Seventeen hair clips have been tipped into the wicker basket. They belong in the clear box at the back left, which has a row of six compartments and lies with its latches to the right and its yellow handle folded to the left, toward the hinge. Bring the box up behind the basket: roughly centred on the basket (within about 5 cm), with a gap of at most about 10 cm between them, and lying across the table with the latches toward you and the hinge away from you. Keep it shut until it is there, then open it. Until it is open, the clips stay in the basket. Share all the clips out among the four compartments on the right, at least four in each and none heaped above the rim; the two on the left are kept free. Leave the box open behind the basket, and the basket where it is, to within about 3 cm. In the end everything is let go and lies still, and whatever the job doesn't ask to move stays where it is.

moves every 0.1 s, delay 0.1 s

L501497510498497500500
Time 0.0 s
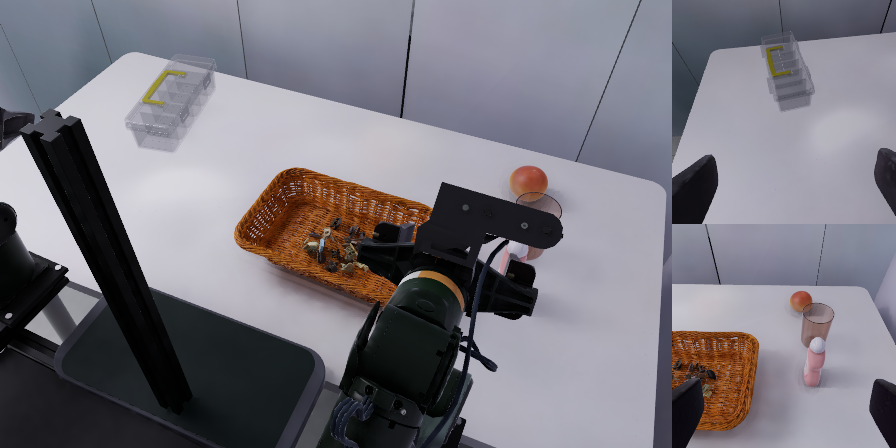C548 R534616348535547581592498462100 L390616405530551580592505462100

L501494520496495500500
L505491540494491501500
L507488554494488501500
L511492563494489501500
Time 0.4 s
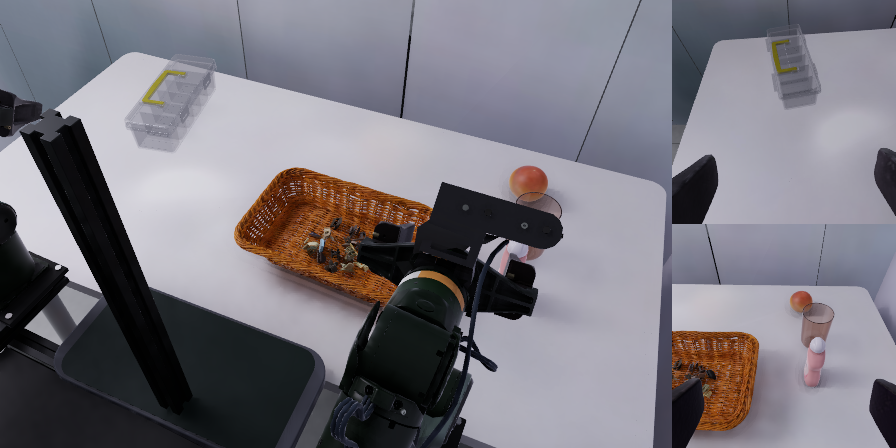C548 R534616348535547581592498462100 L391615412525557578594505467100

L513496565494489501500
L516505564495491501500
L518510562495492502500
L521518559495494501500
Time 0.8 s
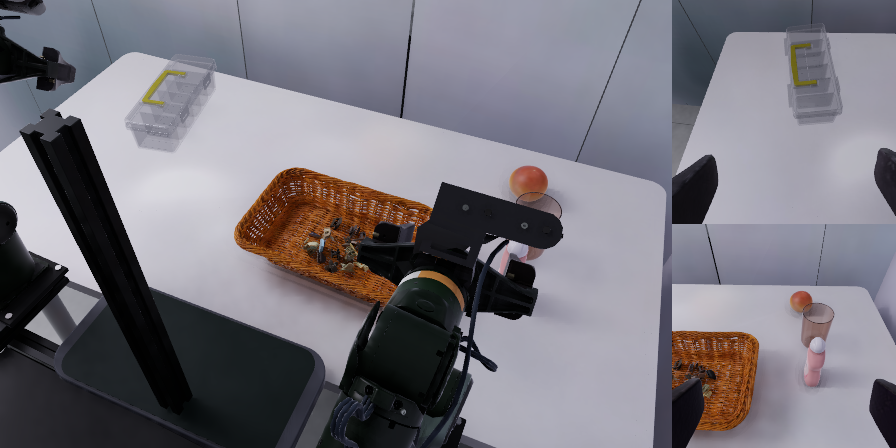C548 R534616348535547581592498462100 L395616432514565575597505477100

L524523556495496501500
L525530552495498500500
L526535549495499500500
L526540544494500499500
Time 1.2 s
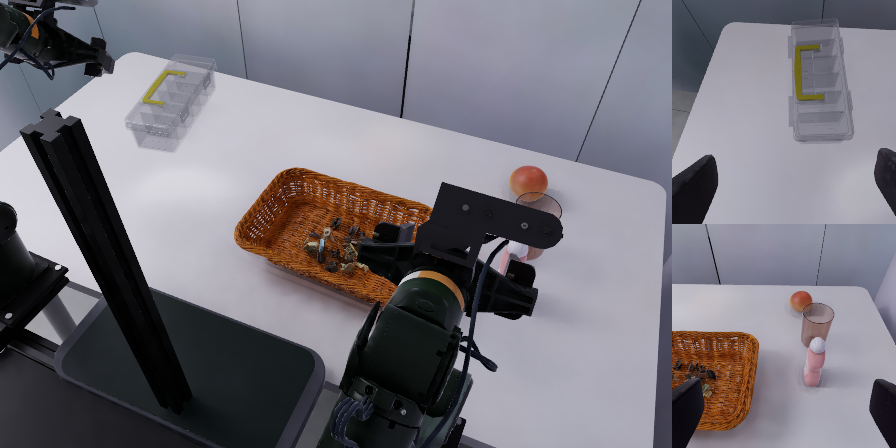C548 R534616348535547581592498462100 L402625450509572569598506481100

L525545540493501499500
L525547534493501498500
L524550530493501497500
L520544522494501497500
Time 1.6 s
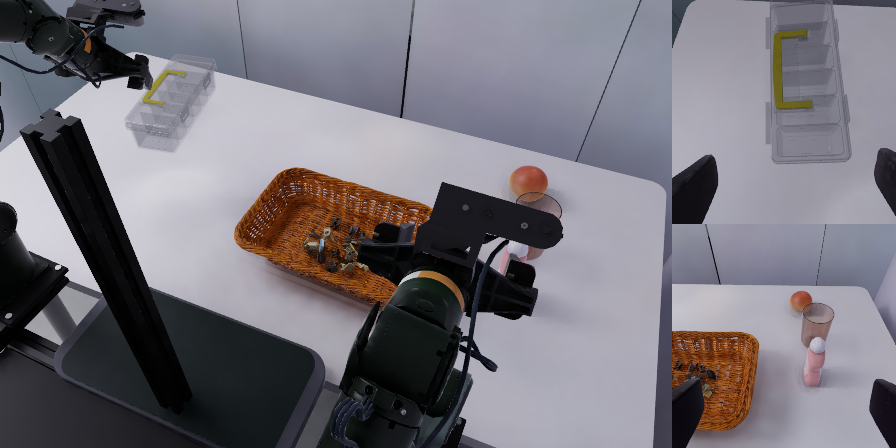C548 R534616348535547581592498462100 L410642462510578561598505479100

L516536517495501497500
L509520511498500498500
L504508507
L501501504
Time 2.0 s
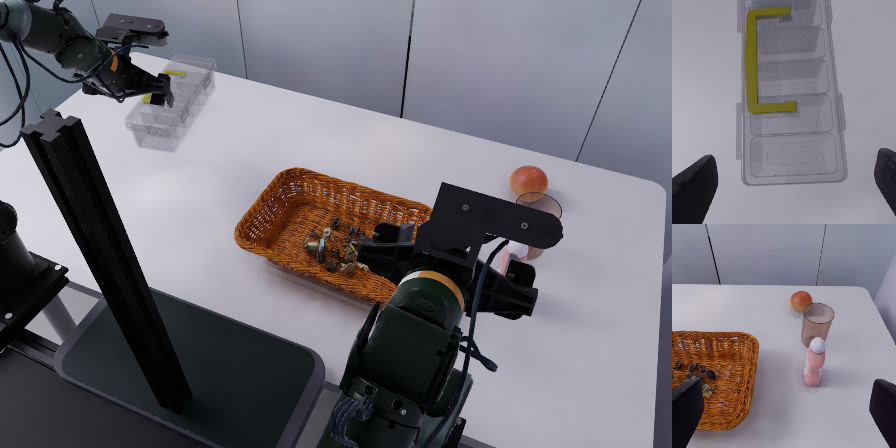C548 R534616348535547581592498462100 L414653466512582557597502478100

L501500503
L501500503
L501500503
L501500502
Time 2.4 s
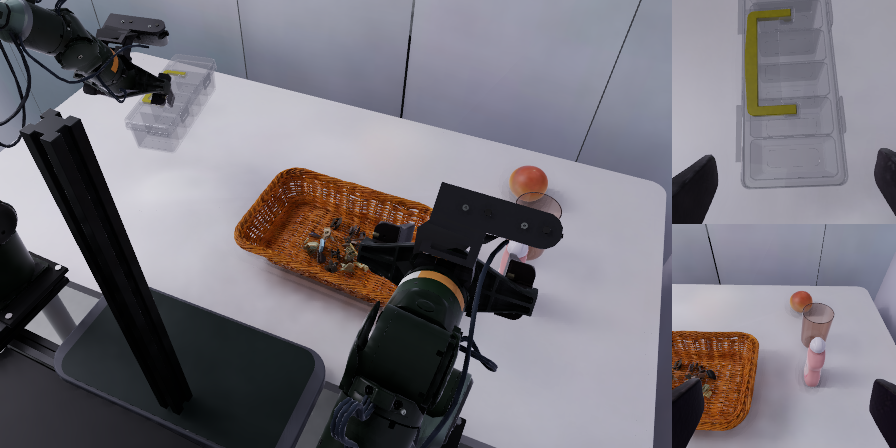C548 R534616348535547581592498462100 L415653466512581557598501478100

hold
hold
hold
L497511491495500501500
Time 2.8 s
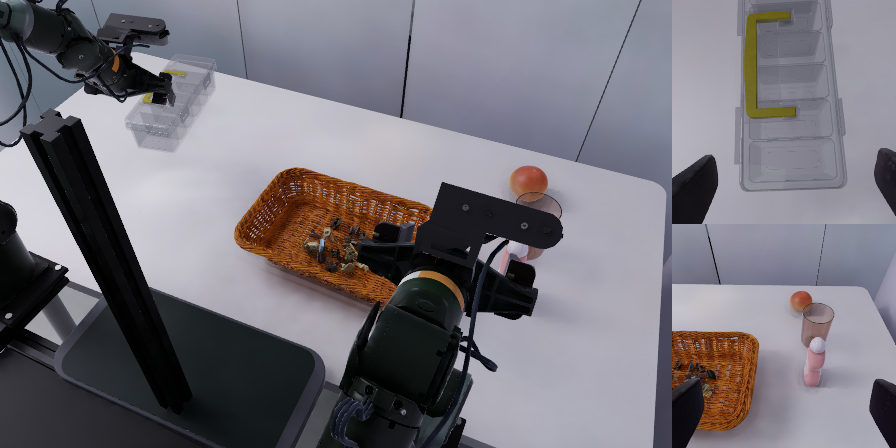C548 R534616348535547581592498462100 L415653467512581557598501478100

L495522482490500502500
L493532474486500503500
L490538469483499504500
L491534476487499504500
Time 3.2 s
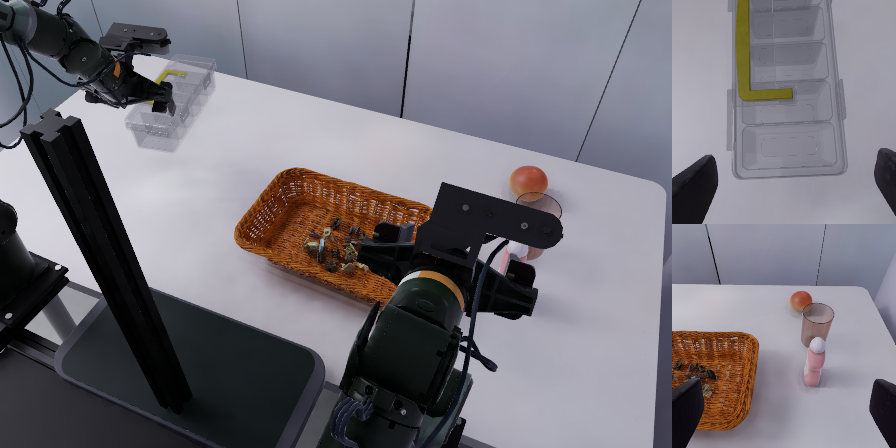C548 R534616348535547581592498462100 L414658463512585551598500478100

L493528484492499503500
L496521493496499502500
L499517499
L501513505
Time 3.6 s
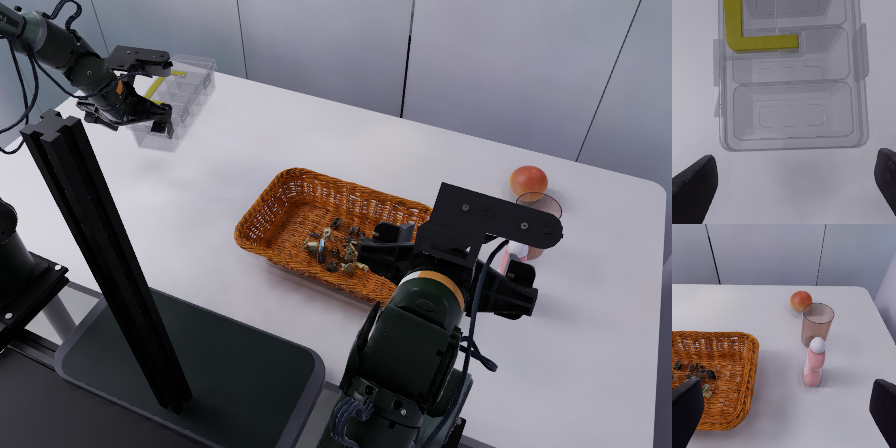C548 R534616348535547581592498462100 L413666459509590544598501479100

L501511508
L502508511
L503505513
L503504512
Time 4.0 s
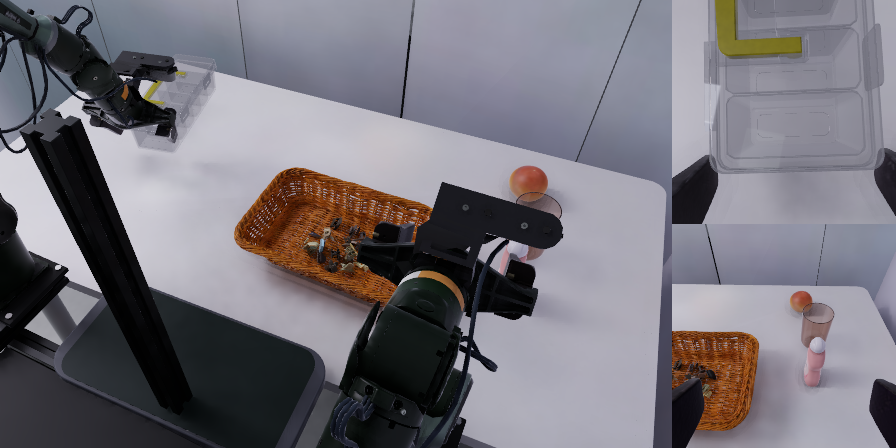C548 R534616348535547581592498462100 L413670462508590543598501479100

L502503510
L501503506
L501502503
L501501500499500500495
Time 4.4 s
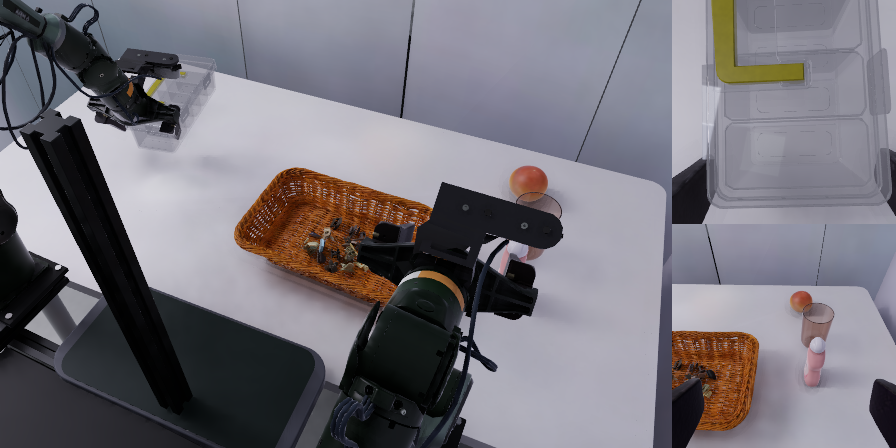C548 R534616348535547581592498462100 L414671465508590543598501479100

L500500499499500500495
L500500499499500500494
L499501498499500500494
L499501499499500500494
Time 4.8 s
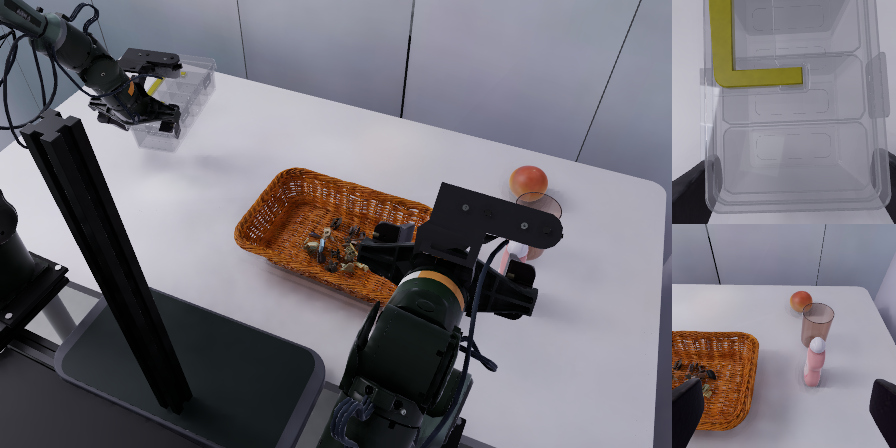C548 R534616348535547581592498462100 L414671466508590543598501479094

L499501499499500500494
L499501499500500500495
L499501499500500501507
L499501499
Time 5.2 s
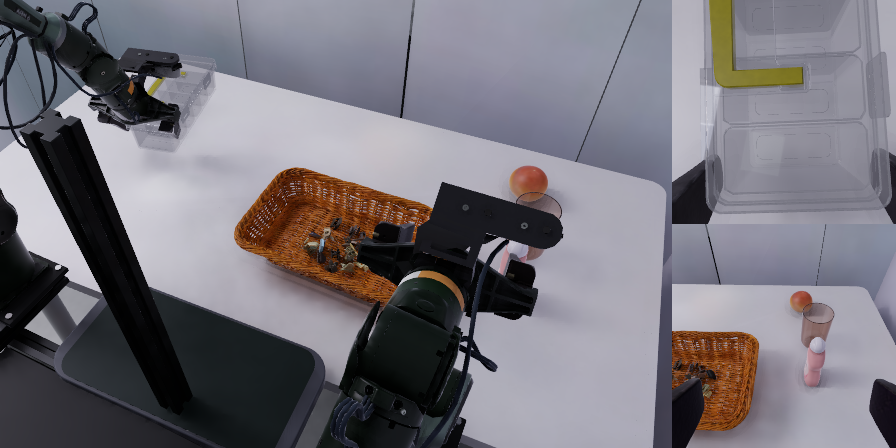C548 R534616348535547581592498462100 L414671466509590543598500479093

L499501498
L499500498
hold
hold
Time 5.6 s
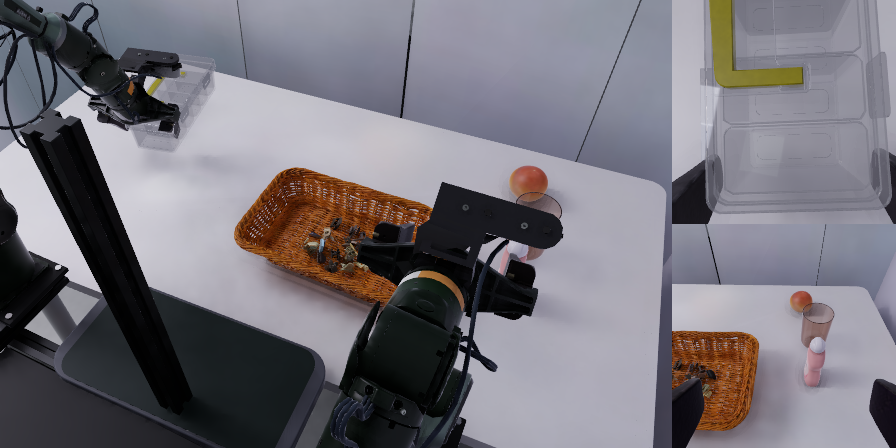C548 R534616348535547581592498462100 L414671466508590543598501479093

hold
hold
hold
L505500496499505500500
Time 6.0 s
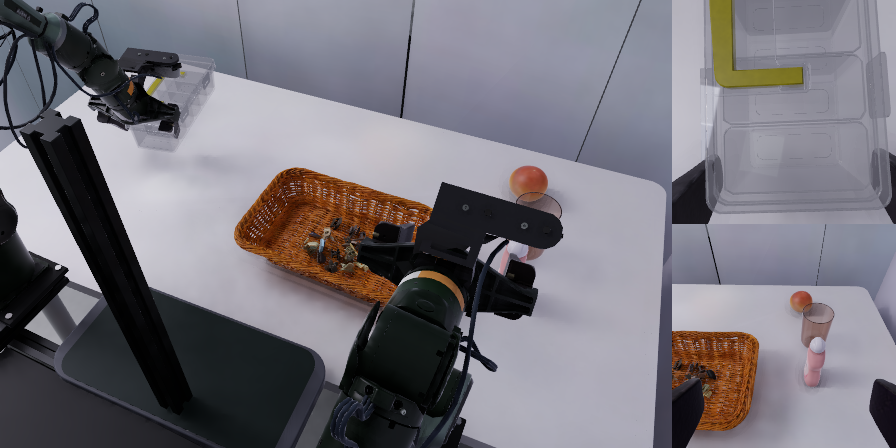C548 R534616348535547581592498462100 L414671466508590543598501479093

L511500493499509500500
L521500490500518500500
L530500487500524500500
L538499487501529500500
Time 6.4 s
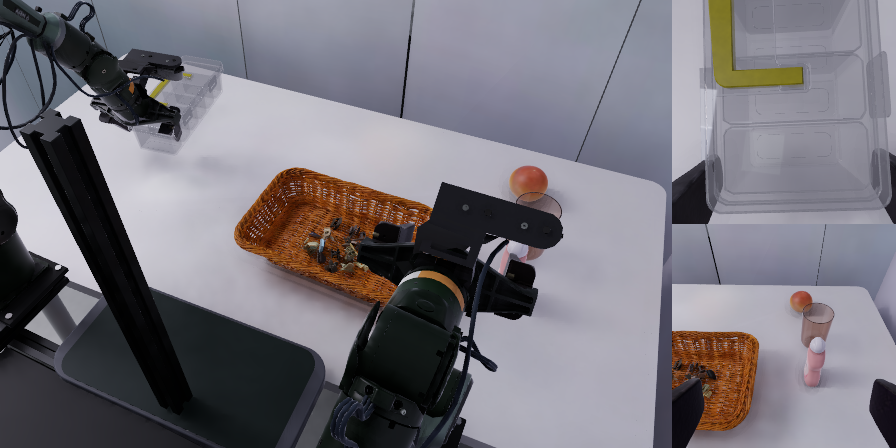C548 R534616348535547581592498462100 L416671464512590541595501470093

L541499487501531499500
L543499490501531499500
L544499492501530499500
L545499494501530499500
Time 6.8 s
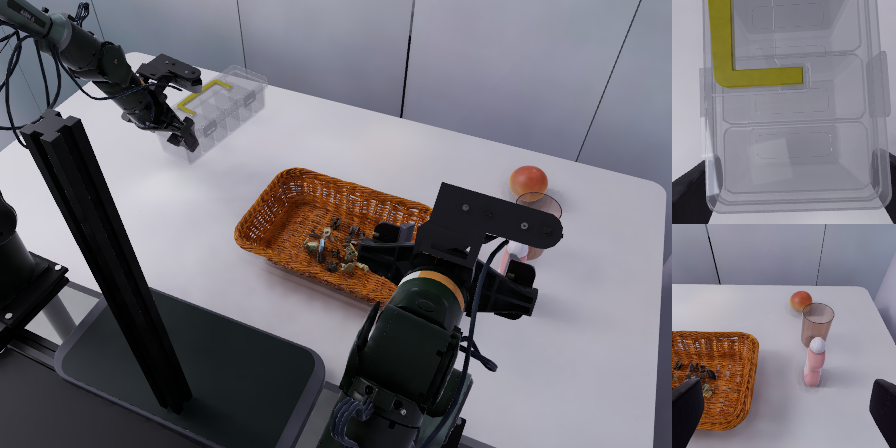C548 R534616348535547581592498462100 L428671460525590535581500441093

L545499495501530499500
L547498496501530499500
L548498496501530499500
L550498495500530499500
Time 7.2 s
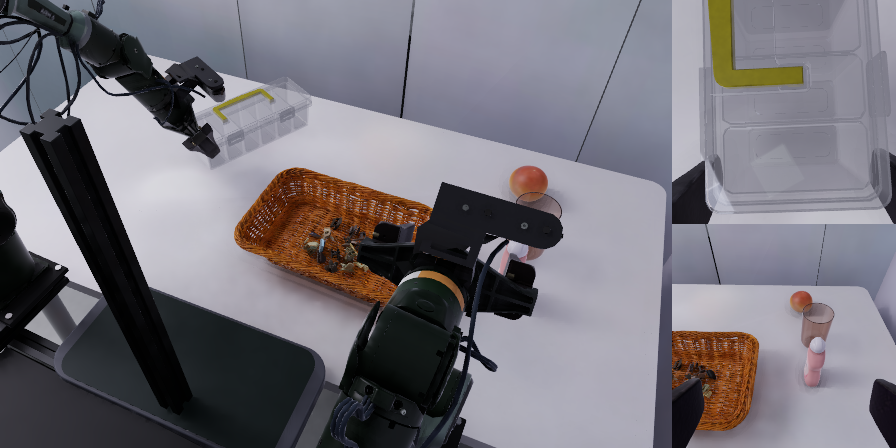C548 R534616348535547581592498462100 L441671458535590525559500419093

L551498496500530499500
L553497496501530499500
L554497495501530499500
L555498494500530499500
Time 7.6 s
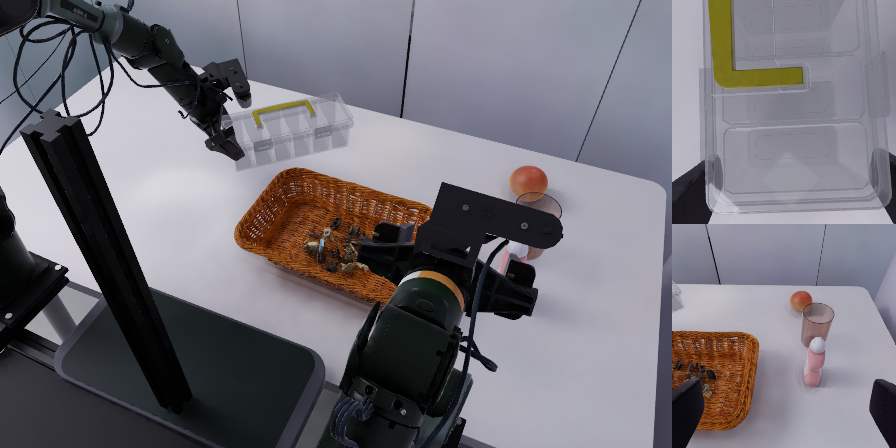C548 R534616348535547581592498462100 L454671458541590515534500406093

L556498494501531499500
L558498494501531500500
L559498493501531500500
L561499491500531500500
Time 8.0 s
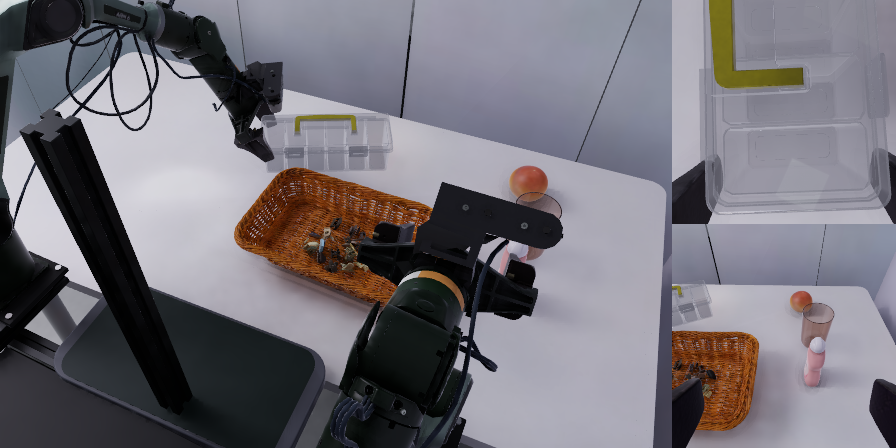C548 R534616348535547581592498462100 L473671457544590499500499400093

L561499490500531499500
L552499490500526499500
L543499490500521500500
L525500491500514500500
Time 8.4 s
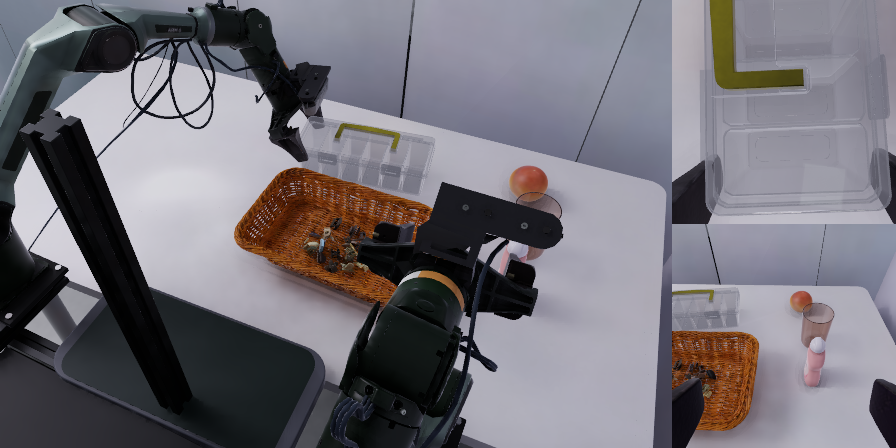C548 R534616348535547581592498462100 L491671456542590486471499404093

L513500493500508500500
L506500495500504500500
L504500496
L504500496
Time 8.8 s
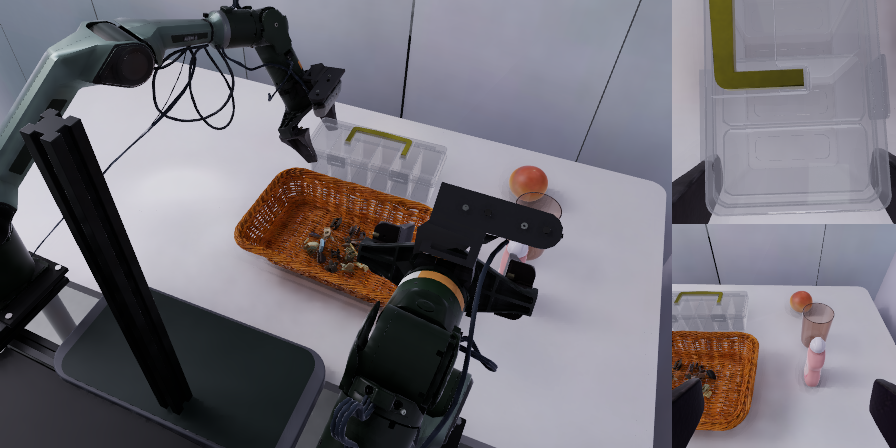C548 R534616348535547581592498462100 L495671455540590483464499407093

L504500495
L504500496
L503500496
L502500497
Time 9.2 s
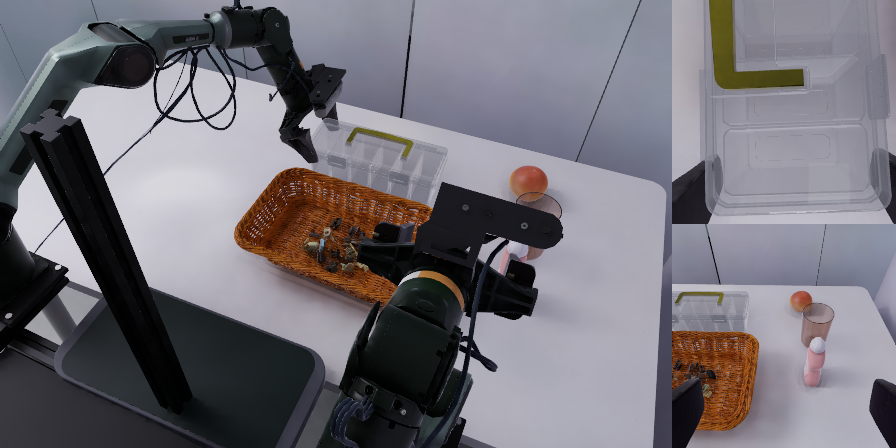C548 R534616348535547581592498462100 L496671455540590483463499407093

hold
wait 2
L500500500500500499514
L501500500500500499506
hold
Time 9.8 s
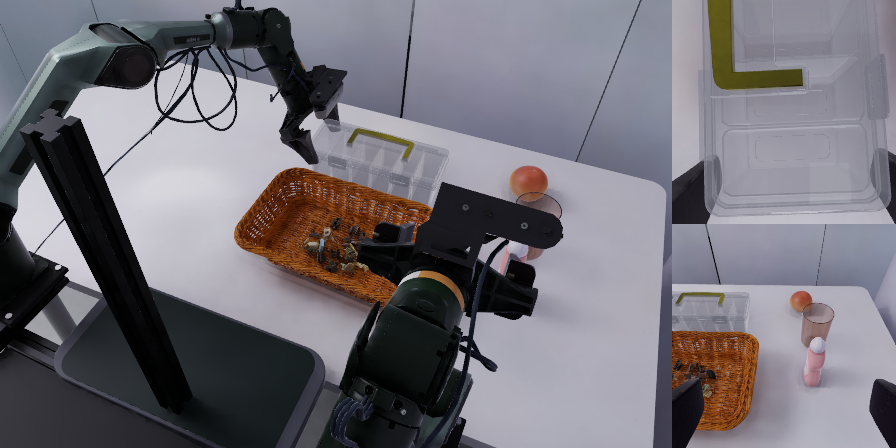C548 R534616348535547581592498462100 L496672454540590482461499408097

L501499502
L500499502
L500499502
L500499502
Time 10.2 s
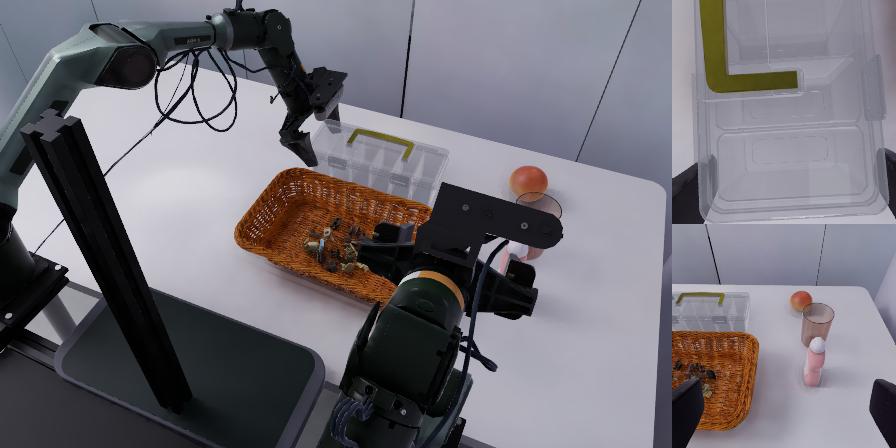C548 R534616348535547581592498462100 L496672453540590481461498408098

L500498503
L500498503
L500498503
L500498503
L500498502
L500498502
L500498502
L500498502
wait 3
R509495505495499498500 L500494500500500499500
R518490509491499495500 L499490501499500497500
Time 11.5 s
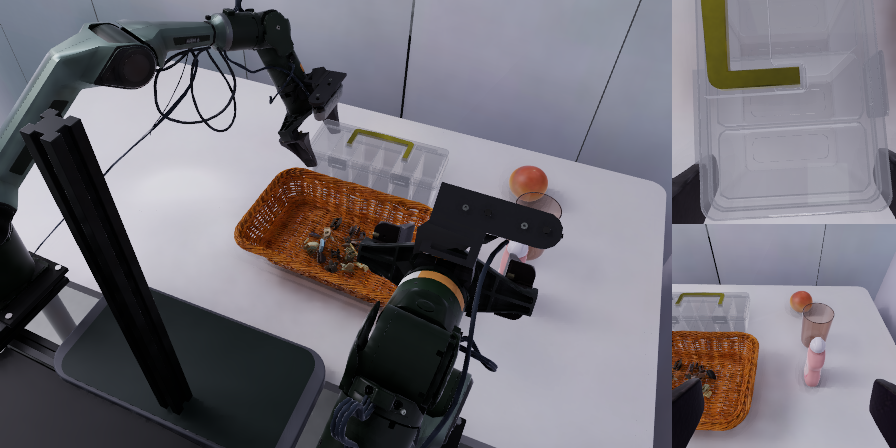C548 R534616348535547581592498462100 L496672453540590481461498408098

R531481524485497490500 L496481502498500494500
R541473537481495485500 L494475501496500492500
R541474551480491481500 L483465504496495490500
R537477559481488478500 L475458506495489488500
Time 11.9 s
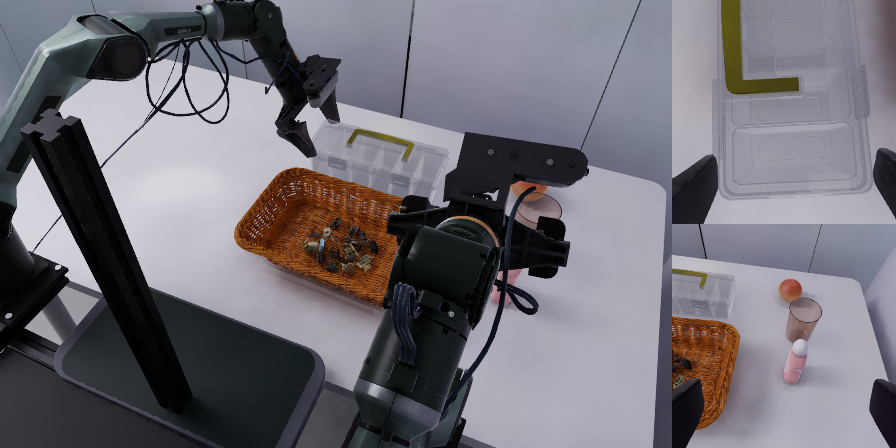C548 R543612356536560572593484467100 L495665454546586480463499407098

R527485565483486478500 L461459499496488487500
R520489569485485478500 L453463492497488487500
R511495571487485480500 L447469484498490488500
R504500572488484481500 L445473481498491488500
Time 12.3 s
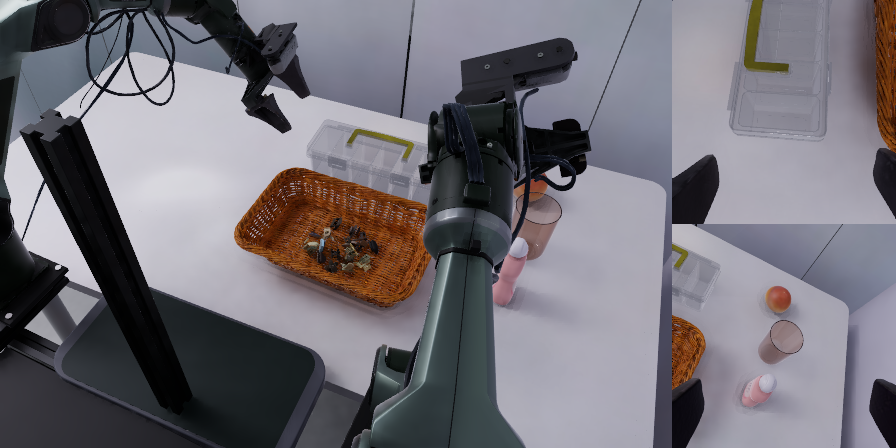C548 R551609376539567563590458489100 L481651453560578484476498403098

R496506571489483482500 L445474480499492488500
R490509570490482482500 L445474479499492488500
R484514568491481483500 L445473478499492488500
R480517567492480484500 L444473478498492488500
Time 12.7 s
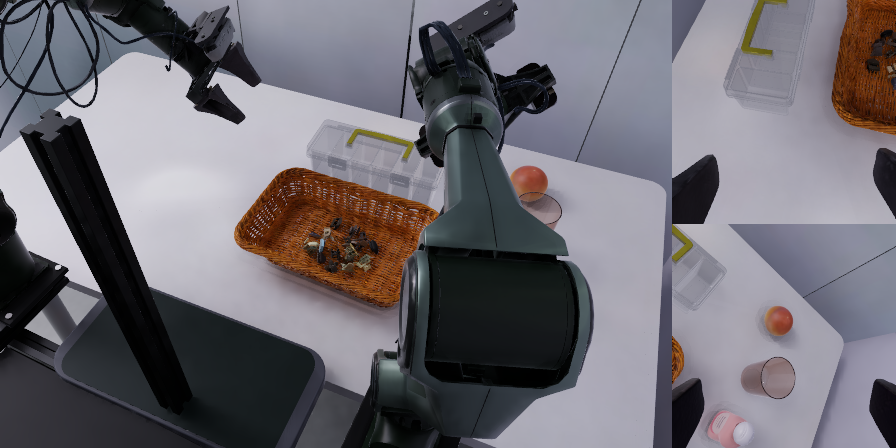C548 R551613395541569560582443511100 L465642448570570490486500401098

R474521563493480485500 L454478479497495490500
R470525561493480486500 L464482480497497492500
R466528556494480487500 L481490485497499495500
R464530553494480487500 L493496488498501497500
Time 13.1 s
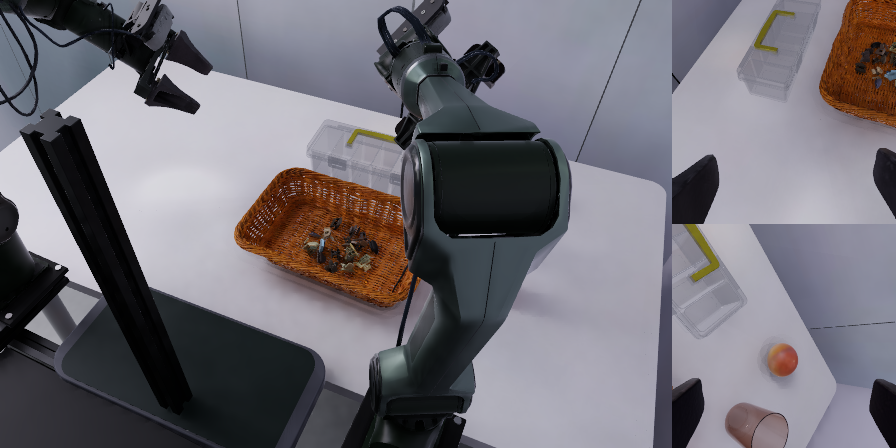C548 R542623417538570561564433537100 L447633444579562499498502400098

R461533549494479488500 L499500491498503498500
R459535546494479489500 L501501493498503499500
R456538541495479489500 L501501493498503499500
R454540537495479490500 L501501493497503499500
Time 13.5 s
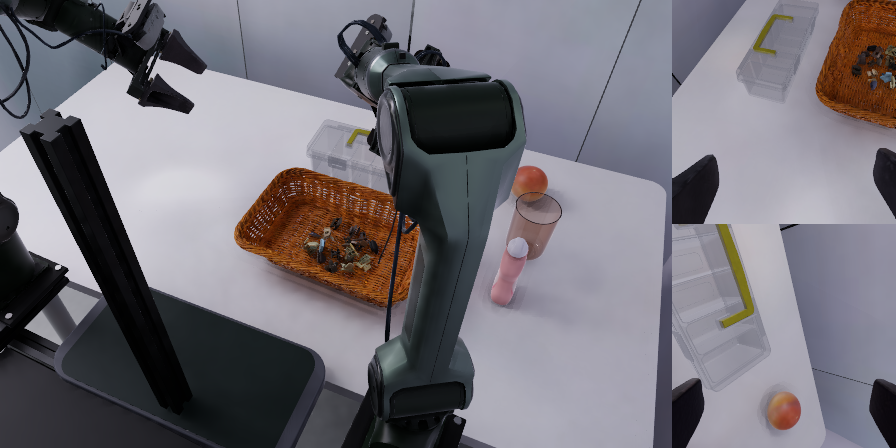C548 R530636432533571562545430555100 L446632443579561499498502400098

R460534529496482492500 L501501494497502499500
R468527522497486494500 L501502496
R481514514499492496500 L500502498
R490504509501495498500 L500502500
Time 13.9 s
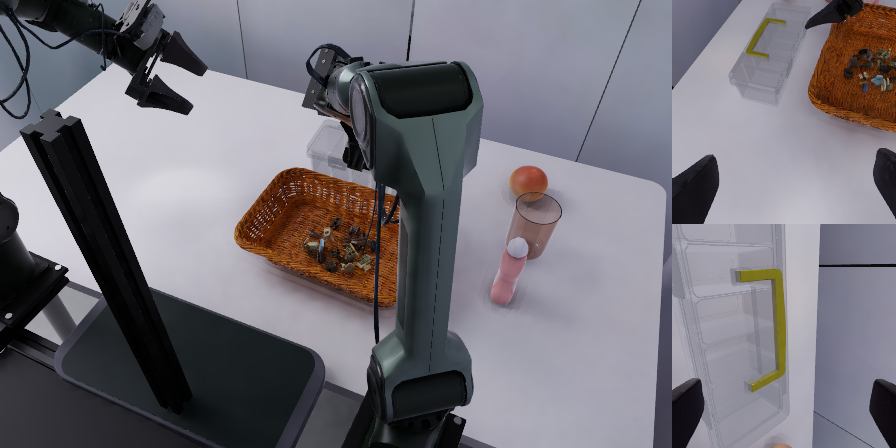C548 R519649439528572563528431567100 L446632441580560497496500400098

R495498506
R496497505
R497497504
R497498503
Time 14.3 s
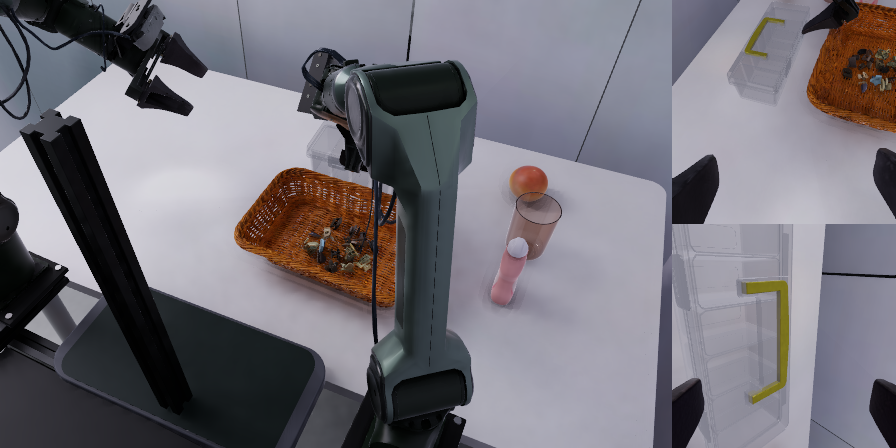C548 R517650440527572564526431567100 L446633441580560496496499400098

R497498503
R498499502
R498499501
hold
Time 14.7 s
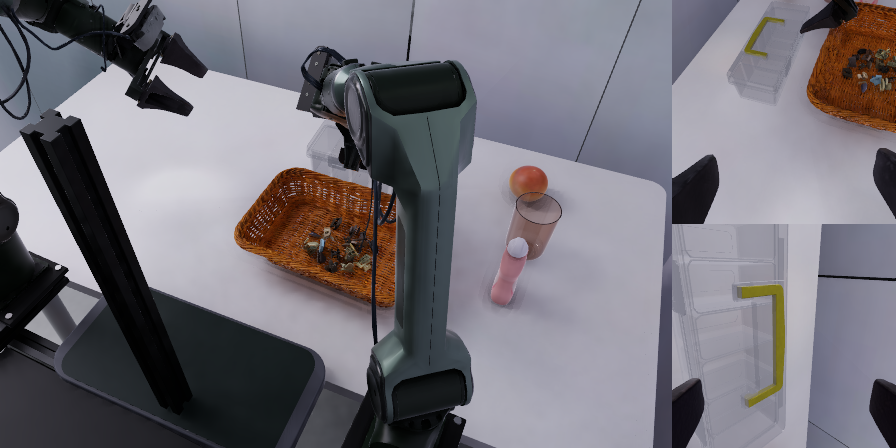C548 R517649441526571565526430567100 L446633441580560496496499400098

hold
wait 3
R500513499499501500500
R500526499
R501530500
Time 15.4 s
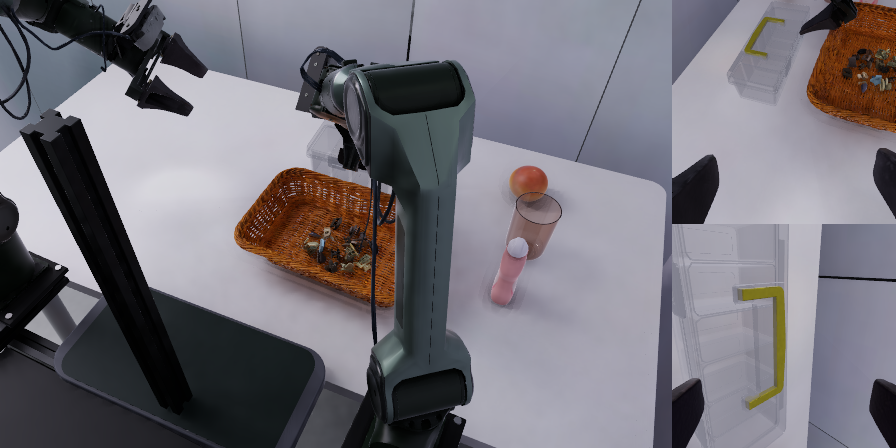C548 R516650442527571565526430566100 L446633441580560496496499400098

R502530499
R503523501
R505518502
R506513504
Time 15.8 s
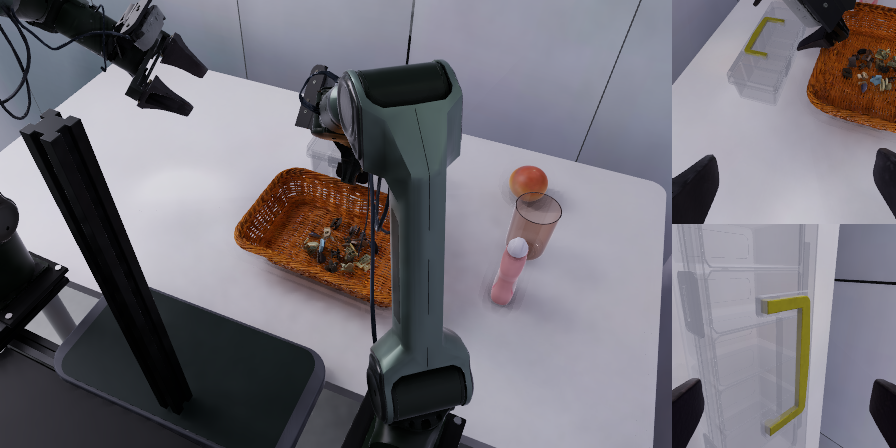C548 R516658443526571565525430567100 L446633441580560496496499400098

R507510505
R509505506
R509501508
R508497507
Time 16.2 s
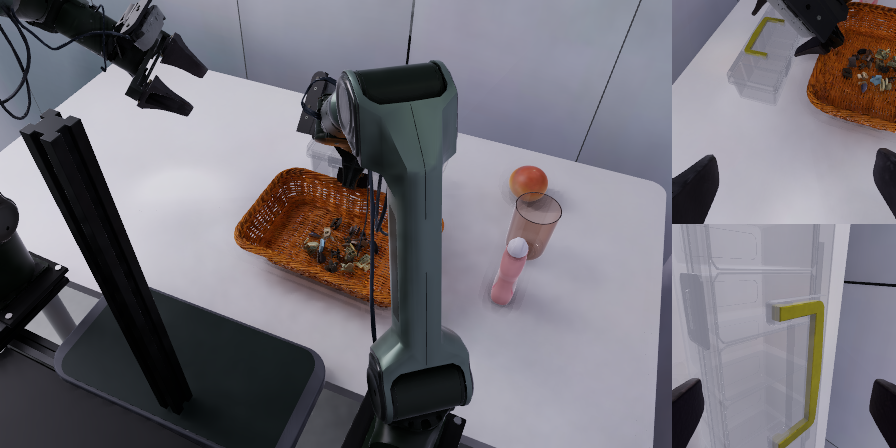C548 R516662444526572565525430567100 L446633441580560496496499400098

R507494505
R507490504
R507486504
R509478506
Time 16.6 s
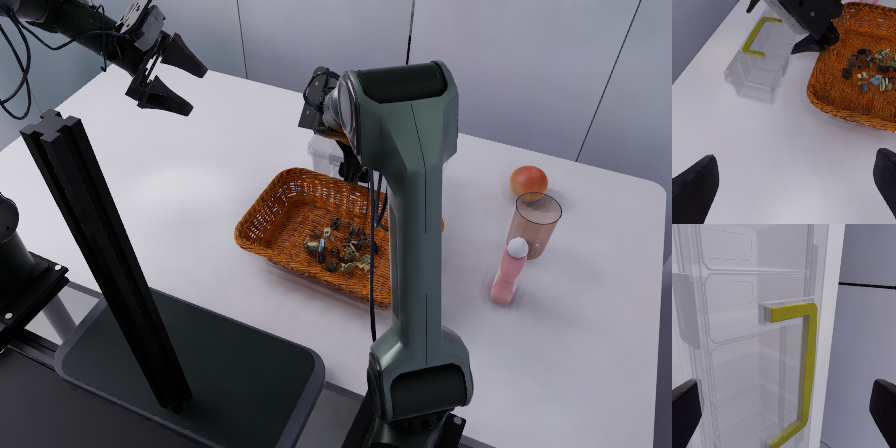C548 R516660446525572564524431568100 L446633441580560496496499400098

R510471508
R512464513501503500500
R515461515501503499500
R518463520500503499500
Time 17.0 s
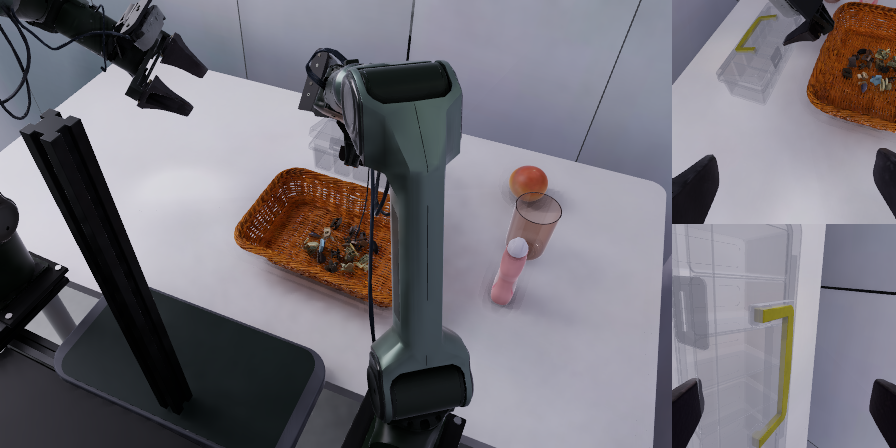C548 R517653450524572565524431568100 L446633441580560496496499400098

R520466523
R522475529
R523486532
R522498532
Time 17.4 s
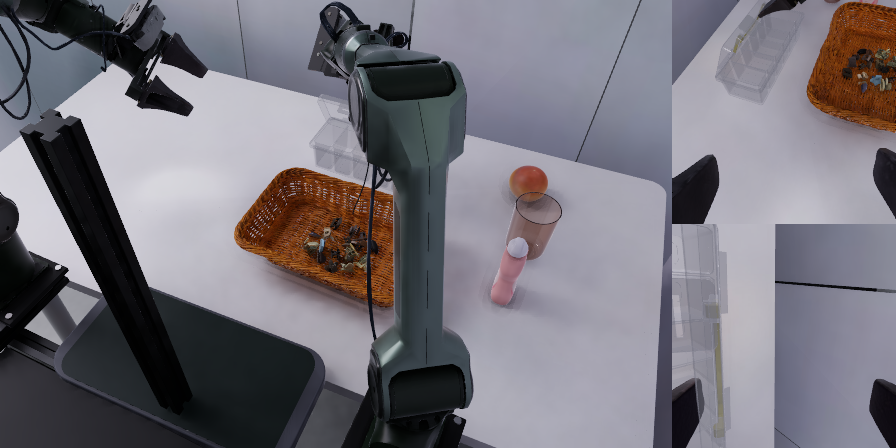C548 R521642460526570566525429566100 L446633441580560496496499400098

R522504531497502500500
R520511528
R519515526
R514512514
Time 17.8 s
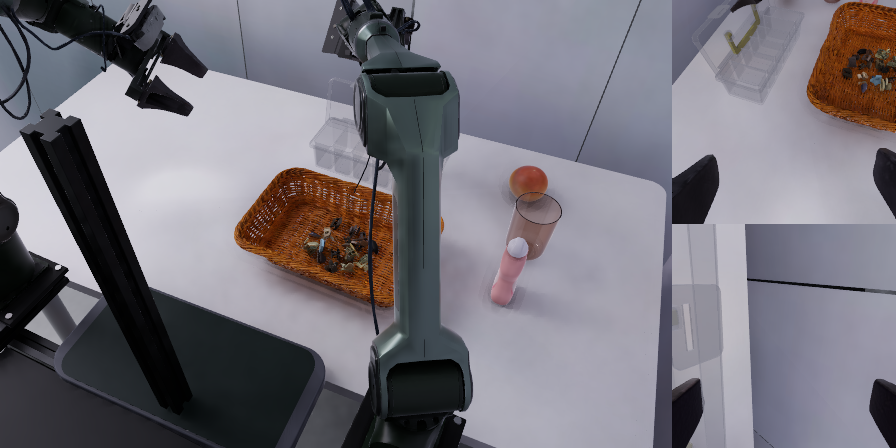C548 R526643472527571565525430566100 L446633441580560496496499400098

R510507505
R506502499
R505500498
R505500498
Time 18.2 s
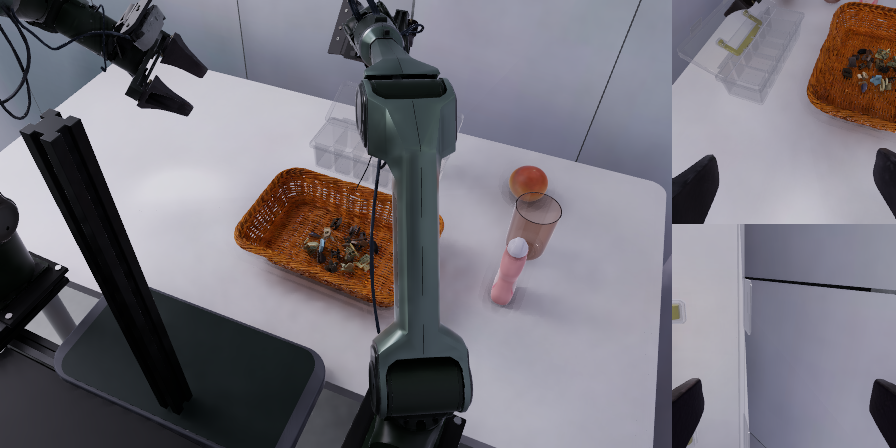C548 R528646475527572564525430567100 L446633441580560496496499400098

R505501497
R505500498
R504500498
R502499499
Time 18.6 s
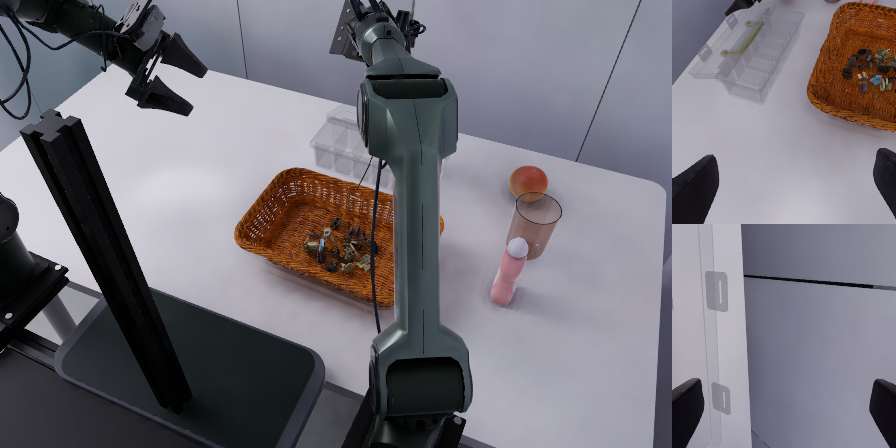C548 R529646474527572564526431568100 L446633441580560496496499400098

hold
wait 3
R496500489498500501500
R493502479495500503500
R488505459489500505495
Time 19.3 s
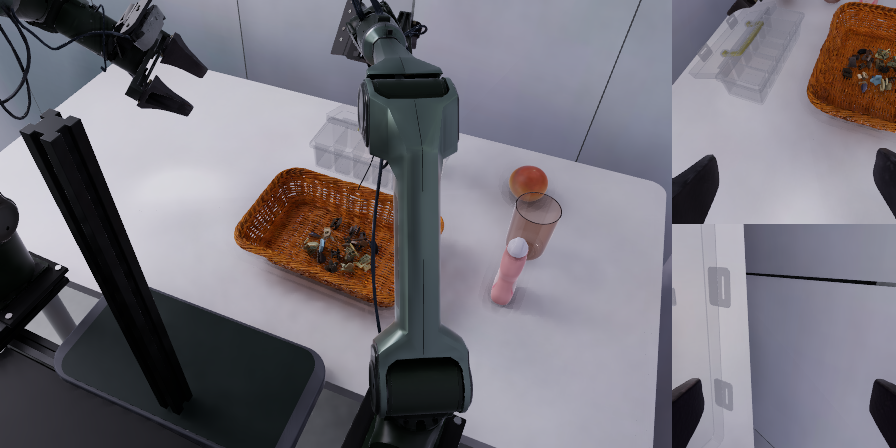C548 R529646473527573562527432568100 L446633441580560496496499400098

R483508445485500507495
R479510436482500508492
R475510433481500508492
R475510432481500508492
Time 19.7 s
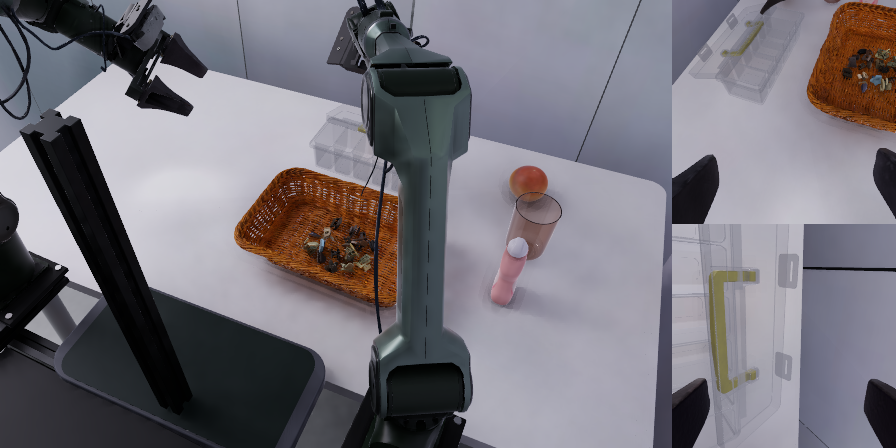C548 R526647456522584550533446577092 L446633441580560496496499400098

R476511432481500508492
R477511432481499508492
R477511431480499508492
R476511431480499508492
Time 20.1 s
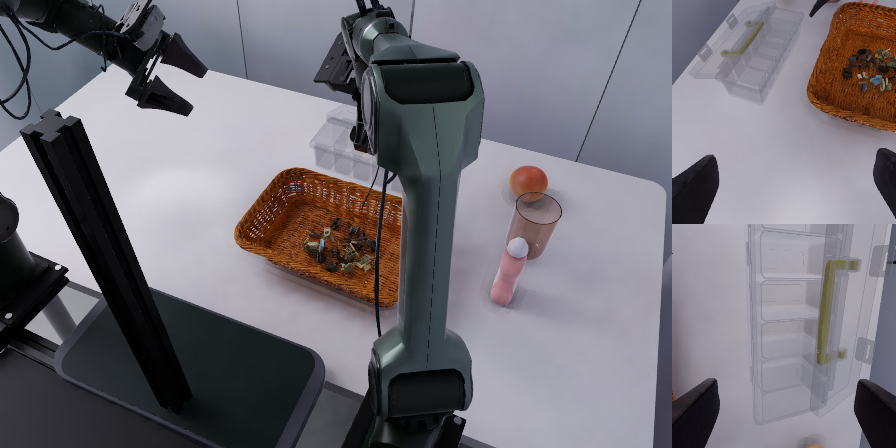C548 R519649434515594532538465586080 L446633441580560496496499400098

R476511430480499508492
R476511430480500508492
R477510430480500508492
R481509440483500507492
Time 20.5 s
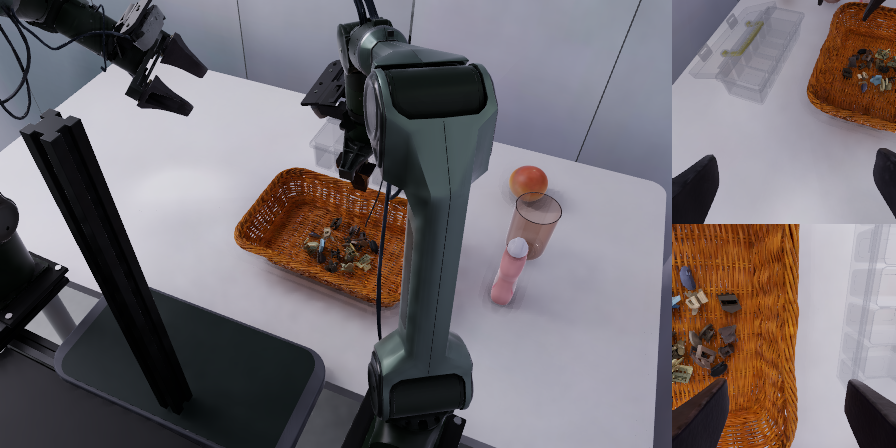C548 R513651413506599512541487590068 L446633441580560496496499400098

R484507451486499505494
R490505470491499503500
R494504483495498501500
R497503491
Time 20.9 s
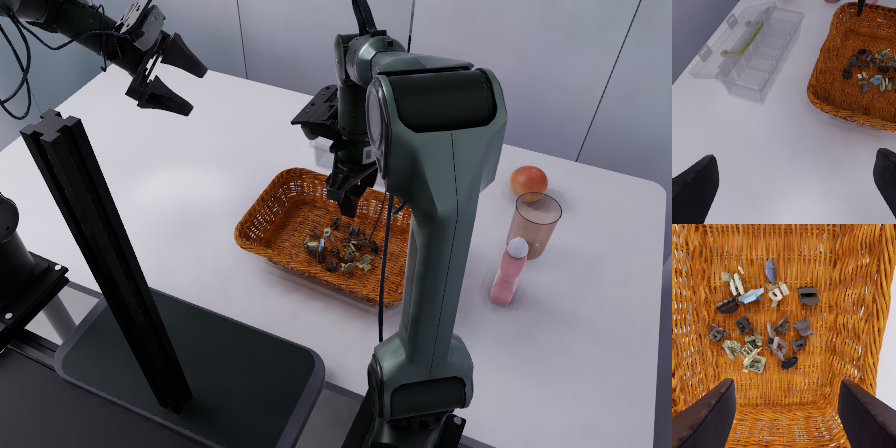C548 R509652401500600500542500591061 L446633441580560496496499400098

R498503493
R498503493
R498503494
R498502495
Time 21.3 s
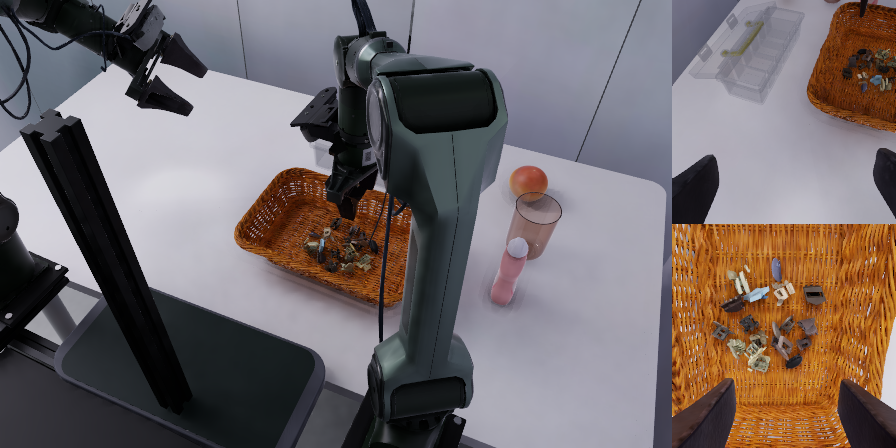C548 R508652399500600499541501591061 L446633441580560496496499400098

R498501497
R499500498
hold
hold
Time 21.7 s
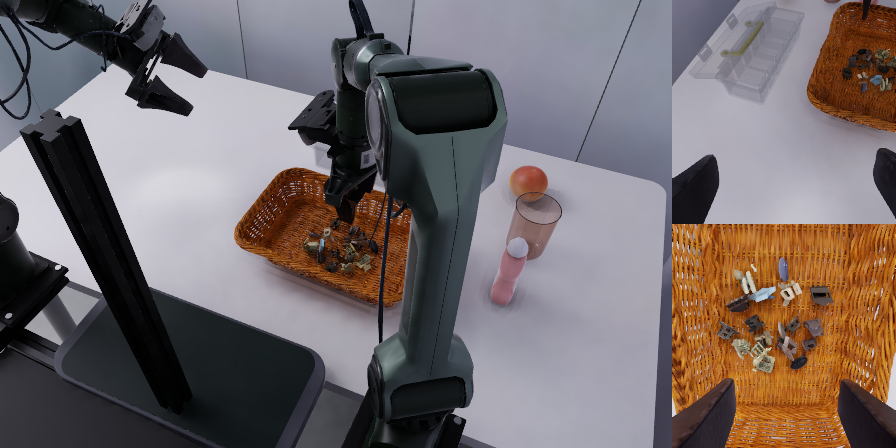C548 R508653398500600498540502592061 L446633441580560496496499400098

hold
R479512508500496500495
R458523516500491500495
R441532524500488501492
R436535530501488501492
R457534524503493501492
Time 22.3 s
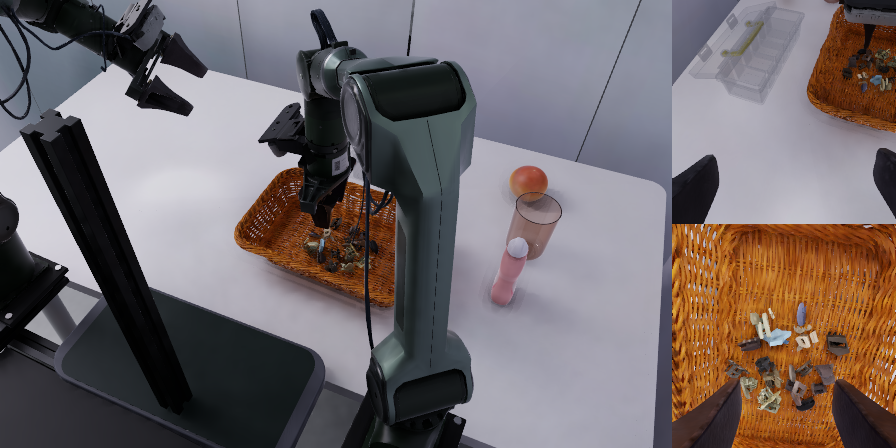C548 R495659401501600495529505596053 L446633441580560496496499400098

R478534515503498501492
R494530509502501501492
R499527507502502500492
R500525505501501500492
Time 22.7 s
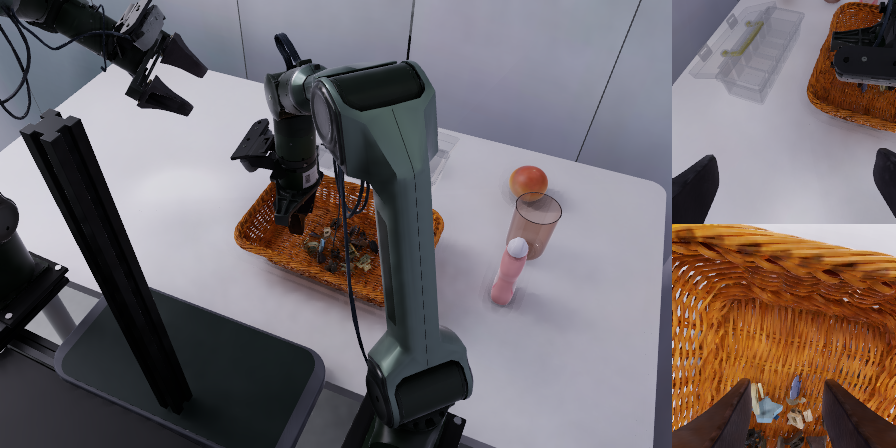C548 R487668404501600496524504597042 L446633441580560496496499400098

R501523504501502500492
R504520504501501500495
R506517503
R512513502
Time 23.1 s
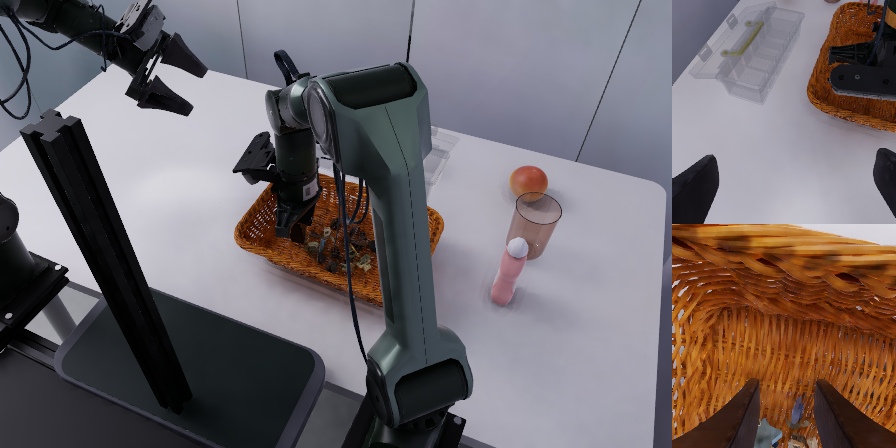C548 R487675404501600496524504597032 L446633441580560496496499400098

R517510501
R514507501
R509504503
R504501505
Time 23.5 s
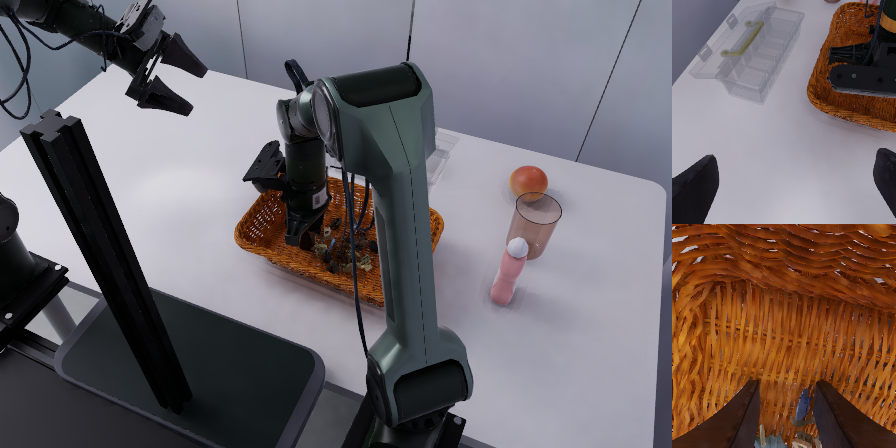C548 R490678402501600495524505597032 L446633441580560496496499400099

R503501505
R503501505
R503501505
R503501505
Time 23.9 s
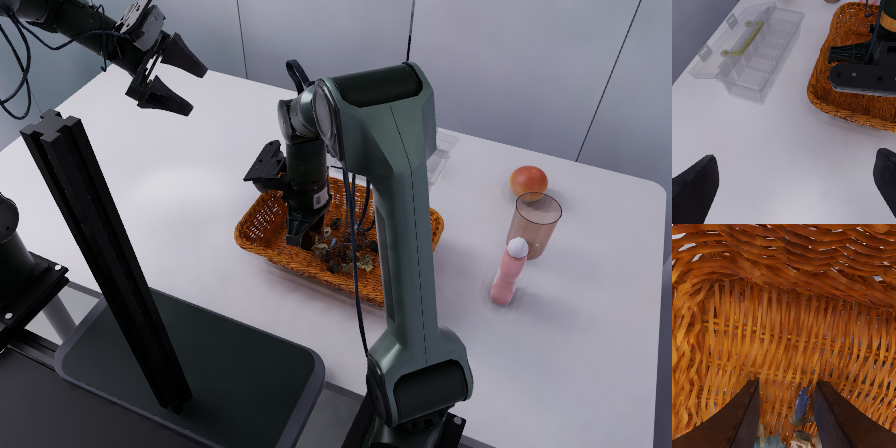C548 R490678403501600496525504597032 L446633441580560496496499400099

R502500503
hold
hold
R500500500500500500495
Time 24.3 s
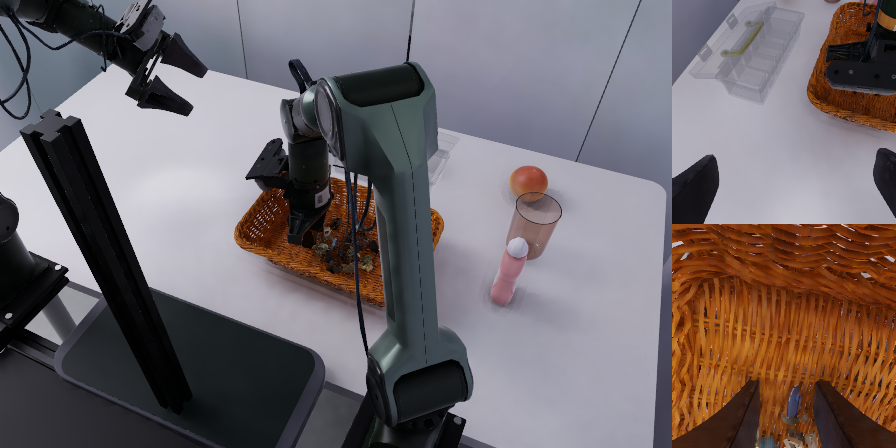C548 R491678404500600497525503597032 L446633441580560496496499400099

R500500500500500500495
R500500500500500500492
R500500500500500500492
R500500500500500500492
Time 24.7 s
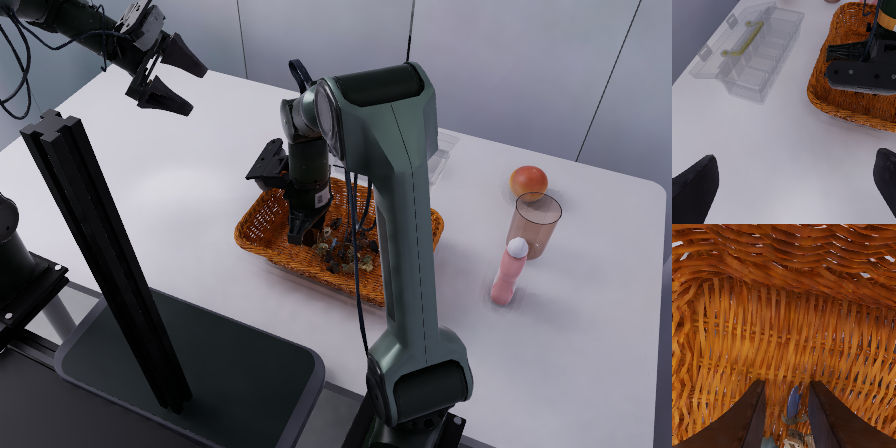C548 R491678404500600497525503597023 L446633441580560496496499400099

R500500500500500500492
R500500500500500500492
R500500500500500500493
R500500500500500500495
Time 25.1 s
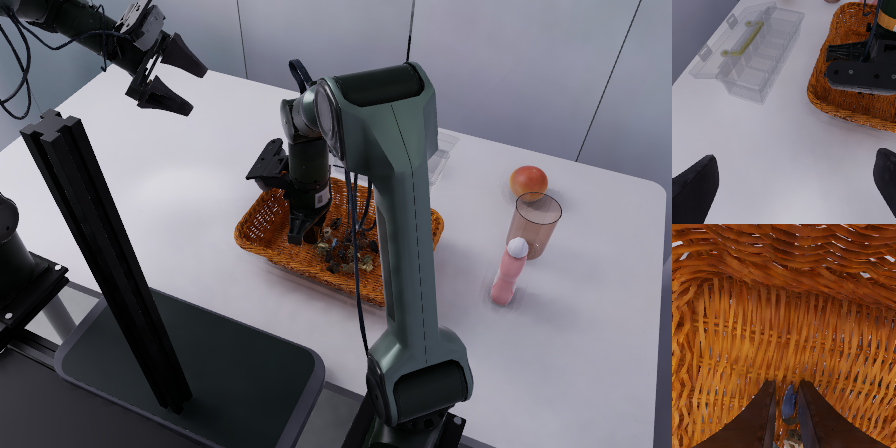C548 R491678404500600497525503597012 L446633441580560496496499400099

R500500500500500500495
R500500500500500500495
R500500500500500500495
R500500500500500500506
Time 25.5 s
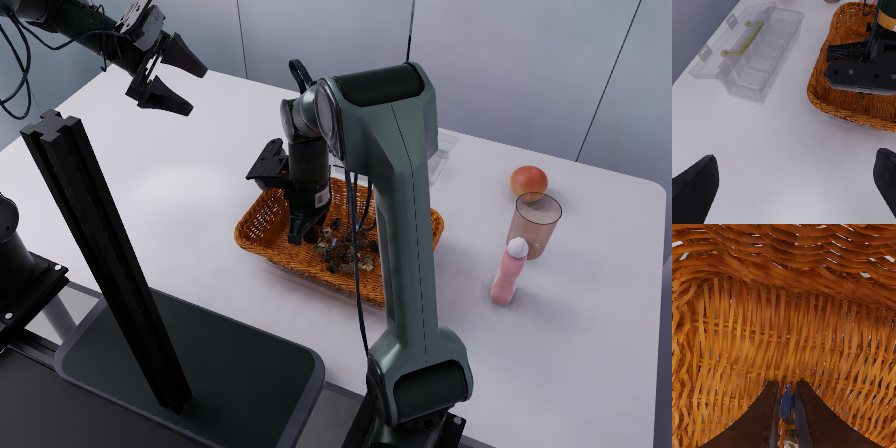C548 R491678404500600497525503597010 L446633441580560496496499400099

hold
hold
hold
R500485501
R501469502
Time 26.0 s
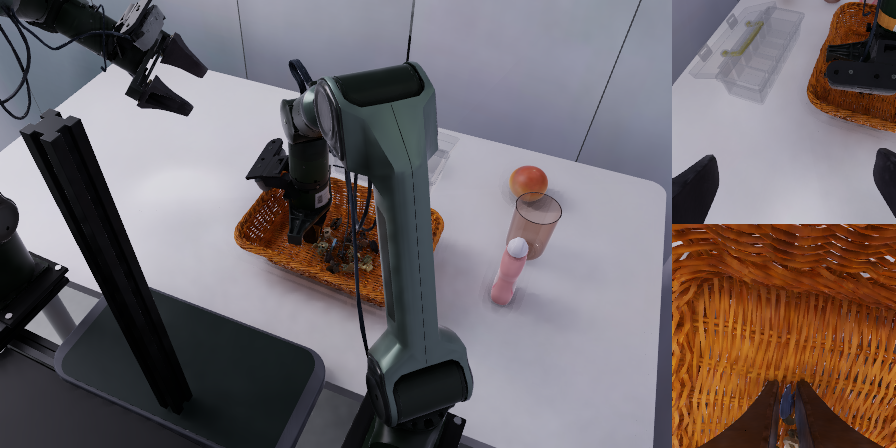C548 R491678404500600497525503597010 L446633441580560496496499400099

R506454511503502499500
R510445520506504498500
R520456538508505497500
R529469552509506496500
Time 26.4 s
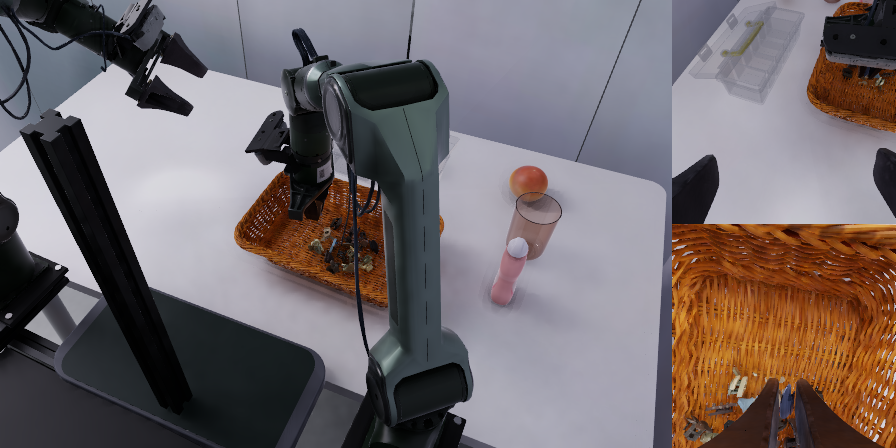C548 R492665409501600502526498596010 L446633441580560496496499400099

R536486562508506496500
R538500564507506496500
R538509564506505496500
R537513563507504496500
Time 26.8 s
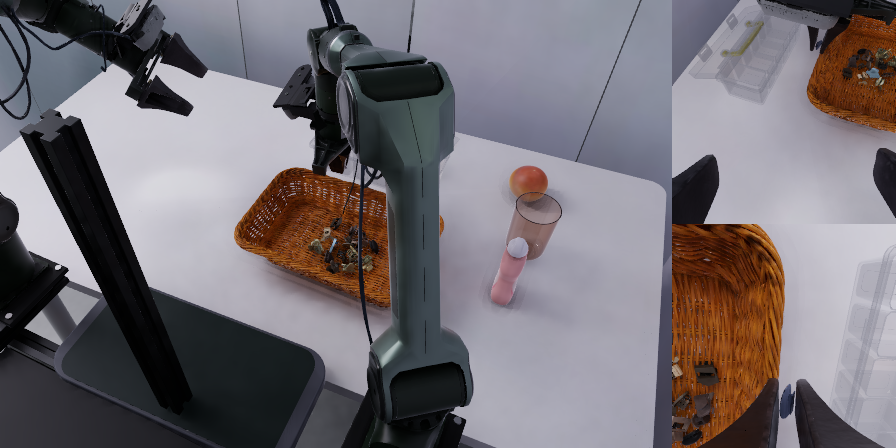C548 R503660430504599513533486593010 L446633441580560496496499400099

R531511553506503496500
R525509542504503497500
R514505523502502498500
R506502509
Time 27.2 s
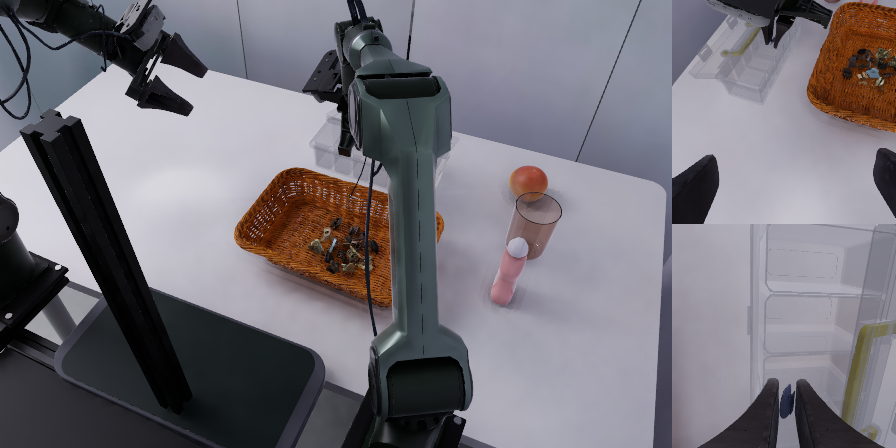C548 R512664446508598519537479591010 L446633441580560496496499400099

hold
hold
hold
R500501505499503499500
R502503509499506499500
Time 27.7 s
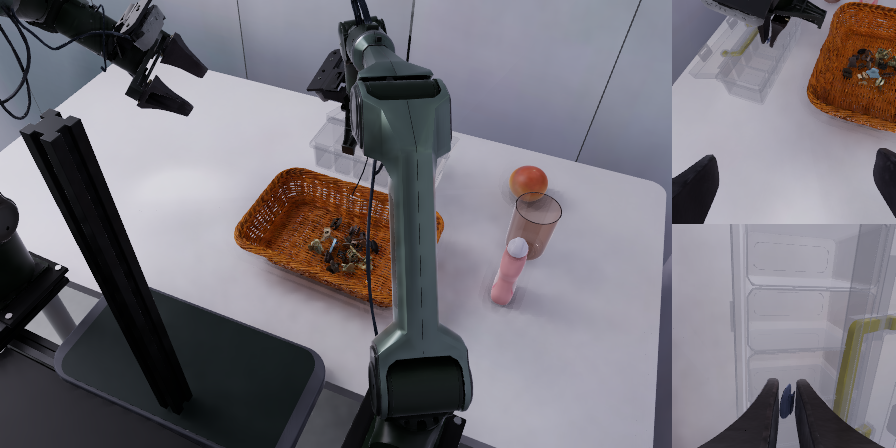C548 R514665448509598519537479590010 L446633441580560496496499400099

R503508509499505499500
R503512506499504500500
R503516505
R502519505
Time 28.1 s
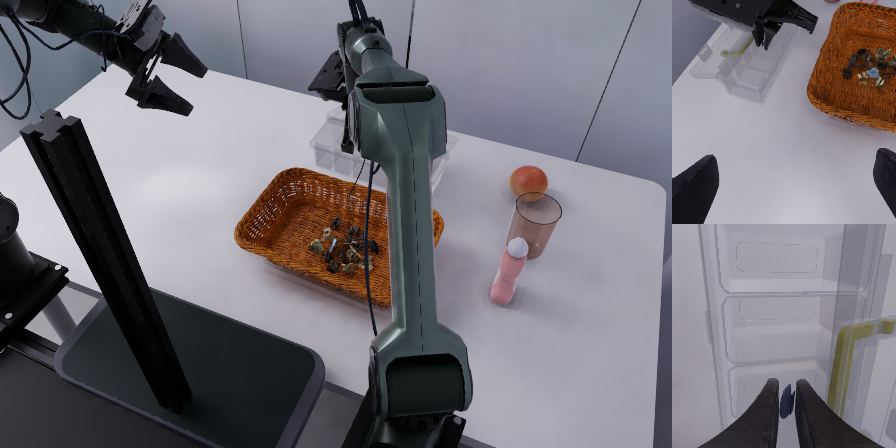C548 R515667450510598518540479589010 L446633441580560496496499400099

R503520507
R503520509
R503514509
R502509508
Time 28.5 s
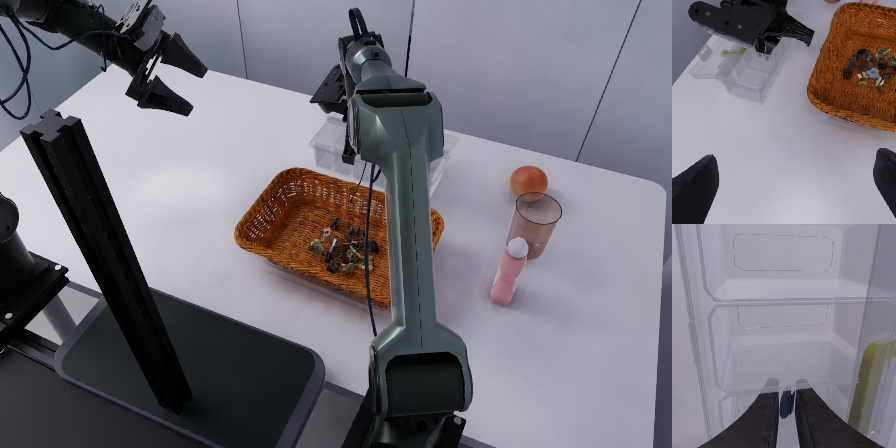C548 R515674451510598516540481590010 L446633441580560496496499400099

R502504507502501500514
R501501506502501500506
R501499505
R501499504
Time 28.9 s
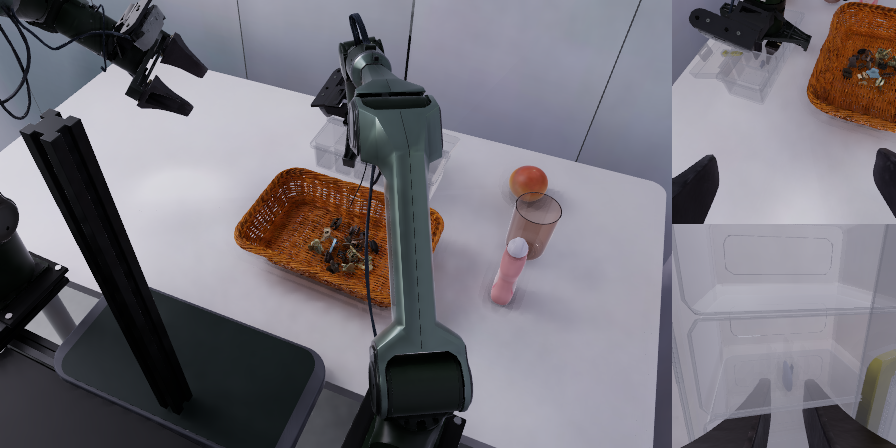C548 R516676452510598516540481589018 L446633441580560496496499400099

R501499504
R501499503
R501499503
R501500502
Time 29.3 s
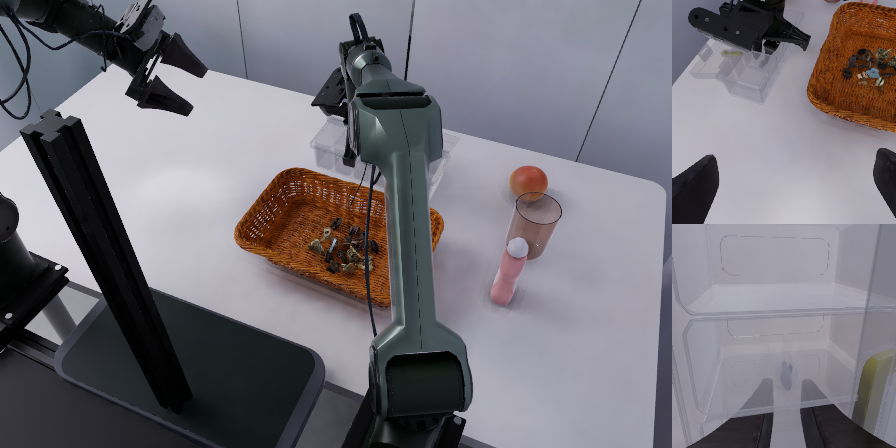C548 R516676452511598517541480589016 L446633441580560496496499400099

hold
hold
hold
hold
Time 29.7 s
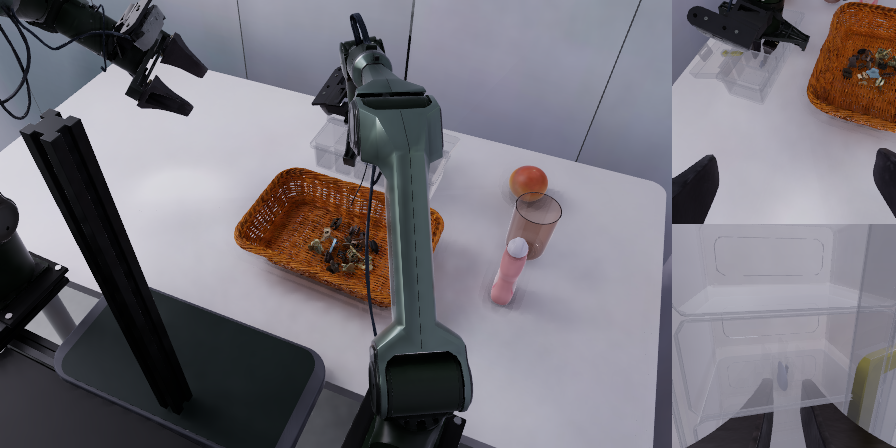C548 R516676453510598518541480589016 L446633441580560496496499400099

R498487496
R496474492
R494460486
R492452481499502501500
R485464457496518504510
R478479435493534507510
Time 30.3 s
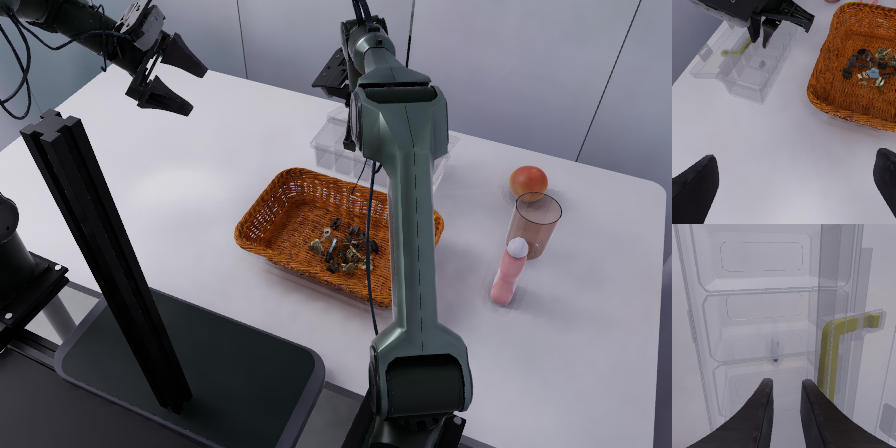C548 R516664450511597520545478587018 L446633441580560496496499400099

R473491419491545510517
R471495416491549511512
R471496418493551511516
R470496419494551511511
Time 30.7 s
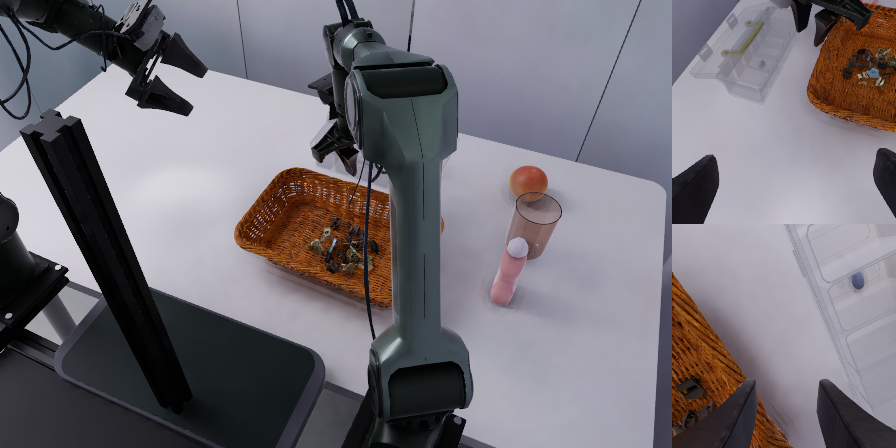C548 R510660426510599506581489557039 L446633441580560496496499400099

R474497433495543510511
R478498446496534508506
R485498468498520505500
R490498484499509503500
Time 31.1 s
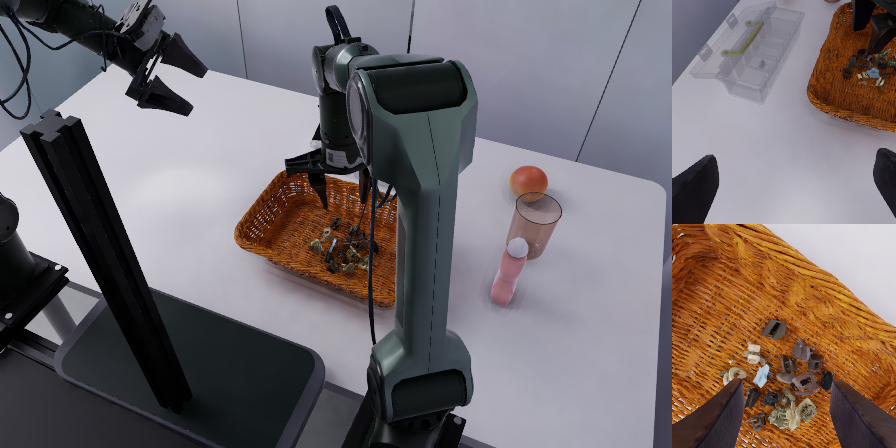C548 R503659406502600498599498514051 L446633441580560496496499400099

R494499493499503502500
R495499495
R495499495
R496499495
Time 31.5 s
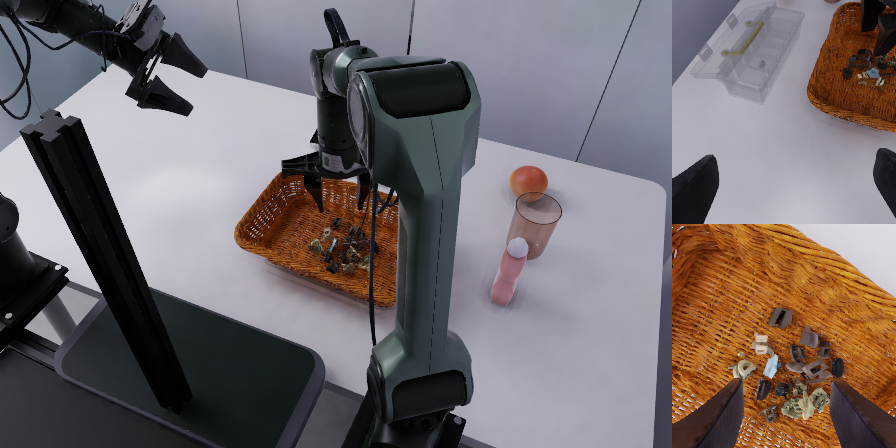C548 R502659404501600498600499509051 L446633441580560496496499400099

R496499495
R497499496
R499500497
hold
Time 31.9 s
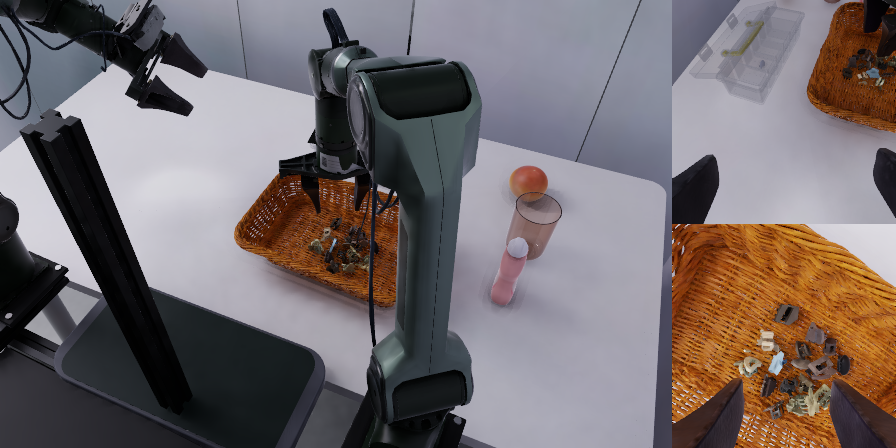C548 R501658403500600498600500509051 L446633441580560496496499400099

hold
hold
hold
R499505509500515500495
R499511519500530500495
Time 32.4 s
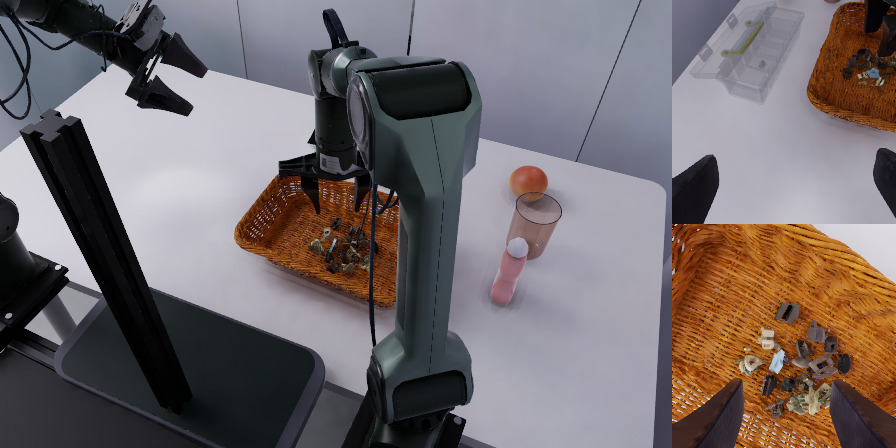C548 R501658403500600497600500509051 L446633441580560496496499400099

R498516527500541500492
R498518532501545500492
R499524523501532500492
R501528514501518500492
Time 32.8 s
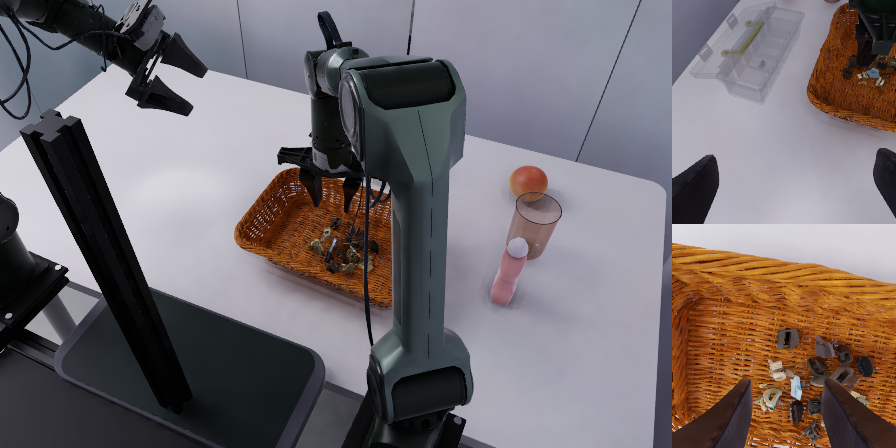C548 R499663409500600496595499468040 L446633441580560496496499400099

R503529508501506500493
R503528505
R504525503
R504523502
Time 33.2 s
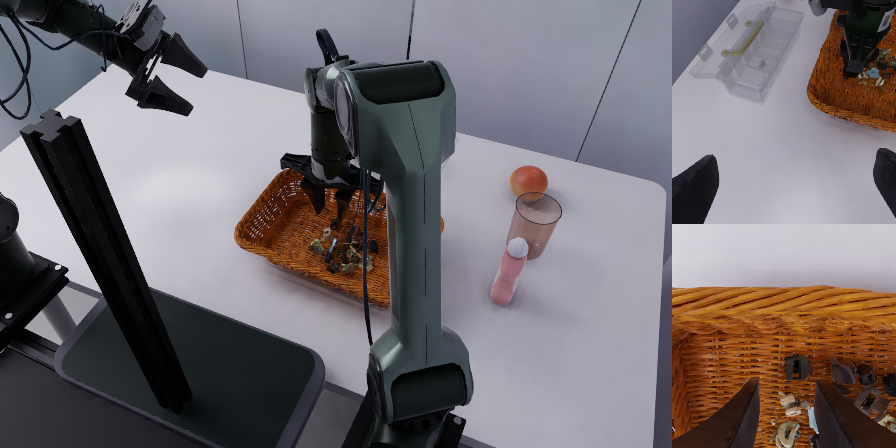C548 R499671411499600497591499459032 L446633441580560496496499400099

R504520502
R504519502
R504514502
R504510502
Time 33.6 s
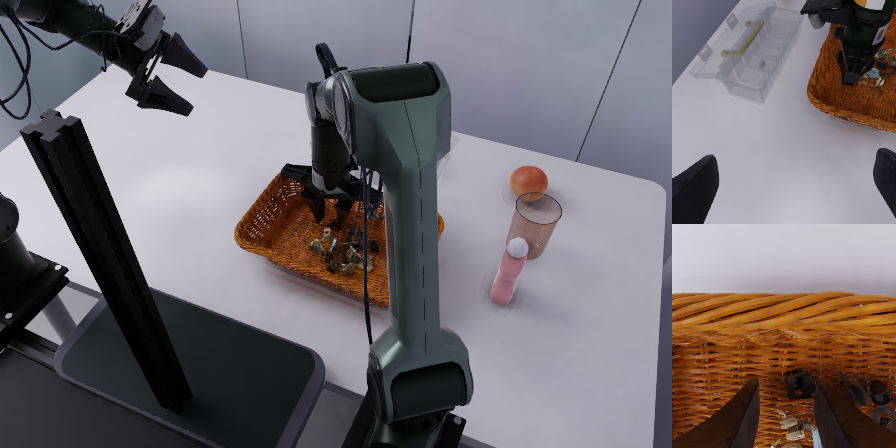C548 R499675411499600498591500459032 L446633441580560496496499400099

R504507502
R505506502
R504505501
R503502501
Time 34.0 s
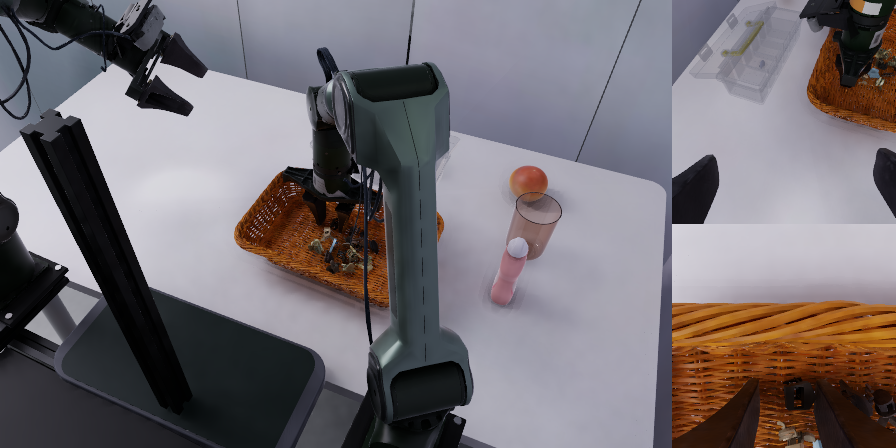C548 R500677411499600497591500459032 L446633441580560496496499400099

hold
hold
R500500500500500499495
R500500500500500499495
R500500500500500500492
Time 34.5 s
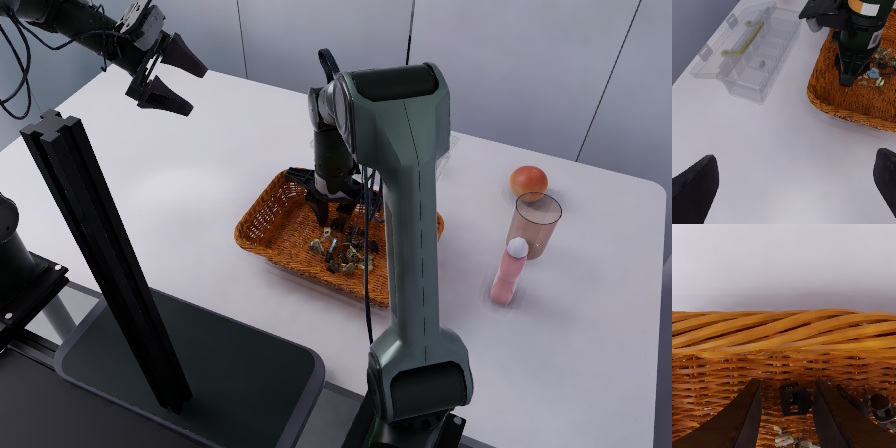C548 R500678411500600497591499458029 L446633441580560496496499400099

R499500500500500500492
R499500500500500500492
R499500500500500500492
R499500500500500500492
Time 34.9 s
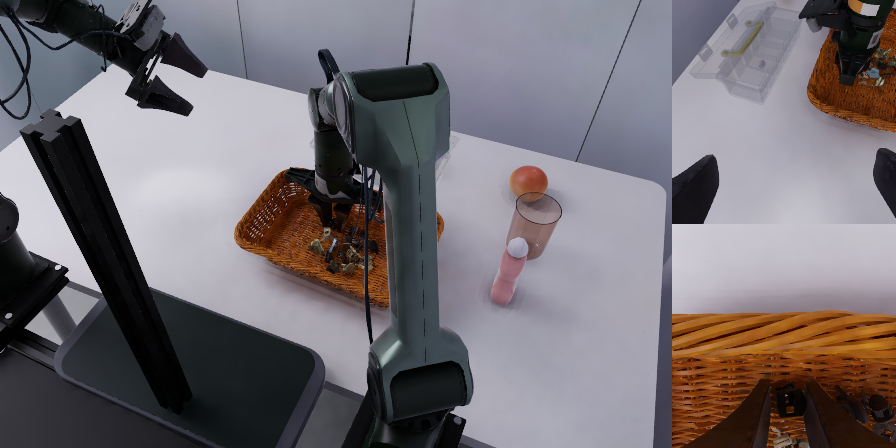C548 R500678411500600497591499458018 L446633441580560496496499400099

R500500500500500500493
R500500500500500500494
R500500500500500500495
R500500500500500500495
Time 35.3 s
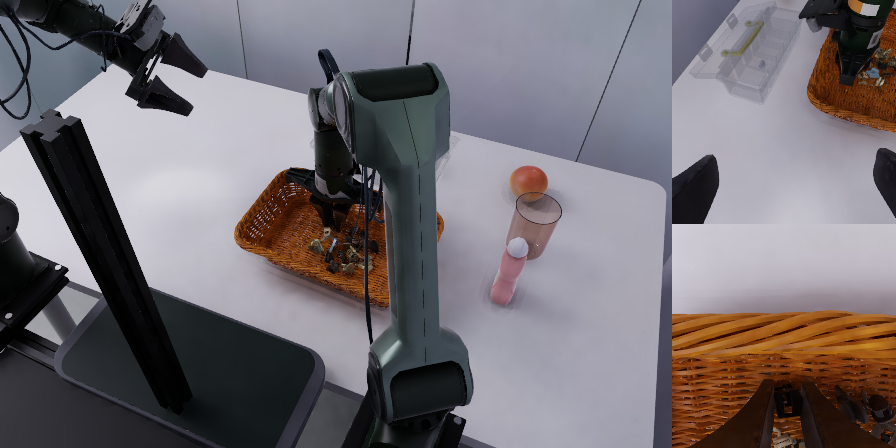C548 R500678411500600497591499458015 L446633441580560496496499400099

R500500500500500500506
hold
hold
hold
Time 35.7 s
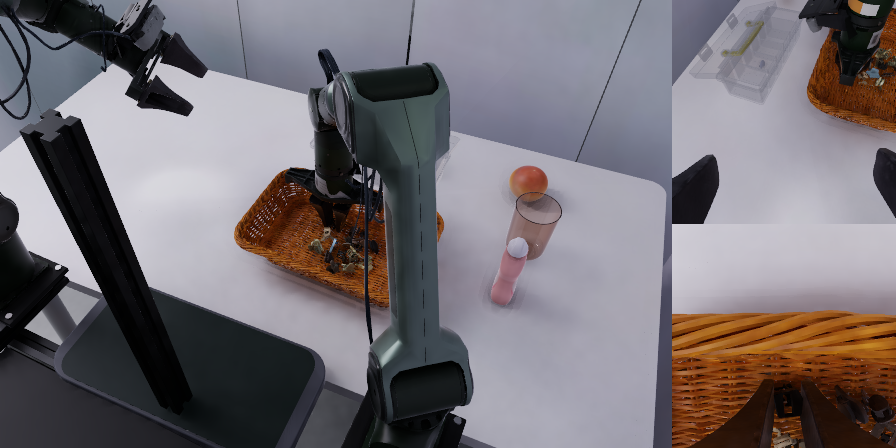C548 R500678411500600497591499458015 L446633441580560496496499400099

R500485500500499500500
R500470500500498500500
R500456502502482498500
R501447504503466496500
R506454511503454494500
R511464518503450493500
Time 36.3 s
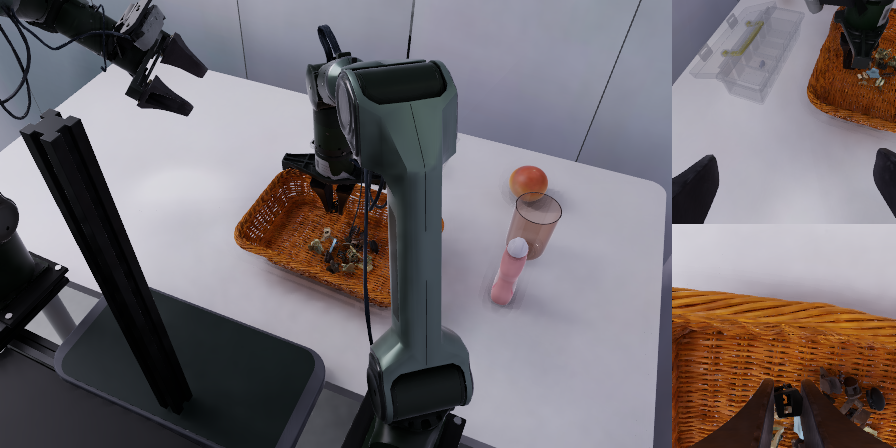C548 R501667412502600499597498477015 L446633441580560496496499400099

R518477527503449493500
R524486534503449493500
R532496543502450493500
R538503549502450492500
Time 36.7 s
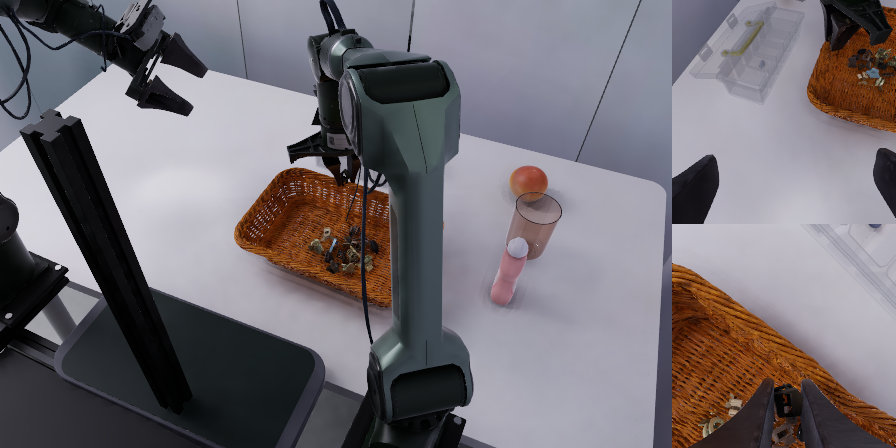C548 R505660422507600506594491533015 L446633441580560496496499400099

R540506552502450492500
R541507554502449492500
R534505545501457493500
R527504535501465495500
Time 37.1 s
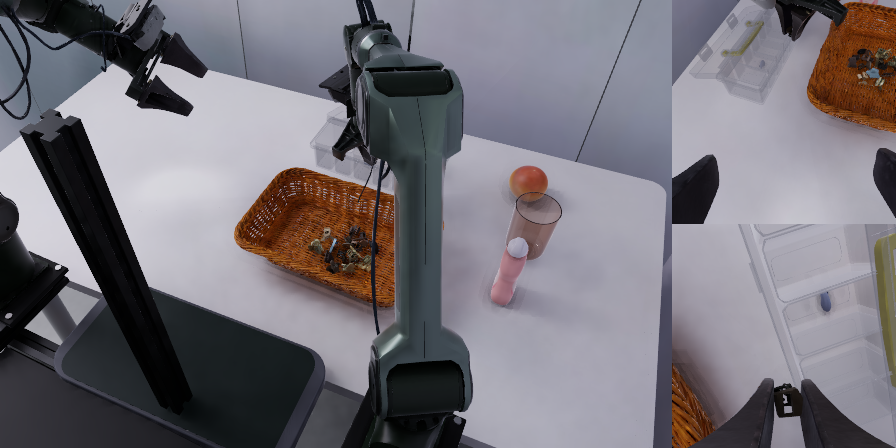C548 R518664439509599513562484577015 L446633441580560496496499400099

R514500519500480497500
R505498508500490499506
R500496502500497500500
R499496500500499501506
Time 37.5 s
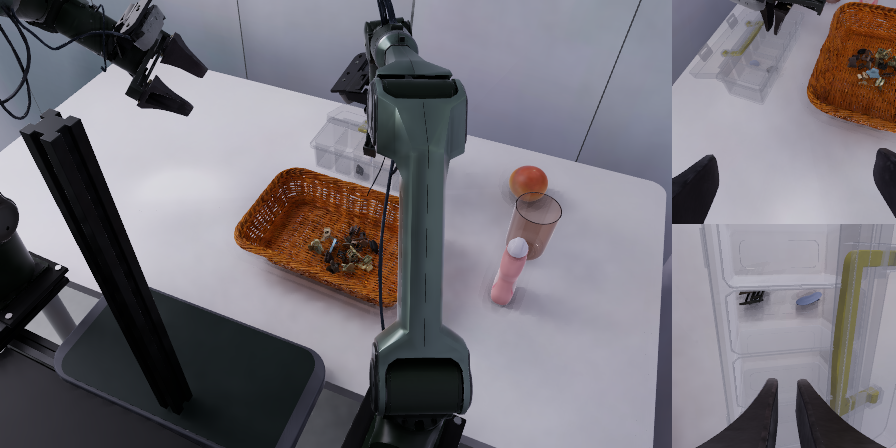C548 R524665445510598515543482589010 L446633441580560496496499400099

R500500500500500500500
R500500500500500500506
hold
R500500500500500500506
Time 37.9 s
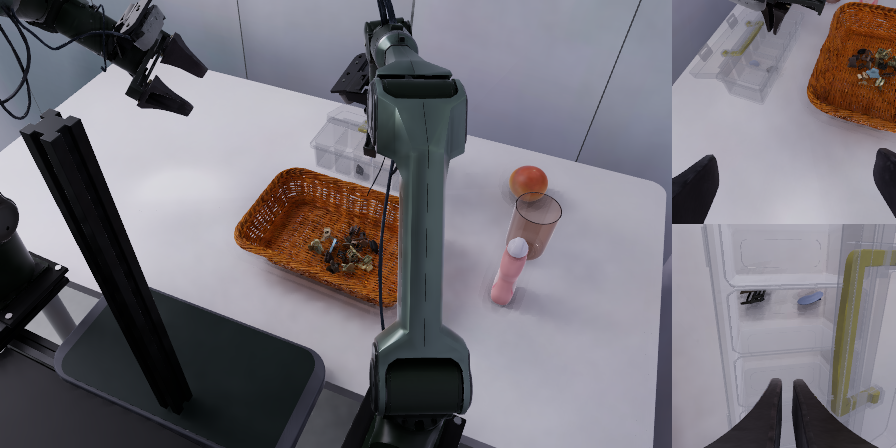C548 R524665445510598515542482589006 L446633441580560496496499400099

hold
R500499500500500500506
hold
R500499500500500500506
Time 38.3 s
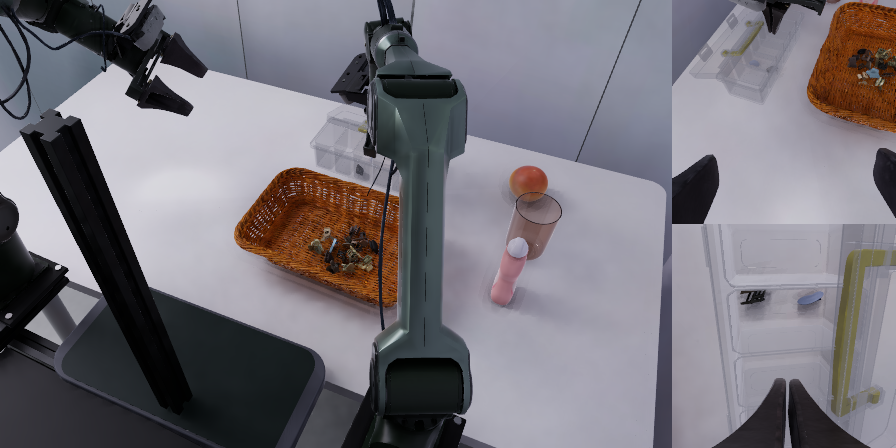C548 R524665445510598515542482589001 L446633441580560496496499400099

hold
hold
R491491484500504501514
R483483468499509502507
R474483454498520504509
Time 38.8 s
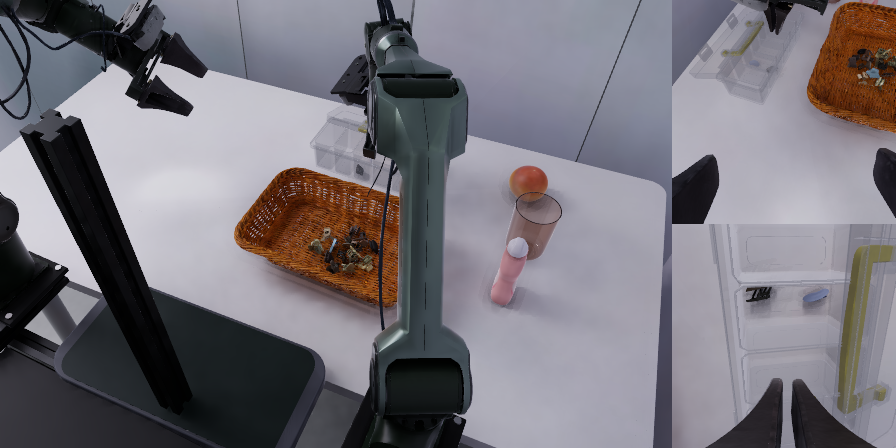C548 R523665442510599513545484588007 L446633441580560496496499400099

R468486451499528505506
R467492448499534506516
R468495448498537506512
R468496448498538507517
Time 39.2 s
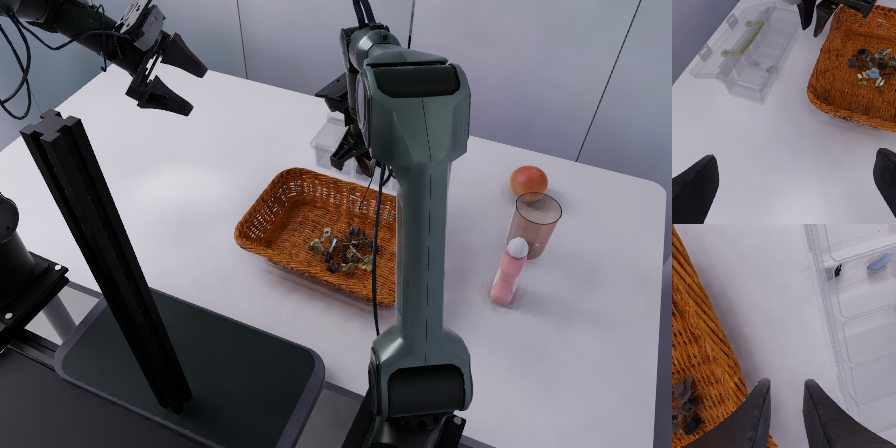C548 R515661427509599507565488575019 L446633441580560496496499400099

R467496448498538507511
R466496447498538508516
R466496447498538508512
R471496456499533507512
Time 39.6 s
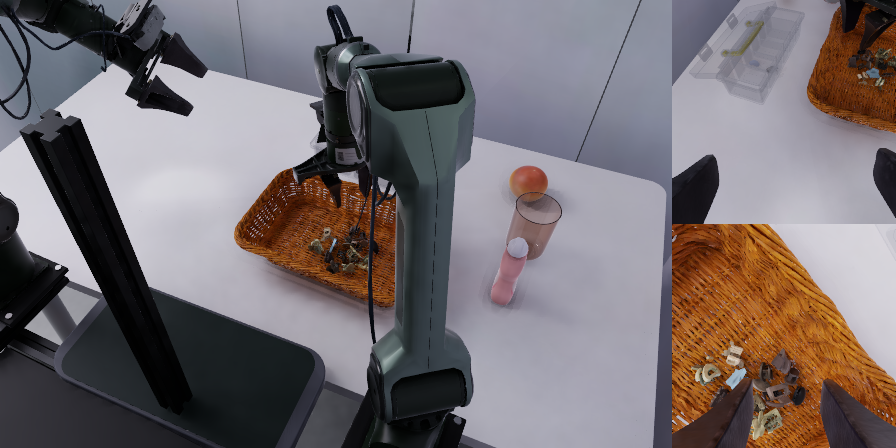C548 R506660410506600500591494542040 L446633441580560496496499400099

R476497465500527505506
R485498481501516504500
R492499491501507502500
R496499498501502502500
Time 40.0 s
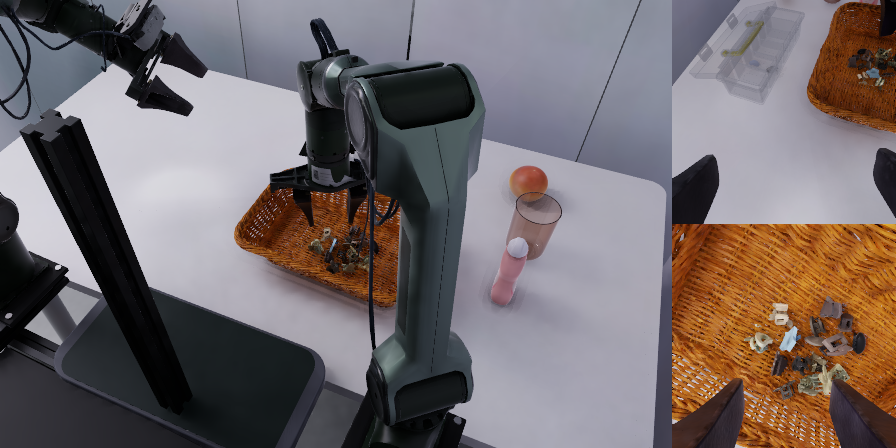C548 R499659397501600497599499510051 L446633441580560496496499400099

R497499499
R497499499
R497499500
R498499500
hold
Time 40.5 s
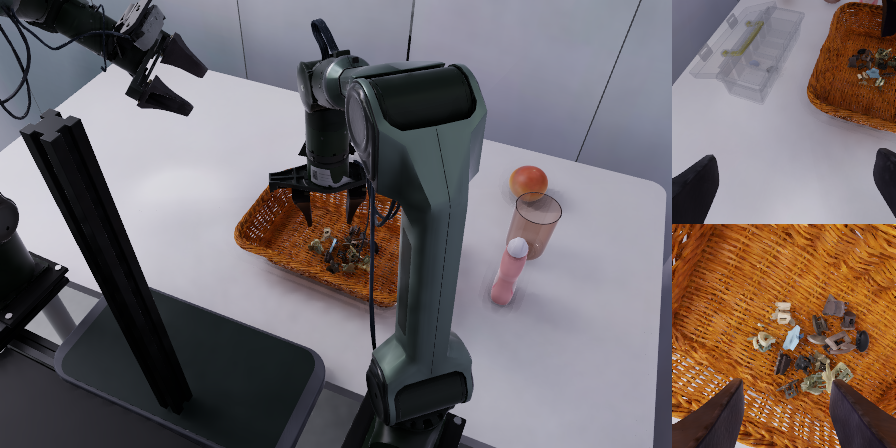C548 R498658397500600497600500509051 L446633441580560496496499400099

hold
hold
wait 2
R497506513500495500495
R495511526500490500495
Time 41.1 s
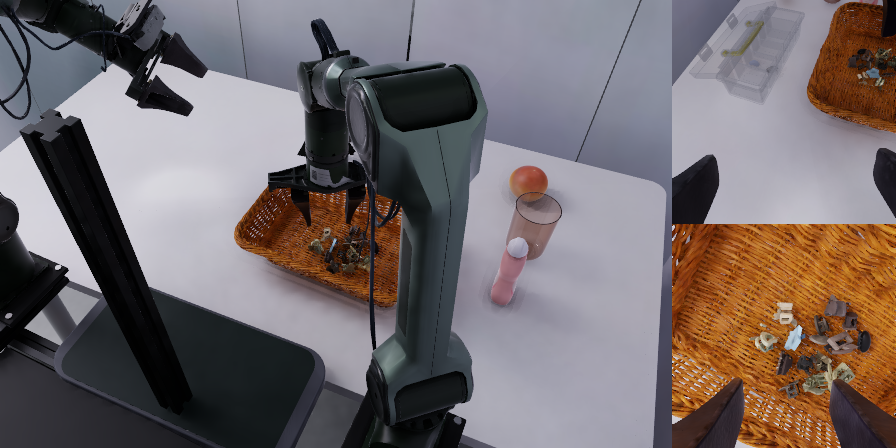C548 R498658397500600498600500510050 L446633441580560496496499400099

R493516538501486500492
R493518542501485499492
R496523529500490499492
R500528515500495500492
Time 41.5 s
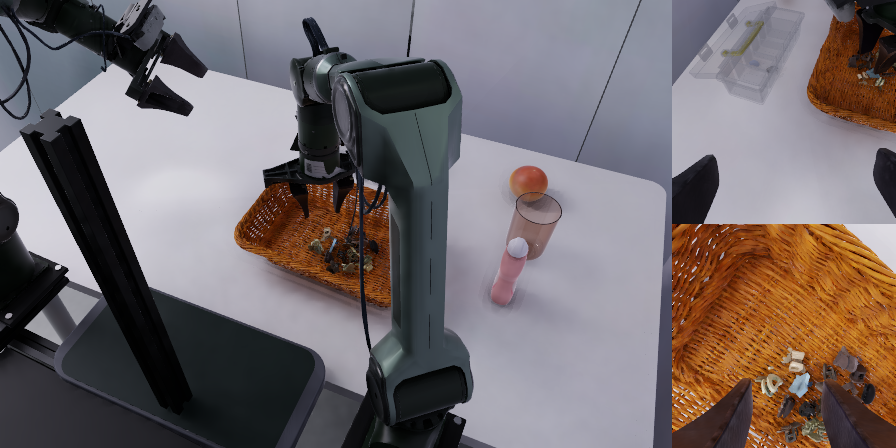C548 R494663406500600498597501524040 L446633441580560496496499400099

R503528505500498500493
R504527503
R505525501
R505523501
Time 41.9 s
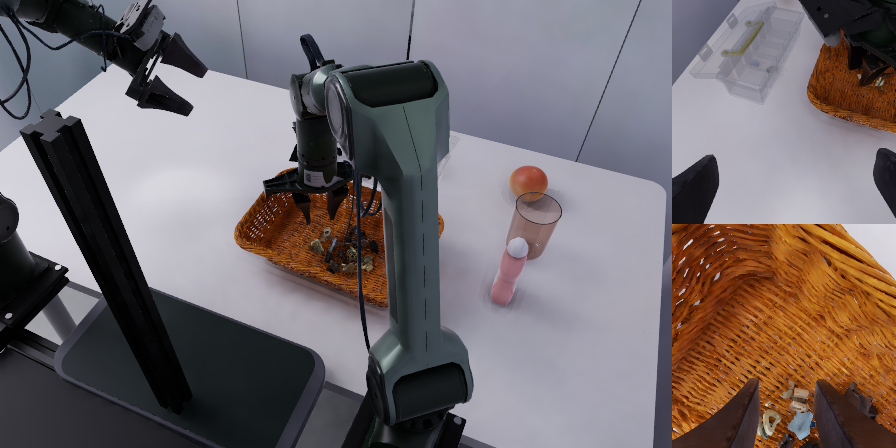C548 R494671409499600499596501527032 L446633441580560496496499400099

R505520499
R505517496
R507513490
R508510486
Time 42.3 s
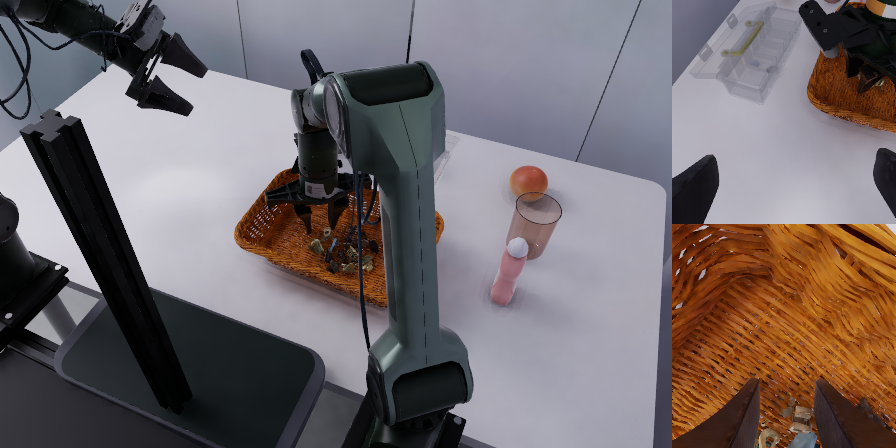C548 R494676408499600499596501527032 L446633441580560496496499400099

R507506489
R505501496
R504500500
R503500501
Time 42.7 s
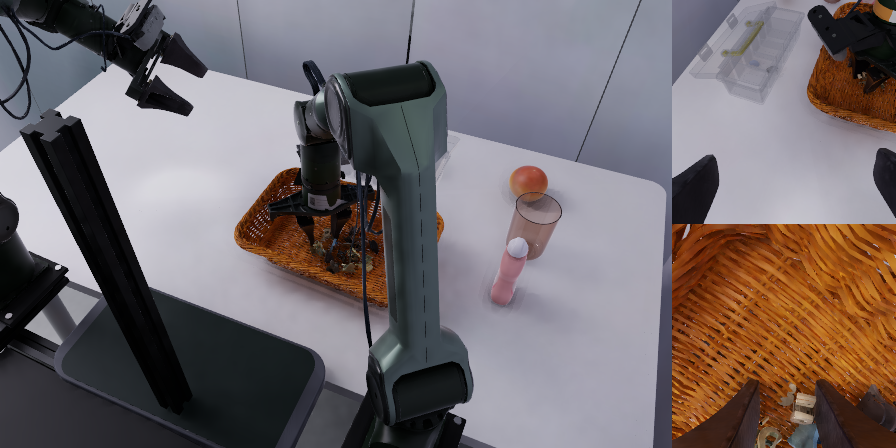C548 R495678404500600498596501527032 L446633441580560496496499400099

R503500501
R503500501
R503500501
hold
hold
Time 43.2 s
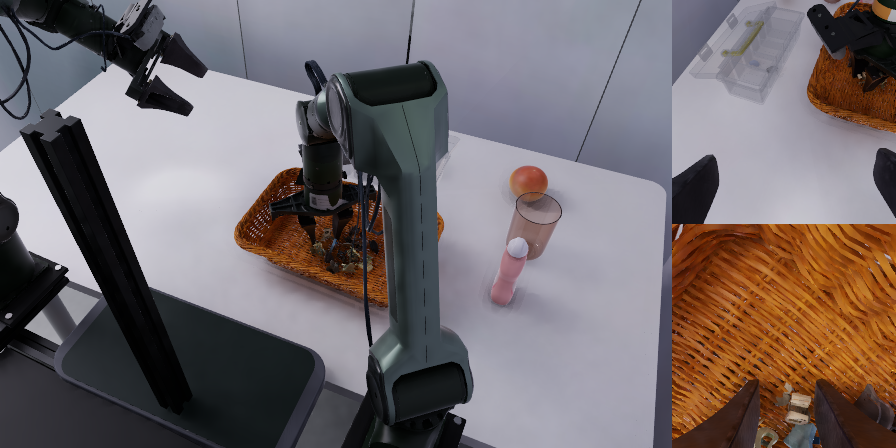C548 R496678404500600498596501526032 L446633441580560496496499400099

hold
R500500500500500500495
R500500500500500500495
R500500500500500500492
R500500500500500500492
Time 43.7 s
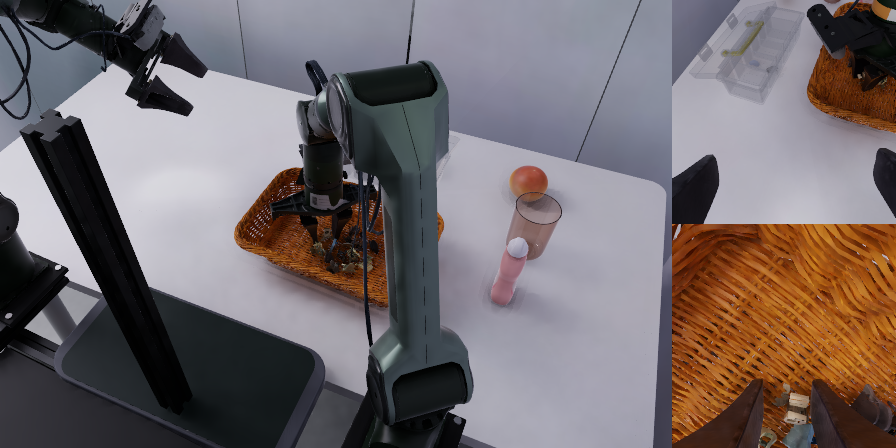C548 R496678404500600498596501526027 L446633441580560496496499400099

R500500500500500500492
R500500500500500500492
R500500500500500500492
R500500500500500500495
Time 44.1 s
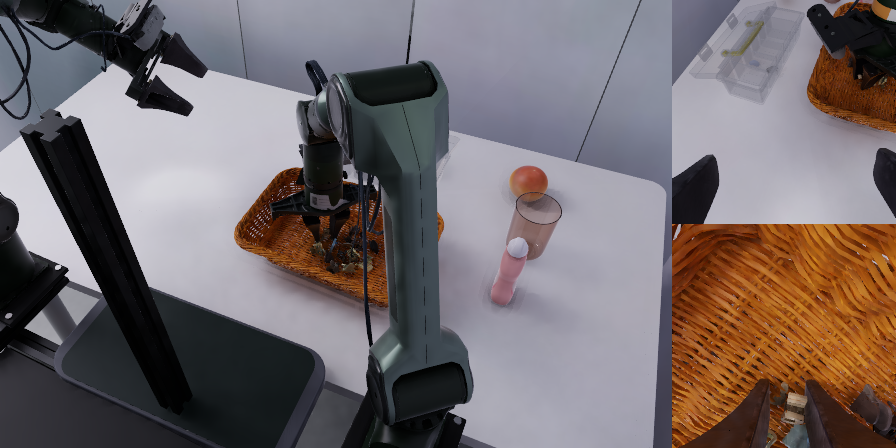C548 R496678404500600498596501526020 L446633441580560496496499400099

R500500500500500500495
R500500500500500500506
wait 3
R500485501
R501469501500499499500
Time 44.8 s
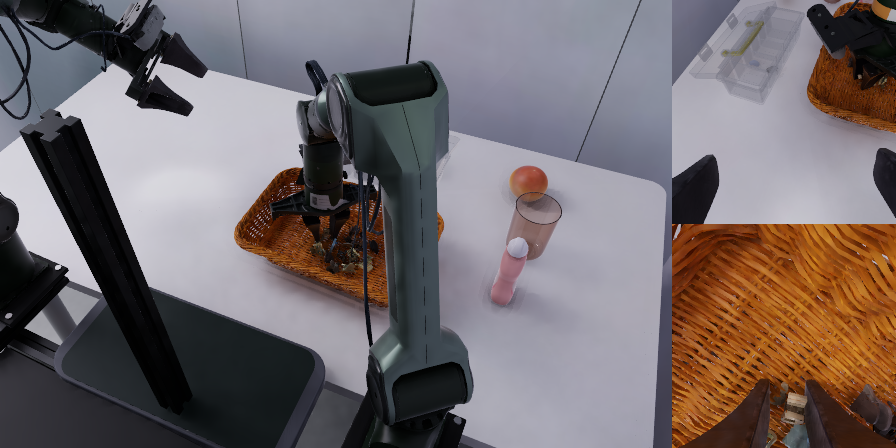C548 R496677405499600498596501526020 L446633441580560496496499400099

R505454508501487497500
R510445514503476495500
R522457532504467493500
R534471546505465492500
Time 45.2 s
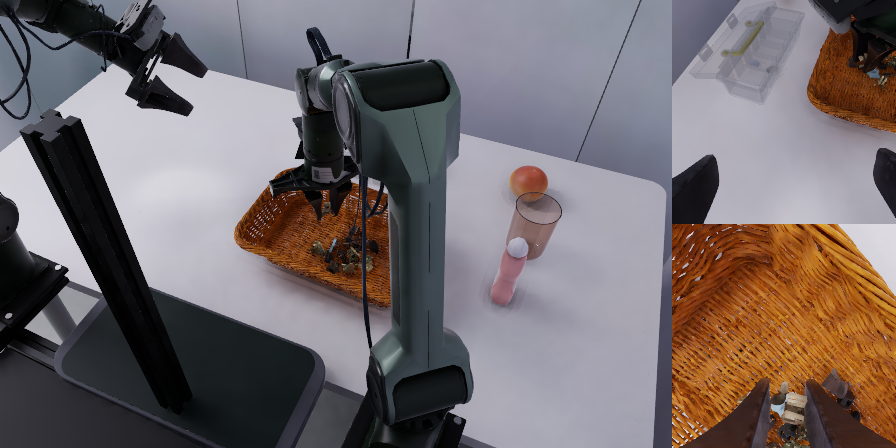C548 R497664409501600502591498541020 L446633441580560496496499400099

R542489556504465491500
R545503559503466491500
R544511559503467492500
R543514559503467492500
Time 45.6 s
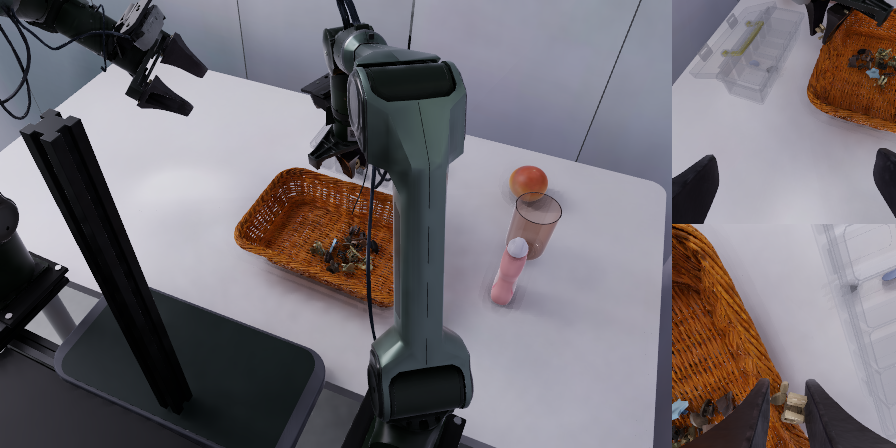C548 R510659427506599511569488571020 L446633441580560496496499400099

R535513549502473493500
R528511539501478494500
R516507521500487496500
R507504508499493498500
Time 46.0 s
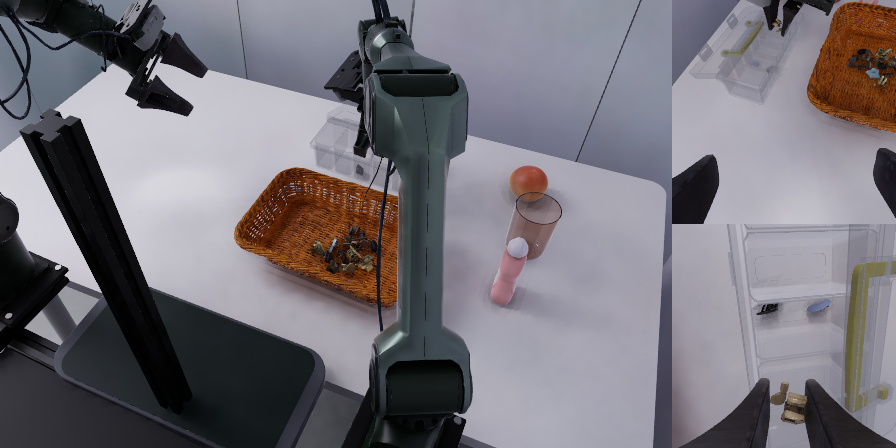C548 R520663443508598517547481586020 L446633441580560496496499400099

R502503501498497499500
R500502499
R499502500
R499503499
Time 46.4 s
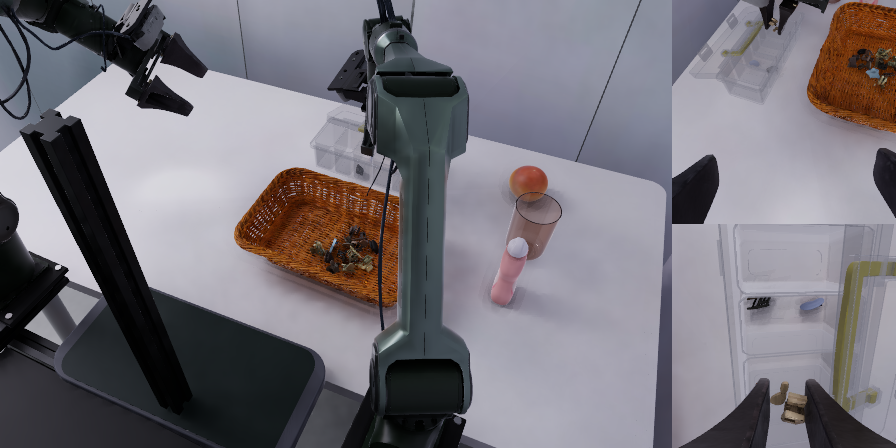C548 R522664445508598517541481589020 L446633441580560496496499400099

R499502499
hold
hold
hold
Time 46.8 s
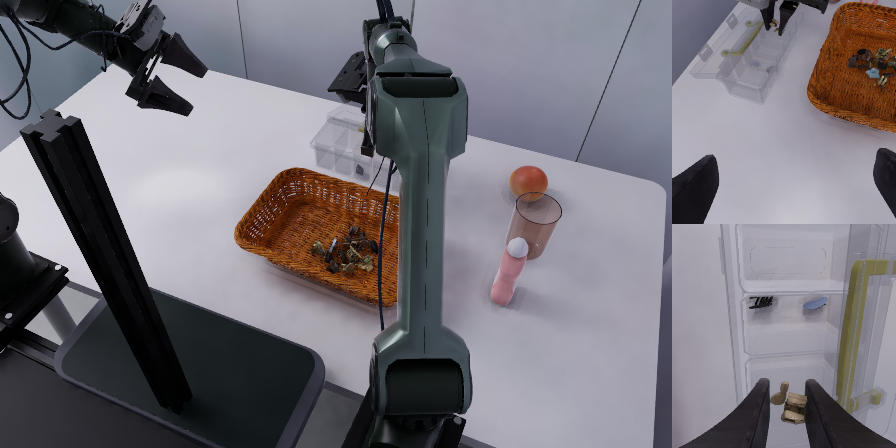C548 R522664444508598516542482589020 L446633441580560496496499400099

hold
R502507503
R503514505
R503520506
R502521507
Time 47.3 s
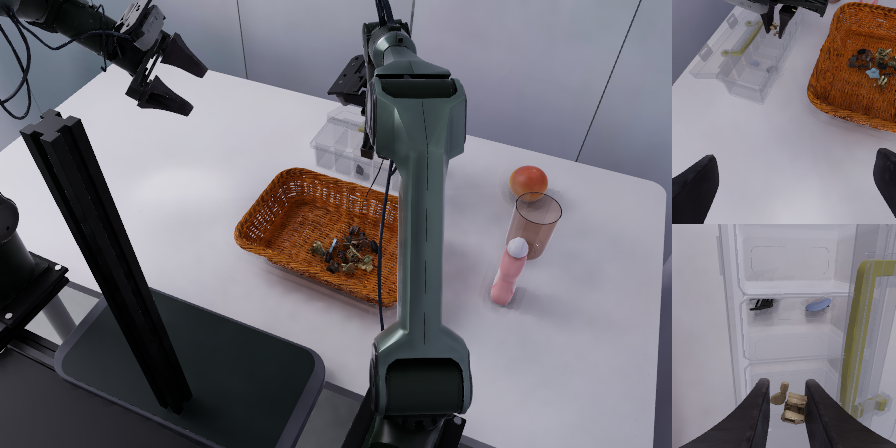C548 R522667444508599514541484590020 L446633441580560496496499400099

R504520509
R505520509
R505515508
R504510507
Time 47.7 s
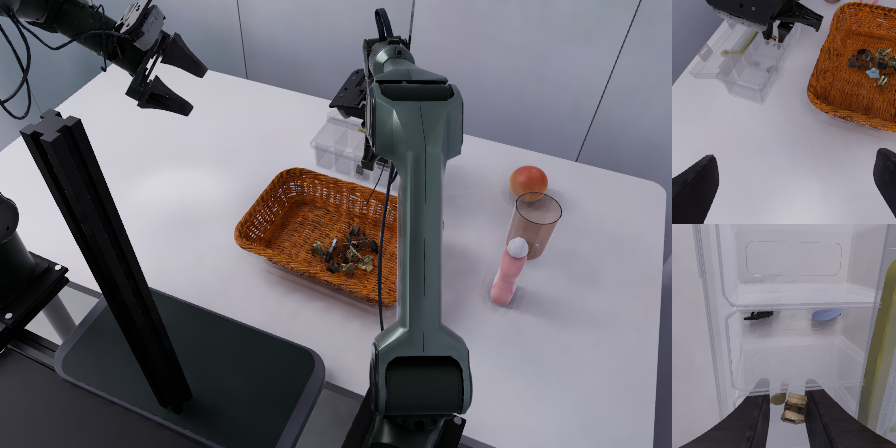C548 R523673445508599513541484590020 L446633441580560496496499400099

R503504506502500500514
R502500505503500500506
R502499504
R501500503
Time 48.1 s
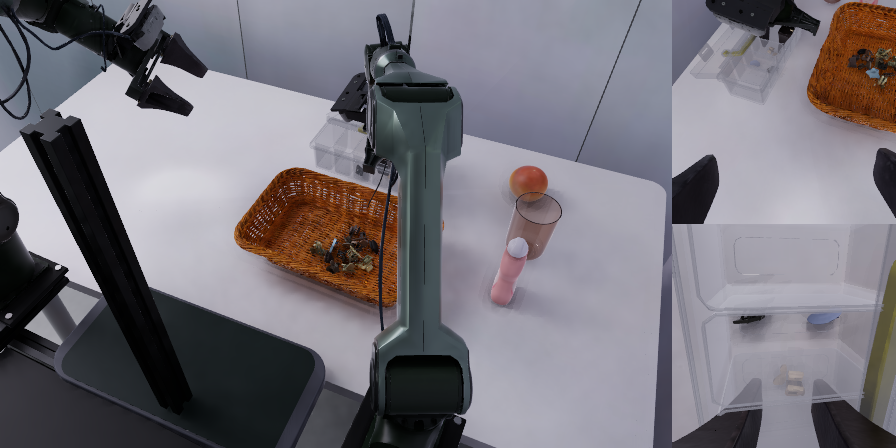C548 R524676446508599514541484590028 L446633441580560496496499400099

R501500502
hold
hold
hold
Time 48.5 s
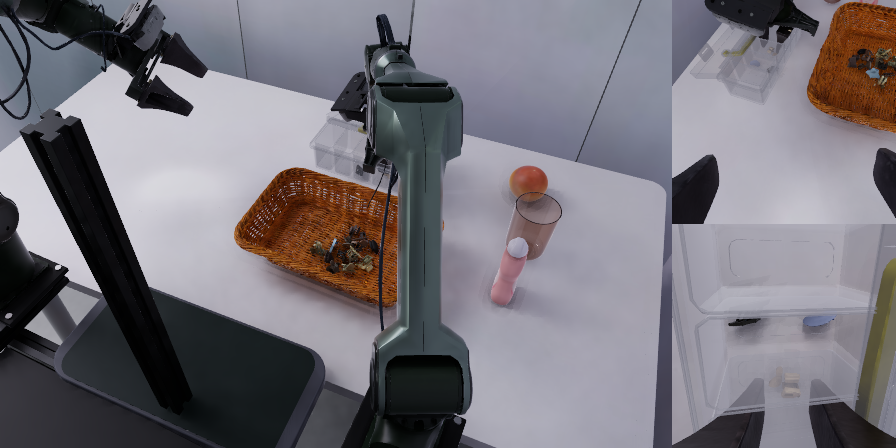C548 R524676447508598515541483589027 L446633441580560496496499400099

hold
hold
hold
R498485497
R496470493
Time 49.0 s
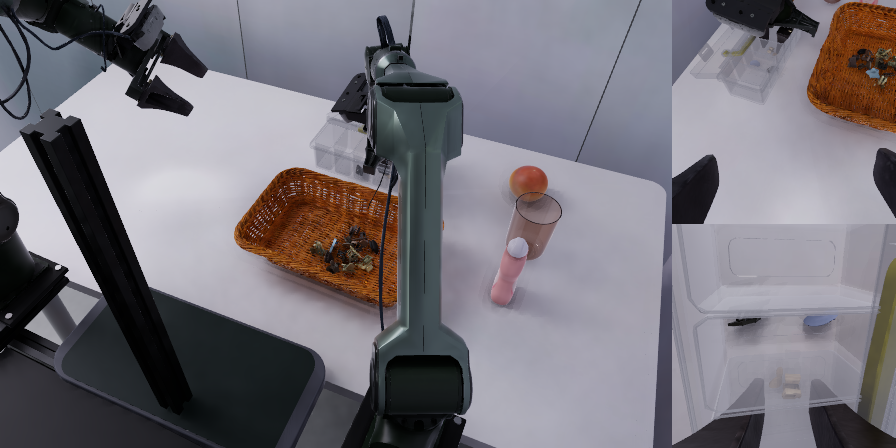C548 R524676447508598515541483589027 L446633441580560496496499400099

R492458485499500500500
R488454476497500501500
R477469452493500502508
R465484432491500503508
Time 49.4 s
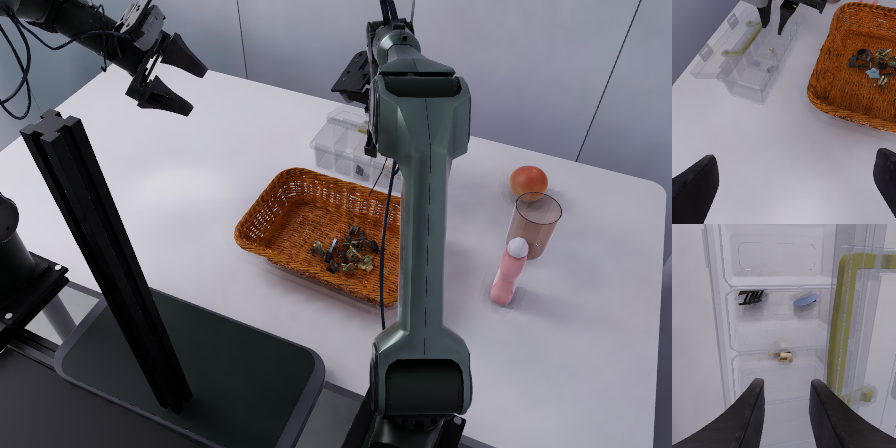C548 R523663443508598517542481589028 L446633441580560496496499400099

R458496419489500504512
R456499419490500505508
R456499422491500506511
R457499423492500506508
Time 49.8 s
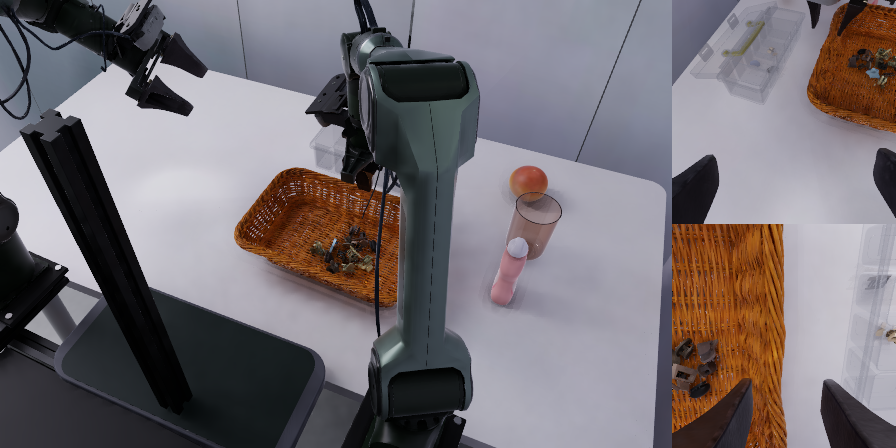C548 R513659417506600505541493591043 L446633441580560496496499400099

R463500435493501506508
R469500448495501505500
R480500471497501503500
R488500487
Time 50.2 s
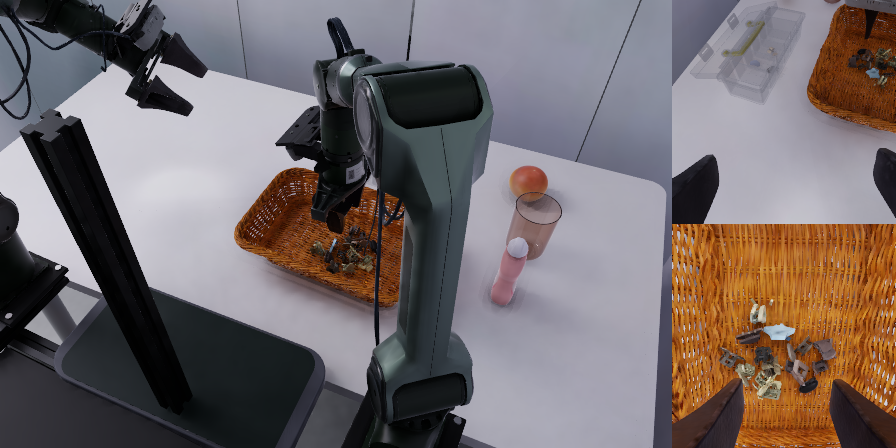C548 R503659397502600498541501591052 L446633441580560496496499400099

R493500496
R494500498
R494500497
R495500498
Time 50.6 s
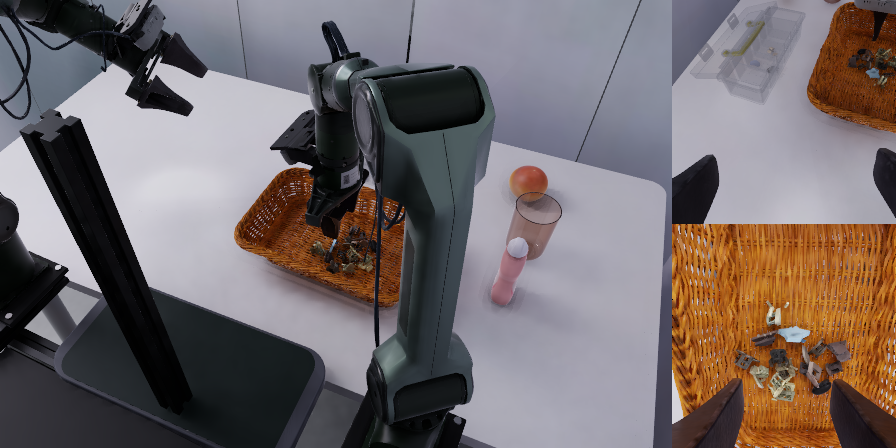C548 R501659395501600498541501591052 L446633441580560496496499400099

R497500498
hold
hold
hold
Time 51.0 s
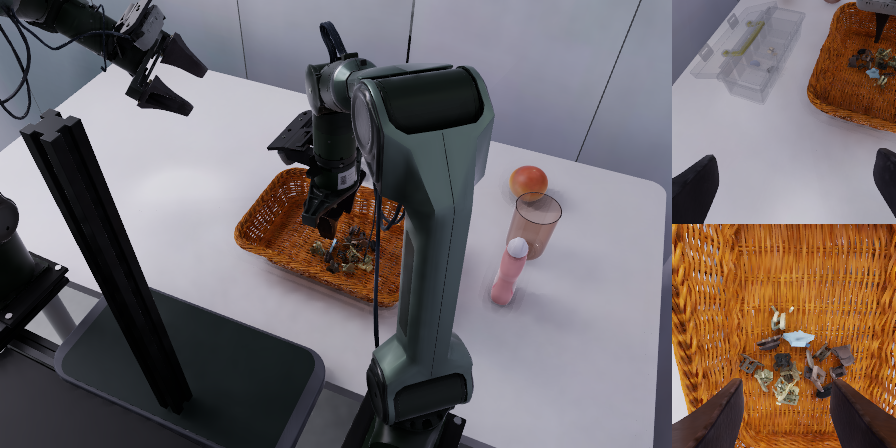C548 R500659395501600498542502591052 L446633441580560496496499400099

hold
R483511505500490500495
R466522511500480500495
R470530511500482501492
R483533509500489501492
R495529506501496501493
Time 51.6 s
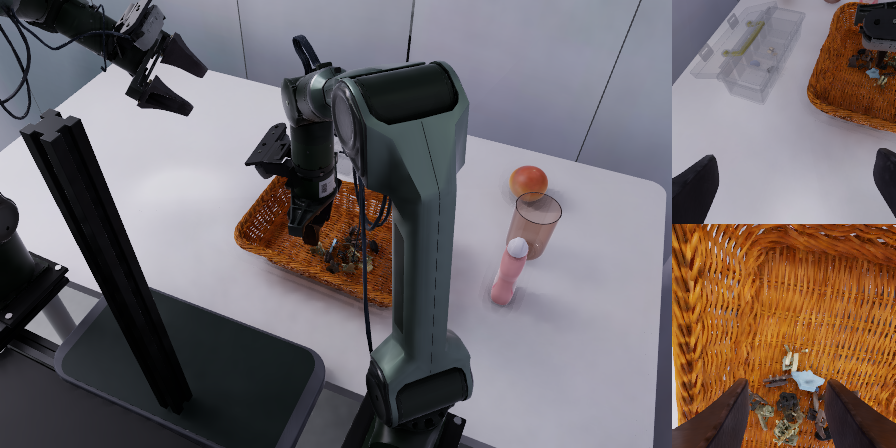C548 R493665396501600497527503596043 L446633441580560496496499400099

R500527504
R502524501
R502522501
R502520501
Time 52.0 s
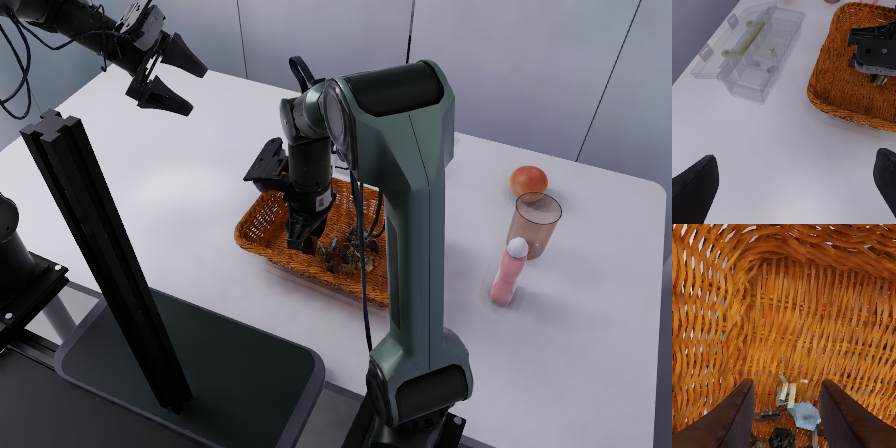C548 R491672397500600498525502597039 L446633441580560496496499400099

R502518501
R502513501
R503509501
R503506501499500499495
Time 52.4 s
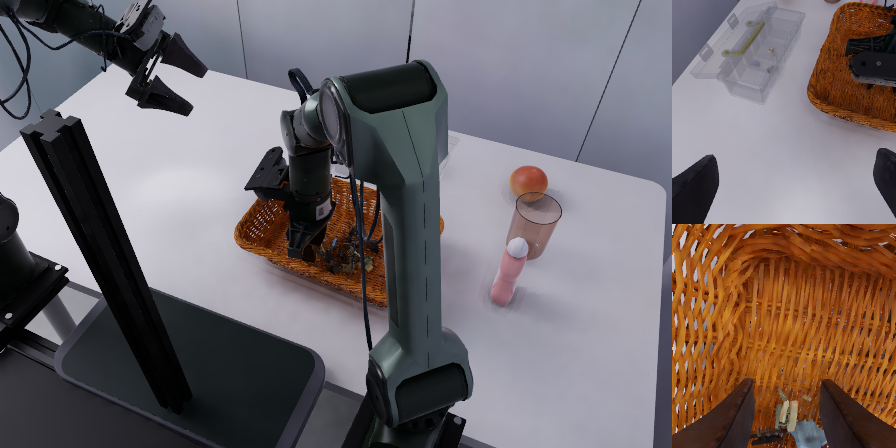C548 R491676397500600498525502597039 L446633441580560496496499400099

R503505500499500499495
R503505500499500499492
R503505500499500499492
R502504501499500499492
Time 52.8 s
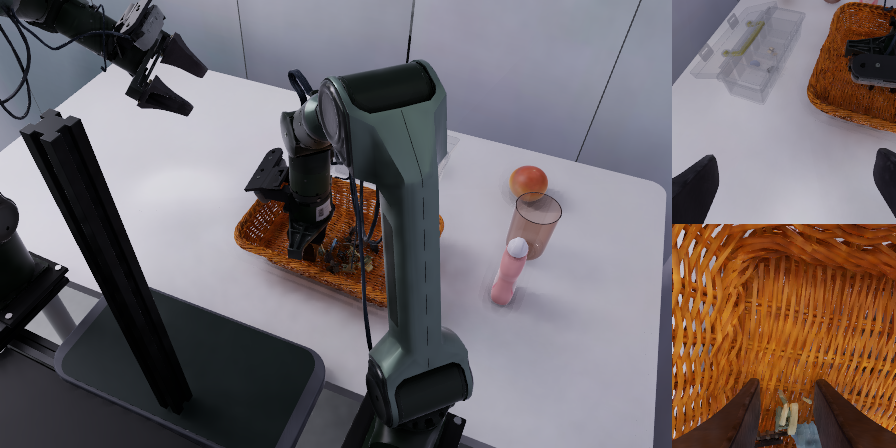C548 R491677397500600498525502597032 L446633441580560496496499400099

R502502501500500500492
R502501501500500500492
R502501501500500500492
R501501501500500500492
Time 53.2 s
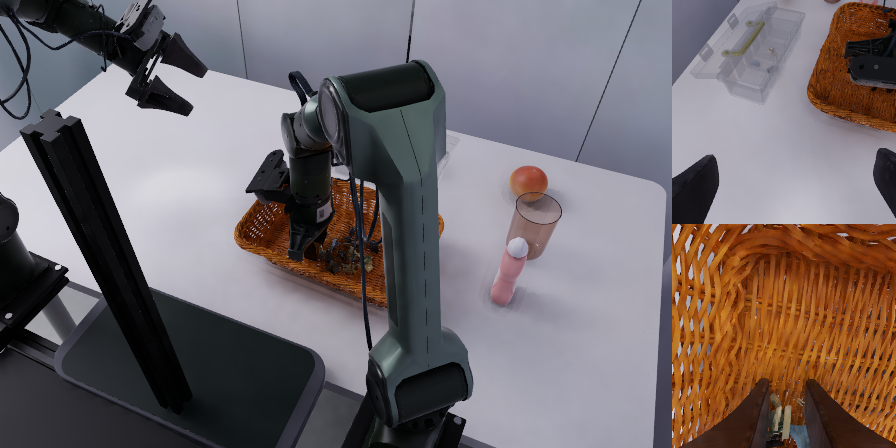C548 R492677396500600497526503597020 L446633441580560496496499400099

R500501501500499500495
R500500501500499500495
R500500501500500500506
hold
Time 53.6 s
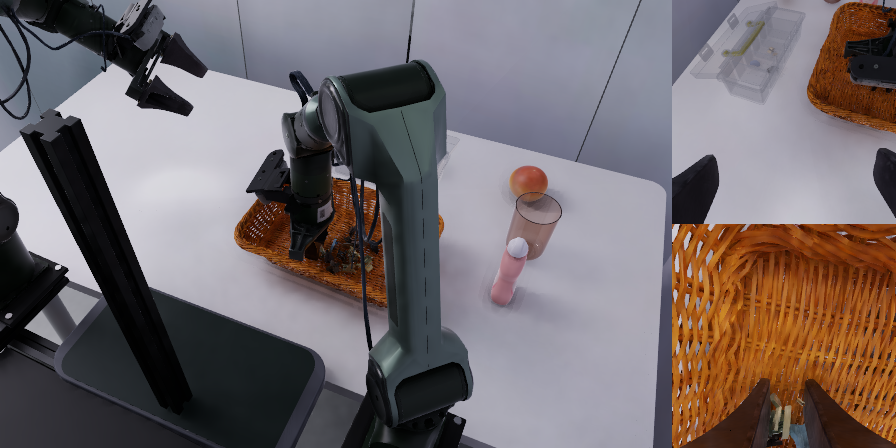C548 R492677396500600497525503597020 L446633441580560496496499400099

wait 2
R500486500
R500472500
R500467499
R500466499
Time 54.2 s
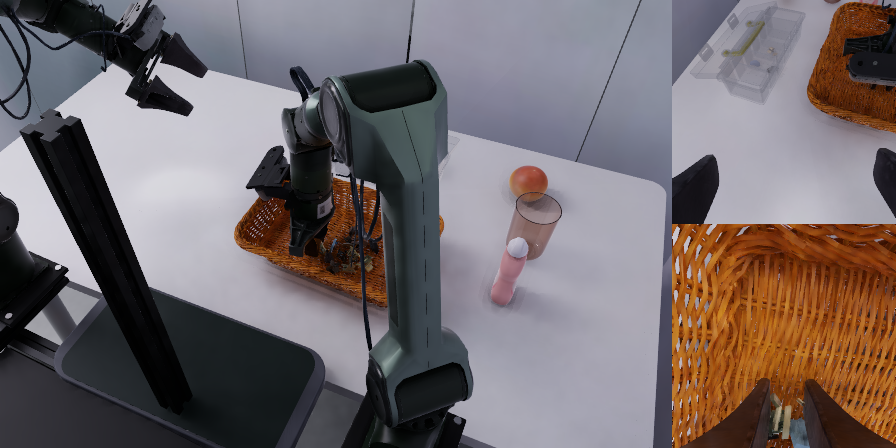C548 R492675397500600497525503597020 L446633441580560496496499400099

R499476499
R499484498
R499489498
R499490499
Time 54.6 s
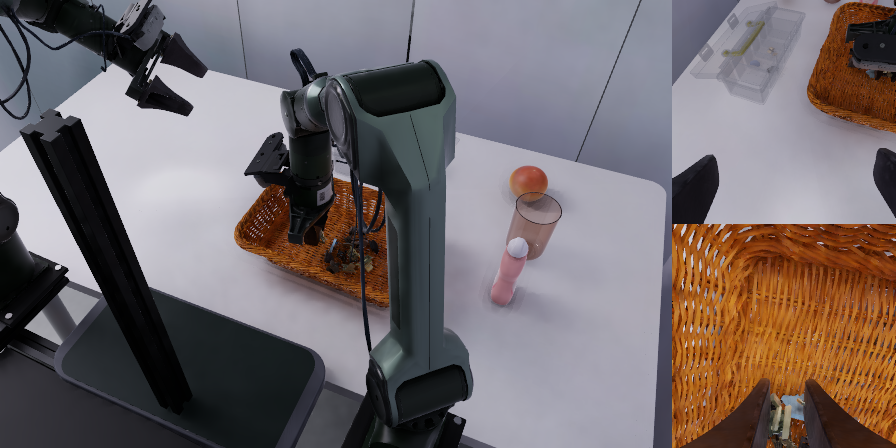C548 R492670397500600497525503597020 L446633441580560496496499400099

R499491499
R499491499
R499493499
R499495499
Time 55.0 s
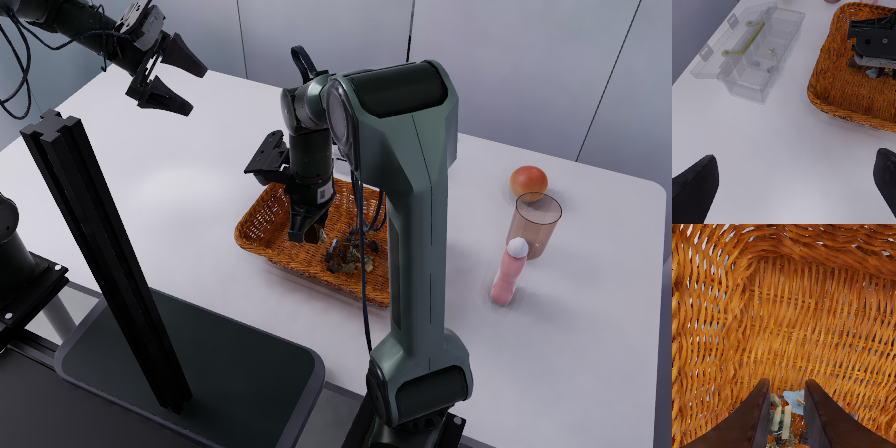C548 R492668397500600497525502597020 L446633441580560496496499400099

R499498500
hold
hold
hold
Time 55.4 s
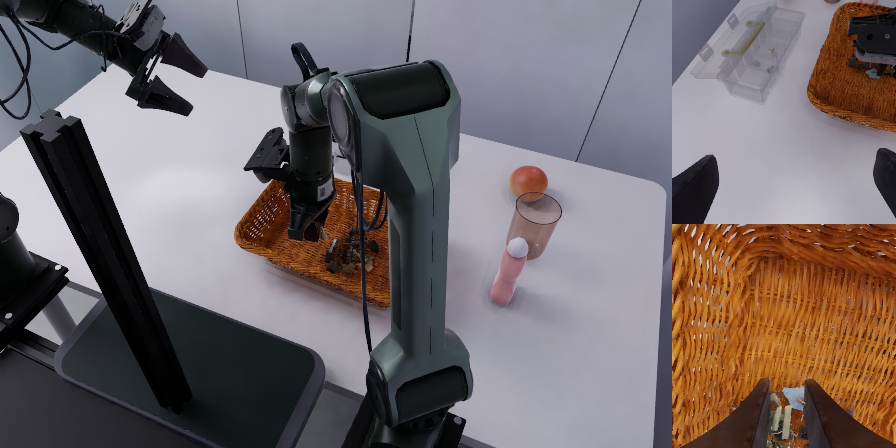C548 R492667397500600498526502597020 L446633441580560496496499400099

R513486514503502499500
R526472528506505498500
R543472545507506497500
R554480555507506496500
R560493559507505496500
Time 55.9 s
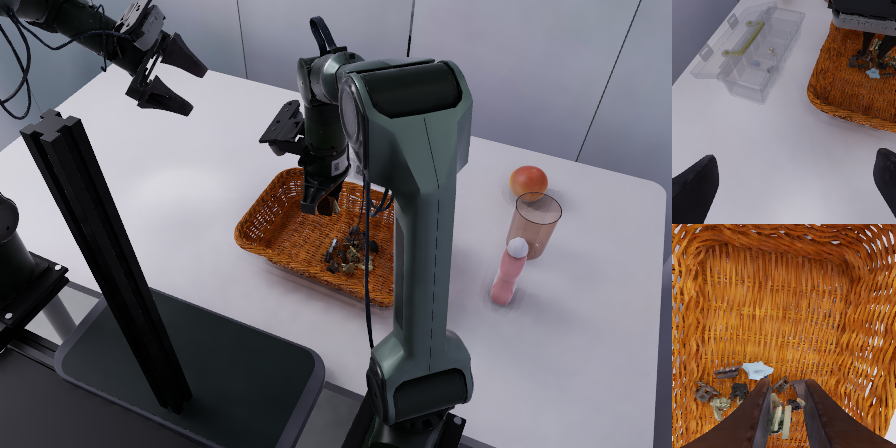C548 R500660408501600504531496595020 L446633441580560496496499400099

R561505559505505496500
R561513559505505496500
R560517559506505496500
R550517549505504497500
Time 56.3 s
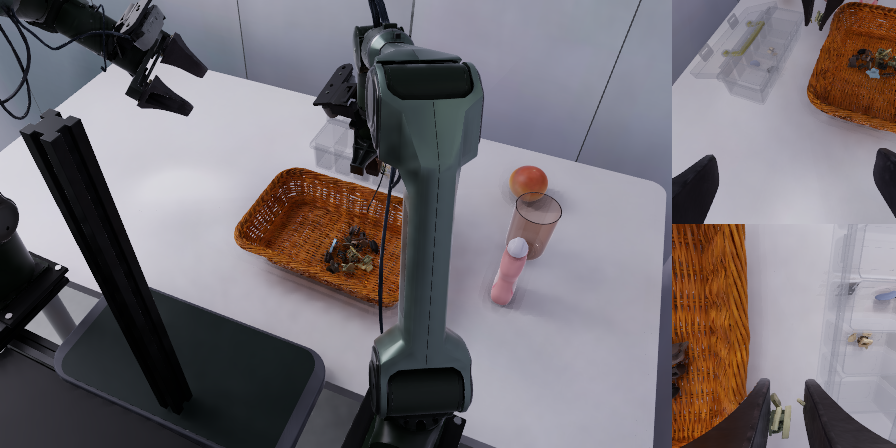C548 R519659429505599512539487591020 L446633441580560496496499400099

R540515539504503497500
R523511521
R511507509
R503505502
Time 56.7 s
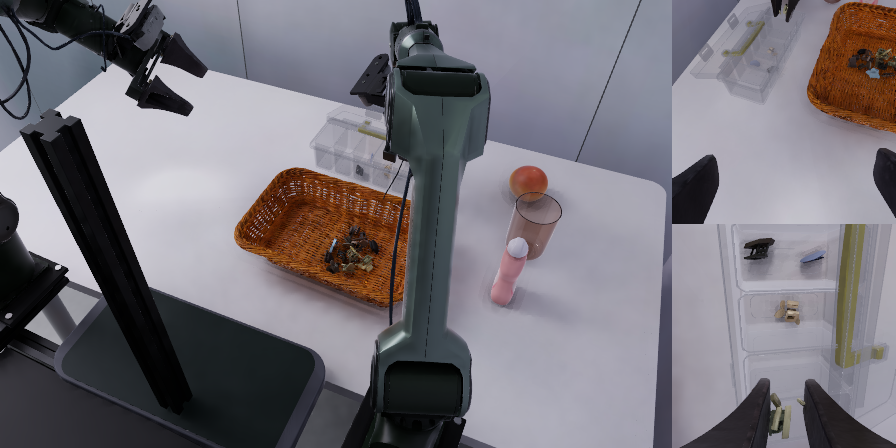C548 R531663440507598517543482588020 L446633441580560496496499400099

R502505500
R502505500
R501506500
R501505500
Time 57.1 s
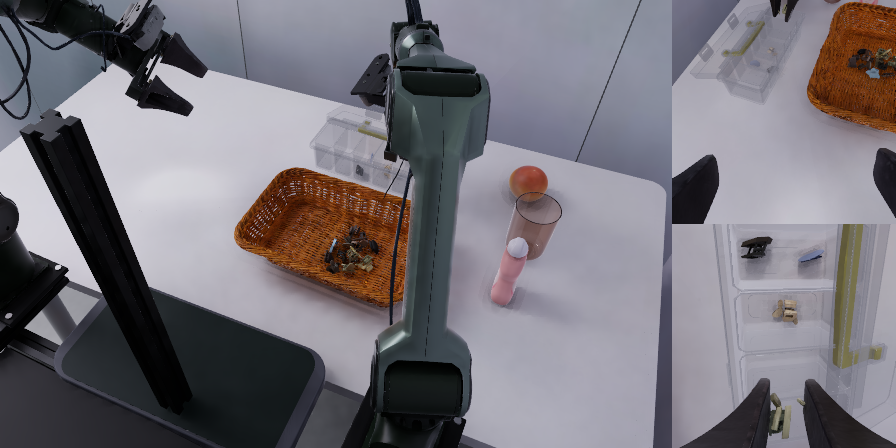C548 R531663440508598516543482589020 L446633441580560496496499400099

R501503500
hold
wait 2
R496501504
R491503508
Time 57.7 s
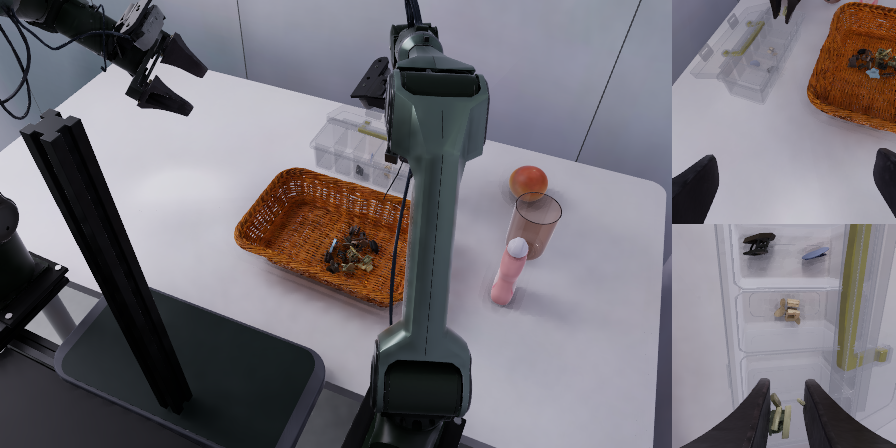C548 R532664440508598516542482589020 L446633441580560496496499400099

R494507509
R495510507
R498510504
R499508503
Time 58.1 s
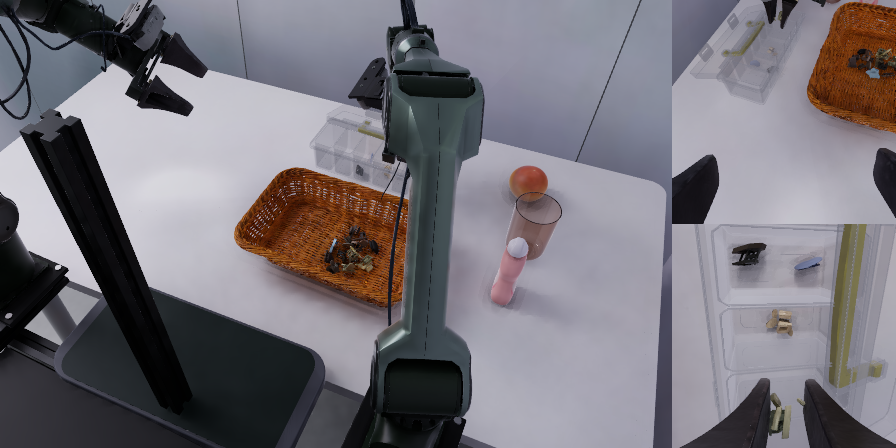C548 R531667443508598516541482589020 L446633441580560496496499400099

R499504503500501500514
R499501502500501500506
R499499502
hold
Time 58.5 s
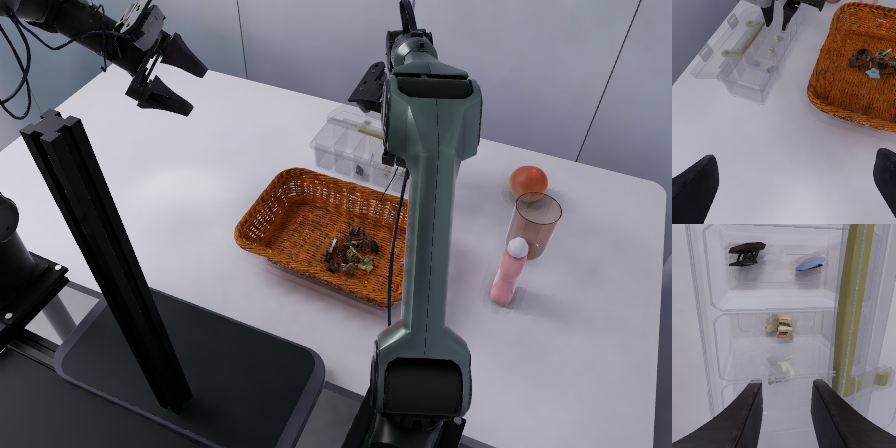C548 R531668444508598515541483590028 L446633441580560496496499400099

hold
hold
R498501499
hold
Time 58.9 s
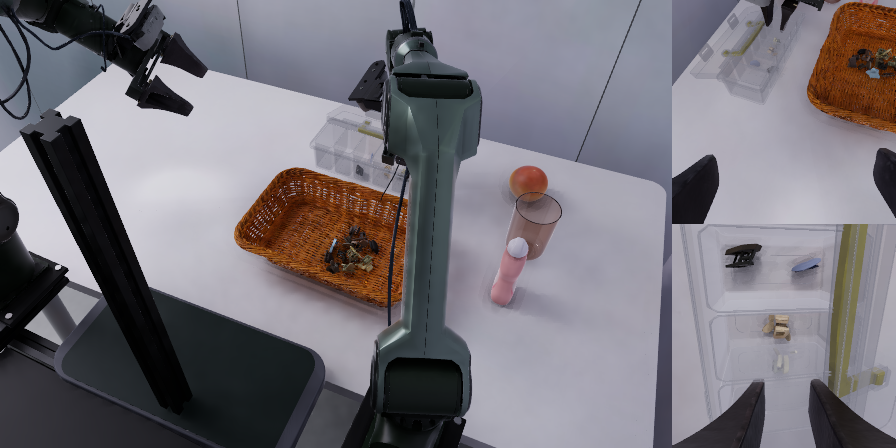C548 R531668444508598515542483589026 L446633441580560496496499400099

hold
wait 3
R497485493
R495471485
R492472461497500502508
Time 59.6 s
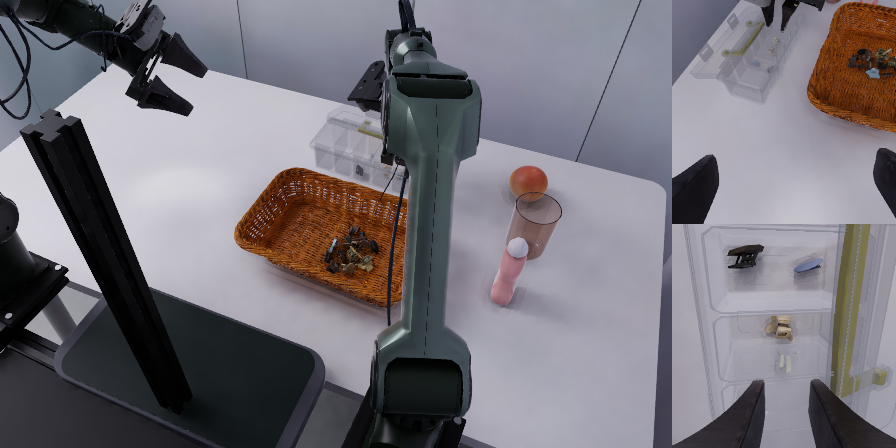C548 R530667443508598515542483589026 L446633441580560496496499400099

R491479440494500504508
R491490426492500505512
R489495422491500505508
R489497425493499506512
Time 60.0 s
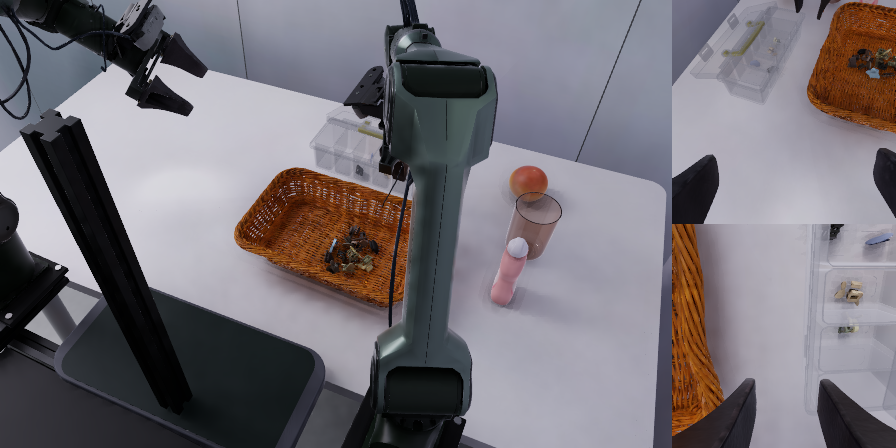C548 R528660423506600506542491590039 L446633441580560496496499400099

R489497427494499506508
R490498440495499505508
R492499452496500504500
R495499474499500503500
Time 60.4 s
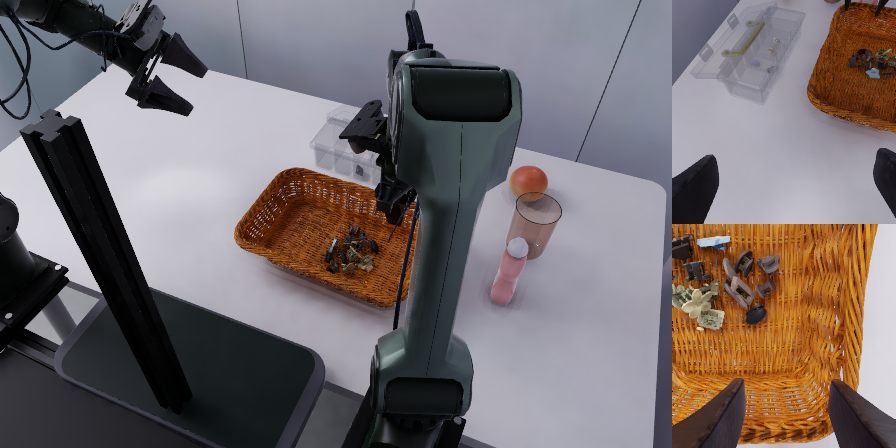C548 R525659400502600497542502591051 L446633441580560496496499400099

R496499488
R497499498
R498499500
hold
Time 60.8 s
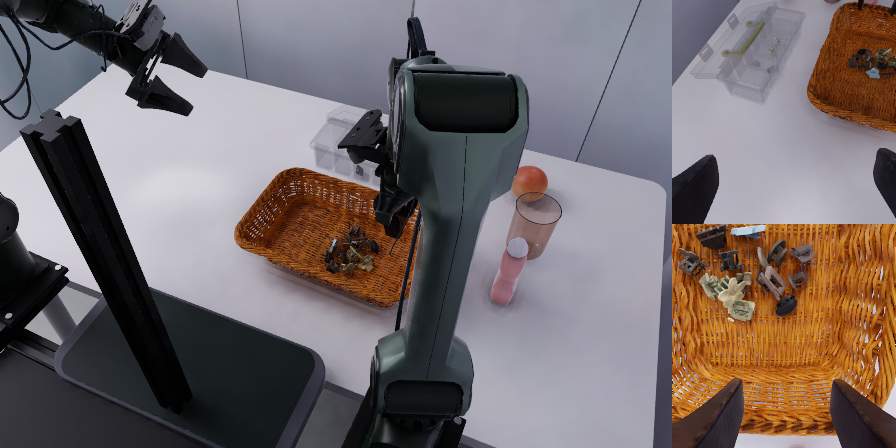C548 R524659395501600495542504591052 L446633441580560496496499400099

hold
hold
hold
hold
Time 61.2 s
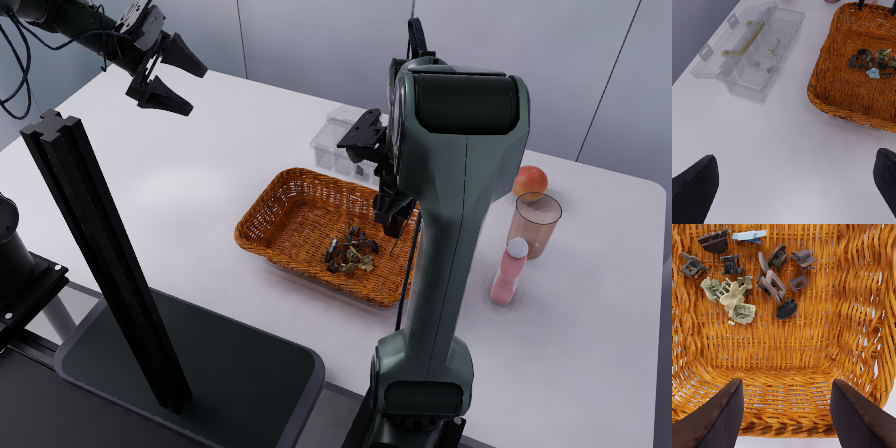C548 R524658395500600497542503591052 L446633441580560496496499400099

hold
hold
R482502496500515500495
R464504492500530500495
R450506489500542500492
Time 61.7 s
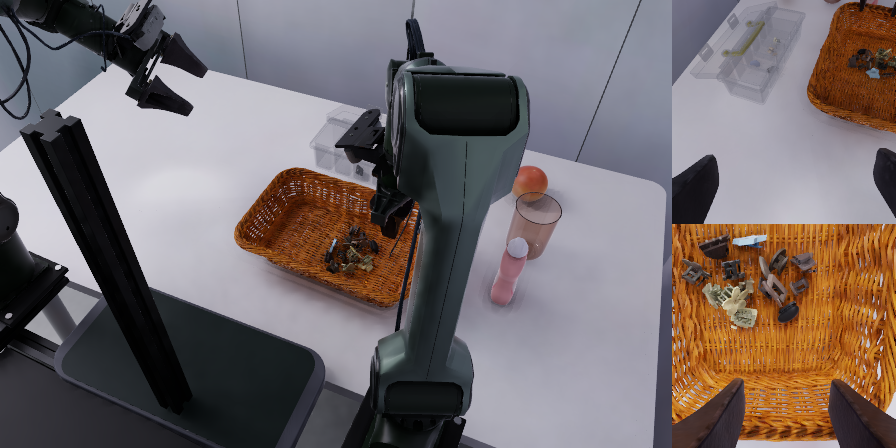C548 R521659395500600497548503588049 L446633441580560496496499400099

R446506488500546500493
R465514493501533500495
R484523497501519500500
R496526500501507500500
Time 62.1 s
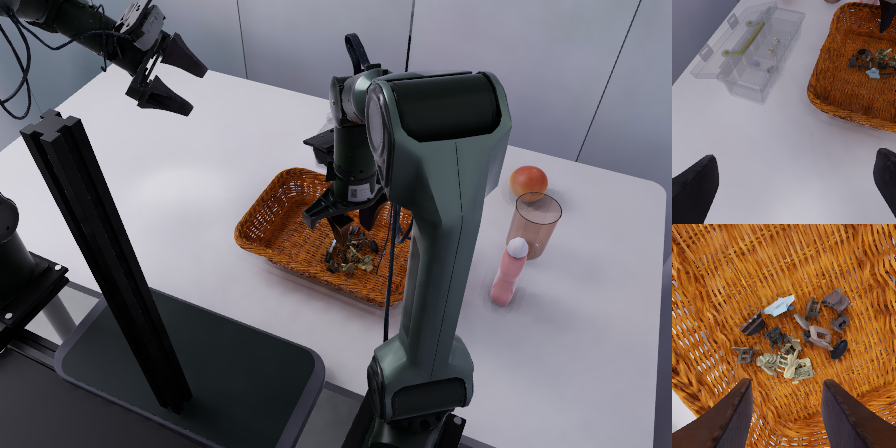C548 R507661391499600498579501561041 L446633441580560496496499400099

R500527500
R500524500
R500522501
R501519500
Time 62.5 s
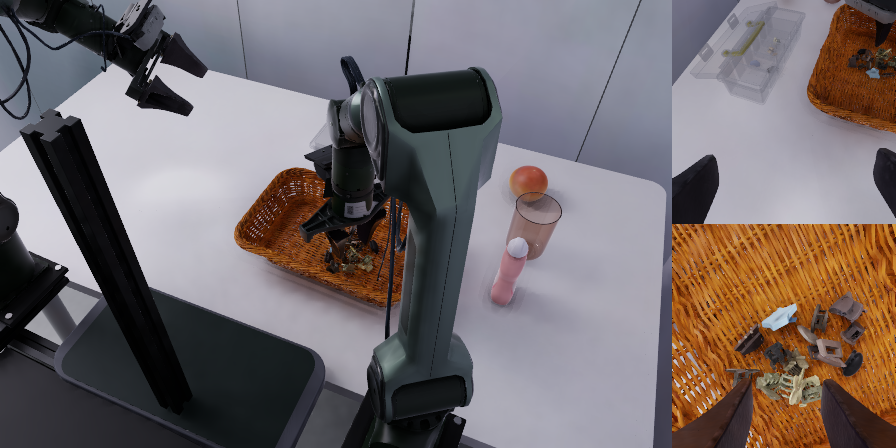C548 R506669391499600499581501559041 L446633441580560496496499400099

R501517500
R501512499
R501508500
R501506499498500499495
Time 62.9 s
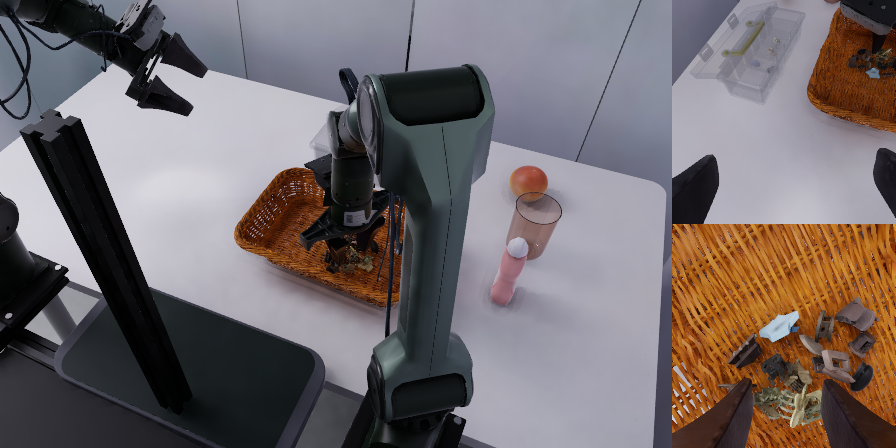C548 R506672392499600500581501559041 L446633441580560496496499400099

R501505499498500499495
R501504499499500500492
R501504499499500500492
R501503500499501500492
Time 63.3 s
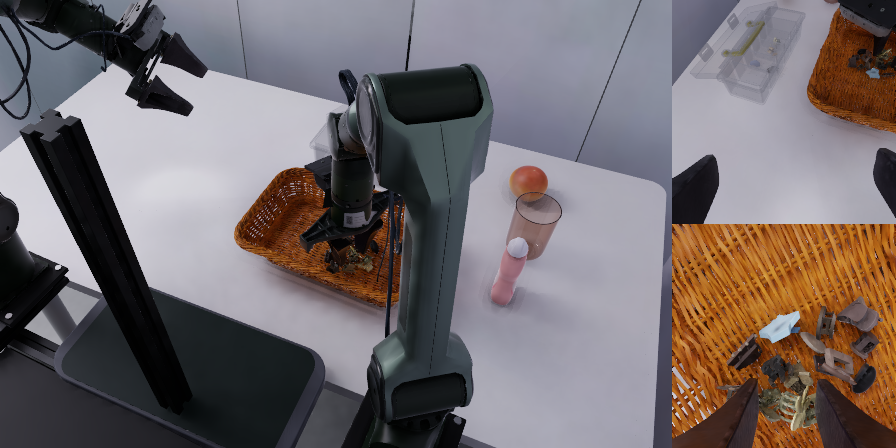C548 R506673391499600499581501559032 L446633441580560496496499400099

R501502500499501500492
R501501500500500500492
R501500501500500500492
R500499501500500500492
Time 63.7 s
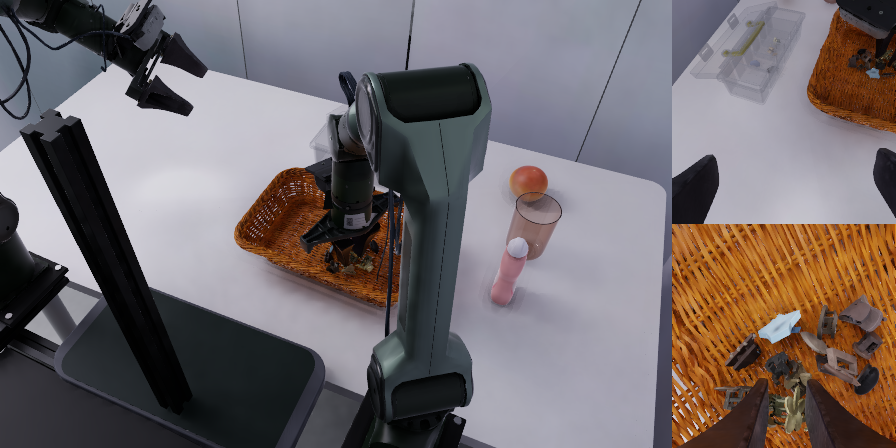C548 R506674391499600498581502558020 L446633441580560496496499400099

R500499500500500500492
R500499500500500500493
R500499501500500500495
R500500501500500500495
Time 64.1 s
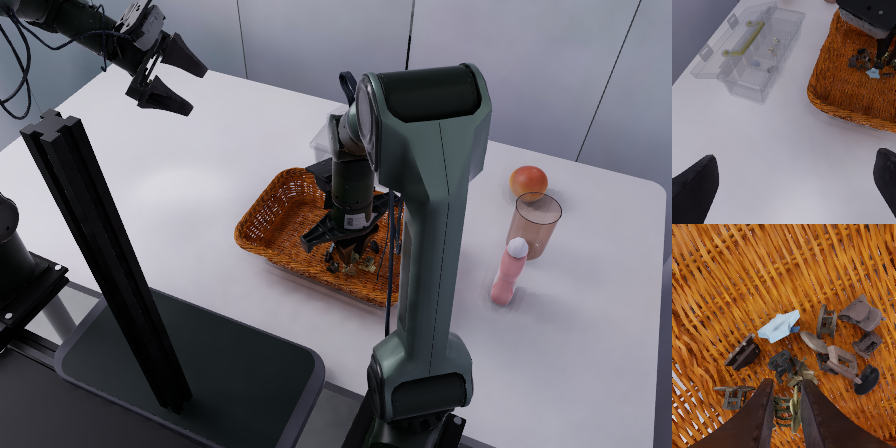C548 R506674391499600498581502558016 L446633441580560496496499400099

R500500500500500500506
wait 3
R500486500
R500472500
R500467500
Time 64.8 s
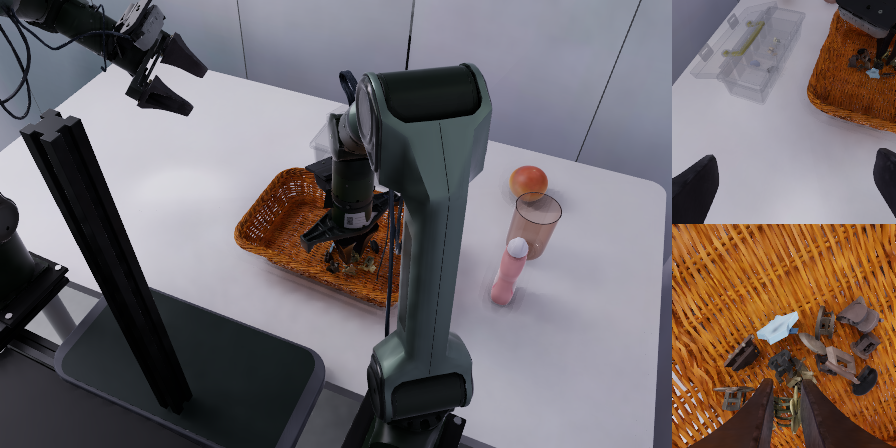C548 R506673392499600499581501558016 L446633441580560496496499400099

R500468499
R500480499
R499489498
R499494499
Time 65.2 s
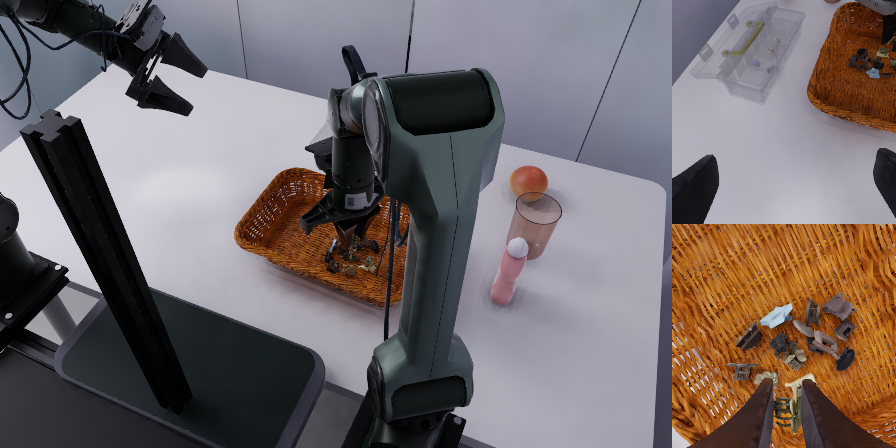C548 R506665392499600499581501558016 L446633441580560496496499400099

R499496499
R499495499
R499496499
R499496499
R499498500
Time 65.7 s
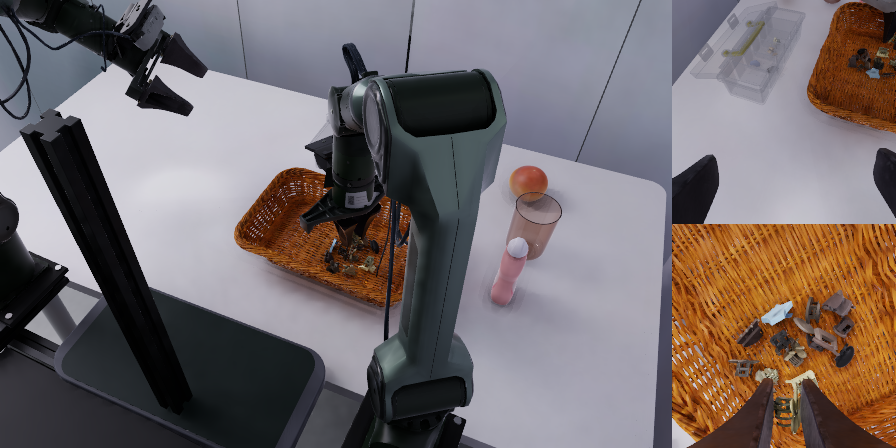C548 R506664392499600499581501558016 L446633441580560496496499400099

hold
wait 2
R513491517503492498500
R525483534505484495500
R538484551506480494500
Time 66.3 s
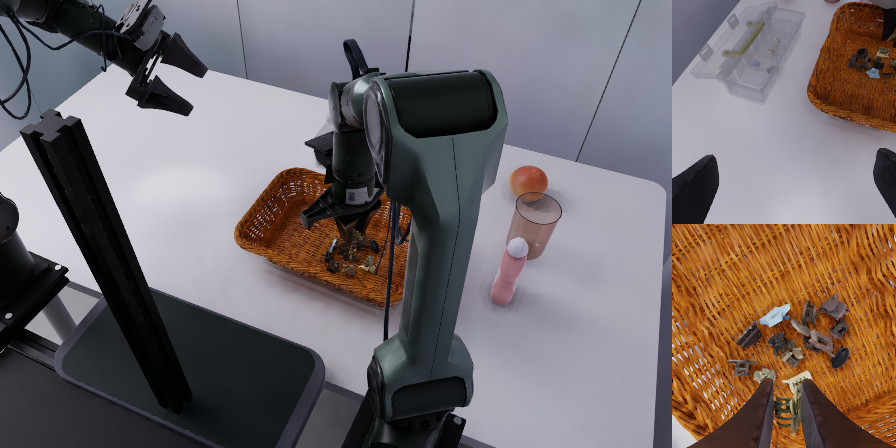C548 R507662394499600501579500561016 L446633441580560496496499400099

R547491558505480493500
R551502559504481493500
R552508559504481493500
R551513560504479493500
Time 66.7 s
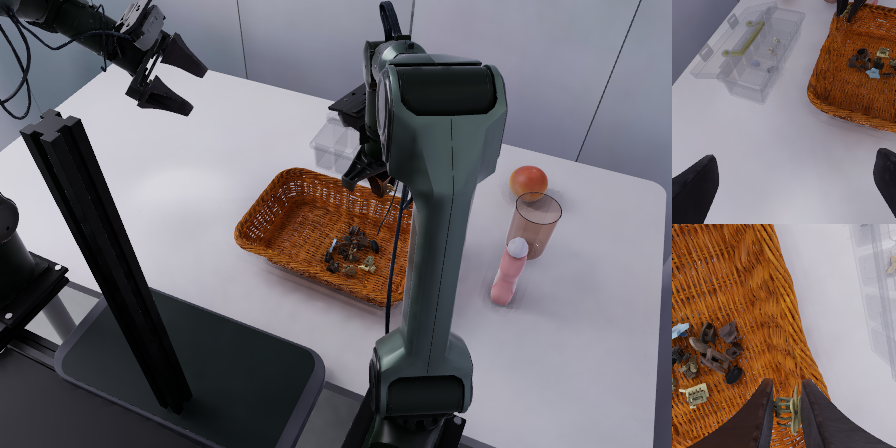C548 R521658414503600509566491575016 L446633441580560496496499400099

R551516560504478493500
R542516550503481494500
R534515538502484494500
R520511520500490496500
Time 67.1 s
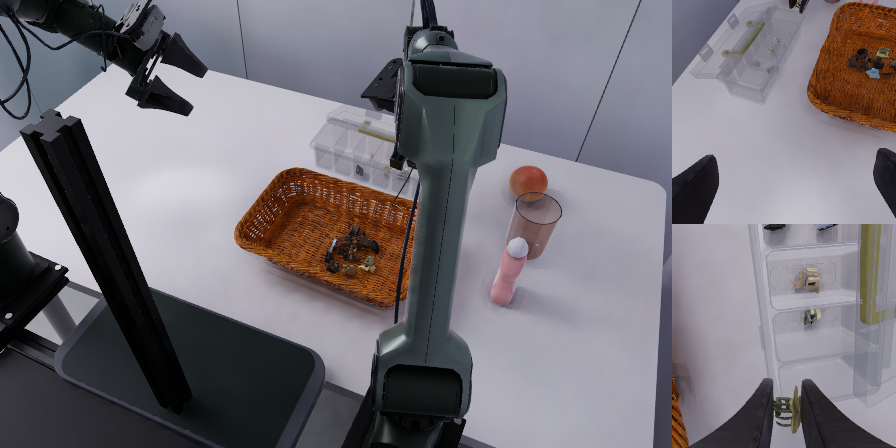C548 R534661432506599516550483585016 L446633441580560496496499400099

R511508508499495497500
R506506501499497498500
R504506499
R504506499
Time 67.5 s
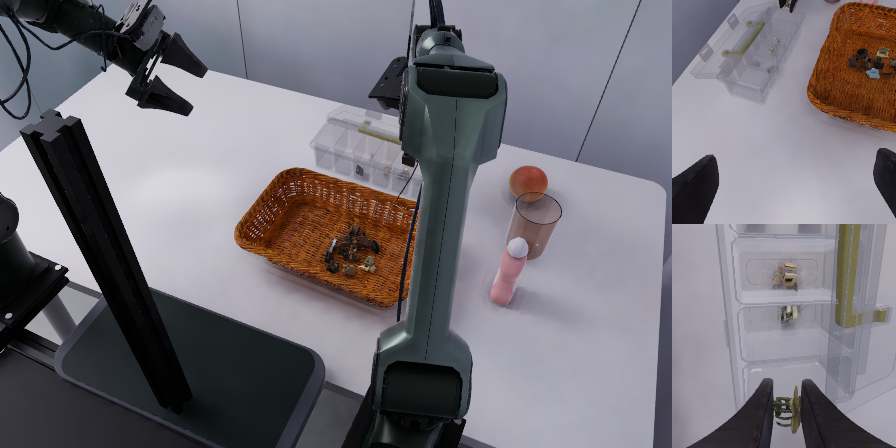C548 R538662437507598517543482588016 L446633441580560496496499400099

R504506499
R504505499
R503504499
R501502500
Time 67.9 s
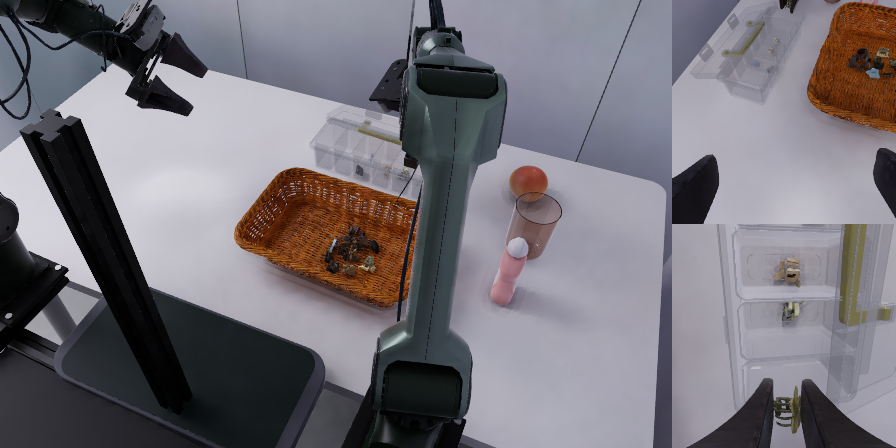C548 R539663437508598516542482589016 L446633441580560496496499400099

hold
hold
hold
hold
R499508503
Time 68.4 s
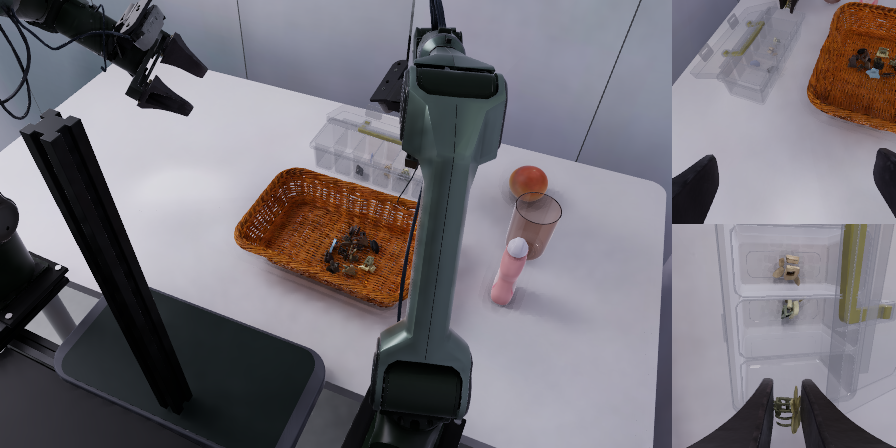C548 R539664437508598516542482589016 L446633441580560496496499400099

R498516505
R499521506
R501521506
R503520505
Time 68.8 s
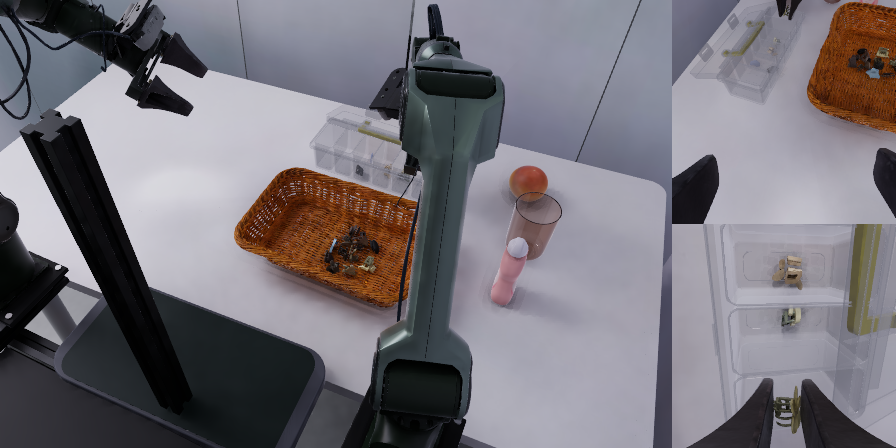C548 R539669438508598516541482589016 L446633441580560496496499400099

R505519505
R505515503
R504510502
R502507501499501501514
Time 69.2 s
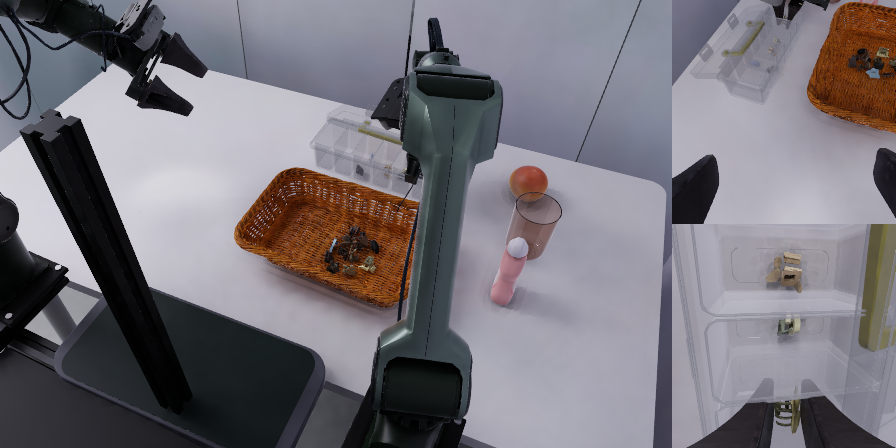C548 R540674439508598516541482589016 L446633441580560496496499400099

R501505500499501501506
R500503500
R500498501
R500497502
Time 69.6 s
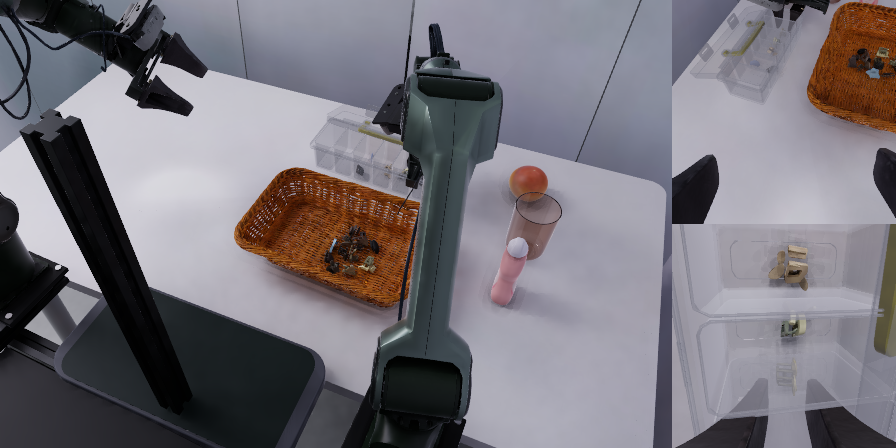C548 R541676439508599515541483589022 L446633441580560496496499400099

R500497502
R500497502
R500498501
hold
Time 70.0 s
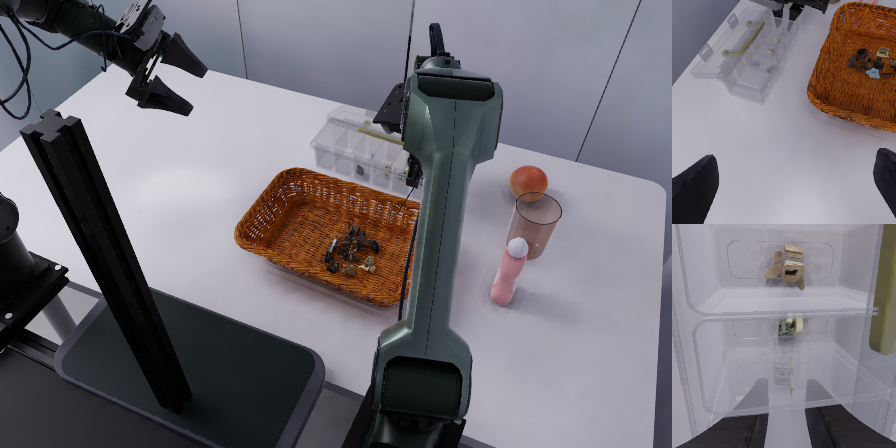C548 R541676439508598516542482589022 L446633441580560496496499400099

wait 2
R496487497
R493475495
R492463492
R492455490
R484463471498500501508
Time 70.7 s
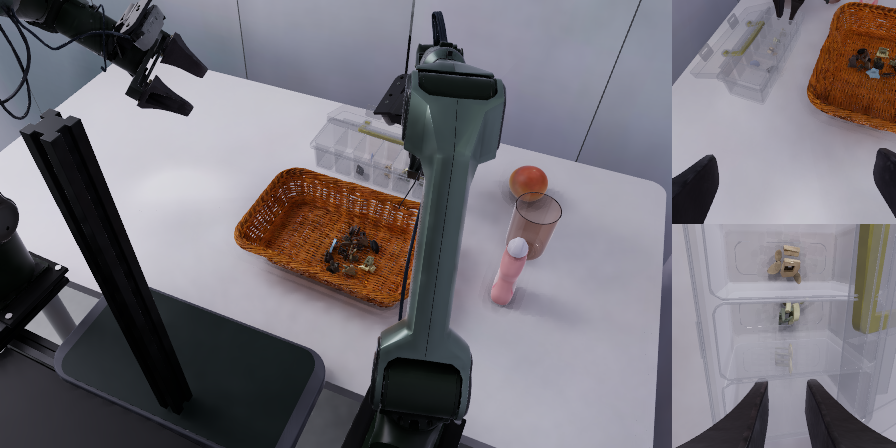C548 R541669438508599515542483589022 L446633441580560496496499400099

R477473452495499503508
R472487434491499504514
R470495427490499505510
R470499425490499505514
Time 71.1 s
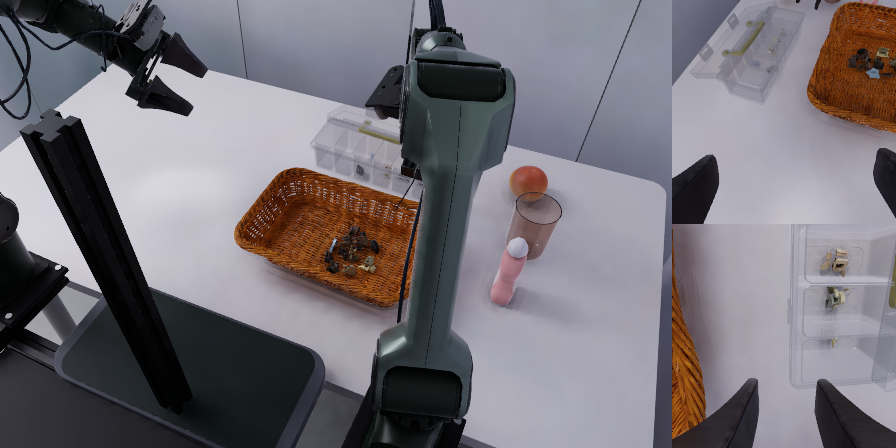C548 R535660423505599511542488590036 L446633441580560496496499400099

R471500426490500505510
R475501439492500504509
R480501451493500503505
R487501470496500501500
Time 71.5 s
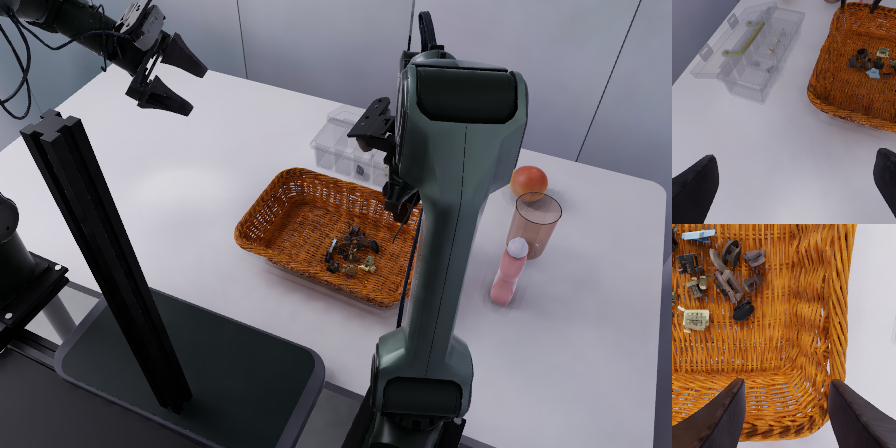C548 R527659402500600501542499591050 L446633441580560496496499400099

R492500484
R496500492
R497501494
R497501494
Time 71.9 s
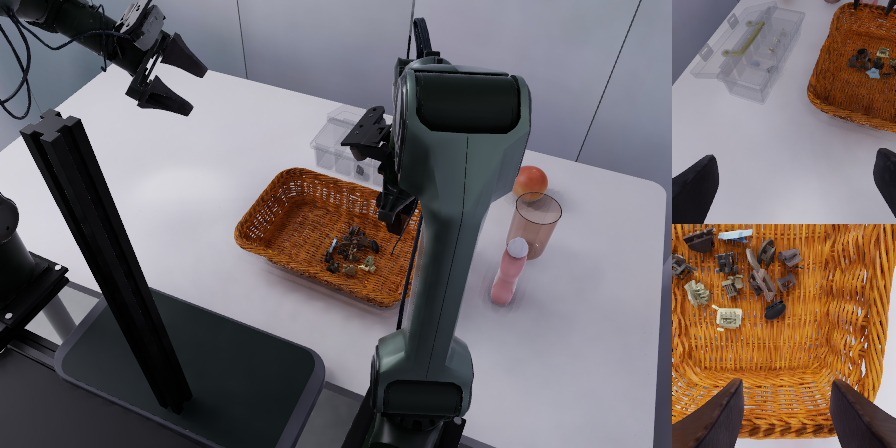C548 R525659397499600499542501591051 L446633441580560496496499400099

R497501495
R498501496
R499500498
hold
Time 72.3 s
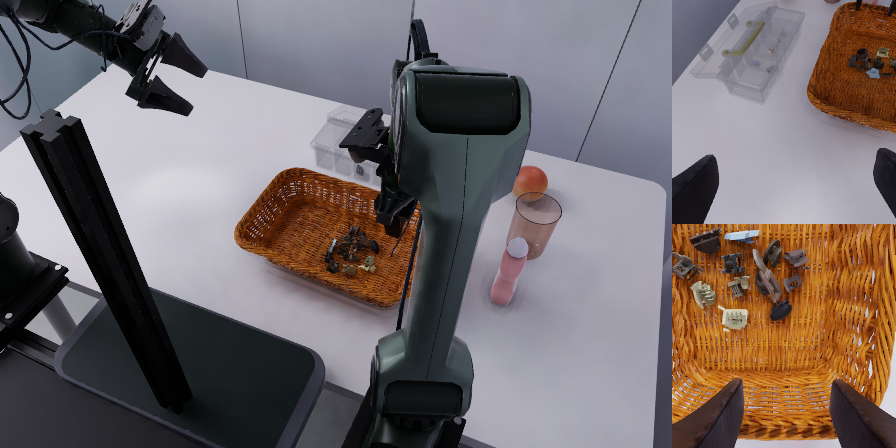C548 R524659396499600498542502591051 L446633441580560496496499400099

hold
hold
R483511506500500500495
R465522513500500500495
R470531512500500500492
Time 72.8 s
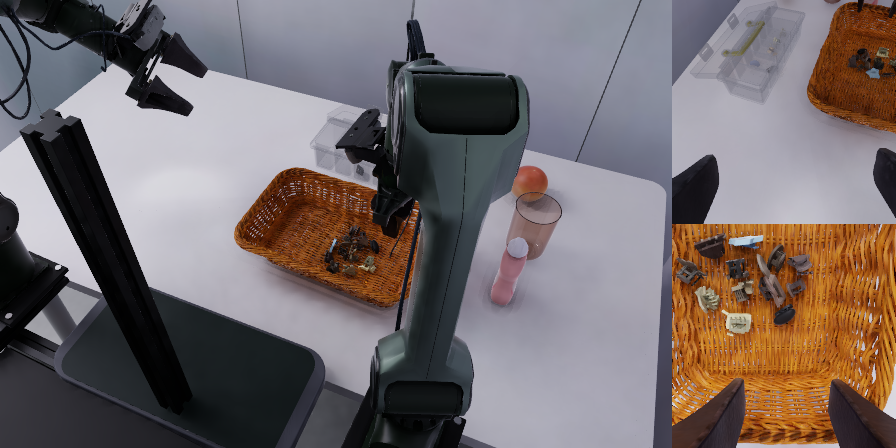C548 R522660396499600498542502591049 L446633441580560496496499400099

R485534510501500500492
R497530508502500500492
R501528504501500500494
R501524504
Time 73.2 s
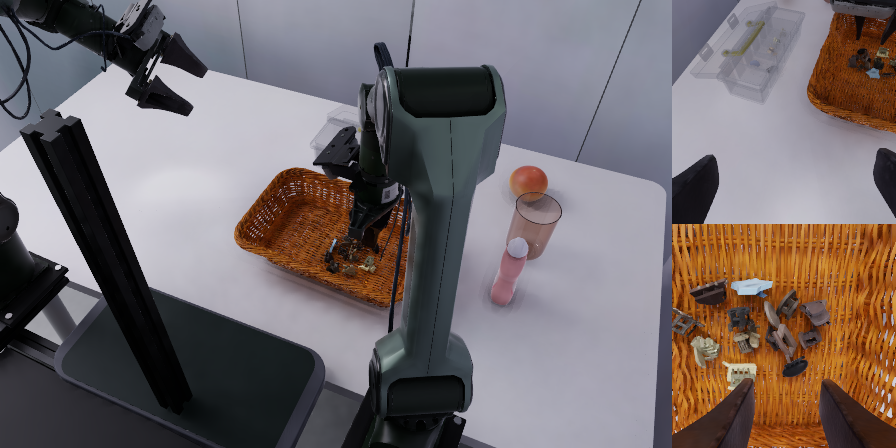C548 R515669397500600497541503591038 L446633441580560496496499400099

R501522504
R501520504
R502518503
R502513503
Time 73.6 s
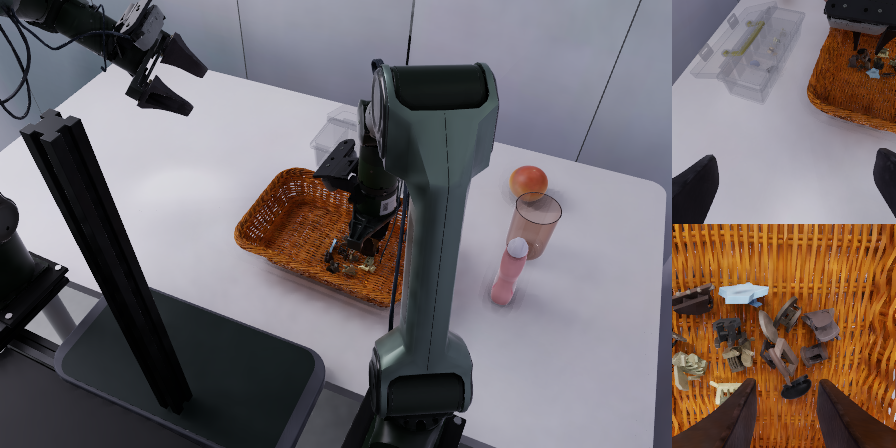C548 R515675398499600497541503591036 L446633441580560496496499400099

R502509502
R502506502501501500495
R502505502501501500495
R502505502500500500492
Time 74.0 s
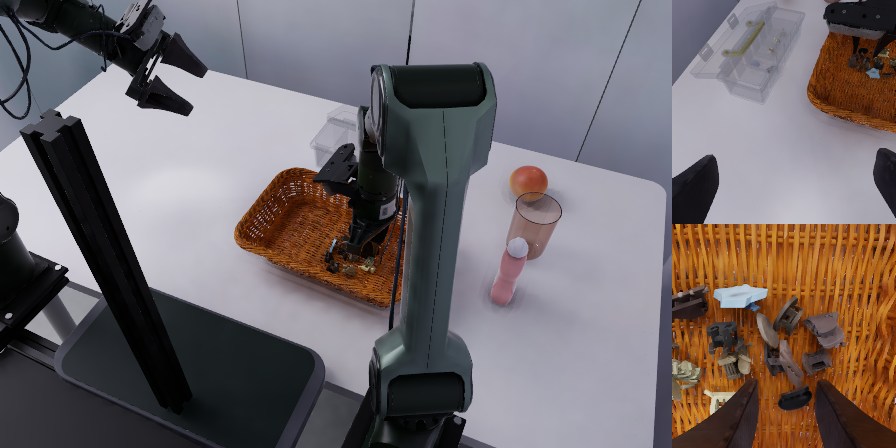C548 R515677398499600497541503591033 L446633441580560496496499400099

R502504503500500500492
R502503502500500500492
R502501503501500500492
R501501503501500500492
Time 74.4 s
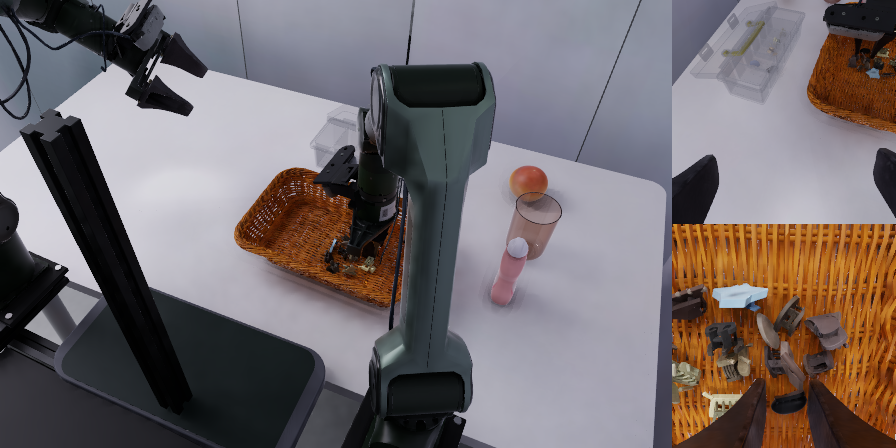C548 R515677397499600497541503591025 L446633441580560496496499400099

R501501503501500500495
R501501502501500500495
R501501502501500500506
hold
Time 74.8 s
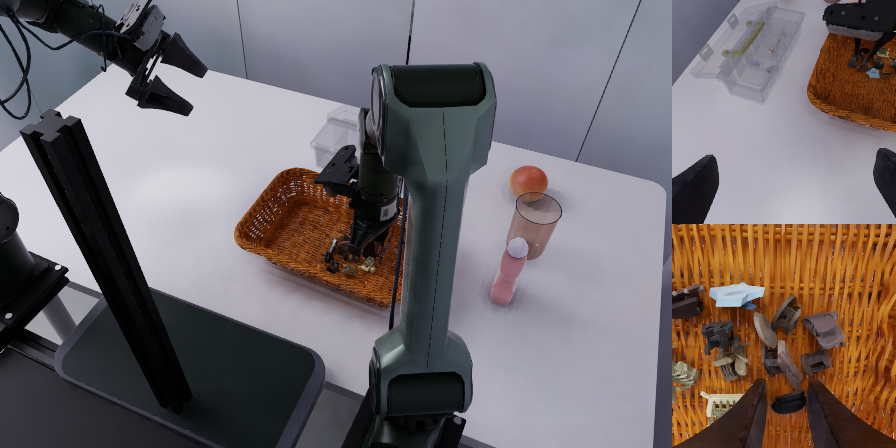C548 R515677398499600497541503591024 L446633441580560496496499400099

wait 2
R500487501
R500473501
R500468500
R499465498
R499475495
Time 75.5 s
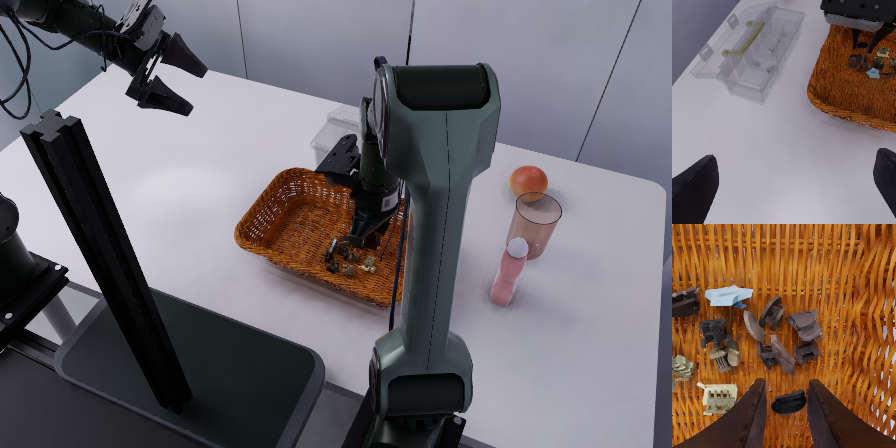C548 R516673400499600500542501591024 L446633441580560496496499400099

R499484495
R499489495
R499490496
R499491496
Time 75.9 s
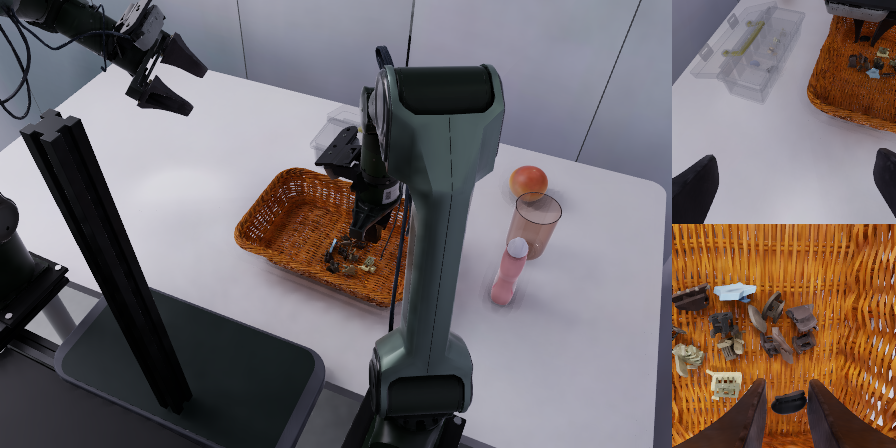C548 R516670400499600499542501591024 L446633441580560496496499400099

R499491496
R498492497
R498495498
R499498499
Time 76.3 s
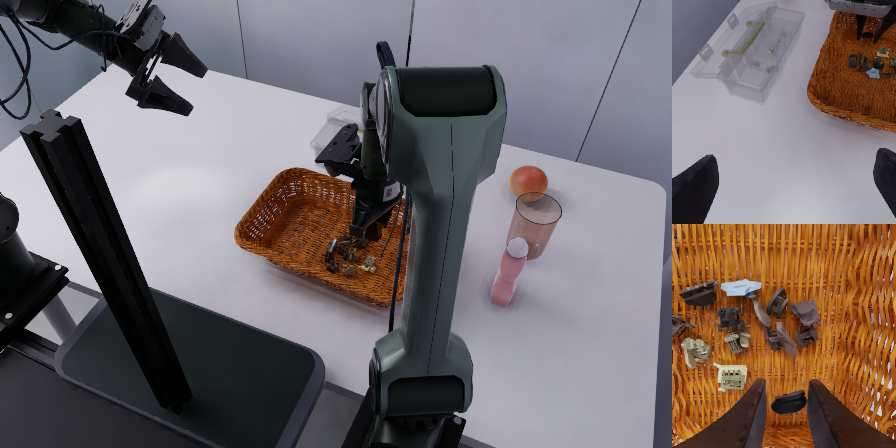C548 R516668399499600499542501591024 L446633441580560496496499400099

hold
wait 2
R501485512502500499500
R503470523505501498500
R506471543507501497500
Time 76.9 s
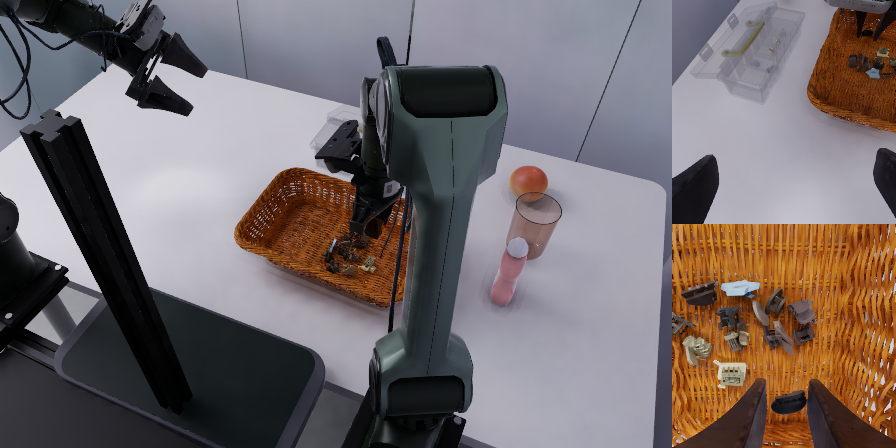C548 R516665401500600499542501591024 L446633441580560496496499400099

R509481556507501496500
R511497564505500496500
R511509564503500496500
R513515564503501497500
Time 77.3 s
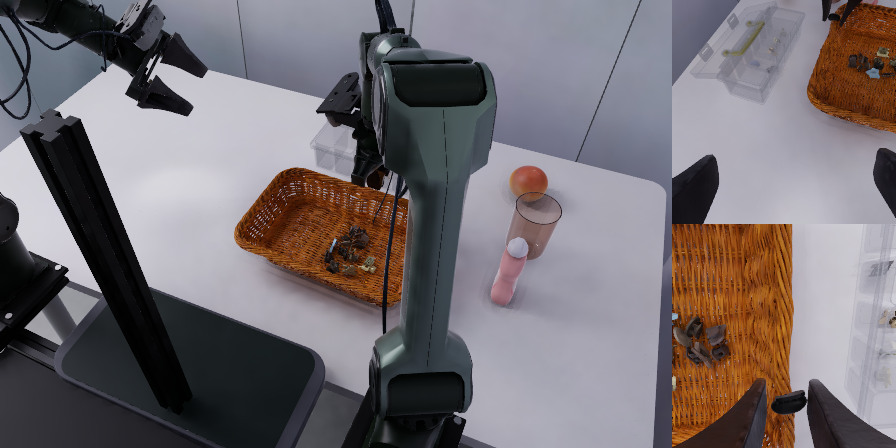C548 R517658420503600509542491590024 L446633441580560496496499400099

R514516564503501497500
R512515553502500497500
R510513541501500497500
R507510522
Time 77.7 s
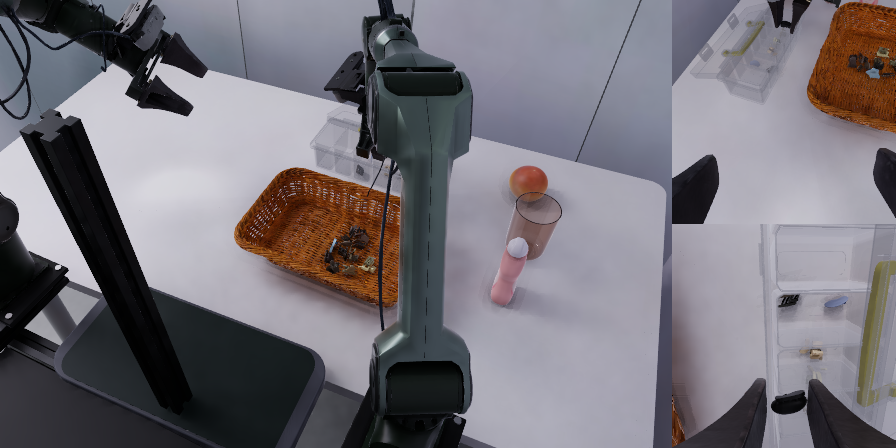C548 R520662439505599513543486589024 L446633441580560496496499400099

R505508509
R504506501
R504505500
R504505500
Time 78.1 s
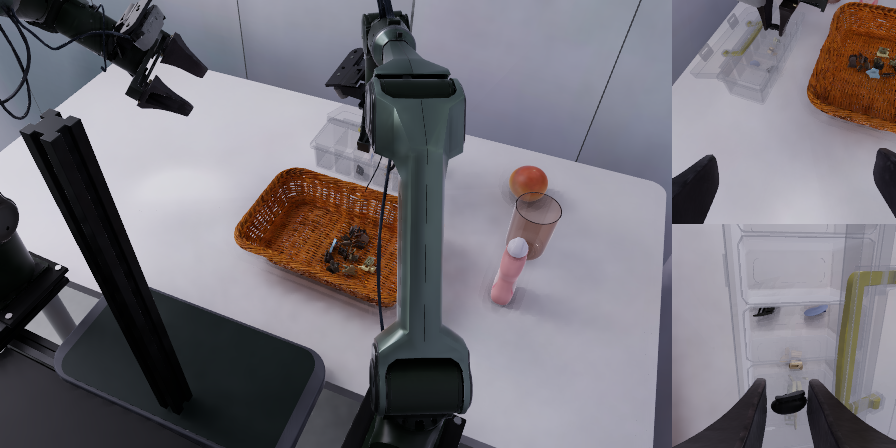C548 R521663445506599514543485589024 L446633441580560496496499400099

R504505500
R503505499
R502503500
hold
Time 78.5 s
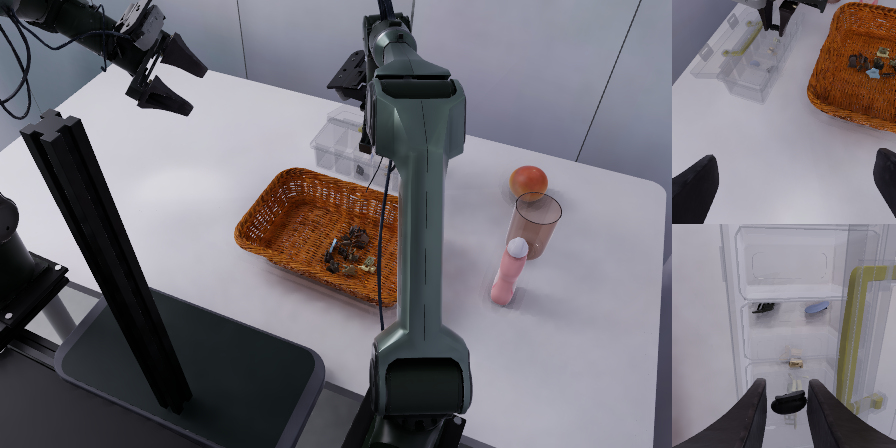C548 R522664444507599513543486589024 L446633441580560496496499400099

hold
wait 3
R503505500
R505510499
R505515499
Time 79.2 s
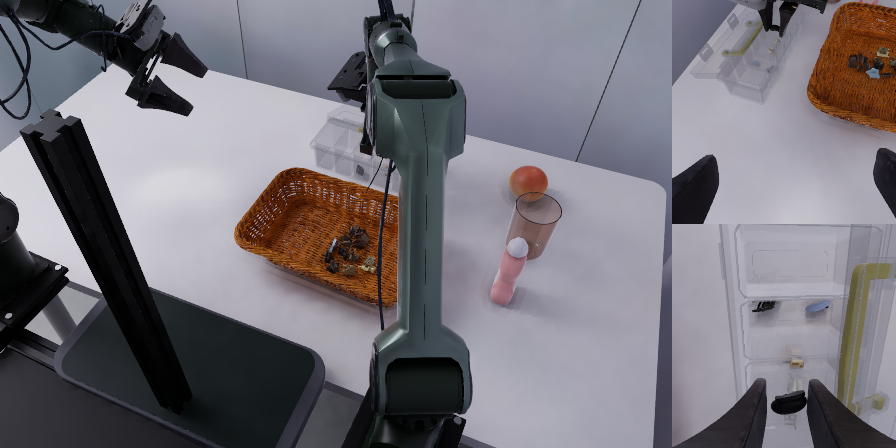C548 R522665444507599512542486589024 L446633441580560496496499400099

R503519500
R501520502
R501520503
R501516503
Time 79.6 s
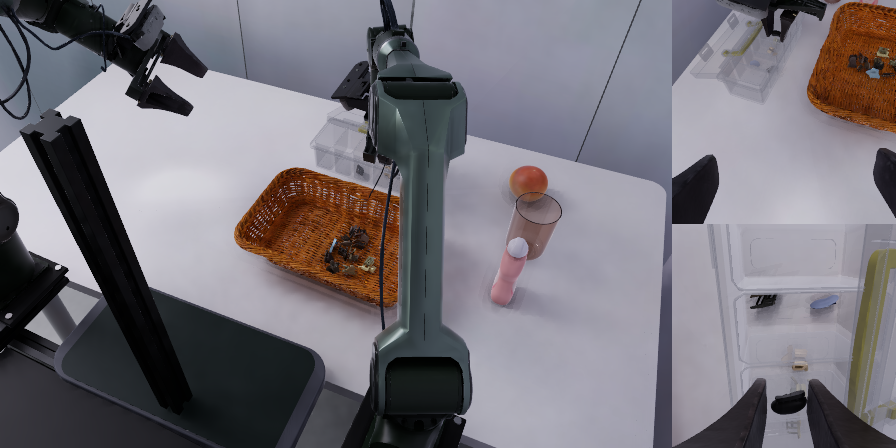C548 R523669444507599512543487589024 L446633441580560496496499400099

R500512502
R500508501501499500514
R500505501501499501506
R500504500
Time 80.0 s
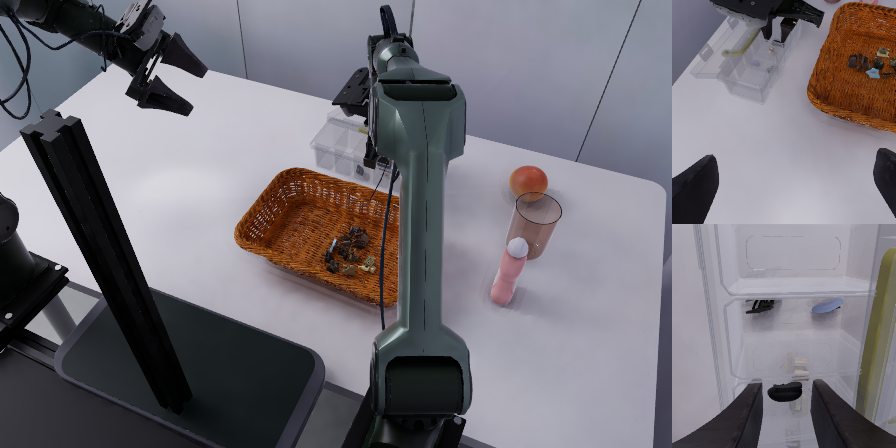C548 R524672445507599512542486590031 L446633441580560496496499400099

R499504500
R498504500
R498503500
R498502499
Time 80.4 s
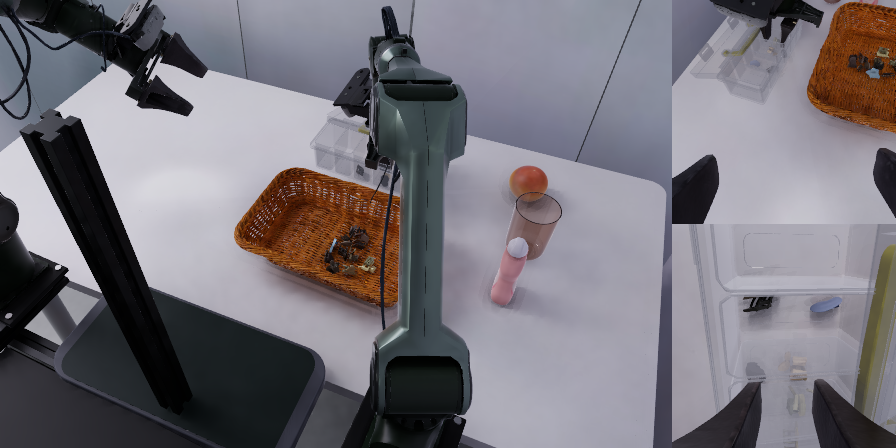C548 R524673445507599512542486590030 L446633441580560496496499400099

R498502499
hold
hold
hold
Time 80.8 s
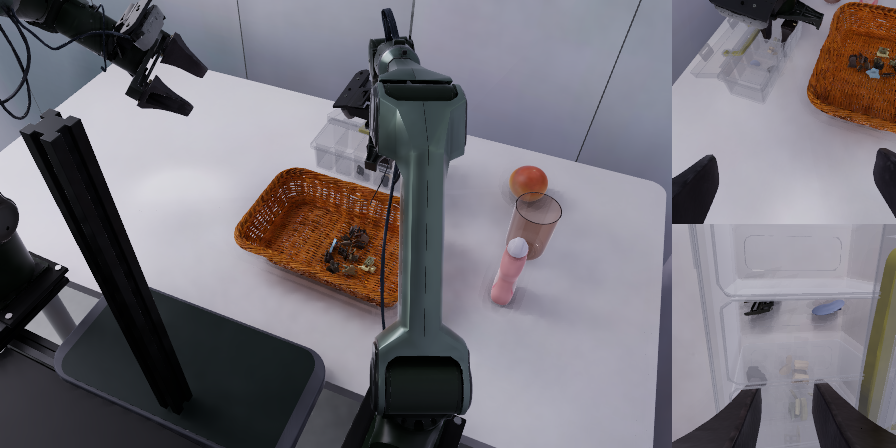C548 R524673445507599512542486590030 L446633441580560496496499400099

R499485498
R498470495
R497462479499499500500
R497457464498497501500
R497469442496495501508
R496482427494493502508
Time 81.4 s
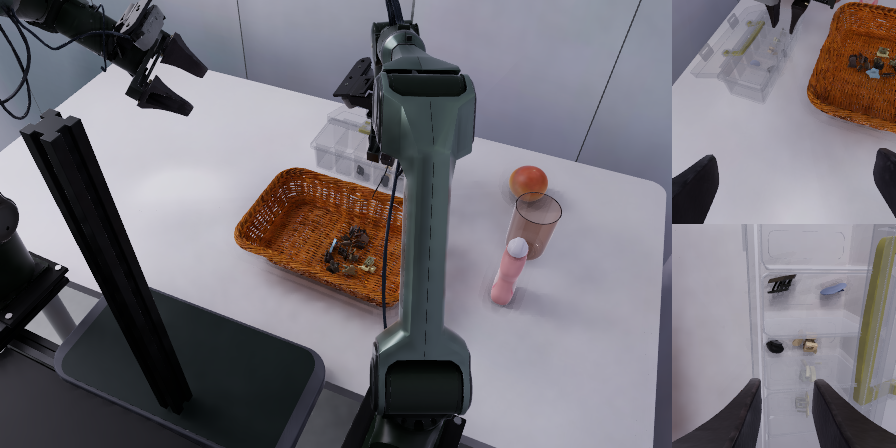C548 R524663437506599512541487590032 L446633441580560496496499400099

R497492419493492502510
R497495420494492503506
R497496421495492503509
R497497421496492503507
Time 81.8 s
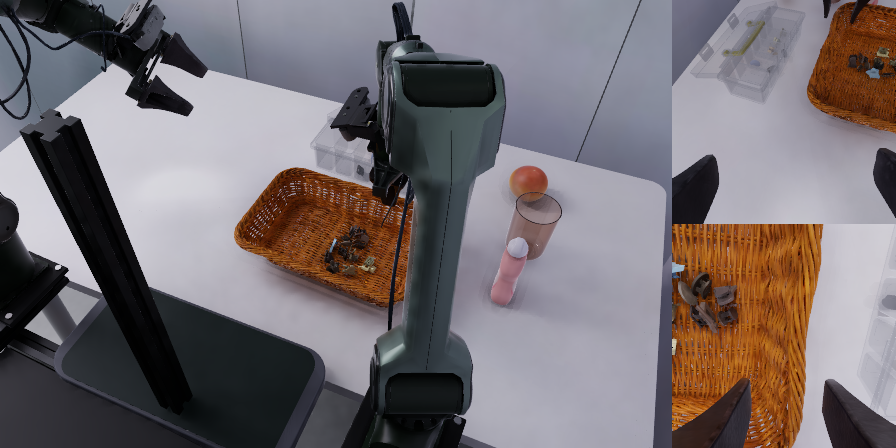C548 R523660413503600503534496594043 L446633441580560496496499400099

R499498435497493503506
R499498449498494502500
R500497474499497501500
R500497490
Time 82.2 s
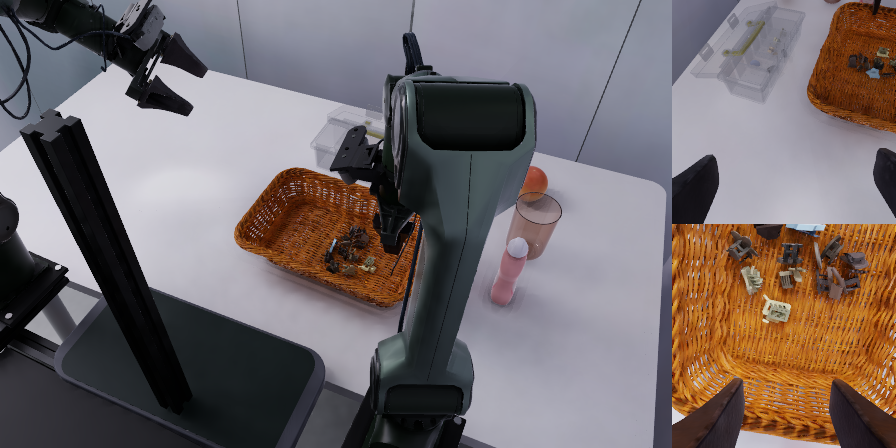C548 R522660387500600497525503597051 L446633441580560496496499400099

R500497499
R500498500
R500498500
R500498501
R500498501
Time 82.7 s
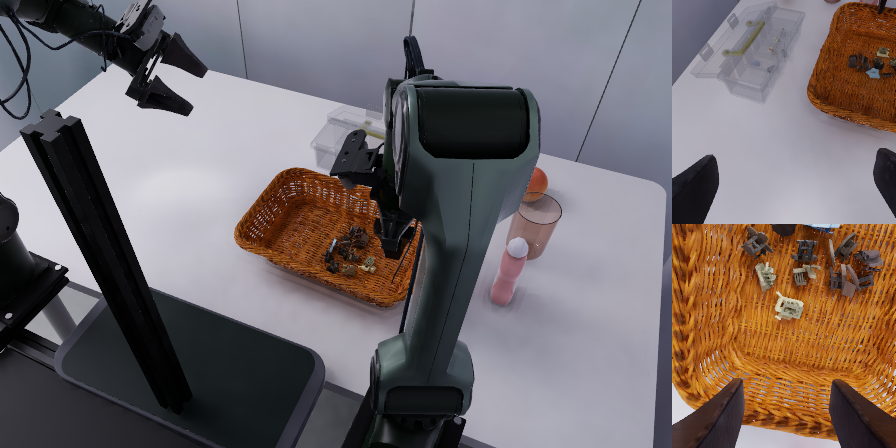C548 R522659386500600497524503597051 L446633441580560496496499400099

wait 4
R481509506501500500495
R463520512501500500495
R467529511500501501492
R481534506500501500492
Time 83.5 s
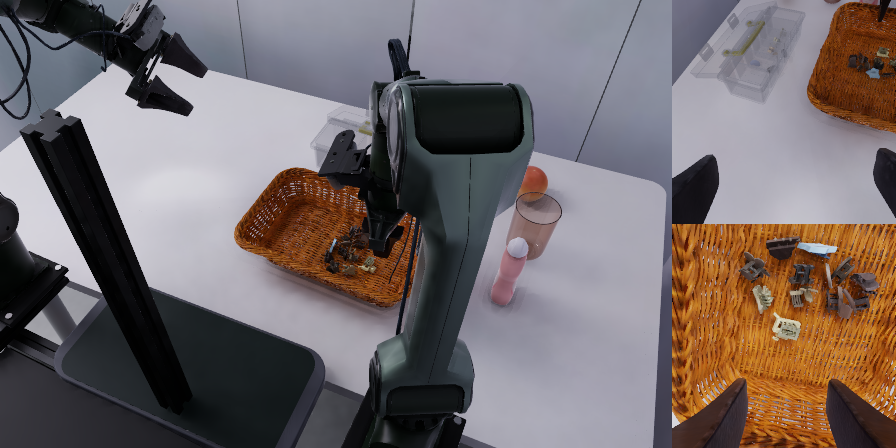C548 R517662388500600498524502597046 L446633441580560496496499400099

R494531503500501500495
R498529500
R499525499
R499522499
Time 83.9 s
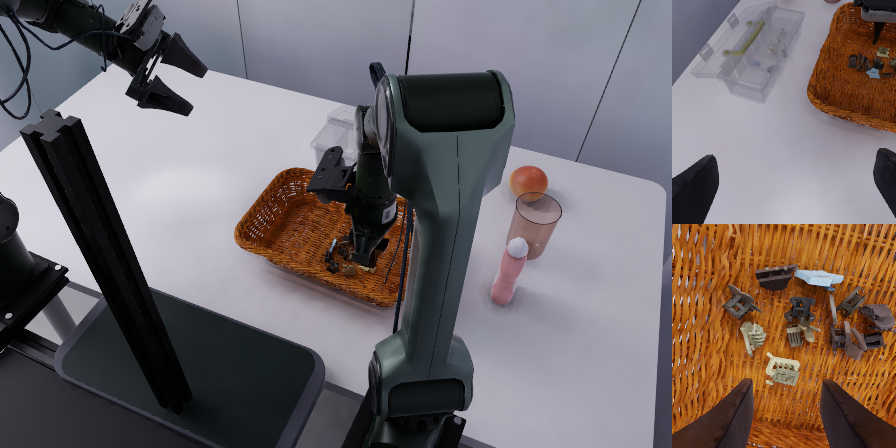C548 R514670389499600499526502597040 L446633441580560496496499400099

R499520499
R500518499
R500513498
R500509498
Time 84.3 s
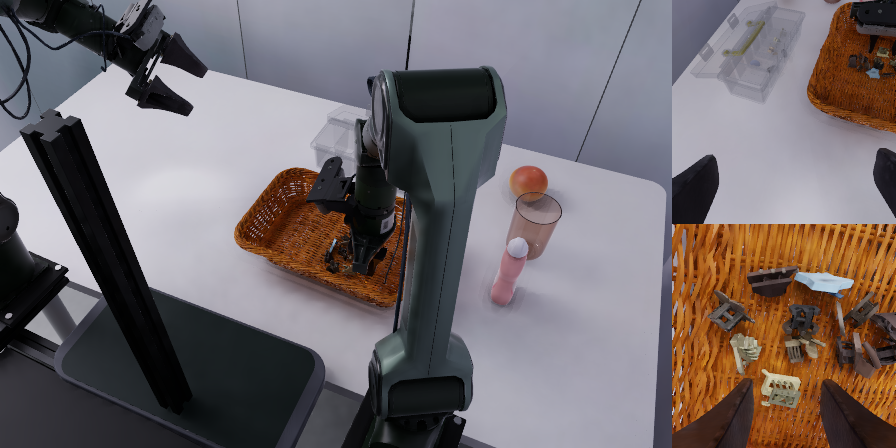C548 R514675390499600499526501597040 L446633441580560496496499400099

R499506497499499500495
R499505497499499500495
R499505497499499499492
R499505497499499499492
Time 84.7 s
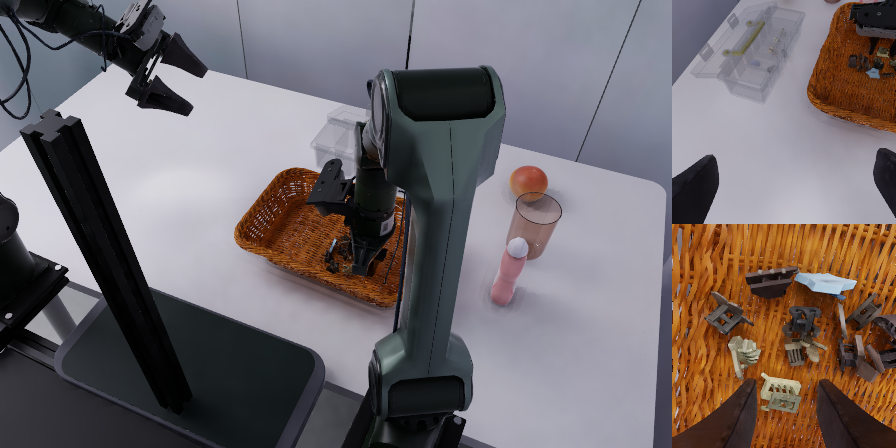C548 R514676390499600499526501597034 L446633441580560496496499400099

R500504498499499500492
R500503499499500500492
R500502499499500500492
R500501500500500500492
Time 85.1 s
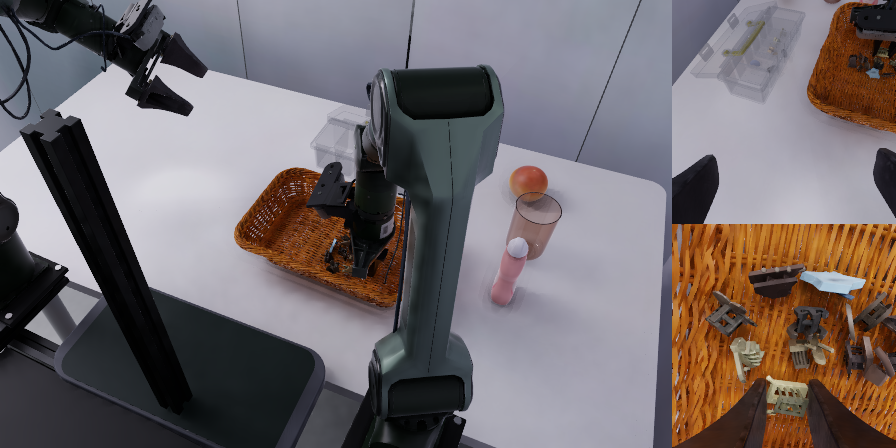C548 R514677389499600498526502597023 L446633441580560496496499400099

R500500500500500500492
R500500500500500500495
R500500500500500500495
R500500500500500500506
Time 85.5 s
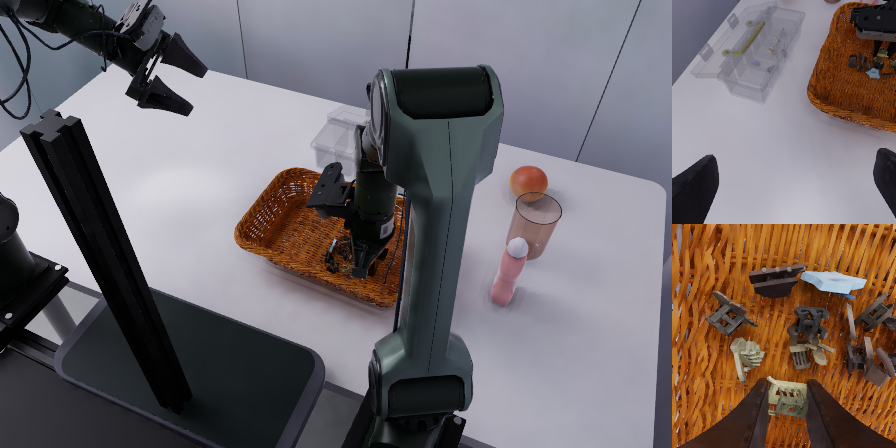C548 R514677389499600498526502597022 L446633441580560496496499400099

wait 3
R501483502
R502467503
R506451516502503499500
R510443528504505498500
R518453547505506498500
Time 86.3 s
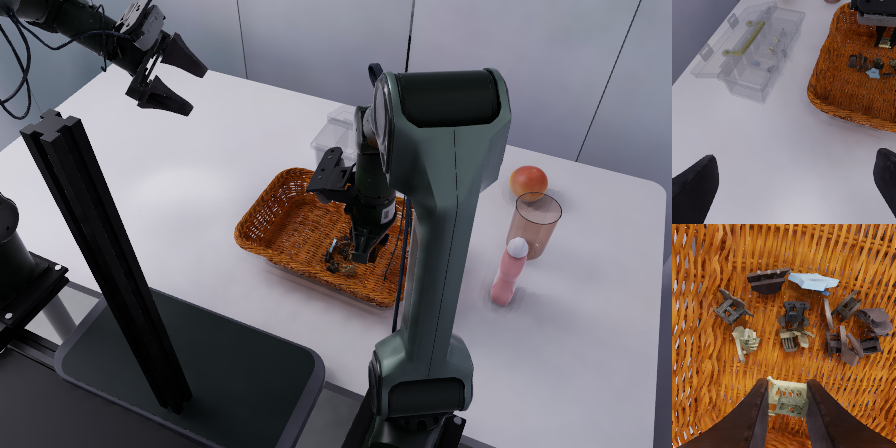C548 R514669392499600499526501596022 L446633441580560496496499400099

R526466560505507498500
R530483569505507498500
R531495571504507498500
R531503572504507497500
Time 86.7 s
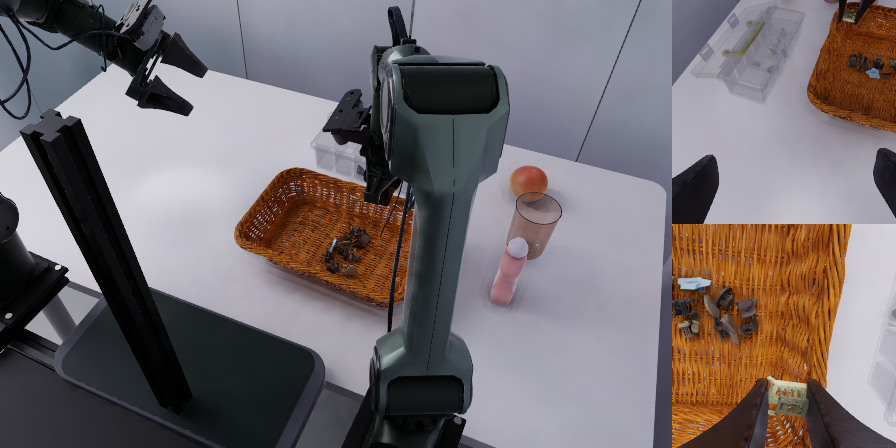C548 R521660413501600506534494594022 L446633441580560496496499400099

R532507572504507497500
R527506559503506497500
R523504546502505498500
R514500525501503499500
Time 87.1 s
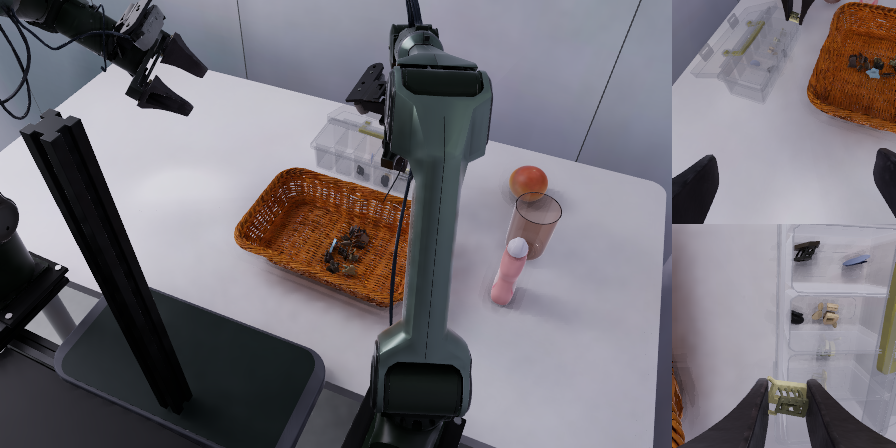C548 R529664436504599510540489591022 L446633441580560496496499400099

R508497510
R505495502
R504494501
R504493501
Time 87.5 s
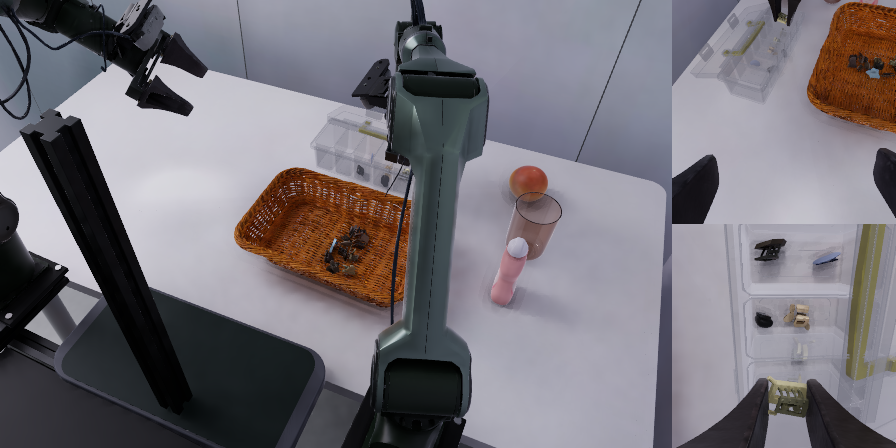C548 R531665440504599511541489590022 L446633441580560496496499400099

R504493501
R503495500
R502496500
R501497500
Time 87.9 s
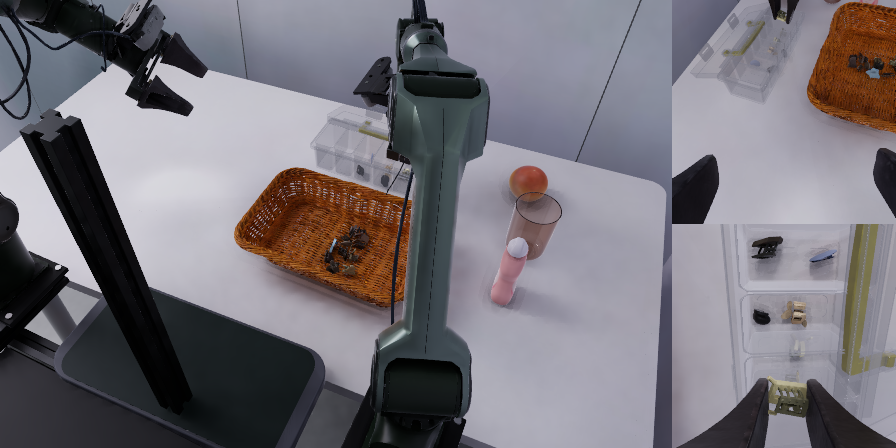C548 R531664440504599510542489590022 L446633441580560496496499400099

R501498500
R500498501
R500498501
R500498501
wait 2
R500504500
R500510500
R500515500
R501519500
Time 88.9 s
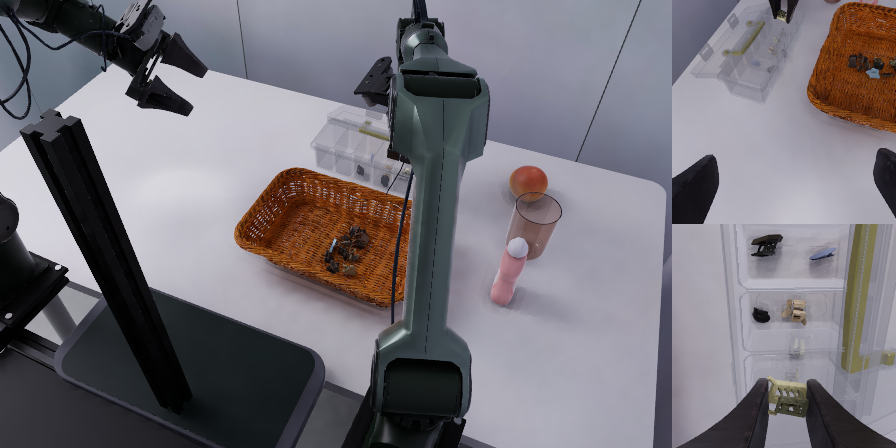C548 R532665440504599510542489590022 L446633441580560496496499400099

R501522500
R501525500
R500523500
R500520500
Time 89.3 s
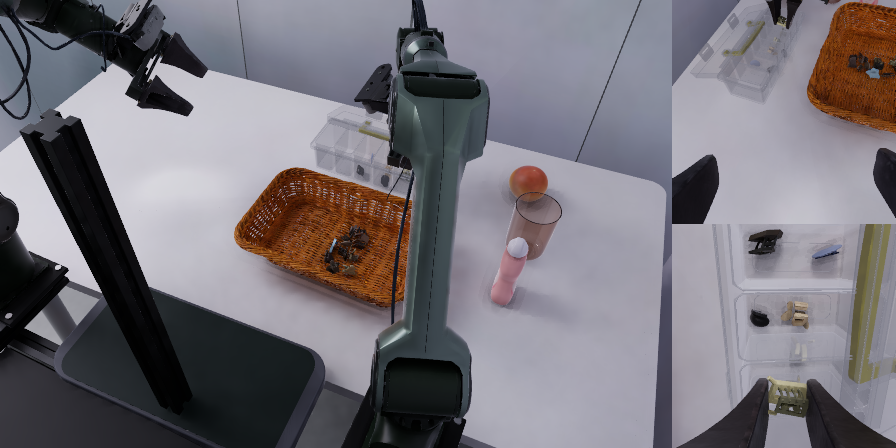C548 R532668440505599511542488590022 L446633441580560496496499400099

R500515499499501500514
R500511499499501500506
R500510498
R499509498
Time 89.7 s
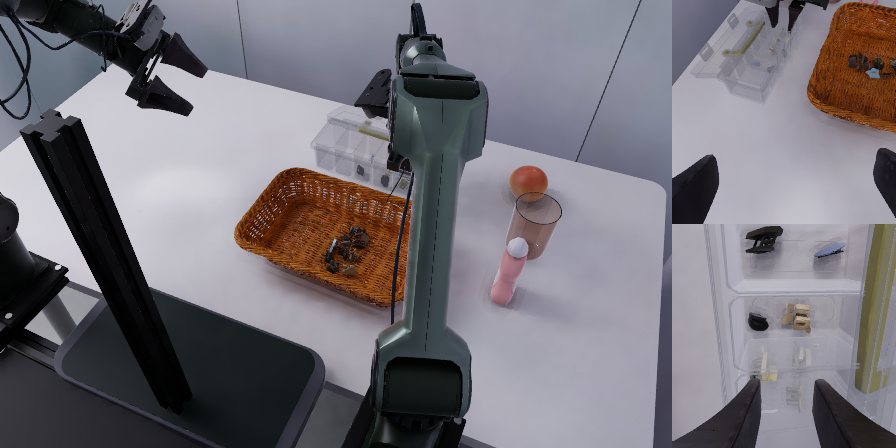C548 R532670440505599510542489590029 L446633441580560496496499400099

R499509498
R499509498
R500508499
R500506499
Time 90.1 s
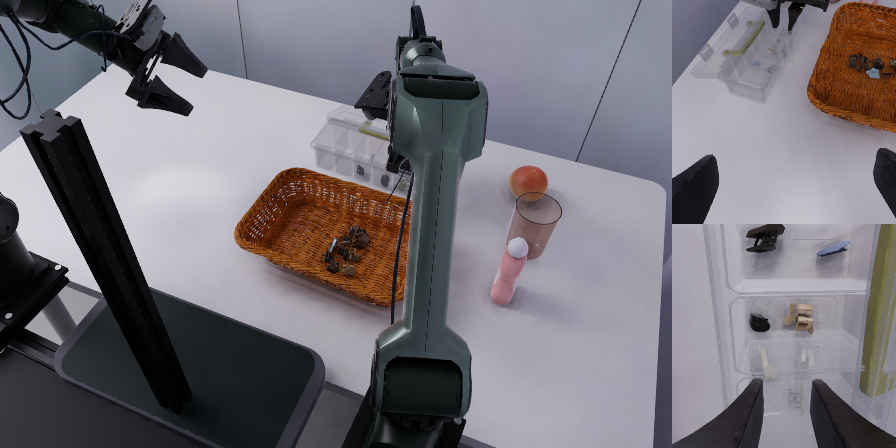C548 R532672440505599510543489590028 L446633441580560496496499400099

R500503500
hold
hold
hold
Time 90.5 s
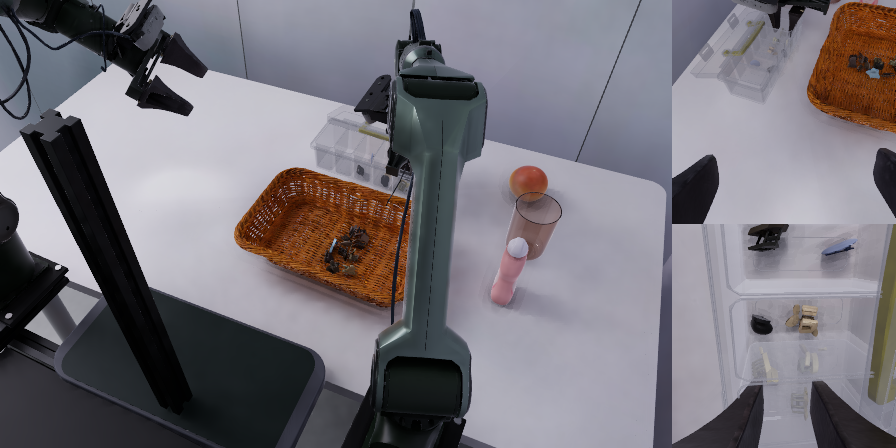C548 R532673440505599509543489590028 L446633441580560496496499400099

R499484499
R499468498
R493460480499499500500
R488456464499499501500
R481468441497499502509
R474482426495499502509
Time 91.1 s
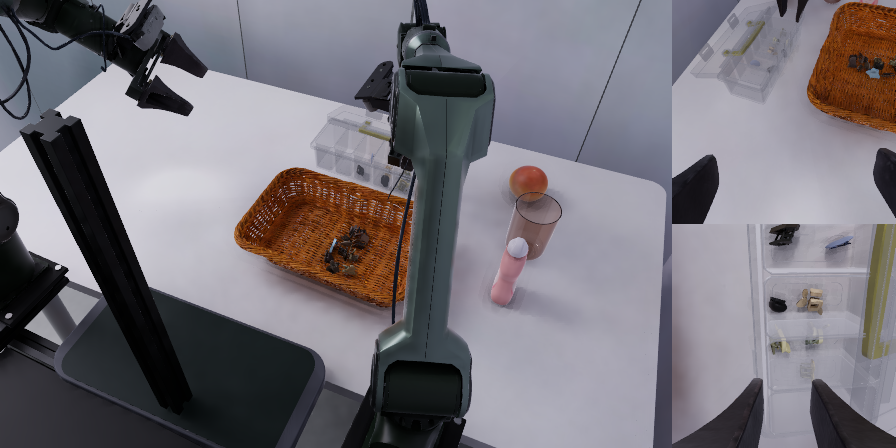C548 R532663433505599509543490590030 L446633441580560496496499400099

R470492418494499503512
R469495420496499503507
R469496421497499504510
R469497421497500504507
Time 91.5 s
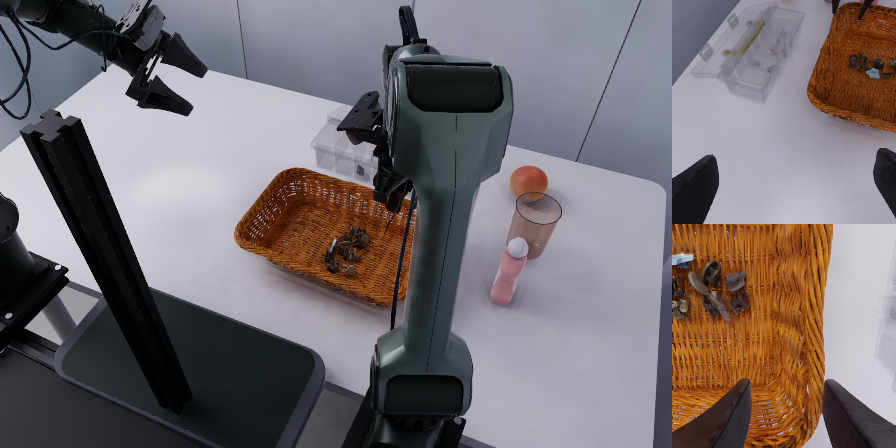C548 R524660405503600501542498591044 L446633441580560496496499400099

R473498435498500504507
R478498448498500503500
R486497472
R491497488
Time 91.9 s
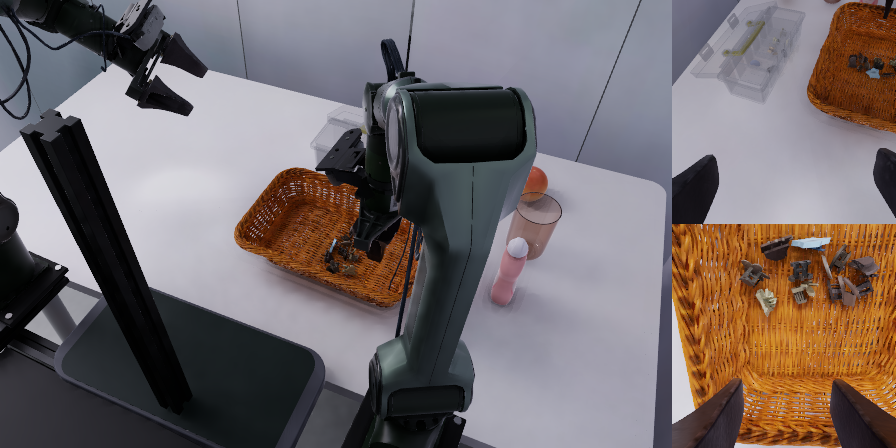C548 R517659385501600497541502591052 L446633441580560496496499400099

R494497497
R495497499
R495498499
R495498499
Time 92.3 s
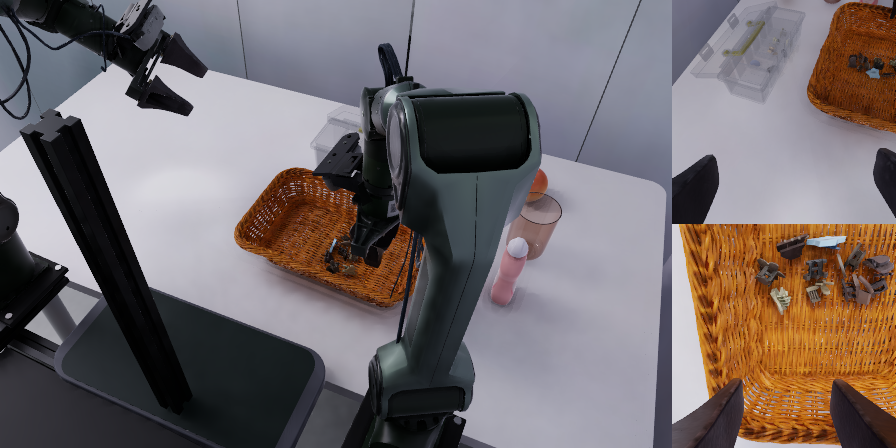C548 R516659382501600497542502591052 L446633441580560496496499400099

R496498499
R497499499
R499499500
hold
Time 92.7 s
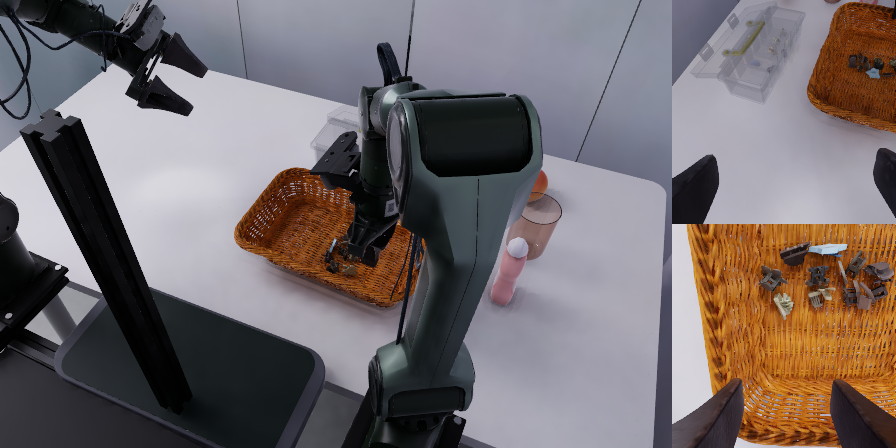C548 R515658382500600498542502591052 L446633441580560496496499400099

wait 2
R488511505495500502495
R477521510491500504495
R480529509492500504492
R488532505495500502492
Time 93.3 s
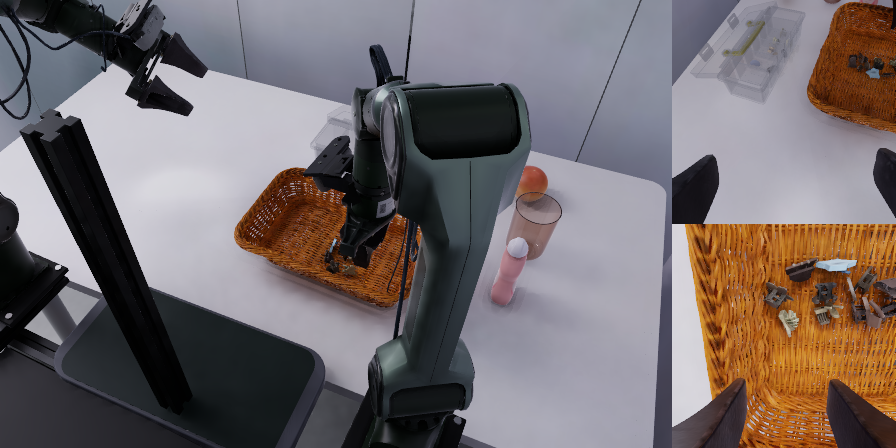C548 R511662383498600492541508591047 L446633441580560496496499400099

R496529503498500501492
R499527501500500500492
R500524499499500500492
R500522499499499500494
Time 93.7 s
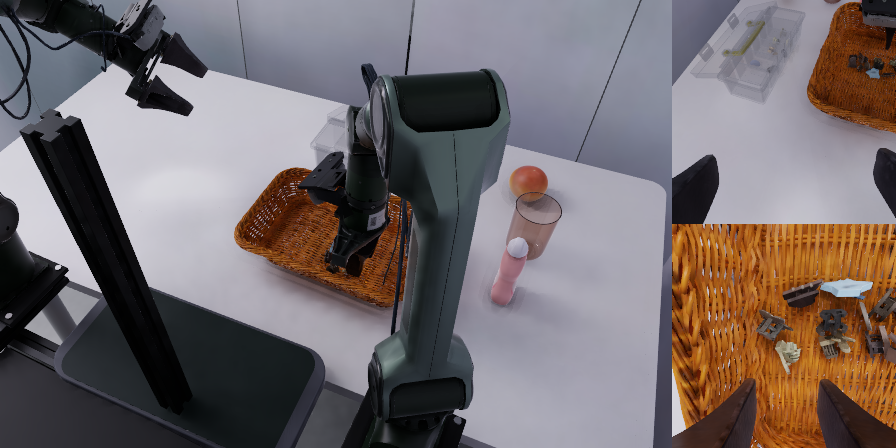C548 R509671384496599490542510590035 L446633441580560496496499400099

R498518500
R496516501
R492512502
R489509503
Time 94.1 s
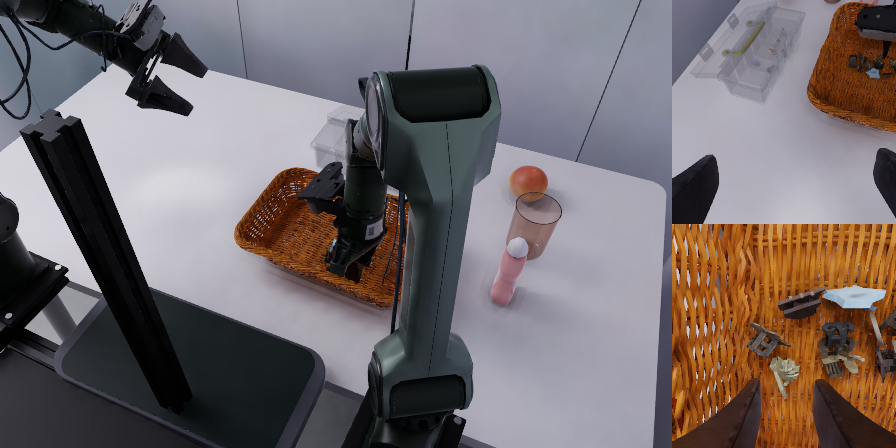C548 R509675385496599490542510590031 L446633441580560496496499400099

R491505503
R495503504
R498502503
R499502502
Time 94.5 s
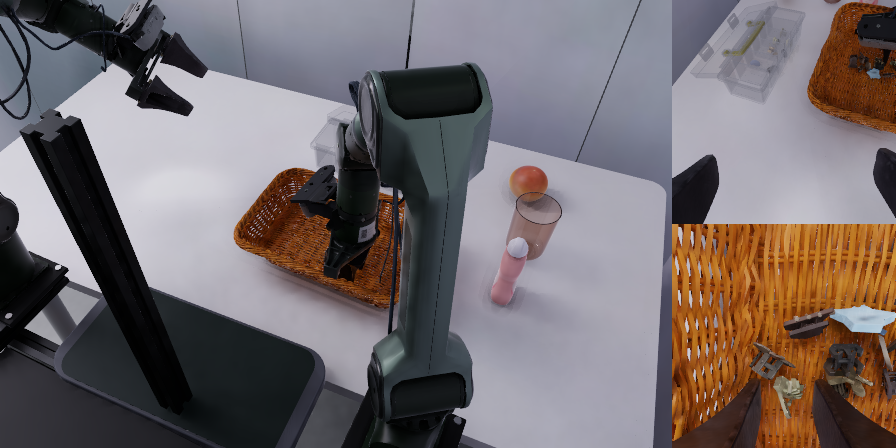C548 R506677385496599490541511590031 L446633441580560496496499400099

R499502502
R499502502
R499502502
R499501502
hold
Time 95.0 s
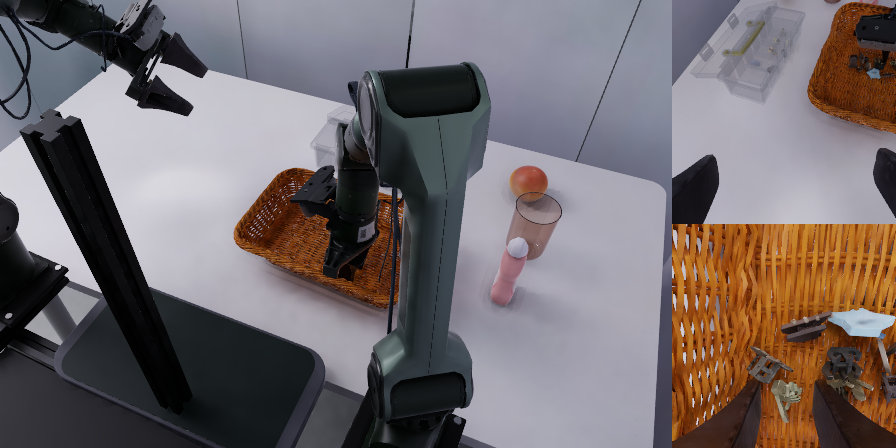C548 R506677385496599489541511590031 L446633441580560496496499400099

hold
hold
R500500500500500500495
R500500500500500500495
R500500499500500500492
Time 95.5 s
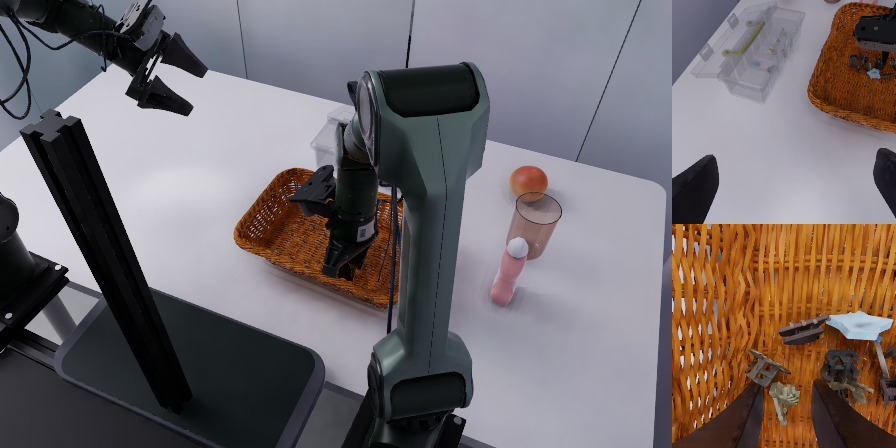C548 R506677385496599489541511590028 L446633441580560496496499400099

R500500500500500500492
R500500500500500500492
R500500500500500500492
R500500500500500500492
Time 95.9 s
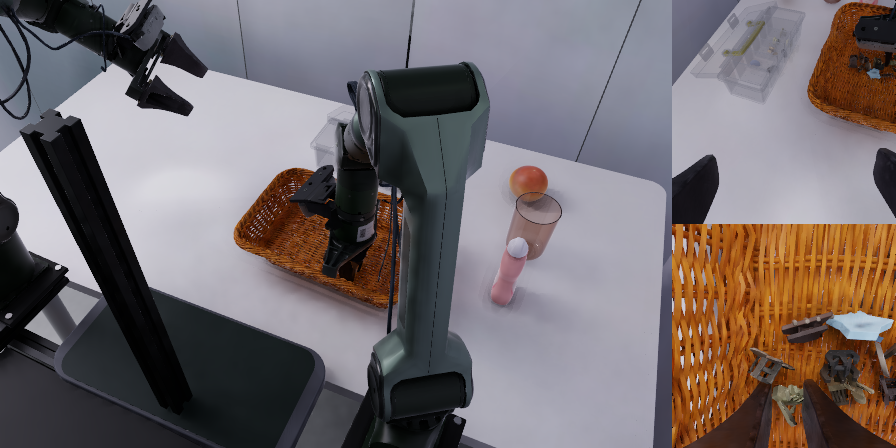C548 R506677385496599489541511590018 L446633441580560496496499400099

R500500500500500500495
R500500500500500500495
R501500500500500500506
hold
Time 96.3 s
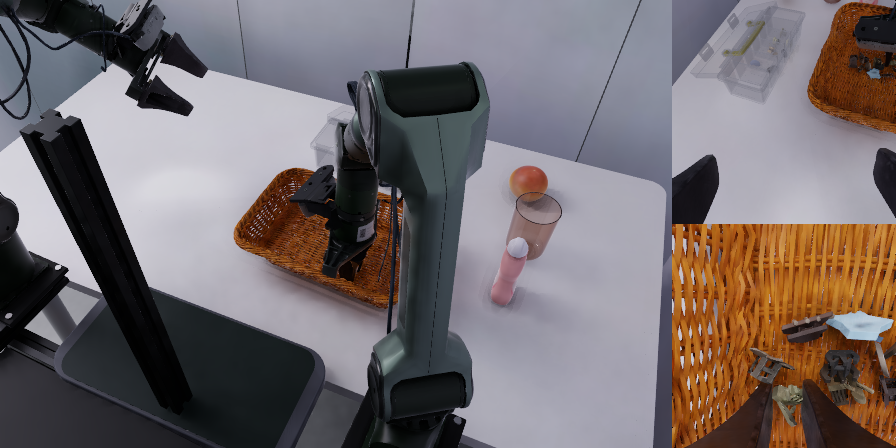C548 R506677385496599489541511590017 L446633441580560496496499400099

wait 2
R503483503
R505465507501501499500
R515452521503501499500
R525447531504500497500
R539459546505500496500
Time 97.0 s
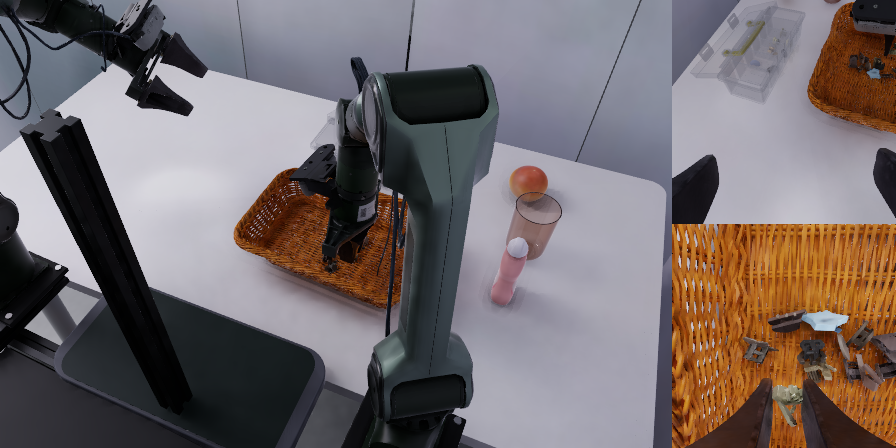C548 R507668390495600492542509590017 L446633441580560496496499400099

R548470555505499496500
R553486561505499496500
R555497563504499496500
R555506563504499495500
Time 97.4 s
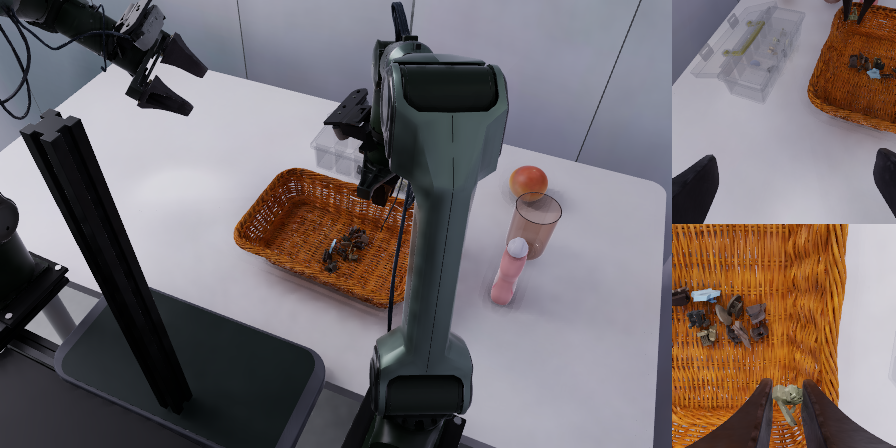C548 R518659408497600500544502590017 L446633441580560496496499400099

R555511564505499495500
R546511552504499495500
R538509541503499496500
R523504521501498497500
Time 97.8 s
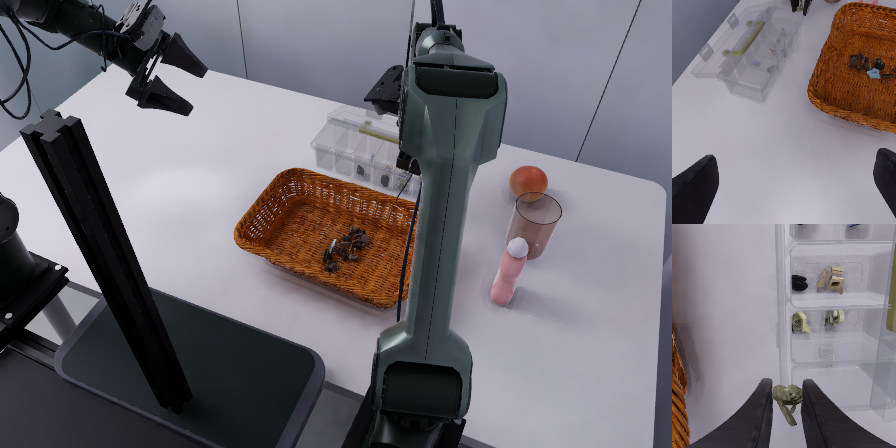C548 R536663432501600507544493589017 L446633441580560496496499400099

R513500507
R507498499
R506498497
R506498497
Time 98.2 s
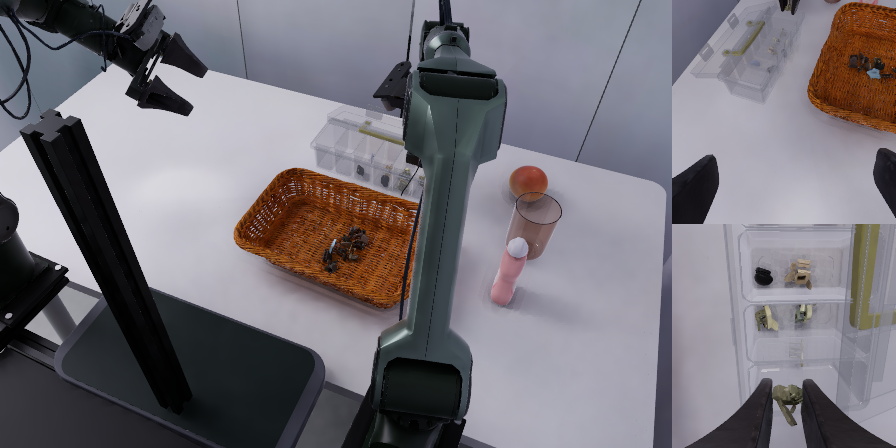C548 R539664436502600508543492590017 L446633441580560496496499400099

R506498497
R505498498
R503498499
hold
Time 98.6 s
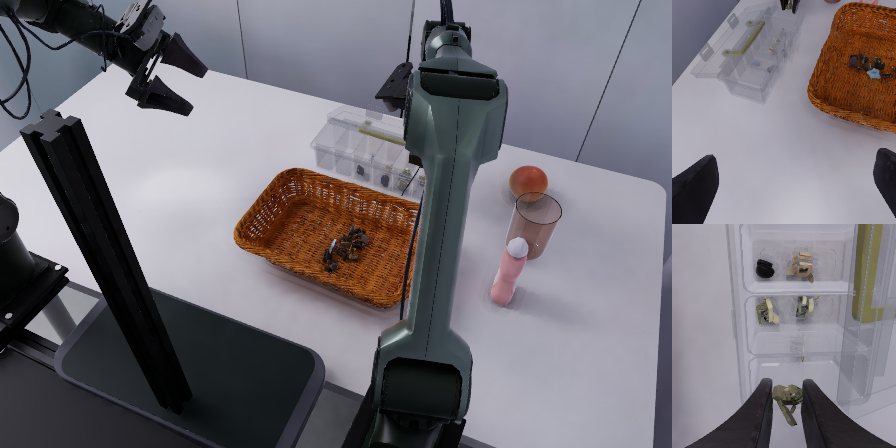C548 R540664436503600507542492590017 L446633441580560496496499400099

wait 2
R498504501
R496510501
R496515501
R497519500
R498522500
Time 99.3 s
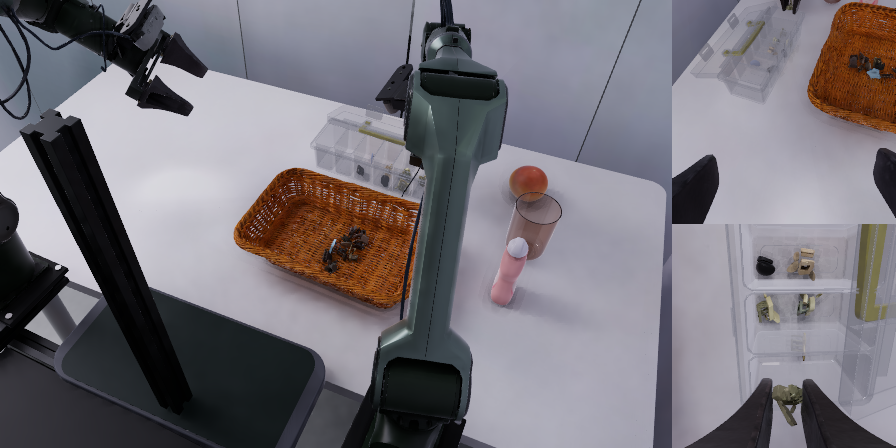C548 R540665435503600507542493590017 L446633441580560496496499400099

R498522501
R498518501
R498515501
R498510500500501500514
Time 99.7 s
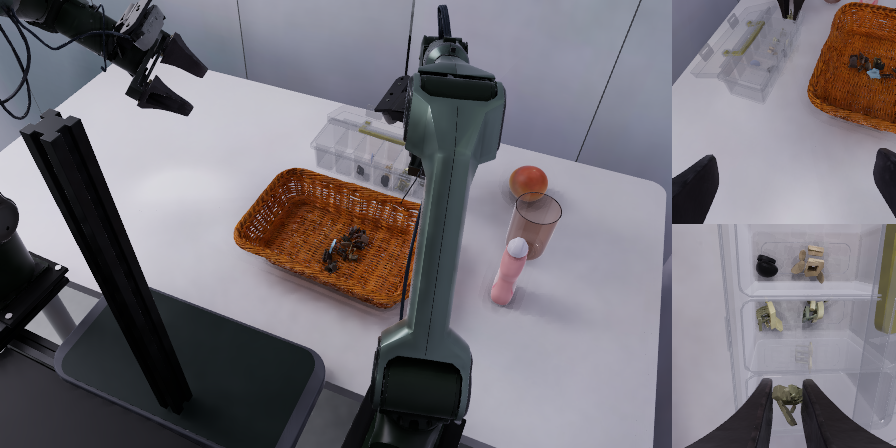C548 R540671435503600506542493591017 L446633441580560496496499400099

R498507500500501500506
R498506500
R498506500
R498505500
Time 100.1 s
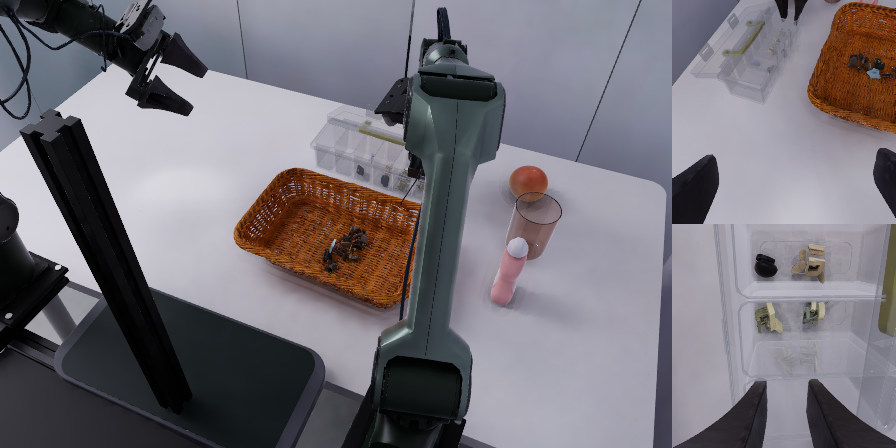C548 R540671435504600506542493590023 L446633441580560496496499400099

R498505500
R499504500
R499503500
R499502500
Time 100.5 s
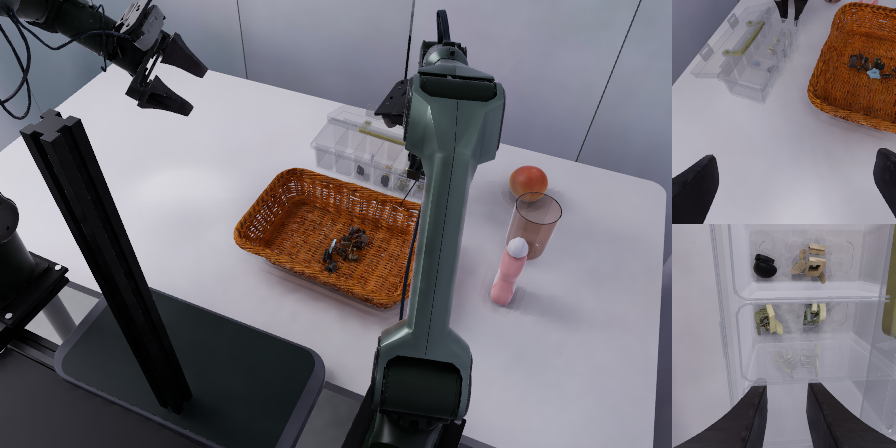C548 R540672435504600506543493590023 L446633441580560496496499400099

hold
hold
R499485499
R499470499
R489461486500508501500
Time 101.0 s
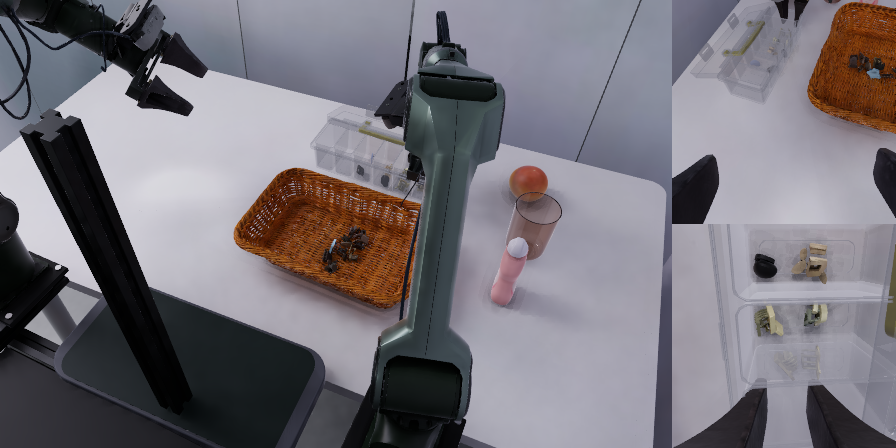C548 R540673435503600506543493590023 L446633441580560496496499400099

R479456474501517501500
R464467455500530502508
R454480441498540503509
R450491434498546504511
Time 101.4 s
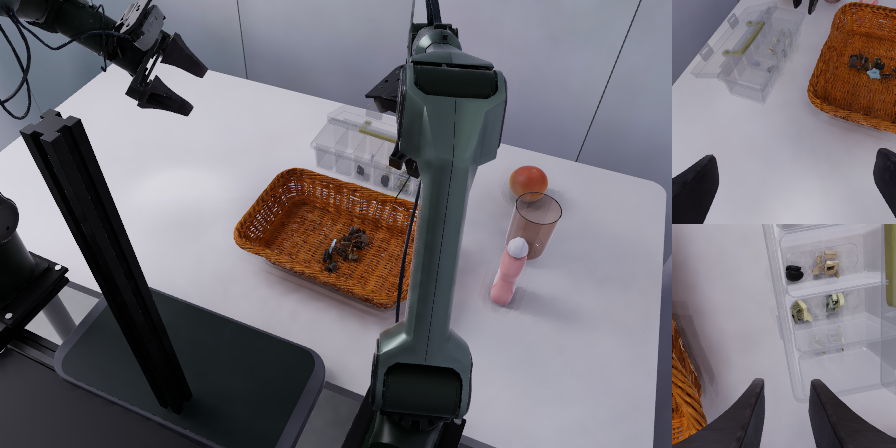C548 R535662429504600506557493582026 L446633441580560496496499400099

R449494435500548504507
R450495437501549503509
R449495437501549503506
R449496437501550503509
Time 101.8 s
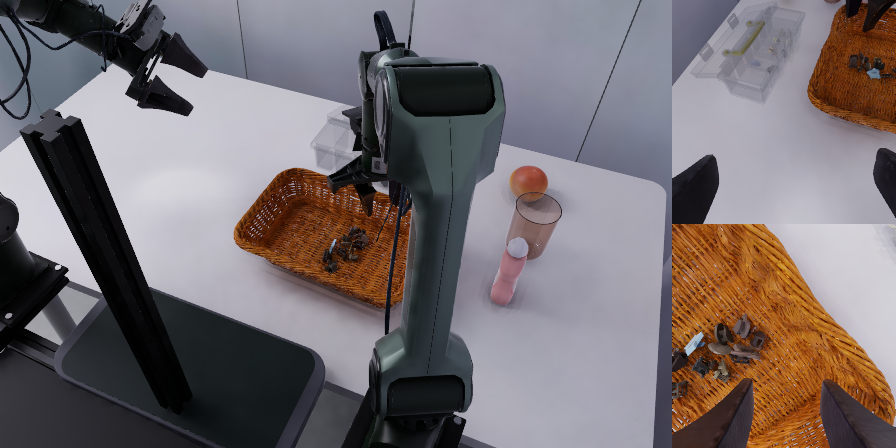C548 R516660402503600499593497537041 L446633441580560496496499400099

R449496436501550504507
R457497447501542504507
R465497458501534504500
R479497477501520503500
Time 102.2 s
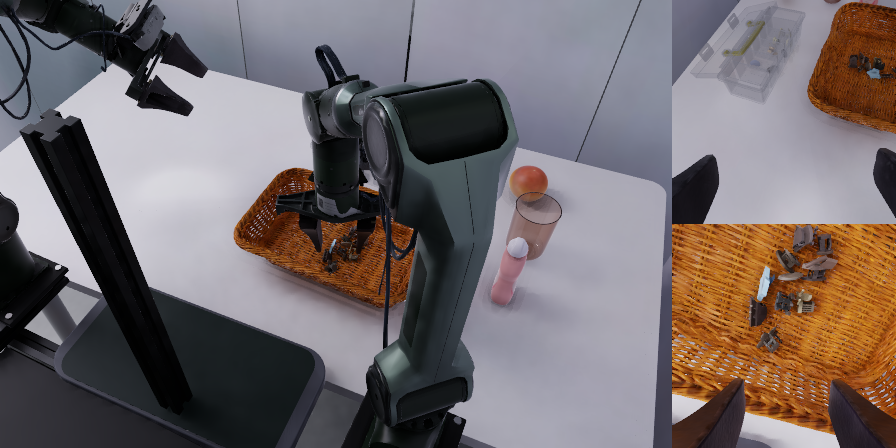C548 R501659382502600498599497488051 L446633441580560496496499400099

R489497490501511502500
R495497498501504502500
R497497500
R498497500
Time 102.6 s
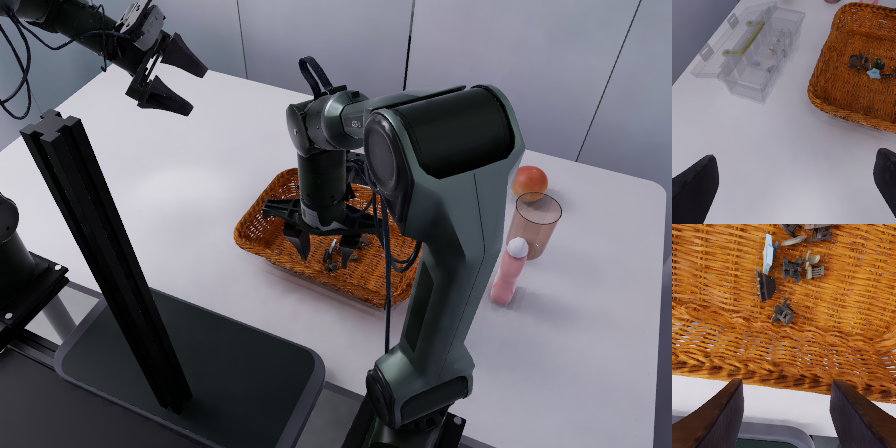C548 R498659378501600498597498475052 L446633441580560496496499400099

R498497500
R499498500
hold
hold
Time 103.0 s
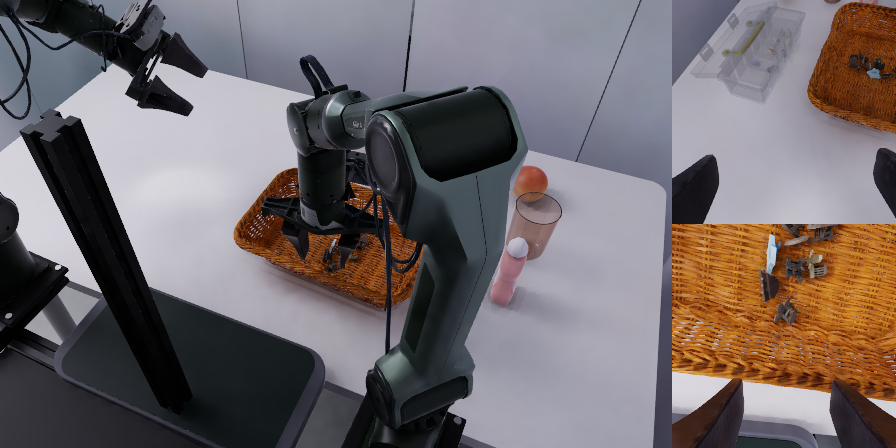C548 R497659378500600499597500474052 L446633441580560496496499400099

hold
hold
R504510520493500503495
R508520540486500506495
R507528534487500505492
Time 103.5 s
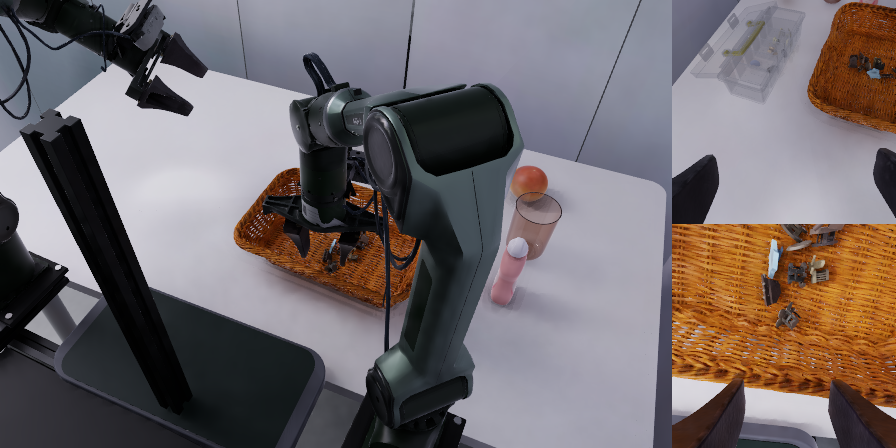C548 R497660382498600496597501474049 L446633441580560496496499400099

R504531515492499503494
R501528499496499500500
R499525498
R499523499
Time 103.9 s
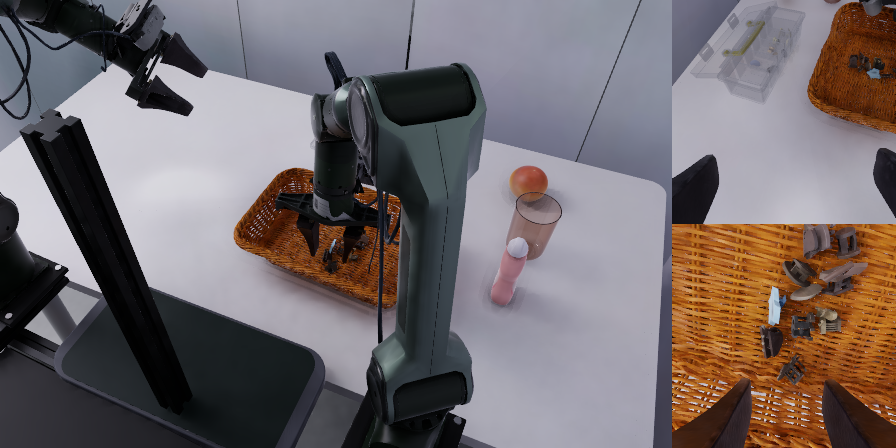C548 R499669388495599488597502474042 L446633441580560496496499400099

R500522498
R499519498
R500517498
R500512498
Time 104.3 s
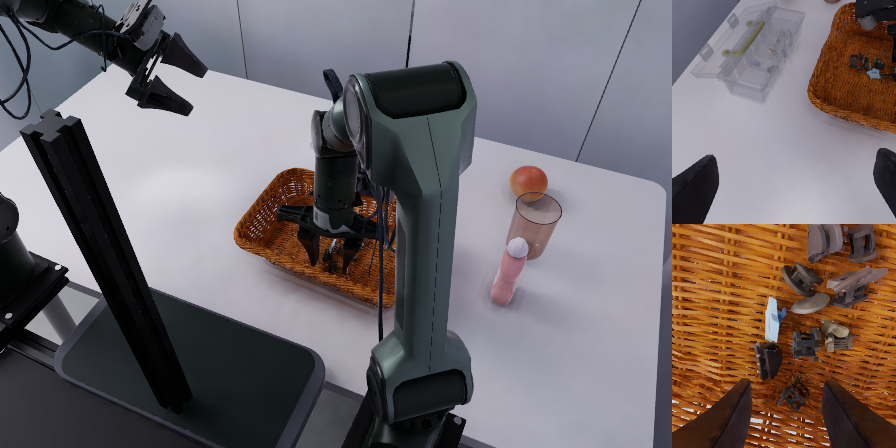C548 R499674388495599488597502474042 L446633441580560496496499400099

R500508498
R500505498498500500495
R500505498498500500495
R500504498498500500492
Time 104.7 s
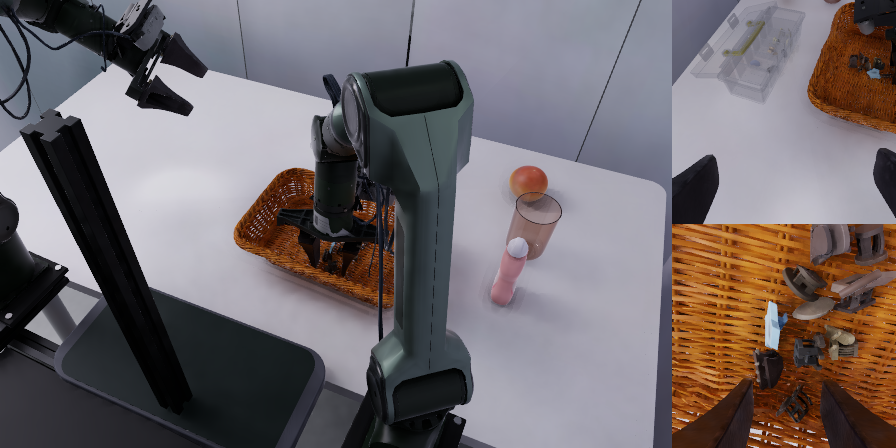C548 R499676388495599488597502474040 L446633441580560496496499400099

R500503499499500500492
R500502499499500500492
R500501500500500500492
R500500500500500500492
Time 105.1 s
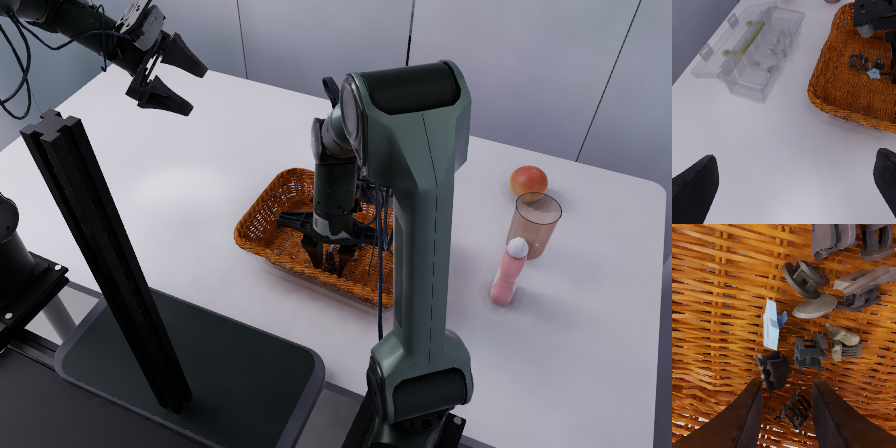C548 R499677387495599486597502475028 L446633441580560496496499400099

R500500500500500500492
R500500500500500500492
R500500500500500500492
R501500500500500500492
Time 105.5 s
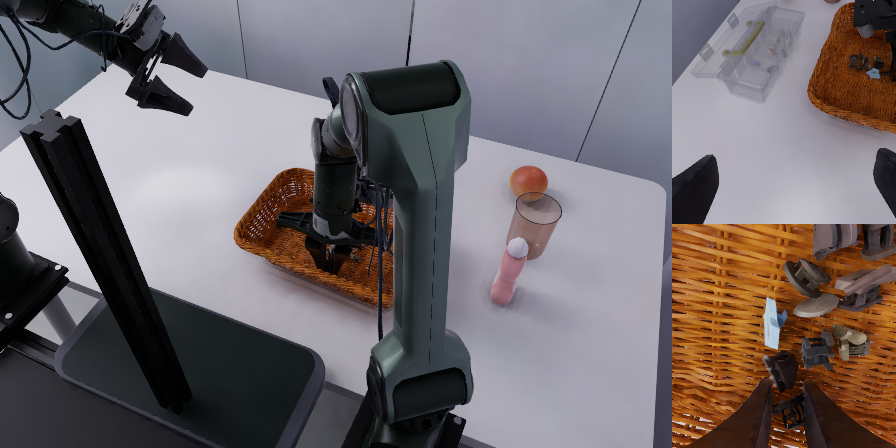C548 R498677387495599486597502474018 L446633441580560496496499400099

R501500500500500500495
R500500500500500500495
R500500500500500500506
hold
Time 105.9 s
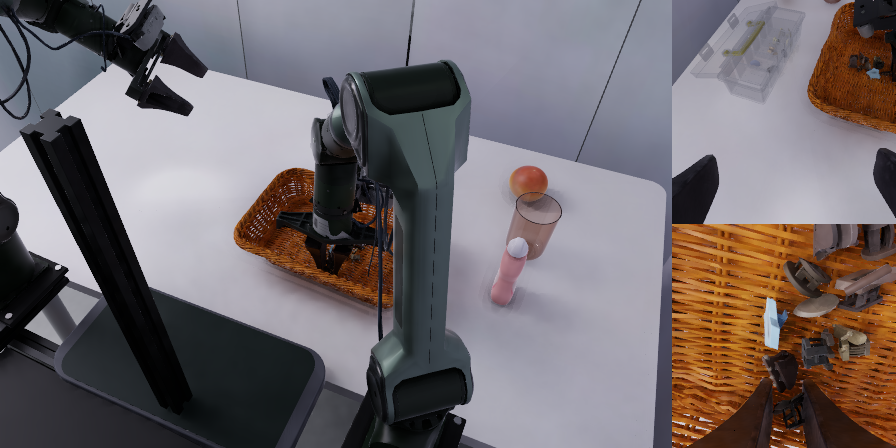C548 R498677387495599486597502475017 L446633441580560496496499400099

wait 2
R501486502
R501472503
R501467505
R502467506
R502478504
R503486502
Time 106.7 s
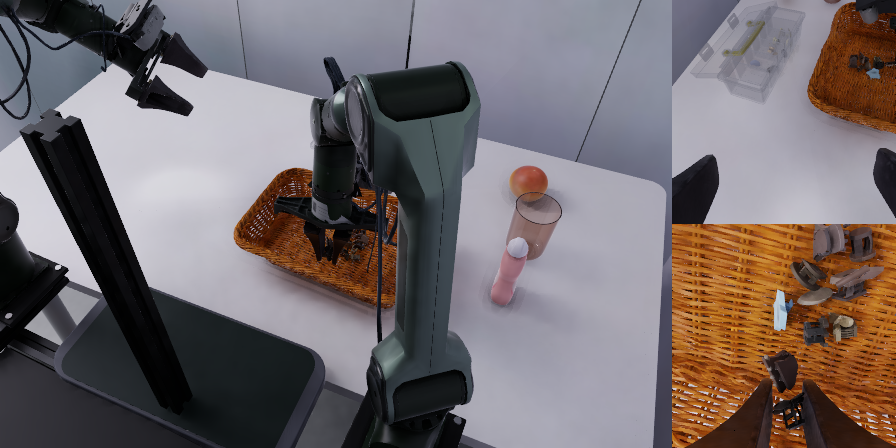C548 R498670388494599486597503475017 L446633441580560496496499400099

R503492502
R502493502
R502493503
R502493503
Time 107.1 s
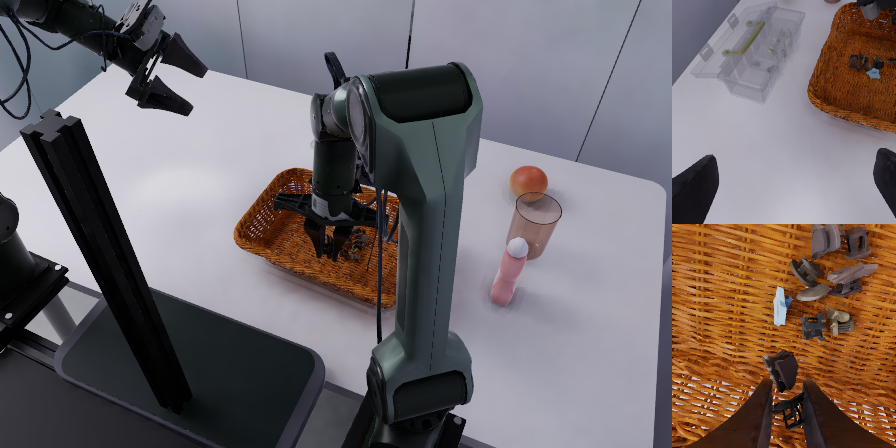C548 R498668388494599486597503475017 L446633441580560496496499400099

R502494503
R502497502
hold
hold
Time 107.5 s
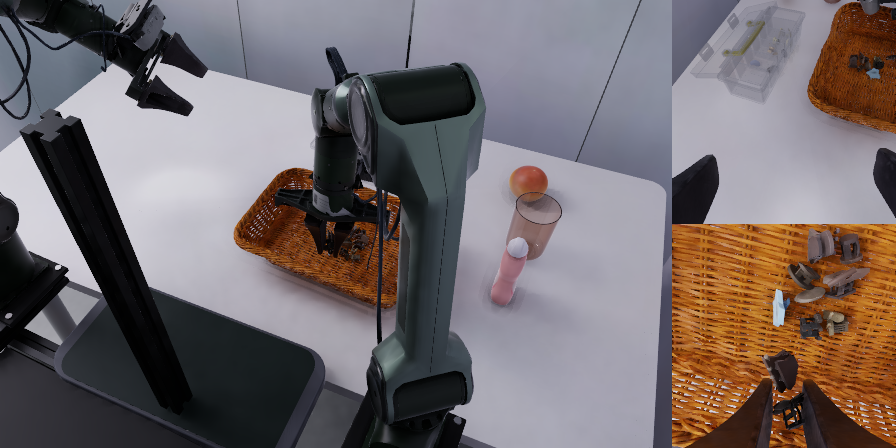C548 R499667389494599487597503475017 L446633441580560496496499400099

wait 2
R484500514505500498500
R468500528509500496500
R462507532510500495500
R465515527509499496500
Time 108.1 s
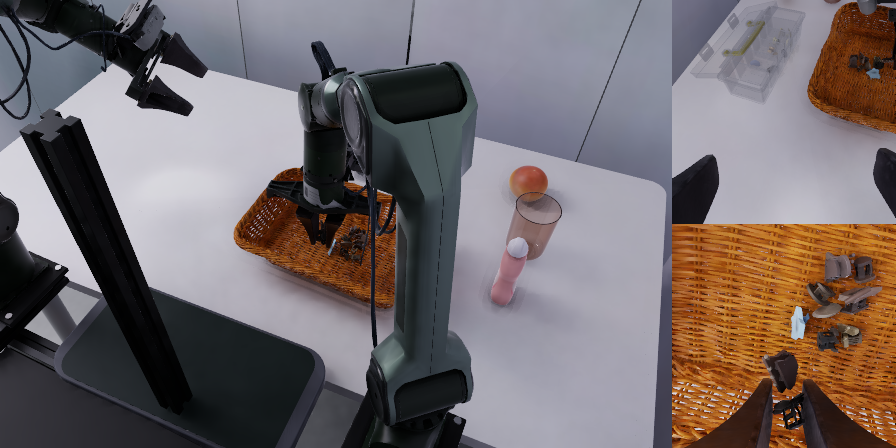C548 R494666394497600492597501474017 L446633441580560496496499400099

R479523516506500497500
R489526508503500499500
R494524503
R496521500
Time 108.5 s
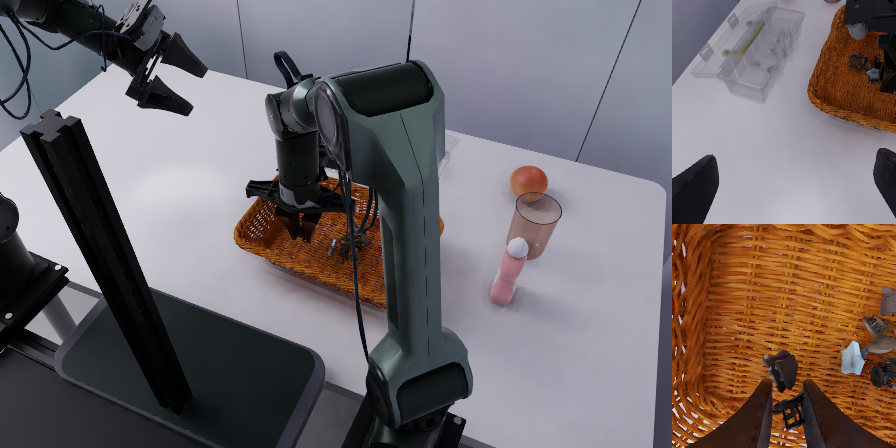C548 R488671399500600498596499473017 L446633441580560496496499400099

R498516498500499500514
R498512497499498499514
R498509497499498499509
R498508497
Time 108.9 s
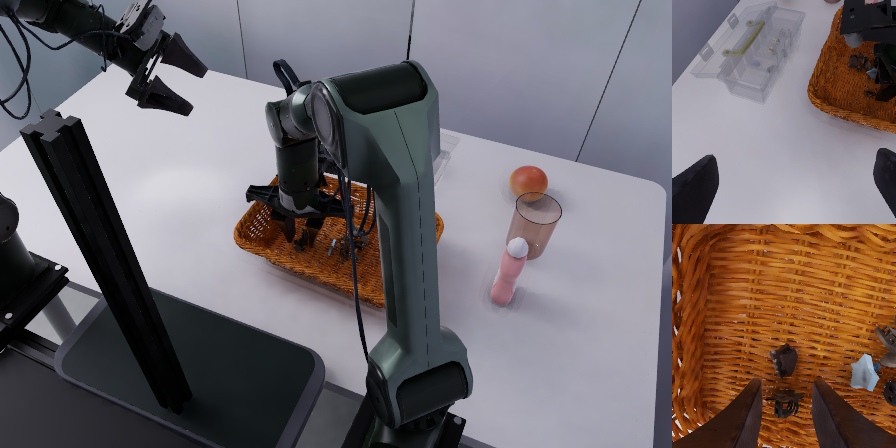C548 R488674400500600499596500473030 L446633441580560496496499400099

R498507497
R498507497
R498506497
R499504498
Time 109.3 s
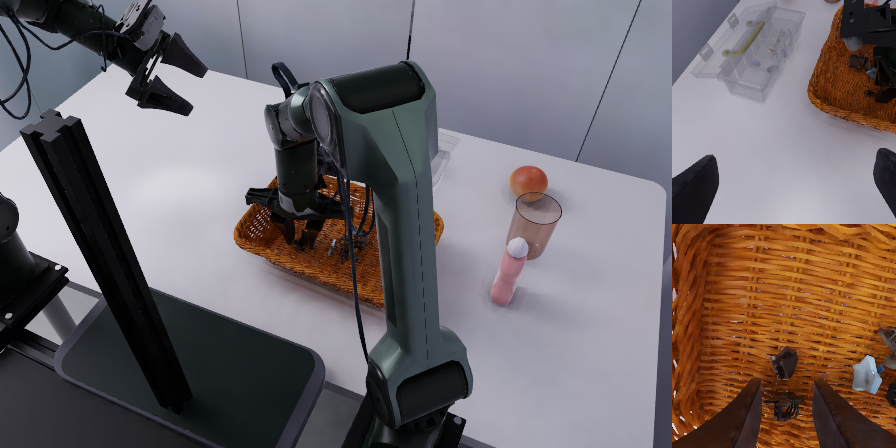C548 R487675399500600498597499474030 L446633441580560496496499400099

R499502498
hold
R500486499
R500471500
R498459491500500500512
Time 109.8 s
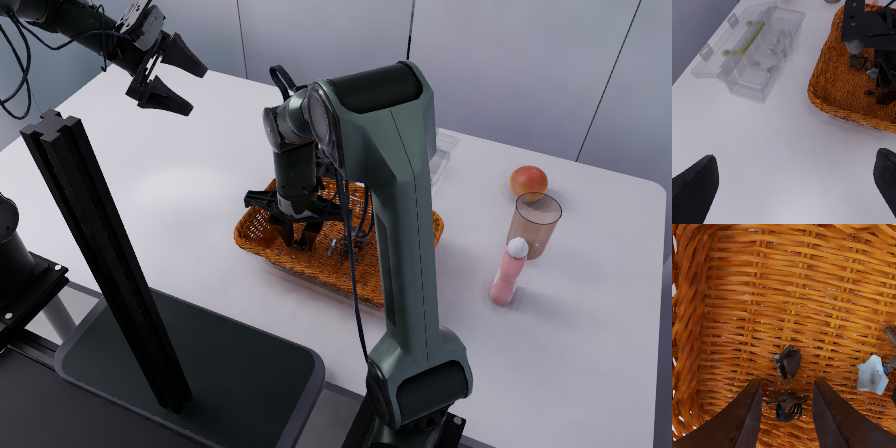C548 R487675399501600498597499475030 L446633441580560496496499400099

R495451483501501501512
R493458477501501501516
R493467474500501500511
R497482480499501500506
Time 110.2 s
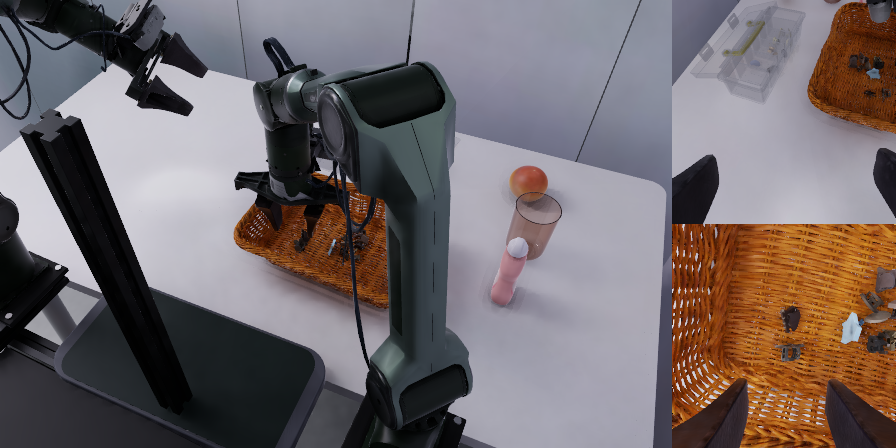C548 R485662395500600500597500475049 L446633441580560496496499400099

R500490487
R501495494
R501495496
R501495497
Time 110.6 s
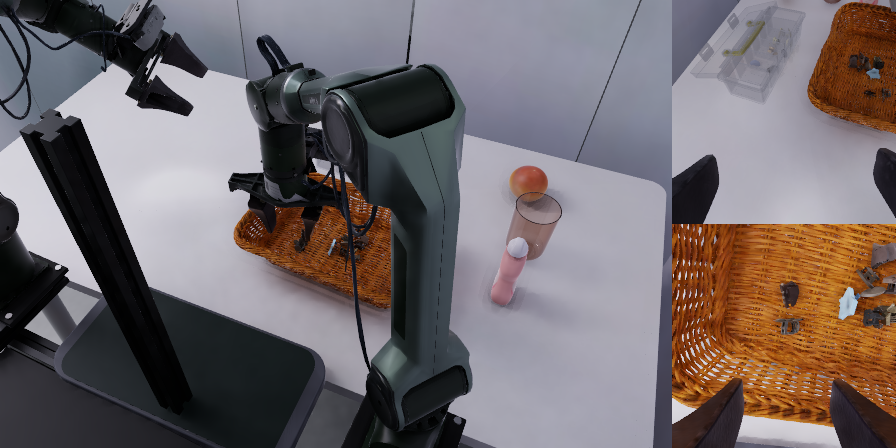C548 R484660392500600500597500475052 L446633441580560496496499400099

R501495497
R501496498
R500498499
hold
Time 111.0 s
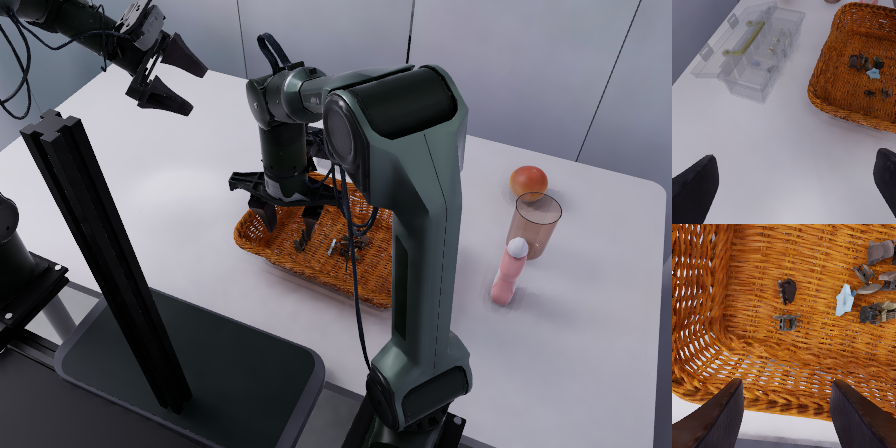C548 R485659391500600500597500475052 L446633441580560496496499400099

hold
hold
R503505514500495500495
R507510529500490500495
R510515540500486500492
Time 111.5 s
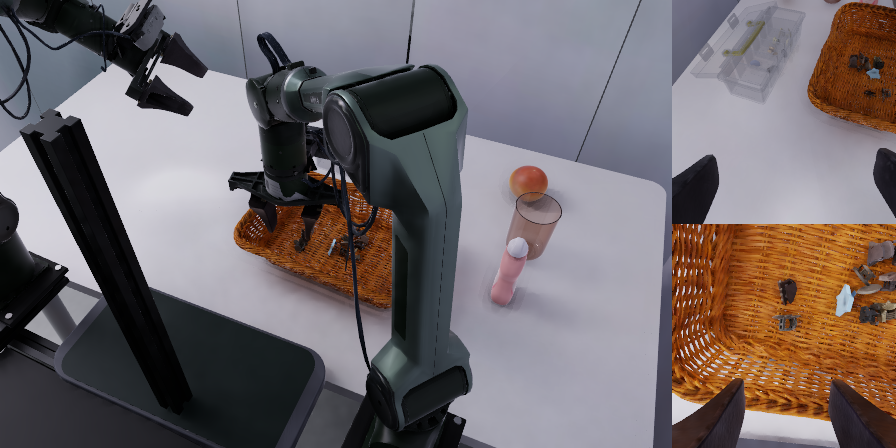C548 R485659392500600499597500477049 L446633441580560496496499400099

R512518545499485500492
R508524530499489500492
R504529515500493500495
R501529505
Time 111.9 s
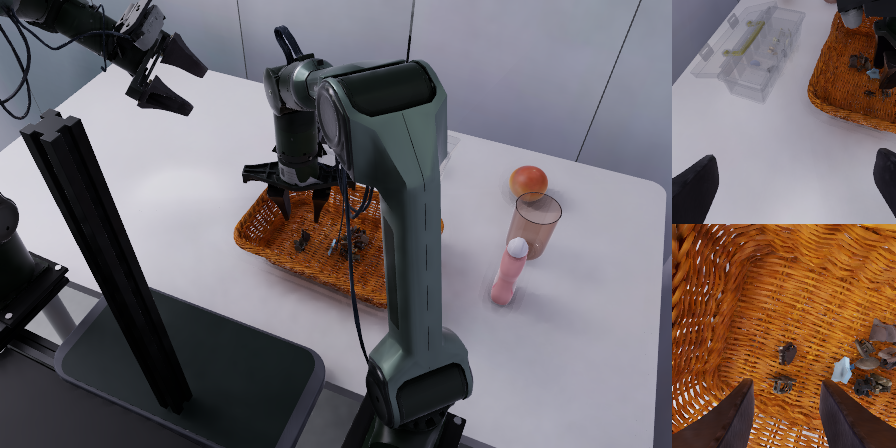C548 R488665403501600498600499491038 L446633441580560496496499400099

R500528504
R500526504
R500524503
R500521503
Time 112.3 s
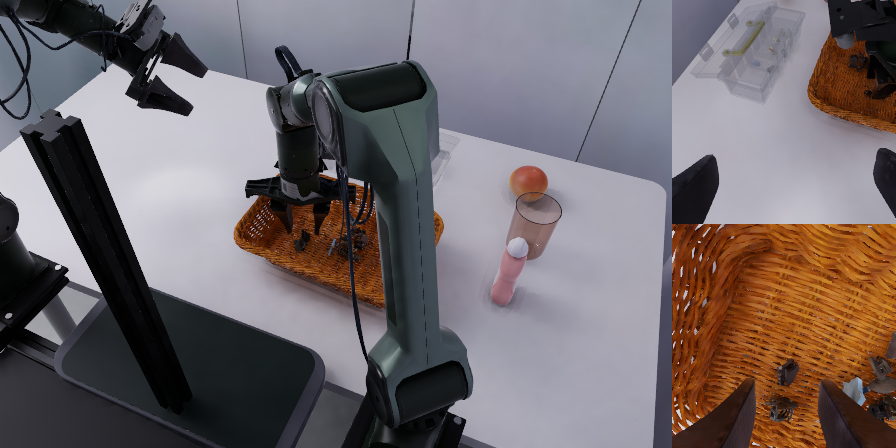C548 R488671403501600498600499492037 L446633441580560496496499400099

R501519502
R501514502
R501510502
R501507503500500500495
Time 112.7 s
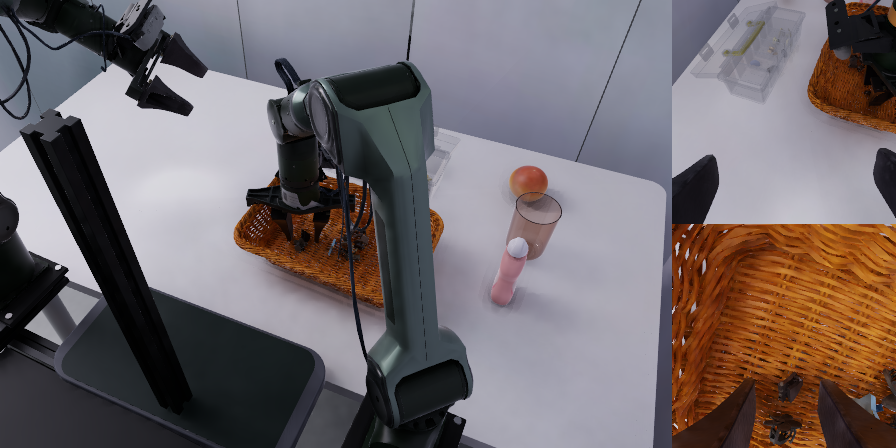C548 R488676403501600498600499492037 L446633441580560496496499400099

R501506502500500500495
R501505502500500500492
R501502502500500501492
R501501502500500501492
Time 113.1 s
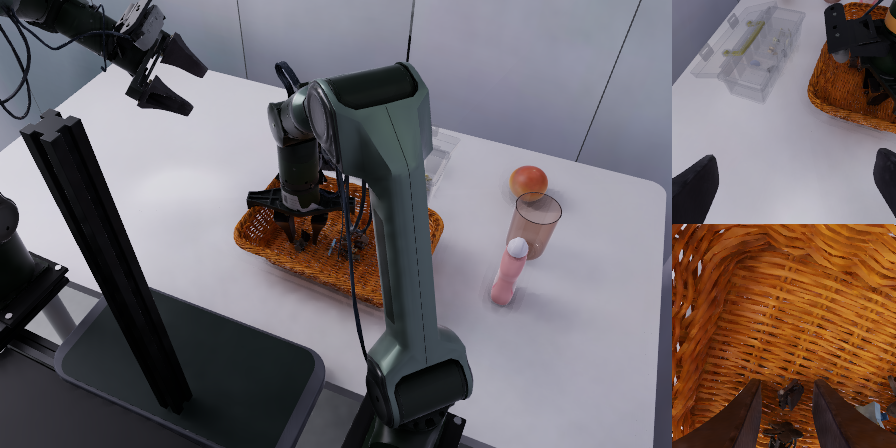C548 R488677403501600498600499492029 L446633441580560496496499400099

R500500501500500500492
R499500500500500500492
R499500500500500500492
R499500500500500500492
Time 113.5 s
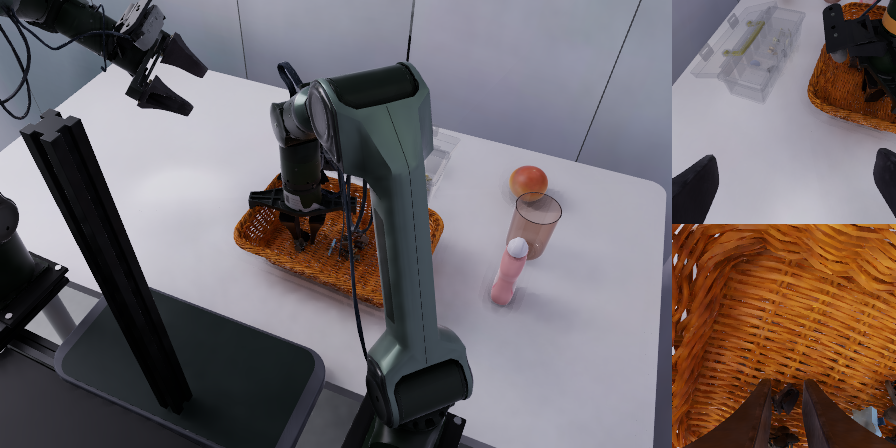C548 R488677404500600498600499492018 L446633441580560496496499400099

R499500500500500500493
R499500500500500500495
R500500500500500500495
R500500500500500500506
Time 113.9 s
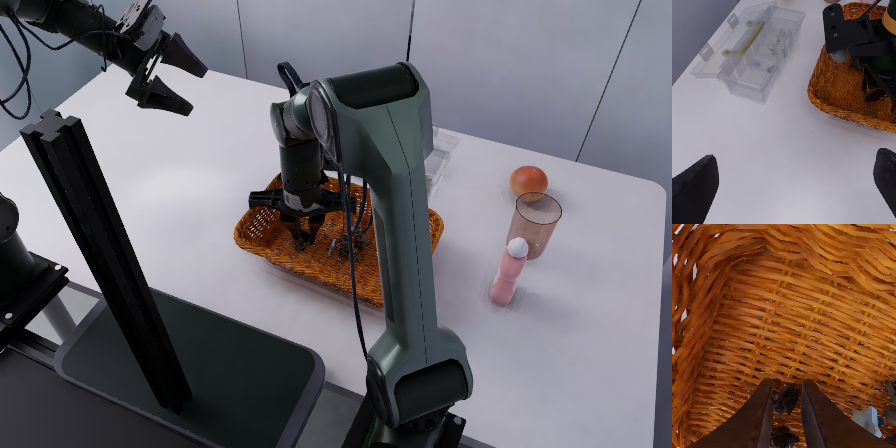C548 R488677404500600498600499492017 L446633441580560496496499400099

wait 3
R501484501500499500500
R501468503501497500500
R507452513503482497500
R513442522504467494500
R525453540505457492500
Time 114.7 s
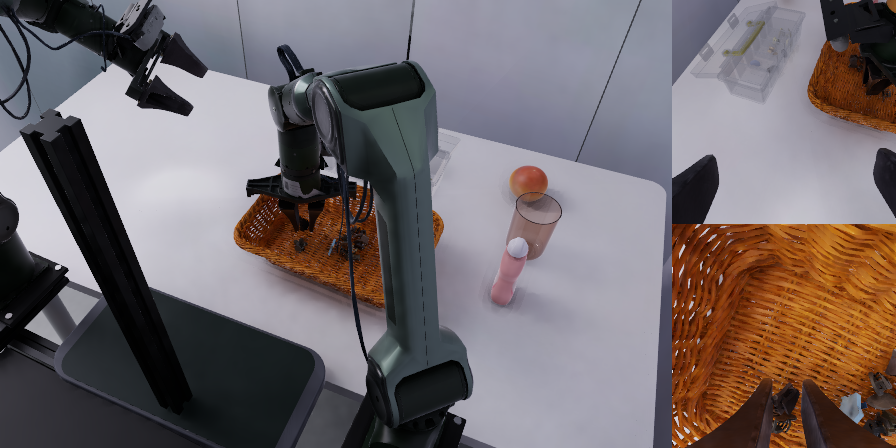C548 R488669406501600499600499502017 L446633441580560496496499400099

R537468554505454490500
R545485562505454490500
R548498564504454489500
R547506564504453488500
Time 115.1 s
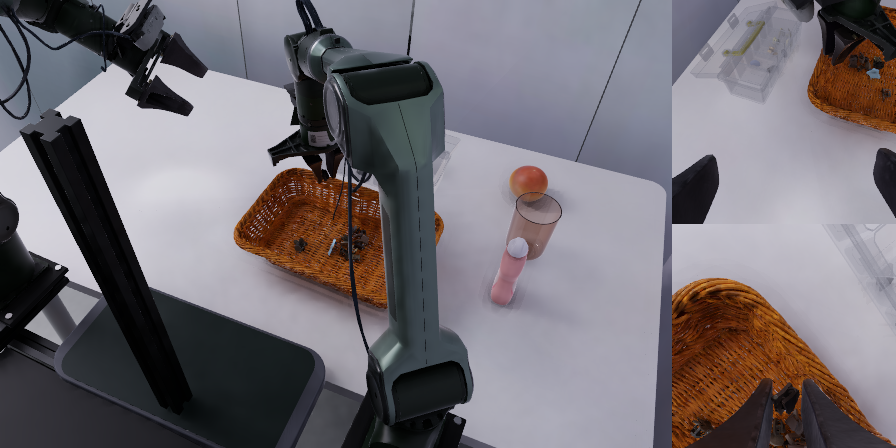C548 R498660425506599509587491548017 L446633441580560496496499400099

R545509564504452488500
R538507553503459490500
R531505542502466492500
R519501523501480495500
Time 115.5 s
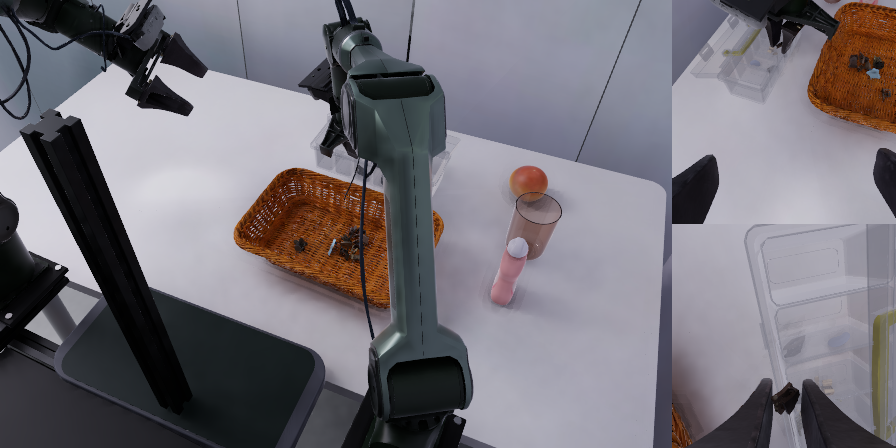C548 R511664444509598517553481583017 L446633441580560496496499400099

R510498510500490497500
R504497502500497498500
R502496500
R501496500
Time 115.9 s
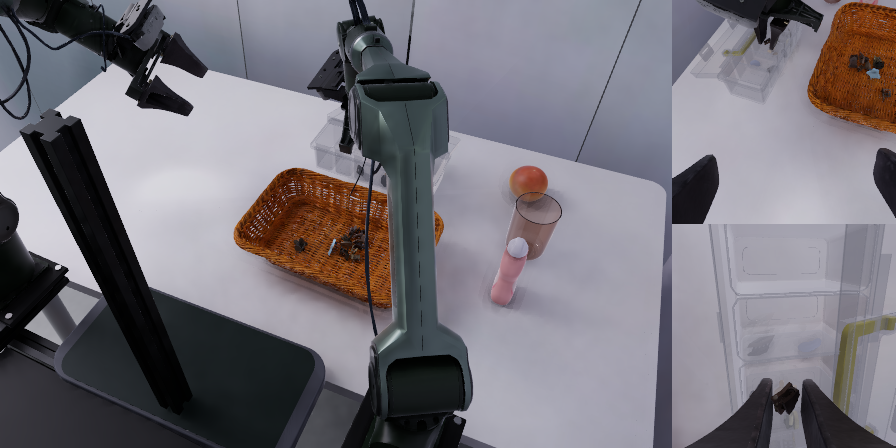C548 R514665449509598518542479588017 L446633441580560496496499400099

R501496500
R501496500
R501496500
R500497500
R500498500
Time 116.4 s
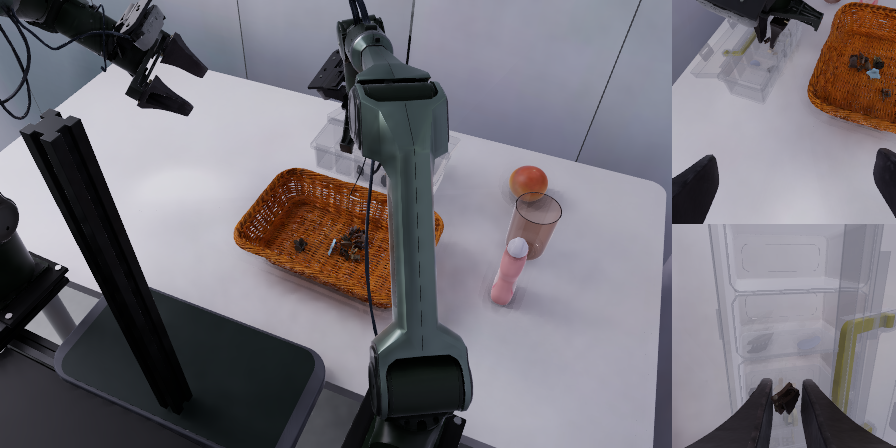C548 R515665448510598518542479588017 L446633441580560496496499400099

R499498500
R499498500
R499498500
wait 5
R501505503
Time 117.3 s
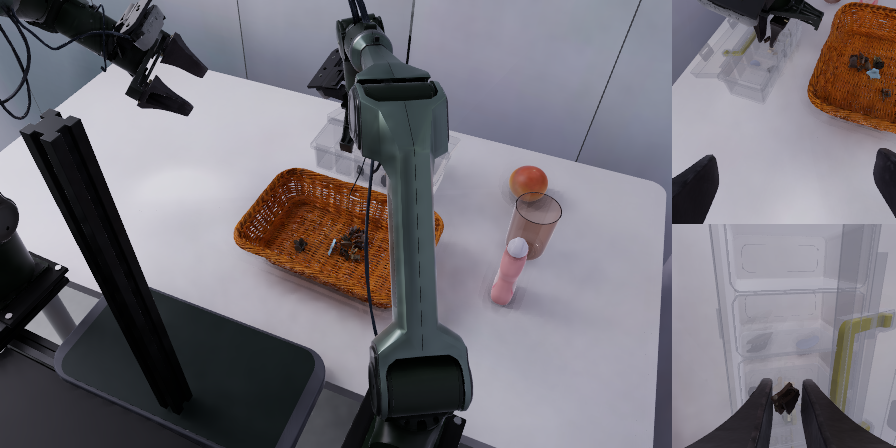C548 R515665449510598518542479588017 L446633441580560496496499400099

R503510506500499501500
R503515507
R504521506
R503524507
R504523508
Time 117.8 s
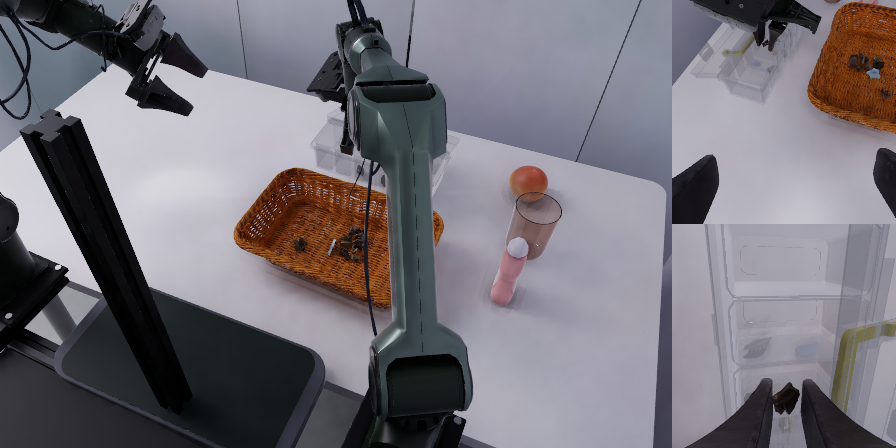C548 R514667449510598518540479589017 L446633441580560496496499400099

R504519508
R504515507
R503510506501501501514
R503507505501501501506
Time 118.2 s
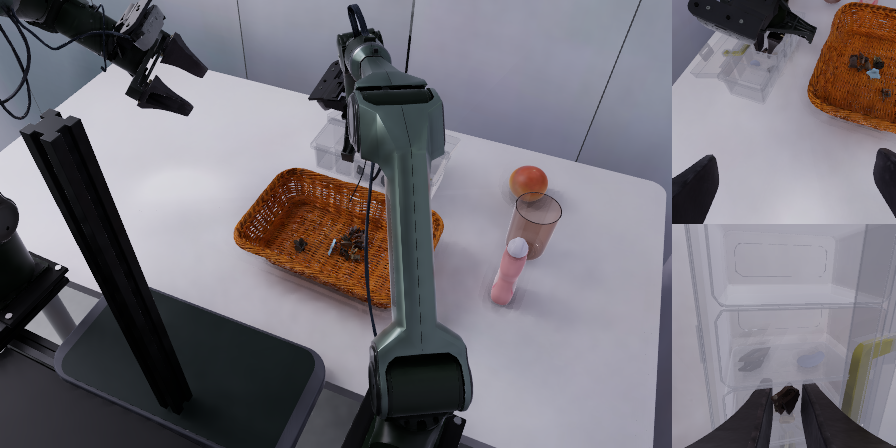C548 R515672450510598518540480590019 L446633441580560496496499400099

R503506504
R503506504
R503506503
R502505503
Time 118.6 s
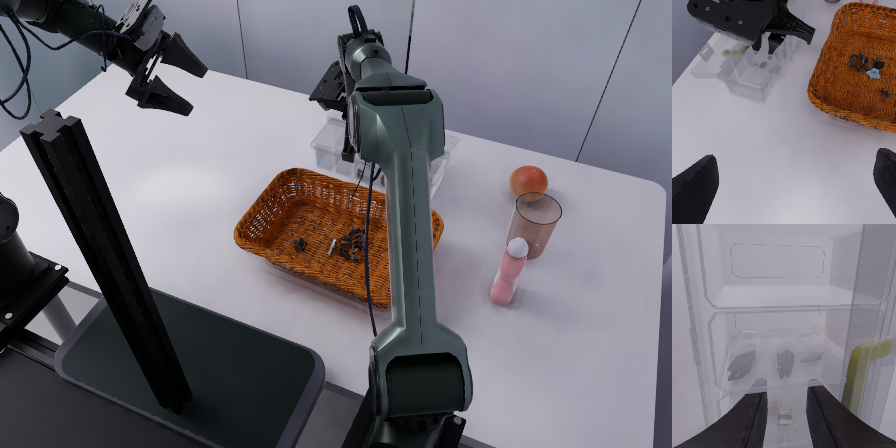C548 R515672451510598518540479589023 L446633441580560496496499400099

R501504501
R500502501
hold
hold
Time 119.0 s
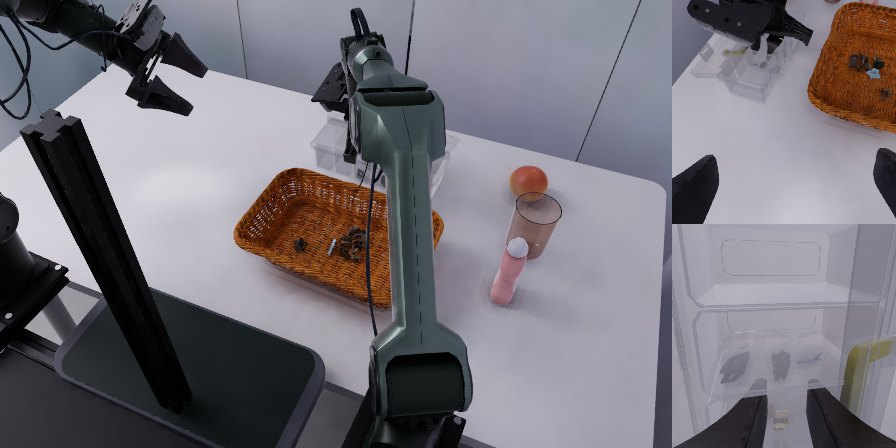C548 R516673452510598519540479589023 L446633441580560496496499400099

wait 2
R498485495
R496470491
R490462474498500501500
R485460458496500501500
R476473436492500502511
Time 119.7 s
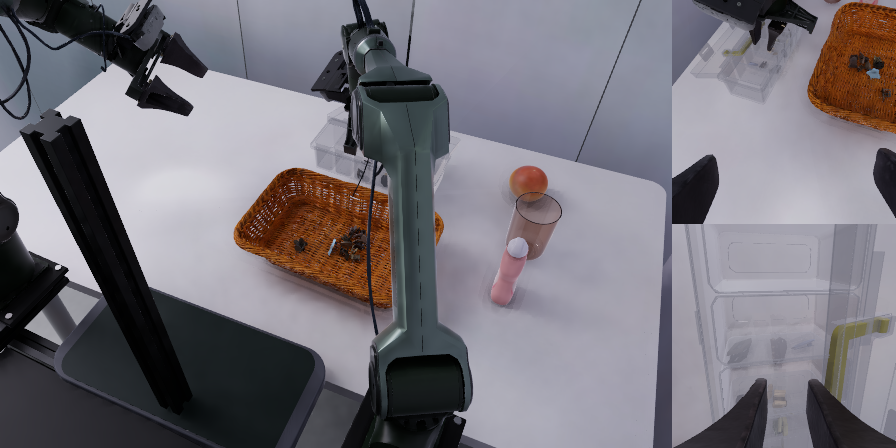C548 R516667451510598520541478589023 L446633441580560496496499400099

R468486422490500504511
R466495414489500504513
R465498414490500505508
R466498415491500505512
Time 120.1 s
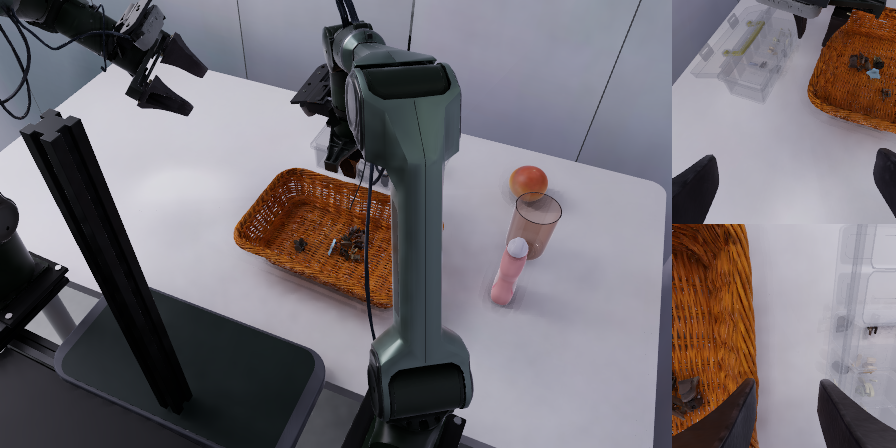C548 R507660424506599509541490591039 L446633441580560496496499400099

R467498416491500505508
R473498430493500504508
R478499443494500503500
R487499466497501502500
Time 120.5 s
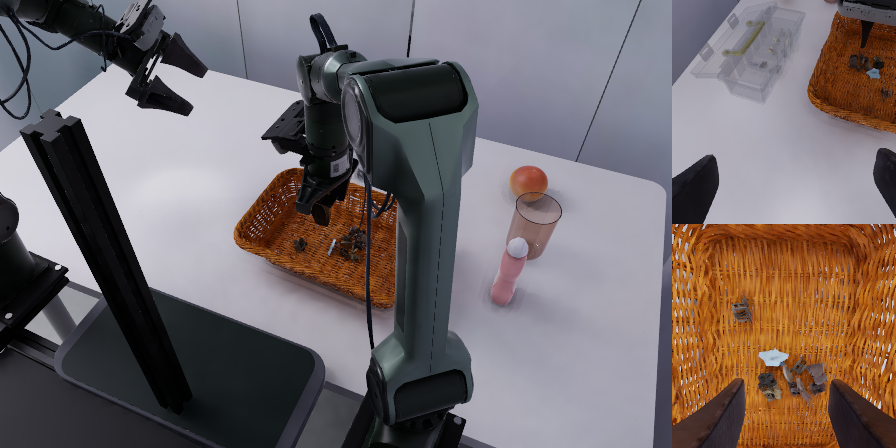C548 R497659399501600499541500591051 L446633441580560496496499400099

R493499482
R497499492
R498499495
R499500495
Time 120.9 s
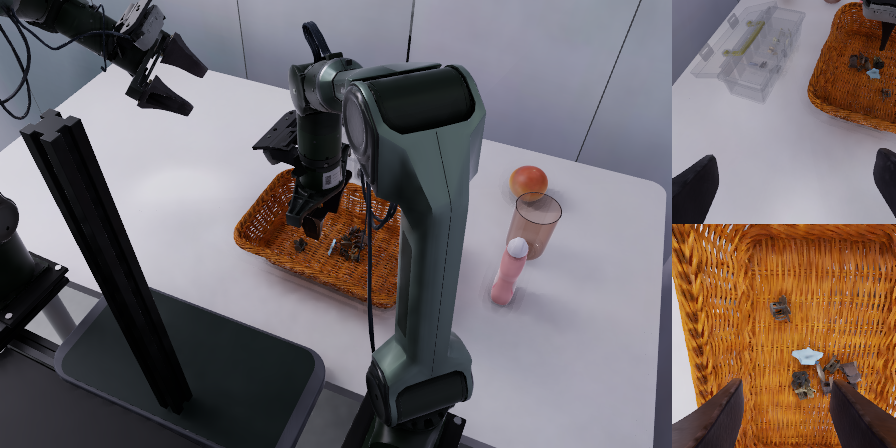C548 R495658394500600498542502591052 L446633441580560496496499400099

R499500495
R499500496
R499500497
hold
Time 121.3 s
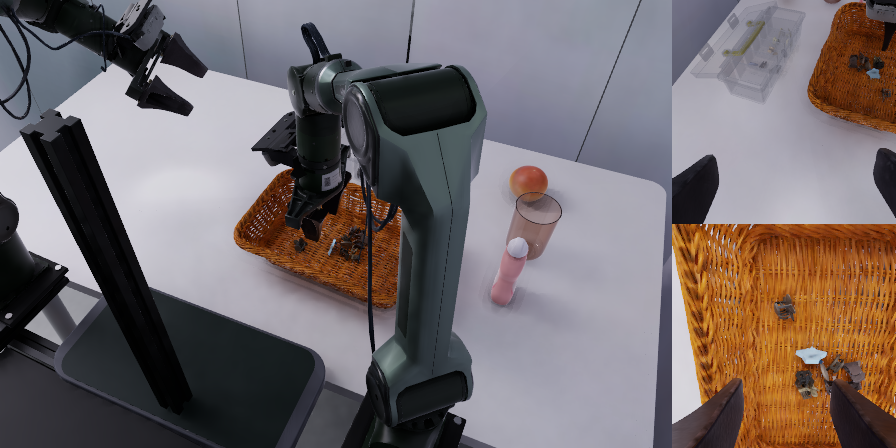C548 R495658393500600498542502591052 L446633441580560496496499400099

hold
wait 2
R482511509500500500495
R463523518500499500495
R468531517500499500492
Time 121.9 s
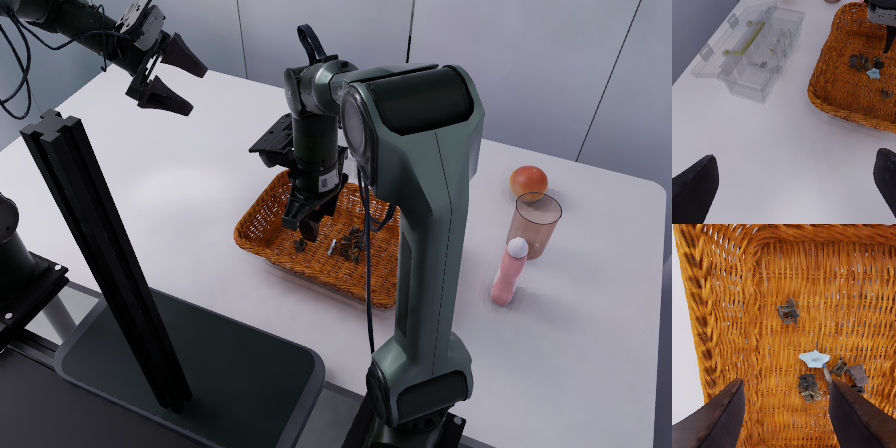C548 R492660394500600497542502591049 L446633441580560496496499400099

R482533511500500500492
R495529506500501500492
R500527503500501500495
R502525501
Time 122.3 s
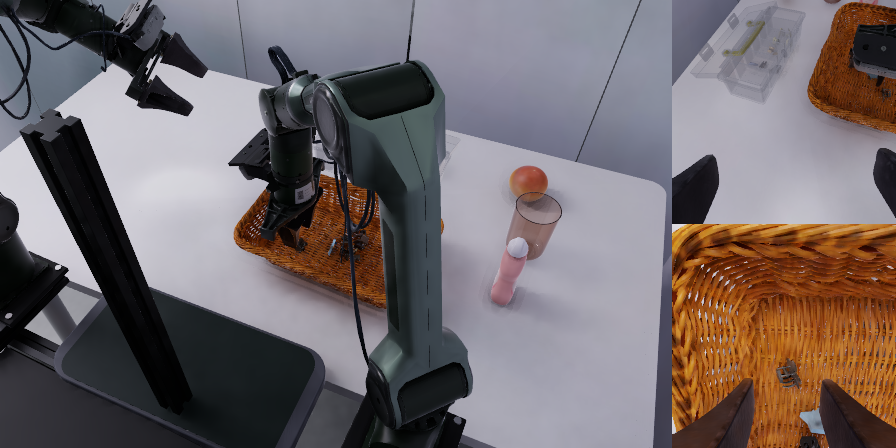C548 R485669397500600498541502591038 L446633441580560496496499400099

R502523500
R502520500
R502518500
R502513500
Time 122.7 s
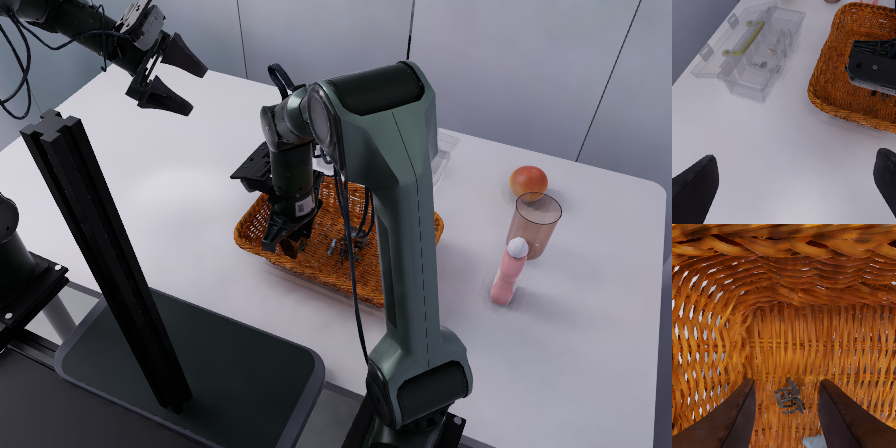C548 R485675397500600498541502591037 L446633441580560496496499400099

R503509500
R503506500499500499495
R503505500499500499495
R503505499499500499492
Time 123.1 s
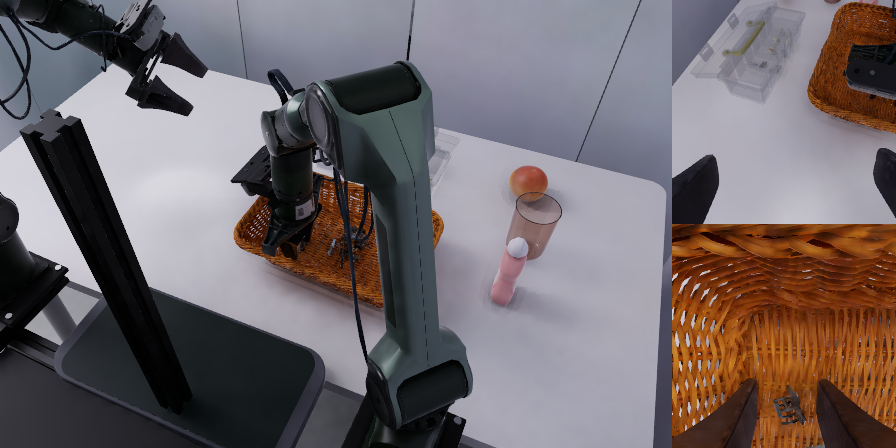C548 R485676397500600499541501591034 L446633441580560496496499400099

R503505499499500499492
R503504500499500499492
R502502500499500499492
R502501501499500500492
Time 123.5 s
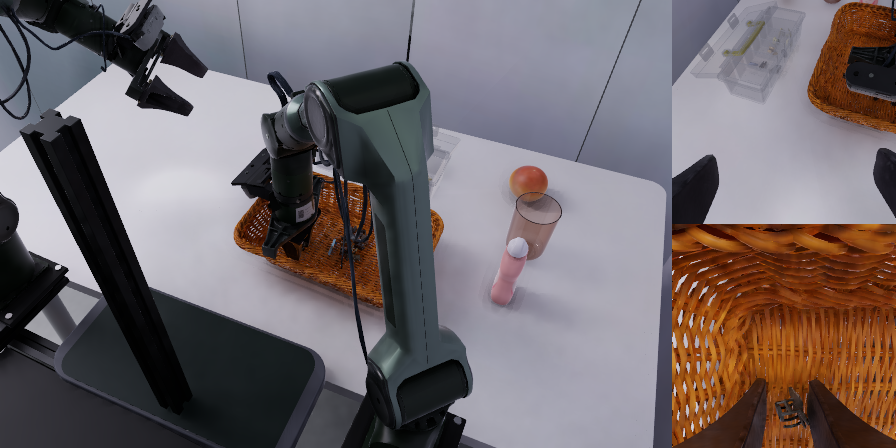C548 R485677397500600498541502591023 L446633441580560496496499400099

R501501501499500500492
R501501501500500500492
R501501500500500500493
R500501500500500500495
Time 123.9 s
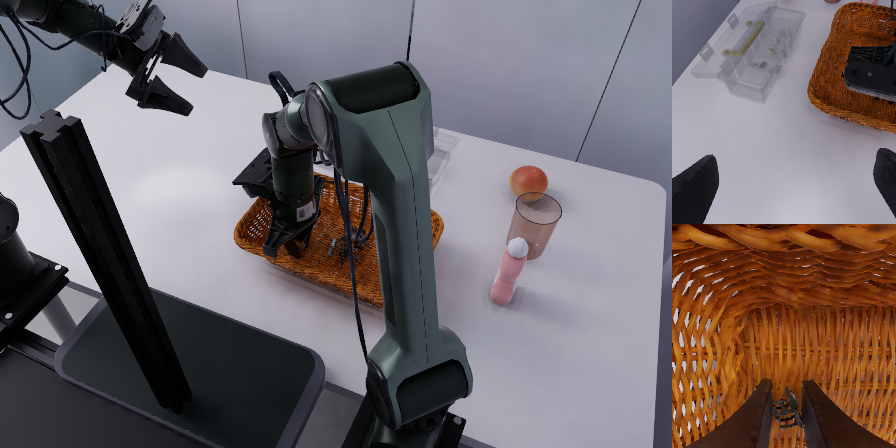C548 R486677397500600498541502591017 L446633441580560496496499400099

R500501500500500500506
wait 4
R502482502
R504465505
R515451519503500498500
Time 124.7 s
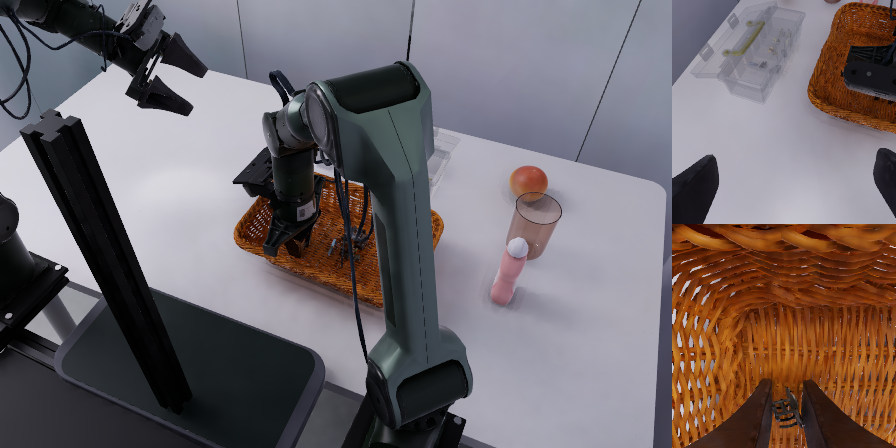C548 R486676397500600497541502591017 L446633441580560496496499400099

R523441531506500498500
R537452548508500497500
R548465559508499497500
R554480565508499496500
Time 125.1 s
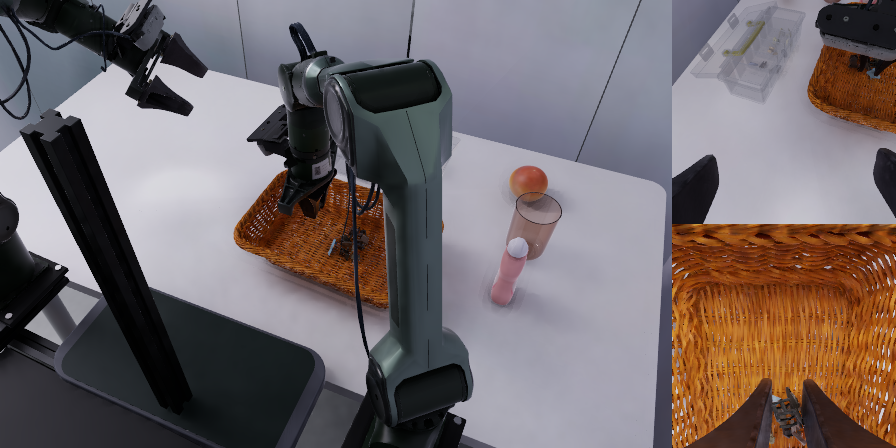C548 R494663409501600502543497590017 L446633441580560496496499400099

R556492566507498496500
R555500565507498495500
R554504565507498495500
R544503554507498496500
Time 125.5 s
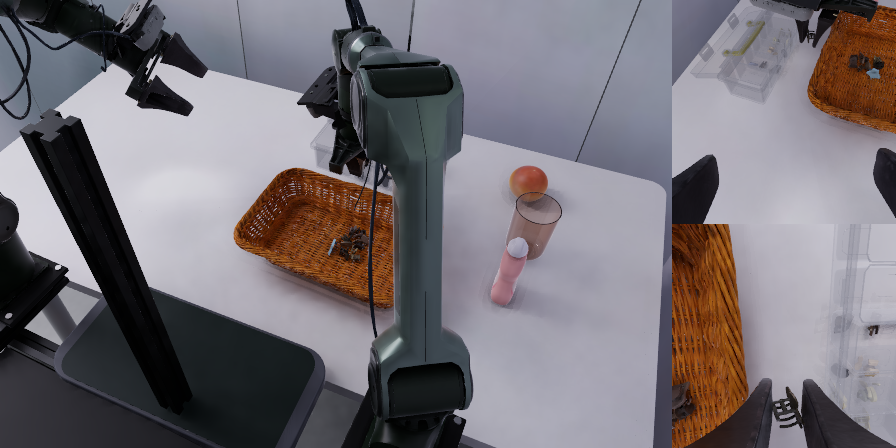C548 R510662429504599509543490590017 L446633441580560496496499400099

R535501543506498497500
R519496524504498498500
R507492511502498498500
R500490503
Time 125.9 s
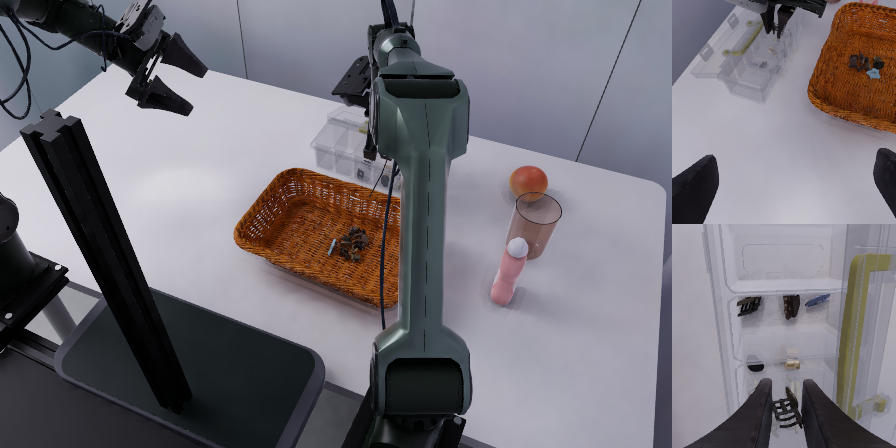C548 R524667445507599515543483589017 L446633441580560496496499400099

R498490501
R498490501
R498490501
R497491501
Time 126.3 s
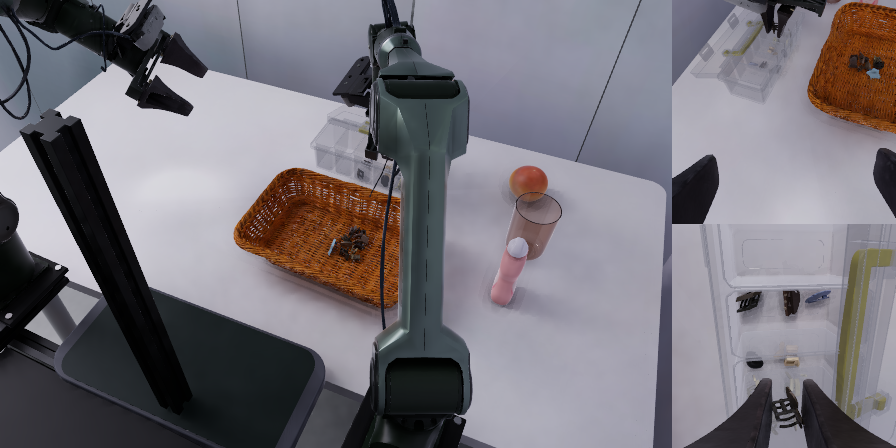C548 R524667445508599514542484589017 L446633441580560496496499400099

R497492501
R497493501
R499494501
R500496501
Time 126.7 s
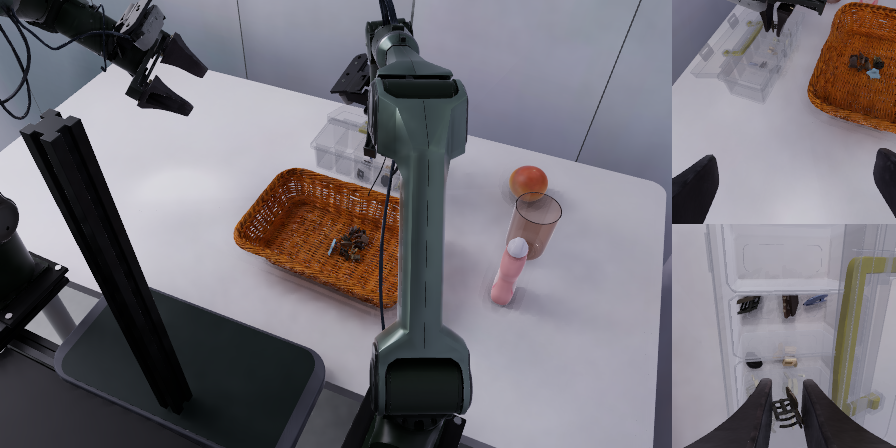C548 R524666445508599515541483589017 L446633441580560496496499400099

hold
hold
hold
hold
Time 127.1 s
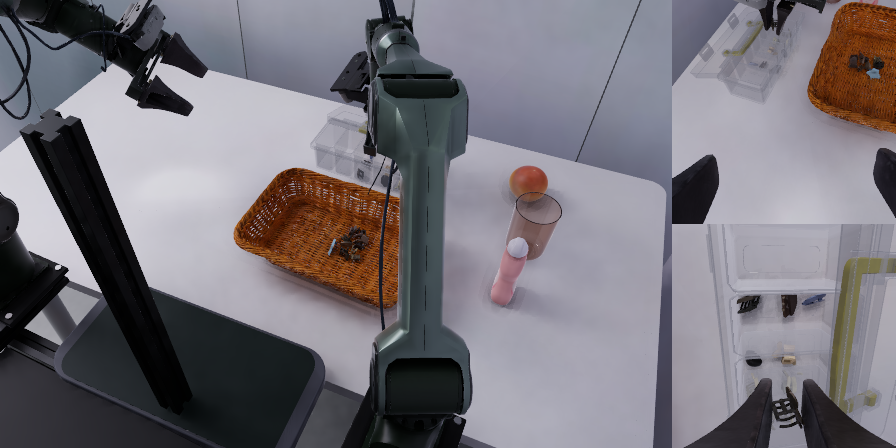C548 R523665445508599515541483589017 L446633441580560496496499400099

hold
R500506501
R499511503
R499516504
R500520506
R501523506
R501523507
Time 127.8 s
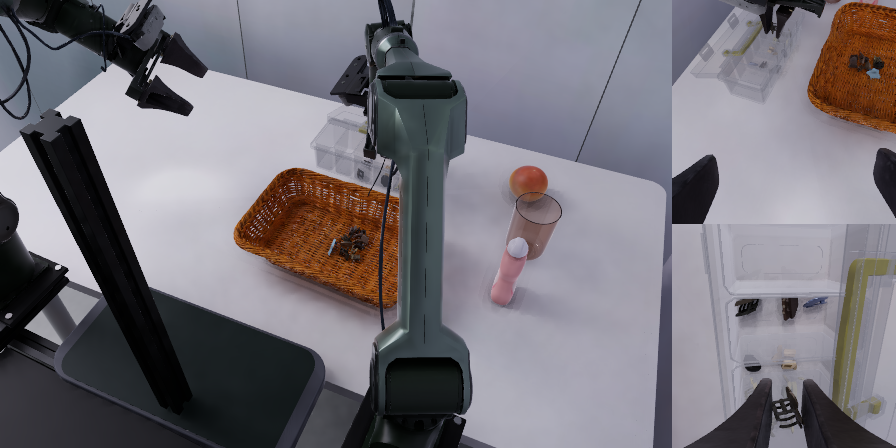C548 R523667446508599515541483590017 L446633441580560496496499400099

R502520506
R503516505
R503511504501501500514
R503508503501501500506
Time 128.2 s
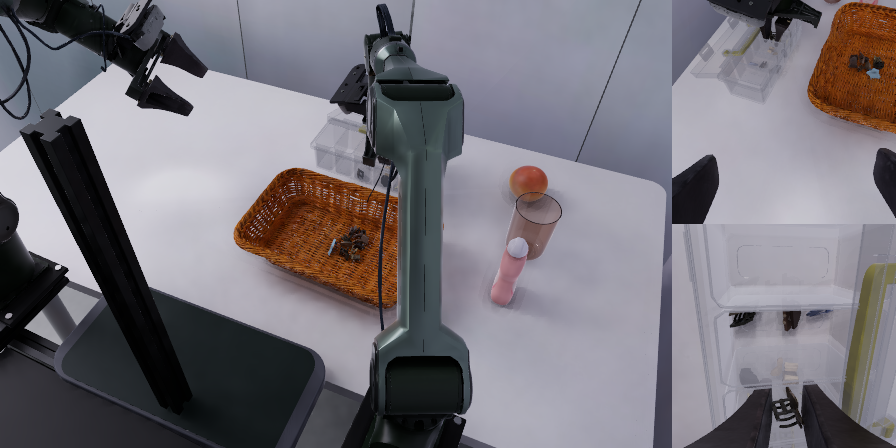C548 R523672446508599515541483590020 L446633441580560496496499400099

R503508502
R503508501
R502508501
R502508500
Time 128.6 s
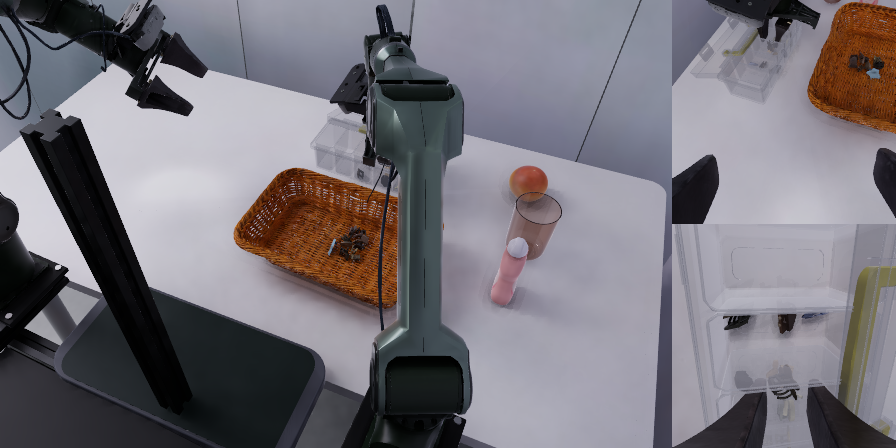C548 R523672447508598516540482590024 L446633441580560496496499400099

R501506499
R501504498
R501502499
hold
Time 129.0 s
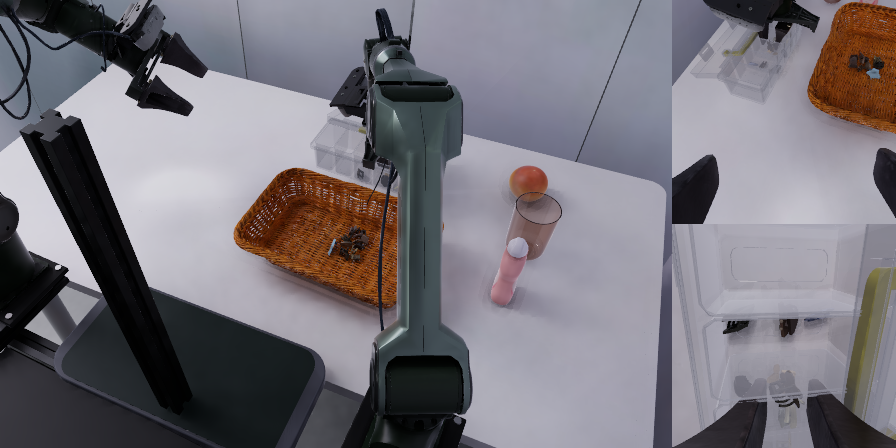C548 R523673447508598516540482590024 L446633441580560496496499400099

hold
R499487497
R496475494
R492464484499498501500
R489456475498496501500
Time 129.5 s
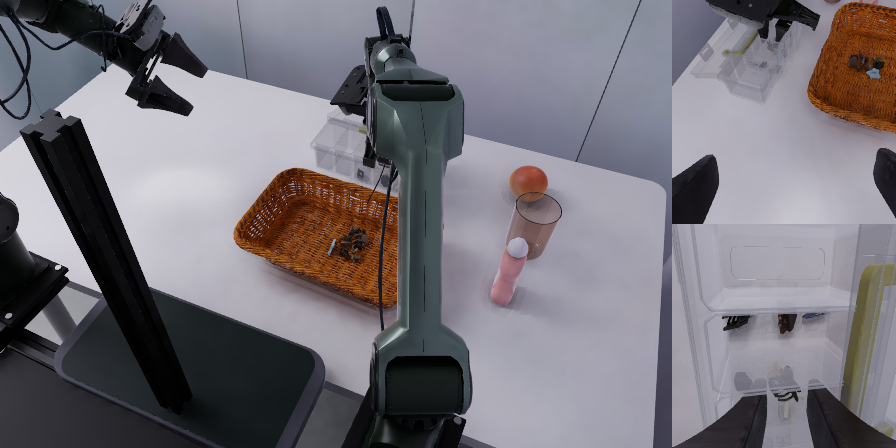C548 R524671447508598516541482589024 L446633441580560496496499400099

R482467455494488501509
R474479439491480502509
R468490428489475503513
R467493426490474503509
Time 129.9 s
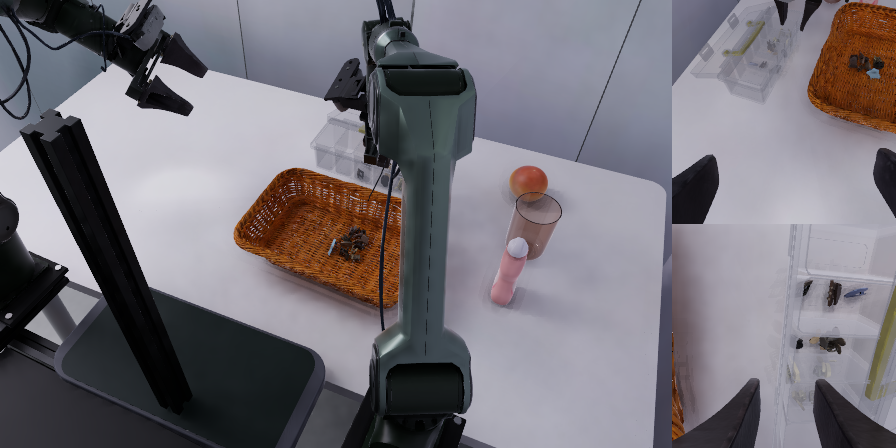C548 R520661432507599510530488595034 L446633441580560496496499400099

R467494428492474503512
R468494430492474504509
R472495443494478504508
R477496454495482503505
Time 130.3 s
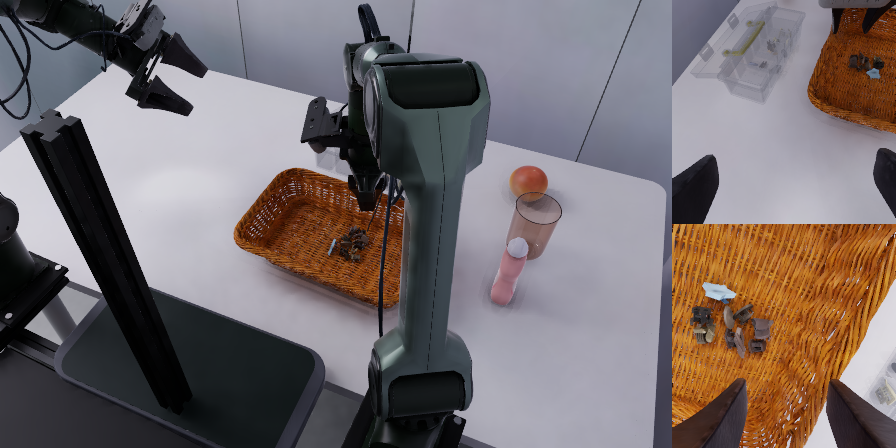C548 R512660408503600500503500600048 L446633441580560496496499400099

R484496474498489502500
R490496488499494502500
R493496497500498502500
R494496499
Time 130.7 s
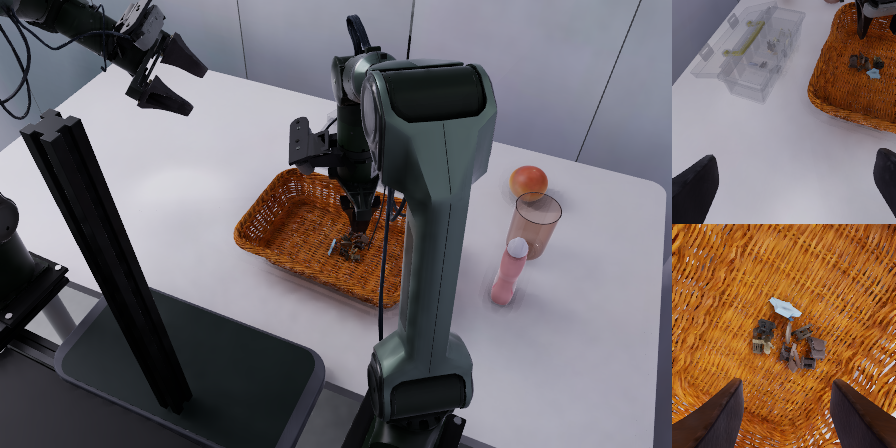C548 R509660399502600496492504600052 L446633441580560496496499400099

R494496499
R494496499
R495497499
R497498499
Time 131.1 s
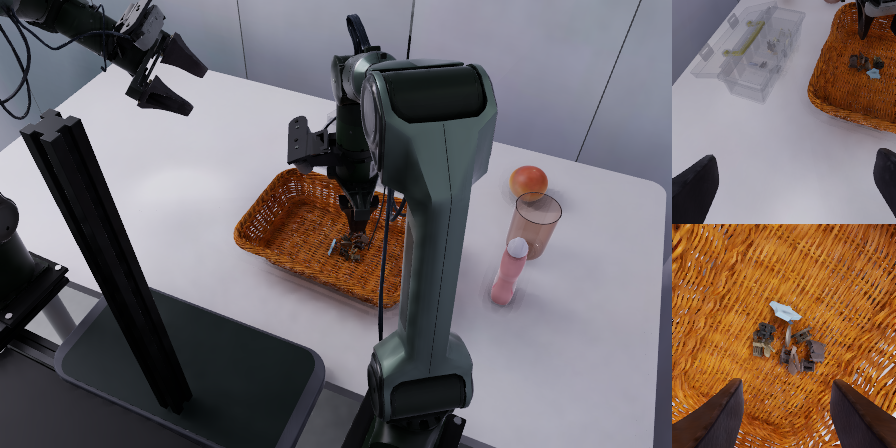C548 R508659399501600497492503600052 L446633441580560496496499400099

R498498500
hold
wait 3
R478511497501490500495
R455523494501479500495
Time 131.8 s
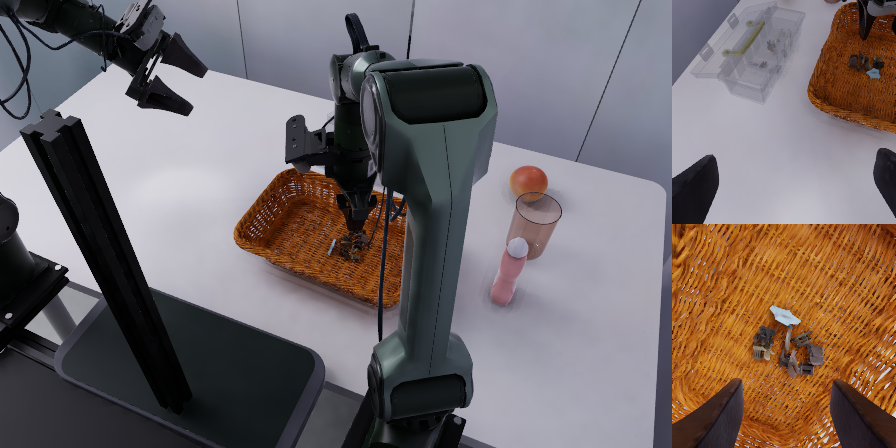C548 R506659399500600497490503599051 L446633441580560496496499400099

R461532494500482500492
R481538495499490499492
R498535497498498499492
R503531498499500499495
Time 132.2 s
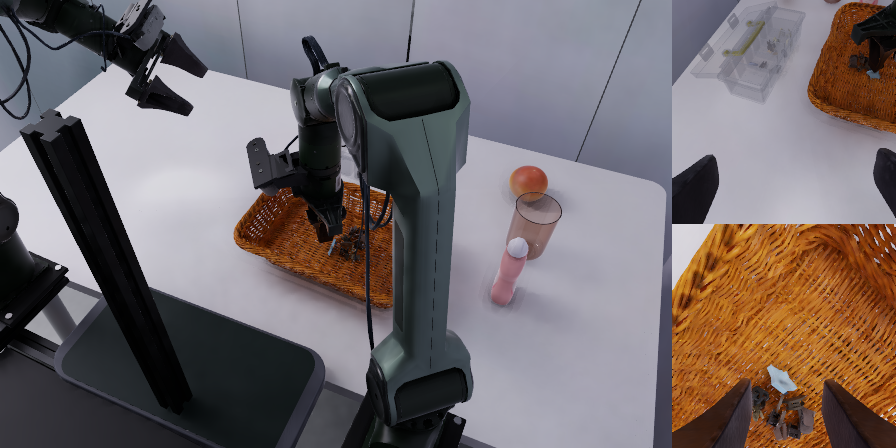C548 R495665398500600499473501596042 L446633441580560496496499400099

R504527498
R504525498
R505522498
R507519498
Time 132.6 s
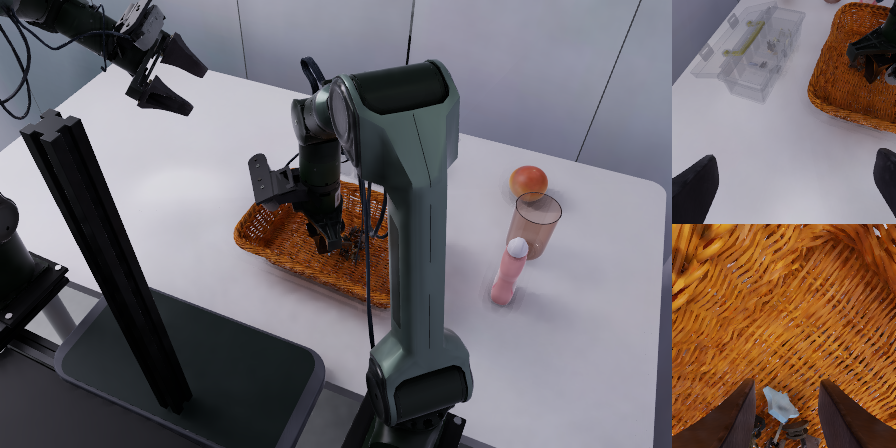C548 R495673398499600499473501596037 L446633441580560496496499400099

R510515499
R514512499
R512509499
R510508498
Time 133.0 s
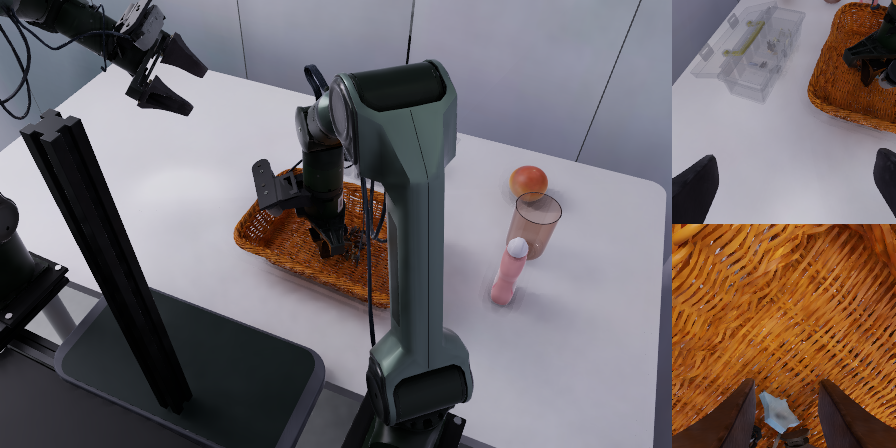C548 R496676398499600499473501596037 L446633441580560496496499400099

R507507497
R506507497
R506507497
R506507497
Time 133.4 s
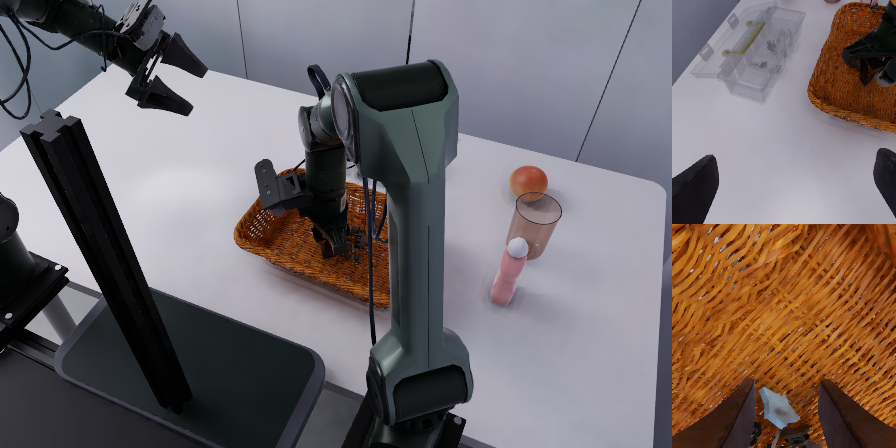C548 R497676398499600499473501596037 L446633441580560496496499400099

R505506497
R503504498
R502502499
hold
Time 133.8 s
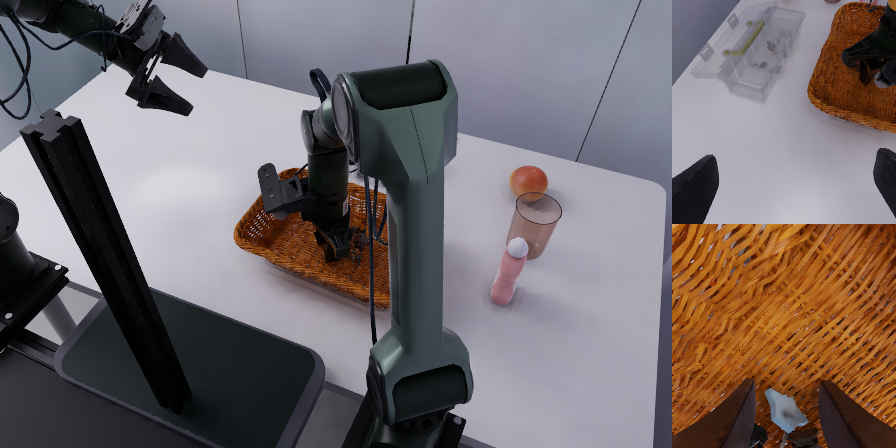C548 R498678398500600498474502596037 L446633441580560496496499400099

R501501500500499500495
R501501500500500500495
R501500500500500500492
R500500500500500500492
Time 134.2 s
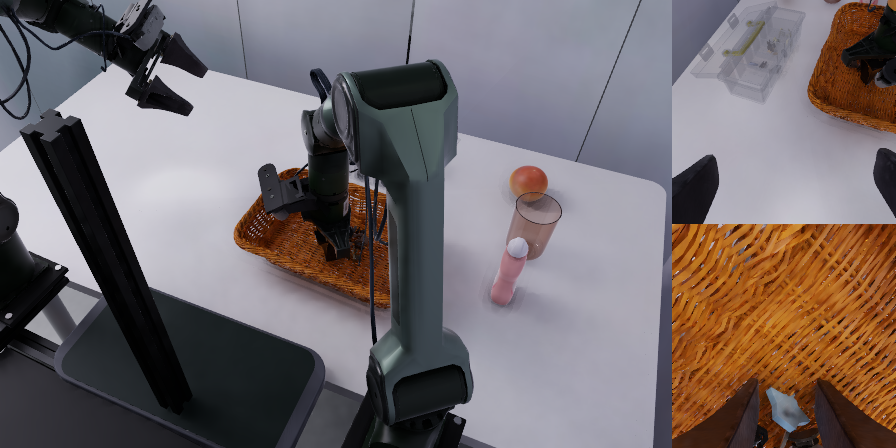C548 R498678398500600498473502596032 L446633441580560496496499400099

R500500500500500500492
R500500499499500500492
R500500500500500500492
R500500500500500500495
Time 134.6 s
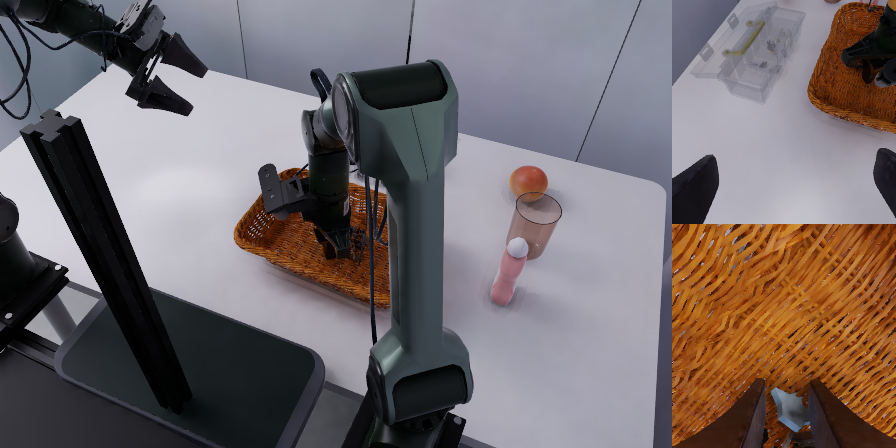C548 R498678398500600498473502596025 L446633441580560496496499400099

R500500500500500500495
R500500500500500500506
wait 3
R500486500
R500472500
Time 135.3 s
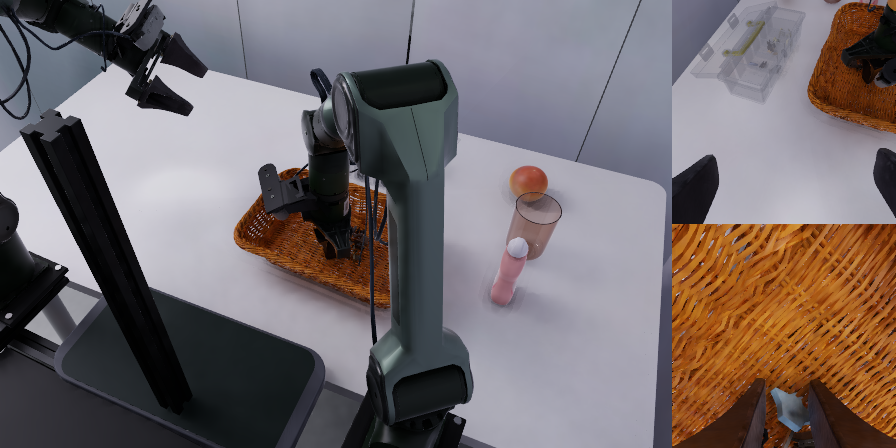C548 R498677398500600498473502596025 L446633441580560496496499400099

R500467500
R499466502500500500506
R498476502
R498484502
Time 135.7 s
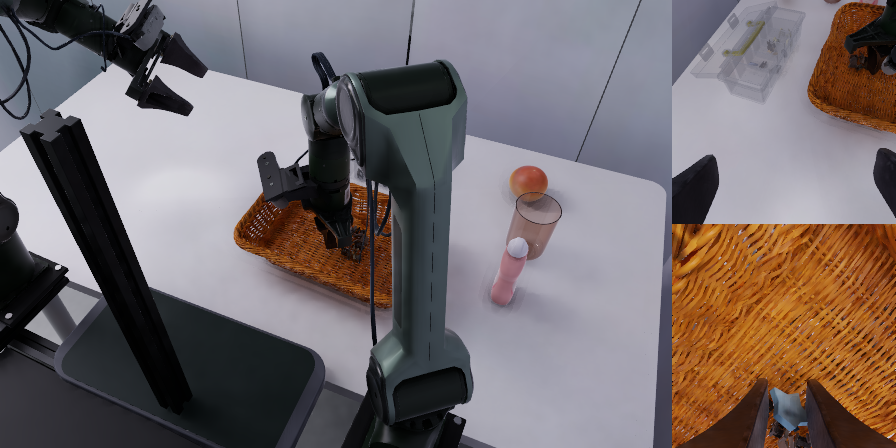C548 R498671397500600497473503596022 L446633441580560496496499400099

R498489502
R498490502
R498490503
R498491503
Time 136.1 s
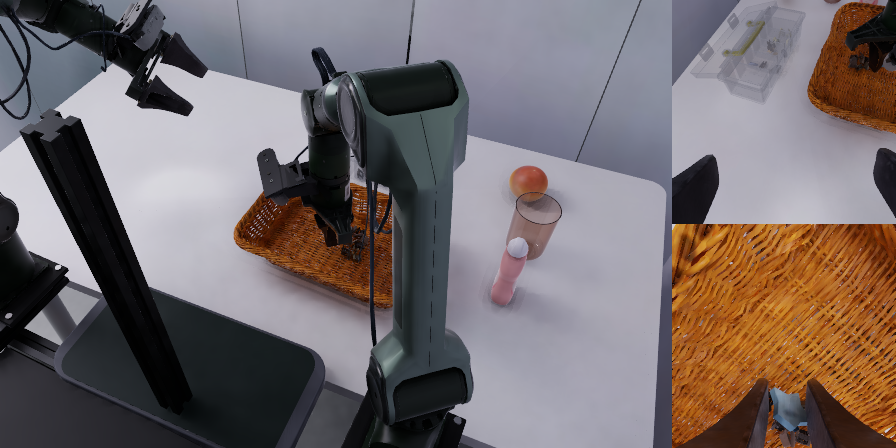C548 R499670397501600496473504596022 L446633441580560496496499400099

R498492503
R498495501
R499498500
hold
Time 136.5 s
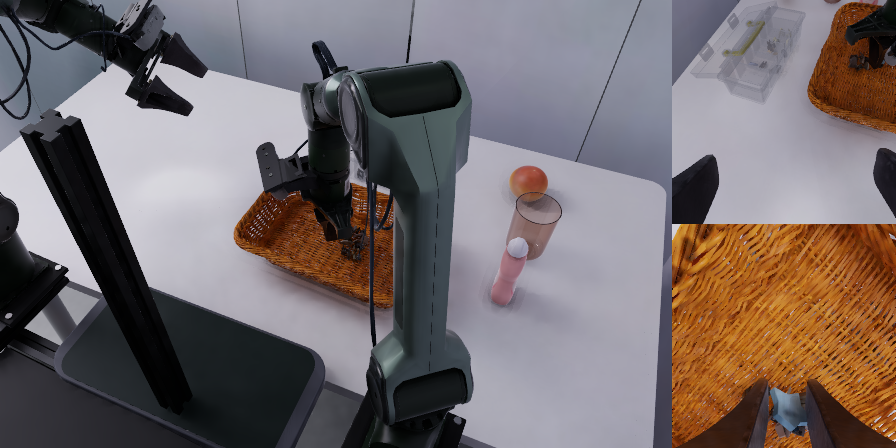C548 R498668398500600498473502596022 L446633441580560496496499400099

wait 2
R510486513503511500500
R520471526507521500500
R534471544508527499500
R545479554508528499500
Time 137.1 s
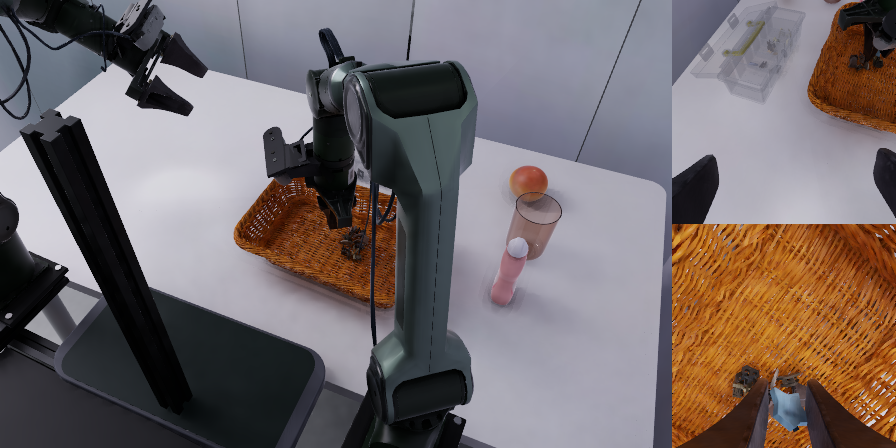C548 R501662403500600502485498599022 L446633441580560496496499400099

R551493559507527499500
R552506558506526499500
R552514558506526499500
R551517558506527499500
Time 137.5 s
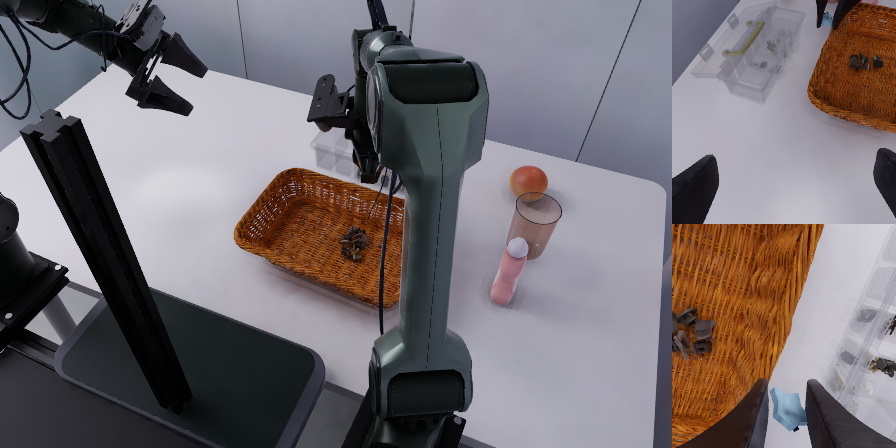C548 R517658423502599511515488598022 L446633441580560496496499400099

R543516549505523499500
R535514539504519499500
R520510521502511499500
R510507509500506499500
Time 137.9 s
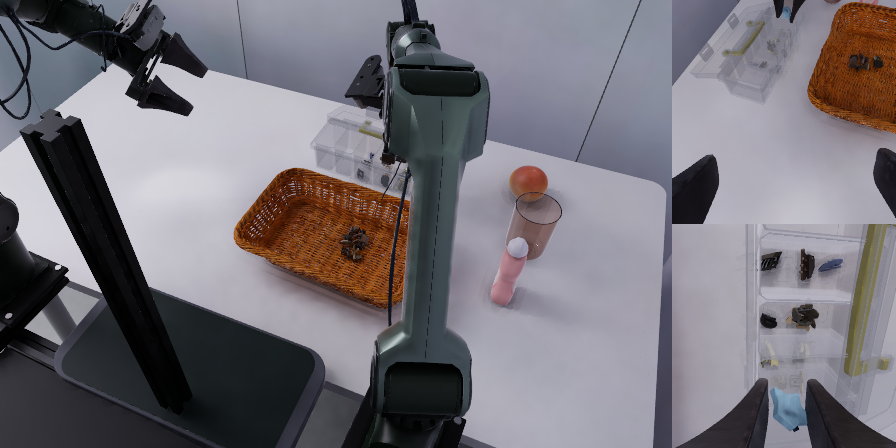C548 R530662439507598517538482591022 L446633441580560496496499400099

R504506502
R502505501
R501505500
R501505500
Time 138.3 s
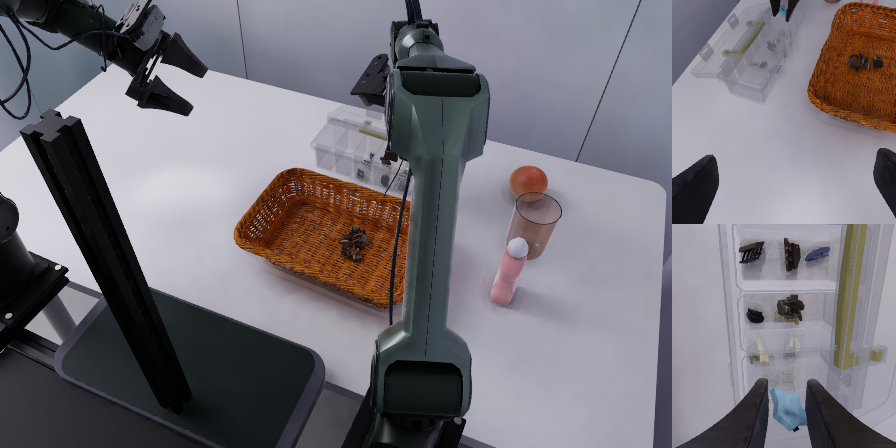C548 R531663440508598516541482589022 L446633441580560496496499400099

R501504500
R501503501
hold
hold
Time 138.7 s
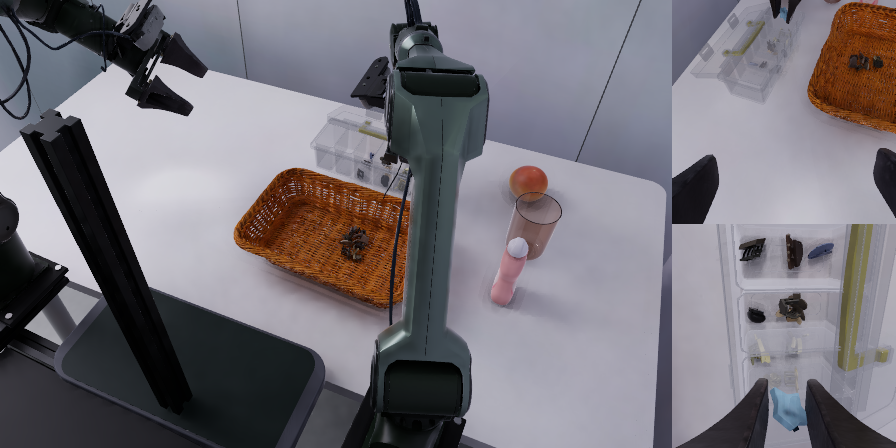C548 R532664440508599515542483589022 L446633441580560496496499400099

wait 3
R498504503
R497509506
R499514507
R499516507
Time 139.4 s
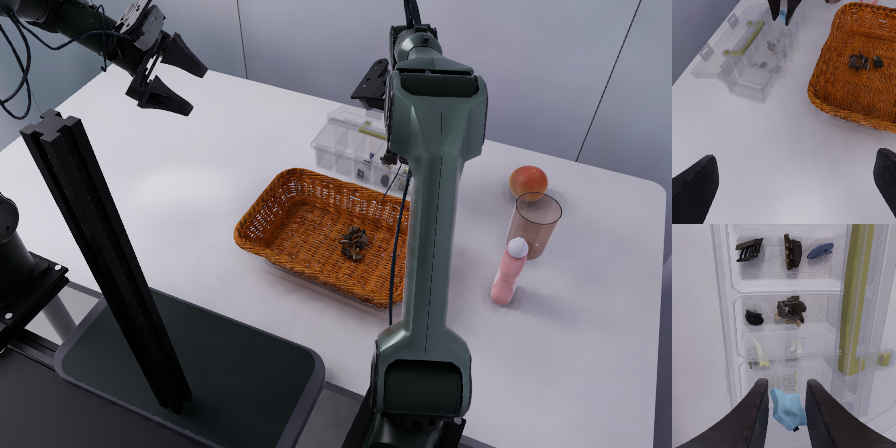C548 R532666441508599514542483589022 L446633441580560496496499400099

R501516506
R502516506
R502512505
R502509504
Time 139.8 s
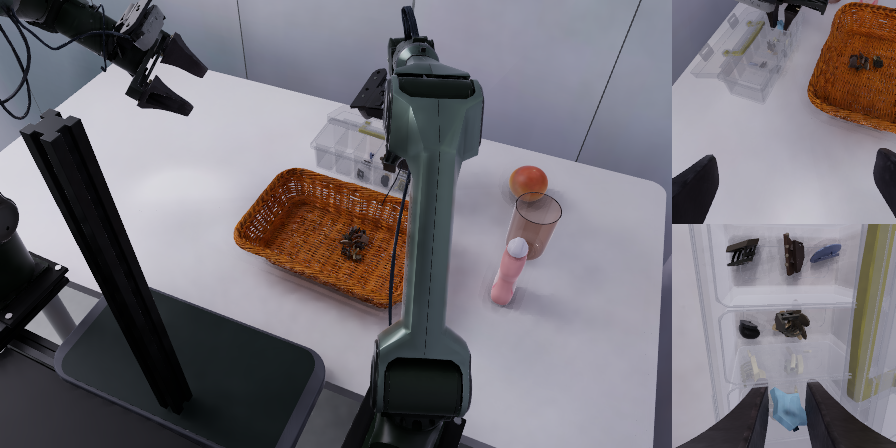C548 R531671442508599514542484589022 L446633441580560496496499400099

R501504503502500500514
R501502502502500500506
hold
hold
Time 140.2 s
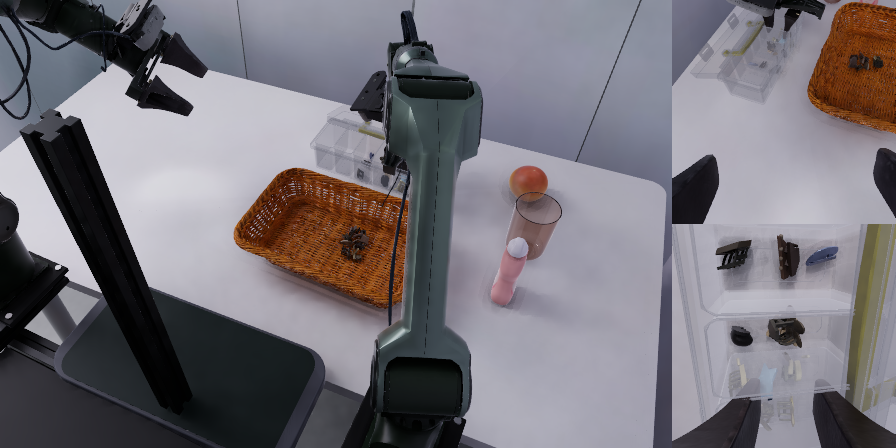C548 R532673443508598516541482589030 L446633441580560496496499400099

R501501498
R501501498
hold
hold
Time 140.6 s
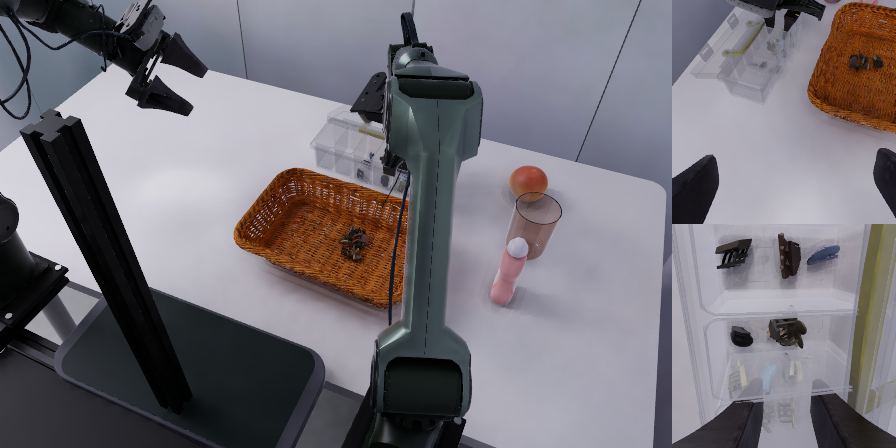C548 R532673443508598516541482589028 L446633441580560496496499400099

hold
hold
hold
hold
R497487498
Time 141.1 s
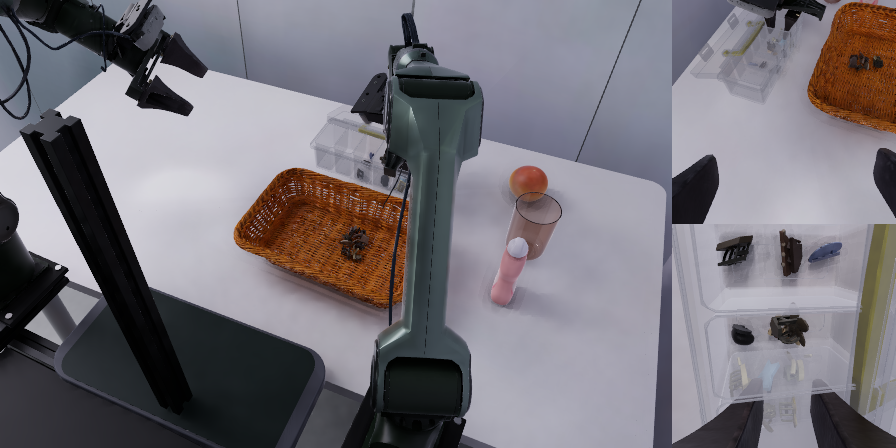C548 R532673443508598516541482589028 L446633441580560496496499400099

R495475495
R491466485498496500500
R488462476496492500500
R478475456493479500508
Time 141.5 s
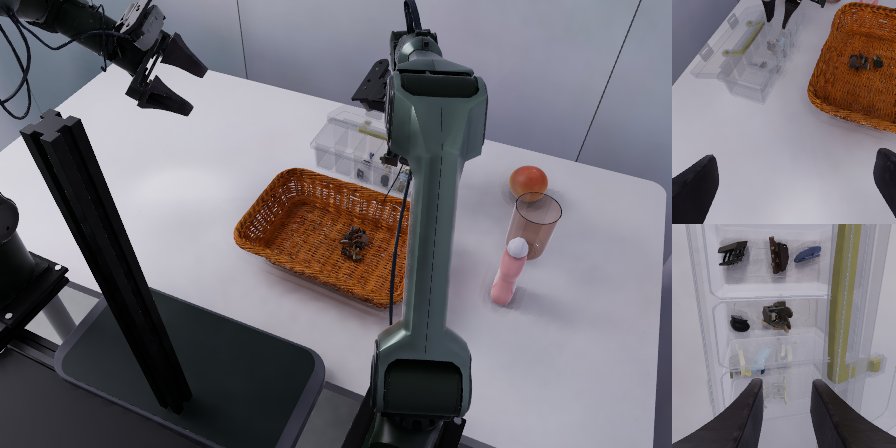C548 R532665442509598518541480589028 L446633441580560496496499400099

R469488440490468500508
R463498431488460501511
R462500431488458501507
R462500433490457501510
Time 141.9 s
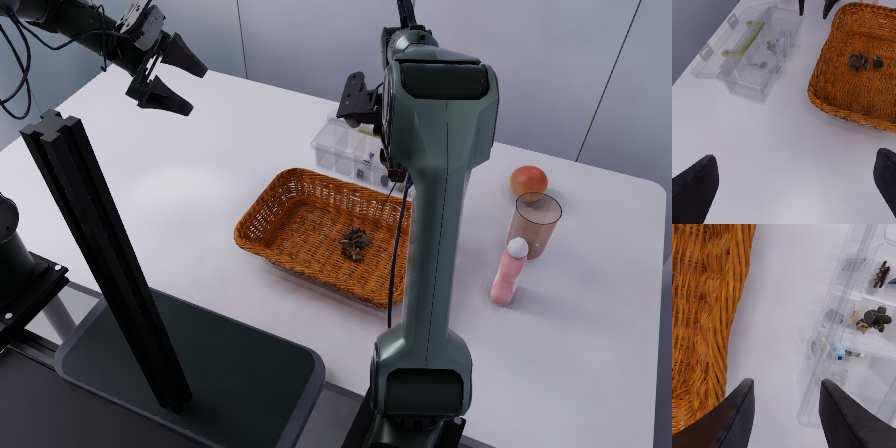C548 R525659422504599509510490599040 L446633441580560496496499400099

R463500434490457501507
R468501444492464501507
R474502455493471501500
R484502473495483501500
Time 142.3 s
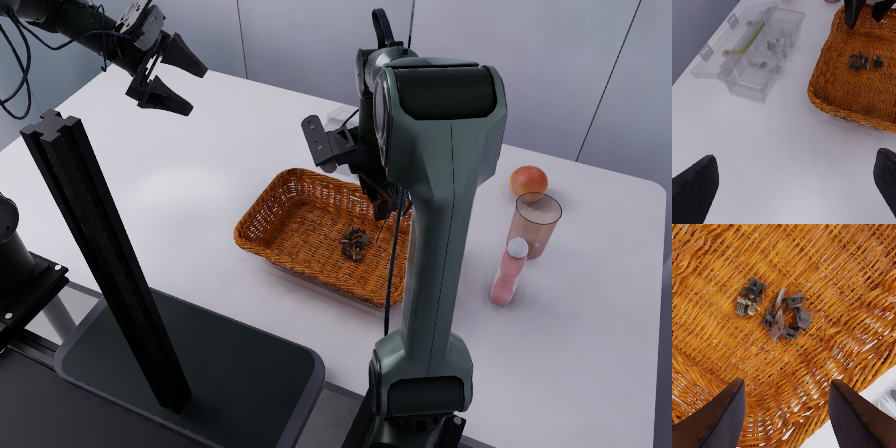C548 R515659402501600501467500595050 L446633441580560496496499400099

R491501486497491501500
R494501495498496501500
R495501497
R495501497
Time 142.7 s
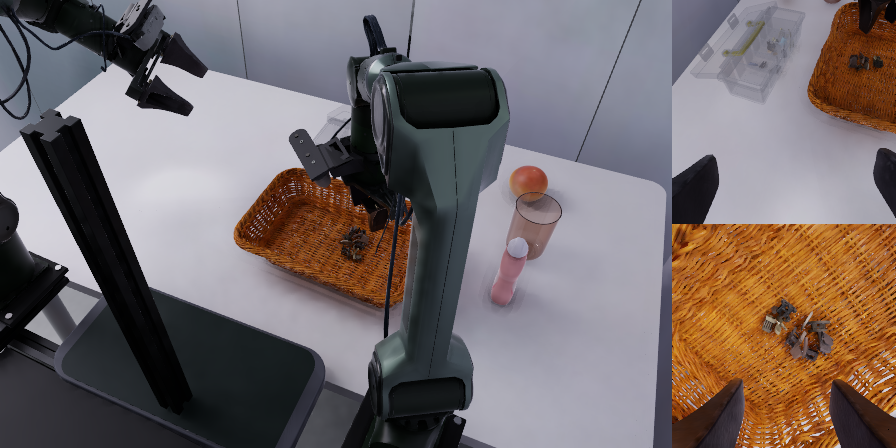C548 R513659398501600499458501591051 L446633441580560496496499400099

R495501497
R496501498
R498501498
R499501498
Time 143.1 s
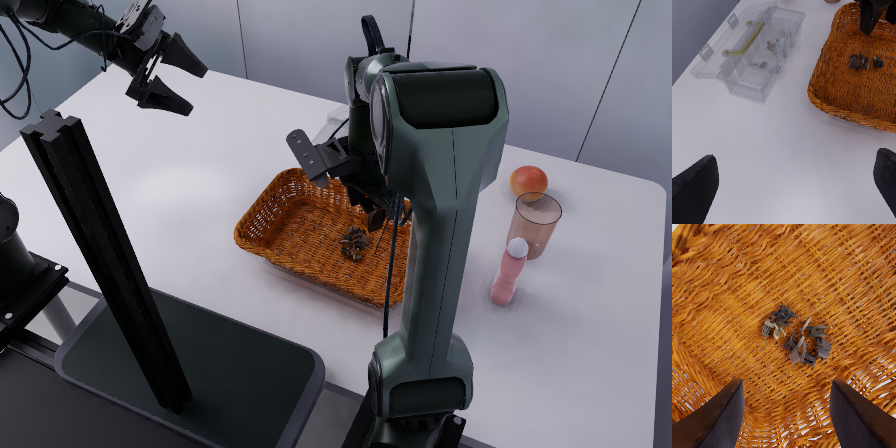C548 R512658398500600499457501590051 L446633441580560496496499400099

hold
hold
hold
hold
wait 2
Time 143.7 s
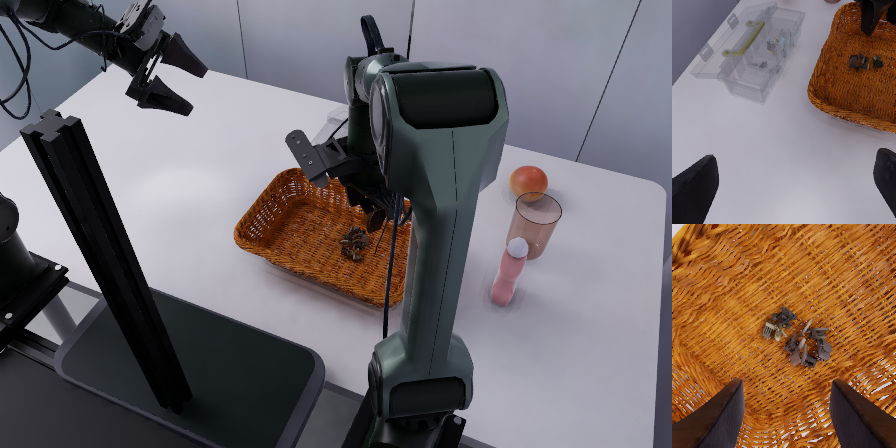C548 R512658398500600498457501590051 L446633441580560496496499400099

hold
R488506495500505500495
R477512490500510500495
R468516487500515500492
R465518488501517500492
R477523494502513500492
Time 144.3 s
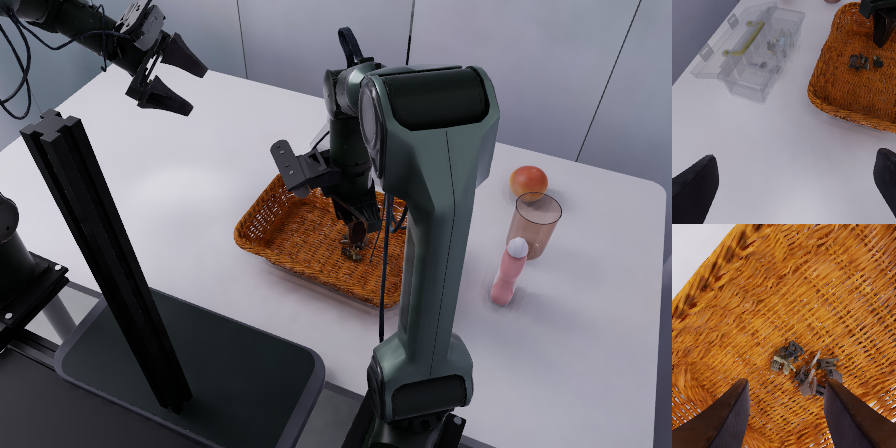C548 R506661394501600496463504593045 L446633441580560496496499400099

R490528500502507500492
R498528503502503500492
R500525504502502500495
R501521504
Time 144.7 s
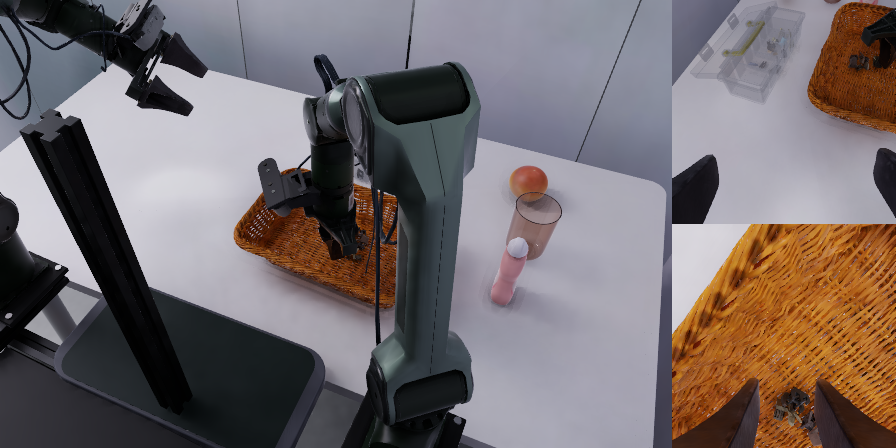C548 R500670391501600495472505596032 L446633441580560496496499400099

R501519505
R504516505
R506514505
R512509507
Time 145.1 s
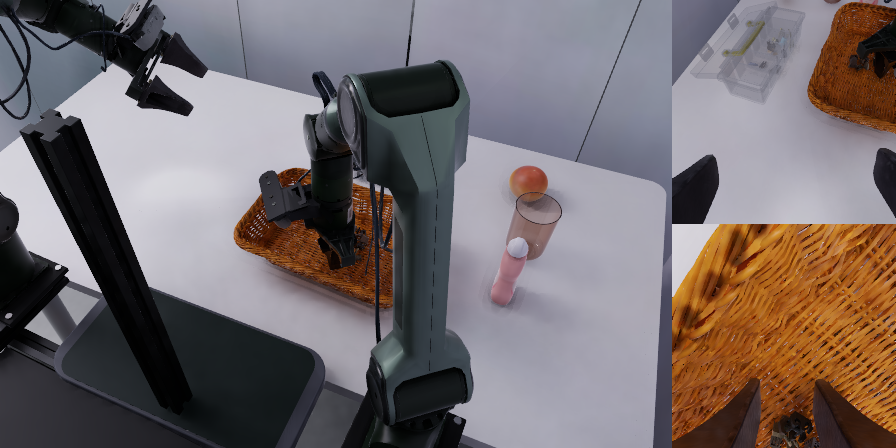C548 R500676391501600496473505596031 L446633441580560496496499400099

R517506508
R515503507
R509502505
R505502504
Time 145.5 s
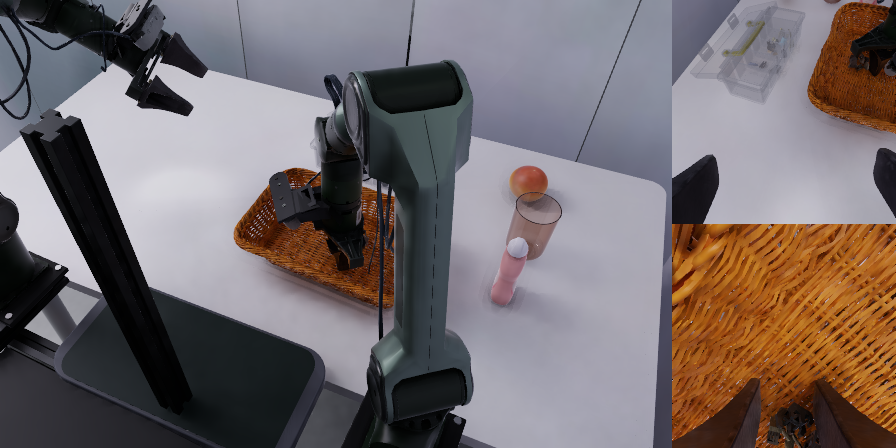C548 R503677392501600496474504596031 L446633441580560496496499400099

R504502504
R504501504
R504501504
R503501503
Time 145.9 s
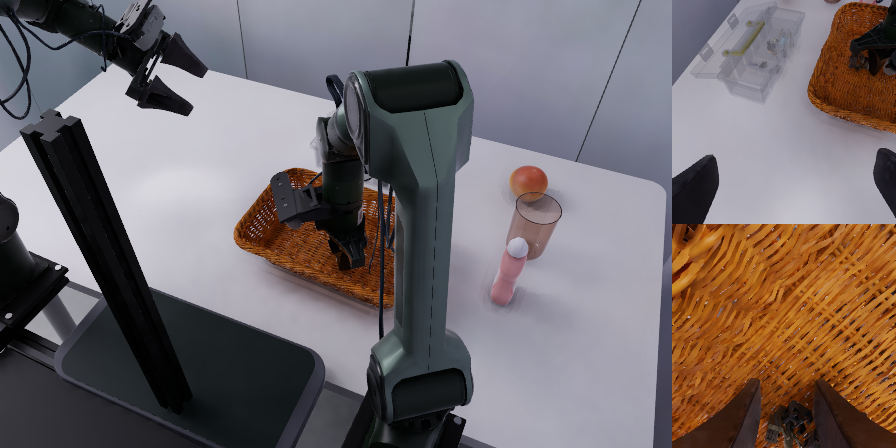C548 R503677393500600496474504596031 L446633441580560496496499400099

R502501501
hold
hold
R501500500500499500495
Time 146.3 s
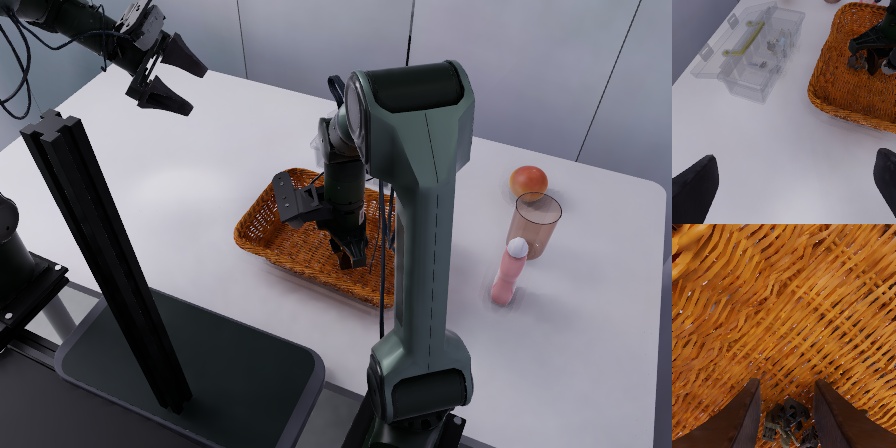C548 R504678393500600497474503596031 L446633441580560496496499400099

R501500500500499500495
R501500500500500500492
R500500500500500500492
R500500500500500500492
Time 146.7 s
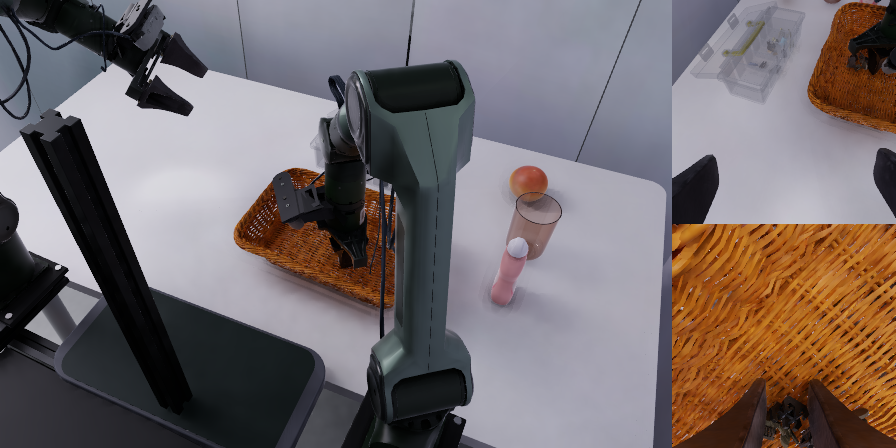C548 R504678393500600497473503596023 L446633441580560496496499400099

R500500500500500500492
R500500500500500500495
R500500500500500500495
R500500500500500500506
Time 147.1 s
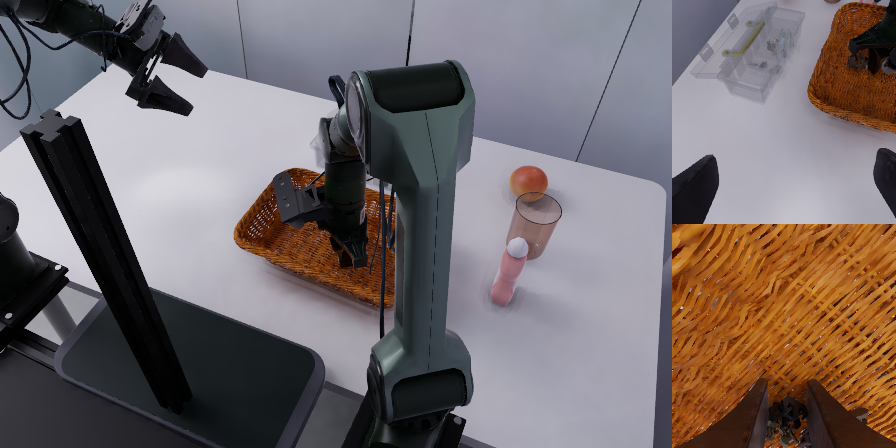C548 R504678393500600497473503596022 L446633441580560496496499400099

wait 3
R500486500
R500472500
R499467501
R499467502
R498477502
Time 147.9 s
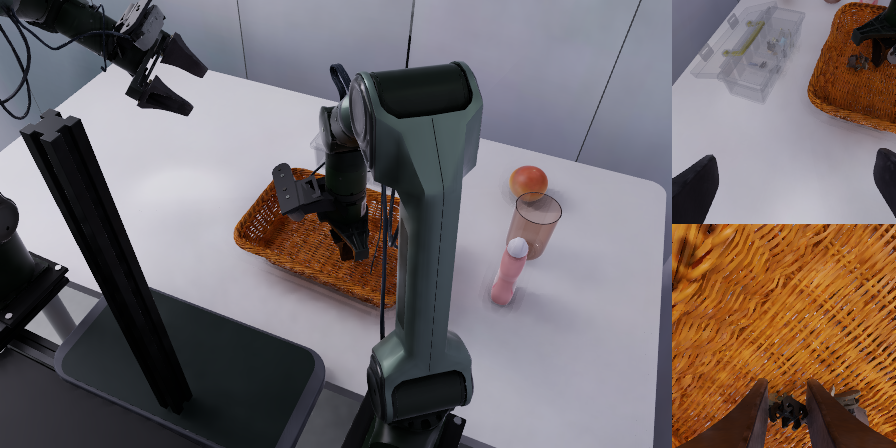C548 R504672393501600497473503596022 L446633441580560496496499400099

R498485502
R498491502
R498492502
R497492503
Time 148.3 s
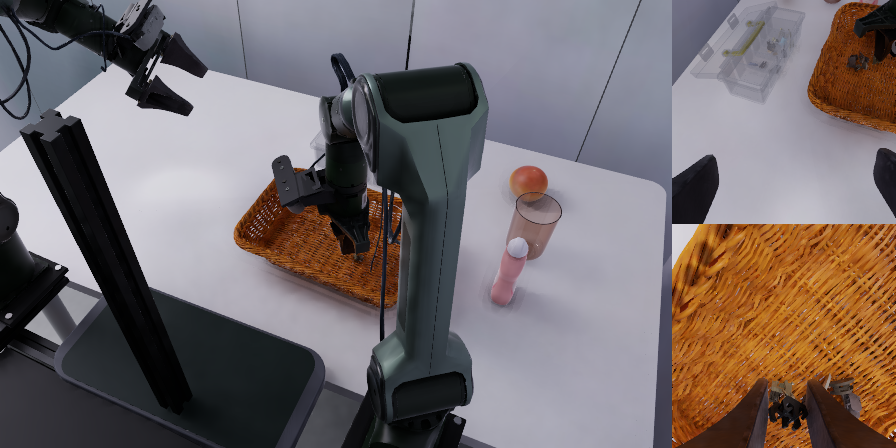C548 R505669393501600497473503596022 L446633441580560496496499400099

R497492503
R498494502
R499496501
R499498500
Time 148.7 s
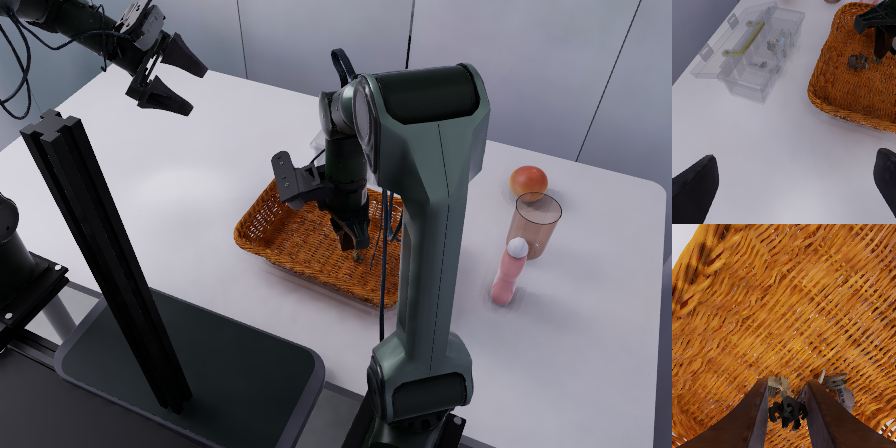C548 R504668394501600498473503596022 L446633441580560496496499400099

hold
hold
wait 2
R511486514504511500500
R523471527507522500500
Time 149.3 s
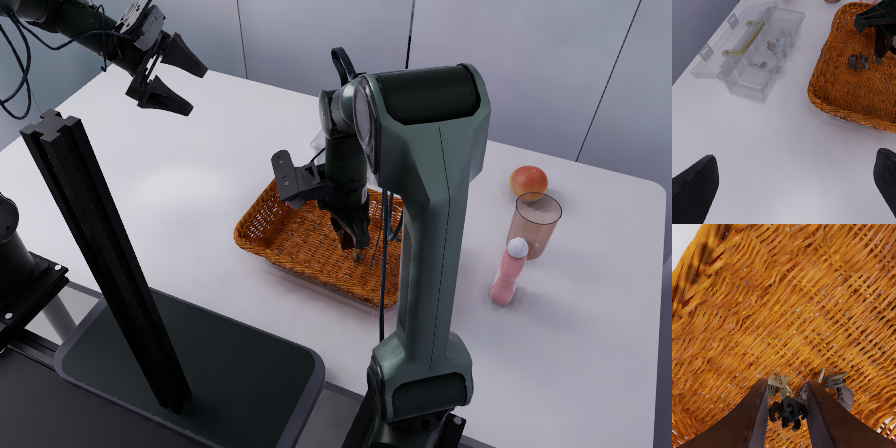C548 R504667394501600498473503596022 L446633441580560496496499400099

R538472544508528500500
R548480554508528499500
R554494558507527499500
R556505558506526498500
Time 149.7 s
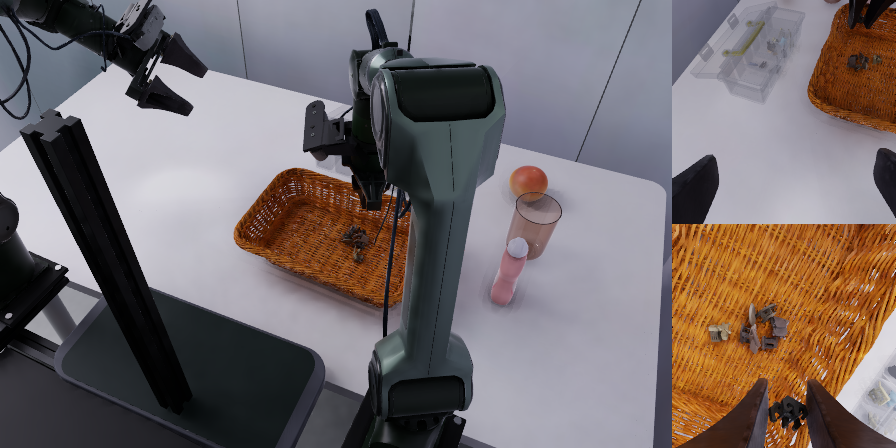C548 R515658409501600508501492600022 L446633441580560496496499400099

R556513558505527499500
R555517558506527499500
R546516548505523499500
R537515538504519499500
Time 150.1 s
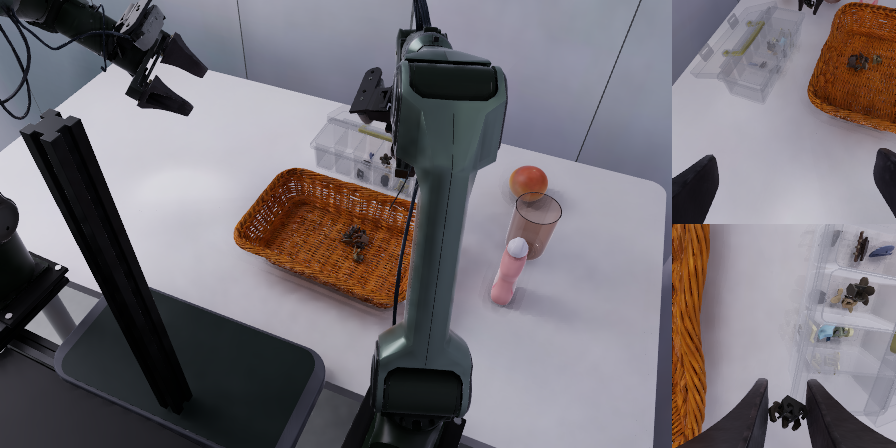C548 R532661429505599515529484594022 L446633441580560496496499400099

R522510521502512500500
R511508509500506500500
R504506501
R502505500
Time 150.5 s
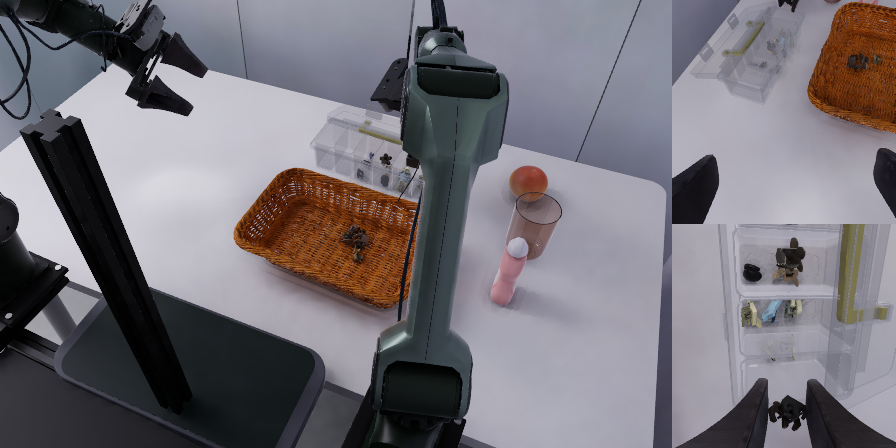C548 R539663437508598517540481590022 L446633441580560496496499400099

R502505500
R502505500
R502505500
R502503500
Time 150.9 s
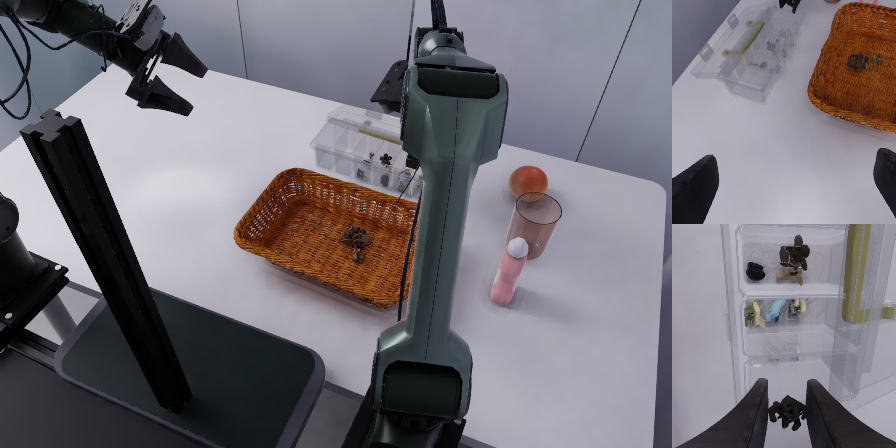C548 R539664436507598516541483590022 L446633441580560496496499400099

R502501500
hold
hold
hold
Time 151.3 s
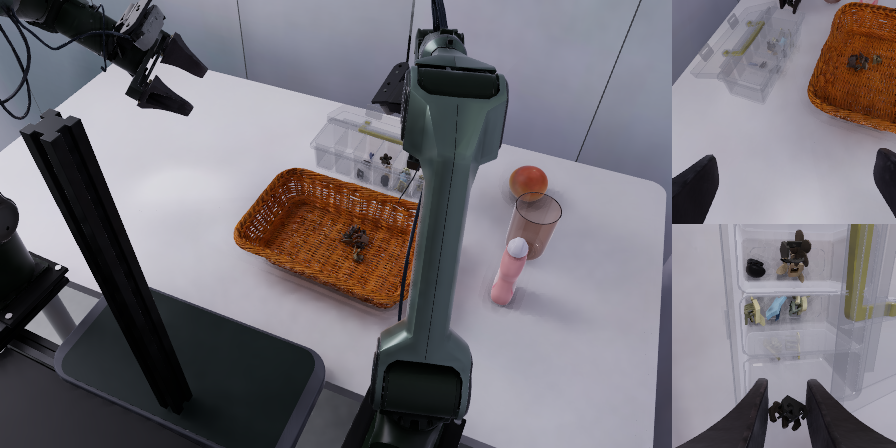C548 R540664436508599515541483589022 L446633441580560496496499400099

hold
R499505504
R498510507
R498515508
R499516508
R500515507
R501515508
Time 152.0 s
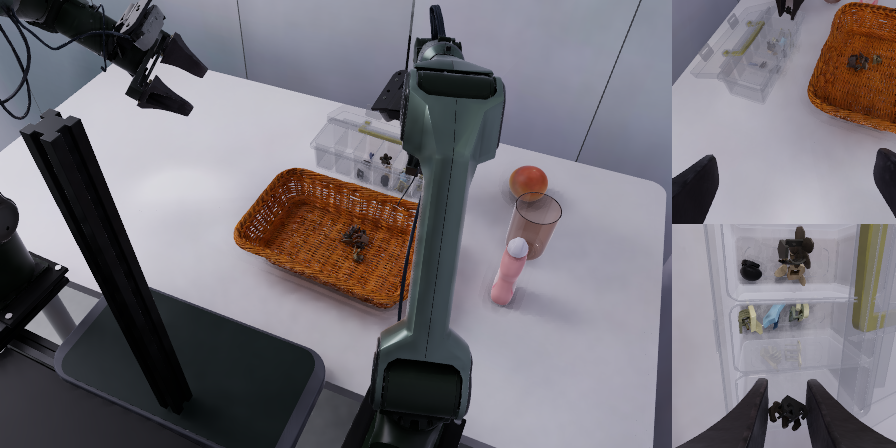C548 R540669437508599514542484589022 L446633441580560496496499400099

R501511507
R502508505
R502503504502500500514
R501501503502500500506
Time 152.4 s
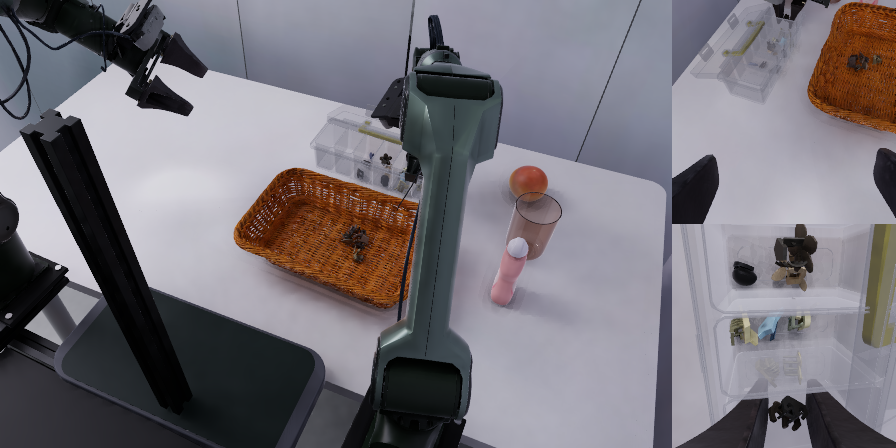C548 R540673438508599514542484589024 L446633441580560496496499400099

R500500502
hold
hold
hold
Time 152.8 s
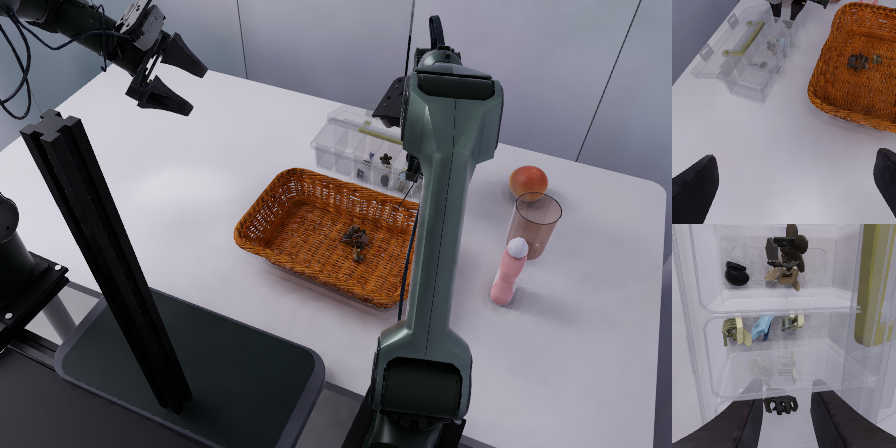C548 R540673439508598516542482589029 L446633441580560496496499400099

hold
hold
hold
hold
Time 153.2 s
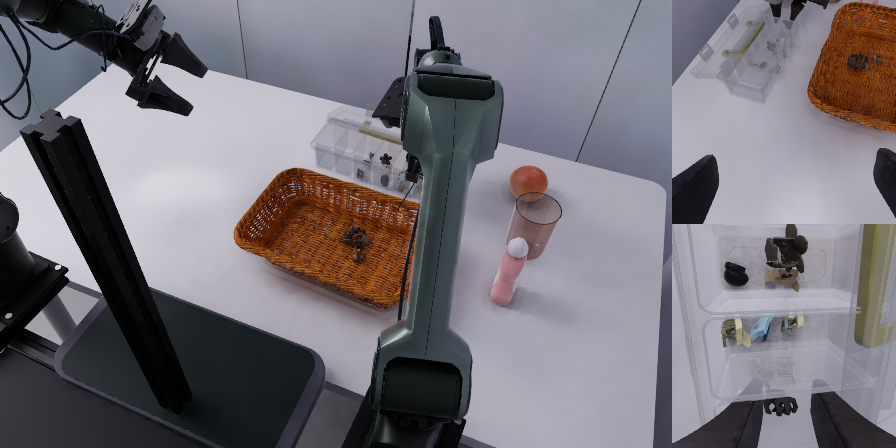C548 R540673439508598516542482589029 L446633441580560496496499400099

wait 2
R498484497
R495469493
R486462476498507501500
R479462461497514503500
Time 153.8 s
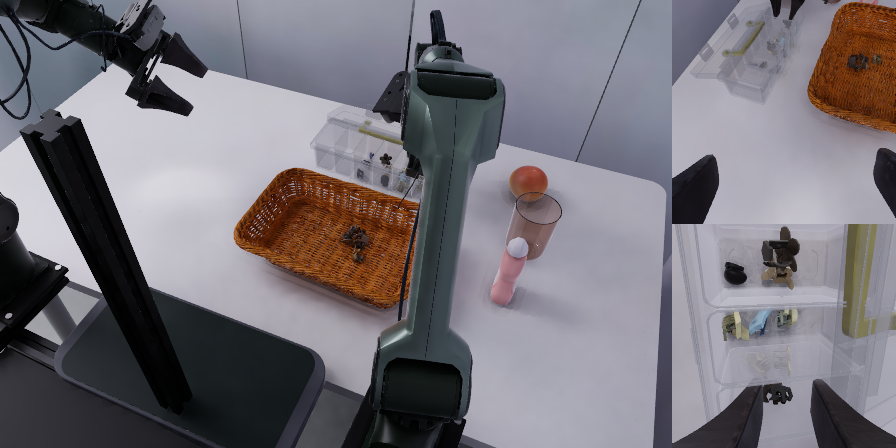C548 R540668439508598518543481588029 L446633441580560496496499400099

R467475441494524505509
R460487428493531506509
R456495421492535507511
R456498420493537507507
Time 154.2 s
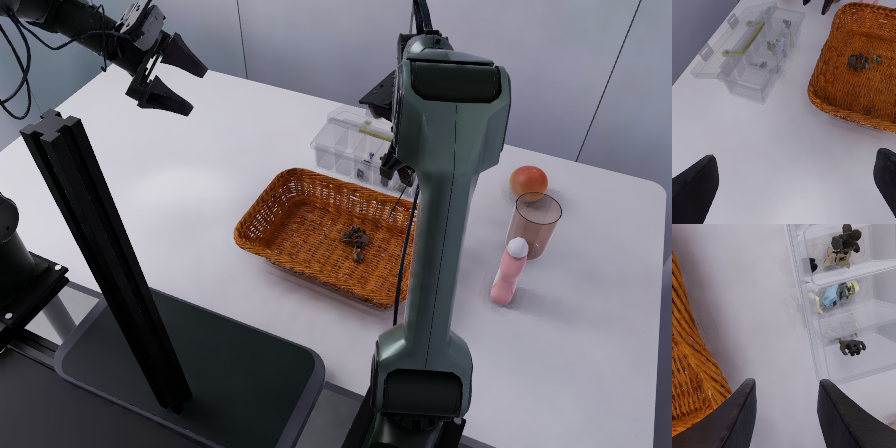C548 R531660420507599510565488575038 L446633441580560496496499400099

R456498422494537507510
R455499424495538507507
R461499438497532507506
R468500451497527506500
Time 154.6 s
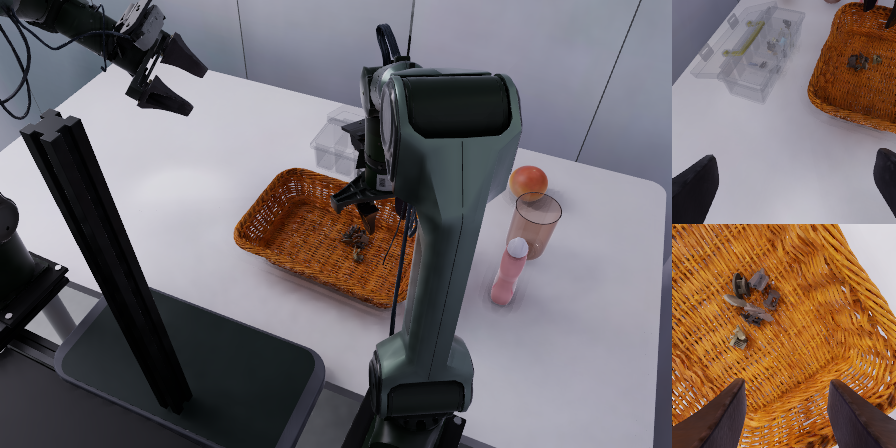C548 R517659393504600500590497544049 L446633441580560496496499400099

R481499474499516504500
R489499489500508502500
R494498498501503501500
R496499500
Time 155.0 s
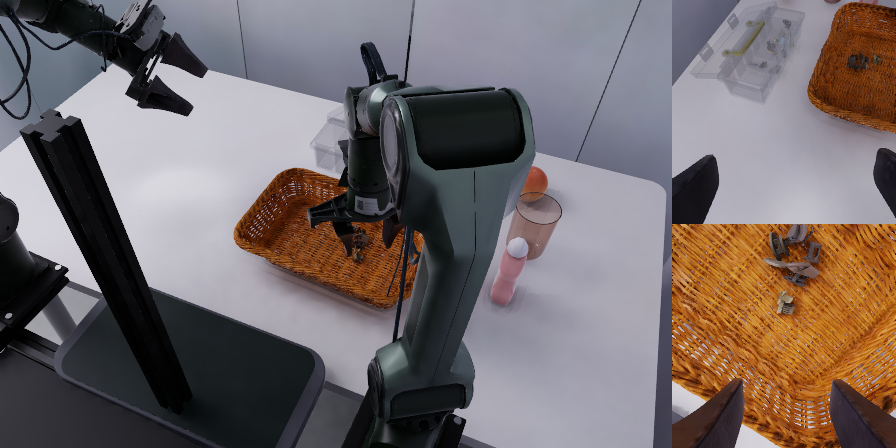C548 R512659384501600498596500527051 L446633441580560496496499400099

R497499499
R497499499
R497499499
R498499500
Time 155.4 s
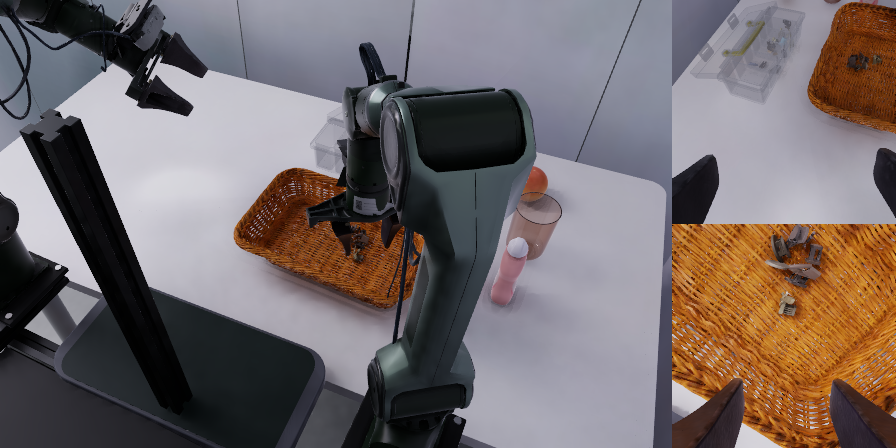C548 R512659384500600498596500526051 L446633441580560496496499400099

hold
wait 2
R496510521499500501495
R492521542499500501495
R493529537500500500492
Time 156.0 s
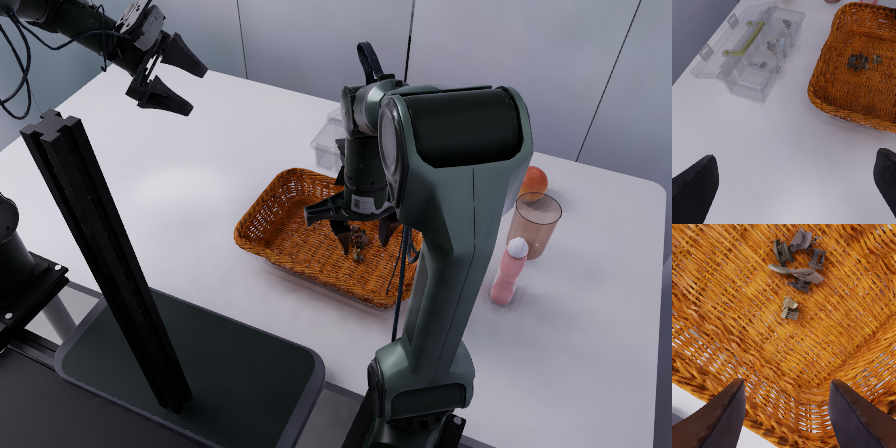C548 R511659385500600498596500526050 L446633441580560496496499400099

R497533522501499500492
R500530508501500500492
R501527502500500500495
R502524500
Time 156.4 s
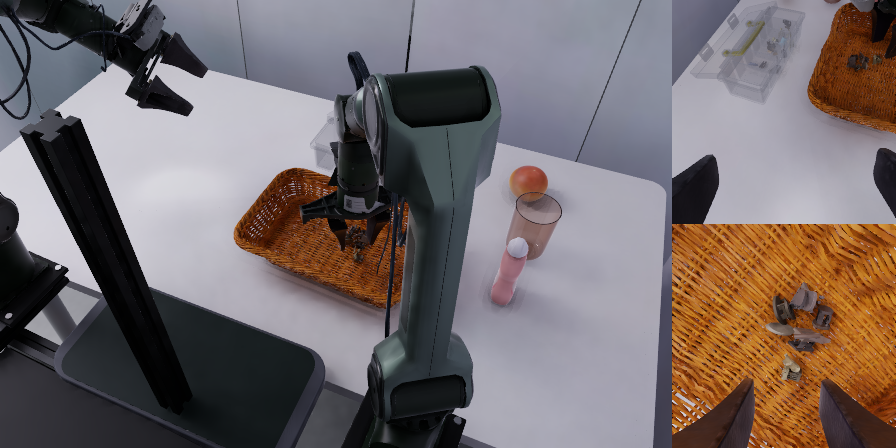C548 R508669394499600499597501526038 L446633441580560496496499400099

R502522500
R502520500
R503518499
R503513499
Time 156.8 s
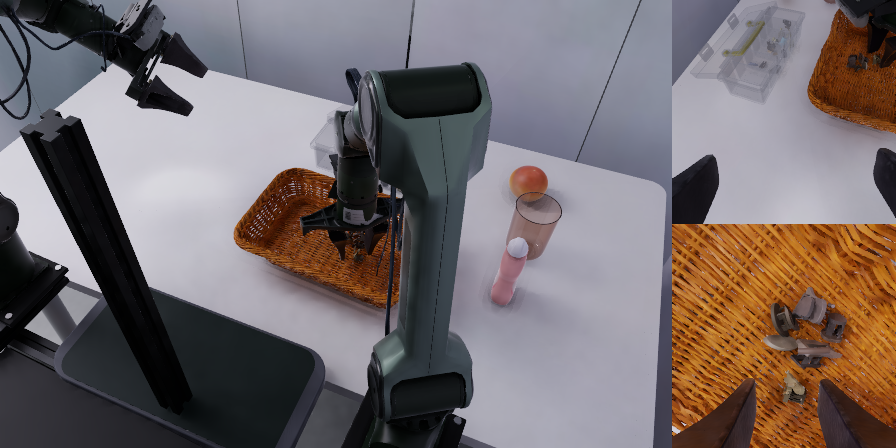C548 R508675394499600499597501526037 L446633441580560496496499400099

R503509499
R503506499499499499495
R503505498499499499495
R503505498498500500492
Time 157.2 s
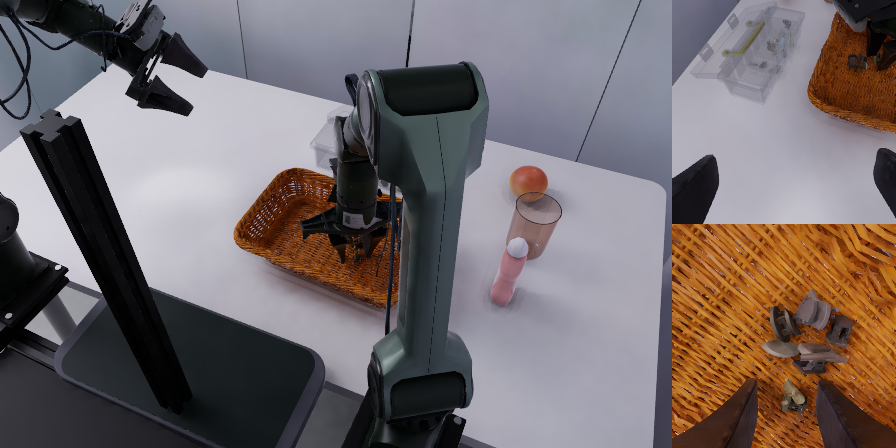C548 R508676394499600499596501526034 L446633441580560496496499400099

R503504498499500500492
R502503499499500500492
R501501500500500500492
R500500500500500500492
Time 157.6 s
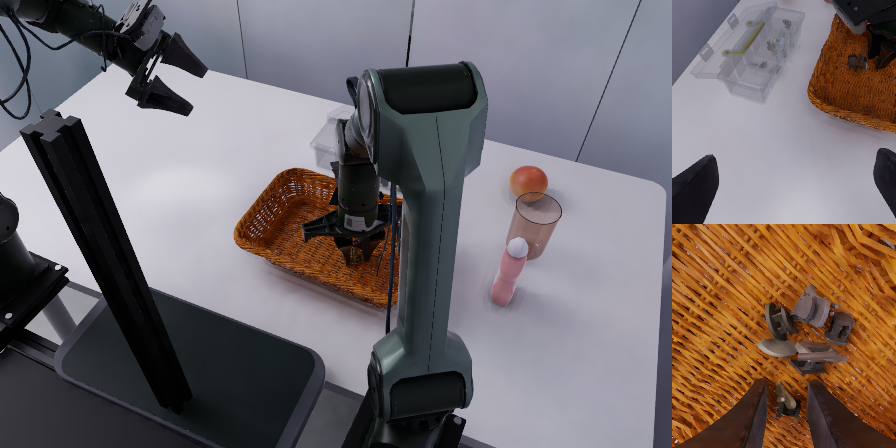C548 R509677394499600498596501526022 L446633441580560496496499400099

R500500500500500500492
R500500500500500500492
R500500500500500500495
R500500500500500500495
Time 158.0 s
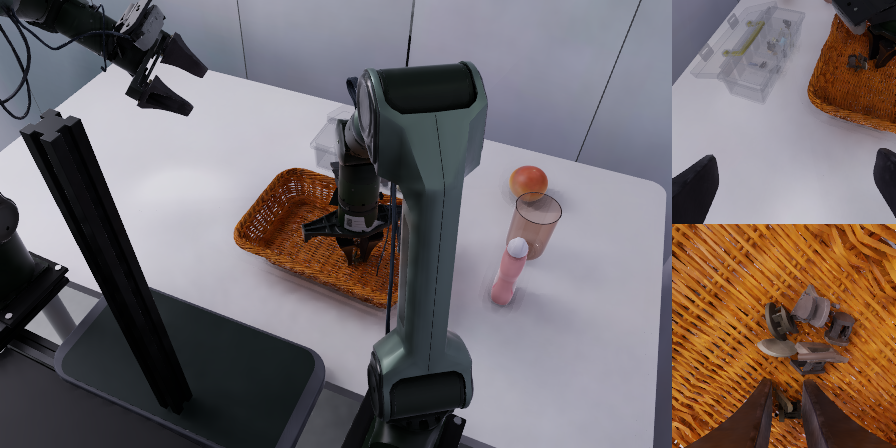C548 R509678394499600498596501526018 L446633441580560496496499400099

R500500500500500500506
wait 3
R501484502500499500500
R501467503500497499500
R504451515502487498500
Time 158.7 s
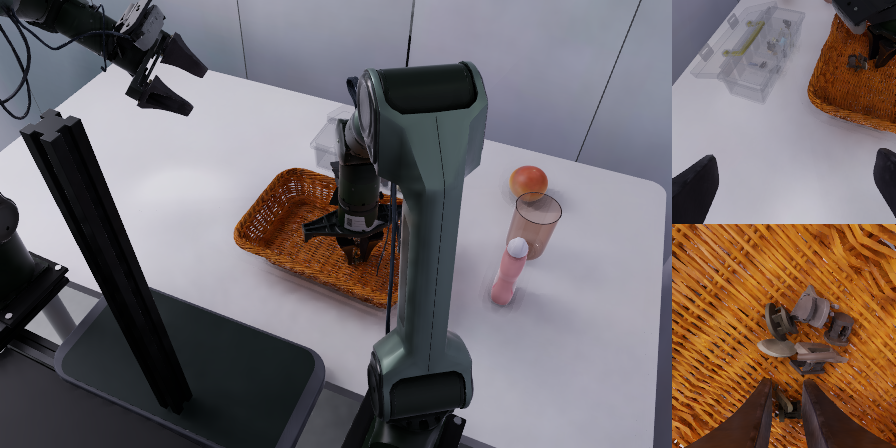C548 R509676394499600498596501527018 L446633441580560496496499400099

R507442526504477496500
R513454546505470495500
R519467560505468494500
R523484570504467494500
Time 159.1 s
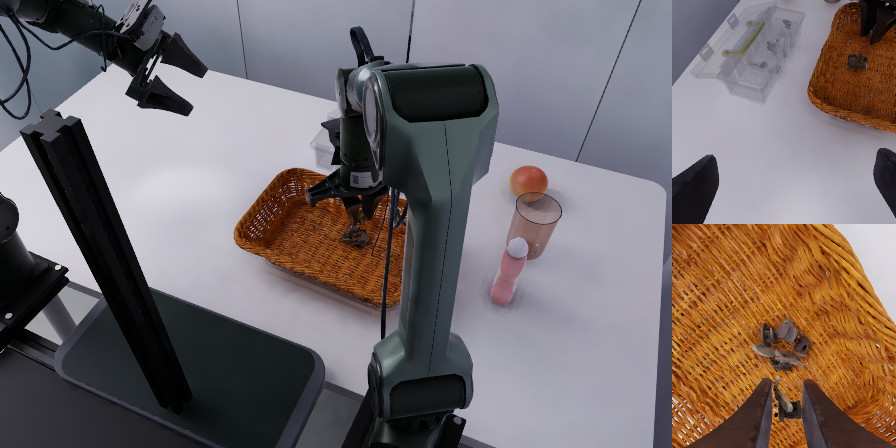C548 R510662404502600503587497549018 L446633441580560496496499400099

R524497572503467493500
R524505573503466493500
R523508573503466493500
R519507560503471494500
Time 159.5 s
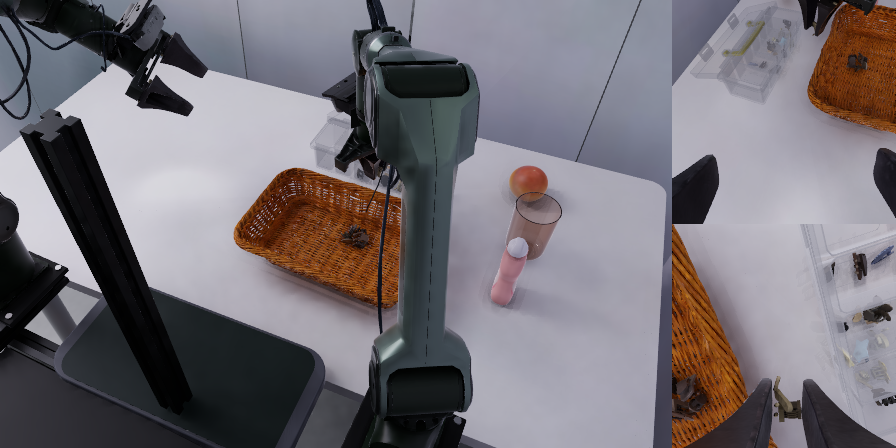C548 R517662430505599509564490576018 L446633441580560496496499400099

R516505547502477495500
R509500525501486496500
R505497511500493498500
R502495502
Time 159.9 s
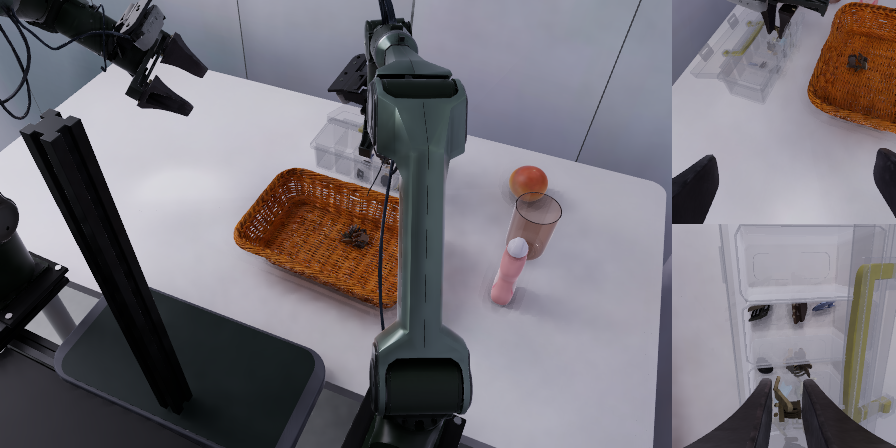C548 R522666444506599513543486589018 L446633441580560496496499400099

R501495500
R501495500
R501495500
R501495500
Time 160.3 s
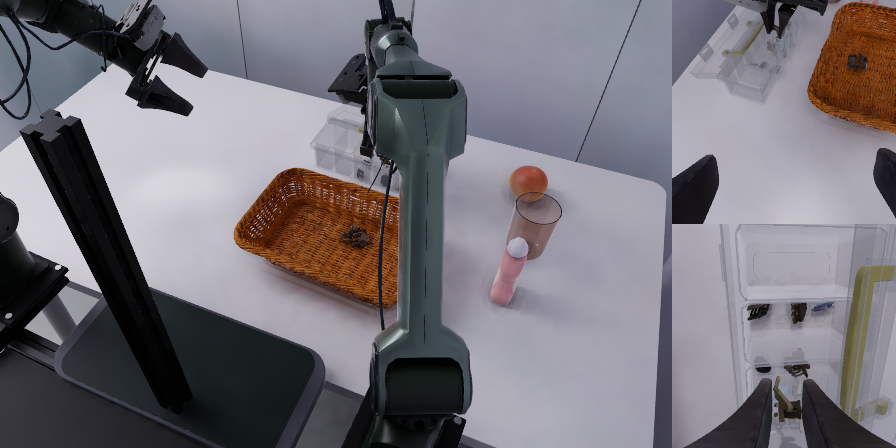C548 R522665444506599513542486590018 L446633441580560496496499400099

R501497501
R501498501
hold
hold
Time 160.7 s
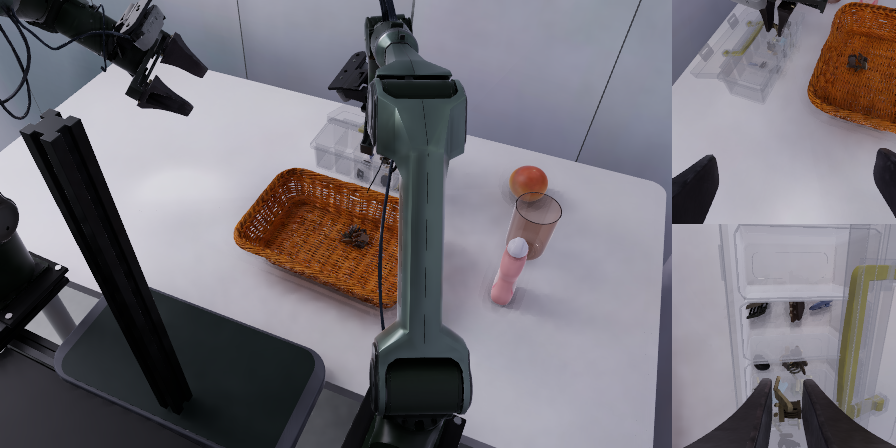C548 R522665444506599513542486590018 L446633441580560496496499400099

hold
R503505498
R505510496
R505515496
R503516499
R501516502
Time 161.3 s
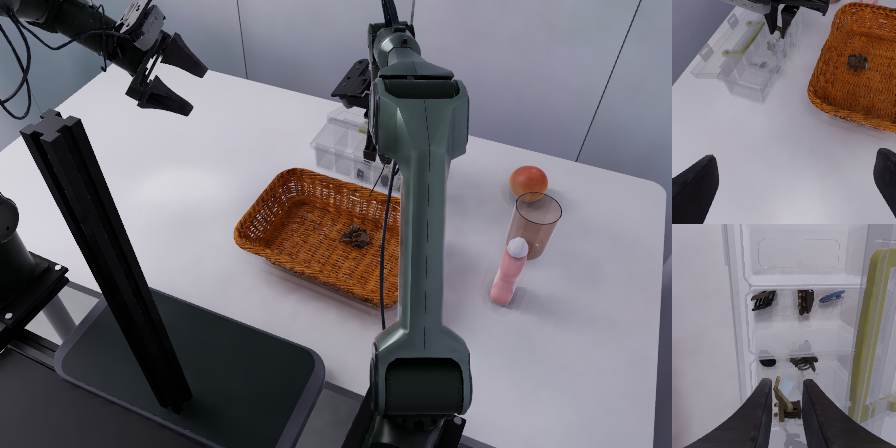C548 R523667443506599511542487590018 L446633441580560496496499400099

R500518503
R500518502
R500516500
R500511500
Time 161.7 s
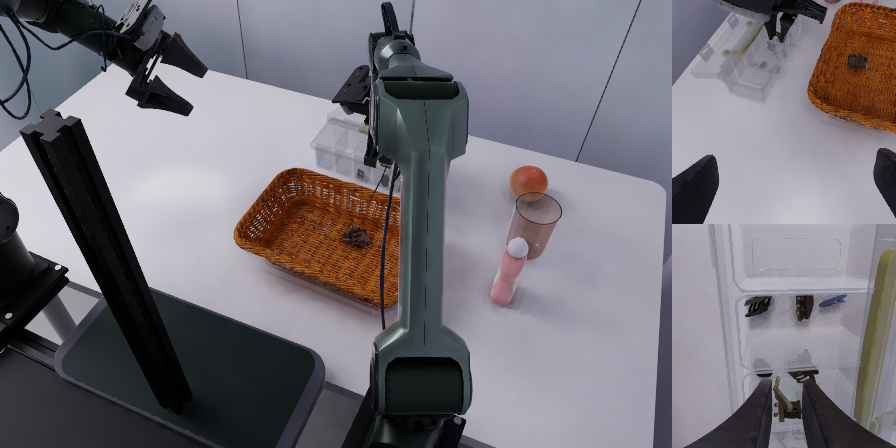C548 R523670444506599512542486590018 L446633441580560496496499400099

R500507500
R500505500
R500505499
R500505499
R500505500
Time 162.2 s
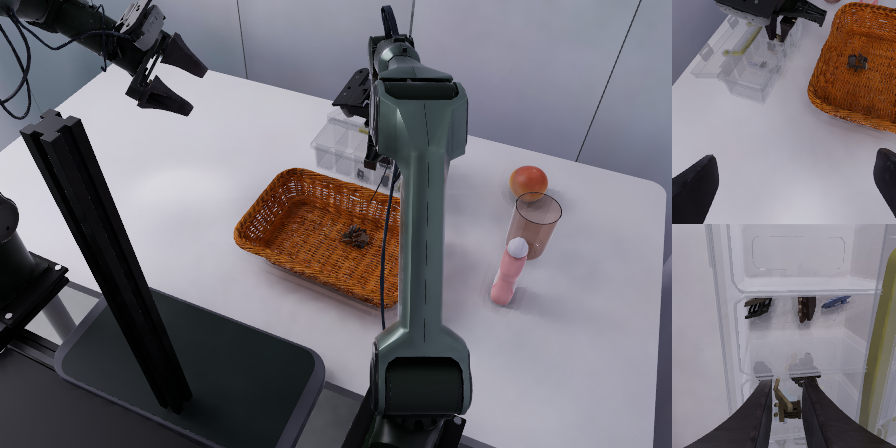C548 R524672444506599512542486590018 L446633441580560496496499400099

R500504500
R500503500
R500503500
R500502500
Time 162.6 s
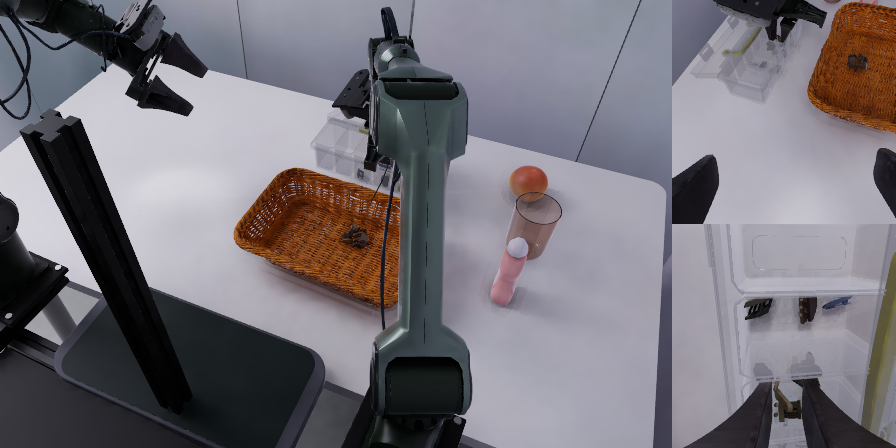C548 R524673444506599512542486590018 L446633441580560496496499400099

R500502500
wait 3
R500501499500500500514
R500501499500500500506
hold
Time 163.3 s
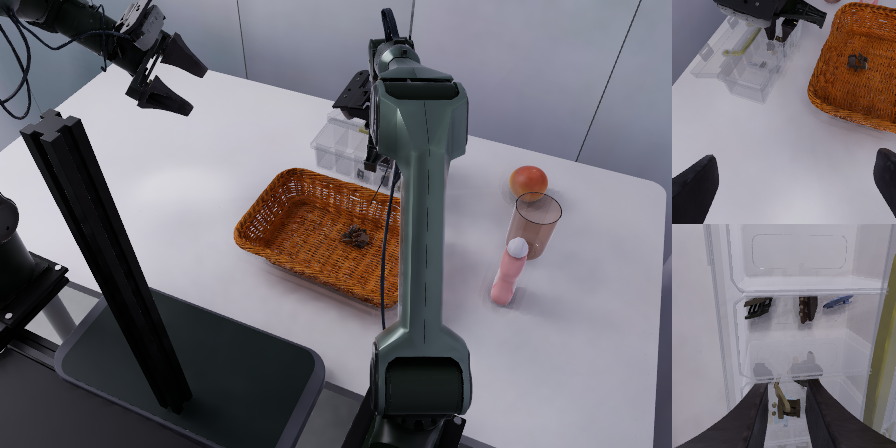C548 R524673444506599513542486590025 L446633441580560496496499400099

R499501498
R499501497
R499500497
R499500498
R499500498
R499500498
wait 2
R499486498
R499472497
R495463484498496500504
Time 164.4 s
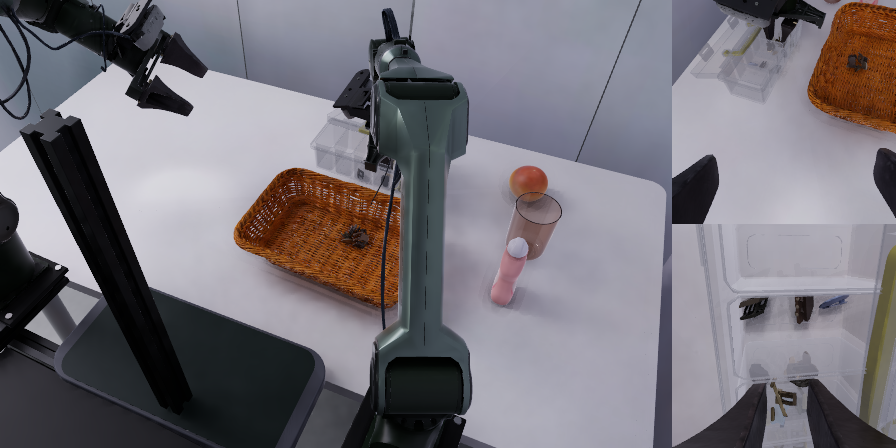C548 R524673443507599512542486590024 L446633441580560496496499400099

R491454475499491500500
R483461456497481501512
R477475439494473502510
R473485429493469503515
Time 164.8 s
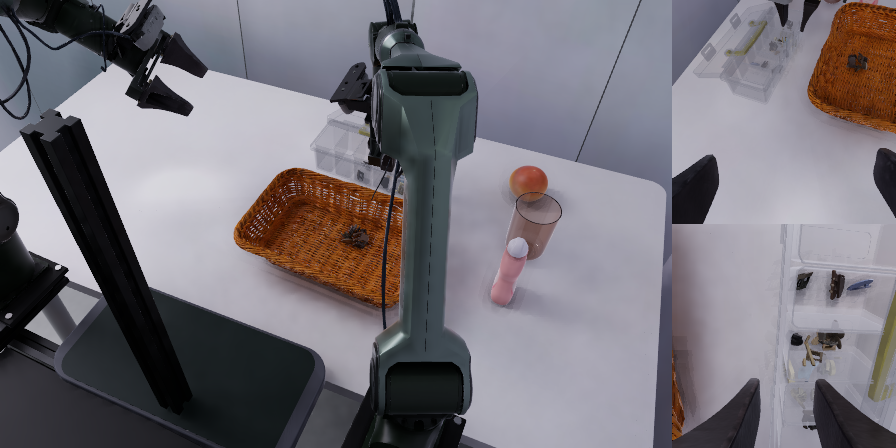C548 R523663435507599509535490593032 L446633441580560496496499400099

R472489428493467504511
R476490444496473504511
R480490460499478504506
R486491482502487503500
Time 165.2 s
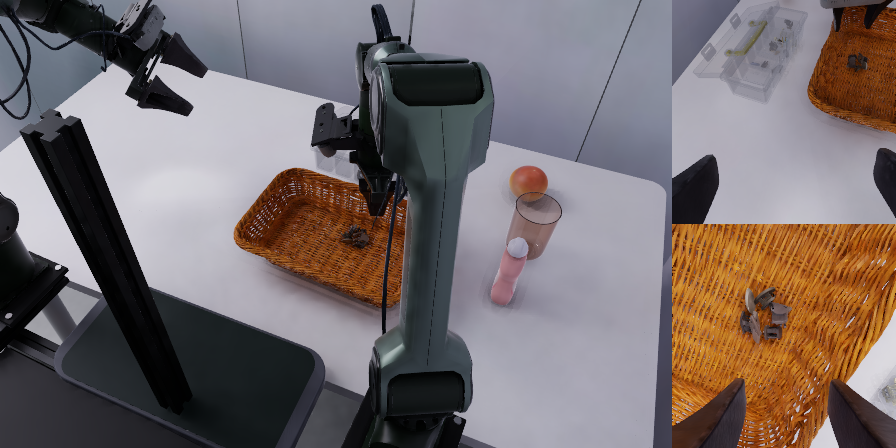C548 R516661408502600495502505600049 L446633441580560496496499400099

R491492497504493502500
R494492505505497502500
R495492507505499501500
R495492507505499501500
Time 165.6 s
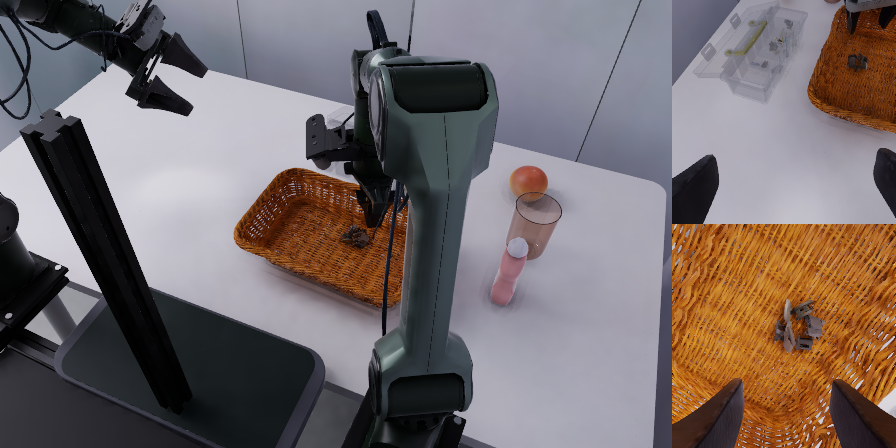C548 R514661402501600493492507599052 L446633441580560496496499400099

R496493507505499501500
R497494506504500501500
R498496504
R498498502
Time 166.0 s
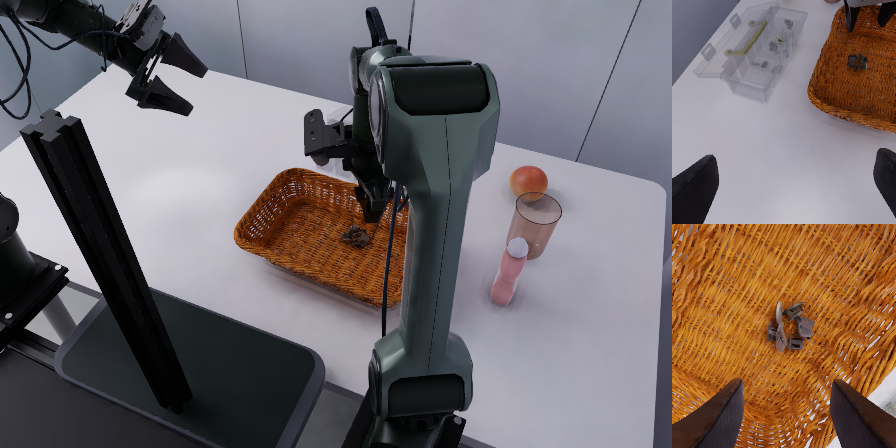C548 R513659403501600496491504600052 L446633441580560496496499400099

R499499502
hold
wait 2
R488505500500495500495
R476510499500490500495
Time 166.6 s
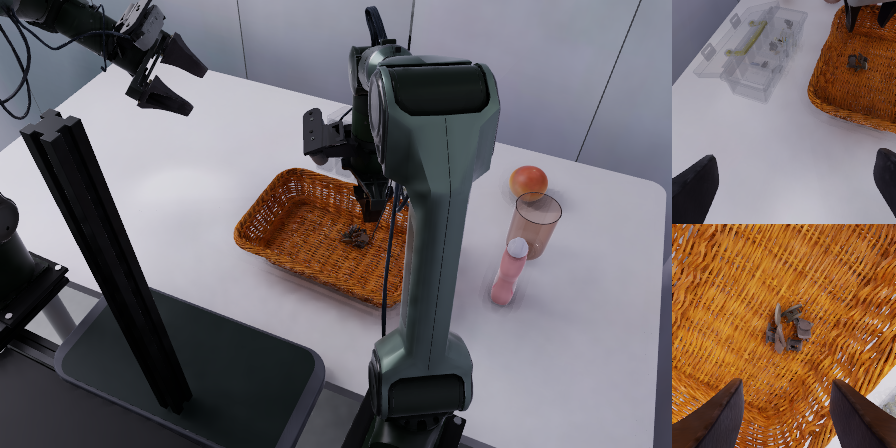C548 R513659404501600497491503600051 L446633441580560496496499400099

R466515497500486500492
R464519495499484500492
R478527494498489500494
R491534495498495500500
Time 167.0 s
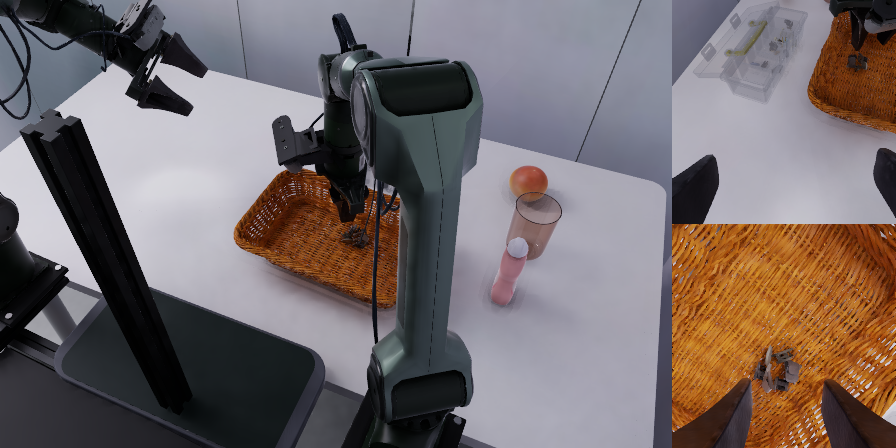C548 R504661404500600499478501598042 L446633441580560496496499400099

R500534495
R503531496
R503527496
R503525497
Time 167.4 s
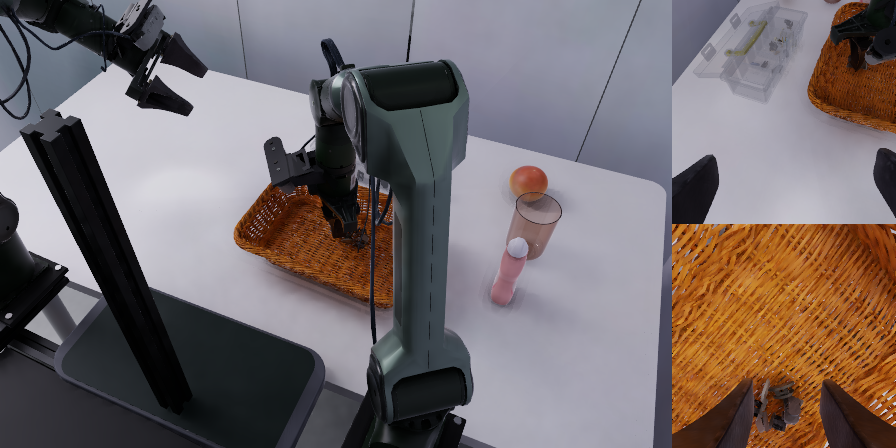C548 R500669403500600499474500596040 L446633441580560496496499400099

R504522496
R506519496
R509514497
R513511497497500499500
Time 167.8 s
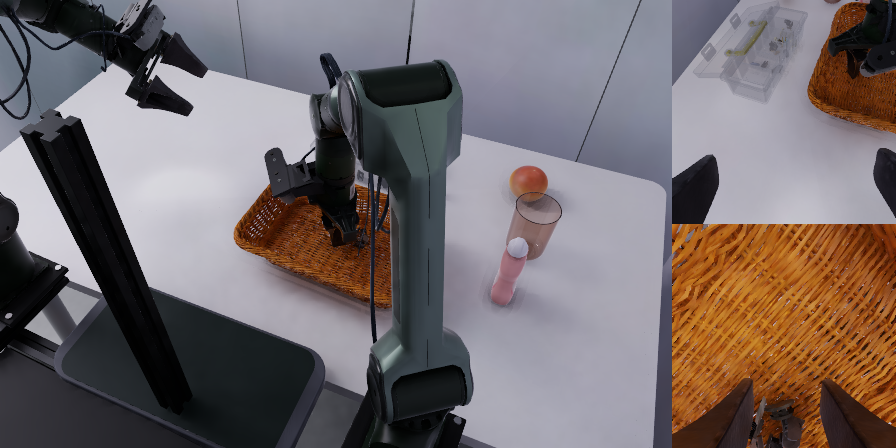C548 R500675404499600500473500596040 L446633441580560496496499400099

R511509497497500499500
R508508496497500499500
R506507496
R505506496
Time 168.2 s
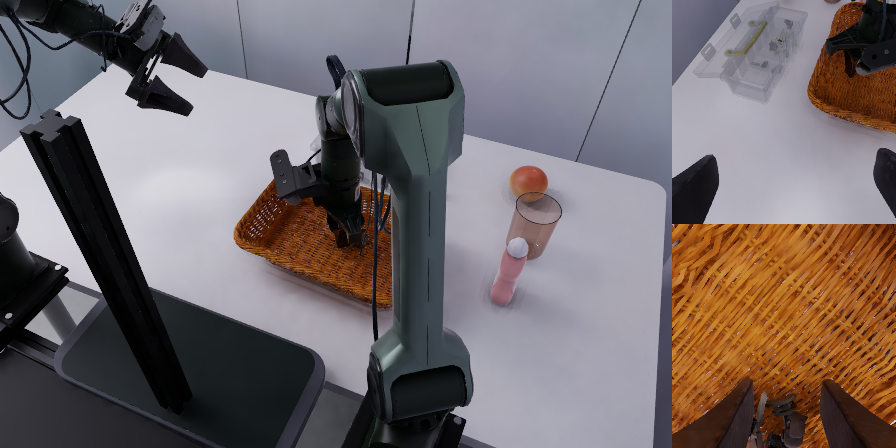C548 R502676404500600499473501596040 L446633441580560496496499400099

R505506496
R504505496
R503503497
R502502497
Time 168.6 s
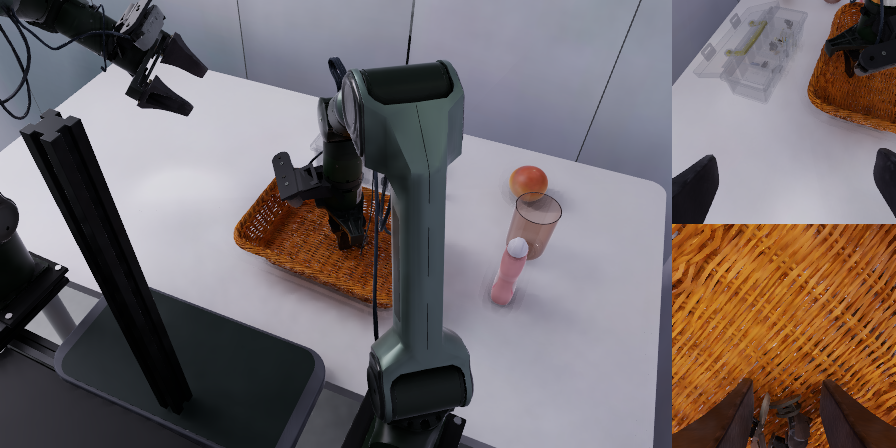C548 R503677404500600498474502596040 L446633441580560496496499400099

R501501498
hold
hold
R500500500500500500495
R500500500500500500495
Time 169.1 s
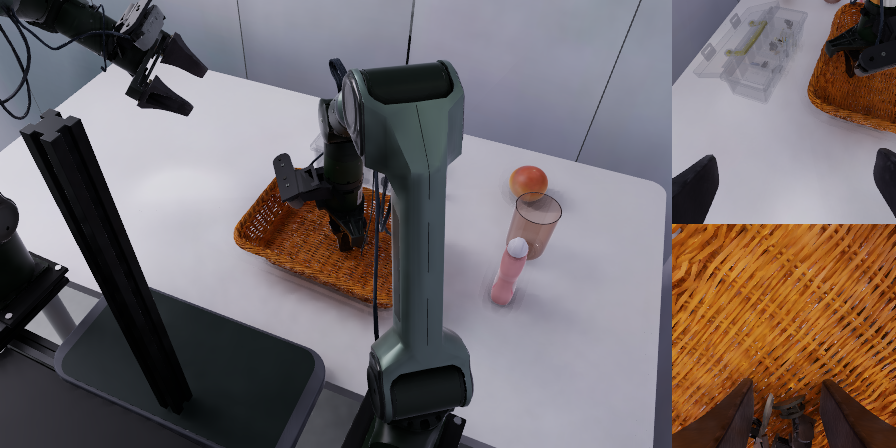C548 R503677403500600498474502596039 L446633441580560496496499400099

R500500500500500500492
R500500500500500500492
R500500500500500500492
R500500500500500500492
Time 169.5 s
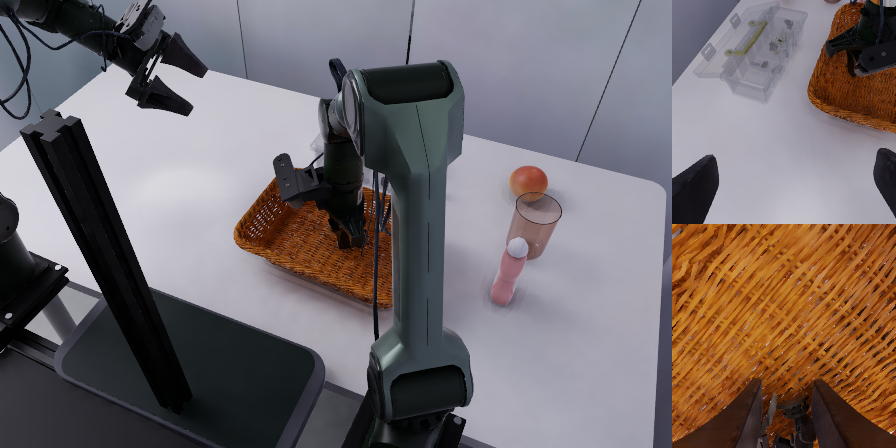C548 R503677403500600497474502596029 L446633441580560496496499400099

R500500500500500500492
R500500500500500500495
R500500500500500500506
hold
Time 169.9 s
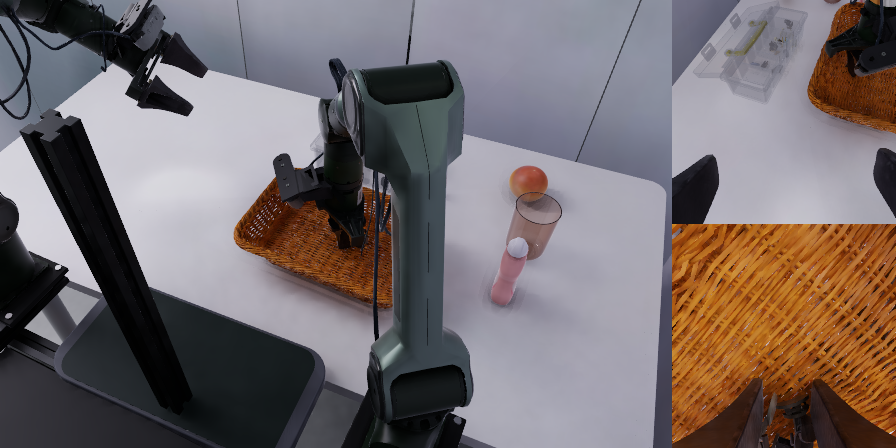C548 R503677403500600497474502596028 L446633441580560496496499400099

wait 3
R500486500
R500472500
R500467501
R499466503
R499476503
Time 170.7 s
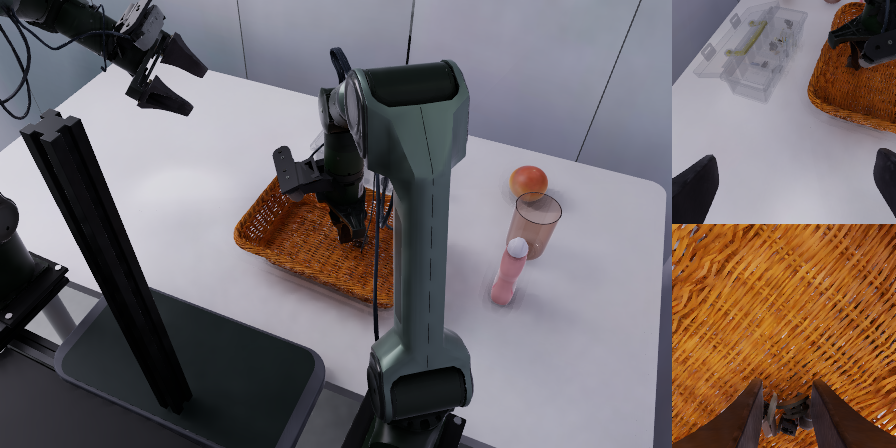C548 R504672402500600496474504596028 L446633441580560496496499400099

R499485502
R498490503
R498492503
R498492504
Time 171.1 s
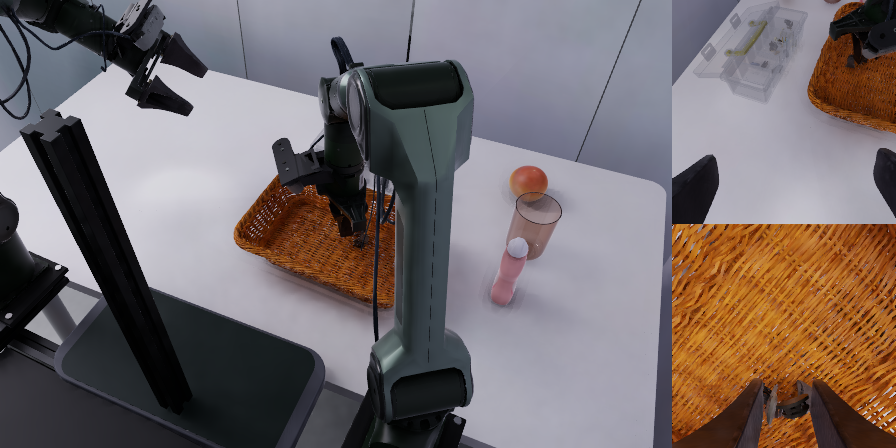C548 R504669402500600496474504596028 L446633441580560496496499400099

R498492504
R498493503
R499495502
R500498500
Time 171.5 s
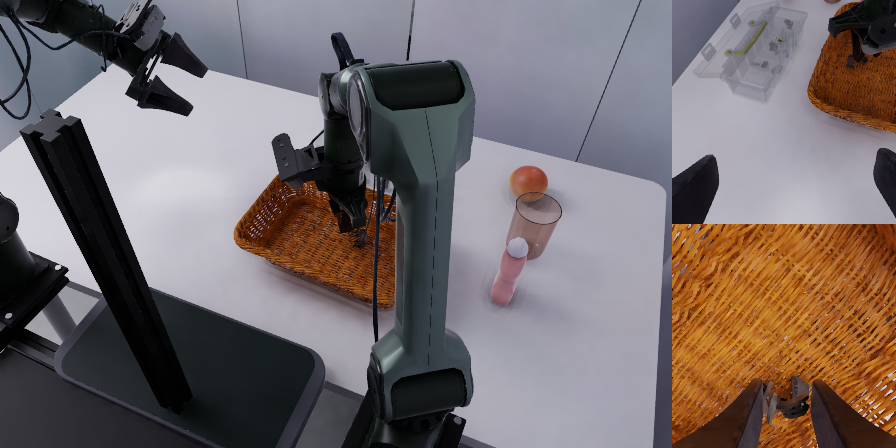C548 R504668403500600497474503596028 L446633441580560496496499400099

hold
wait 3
R511484515505514499500
R523467529509529499500
R540471550511537499500
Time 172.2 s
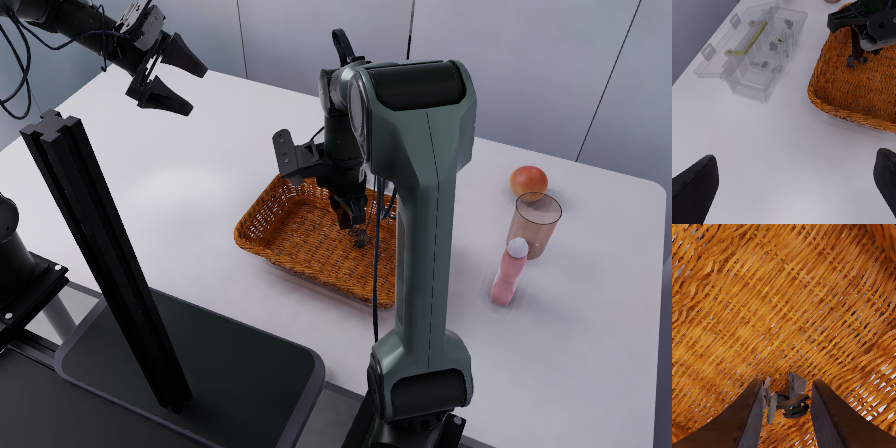C548 R504665405500600500480500598028 L446633441580560496496499400099

R553484562511537499500
R559502566510534498500
R559515565508533498500
R549518554506527499500
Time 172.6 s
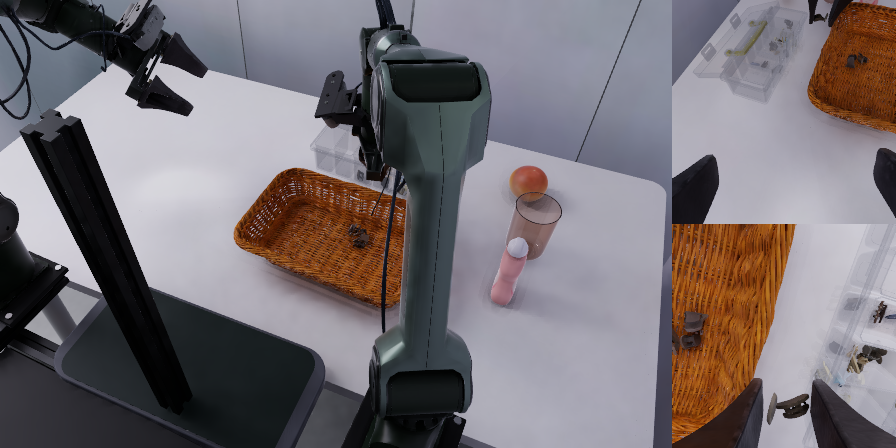C548 R520659426503599513520487597028 L446633441580560496496499400099

R539516544505522499500
R523511525502513499500
R511507511501506499500
R504505502
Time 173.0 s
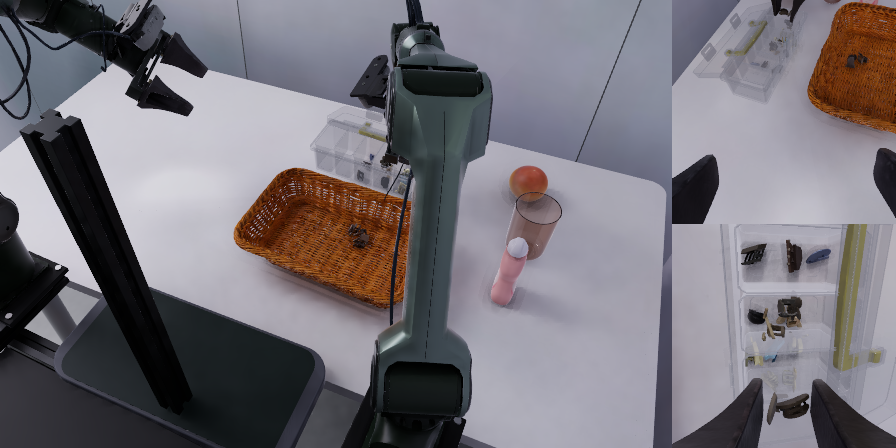C548 R531663439507598517541481589028 L446633441580560496496499400099

R502504500
R502505500
R502504500
R502504500
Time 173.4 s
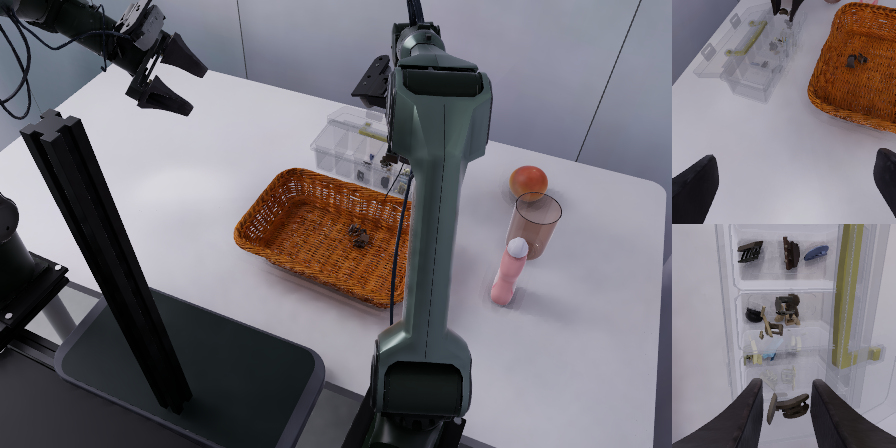C548 R532663439507598517542482589028 L446633441580560496496499400099

R501503500
hold
hold
hold
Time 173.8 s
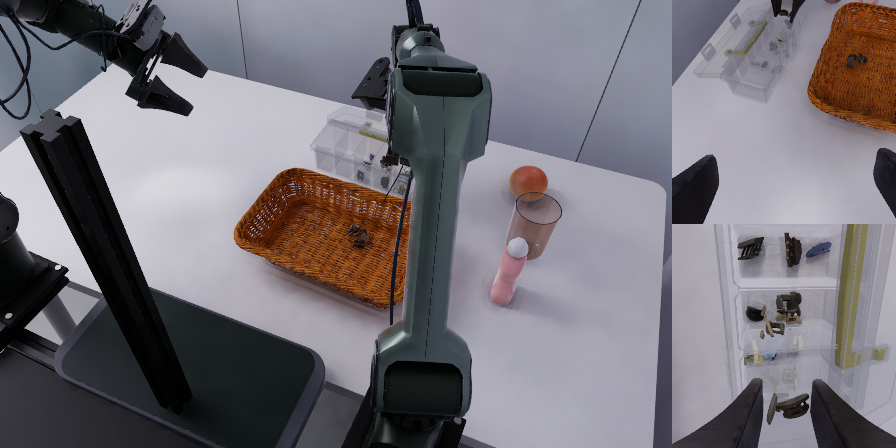C548 R532664439508598516542482589028 L446633441580560496496499400099

hold
R499506501
R497512502
R498516503
R499518504
R500518504
R500518504
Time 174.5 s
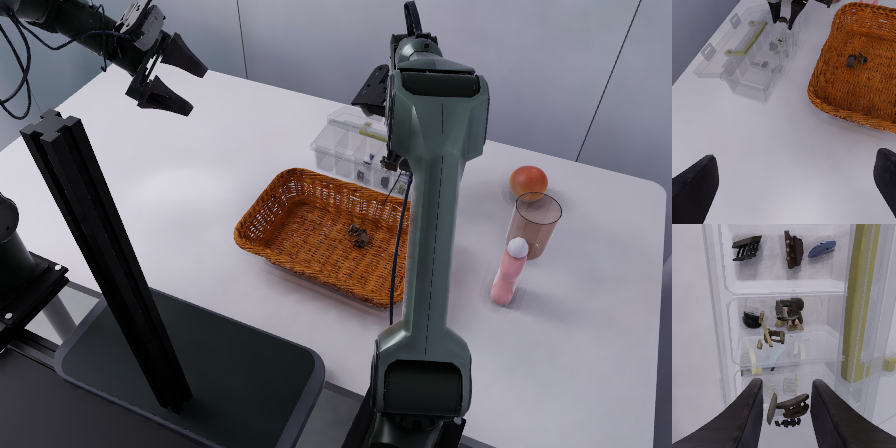C548 R532668440508598516542482589028 L446633441580560496496499400099

R501517503
R501517501
R500511500
R500504501
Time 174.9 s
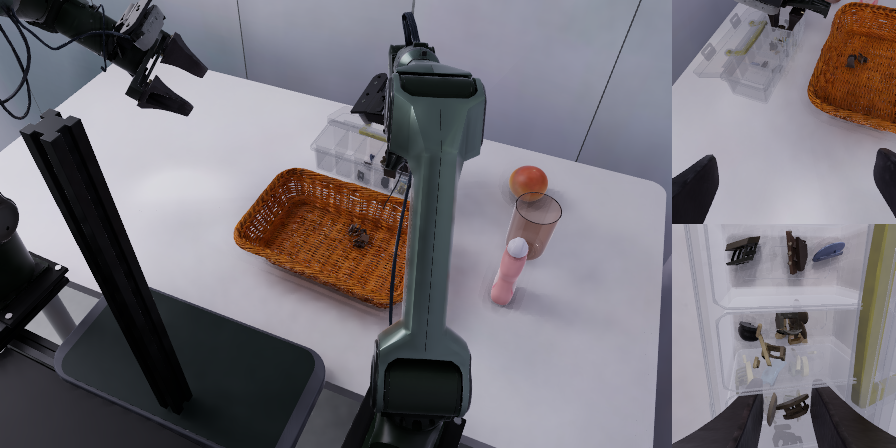C548 R532673441508598515542483589028 L446633441580560496496499400099

hold
hold
R500501500500500500514
R500501500500500500506
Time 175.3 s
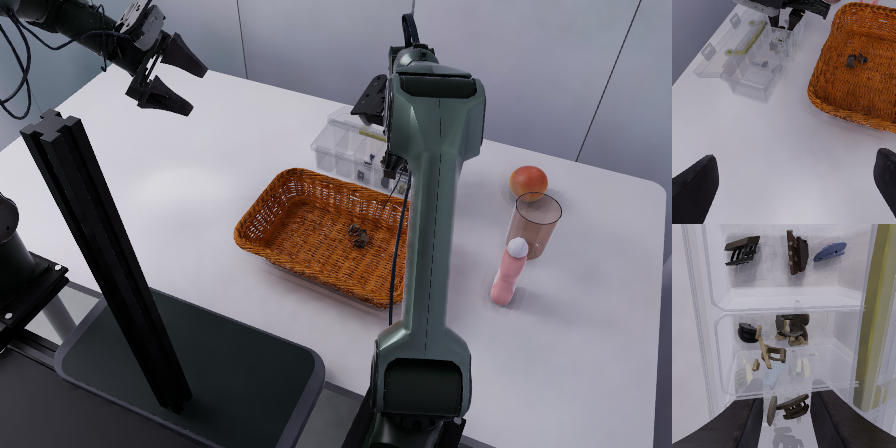C548 R532673441508598515542483589031 L446633441580560496496499400099

hold
hold
hold
hold
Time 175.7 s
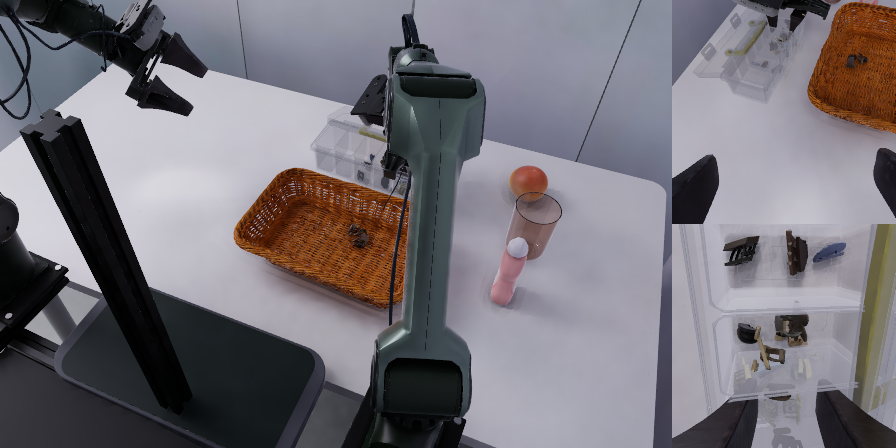C548 R532673441508598516542482589035 L446633441580560496496499400099

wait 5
R498487496
R496474493
R492464482498500501500
R488457473497500501500
R477467453493499503508
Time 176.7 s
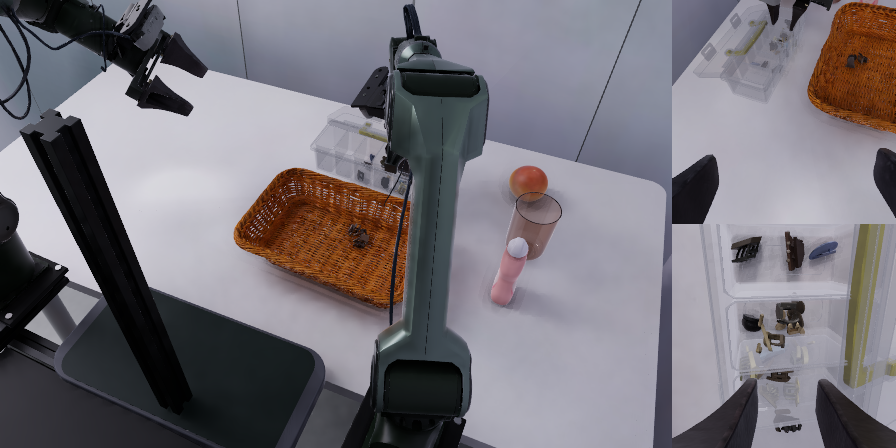C548 R532669440508598516542482589035 L446633441580560496496499400099

R468480438490499505508
R463490428488499506511
R461494426488500507507
R467494438490500506507
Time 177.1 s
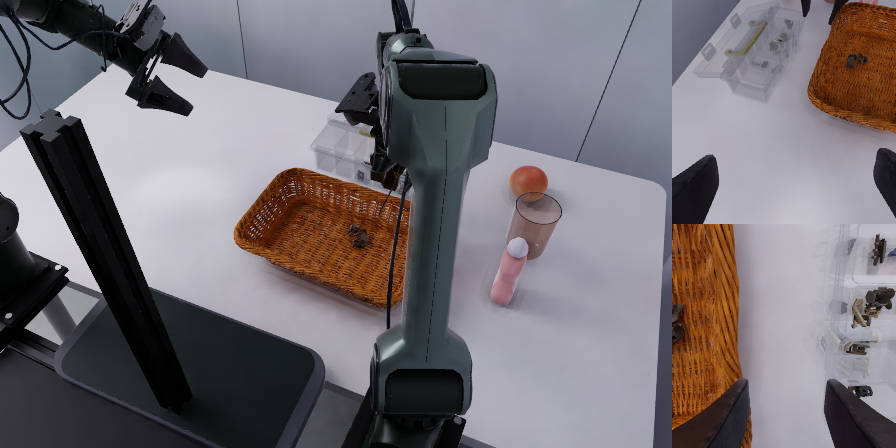C548 R523661420505600506541492591046 L446633441580560496496499400099

R472494451492500505500
R483495471496500504500
R490495485498500503500
R494495494
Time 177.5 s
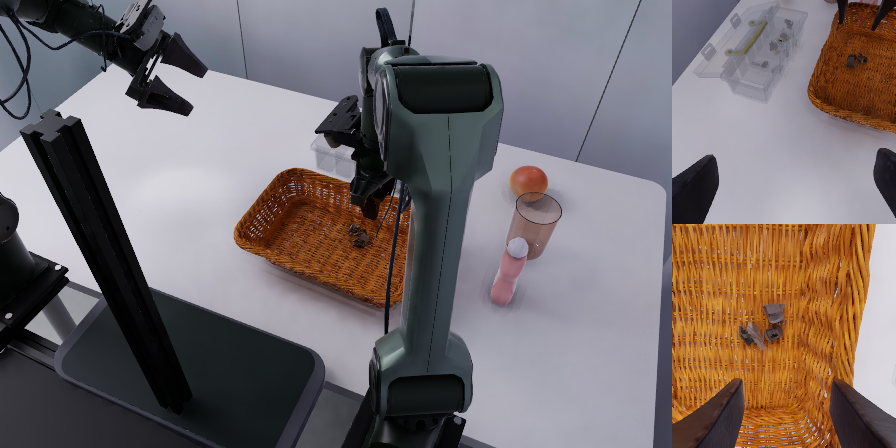C548 R516660406501600498541501591051 L446633441580560496496499400099

R495495497
R496495498
R496495498
R496496497
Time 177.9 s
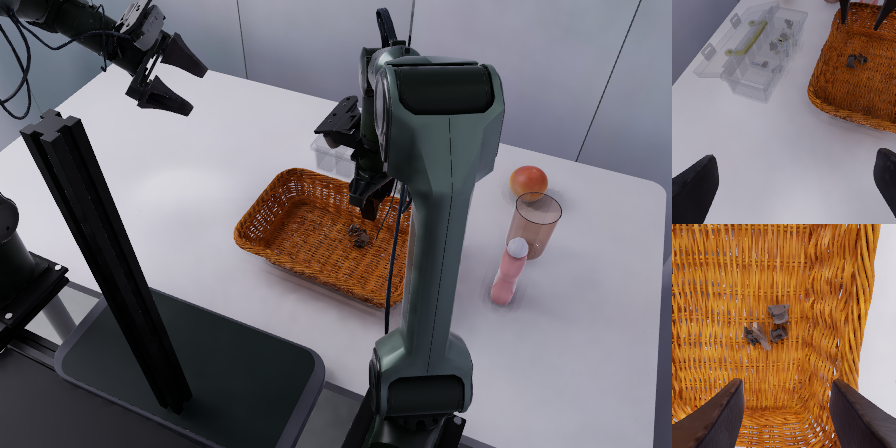C548 R516659405500600499542501591051 L446633441580560496496499400099

R497498498
R498499499
hold
hold
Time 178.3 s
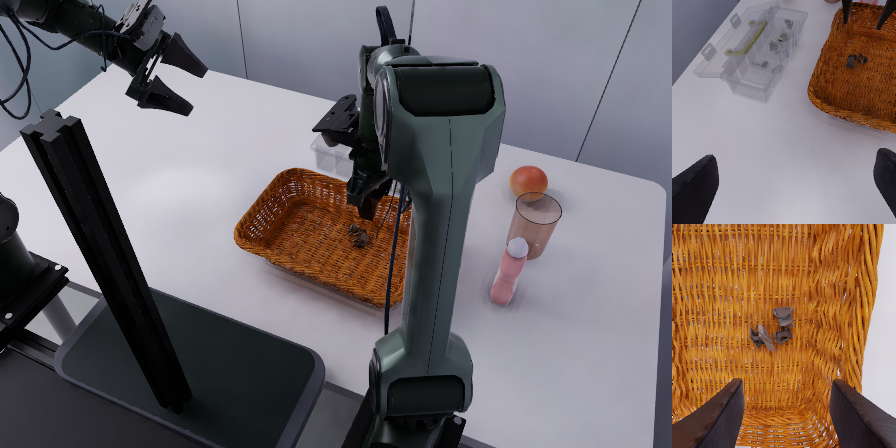C548 R515659405499600498542502591051 L446633441580560496496499400099

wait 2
R488505506500500500495
R476511511500500499495
R467516515500500499492
R464519518500501499492
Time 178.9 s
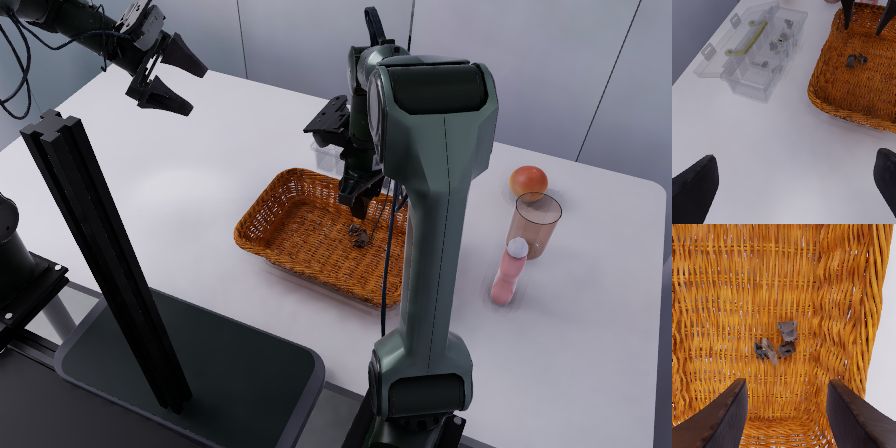C548 R510660405499600497541503591046 L446633441580560496496499400099

R478524514501501500492
R491529510501501500492
R499529507502501500493
R502529504
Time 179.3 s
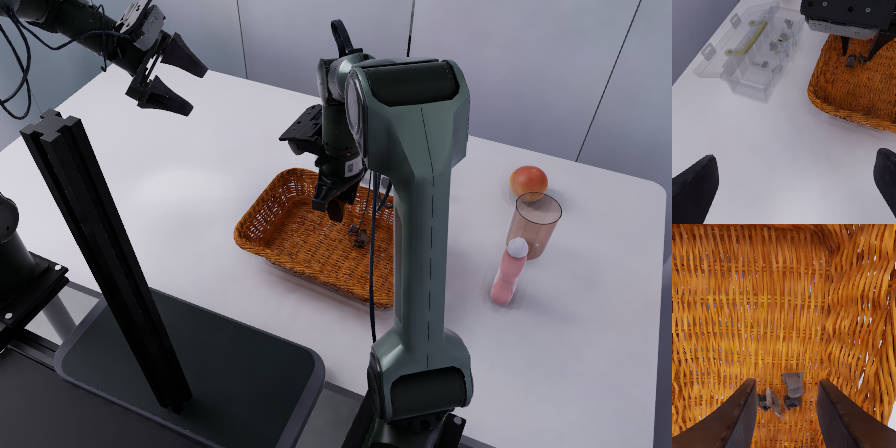C548 R503666408500600496541503591036 L446633441580560496496499400099

R502526502
R502524502
R505520501
R507518500
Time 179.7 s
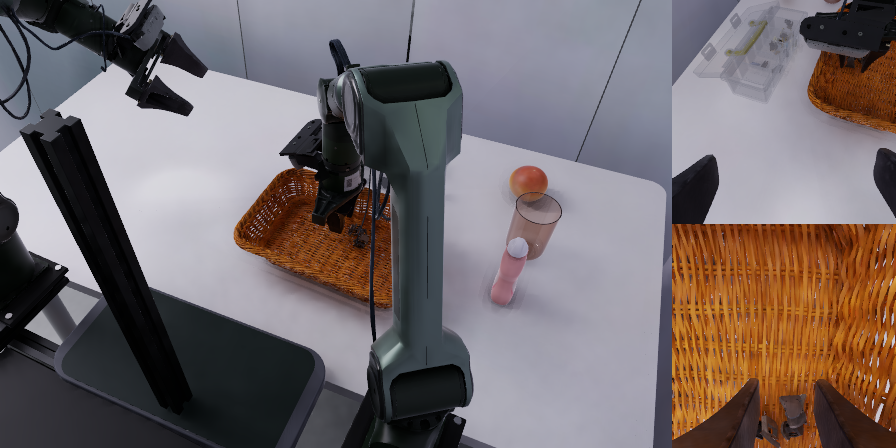C548 R502673408500600497541503591032 L446633441580560496496499400099

R513514498
R517511496
R515508497
R510505500
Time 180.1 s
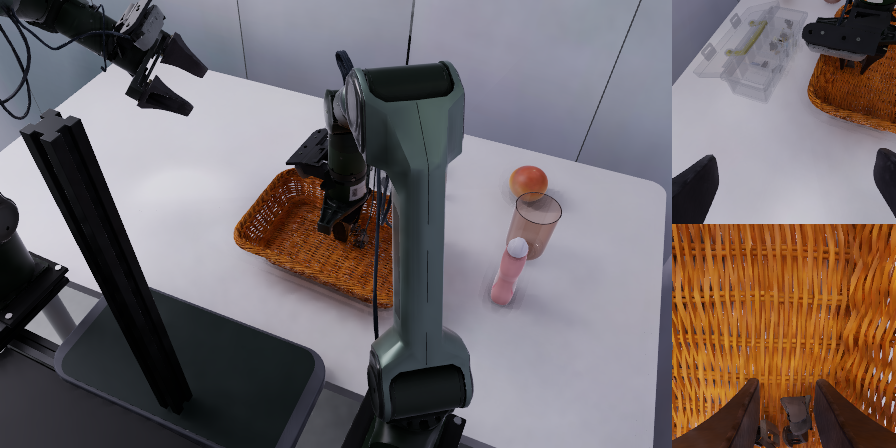C548 R505677407500600496542503591032 L446633441580560496496499400099

R505502502
R504501503
R504501503
R504501503
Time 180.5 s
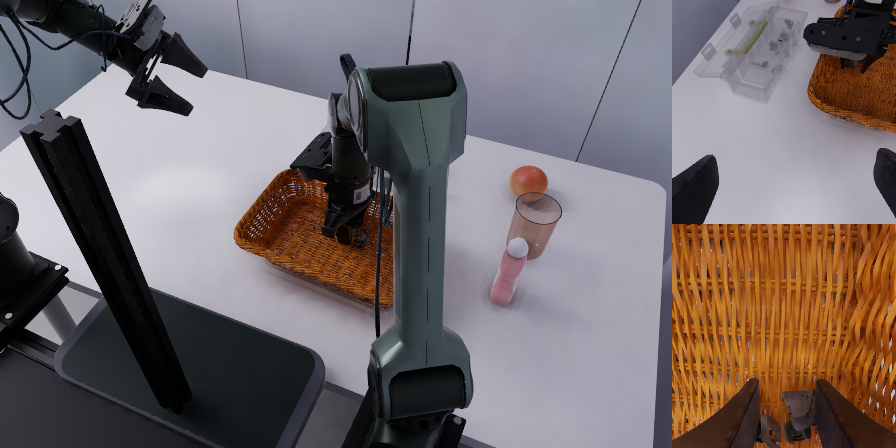C548 R506678406500600496542504591032 L446633441580560496496499400099

R503501503
R502500502
hold
hold
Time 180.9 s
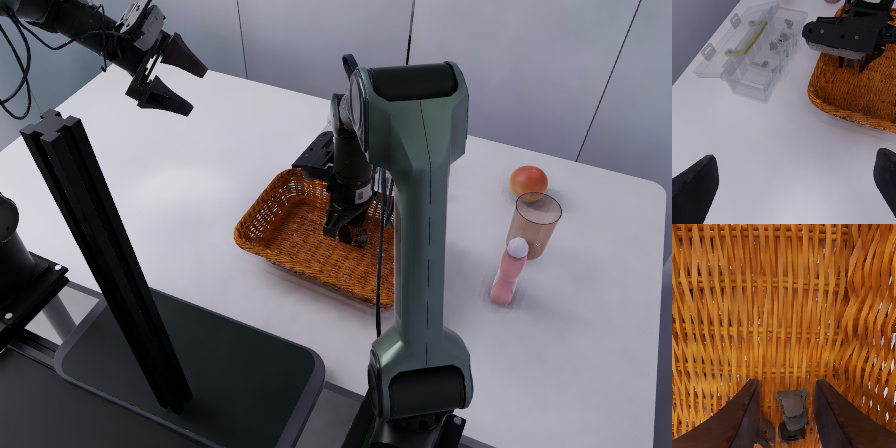C548 R507678407499600497542503591032 L446633441580560496496499400099

R501500500500500500495
R501500500500500500495
R500500500500500500492
R500500500500500500492
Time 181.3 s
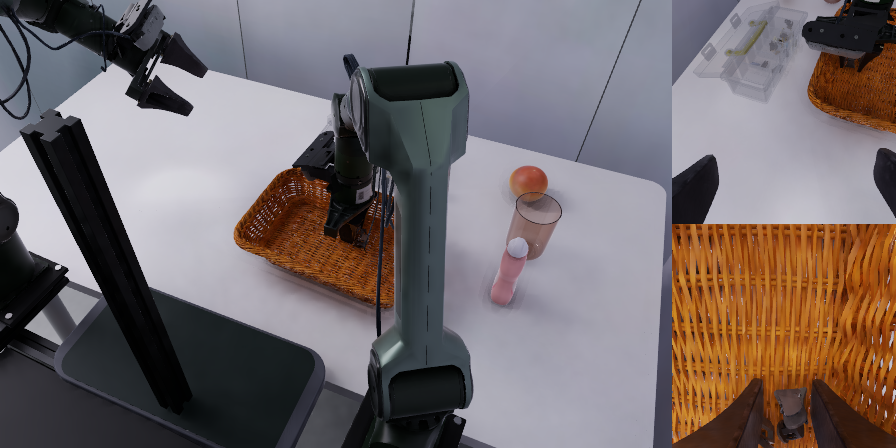C548 R507678407499600497542503591027 L446633441580560496496499400099

R500500500500500500492
R500500500500500500492
R500500500500500500492
R500500500500500500493
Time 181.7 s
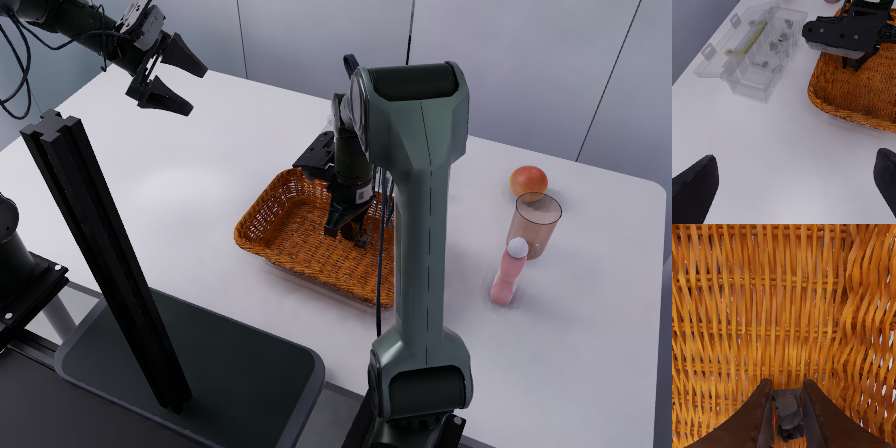C548 R507678407499600497542503591017 L446633441580560496496499400099

R500500500500500500495
R500500500500500500495
R500500500500500500506
hold
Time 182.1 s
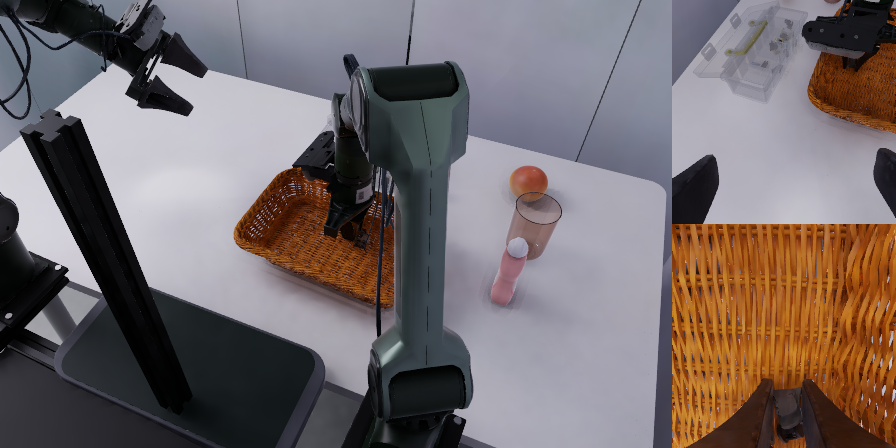C548 R507678407499600497542503591017 L446633441580560496496499400099

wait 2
R499486500
R500472500
R500468500
R499470500
R499482499
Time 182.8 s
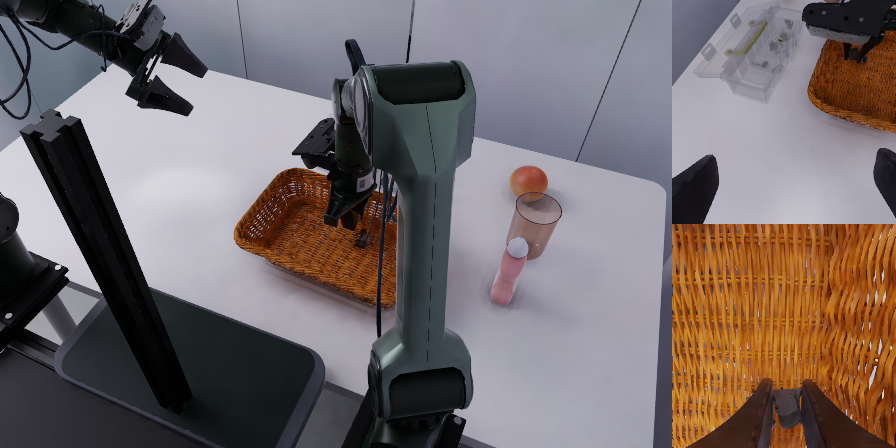C548 R507671407499600499542501591017 L446633441580560496496499400099

R499491499
R499496499
R499497500
R499497500
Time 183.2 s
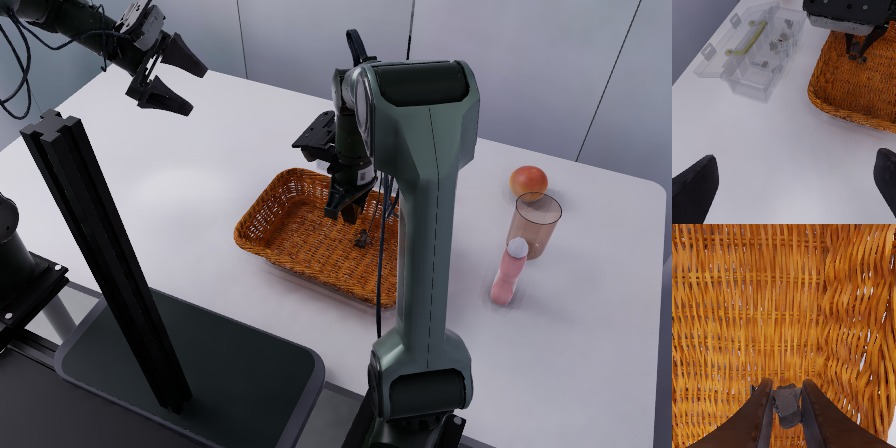C548 R507668407499600499542502591017 L446633441580560496496499400099

R499497500
R499497501
R499498501
hold
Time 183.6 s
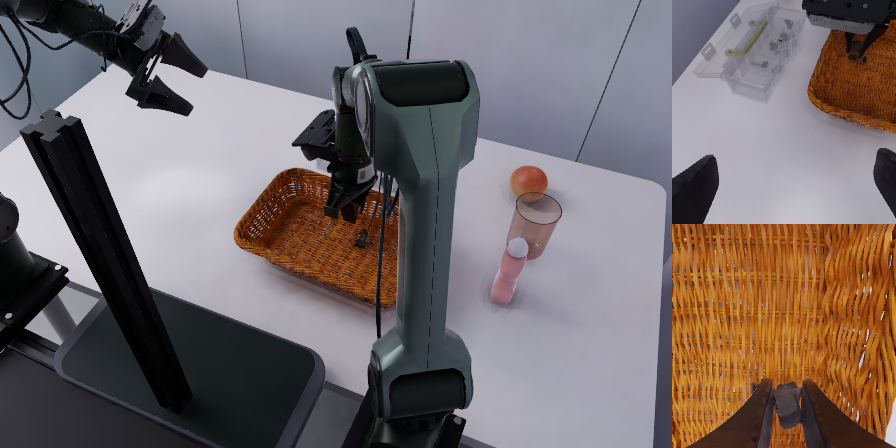C548 R507667407499600498542502591017 L446633441580560496496499400099

hold
hold
R502484514504500498500
R505467527508500496500
R509472550510501495500
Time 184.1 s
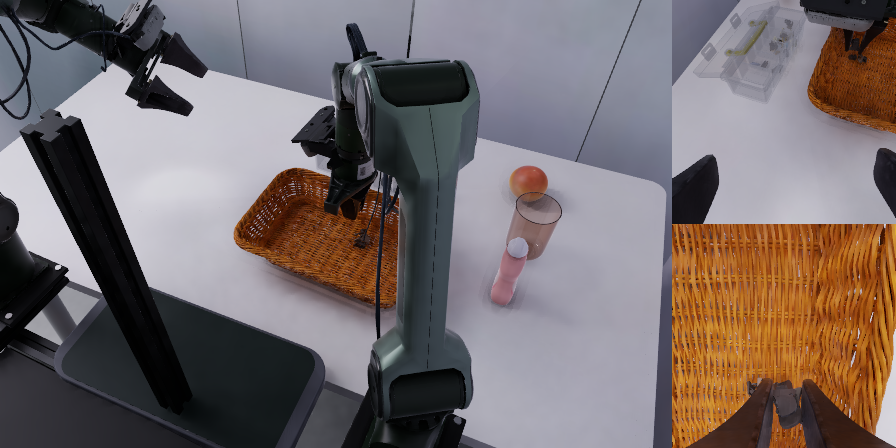C548 R507665410500600500542500591017 L446633441580560496496499400099

R512486566510501494500
R514504574508501495500
R516517573506501495500
R516519560504500496500
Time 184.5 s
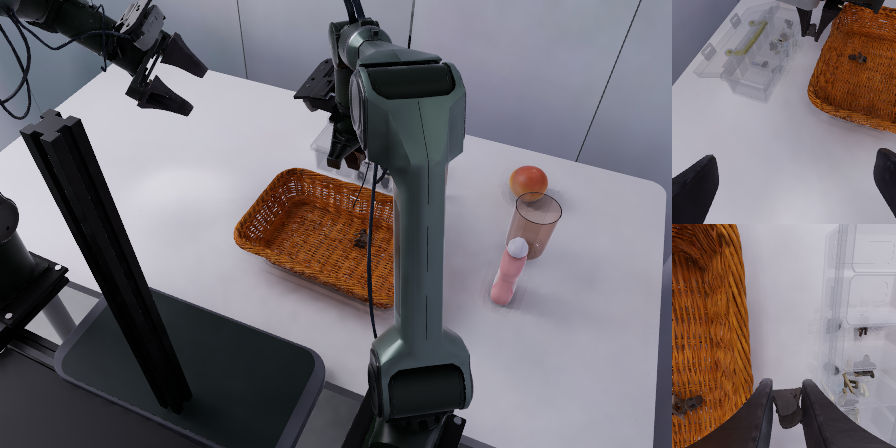C548 R509659432505599513542486590017 L446633441580560496496499400099

R514516547503500496500
R509511526501499497500
R505507511
R503505502
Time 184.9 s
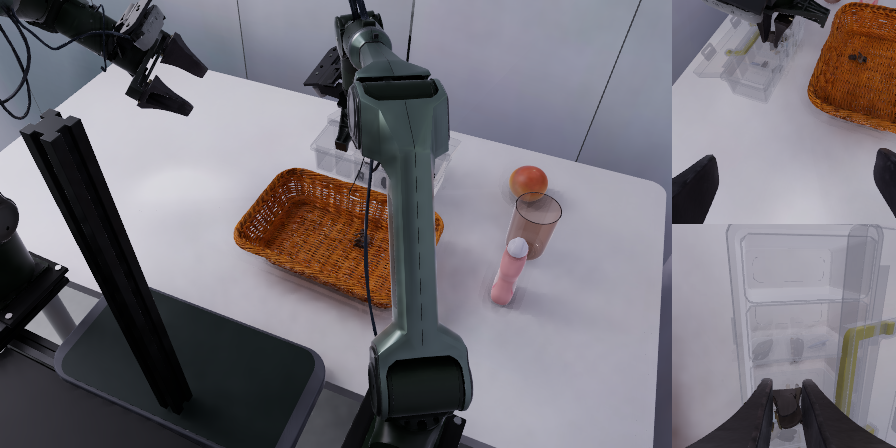C548 R512663447508598517543482589017 L446633441580560496496499400099

R503505500
R503505500
R502504500
R502503500
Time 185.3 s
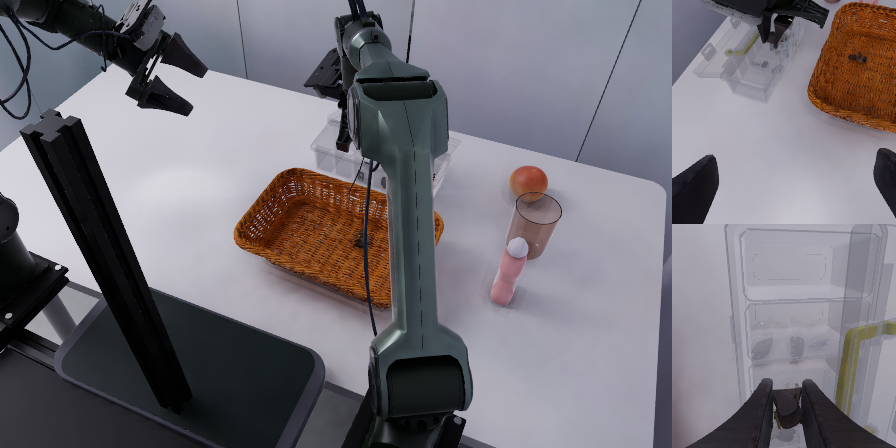C548 R513664447508598516542482589017 L446633441580560496496499400099

R501502501
hold
hold
hold
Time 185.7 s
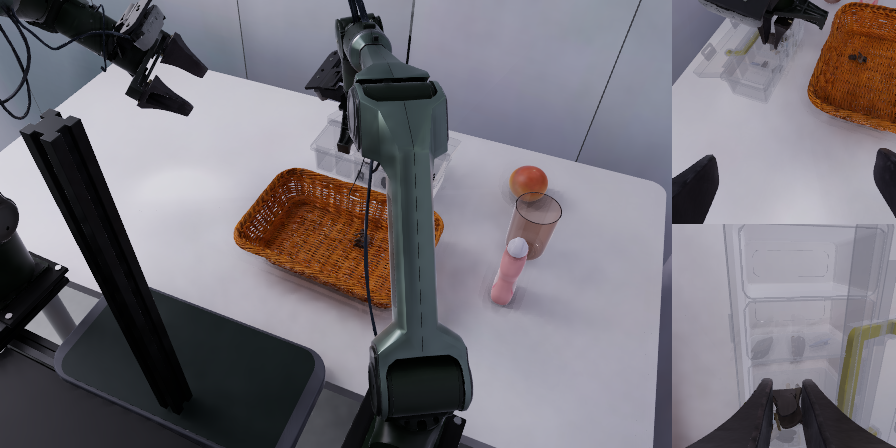C548 R513665446509598515542483589017 L446633441580560496496499400099

hold
R501504501
R502509502
R502514503
R501517503
R501519502
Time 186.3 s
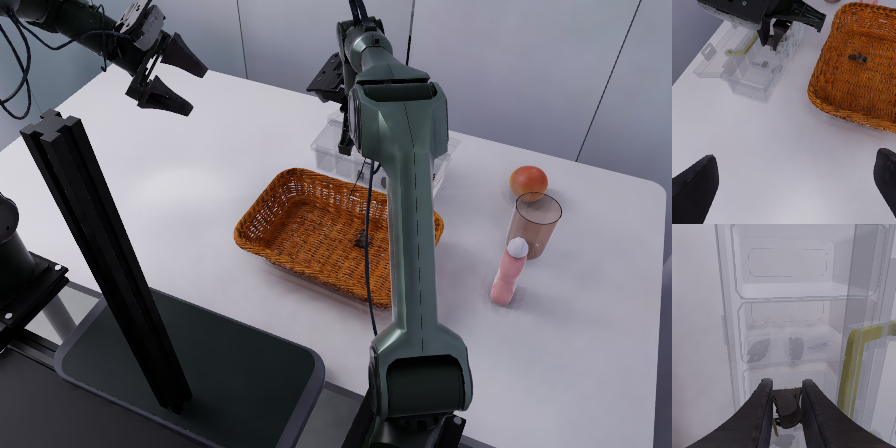C548 R514667447509598515542482589017 L446633441580560496496499400099

R501520501
R501517500
R502513499
R501508499
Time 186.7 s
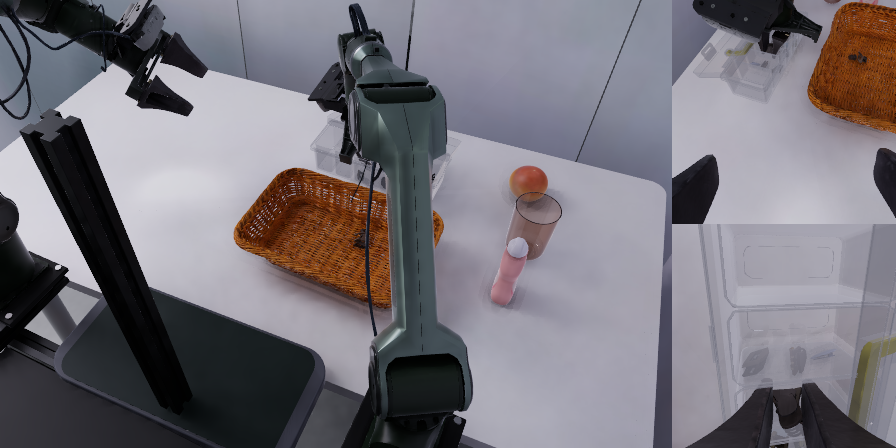C548 R514672448509598516542482589017 L446633441580560496496499400099

R500505499
R500504499
R500504499
R500504498
R500503498
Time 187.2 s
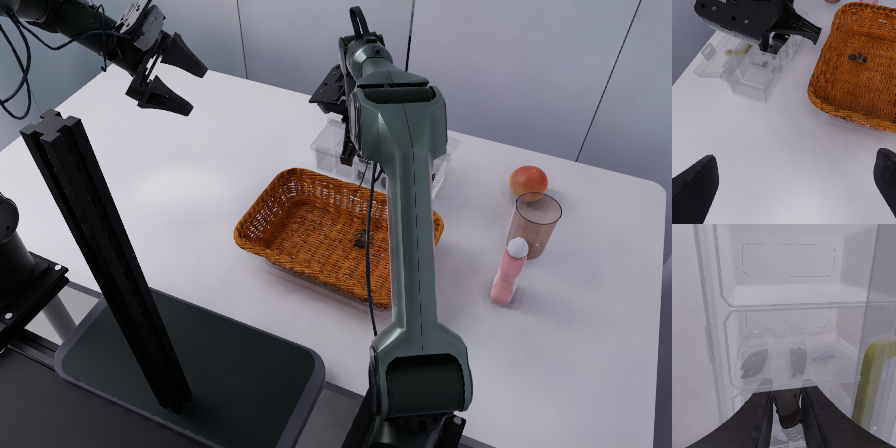C548 R514673448509598516542482589017 L446633441580560496496499400099

R500502499
hold
hold
hold
R500500500500500500514
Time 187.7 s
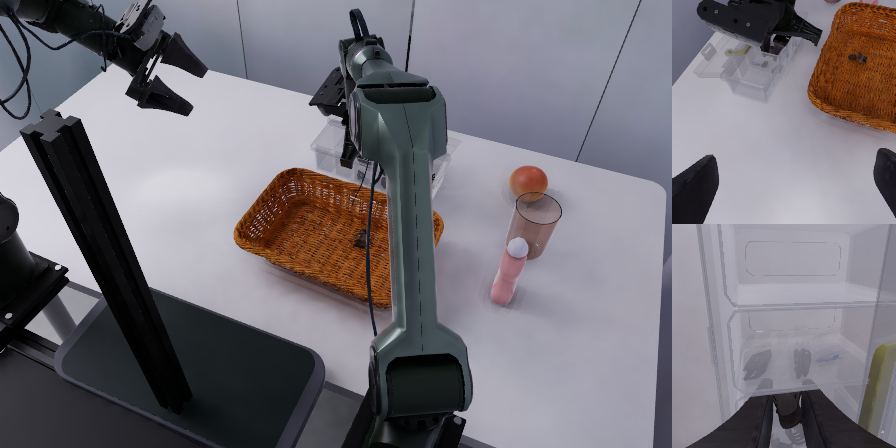C548 R514673447509598515542482589017 L446633441580560496496499400099

R500500500500500500506
hold
hold
hold
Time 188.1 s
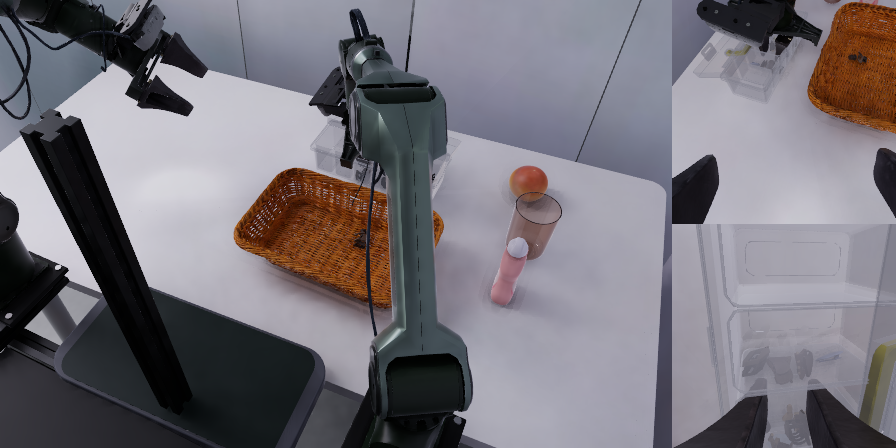C548 R514673447509598515542482589023 L446633441580560496496499400099

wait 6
R498485499
R496470497
R494462485499509501500
R493456473500518503500
R490467455499534505508
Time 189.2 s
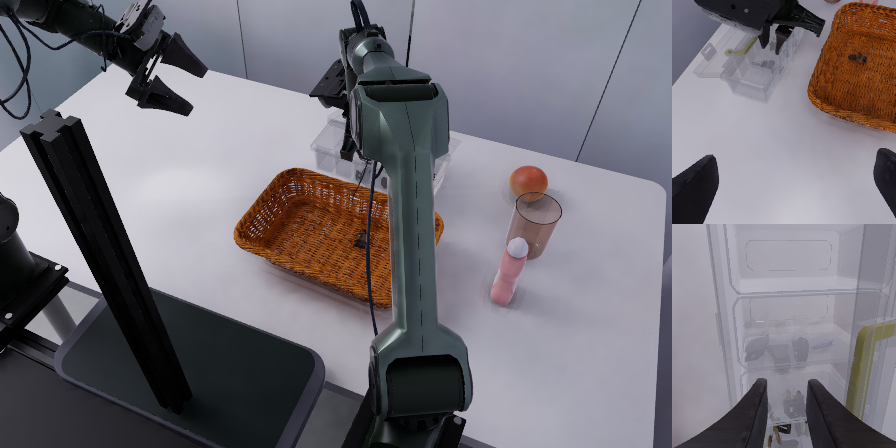C548 R515667446509598515546483587023 L446633441580560496496499400099

R487482441498545507508
R485492434497552508511
R485494435498554508507
R485494436499555508510
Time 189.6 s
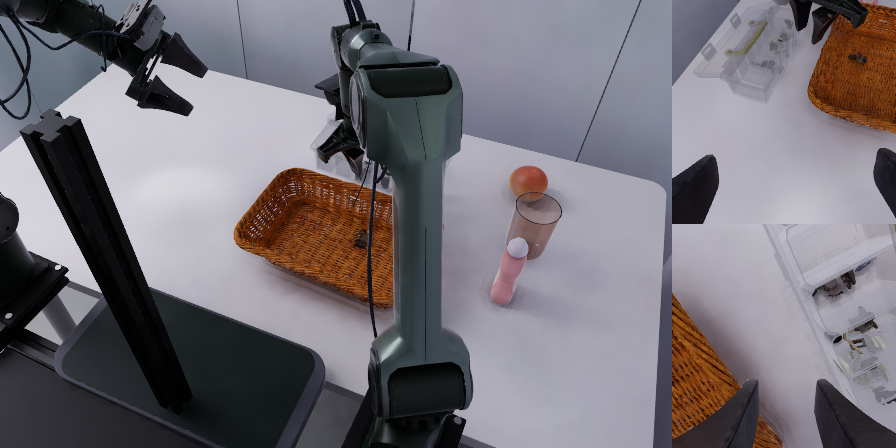C548 R513661427510599507582488556035 L446633441580560496496499400099

R484495437499555508507
R483496436499555509510
R483497436499556509507
R485497447499547508506
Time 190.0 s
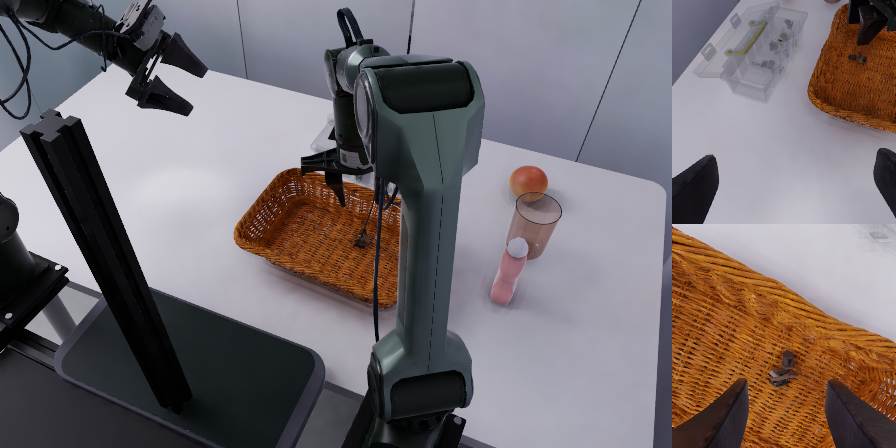C548 R510660405506600500600494498047 L446633441580560496496499400099

R487497457500538506500
R490497476500522504500
R492497489501510503500
R494498497501503502500
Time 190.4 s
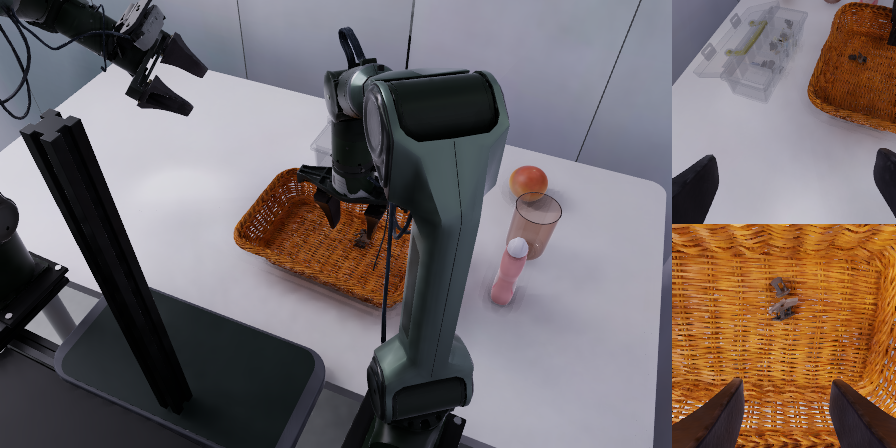C548 R507659393501600498591498459051 L446633441580560496496499400099

R494498499
R495498498
R495498498
R496498498
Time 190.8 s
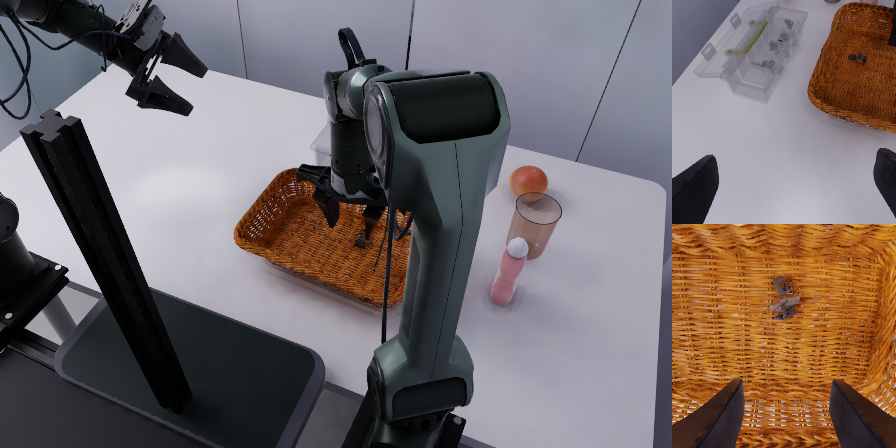C548 R507659393501600498591499458051 L446633441580560496496499400099

R498499498
hold
hold
hold
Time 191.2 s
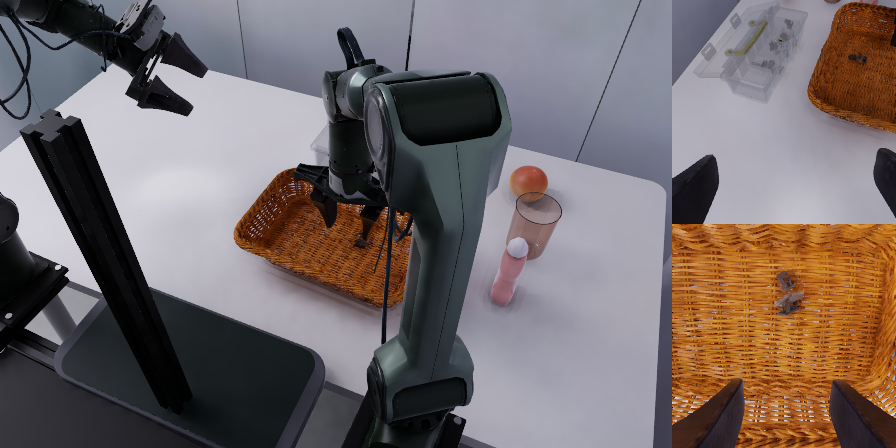C548 R506658392500600499591499458051 L446633441580560496496499400099

hold
R505505510500491500496
R511511521500482500500
R515515530500474500492
R518517535500472500494
R512522525501481500500
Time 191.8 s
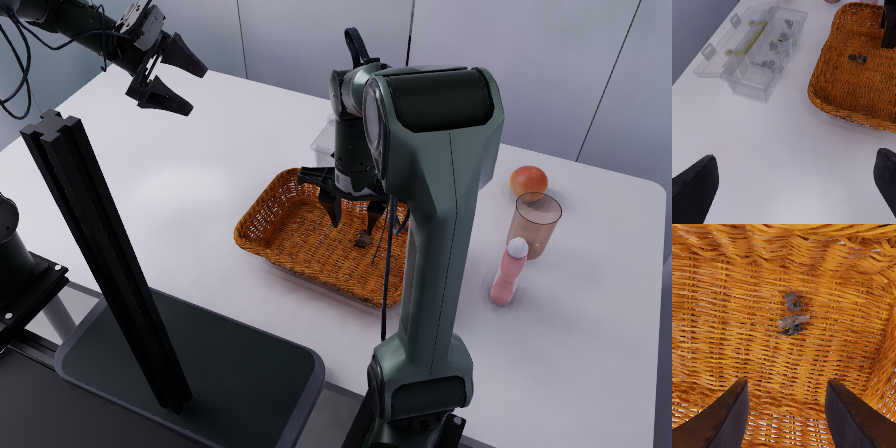C548 R508662397500600498597500476044 L446633441580560496496499400099

R507528514501490500500
R503528507501497500500
R503527503
R503524501
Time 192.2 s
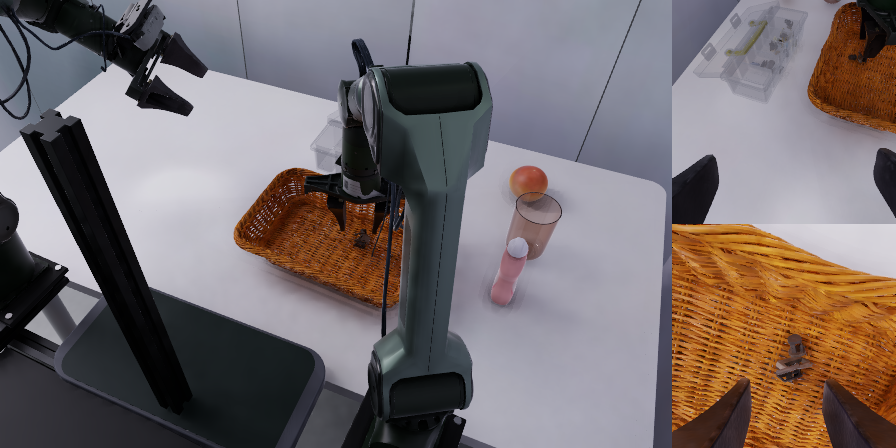C548 R510669402500600499599500488043 L446633441580560496496499400099

R503522501
R504520500
R504518500
R504513500
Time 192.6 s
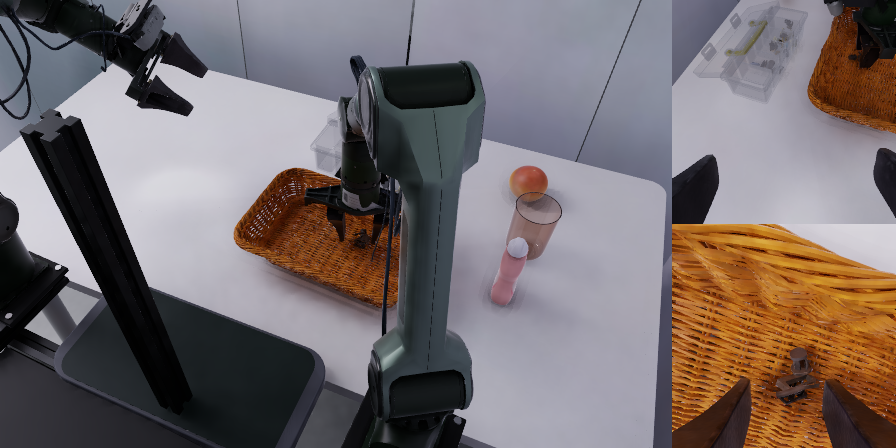C548 R510675402499600499599500488043 L446633441580560496496499400099

R504509500
R504506500499500500495
R504505500499500500495
R504505500499500500492
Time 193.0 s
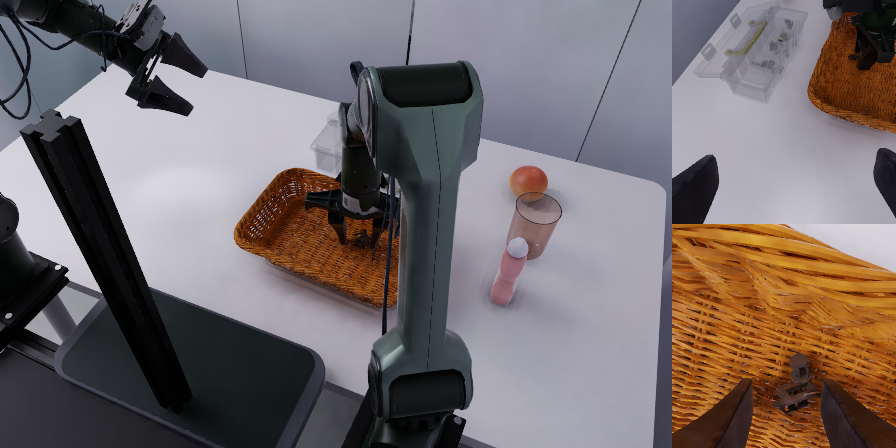C548 R510676402499600499599501488039 L446633441580560496496499400099

R503505500499499499492
R502504500499499499492
R501502500499500500492
R501500501500500500492
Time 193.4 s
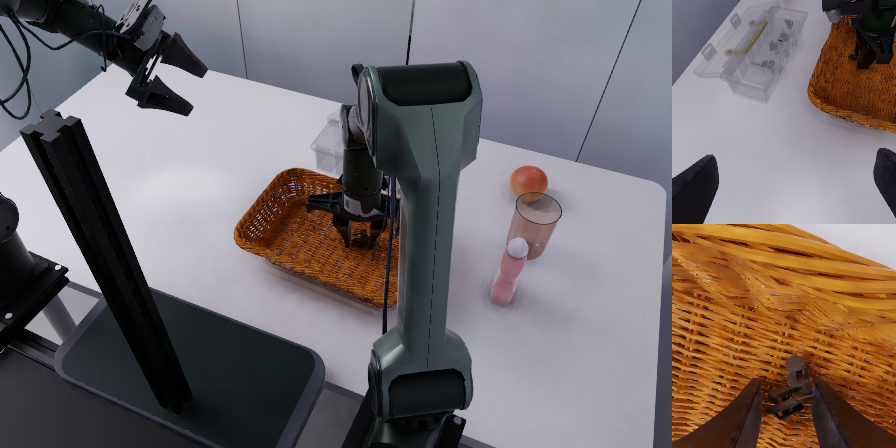C548 R510677401500600498599500488028 L446633441580560496496499400099

R501499501500500500492
R500499501500500500492
R500499501500500500495
R500499501500500500495
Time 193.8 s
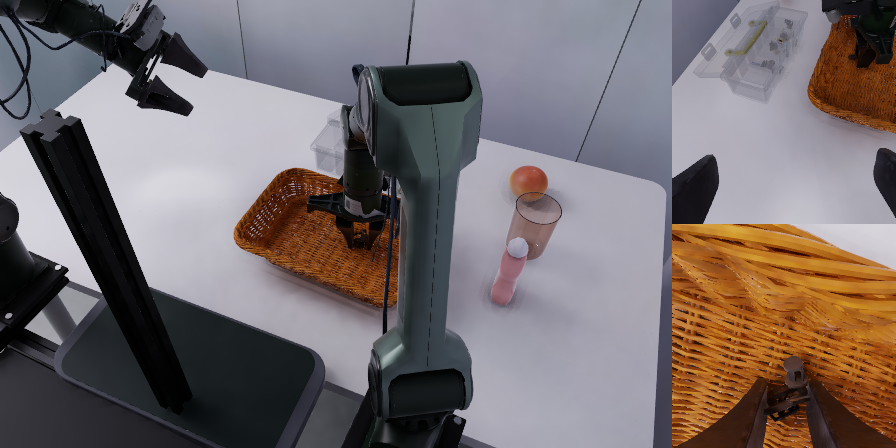C548 R511678401500600498599500488023 L446633441580560496496499400099

R500499501500500500506
hold
hold
hold
hold
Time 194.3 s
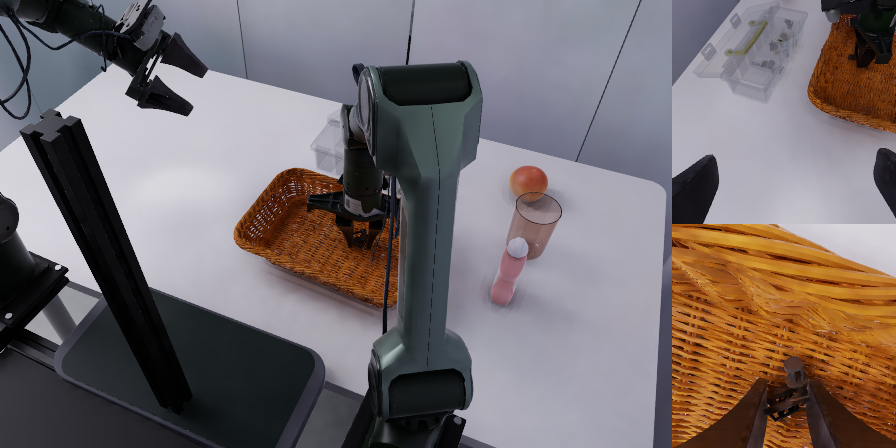C548 R511677402500600498599500488023 L446633441580560496496499400099

hold
R500486500
R500472500
R500468500
R500468500
R500480499
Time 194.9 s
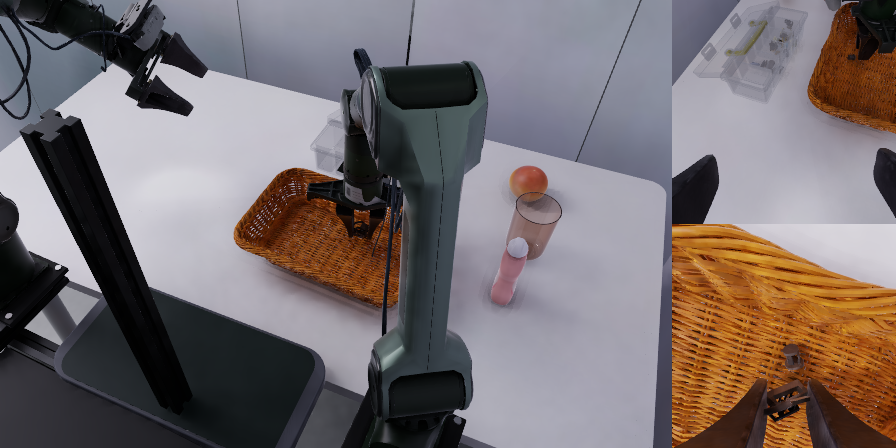C548 R511671402500600498599500488023 L446633441580560496496499400099

R499489498
R499494498
R499495499
R499495499
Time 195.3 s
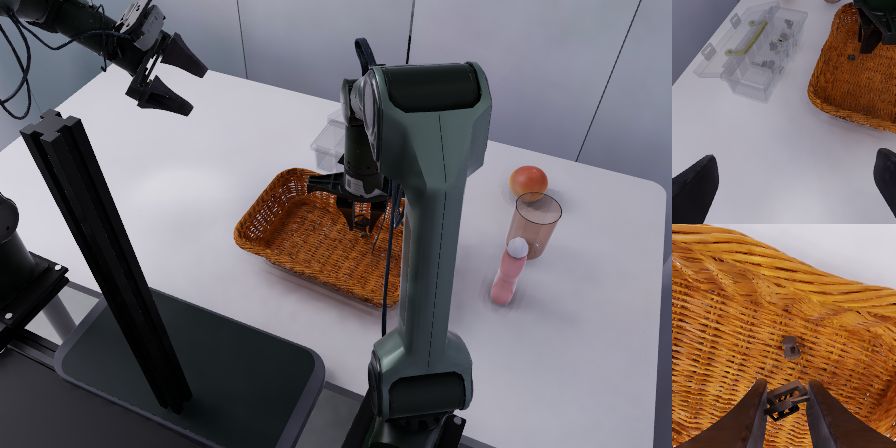C548 R511668402500600498599500488023 L446633441580560496496499400099

R499495499
R499496499
R499498499
hold
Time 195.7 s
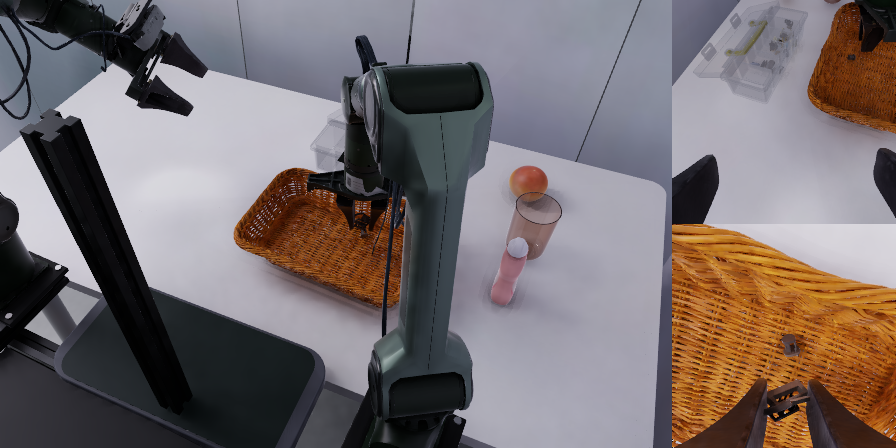C548 R511667402500600498599500488023 L446633441580560496496499400099

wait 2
R501488506502484497500
R502476513503467494500
R503474533505454492500
R505477550506449490500
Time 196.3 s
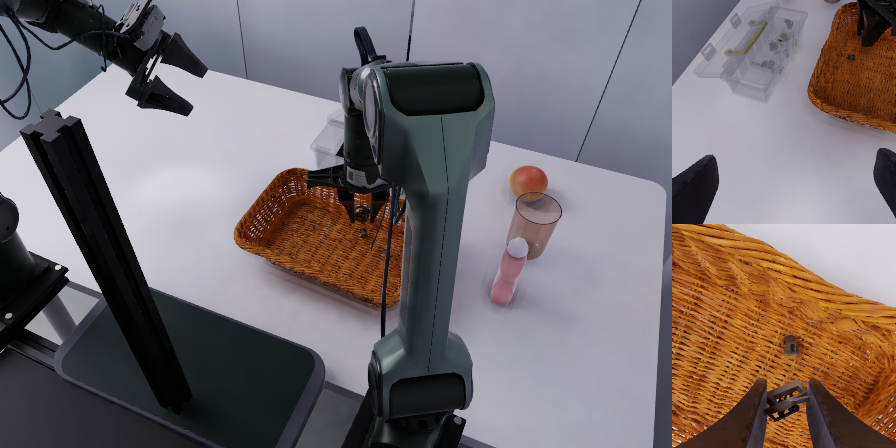C548 R511663405502600500600498507023 L446633441580560496496499400099

R507490564506449489500
R508503570504450489500
R509512573503451489500
R510516575503452489500
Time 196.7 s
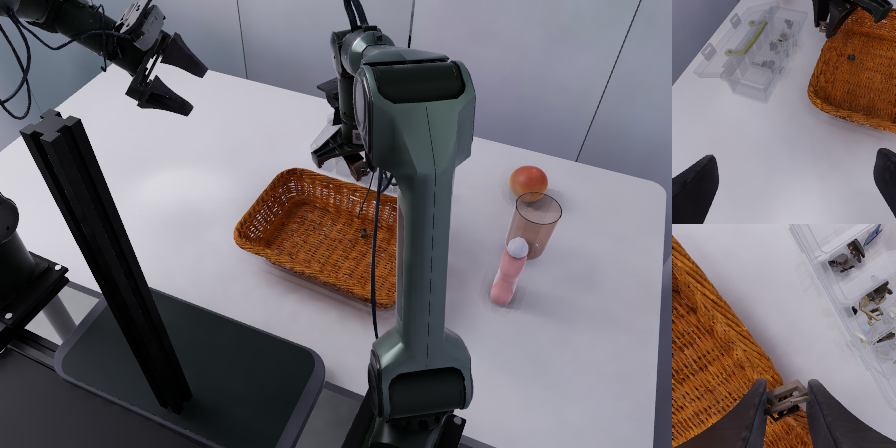C548 R511659426508599511580487559023 L446633441580560496496499400099

R511515563503460490500
R511513550502468492500
R508509528501481495500
R506506513500491497500
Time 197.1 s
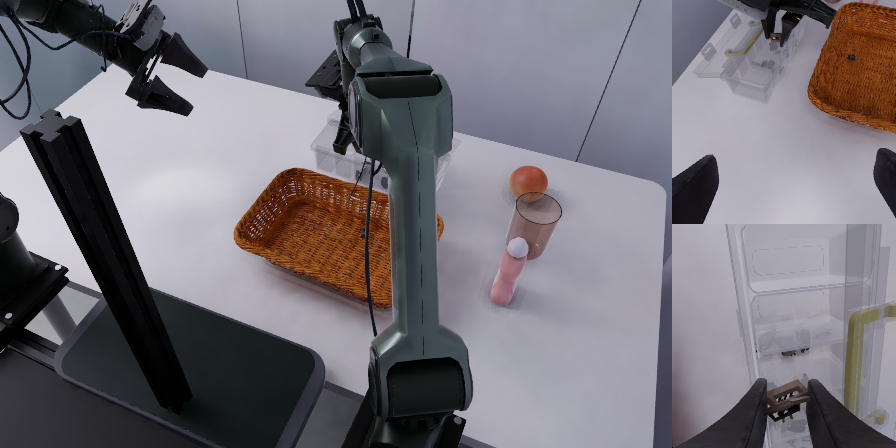C548 R513663445509598519546479586023 L446633441580560496496499400099

R504505504499497498500
R503504502
R503504501
R503505501
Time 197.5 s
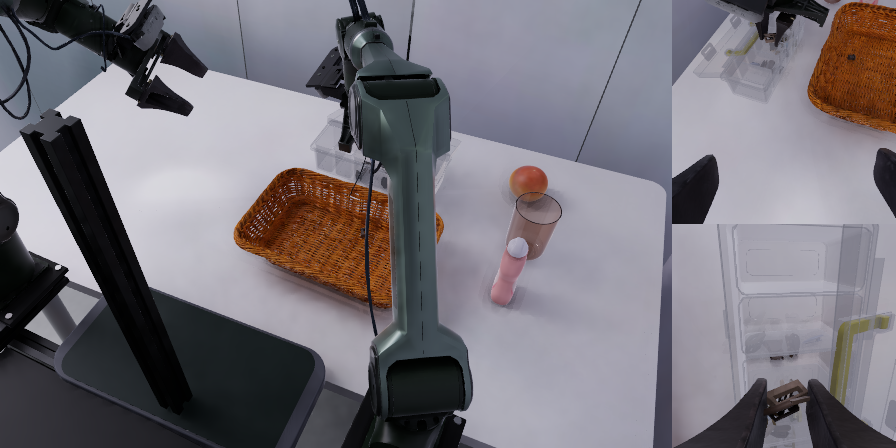C548 R514663447509598519542479588023 L446633441580560496496499400099

R503504501
R502502501
R502500501
hold
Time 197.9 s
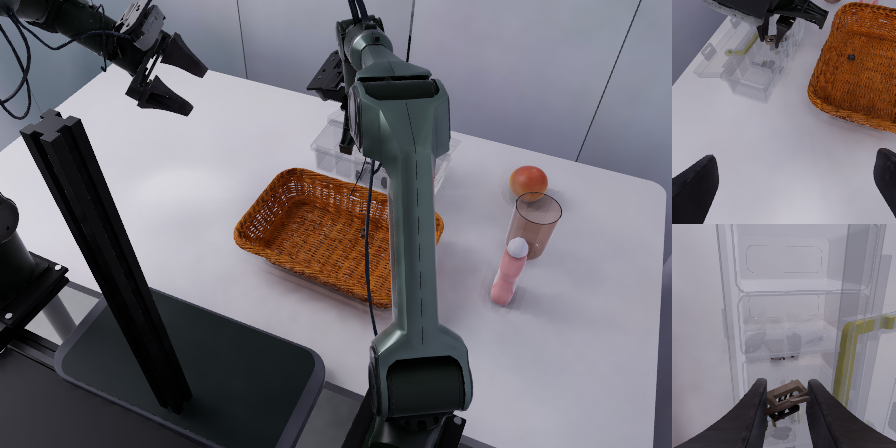C548 R514664447510598518541480589023 L446633441580560496496499400099

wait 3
R500506502
R501511504
R501515505
R502517507
R502516508
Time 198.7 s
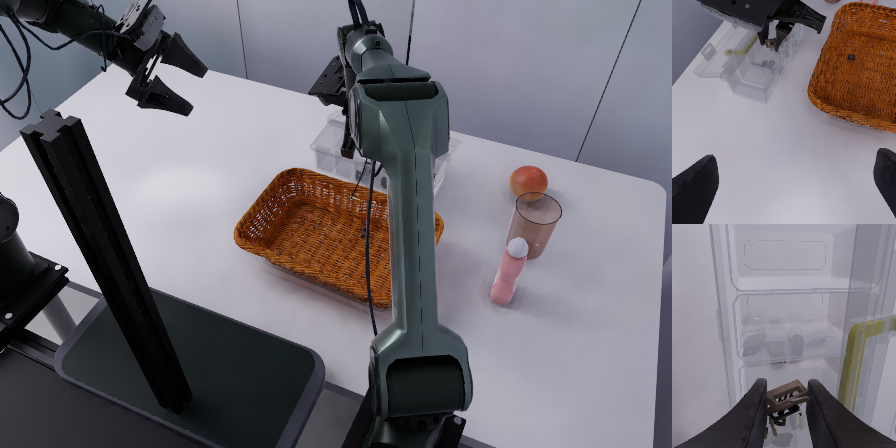C548 R515668447510598517541481589023 L446633441580560496496499400099

R502516509
R501512508
R501509506
R500504505
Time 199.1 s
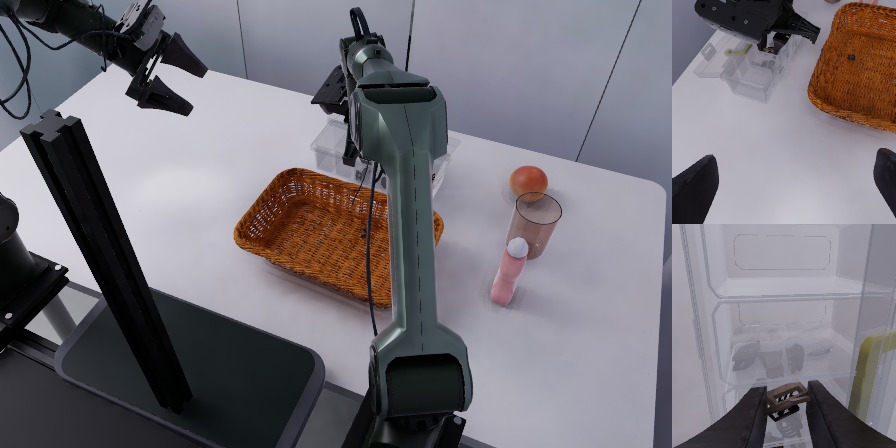C548 R516673448510598516542481589023 L446633441580560496496499400099

R500501504
R499500503
R499500503
R499500503
R499500503
R499500502
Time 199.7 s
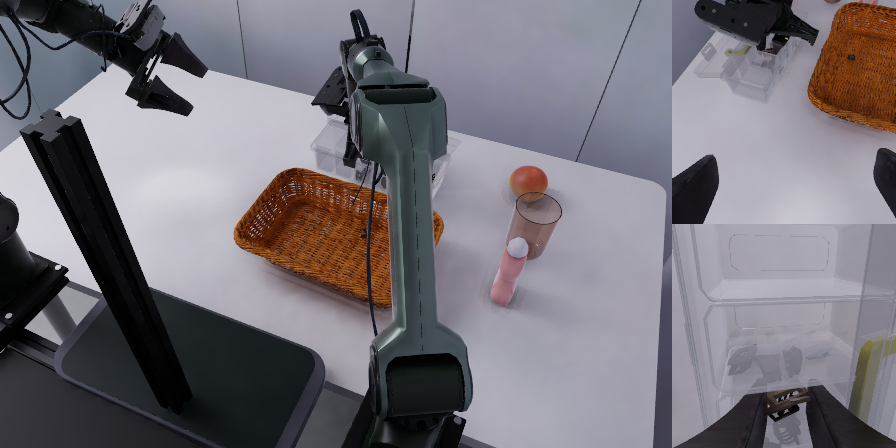C548 R516674449510598517541480589023 L446633441580560496496499400099

hold
hold
hold
R500500499500500500514
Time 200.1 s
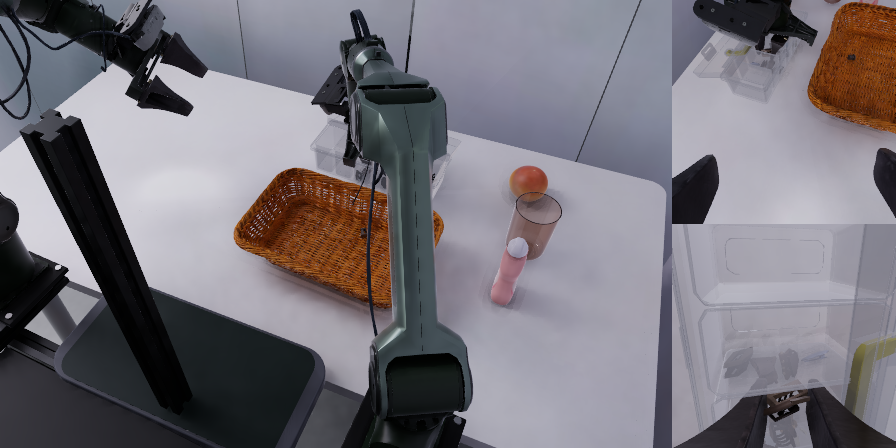C548 R516673450510598518541479589023 L446633441580560496496499400099

R500500499500500500506
hold
hold
hold
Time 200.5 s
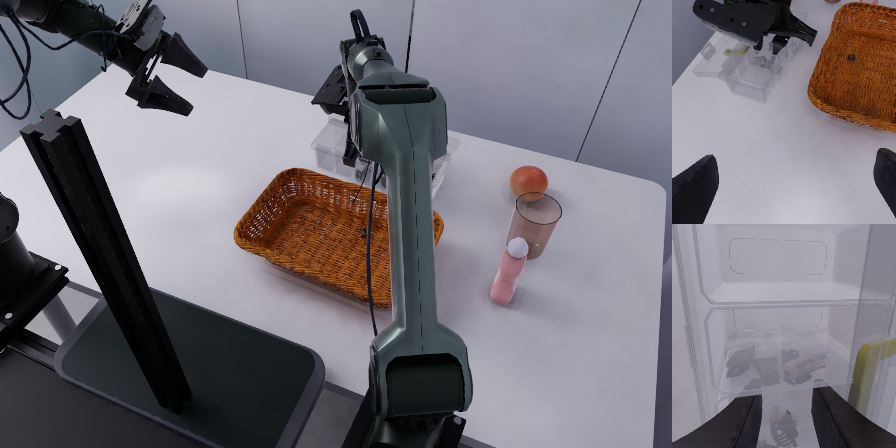C548 R516673450510598519541479589030 L446633441580560496496499400099

hold
hold
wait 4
R498485496
R496472492
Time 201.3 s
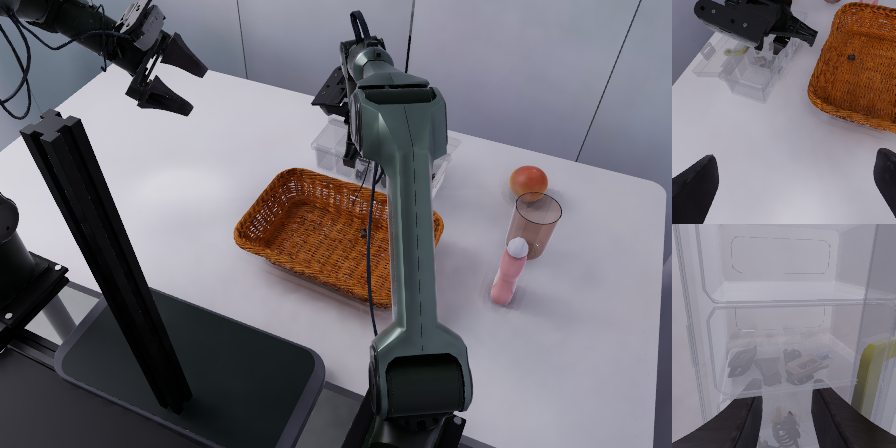C548 R516674450510598518541479589029 L446633441580560496496499400099

R495463479499508502500
R494462467498516503500
R491475446496531506508
R490487432494543509508
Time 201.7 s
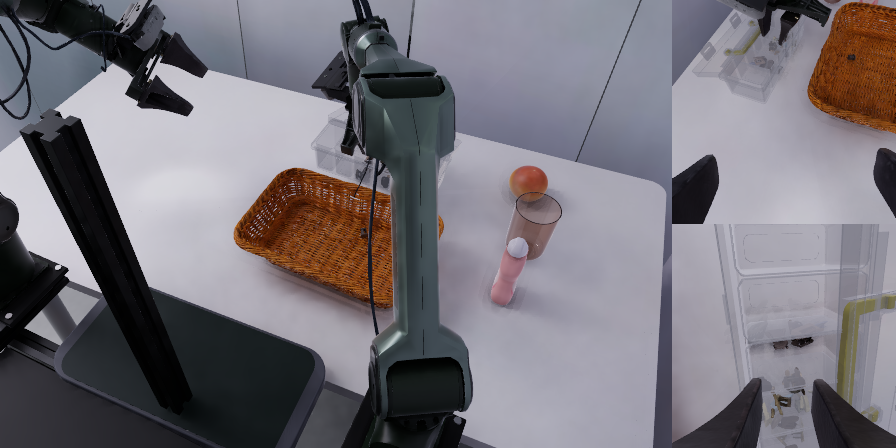C548 R516662443510598518551480584031 L446633441580560496496499400099

R490495424493551510511
R490498424495554511507
R488498426496555511509
R487499427496555511506
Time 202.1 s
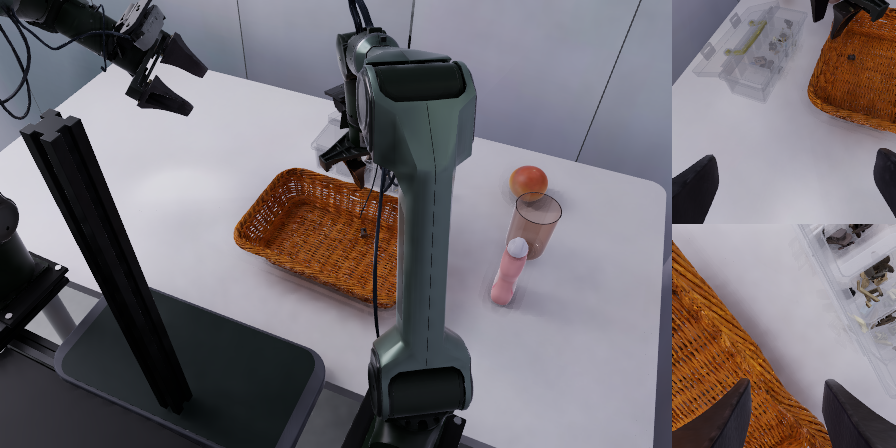C548 R515660418509599504588490546044 L446633441580560496496499400099

R488499440497546510507
R489499452498538508500
R491499474499522506500
R493499490500511504500
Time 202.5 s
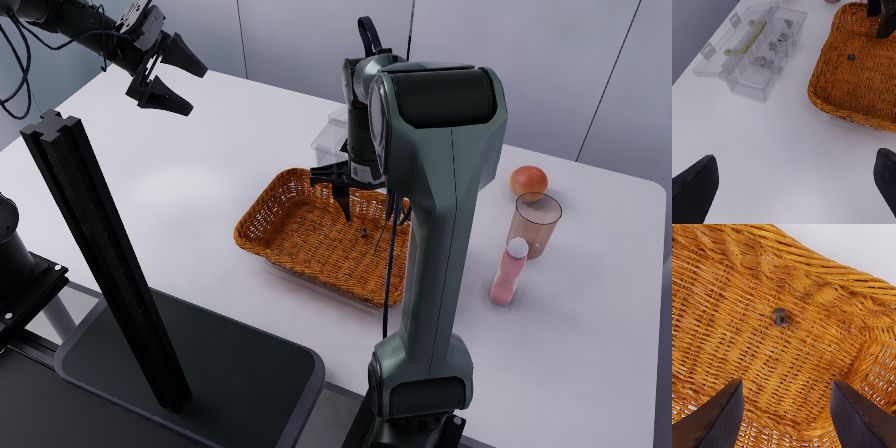C548 R513659398502600498600498498052 L446633441580560496496499400099

R495499499500503502500
R496500501
R496500501
R496500501
R497500501
R497500501
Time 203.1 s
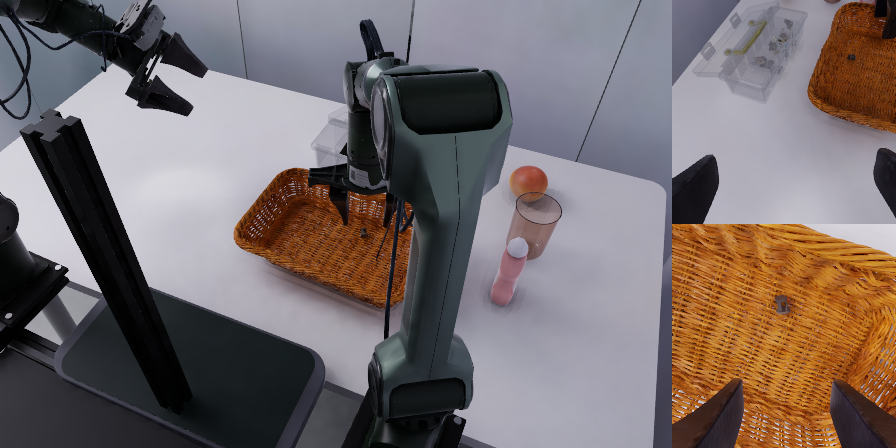C548 R512659396500600498600499492052 L446633441580560496496499400099

R498500501
hold
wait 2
R501510523503500499495
R503520544506501498495
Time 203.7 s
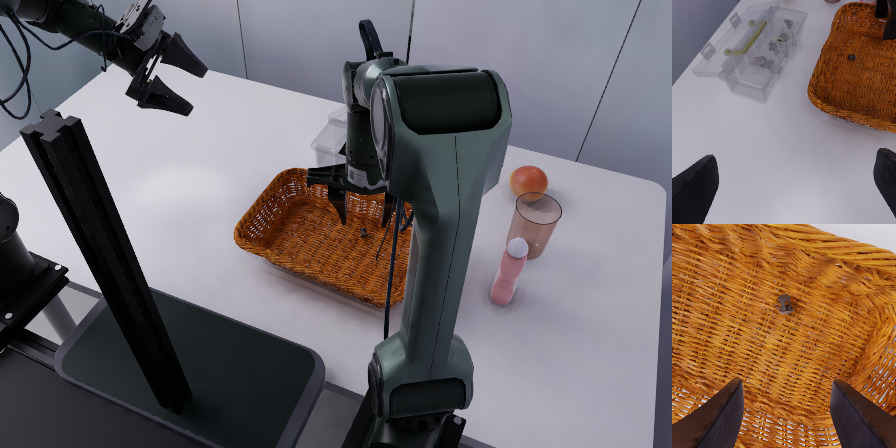C548 R511659397500600498600500492051 L446633441580560496496499400099

R503528538505501498492
R504532520503500498492
R505529505501499498492
R505526501500499498495
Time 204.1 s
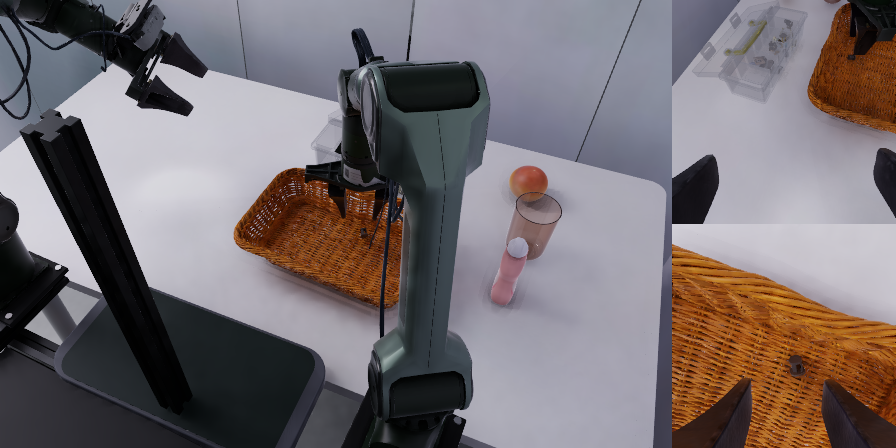C548 R510667407500600503600500492041 L446633441580560496496499400099

R506524498
R506522497
R506520497
R505518497
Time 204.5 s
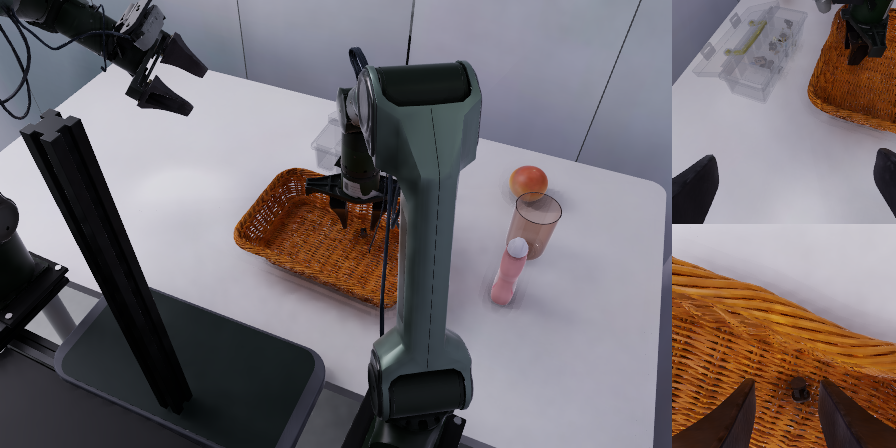C548 R510674408501600504600500492037 L446633441580560496496499400099

R505512496
R506508496
R506505496499500499495
R506505496499500499495
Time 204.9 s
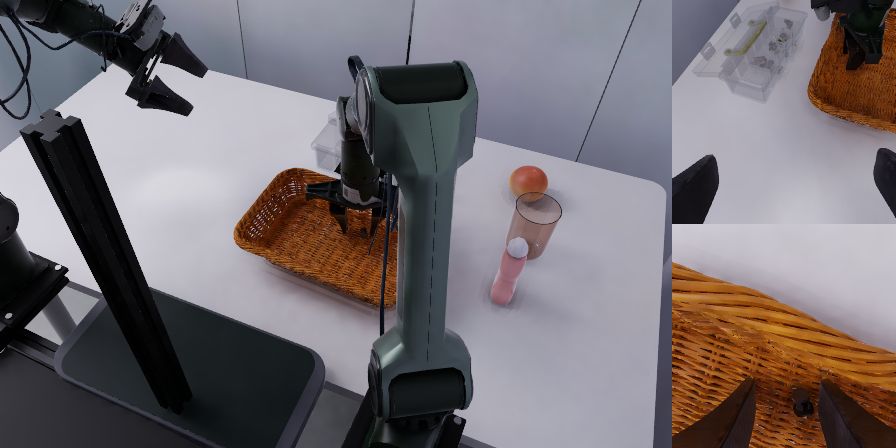C548 R510676408501600504600500492036 L446633441580560496496499400099

R506505495499500499492
R506504495499500499492
R505503496499500499492
R503502498499500499492
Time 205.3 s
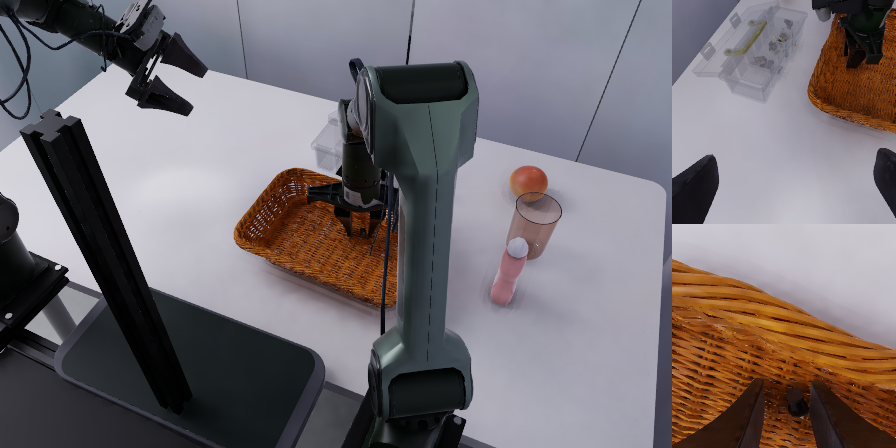C548 R511677407501600503600499492026 L446633441580560496496499400099

R502501500500500499492
R501500500500500500492
R500500500500500500492
R500500500500500500494
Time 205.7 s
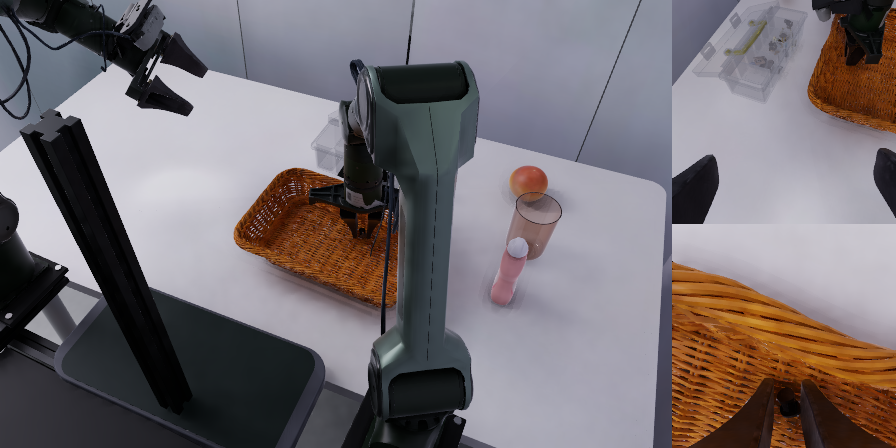C548 R512677407502600503600498492015 L446633441580560496496499400099

R499500500500500500495
R499500500500500500495
R499500500500500500495
R499500500500500500506
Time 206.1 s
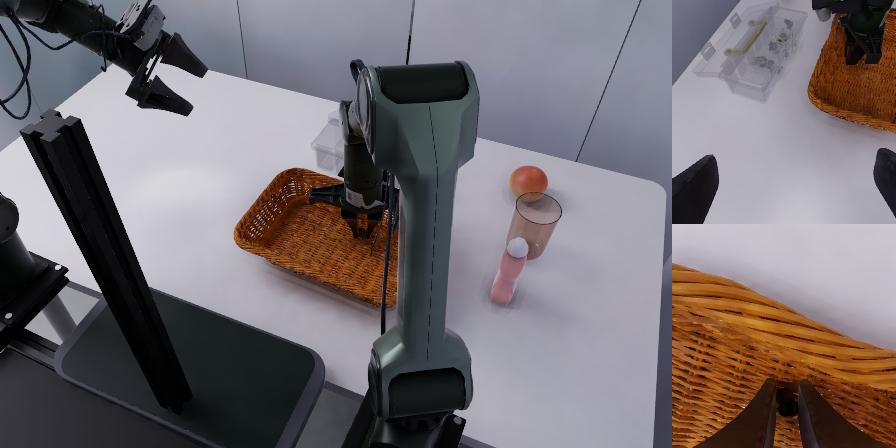C548 R512677407502600503600498492013 L446633441580560496496499400099

hold
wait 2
R500485499
R500470499500499500500
R502454500500483499500
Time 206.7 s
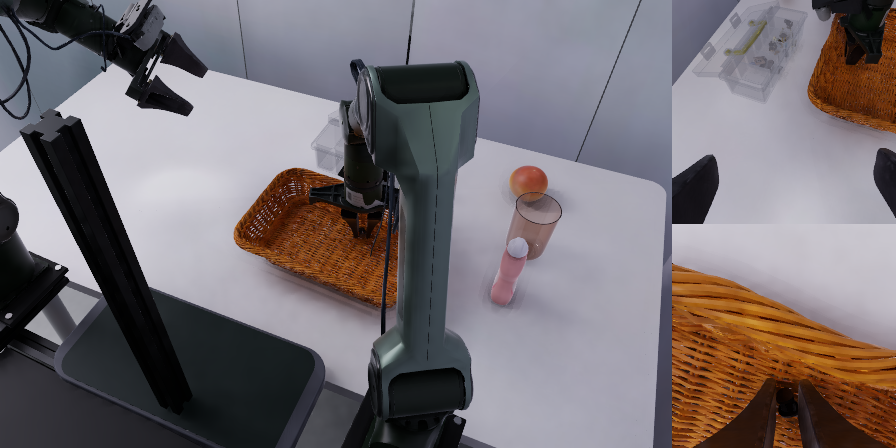C548 R512676407502600503600498492013 L446633441580560496496499400099

R503443503500467497500
R515452516500455497500
R526466527500452496500
R540483537500452496500
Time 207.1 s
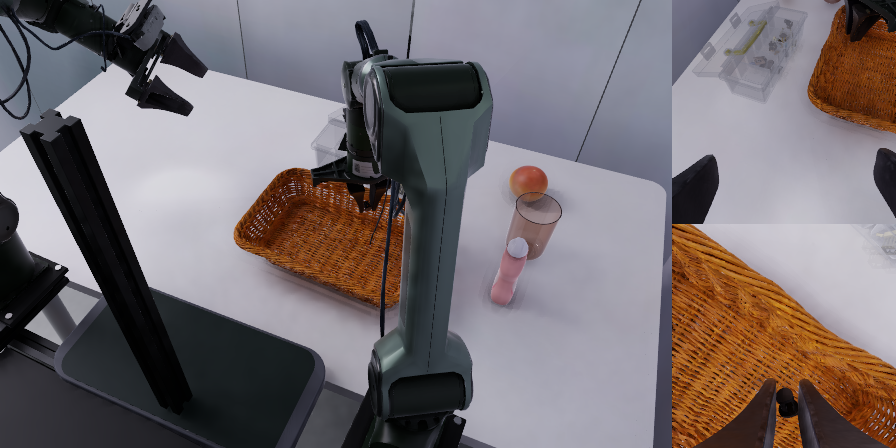C548 R513664409503600504598496519013 L446633441580560496496499400099

R547496542499452496500
R551505545499453496500
R552508546499453496500
R543507539499461497500
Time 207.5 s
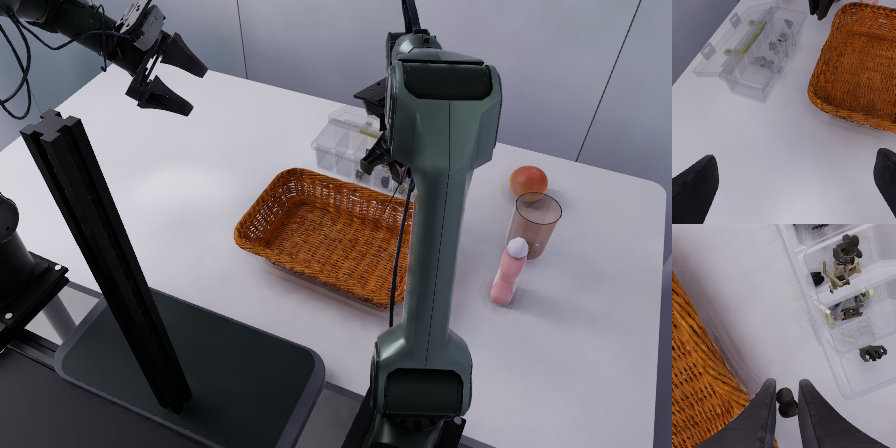C548 R530662425505600507570492571013 L446633441580560496496499400099

R534505531499468498500
R517501517499481500500
R506498507499491501500
R499496501499497502500
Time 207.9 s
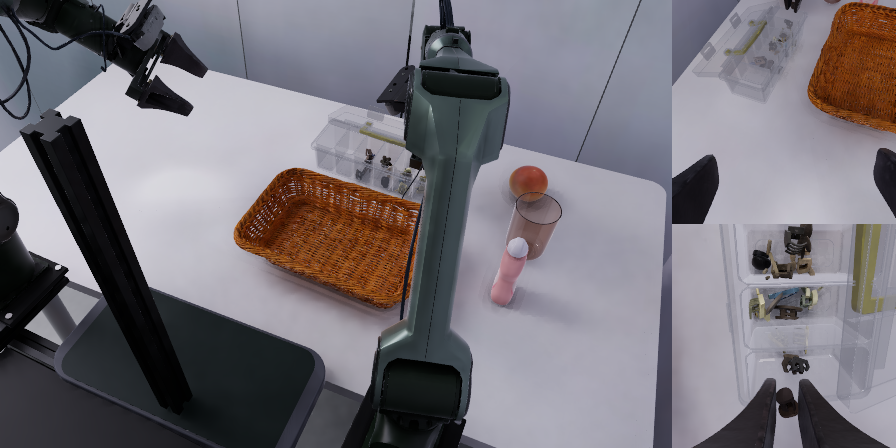C548 R541665434505600508545490589013 L446633441580560496496499400099

R498496500
R497496500
R497496500
R498497500
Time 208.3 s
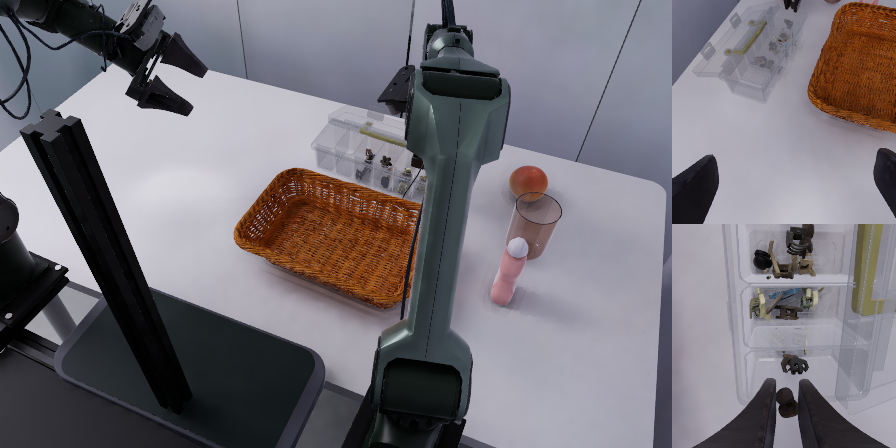C548 R541665434504600507543492590013 L446633441580560496496499400099

R499498500
R499498500
hold
hold
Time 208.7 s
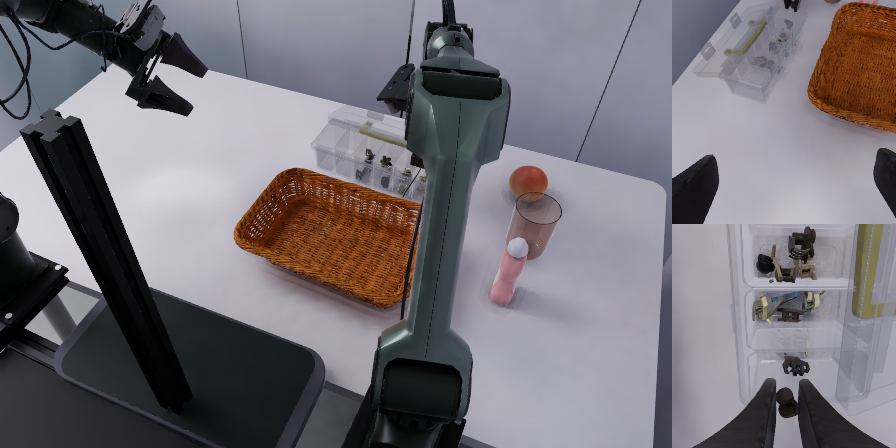C548 R540664434503600507543492590013 L446633441580560496496499400099

R498504500
R495510500500501499500
R496514500
R497519499
R498521500
R499521500
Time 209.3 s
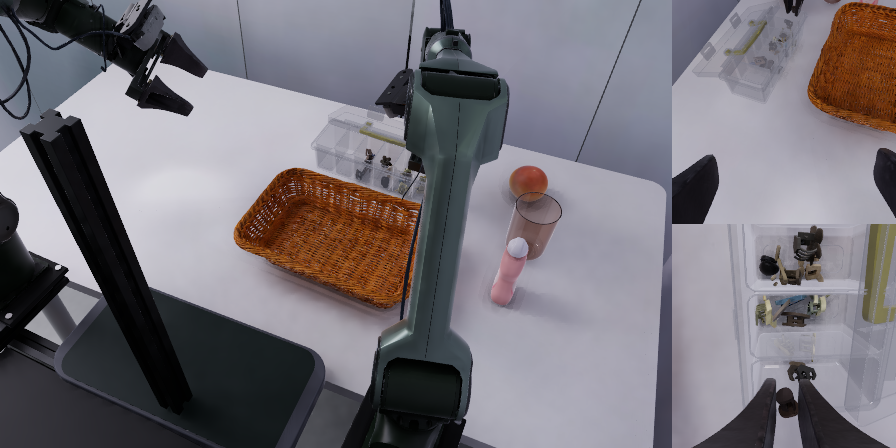C548 R540667434503600506544493590013 L446633441580560496496499400099

R499517500
R499514500
R499510500
R500507500
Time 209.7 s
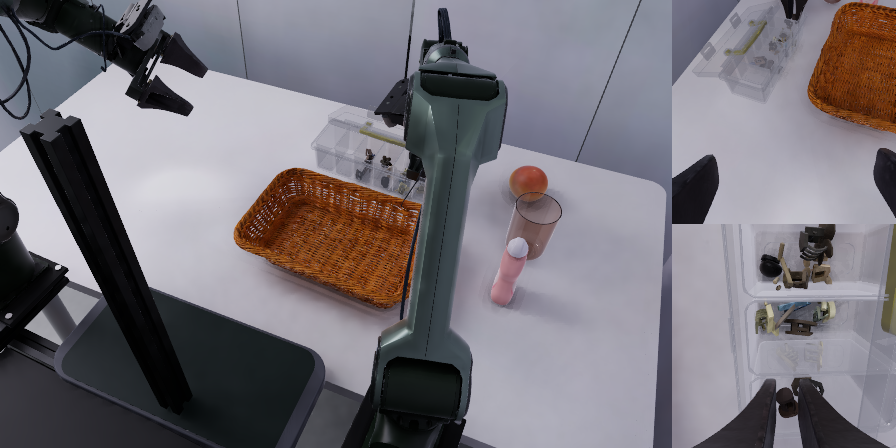C548 R539671434503600506544493590013 L446633441580560496496499400099

R500505500
R500505500
R500505500
R499505500
R500504500
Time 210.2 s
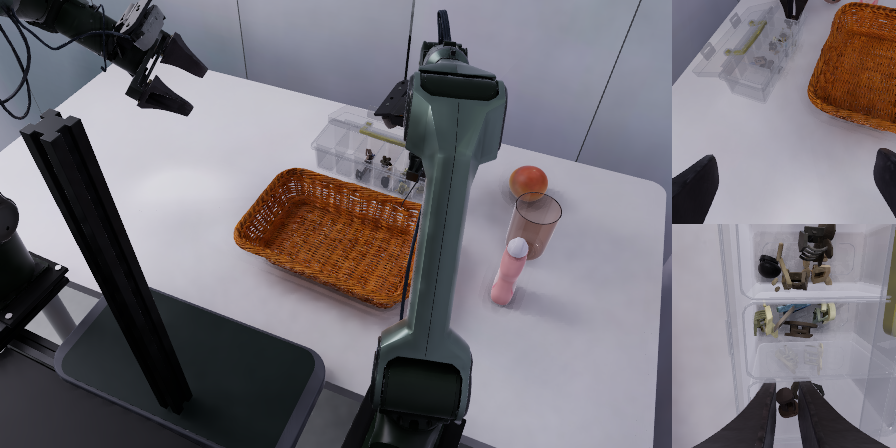C548 R539672434503600506544493590013 L446633441580560496496499400099

R499503499
hold
hold
R500501499500500500514
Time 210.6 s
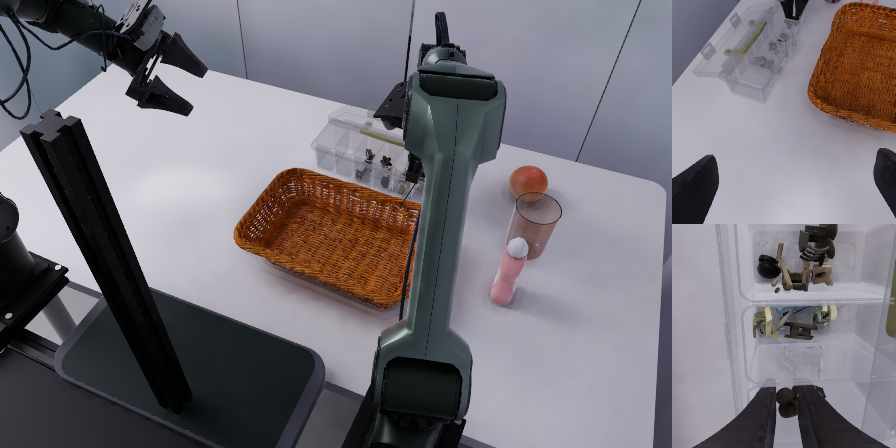C548 R539672434504600507544492590013 L446633441580560496496499400099

R500501499500500500506
hold
hold
hold
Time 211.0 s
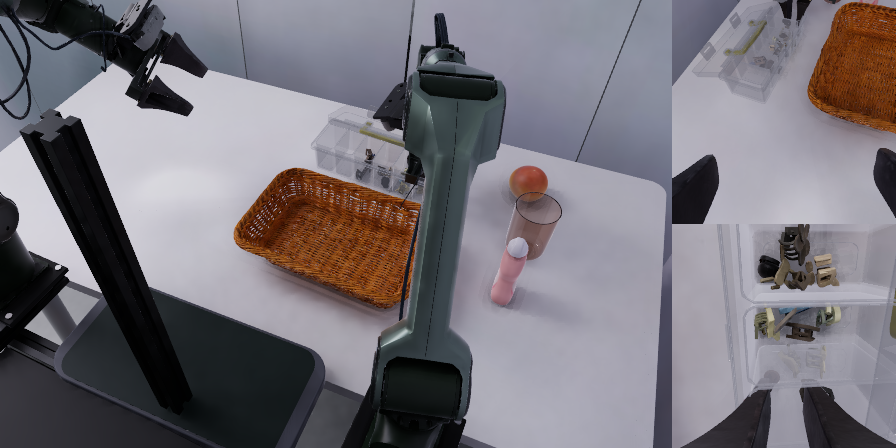C548 R539673434504600507544492590019 L446633441580560496496499400099

hold
hold
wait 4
R500483500
R500467499
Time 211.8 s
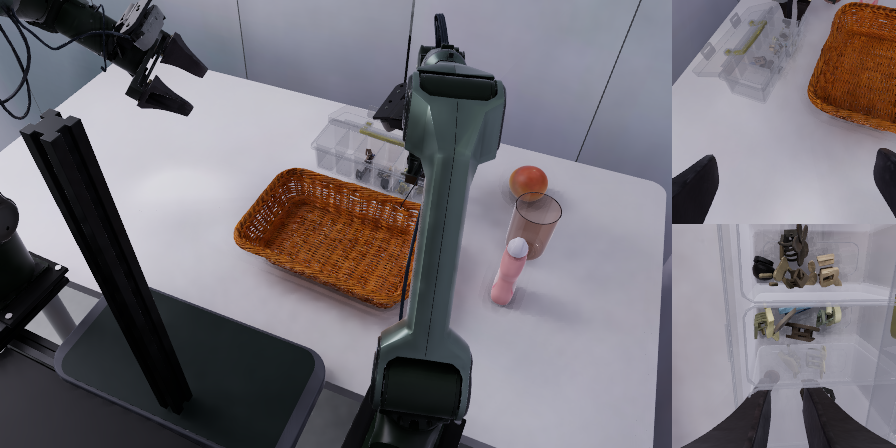C548 R539673434504600507544492590019 L446633441580560496496499400099

R495450503510500496516
R490438507520500491516
R486444510527500488540
R485455513529500487536
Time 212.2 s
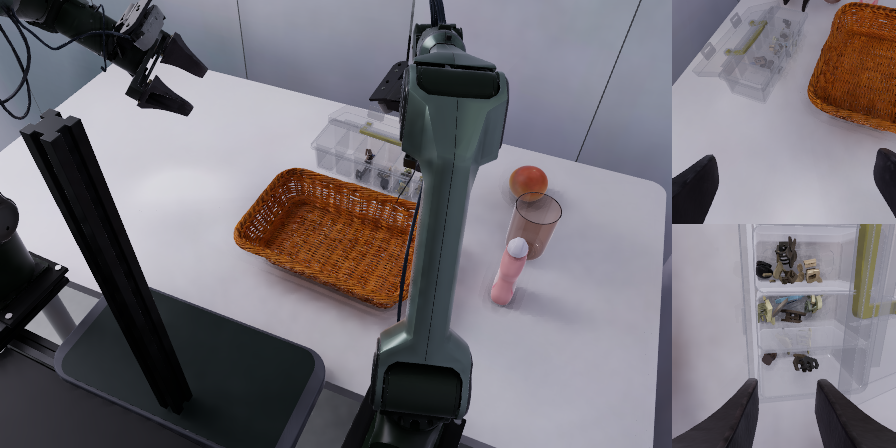C548 R538662433507599512544486589034 L446633441580560496496499400099

R491473511521500491523
R497484509512500495505
R500491506506500498500
R501493504504500500500
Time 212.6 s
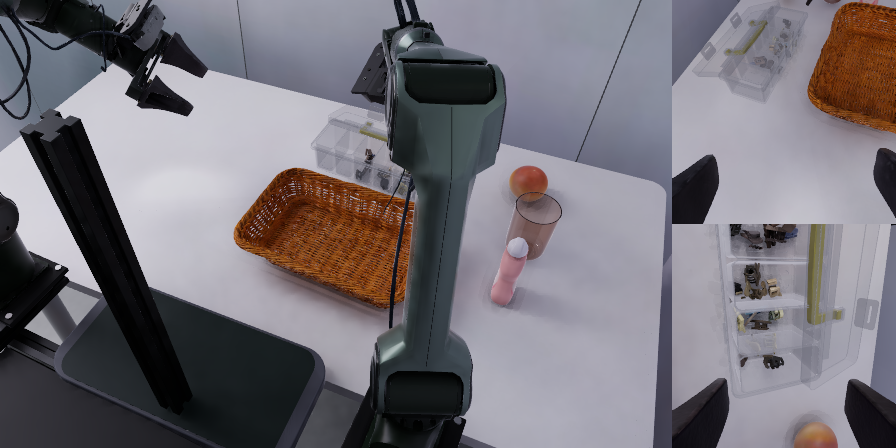C548 R535652435519592533540462583070 L446633441580560496496499400099

R500493504504500500500
R500492504503499500500
R500493503
R500496502
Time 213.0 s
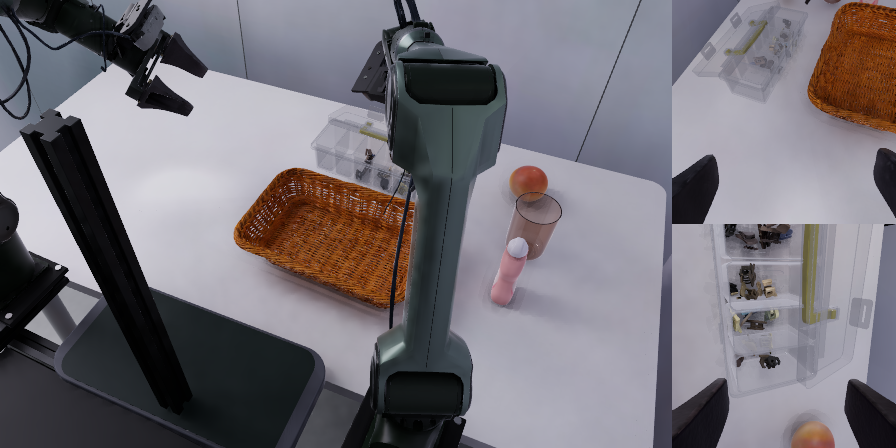C548 R535652436519592535540460583070 L446633441580560496496499400099

R500497502
R500498502
hold
hold
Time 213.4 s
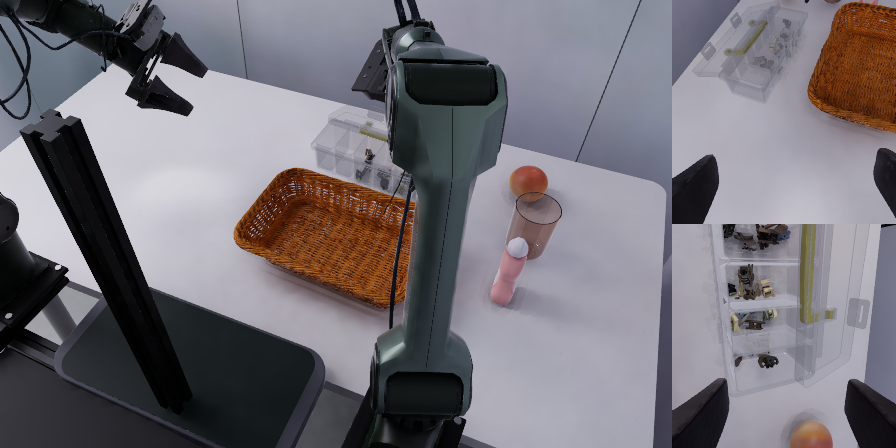C548 R535651436519592535540460582070 L446633441580560496496499400099

hold
hold
hold
hold
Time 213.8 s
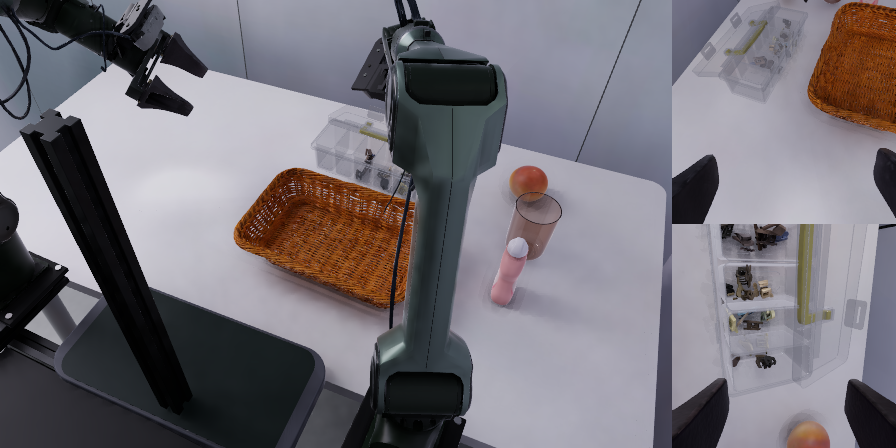C548 R535651436519591536539459582070 L446633441580560496496499400099

hold
hold
hold
hold
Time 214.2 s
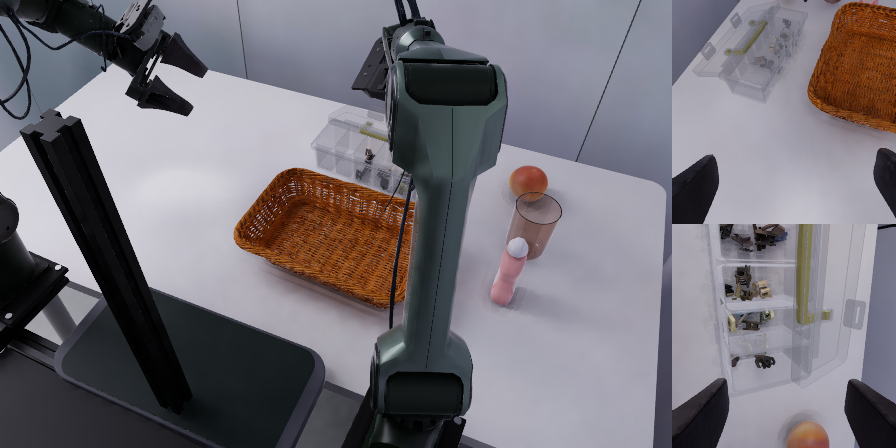C548 R535651436519591536539459582070 L446633441580560496496499400099

hold
hold
hold
hold
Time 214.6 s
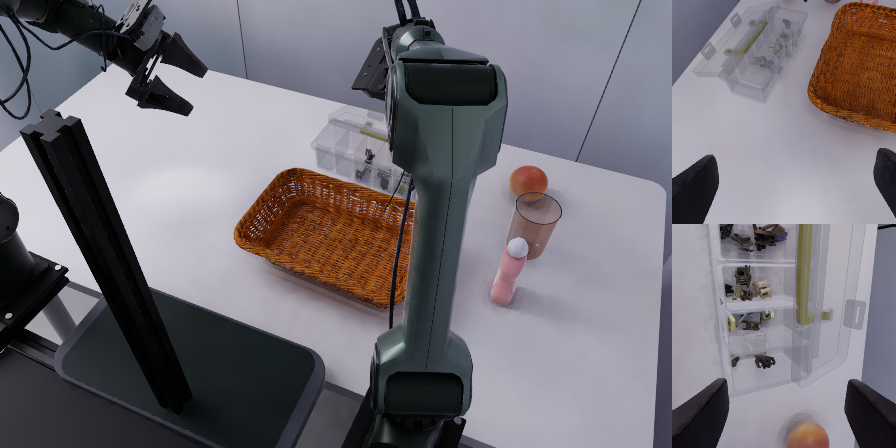C548 R535651436519591536539459582070 L446633441580560496496499400099

hold
hold
hold
hold
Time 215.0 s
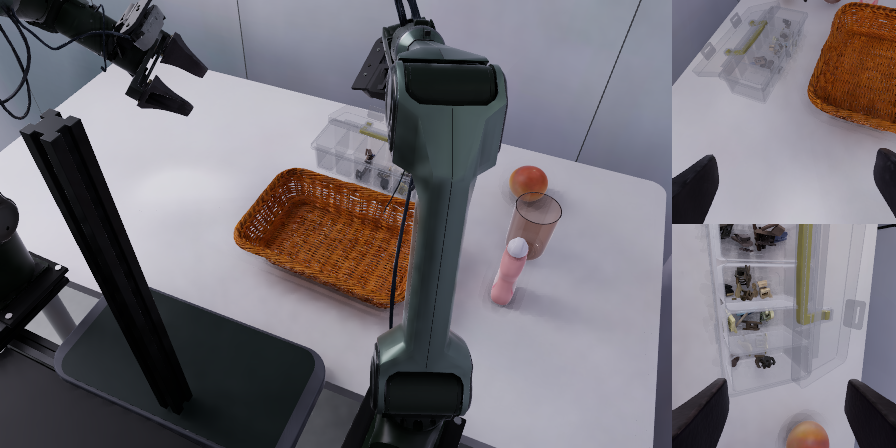C548 R535651436519591536539459582070 L446633441580560496496499400099

done
